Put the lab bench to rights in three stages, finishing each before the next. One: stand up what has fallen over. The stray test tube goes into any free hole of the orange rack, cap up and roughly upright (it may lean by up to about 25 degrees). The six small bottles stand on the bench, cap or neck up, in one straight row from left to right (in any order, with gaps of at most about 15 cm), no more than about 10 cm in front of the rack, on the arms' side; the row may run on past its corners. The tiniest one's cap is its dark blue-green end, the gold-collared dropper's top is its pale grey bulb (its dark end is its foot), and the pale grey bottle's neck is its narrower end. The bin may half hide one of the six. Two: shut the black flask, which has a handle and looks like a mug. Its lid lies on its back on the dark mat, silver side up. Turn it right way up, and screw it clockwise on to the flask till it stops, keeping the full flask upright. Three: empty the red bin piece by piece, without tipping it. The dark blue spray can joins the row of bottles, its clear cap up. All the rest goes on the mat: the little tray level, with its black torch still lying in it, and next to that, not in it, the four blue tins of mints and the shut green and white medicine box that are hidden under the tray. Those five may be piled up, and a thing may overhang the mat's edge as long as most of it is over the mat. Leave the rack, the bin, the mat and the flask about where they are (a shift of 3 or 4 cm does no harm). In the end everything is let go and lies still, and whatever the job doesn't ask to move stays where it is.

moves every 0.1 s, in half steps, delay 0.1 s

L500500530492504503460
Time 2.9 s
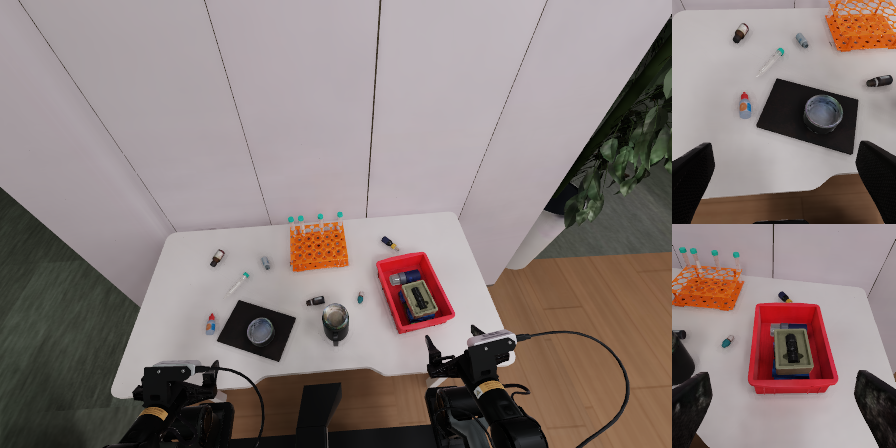C552 R563677301486547587598494519100 L418686288500563578600499500100

L500500558483510509460
L498498578479514511460
L500504586479514511476
L501508590481514509489
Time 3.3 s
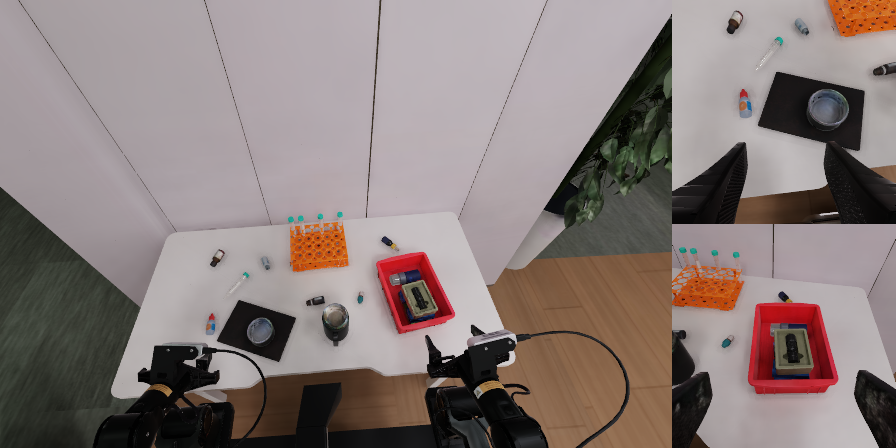C552 R563677301486547587598494519100 L417688297502573569600503494044

L500512590483514509500
L498522588485514509500
L498530584485514509500
L500534582485514507500
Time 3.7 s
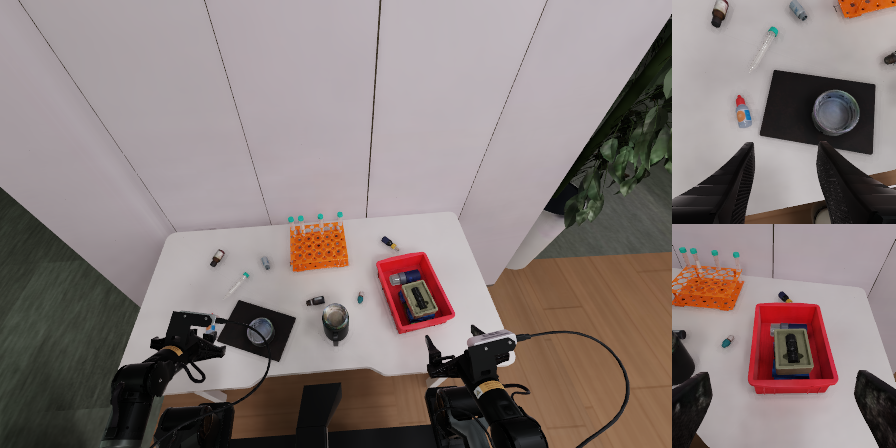C552 R563677301486547587598494519100 L417693309502580560599507487042

L500540578486512505500
L501546576486514505500
L501550574486512505500
L501548576486512505500
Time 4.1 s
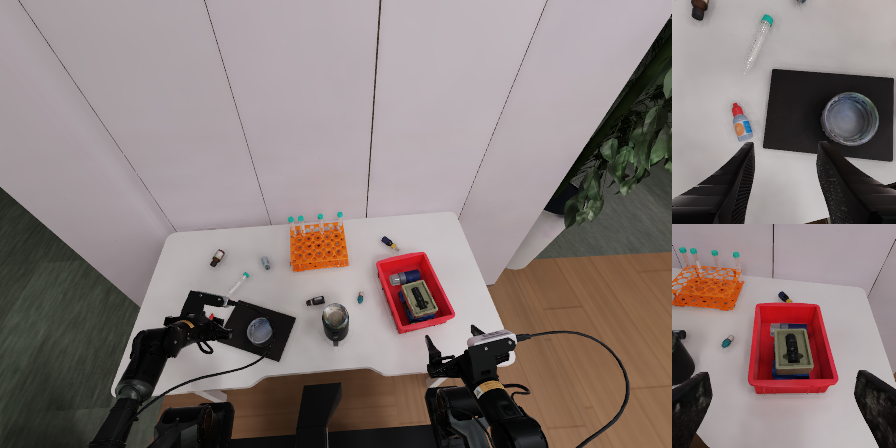C552 R563677301486547587598494519100 L416701320502587549597509479042

L500544580486512505500
L500544580484514505500
L502534586486516505500
L502528588484518505500
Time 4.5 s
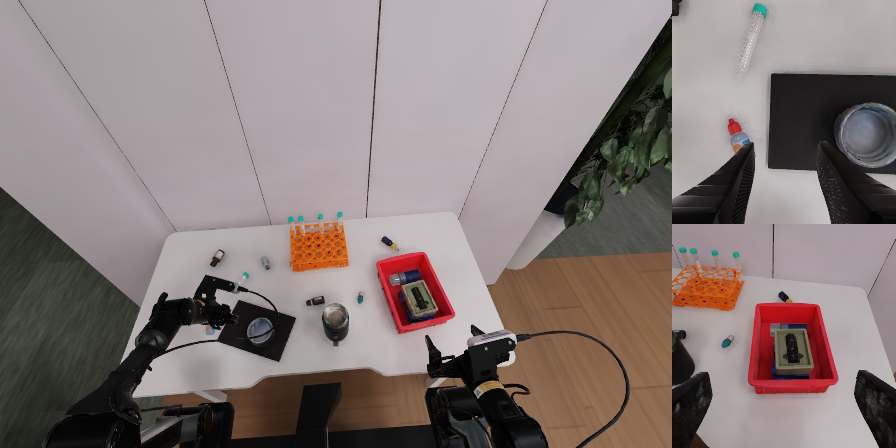C552 R563677301486547587598494519100 L415710331503592538595509472042

L503522590484516505500
L504520588482516505500
L504520585480516505500
L502518578481516507500
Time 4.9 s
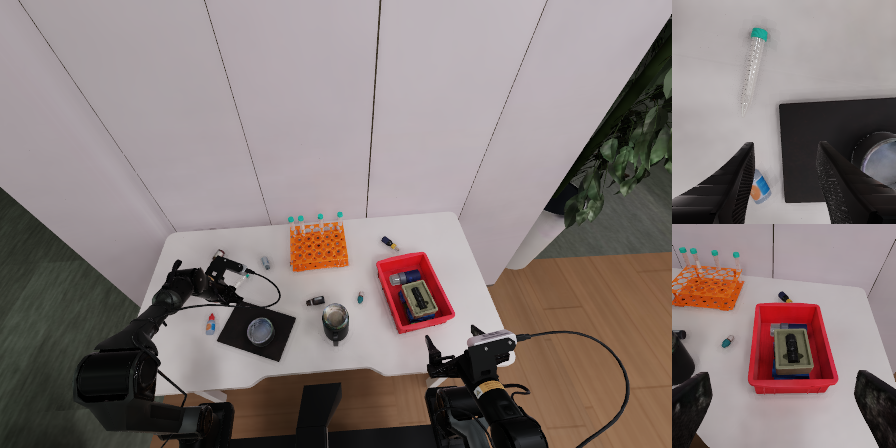C552 R563677301486547587598494519100 L415714346503596529593508463042

L503518572481516507500
L503520568481516507500
L501528568477516506500
L501534570475516506500
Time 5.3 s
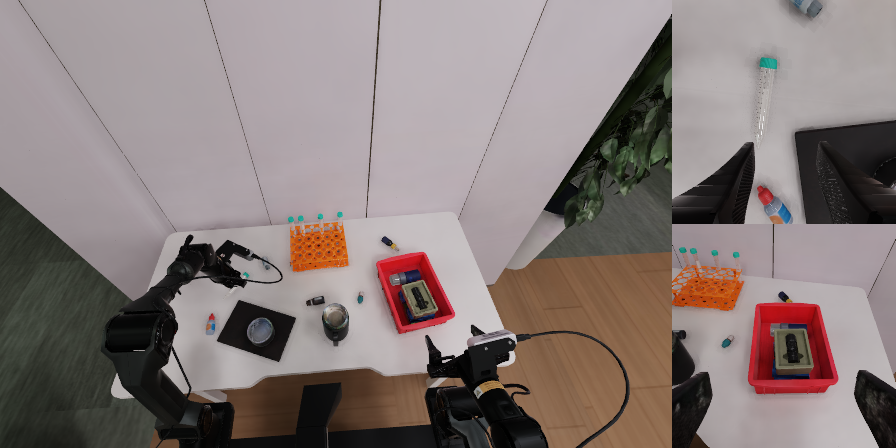C552 R563677301486547587598494519100 L414718359502598519589507456042

L503526546482512505500
L504526534486510505500
L502526528486510505500
L502532530486510505500
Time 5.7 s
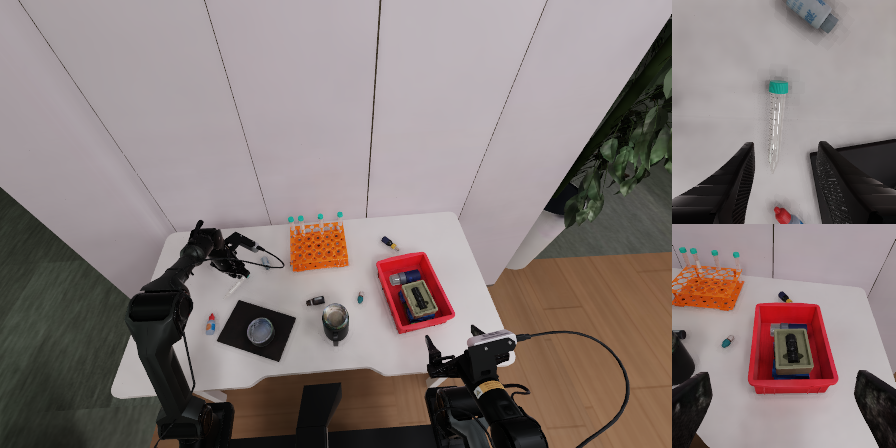C552 R563677301486547587598494519100 L414723368500600510587505450042

L502532526484508505500
L503530520486508503500
L503522512490506503500
L504518506492506501500
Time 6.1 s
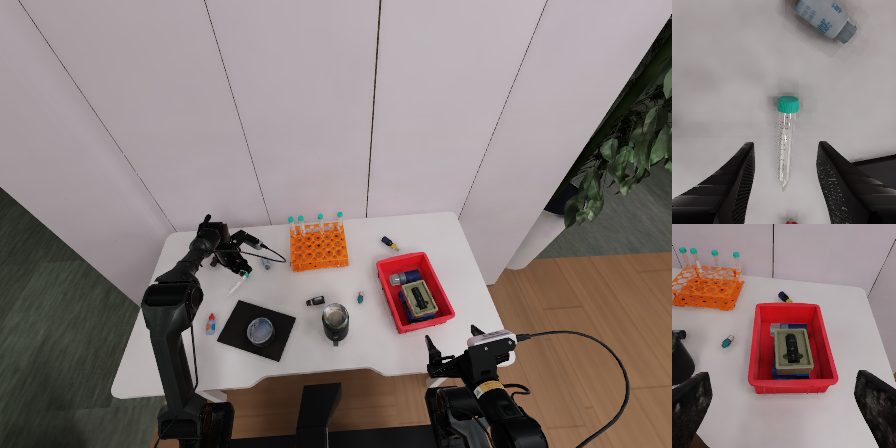C552 R563677301486547587598494519100 L413729373499600502585502447042

L504516504492504501500
L506516504492504501500
L506516502492504501500
L506516502494504502500
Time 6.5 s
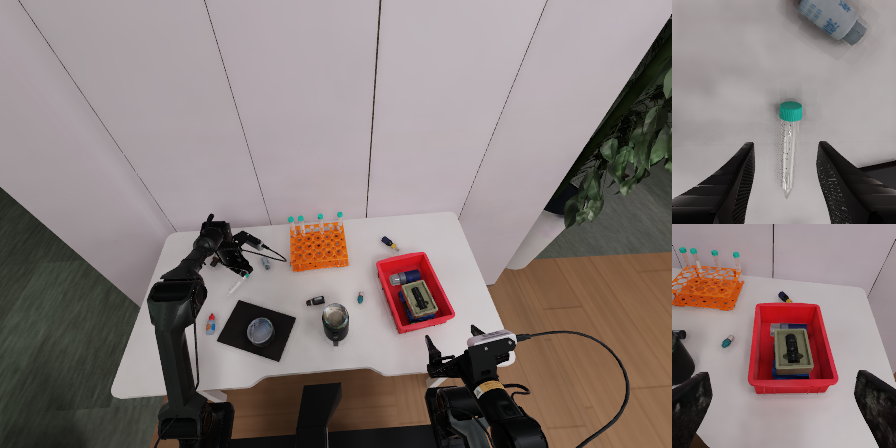C552 R563677301486547587598494519100 L413731374498600499584501446042

L504514500494504502500
L504508500
L506502500
L506498500
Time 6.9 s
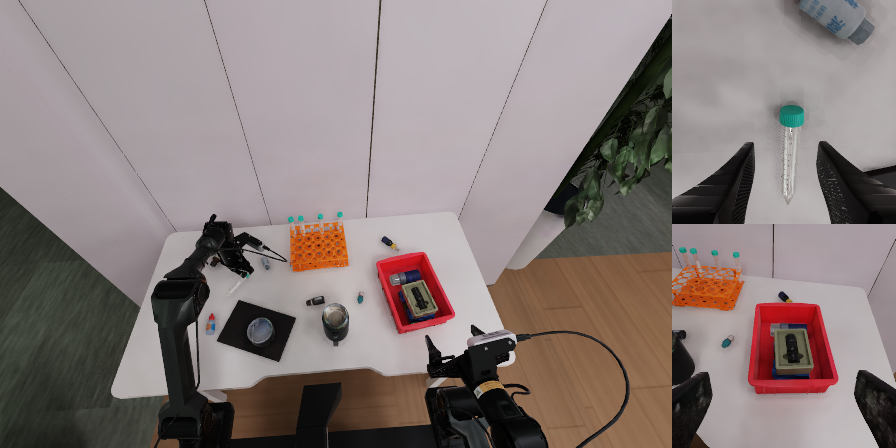C552 R563677301486547587598494519100 L413734374498600496584500445042

L506498498
L506498498
L506500498
L504500498
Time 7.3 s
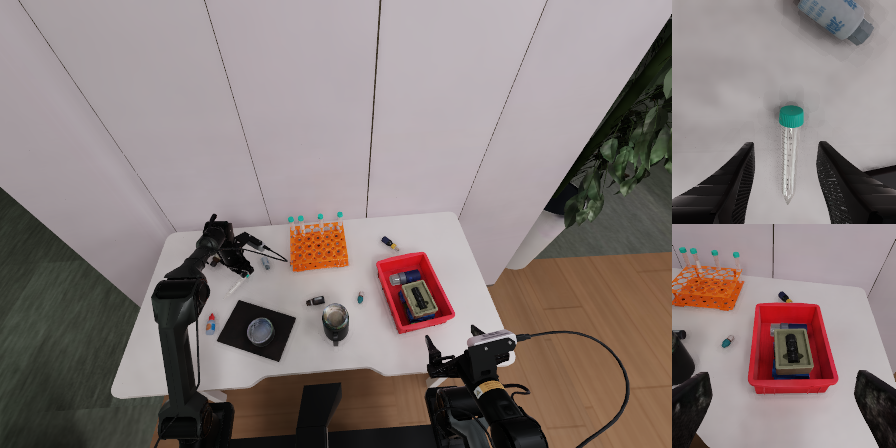C552 R563677301486547587598494519100 L413733374498600496583500445042

hold
hold
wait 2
L495508488498502500500
L490516475496502500500
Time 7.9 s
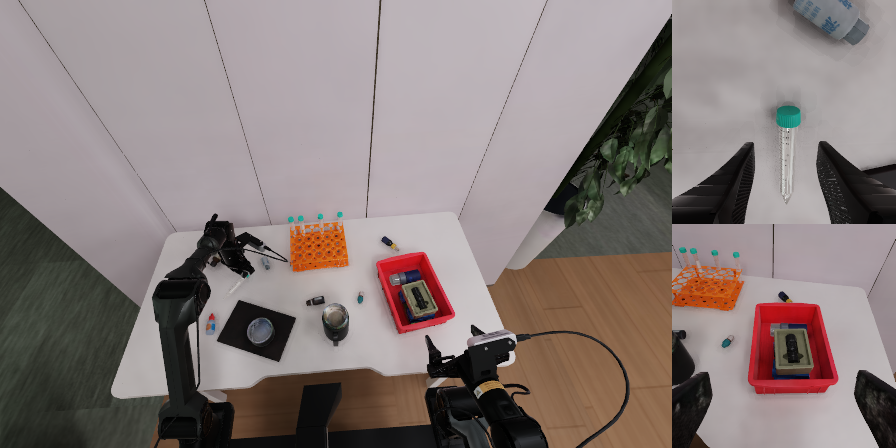C552 R563677301486547587598494519100 L413733374498600496583500444042

L490530477
L489534487
L492530499
L492530501
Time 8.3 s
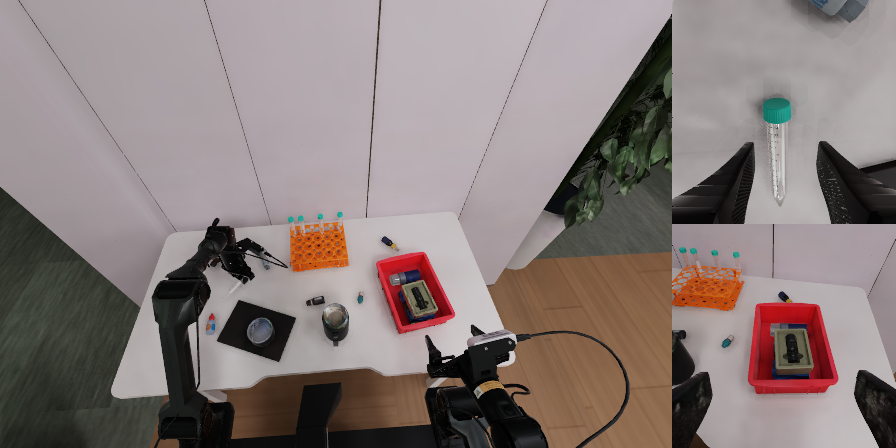C552 R563677301486547587598494519100 L413738370498600493582498443042

L492530499
L492524499
L492522497
L492520497
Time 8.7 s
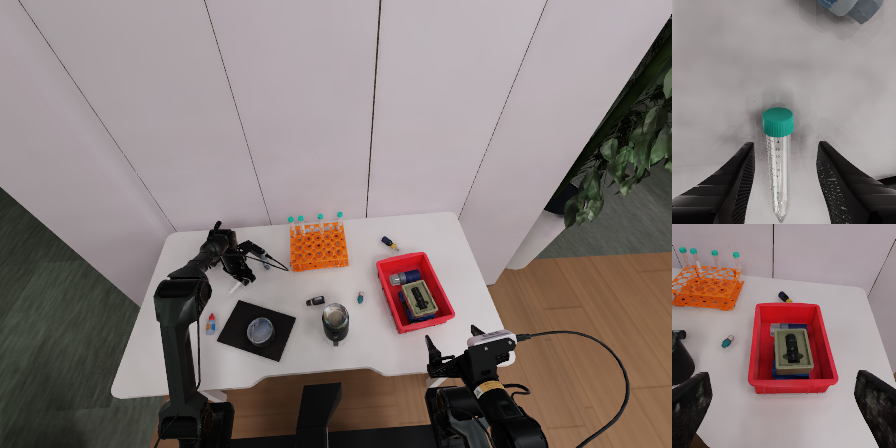C552 R563677301486547587598494519100 L413741370498600493582498442042

L492522497
L492520497
L492518497
L492514497
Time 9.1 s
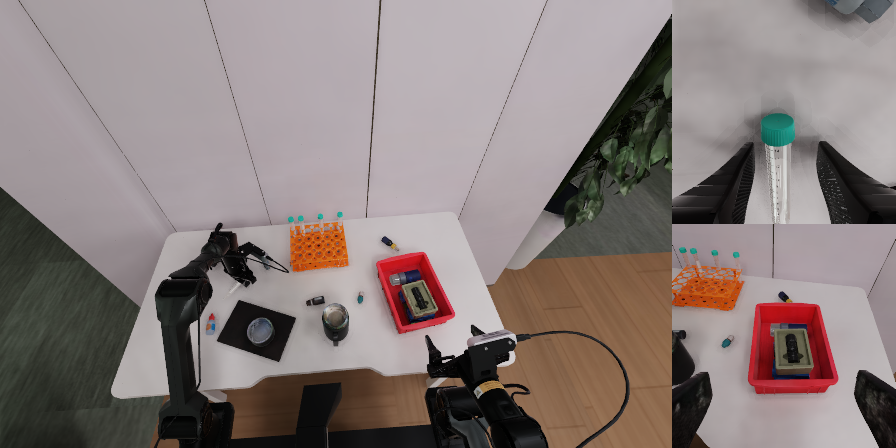C552 R563677301486547587598494519100 L413743370498600493582498442042

L492510497
L492508497
L492508497
L492508497
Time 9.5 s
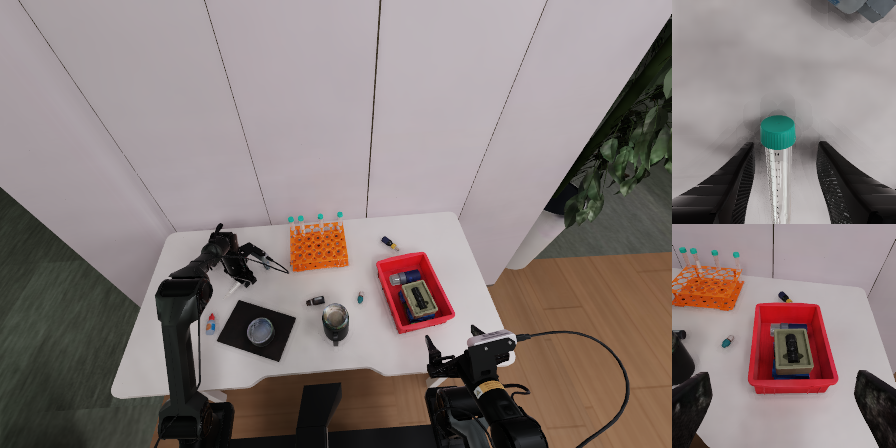C552 R563677301486547587598494519100 L413744371498600494582498442042

L492506497
L494506498
L494506496
L496506496
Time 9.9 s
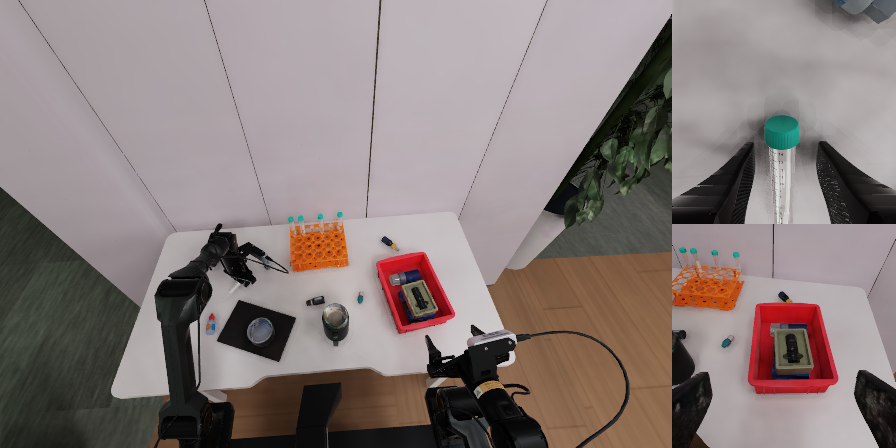C552 R563677301486547587598494519100 L413744371498600494582499443042

L496506496
L496506496
L496506496498500500465
L496504496498500500465
L502504494496500500480
L509504493496500500492
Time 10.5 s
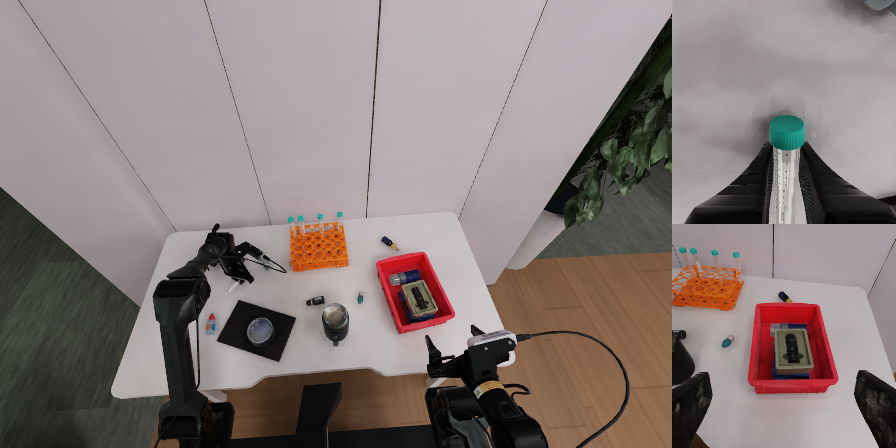C552 R563677301486547587598494519100 L411744372497600496583500444016

L509504493496502500492
L509504493496502500492
L510472495
L512442497
L510446501
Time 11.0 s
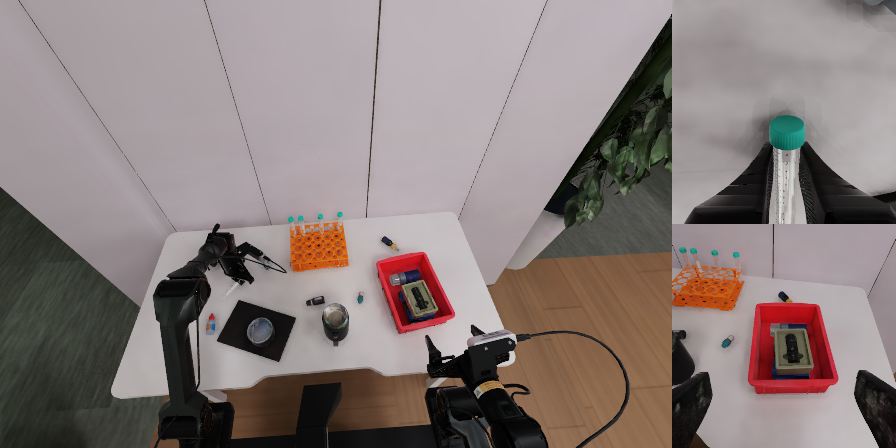C552 R563677301486547587598494519100 L411744370497600493582498443016

L503450516508500499490
L500458524514500499490
L498464526514500499490
L498468524512500499490
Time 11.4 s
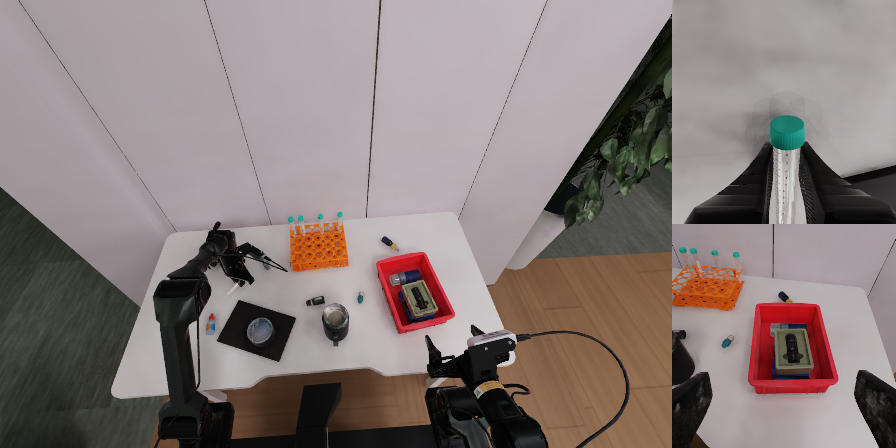C552 R563677301486547587598494519100 L412741368497599489582496443016

L498470524512500499490
L498474522512500499490
L499482518508498501490
L499490512
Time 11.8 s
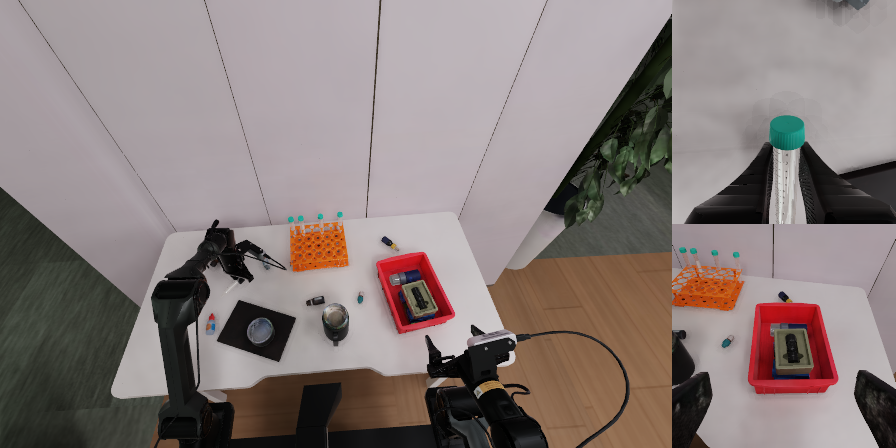C552 R563677301486547587598494519100 L412738370497600493582498442016

L500498506
hold
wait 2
L517470521516498495490
L535436545533494490490
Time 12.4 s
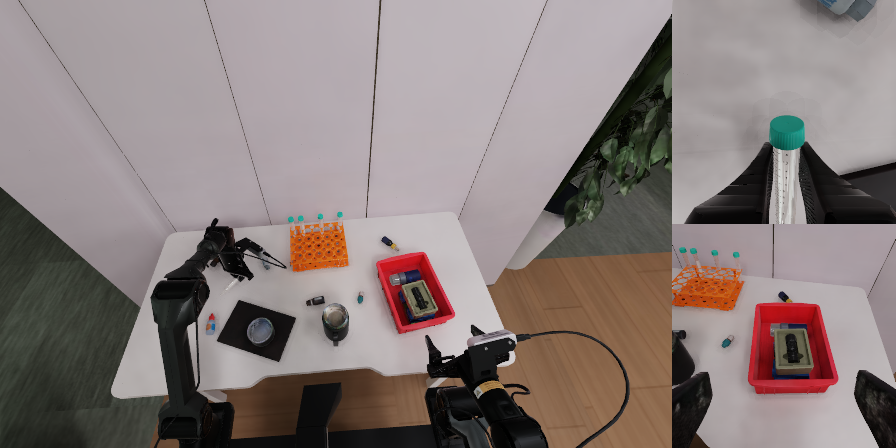C552 R563677301486547587598494519100 L413736371497600495582499443016

L550432562543492487490
L562442565545492483490
L566458561543490483490
L564466559541490481490
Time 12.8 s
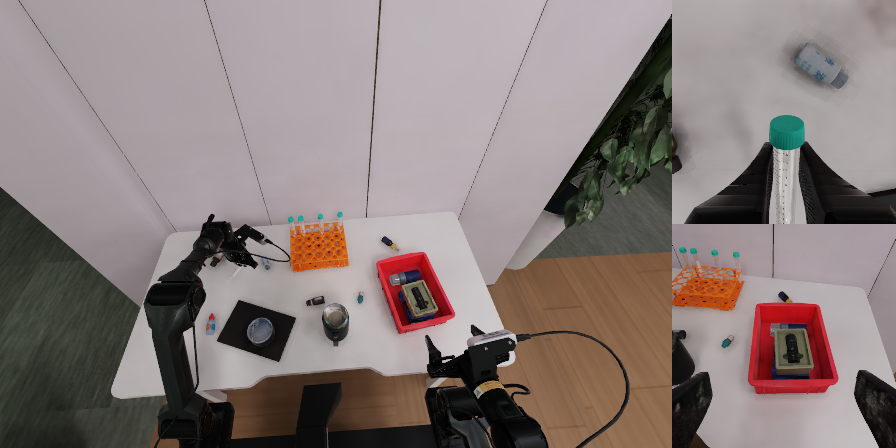C552 R563677301486547587598494519100 L419727381503598518584507447016

L562464559541488481490
L562460559544486479490
L562456555544486479490
L564454553544486477490
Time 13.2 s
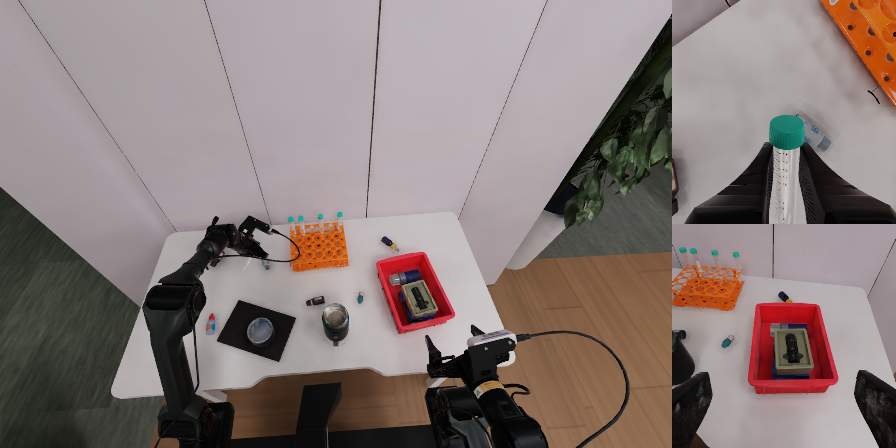C552 R563677301486547587598494519100 L428721391511591541589510455016

L565450549544486477490
L565450547546486477490
L569450541546486477490
L573452537546486475490
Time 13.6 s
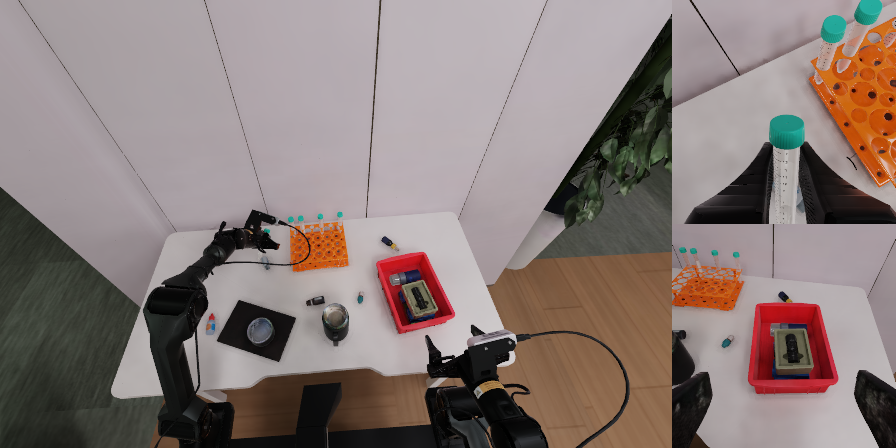C552 R563677301486547587598494519100 L438714399517576562593509464016

L576456528544486477490
L577462522544488479490
L573468511541490483490
L572474505539490483490
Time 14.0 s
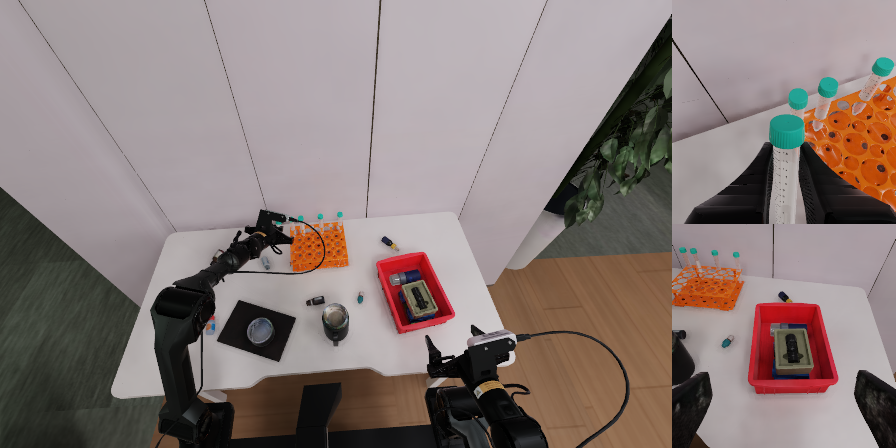C552 R563677301486547587598494519100 L452707405520554582596505473016

L564484497535490484490
L561494492533490486490
L553498486531490490490
L549498482529490490490
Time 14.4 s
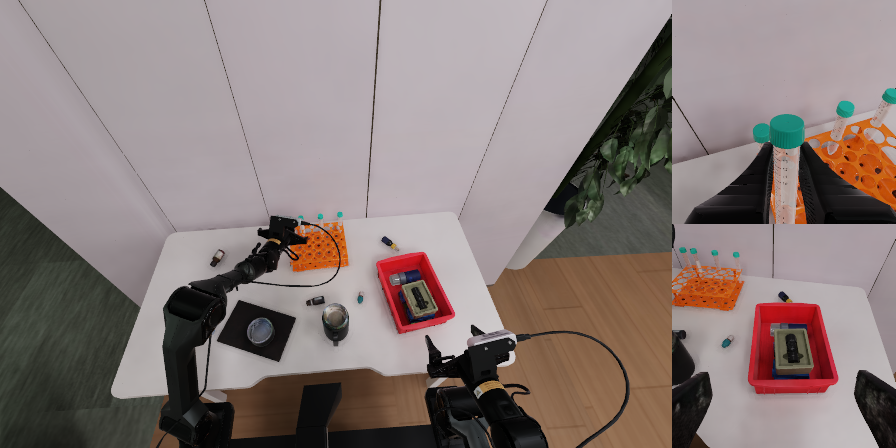C552 R563677301486547587598494519100 L462705404519536591598503479016

L531500486519492493490
L527500484518494495490
L523502484518494495490
L523504482520494495490
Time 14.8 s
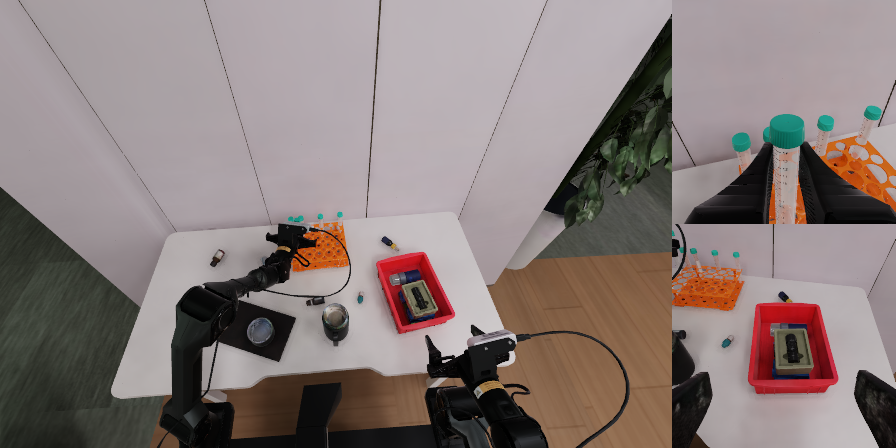C552 R563677301486547587598494519100 L467703403516524596599502483016

L523506482516494497490
L519506485512496497490
L515510489510496499490
L513514493510496499490
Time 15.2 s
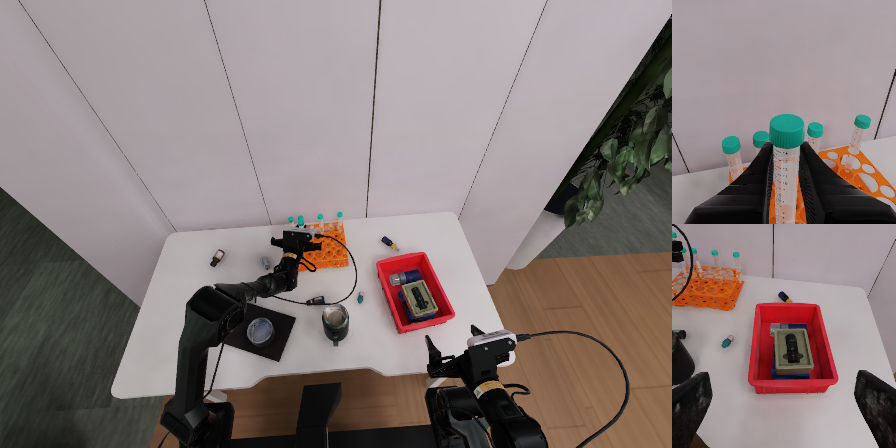C552 R563677301486547587598494519100 L470703401514516598599501486016

L514518495510496499490
L516518495510496499490
L512510497508498499490
L510502497506500498490
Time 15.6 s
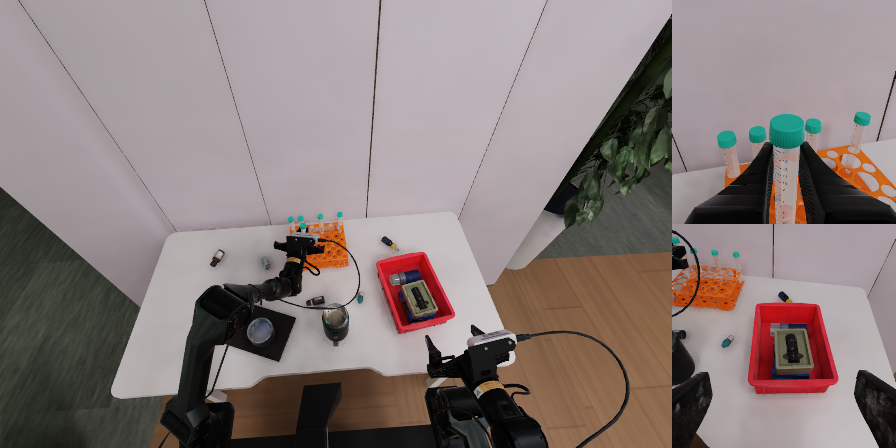C552 R563677301486547587598494519100 L472706400512513598599502488016

L506496498
L506496498
L506496498
L506498498
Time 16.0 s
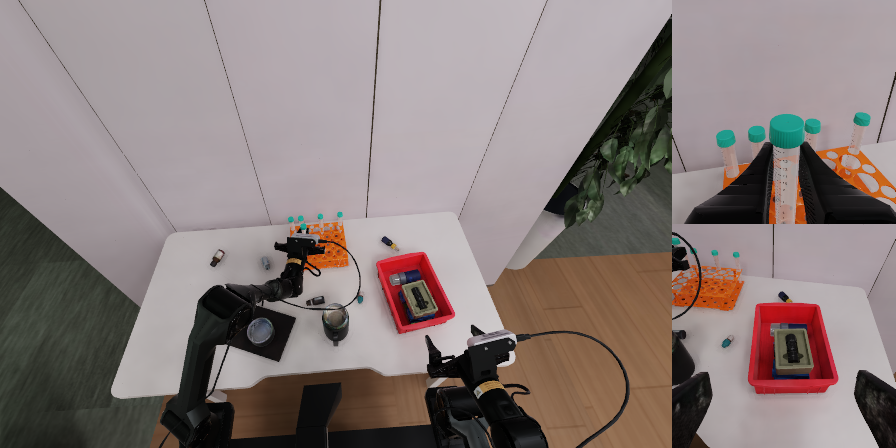C552 R563677301486547587598494519100 L472706400512511599599501488016

L506498498
L506500498
hold
hold
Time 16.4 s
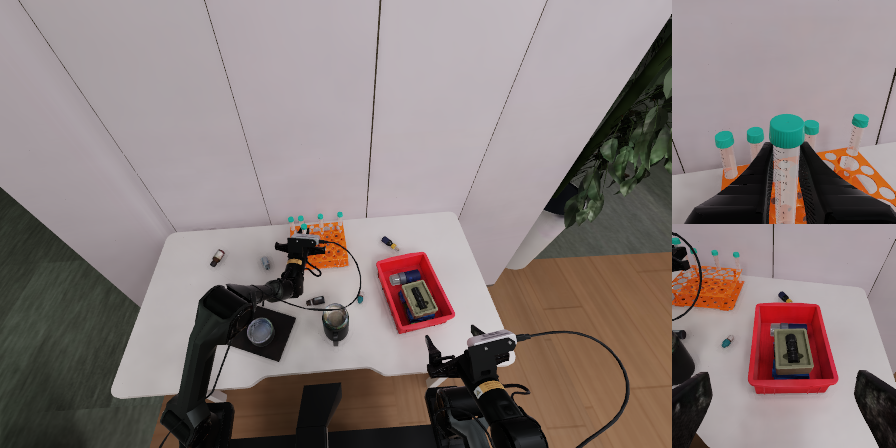C552 R563677301486547587598494519100 L472706400512511599599501488016

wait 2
L500508500
L498516500
L498534500
L500546500
L498536500
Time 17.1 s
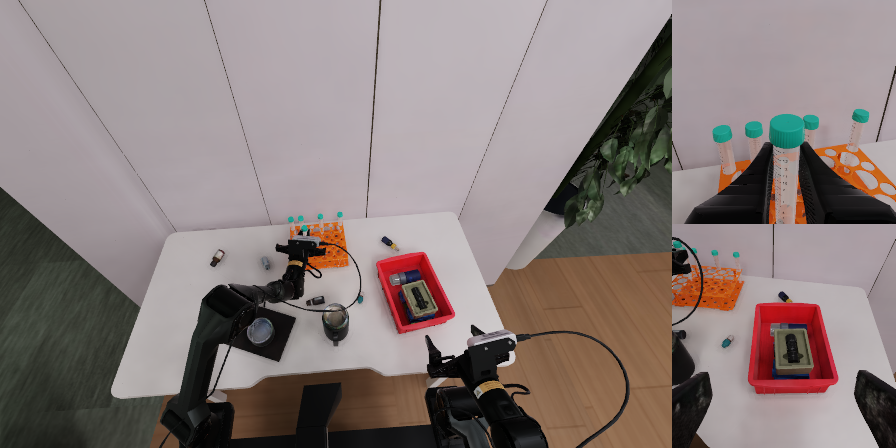C552 R563677301486547587598494519100 L472710400512510599599501488016

L498534502
L498528502
L498528502
L498520502
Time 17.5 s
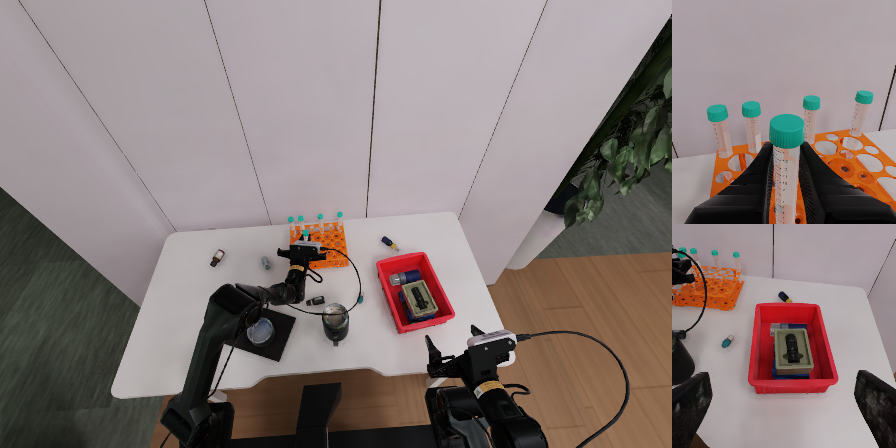C552 R563677301486547587598494519100 L472716400512511599599501488016

L498518502
L498514502
L496514502
L496516502
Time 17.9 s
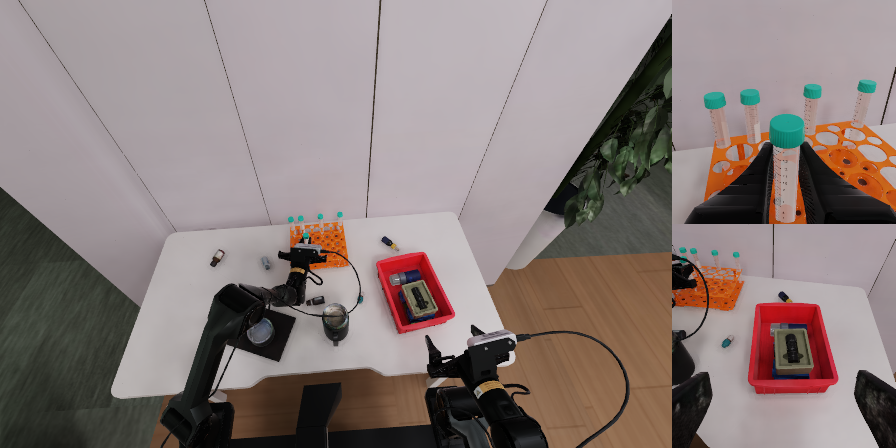C552 R563677301486547587598494519100 L472719400512511599599501488016

L496518502
L496516502
L496510502
L496506502
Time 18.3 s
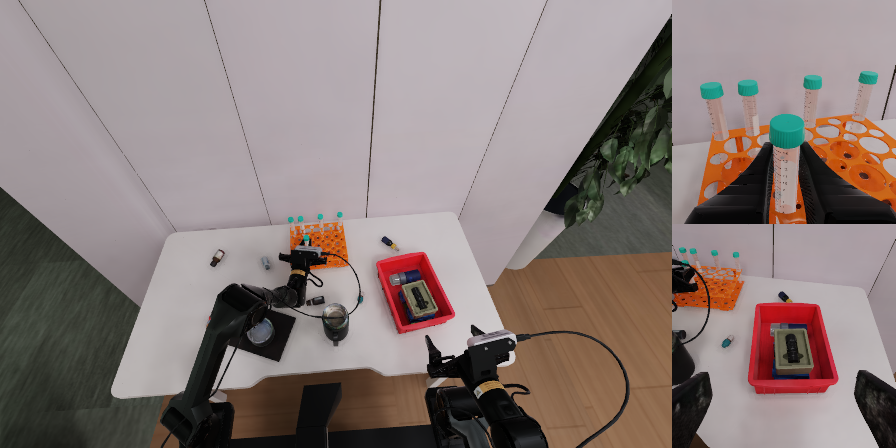C552 R563677301486547587598494519100 L472722400512510599599501488016

L496504502
L496502502
L496502502
L496502502
L496502502
L496502502
L496502502
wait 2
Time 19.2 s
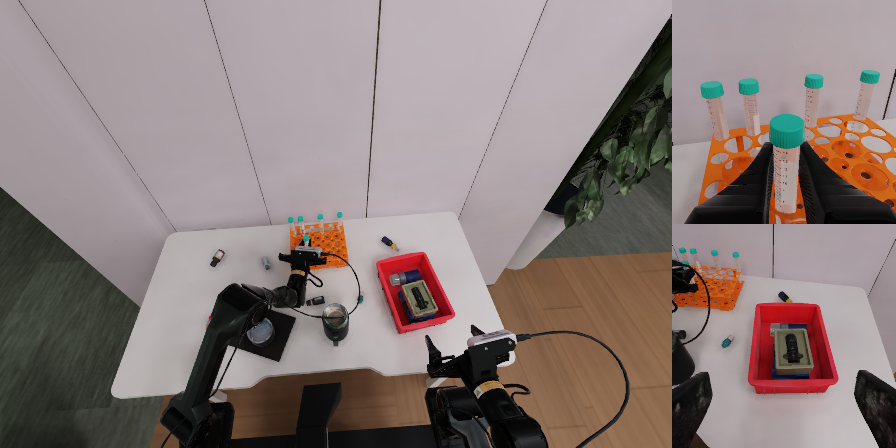C552 R563677301486547587598494519100 L472722400512510599599501488016

hold
hold
L500502500500500500529
L500502500500500500529
L500502500500500500520
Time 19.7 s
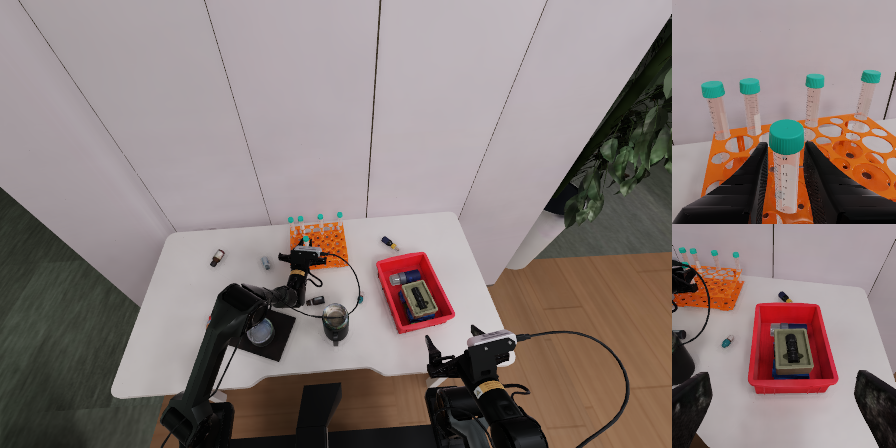C552 R563677301486547587598494519100 L472722400512510599599501488032

hold
hold
hold
hold
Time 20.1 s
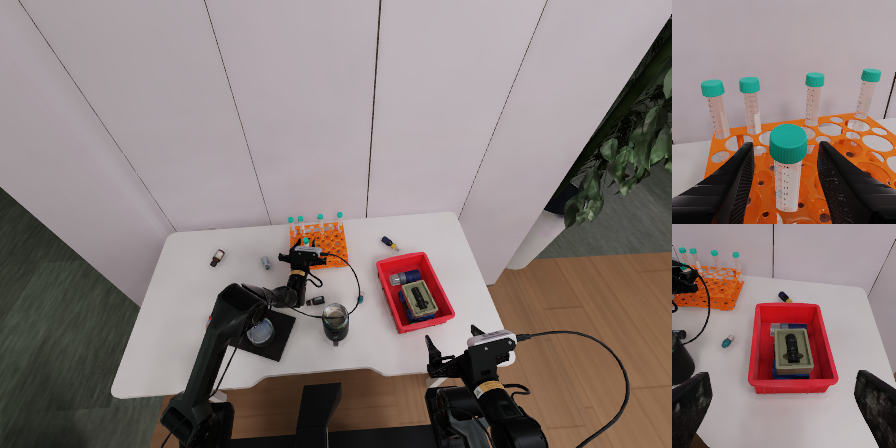C552 R563677301486547587598494519100 L472722400512510599599501488043

L498488472500514506500
L496478446497530512500
L494482437495542516500
L496486446493546516500
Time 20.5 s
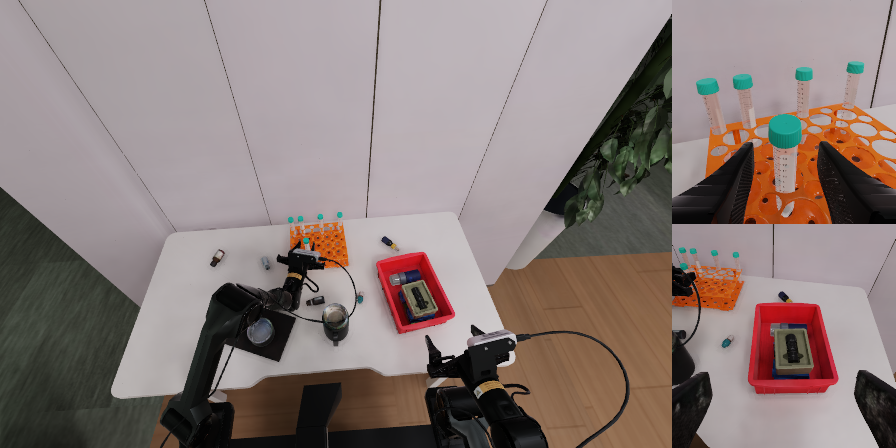C552 R563677301486547587598494519100 L472721394524514596597506475043

L497498452491546515500
L499510452487546517500
L508514446485548517500
L516516441485550515500
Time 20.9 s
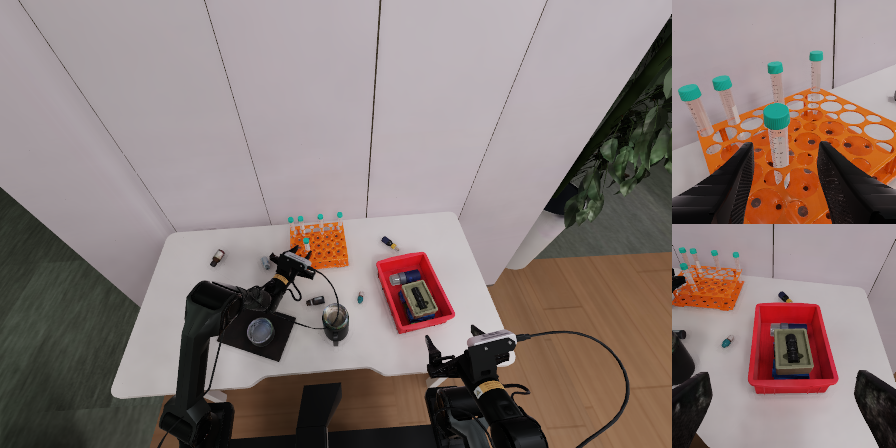C552 R563677301486547587598494519100 L471721388544520588588511454043

L529510436485550511500
L535506430483550509500
L538506425481548509500
L536508420479548511500
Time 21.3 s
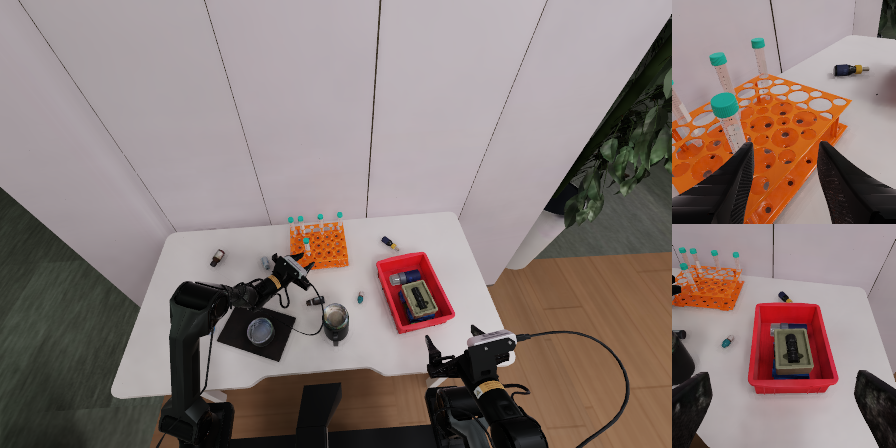C552 R563677301486547587598494519100 L475721379565528570571510430043

L528512420479544513500
L522516421479542517500
L509520428481536519500
L503522434482532521500
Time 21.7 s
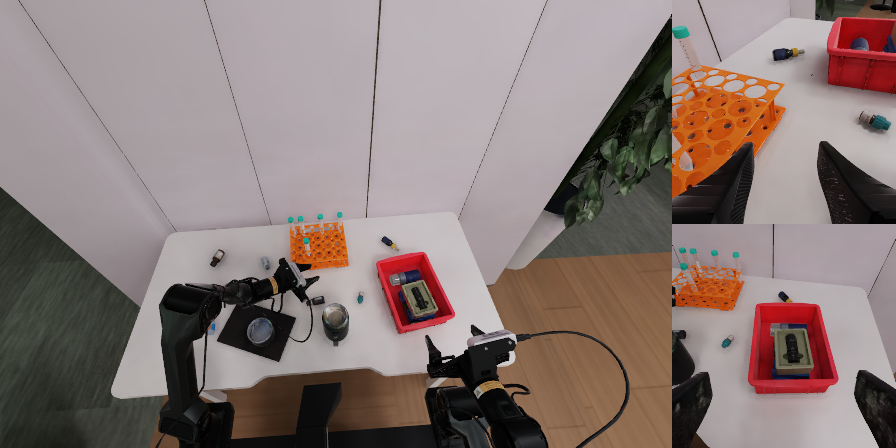C552 R563677301486547587598494519100 L481723365580541545547505412043

L492526439484530523500
L486526447486526523500
L485522457490522521500
L486520469493516518500
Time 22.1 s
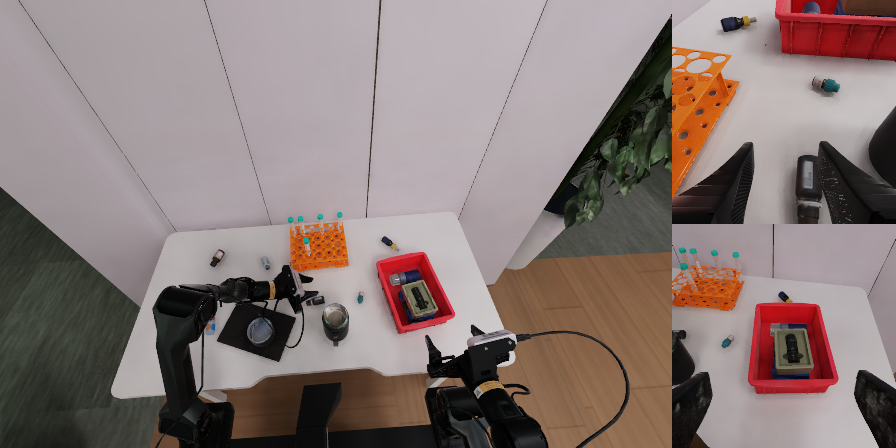C552 R563677301486547587598494519100 L480727356581552529533502406043

L487518479495510516500
L489518485497508514500
L489516491499506512500
L490512493499504510500
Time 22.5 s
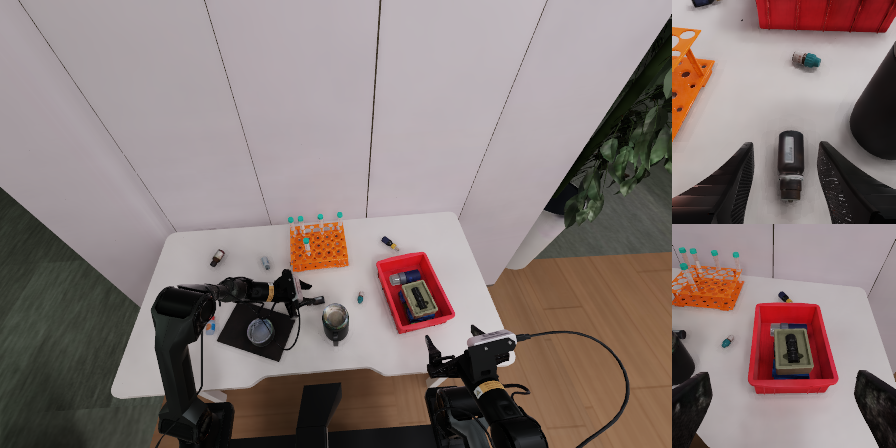C552 R563677301486547587598494519100 L478730351578559521525500403043

L490512493499504508500
L490514493497504508500
L492514493497504510500
L494512496497502508500
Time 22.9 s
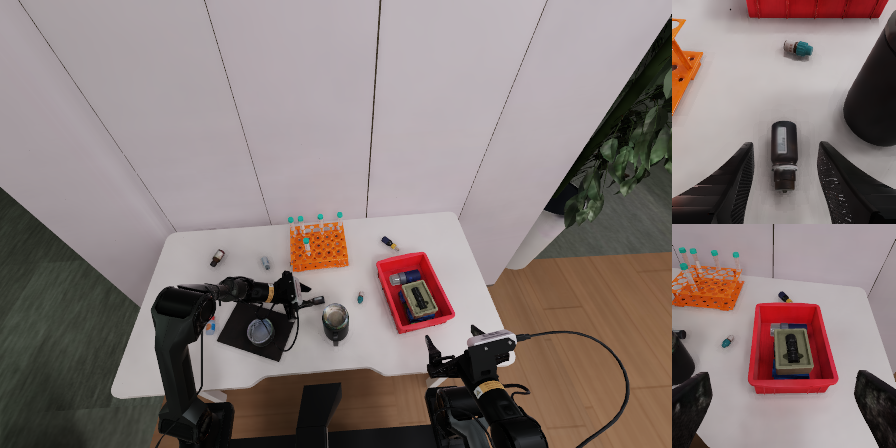C552 R563677301486547587598494519100 L477732350577562517521501402043

L494508498
L496506500
L498504502
L498504502
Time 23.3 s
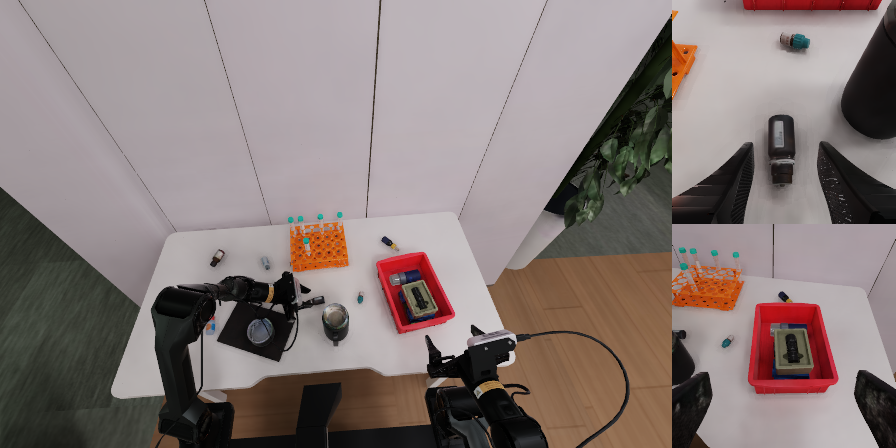C552 R563677301486547587598494519100 L477733349575564516520500402043

L498504502
hold
hold
hold
hold
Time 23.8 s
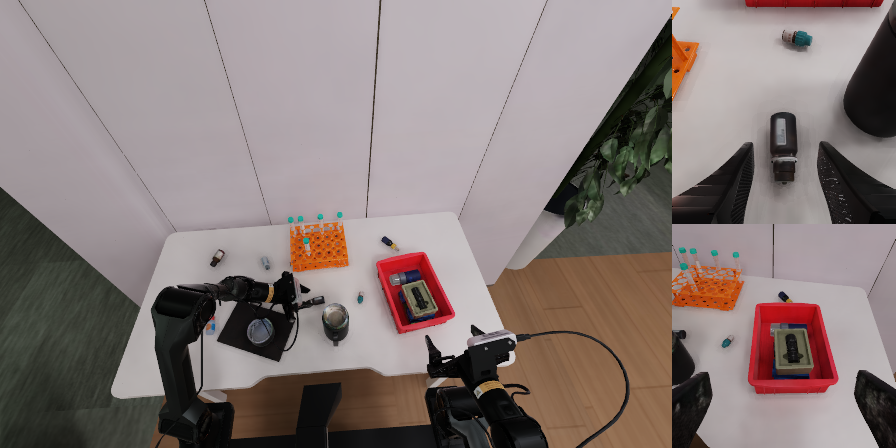C552 R563677301486547587598494519100 L476733350575564516521500402043

L508514503
L516528505502498500500
L514526505
L516524507
L516520507
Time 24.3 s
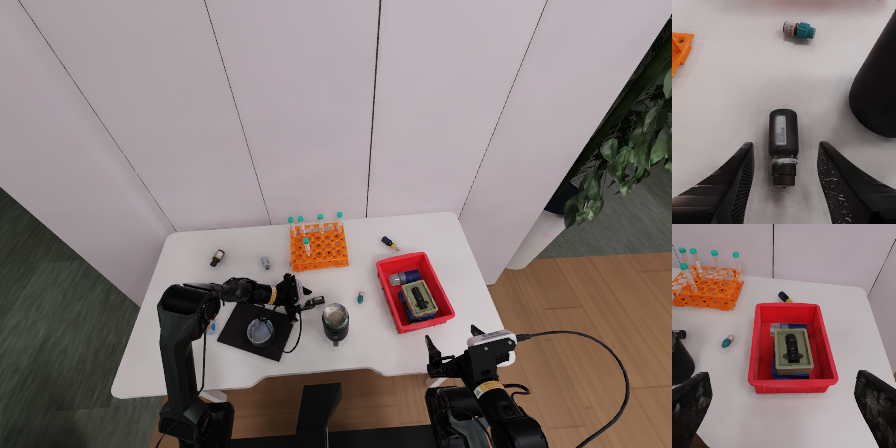C552 R563677301486547587598494519100 L478737350574565517522501402043

L516522505
L516518505
L512510505
L510508505
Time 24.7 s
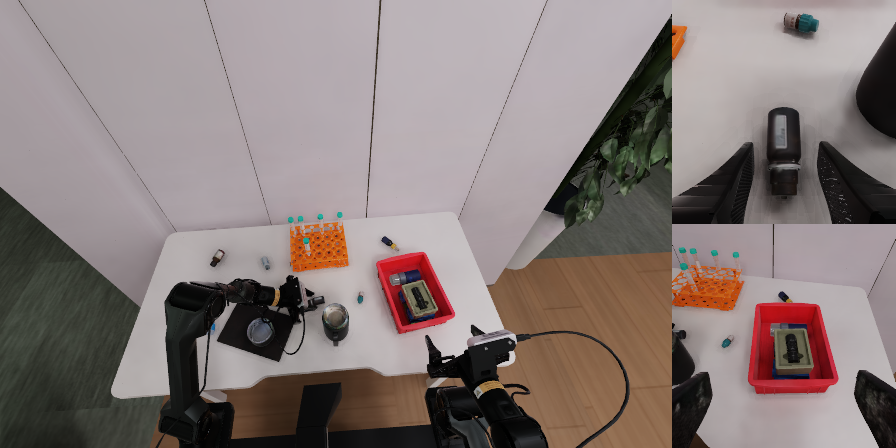C552 R563677301486547587598494519100 L479741350574565517522500402043

L510510505
L512514505
L512512505
L510508503
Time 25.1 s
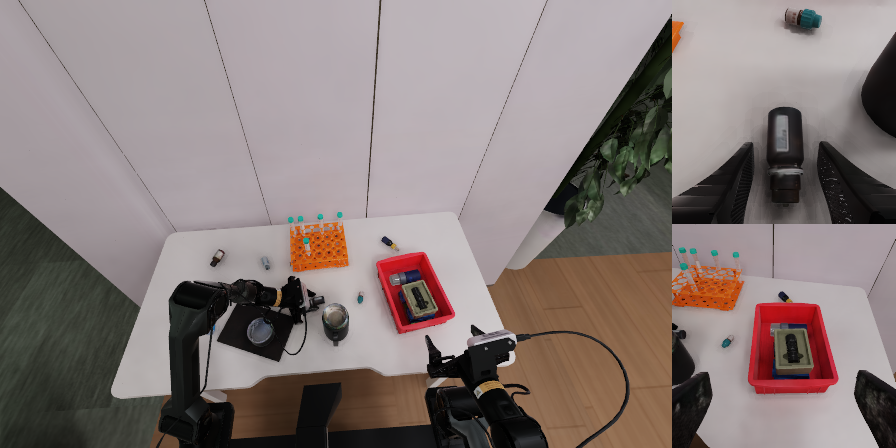C552 R563677301486547587598494519100 L480743351574565517522500403043

L508504503
L506500502
L504500502
L504498502
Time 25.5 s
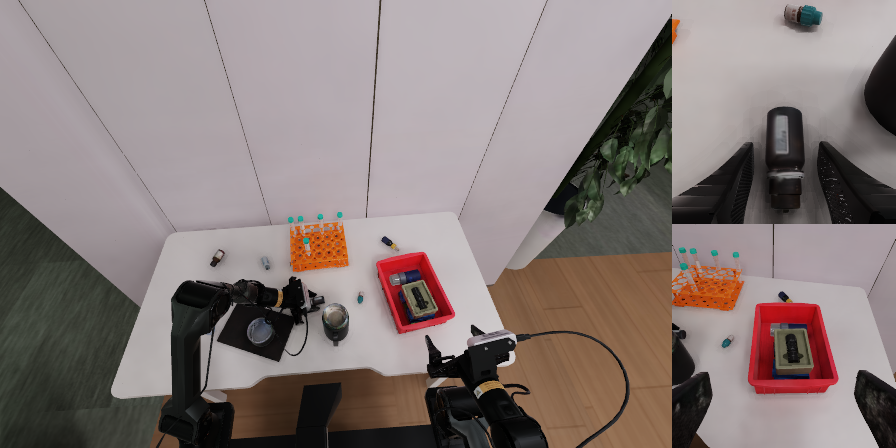C552 R563677301486547587598494519100 L481744351574565517522501402043

L504498502
L504498502
hold
hold
hold
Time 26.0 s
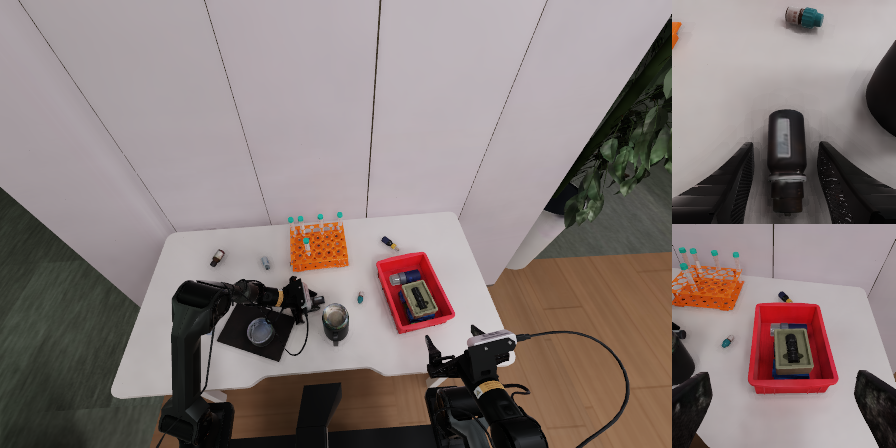C552 R563677301486547587598494519100 L481744351574565518522501402043

hold
L500500500500500498469
L500500500500500498469
L500500500500500500483
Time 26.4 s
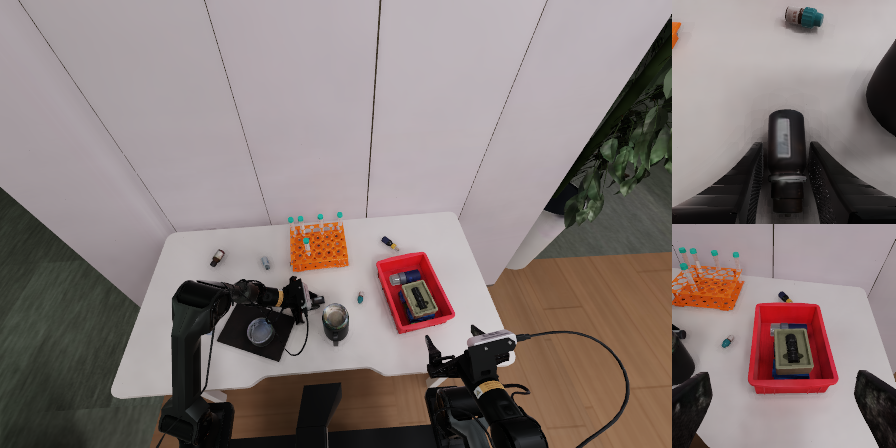C552 R563677301486547587598494519100 L481744351574565518522501402028

L500498498500500500489
L500498498500500500489
L500500498500500500489
L504460506512508505490
L505422516525514510490
L506428523537518517490
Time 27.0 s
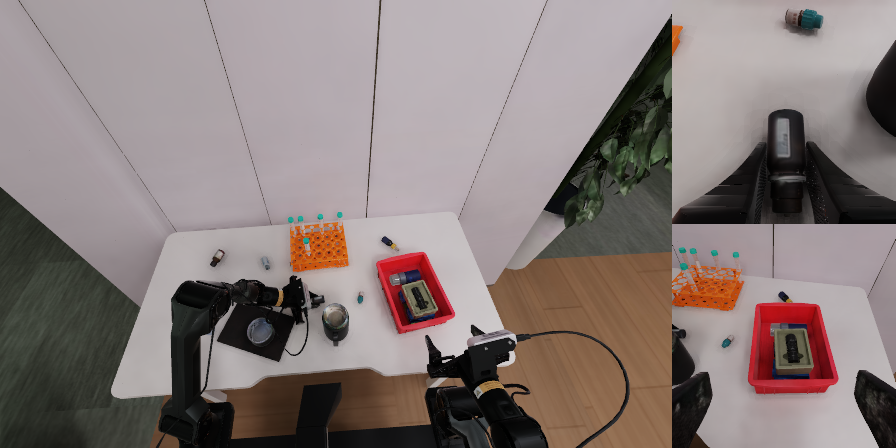C552 R563677301486547587598494519100 L481742352574565518520504402025

L506452527541520519490
L504482526541522521490
L502494526542522523490
L504496528542522523490
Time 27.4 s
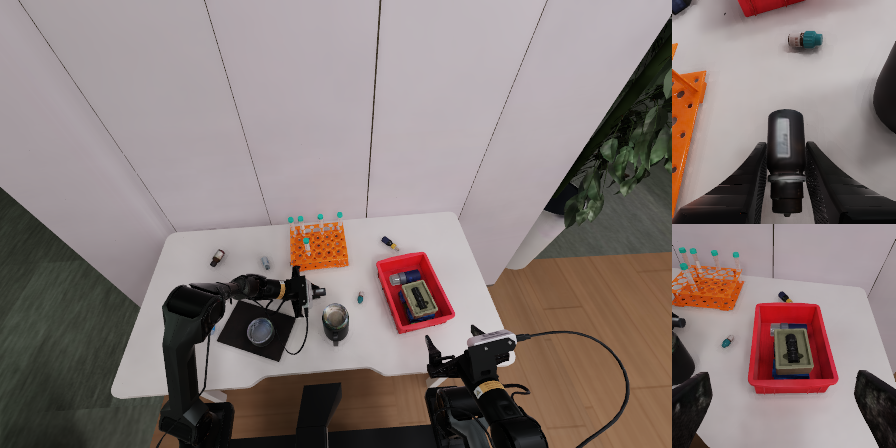C552 R563677301486547587598494519100 L482735356570567524506528404025

L504496528542522523490
L504494530541522521490
L504494530540522523490
L504496530538520523490
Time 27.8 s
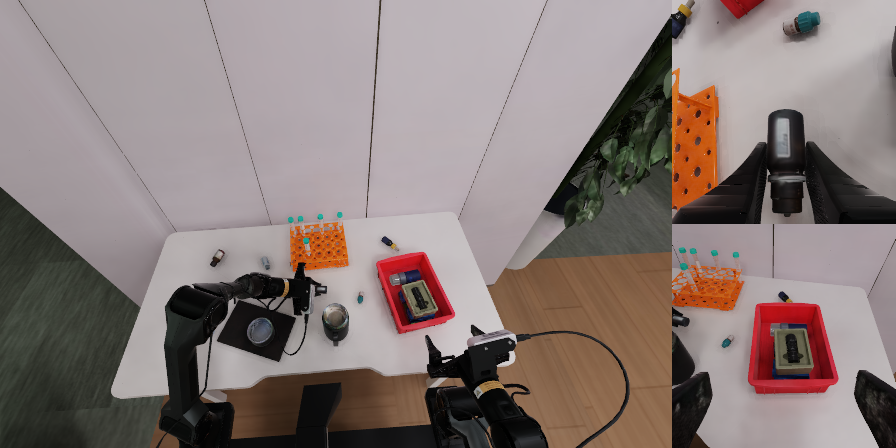C552 R563677301486547587598494519100 L483735359566569529490546412025

L504500528538520525490
L502502528536520525490
L502504526536520527490
L502502526534520529490
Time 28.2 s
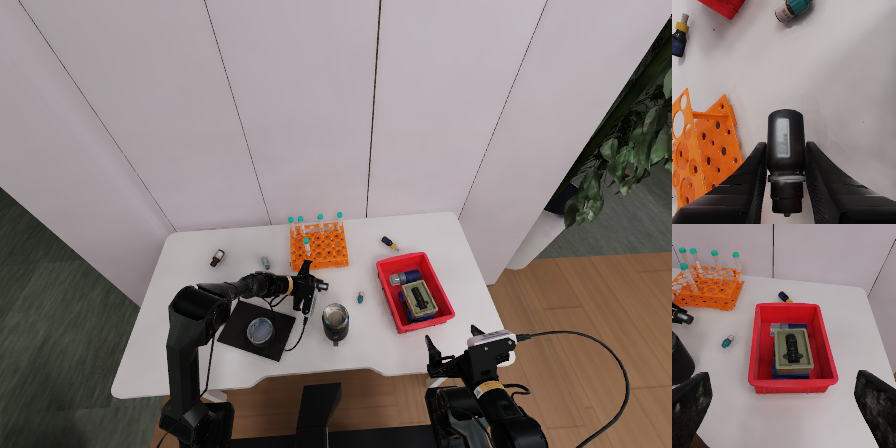C552 R563677301486547587598494519100 L484735364561571536470562428025

L502502526534522529490
L502502524534522529490
L500502524534522531490
L500502522532522530490
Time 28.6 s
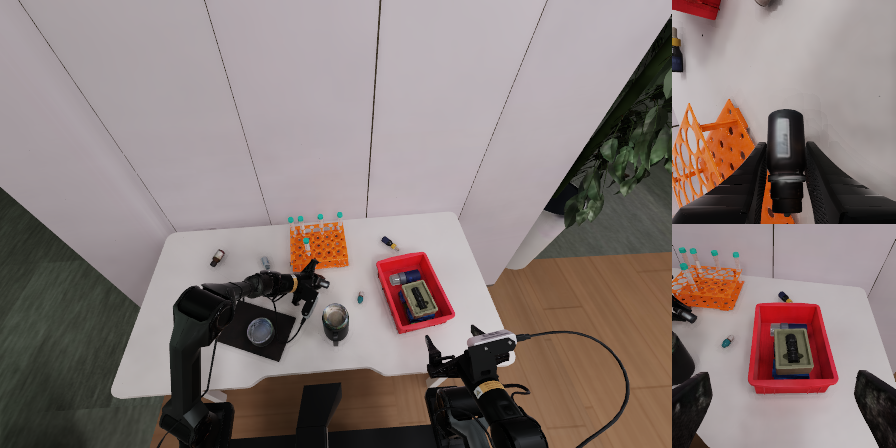C552 R563677301486547587598494519100 L485735366556573540453568443025

L500500522532520530490
L498498522530520532490
L499498520530520534490
L499496520528520534490
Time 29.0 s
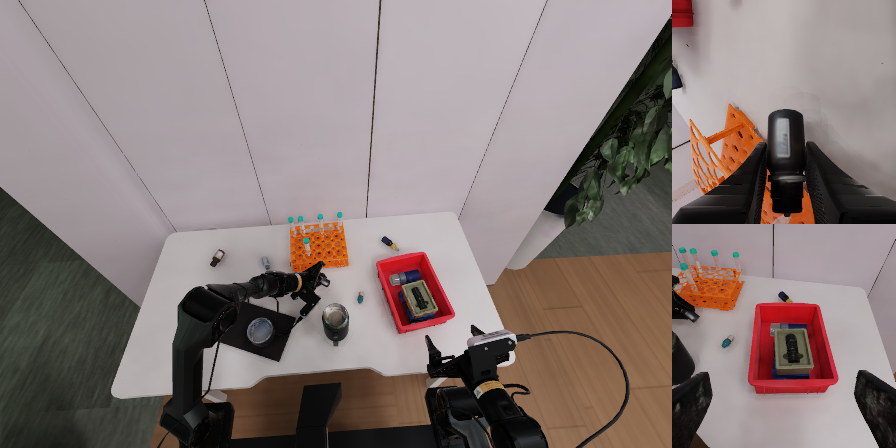C552 R563677301486547587598494519100 L486735370548574547434566464025

L499494518529522536490
L499492516527520536490
L497492514527520538490
L497488512525520540490
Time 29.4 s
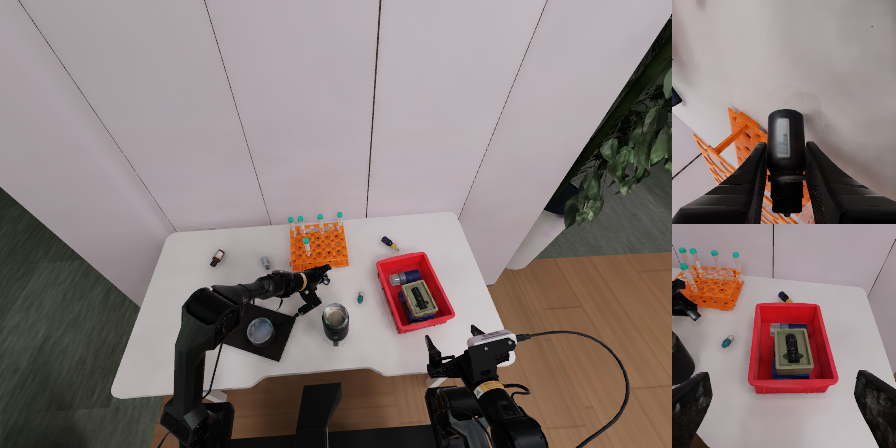C552 R563677301486547587598494519100 L486735371542575551420557481025

L497486512525520542490
L497484510525520544490
L497480510523522544490
L494480506521520544490
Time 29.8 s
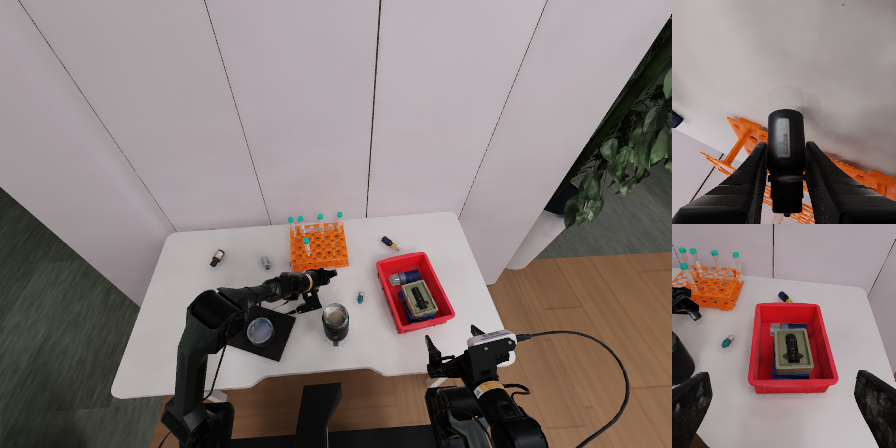C552 R563677301486547587598494519100 L487734372533576556409540498025

L494482502519520545490
L492484499517518543490
L494486500517518543490
L494494500514514535490
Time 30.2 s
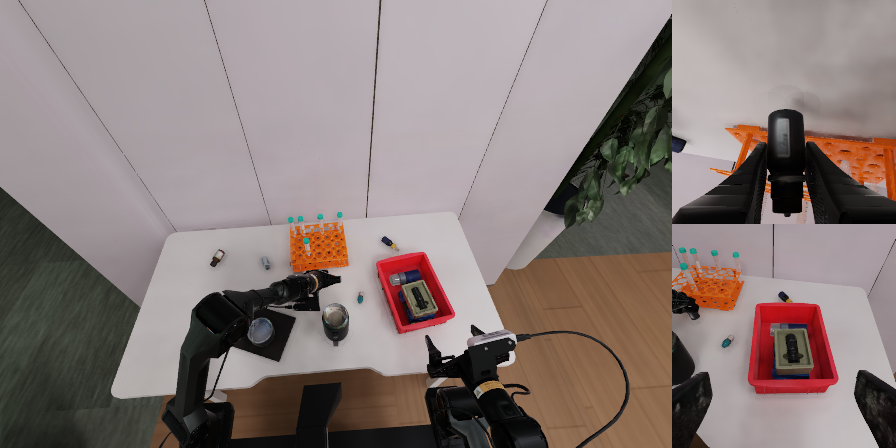C552 R563677301486547587598494519100 L487733371521577560402515515025

L494502502512510527490
L494508504509508521490
L494508506507504515490
L494502506505502510490
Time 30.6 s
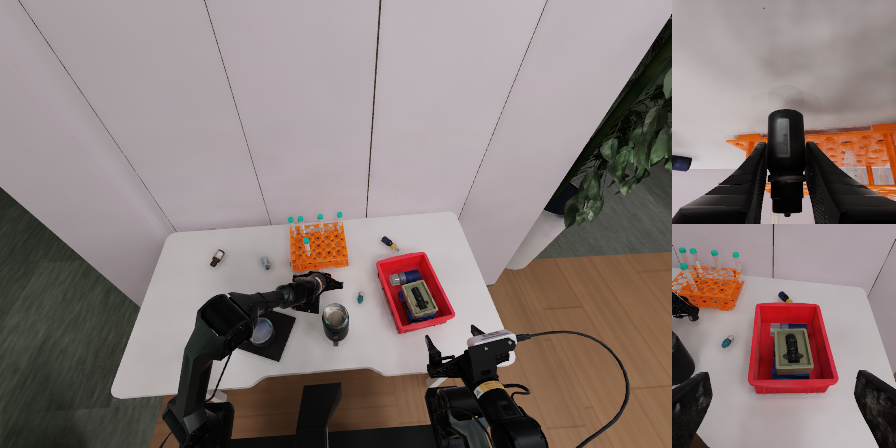C552 R563677301486547587598494519100 L487734370516577561402504521025

L494496506506500506490
L495492508504498504490
L493492508
L494492506
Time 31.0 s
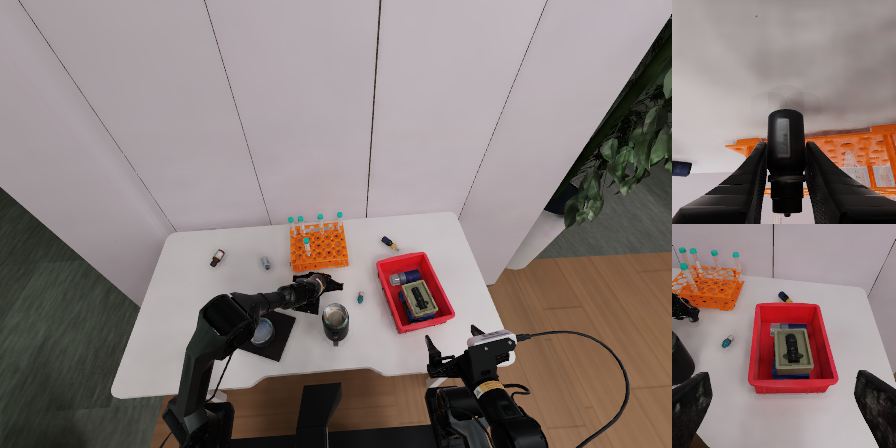C552 R563677301486547587598494519100 L487735370515577562402502522025

L494494506
L496494504
L498496504
L500496502
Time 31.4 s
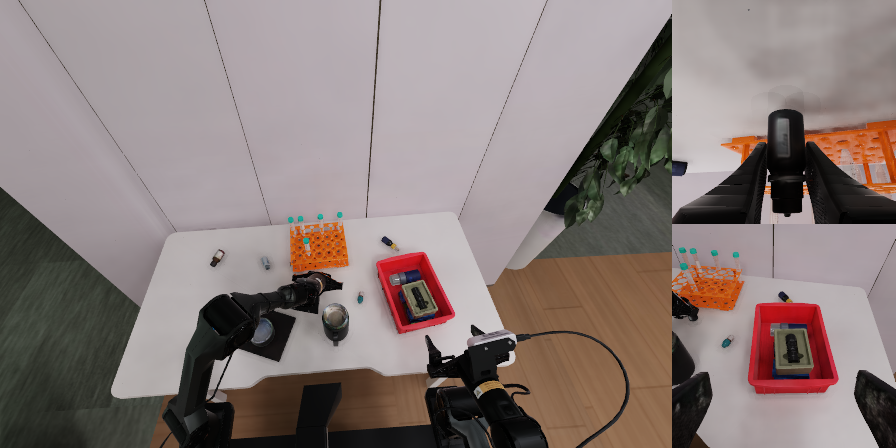C552 R563677301486547587598494519100 L486734371513577563402500521025

hold
hold
hold
hold
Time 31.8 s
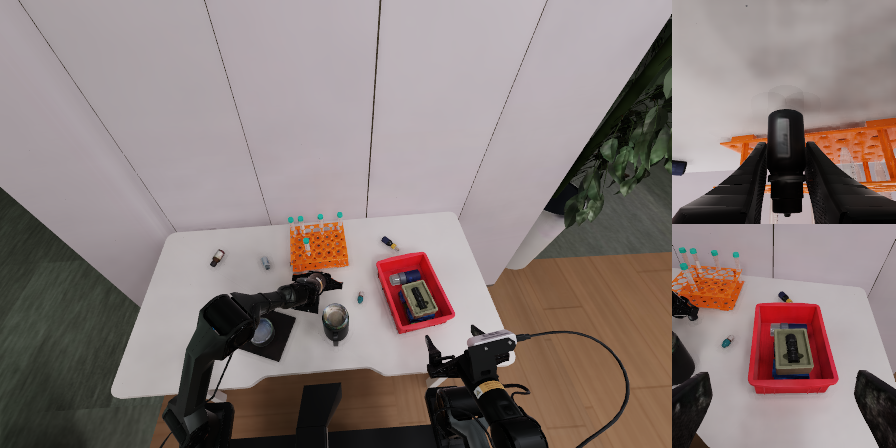C552 R563677301486547587598494519100 L486734371513577563402500521025

L500506500
L500514500
L500518500
L502520500
L502518498
L502514498
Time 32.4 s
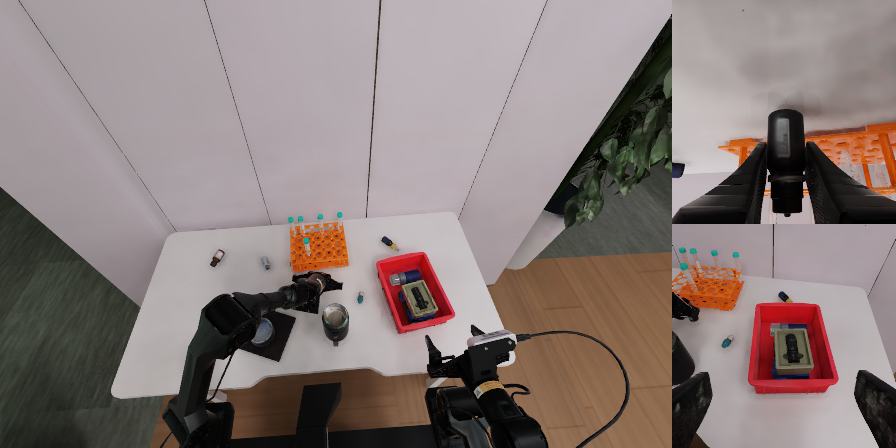C552 R563677301486547587598494519100 L486736371513576563402500520025

L502510498500502500516
L502508498500502500516
L502506496500502500511
L502508496
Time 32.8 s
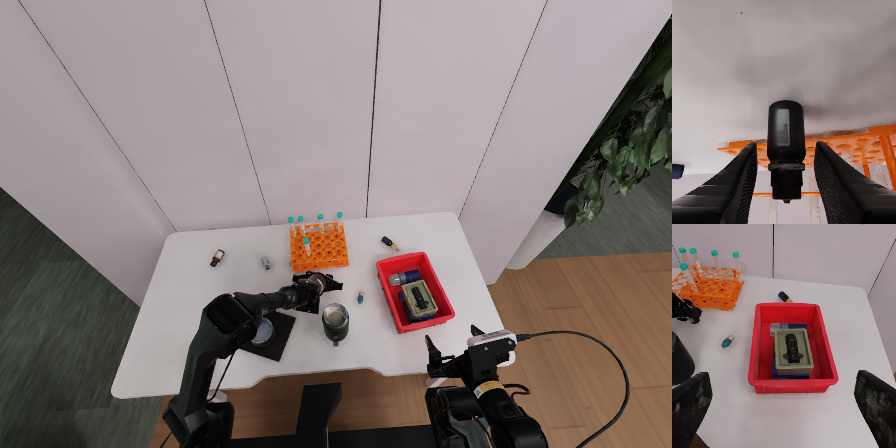C552 R563677301486547587598494519100 L486736371513576564402499520039

L500510496
L500508496
L497472486
L494436477502500500500
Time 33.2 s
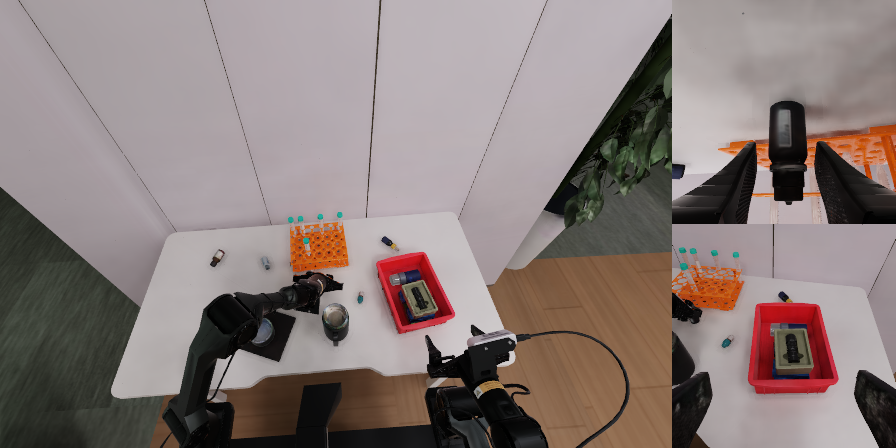C552 R563677301486547587598494519100 L486736371513576564402499521040

L488396465
L481372461502496502500
L458394469498490506500
L439424480495486510500
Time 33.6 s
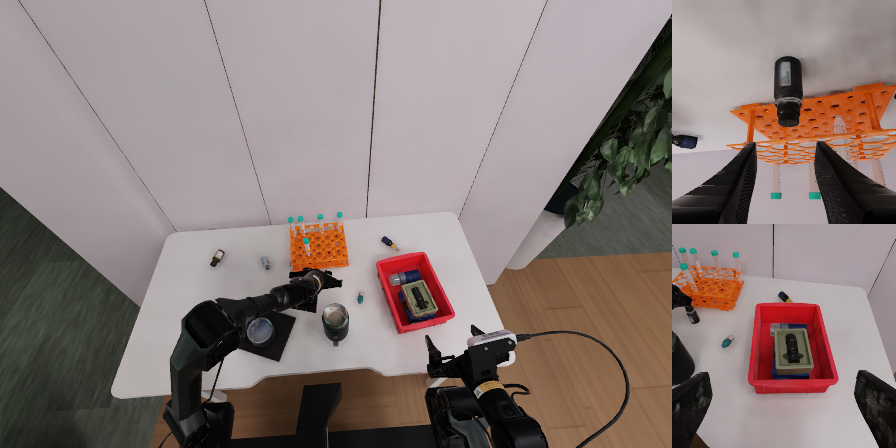C552 R563677301486547587598494519100 L486720367513575565402500521040

L422472498491480513500
L411502514491474515500
L404518525491470513500
L407522533491470511500
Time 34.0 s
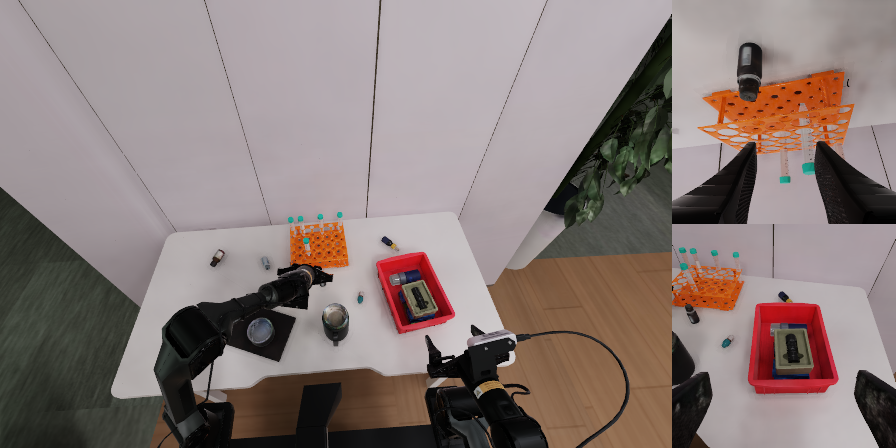C552 R563677301486547587598494519100 L475714367502577564401494511040

L413526536491470507500
L417526538490470503500
L419524540490470499500
L425520541490470495500
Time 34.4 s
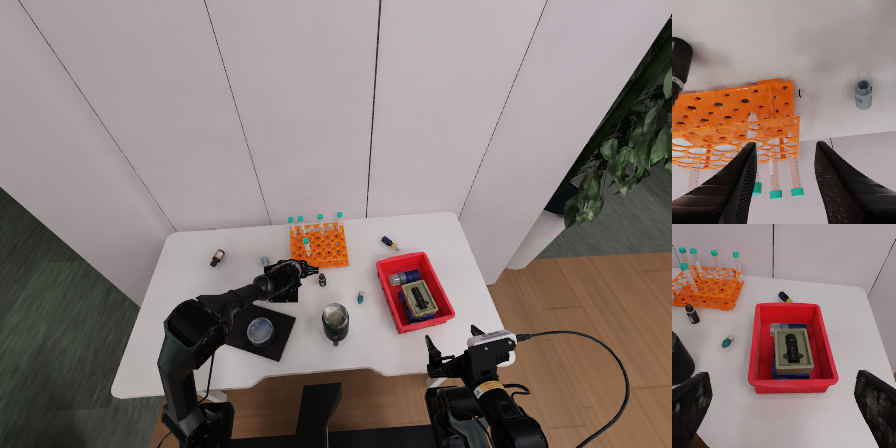C552 R563677301486547587598494519100 L462719373490579560401490496040

L429518539492470493500
L433518535493472491500
L438520532493474491500
L436522531493474491500
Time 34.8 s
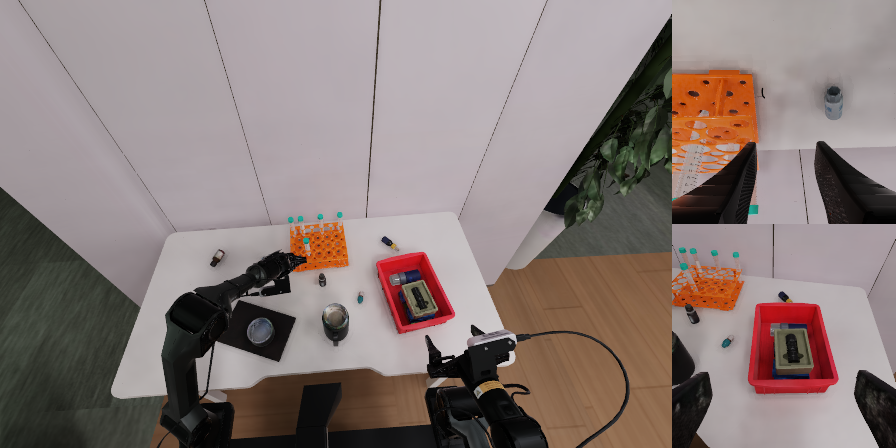C552 R563677301486547587598494519100 L450722380483582554402494479040

L438522530495476492500
L450516522494482494500
L459516519496484494500
L465514517496486494500
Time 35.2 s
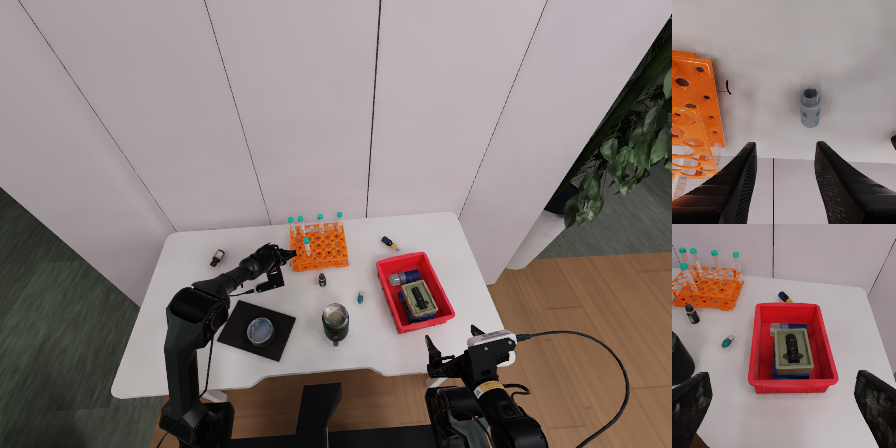C552 R563677301486547587598494519100 L442725383480584550405496469040

L469514516496488494500
L473512512498490494500
L479510511498492496500
L481512509498492496500
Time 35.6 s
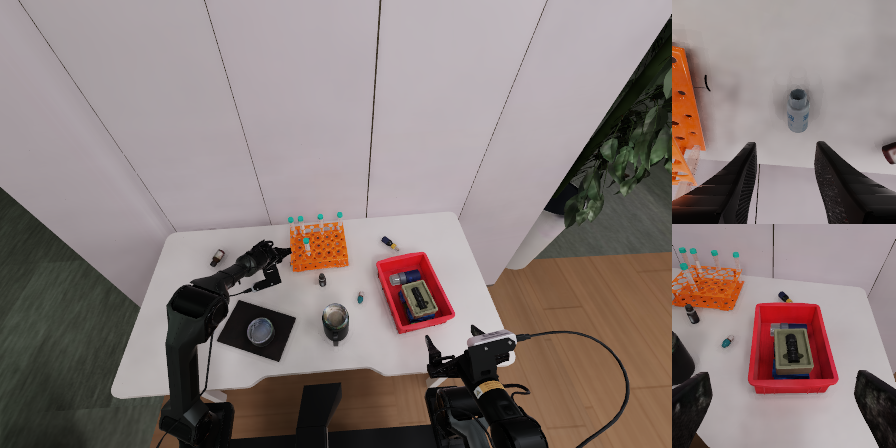C552 R563677301486547587598494519100 L437728385479586547407498463040

L483512511500494496500
L485512509500494496500
L487510511500494496500
L487508511500494496500
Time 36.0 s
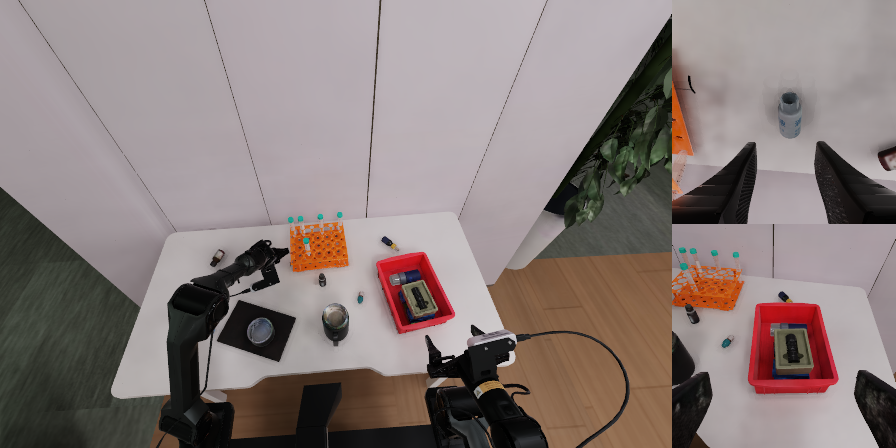C552 R563677301486547587598494519100 L435731386479586546408497462040

L491504509500496496500
L493500508
L498498506
L498498506
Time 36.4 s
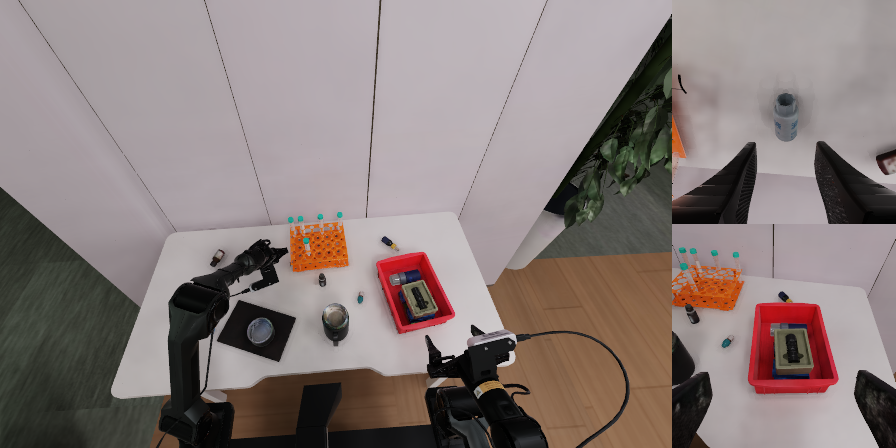C552 R563677301486547587598494519100 L434731386478586546408498461040

L498498504
L498498504
L498498504
hold
hold
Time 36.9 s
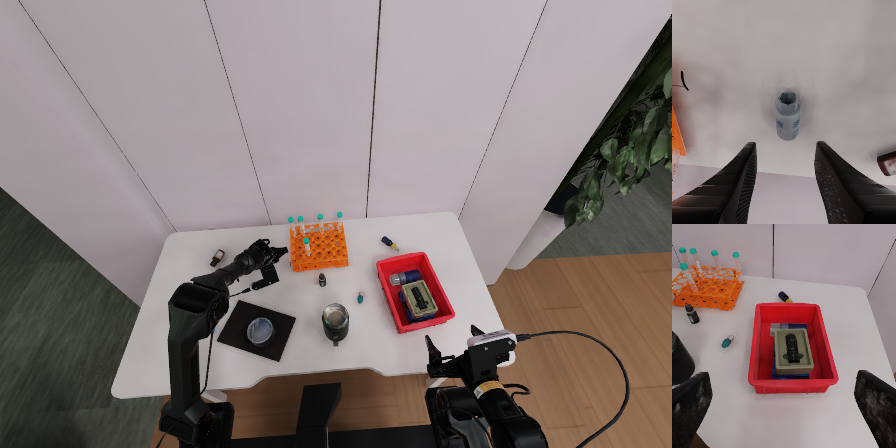C552 R563677301486547587598494519100 L434731387479586546408499460040

hold
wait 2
L498514504
L495530508
L496526506
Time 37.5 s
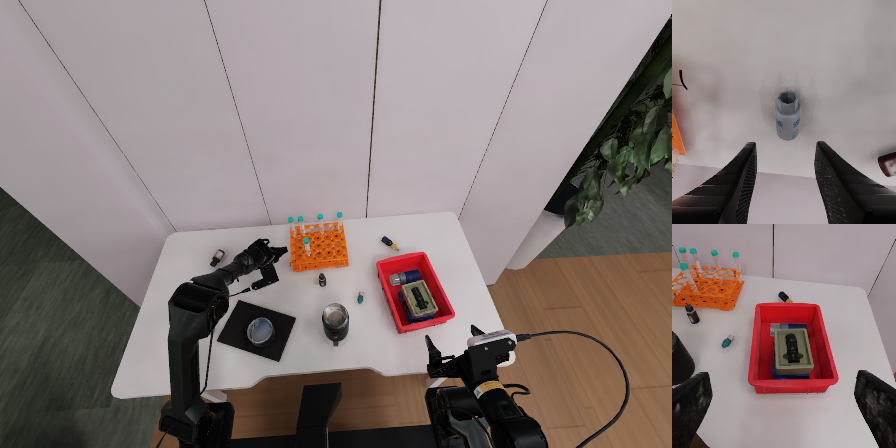C552 R563677301486547587598494519100 L434733387480587546408499460040

L495526508
L493522508
L495524510
L493522508
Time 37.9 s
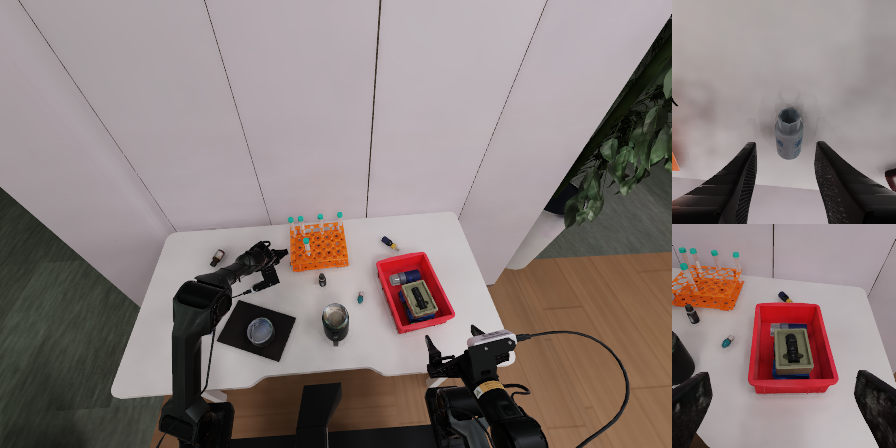C552 R563677301486547587598494519100 L434737388480587545408499460040

L496514506
L496510506
L495510508
L495514508
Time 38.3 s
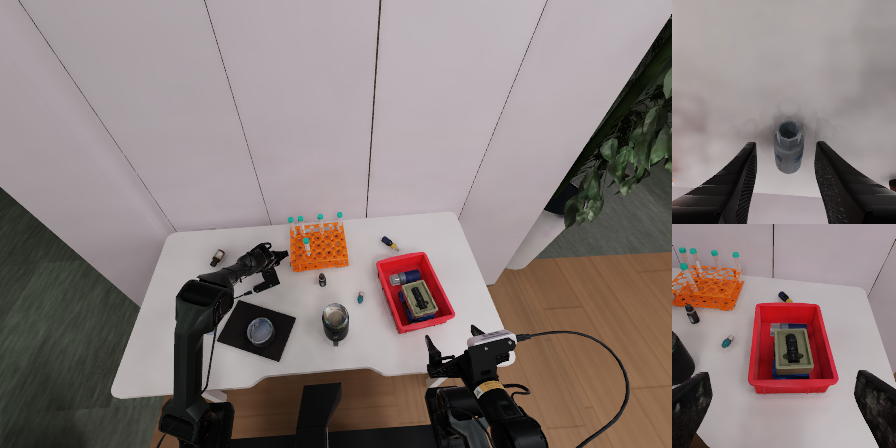C552 R563677301486547587598494519100 L433740389480587545408499460040

L496510506
L496508504
L498506504
L498502504
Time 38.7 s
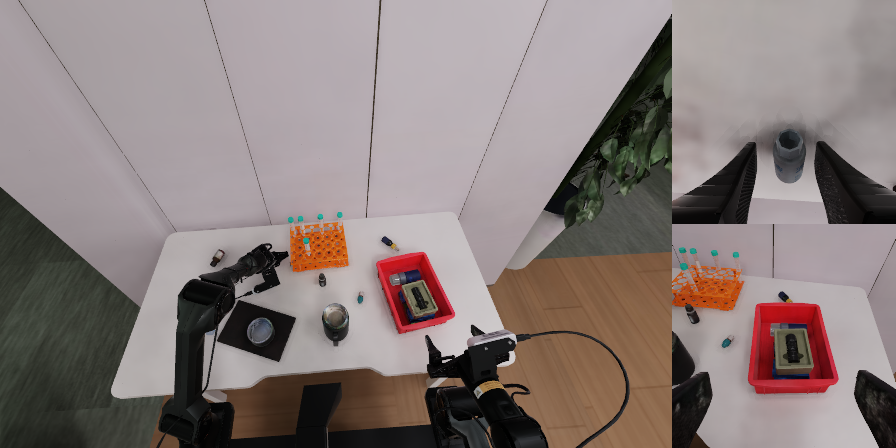C552 R563677301486547587598494519100 L433742389480587545408499460040

L498500504
L496498502
L496498502
hold
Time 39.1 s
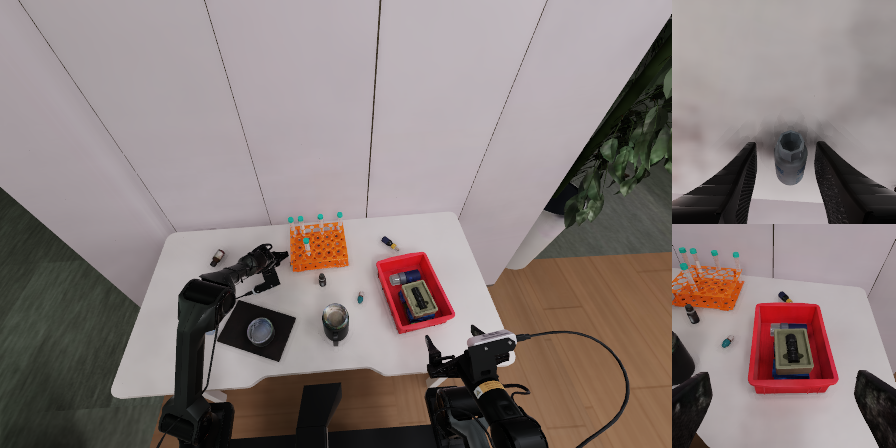C552 R563677301486547587598494519100 L433742390480587545408500460040

hold
hold
hold
hold
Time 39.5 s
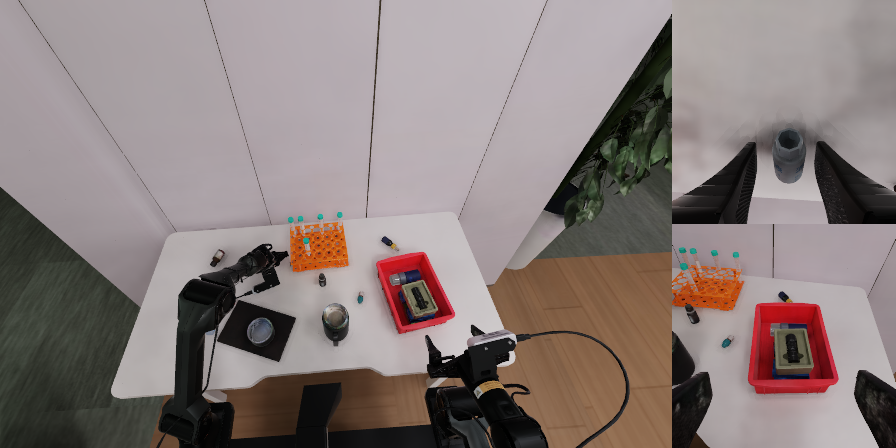C552 R563677301486547587598494519100 L433742390479587546408499460040

L500502498500500500471
L500502498500500500471
L500502498500500500483
L500502498500500500490
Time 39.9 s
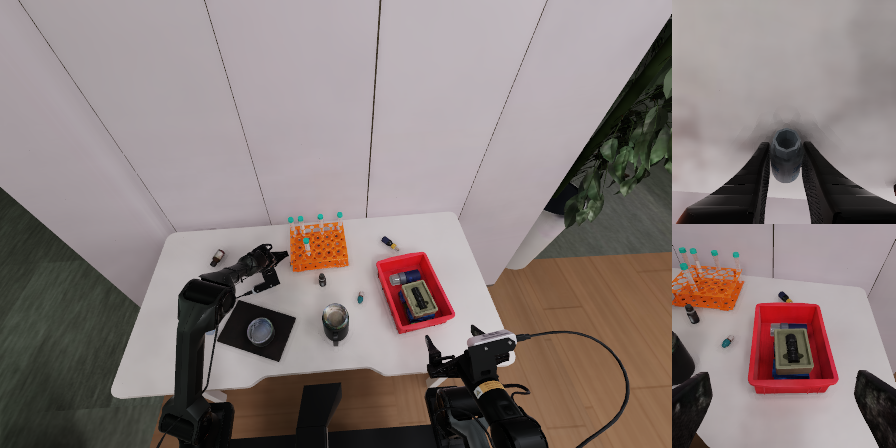C552 R563677301486547587598494519100 L433742390479586546408499460021

L500502498500500500490
L500502498500500500491
L500480506509492489490
L501460512518484477490
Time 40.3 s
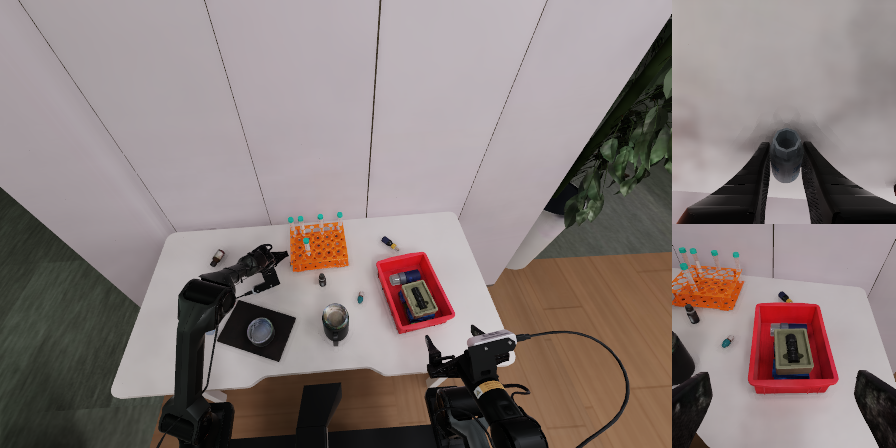C552 R563677301486547587598494519100 L433742390480586546408500460021

L505454516524478470490
L507454521527476464490
L511462517525476462490
L513468513523476460490
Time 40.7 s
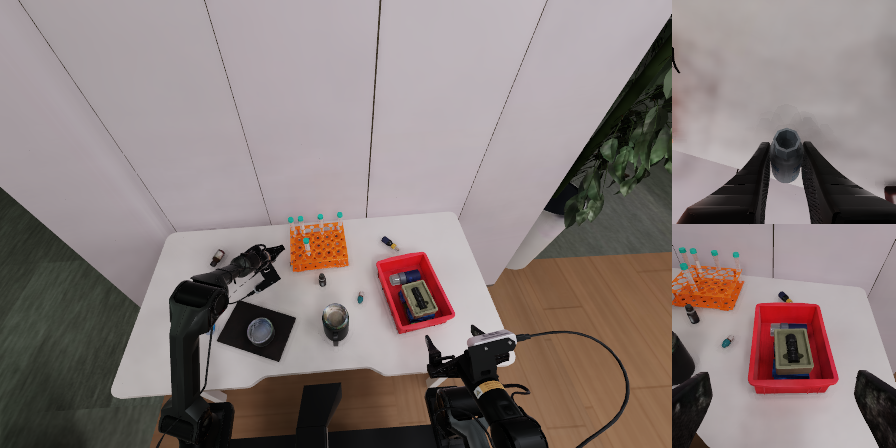C552 R563677301486547587598494519100 L433737392487583554415519450021

L517472509521478457490
L520474507519480455490
L524474504517480453490
L526474502513482453490
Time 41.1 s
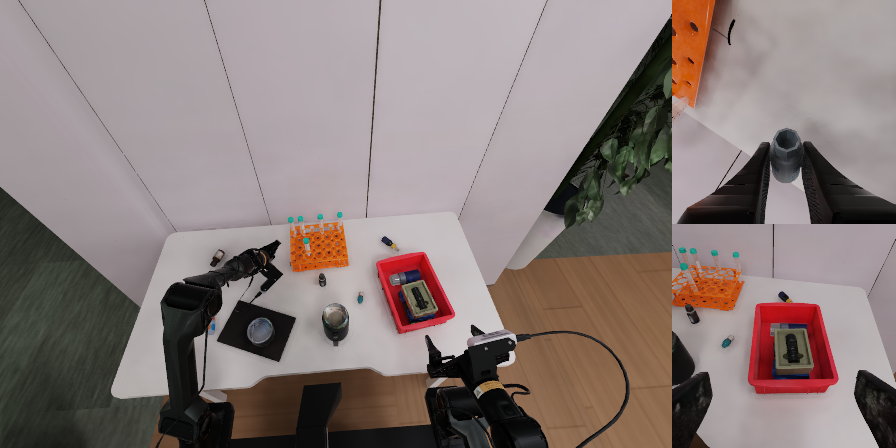C552 R563677301486547587598494519100 L435734392498579561429542443021

L530472500512482451490
L534470498510484451490
L538466499508484450490
L540464499506484448490
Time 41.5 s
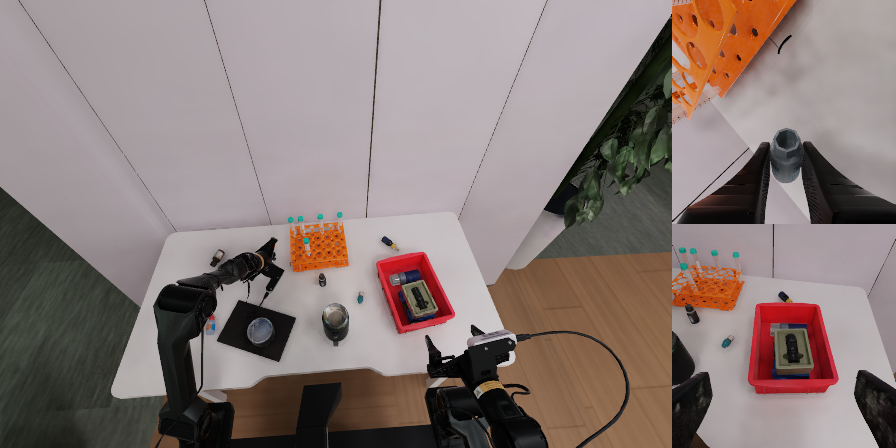C552 R563677301486547587598494519100 L440731391513574566450562440021

L542460497504484446490
L544458497502484446490
L547458493498486448490
L547458493496488448490
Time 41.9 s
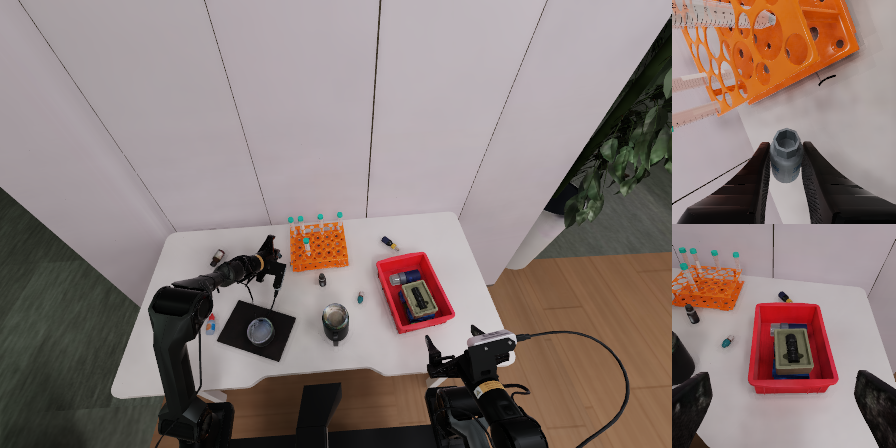C552 R563677301486547587598494519100 L445727391525569568472572437021

L547458489492490449490
L547460487490490449490
L547464483486490449490
L549468482484492449490
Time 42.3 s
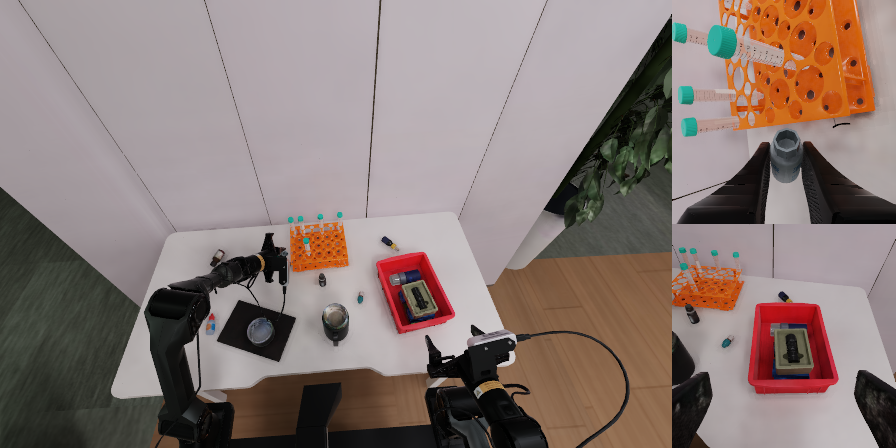C552 R563677301486547587598494519100 L452723389538564567496573432021

L548472477482494451490
L546476473479494452490
L544480471475494454490
L544482469473494456490
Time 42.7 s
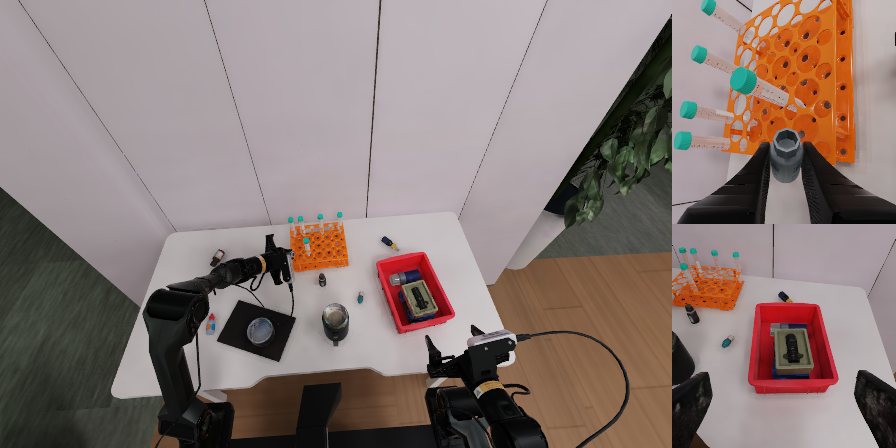C552 R563677301486547587598494519100 L460721385551560561517563424021

L542486467471496458490
L543490463469496458490
L541498461467498460490
L539504461467498462490
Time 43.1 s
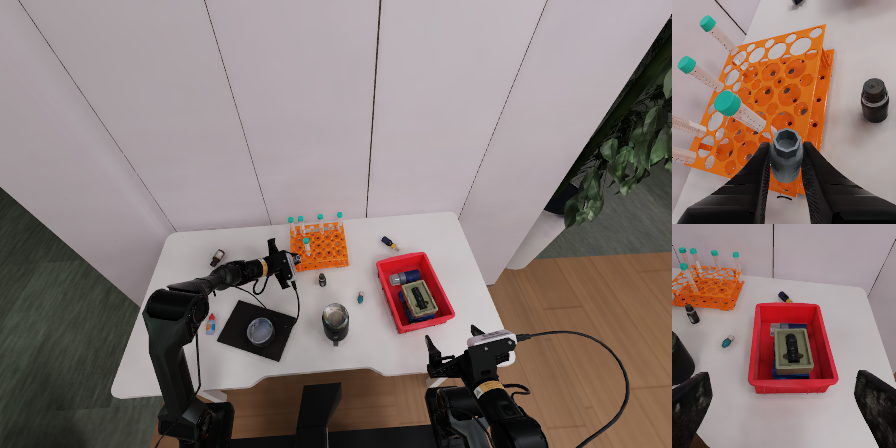C552 R563677301486547587598494519100 L466720379562557554532544416021

L535516460465498463490
L533526460462498465490
L529534464466498469490
L526538470472500474490
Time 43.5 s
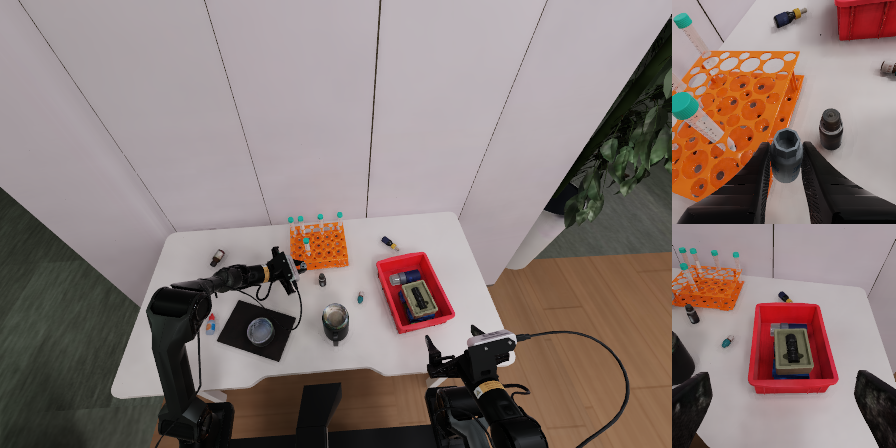C552 R563677301486547587598494519100 L472724371573553542540517410021

L518540477479500480490
L513536487487498485490
L506528494491496489490
L506522498495496492490
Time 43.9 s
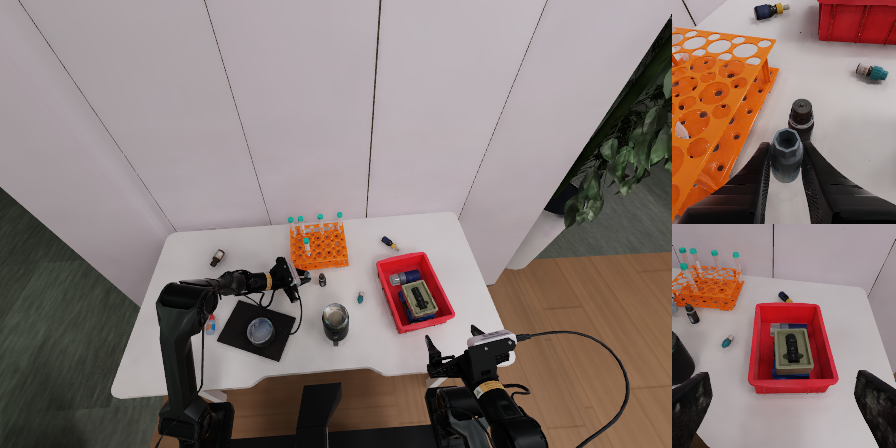C552 R563677301486547587598494519100 L474730368577552537540505409021

L504516500497496492490
L504510502498498494490
L504508502
L504508502
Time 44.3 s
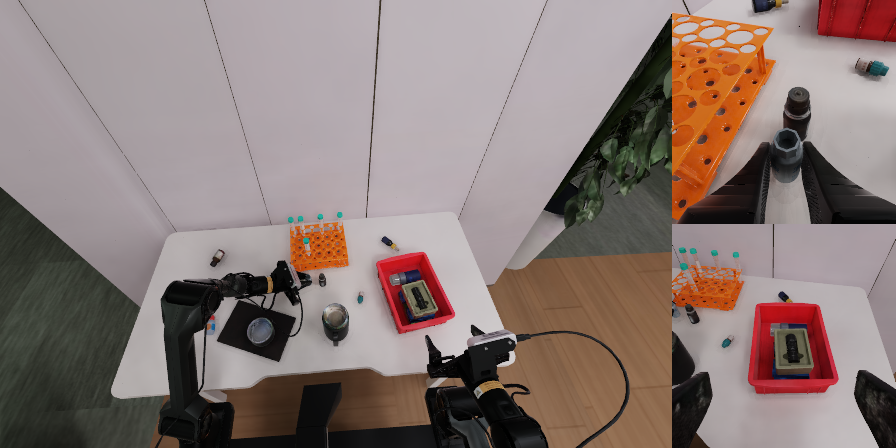C552 R563677301486547587598494519100 L475734367578552536541502409021

L504510504
L502512504500496496490
L502506504
L502500504
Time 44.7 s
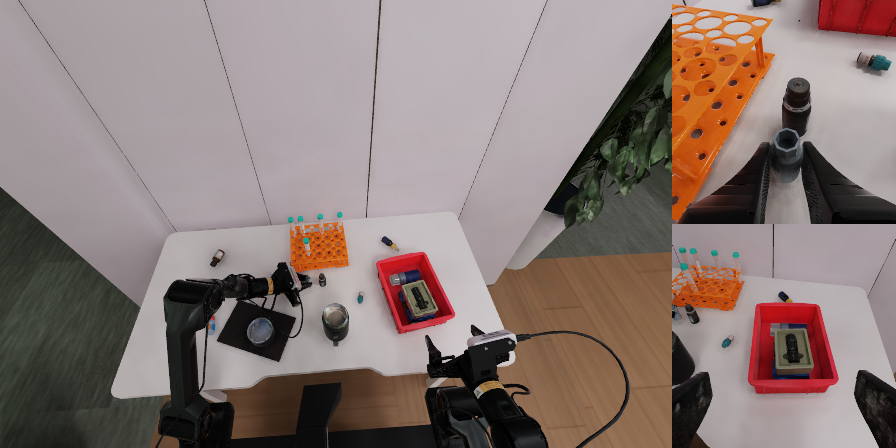C552 R563677301486547587598494519100 L474736366578552536541502409021

L502498504
L502496504
L502496504
L502498502
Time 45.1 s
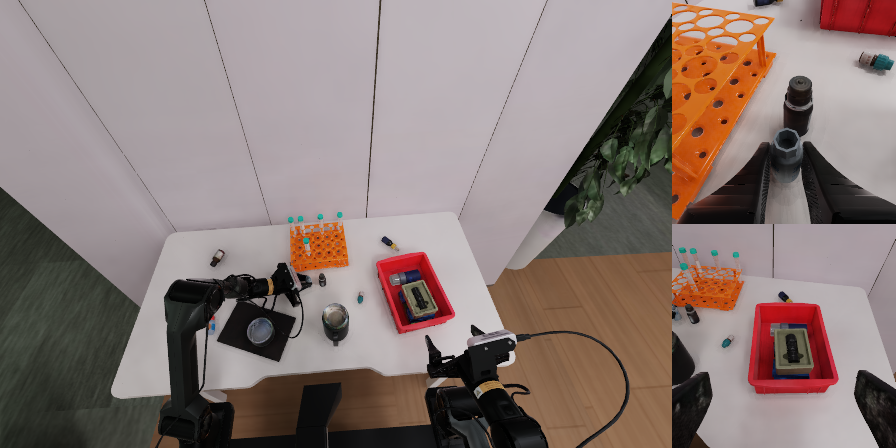C552 R563677301486547587598494519100 L475736367578551537542502409021

hold
hold
hold
hold
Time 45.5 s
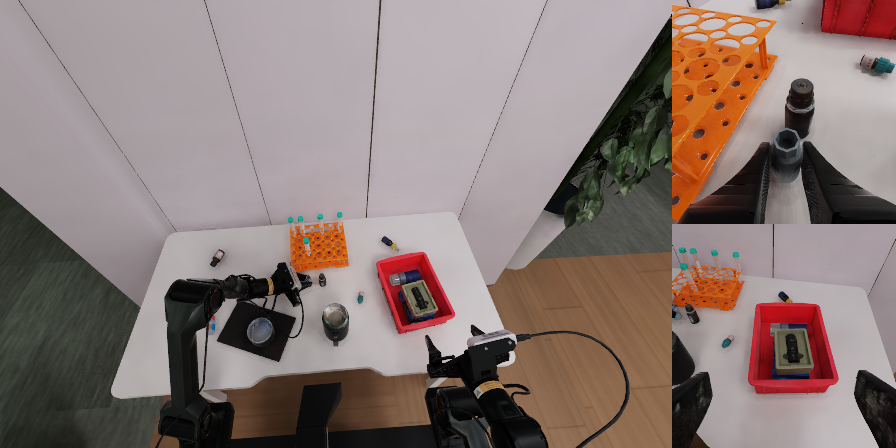C552 R563677301486547587598494519100 L475736367578550537543501410021

L500508500
L500516500
L500518500
L500514502
L502508504
L502504504
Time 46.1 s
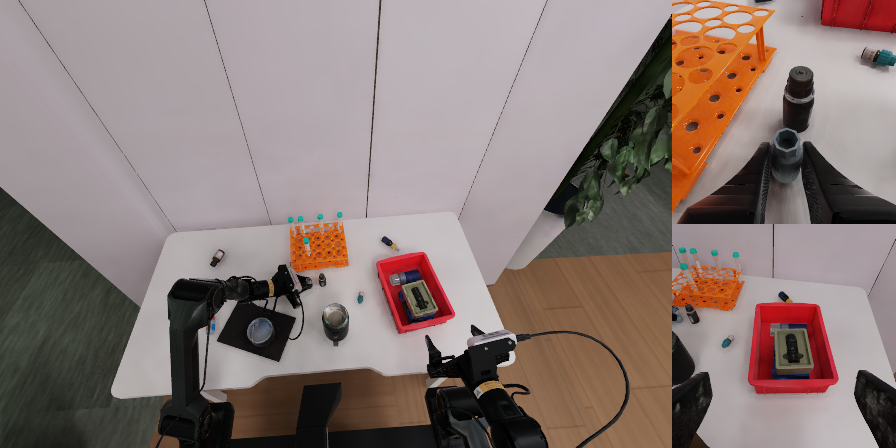C552 R563677301486547587598494519100 L475739367578550537543501410021

L500502504502502500517
L500502504502502500517
L500502504500500500512
L502498504
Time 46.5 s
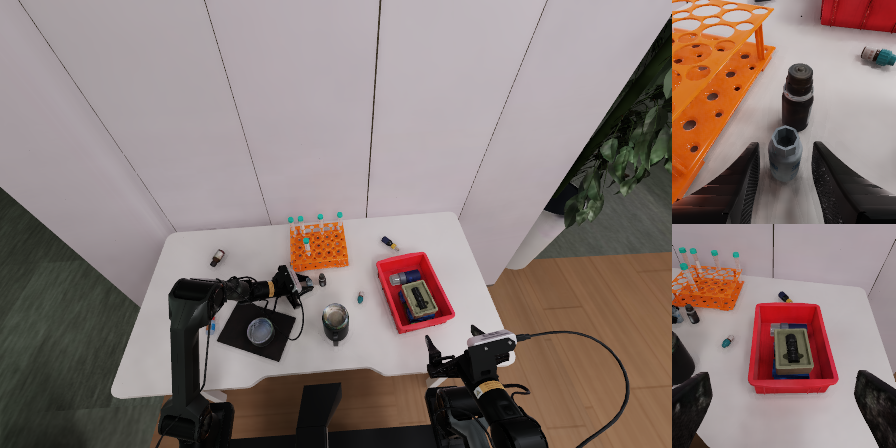C552 R563677301486547587598494519100 L475740366578550537543500410036

L502496504
L500498504
hold
L480460493
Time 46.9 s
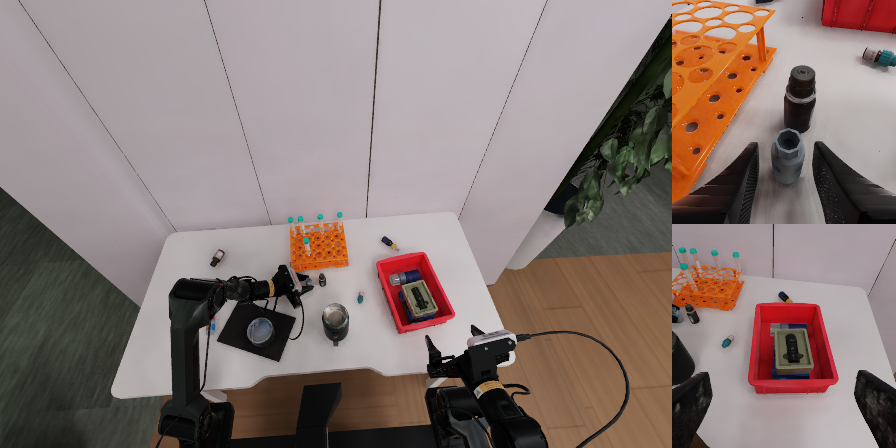C552 R563677301486547587598494519100 L475739367578550537543501410037

L461422485
L441398486499486508511
L433394487499470516511
L442438494494460522505
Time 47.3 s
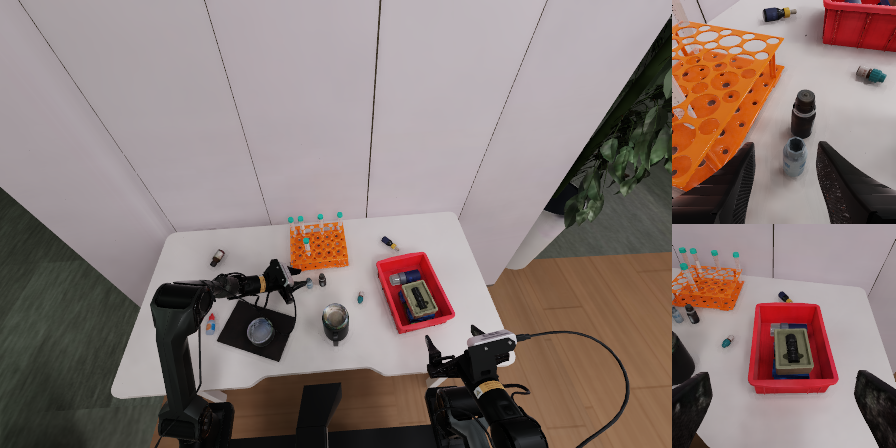C552 R563677301486547587598494519100 L469727367576550541546503411044

L454480499492456524500
L460514497486456525500
L460526493484454525500
L455530487482456525500
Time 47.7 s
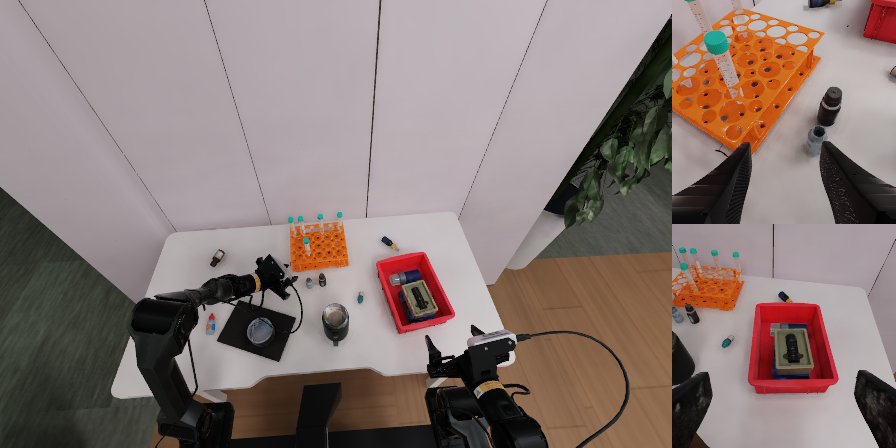C552 R563677301486547587598494519100 L460722367555562555566508425047

L451532482482456527500
L444534474478460526500
L440534468476462526500
L435534461472462526500
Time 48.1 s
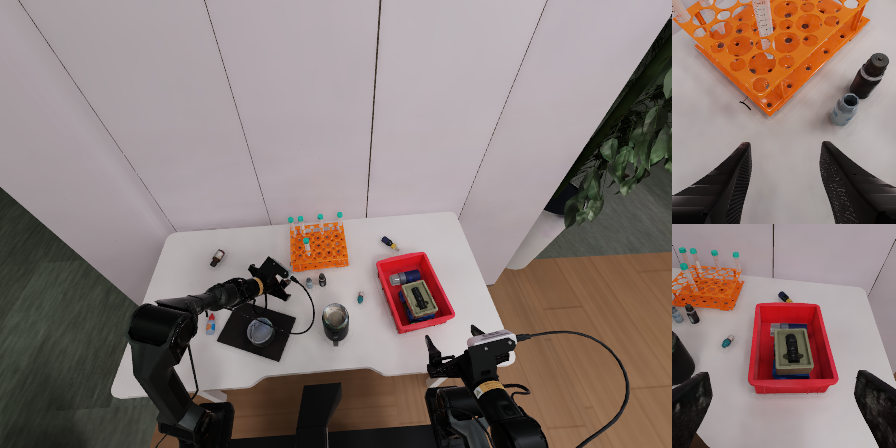C552 R563677301486547587598494519100 L453726365535573559579511439047

L433534455472462524500
L427530453470462524500
L425528450468462522500
L422522448464464521500
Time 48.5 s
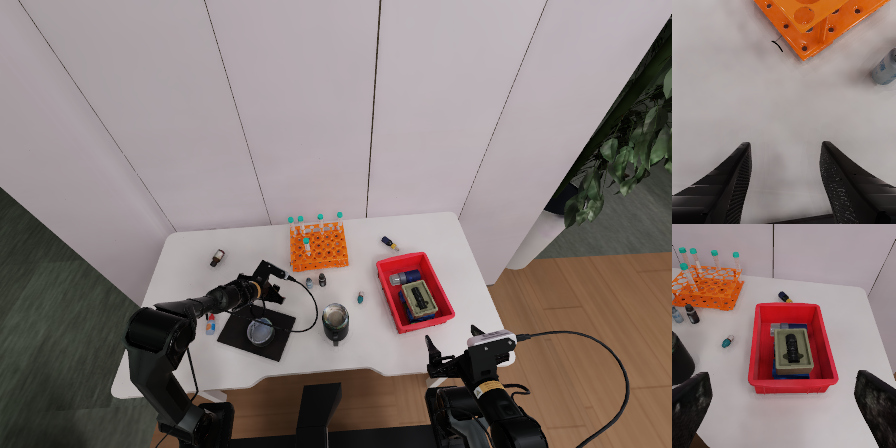C552 R563677301486547587598494519100 L442731359513584553588515455047

L422518448465466519500
L419510454465466517500
L415504458465464516500
L415498460465464512500
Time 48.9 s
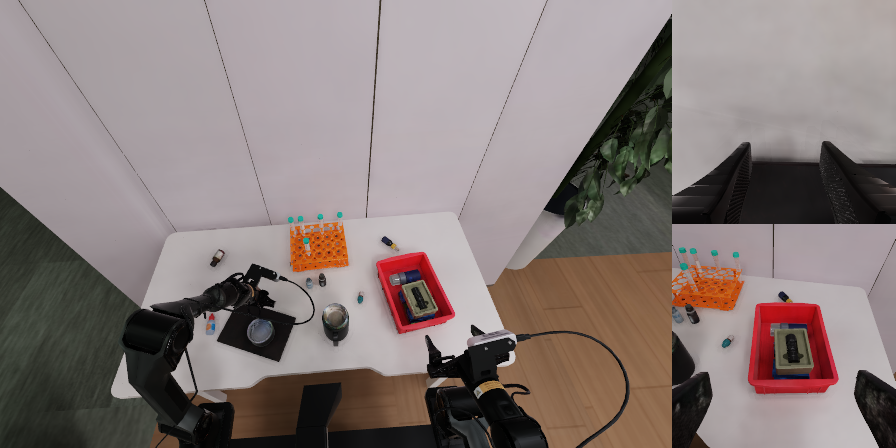C552 R563677301486547587598494519100 L430734352495593537594518469047

L415496458463466509500
L421494458464468505500
L427494459464470501500
L435494459464474497500
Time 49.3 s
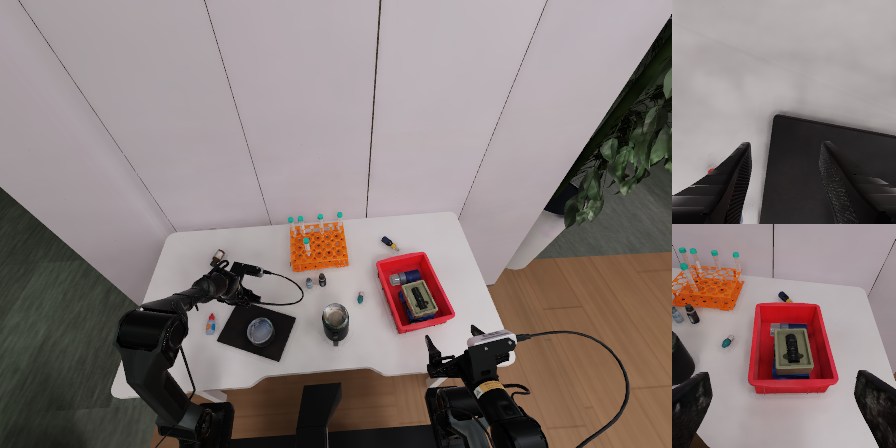C552 R563677301486547587598494519100 L414732347484597516598518487047

L439494459466476496500
L439490457463474491500
L443490456463474487500
L461492461471482490500
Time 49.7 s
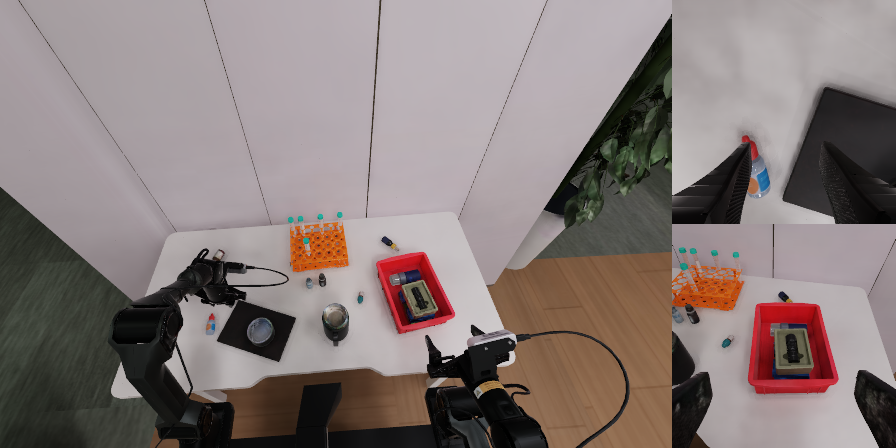C552 R563677301486547587598494519100 L405730343486599500599514498047

L471496462473486488500
L477496464473486486500
L484498471479490488500
L486500471479490486500
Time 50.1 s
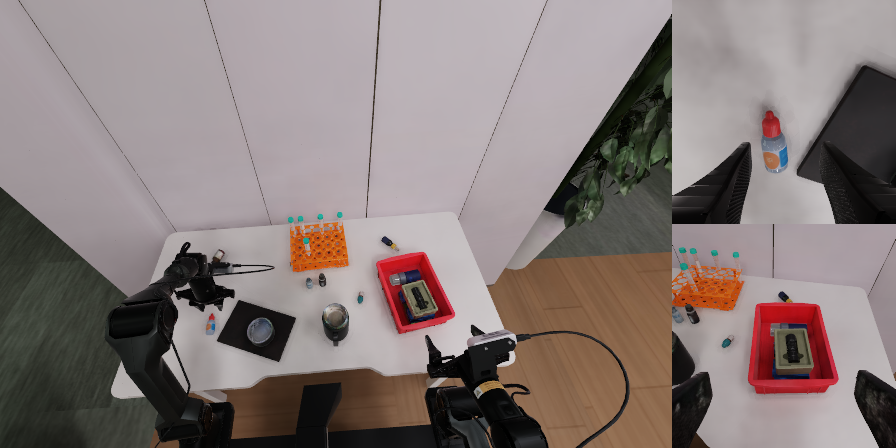C552 R563677301486547587598494519100 L399729339492599486599508507047

L490504471479492486500
L492504471479492486500
L496504476483494489500
L499506480487496491500
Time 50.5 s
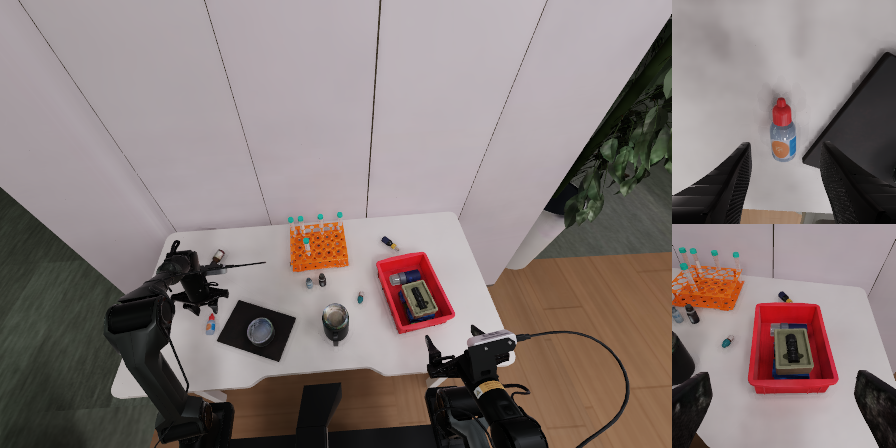C552 R563677301486547587598494519100 L396729336499597478599504511047

L503510482487498491500
L503514482486498493500
L503514482486500493500
L505510484488500495500
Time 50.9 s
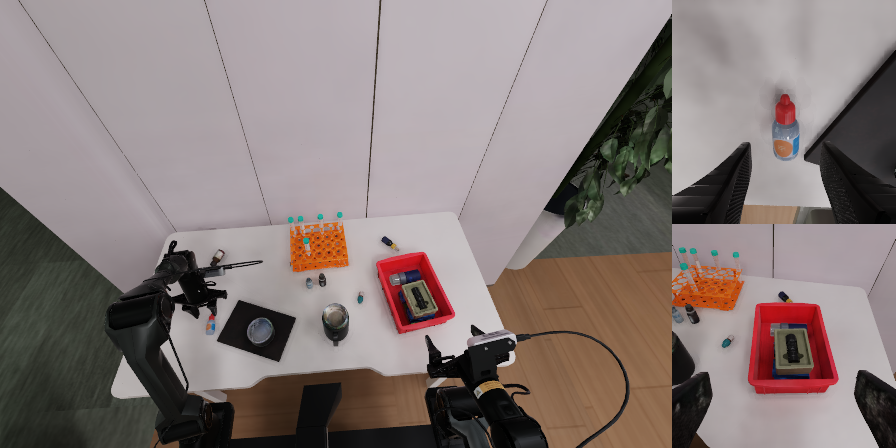C552 R563677301486547587598494519100 L395731335502596473599501513047

L505504486492500495500
L507500488494500496500
L507498488494500496500
L507498488494500496500
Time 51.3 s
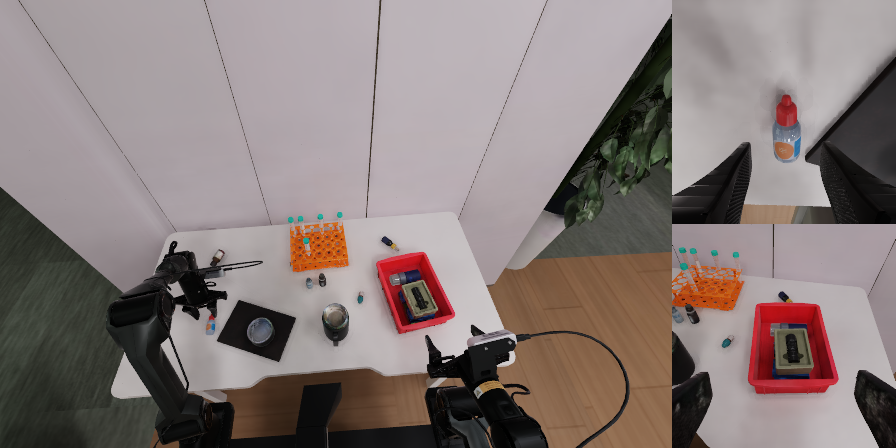C552 R563677301486547587598494519100 L395732334503596472599501513047

L505498488494500498500
L505498492
L502500494
hold
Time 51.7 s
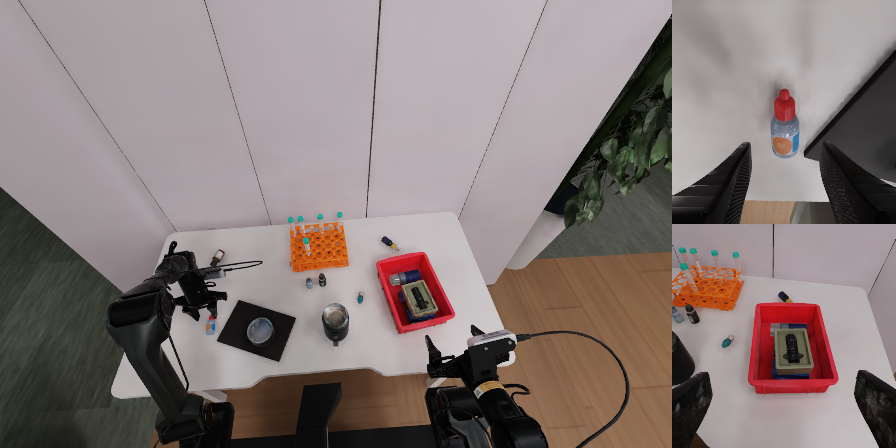C552 R563677301486547587598494519100 L396732333504595470599500513047

hold
hold
L500516496496500498500
L502530494494498498500
L500526496
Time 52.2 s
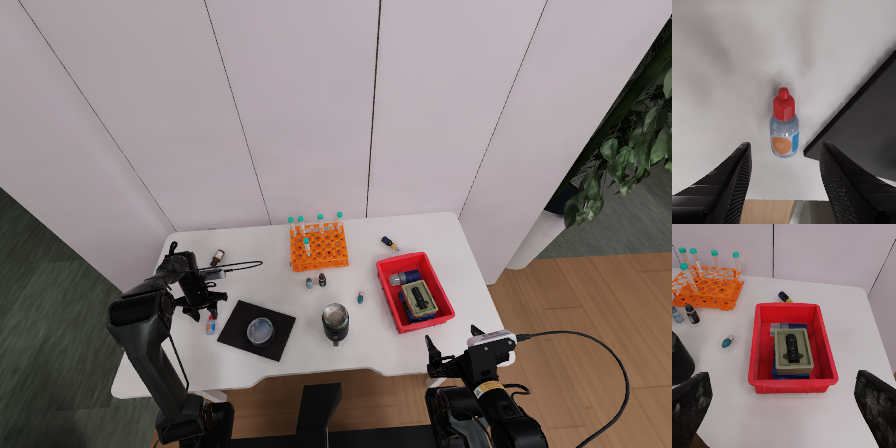C552 R563677301486547587598494519100 L396733333505595468599500513047

L500526498
L498526500
L498528500
L498528496
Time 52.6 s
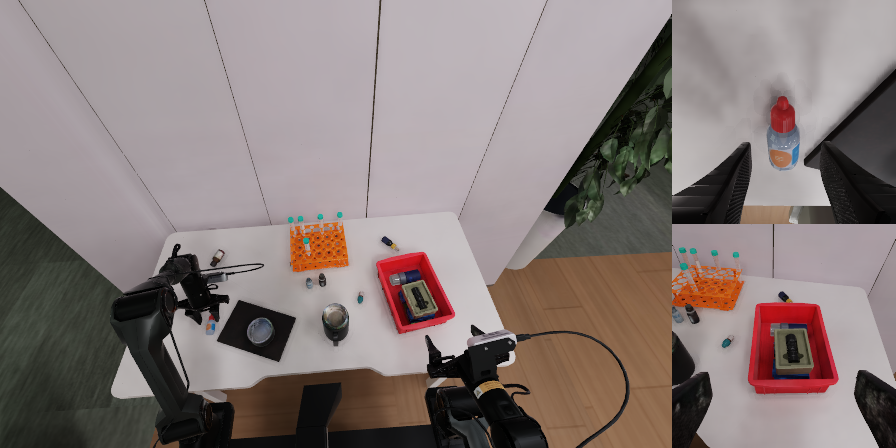C552 R563677301486547587598494519100 L396737332506594466599499514047

L500520496
L500518496
L500520496
L500522496
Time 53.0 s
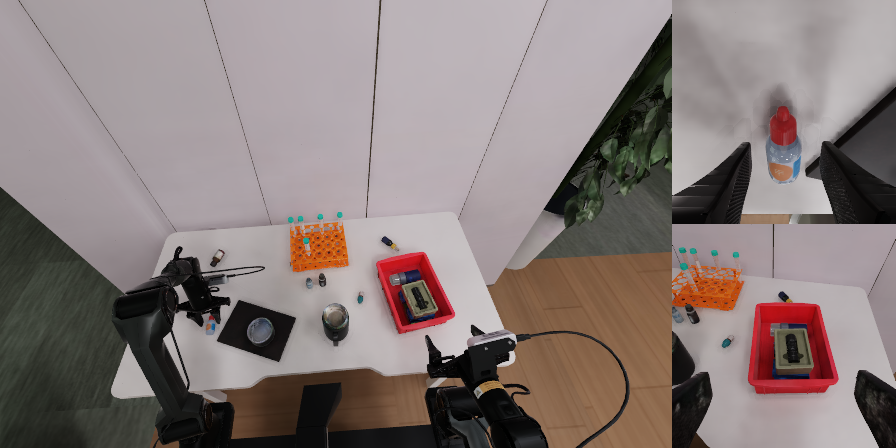C552 R563677301486547587598494519100 L396740332506594466599499514047

L500518496
L500514498
L500512498
L500510498
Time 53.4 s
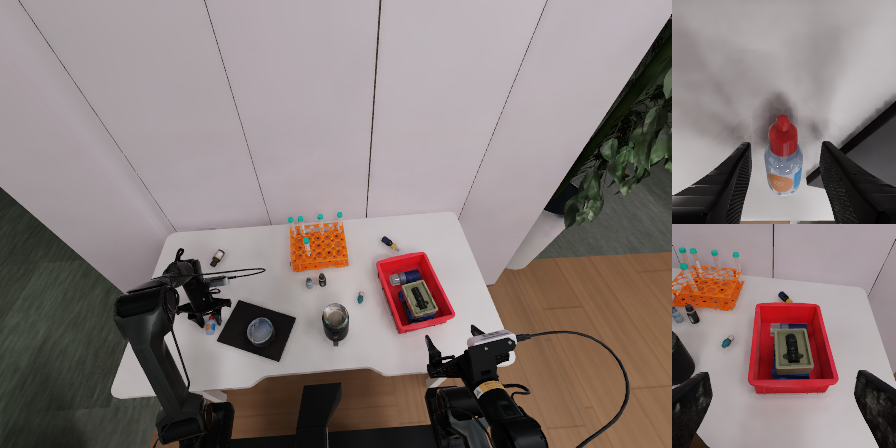C552 R563677301486547587598494519100 L396742331506594466599499514047

L498508498
L498506498
L500506496
L500506498
L498504498
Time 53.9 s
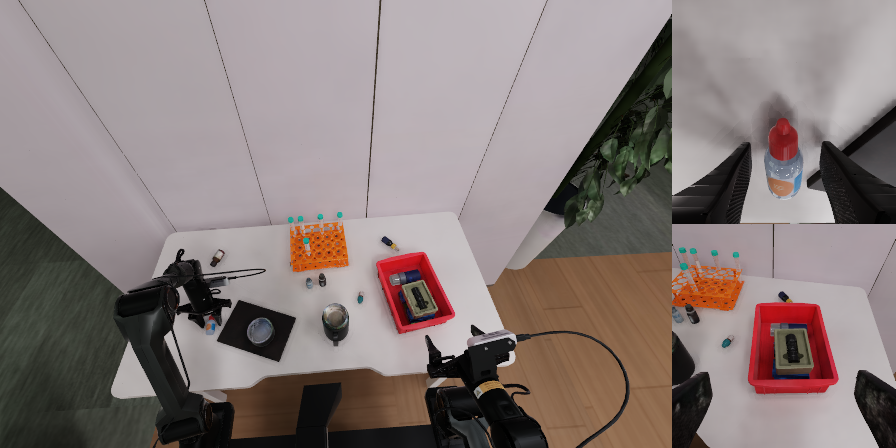C552 R563677301486547587598494519100 L396743331506594466599499514047

hold
hold
hold
hold
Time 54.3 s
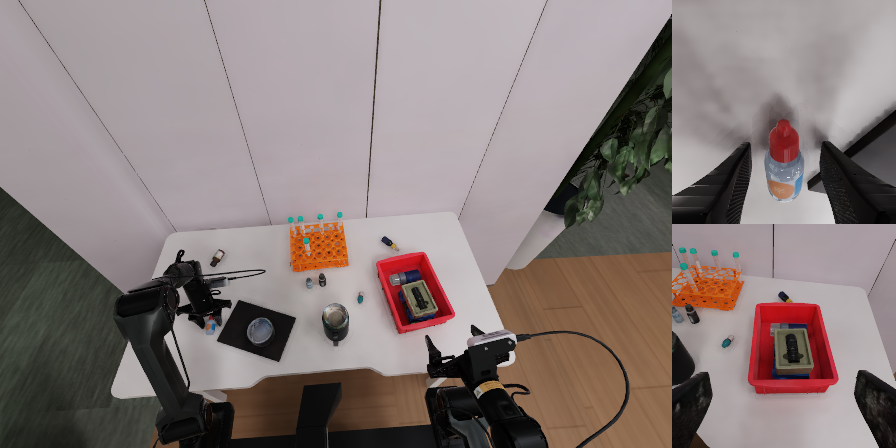C552 R563677301486547587598494519100 L396743331506594467599499514047

hold
L500500500500500500463
L500500500500500500463
L500500500500500500478
L502500500500500500491
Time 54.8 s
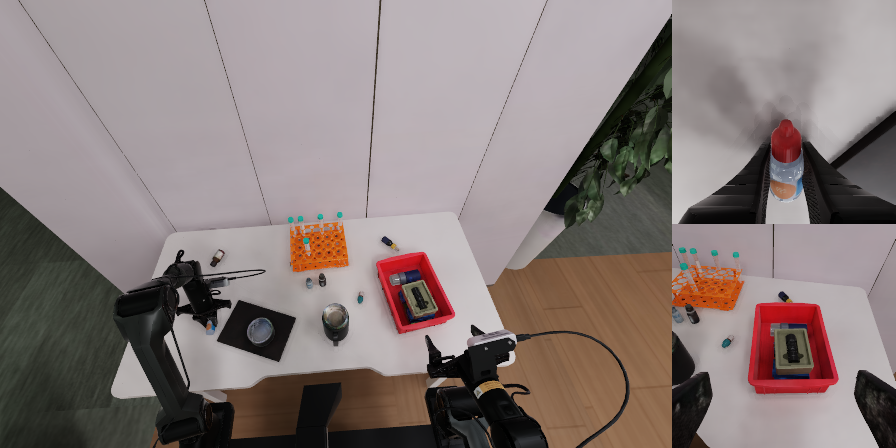C552 R563677301486547587598494519100 L396743331506594467599499514020

L502500500500500500491
L500500500500500500491
L508466507508502503490
L513432515518506507490
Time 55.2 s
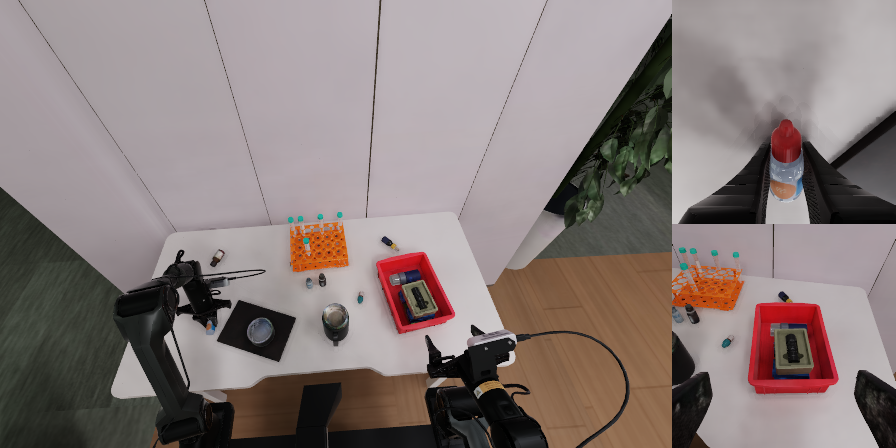C552 R563677301486547587598494519100 L396743331506594467599499514020

L528424526529512512490
L541430537537518515490
L551454540541524513490
L555470542543526513490
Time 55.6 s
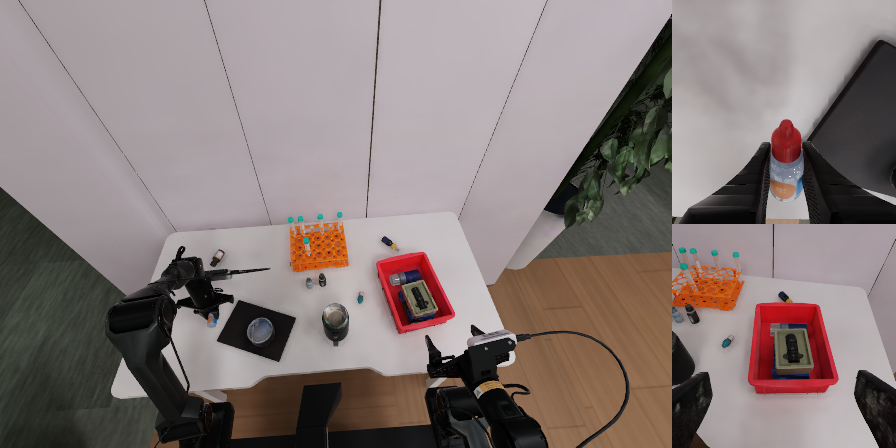C552 R563677301486547587598494519100 L402732335498599484600503507020

L563480543545528509490
L569484545546528507490
L575486544546528503490
L579486542544528501490
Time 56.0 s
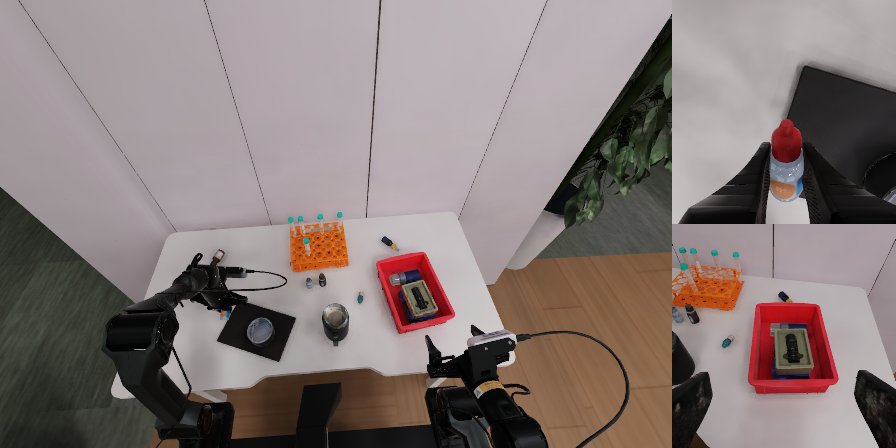C552 R563677301486547587598494519100 L412731340494600504600506494020

L581488540542528499490
L583490538542530497490
L583490544542532495490
L581490548545532493490
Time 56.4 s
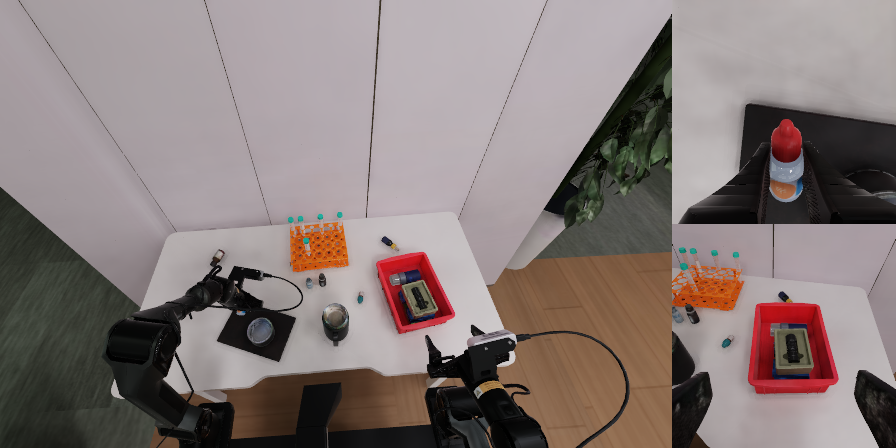C552 R563677301486547587598494519100 L424731344497597526598508481020

L574488559545532491490
L569486565545532489490
L563486571543534489490
L559488572543534489490
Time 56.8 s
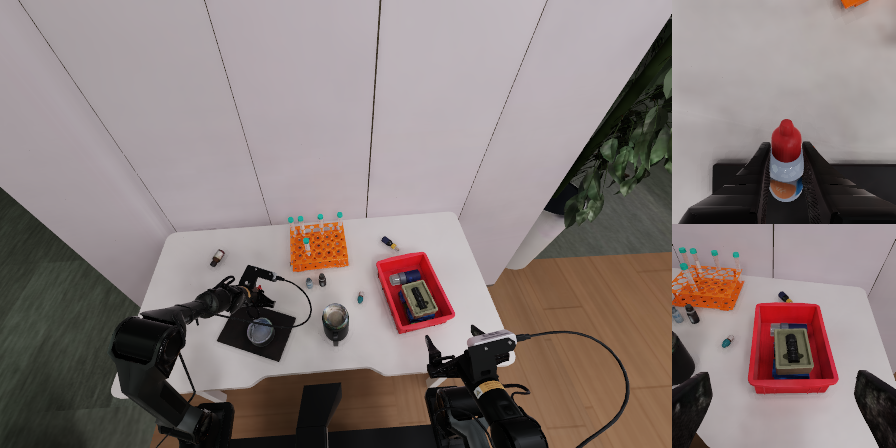C552 R563677301486547587598494519100 L435731353508588547594510467020

L557488570541536487490
L553486570539538487490
L554486562537536483490
L556486558535538481490
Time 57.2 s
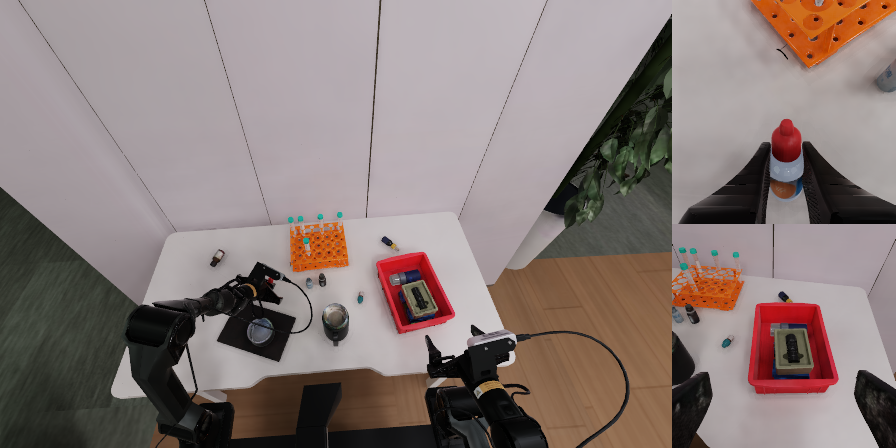C552 R563677301486547587598494519100 L443732363524576560587511451020

L559482548534538476490
L559482540532538474490
L560484524528540472490
L561484514526540470490
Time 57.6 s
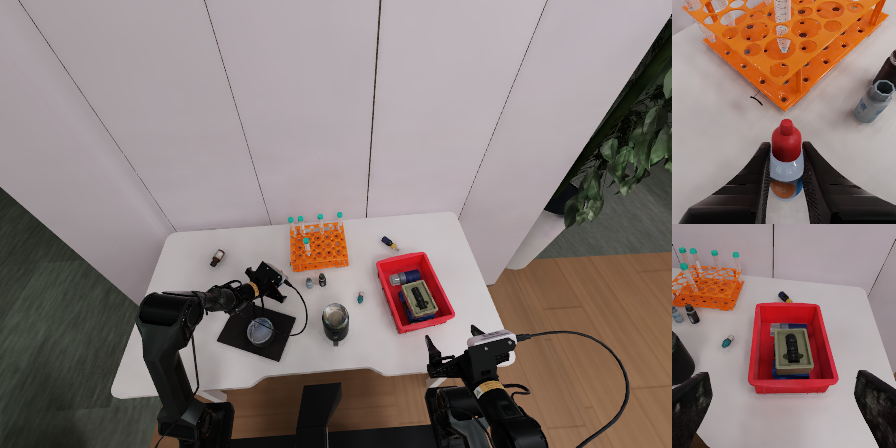C552 R563677301486547587598494519100 L451733369545563564577510437020

L558486502522538470490
L550486496518536471490
L536486497514526479490
L526490496511520483490
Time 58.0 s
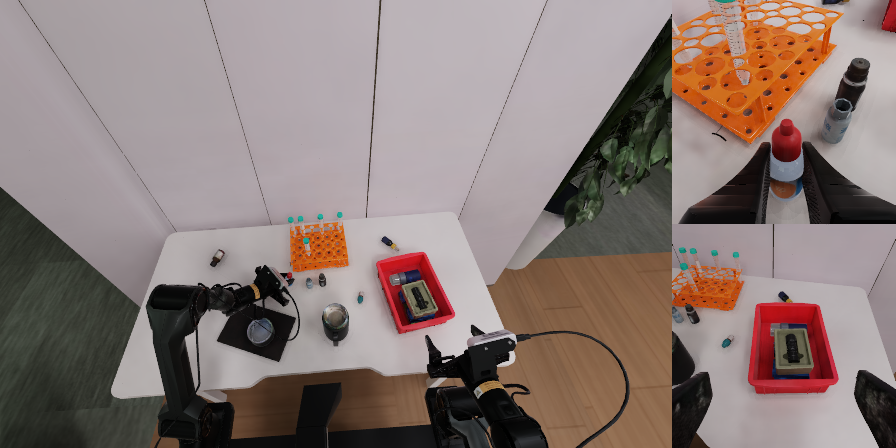C552 R563677301486547587598494519100 L459733368565549558565505424020

L520494497509514485490
L518496497509514485490
L516498497509514487490
L514496499511514489490
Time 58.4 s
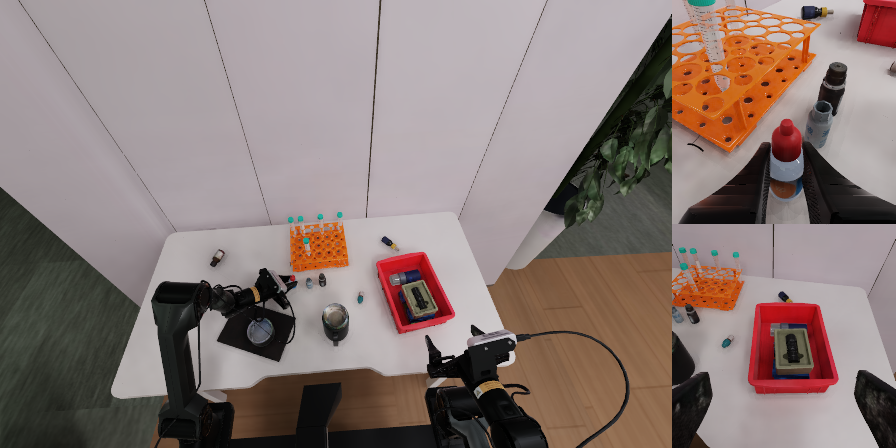C552 R563677301486547587598494519100 L462735367573542554559501420020

L514496497511514489490
L514494499509512491490
L510490503509508493490
L508488505508504497490
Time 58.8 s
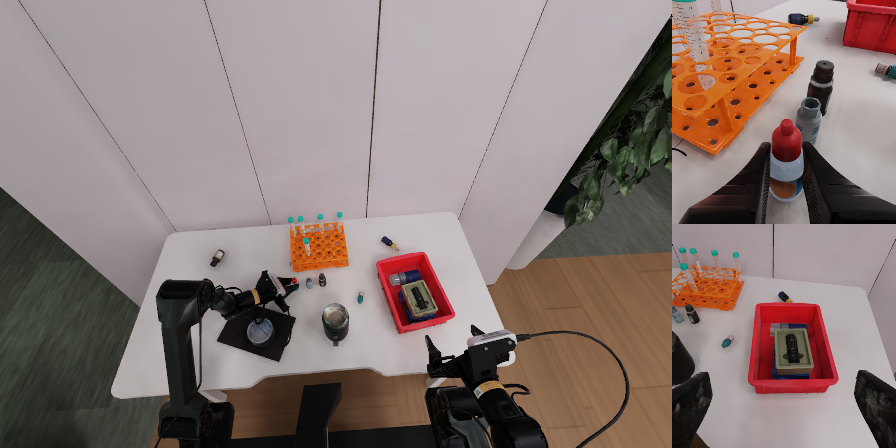C552 R563677301486547587598494519100 L464736365577538551555499417020

L506486506508504497490
L504488506506502498490
L504488506506502498490
L504488506506502498490
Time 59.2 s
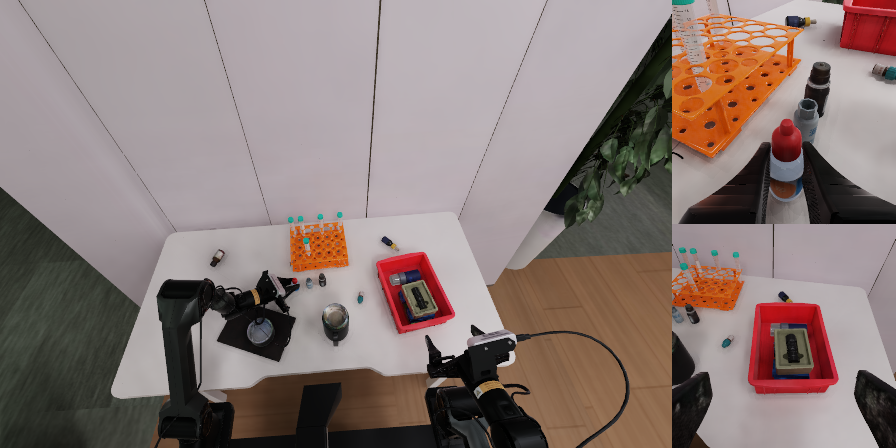C552 R563677301486547587598494519100 L464736365578537551554499416020

L504488506
L502492506
L500496504
L500498502
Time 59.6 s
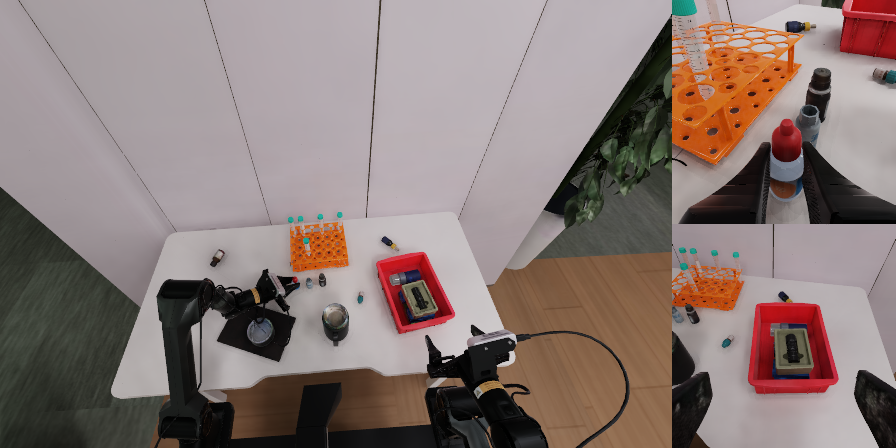C552 R563677301486547587598494519100 L464735366579535551554501416020

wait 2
L500512498
L500522500
L500524500
L500520500
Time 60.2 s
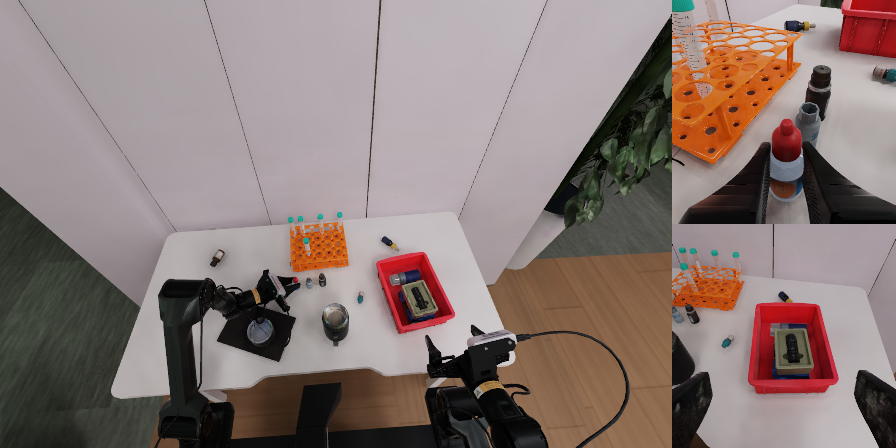C552 R563677301486547587598494519100 L465736366579535550553501415020

L500512502
L498512502
L496512502496498502523
L496512502496498502523
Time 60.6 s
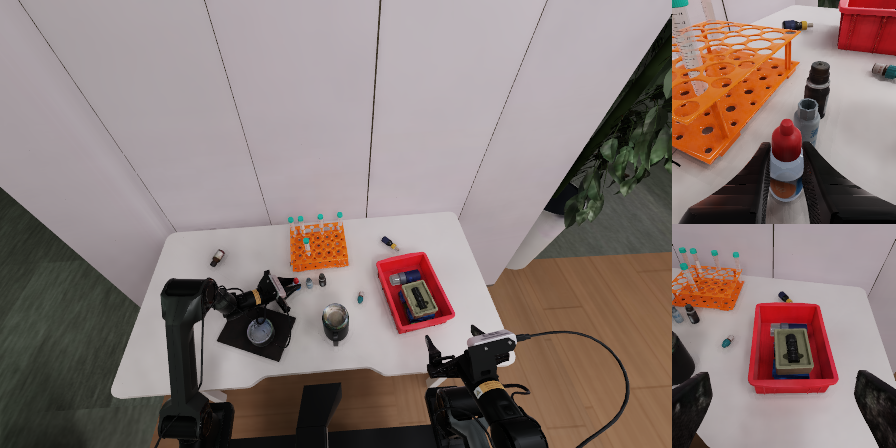C552 R563677301486547587598494519100 L465737366580534550553502415026

L496512500496496502515
L496510500
L496508500
L496508500
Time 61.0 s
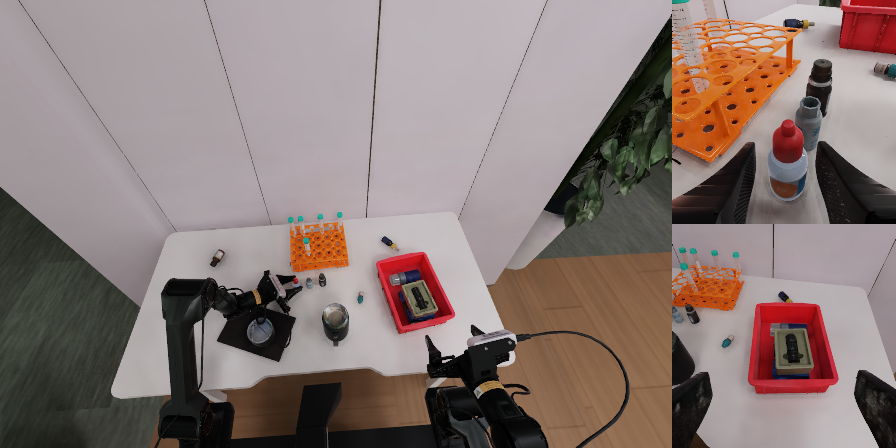C552 R563677301486547587598494519100 L465738366579534551553502415041

L498506498
L479468488
L460432477
L440400468498498504509
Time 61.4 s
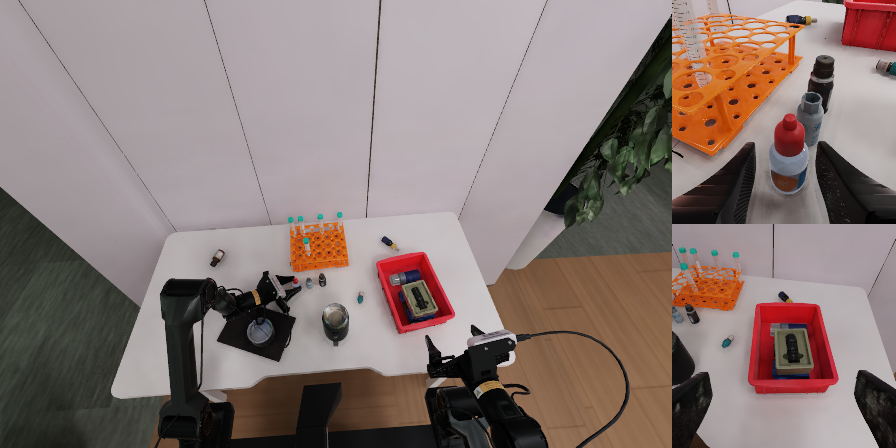C552 R563677301486547587598494519100 L462735365578536552555501417041

L433386461497498510509
L446424476494492524505
L460468493492484533500
L469506512489478539500
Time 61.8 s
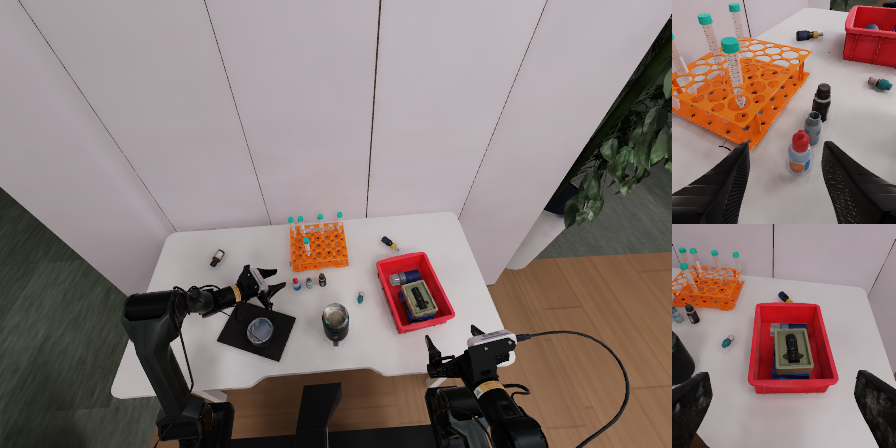C552 R563677301486547587598494519100 L452721362573541555558505419050

L472522520489474539500
L466522530491470537500
L459518537493468536500
L447510542495466536500
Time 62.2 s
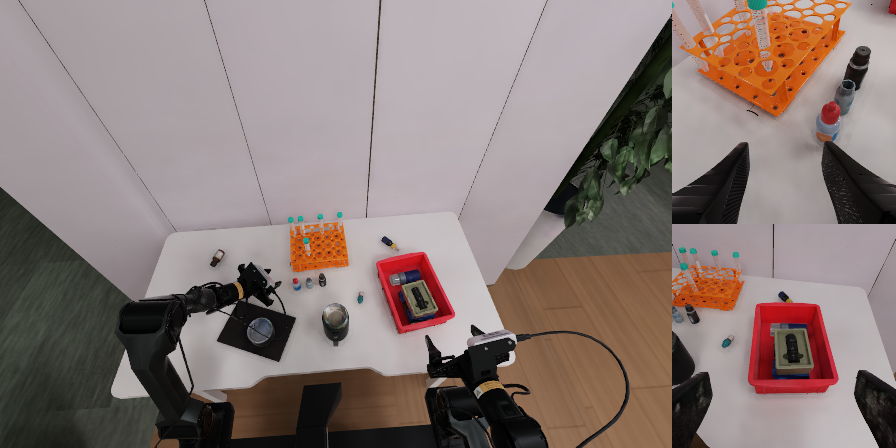C552 R563677301486547587598494519100 L446725365553560560567513427050

L438504548497466536500
L427500545498466532500
L423498541496466530500
L419498536494468526500
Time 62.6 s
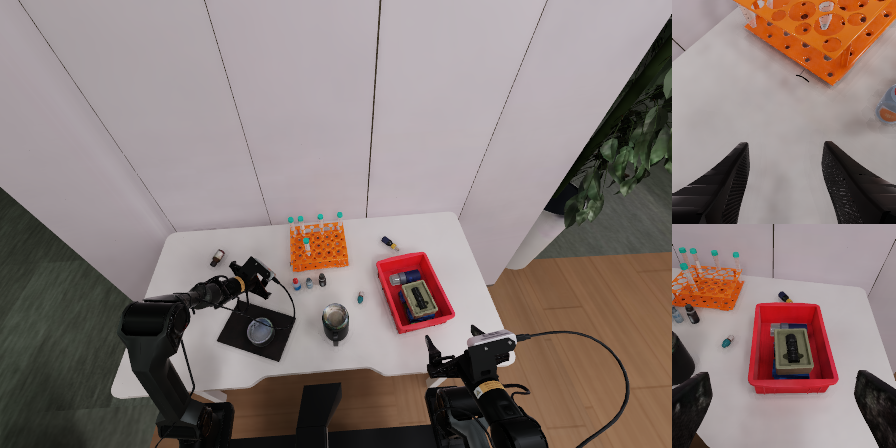C552 R563677301486547587598494519100 L435728371528571565577525441050

L417498532490468521500
L416500526489470517500
L410506520487470515500
L409508513485472511500
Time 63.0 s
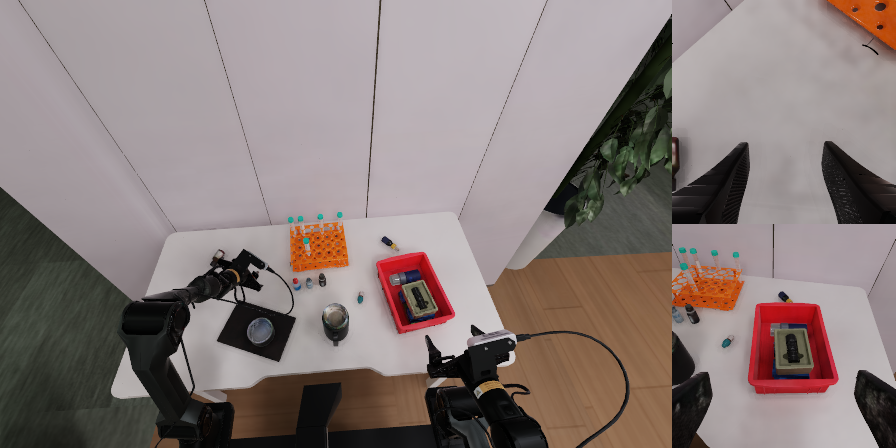C552 R563677301486547587598494519100 L422729375507577564583531453050

L409510511483472509500
L415508510482476503500
L439504508486486499500
L439506508484488493500
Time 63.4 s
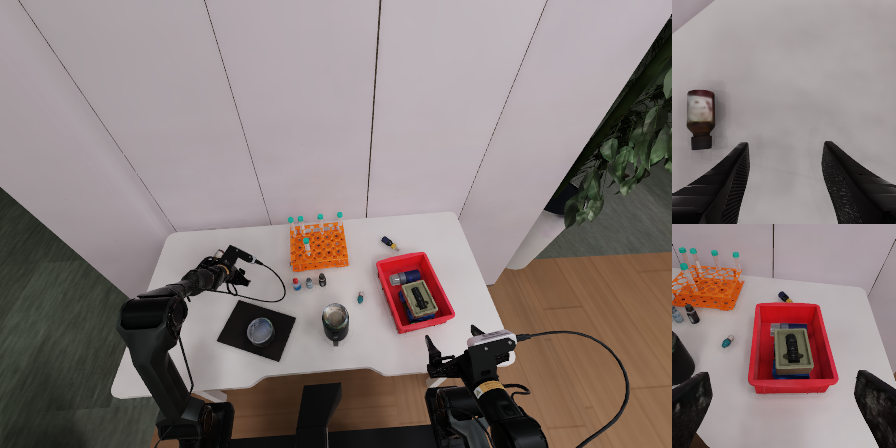C552 R563677301486547587598494519100 L407731376494582556588531464050

L445504508487488491500
L437504517489488481500
L430502525492490471500
L450498522496496476500
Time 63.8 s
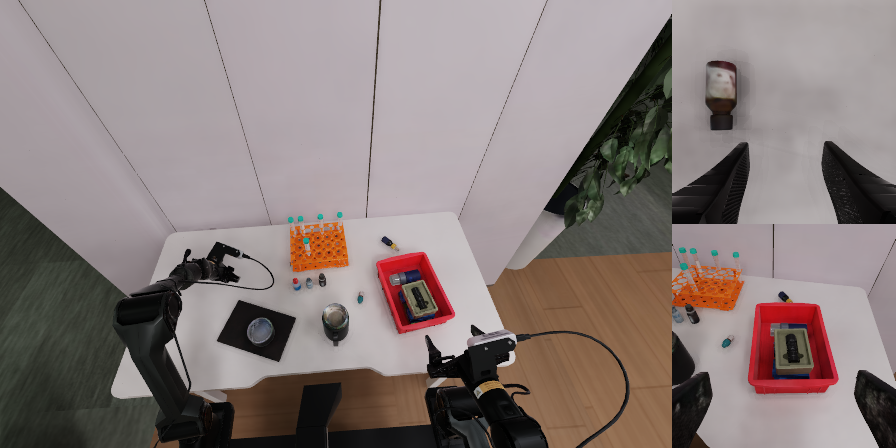C552 R563677301486547587598494519100 L397733377496587549593521469050

L464488531506502474500
L473484538512504475500
L479484539514506479500
L479482539515504483500
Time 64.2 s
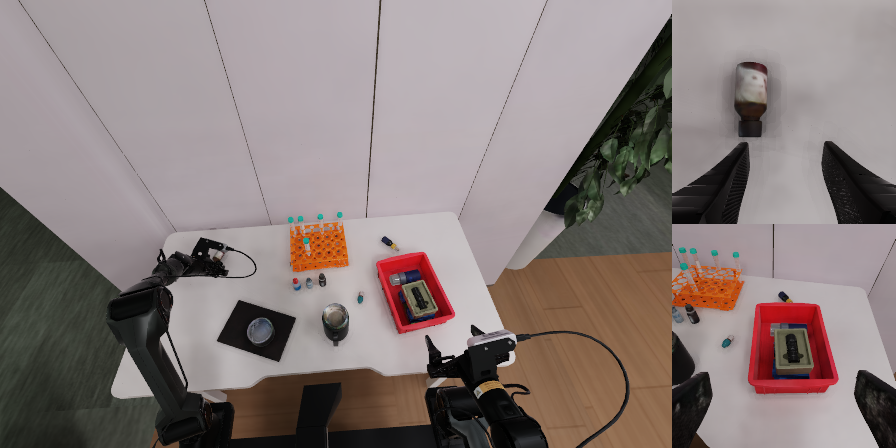C552 R563677301486547587598494519100 L390733382508586550595508471050

L483482535515504487500
L488484529515504489500
L492490526513504491500
L494494522510504495500
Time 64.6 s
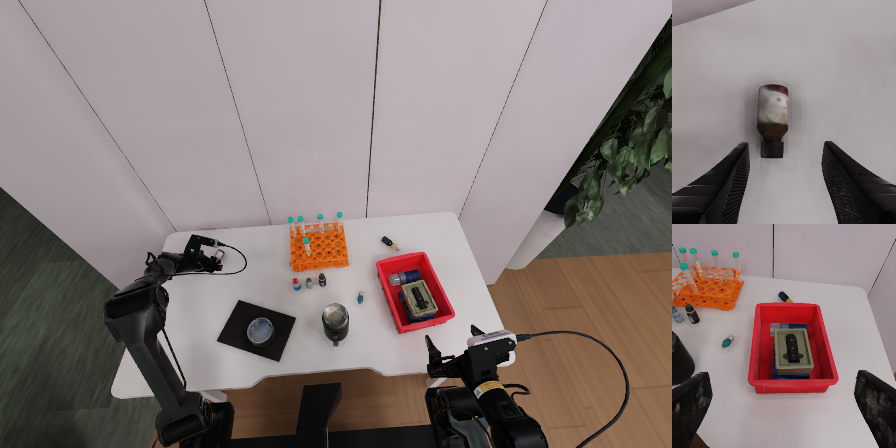C552 R563677301486547587598494519100 L386732386514581556596503472050

L496498522508504497500
L496498522508504497500
L496498522508504497500
L497496520508504497500
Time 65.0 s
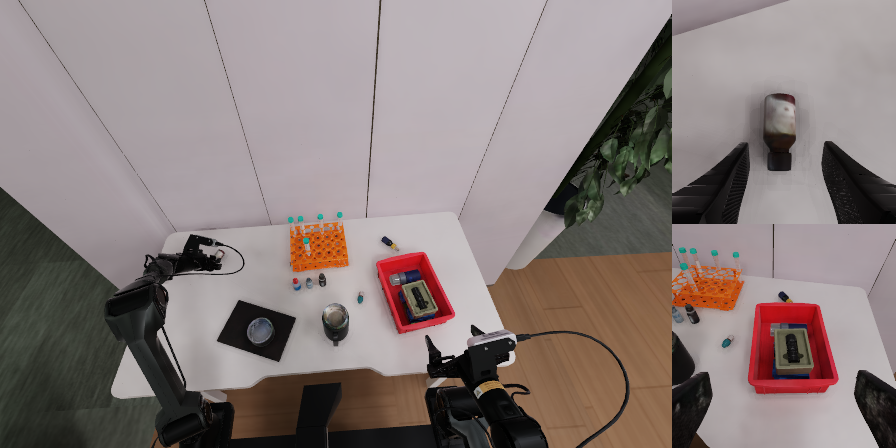C552 R563677301486547587598494519100 L385734389517579559596501471050

L497494514506502498500
L499490510
L501490508
L502490506
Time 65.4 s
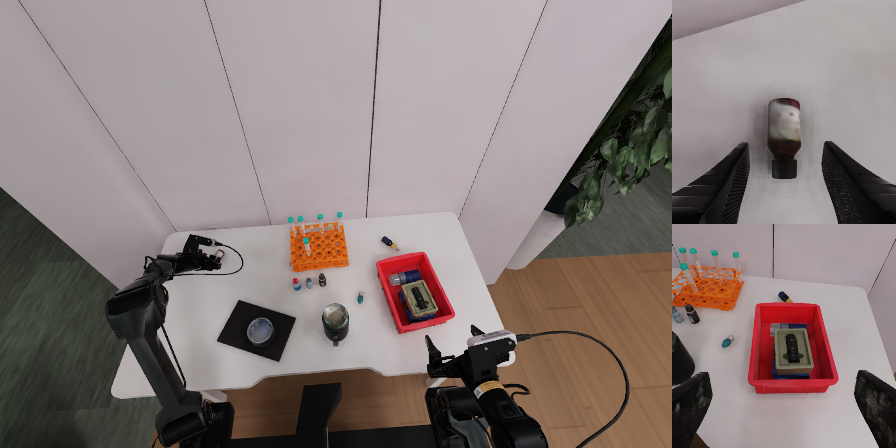C552 R563677301486547587598494519100 L385735390518578560596501470050

L502490506
L502490506
L502490506
L502492504
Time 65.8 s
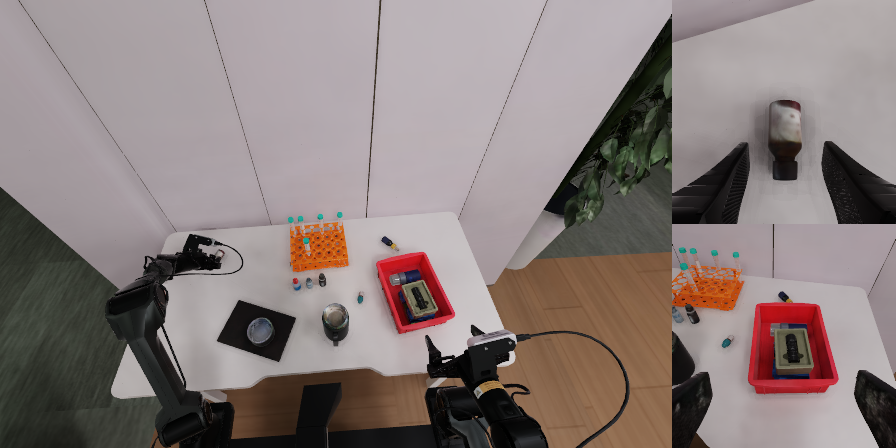C552 R563677301486547587598494519100 L385734391518578561596501471050

L502496502
hold
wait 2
L501512508
L503524514
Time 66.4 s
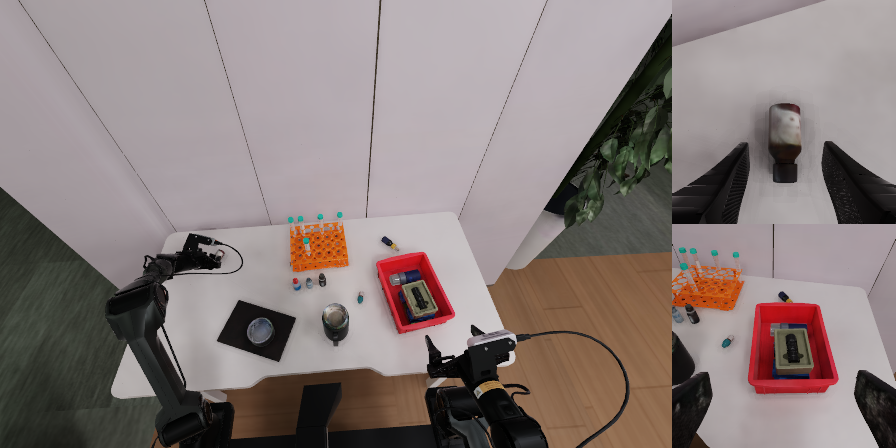C552 R563677301486547587598494519100 L385734391518577561595501470050

L503524512
L503530510
L505530512
L503530512
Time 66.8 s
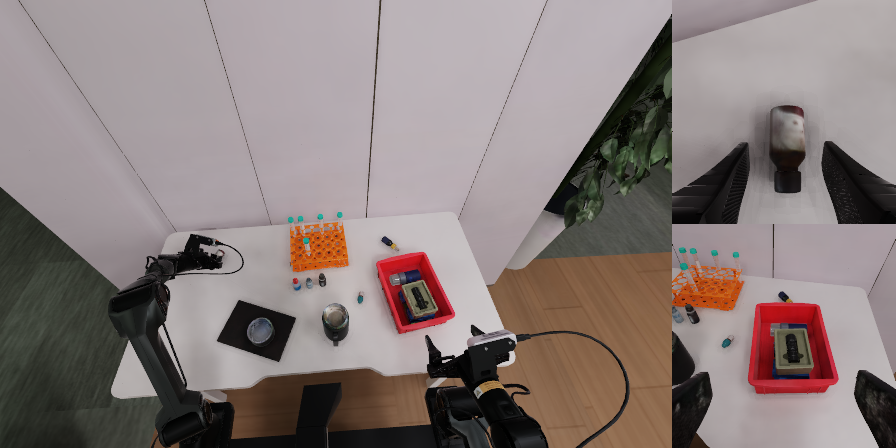C552 R563677301486547587598494519100 L385737393519577561595500470050

L503528510
L501520508
L501518508
L501518508500500500500
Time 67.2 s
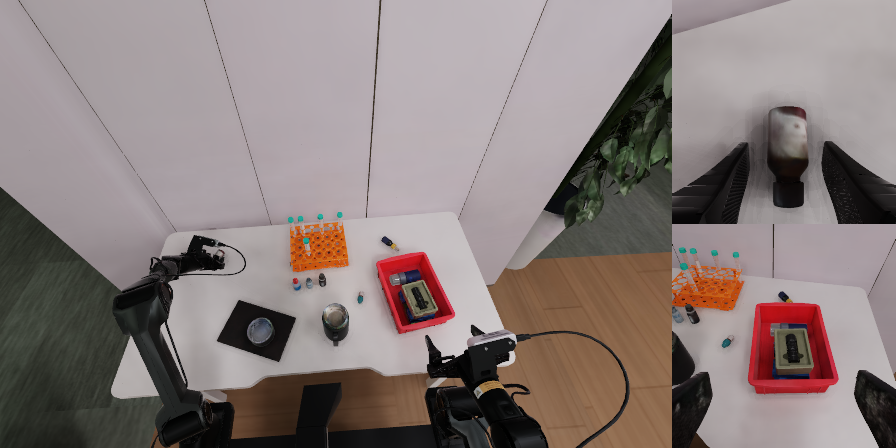C552 R563677301486547587598494519100 L385740394519577561595501470050

L501520508
L504520506
L504518504
L504512502
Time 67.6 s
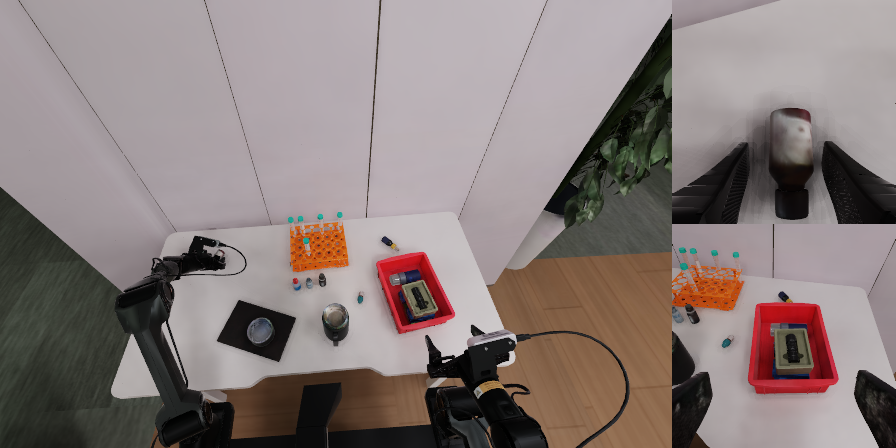C552 R563677301486547587598494519100 L385742395519577561595500470050

L504508502
L502506502
L502506502
L502506502
L502506500
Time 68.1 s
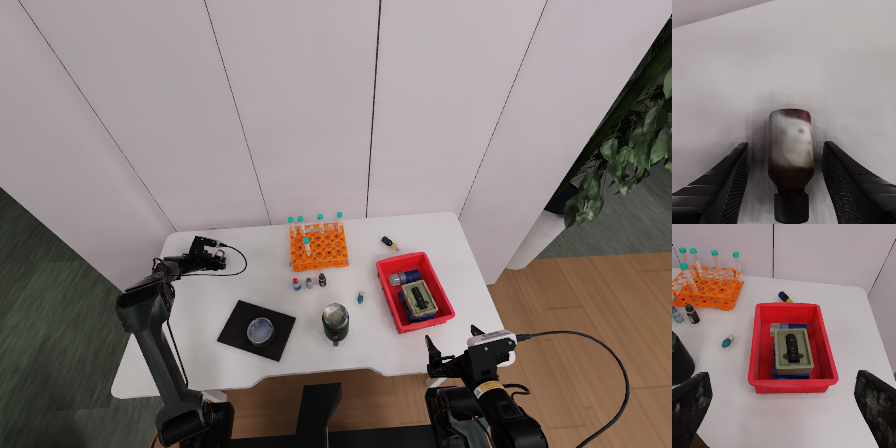C552 R563677301486547587598494519100 L386743395519577561595500470050

L500504500
hold
hold
hold
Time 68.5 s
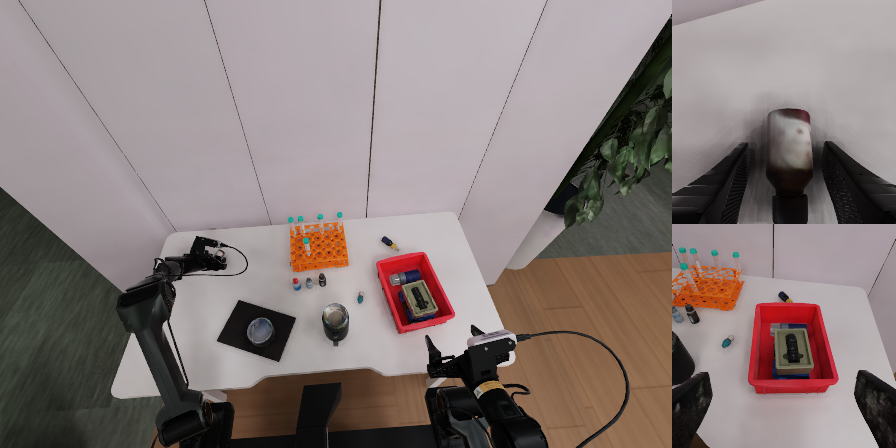C552 R563677301486547587598494519100 L386744396519577561595500470050

L500502500500500500467
L500502500500500500467
L500500500500500500481
L500500500500500500490
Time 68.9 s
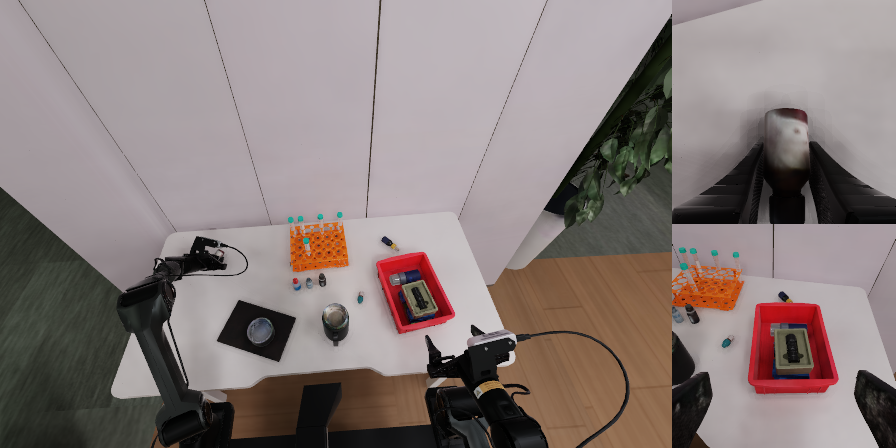C552 R563677301486547587598494519100 L386744396519577561595500470029

L502500500500500500490
L500500500500500500490
L508490499498498496490
L514478499497496492490
L534468494489488481490
L555456490486484471490
L567454487481480465490
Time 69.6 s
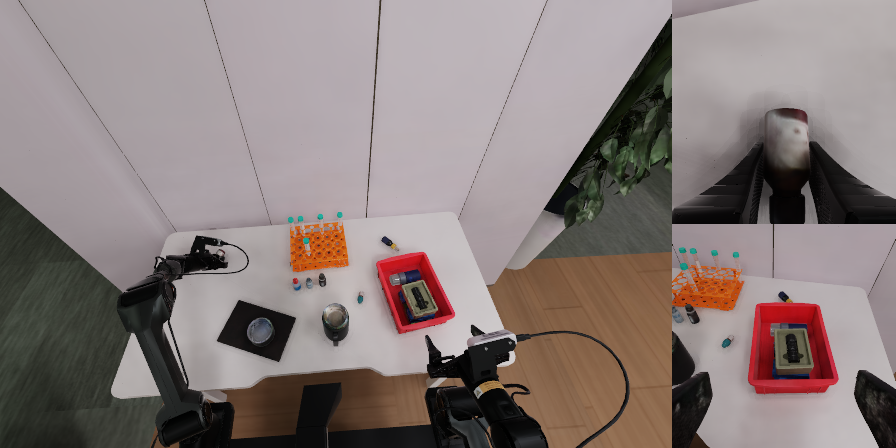C552 R563677301486547587598494519100 L388742395520578559597494475029

L572458481479478462490
L568468475475476464490
L564474473472476466490
L560478470470474468490
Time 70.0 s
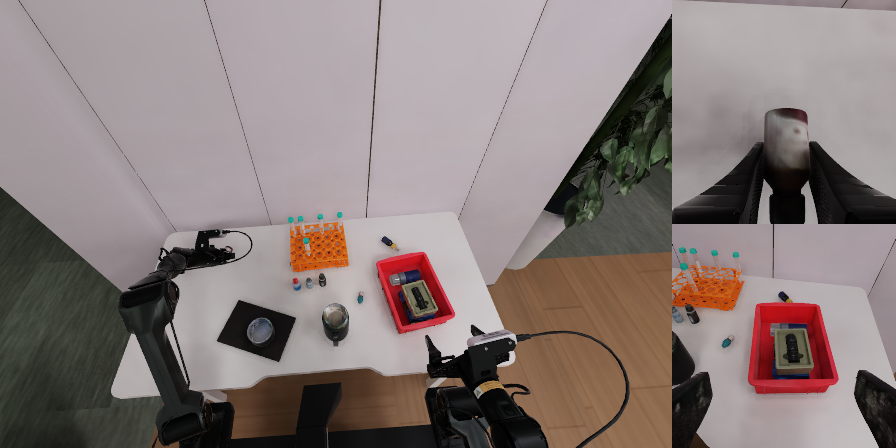C552 R563677301486547587598494519100 L399736394528579554596473490029

L559480466470474470490
L555482466468472472490
L553482464468472474490
L551484462466470475490
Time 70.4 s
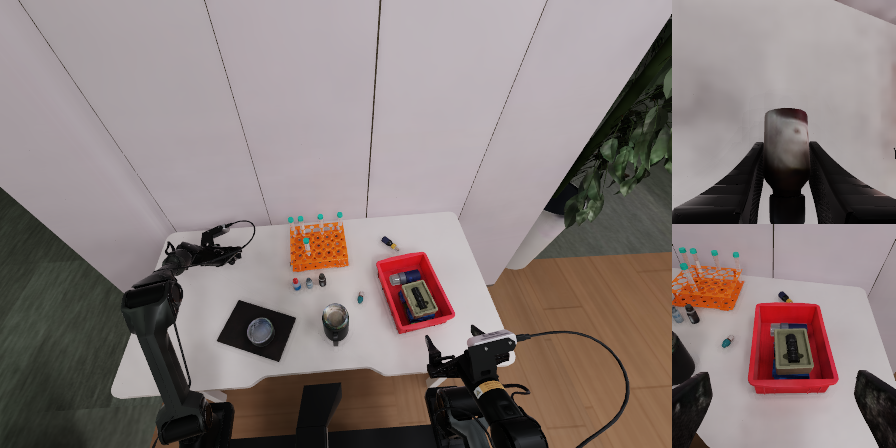C552 R563677301486547587598494519100 L408734390533582546590458510029

L549486461466470477490
L547488461466470477490
L545492459465468479490
L543494459465468479490
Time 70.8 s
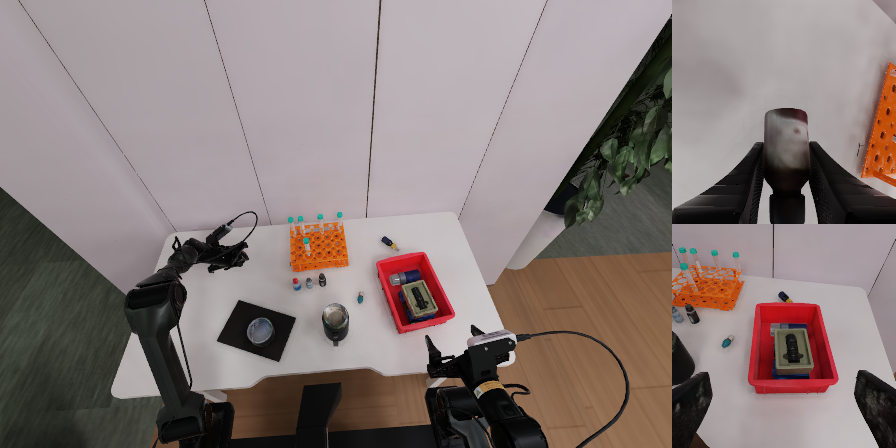C552 R563677301486547587598494519100 L417732384537585536578450537029

L543494459465468479490
L543496461465470479490
L543496461468470478490
L545498461468470478490
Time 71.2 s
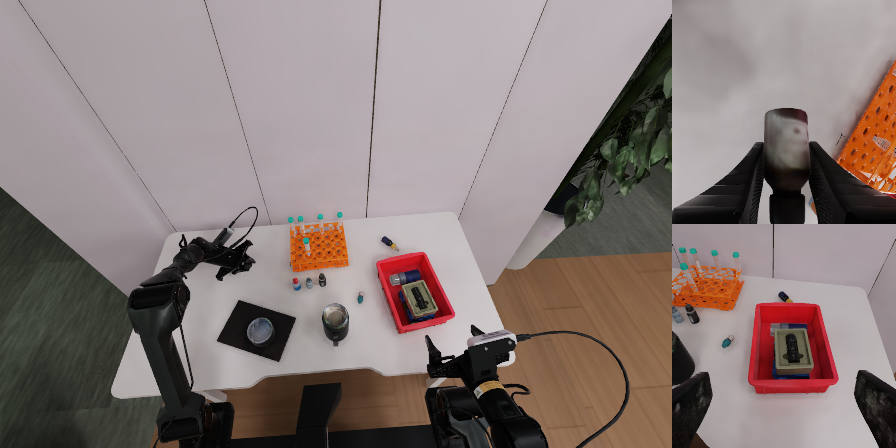C552 R563677301486547587598494519100 L425732379542587527563451560029

L547500461468470476490
L551498466466470473490
L552496468466470471490
L552498468466472469490
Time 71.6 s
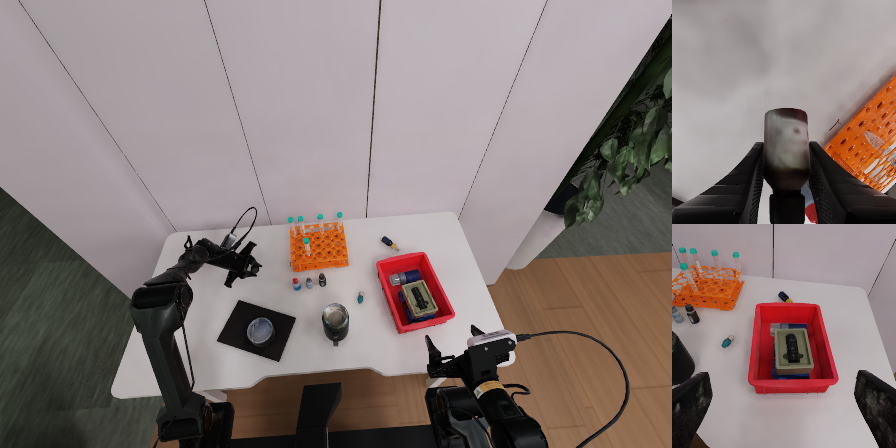C552 R563677301486547587598494519100 L431732375548585521549454575029

L550502468466472469490
L551506466464474471490
L553506466464474471490
L552504468464474471490
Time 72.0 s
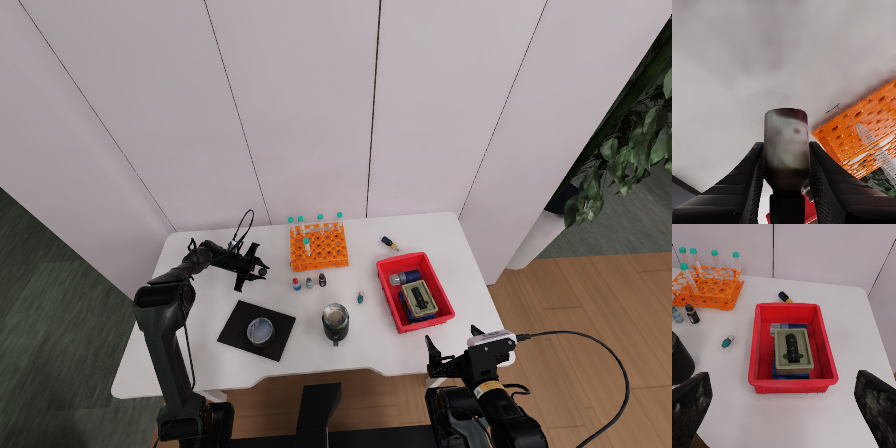C552 R563677301486547587598494519100 L439732372557581516529462588029

L552502468462474471490
L548502469462476471490
L546504469464478473490
L534502474471484480490
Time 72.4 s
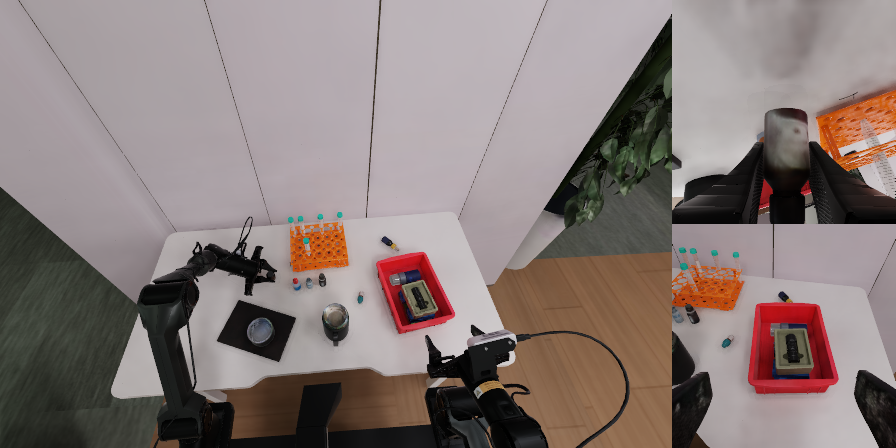C552 R563677301486547587598494519100 L446732369566574511511475596029

L530504478475486484490
L528502480477488484490
L526504480477490484490
L522502479481492487490
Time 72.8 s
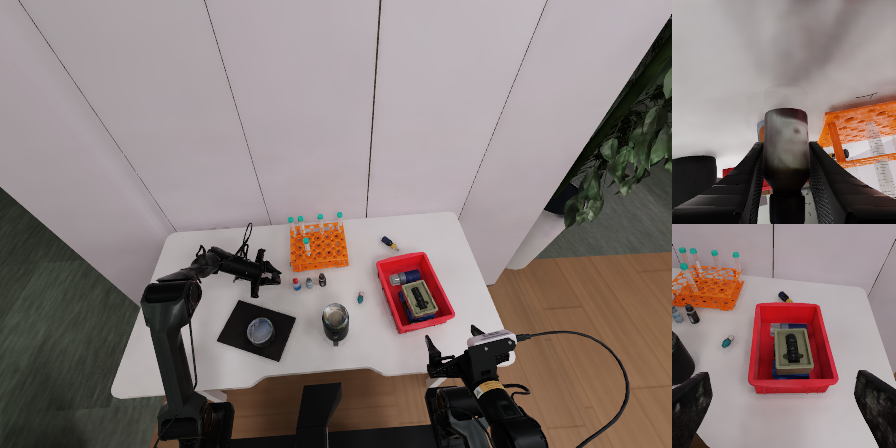C552 R563677301486547587598494519100 L450733367571570509501486599029

L517506481485494489490
L515508481485494491490
L515512481485496491490
L515512483485496491490
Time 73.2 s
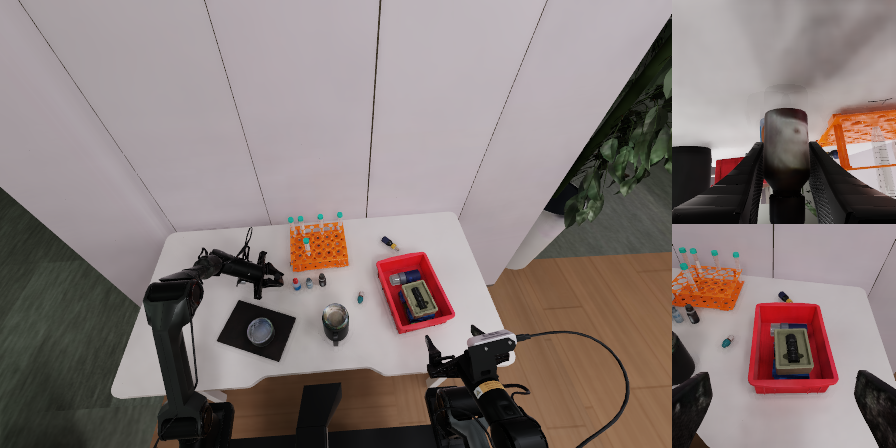C552 R563677301486547587598494519100 L452734366574567508496493600029

L513506485488498493490
L509500487492498493490
L507498486494500496490
L507498486494500496490
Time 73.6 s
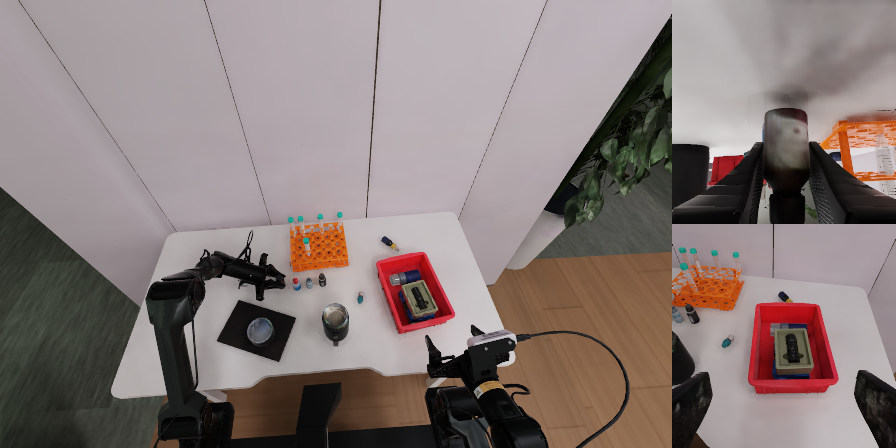C552 R563677301486547587598494519100 L453735366575566507494496600029

L505498488494500498490
L505496490
L503496492
L502496496
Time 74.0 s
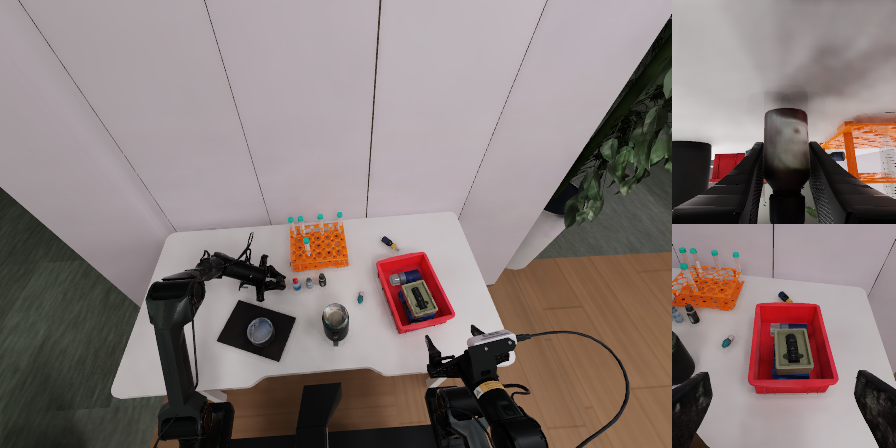C552 R563677301486547587598494519100 L454736364575565506494498600029

hold
hold
hold
hold
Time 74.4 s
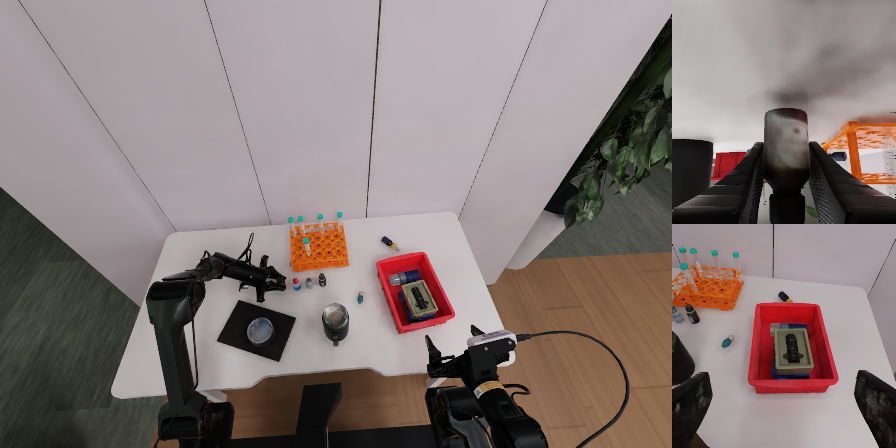C552 R563677301486547587598494519100 L454735364576565505494499600029

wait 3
L500508500
L500516500
L500518500
L498522500
L498522502
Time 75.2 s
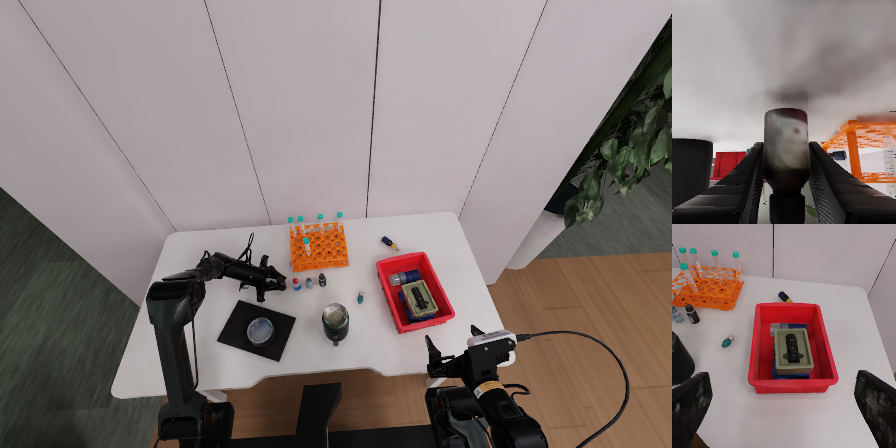C552 R563677301486547587598494519100 L454735364576565505494499600029

L498518502
L498514504502500500517
L498512504502500500517
L498512504502500500511
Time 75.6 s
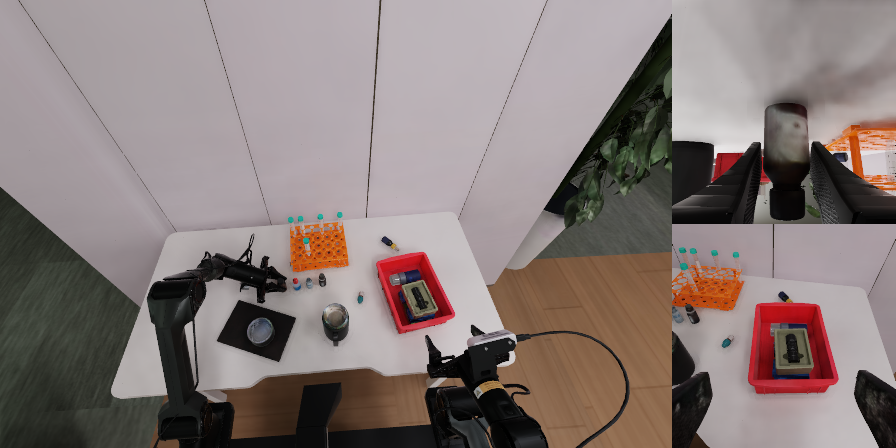C552 R563677301486547587598494519100 L454736364576565505494499600038

L496514502
L496512502
L496506504
L484472505
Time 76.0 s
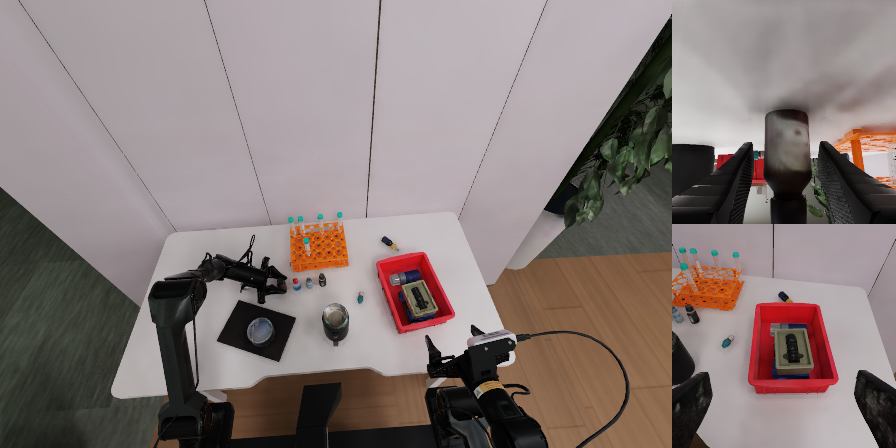C552 R563677301486547587598494519100 L454738364576565505495499600044

L470438506
L458402505506500504496
L450378502507502509500
L470390504515512519500
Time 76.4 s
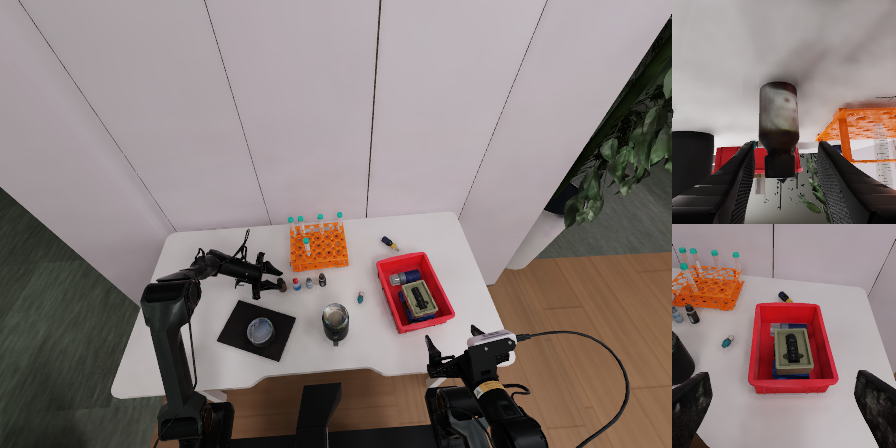C552 R563677301486547587598494519100 L451729365576565507494496600042

L490410505518520527500
L513442509522528532500
L533464510522534532500
L545480511522536532500
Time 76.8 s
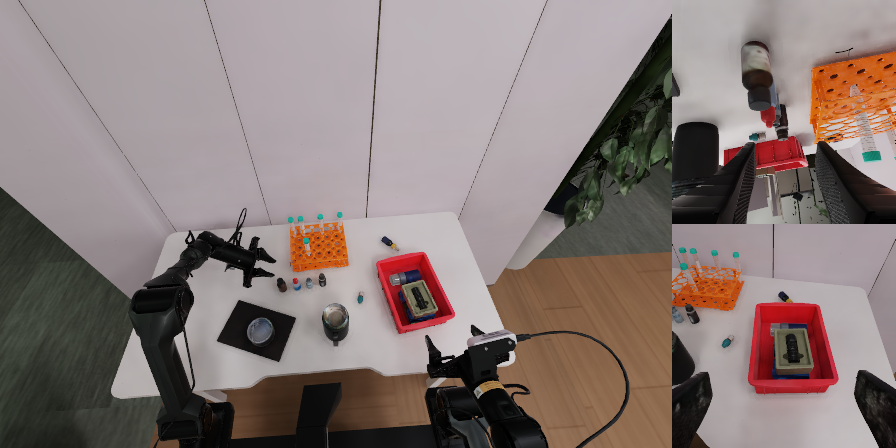C552 R563677301486547587598494519100 L449715368567574508505485599041

L547486513522536530500
L551490514522536530500
L551494516522534530500
L555496514524534528500
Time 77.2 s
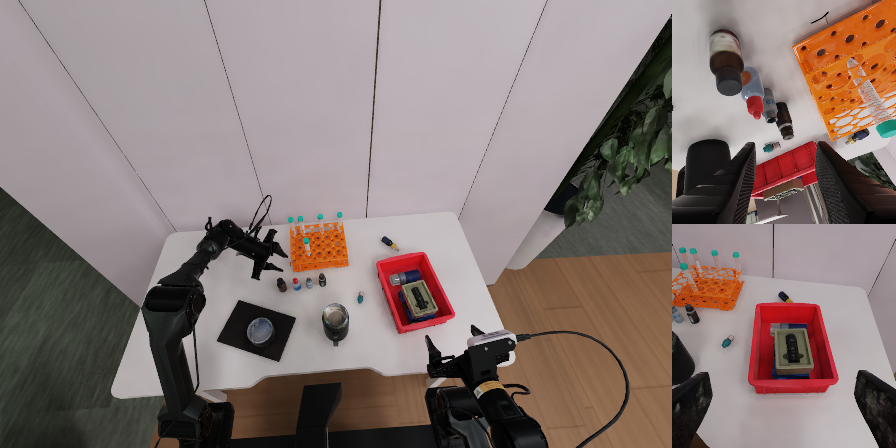C552 R563677301486547587598494519100 L458713370557582505529474592041

L557496512524534528500
L561494510526534528500
L563492511526534528500
L566490507528534526500
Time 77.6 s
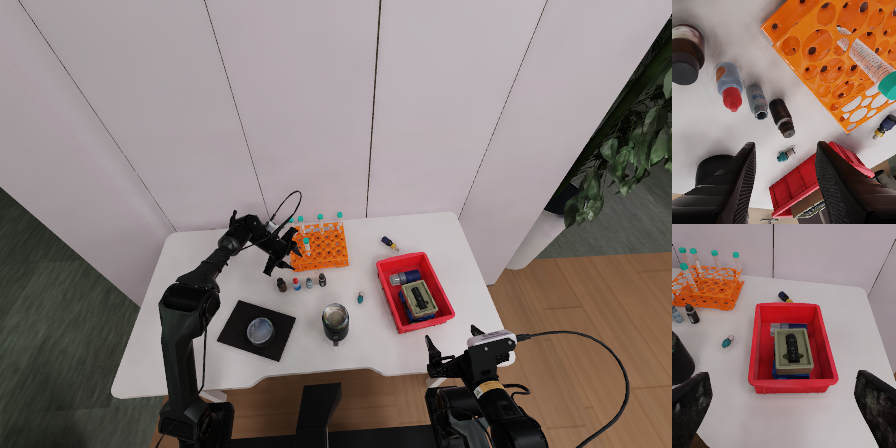C552 R563677301486547587598494519100 L468712371546589505551469580041

L566488503528534526500
L565488495528536526500
L565488491528536526500
L565488485528536526500
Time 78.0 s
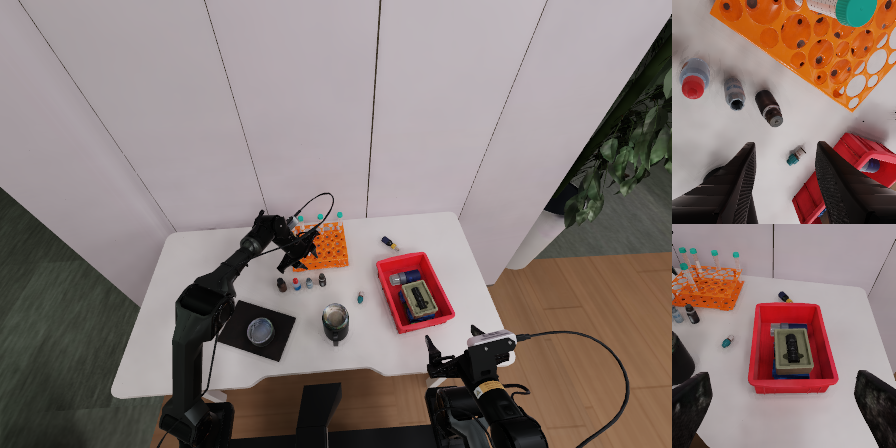C552 R563677301486547587598494519100 L481711369534594509573468561041

L564488481528536528500
L562488476528536528500
L560490474528536528500
L556494470528534528500
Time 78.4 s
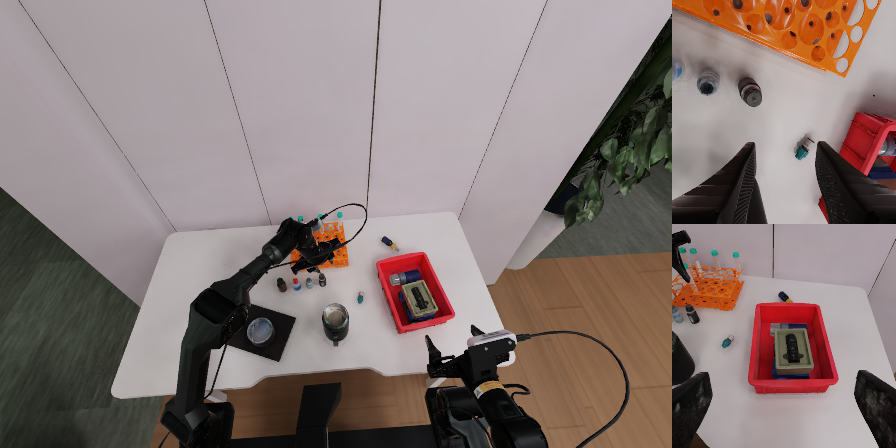C552 R563677301486547587598494519100 L492710364523596516588472539041

L554496470528534528500
L554498470530534528500
L554500470530534526500
L556506472532534524500
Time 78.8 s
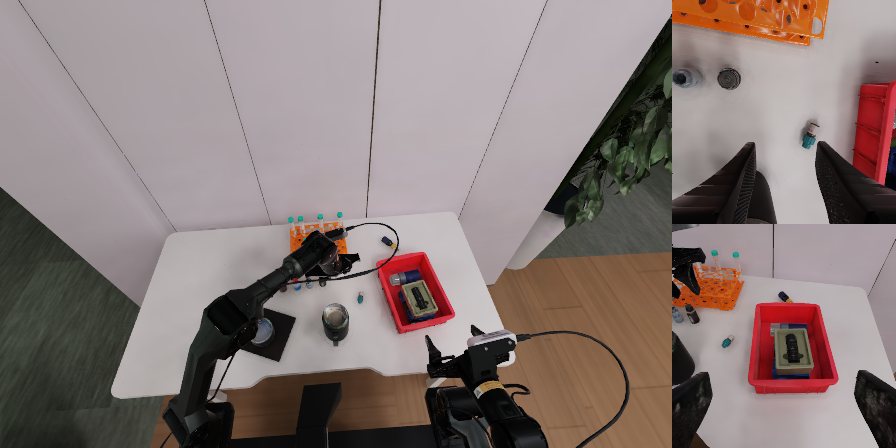C552 R563677301486547587598494519100 L501711358514596523596481519041

L556512472532534524500
L554522476530530522500
L550528480529528520500
L547544487527526518500
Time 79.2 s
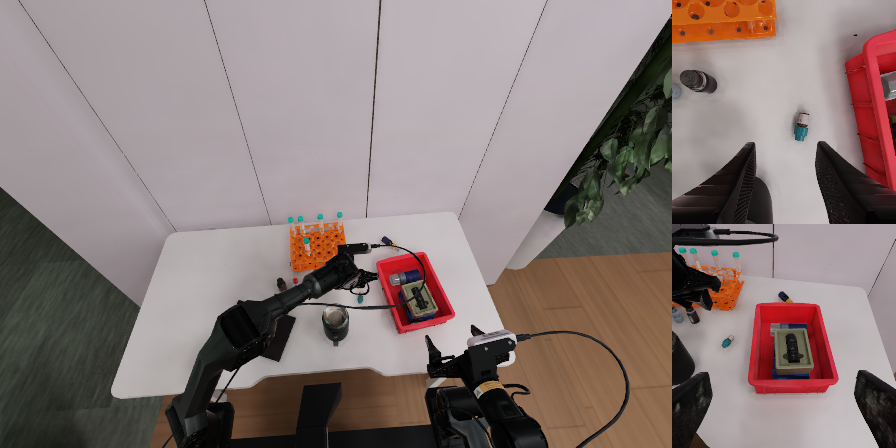C552 R563677301486547587598494519100 L511714351507593537600494495041

L541554493525524514500
L534552498521520510500
L524546504516512507500
L516536507512508503500
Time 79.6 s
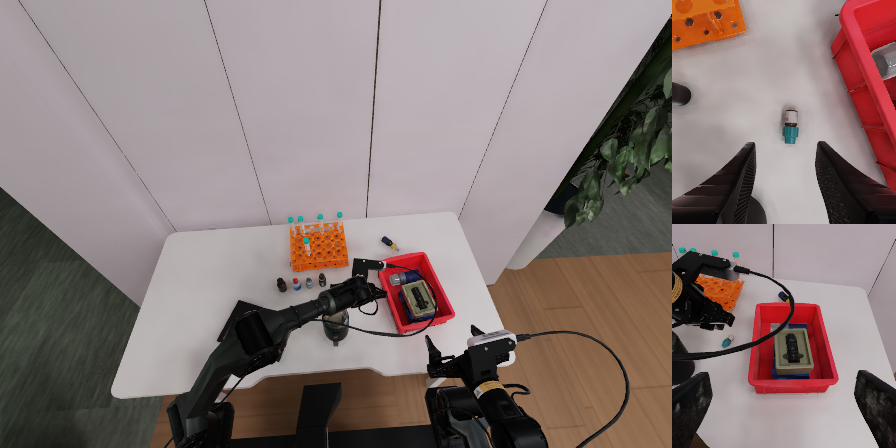C552 R563677301486547587598494519100 L516723349506590544599502484041

L511530509508506501500
L509520509506504500500
L507516509506504500500
L503514508
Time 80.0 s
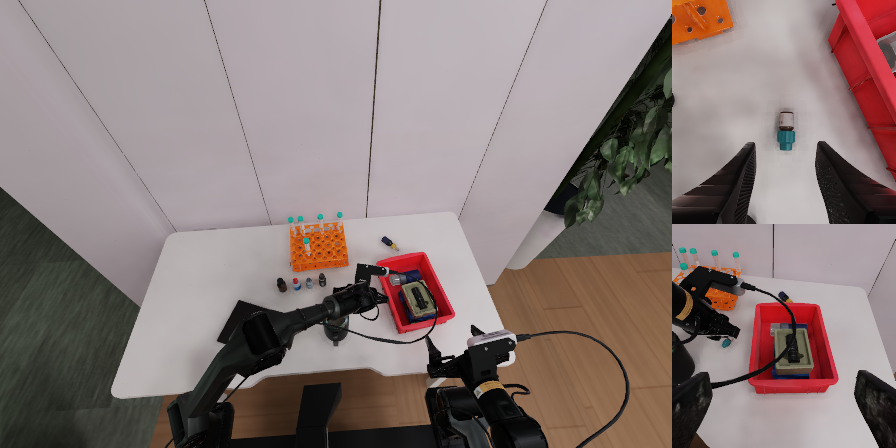C552 R563677301486547587598494519100 L517729350505589546598504481041

L505512508506502498500
L504512506
L504514506
L502514506
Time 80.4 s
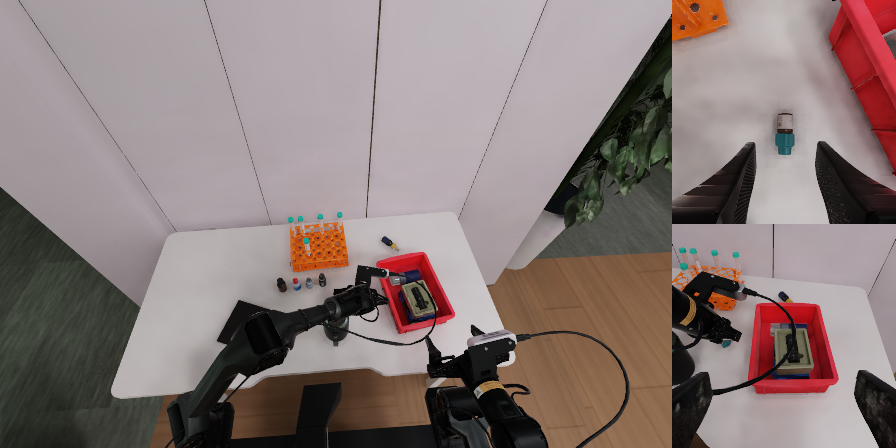C552 R563677301486547587598494519100 L518731350506588547598503481041

L502508506
L502502506
L502498506
L502496506
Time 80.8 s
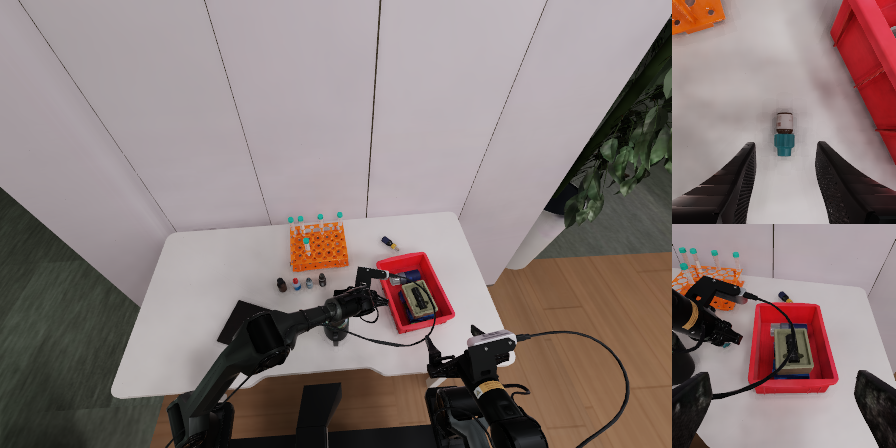C552 R563677301486547587598494519100 L518733350506588547598504481041

L502496506
L502496506
L502496504
hold
hold
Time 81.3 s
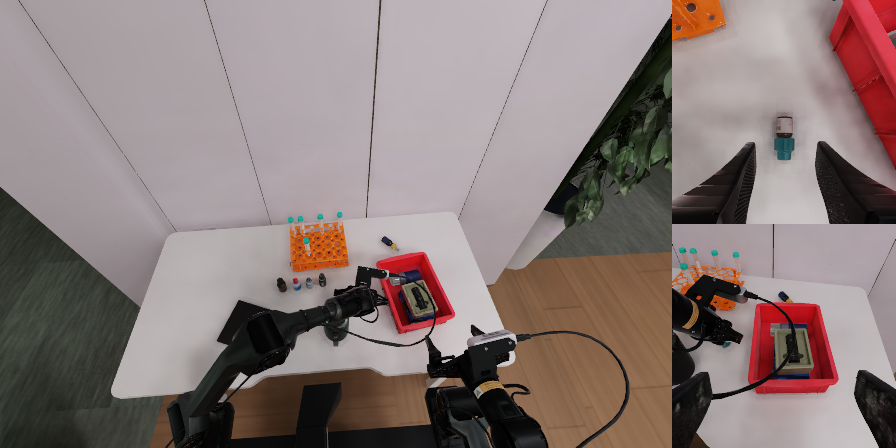C552 R563677301486547587598494519100 L518733351506588548598504481041

hold
hold
L500516502500504500500
L500530506500506500500
L500528506
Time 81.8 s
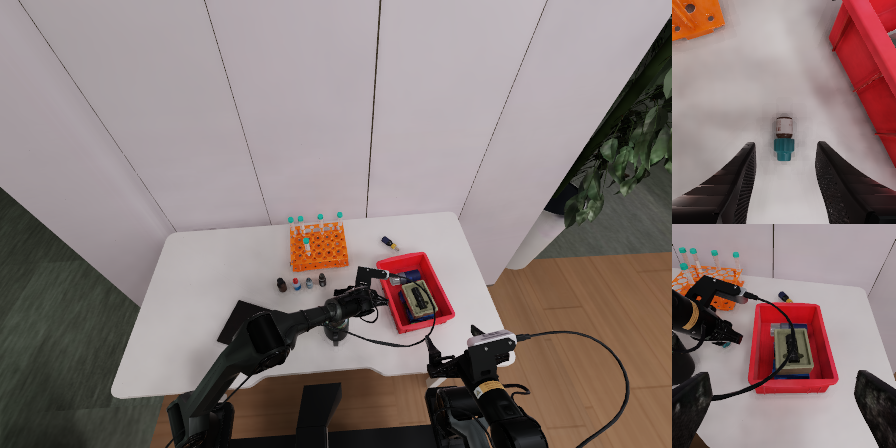C552 R563677301486547587598494519100 L518734351507587548598503479041

L497530510
L495528512500502502500
L497526514
L497522512
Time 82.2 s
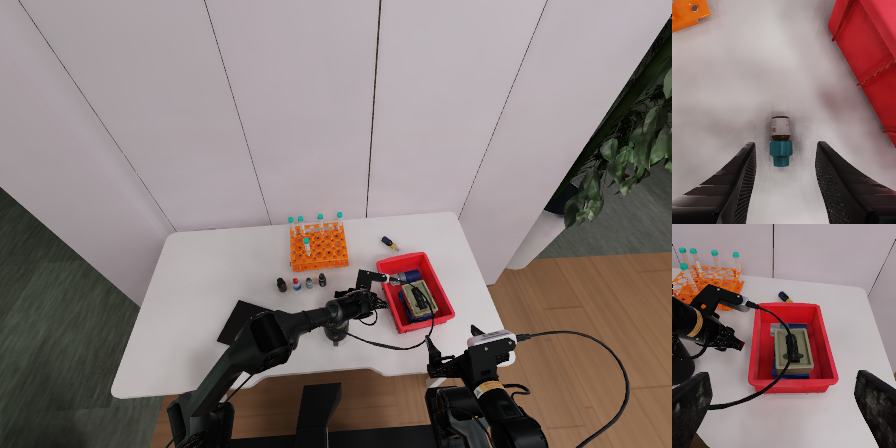C552 R563677301486547587598494519100 L518739351508588548597504477041

L497514512
L499510512
L499510514
L499512514
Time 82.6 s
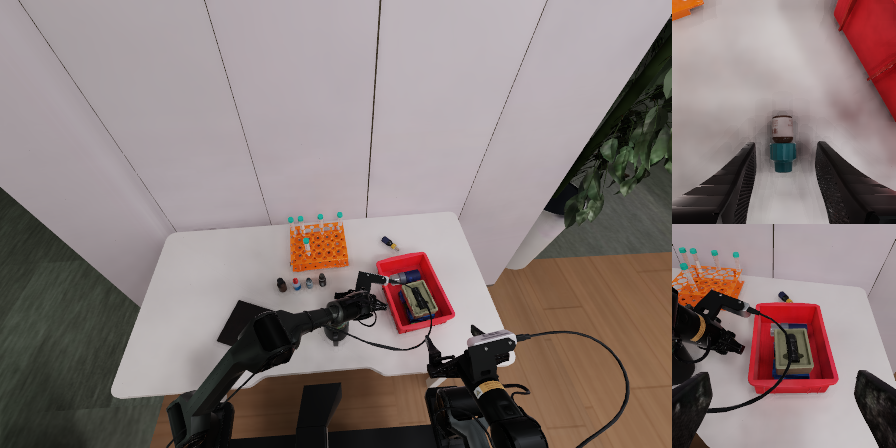C552 R563677301486547587598494519100 L518742352507588547597505476041

L501506512
L501504512
L501502512
L501498512
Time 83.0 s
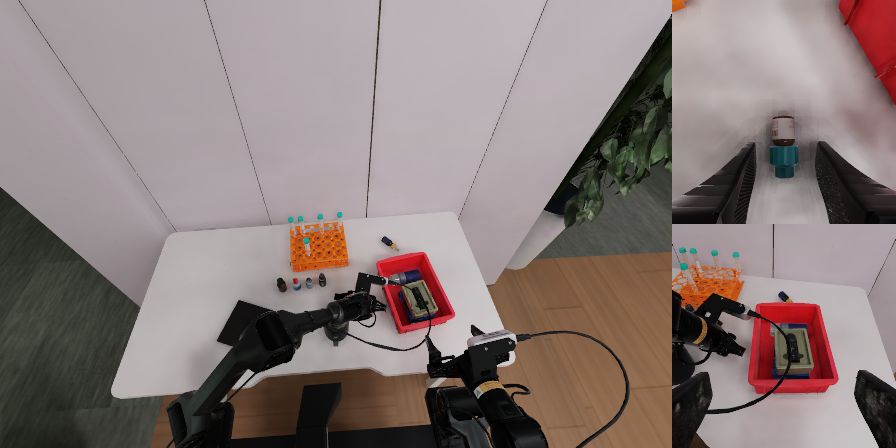C552 R563677301486547587598494519100 L518744352507588547597505476041

L501496512
L499496512
L499496510
L499498510
L499498508
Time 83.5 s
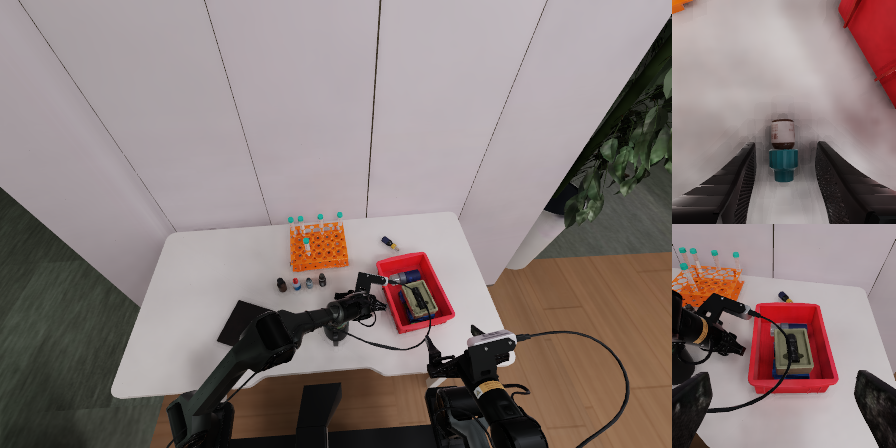C552 R563677301486547587598494519100 L518744353507588548597505477041

L500498506
hold
hold
hold
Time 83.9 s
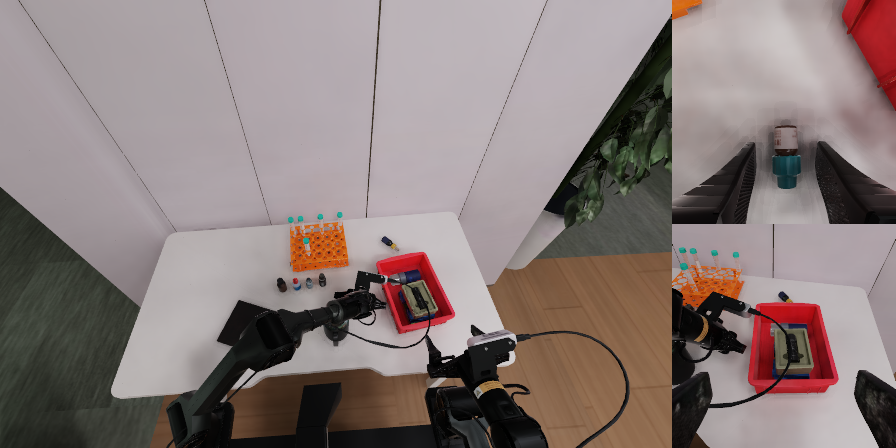C552 R563677301486547587598494519100 L518744354507588548597504477041

hold
L502500500500502500468
L502500500500500498468
L500500500500500500483
L500500498500500500491
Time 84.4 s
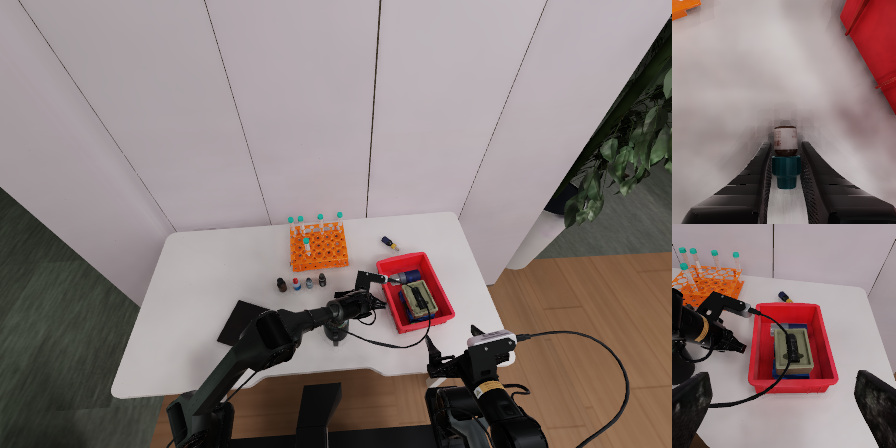C552 R563677301486547587598494519100 L518744354508587548597504477018

L498500498500500500491
L498500498500500500491
L496482500498498500490
L492466503496496498490
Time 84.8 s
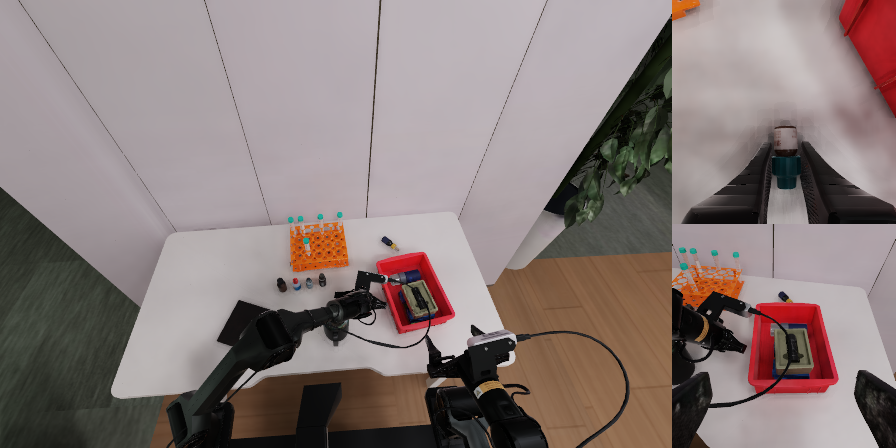C552 R563677301486547587598494519100 L518744354508587548597504477018

L475448514491486491490
L460432523483478483490
L450430528478470474490
L444434530476468472490
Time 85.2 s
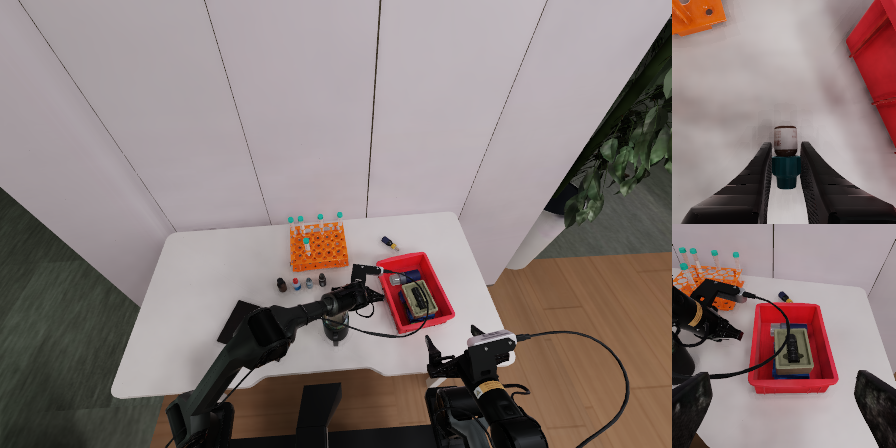C552 R563677301486547587598494519100 L515736356510589544599496484018

L442444524474468472490
L443450518474468472490
L445452514474468470490
L445452514474468468490
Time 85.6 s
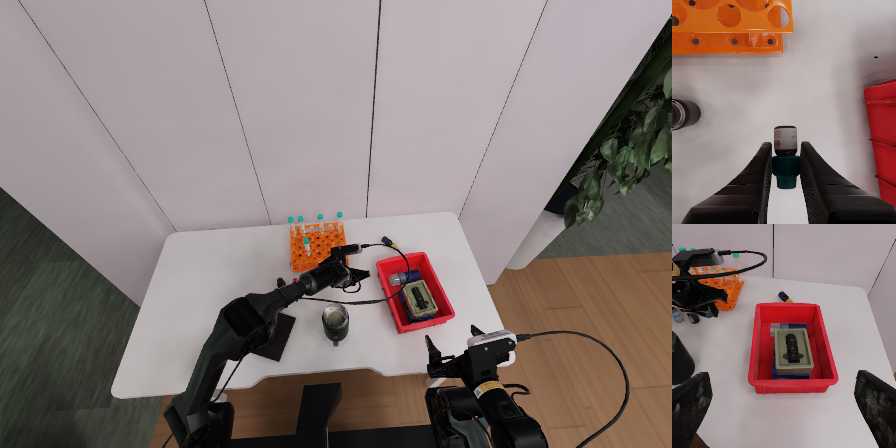C552 R563677301486547587598494519100 L505726363518592535597477509018

L445454512474470468490
L443454512474470468490
L443458508476470470490
L443462508476468470490
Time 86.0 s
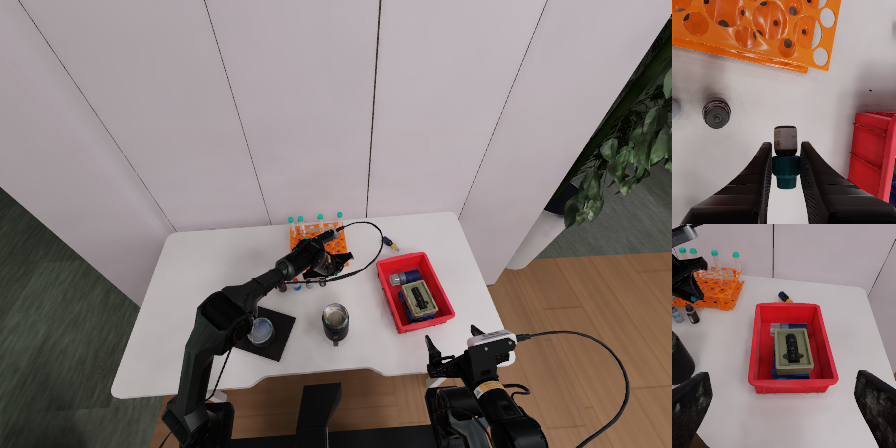C552 R563677301486547587598494519100 L495718367528592528588463530018

L442468504474468470490
L440472504474468470490
L440478500472470470490
L440482498472470472490
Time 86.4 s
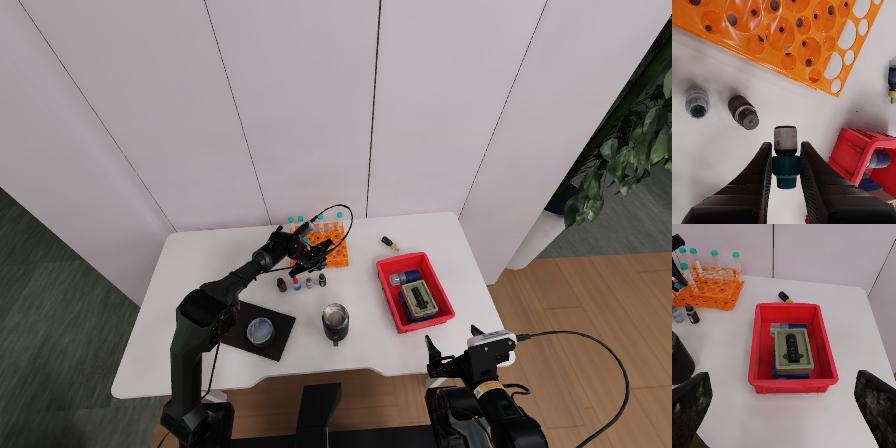C552 R563677301486547587598494519100 L485714369538590523573456552018

L440488494472470472490
L441492490470470472490
L441496488470470472490
L443498486470470472490
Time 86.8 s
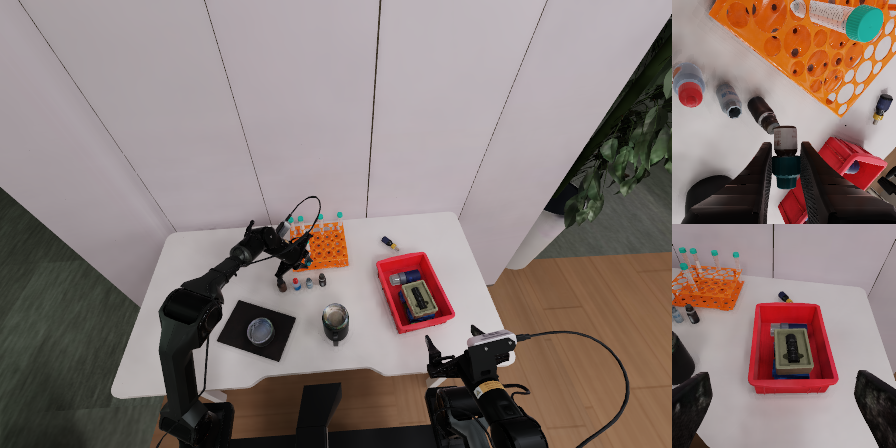C552 R563677301486547587598494519100 L474713370546587518555456571018

L445500484470470472490
L447502482470470472490
L451504480468472472490
L451504480468472470490
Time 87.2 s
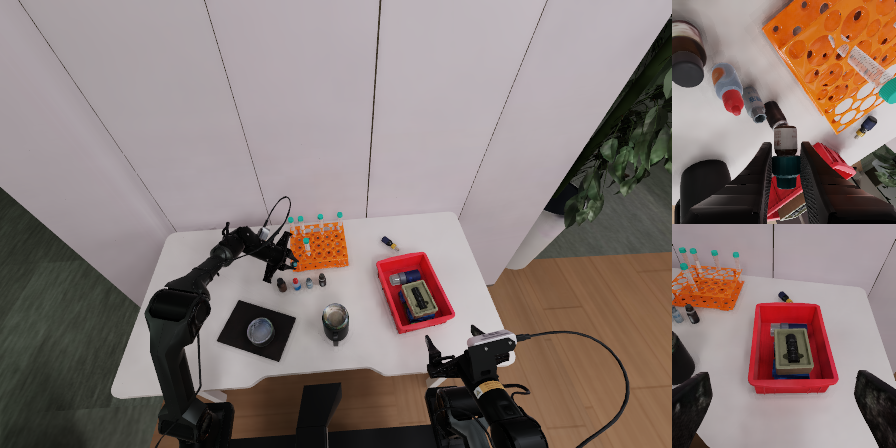C552 R563677301486547587598494519100 L465714369553583515536462585018

L453504479470472470490
L455506479470472468490
L457510479470472468490
L459510479470472468490
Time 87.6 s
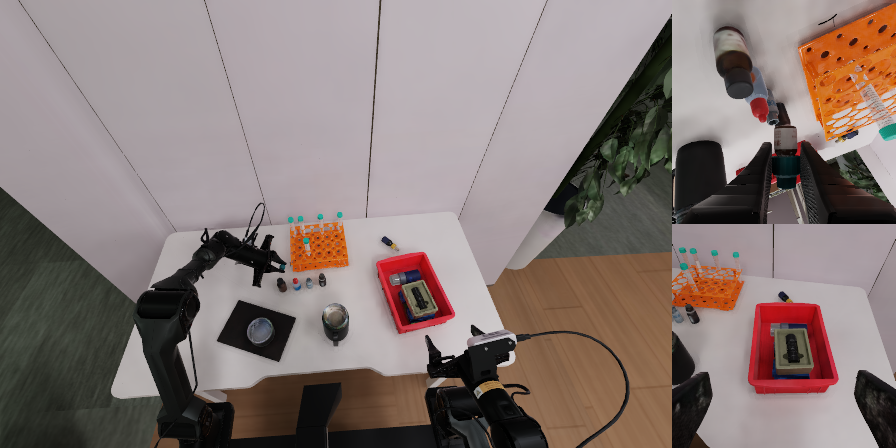C552 R563677301486547587598494519100 L455715368562577513515472595018

L461516479470472466490
L461518479471472464490
L465526481475474464490
L469534486476476466490
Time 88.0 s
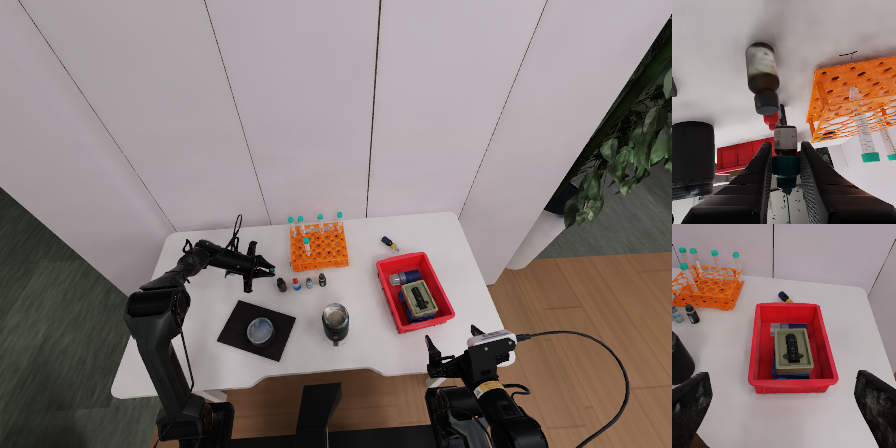C552 R563677301486547587598494519100 L446719365573567514492488599018

L481546489484482473490
L491550491489488479490
L501540492493494483490
L504536494497496490490
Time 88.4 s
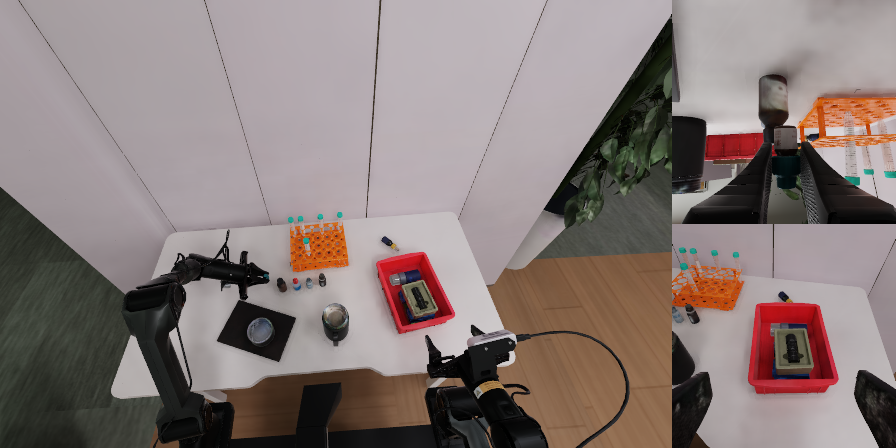C552 R563677301486547587598494519100 L442727364578561516482497598018

L506530496499498492490
L504528496500498494490
L504524496
L504522498
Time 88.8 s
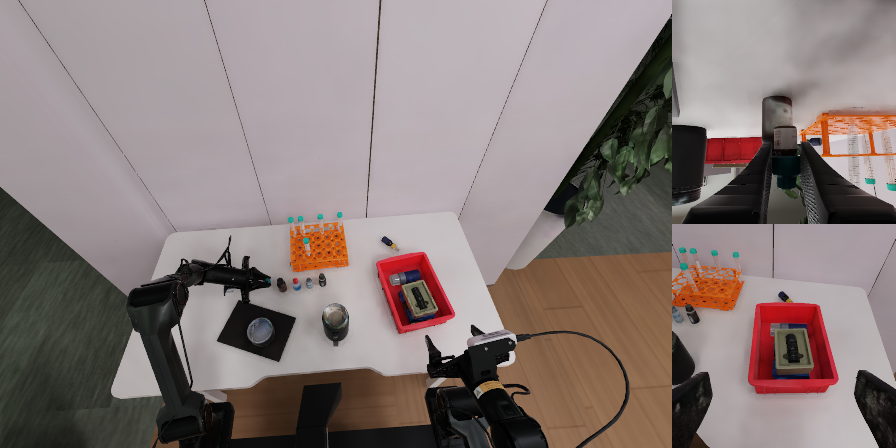C552 R563677301486547587598494519100 L442731364579560516482498598018

L504518498
L504516498
L504516496
L504516496
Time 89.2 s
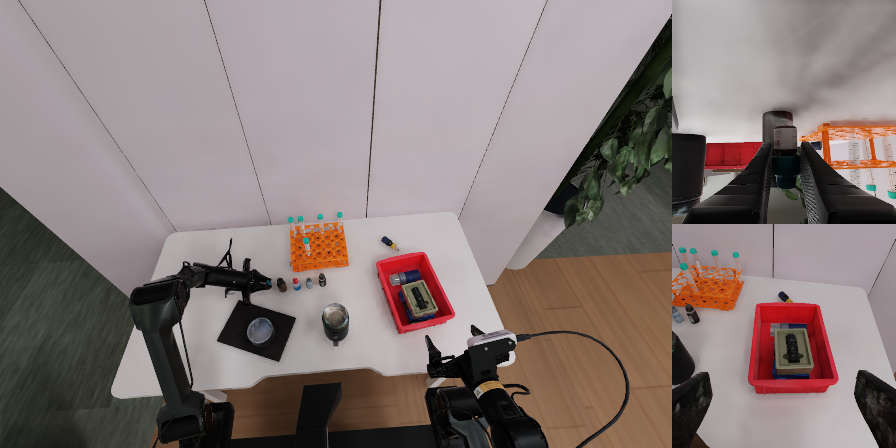C552 R563677301486547587598494519100 L442735364579560516482497598018

L504510496
L504504498
L504500498
L504498498
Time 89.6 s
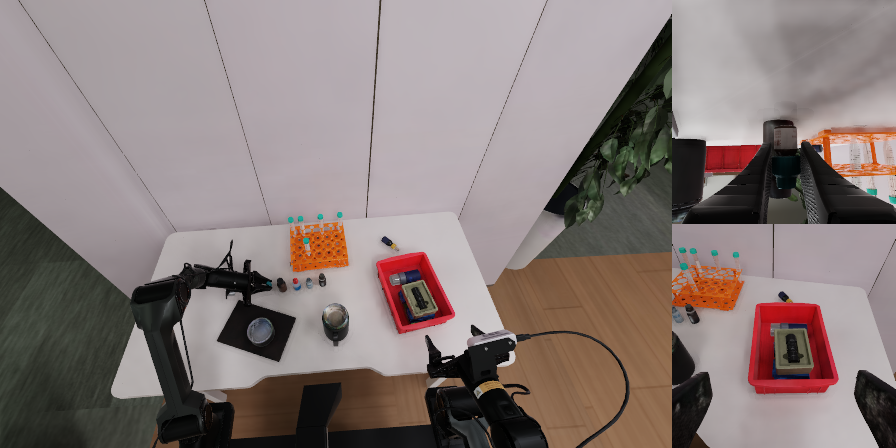C552 R563677301486547587598494519100 L442736363579560516482497598018

L504498498
L506498498
L504498496
L504500496
L504500496
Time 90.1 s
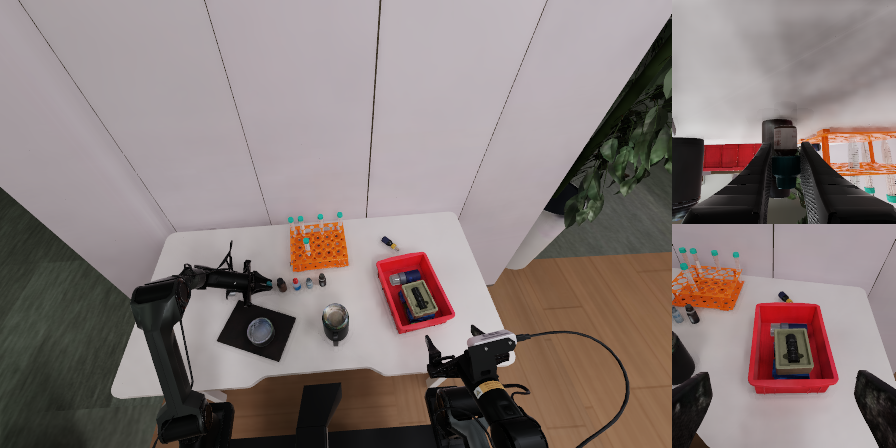C552 R563677301486547587598494519100 L442736364579559517481497598018

L502498498
hold
hold
hold
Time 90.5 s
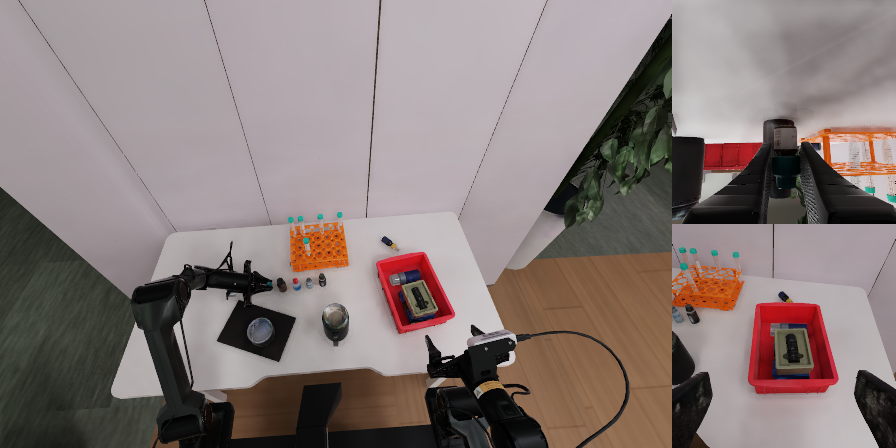C552 R563677301486547587598494519100 L443736363580558517481498598018

hold
hold
R498500530492498495460 L500506500
R494500560485496491460 L500510500
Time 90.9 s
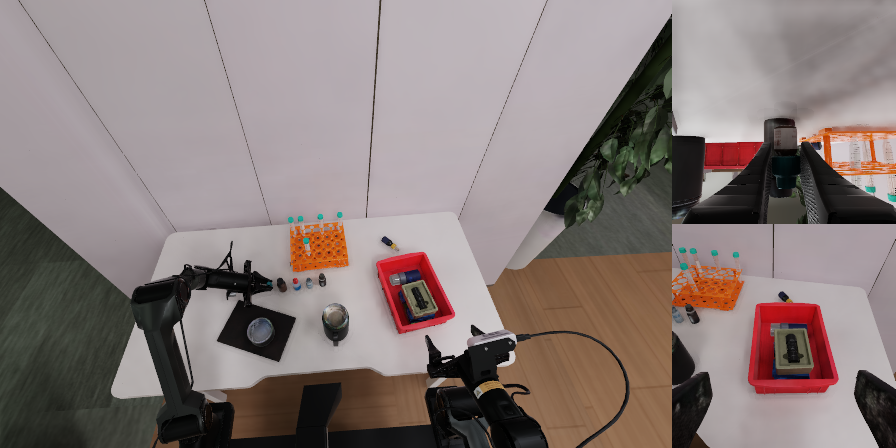C552 R563677302486547587598494519093 L443736363580558517481498598018

R492498582481494487461 L500514500
R494500588483494485480 L500514502
R494506588485492485492 L500512502
R494512588485492485500 L500510504
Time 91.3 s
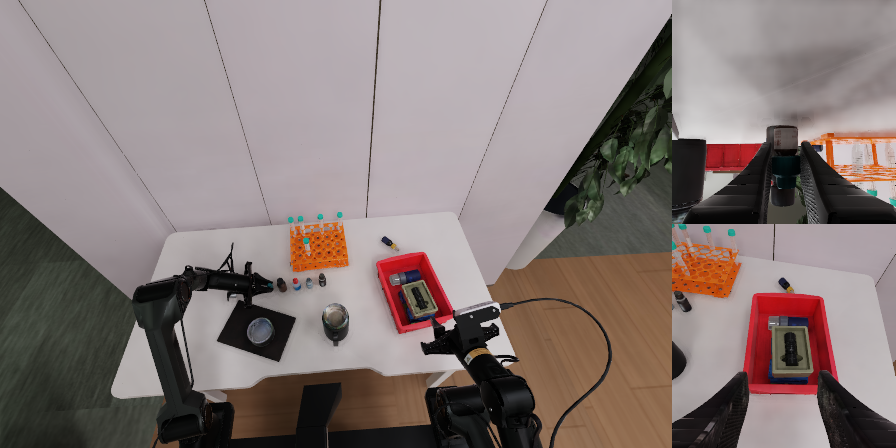C552 R562679313487559580597491522047 L443738363580558516481499598018

R494520586485492487500 L498508504
R494526584487492487500 L498506504
R496532582487494489500 L498506504
R494538580487494491500 L498504506500500502517
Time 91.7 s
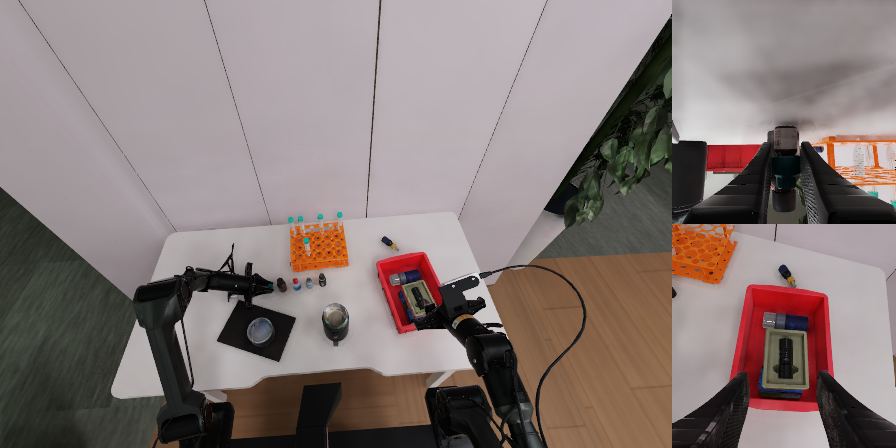C552 R560685328489569571595486528046 L443739363580557516482499598018

R494542578487492491500 L498504506500500502517
R495546574487492491500 L498502506500500502511
R495546574486492493500 L486482501506502504500
R493546576486492495500 L474462496508504507500
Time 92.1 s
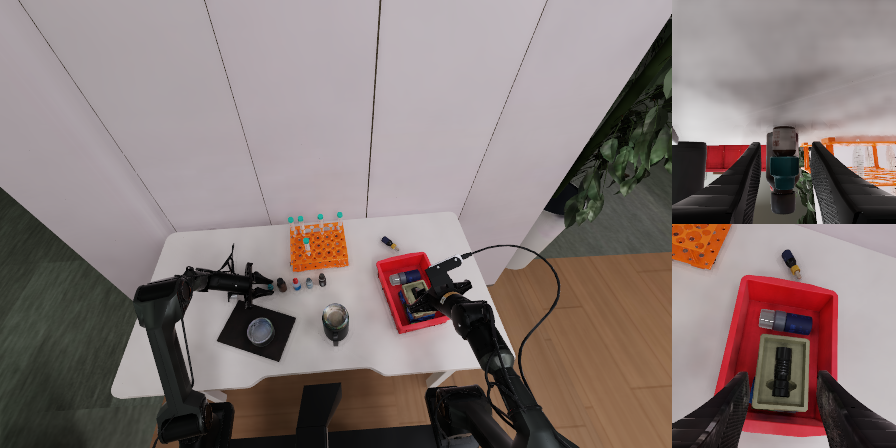C552 R560692338490576564593484534046 L443739363580558516482499598033

R492544578486492495500 L467448492511508511500
R492540580486492499500 L463444481515512513500
R492536582486492503500 L466448471517516517500
R492534582486492505500 L466452467519516519500
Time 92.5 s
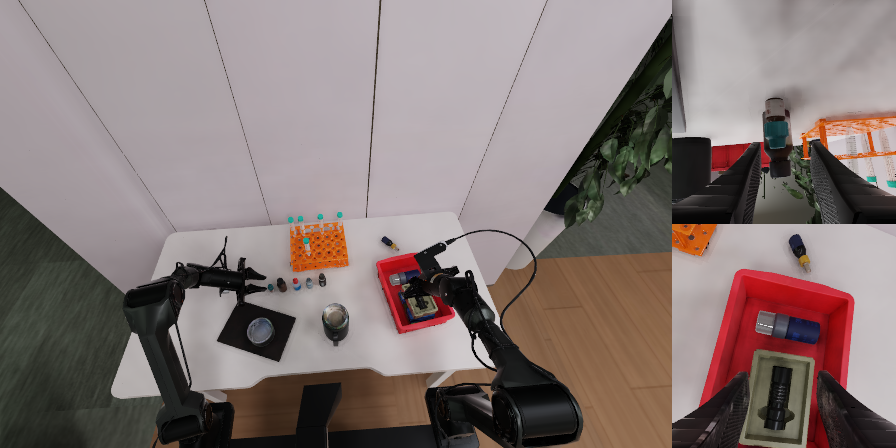C552 R558701350489583555591486540046 L438732363578561518485491598033

R490532583487490507500 L468458466521518522500
R488532581489490509500 L468464466521518522500
R488532579489488511500 L468468468520518524500
R486530579491486513500 L468472470520518524500
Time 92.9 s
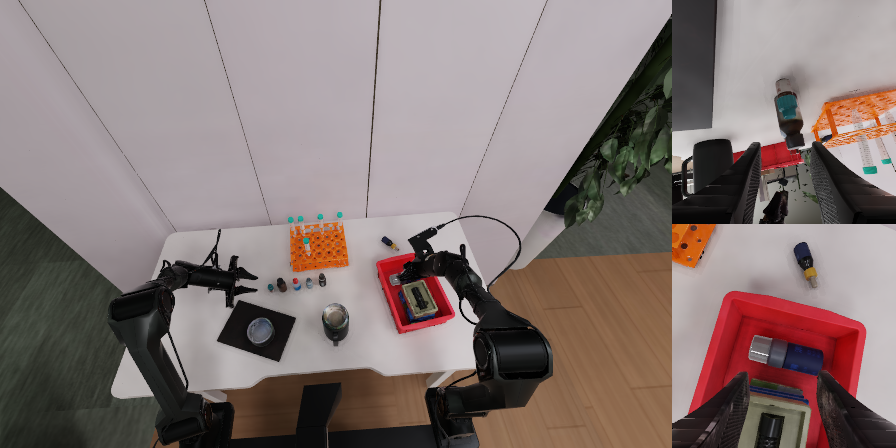C552 R556707364483586548589493545046 L433724358573566518495479598033

R486530579491486517500 L466474471522518526500
R484528579493486518500 L466478471522518526500
R487526575497486520500 L462476467524522530500
R487526573499484520500 L459474463526524532500
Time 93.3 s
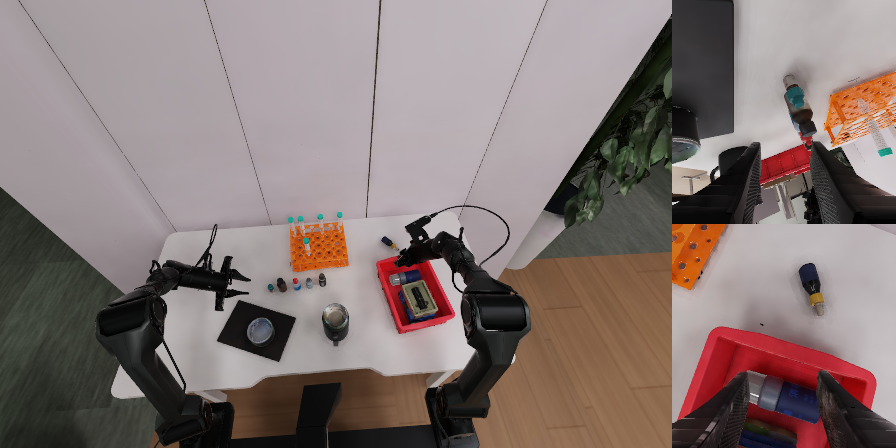C552 R554713379471586542585503552046 L428719352566573519510467594033

R487526575504484522500 L461476463526524532500
R486526577506482523500 L462480465524522532500
R489524575508484523500 L468486472520520528500
R491522566509486521500 L464484467522522532500
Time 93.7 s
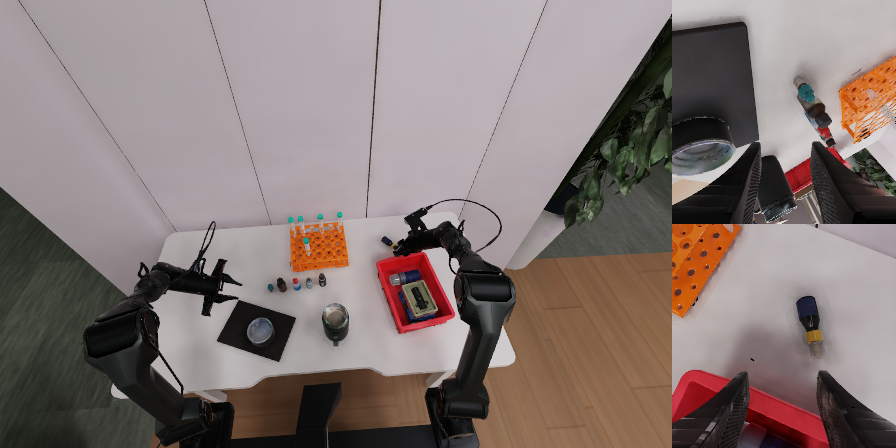C552 R553718391460582542581510558046 L423715347558579521525458587033

R492518556509488519500 L461482463524524534500
R492522558513486519500 L459482459525528538500
R493528564515486521500 L459482459525528540500
R494532556515488517500 L461484459525530540500
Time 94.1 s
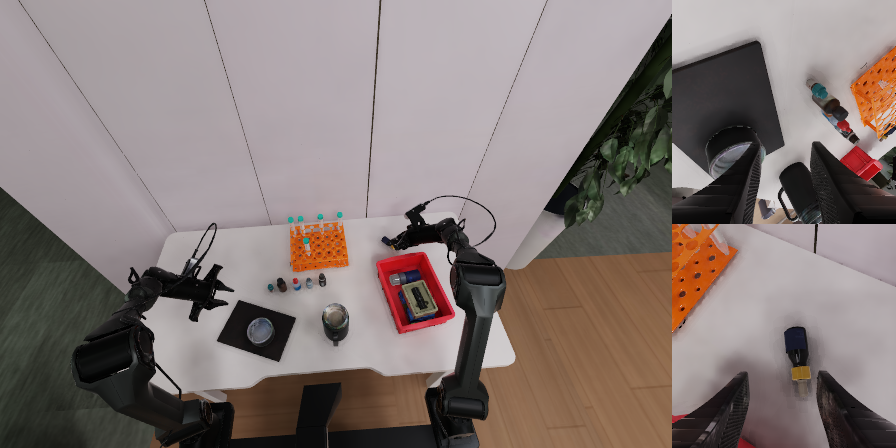C552 R552725403449574544575514564046 L417711340546585524546454576033

R493532544513490515500 L463484461523530540500
R492516524507494509500 L465484461523532540500
R493502512506496506500 L467484460521532542500
R496492504 L473482460521532542500
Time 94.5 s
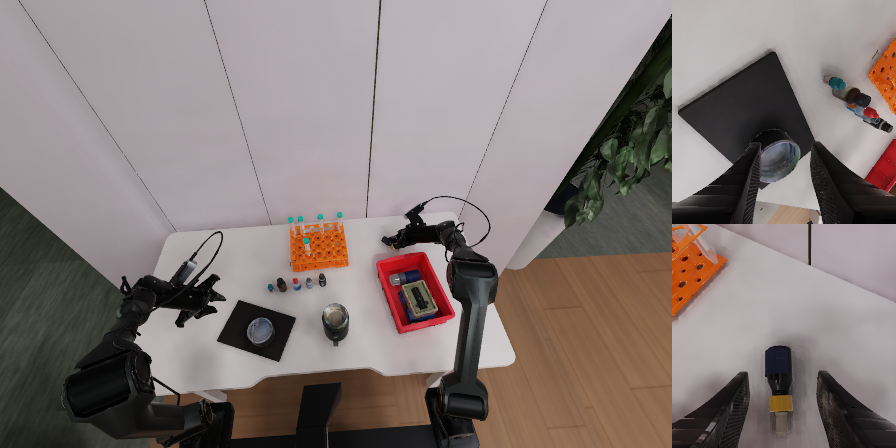C552 R552730408444570545573515567046 L413708333534590527567456560033

R496490502 L479480458519532541500
R498490500 L487478457519532539500
R498492500 L497476456519534539500
R498492500 L505472454519534539500
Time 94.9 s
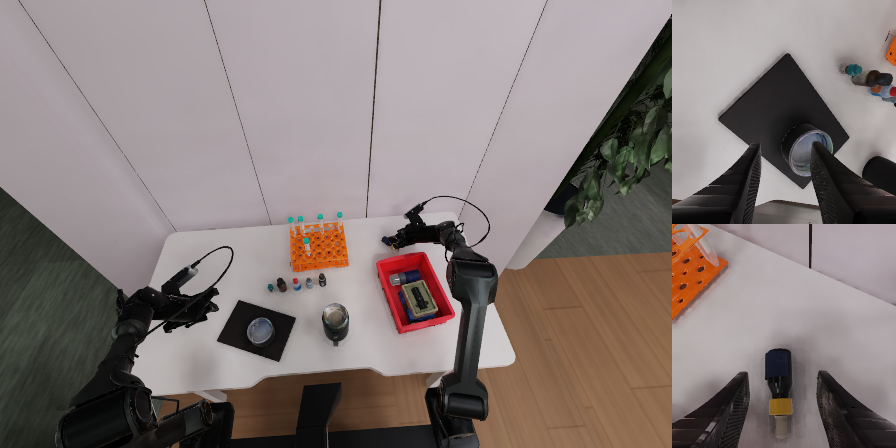C552 R551730408443569545572515567046 L411705326523592531581465546033

R500494500 L509470453519534539500
L509472457519530537500
L507476460519528535500
L502486476514518523500
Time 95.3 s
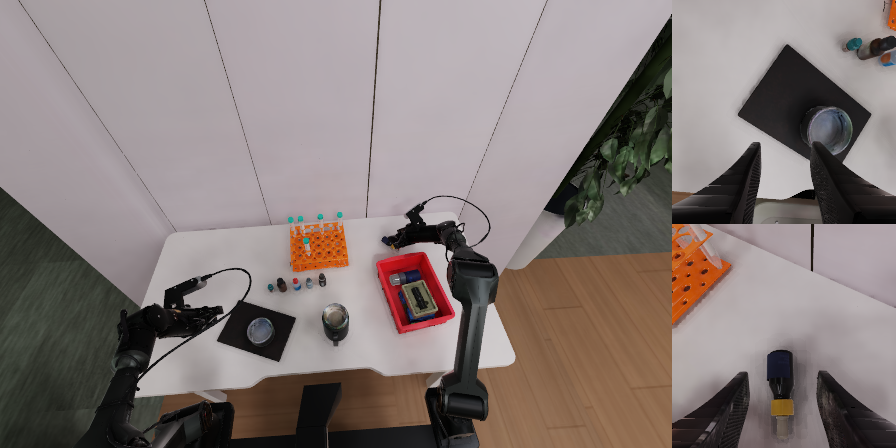C552 R551729408442568545572516568046 L413701318511592537594478526033

L497486482515514521500
L497486484515514519500
L497486486515514519500
L497488488515512517500
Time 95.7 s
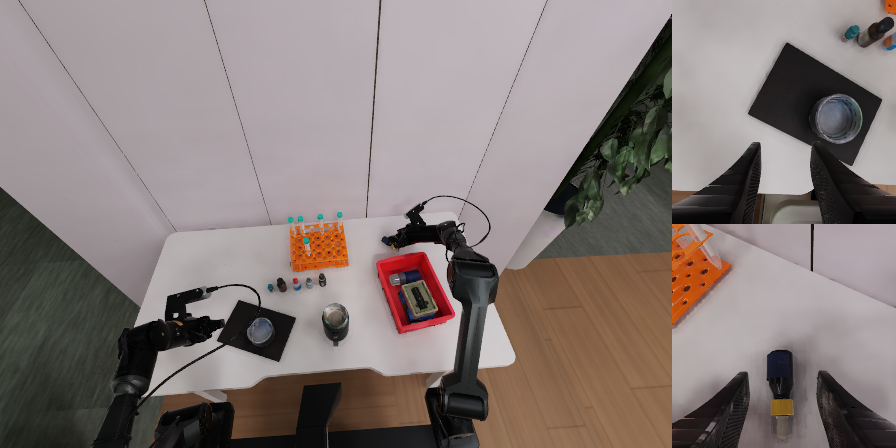C552 R551729408442568545572516568046 L414699313505591541598487516033

L497490490513512517500
L495490490513512517500
L495490492515510517500
L495488492515510515500
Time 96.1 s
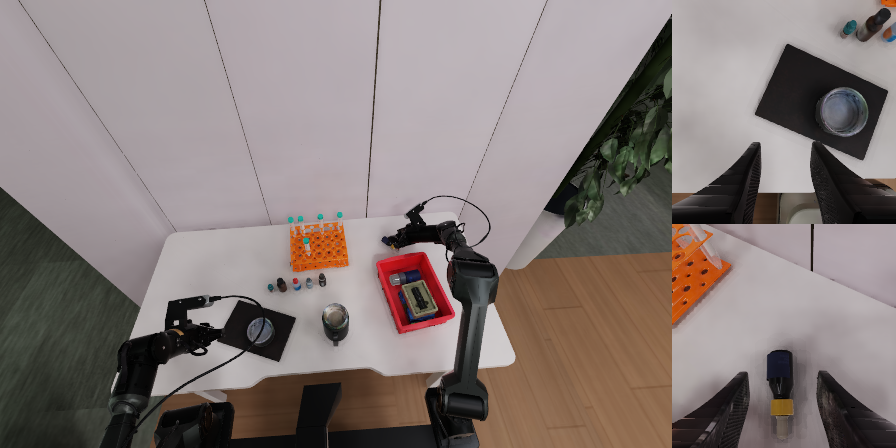C552 R551729408442568545572516568046 L414698310501589546599494510033

L496490494513508513500
L496492500509506509500
L496494504508504507500
L496494506506502504500
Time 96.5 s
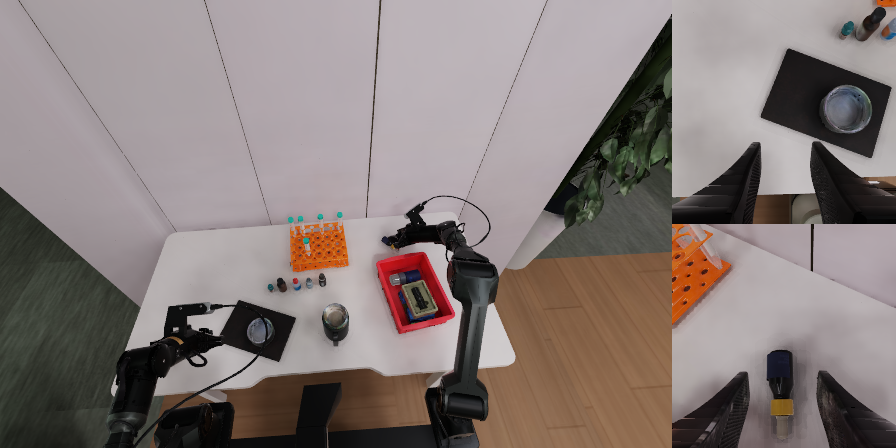C552 R551729408442568545572516568046 L413697308499587550600498506033

L496496506506500504500
L496496506506500504500
L498496506506502502500
L498494506
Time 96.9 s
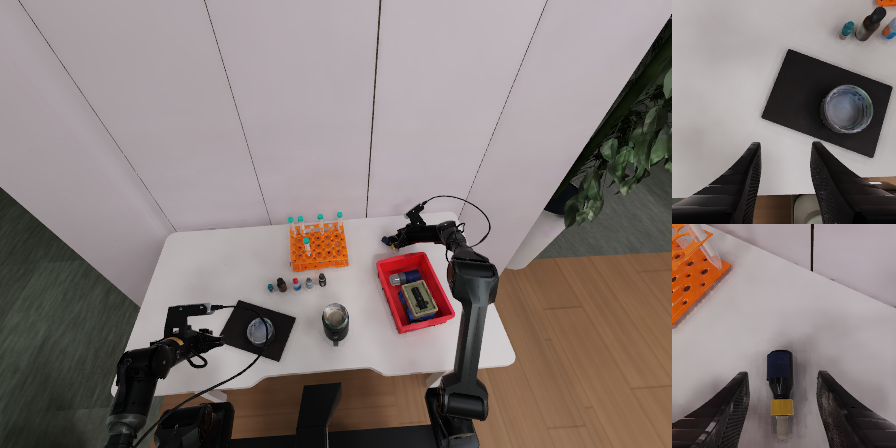C552 R551729408442568545572516568046 L413697308498586551600499505033

L498496506
L500498504
hold
hold
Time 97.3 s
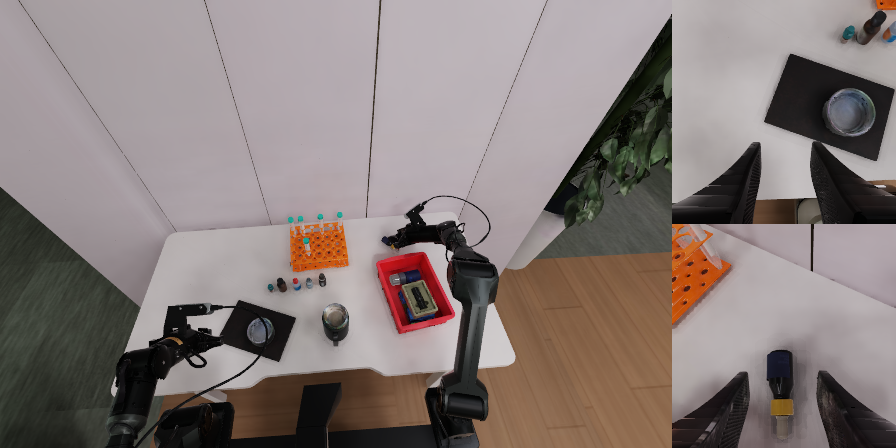C552 R551729408442568545572516568046 L413696309498585552600500504033

hold
hold
R488518505498496500500
R477534508498494500500
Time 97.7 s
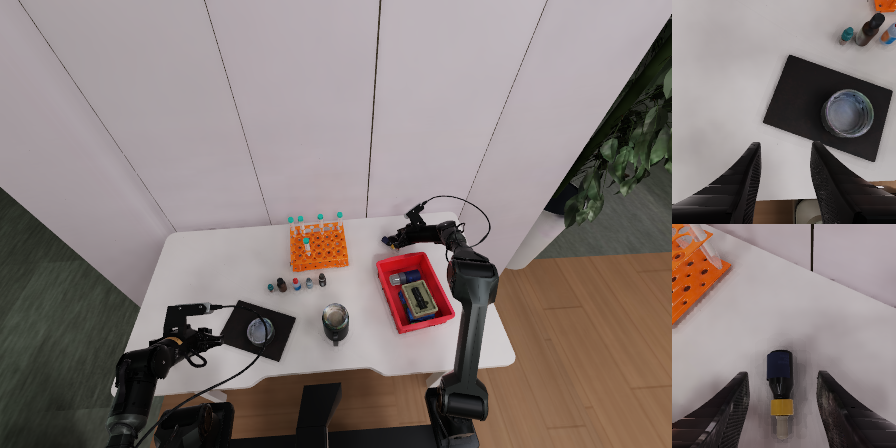C552 R551729409442568546572515568046 L413696309498585553600500504033

R471544508498492502500
R472548502496492502500
R474542502498494500500
R478536502
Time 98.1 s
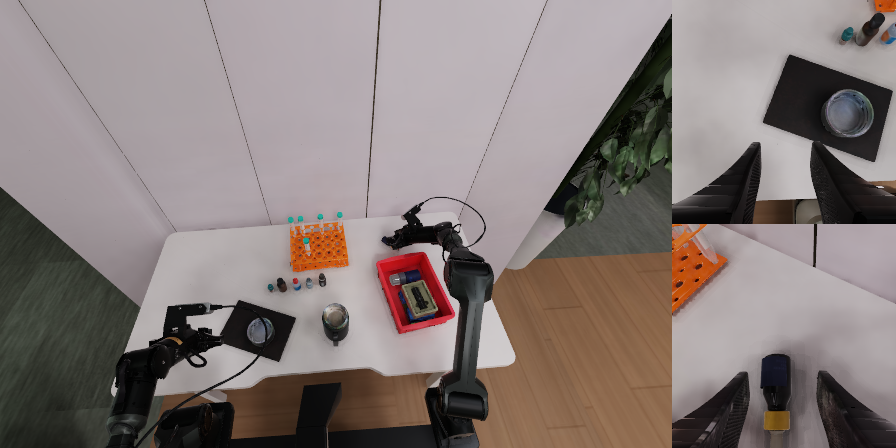C552 R549735410441568543570516570046 L413696309498585553600500504033

R480530503
R486522503
R490522505
R490522505
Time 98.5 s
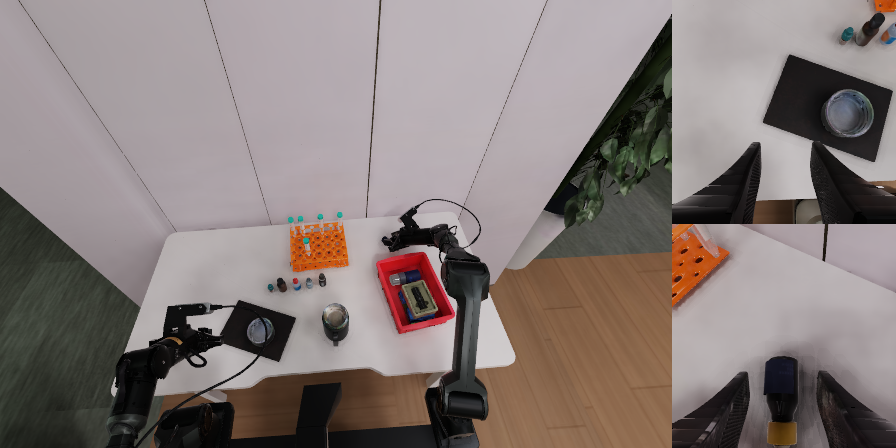C552 R547737410440568543569517571046 L413696309498585553600500504033

R490526505
R490526503
R490522503
R494516504
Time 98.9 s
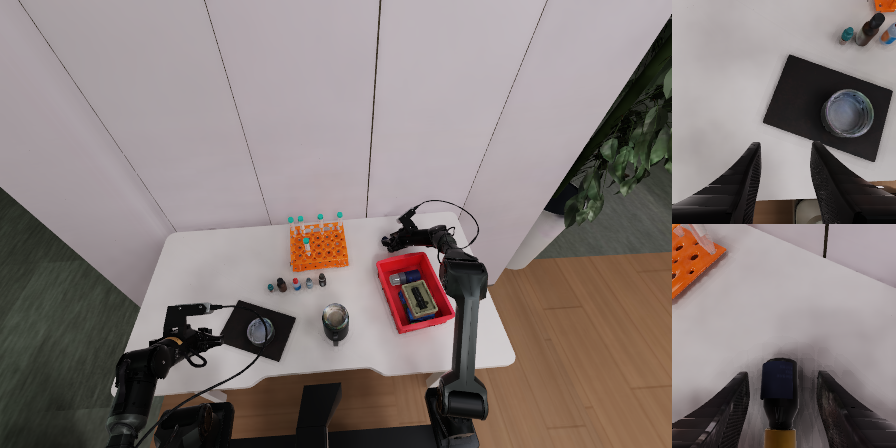C552 R546739411440568543569517571046 L413696309498585553600500504033

R494512504
R494512502
R494512500
R494512500
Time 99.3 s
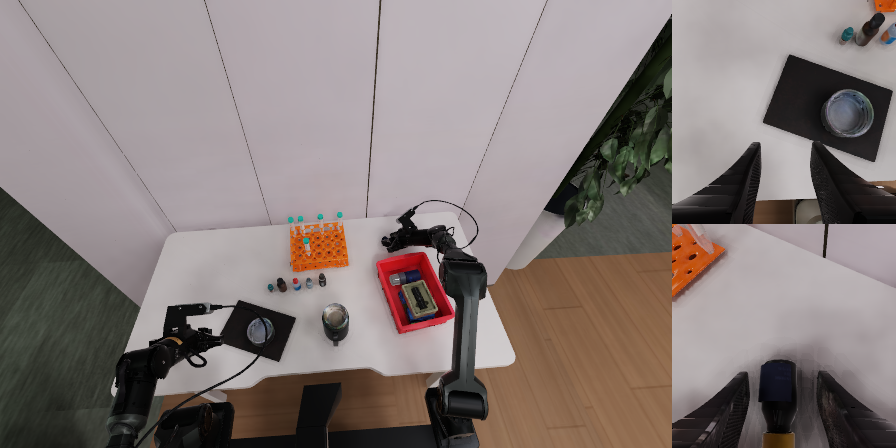C552 R546740411440568543569516571046 L413696309498585553600500504033

R496510500
R498508500
R500504500
hold
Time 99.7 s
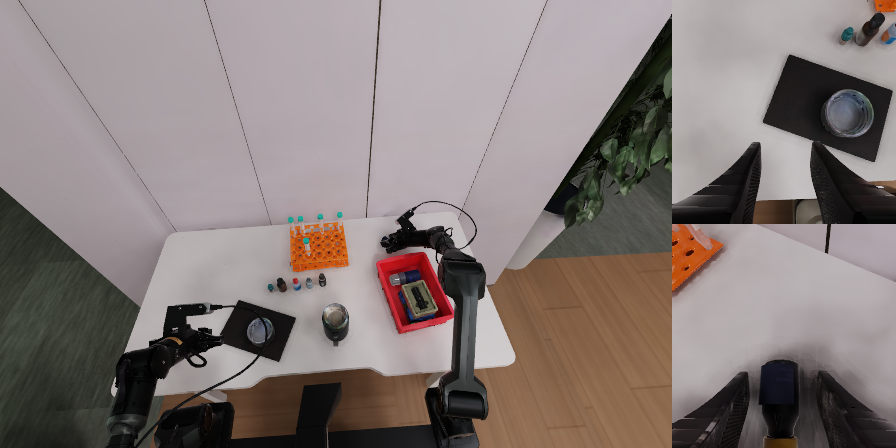C552 R545741411440568543569516570046 L413696309498585553600500504033

hold
hold
R500500500500498500467
R500500500500498500467
R500500500500498500481
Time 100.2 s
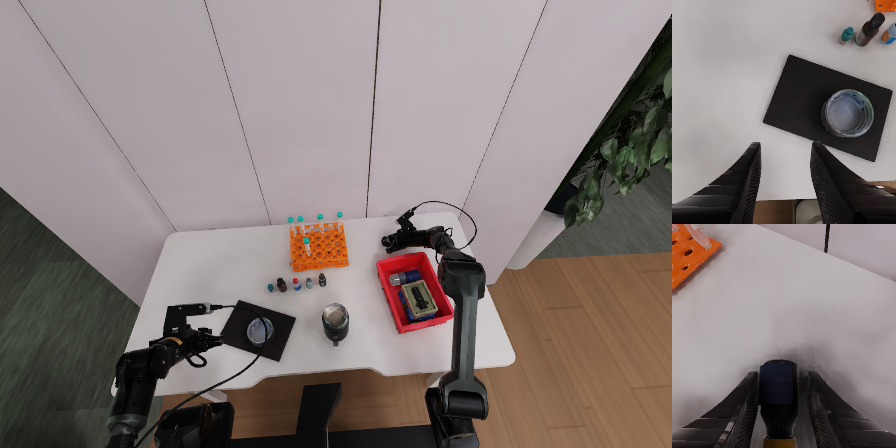C552 R546741411441568543569516570029 L413696309498585553600500504033

R500500498498500502490
R500500496498500502490
R500500496498500502490
R487470489488510505490
R473442480475520510490
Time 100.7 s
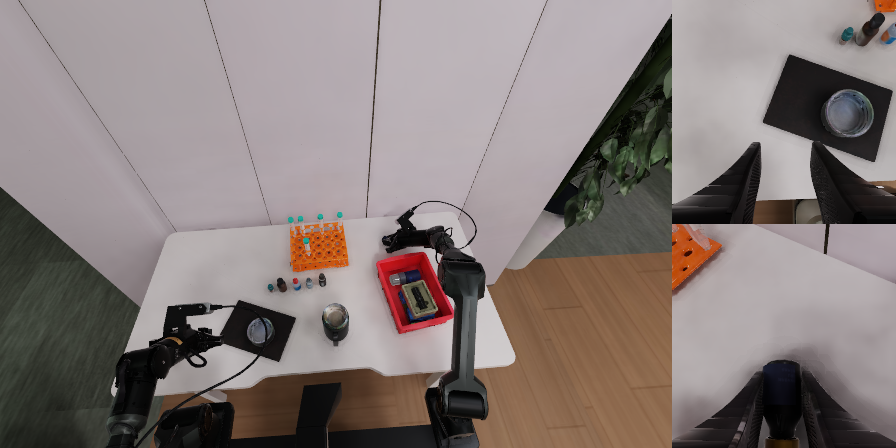C552 R545741411441568543569516570024 L413696309498585553600500504033

R464428473467530514490
R460424471467532514490
R462434469467534514490
R466444467467536514490
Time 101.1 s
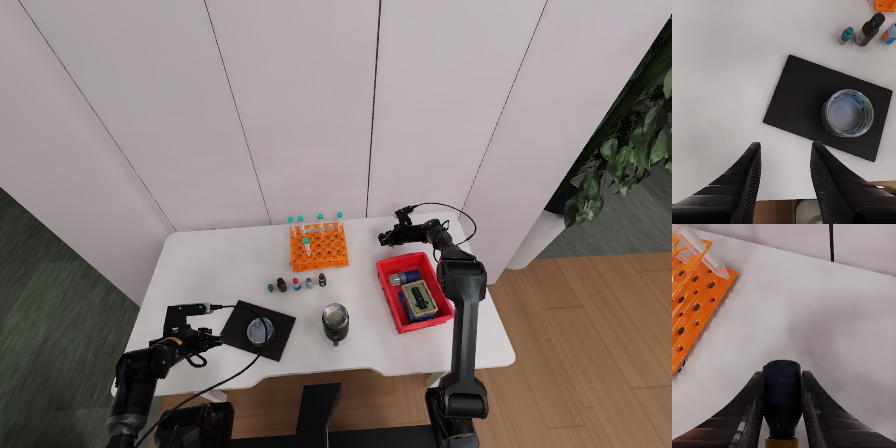C552 R539730407442572539578534552024 L413696309498585553600500504033

R470450468467538512490
R472452470469540512490
R472456470471540512490
R474458472473542512490
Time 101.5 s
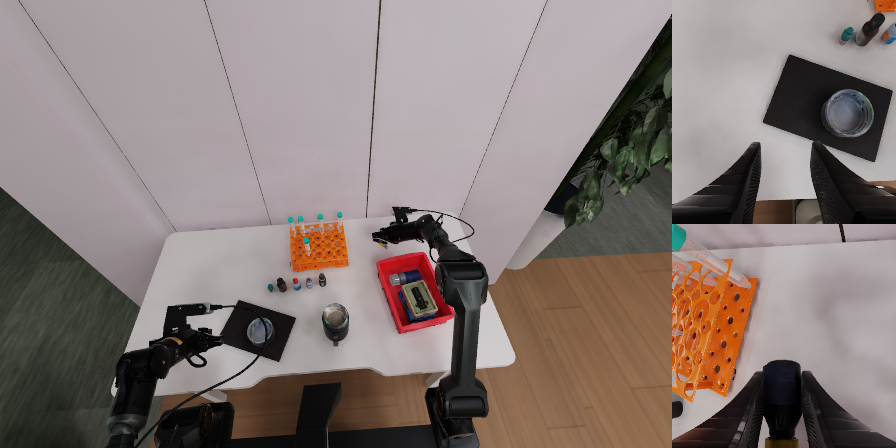C552 R534723402444575536583547531024 L413696309498585553600500504033

R474464476473542514490
R472468478473540516490
R471474480473540516490
R471478480473540518490
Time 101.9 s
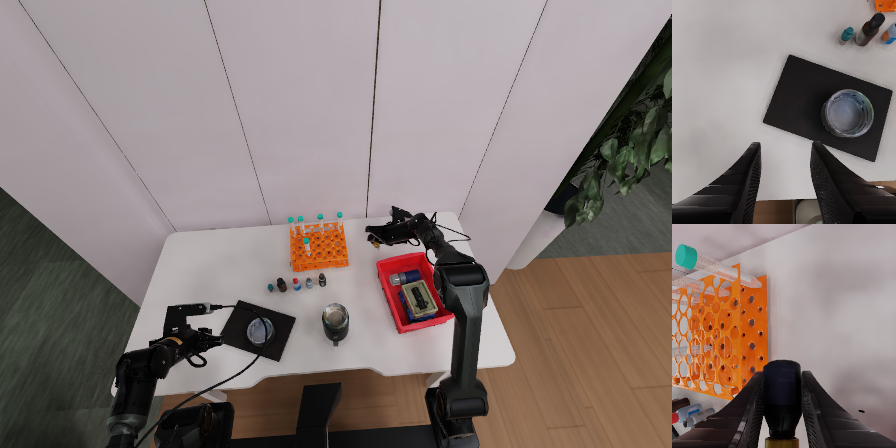C552 R529718397446576535582556504024 L413696309498585553600500504033

R469480480475540518490
R469482482475538518490
R469484482475538518490
R469486482473538518490
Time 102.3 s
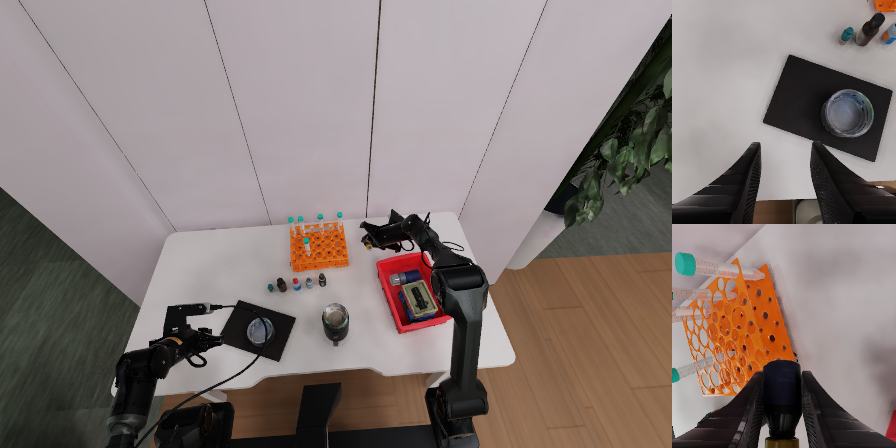C552 R523716394445577533574563477024 L413696309498585553600500504033

R469488482473538518490
R469490482473538518490
R469492482473538518490
R469492482473538518490
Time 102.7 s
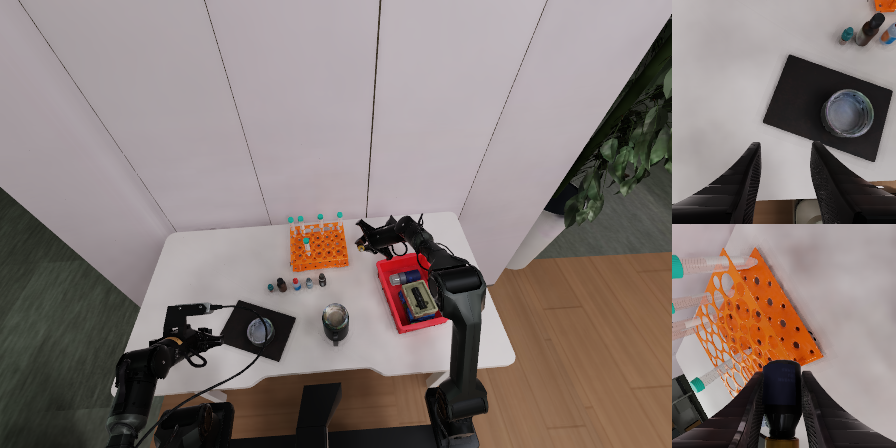C552 R517716390444577530559563450024 L413696309498585553600500504033

R469494482473538518490
R469494482473538518490
R467496482473540518490
R467498482473540518490
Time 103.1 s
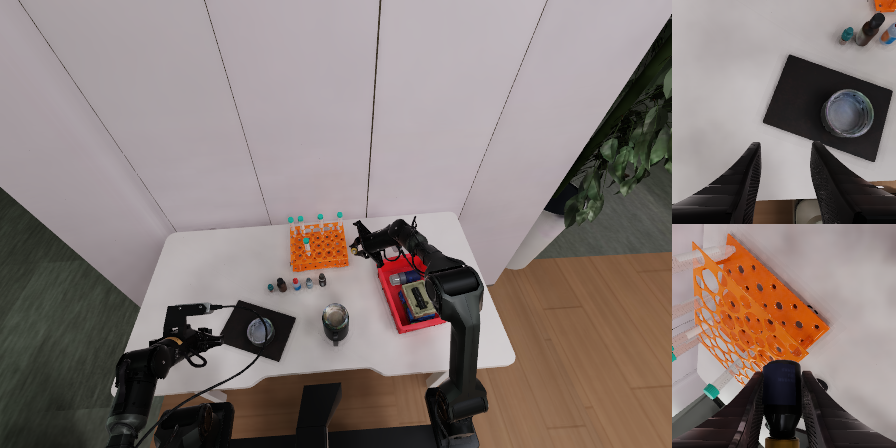C552 R512716386443577528545558432024 L413696309498585553600500504033

R467500482471540518490
R467500482470540520490
R467502480470540520490
R469504480471538518490
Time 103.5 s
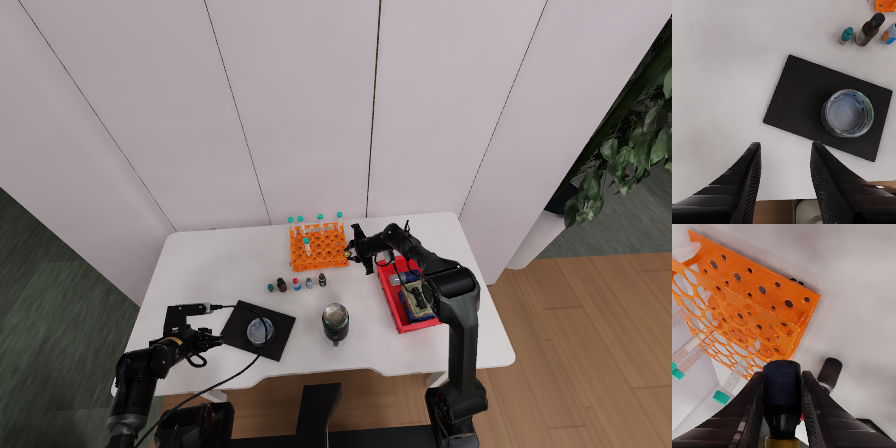C552 R507718383442577526524547415024 L413696309498585553600500504033

R470506478471538518490
R470508478469538518490
R470514478469540516490
R470518478469540516490
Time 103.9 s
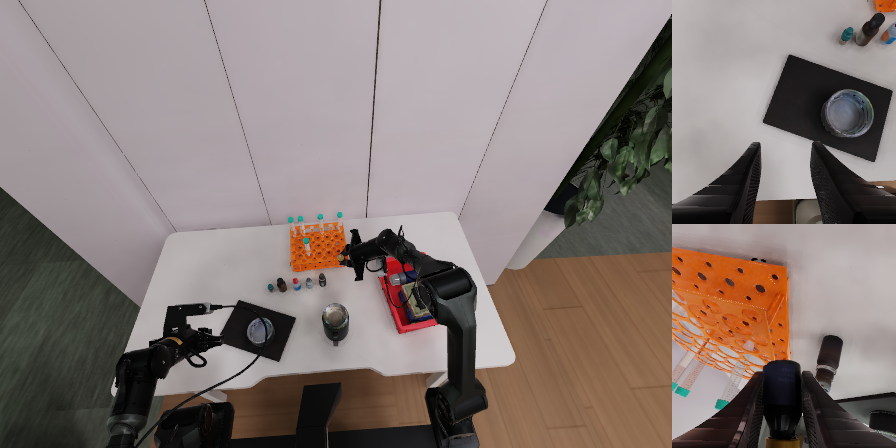C552 R502720378440576524503532405024 L413696309498585553600500504033

R470528476469538516490
R472534476467538514490
R478542478471534512490
R483544483475530508490
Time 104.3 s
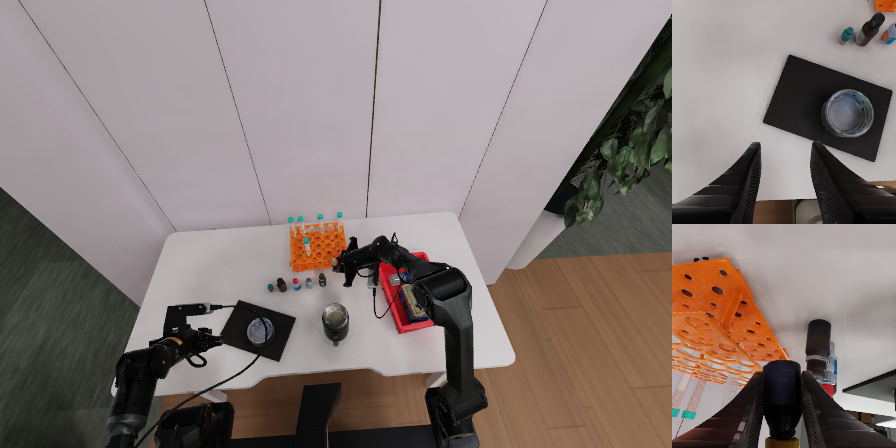C552 R497724374439576522483515403024 L413696309498585553600500504033

R489544487481524507490
R495538492486518505490
R498530494490514503490
R500526496494508502490
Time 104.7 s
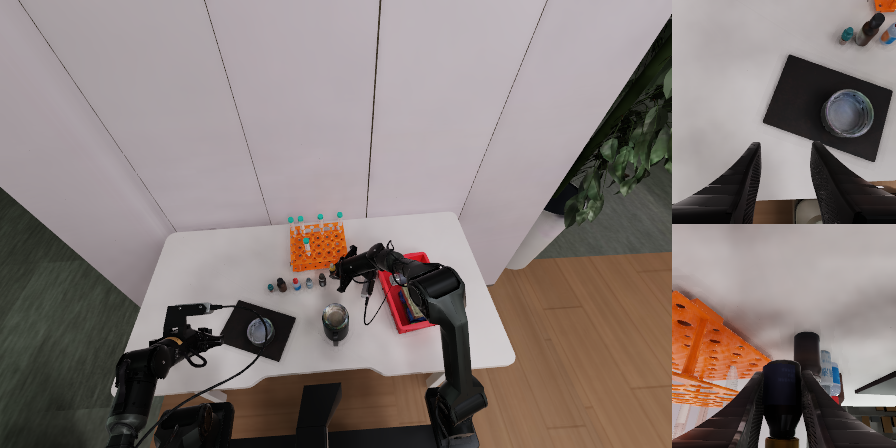C552 R495731372439576522471504404024 L413696309498585553600500504033

R500522498498506500490
R500522498
R502524498498504498490
R502524496
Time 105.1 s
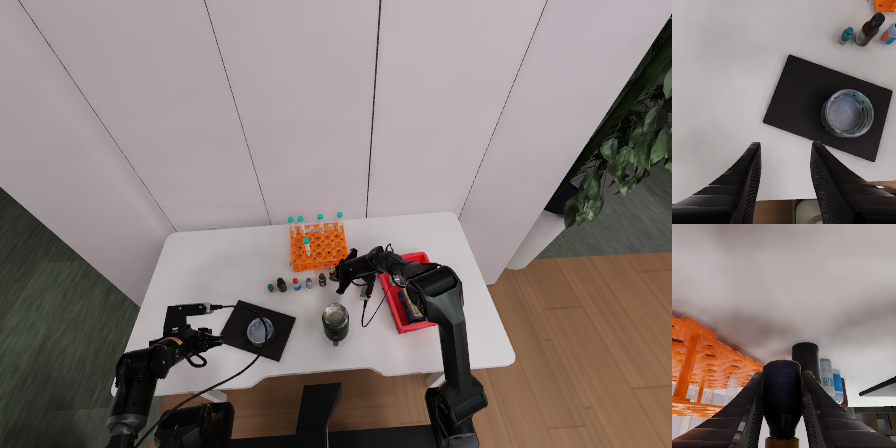C552 R495734372439576522469502405024 L413696309498585553600500504033

R502522496
R502516498
R502510498
R502506498
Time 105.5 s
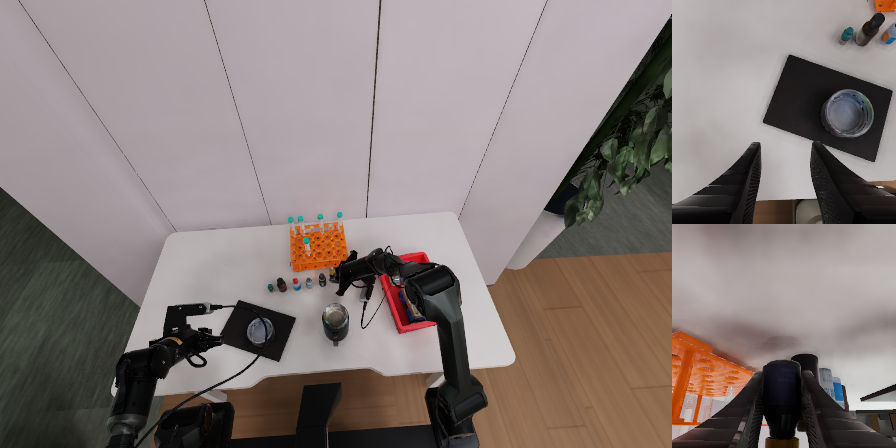C552 R495736372439576521468501405024 L413696309498585553600500504033

R502506498
R502506498
R502506498
R502504498
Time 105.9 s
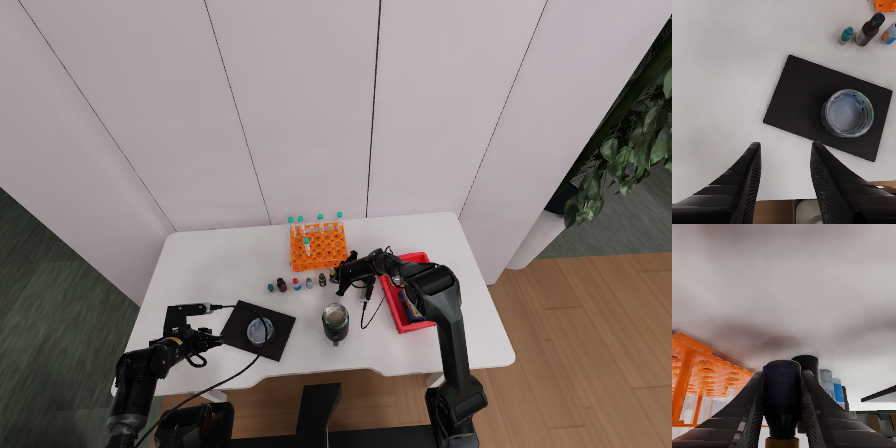C552 R495736372439576522468502405024 L413696309498585553600500504033

hold
hold
hold
hold
R500510500500502500490 L521514516510510499540
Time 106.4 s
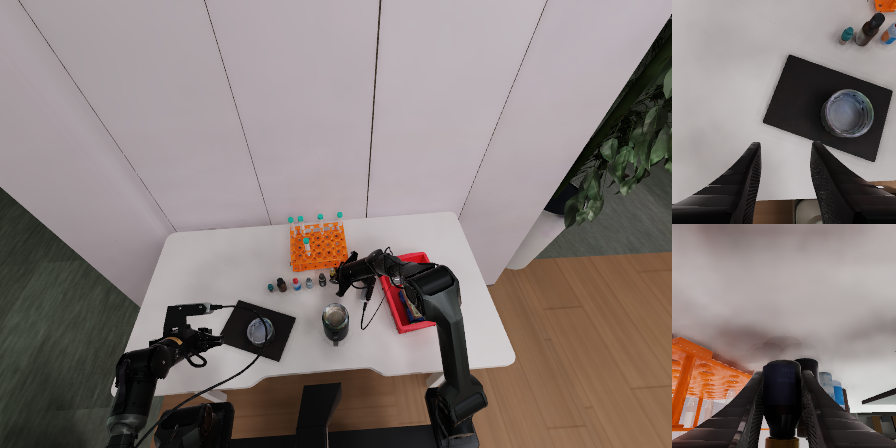C552 R495737371440577522468502405024 L413696309498585553600500504033

R500520500 L540528533520520497540
R500522500 L555540542528528496540
R500520500 L563542545534530494532
R500512500 L563540539540528495519
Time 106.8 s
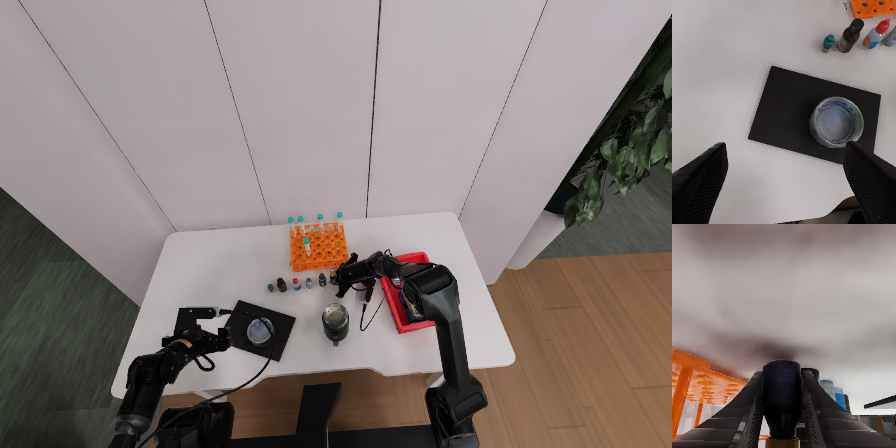C552 R495740371440577523467502406024 L420703314507578562600498492093

R500508500 L564538533542526495506
R500504500500500500517 L568524531537518487500
R502504498500500500517 L572510531532512478500
R510476497500500500511 L570502533518500473500
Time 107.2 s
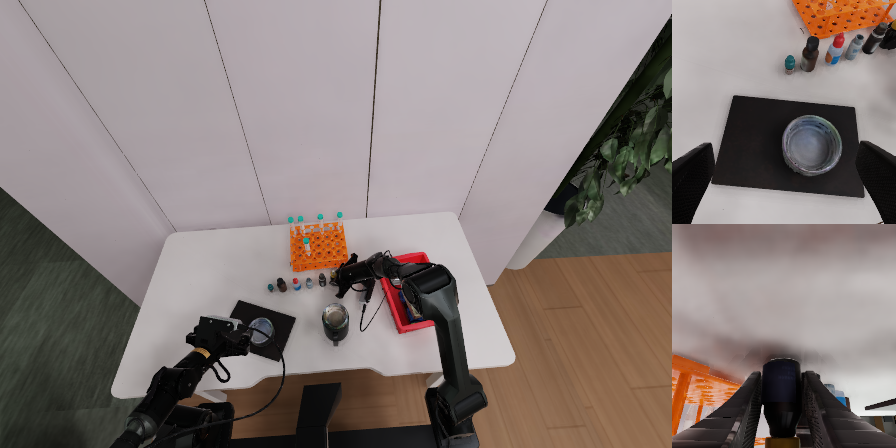C552 R495740372440576523467502406034 L429709318518566573598497478099

R517446493 L562504533508490473500
R516444495 L540504523501488482500
R519432491502494500500 L523516516496484494500
R527428488502492500500 L517526511492482499500
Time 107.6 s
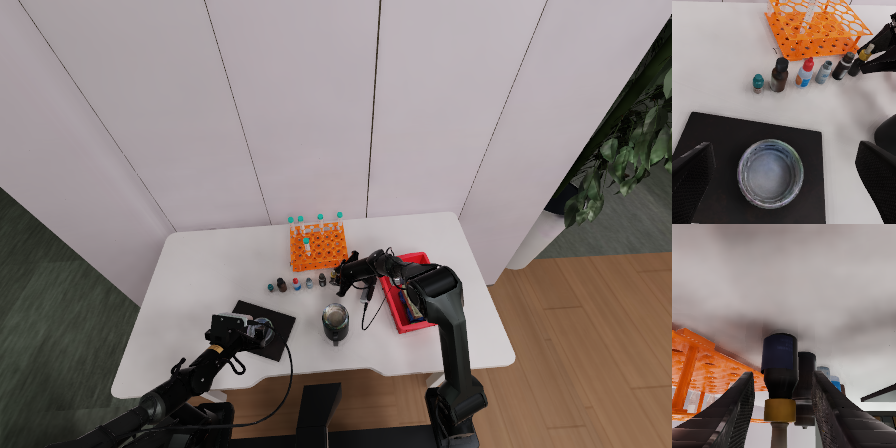C552 R496733371440576523468503405039 L439711322525560576597484481099

R529430486502492500500 L517526509492484499500
R532426478508486497500 L512532505492480505500
R534426472513480493500 L506542500489480511500
R537422467515476489500 L502548496489476517500
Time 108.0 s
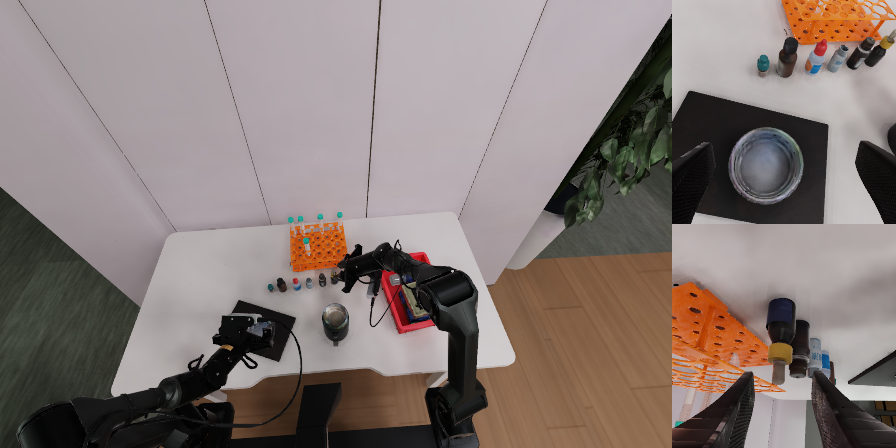C552 R499722369439576523473507404039 L441717322517566573599486490099

R541424463519472487500 L496542496493480518500
R545428457521468483500 L494534496495484518500
R536454469515476487500 L496518500499490510500
R537460467517474485500 L500518502500492506500
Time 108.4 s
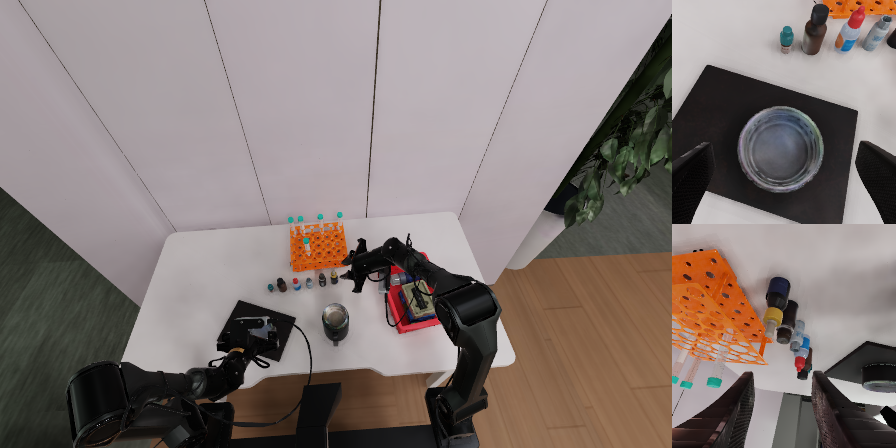C552 R504710363440577522489519402039 L439725320501571570600497501099

R541458463519470483500 L502522504502494506500
R549452455526464480500 L506514504
R553450454528462478500 L510504505
R555456454528464476500 L512496507
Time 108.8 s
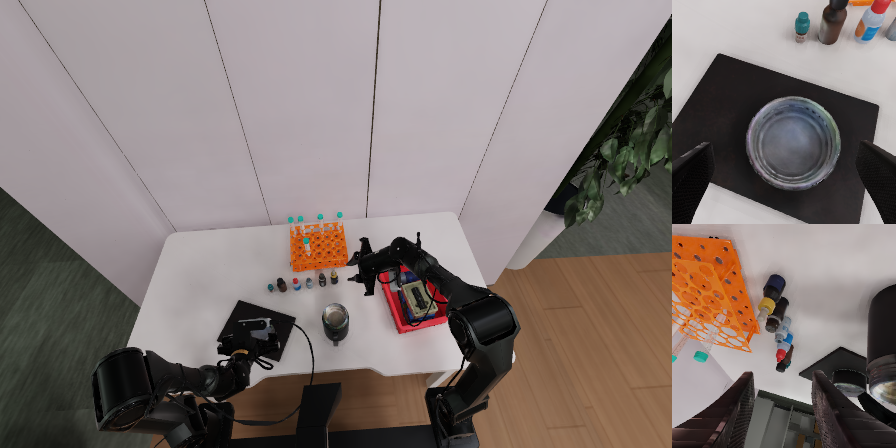C552 R509702357443579521507531405039 L438728320495572569600501506099

R558460452526464474500 L512496507
R560466452526464472500 L512496505
R562468452526464472500 L512496505
R563472454526464470500 L510496505
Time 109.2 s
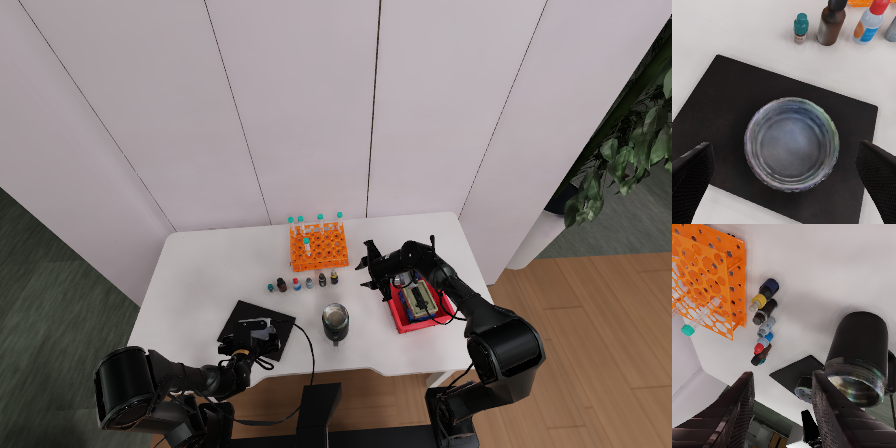C552 R518694348449583523533543416039 L438728320496571570600501506099

R565474455526466470500 L506496502
R567476455524466468500
R571478455524466468500
R573480455525468466500
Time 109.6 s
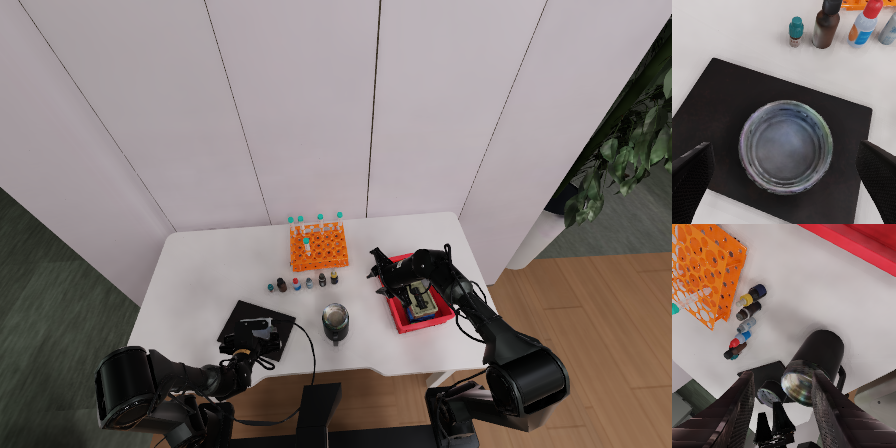C552 R525690341456586525553547429039 L439728321496571570600500505099

R573484455525468466500
R575486457525468464500
R575488457523470464500
R577490457521470461500
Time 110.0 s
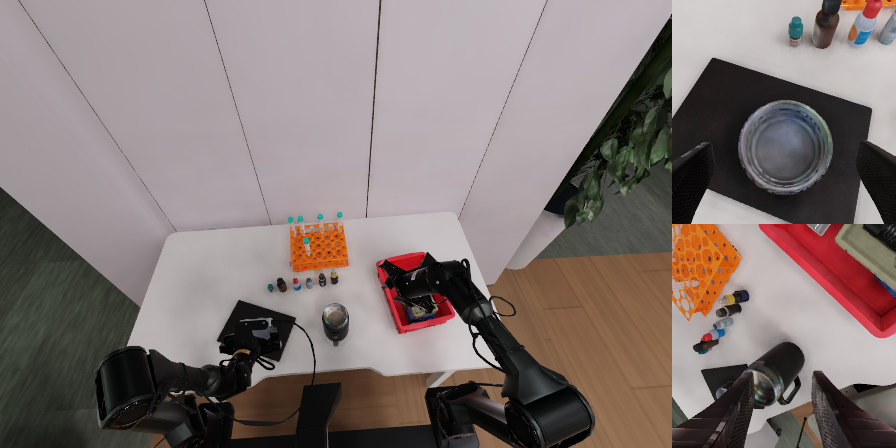C552 R537687332467589531574544450039 L439728321496571570600500505099

R579490458521472461500
R577494461519472461500
R575496463519474461500
R571498467517476463500
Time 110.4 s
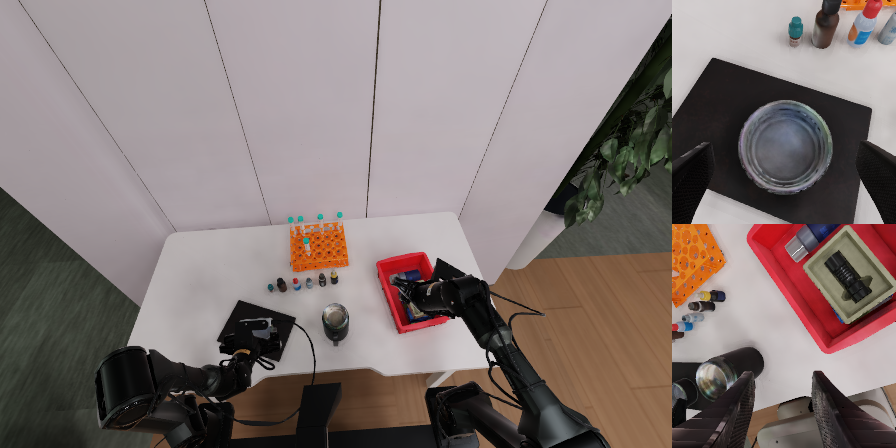C552 R546686325477591536587535466039 L439728321496571570600500505099

R568500469517478465500
R564506473514478467500
R562510476514478467500
R553522486514476469500
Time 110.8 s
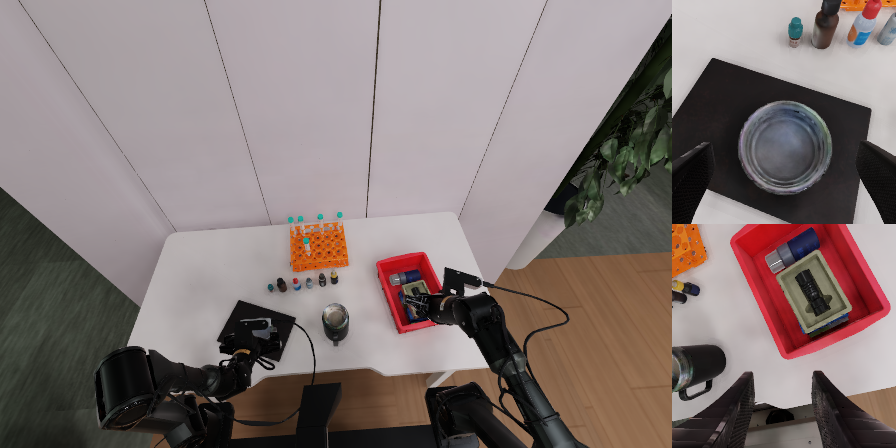C552 R555686320487590542596522481039 L439728321497571570600500505099

R542526495514476473500
R532526504516478479500
R524516508513484485500
R520510507513488487500
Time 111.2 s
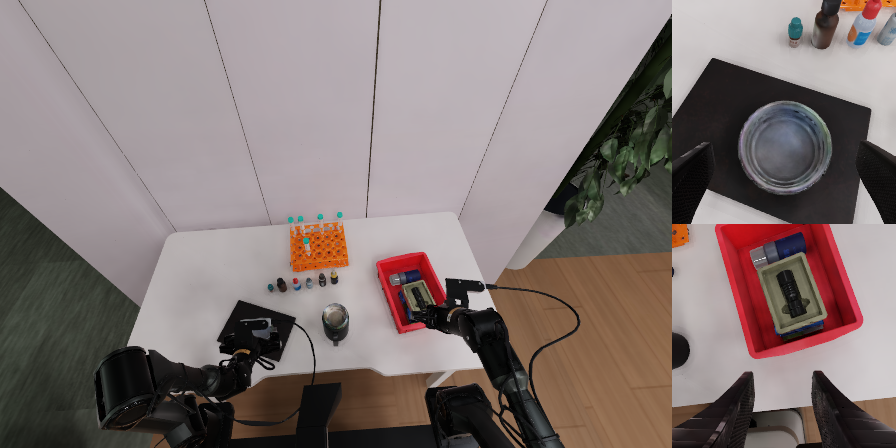C552 R561691318493589545599510495039 L439728321497571570600500505099

R516508507511490489500
R516508507511492491500
R516508507509492491500
R516508507509492491500
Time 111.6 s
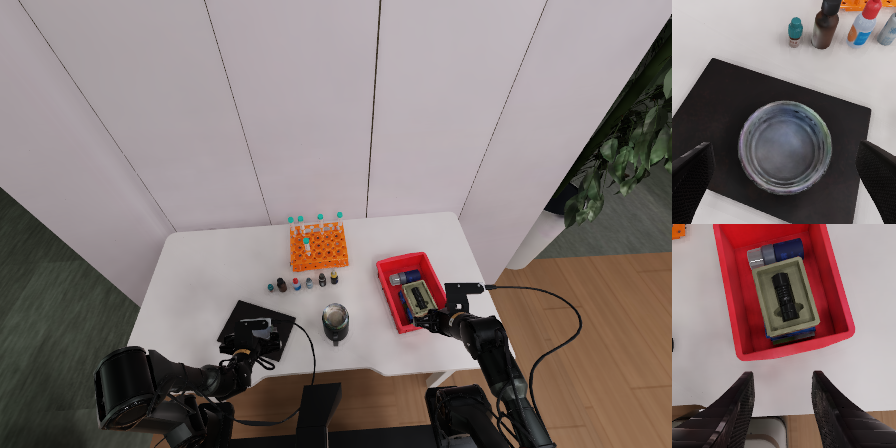C552 R563694318495587549600505502039 L439728321497571570600500505099

R514508507509492491500
R510502507508496495500
R506498506506498496500
R506494506
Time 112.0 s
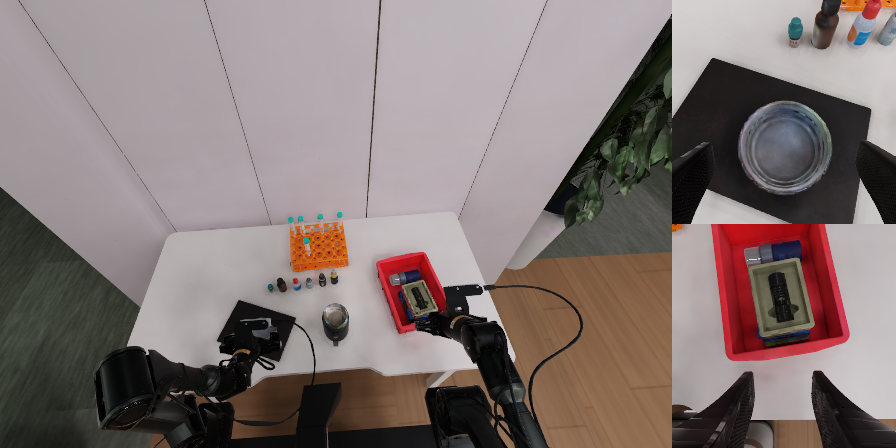C552 R565696318496586550600500507039 L439728321497571570600500505099

R506494504
R506494504
R504494504
R504496504
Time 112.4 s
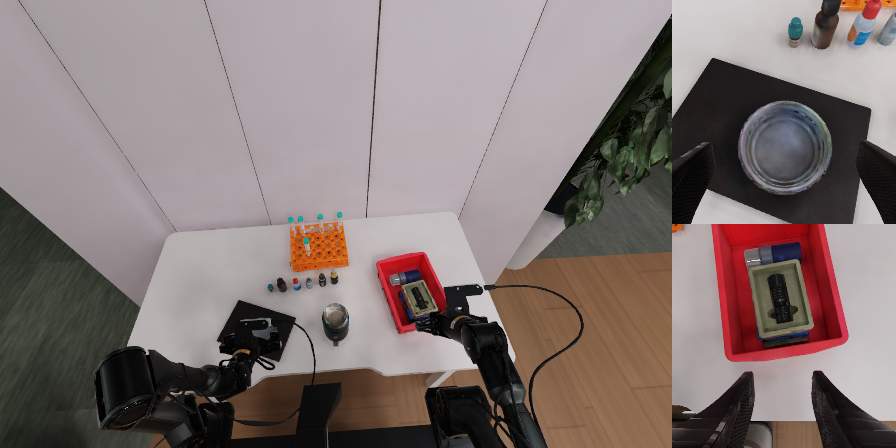C552 R565696318496586551600500507039 L439728321497571570600500505099

R502496504
hold
hold
hold
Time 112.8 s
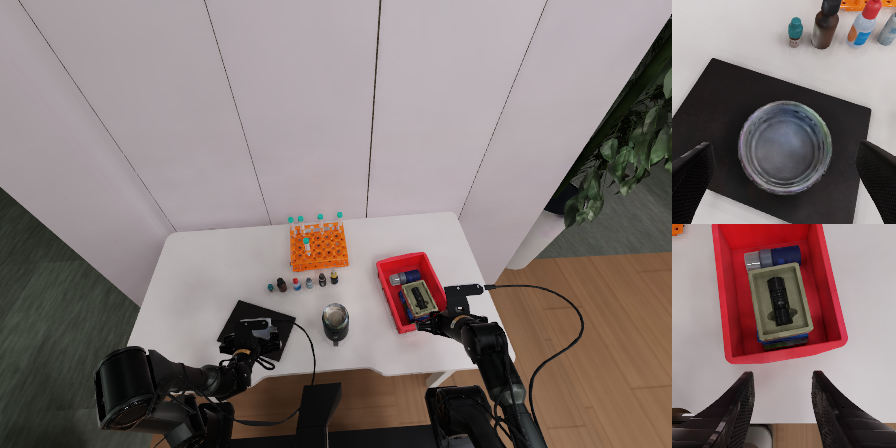C552 R565695318496585552600500507039 L439728321497571570600500505099

L499514508
L501528514
L501526512
L501526512
L497526512
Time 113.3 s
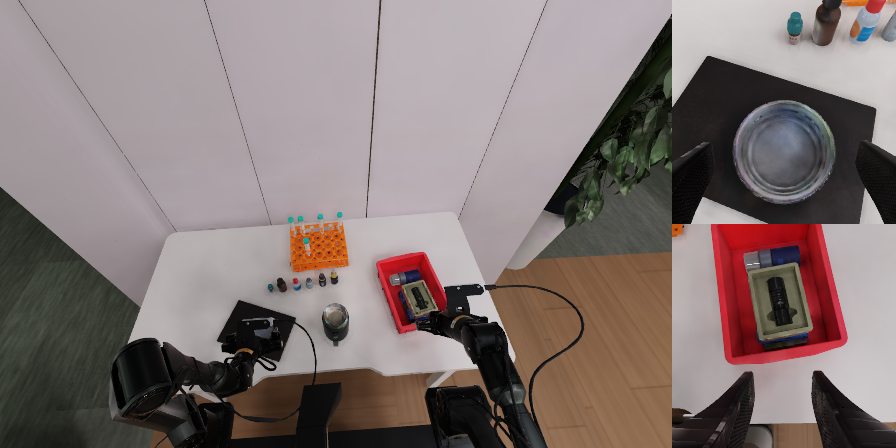C552 R565695318497585552600500506039 L440731322497571570600501504099

L497528512
L497524512
L497516508
L500516506
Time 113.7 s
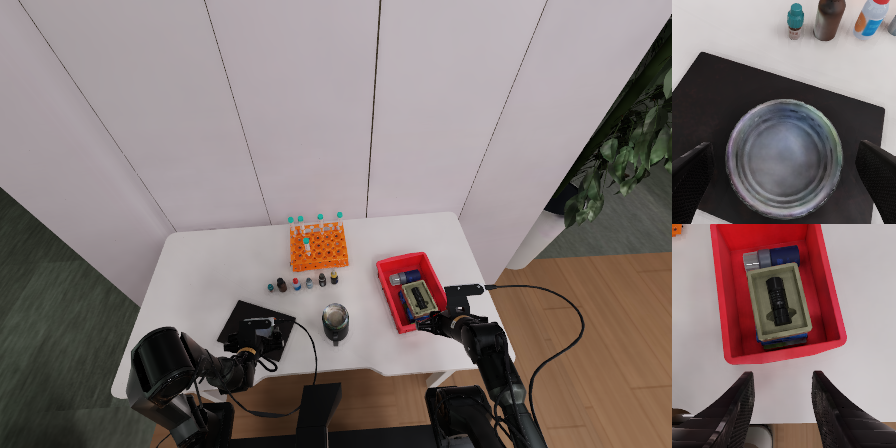C552 R565695318497585552600500506039 L439735324497571570600501504099

L500516506
L499518508
L499516508
L499514508
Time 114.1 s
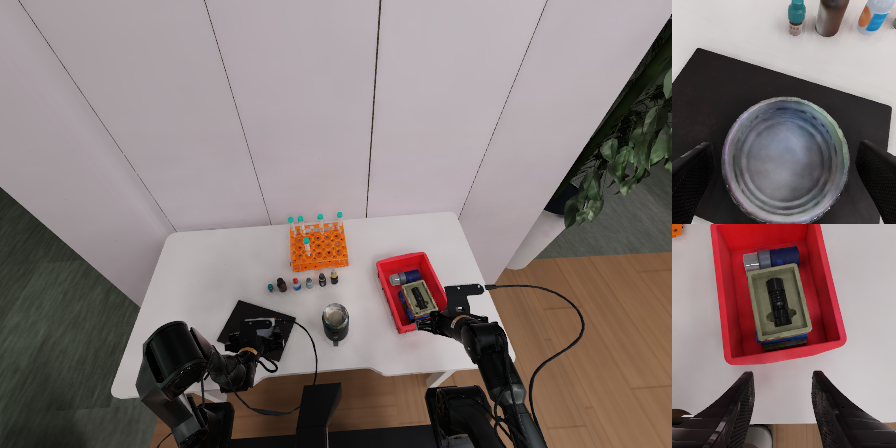C552 R565695318497585552600500506039 L439737324497571570600501504099

L500510506
L500506504
L500504504
L500504502
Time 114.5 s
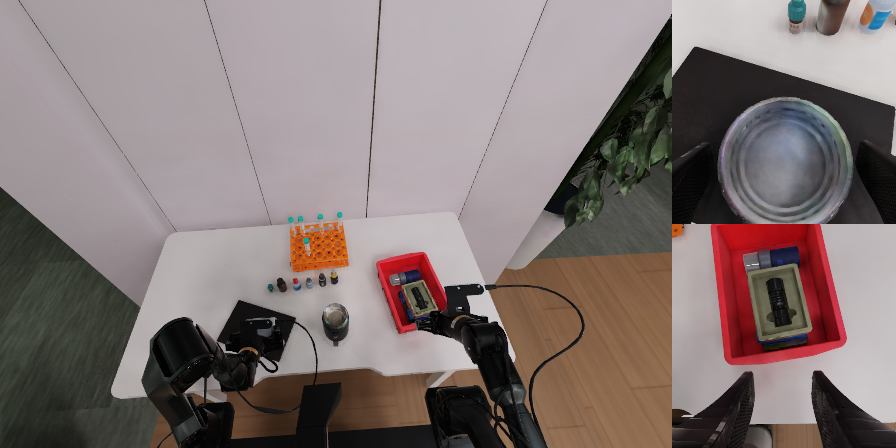C552 R565695318497585552600500506039 L439738325497571571600501504099

L500504502
hold
hold
hold
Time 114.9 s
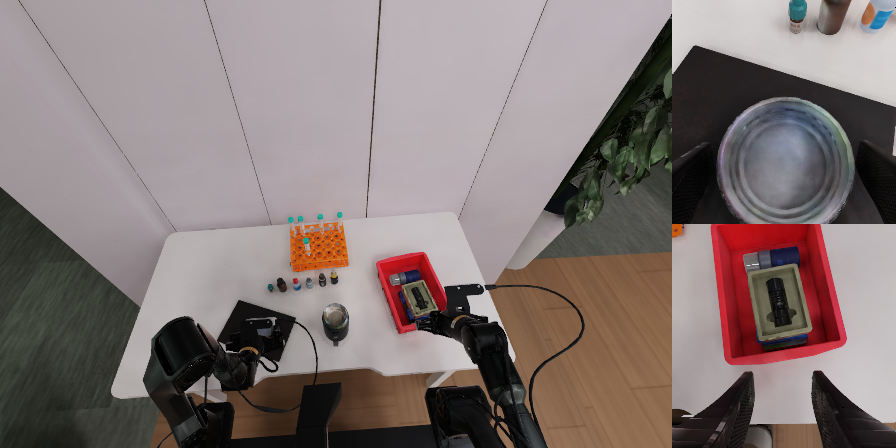C552 R565695318497585552600500506039 L439738325497571570600501504099

hold
hold
L500500500500500500469
L500500500500500500469
L500500500500500500483
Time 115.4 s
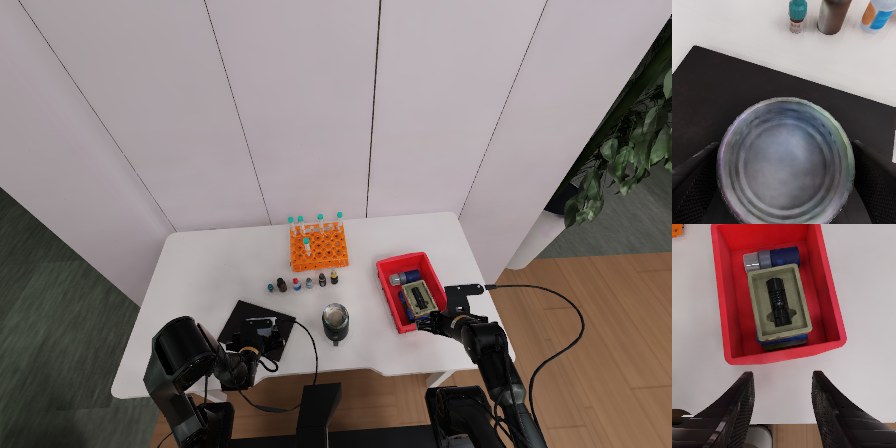C552 R565695318497585552600500506039 L439738325496571570600501505082

L500500500500500500491
L500500500500500500491
L500500500500500500491
R499502508509490493500 L500480504498498500490
R499502518519478485500 L500460506496496500490
R496504524524470480500 L518452507487494487490
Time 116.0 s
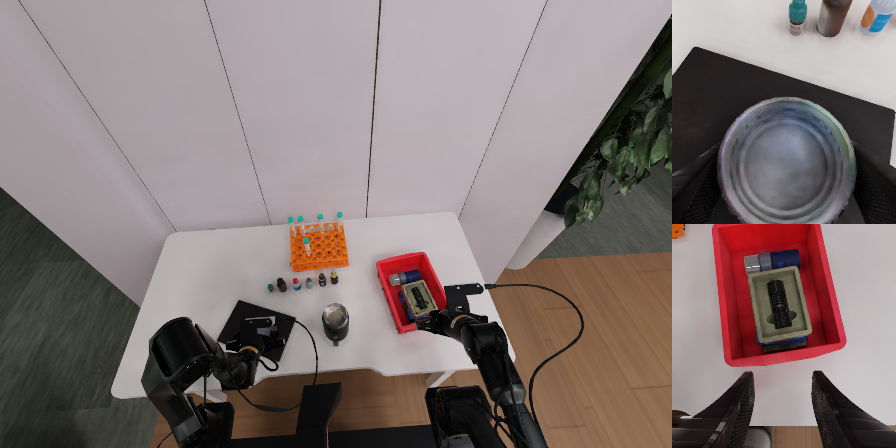C552 R565695320497583556599497510039 L440736326497571570600500505079

R494504524526466476500 L534452504478492474490
R492502524526464474500 L554460506475494462490
R490500521528464474500 L568464509475496456490
R487500519528464474500 L575462515477500452490
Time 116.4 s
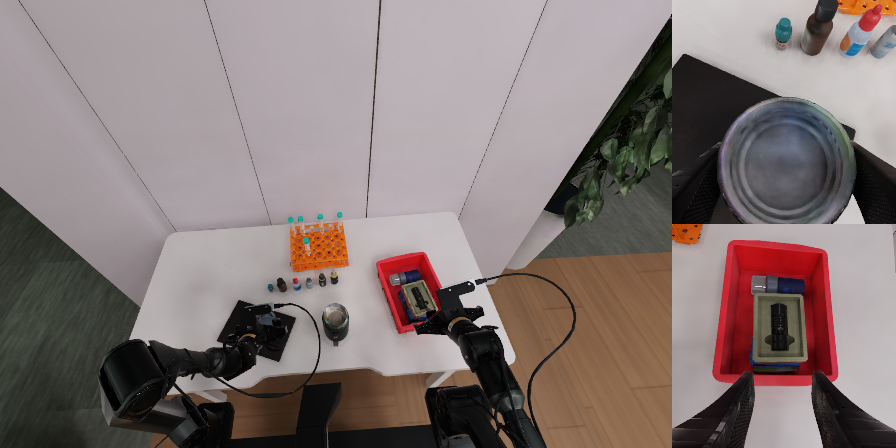C552 R564695323496576565596484525039 L445729328504577563599487510079

R485498517528464474500 L579458520480502450490
R481496515530464472500 L578450524484504451490
R479496515530464472500 L576446526486506449490
R477494512530464474500 L572440527486506449490
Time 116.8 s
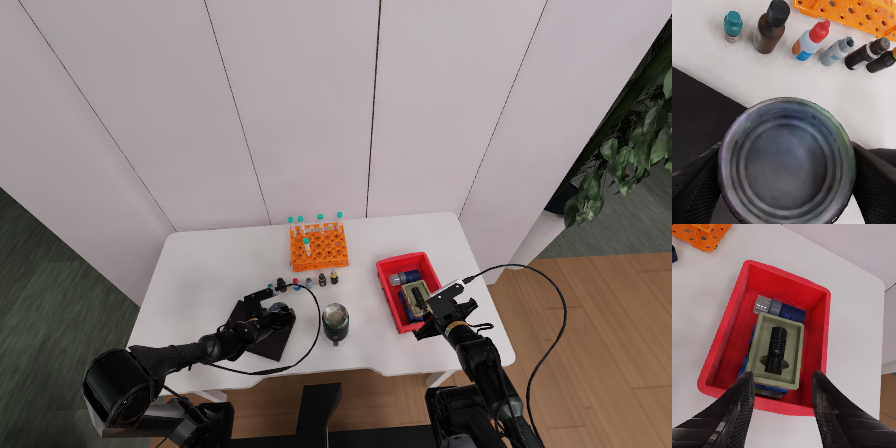C552 R562695326492566575586466539039 L457723332524580555592463514079

R475494510530466474500 L570436527486508449490
R471492506530466474500 L566434525484508449490
R470492502530466476500 L565434523482508449490
R470492500530466474540 L563440517476508450490
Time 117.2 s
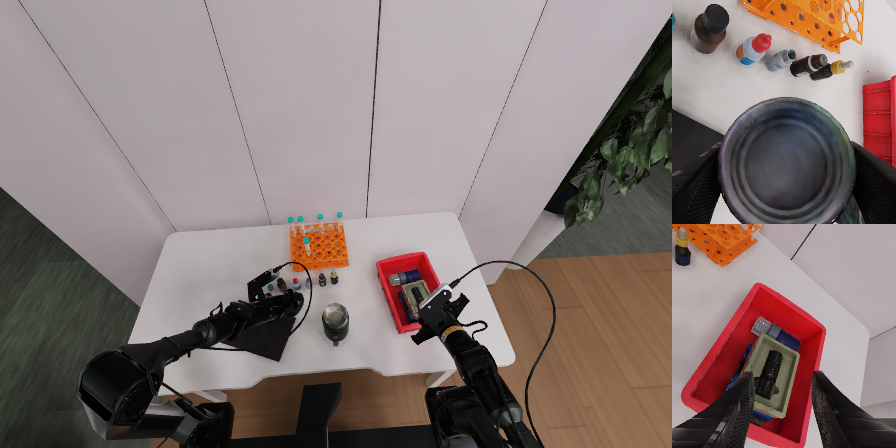C552 R558694328485554583572448547039 L466714338545575549579441518079

R468492498530466474540 L559446512473510452490
R466490496532466476540 L564448505469510456490
R464490493532466476526 L568450499467510458490
R463490491532466476513 L577448492463510459490
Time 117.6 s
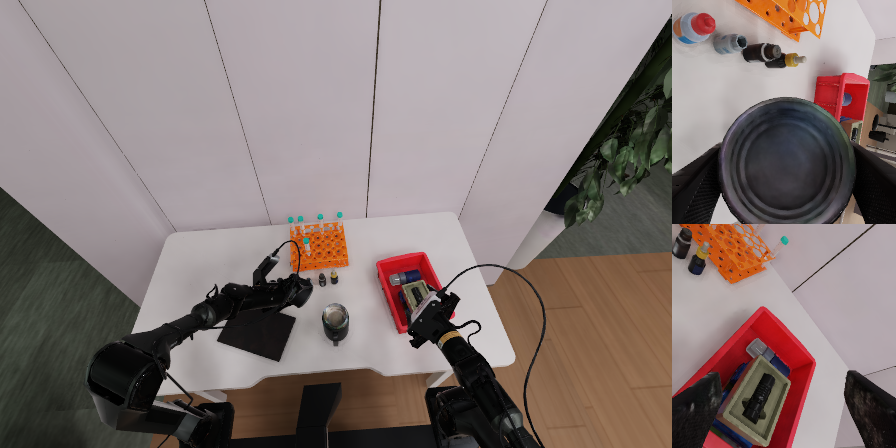C552 R552692328475541588552430548095 L476705342565566537561425527079

R463490489532466476500 L581448486461510461490
R461490489532468474500 L584448480459510463490
R459488487532468474500 L588448472458512465490
R459488489532468474500 L579454468462512471490
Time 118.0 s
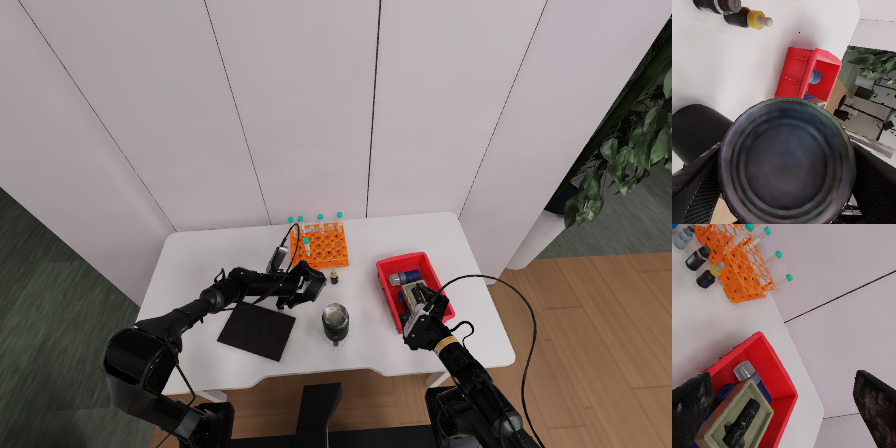C552 R546689327463529588534416542098 L488698342578559522546423544079

R457490489530468472500 L569460467466514475490
R456492493530468472500 L567458465464514477490
R454494495528468470500 L571452461460516477490
R454494499528470470500 L561456460463516481490
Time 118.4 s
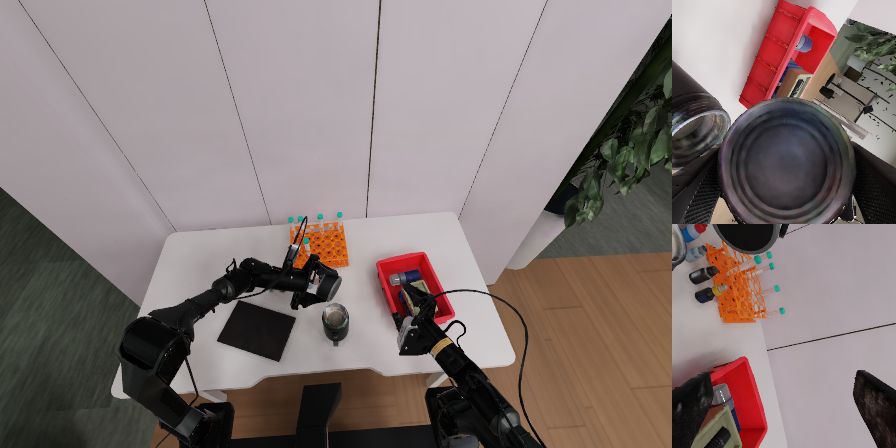C552 R538687326451520585513405530098 L498692339585552508539428558079

R456494503526472468500 L549462461469516484490
R455494507528472470500 L530474470481512489490
R453492509528472470500 L518482477490510493490
R449490506530470474500 L511484481496508496490
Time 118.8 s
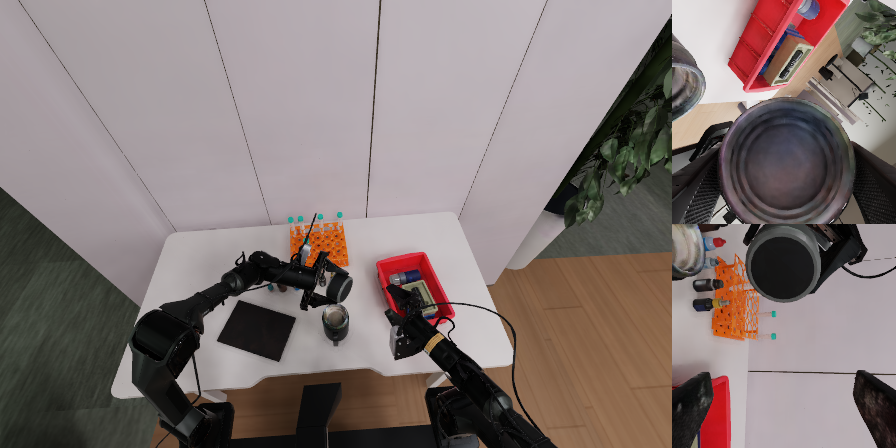C552 R532686327442518579494402518098 L503690337588548499537434565079

R449492506532470474500 L509484483498506496490
R450496504530470476500 L509486483498506494490
R454496501528472480500 L509486485500508494490
R468498500521480487500 L507488486500506496490
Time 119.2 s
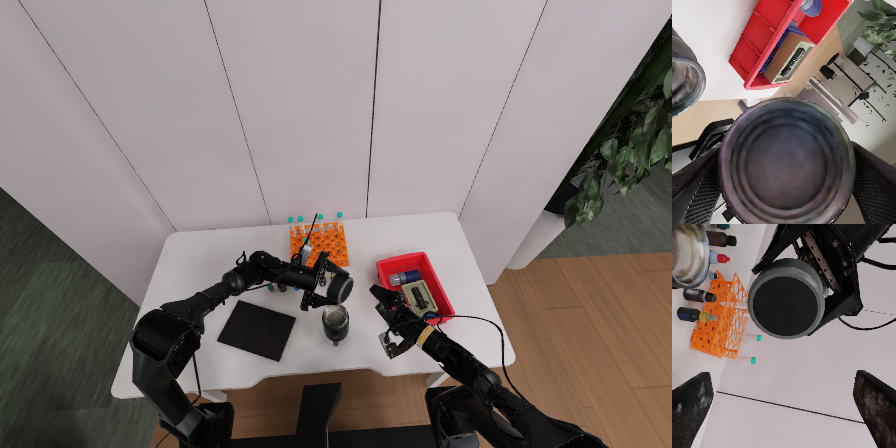C552 R524685328431515571478402500098 L504689336588548498538435566079

R474500498517482489500 L507488490
R476500498517484491500 L504490496
R478500498515486491500 L502492500
R486500501512490495500 L500494502
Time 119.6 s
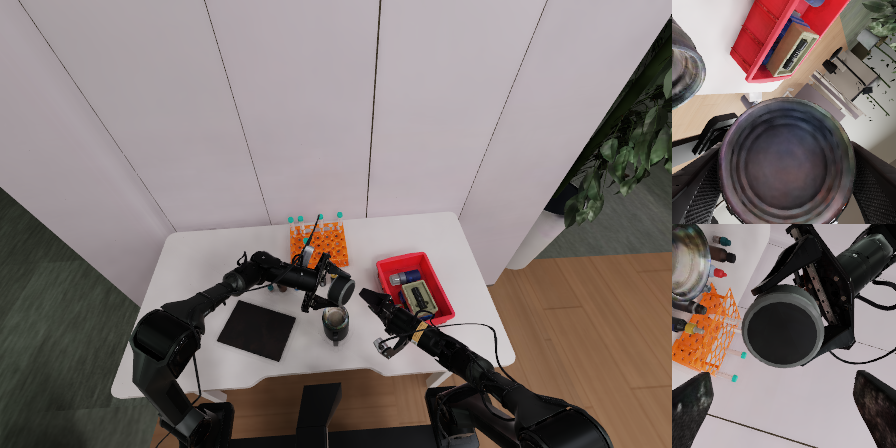C552 R518685328424514564473405488098 L505689334588547495539435565079

R488502501510492497500 L500494502
R486502499510490497500 L500496502
R486502501510490495500
R486500501510490495500
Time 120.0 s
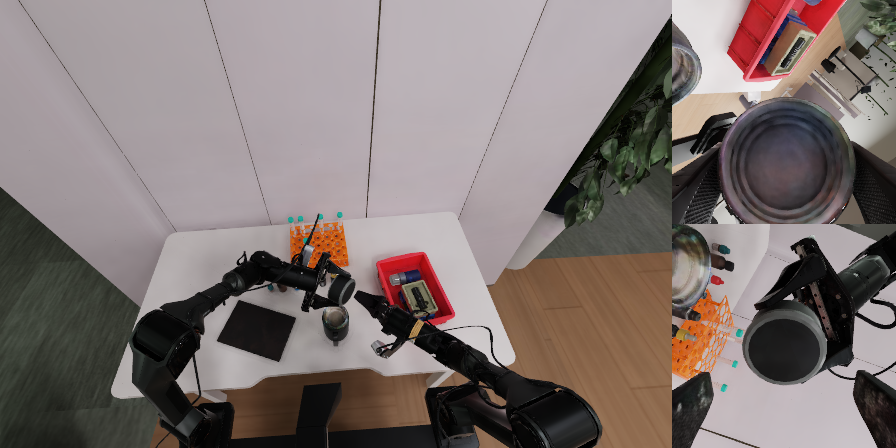C552 R515686327420512559471406481098 L505688334588547496538434565079

R494500504508496497500
hold
R502502504
R504502504
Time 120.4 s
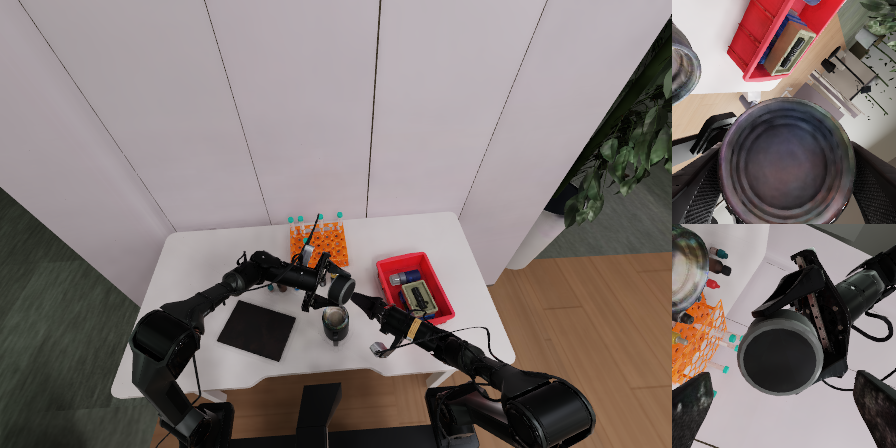C552 R514686327418511557470408475098 L505688334588547496538434565079

R504502504
R504500502
R504502502
hold
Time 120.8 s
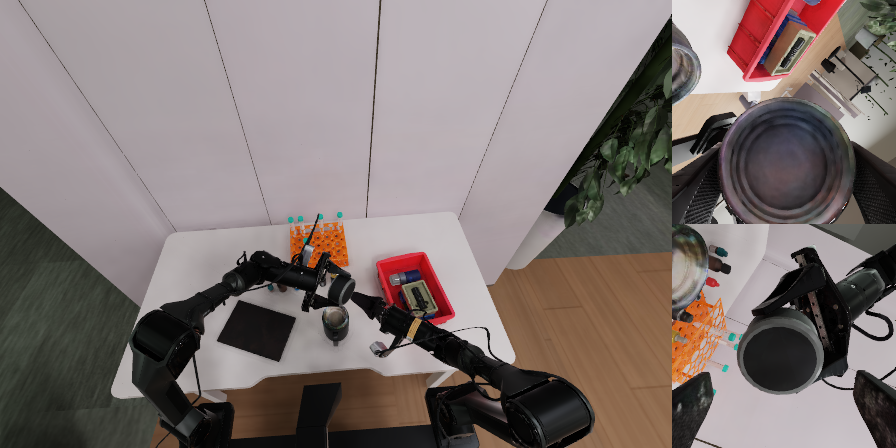C552 R514685327419511557470408475098 L505688334588547496538434565079

hold
hold
R481506513
R466508524
R458506531
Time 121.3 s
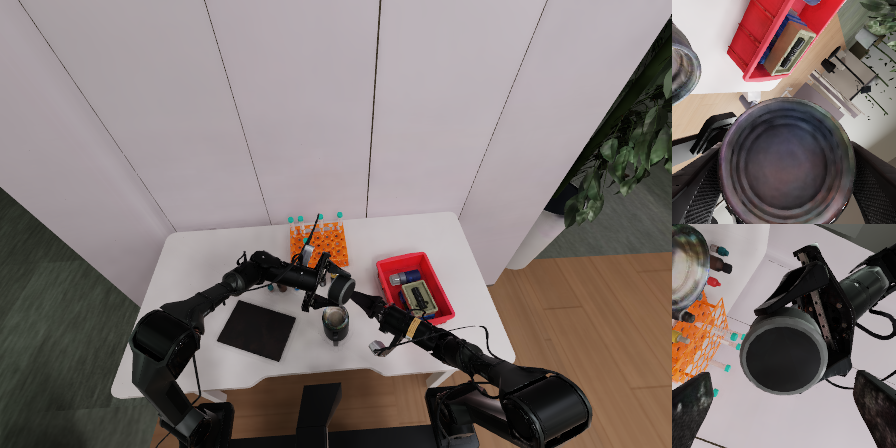C552 R513687328419512558470407477098 L505688334588547496538434565079

R468500524
R472496520
R473494516
R473494516
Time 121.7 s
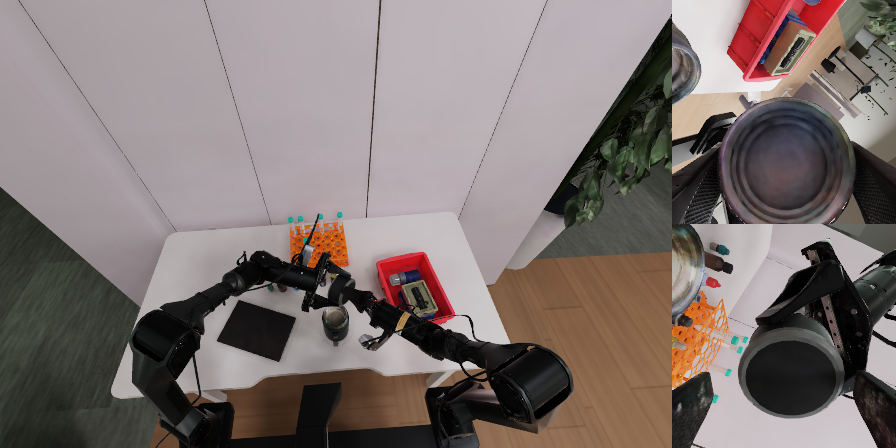C552 R508688333420512558469408477098 L505688334588547496538434565079

R475494514
R483494509
R483494507
R481494507
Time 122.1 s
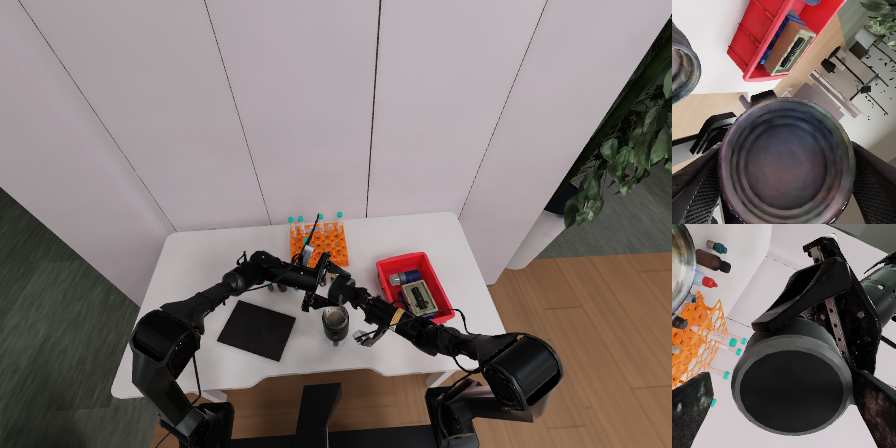C552 R505689335420513558469408477098 L505688334588547496538434565079

R479492509
R481492509
R483492507
R488492503
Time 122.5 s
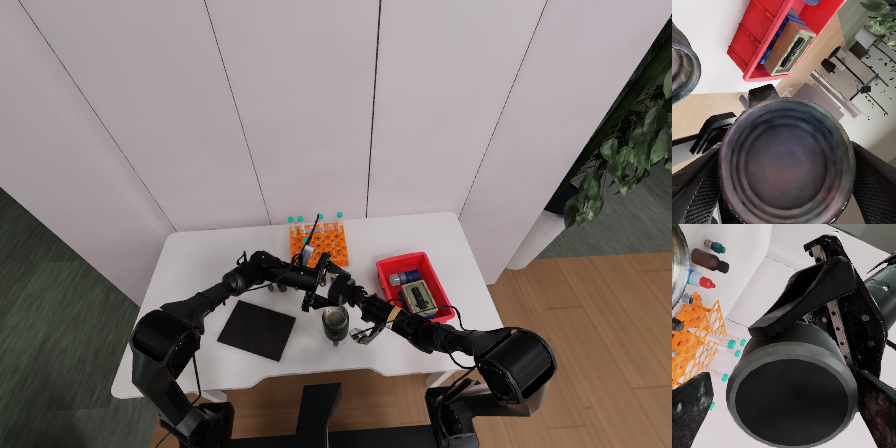C552 R503689336420513558469408477098 L505688334588547496538434565079

R490492501
R492492499502496502468
R492494499502496502468
R494494500502496502481
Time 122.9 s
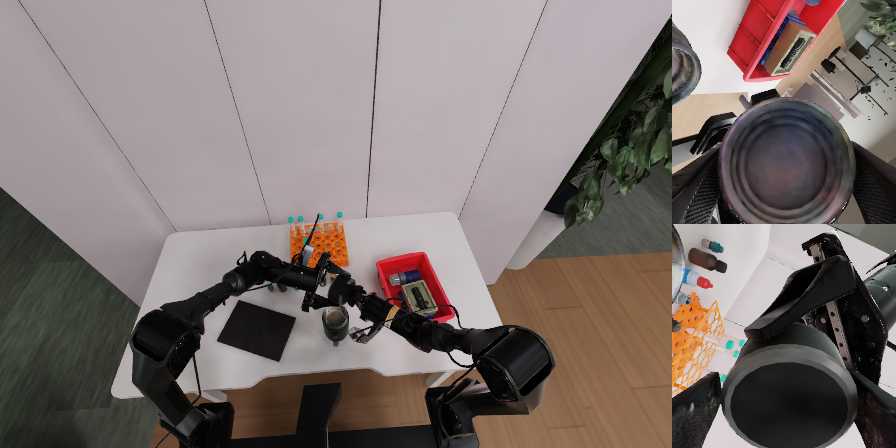C552 R503688336419511558470408476082 L505688335588547496538434565079

R496500498498498500489
R496500498498498500489
R496500498498498500489
hold
hold
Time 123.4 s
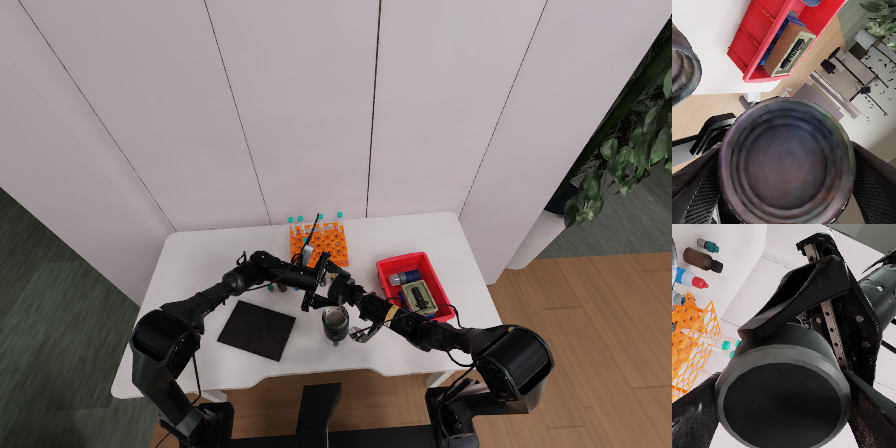C552 R502688337419511558470408476078 L505688335588547496538434565079

hold
hold
L502500498502502500522
L502500498502502500522
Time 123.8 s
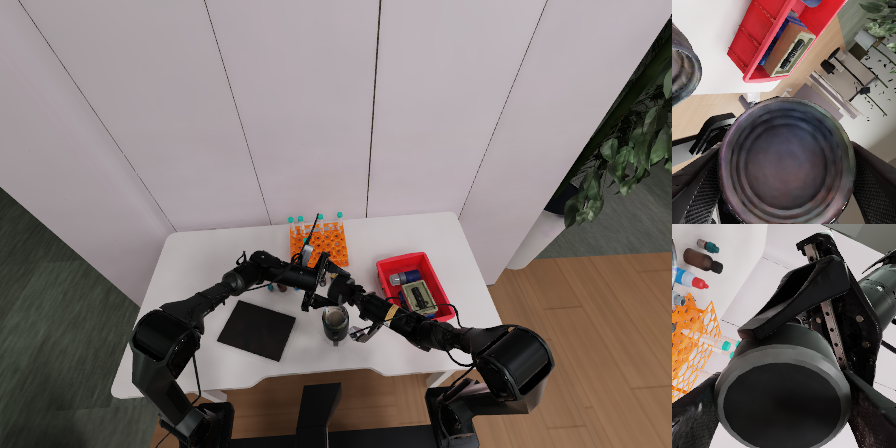C552 R502688337419511557470407477078 L504688335588547496538434565085

L502500498500500500514
R500496500
R500494500
R500494500 L498504498
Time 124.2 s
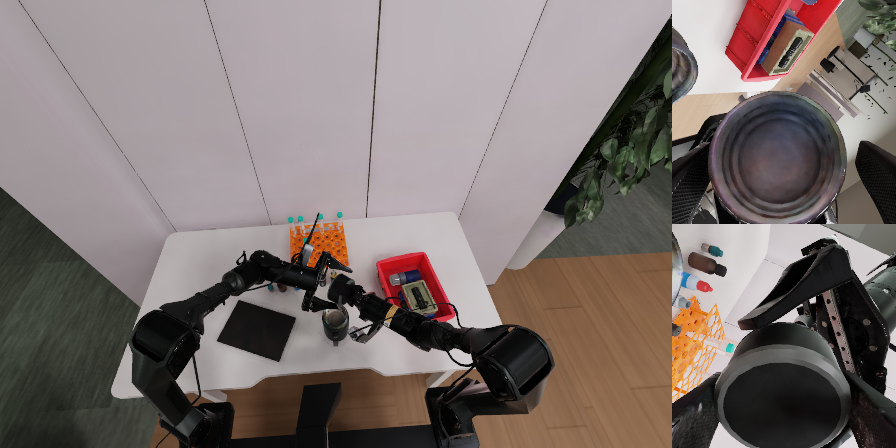C552 R502689336419513557470407478078 L505687335589546496538433564099

R500496500 L498504500
R500496500 L484504503502500504500
R500496500 L470506506503498508500
L449514512511498521500
L433526517516496529500
R498512502493502485490 L424534523519494537500
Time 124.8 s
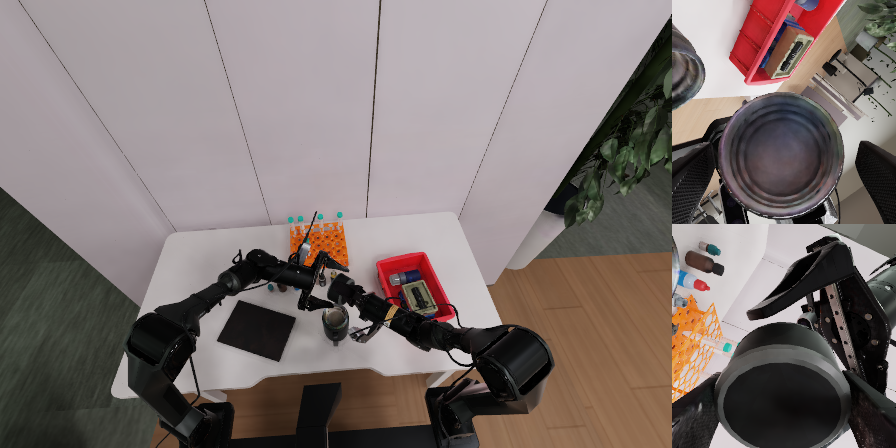C552 R502688336419512557470407477078 L501687335586550498541433561099

R494524504486504471490 L422538530523492540500
R486532505477506460490 L417536538525490542500
R479532507471510456490 L413534542529490542500
R478528498467512458490 L410528548531488542500
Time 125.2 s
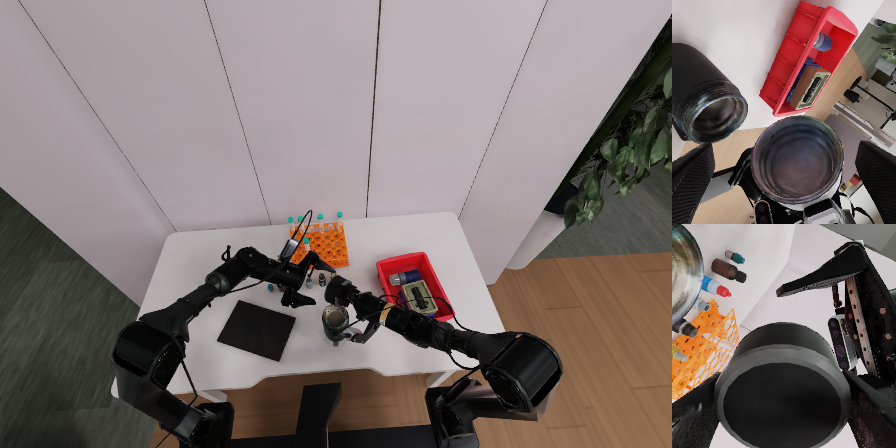C552 R500691336422527556456412482078 L490691339575566506553434554099

R481522491465512459490 L408522552533488540500
R484516477465510459490 L408514555535486541500
R488512467465508459490 L408506557535486539500
R495512464463508459490 L407498559537488539500
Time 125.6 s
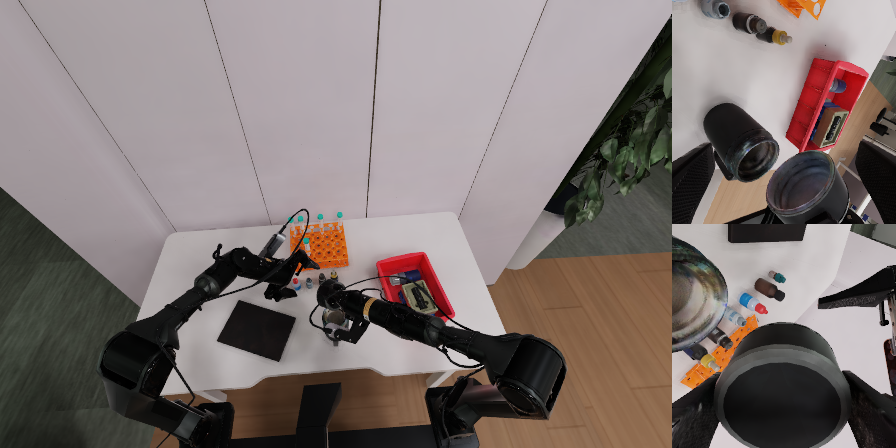C552 R495694334434554552436424497078 L477693345559578522565438545099

R499512464463508459490 L407494559537488537500
R504518472463508457490 L409488560539490537500
R508526478465506455490 L411484562539490537500
R513530485465506455490 L415482564541492537500
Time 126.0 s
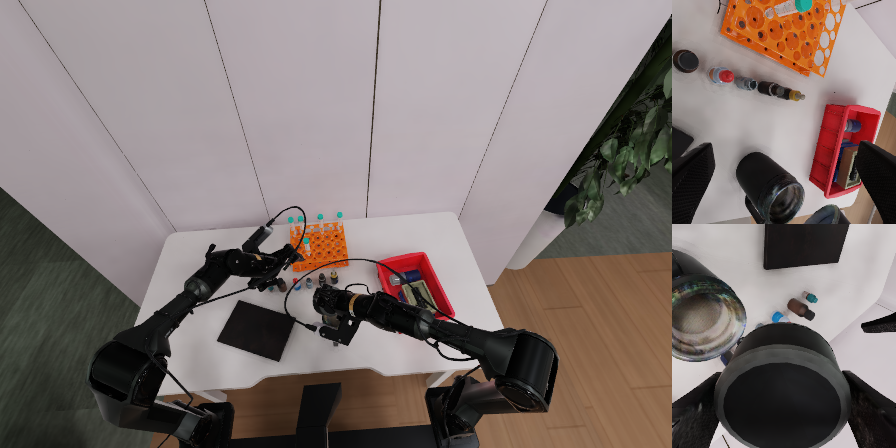C552 R494694330450575543421440512078 L464692353543581540575443535099

R517530489465504455490 L417478564542494535500
R519532491463502455490 L421478562542498535500
R523532494461502455490 L425478563542500535500
R525534492461502457490 L433478561541504537500
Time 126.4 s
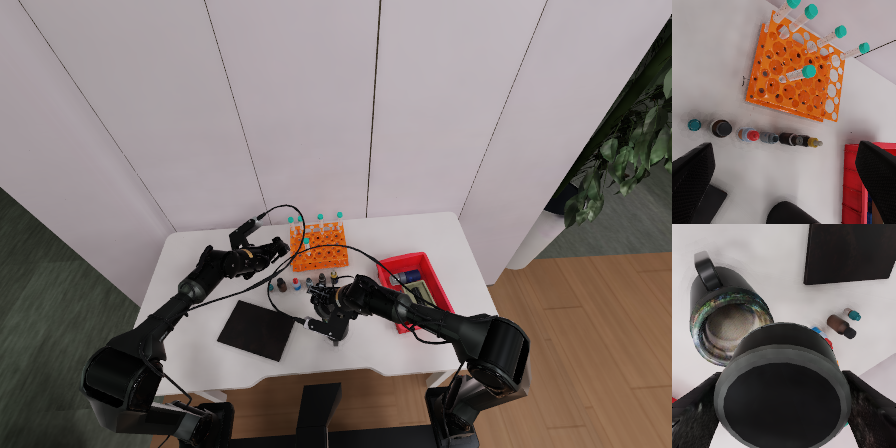C552 R495698330469590530410462522078 L453689362527577557584452525099

R527534490461502459490 L438480560541506537500
R525542488461500461490 L446482556539510537500
R523548486463498463490 L450486555537514537500
R521536485474500474490 L460494551533518537500
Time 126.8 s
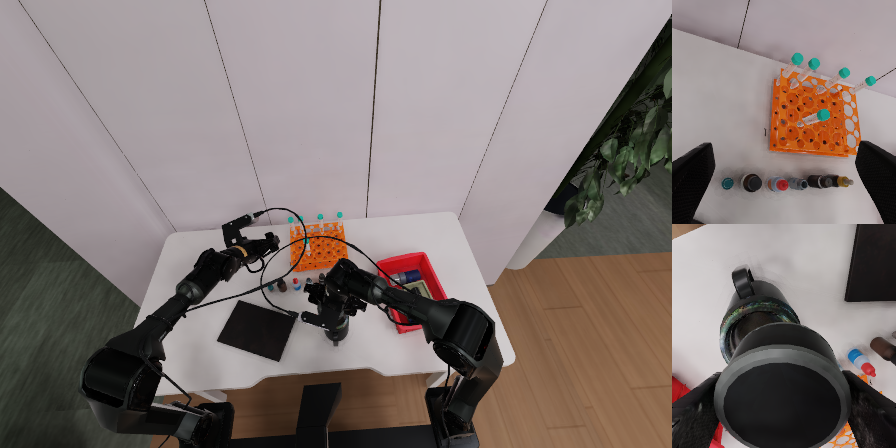C552 R497705330491599510404489527078 L443685372515566573594467510099

R517518487483500485490 L466502548531522538500
R515504489491500491490 L477512542529526538500
R511498493494500496490 L485516539527530538500
R511500493494502496490 L494522534525534536500
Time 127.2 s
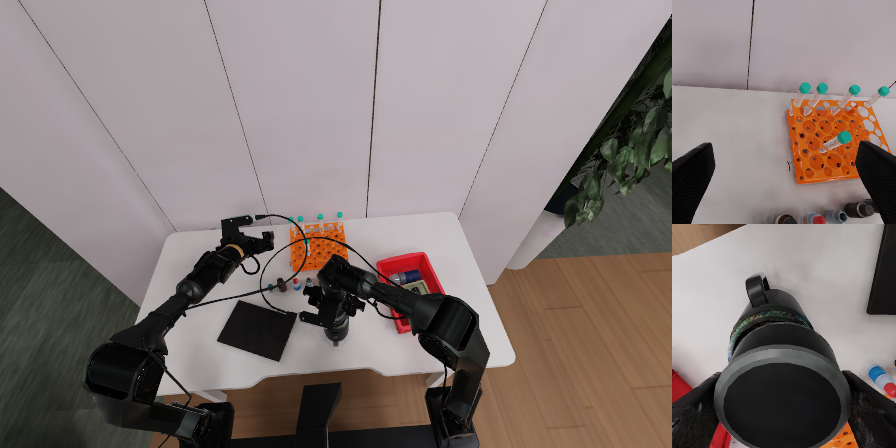C552 R497707329496600506404495527078 L439685378513558580598482497099

R511500493494502496490 L502528528523536536500
R509500493494502496490 L509534521520540534500
R506500496 L515540515518542531500
L524546506514544527500
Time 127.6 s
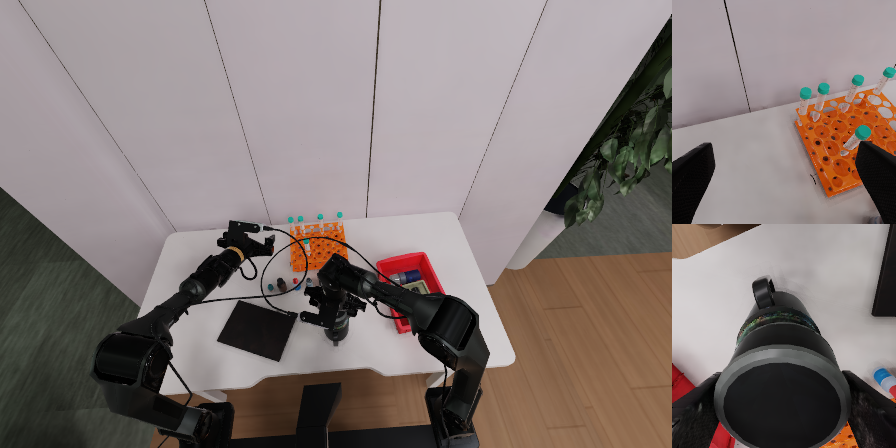C552 R498707329498600504404497528078 L439689382519551584597503476099

L528552496512546525500
L533558486508548523500
L535562481509550521500
L540566471505552516500
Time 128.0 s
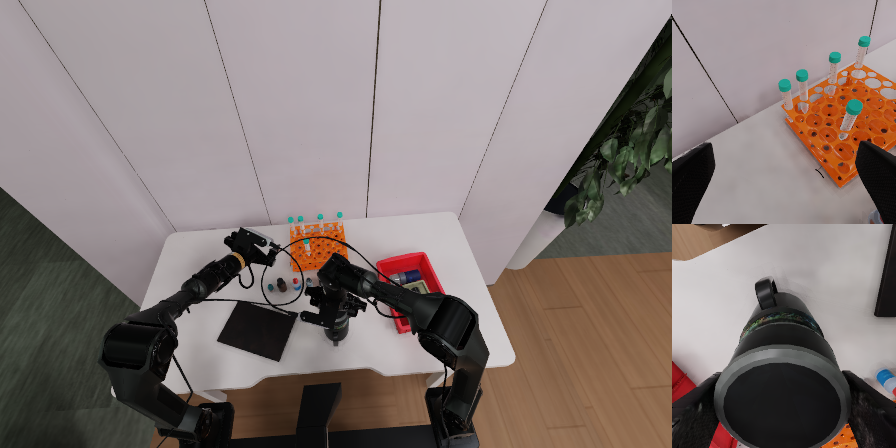C552 R499707329498600503404497528078 L443697382532549581587518455099

L543568461503552514500
L544568451501552510500
L544570443499552508500
L543566437498552504500
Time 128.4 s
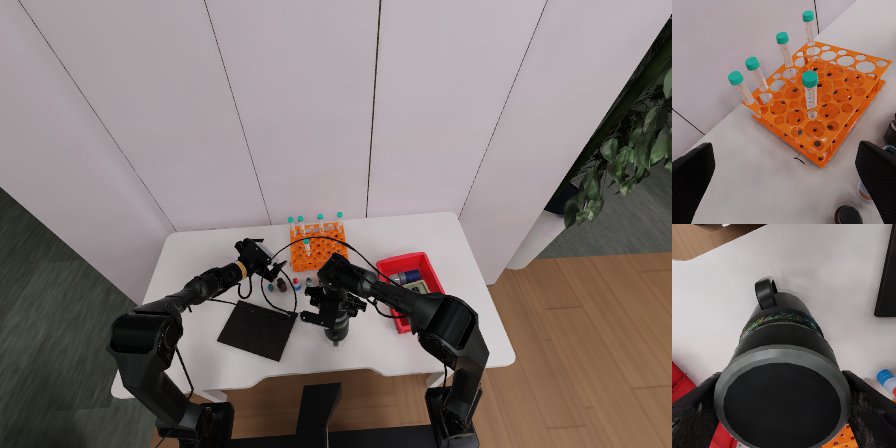C552 R499707329498600503404497528078 L449706376549551571570525433099

L543564433496550502500
L541558427494550498500
L540554423492548495500
L536550418490546493500
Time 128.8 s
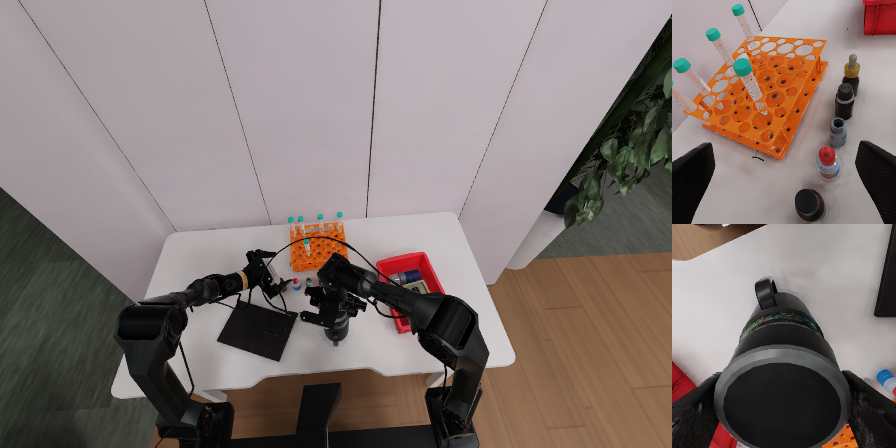C552 R499707329498600503404497528078 L456715367565552555550525417099

L534548414491546491500
L535544410489544489500
L535540408487544487500
L533534410485542487500
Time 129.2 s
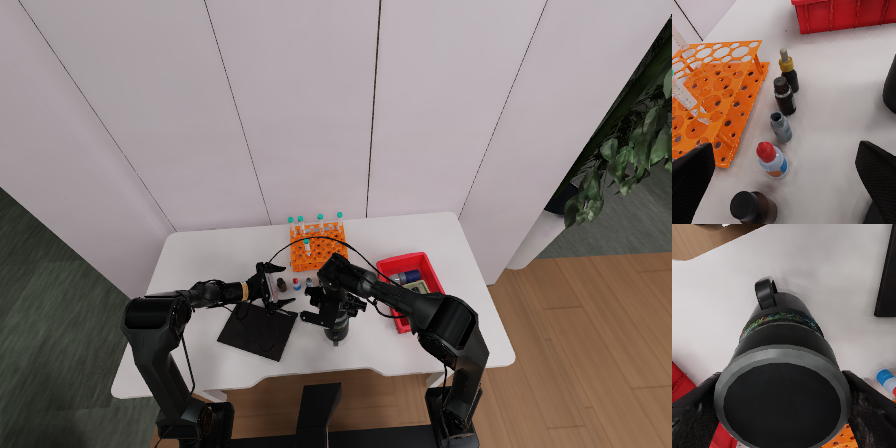C552 R499707329498600503404497528078 L462722353579551534528519406099

L530528412485542485500
L535528410483542485500
L541528407481542483500
L531520430485532487500
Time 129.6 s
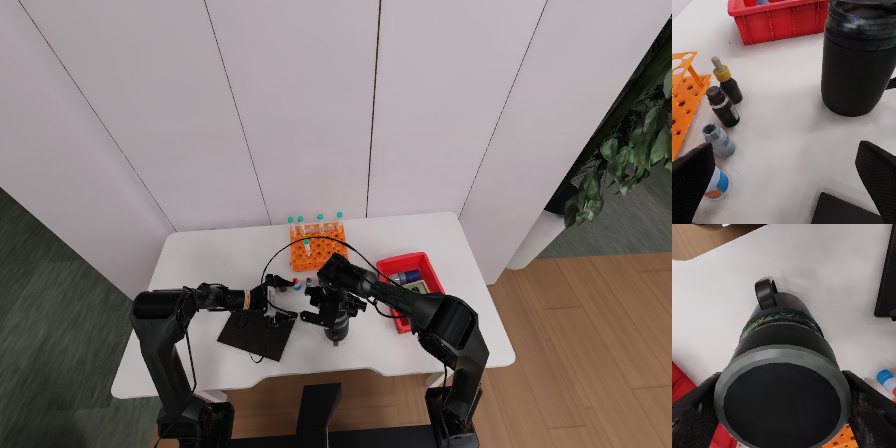C552 R499707329498600503404497528078 L466726343586548516511512401099

L540518441487528489500
L544518451489526491500
L539516461491522491500
L536516469490518493500
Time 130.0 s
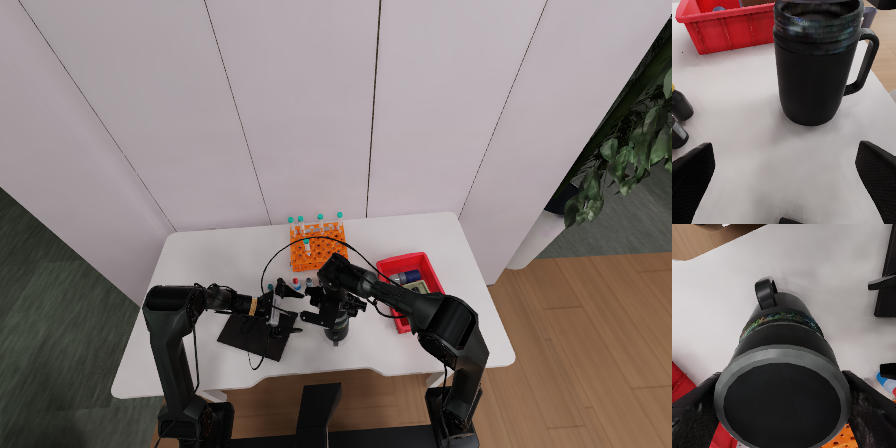C552 R499707329498600503404497528078 L473730335589545501498506400099

L532514474492514495500
L526510480492512495500
L523510482492508497500
L521510485492506497500
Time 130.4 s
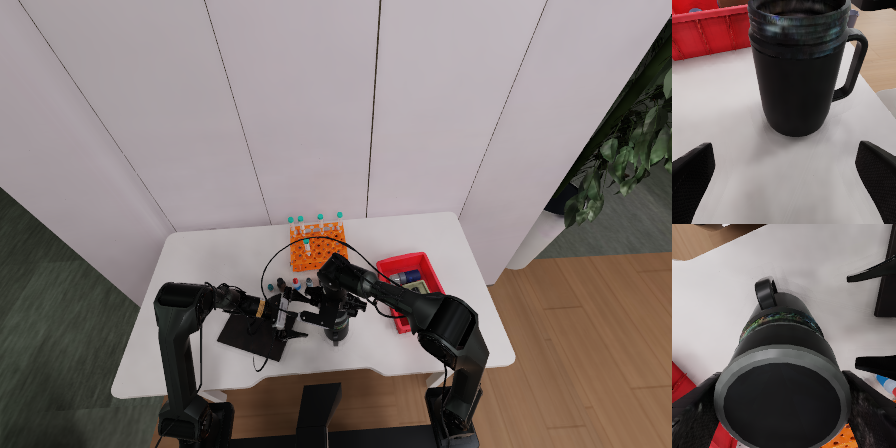C552 R499707329498600503404497528078 L478732332590544494491504401099

L521510485492506497500
L519510489494504498500
L519510491494504498500
L517510491494504500500
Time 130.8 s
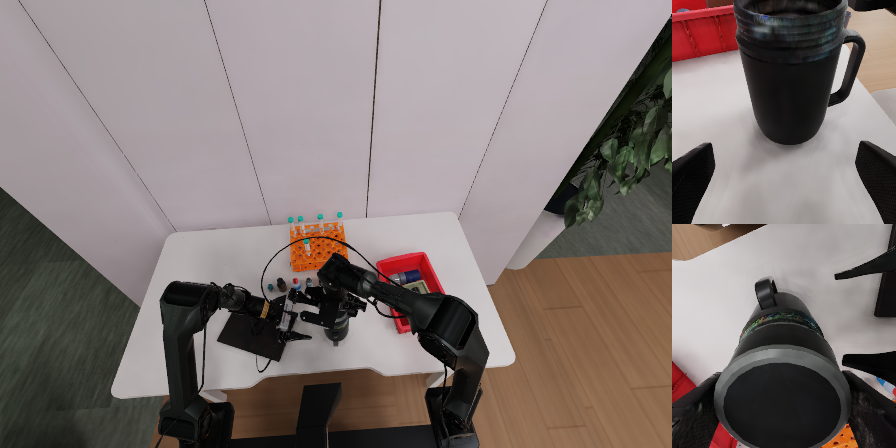C552 R499707329498600503404497528078 L480733331589544491488504401099

L517510491494504500500
L511508493494502500500
L506506494494500500500
L502506496494500500500
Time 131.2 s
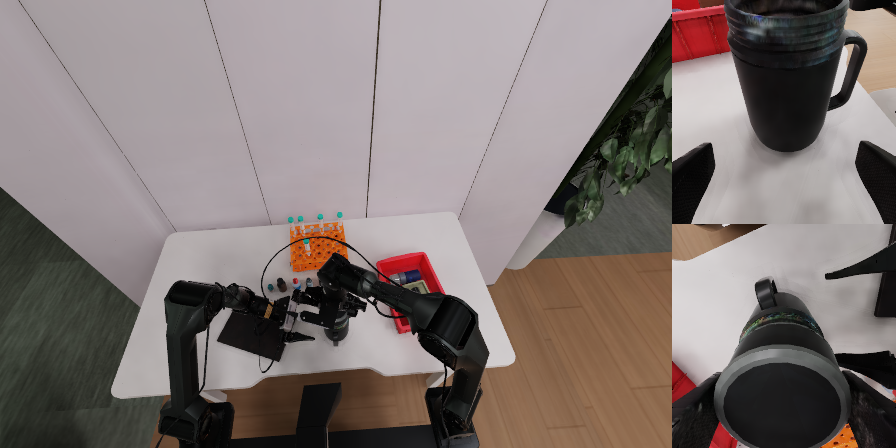C552 R499707329498600503404497528078 L483734330589544489486503401099

L500504496494500498500
L500504496494500498500
L500504494494500498500
L500502496
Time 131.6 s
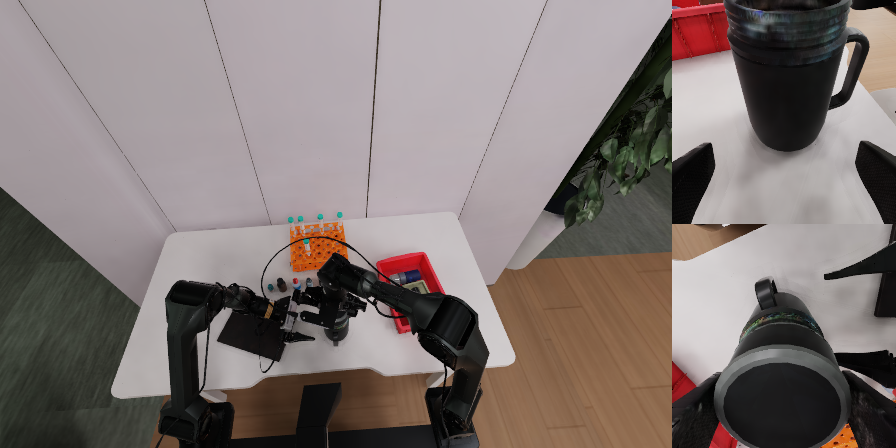C552 R499707329498600503404497528078 L483735330589544489487502401099

hold
hold
hold
hold
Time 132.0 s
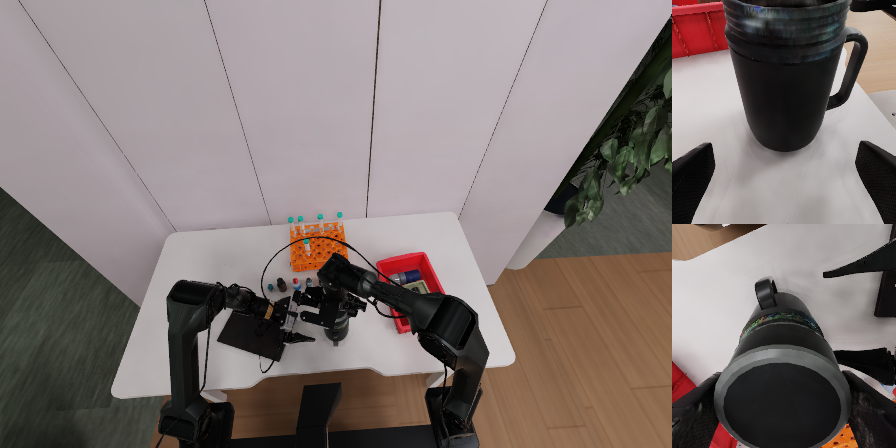C552 R499707329498600503404497528078 L483735330589543488487501401099

hold
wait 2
R500502498502500498490 L522510500500508502500
R500504496 L542518499500516502500
R500504496 L540516497500516502500
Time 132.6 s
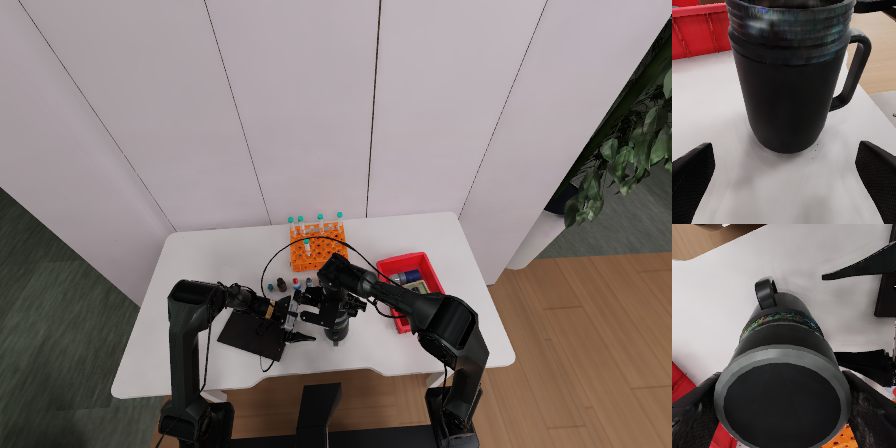C552 R499707329498600503404497528078 L484735331589543487486501401099

R500514496500500496490 L541518489500512502500
R500522498500500494490 L537518487500508500500
R500524498498500494490 L531518488500506500500
R500526498498500494490 L529514492
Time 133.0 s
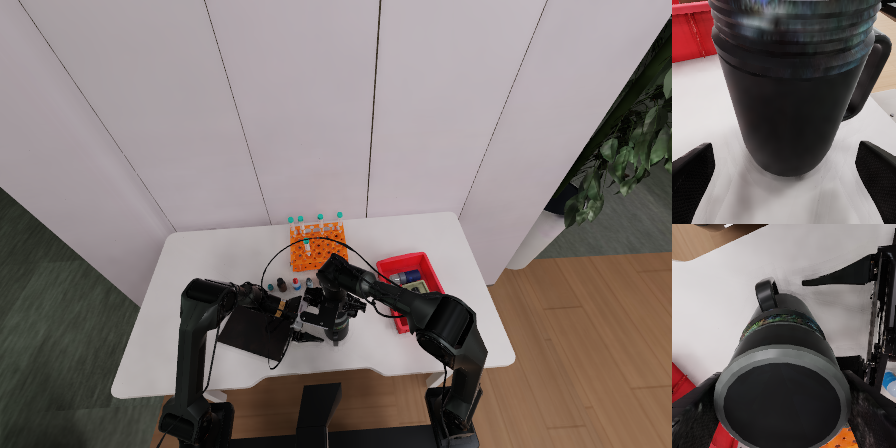C552 R499709328500600502404499528078 L491738330589543481479500402099

R498526498498500494490 L524510496
R498524500 L520510495
R500524500 L514508497
R500520500 L510508499
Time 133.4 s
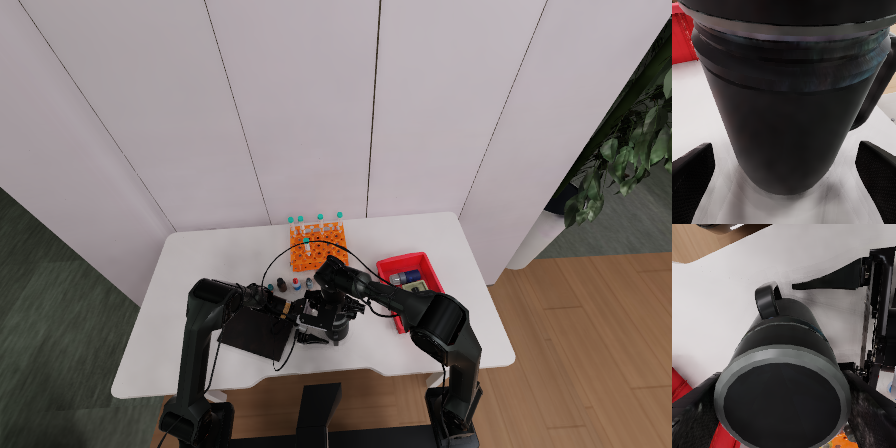C552 R499712328502600500404502528078 L494739329589542480479499402099

R500520500 L508508499
R500522500 L506508498
R502526500 L504506498
R502526500 L504506500
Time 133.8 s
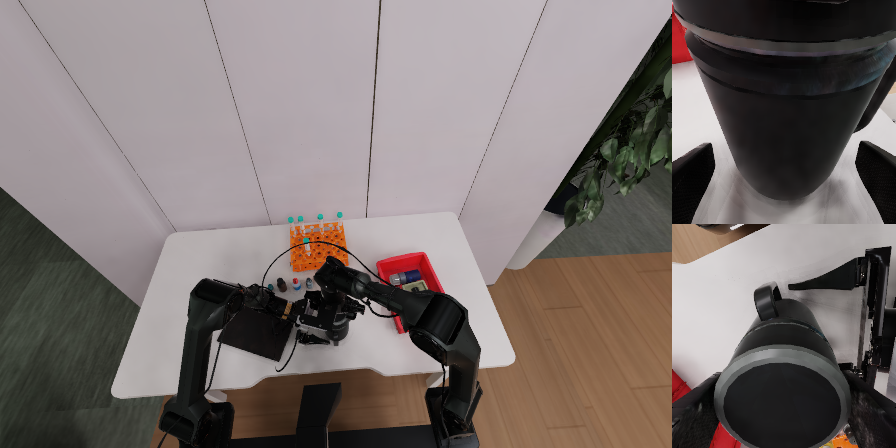C552 R499713328502600500404502529078 L495740329589542481479499402099

R502524500 L504506500
R500524500 L504506500504502502465
R502524498 L502504498504502502465
R502524498 L500502498502500502480
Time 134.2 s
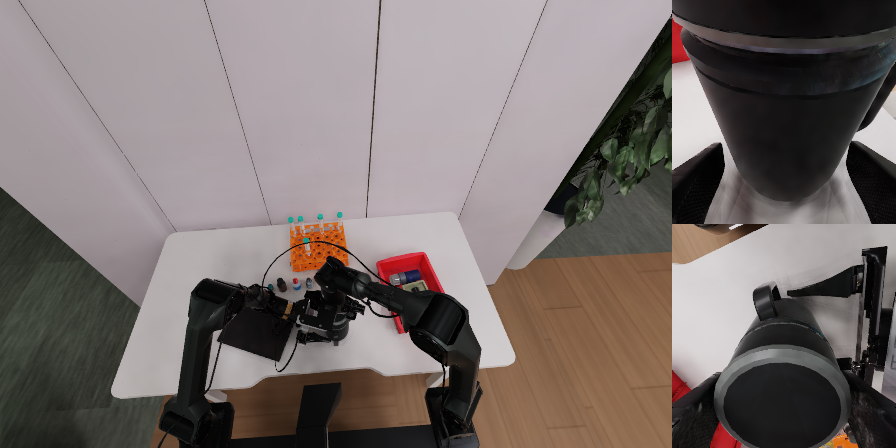C552 R499713328502600500404502529078 L495740329589542481479500402082

R502524498 L500502500502500502488
R500524498 L500502500502500502488
R500524498 L500502500502500502488
R500524498
R502524498
R502524498
R500524498
R500524498
R500524498
R500524498
R500524498
R500524498500514498490
R500524498500532498490
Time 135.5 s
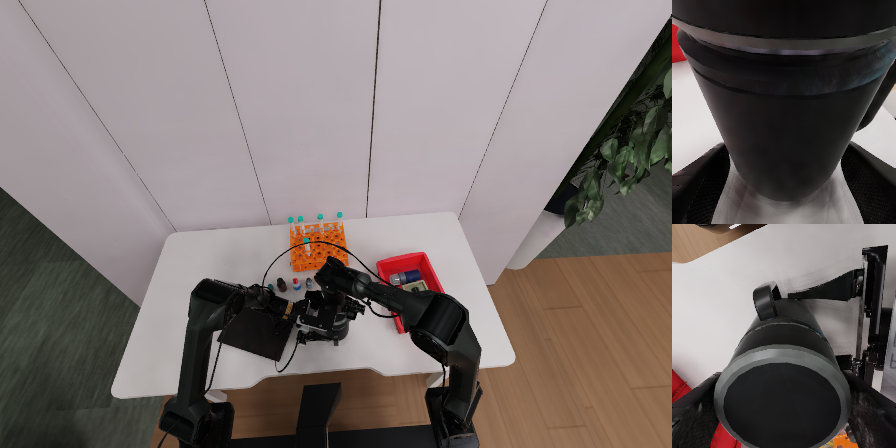C552 R499713328502600501405502530078 L495740329588543481479500402078

R502524498500546498490
R502524498500554498490
R502524498500556498490
R502524498498556498490
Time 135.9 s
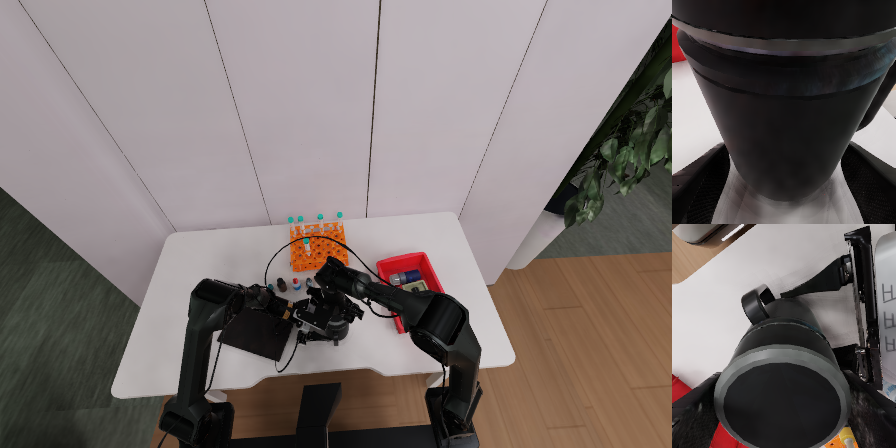C552 R499713328502600500413502549078 L495740329588543481479500402078

R502524498498556498490
R502524496498556498490
R502524496498556498490
R502524496498558498490
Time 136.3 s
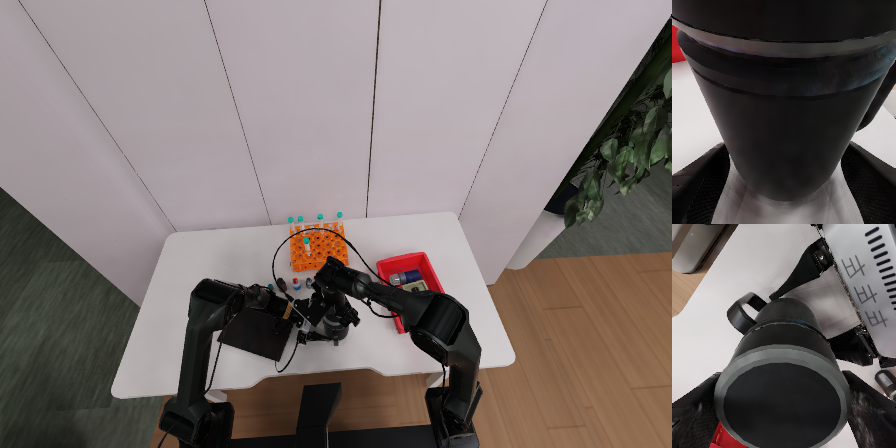C552 R499713328503600500430502572078 L495740329588543481479500402078

R502524496498558498490
R502524496498558498490
R502524496498558500490
R502524496498558500490
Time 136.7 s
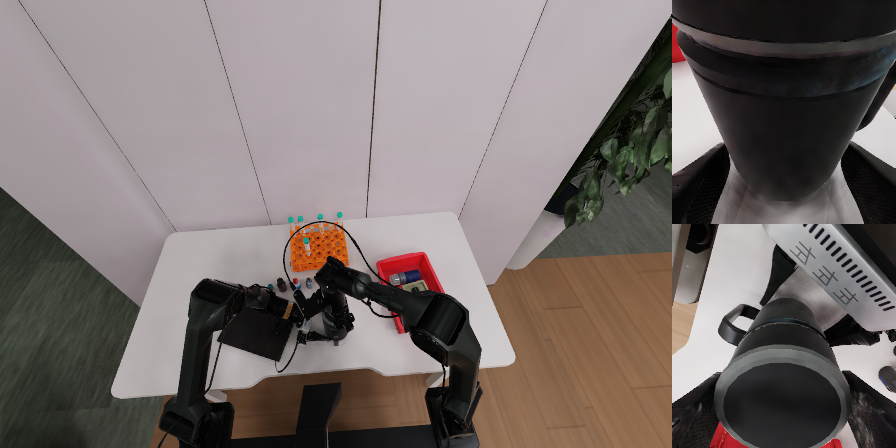C552 R499713327502600499455502589078 L495740329588543481478501402078

R502520496498554500490
R502516494498554498490
R502512494498554500490
R500512494498556500490
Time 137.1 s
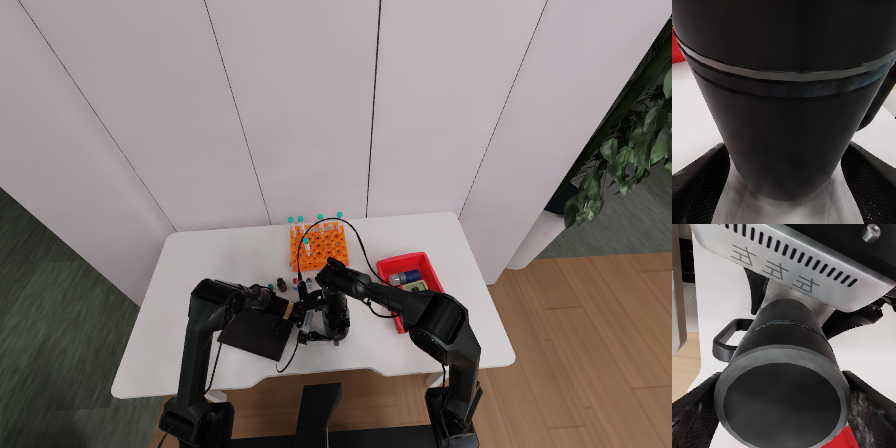C552 R499714327502600499483502598078 L495740329588543481479501402078

R500512494498556500490
R500512494498556500490
R500512494498554500490
R500512494498554500490
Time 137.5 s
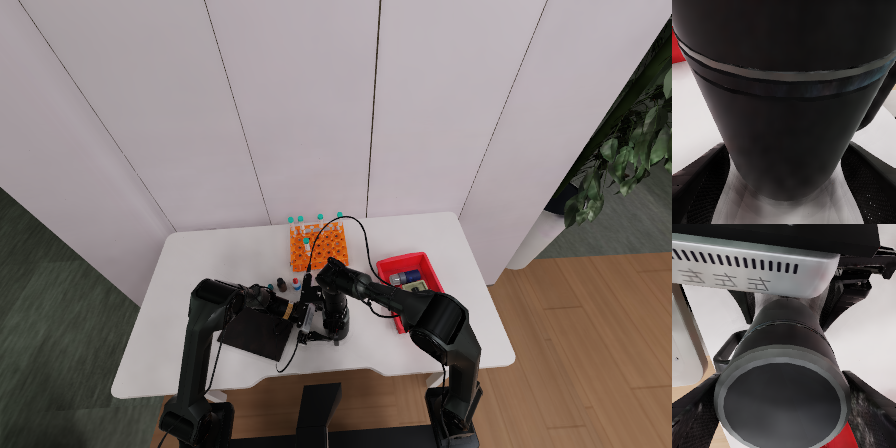C552 R498714327502600498512501599078 L495740329588543481479501402078

R501512492498554500490
R501514492498556500490
R501512492498556500490
R501512492498556500490
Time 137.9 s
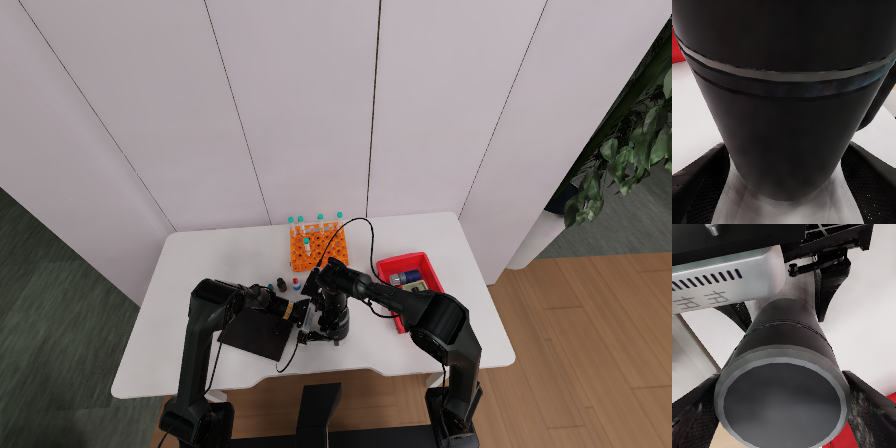C552 R498714327501600498540501592078 L495740329588543481479501402078

R501512492498556502490
R501512492498556502490
R501512492498556500490
R500512494498554500490
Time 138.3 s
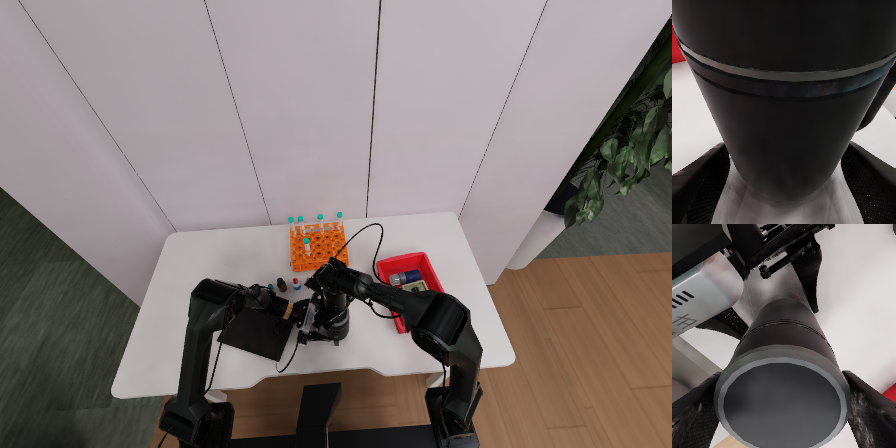C552 R498714327500600498568501573078 L495740329588543481479501402078

R501512492498554500490
R501512492498554500490
R501512492498554500490
R501512492498556500490
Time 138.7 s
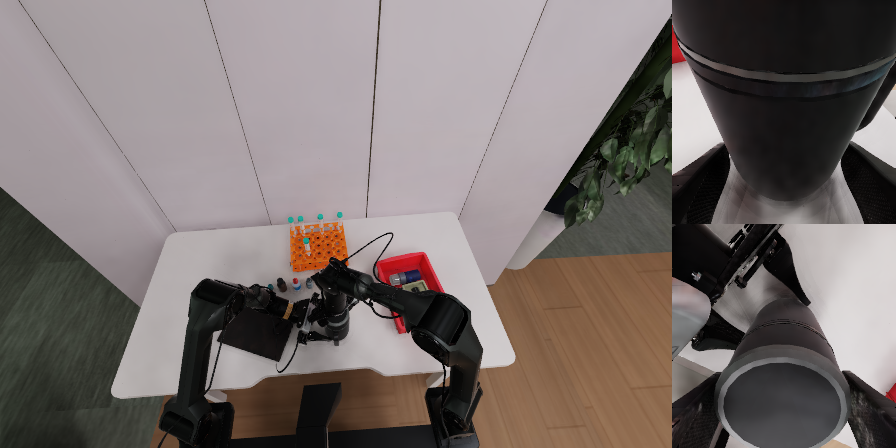C552 R497714327499600498586502551078 L495740329588543481479501402078

R501512492498556500490
R501512492498556500490
R499512492498556500490
R499512492498556500490
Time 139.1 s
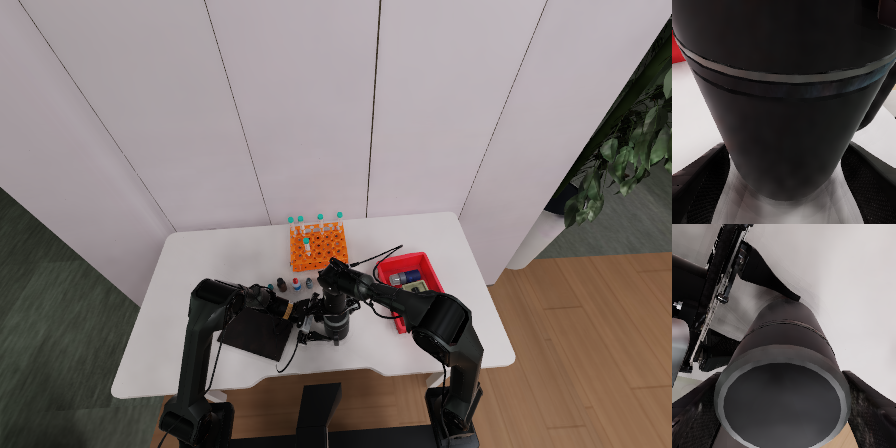C552 R497714327498600499597502524078 L495740329588543481479501402078

R499512492498558500490
R499512492498558500490
R499512492498560500490
R498512494498570500490
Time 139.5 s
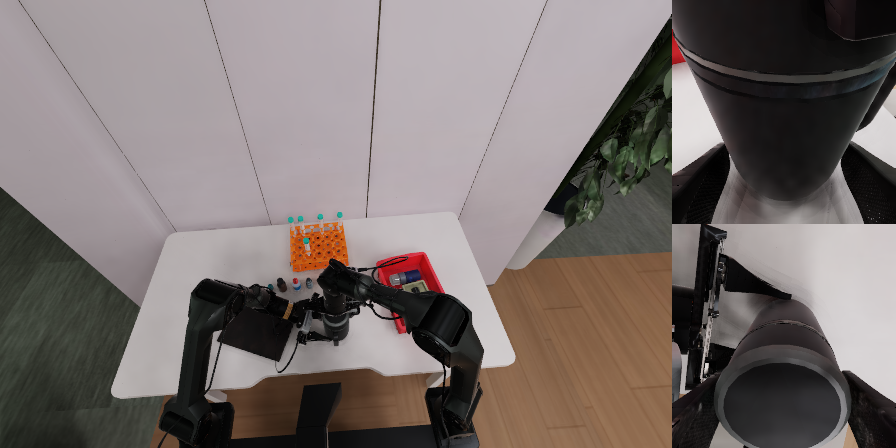C552 R497714327499600500600501508078 L495740328588543480478502403078

R500500500500500500490
R500500500500500500490 L500500504496496500490
L502500504496494502490
hold
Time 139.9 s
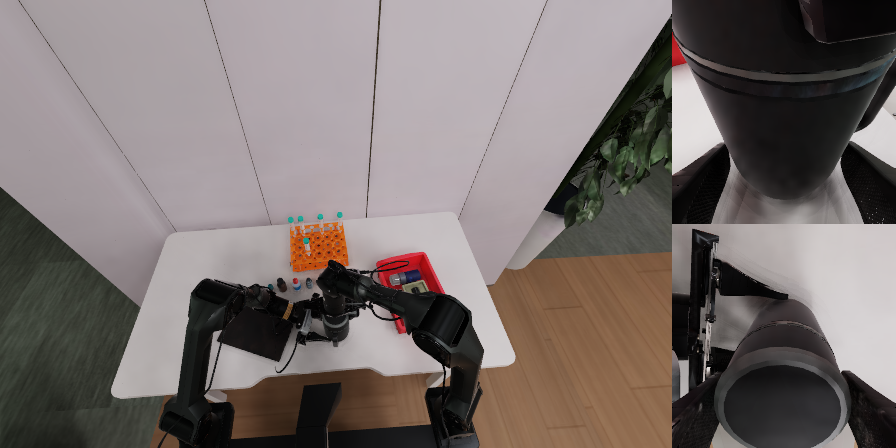C552 R497714326499600500600501501077 L495740328588543480476502403078

hold
hold
hold
R498502500500500500523 L500500500498500500521
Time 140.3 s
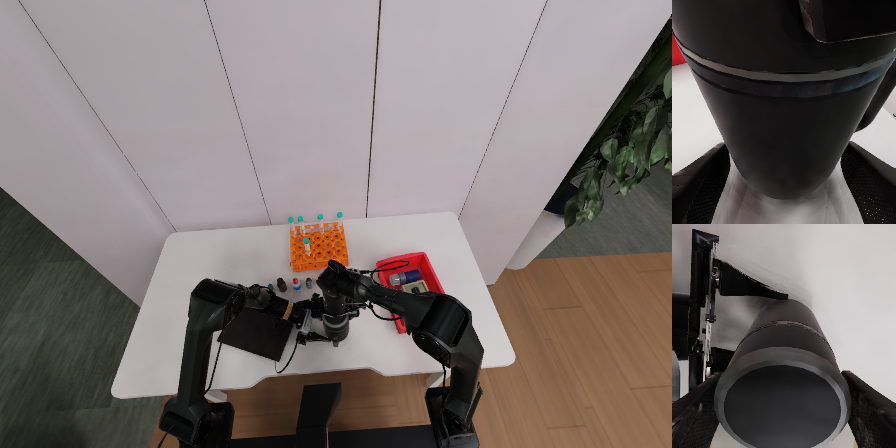C552 R497714326499600500600501502077 L495740328588543480477502403078

R498500500500500500523 L500498500500500500521
R500472504506500506515 L502496498500500498516
R499442510513502513500 L504488494498502494500
R509428521521504518500 L478472500500500494500
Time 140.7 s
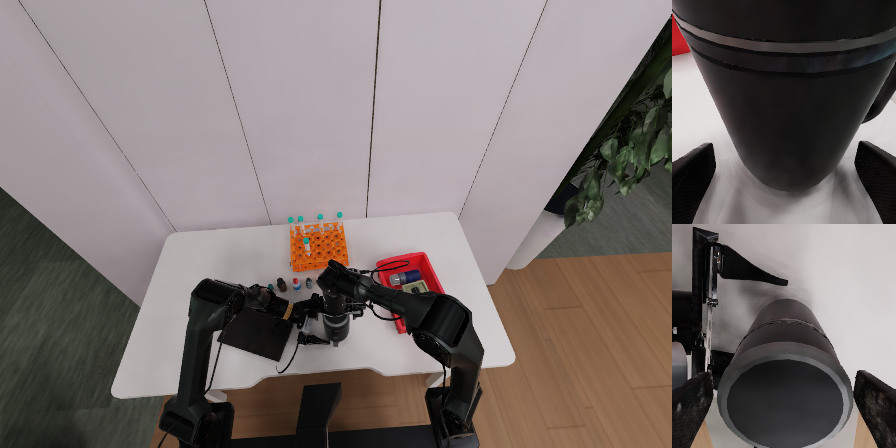C552 R497712327497600501600503502098 L495742329587546482479502402099

R518428529525508518500 L451460507500498494500
R524440534525508516500 L435448511502498494500
R539454547531512516500 L433436515506490494500
R552462560539514519500 L437430513508482499500
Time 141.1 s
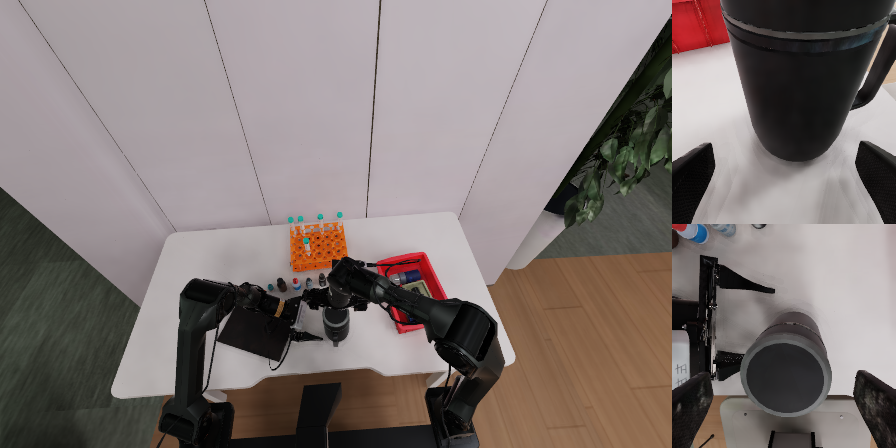C552 R498702330488598513599512499098 L487738332588546487484503401099

R563474569543516519500 L449430512508472503500
R567484571545514517500 L459434515510466507500
R572498563545512517500 L465440516507460511500
R574506555543510515500 L465444514507456513500
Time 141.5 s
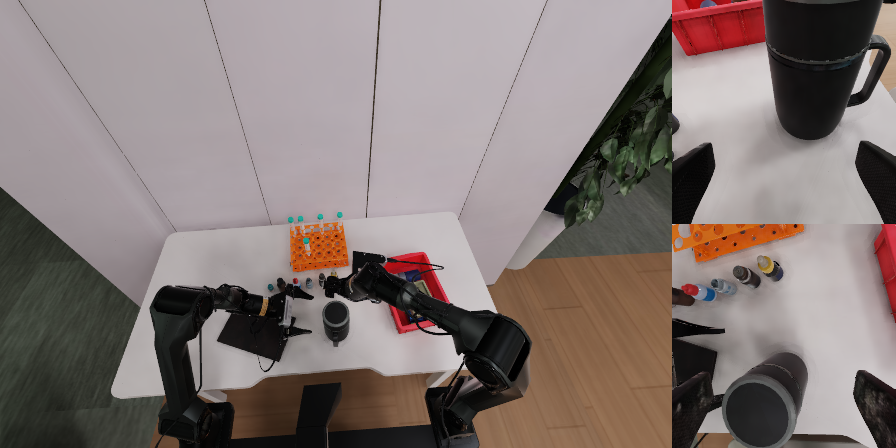C552 R508699339480592534597523495098 L478729335586551504500507400099

R575516540541504515500 L467454508503460510500
R576522528539498513500 L470460502503464508500
R575524519537496511500 L474466498502470506500
R577520514536492505500 L474468494502472504500
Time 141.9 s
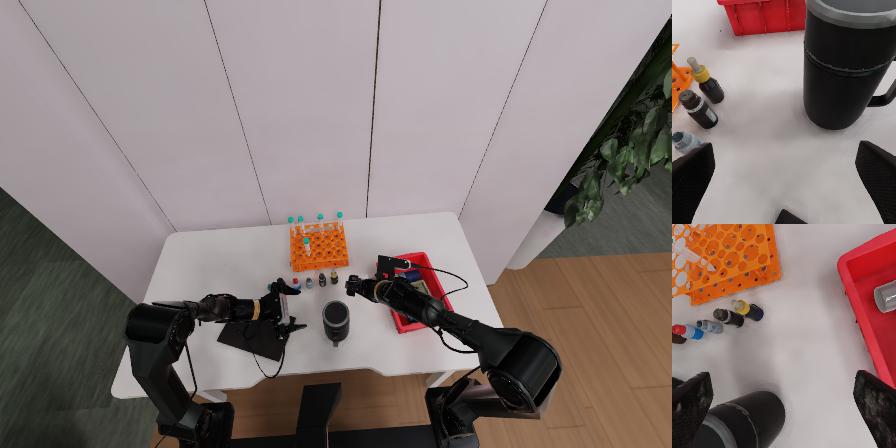C552 R521704344476581553595530497098 L471723337578558525523510403099

R578514510534490500500 L473470492502472504500
R578510506530486498500 L473470490502472504500
R574506505527486492500 L463472485500466504500
R570502505523486486500 L455472483498460506500
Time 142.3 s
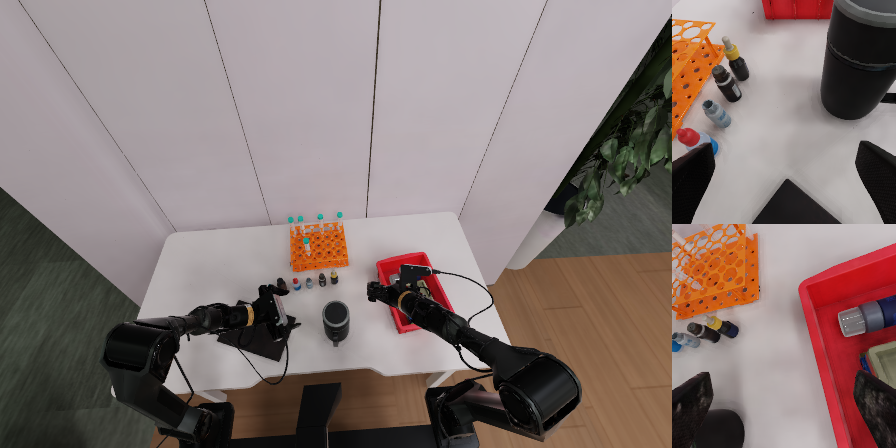C552 R535708346473572564595531505098 L465720336568562539540512409099

R566500505520486479500 L445476478498456506500
R566500503518486477500 L440480476498456504500
R571510495514484473500 L442486474498460504500
R575518487510484469500 L446488476498464502500
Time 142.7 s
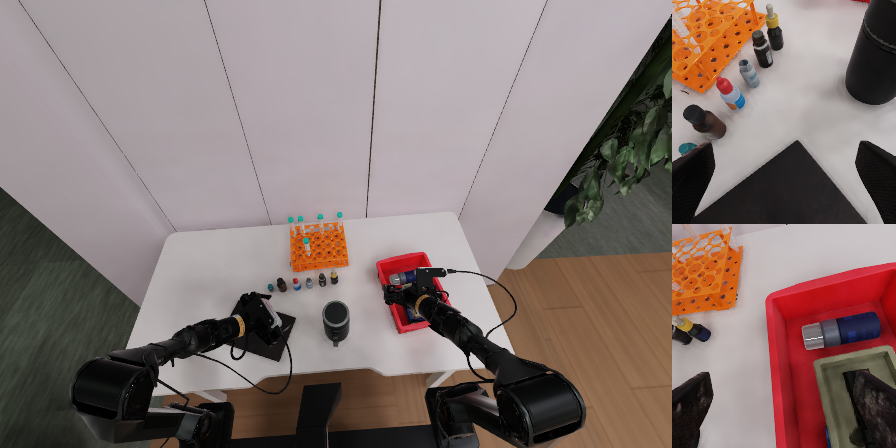C552 R547709347477568570597521512098 L454718332552567553562513422099

R569522483508482471500 L455488479498470500500
R562534480504482472500 L450492476498466500500
R556546480502482474500 L438494473496462500500
R533536484501486480500 L428496471496456502500
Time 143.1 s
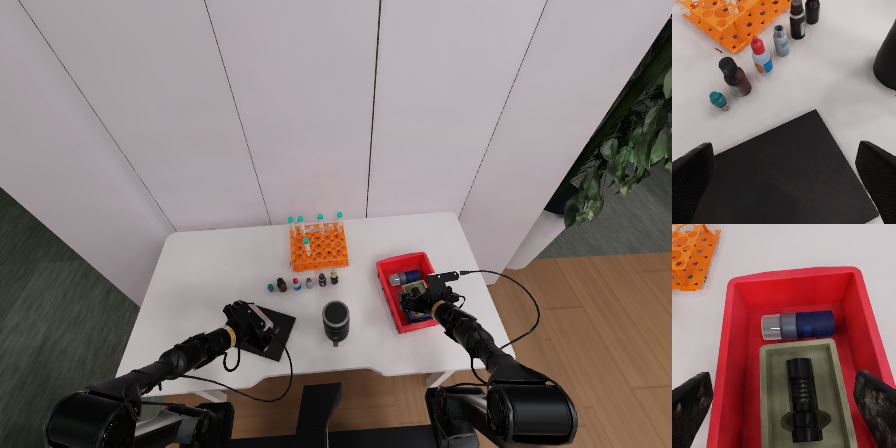C552 R560714344482569570598504521098 L443718327536571561578513439099

R517522491501492490500 L426498471496456502500
R504506498 L422498472496454502500
L422498474496454500500
L419494480496454500500
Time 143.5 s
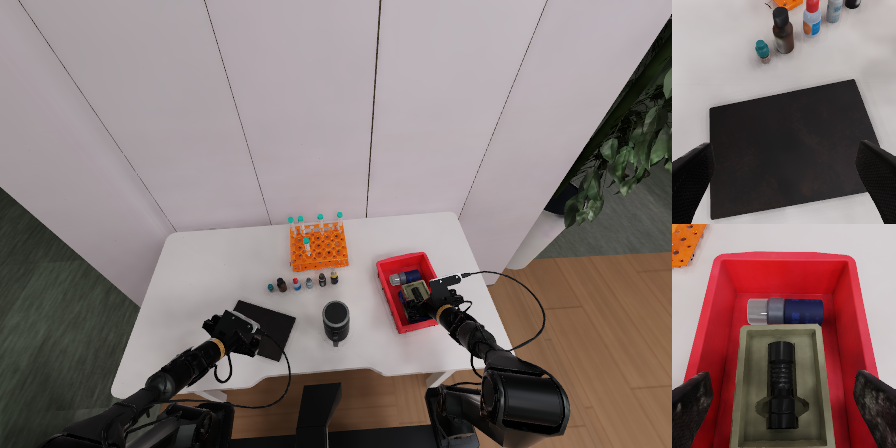C552 R563717343483570569597499524098 L429719321516574565591514461099

L419490482498454500500
L417484486498454502500
L417480490498454502500
L418472492498458502500
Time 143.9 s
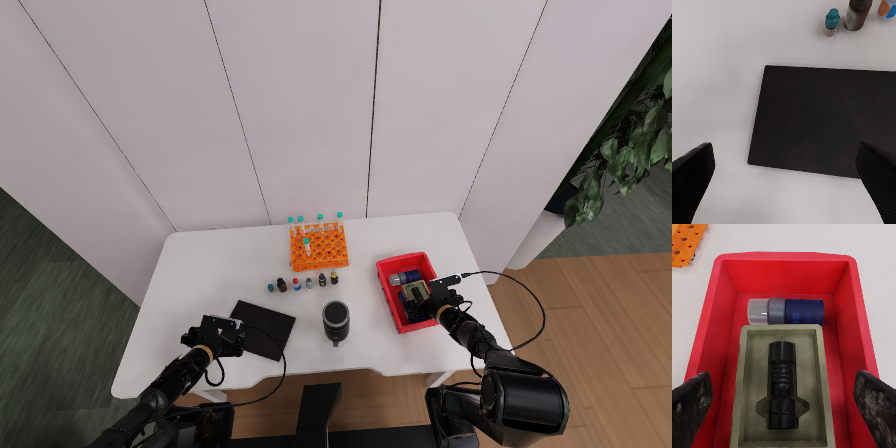C552 R563717343483570569597499525098 L416719317498577564598514486099

L420462496500458502500
L424454499502460502500
L426452495502460502500
L430452491502464500500
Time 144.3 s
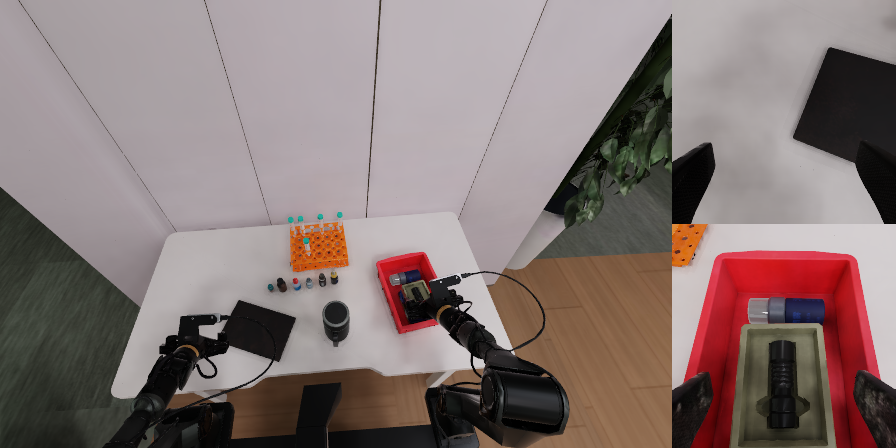C552 R562717343483570569597499525098 L403716314481580557598515512099

L437452487502466500500
L441448480500466498500
L442444472500462494500
L459454481502472496500
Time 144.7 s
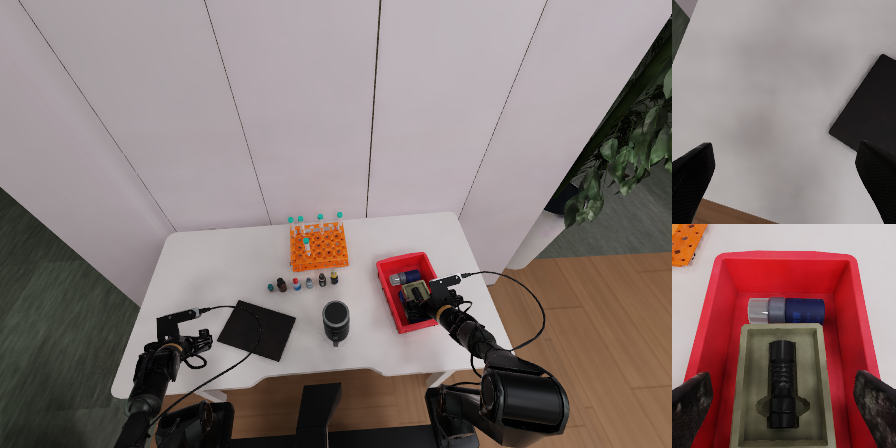C552 R562717343483570569597499525098 L393711309471583548593513534099

L469454482504478496500
L473454482506478496500
L473454484506480496500
L481456489506484496500
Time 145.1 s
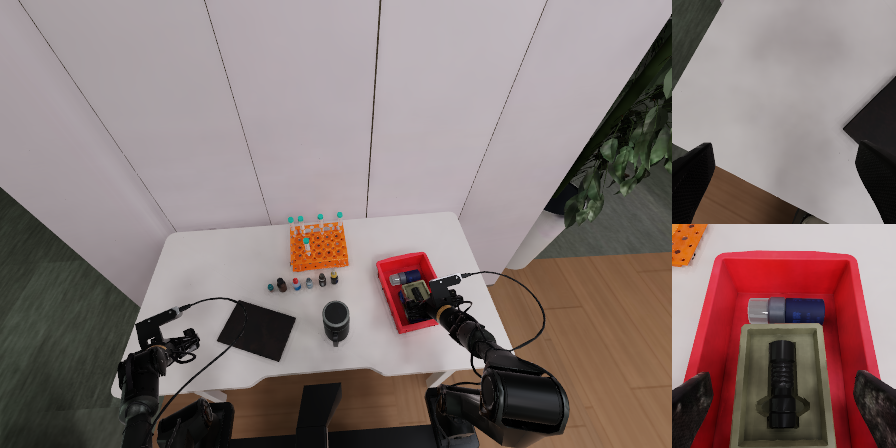C552 R562717343483570569597499525099 L389706303469586541587508549099

L487456491508488499500
L488458493508490501500
L488462495508492501500
L488464497508494503500
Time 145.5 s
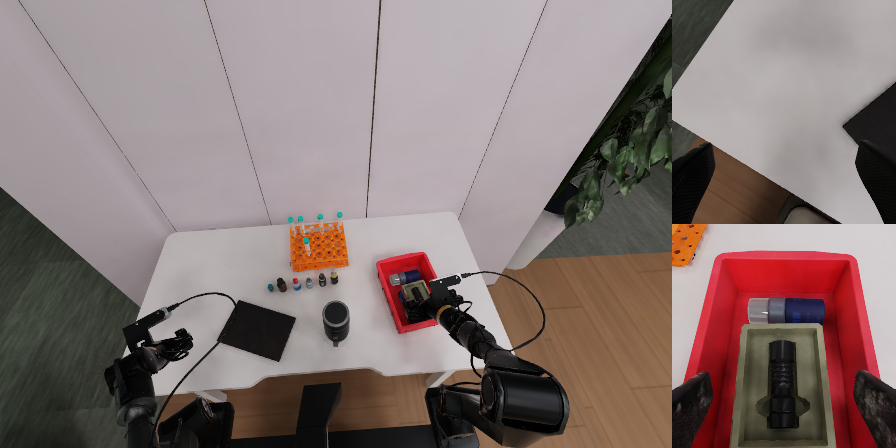C552 R562717343483570569597499525099 L388703300470587539582503557099

L488466499508496503500
L488466499508496505500
L486466499508494505500
L486470501508496507500
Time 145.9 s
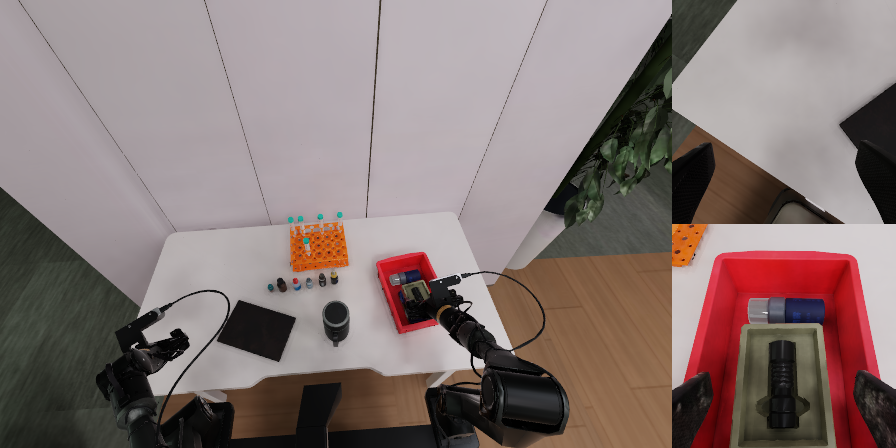C552 R562717343483570569597499525099 L388699298471587539580499560099

L486474503506498506500
L487478507505500508500
L487480507505502508500
L487480509505502508500
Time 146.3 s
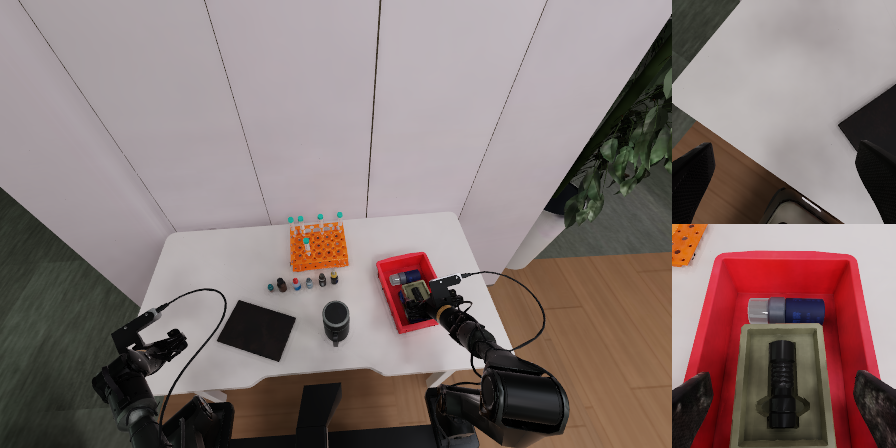C552 R562717343483570569597499525099 L388699298471587539579498562099

L487480507505502510500
L487484507505500508500
L490488505504500506500
L492492503
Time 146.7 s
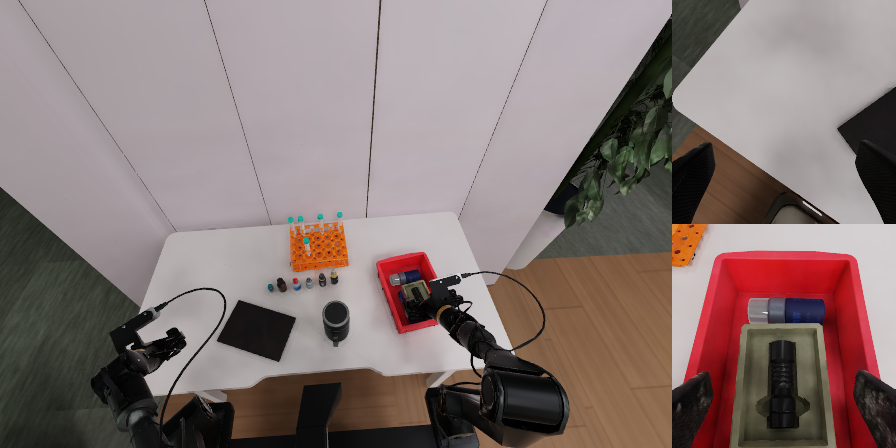C552 R562717343483570569597499525099 L387697298470586541579499561099

L494496502
hold
hold
hold
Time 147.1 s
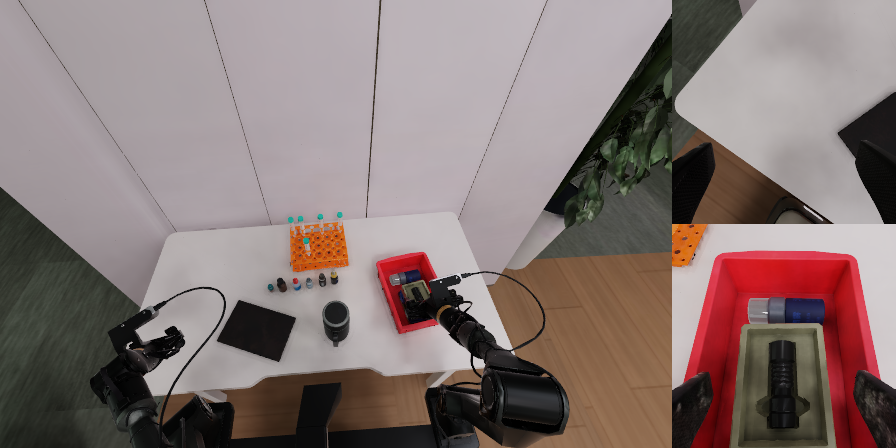C552 R562717343483570569597499525099 L386696299469585542579499561099

hold
R498512502
R498524504498498500500
R495532508
R495530510
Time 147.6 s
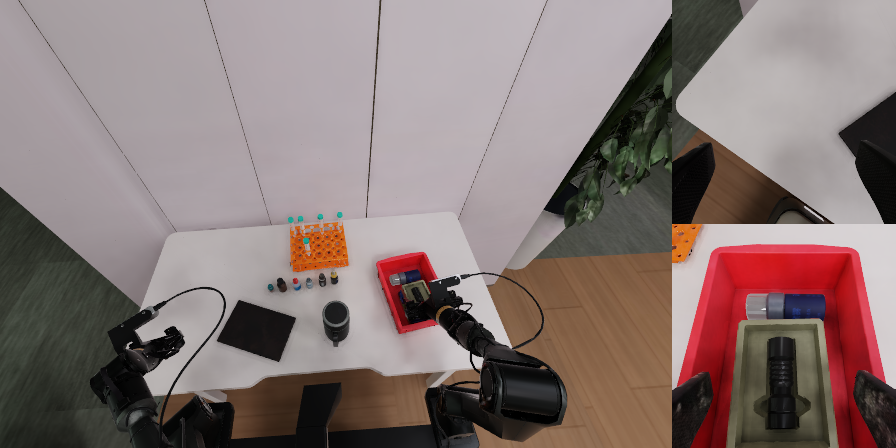C552 R563720343483571569597500525099 L386696299468585542579499561099

R495524512
R493518510
R493510508
R492510505
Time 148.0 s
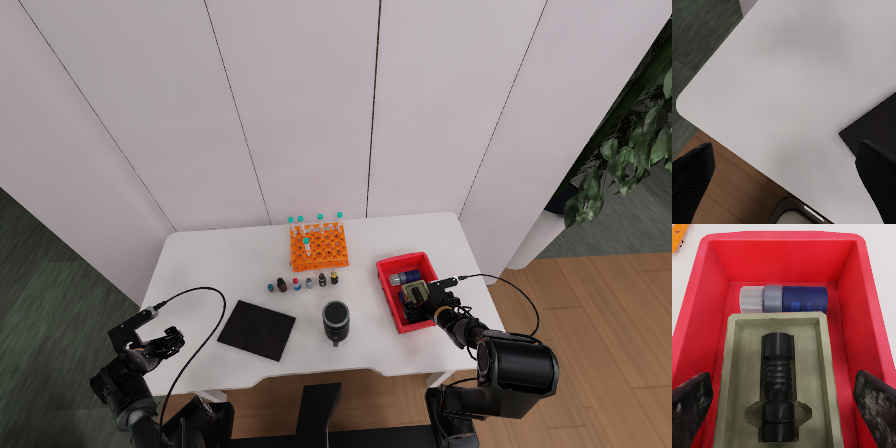C552 R563724344483571568597500524099 L386696299468585542579499561099

R492512505
R491514507500496500500
R491510507
R491508507
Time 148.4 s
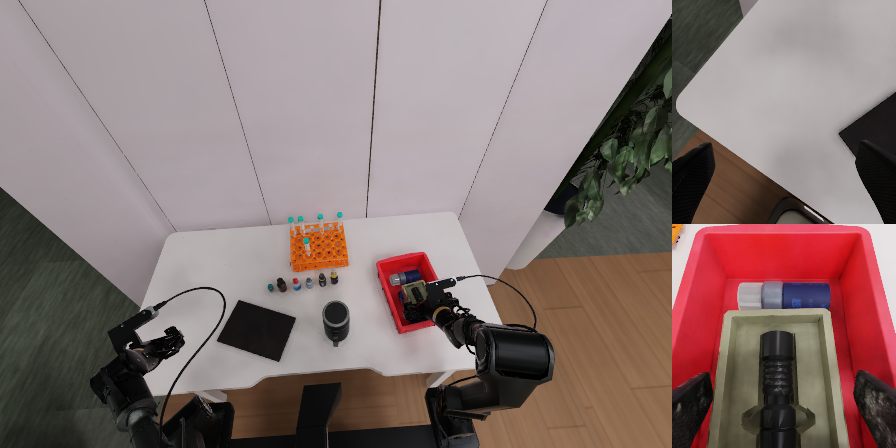C552 R563727345483572568597500524099 L386696299468585542579499561099

R493502508
R493496508
R494494506
R494494506
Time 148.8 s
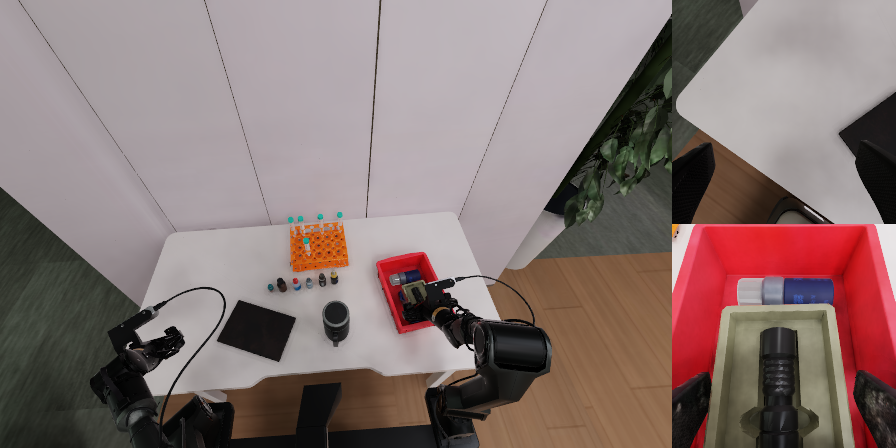C552 R562728345483572567597500525099 L386696299468585542579499561099

R494494506
R496494506
R498496506
R500496504
R500498504
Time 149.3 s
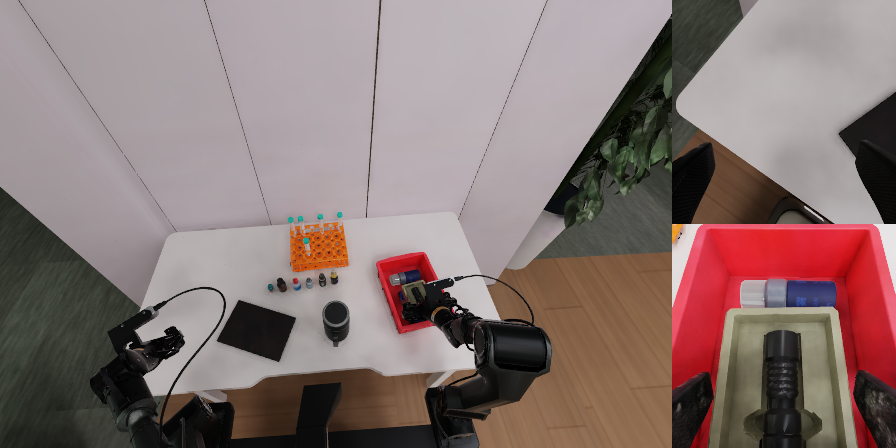C552 R562728345482571568597500525099 L386696299468585542579499561099

R500498502
hold
hold
hold
R500500498500500500470
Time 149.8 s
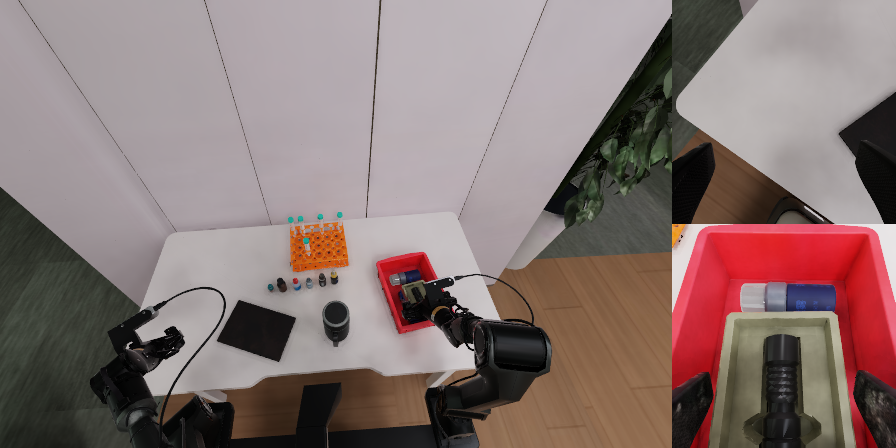C552 R562727346482571568597500526099 L386696299468585542579499561099

R500500498500500500470
R500500498500502500482
R500500498500502500494
R500500498500500500494
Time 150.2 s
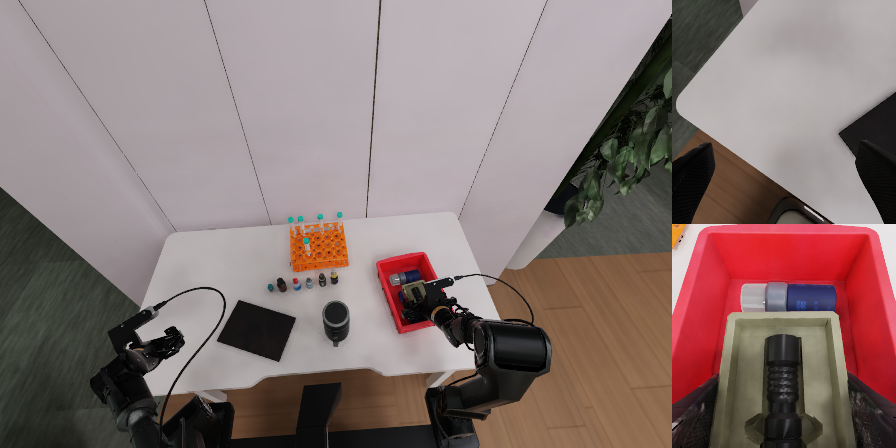C552 R561727346482571568597500525075 L386696299468585542579499561099

R502502498500500500494
R490478503500498502504
R477452510500494504500
R455432535500492504500
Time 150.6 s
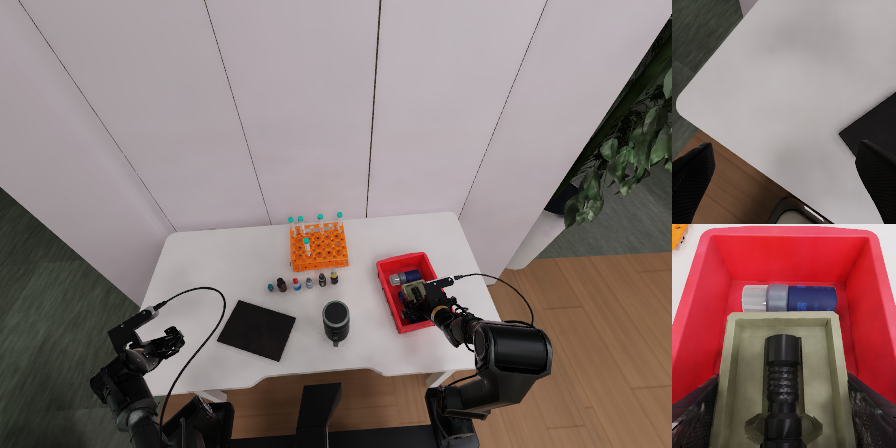C552 R561726346481571568597500526075 L386696299468585542579499561099

R440422558502488500500
R431438563502488500500
R432454555502490500500
R434470547502490500500
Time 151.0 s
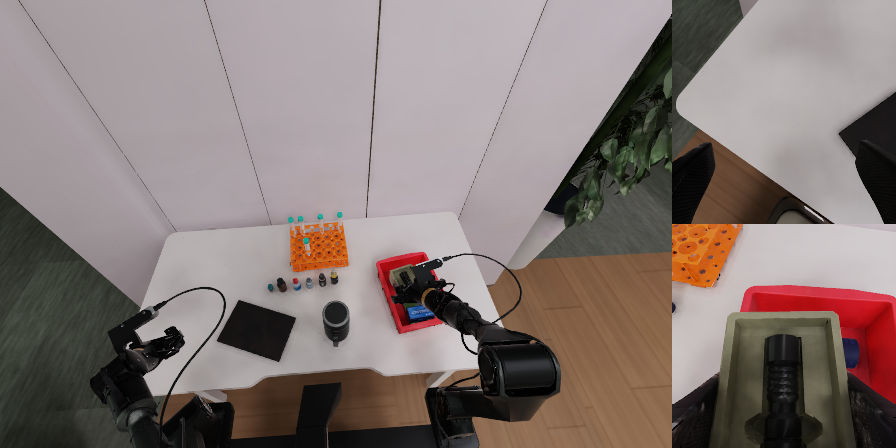C552 R549713355474569568594501535075 L386696299468585542579499561099

R431484541500492502500
R427490539498492502500
R423492537498490502500
R421494532498492502500
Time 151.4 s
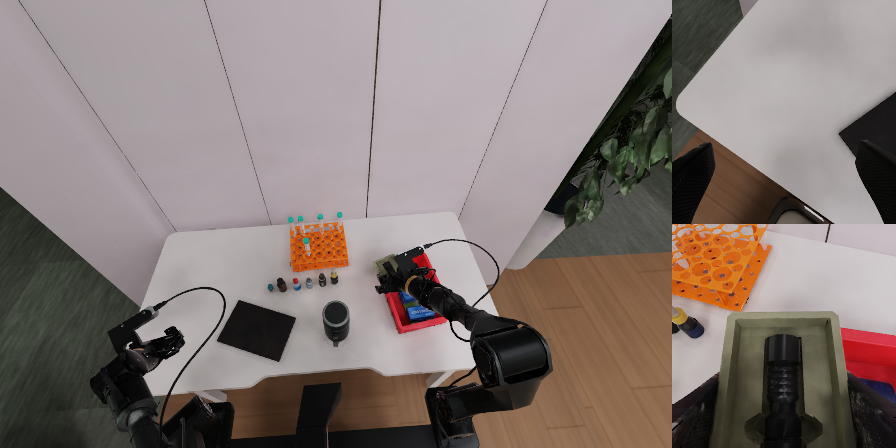C552 R538711361469569566591502541075 L386696299468585542579499561099

R420498528498492502500
R418500524498490500500
R418504520498490500500
R416506518498490500500
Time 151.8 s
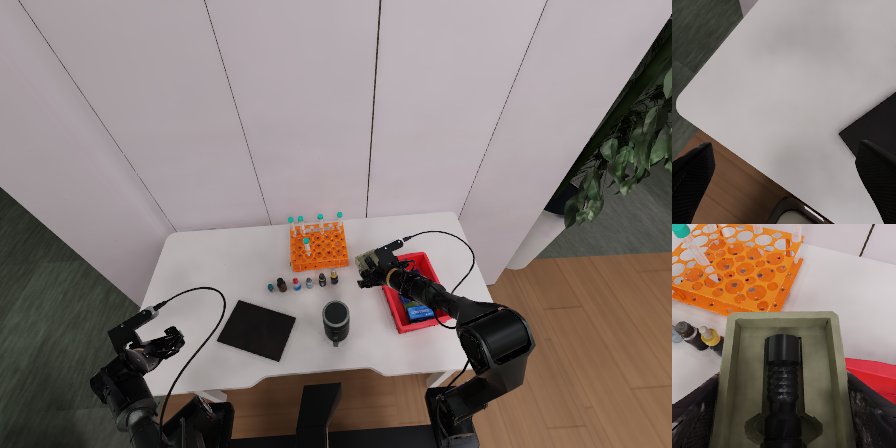C552 R524711365464569563588503547075 L386696299468585542579499561099

R417506516498492500500
R415508512498492500500
R413510508498490500500
R413510506498490498500
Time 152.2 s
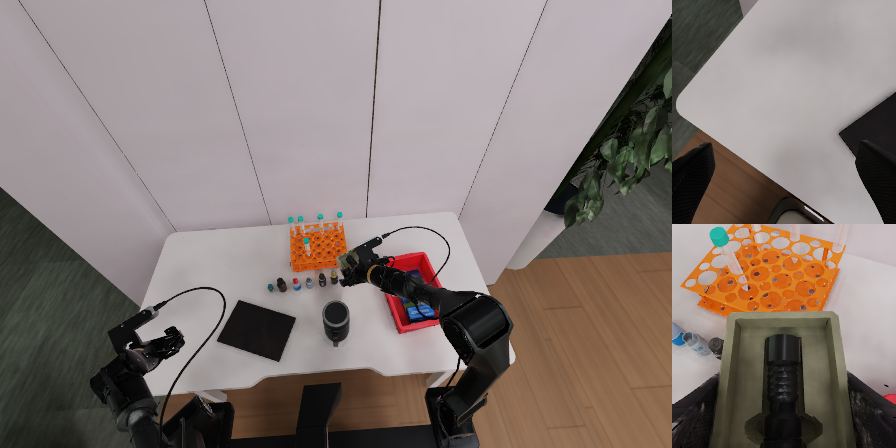C552 R508713367459570559585505553075 L386696299468585542579499561099

R416510502498490498500
R416510500498492498500
R418510500498492498500
R416510498500492498500
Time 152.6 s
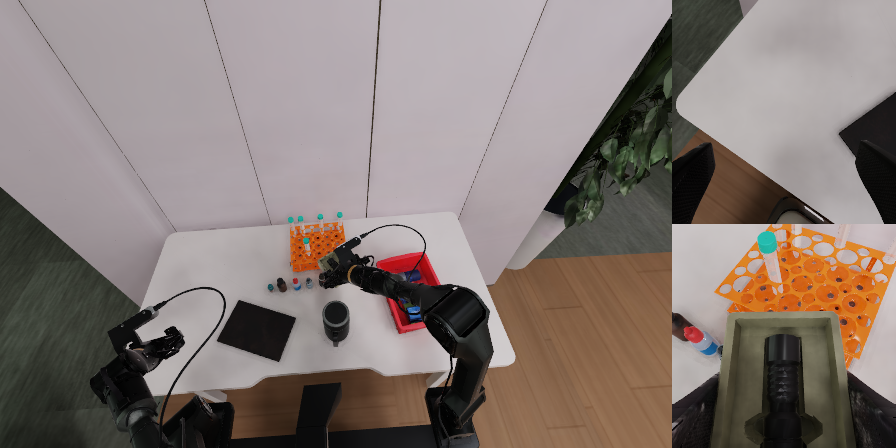C552 R493715366456571556581504559075 L386696299468585542579499561099

R414508496500492498500
R414506496500492498500
R414504494500492498500
R414504492500494498500
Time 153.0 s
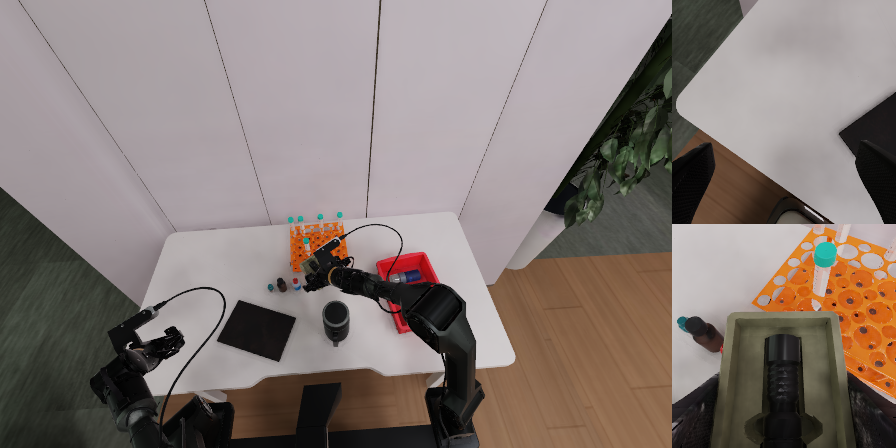C552 R481716365454571553578504563075 L386696299468585542579499561099

R416504492502492498500
R417502488502492498500
R417500488502490498500
R417500486502492498500
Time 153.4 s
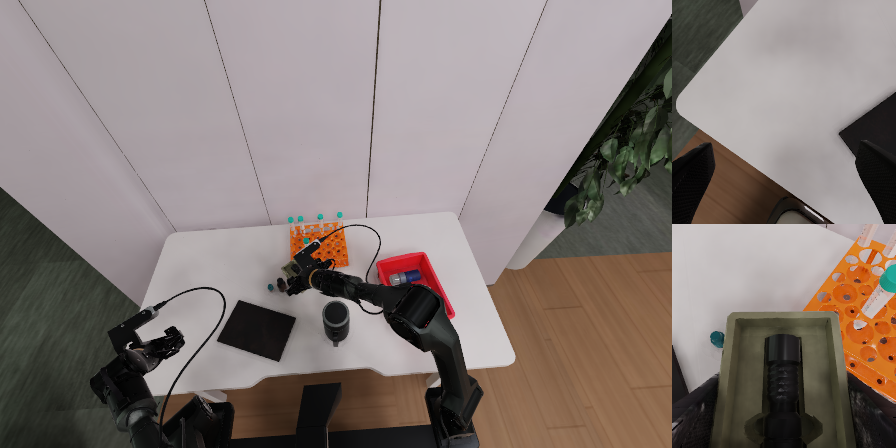C552 R466718363451571551574503567075 L386696299468585542579499561099

R417500482502490498500
R417500478502490496500
R416500476502490496500
R418502472502490498500
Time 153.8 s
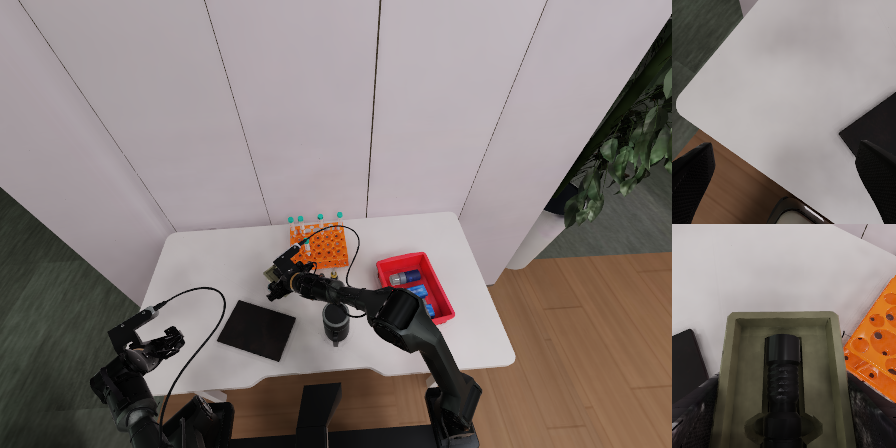C552 R452719360449571549570502571075 L386696299468585542579499561099

R418506468502488498500
R420506466502488498500
R423510460500486498500
R425514456500486498500
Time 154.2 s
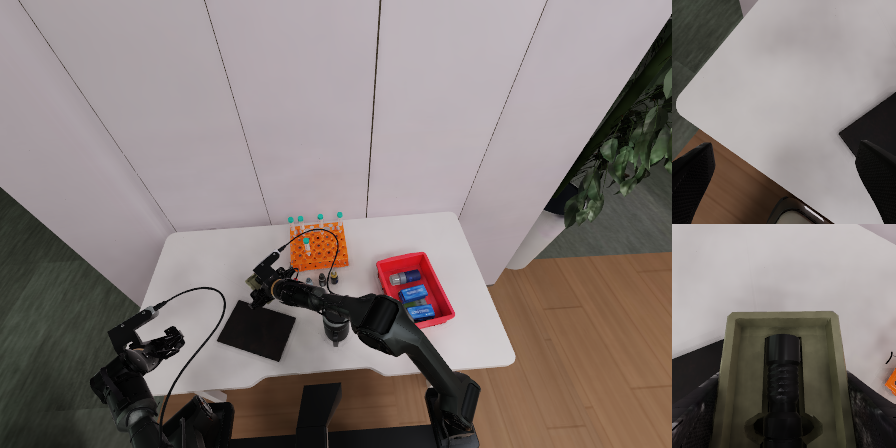C552 R439720355446571546565500576075 L386696299468585542579499561099

R440512464500488500500
R445520462500490500500
R447526460500490500500
R451528462500490500500
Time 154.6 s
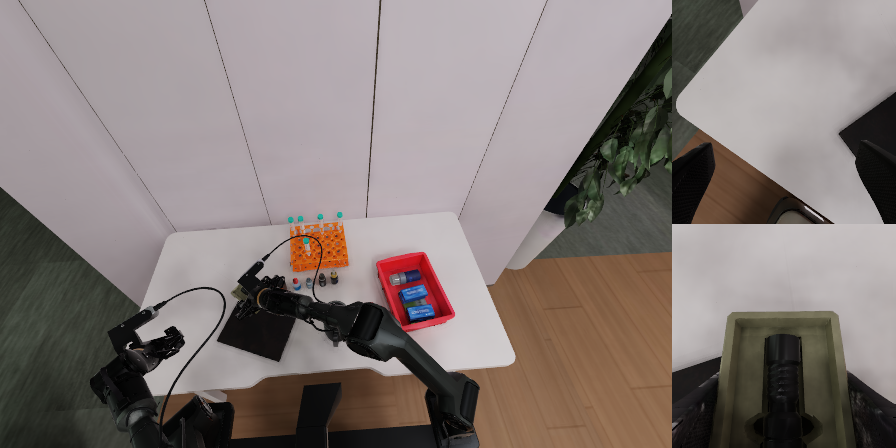C552 R428724348443571542560501580075 L386696299468585542579499561099

R462532469500492500500
R472532478
R479526486500496500500
R481520491
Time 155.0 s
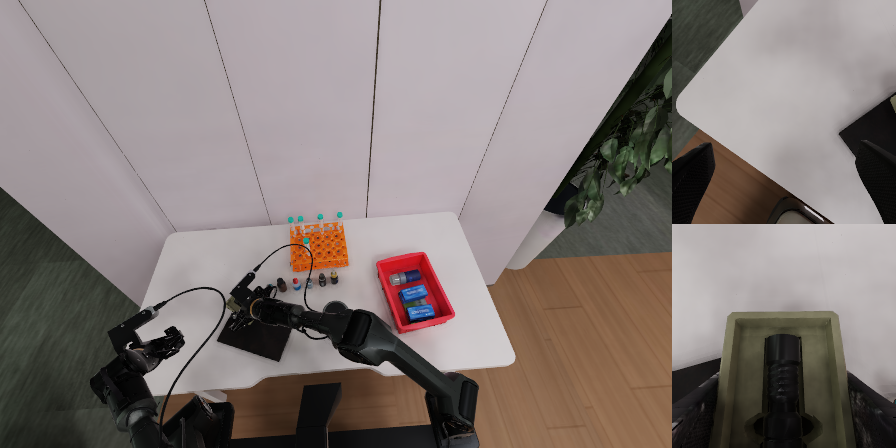C552 R423732343443572538556500583075 L386696299468585542579499561099

R482510493
R482504493
R484496495504498504500
R486496499504498506500
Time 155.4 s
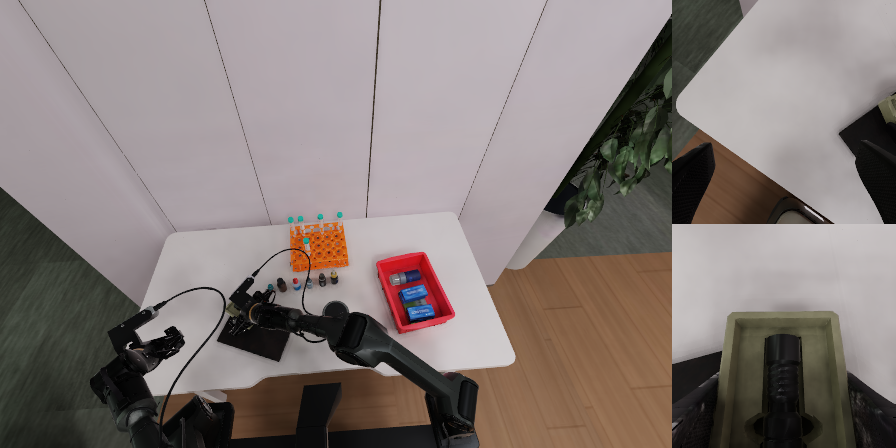C552 R422736341443573537555500584075 L386696299468585542579499561099

R488498499504498506500
R490504499
R494510500
R496508500
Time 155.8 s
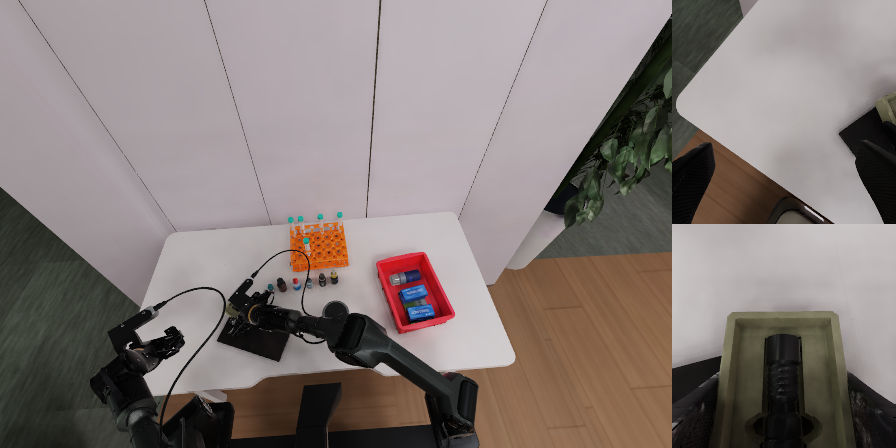C552 R421737341442572538554500584075 L386696299468585542579499561099

R496502500
R496496500
R496494500
R496494500
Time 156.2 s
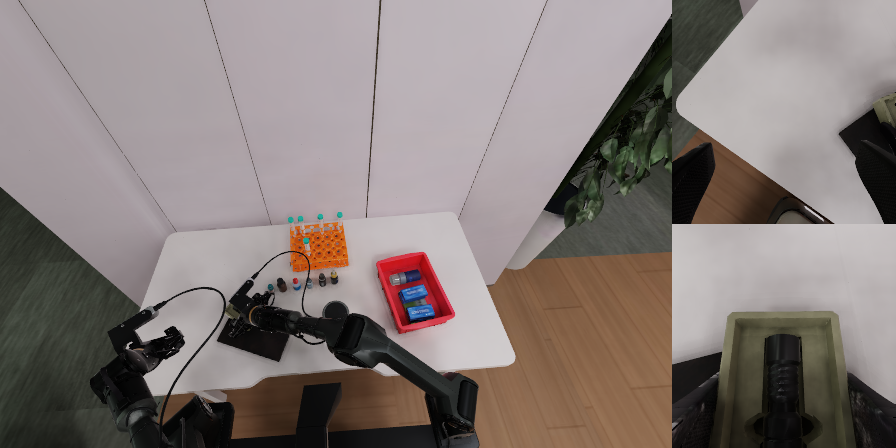C552 R421738341442572538554500584075 L386696299468585542579499561099

R496494500
R496494500
R496496500
R498496498
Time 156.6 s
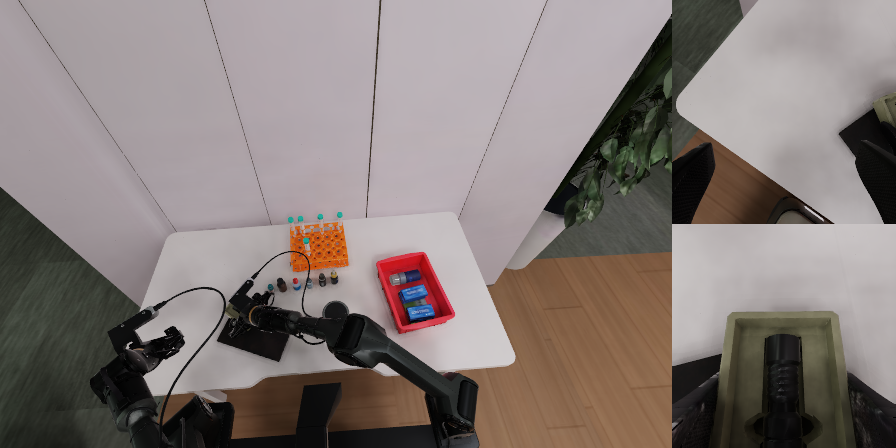C552 R421738341441571538554500584075 L386696299468585542579499561099

hold
hold
hold
hold
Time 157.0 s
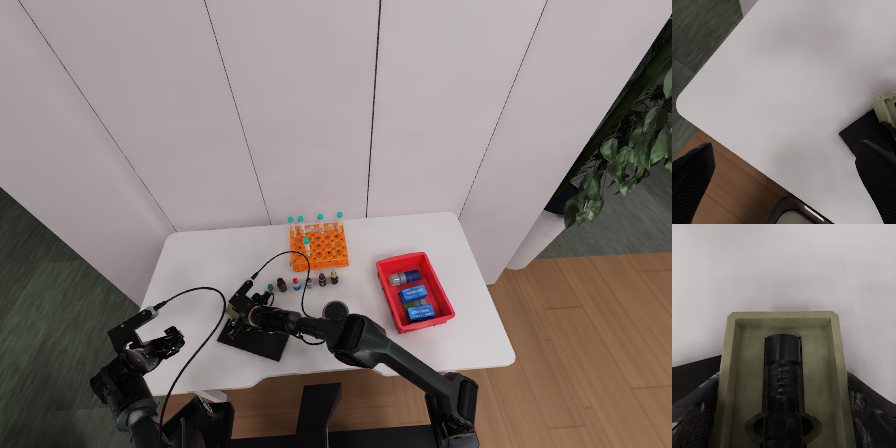C552 R420738340441571538554500584075 L386696299468585542579499561099

R500506500
R500514502
R500514502
R502514500
R502512500498500498521
R502510502498500498521
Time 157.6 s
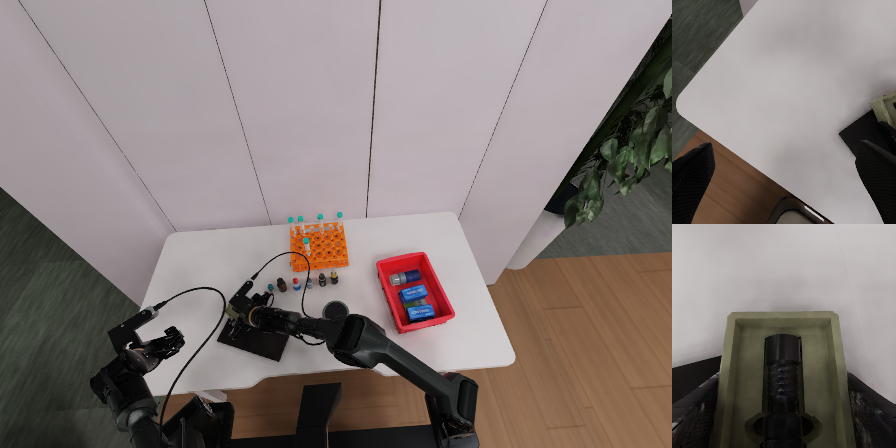C552 R420739340440571538554500584082 L386696299468585542579499561099

R502510502498500498513
R502510502
R504510502
R504508502
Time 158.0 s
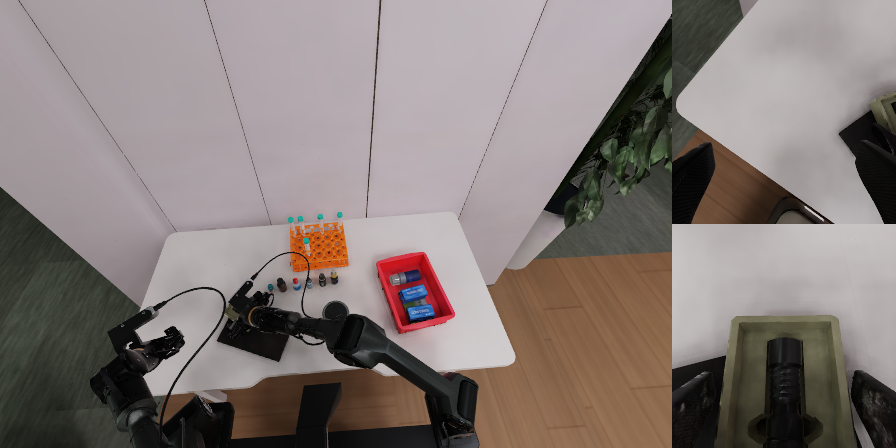C552 R420739340440571538554501584095 L386696299468585542579499561099

R504506502
R516468497
R527430490
R551396490494506498500
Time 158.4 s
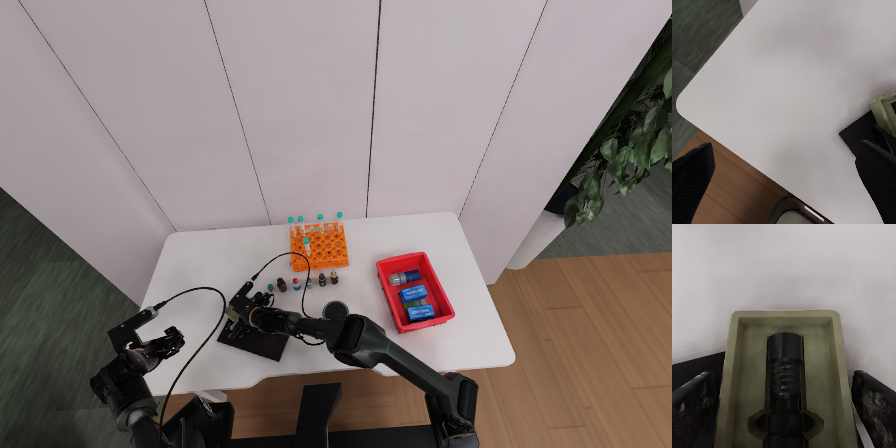C552 R422737340441572537554500584095 L386696299468585542579499561099

R567374493492510499500
R580402504484516501500
R587438514478520498500
R590470525474522496500
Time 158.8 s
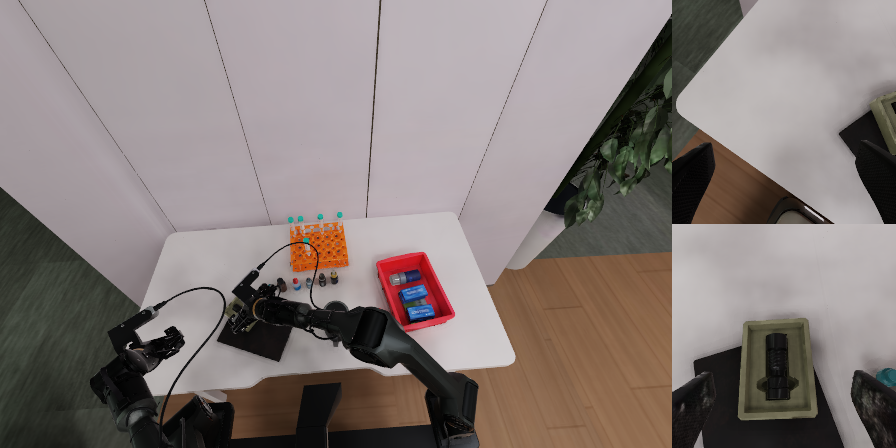C552 R430719338442573536558505581095 L386696299468585542579499561099

R594488525472524496500
R593490523472526498500
R593492519470526500500
R593492519470526500500
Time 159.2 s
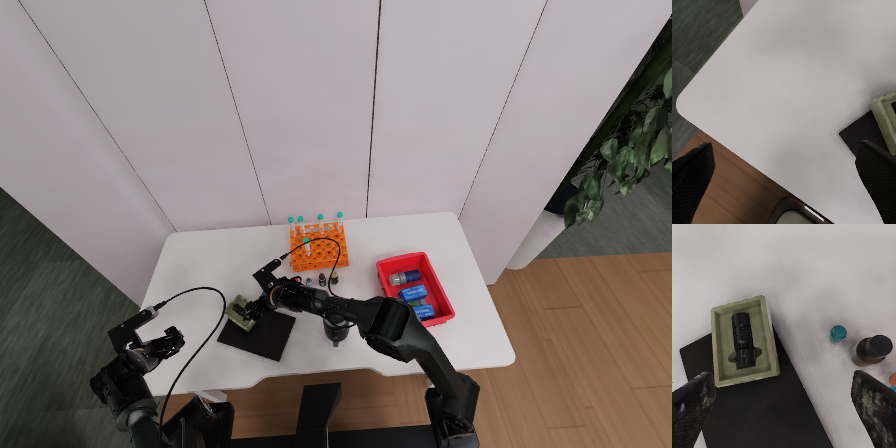C552 R444716343448579533569516571095 L386696299468585542579499561099

R593494517470526502500
R593496515472526502500
R593496511474524502500
R594494509476524502500
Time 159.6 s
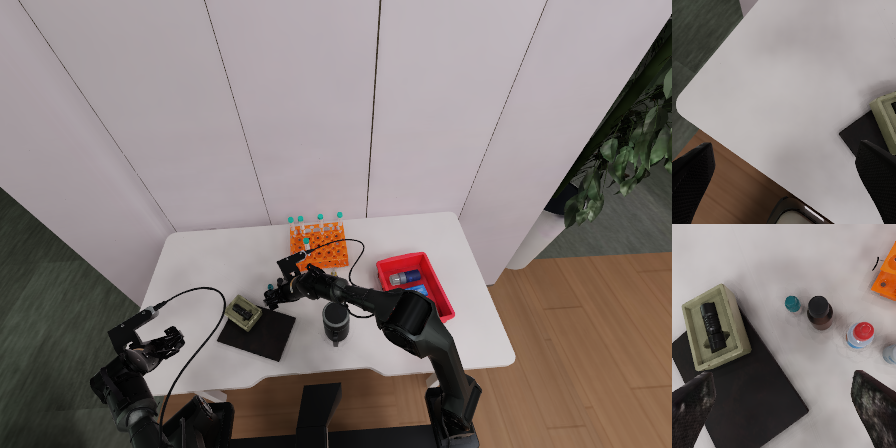C552 R458715346452583527578527556095 L386696299468585542579499561099

R594494509476522502500
R594496509478520500500
R594496507480518499500
R592496505484518499500
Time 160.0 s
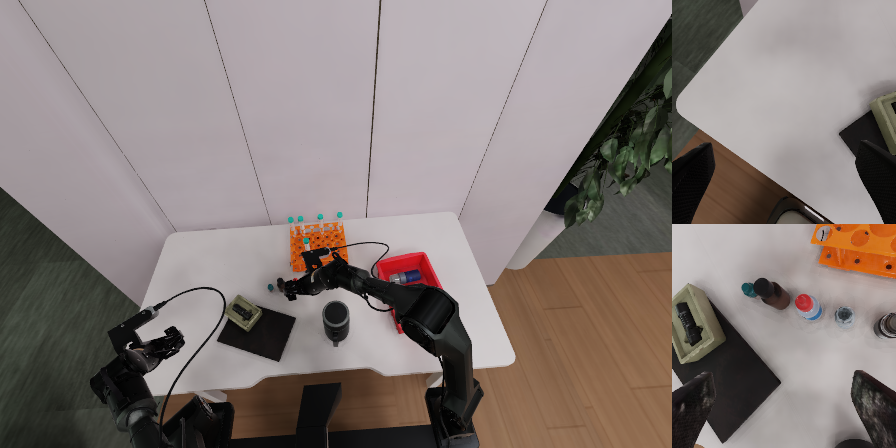C552 R475713349454586522585535540095 L386696299468585542579499561099

R592498505486516497500
R594498505490514495500
R594500505492510495500
R594502503494508494500
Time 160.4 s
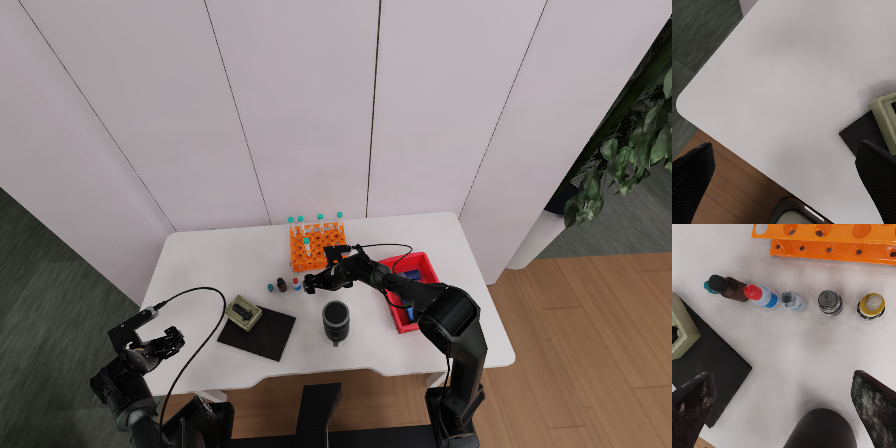C552 R488713350457588522588536531095 L386696299468585542579499561099

R594502503497506492500
R594504501497506490500
R594504499497504488500
R595506495499502486500
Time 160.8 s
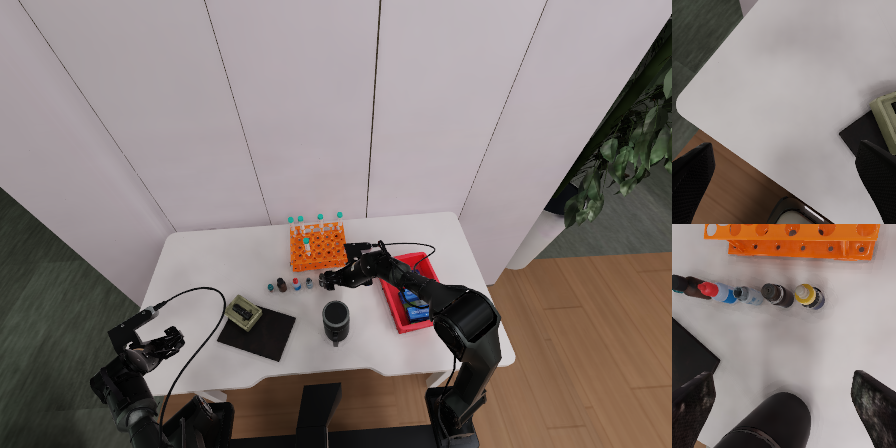C552 R504712352462590522591533526095 L386696299468585542579499561099

R595508493499502484500
R597510491499500482500
R597510489499500482500
R597510485499498482500
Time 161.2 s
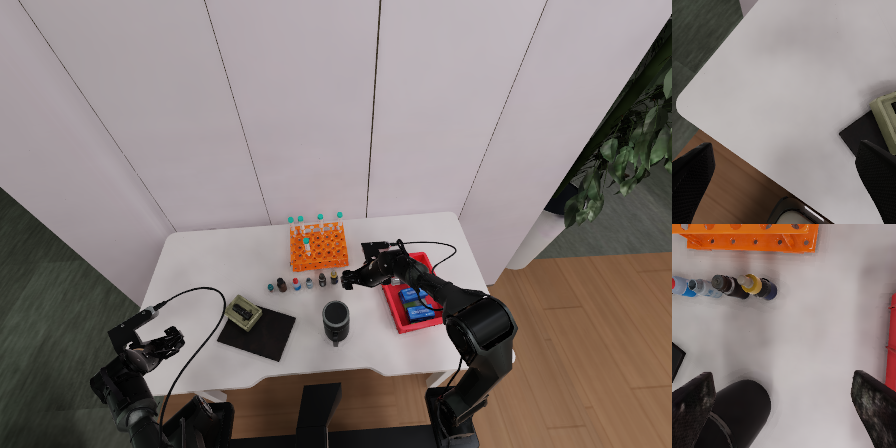C552 R517713352468592523593527525095 L386696299468585542579499561099

R598512481499498482500
R598512479497498482500
R596514473497498482500
R594514469495500482500
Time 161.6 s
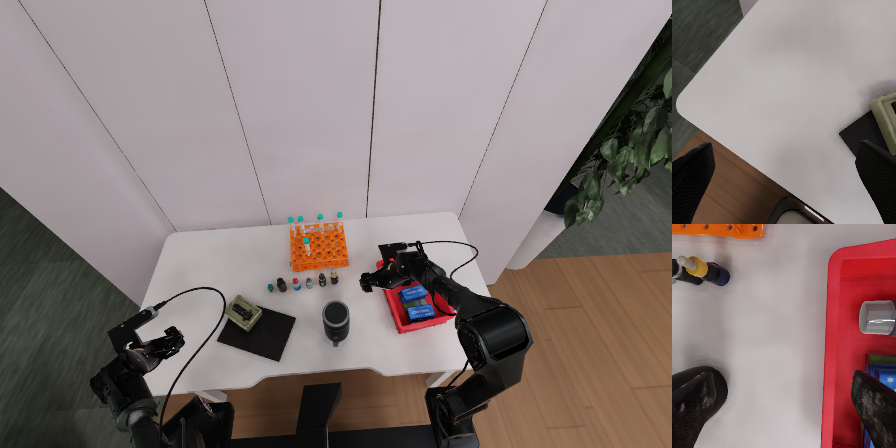C552 R532714351476594523595519524095 L386696299468585542579499561099

R580514470495500484500
R581514466495498484500
R583516462495498484500
R563512466495498488500
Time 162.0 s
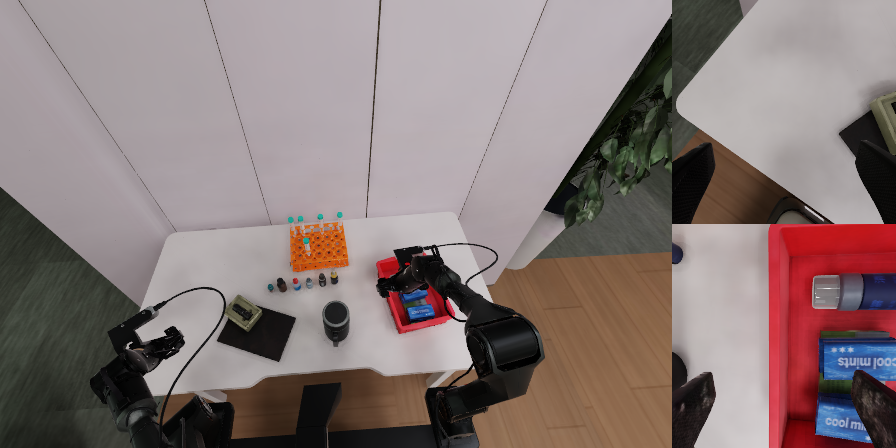C552 R545715347483596522596511524095 L386696299468585542579499561099

R559514466493498487500
R555514466493498487500
R557516464493500487500
R544512469495500490500
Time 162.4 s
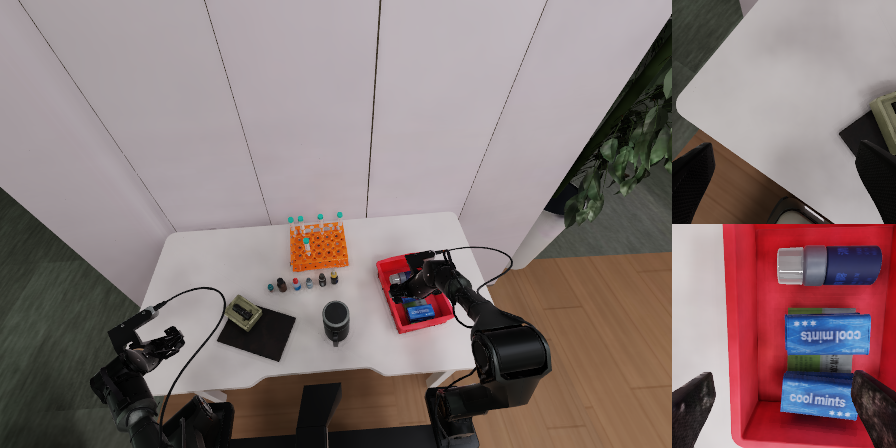C552 R555717343489597520597506524095 L386696299468585542579499561099

R534514472495498492500
R530516474494498494500
R528516476496498494500
R524514480496500494500
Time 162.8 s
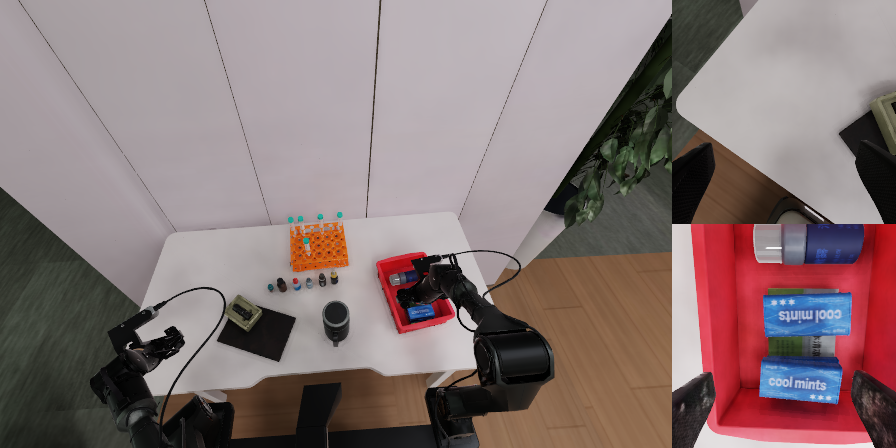C552 R559719340492598518597504524095 L386696299468585542579499561099

R521512483
R521510485
R521510485498500496500
R521510485
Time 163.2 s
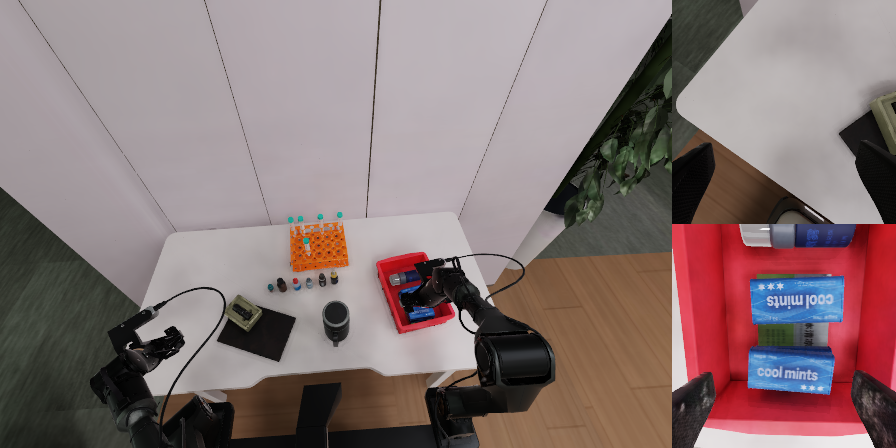C552 R561720338494598517597502523095 L386696299468585542579499561099

R515508489
R511506491
R506504494
R506504494
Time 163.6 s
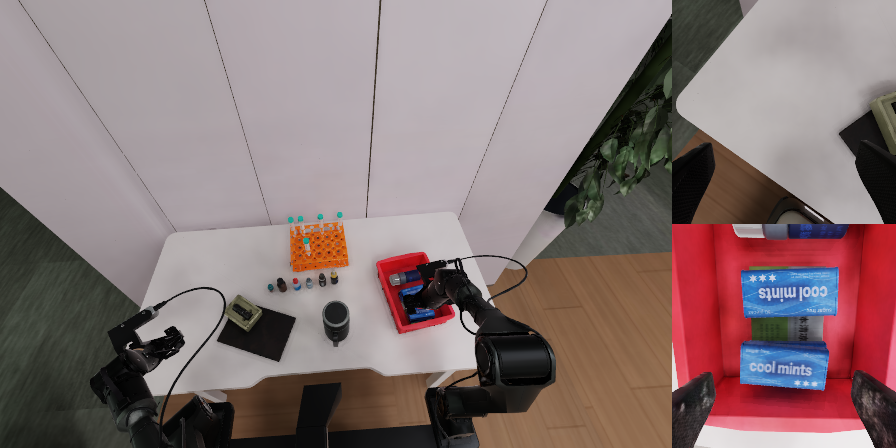C552 R563721337494599516597502524095 L386696299468585542579499561099

R506504494
R506504494
R504502496
hold
hold
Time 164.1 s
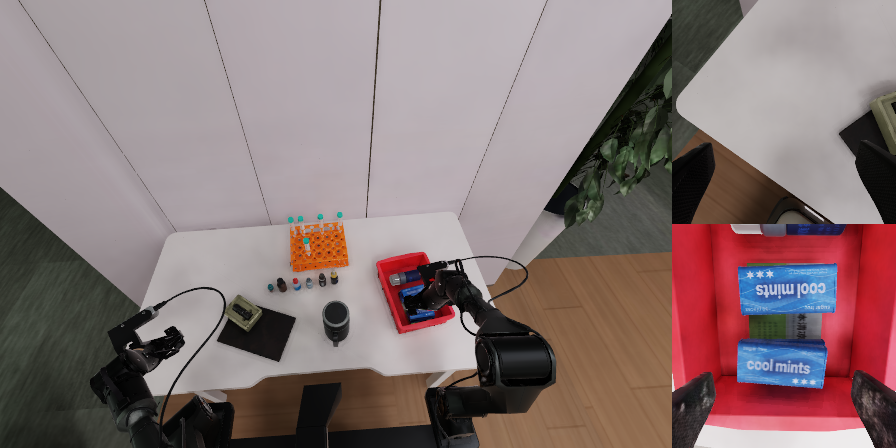C552 R564721336495599516597501524095 L386696299468585542579499561099

hold
hold
R498516500500508498500
R494530502500516498500
R494538502500518500500
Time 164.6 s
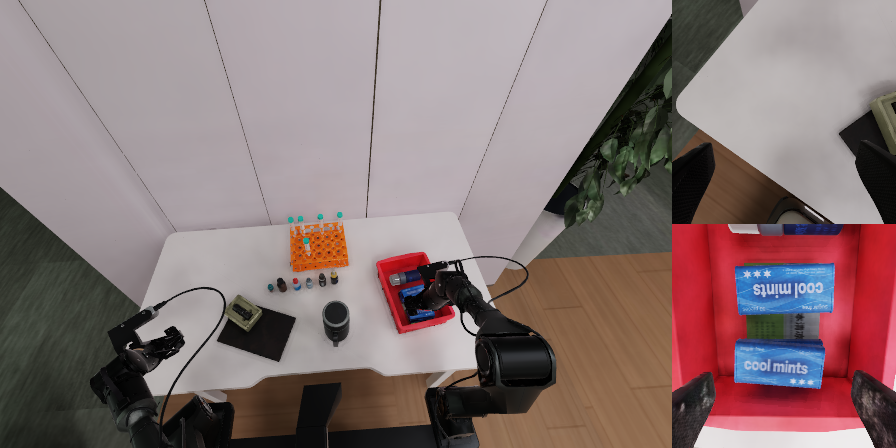C552 R564722337496598517597500522095 L386696299468585542579499561099

R492540501498512500500
R492534501498508500500
R492530501
R494520500
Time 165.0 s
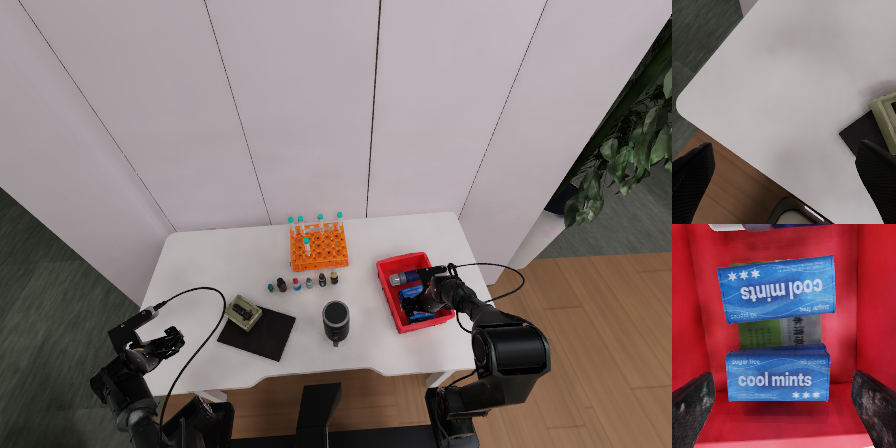C552 R564727337498598518599499516095 L386696299468585542579499561099

R494520500
R494520500
R494524500
R494522498
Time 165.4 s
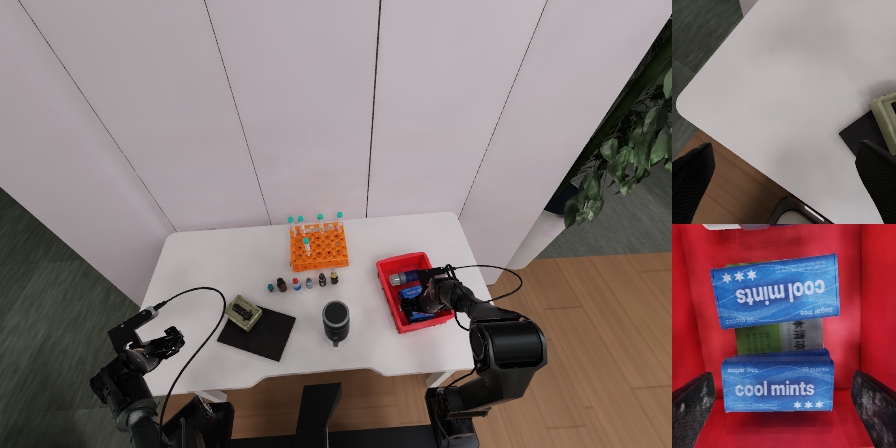C552 R564730337498598518599499515095 L386696299468585542579499561099

R494518498
R494512498
R494510498
R494508498
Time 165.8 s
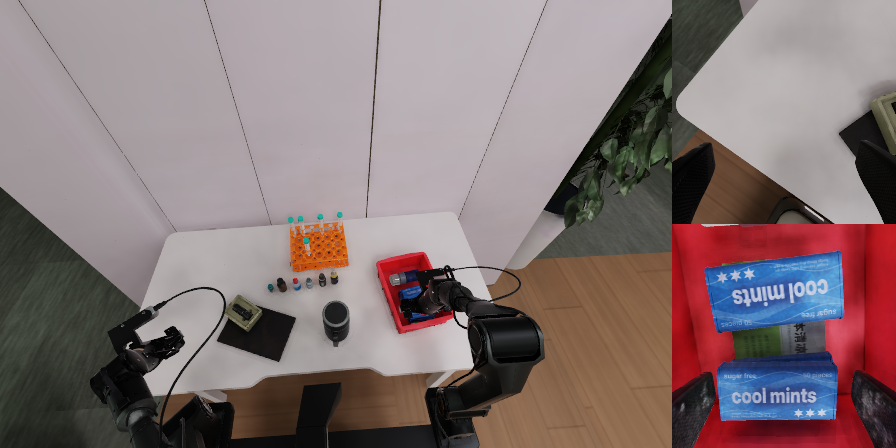C552 R564732338498598518599499515095 L386696299468585542579499561099

R494508498
R494506496
R496504498
hold
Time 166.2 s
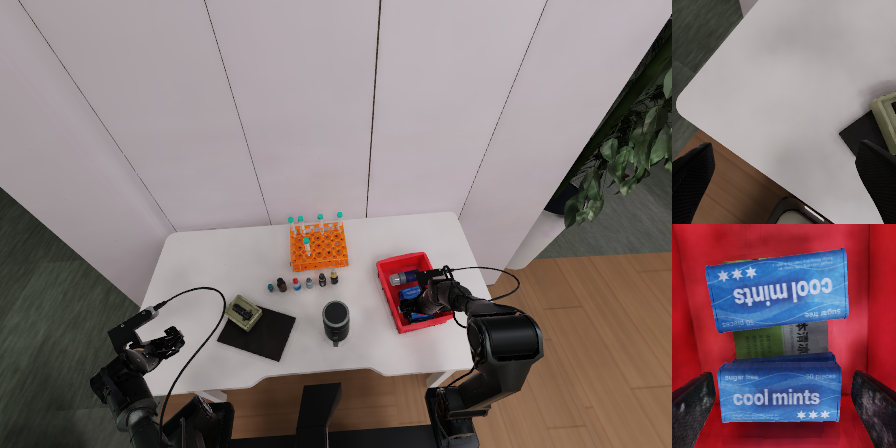C552 R563732337498598517599500515095 L386696299468585542579499561099

hold
hold
hold
hold
R500500500500500500475
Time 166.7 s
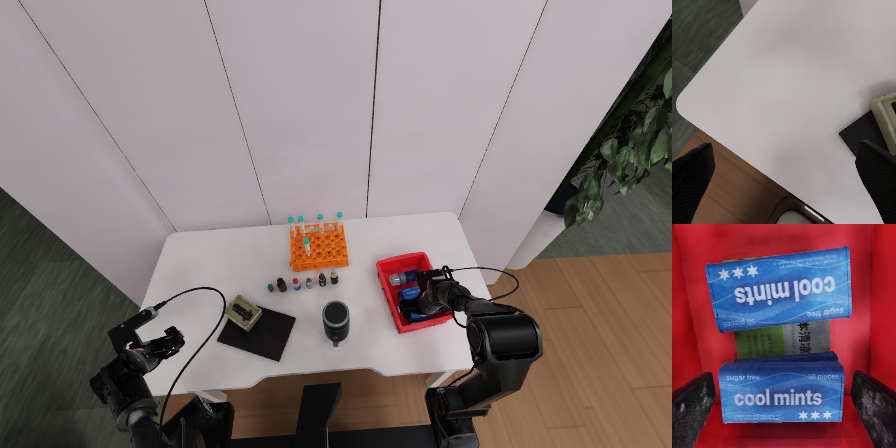C552 R563732337498599517599500515095 L386696299468585542579499561099

R500500500500500500475
R500500500500500500487
R500500500500500500493
R500500500500500500493
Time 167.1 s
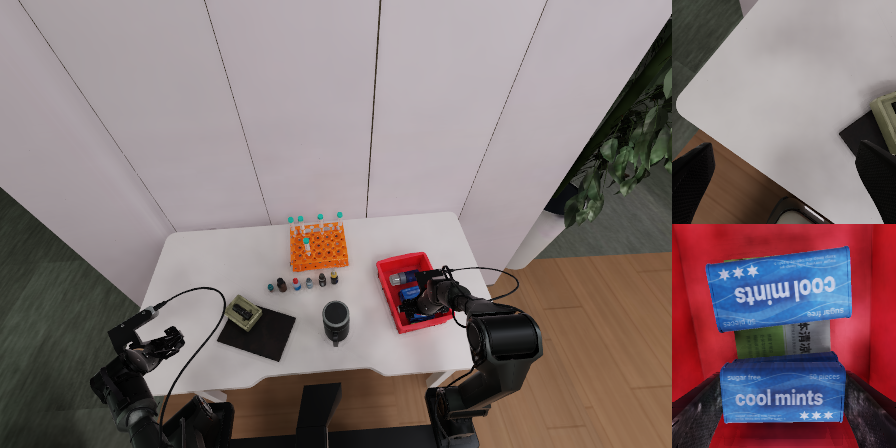C552 R563732337498599517599500515078 L386696299468585542579499561099

R500500500500500500493
R498470504
R496442506
R470414526498504506490
R449400540493506510490
R431420545491508511490
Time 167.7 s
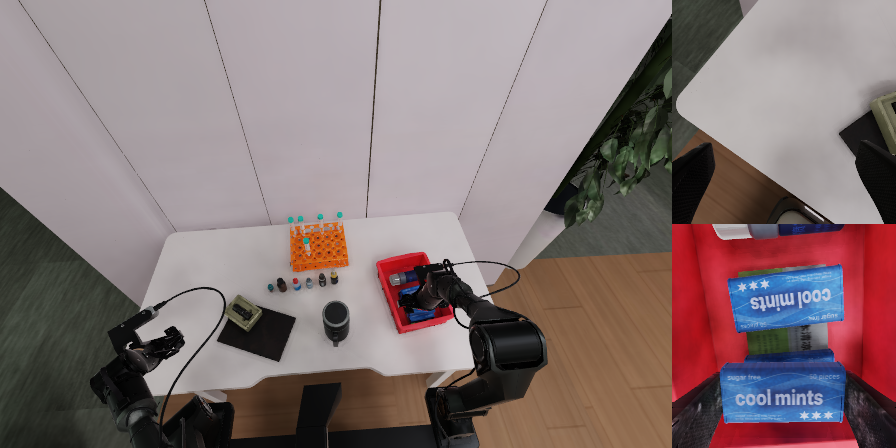C552 R561725340497599515599501515078 L386696299468585542579499561099

R423444543489508511490
R421470534487508511490
R418484530487508511490
R416488528487506509490
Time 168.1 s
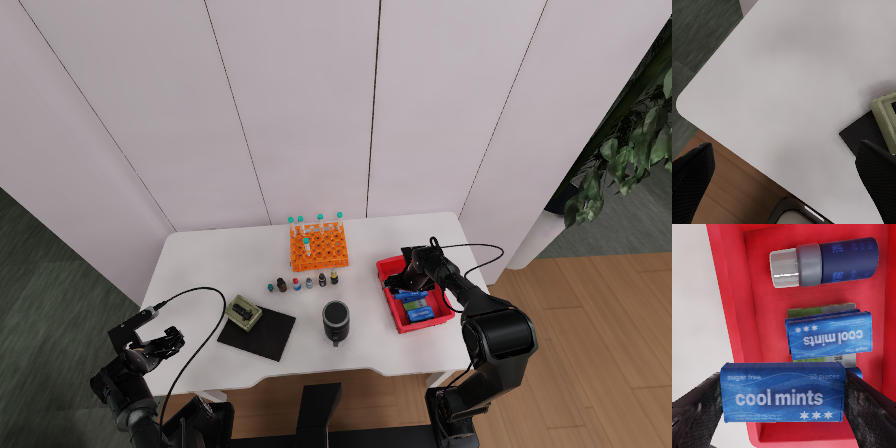C552 R549716348493599511599506512078 L386696299468585542579499561099

R414490526487506509490
R412492522487504509490
R410496518489502507490
R409498515489502507490
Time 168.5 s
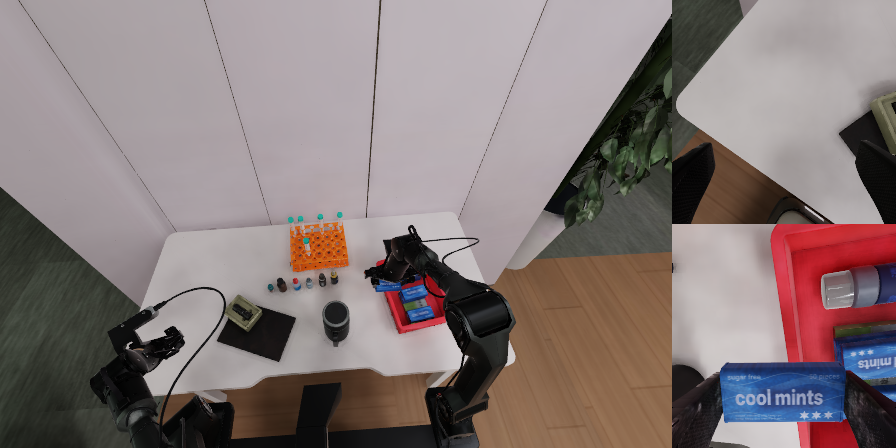C552 R535716353490599505599510509078 L386696299468585542579499561099

R409500509490500505490
R409502505490498505490
R410502503490498505490
R410502500492496505490
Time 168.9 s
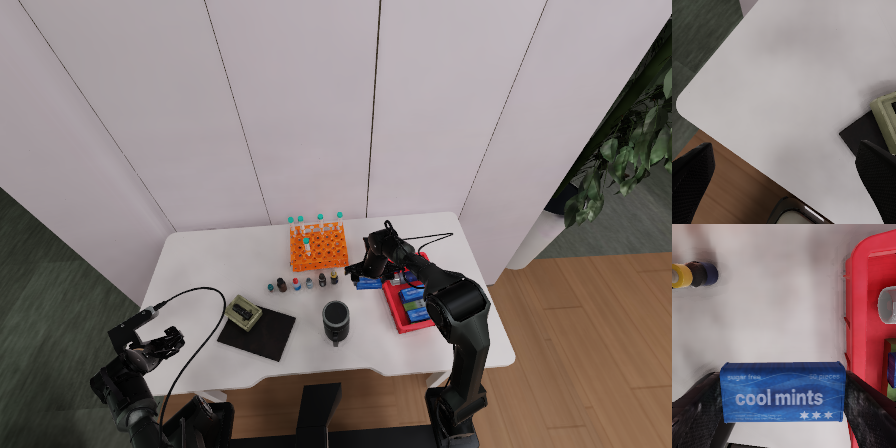C552 R521717355488599500599512510078 L386696299468585542579499561099

R408504493494494504490
R410504492494492504490
R409506487496488502490
R411506486498486502490
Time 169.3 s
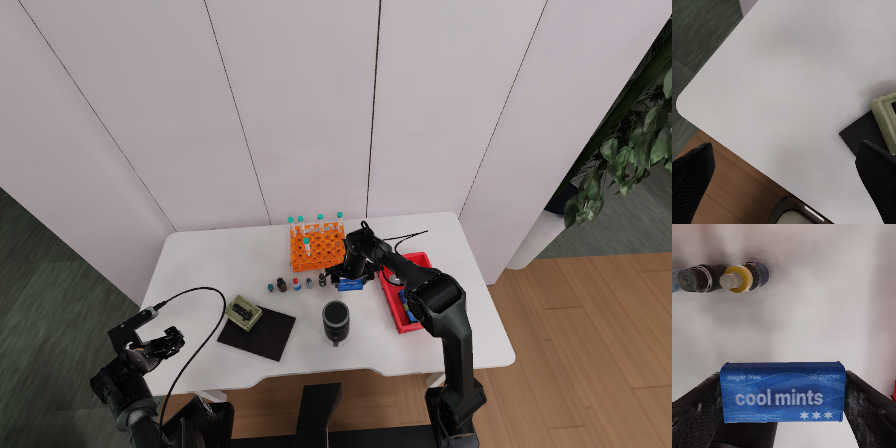C552 R504720355487599496598513515078 L386696299468585542579499561099

R411506482500484502490
R413506480502480502490
R415504478504478502490
R418504476504476500490
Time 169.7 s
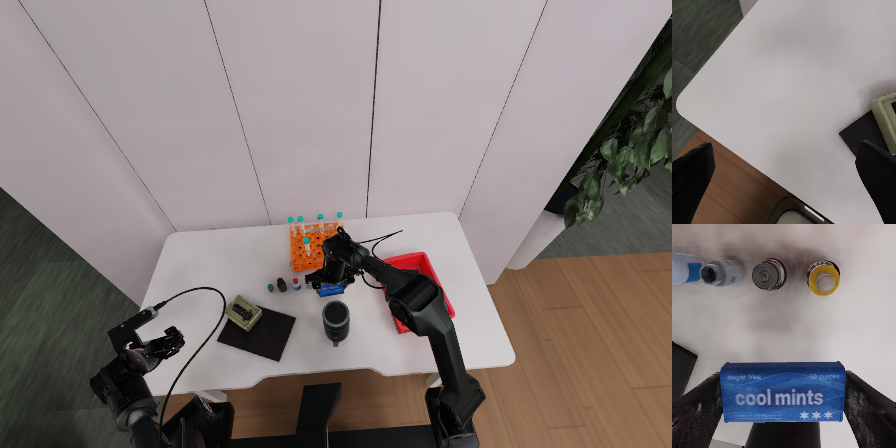C552 R491723352487599495596514524078 L386696299468585542579499561099

R420504472506474500490
R420504470508472499490
R422504468510470501490
R422504466510468501490
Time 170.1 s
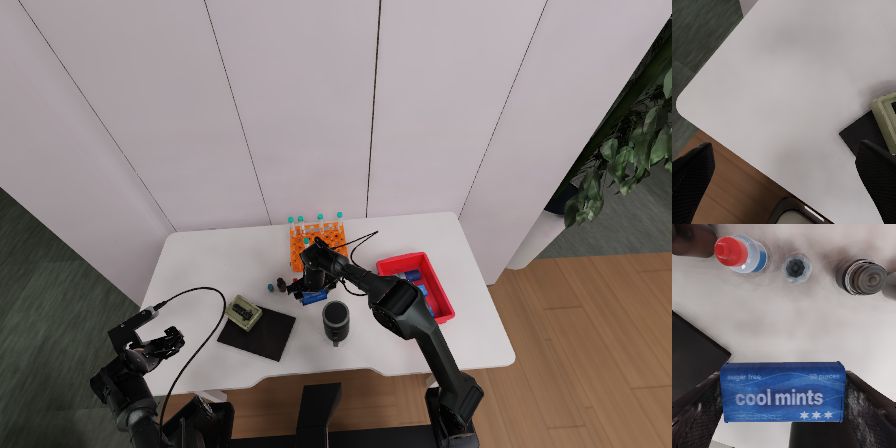C552 R477725347488599496592513537078 L386696299468585542579499561099

R424504464512466501490
R426504465512466501490
R429502461514466501490
R435502461512466501490
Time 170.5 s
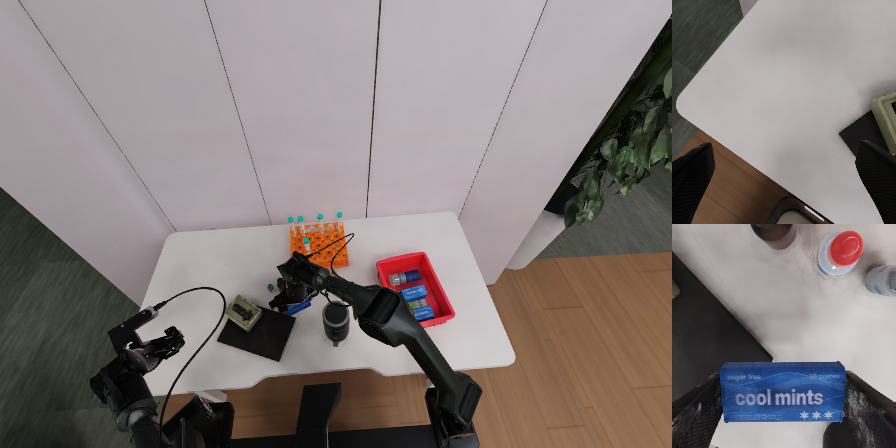C552 R465728341488599500584511553078 L386696299468585542579499561099

R439502461512468501490
R444502464512470501490
R450500464512472501490
R454500467510474501490
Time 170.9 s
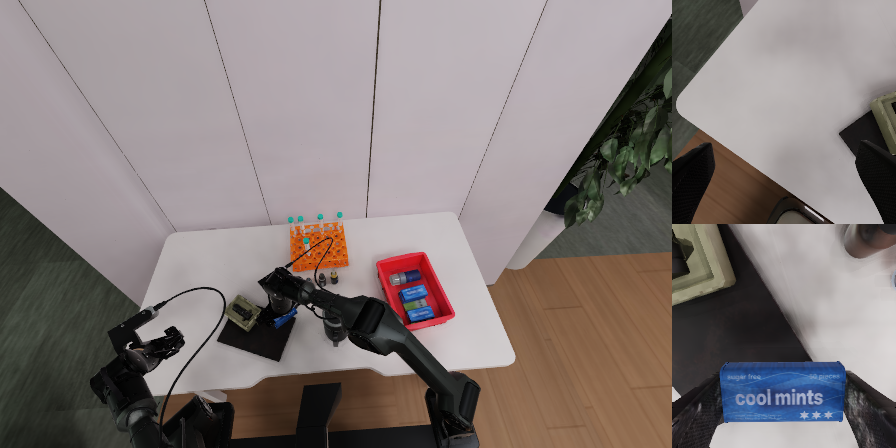C552 R455731334488599503574507567078 L386696299468585542579499561099

R456500467510476503490
R460502467508476503490
R464502469508478503490
R464500475508482503490
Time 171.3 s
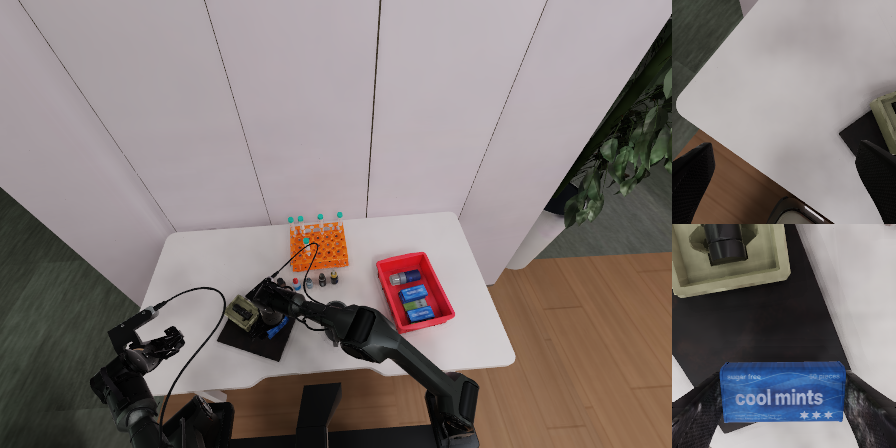C552 R448734326488599505564504577078 L386696299468585542579499561099

R473492488508488505490
R478494492506490504490
R484496495506490504490
R482498495506490504490
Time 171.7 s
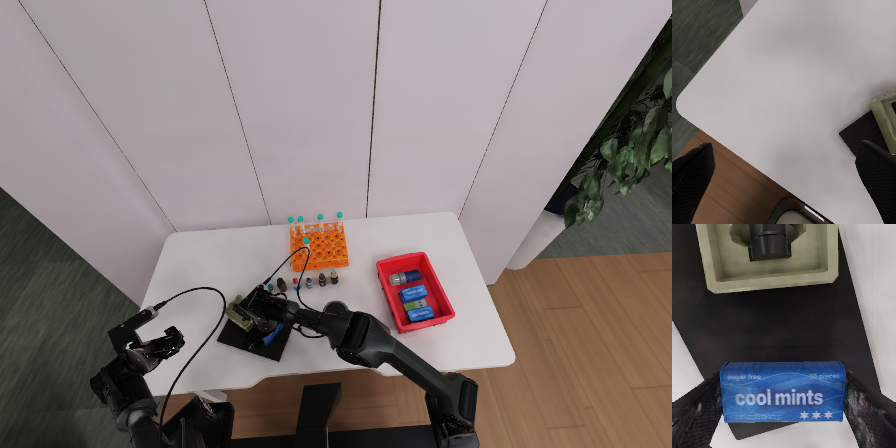C552 R446736324488599507560502580078 L386696299468585542579499561099

R482498493506492504490
R485500491504492502490
R484500493504492502490
R482500493504492504490
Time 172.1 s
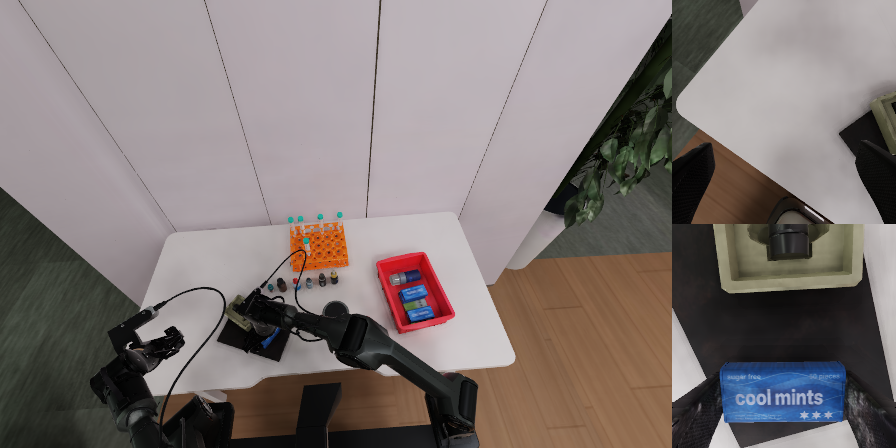C552 R444738322487599508558501582078 L386696299468585542579499561099

R486494497504492504490
R488488501504494504490
R490486503504496504490
R492486503504498504490
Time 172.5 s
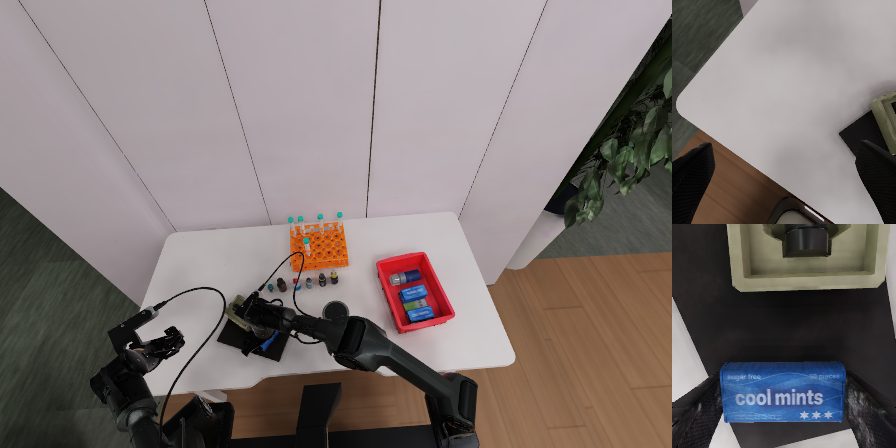C552 R443739321487599508556501583078 L386696299468585542579499561099

R492484503
R492484503
R492486503
R494486504
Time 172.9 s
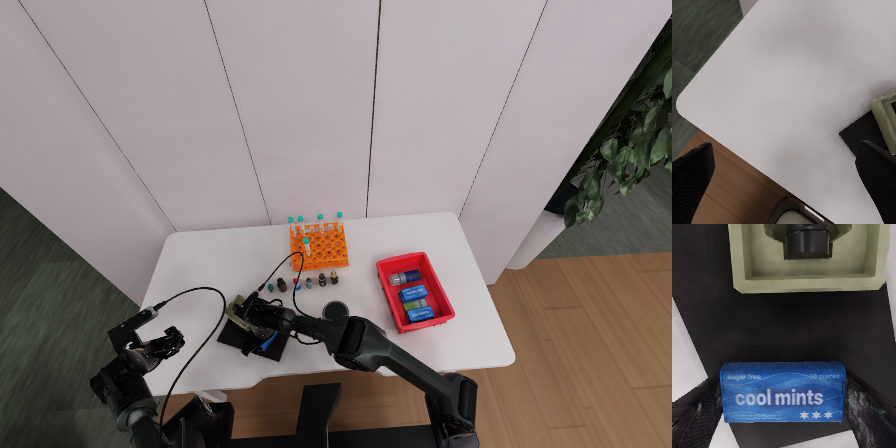C552 R443739321487599508556500583078 L386696299468585542579499561099

R496488502
R496490502
R498494500
hold
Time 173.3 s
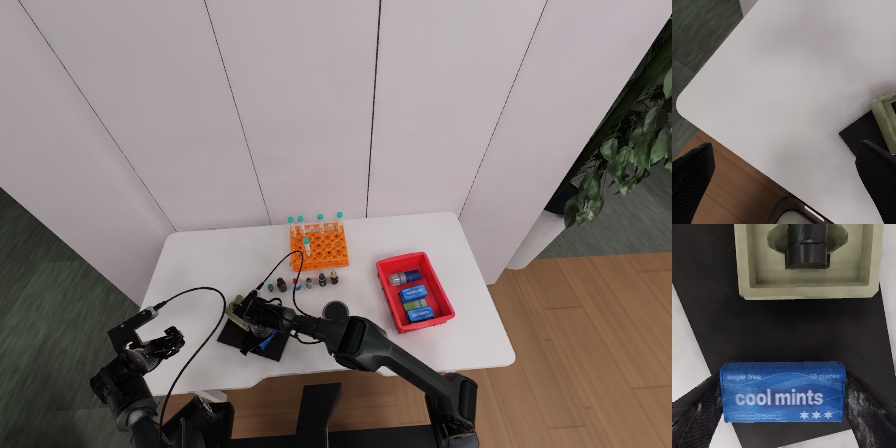C552 R442737321486599509555500583078 L386696299468585542579499561099

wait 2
R502510500
R502518500
R502520500
R502522500
R504520500
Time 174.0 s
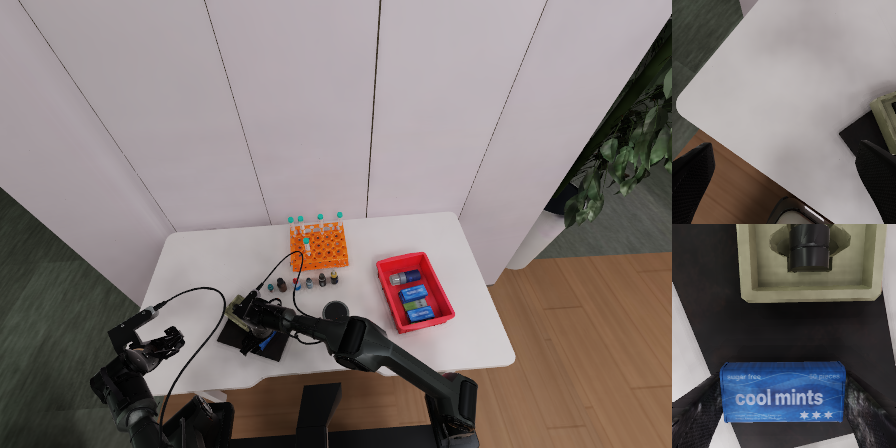C552 R442738321485598509555501584078 L386696299468585542579499561099

R504520500
R506520498498500496518
R506518498498500496518
R506518498498500496512
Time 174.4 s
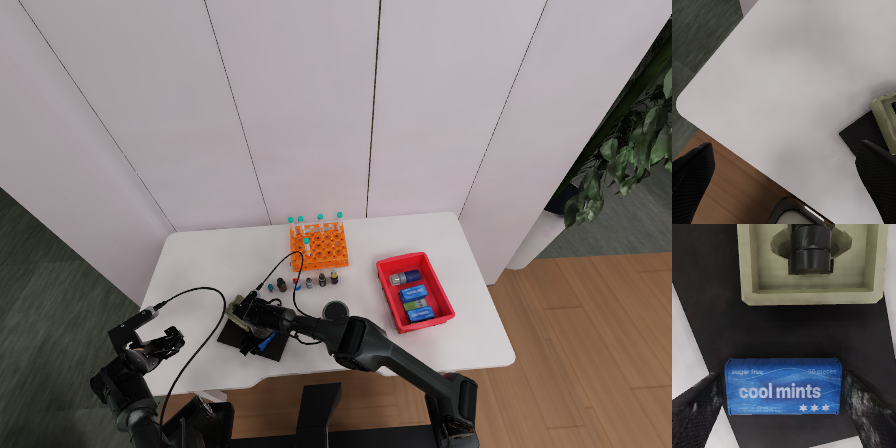C552 R441738322484598510555501584088 L386696299468585542579499561099

R506518498
R506516500
R504510500
R504504500
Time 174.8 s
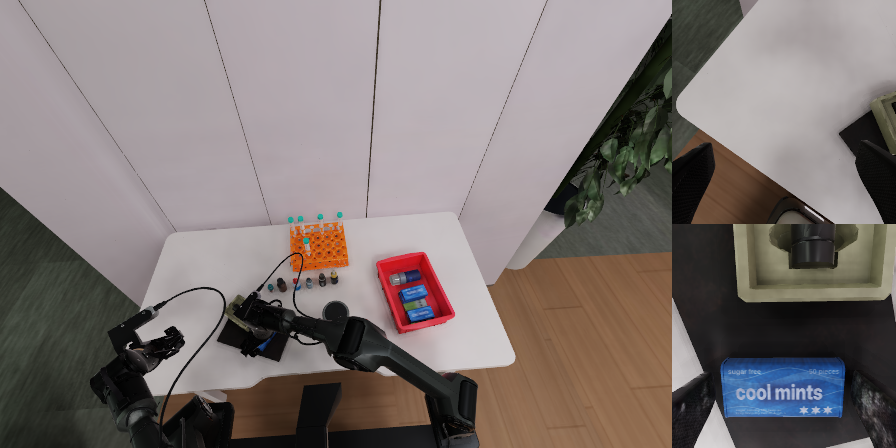C552 R442740321485599509555500584095 L386696299468585542579499561099

R506482502498500500500
R508462505496502502500
R529438518486510503500
R544420529477516506500
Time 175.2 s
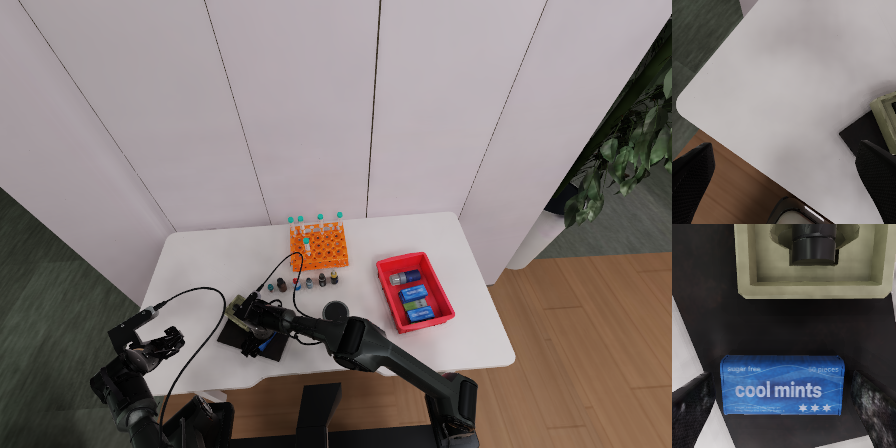C552 R442739321486599509554501584095 L386696299468585542579499561099

R561426541469522510500
R571442543465526510500
R575460538461526509500
R576468532461526509500
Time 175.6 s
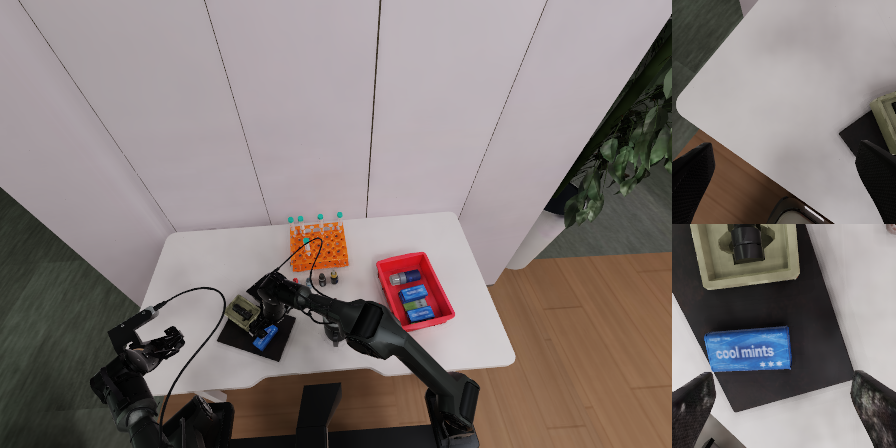C552 R451728328481598496564515576095 L386696299468585542579499561099

R576470530465526510500
R576468530469526510500
R574468529473524510500
R572470531479522511500
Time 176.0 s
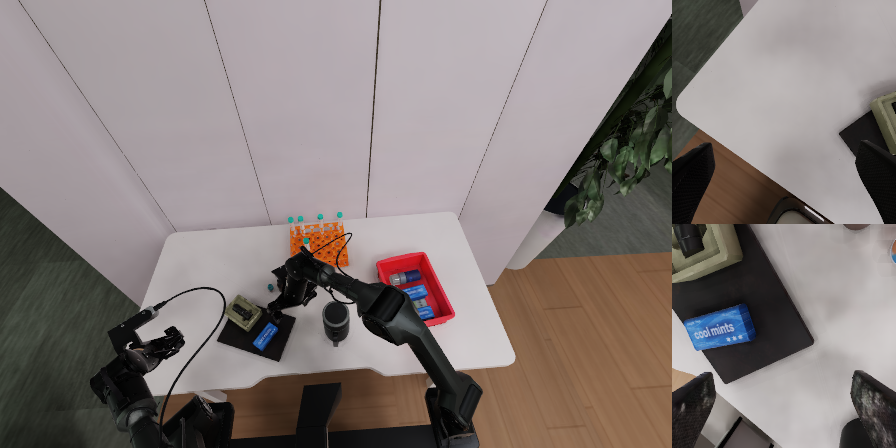C552 R464724335475595482573531561095 L386696299468585542579499561099

R574472533485520509500
R574474533489520507500
R576476536494518504500
R576478536498518502500
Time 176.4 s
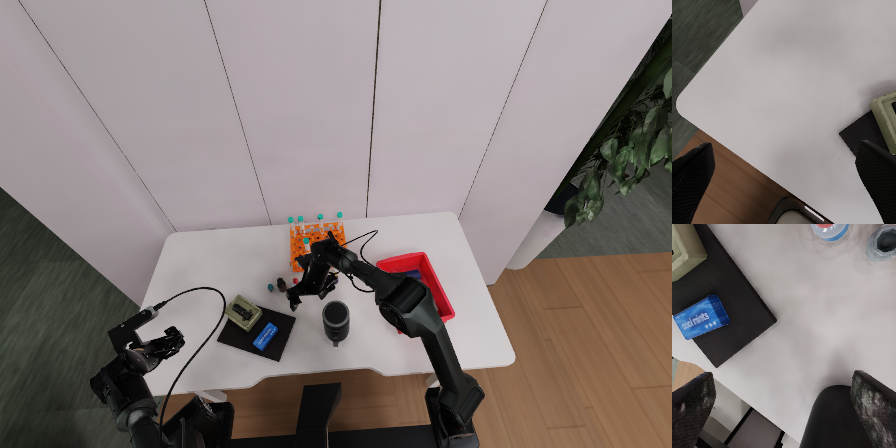C552 R477720341470593478578537550095 L386696299468585542579499561099

R576480536502516500500
R578482536504516500500
R580486536506514498500
R584488536508514497500
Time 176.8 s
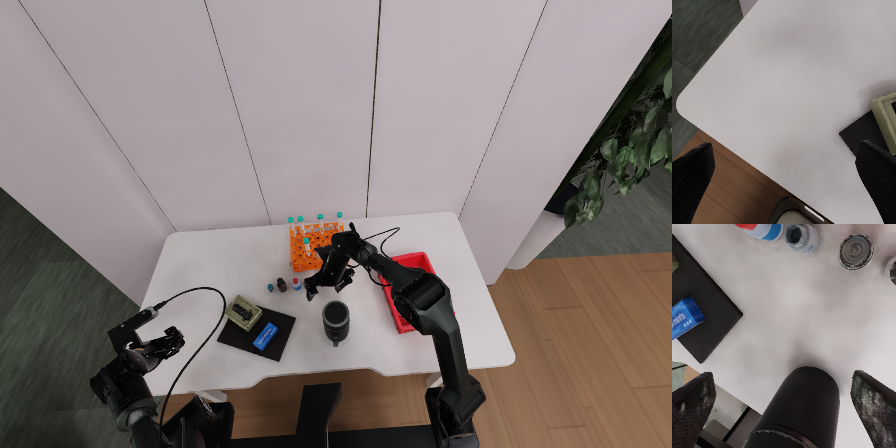C552 R491717347468593482583537542095 L386696299468585542579499561099

R586490534511512493500
R588492530511512491500
R588492528511510491500
R588492526511510491500
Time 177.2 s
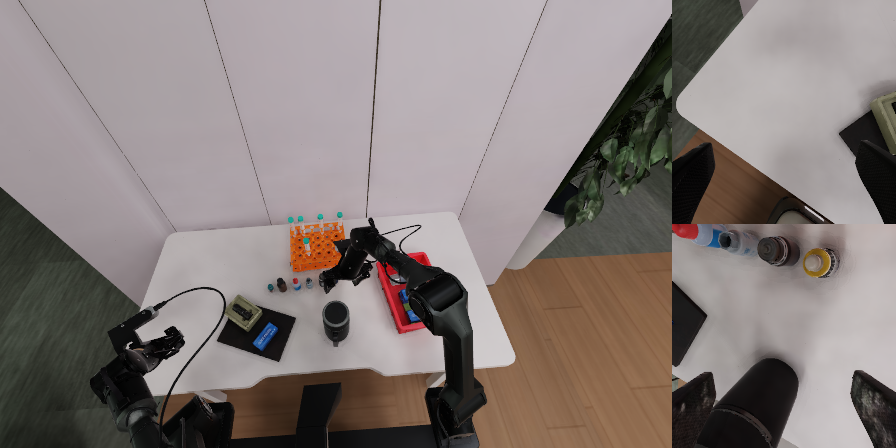C552 R504716352472595488587531538095 L386696299468585542579499561099

R591494523511510491500
R591494521511510489500
R591496517511510489500
R591496513511510489500
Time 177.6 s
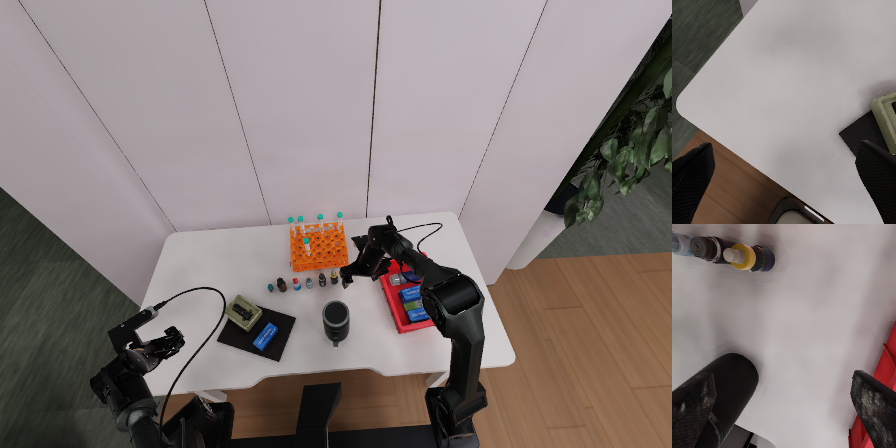C552 R517716355476597494590524535095 L386696299468585542579499561099

R591498511511510489500
R590498506509510489500
R588500504509508489500
R588500500509508489500
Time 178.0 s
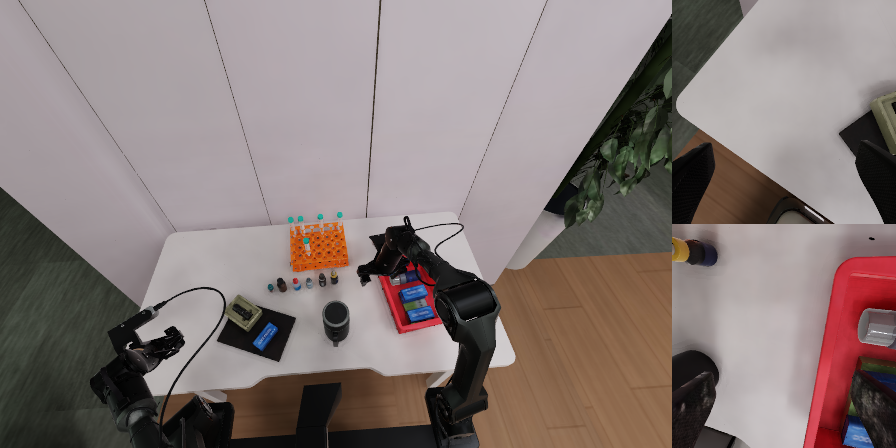C552 R531716356483598499594517531095 L386696299468585542579499561099

R590502497509508487500
R566502497507506490500
R565504495507506490500
R563504492507506490500
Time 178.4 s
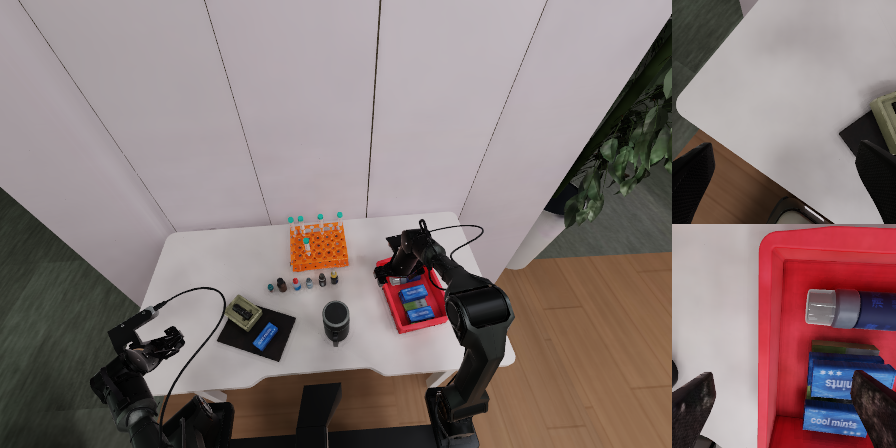C552 R544717356489599503595510528095 L386696299468585542579499561099

R553502494505506492500
R547504493505506492500
R541506493504504494500
R539508493504504494500
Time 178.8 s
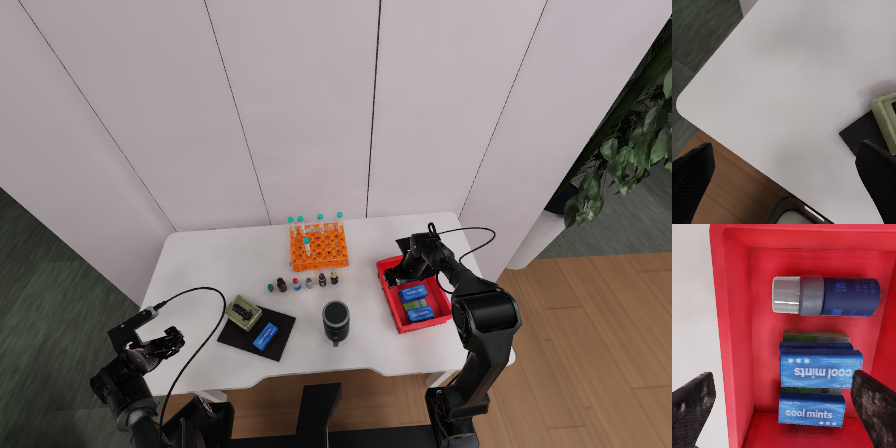C552 R552718354494600505596505526095 L386696299468585542579499561099

R530504494
R524506496
R518508497
R518510497502502498500
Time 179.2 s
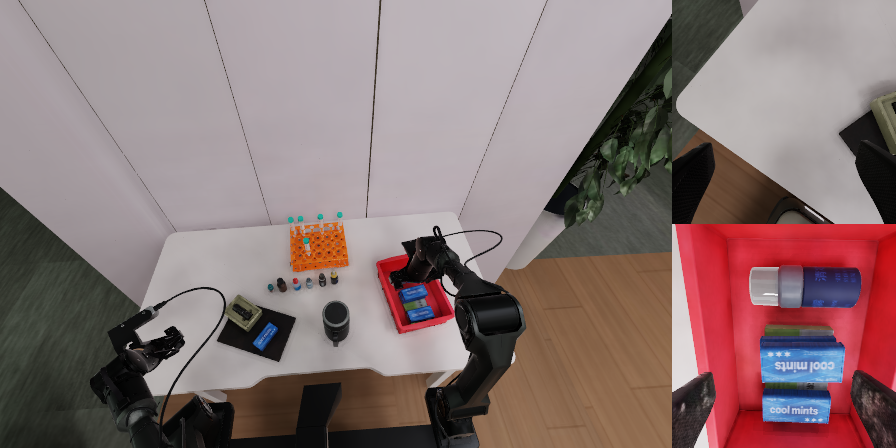C552 R557719353496600506597502525095 L386696299468585542579499561099

R516510495
R516512495502502496500
R516510495
R512506497
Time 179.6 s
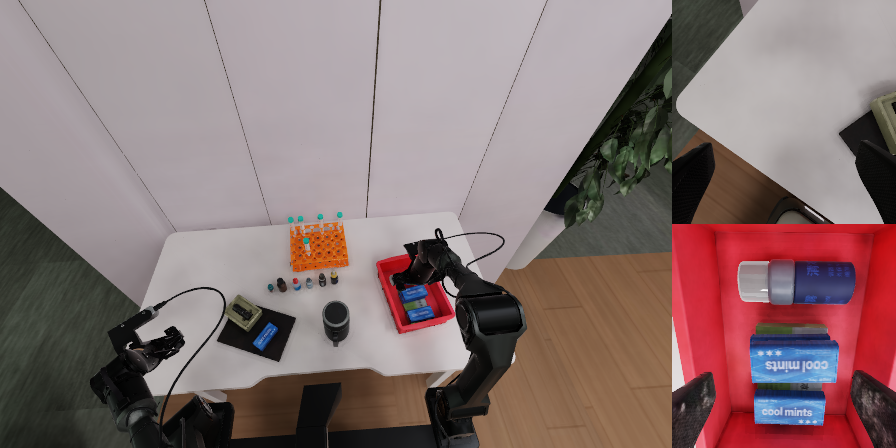C552 R558721353497600507597501525095 L386696299468585542579499561099

R508502499
R506500500
R504500500
R504500498
R504500498
R504498498
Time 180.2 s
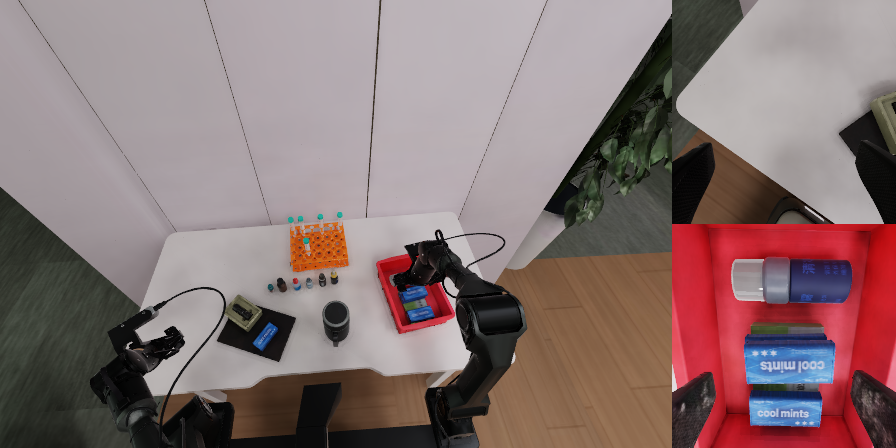C552 R559722353498600507597500525095 L386696299468585542579499561099

hold
hold
hold
hold
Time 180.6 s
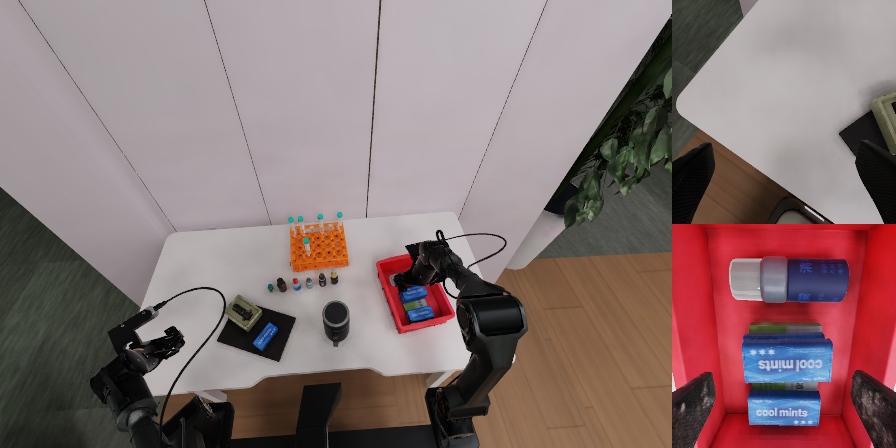C552 R560721353498600508597500525095 L386696299468585542579499561099

hold
R502516502
R504530502
R504540504
R502542502
R502538502
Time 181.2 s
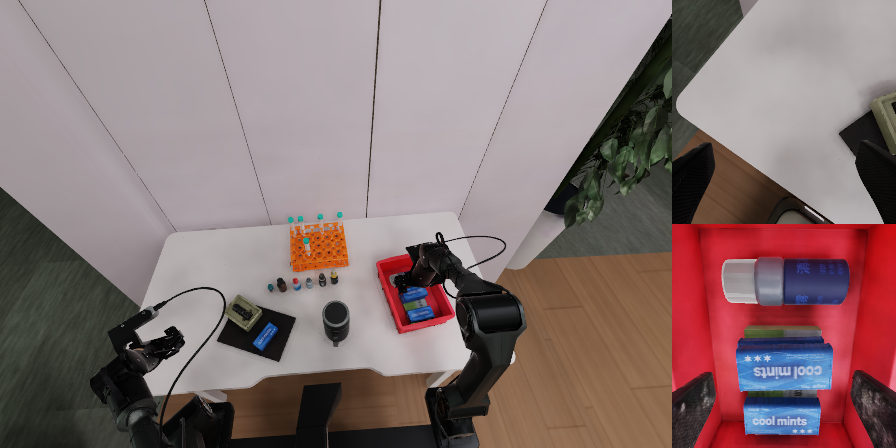C552 R560725353498600509597500524095 L386696299468585542579499561099

R500532500498496500500
R500522500
R500520500
R500522500
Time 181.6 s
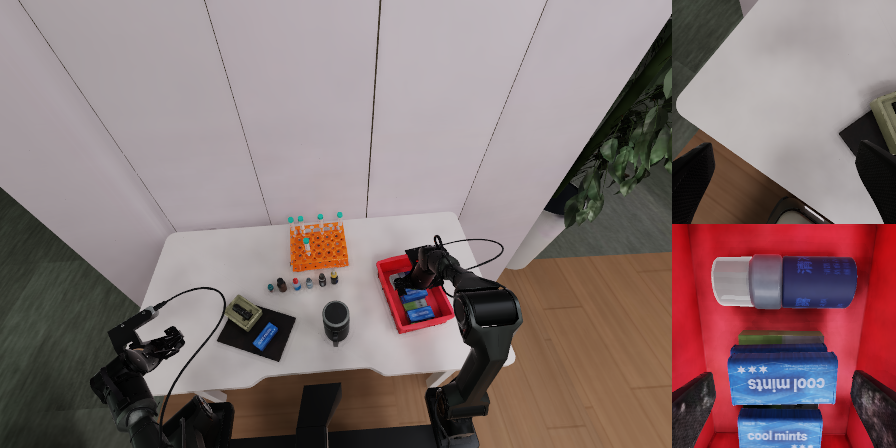C552 R560729353498600509597500525095 L386696299468585542579499561099

R498526500
R498520498
R498518498
R498516498
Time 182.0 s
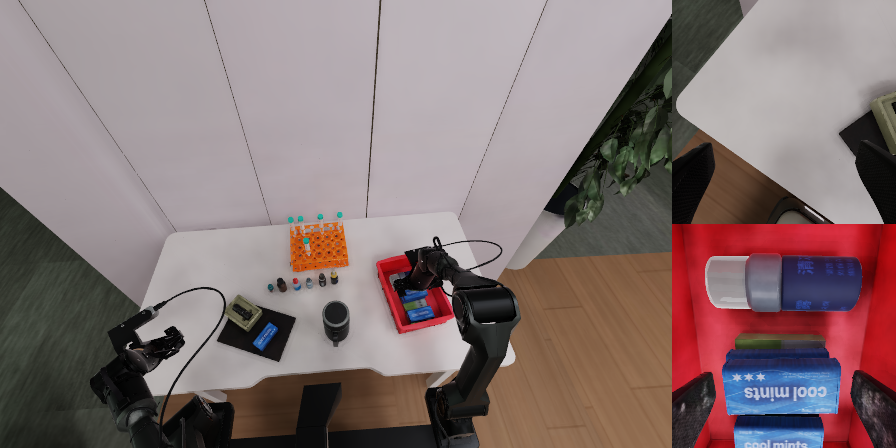C552 R560731354498600509597500525095 L386696299468585542579499561099

R498514498
R498512498
R498510498
R498508498
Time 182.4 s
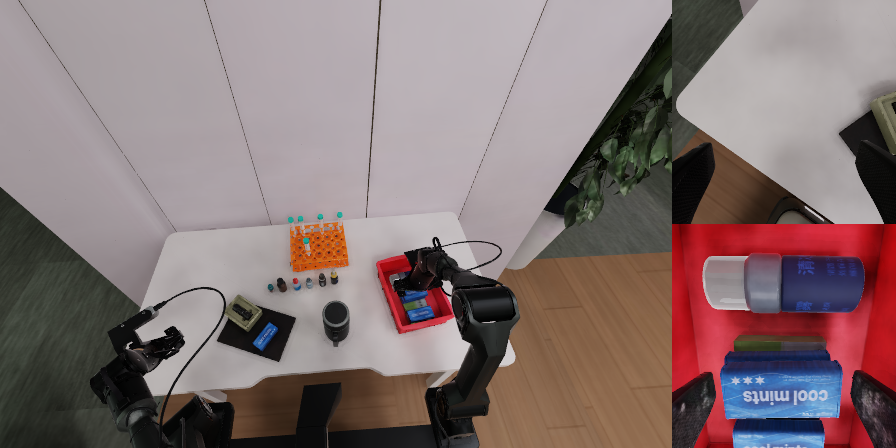C552 R560732354498600509597500525095 L386696299468585542579499561099

R498506498
R498504498
hold
hold
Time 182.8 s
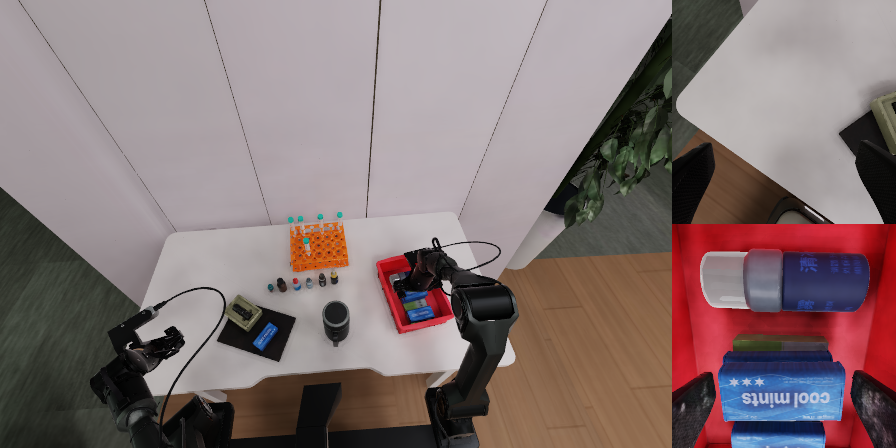C552 R560733353498600508597500526095 L386696299468585542579499561099

hold
R498500500500502500476
R500500500500500500476
R500500500500502500487
R498500500500502500493
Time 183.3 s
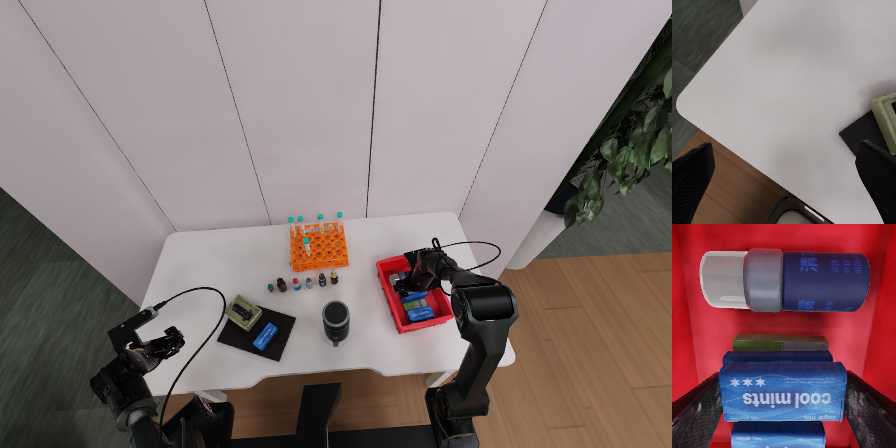C552 R560733353498600508597500526078 L386696299468585542579499561099

R500500500500500500493
R500500500500500500493
R494460504
R485420509500500502490
R467408518499498508490
R448414526499496512490
R430436527499494514490
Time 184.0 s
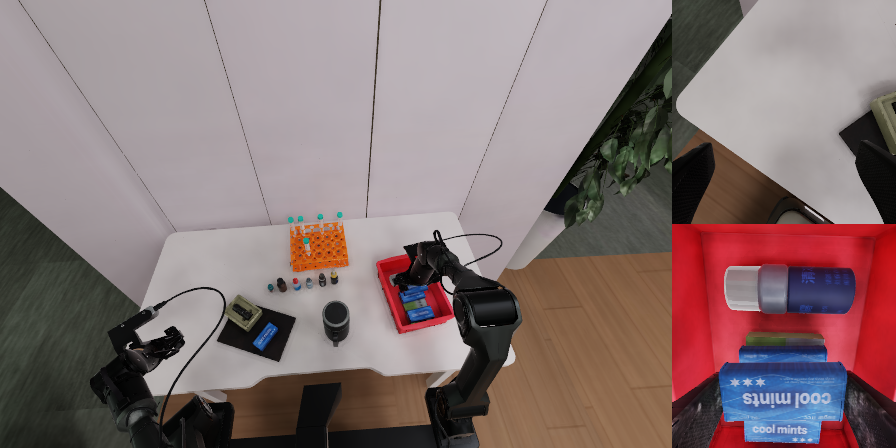C552 R558724355497600507597501526078 L386696299468585542579499561099

R420450526497494514490
R412464520495492514490
R411472516493492514490
R411474514493490516490
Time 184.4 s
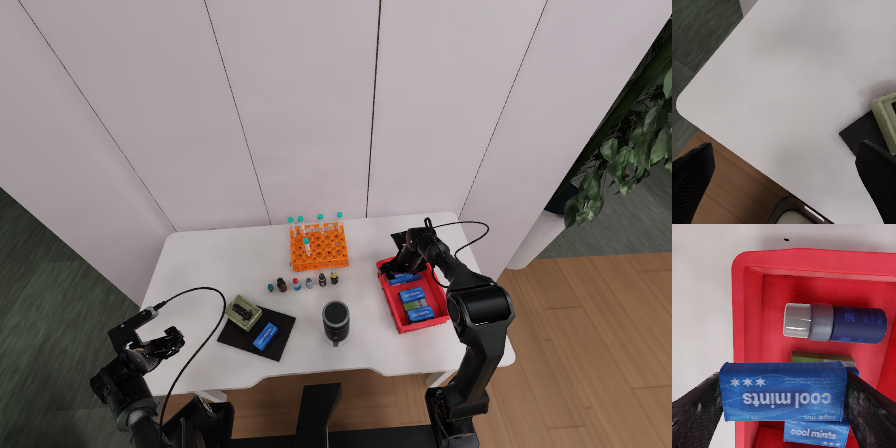C552 R546717360489599507595508530078 L386696299468585542579499561099

R409476509495490514490
R407480505495488512490
R406482503495488510490
R406486497493486508490
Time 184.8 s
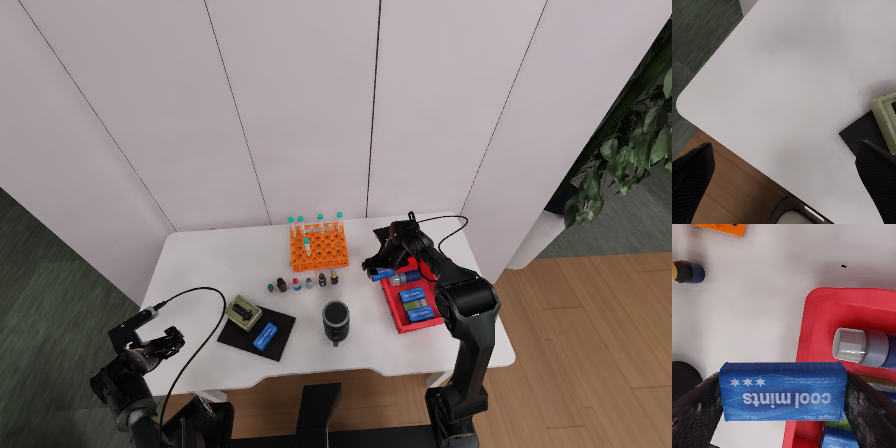C552 R530715363482598503592516536078 L386696299468585542579499561099

R408488491495486508490
R409490487496486506490
R409492481496486504490
R409496477496484502490
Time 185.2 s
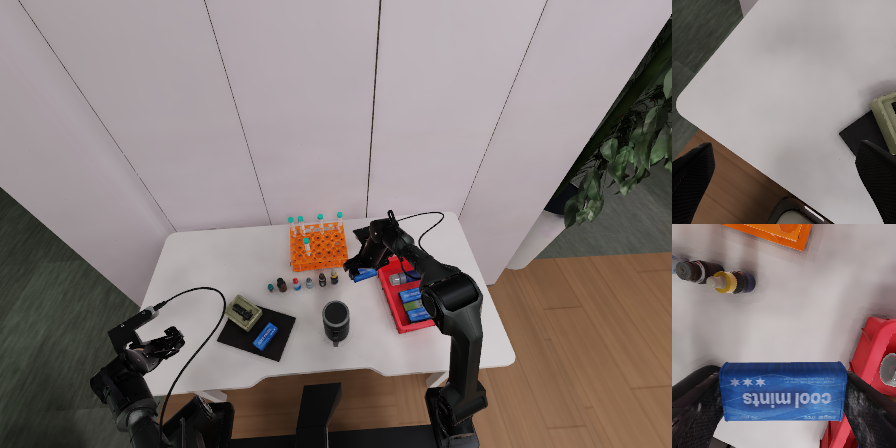C552 R517715362480598499588519543078 L386696299468585542579499561099

R412498476498484502490
R414500470498484500490
R416502468500484498490
R418504464500482496490
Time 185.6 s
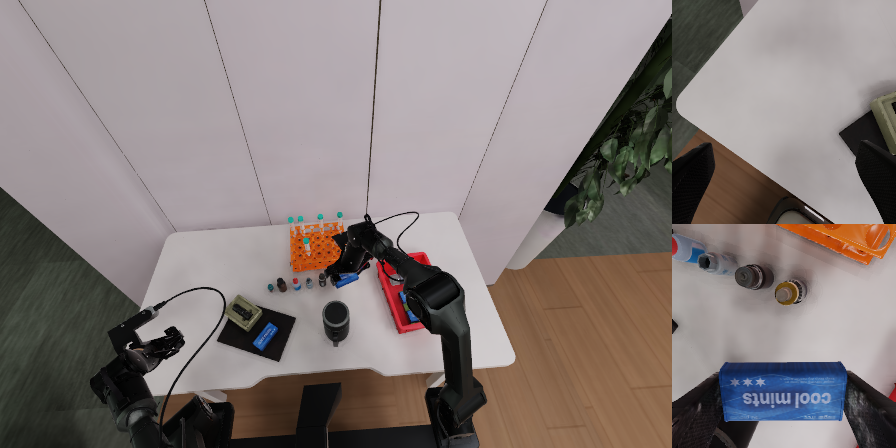C552 R502716358479598496584520550078 L386696299468585542579499561099

R421508462502482494490
R425508460502482494490
R429508459504484494490
R431510455504484494490
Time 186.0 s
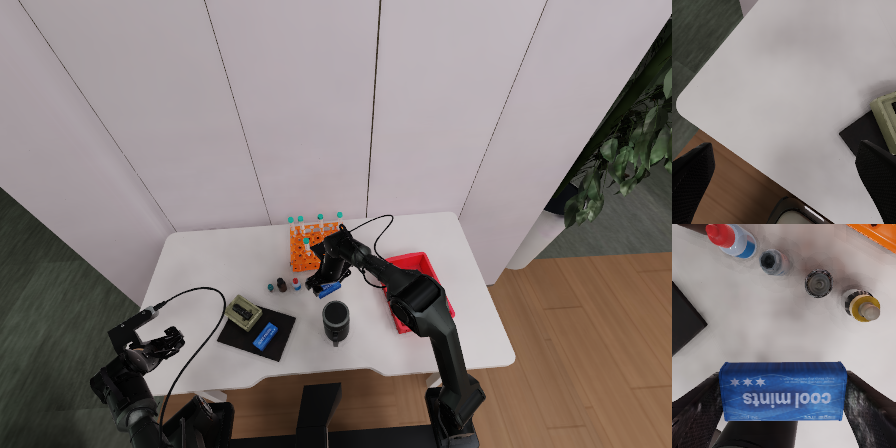C552 R489719351482598494579518558078 L386696299468585542579499561099

R431510453507484492490
R431510453507482492490
R433512451506482494490
R435512449508484495490
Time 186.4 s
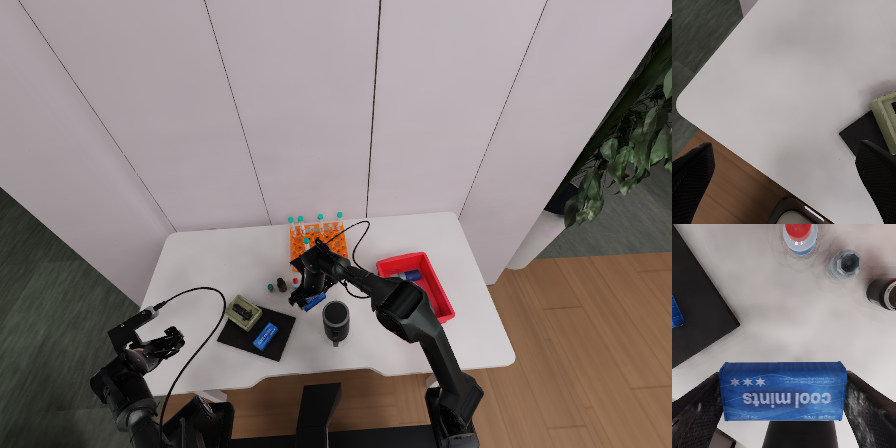C552 R476724342487599495573513567078 L386696299468585542579499561099

R440512448508484495490
R442512446508484495490
R442512446510484497490
R453508458508488499490
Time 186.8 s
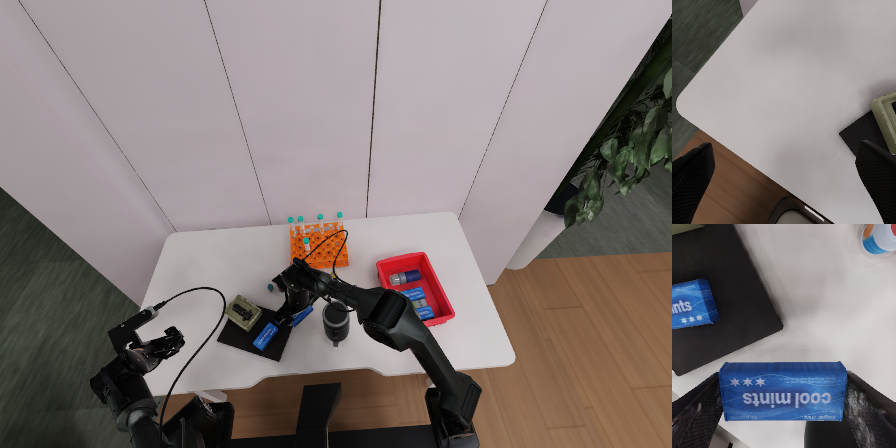C552 R467728331491600496566508574078 L386696299468585542579499561099

R453510457510488499490
R451510456510488501490
R453508458510488501490
R457508461508488501490
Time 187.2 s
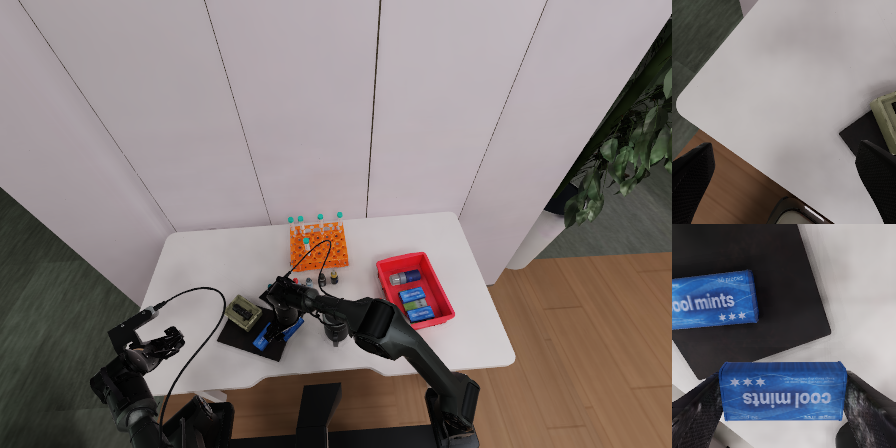C552 R461732324493600499562505579078 L386696299468585542579499561099

R464508469508490501490
R472506476508494503490
R475502482508494503490
R477500486506496502490
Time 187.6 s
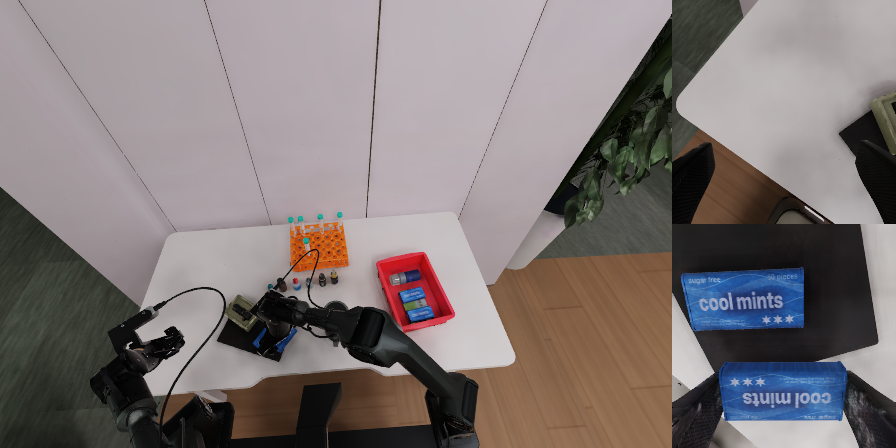C552 R456735318494600501557502582078 L386696299468585542579499561099

R483498489504496502490
R486494495
R486494497504498504490
R486498497506498504490
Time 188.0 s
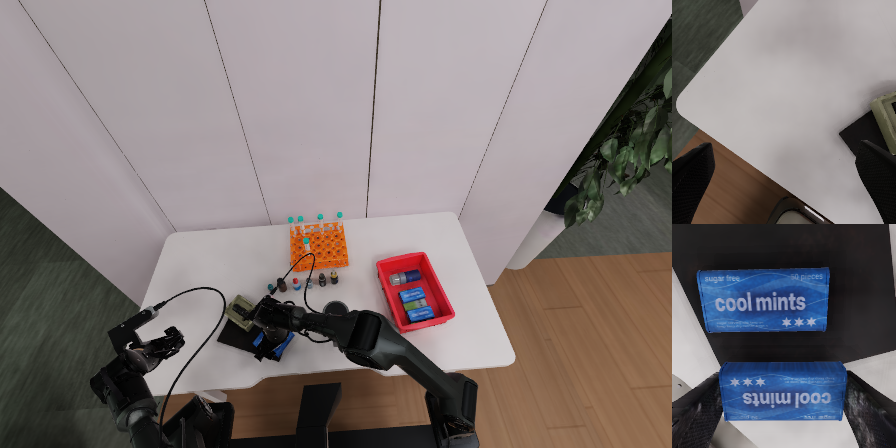C552 R455737316495600502556502583078 L386696299468585542579499561099

R486502495506498502490
R488504493
R492502495
R494496500
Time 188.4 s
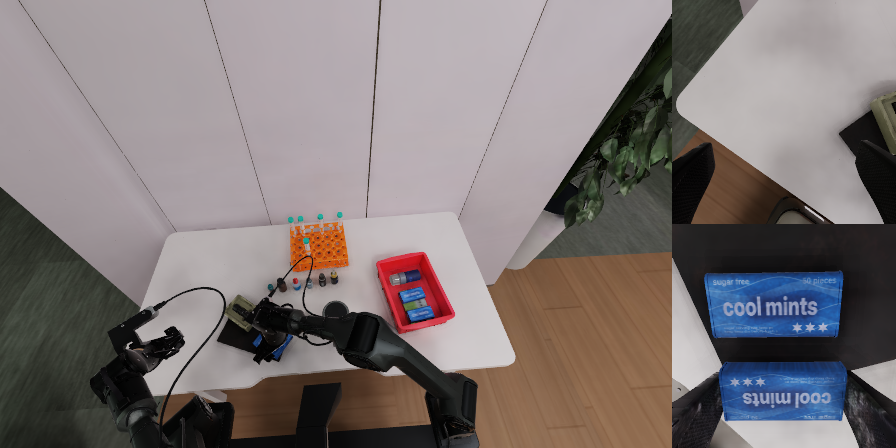C552 R454738314494600503555501583078 L386696299468585542579499561099

R494490504
R494488504
R494488504
R496488504
R494490504
R494490502
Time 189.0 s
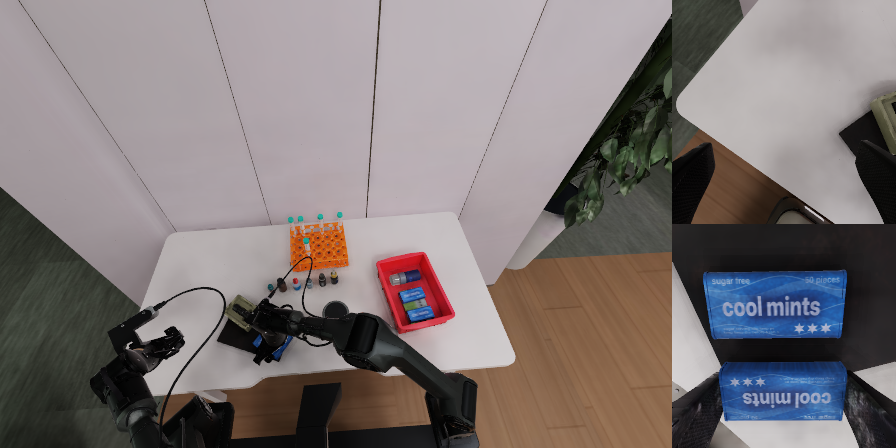C552 R454739314494600503555500584078 L386696299468585542579499561099

R496490502
R498494500
R498494500
R500496500
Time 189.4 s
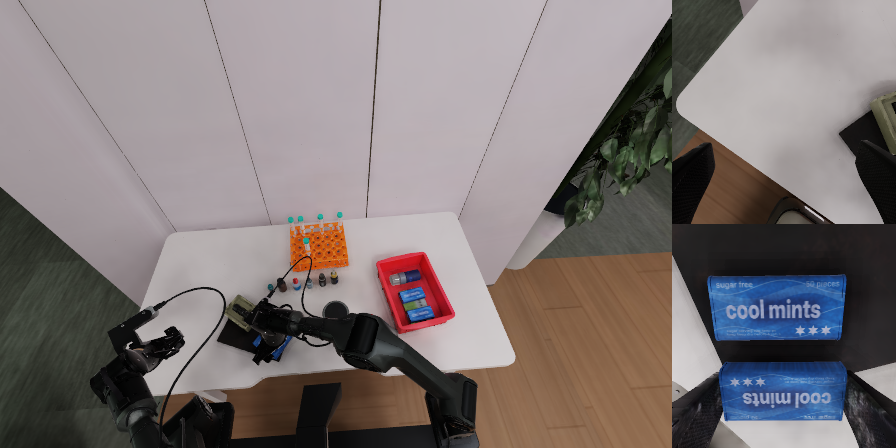C552 R453738315494600504555500584078 L386696299468585542579499561099

hold
hold
hold
hold
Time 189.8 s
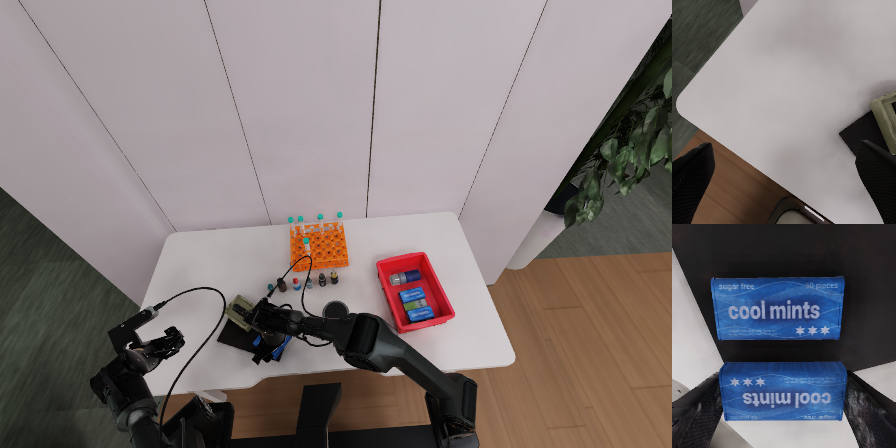C552 R453737315493600504555500584078 L386696299468585542579499561099

hold
R500510500
R500516500
R500520500
R502522500
R504522498
R506522498
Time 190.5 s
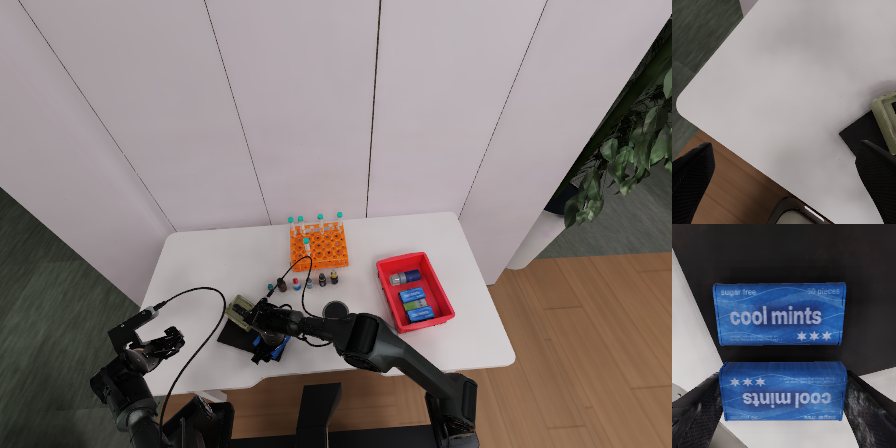C552 R452738315492600505555501584078 L386696299468585542579499561099

R506518498498498498517
R506516498498498498517
R506514498498498498512
R506514500
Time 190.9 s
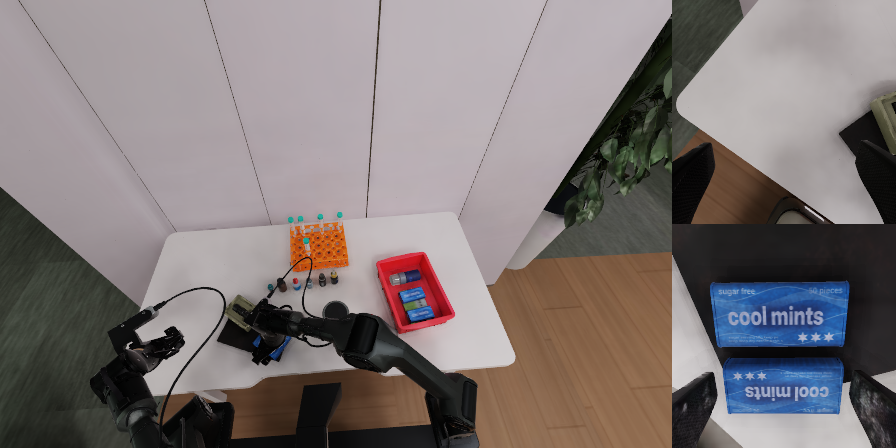C552 R452739315492600505555501584093 L386696299468585542579499561099

R506512500
R504510500
R504508500
R506482506498502500500
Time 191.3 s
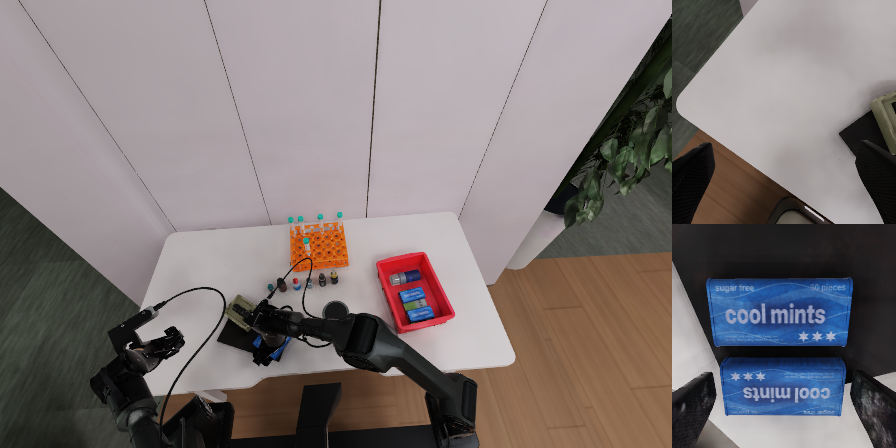C552 R453740315492600504554500584094 L386696299468585542579499561099

R509456511498504504500
R524418528495510510500
R537384543493514518500
R552370554492518524500
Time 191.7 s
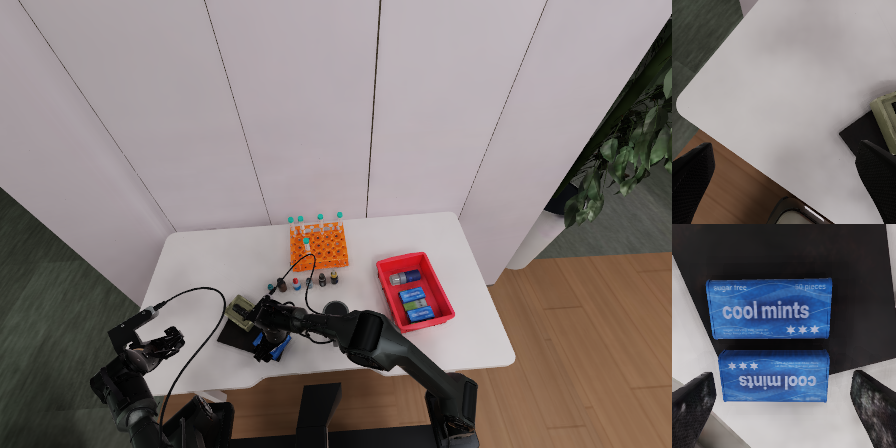C552 R455731318488599503557504582094 L386696299468585542579499561099

R562370557492520526500
R572384553494522526500
R575394550496522526500
R571416545498520522500
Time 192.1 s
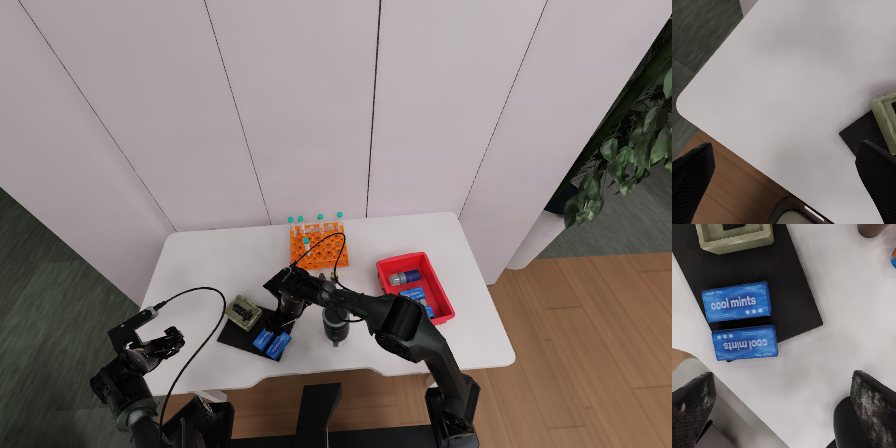C552 R465714327477597501565514575094 L386696299468585542579499561099

R565432541501516518500
R565450539503516514500
R570462537503516510500
R572466537503516510500
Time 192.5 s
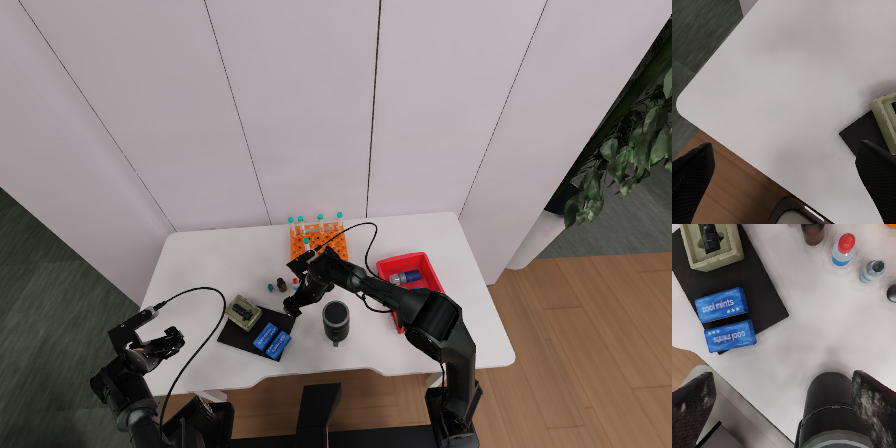C552 R477704334469595504571520568094 L386696299468585542579499561099

R574474535505516508500
R576480536506516506500
R578486534506516504500
R580492532506516500500
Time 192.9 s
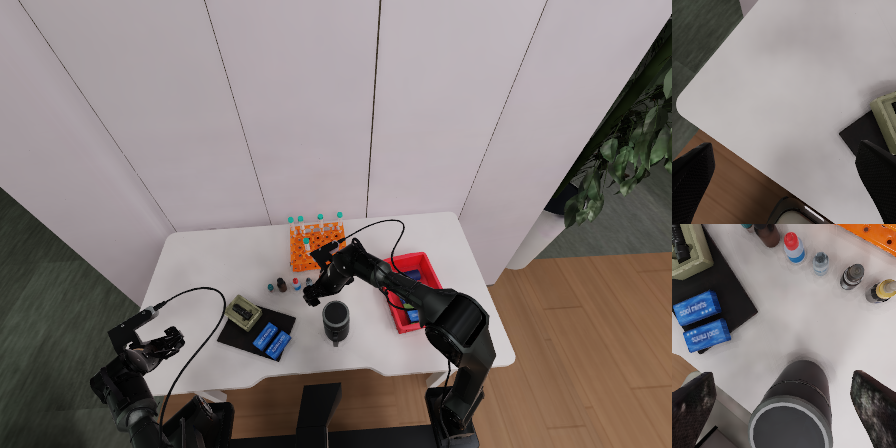C552 R490702339467594509576521561094 L386696299468585542579499561099

R580496530506514500500
R580500528506514498500
R582504524504514496500
R583508520504514496500
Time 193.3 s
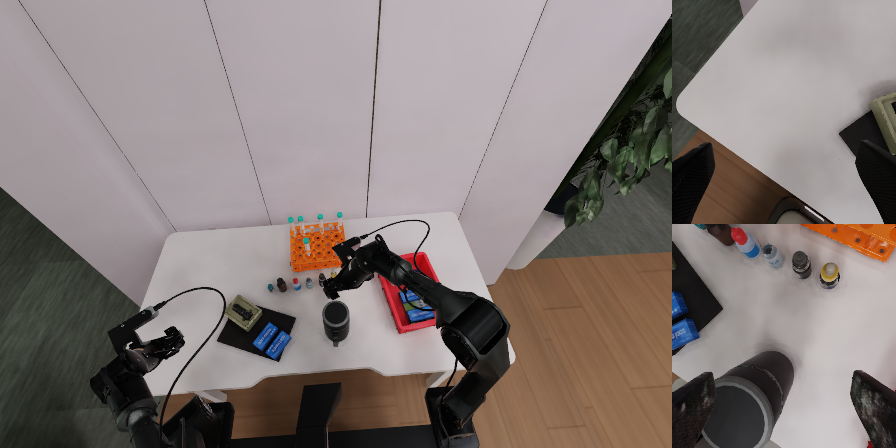C552 R506703344470594513582519554094 L386696299468585542579500561099

R583510520504514494500
R583512516504514494500
R585512512505514492500
R587514510505512492500
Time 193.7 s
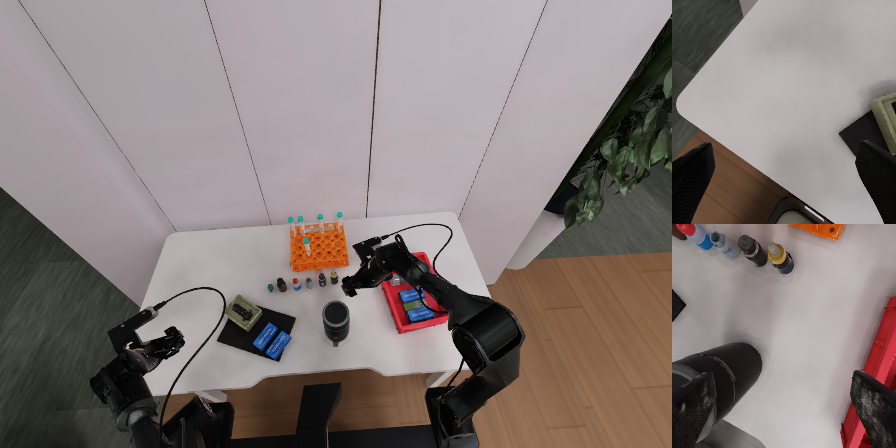C552 R517705346473595515587517547094 L386696299468585542579500561099

R588516504505512490500
R586518502505512490500
R584518498503512490500
R585520494503512490500
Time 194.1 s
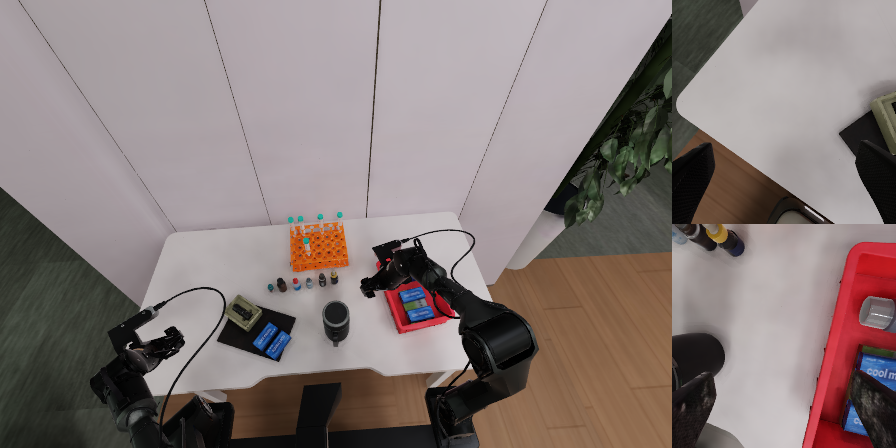C552 R532709346479596517591512540094 L386696299468585542579500561099

R585522490501510490500
R575520489501510490500
R567518489501508490500
R563516487503508492500
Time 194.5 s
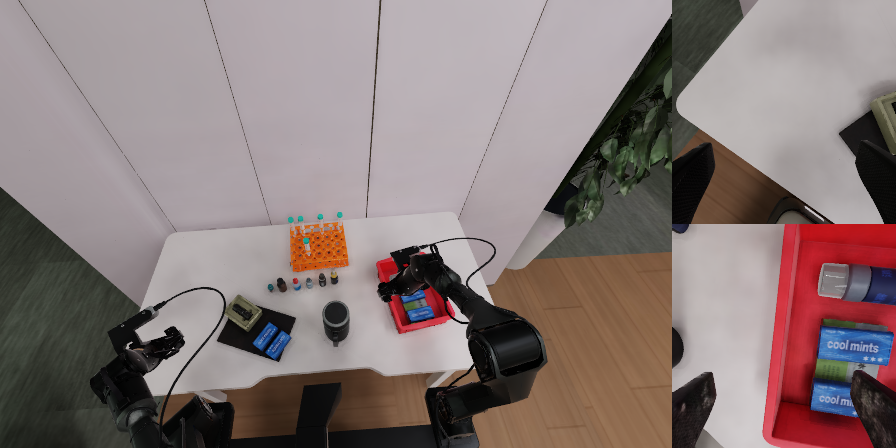C552 R546714344486598517594508533094 L386696299468585542579500561099

R559516486503508492500
R555516484501506492500
R553518482501506492500
R551520482501506492500
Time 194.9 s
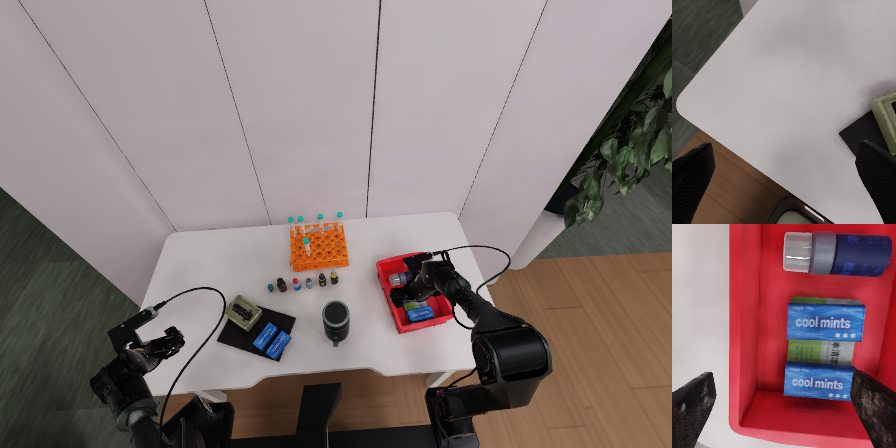C552 R554717341490598517596505529094 L386696299468585542579500561099

R545520483500506494500
R535514488500504494500
R525512492
R518512495
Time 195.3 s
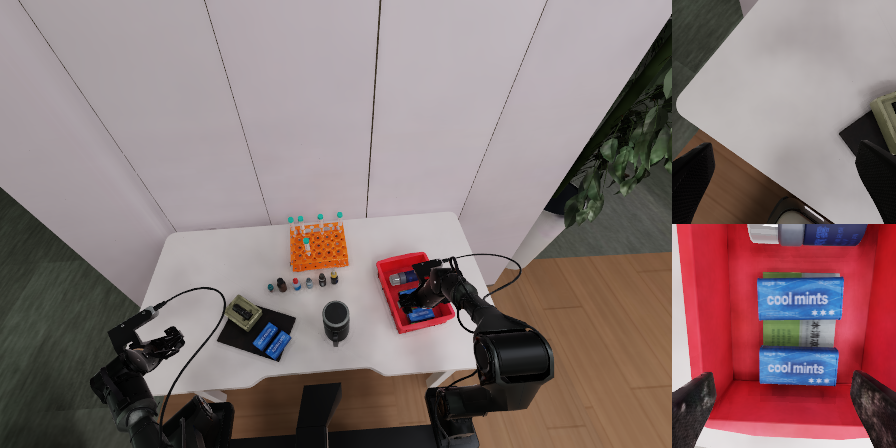C552 R560721337493599516597503525094 L386696299468585542579500561099

R514512497502502498500
R512512499
R512514499
R512516497
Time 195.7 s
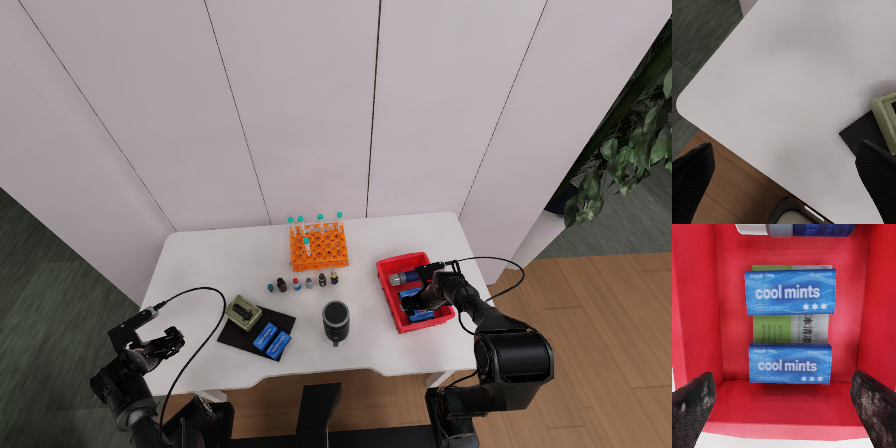C552 R563723337494598517597501524094 L386696299468585542579500561099

R510516497498502498500
R506512496
R504506498
R502504500
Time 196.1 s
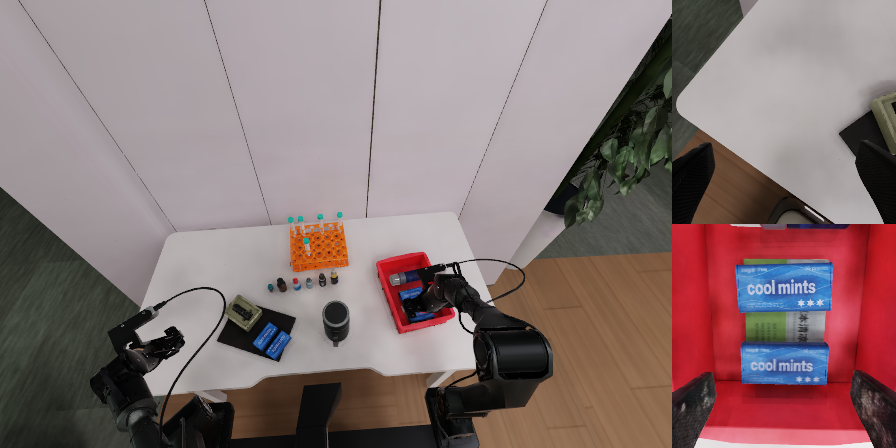C552 R564725336495599516597501524094 L386696299468585542579500561099

R502502500
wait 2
R502518502
R502532502500504498500
R500528502
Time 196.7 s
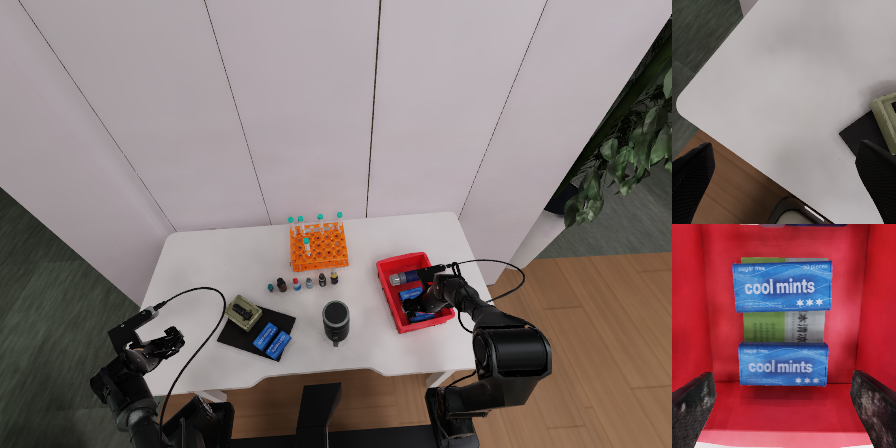C552 R564728336496599516597501523094 L386696299468585542579500561099

R500526502
R498524504
R498526504
R496524502
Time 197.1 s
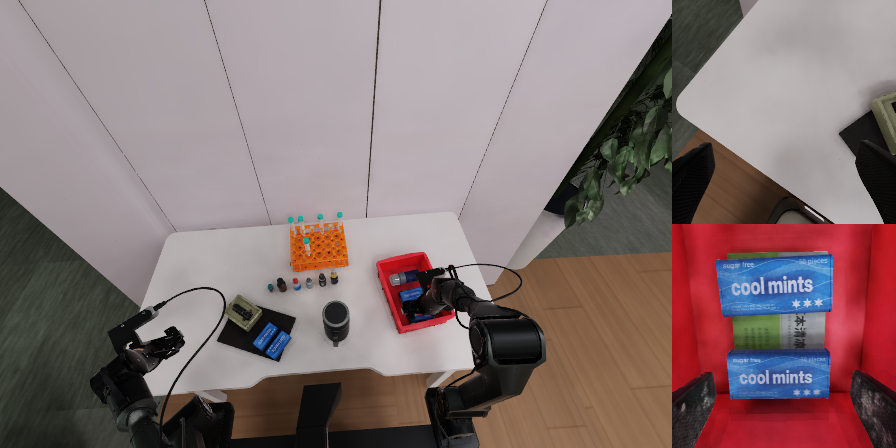C552 R564731337496599516598500522094 L386696299468585542579500561099

R496514502
R496512500
R496514500
R496518500
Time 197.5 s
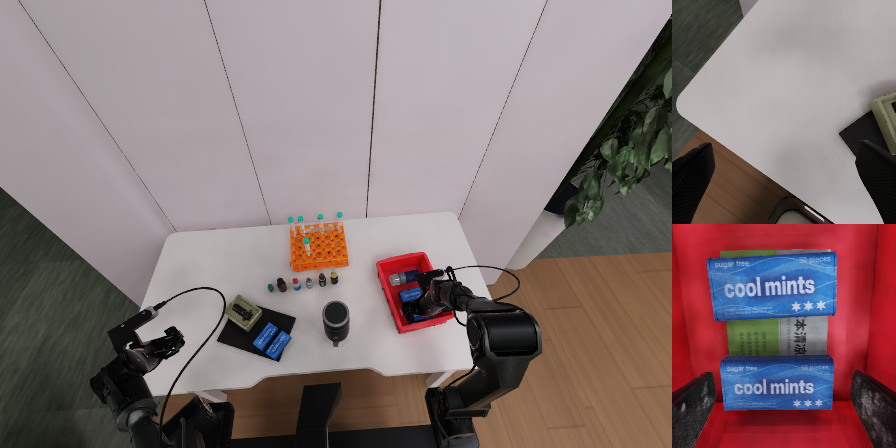C552 R565735337497599516598500522094 L386696299468585542579500561099

R496516502
R496512502
R496506500
R494502500
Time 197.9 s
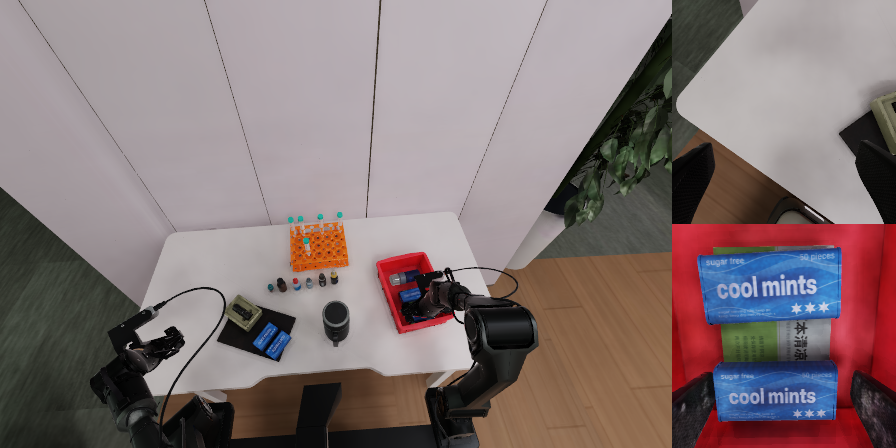C552 R565737337497599516598500521094 L386696299468585542579500561099

R494502500
R494500500
R494500500
R496500500
hold
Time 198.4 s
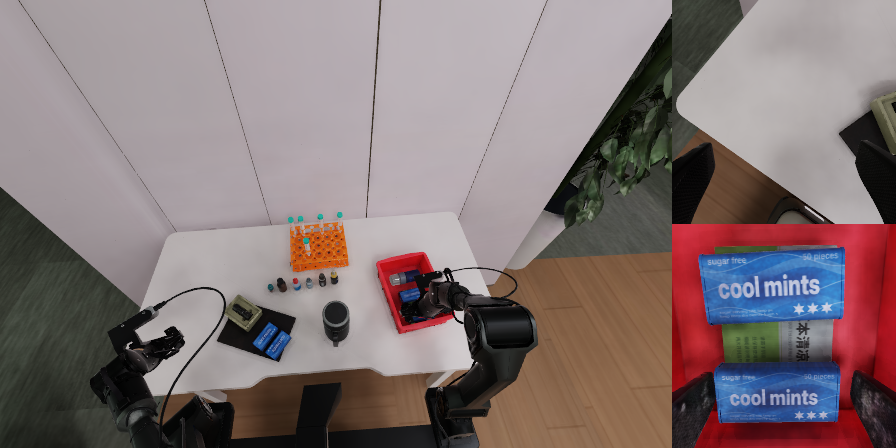C552 R564737337497599516598500522094 L386696299468585542579500561099

hold
hold
R500500500500502502476
R500500500500502500476
R500500500500500500487
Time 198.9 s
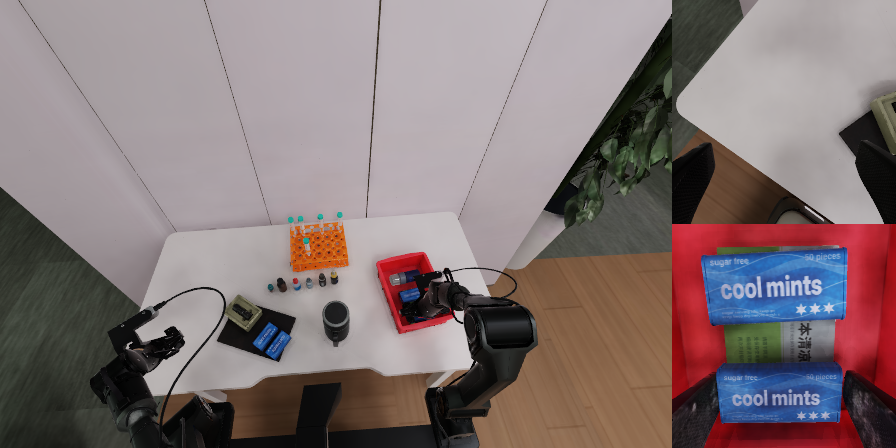C552 R564737337496599516598500522081 L386696299468585542579500561099

R502500498500500500493
R500500500500500500493
R500500500500500500493
R498458504
R493418510
R474384524498504504490
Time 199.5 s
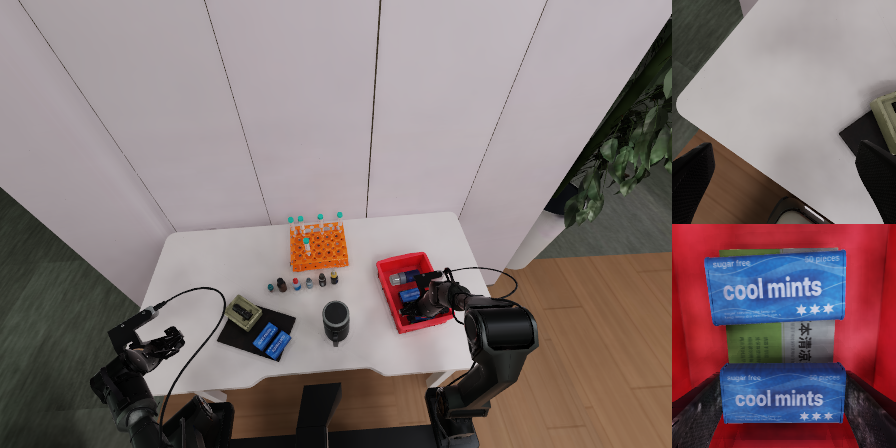C552 R563733338496599516598501522078 L386696299468585542579500561099

R457372535496508506490
R443398536491510507490
R435426535491510507490
R428456531489510507490
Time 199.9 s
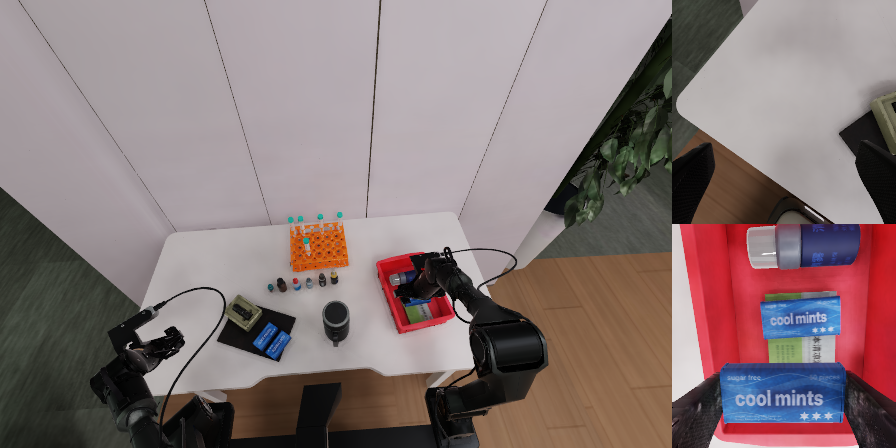C552 R555716344493599514598505518078 L386696299468585542579500561099

R422476528487510507490
R420484528487510507490
R416490526489510507490
R414494524490510505490
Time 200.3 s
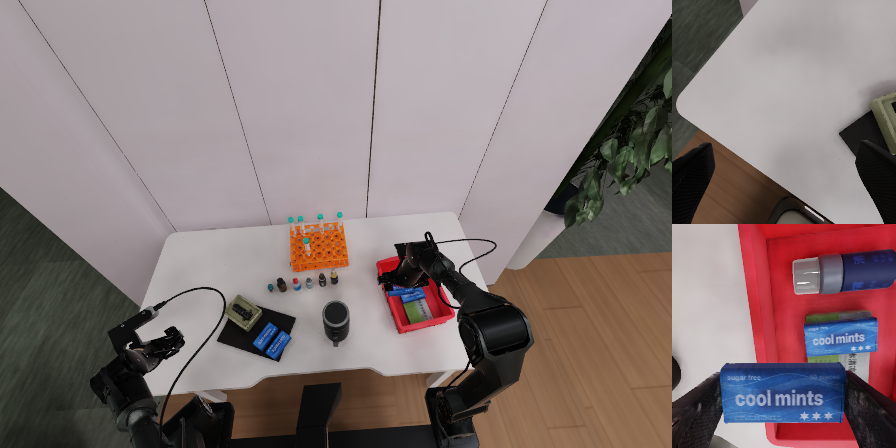C552 R542714350490599509599508514078 L386696299468585542579500561099

R412498520490508505490
R413500516490506505490
R411502510490506503490
R411504508492504503490
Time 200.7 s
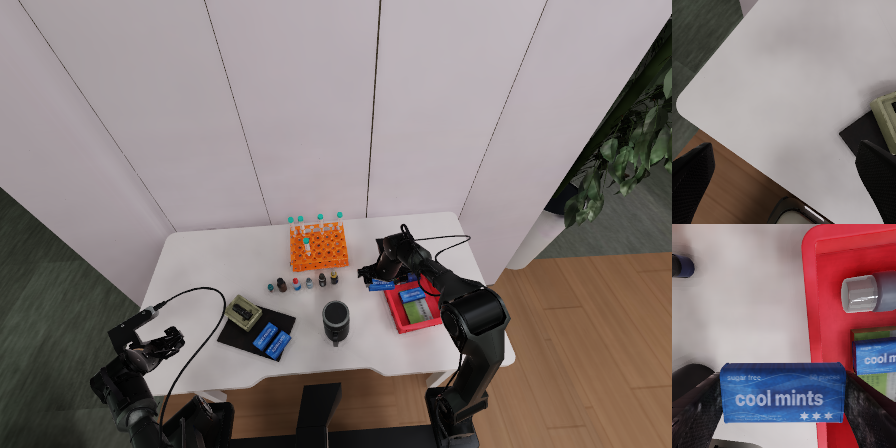C552 R528715353488599504599511510078 L386696299468585542579500561099

R411506506494502504490
R412506502494500502490
R412506500494498502490
R410504496496494502490
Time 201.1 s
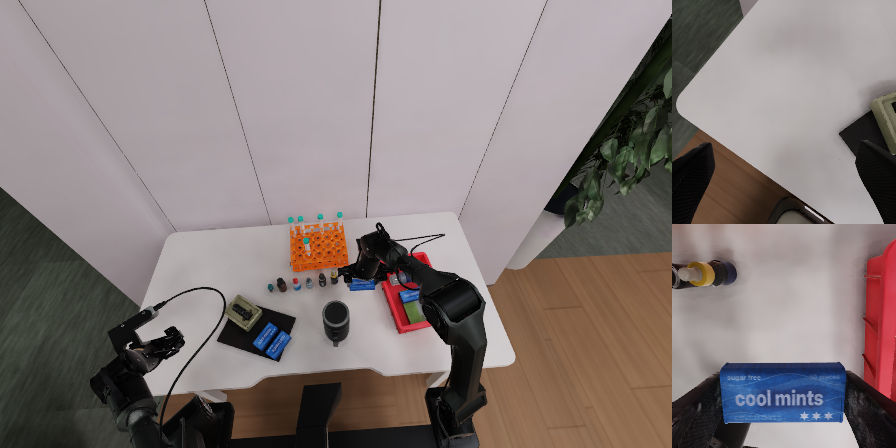C552 R513718354488599501599512511078 L386696299468585542579500561099

R412504494498492502490
R412504494500490502490
R413502490502486500490
R411502488502482500490
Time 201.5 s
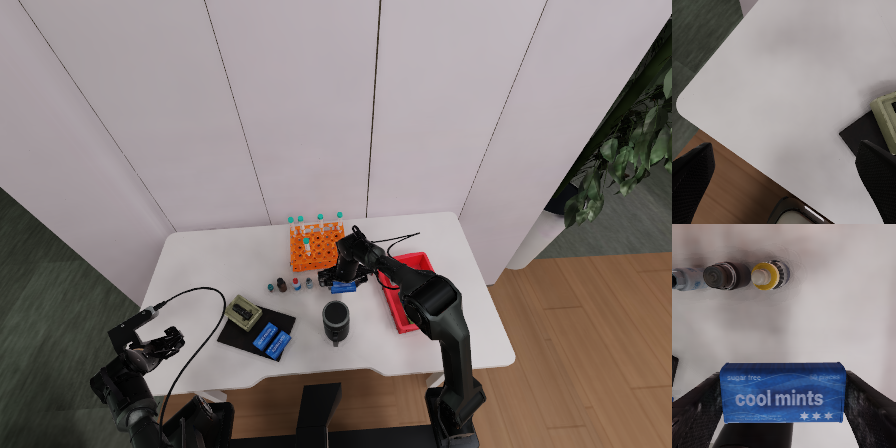C552 R500720353487599500598513516078 L386696299468585542579500561099

R413500486504480500490
R415500484506476500490
R417500482508474499490
R419500480510472499490
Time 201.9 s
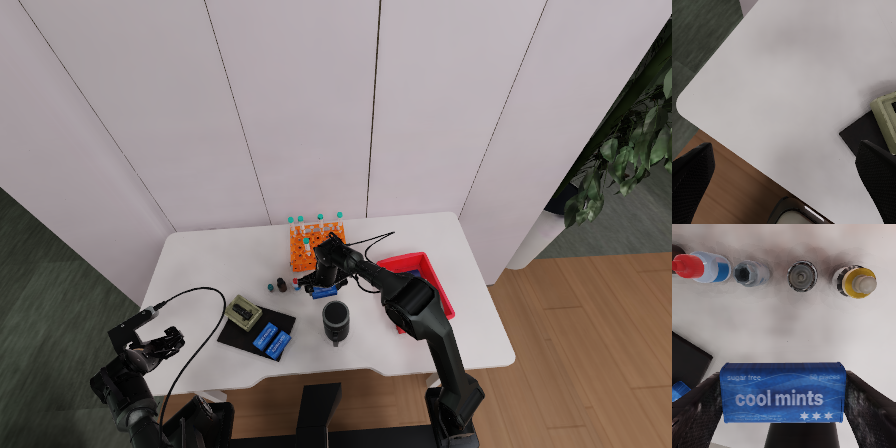C552 R485722351486599500595514528078 L386696299468585542579500561099

R420498476512468499490
R420498474512466501490
R422496472512466501490
R424498468512466501490
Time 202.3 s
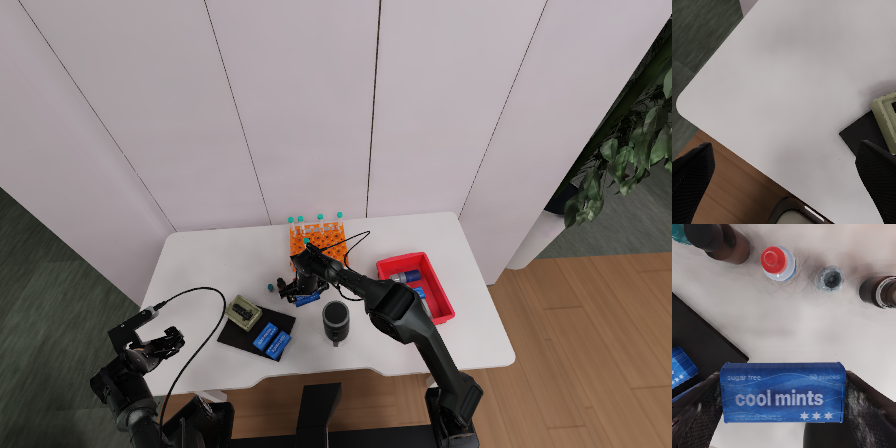C552 R472724346485599503589512544078 L386696299468585542579500561099

R426498465512466499490
R427500461512466499490
R429500457512466499490
R429500453512466499490
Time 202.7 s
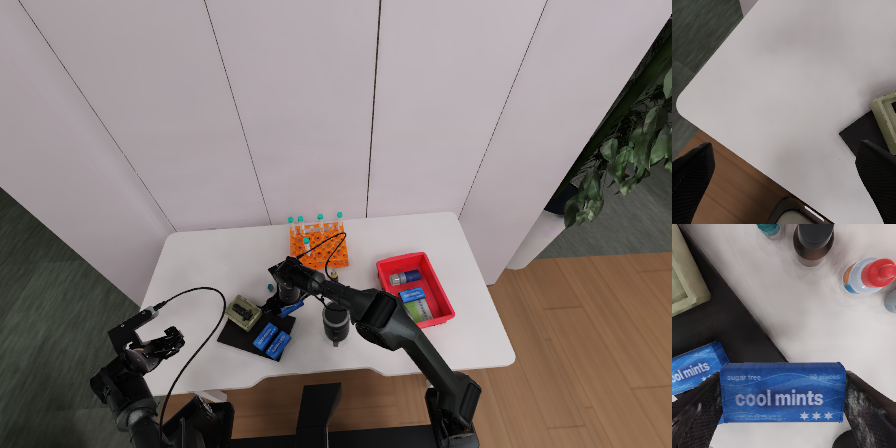C552 R459726339484599505580510560078 L386696299468585542579500561099

R454496471510476501490
R456498467510476501490
R456500465510476499490
R452500464510476501490
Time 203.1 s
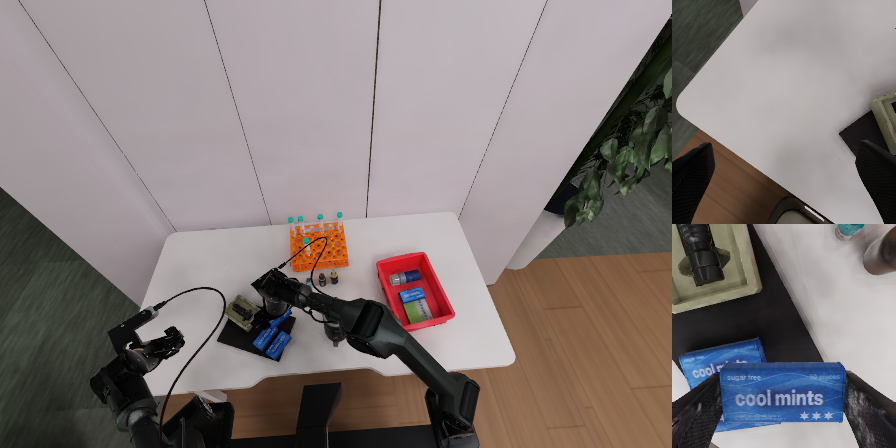C552 R450729332484598507569506572078 L386696299468585541579500561099

R459500463508478499490
R470498468508480499490
R478496476508484499490
R485494485506488500490
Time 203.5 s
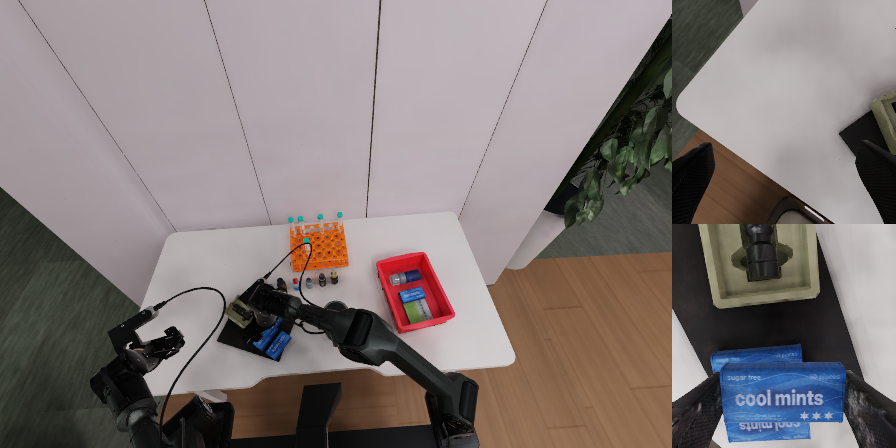C552 R445731326484598507562504579078 L386696299468585541579500561099

R489494489504492500490
R490494493504492498490
R490496493504492498490
R493498489504492498490
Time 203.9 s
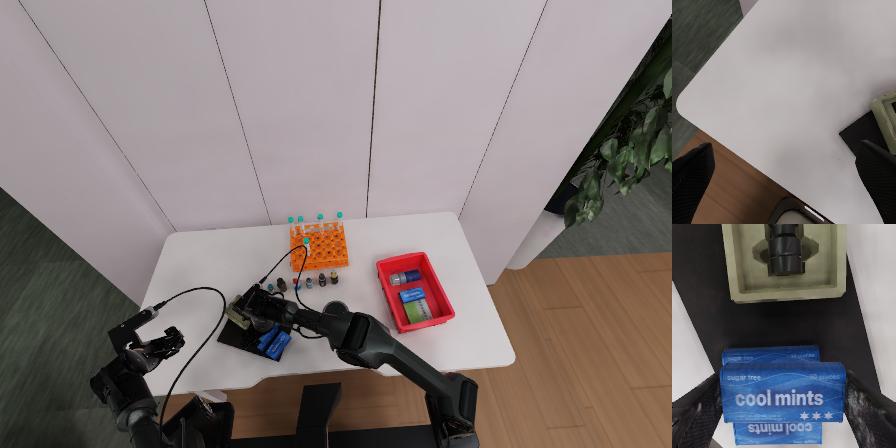C552 R443733323485599507558503581078 L386696299468585541579500561099

R495498490504492498490
R497496490504494498490
R498494496
R498492500
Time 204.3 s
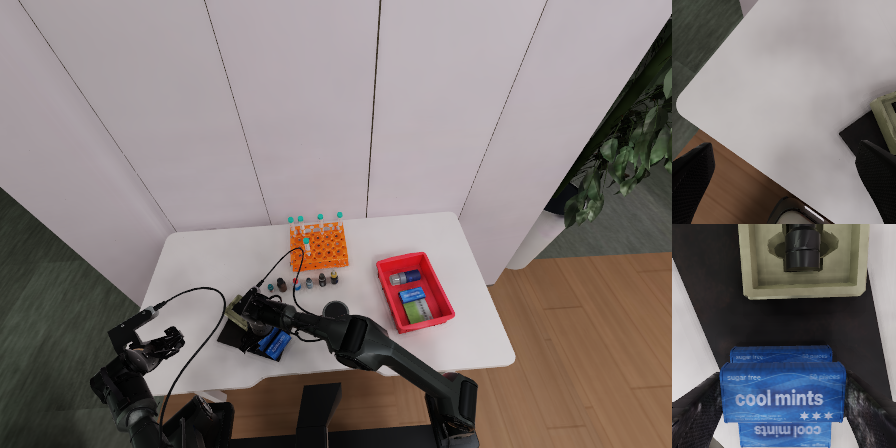C552 R442734321485599508556502583078 L386696299468585541579500561099

R500492502
R500490502
R498490502
R498488504
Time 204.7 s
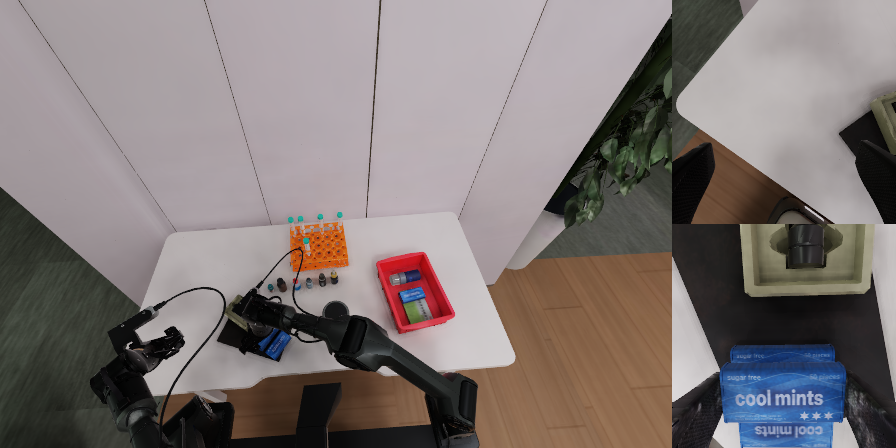C552 R443734321486599508556501583078 L386696299468585541579500561099

R498488502
R498490502
R498490502
R498490502
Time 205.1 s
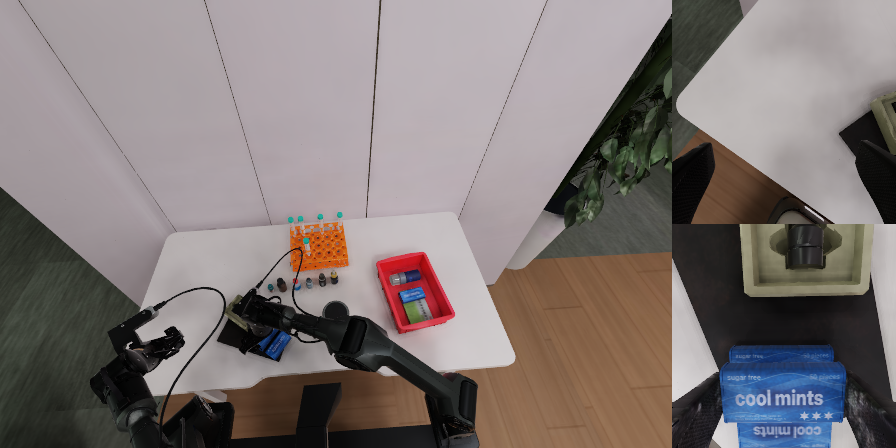C552 R442734321486599508555501583078 L386696299468585541579500561099

R498492502
R500494500
hold
hold
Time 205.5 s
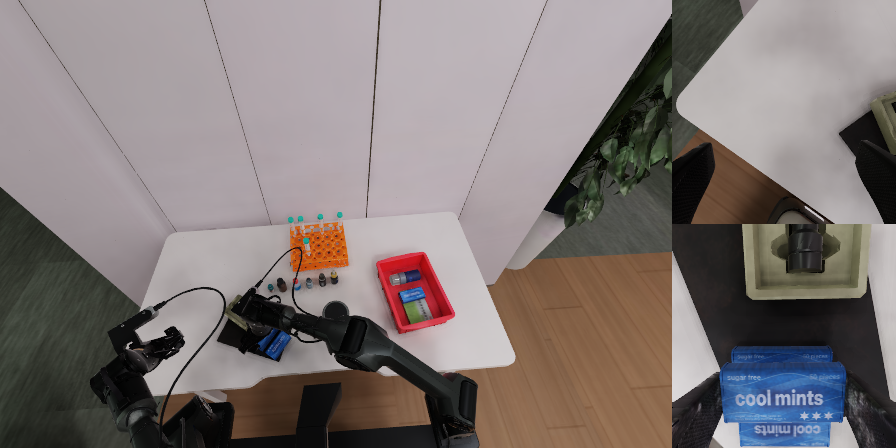C552 R442733321486599509555501584078 L386696299468585541579500561099

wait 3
R502510500
R502518500
R500522500
R498520502
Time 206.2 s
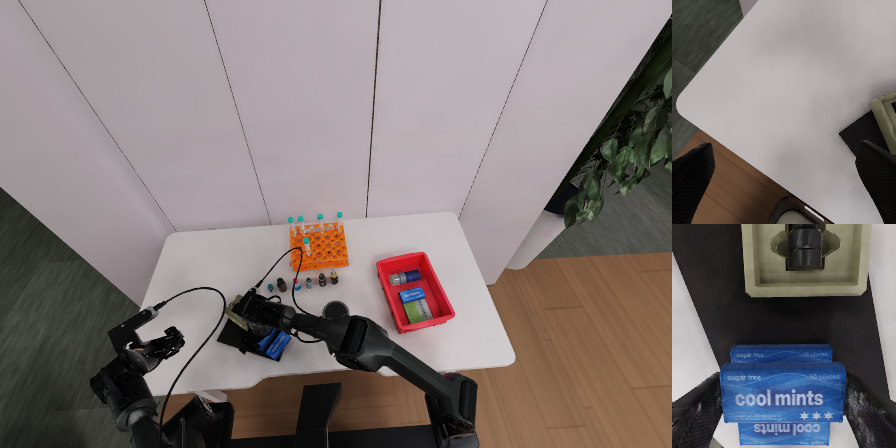C552 R443734321486599509555500584078 L386696299468585541579500561099

R496518502
R498518500
R498516500500500500518
R500514500498500500518
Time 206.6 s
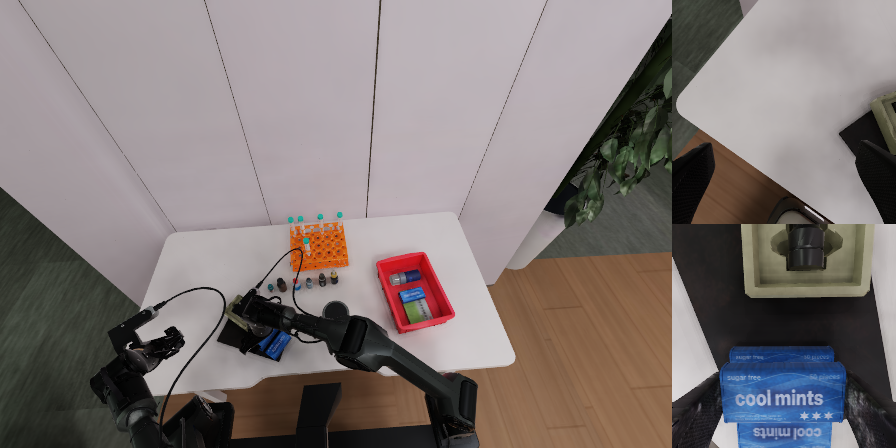C552 R442735321486599509555501584081 L386696299468585541579500561099

R498514502498500500511
R498512502
R498512500
R500512500
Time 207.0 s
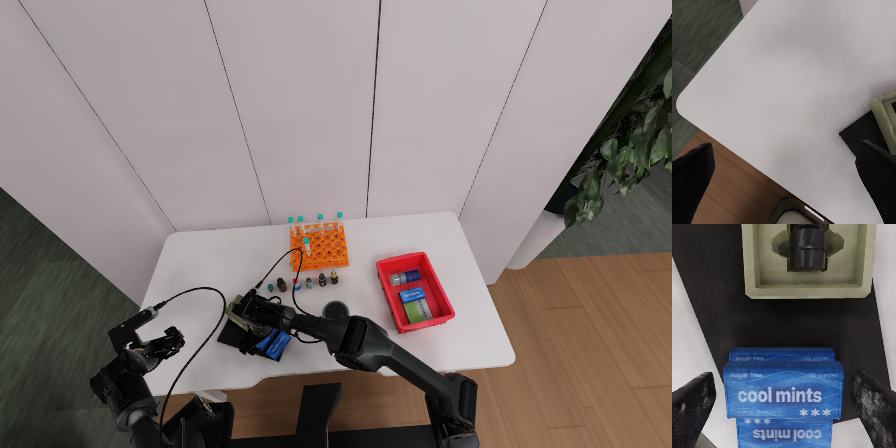C552 R442735321486599509554500584094 L386696299468585541579500561099

R494480506500502506500
R487446511501502512500
R504420530493510518500
R523402546482518521500
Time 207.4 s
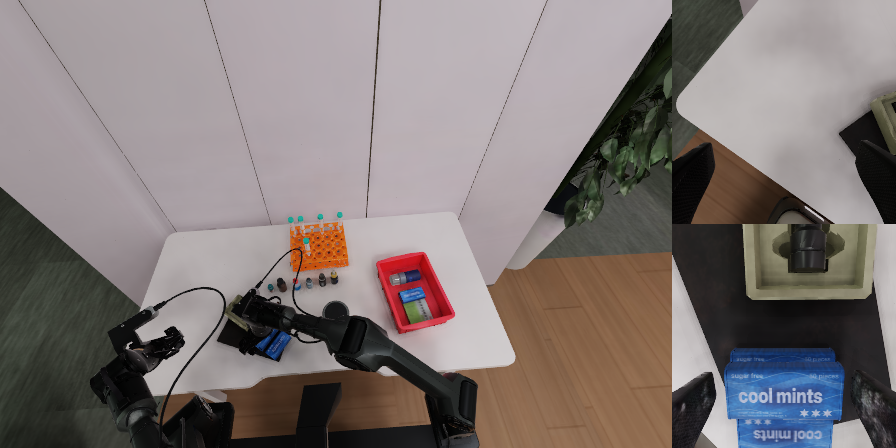C552 R441732322483598508555503584094 L386696299468585541579500561099

R550420554473524516500
R572450551467524510500
R583474538466524504500
R586484528466522502500
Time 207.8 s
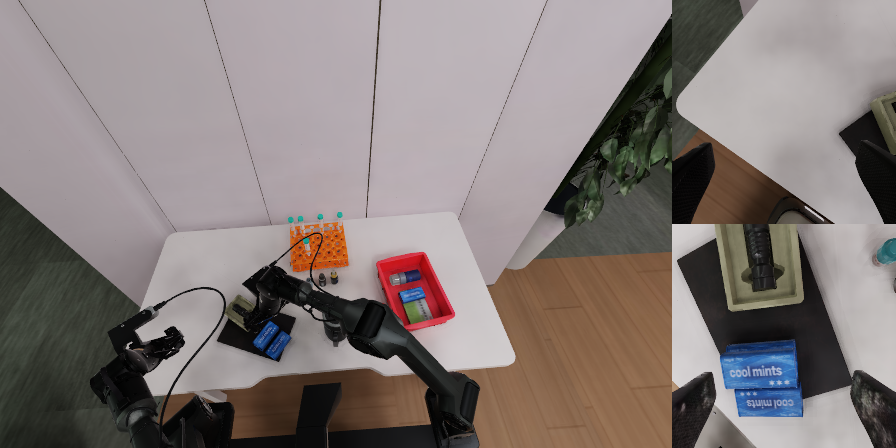C552 R448721331475597499564518575094 L386696299468585541579500561099

R586482524468522504500
R585480522470522506500
R582478524471522506500
R582478526478522504500
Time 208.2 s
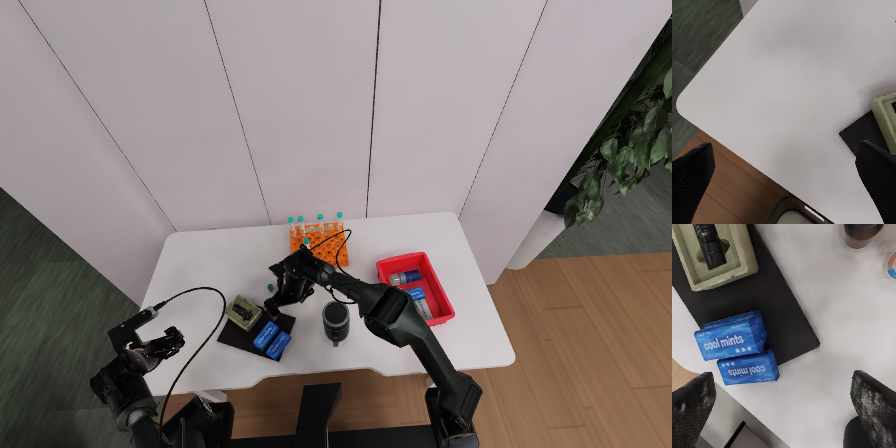C552 R464718336471594484573532560094 L386696299468585541579500561099

R584480526482522503500
R584480524486520503500
R582482526490518501500
R582484528494518502500
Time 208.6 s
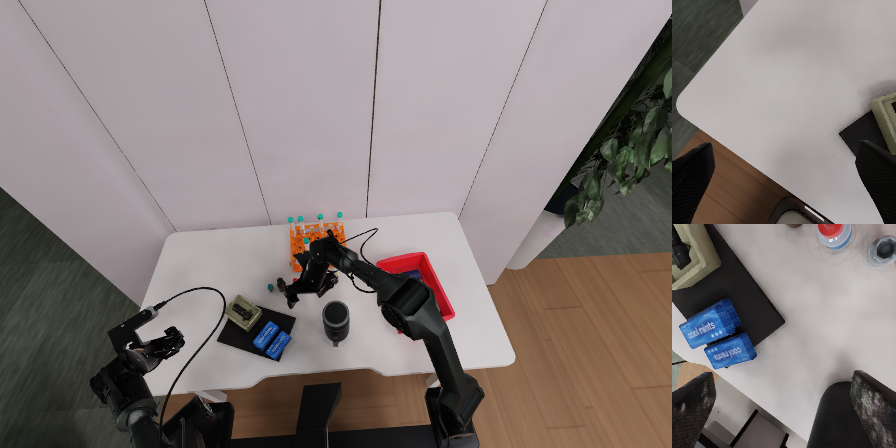C552 R475716341468593481579537549094 L386696299468585541579500561099

R582484528496516500500
R584486528500514498500
R584490530504514496500
R584492530506514496500
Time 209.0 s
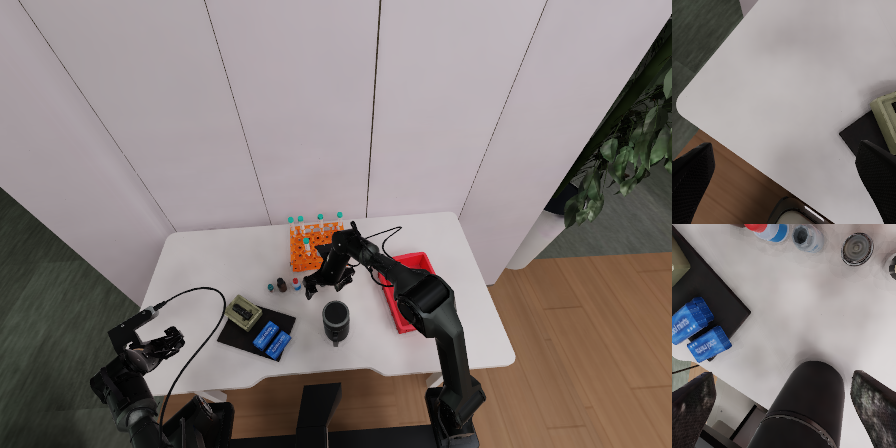C552 R489714346467593482583537541094 L386696299468585541579500561099

R588494530509512493500
R590496531509510491500
R592498529509510489500
R592500525511508489500
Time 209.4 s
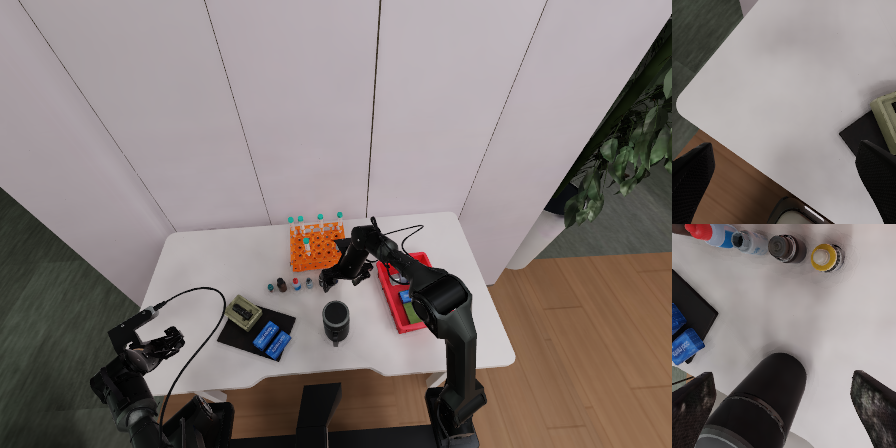C552 R502713350469594488587533536094 L386696299468585541579500561099

R593502523511508489500
R593502521511508487500
R595502517511508487500
R595504513511508487500
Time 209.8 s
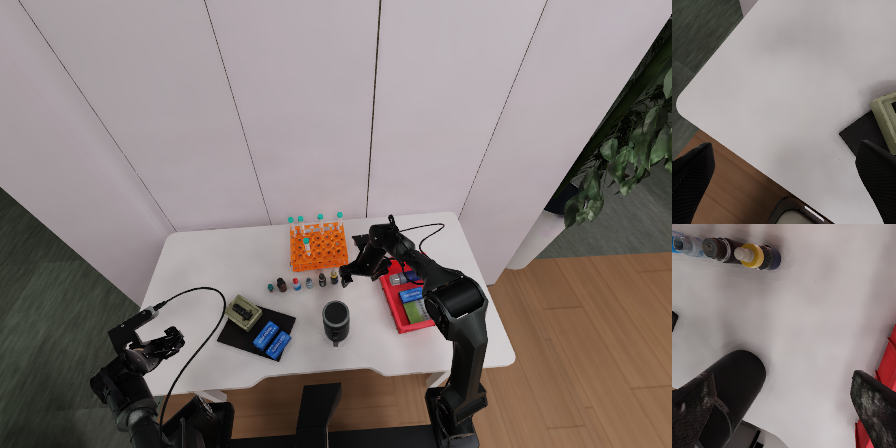C552 R516713354475597494591526533094 L386696299468585541579500561099

R595504511509508487500
R596508507509508485500
R596508505509508485500
R586508502509506487500
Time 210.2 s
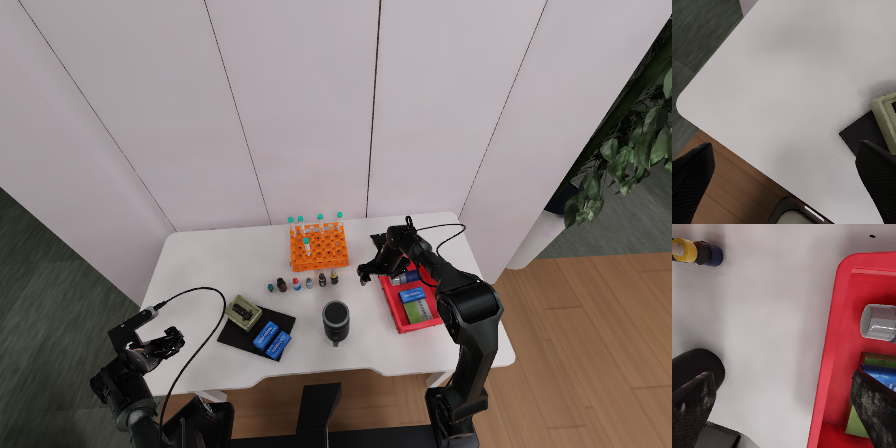C552 R531714356481598500594518530094 L386696299468585541579500561099

R578508500507506486500
R572510497507506488500
R579516492505506486500
R579520490505504486500
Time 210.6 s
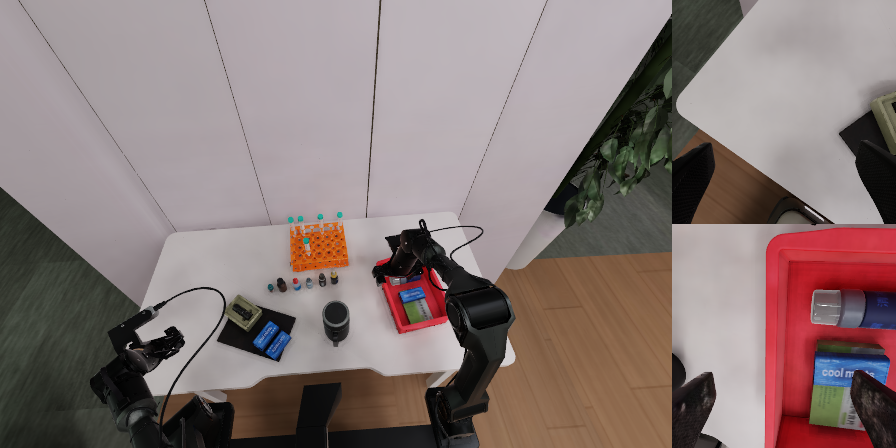C552 R543716355488599504596511527094 L386696299468585541579500561099

R573520491505504486500
R559522492505502490500
R547522491505502492500
R537522493504502494500
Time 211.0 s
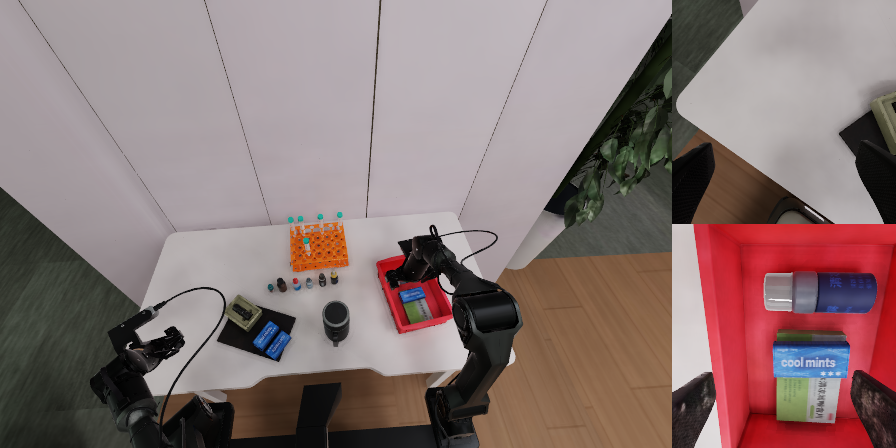C552 R554720354494600506597504524094 L386696299468585541579500561099

R530518494502502494500
R524514496
R520510495
R514512495
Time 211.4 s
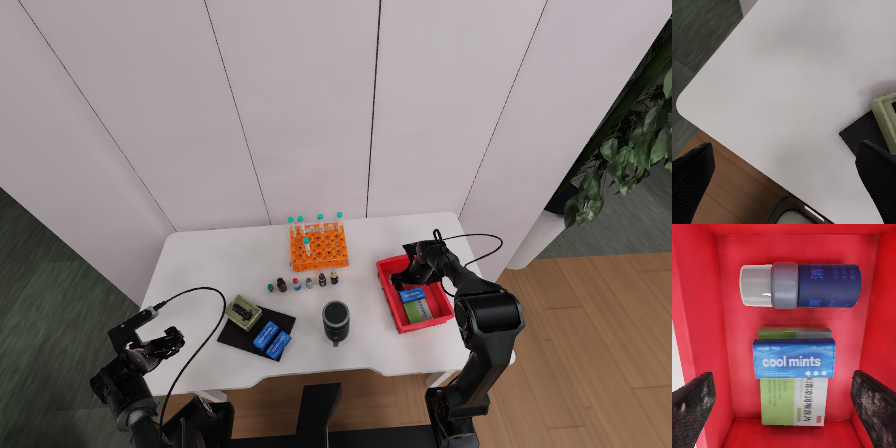C552 R557722353496600507597502524094 L386696299468585541579500561099

R512516495
R512518495500500496500
R513520493
R511518493
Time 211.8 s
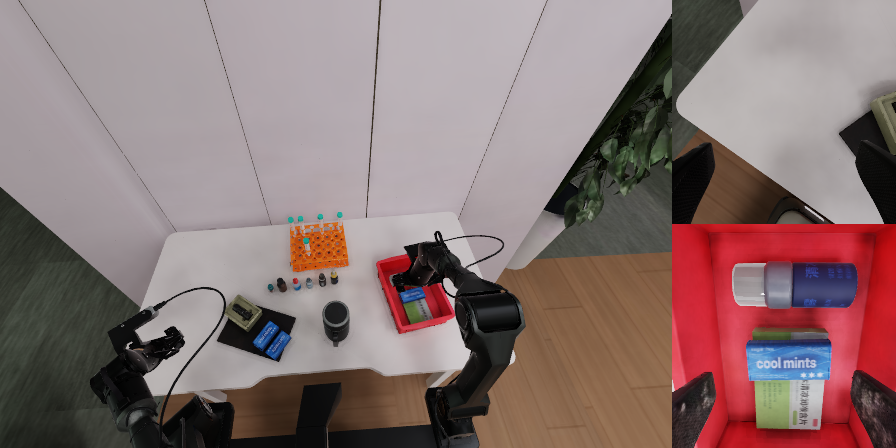C552 R559724353497600508597501524094 L386696299468585541579500561099

R508514495
R506510494
R506508494
R506506494
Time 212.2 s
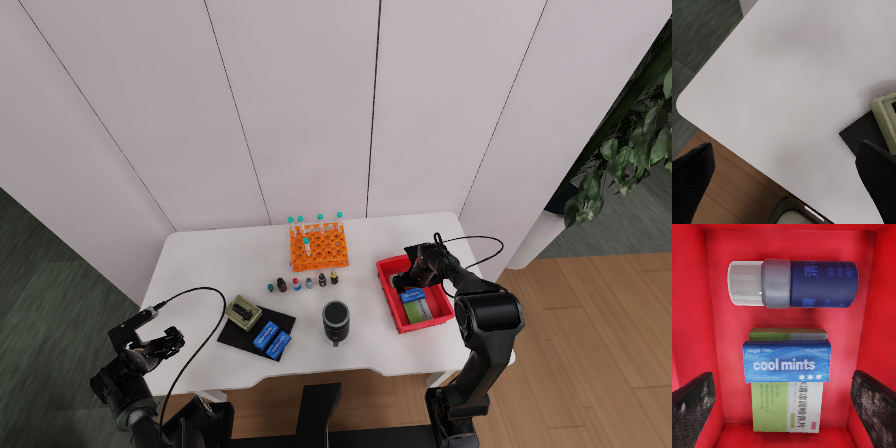C552 R559725353497600509597501525094 L386696299468585541579500561099

R506506494
R506506494
R504504496
hold
hold
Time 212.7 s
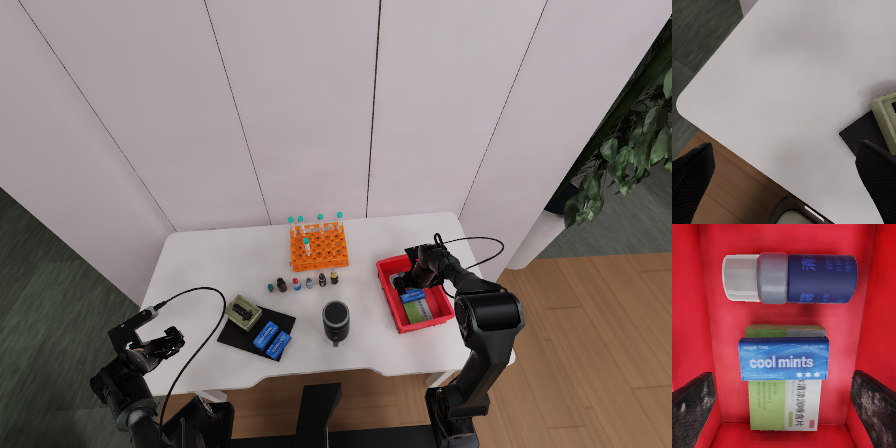C552 R560726352498600508597500525094 L386696299468585541579500561099

hold
R500514502
R500530506
R500538506
R498536504500498500500
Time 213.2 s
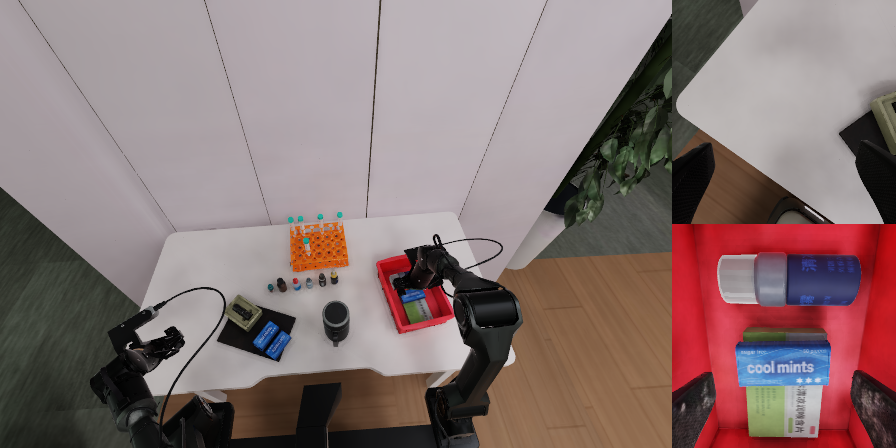C552 R560729353498600507597500524094 L386696299468585541579500561099

R498528504
R500522504
R500514502
R500512502
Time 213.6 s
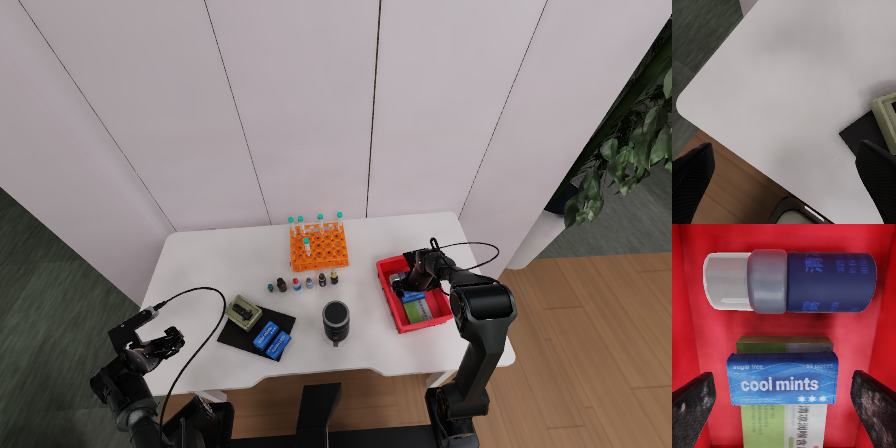C552 R560734353498600507597500524094 L386696299468585541579500561099

R498514500
R498516500
R498512500
R498510502
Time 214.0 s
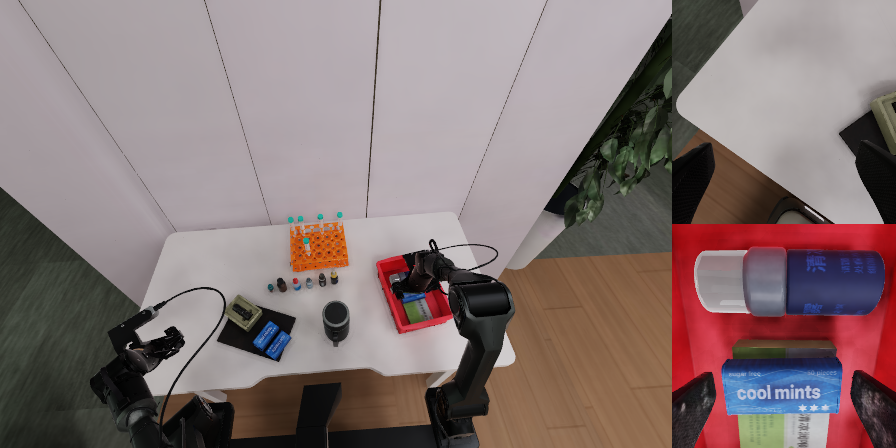C552 R560736353498600507597500524094 L386696299468585541579500561099

R498508502
R498504500
hold
hold
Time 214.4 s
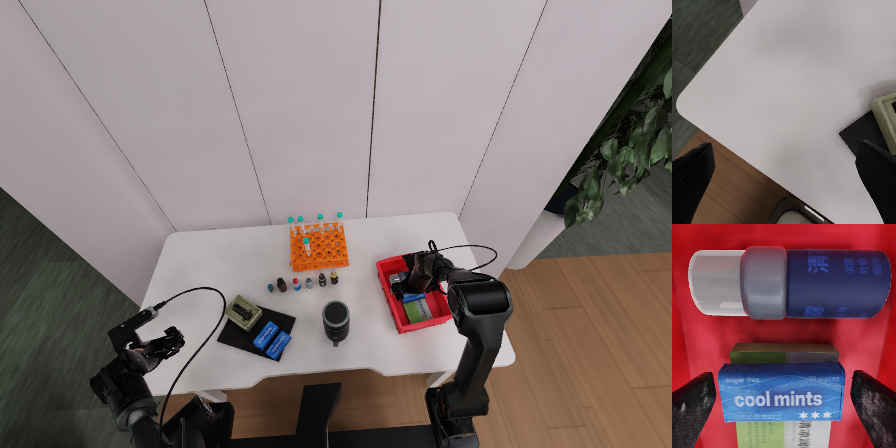C552 R560737354498600507597500524094 L386696299468585541579500561099

hold
R498500500502498500476
R500500500502498500476
R500500500500498500488
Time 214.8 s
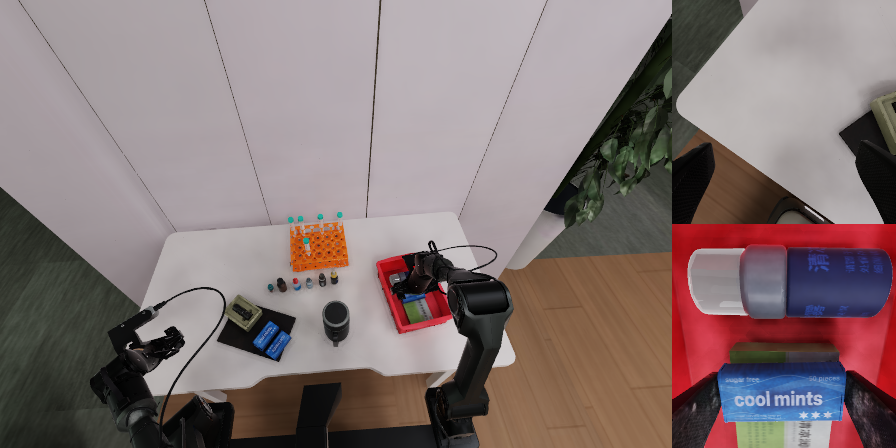C552 R560737353498600508597500524078 L386696299468585541579500561099

R500498500500498500493
R500498500500500500493
R500498500500500500493
R496458506
R491416509
R475378516500498500490
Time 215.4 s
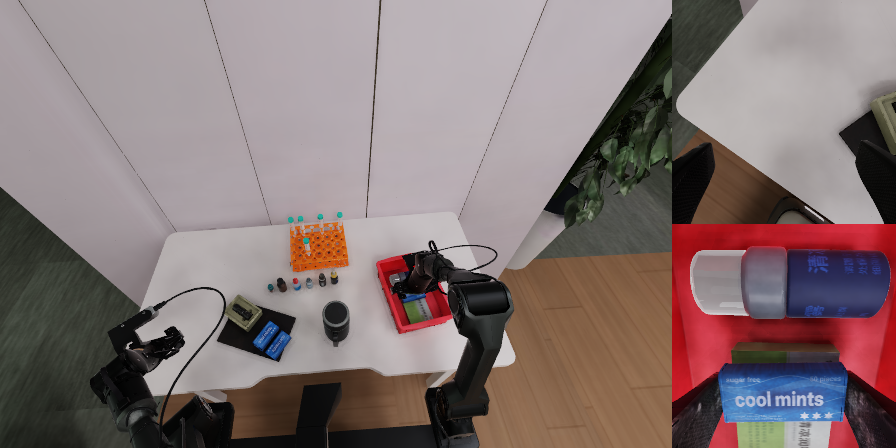C552 R560735354498600508597500525078 L386696299468585541579500561099

R461362517500496498490
R430376519498494498490
R410396518498496496490
R405432513498496496490
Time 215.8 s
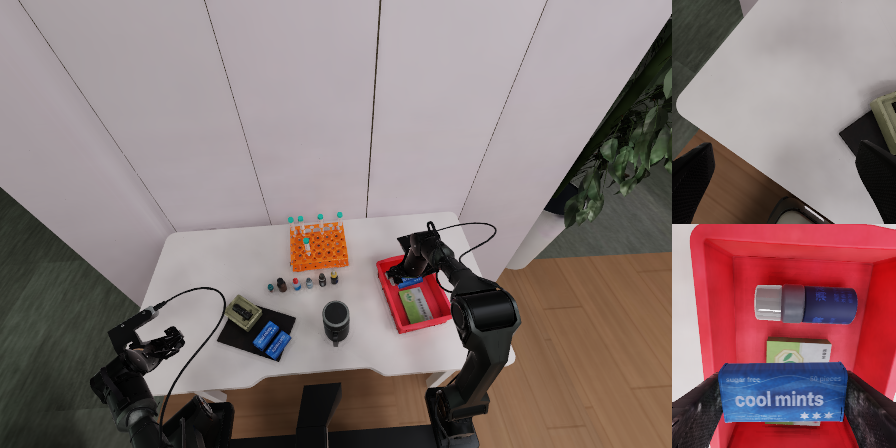C552 R552715358498600508596499528078 L386696299468585541579500561099

R407460509498498496490
R412486504498498496490
R412496502498496494490
R412498502500496496490
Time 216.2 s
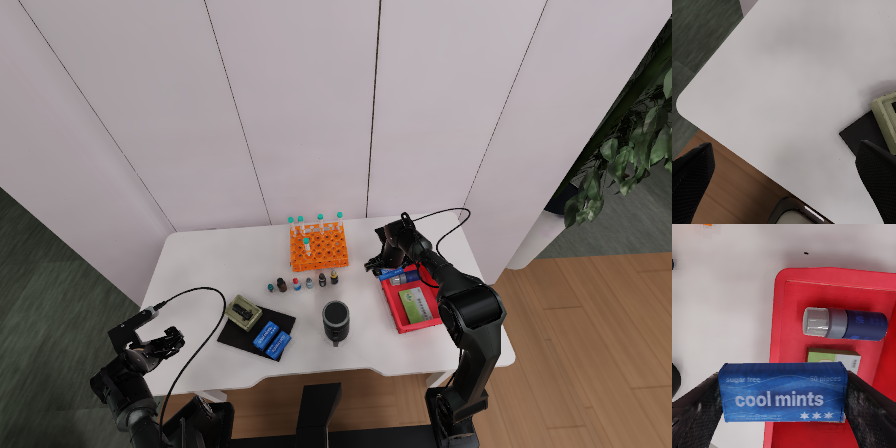C552 R537709360500600508595497532078 L386696299468585541579500561099

R412502498500496496490
R412504494500494498490
R412508492502494498490
R413508488502492498490
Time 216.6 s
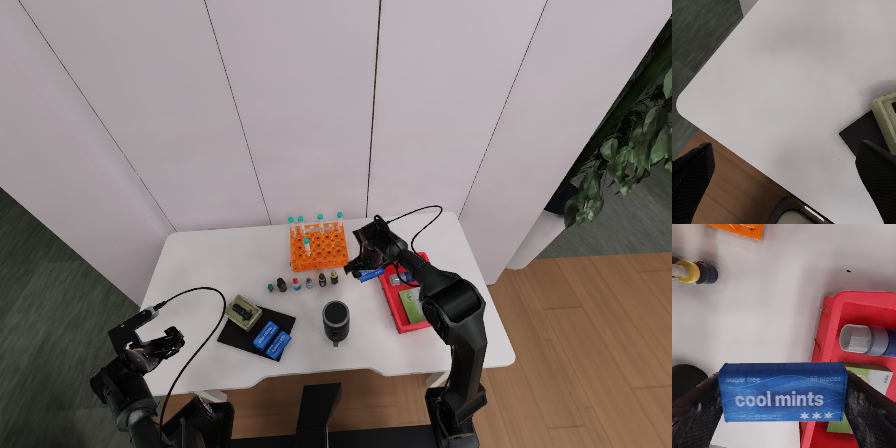C552 R520710359501600509593496538078 L386696299468585541579500561099

R413508486502490500490
R413508484502490500490
R415508478502488500490
R414508474502486502490
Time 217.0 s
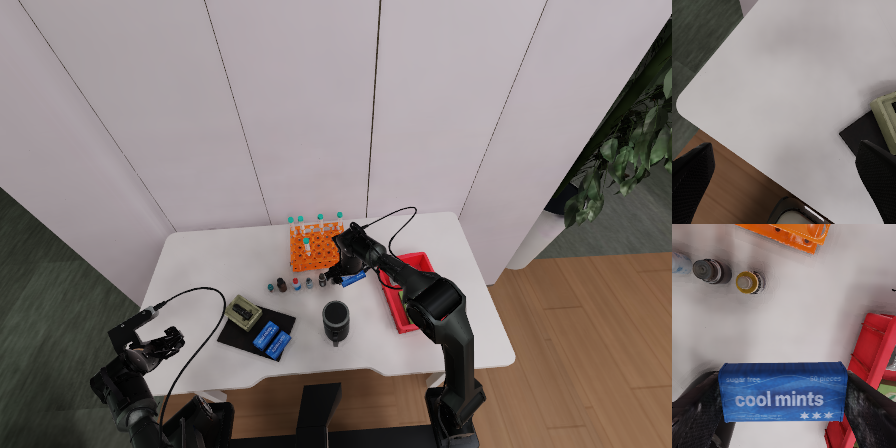C552 R508712357500600510590495544078 L386696299468585541579500561099

R416506472500486502490
R416506470500486502490
R416508464500484502490
R417508460500484502490
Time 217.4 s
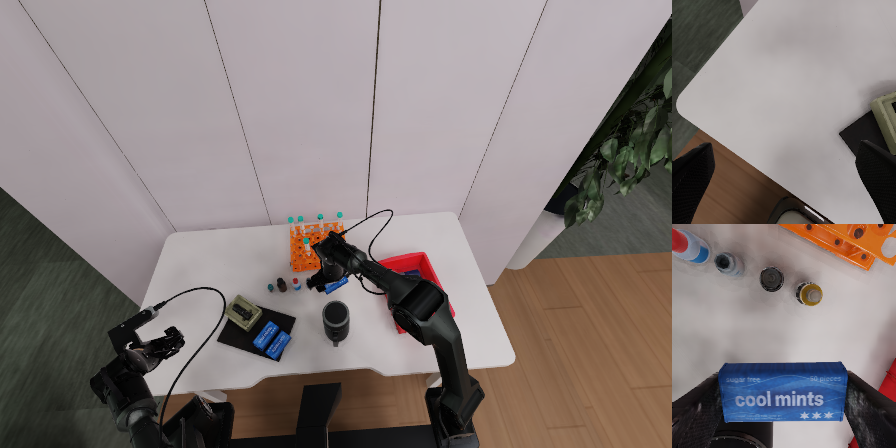C552 R493715352498599510584496554078 L386696299468585541579500561099

R419510456500484504490
R421510452500484504490
R421510450500484504490
R424510446498482504490
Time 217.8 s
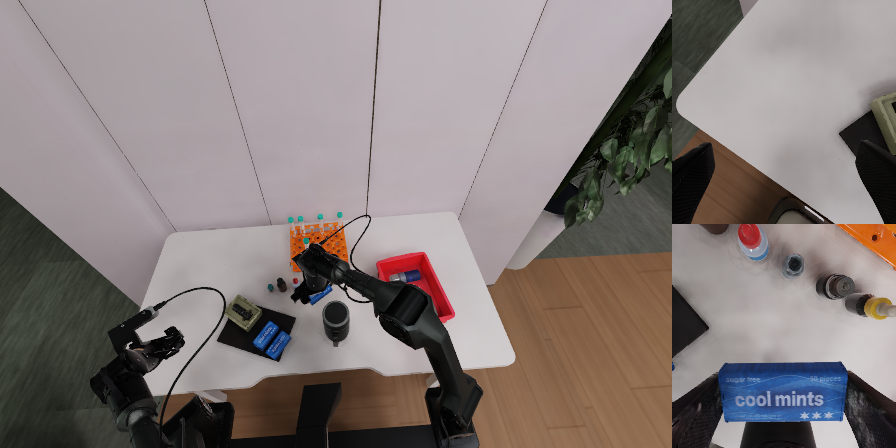C552 R482718346497599510579496562078 L386696299468585541579500561099

R424512444498482504490
R426512441498482504490
R432514441496484504490
R436514439496484504490
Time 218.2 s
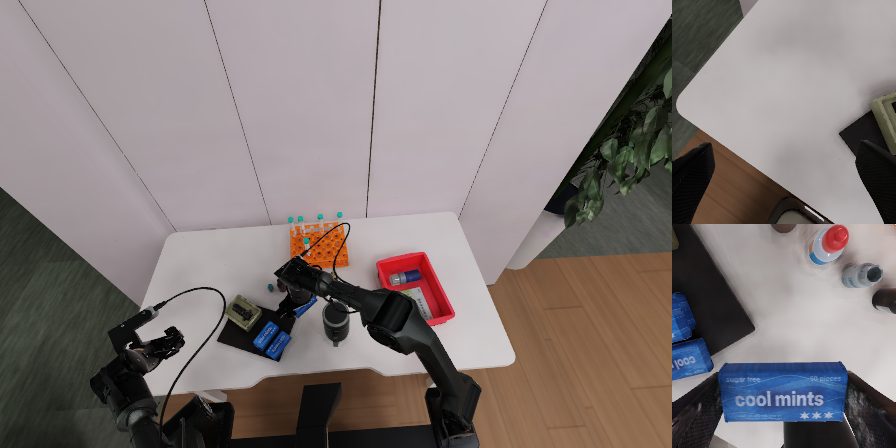C552 R471721338495599509572497570078 L386696299468585541579500561099

R442512442496484504490
R446512444498484502490
R446516440498484502490
R448518438498484502490
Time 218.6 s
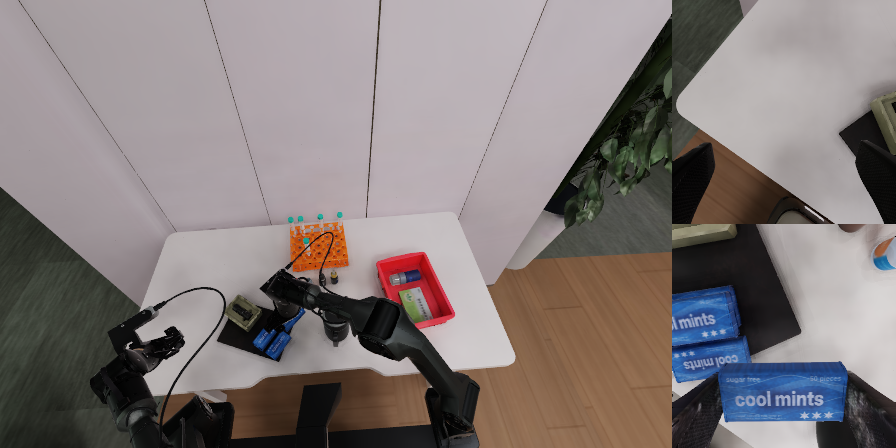C552 R463724329494600507565498576078 L386696299468585541579500561099

R463512453498488502490
R467512460498490504490
R470510466498492504490
R470510468498492504490
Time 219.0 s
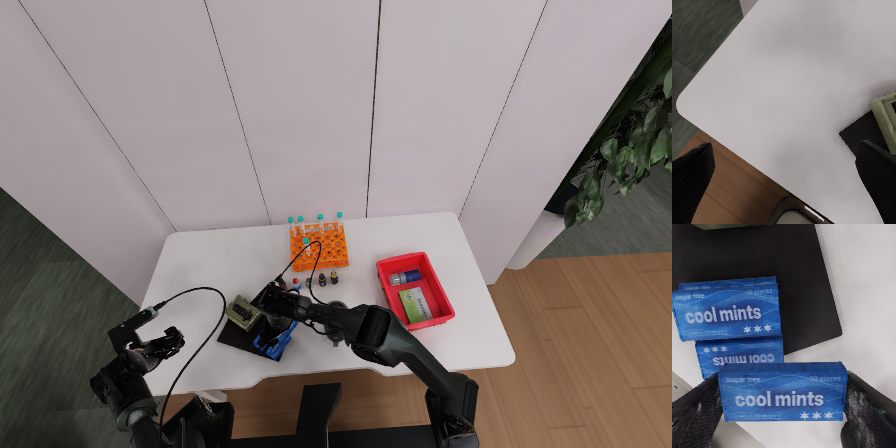C552 R458728322495600506559499581078 L386696299468585541579500561099

R472510468498494504490
R474508472498494504490
R476504476498496504490
R479498482
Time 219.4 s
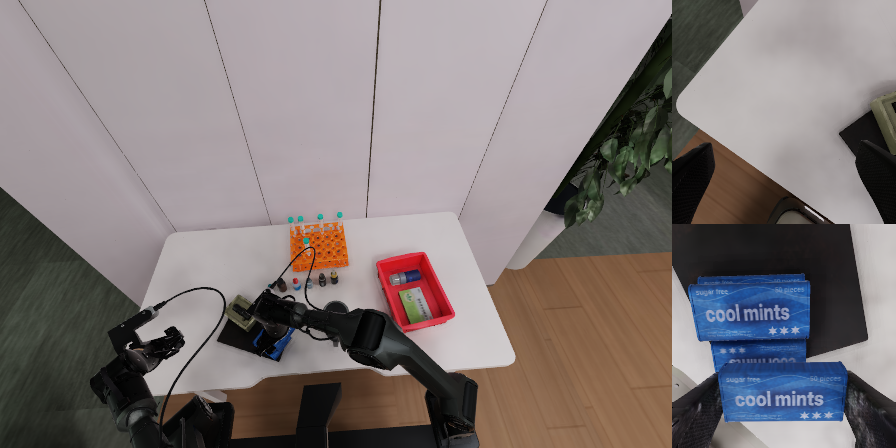C552 R456731318495600505556499583078 L386696299468585541579500561099

R483500485
R485504487
R487508487500498504490
R487510485
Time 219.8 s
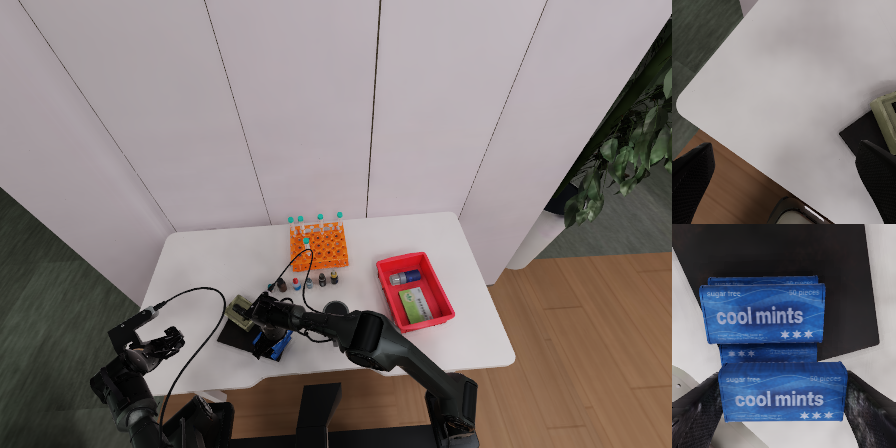C552 R454732317494600505555499583078 L386696299468585541579500561099

R489506485
R491504487
R493500489
R495498492
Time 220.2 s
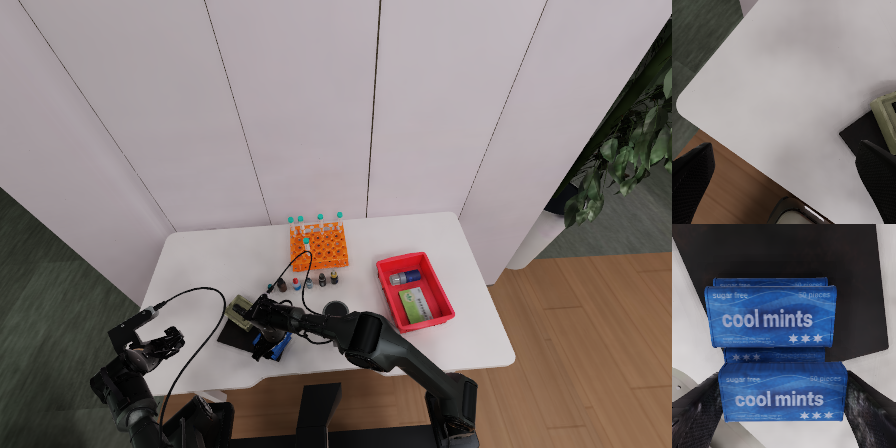C552 R454733316494600505554499584078 L386696299468585541579500561099

R495498490
R495498490
R495498492
R496498496
R498498498
hold
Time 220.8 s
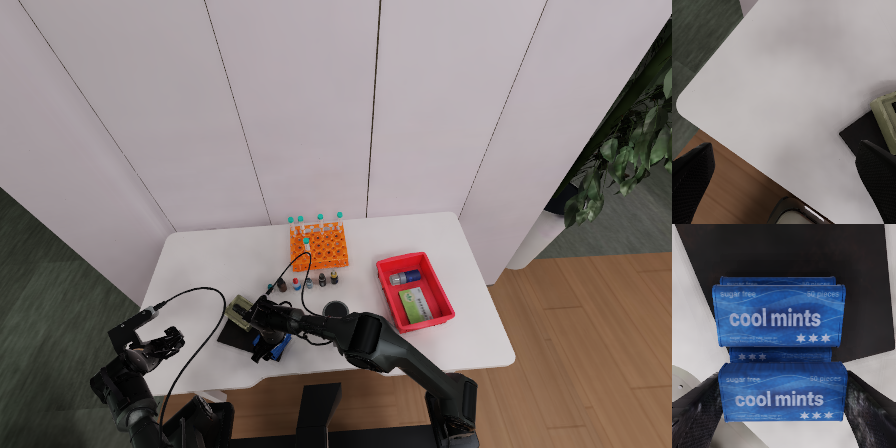C552 R453733315493600504554500584078 L386696299468585541579500561099

hold
R498506500
R498512500
R500516500
R500518500
R500516500
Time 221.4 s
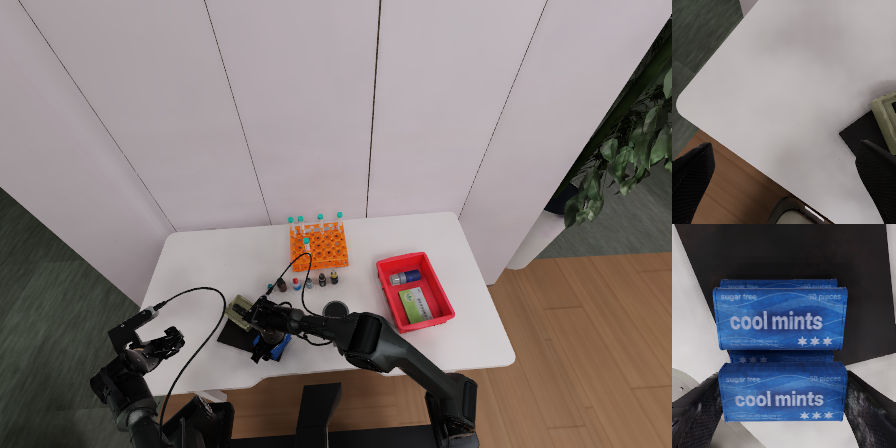C552 R453734315492600505554500584078 L386696299468585541579500561099

R502514500
R502510500500500498518
R502506500500500498518
R500506500500500498511
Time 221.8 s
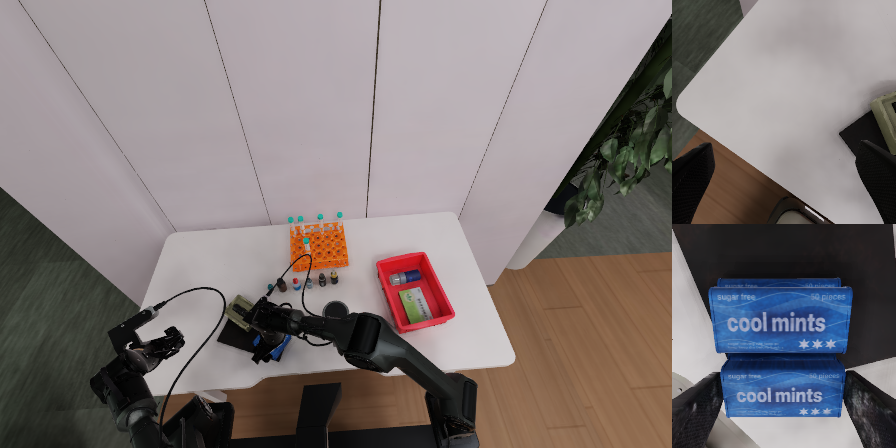C552 R453735315493600504554500584088 L386696299468585541579500561099

R500506500
R500506500
hold
R496464504500500502500
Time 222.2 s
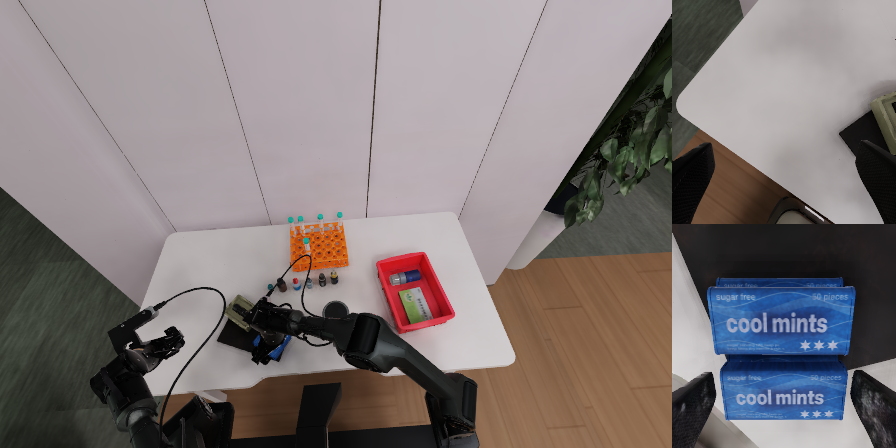C552 R453736315493600504554500584094 L386696299468585541579500561099

R491426509502502506500
R507400537503512512500
R525386564503524518500
R545410577501530516500
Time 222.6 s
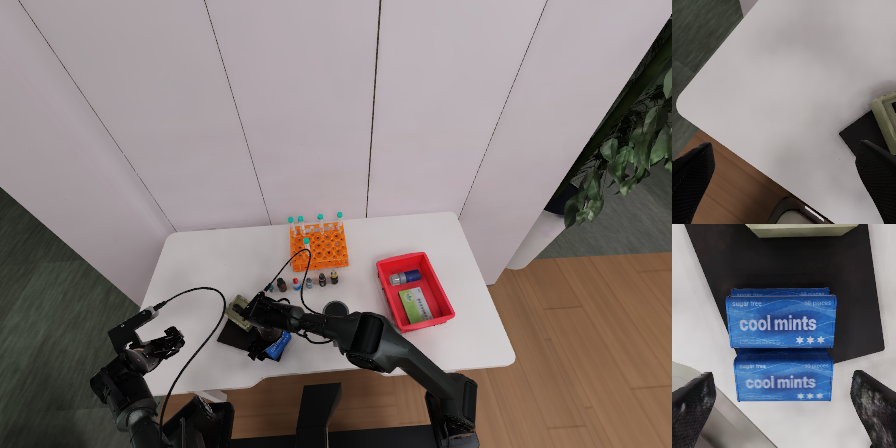C552 R452726316489599506556502583094 L386696299468585541579500561099

R560440583499534512500
R569468573498532506500
R569478565498530504500
R568478561498530506500
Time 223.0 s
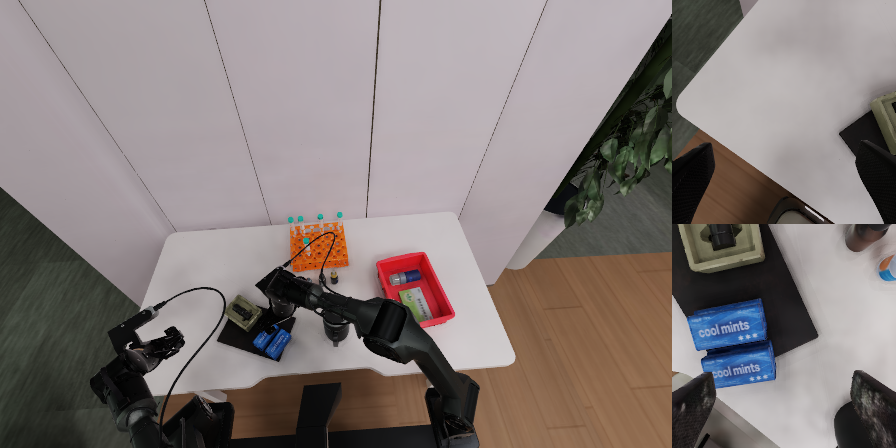C552 R462716330485599508571505570094 L386696299468585541579500561099

R570478557498528506500
R574480555500528506500
R576482554500528506500
R579484550500528506500
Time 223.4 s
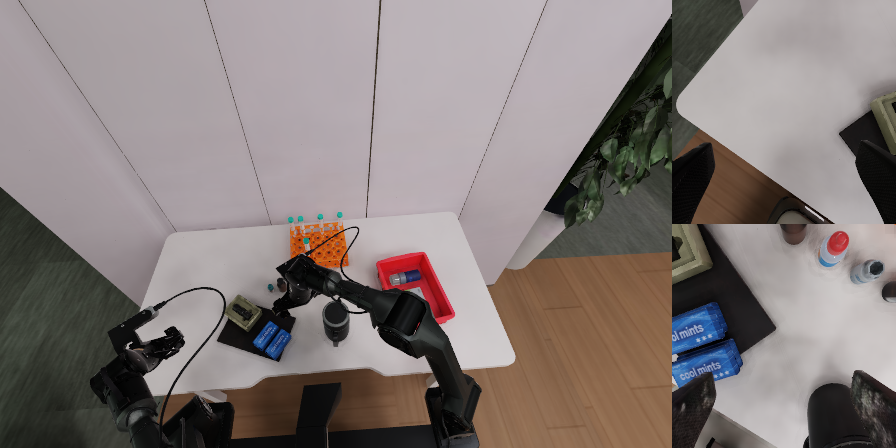C552 R472714337484598509580508560094 L386696299468585541579500561099

R581486546500528506500
R583486544500526504500
R585488540500524504500
R586488536500522504500
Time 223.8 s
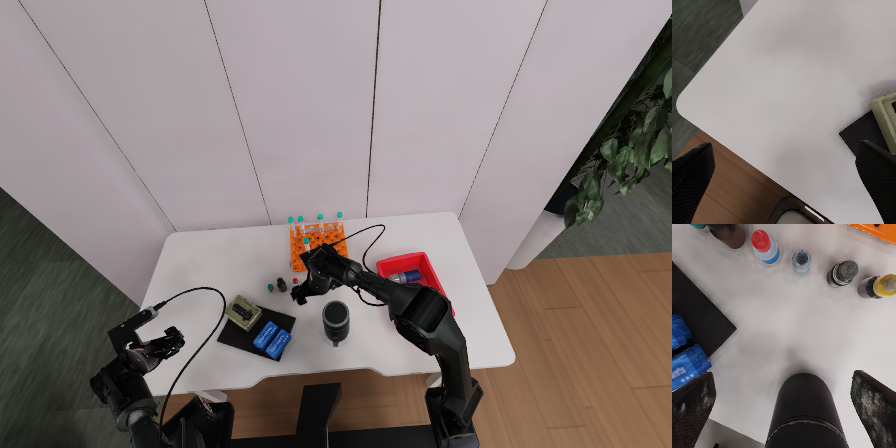C552 R485712344484598510587509548094 L386696299468585541579500561099

R586490534502522504500
R588492530502520502500
R590492527504518502500
R590494525504516502500
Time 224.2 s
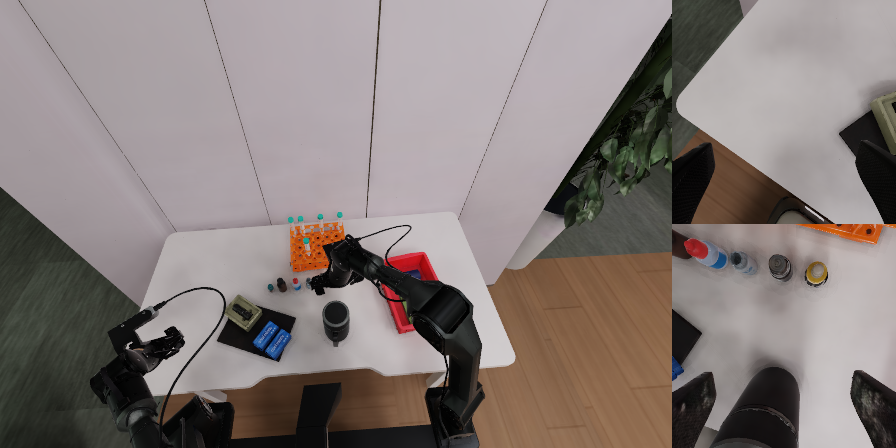C552 R499711348484598512593511536094 L386696299468585541579500561099

R591496521504512502500
R591496517504510500500
R591496515504508500500
R591498511506506498500
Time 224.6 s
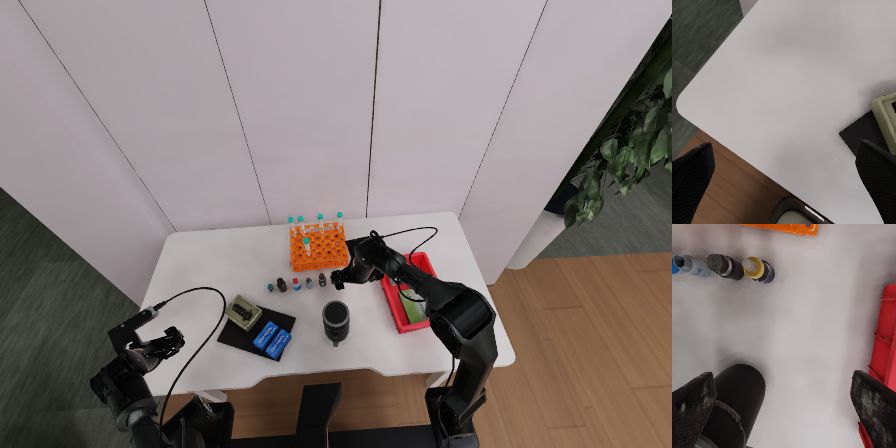C552 R515710351485598514596510527094 L386696299468585541579500561099

R592502507508504499500
R592504505508502499500
R592506501508502499500
R592510497508500497500
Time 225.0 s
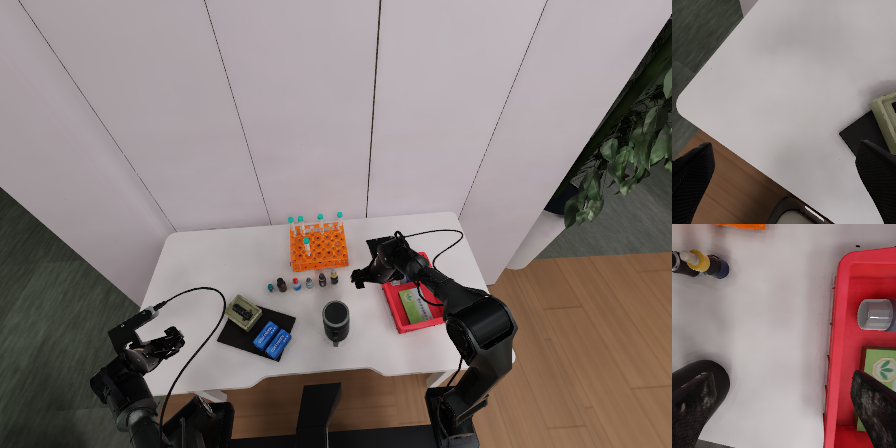C552 R530711352487598517596509525094 L386696299468585541579500561099

R591512495508500497500
R585514490506500496500
R579516490506500496500
R579524484508498495500
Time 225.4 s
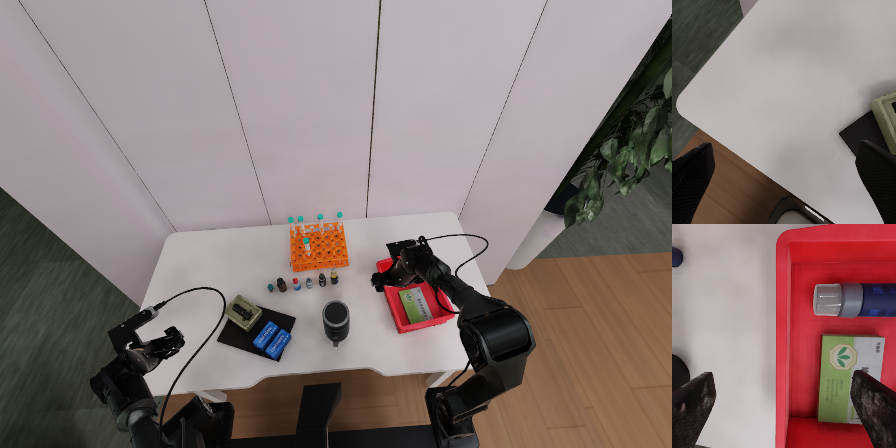C552 R543713350489598519597506524094 L386696299468585541579500561099

R580530482508498495500
R559524486506498496500
R553528486506500496500
R549532486506500496500
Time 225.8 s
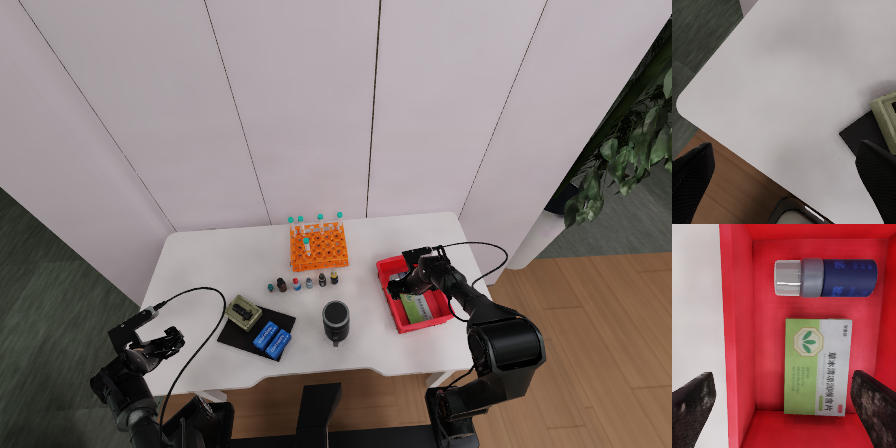C552 R553717347491597521597504524094 L386696299468585541579500561099

R541528489506500496500
R533528492504498496500
R524526496
R523528494504500496500
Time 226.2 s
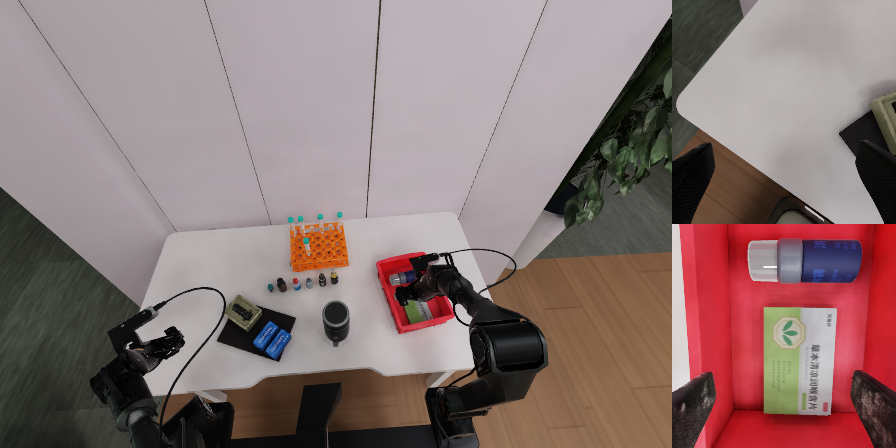C552 R558722345492597523597502524094 L386696299468585541579500561099

R519526493
R514526495
R512524497
R512526497
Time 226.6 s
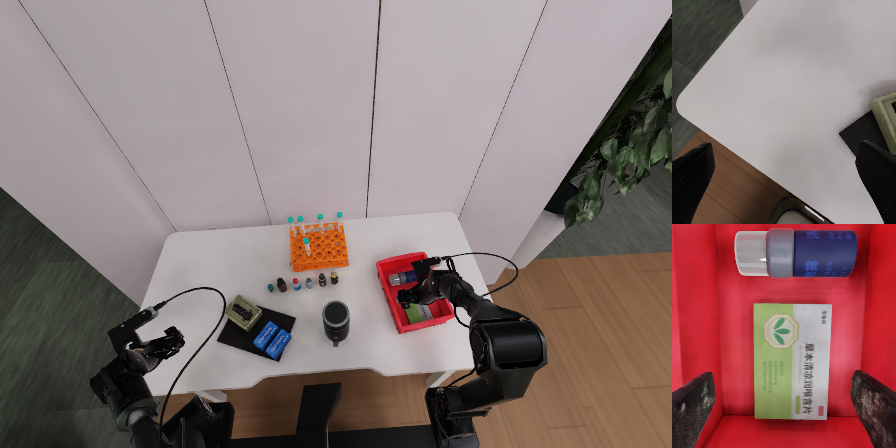C552 R560726344493597525597501524094 L386696299468585541579500561099

R510524497
R510524497
R508522497
R508516497
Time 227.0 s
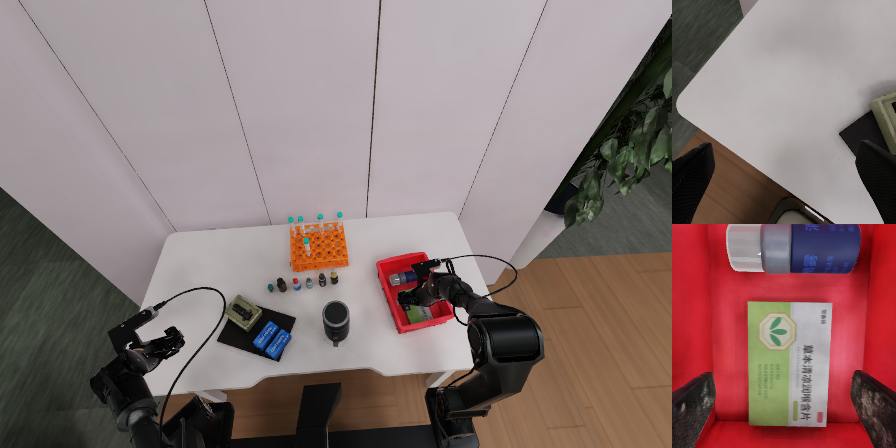C552 R561728344493597525597501524094 L386696299468585541579500561099

R508512497
R508508497
R506508496
R506508496
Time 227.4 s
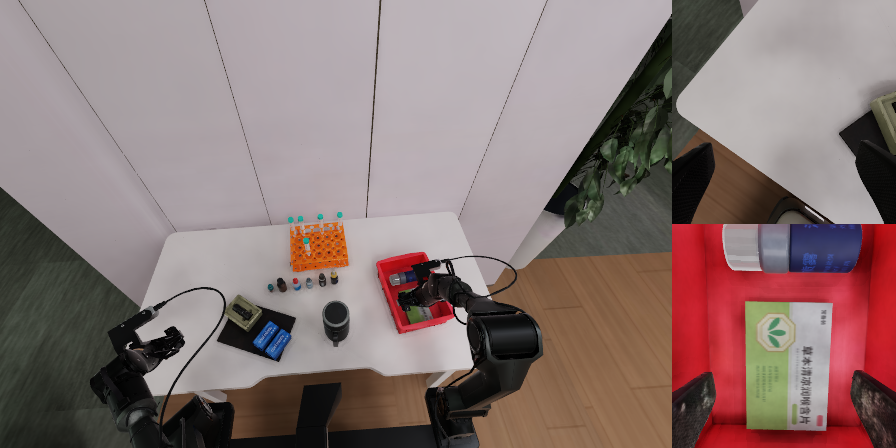C552 R561729344493597525597501524094 L386696299468585541579500561099

R506506496
R504504496
R502502498
hold
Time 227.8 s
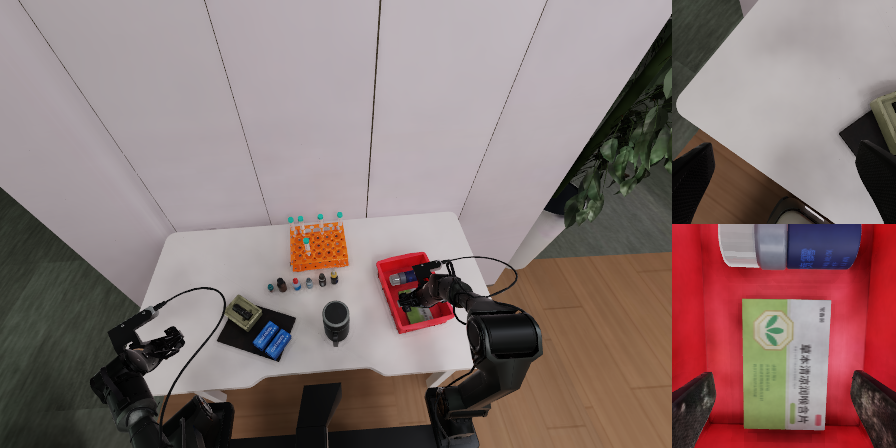C552 R562730344494597524597500524094 L386696299468585541579500561099

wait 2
R502514500500502500500
R502528502500504500500
R500534504
R500532504
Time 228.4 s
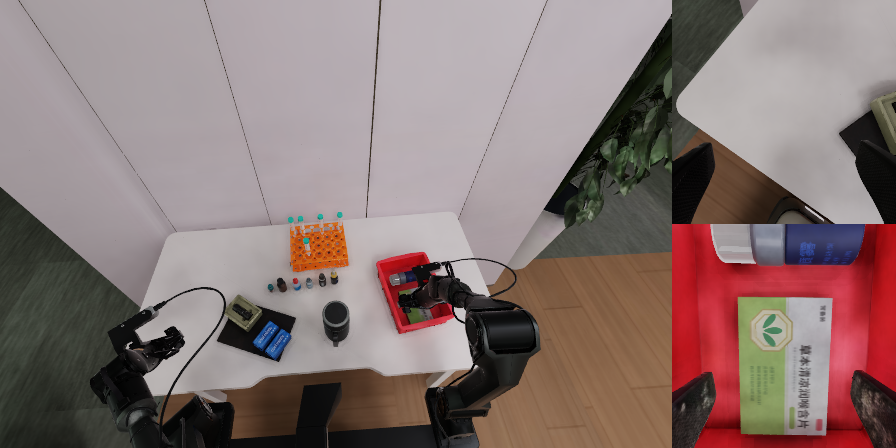C552 R562733344494597524597500523094 L386696299468585541579500561099

R498526506502504500500
R498522506
R498514504
R498512502
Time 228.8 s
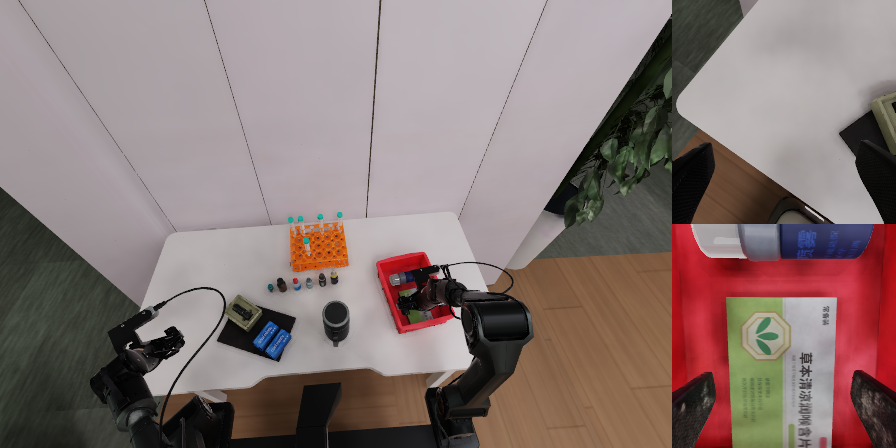C552 R562737344494597525597500522094 L386696299468585541579500561099

R496514502
R496516502
R496514502
R496510502
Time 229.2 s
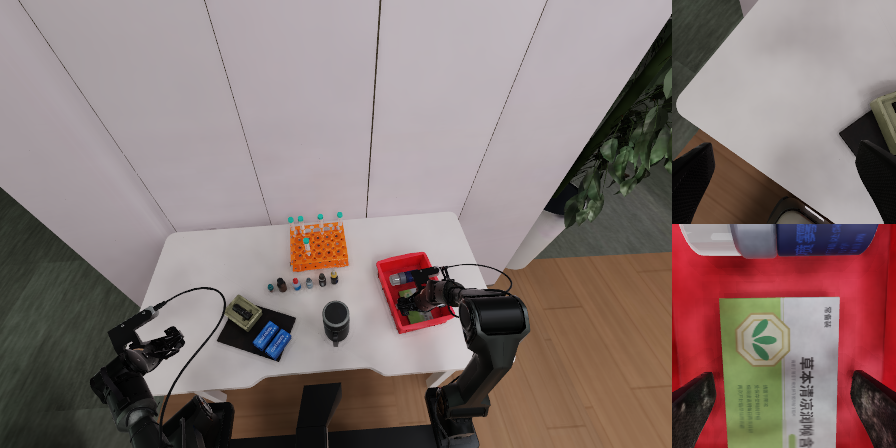C552 R562740345495597525598500521094 L386696299468585541579500561099

R496506502
R496502502
R496500500
R496500500
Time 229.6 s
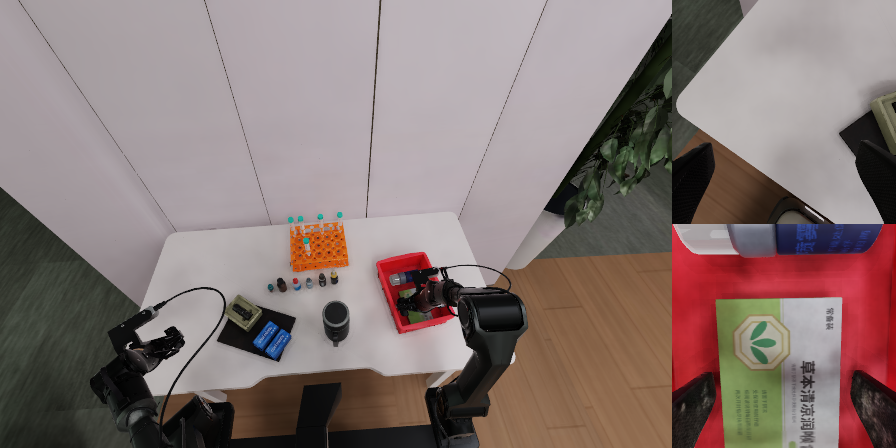C552 R562741345495597525598500521094 L386696299468585541579500561099

R496500500
hold
R498500500500500500474
R498500500500500500474
R498500500500500500486
R498500500500500500494
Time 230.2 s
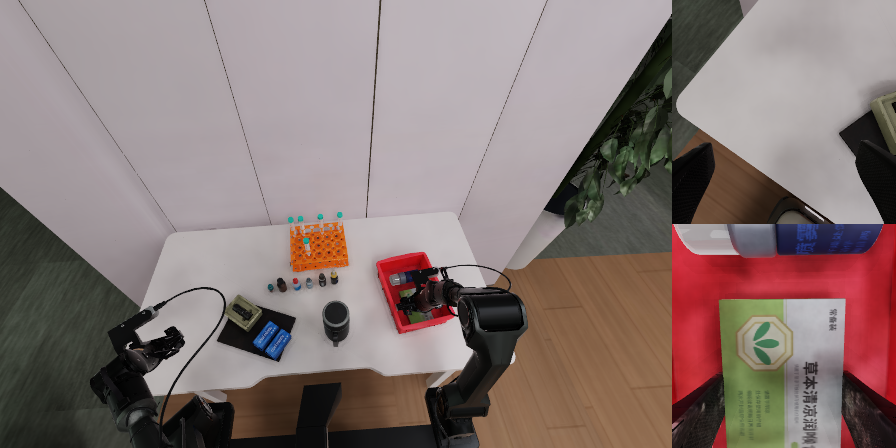C552 R562741345494597525598500521074 L386696299468585541579500561099

R498500500500500500495
R498500500500500500495
R496464506500500502505
R491428513
R480390533502500504500
R468372550504498506500
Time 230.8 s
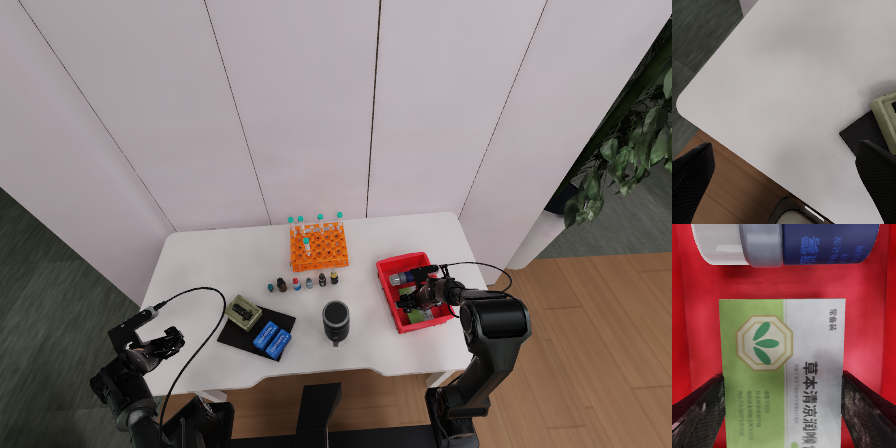C552 R561735346493597525598501521074 L386696299468585541579500561099

R451382565503498510500
R439398570503498512500
R433424563501496512500
R432448555499496514500
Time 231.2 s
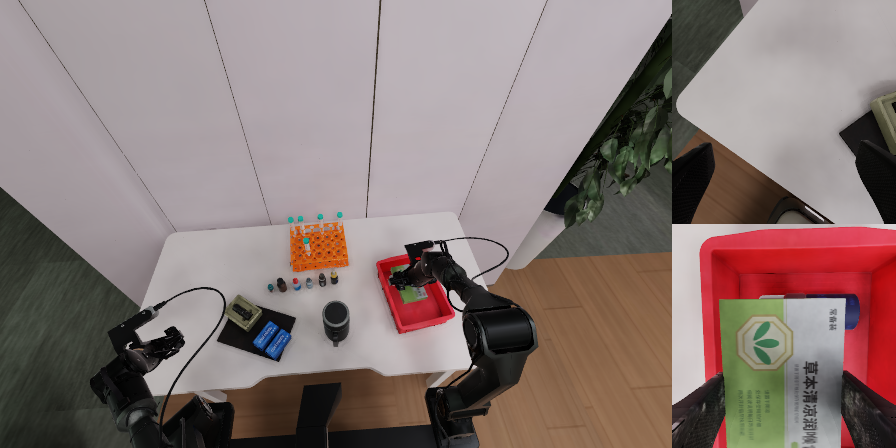C552 R553718357488595527597505523074 L386696299468585541579500561099

R434462549499496514500
R431470545499496512500
R427472543499496512500
R421478536499494512500
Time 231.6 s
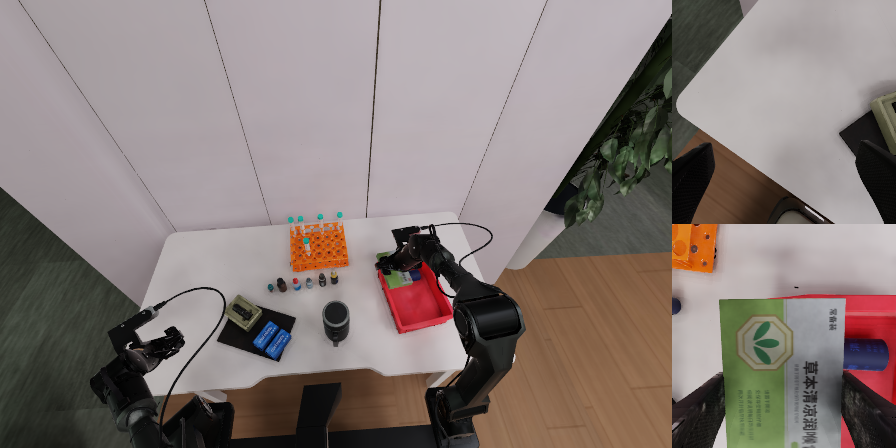C552 R542712366481594527596511526074 L386696299468585541579500561099

R417482532497492510500
R414486524497490508500
R413490516497488508500
R413490512498488506500
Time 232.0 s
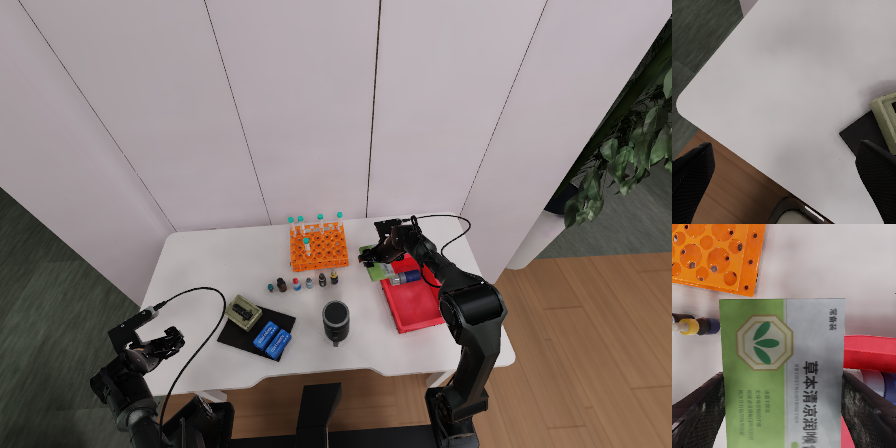C552 R528711371476594525594516531074 L386696299468585541579500561099

R412494502498486504500
R412494496498486504500
R415496490498486502500
R417498486498484500500
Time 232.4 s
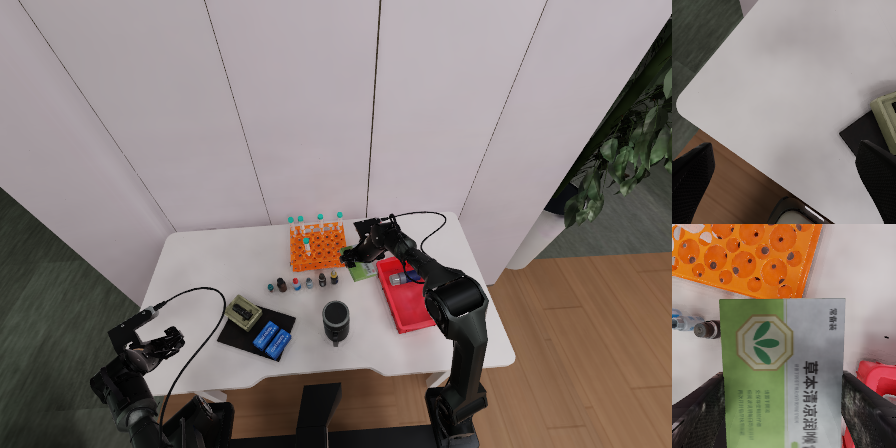C552 R513712371472594521590519539074 L386696299468585541579500561099

R417498480500484498500
R420498476500482496500
R422500470500482496500
R426500469500482494500
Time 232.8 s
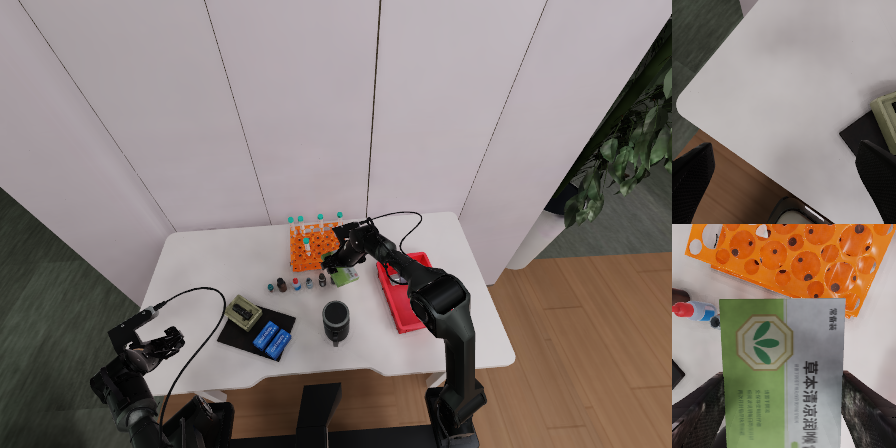C552 R499714367470594517586519547074 L386696299468585541579500561099

R426500465500484494500
R429500461502484494500
R431500459502484494500
R433500457502482494500
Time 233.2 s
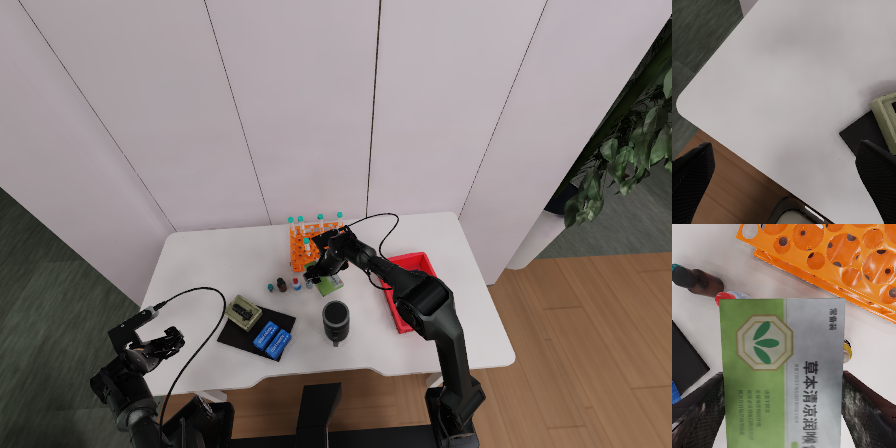C552 R486716360471595514581517556074 L386696299468585541579500561099

R435502455504482494500
R435502451504482494500
R437502451504484494500
R438500447504484494500
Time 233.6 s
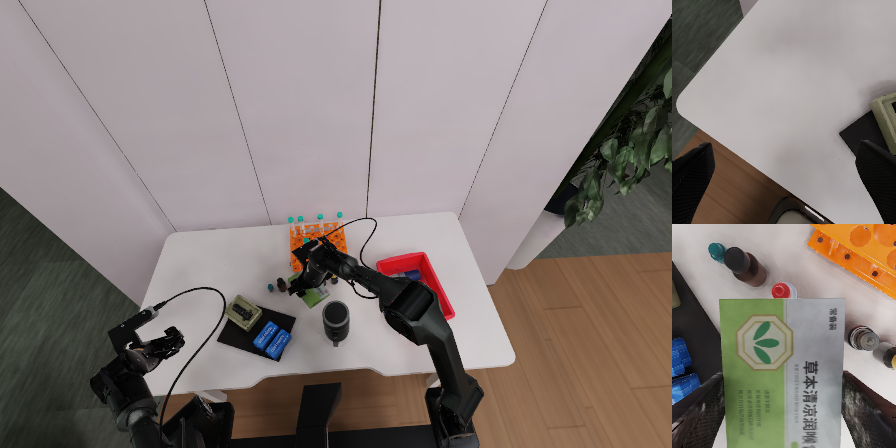C552 R474718351473596512575513564074 L386696299468585541579500561099

R442500446505484492500
R444500446507484492500
R450502448506484494500
R453502451506486494500
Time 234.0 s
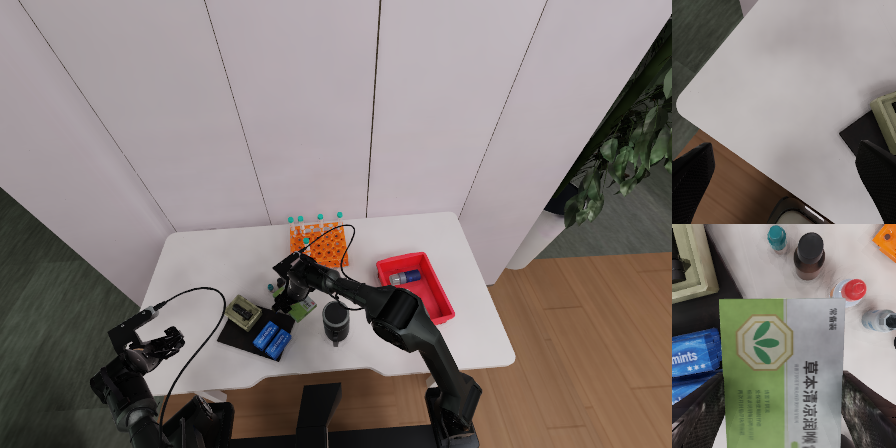C552 R464720341475596511569510572074 L386696299468585541579500561099

R454502447506486496500
R452502444506486496500
R465498461506490496500
R469500464506490496500
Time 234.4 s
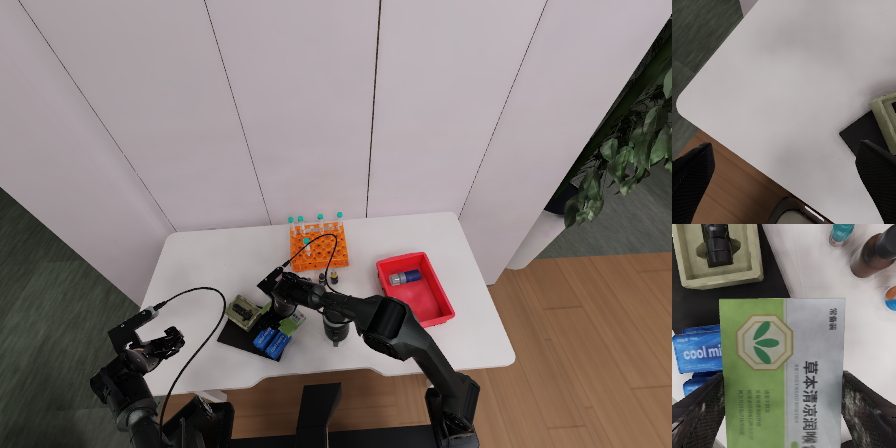C552 R456723331477597511563506578074 L386696299468585541579500561099

R472500466506492496500
R472500466506492498500
R480496474504494498500
R483498481504494500500
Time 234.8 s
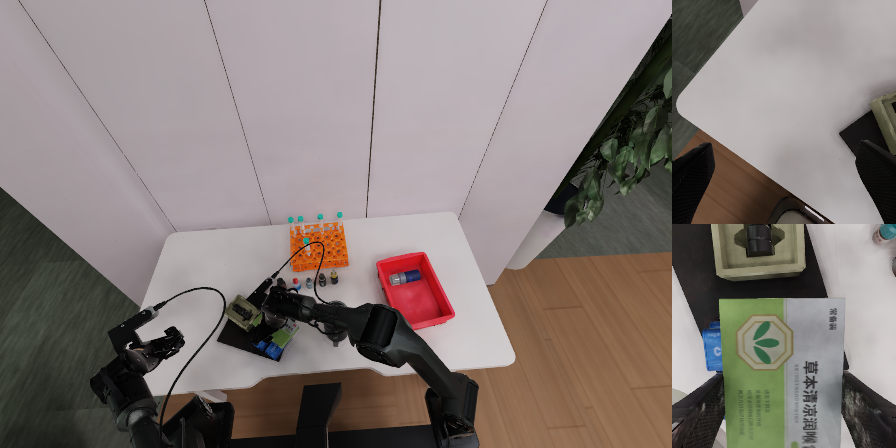C552 R451725324478597511558504581074 L386696299468585541579500561099

R487498489504496500500
R489500491506496500500
R489500491
R486498493
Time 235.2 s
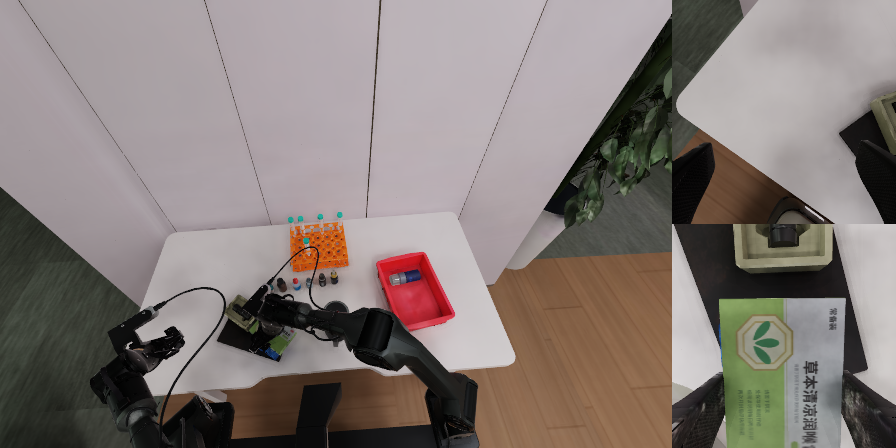C552 R449727320479597512556502583074 L386696299468585541579500561099

R488498495504498500500
R490500495
R490498495504498500500
R490492499
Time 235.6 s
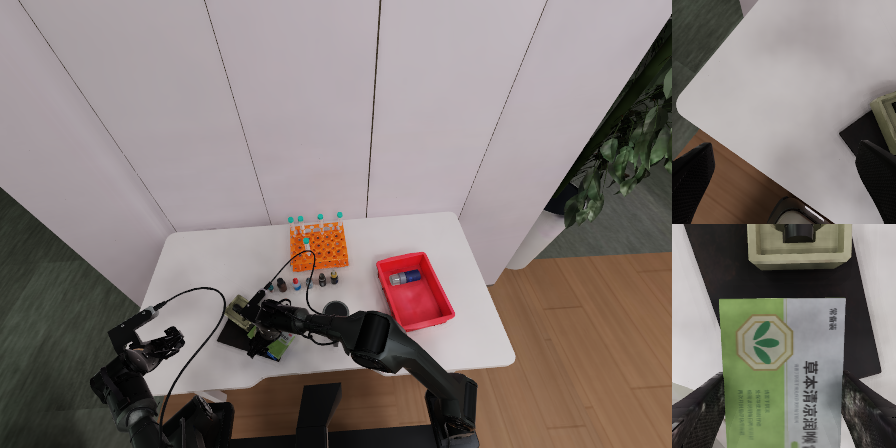C552 R448729318480597512555501584074 L386696299468585541579500561099

R492488503
R493486508
R495484510
R495484510
R495486510
R495486508
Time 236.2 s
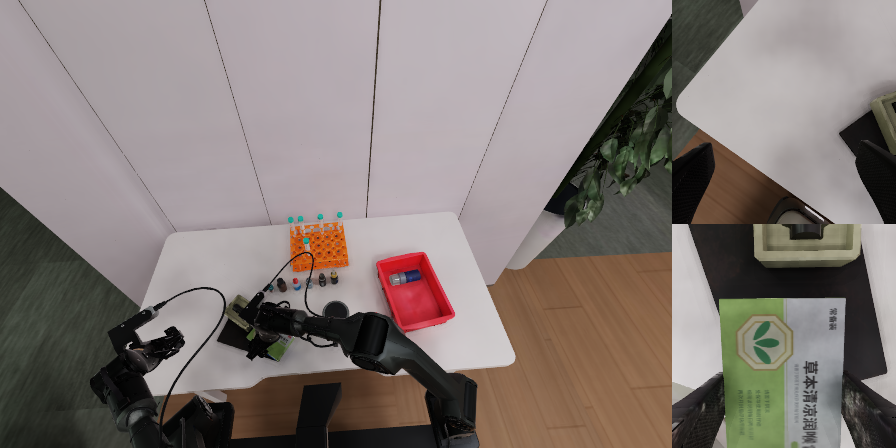C552 R448730317480597512554501584074 L386696299468585541579500561099

R496488506
R498490504
R500494502
R502496502
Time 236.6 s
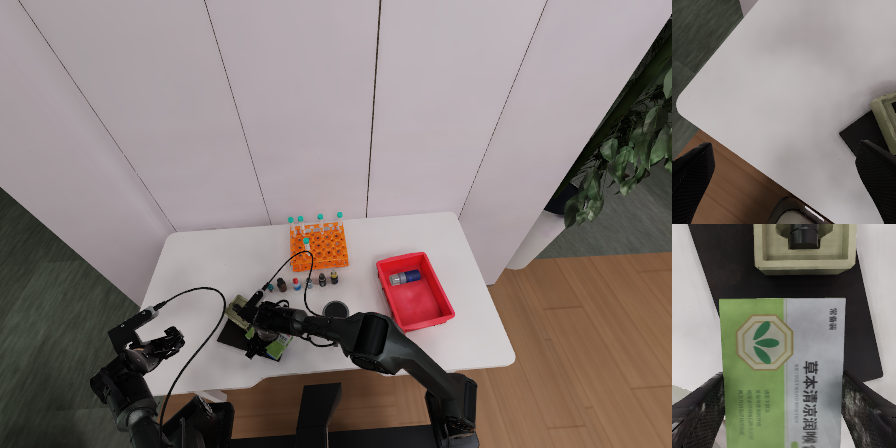C552 R447729318479597513554500584074 L386696299468585541579500561099

hold
hold
hold
hold
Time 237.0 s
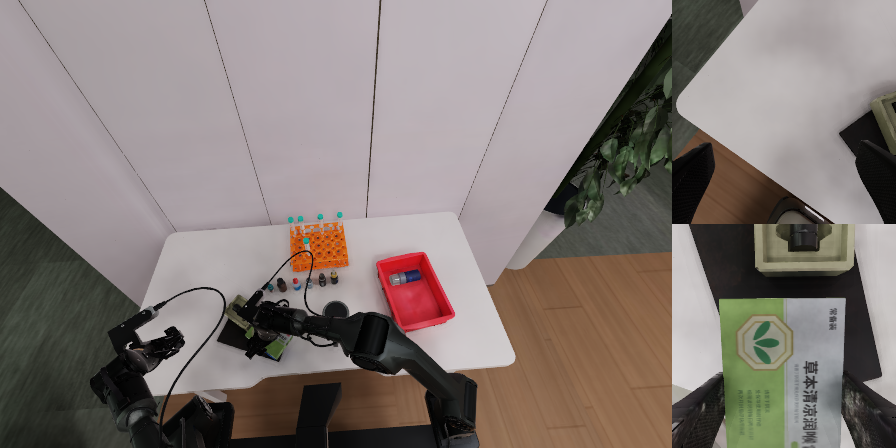C552 R447728318479597513554500584074 L386696299468585541579500561099

hold
R502510500
R502518500
R502520500
R502522502
R500520502
R500518502
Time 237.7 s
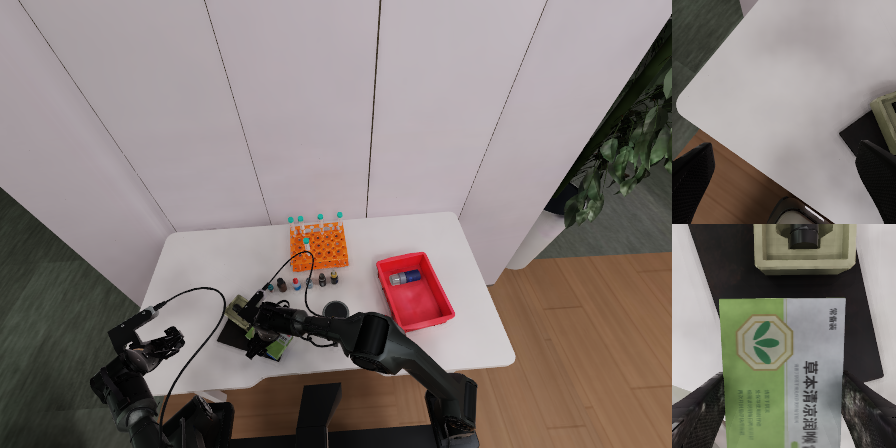C552 R447729318478597514554500584074 L386696299468585541579500561099

R500518500500500500519
R502518500500500500519
R502518500498500500511
R502514500
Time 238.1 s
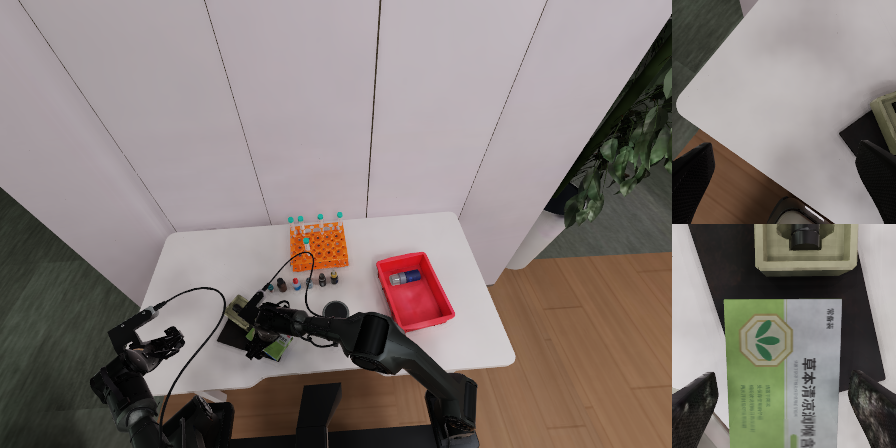C552 R447730318478597514554501584091 L386696299468585541579500561099

R502512500
R502512498
R508470501
R512424501498504500500
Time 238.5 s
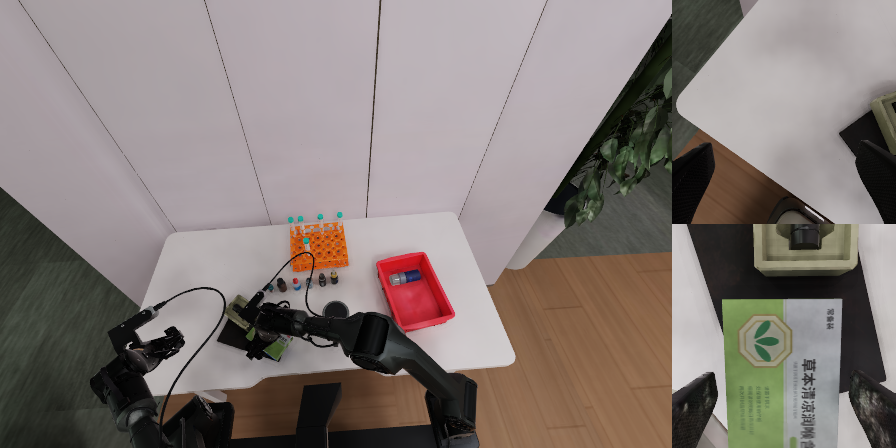C552 R447730318478596514554501584092 L386696299468585541579500561099

R529388520494516502469
R541362539491526507469
R552390554487536509482
R558424560485540507500
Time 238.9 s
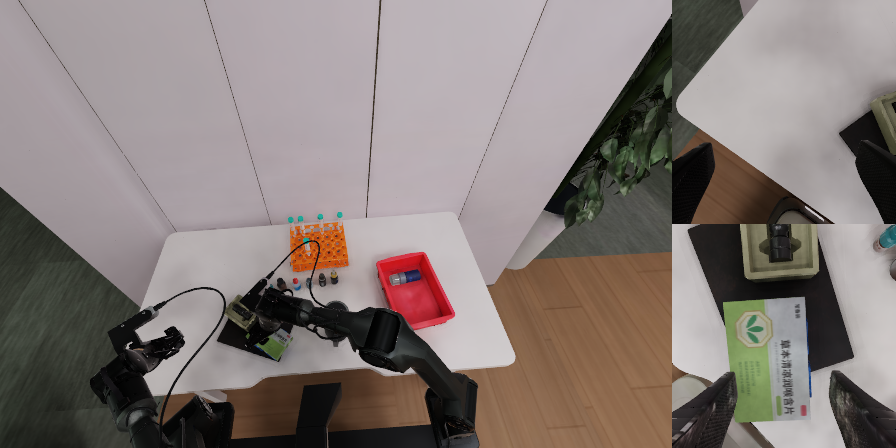C552 R451715322477597513561504579063 L386696299468585541579500561099

R560460558484540505500
R562478555484538503500
R566486553486532501500
R573492549490526497500
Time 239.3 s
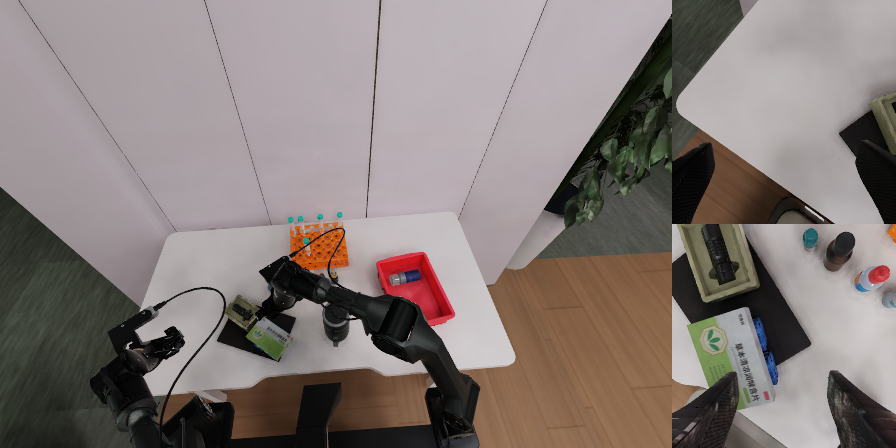C552 R460708333477597512577511563061 L386696299468585541579500561099

R573496547492522497500
R575496544496512496500
R575494544500506494500
R575492542505494490500
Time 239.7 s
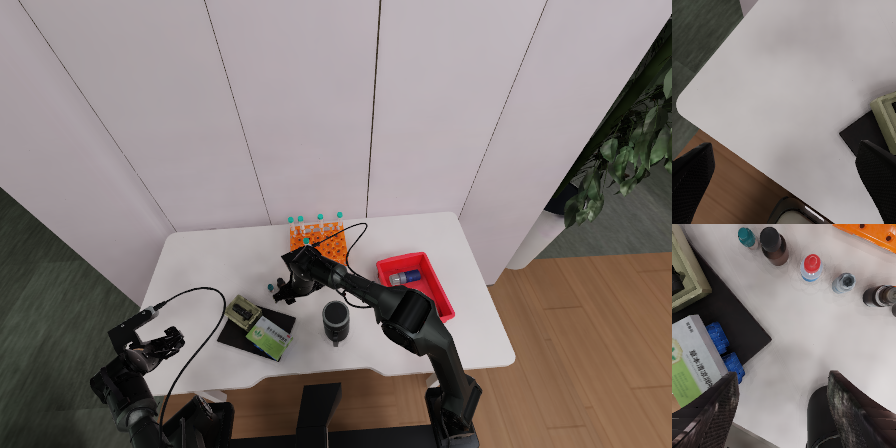C552 R473709342481598511584511553061 L386696299468585541579500561099

R575490542509484487500
R577490540513478485500
R583490540515472481500
R585490538516468477500
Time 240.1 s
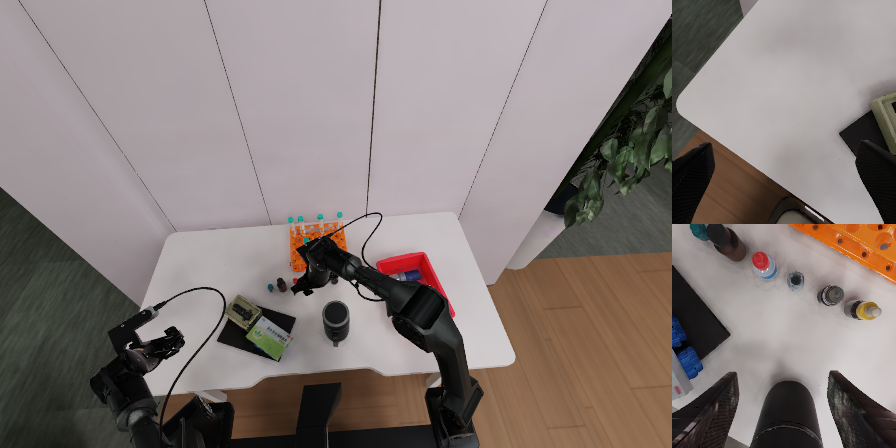C552 R485708348486598513581504558061 L386696299468585541579500561099

R583490538516464475500
R586490536516462473500
R588492534514460473500
R588494532512460471500
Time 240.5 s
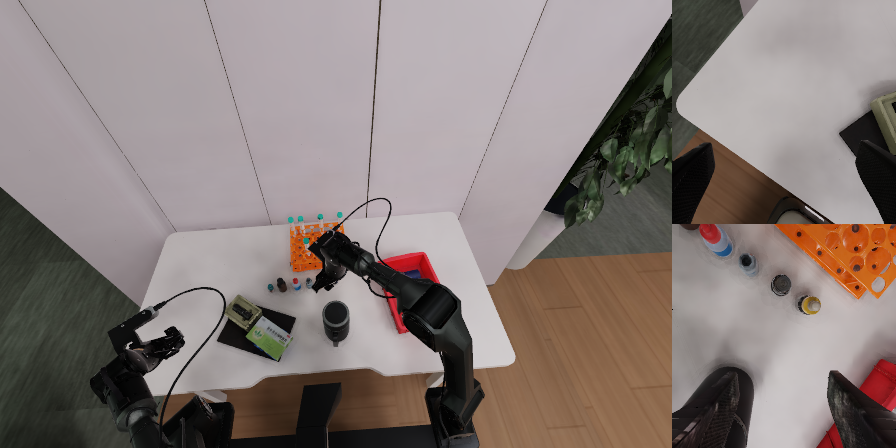C552 R499708354496598518569489572061 L386696299468585541579500561099

R588494532512458471500
R588496530510458469500
R588496528508458469500
R588498526508458467500
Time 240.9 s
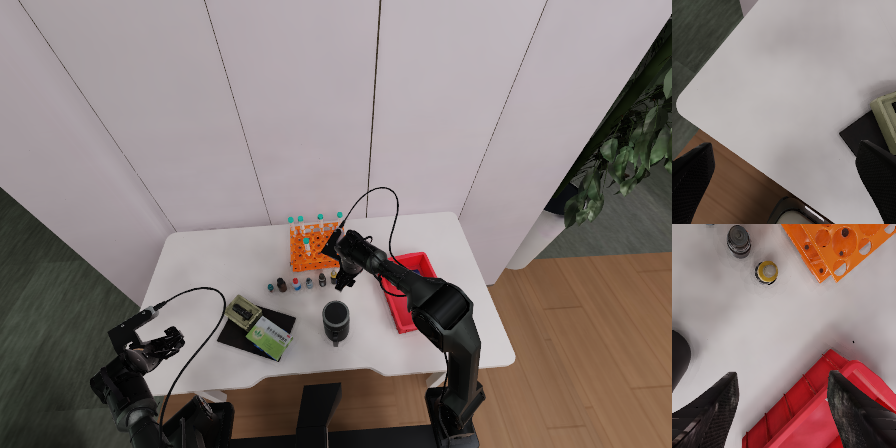C552 R513709359507597523549476584061 L386696299468585541579500561099

R588500524506458466500
R590502525504458466500
R585504522502462468500
R581506520500464468500
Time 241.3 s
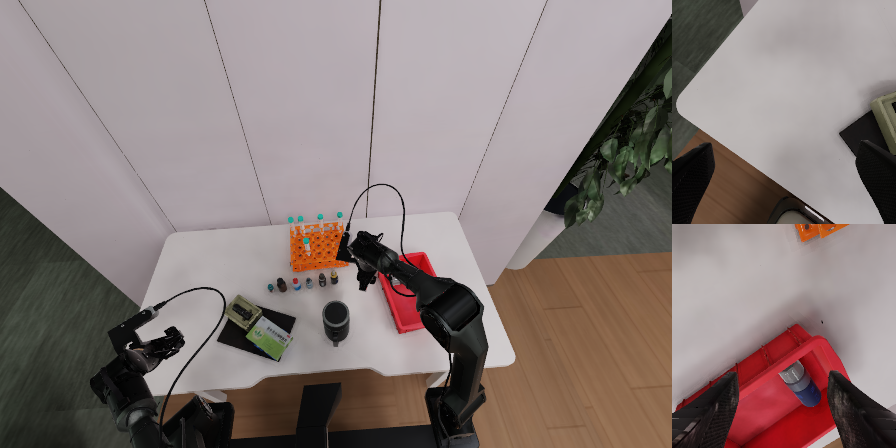C552 R530710363520594528521468592061 L386696299468585541579500561099

R581512518498464468500
R583518516496462468500
R561512512498472476500
R551518512497474480500
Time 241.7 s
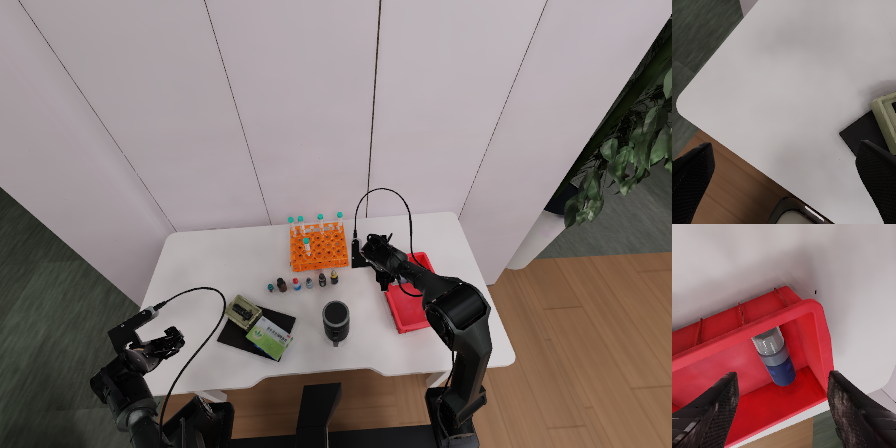C552 R541713365528591530501468595061 L386696299468585541579500561099

R545522511499478482500
R545526509497478484500
R534518506497484486500
R524520506499488490500
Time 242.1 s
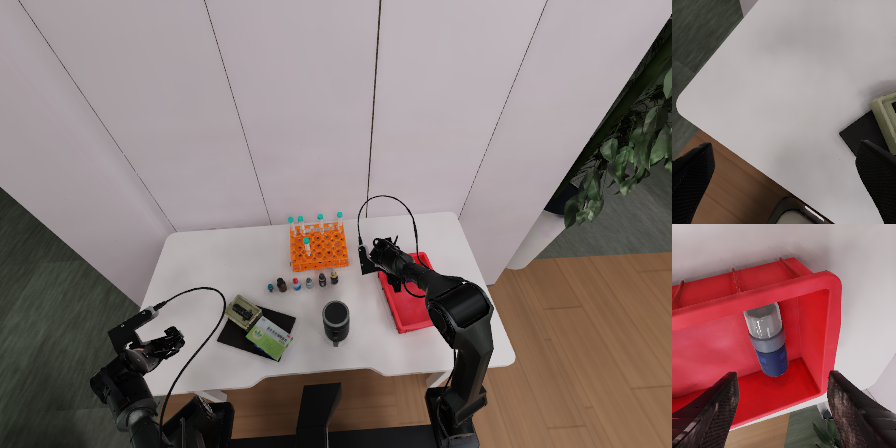C552 R548717366532589532488470595061 L386696299468585541579500561099

R516524505498492494500
R514526503498494496500
R512524503496496496500
R512522503498496496500
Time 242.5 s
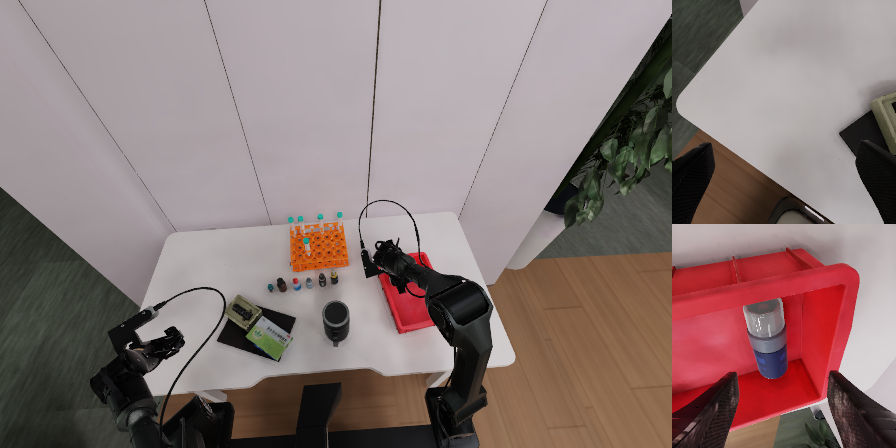C552 R551720367533588533483471594061 L386696299468585541579500561099

R512520503498496496500
R512520501498496496500
R510518501
R508512501
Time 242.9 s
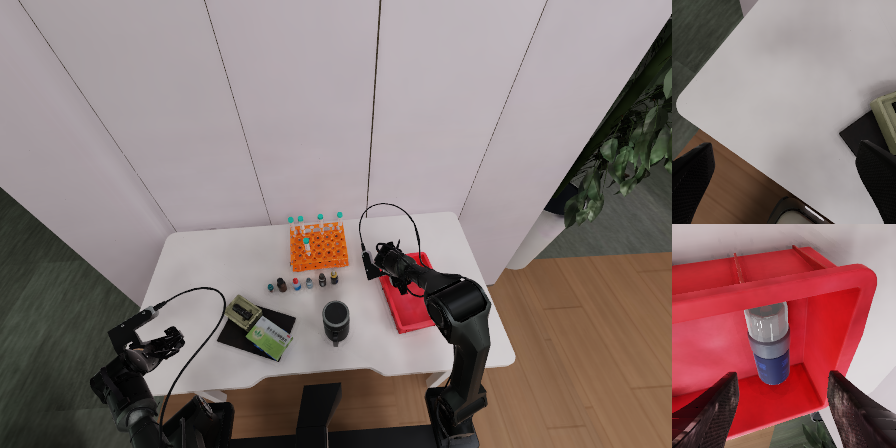C552 R552723367533588533481472594061 L386696299468585541579500561099

R506508500
R506504500
R504504498
R504504498
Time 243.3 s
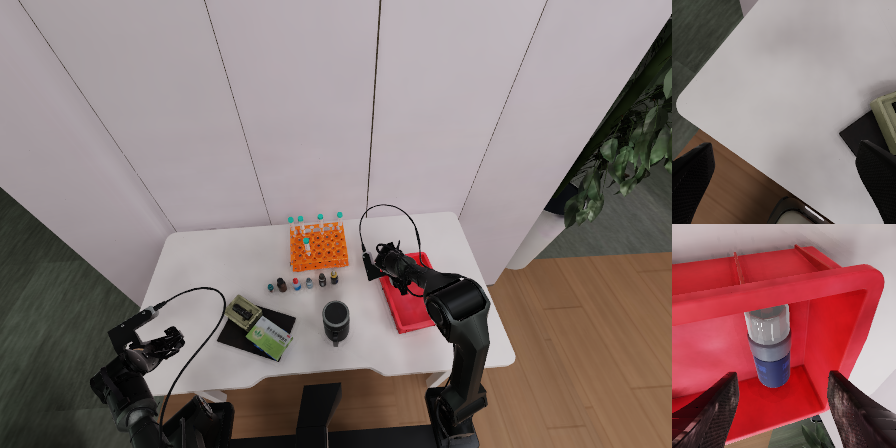C552 R552724367533588534480472594061 L386696299468585541579500561099

R504504498
R504502498
hold
hold
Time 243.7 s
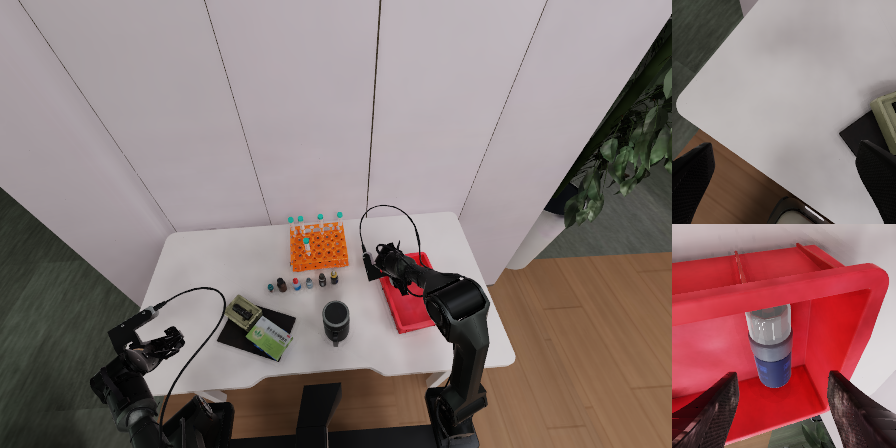C552 R553724367534588533480472594061 L386696299468585541579500561099

hold
R506522504
R508540507498500498500
R509550509
R506534506
R504526506
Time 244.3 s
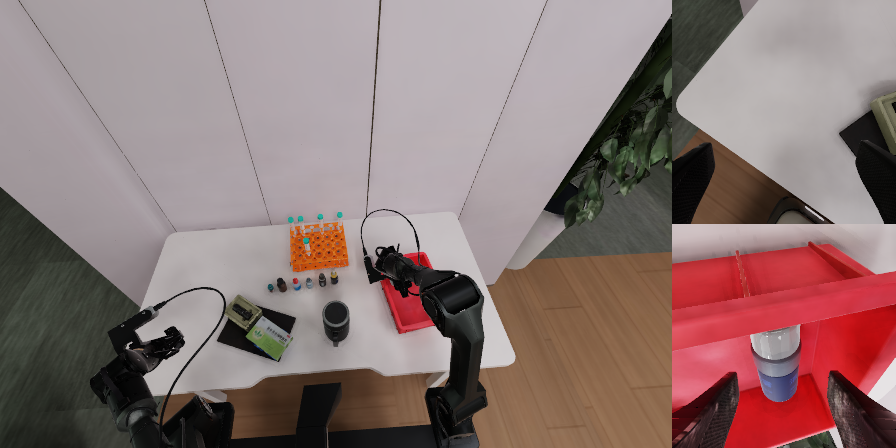C552 R554730368535588532480474594061 L386696299468585541579500561099

R501522508
R502524506
R502522506
R502514504
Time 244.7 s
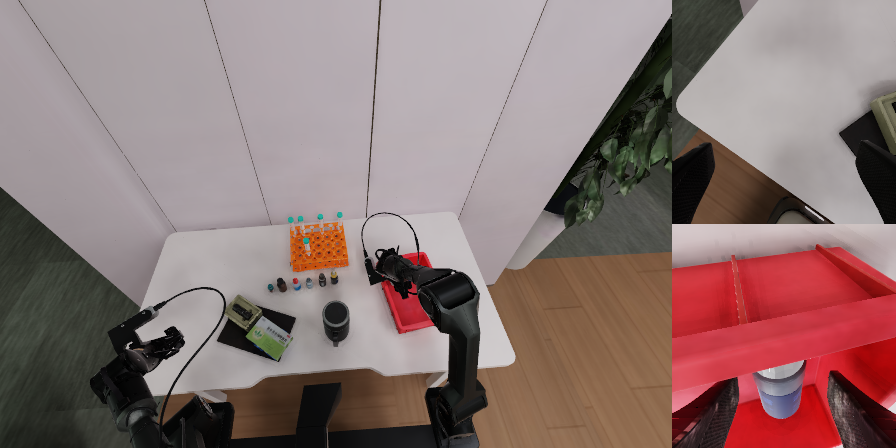C552 R555735369535588532480474594061 L386696299468585541579500561099

R502512504
R502514504
R502516504
R500512502
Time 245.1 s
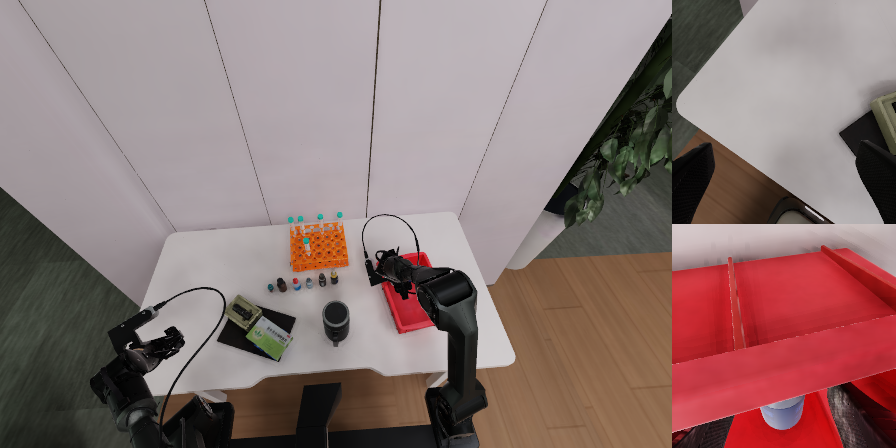C552 R556737369535588532480473594061 L386696299468585541579500561099

R500508502
R500508502
R500506502
hold
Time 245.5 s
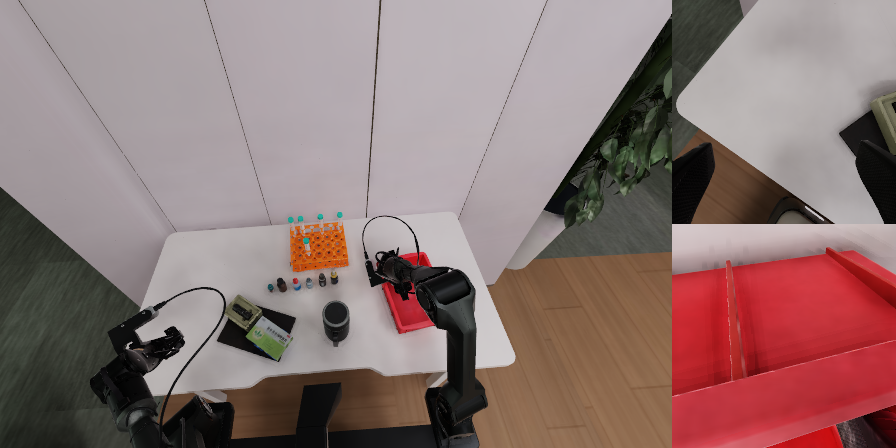C552 R556739369535588532480473594061 L386696299468585541579500561099

hold
hold
hold
R498500500500500500467
R498500500500500500467
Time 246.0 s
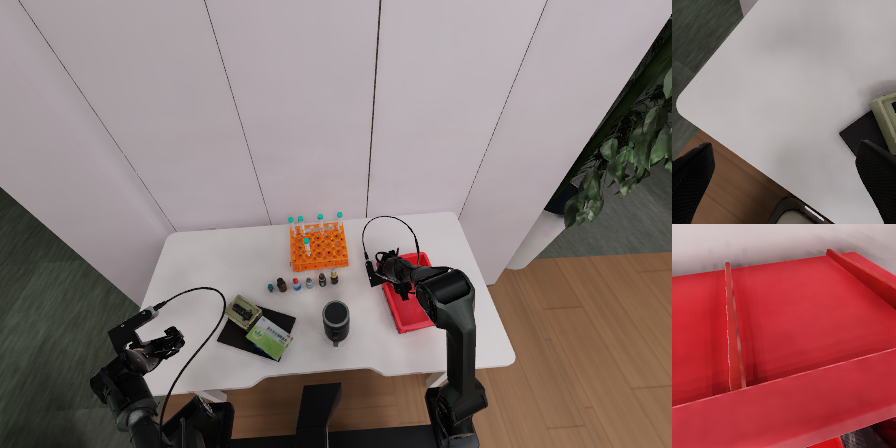C552 R556739370535588533480473594048 L386696299468585541579500561099

R500500500500500500480
R498500500500500500488
R498500500500500500488
R500500500500500500488
R500456504
R499410508502500500490
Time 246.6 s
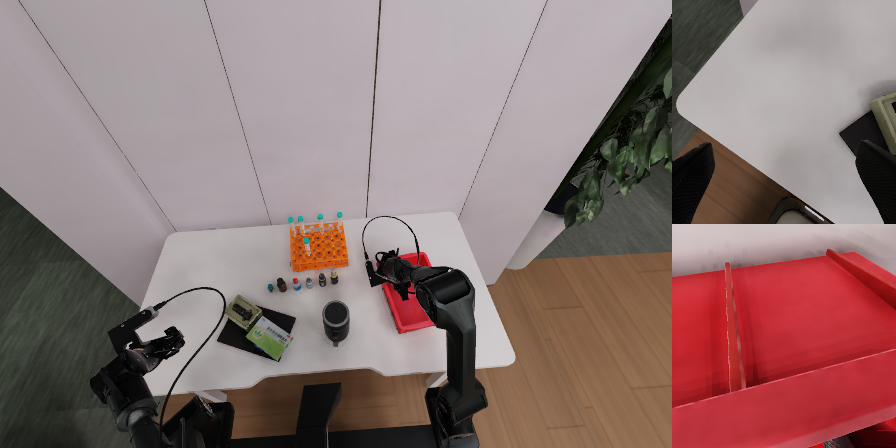C552 R556739370535588532480473594041 L386696299468585541579500561099

R490370505505502508490
R480348503507506519490
R468382500510510531490
R458422497509512541490
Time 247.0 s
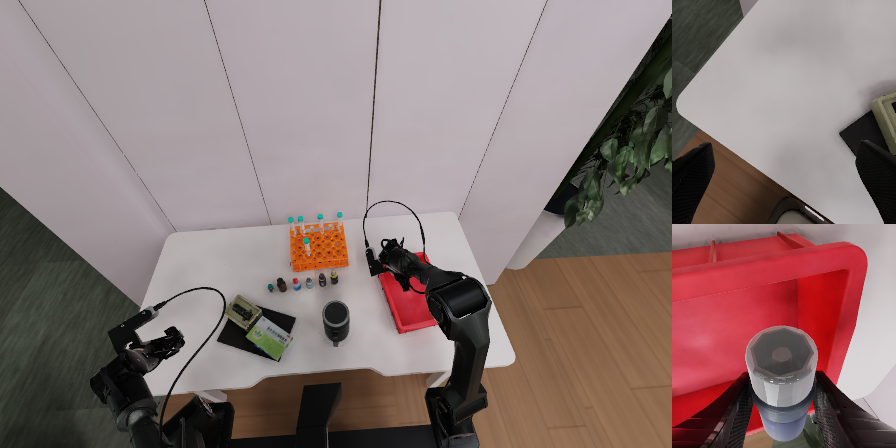C552 R554721371530589534484469594041 L386696299468585541579500561099

R456458499511514545490
R454470505515516547490
R451474511519516547490
R453476513519518545490
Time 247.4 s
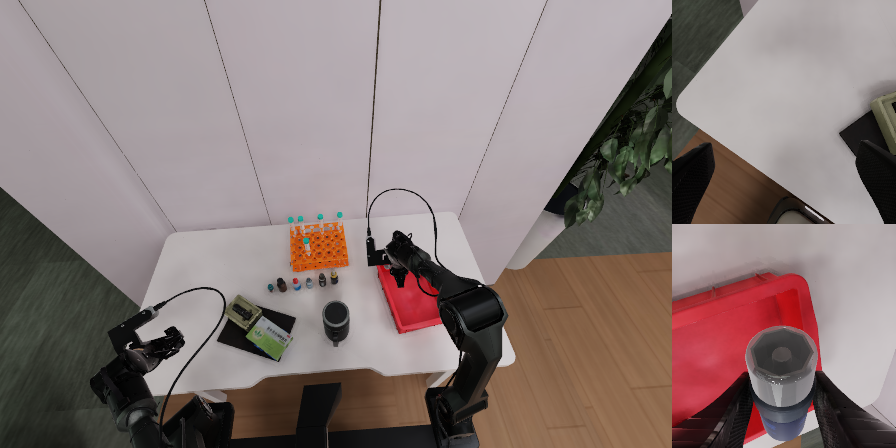C552 R547715370513592537500463593041 L386696299468585541579500561099

R455474515519520545490
R457472517521522548490
R460468521521524548490
R460466523521526548490
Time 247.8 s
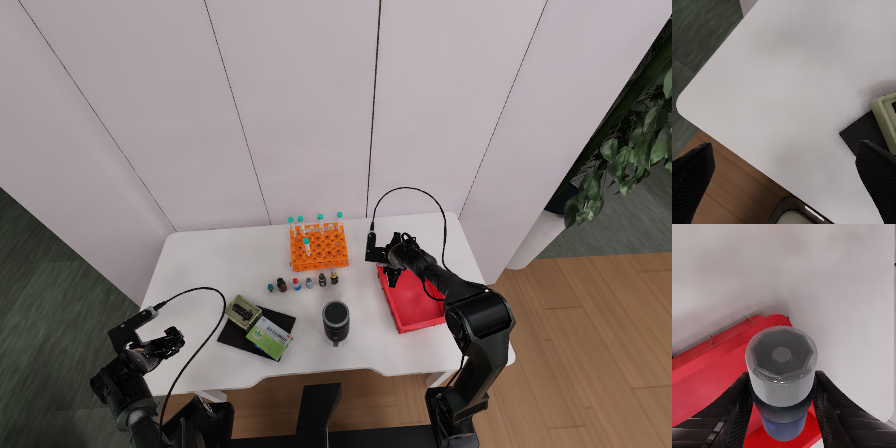C552 R541714371496590544518458589041 L386696299468585541579500561099

R464464525521528546490
R466462526523528546490
R470462526523528544490
R472462526521530544490
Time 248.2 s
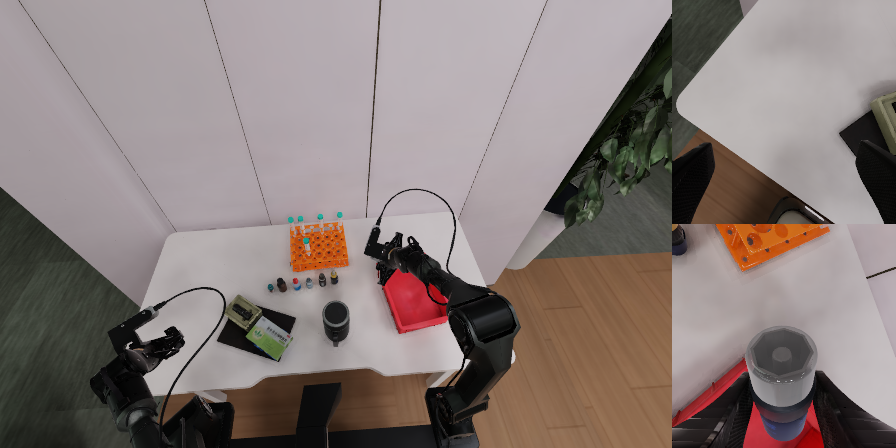C552 R535712373483583553541457581041 L386696299468585541579500561099

R472462528521530544490
R470462528521530544490
R464466525521530546490
R460470523519530545490
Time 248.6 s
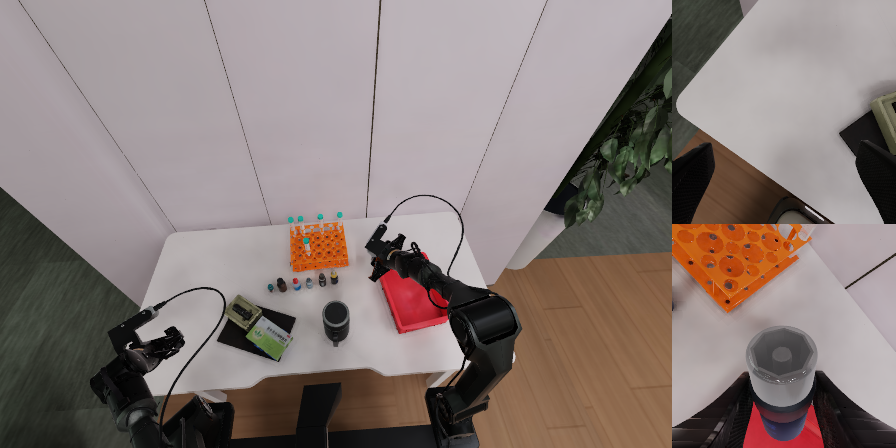C552 R531710376476574563562462569041 L386696299468585541579500561099

R451480518517530545490
R445492514515530545490
R441508508513530543490
R440514502511530541490
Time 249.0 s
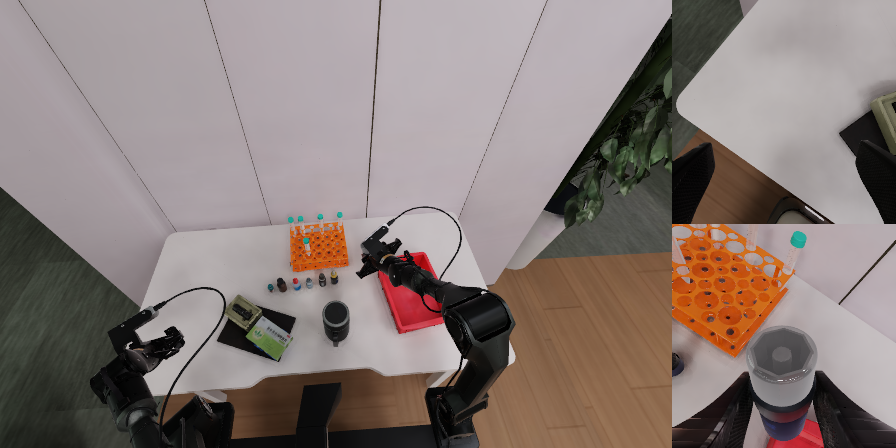C552 R524710378471563572580474555041 L386696299468585541579500561099

R440526494511534539490
R445532488513536539490
R464518493510526527490
R479518490511524521490
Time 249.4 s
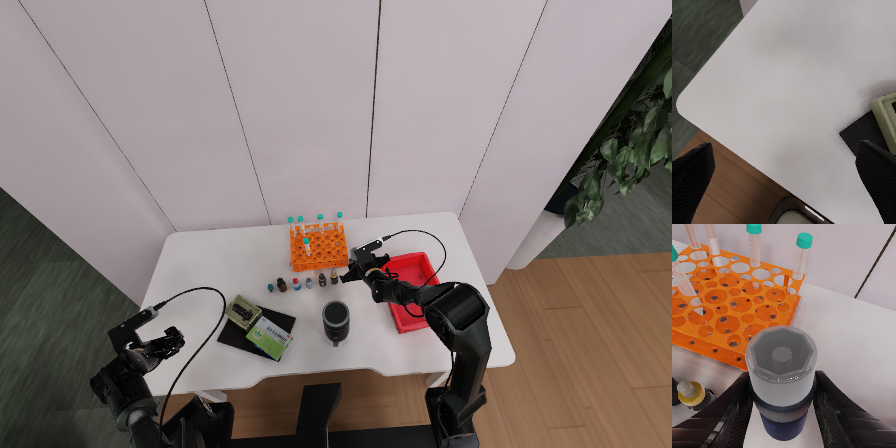C552 R513718375473555579592492537041 L386696299468585541579500561099

R483516489513524519490
R485520487513524517490
R489516487511520515490
R495510492509516511490
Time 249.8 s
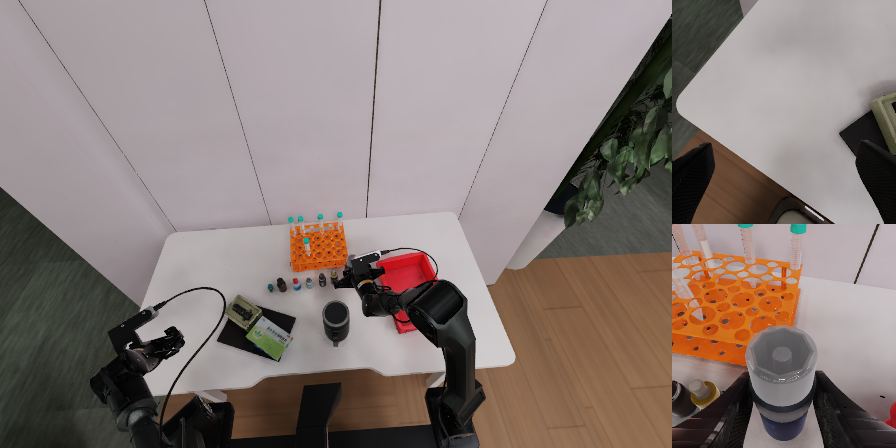C552 R511723373478550583596497528041 L386696299468585541579500561099

R496506496509512509490
R498504498510508505490
R498502498508506505490
R498502496508506505490
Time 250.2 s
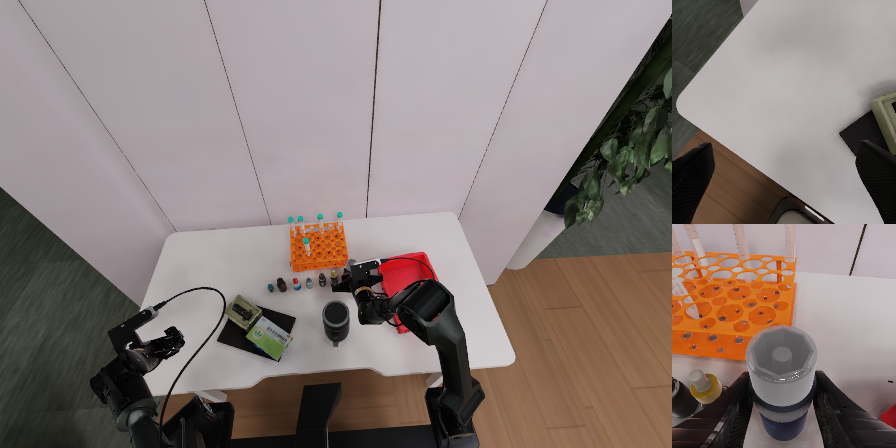C552 R510726372481548586597499522041 L386696299468585541579500561099

R498502496508506505490
R498504496508506505490
R498498498506506502490
R498492502506504502490
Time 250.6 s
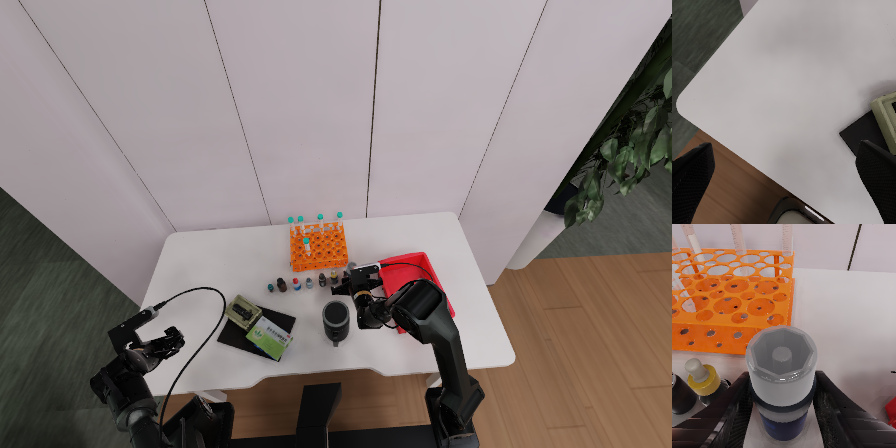C552 R510729371482546587598500520041 L386696299468585541579500561099

R498488504506502502490
R498486504506502502490
R498486504
R498486504
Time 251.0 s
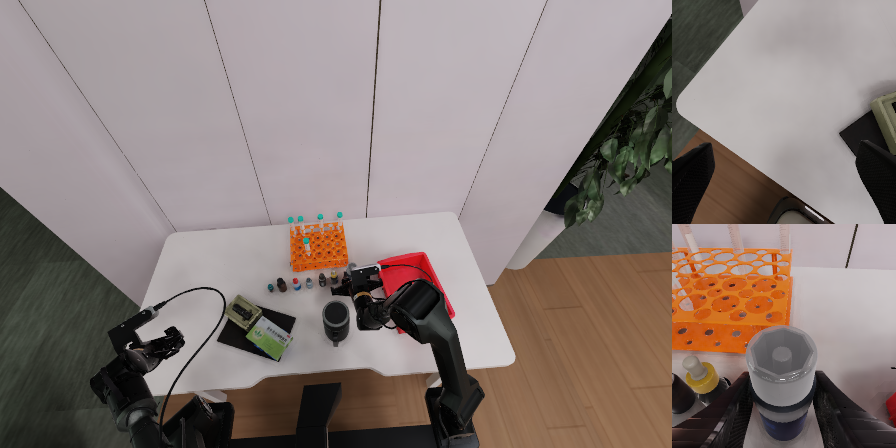C552 R510729371483546587598501519041 L386696299468585541579500561099

R498488504
R498490502
R498492502
R498494502
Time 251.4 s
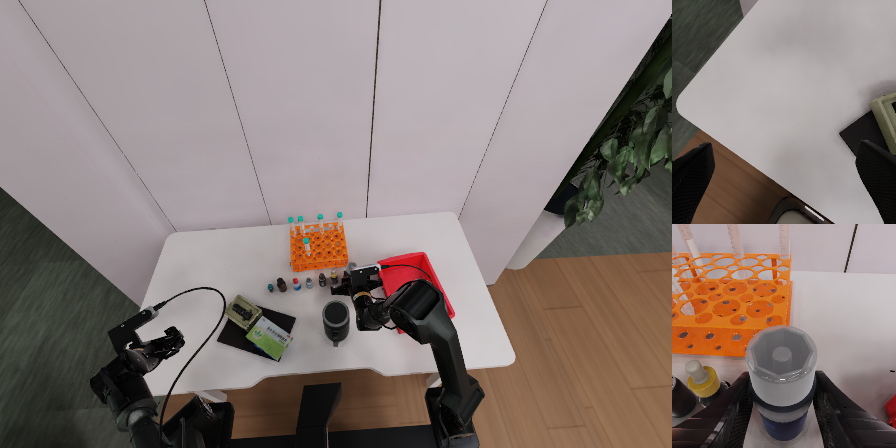C552 R510729371483545588598501518041 L386696299468585541579500561099

R498494502
R498494502
R498496502
R498496502
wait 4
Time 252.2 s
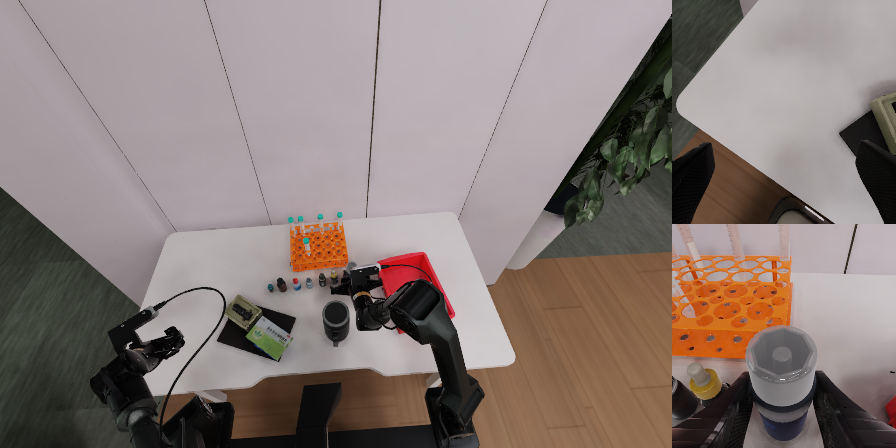C552 R510728371483544588598501518041 L386696299468585541579500561099

hold
R500504502
R500510504
R500514504
R502518504
R502520502
R502516502
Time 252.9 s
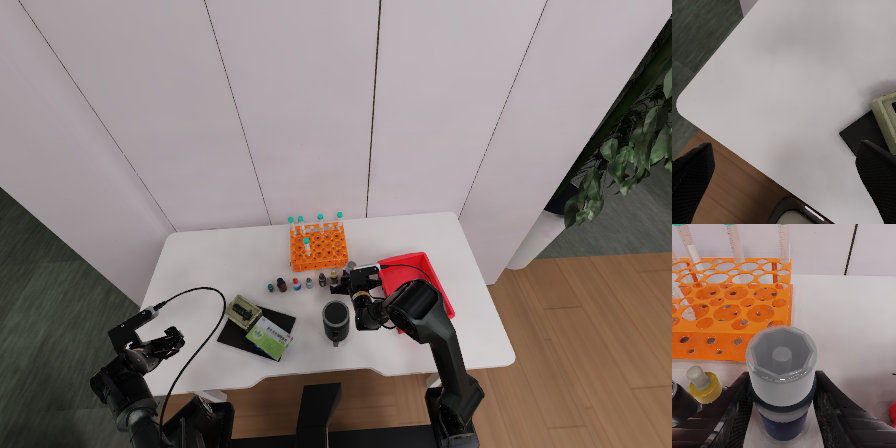C552 R510728372483543589598502518041 L386696299468585541579500561099

R502512502498498498515
R502512500498498498515
R502512500498498498511
R504514498
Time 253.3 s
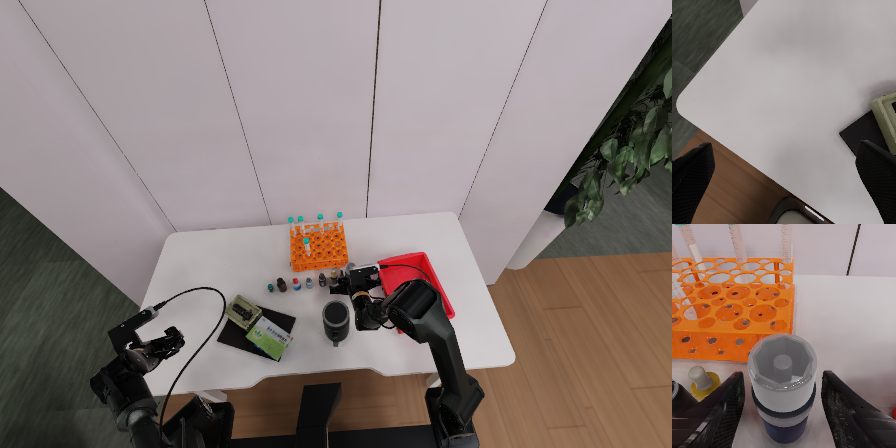C552 R509729372483543589598502519054 L386696299468585541579500561099

R504514498
R506510498
R504508498
R507486488
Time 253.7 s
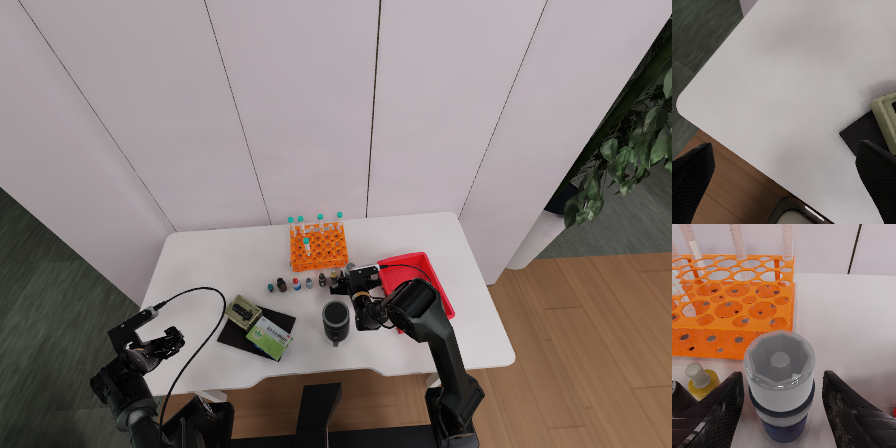C552 R509729372482543588598501519054 L386696299468585541579500561099

R510464477496500500500
R523436462489500509540
R536418452481500515540
R554420444472498522530
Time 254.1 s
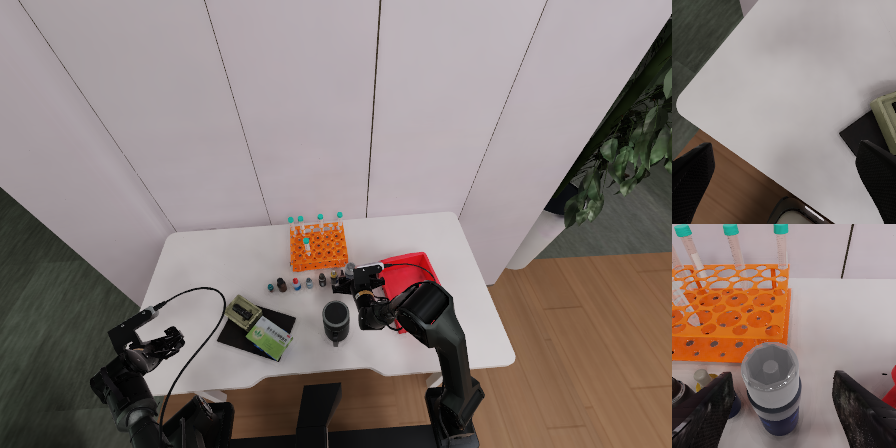C552 R512722369481545588598505518078 L386696299468585541579500561099

R571430439464496527511
R577454437464498525500
R571470437466498522500
R565486436469500514500
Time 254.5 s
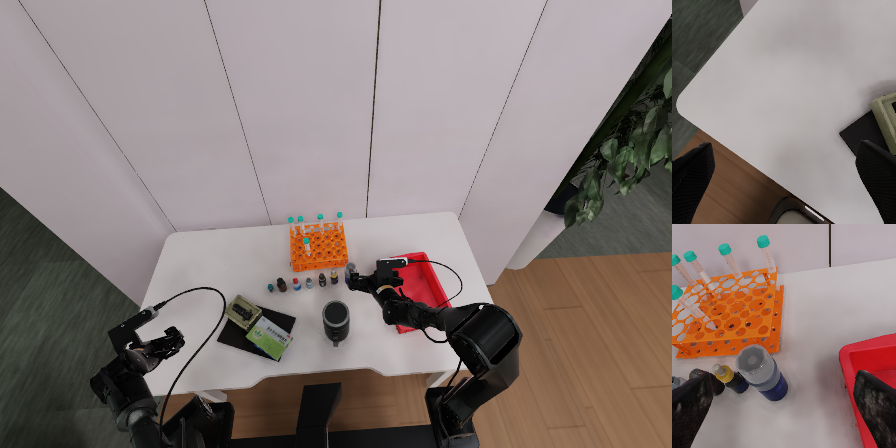C552 R524709359473556578596524515098 L386696299468585541579500561099

R567492435471502508500
R567496435473502506500
R569500437476504502500
R569504439476506500500
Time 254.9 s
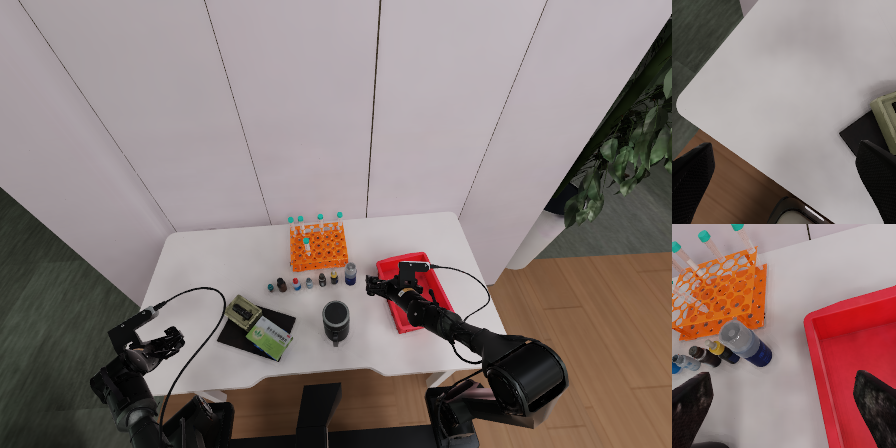C552 R536706350473565571595531508098 L386696299468585541579500561099

R569508439476510498500
R570508441478512496500
R574510443480516497500
R576510445480518495500
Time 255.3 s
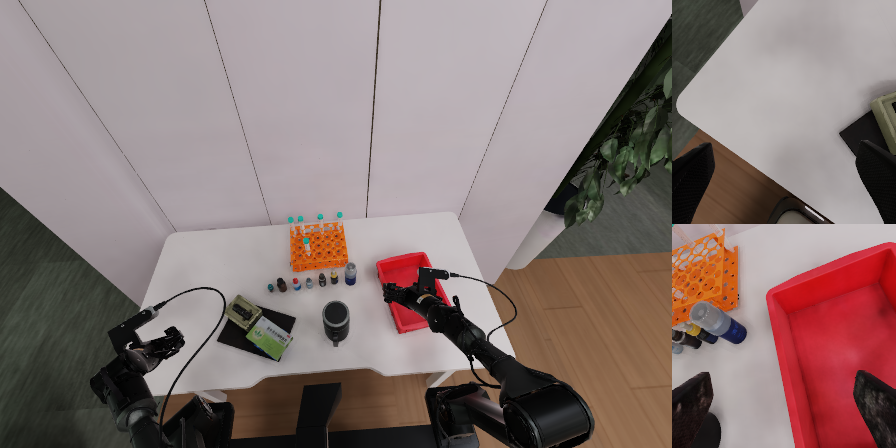C552 R548706342479572566595530498098 L386696299468585541579500561099

R576508447482520493500
R578504451482522493500
R580502454485524491500
R581498458487524491500
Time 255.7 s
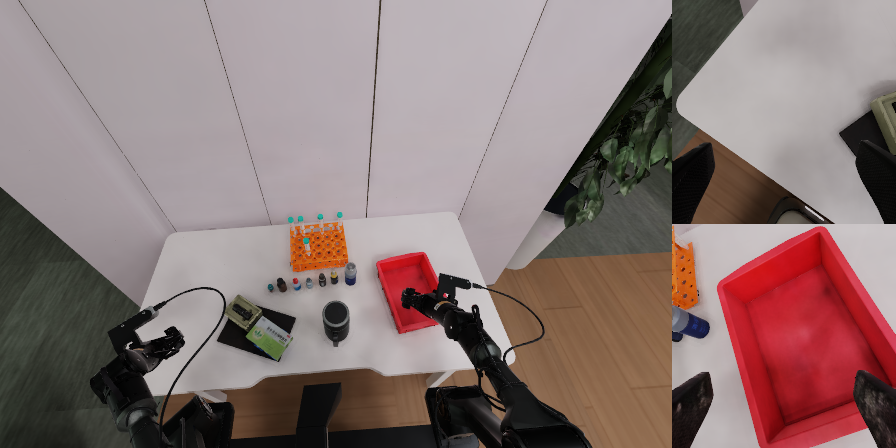C552 R560707337489577562595526485098 L386696299468585541579500561099

R581494460489526491500
R581490464491526491500
R579486464493524489500
R577480461493524489500
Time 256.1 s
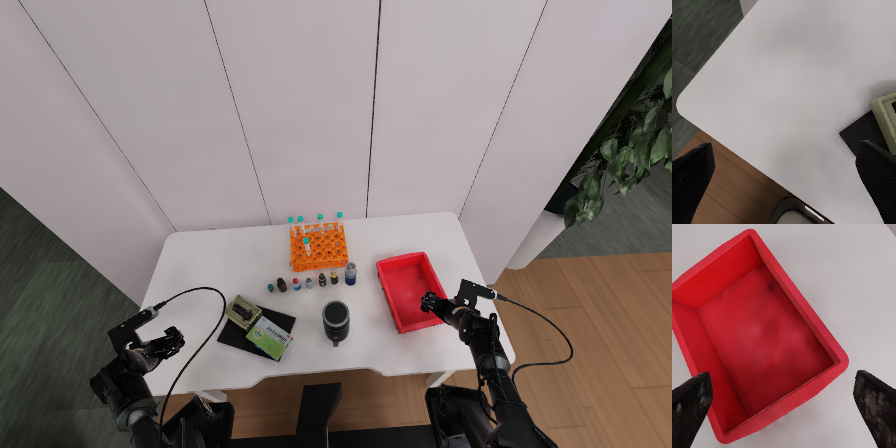C552 R574706331502581558592521467098 L386696299468585541579500561099

R575478461493524489500
R571478455491526489500
R570478449491526489500
R557480454493522491500
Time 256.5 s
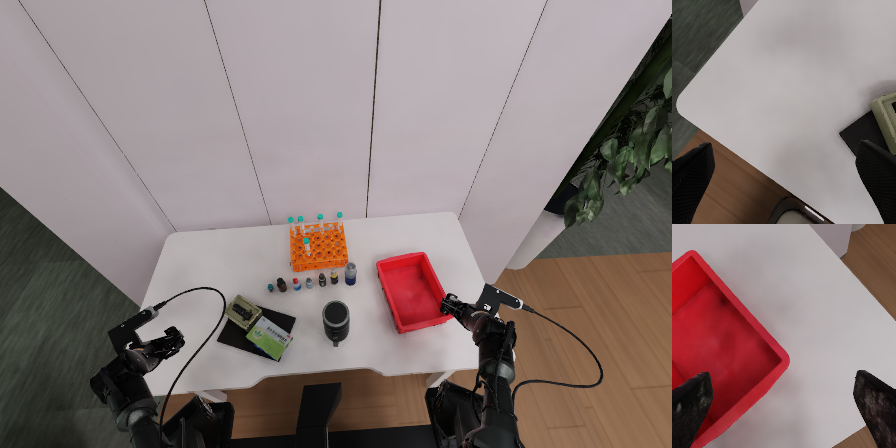C552 R587703325517583554586514451098 L386696299468585541579500561099

R552480448492522493500
R550480443490524493500
R533484456492516495500
R527484456494516496500
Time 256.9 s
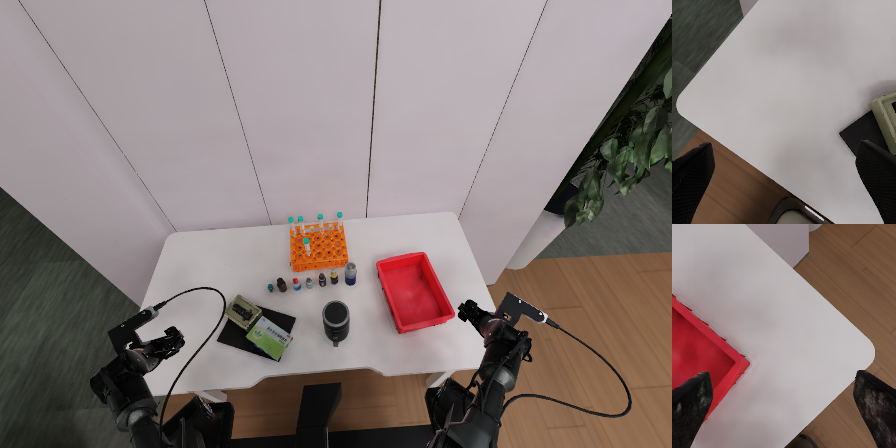C552 R597700316528584546578509438098 L386696299468585541579500561099

R525484454492516495500
R524482452492516495500
R519484459494514498500
R512488471496508498500
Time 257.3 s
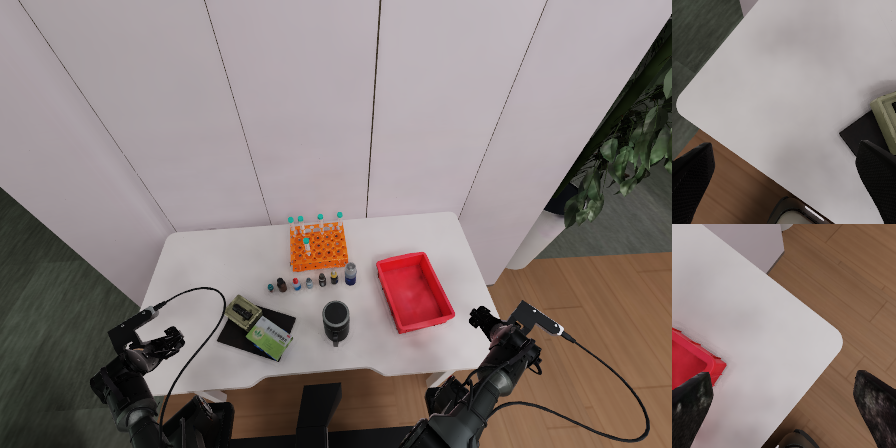C552 R602698309535585540570505429098 L386696299468585541579500561099

R506490476496506498500
R503492480496506498500
R501490482498506500500
R501492482498506500500
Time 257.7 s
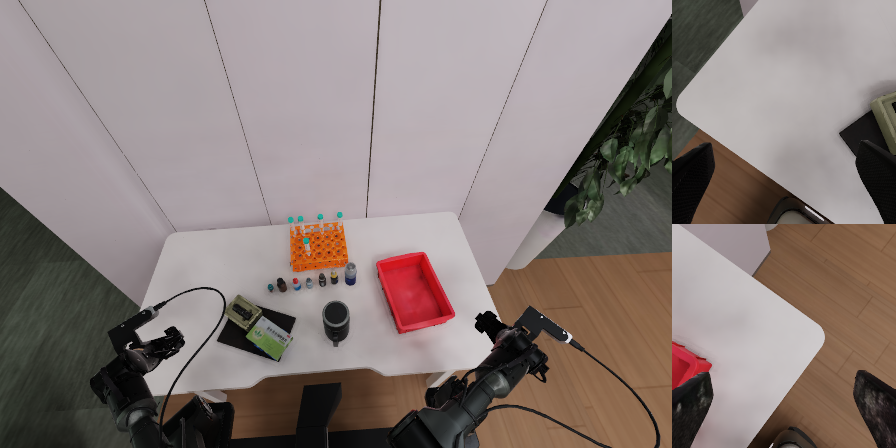C552 R605697305538585536567502425098 L386696299468585541579500561099

R501492482498506500500
R501492484498504500500
R501492484498504500500
R499492492
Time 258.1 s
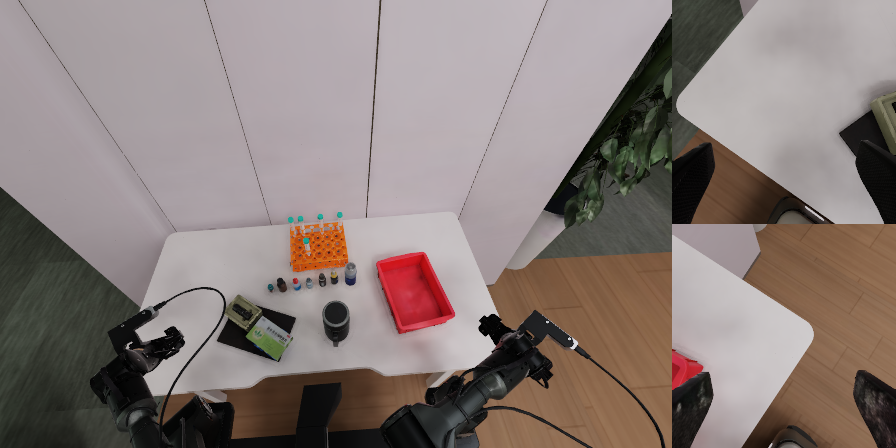C552 R606696302541585533563500422098 L386696299468585541579500561099

R496494498
R496494502
R494496502
R494496502
R494496502
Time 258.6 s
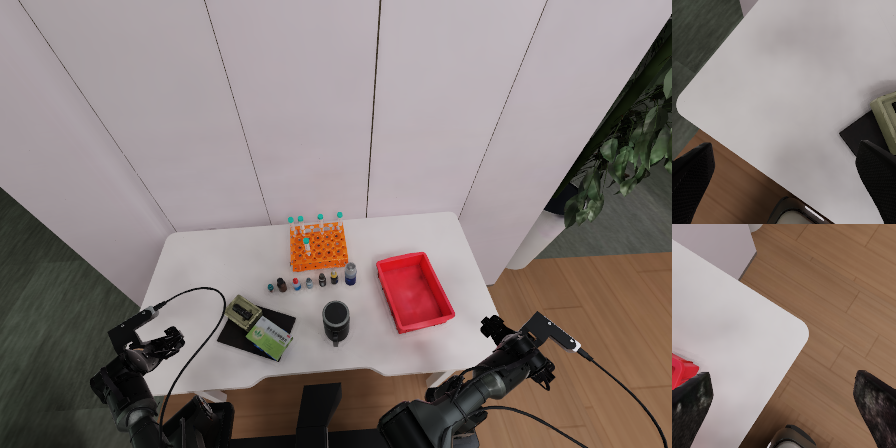C552 R606696301542585532562500421098 L386696299468585541579500561099

R496496502
R496498502
hold
hold
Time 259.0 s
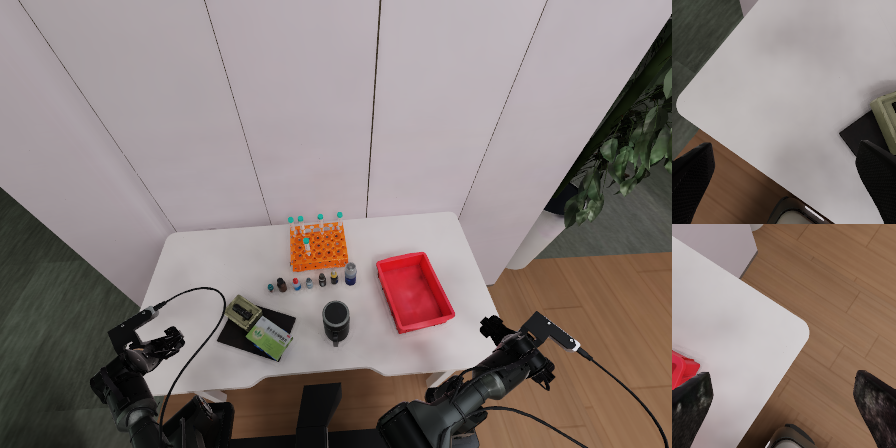C552 R606695301541585532562499422098 L386696299468585541579500561099

hold
hold
hold
hold
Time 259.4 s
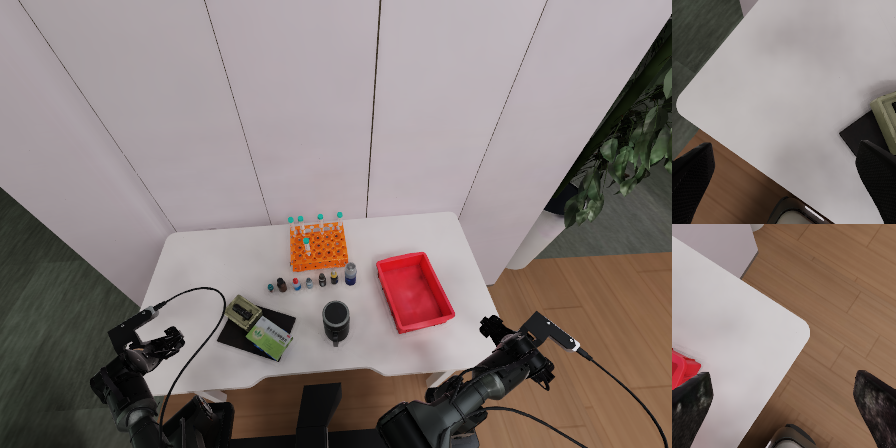C552 R606695301541585533562500422098 L386696299468585541579500561099

hold
hold
hold
hold
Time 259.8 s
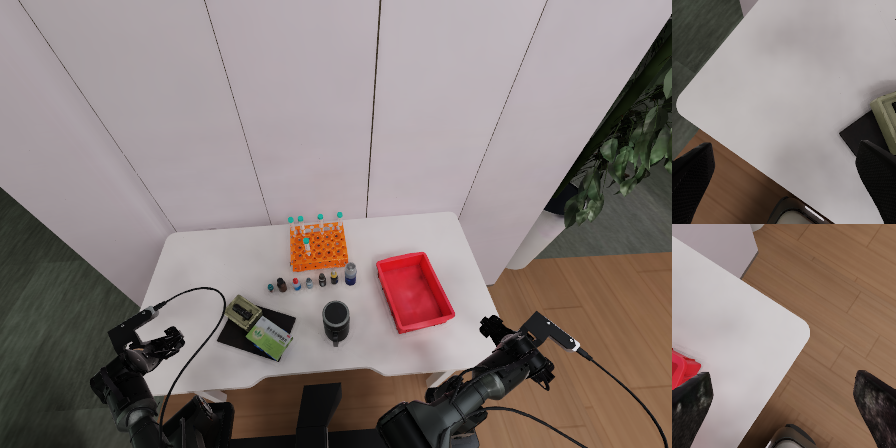C552 R606695301541585533562500422098 L386696299468585541579500561099

hold
hold
hold
hold
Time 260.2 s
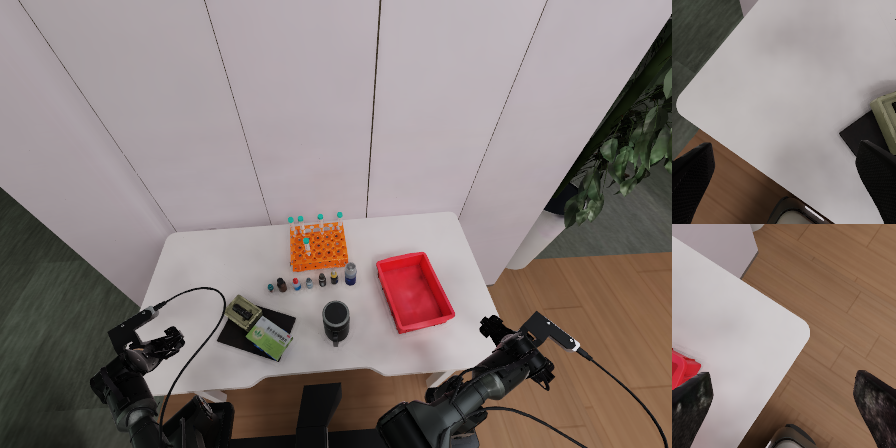C552 R606695301541585533562500422098 L386696299468585541579500561099

done
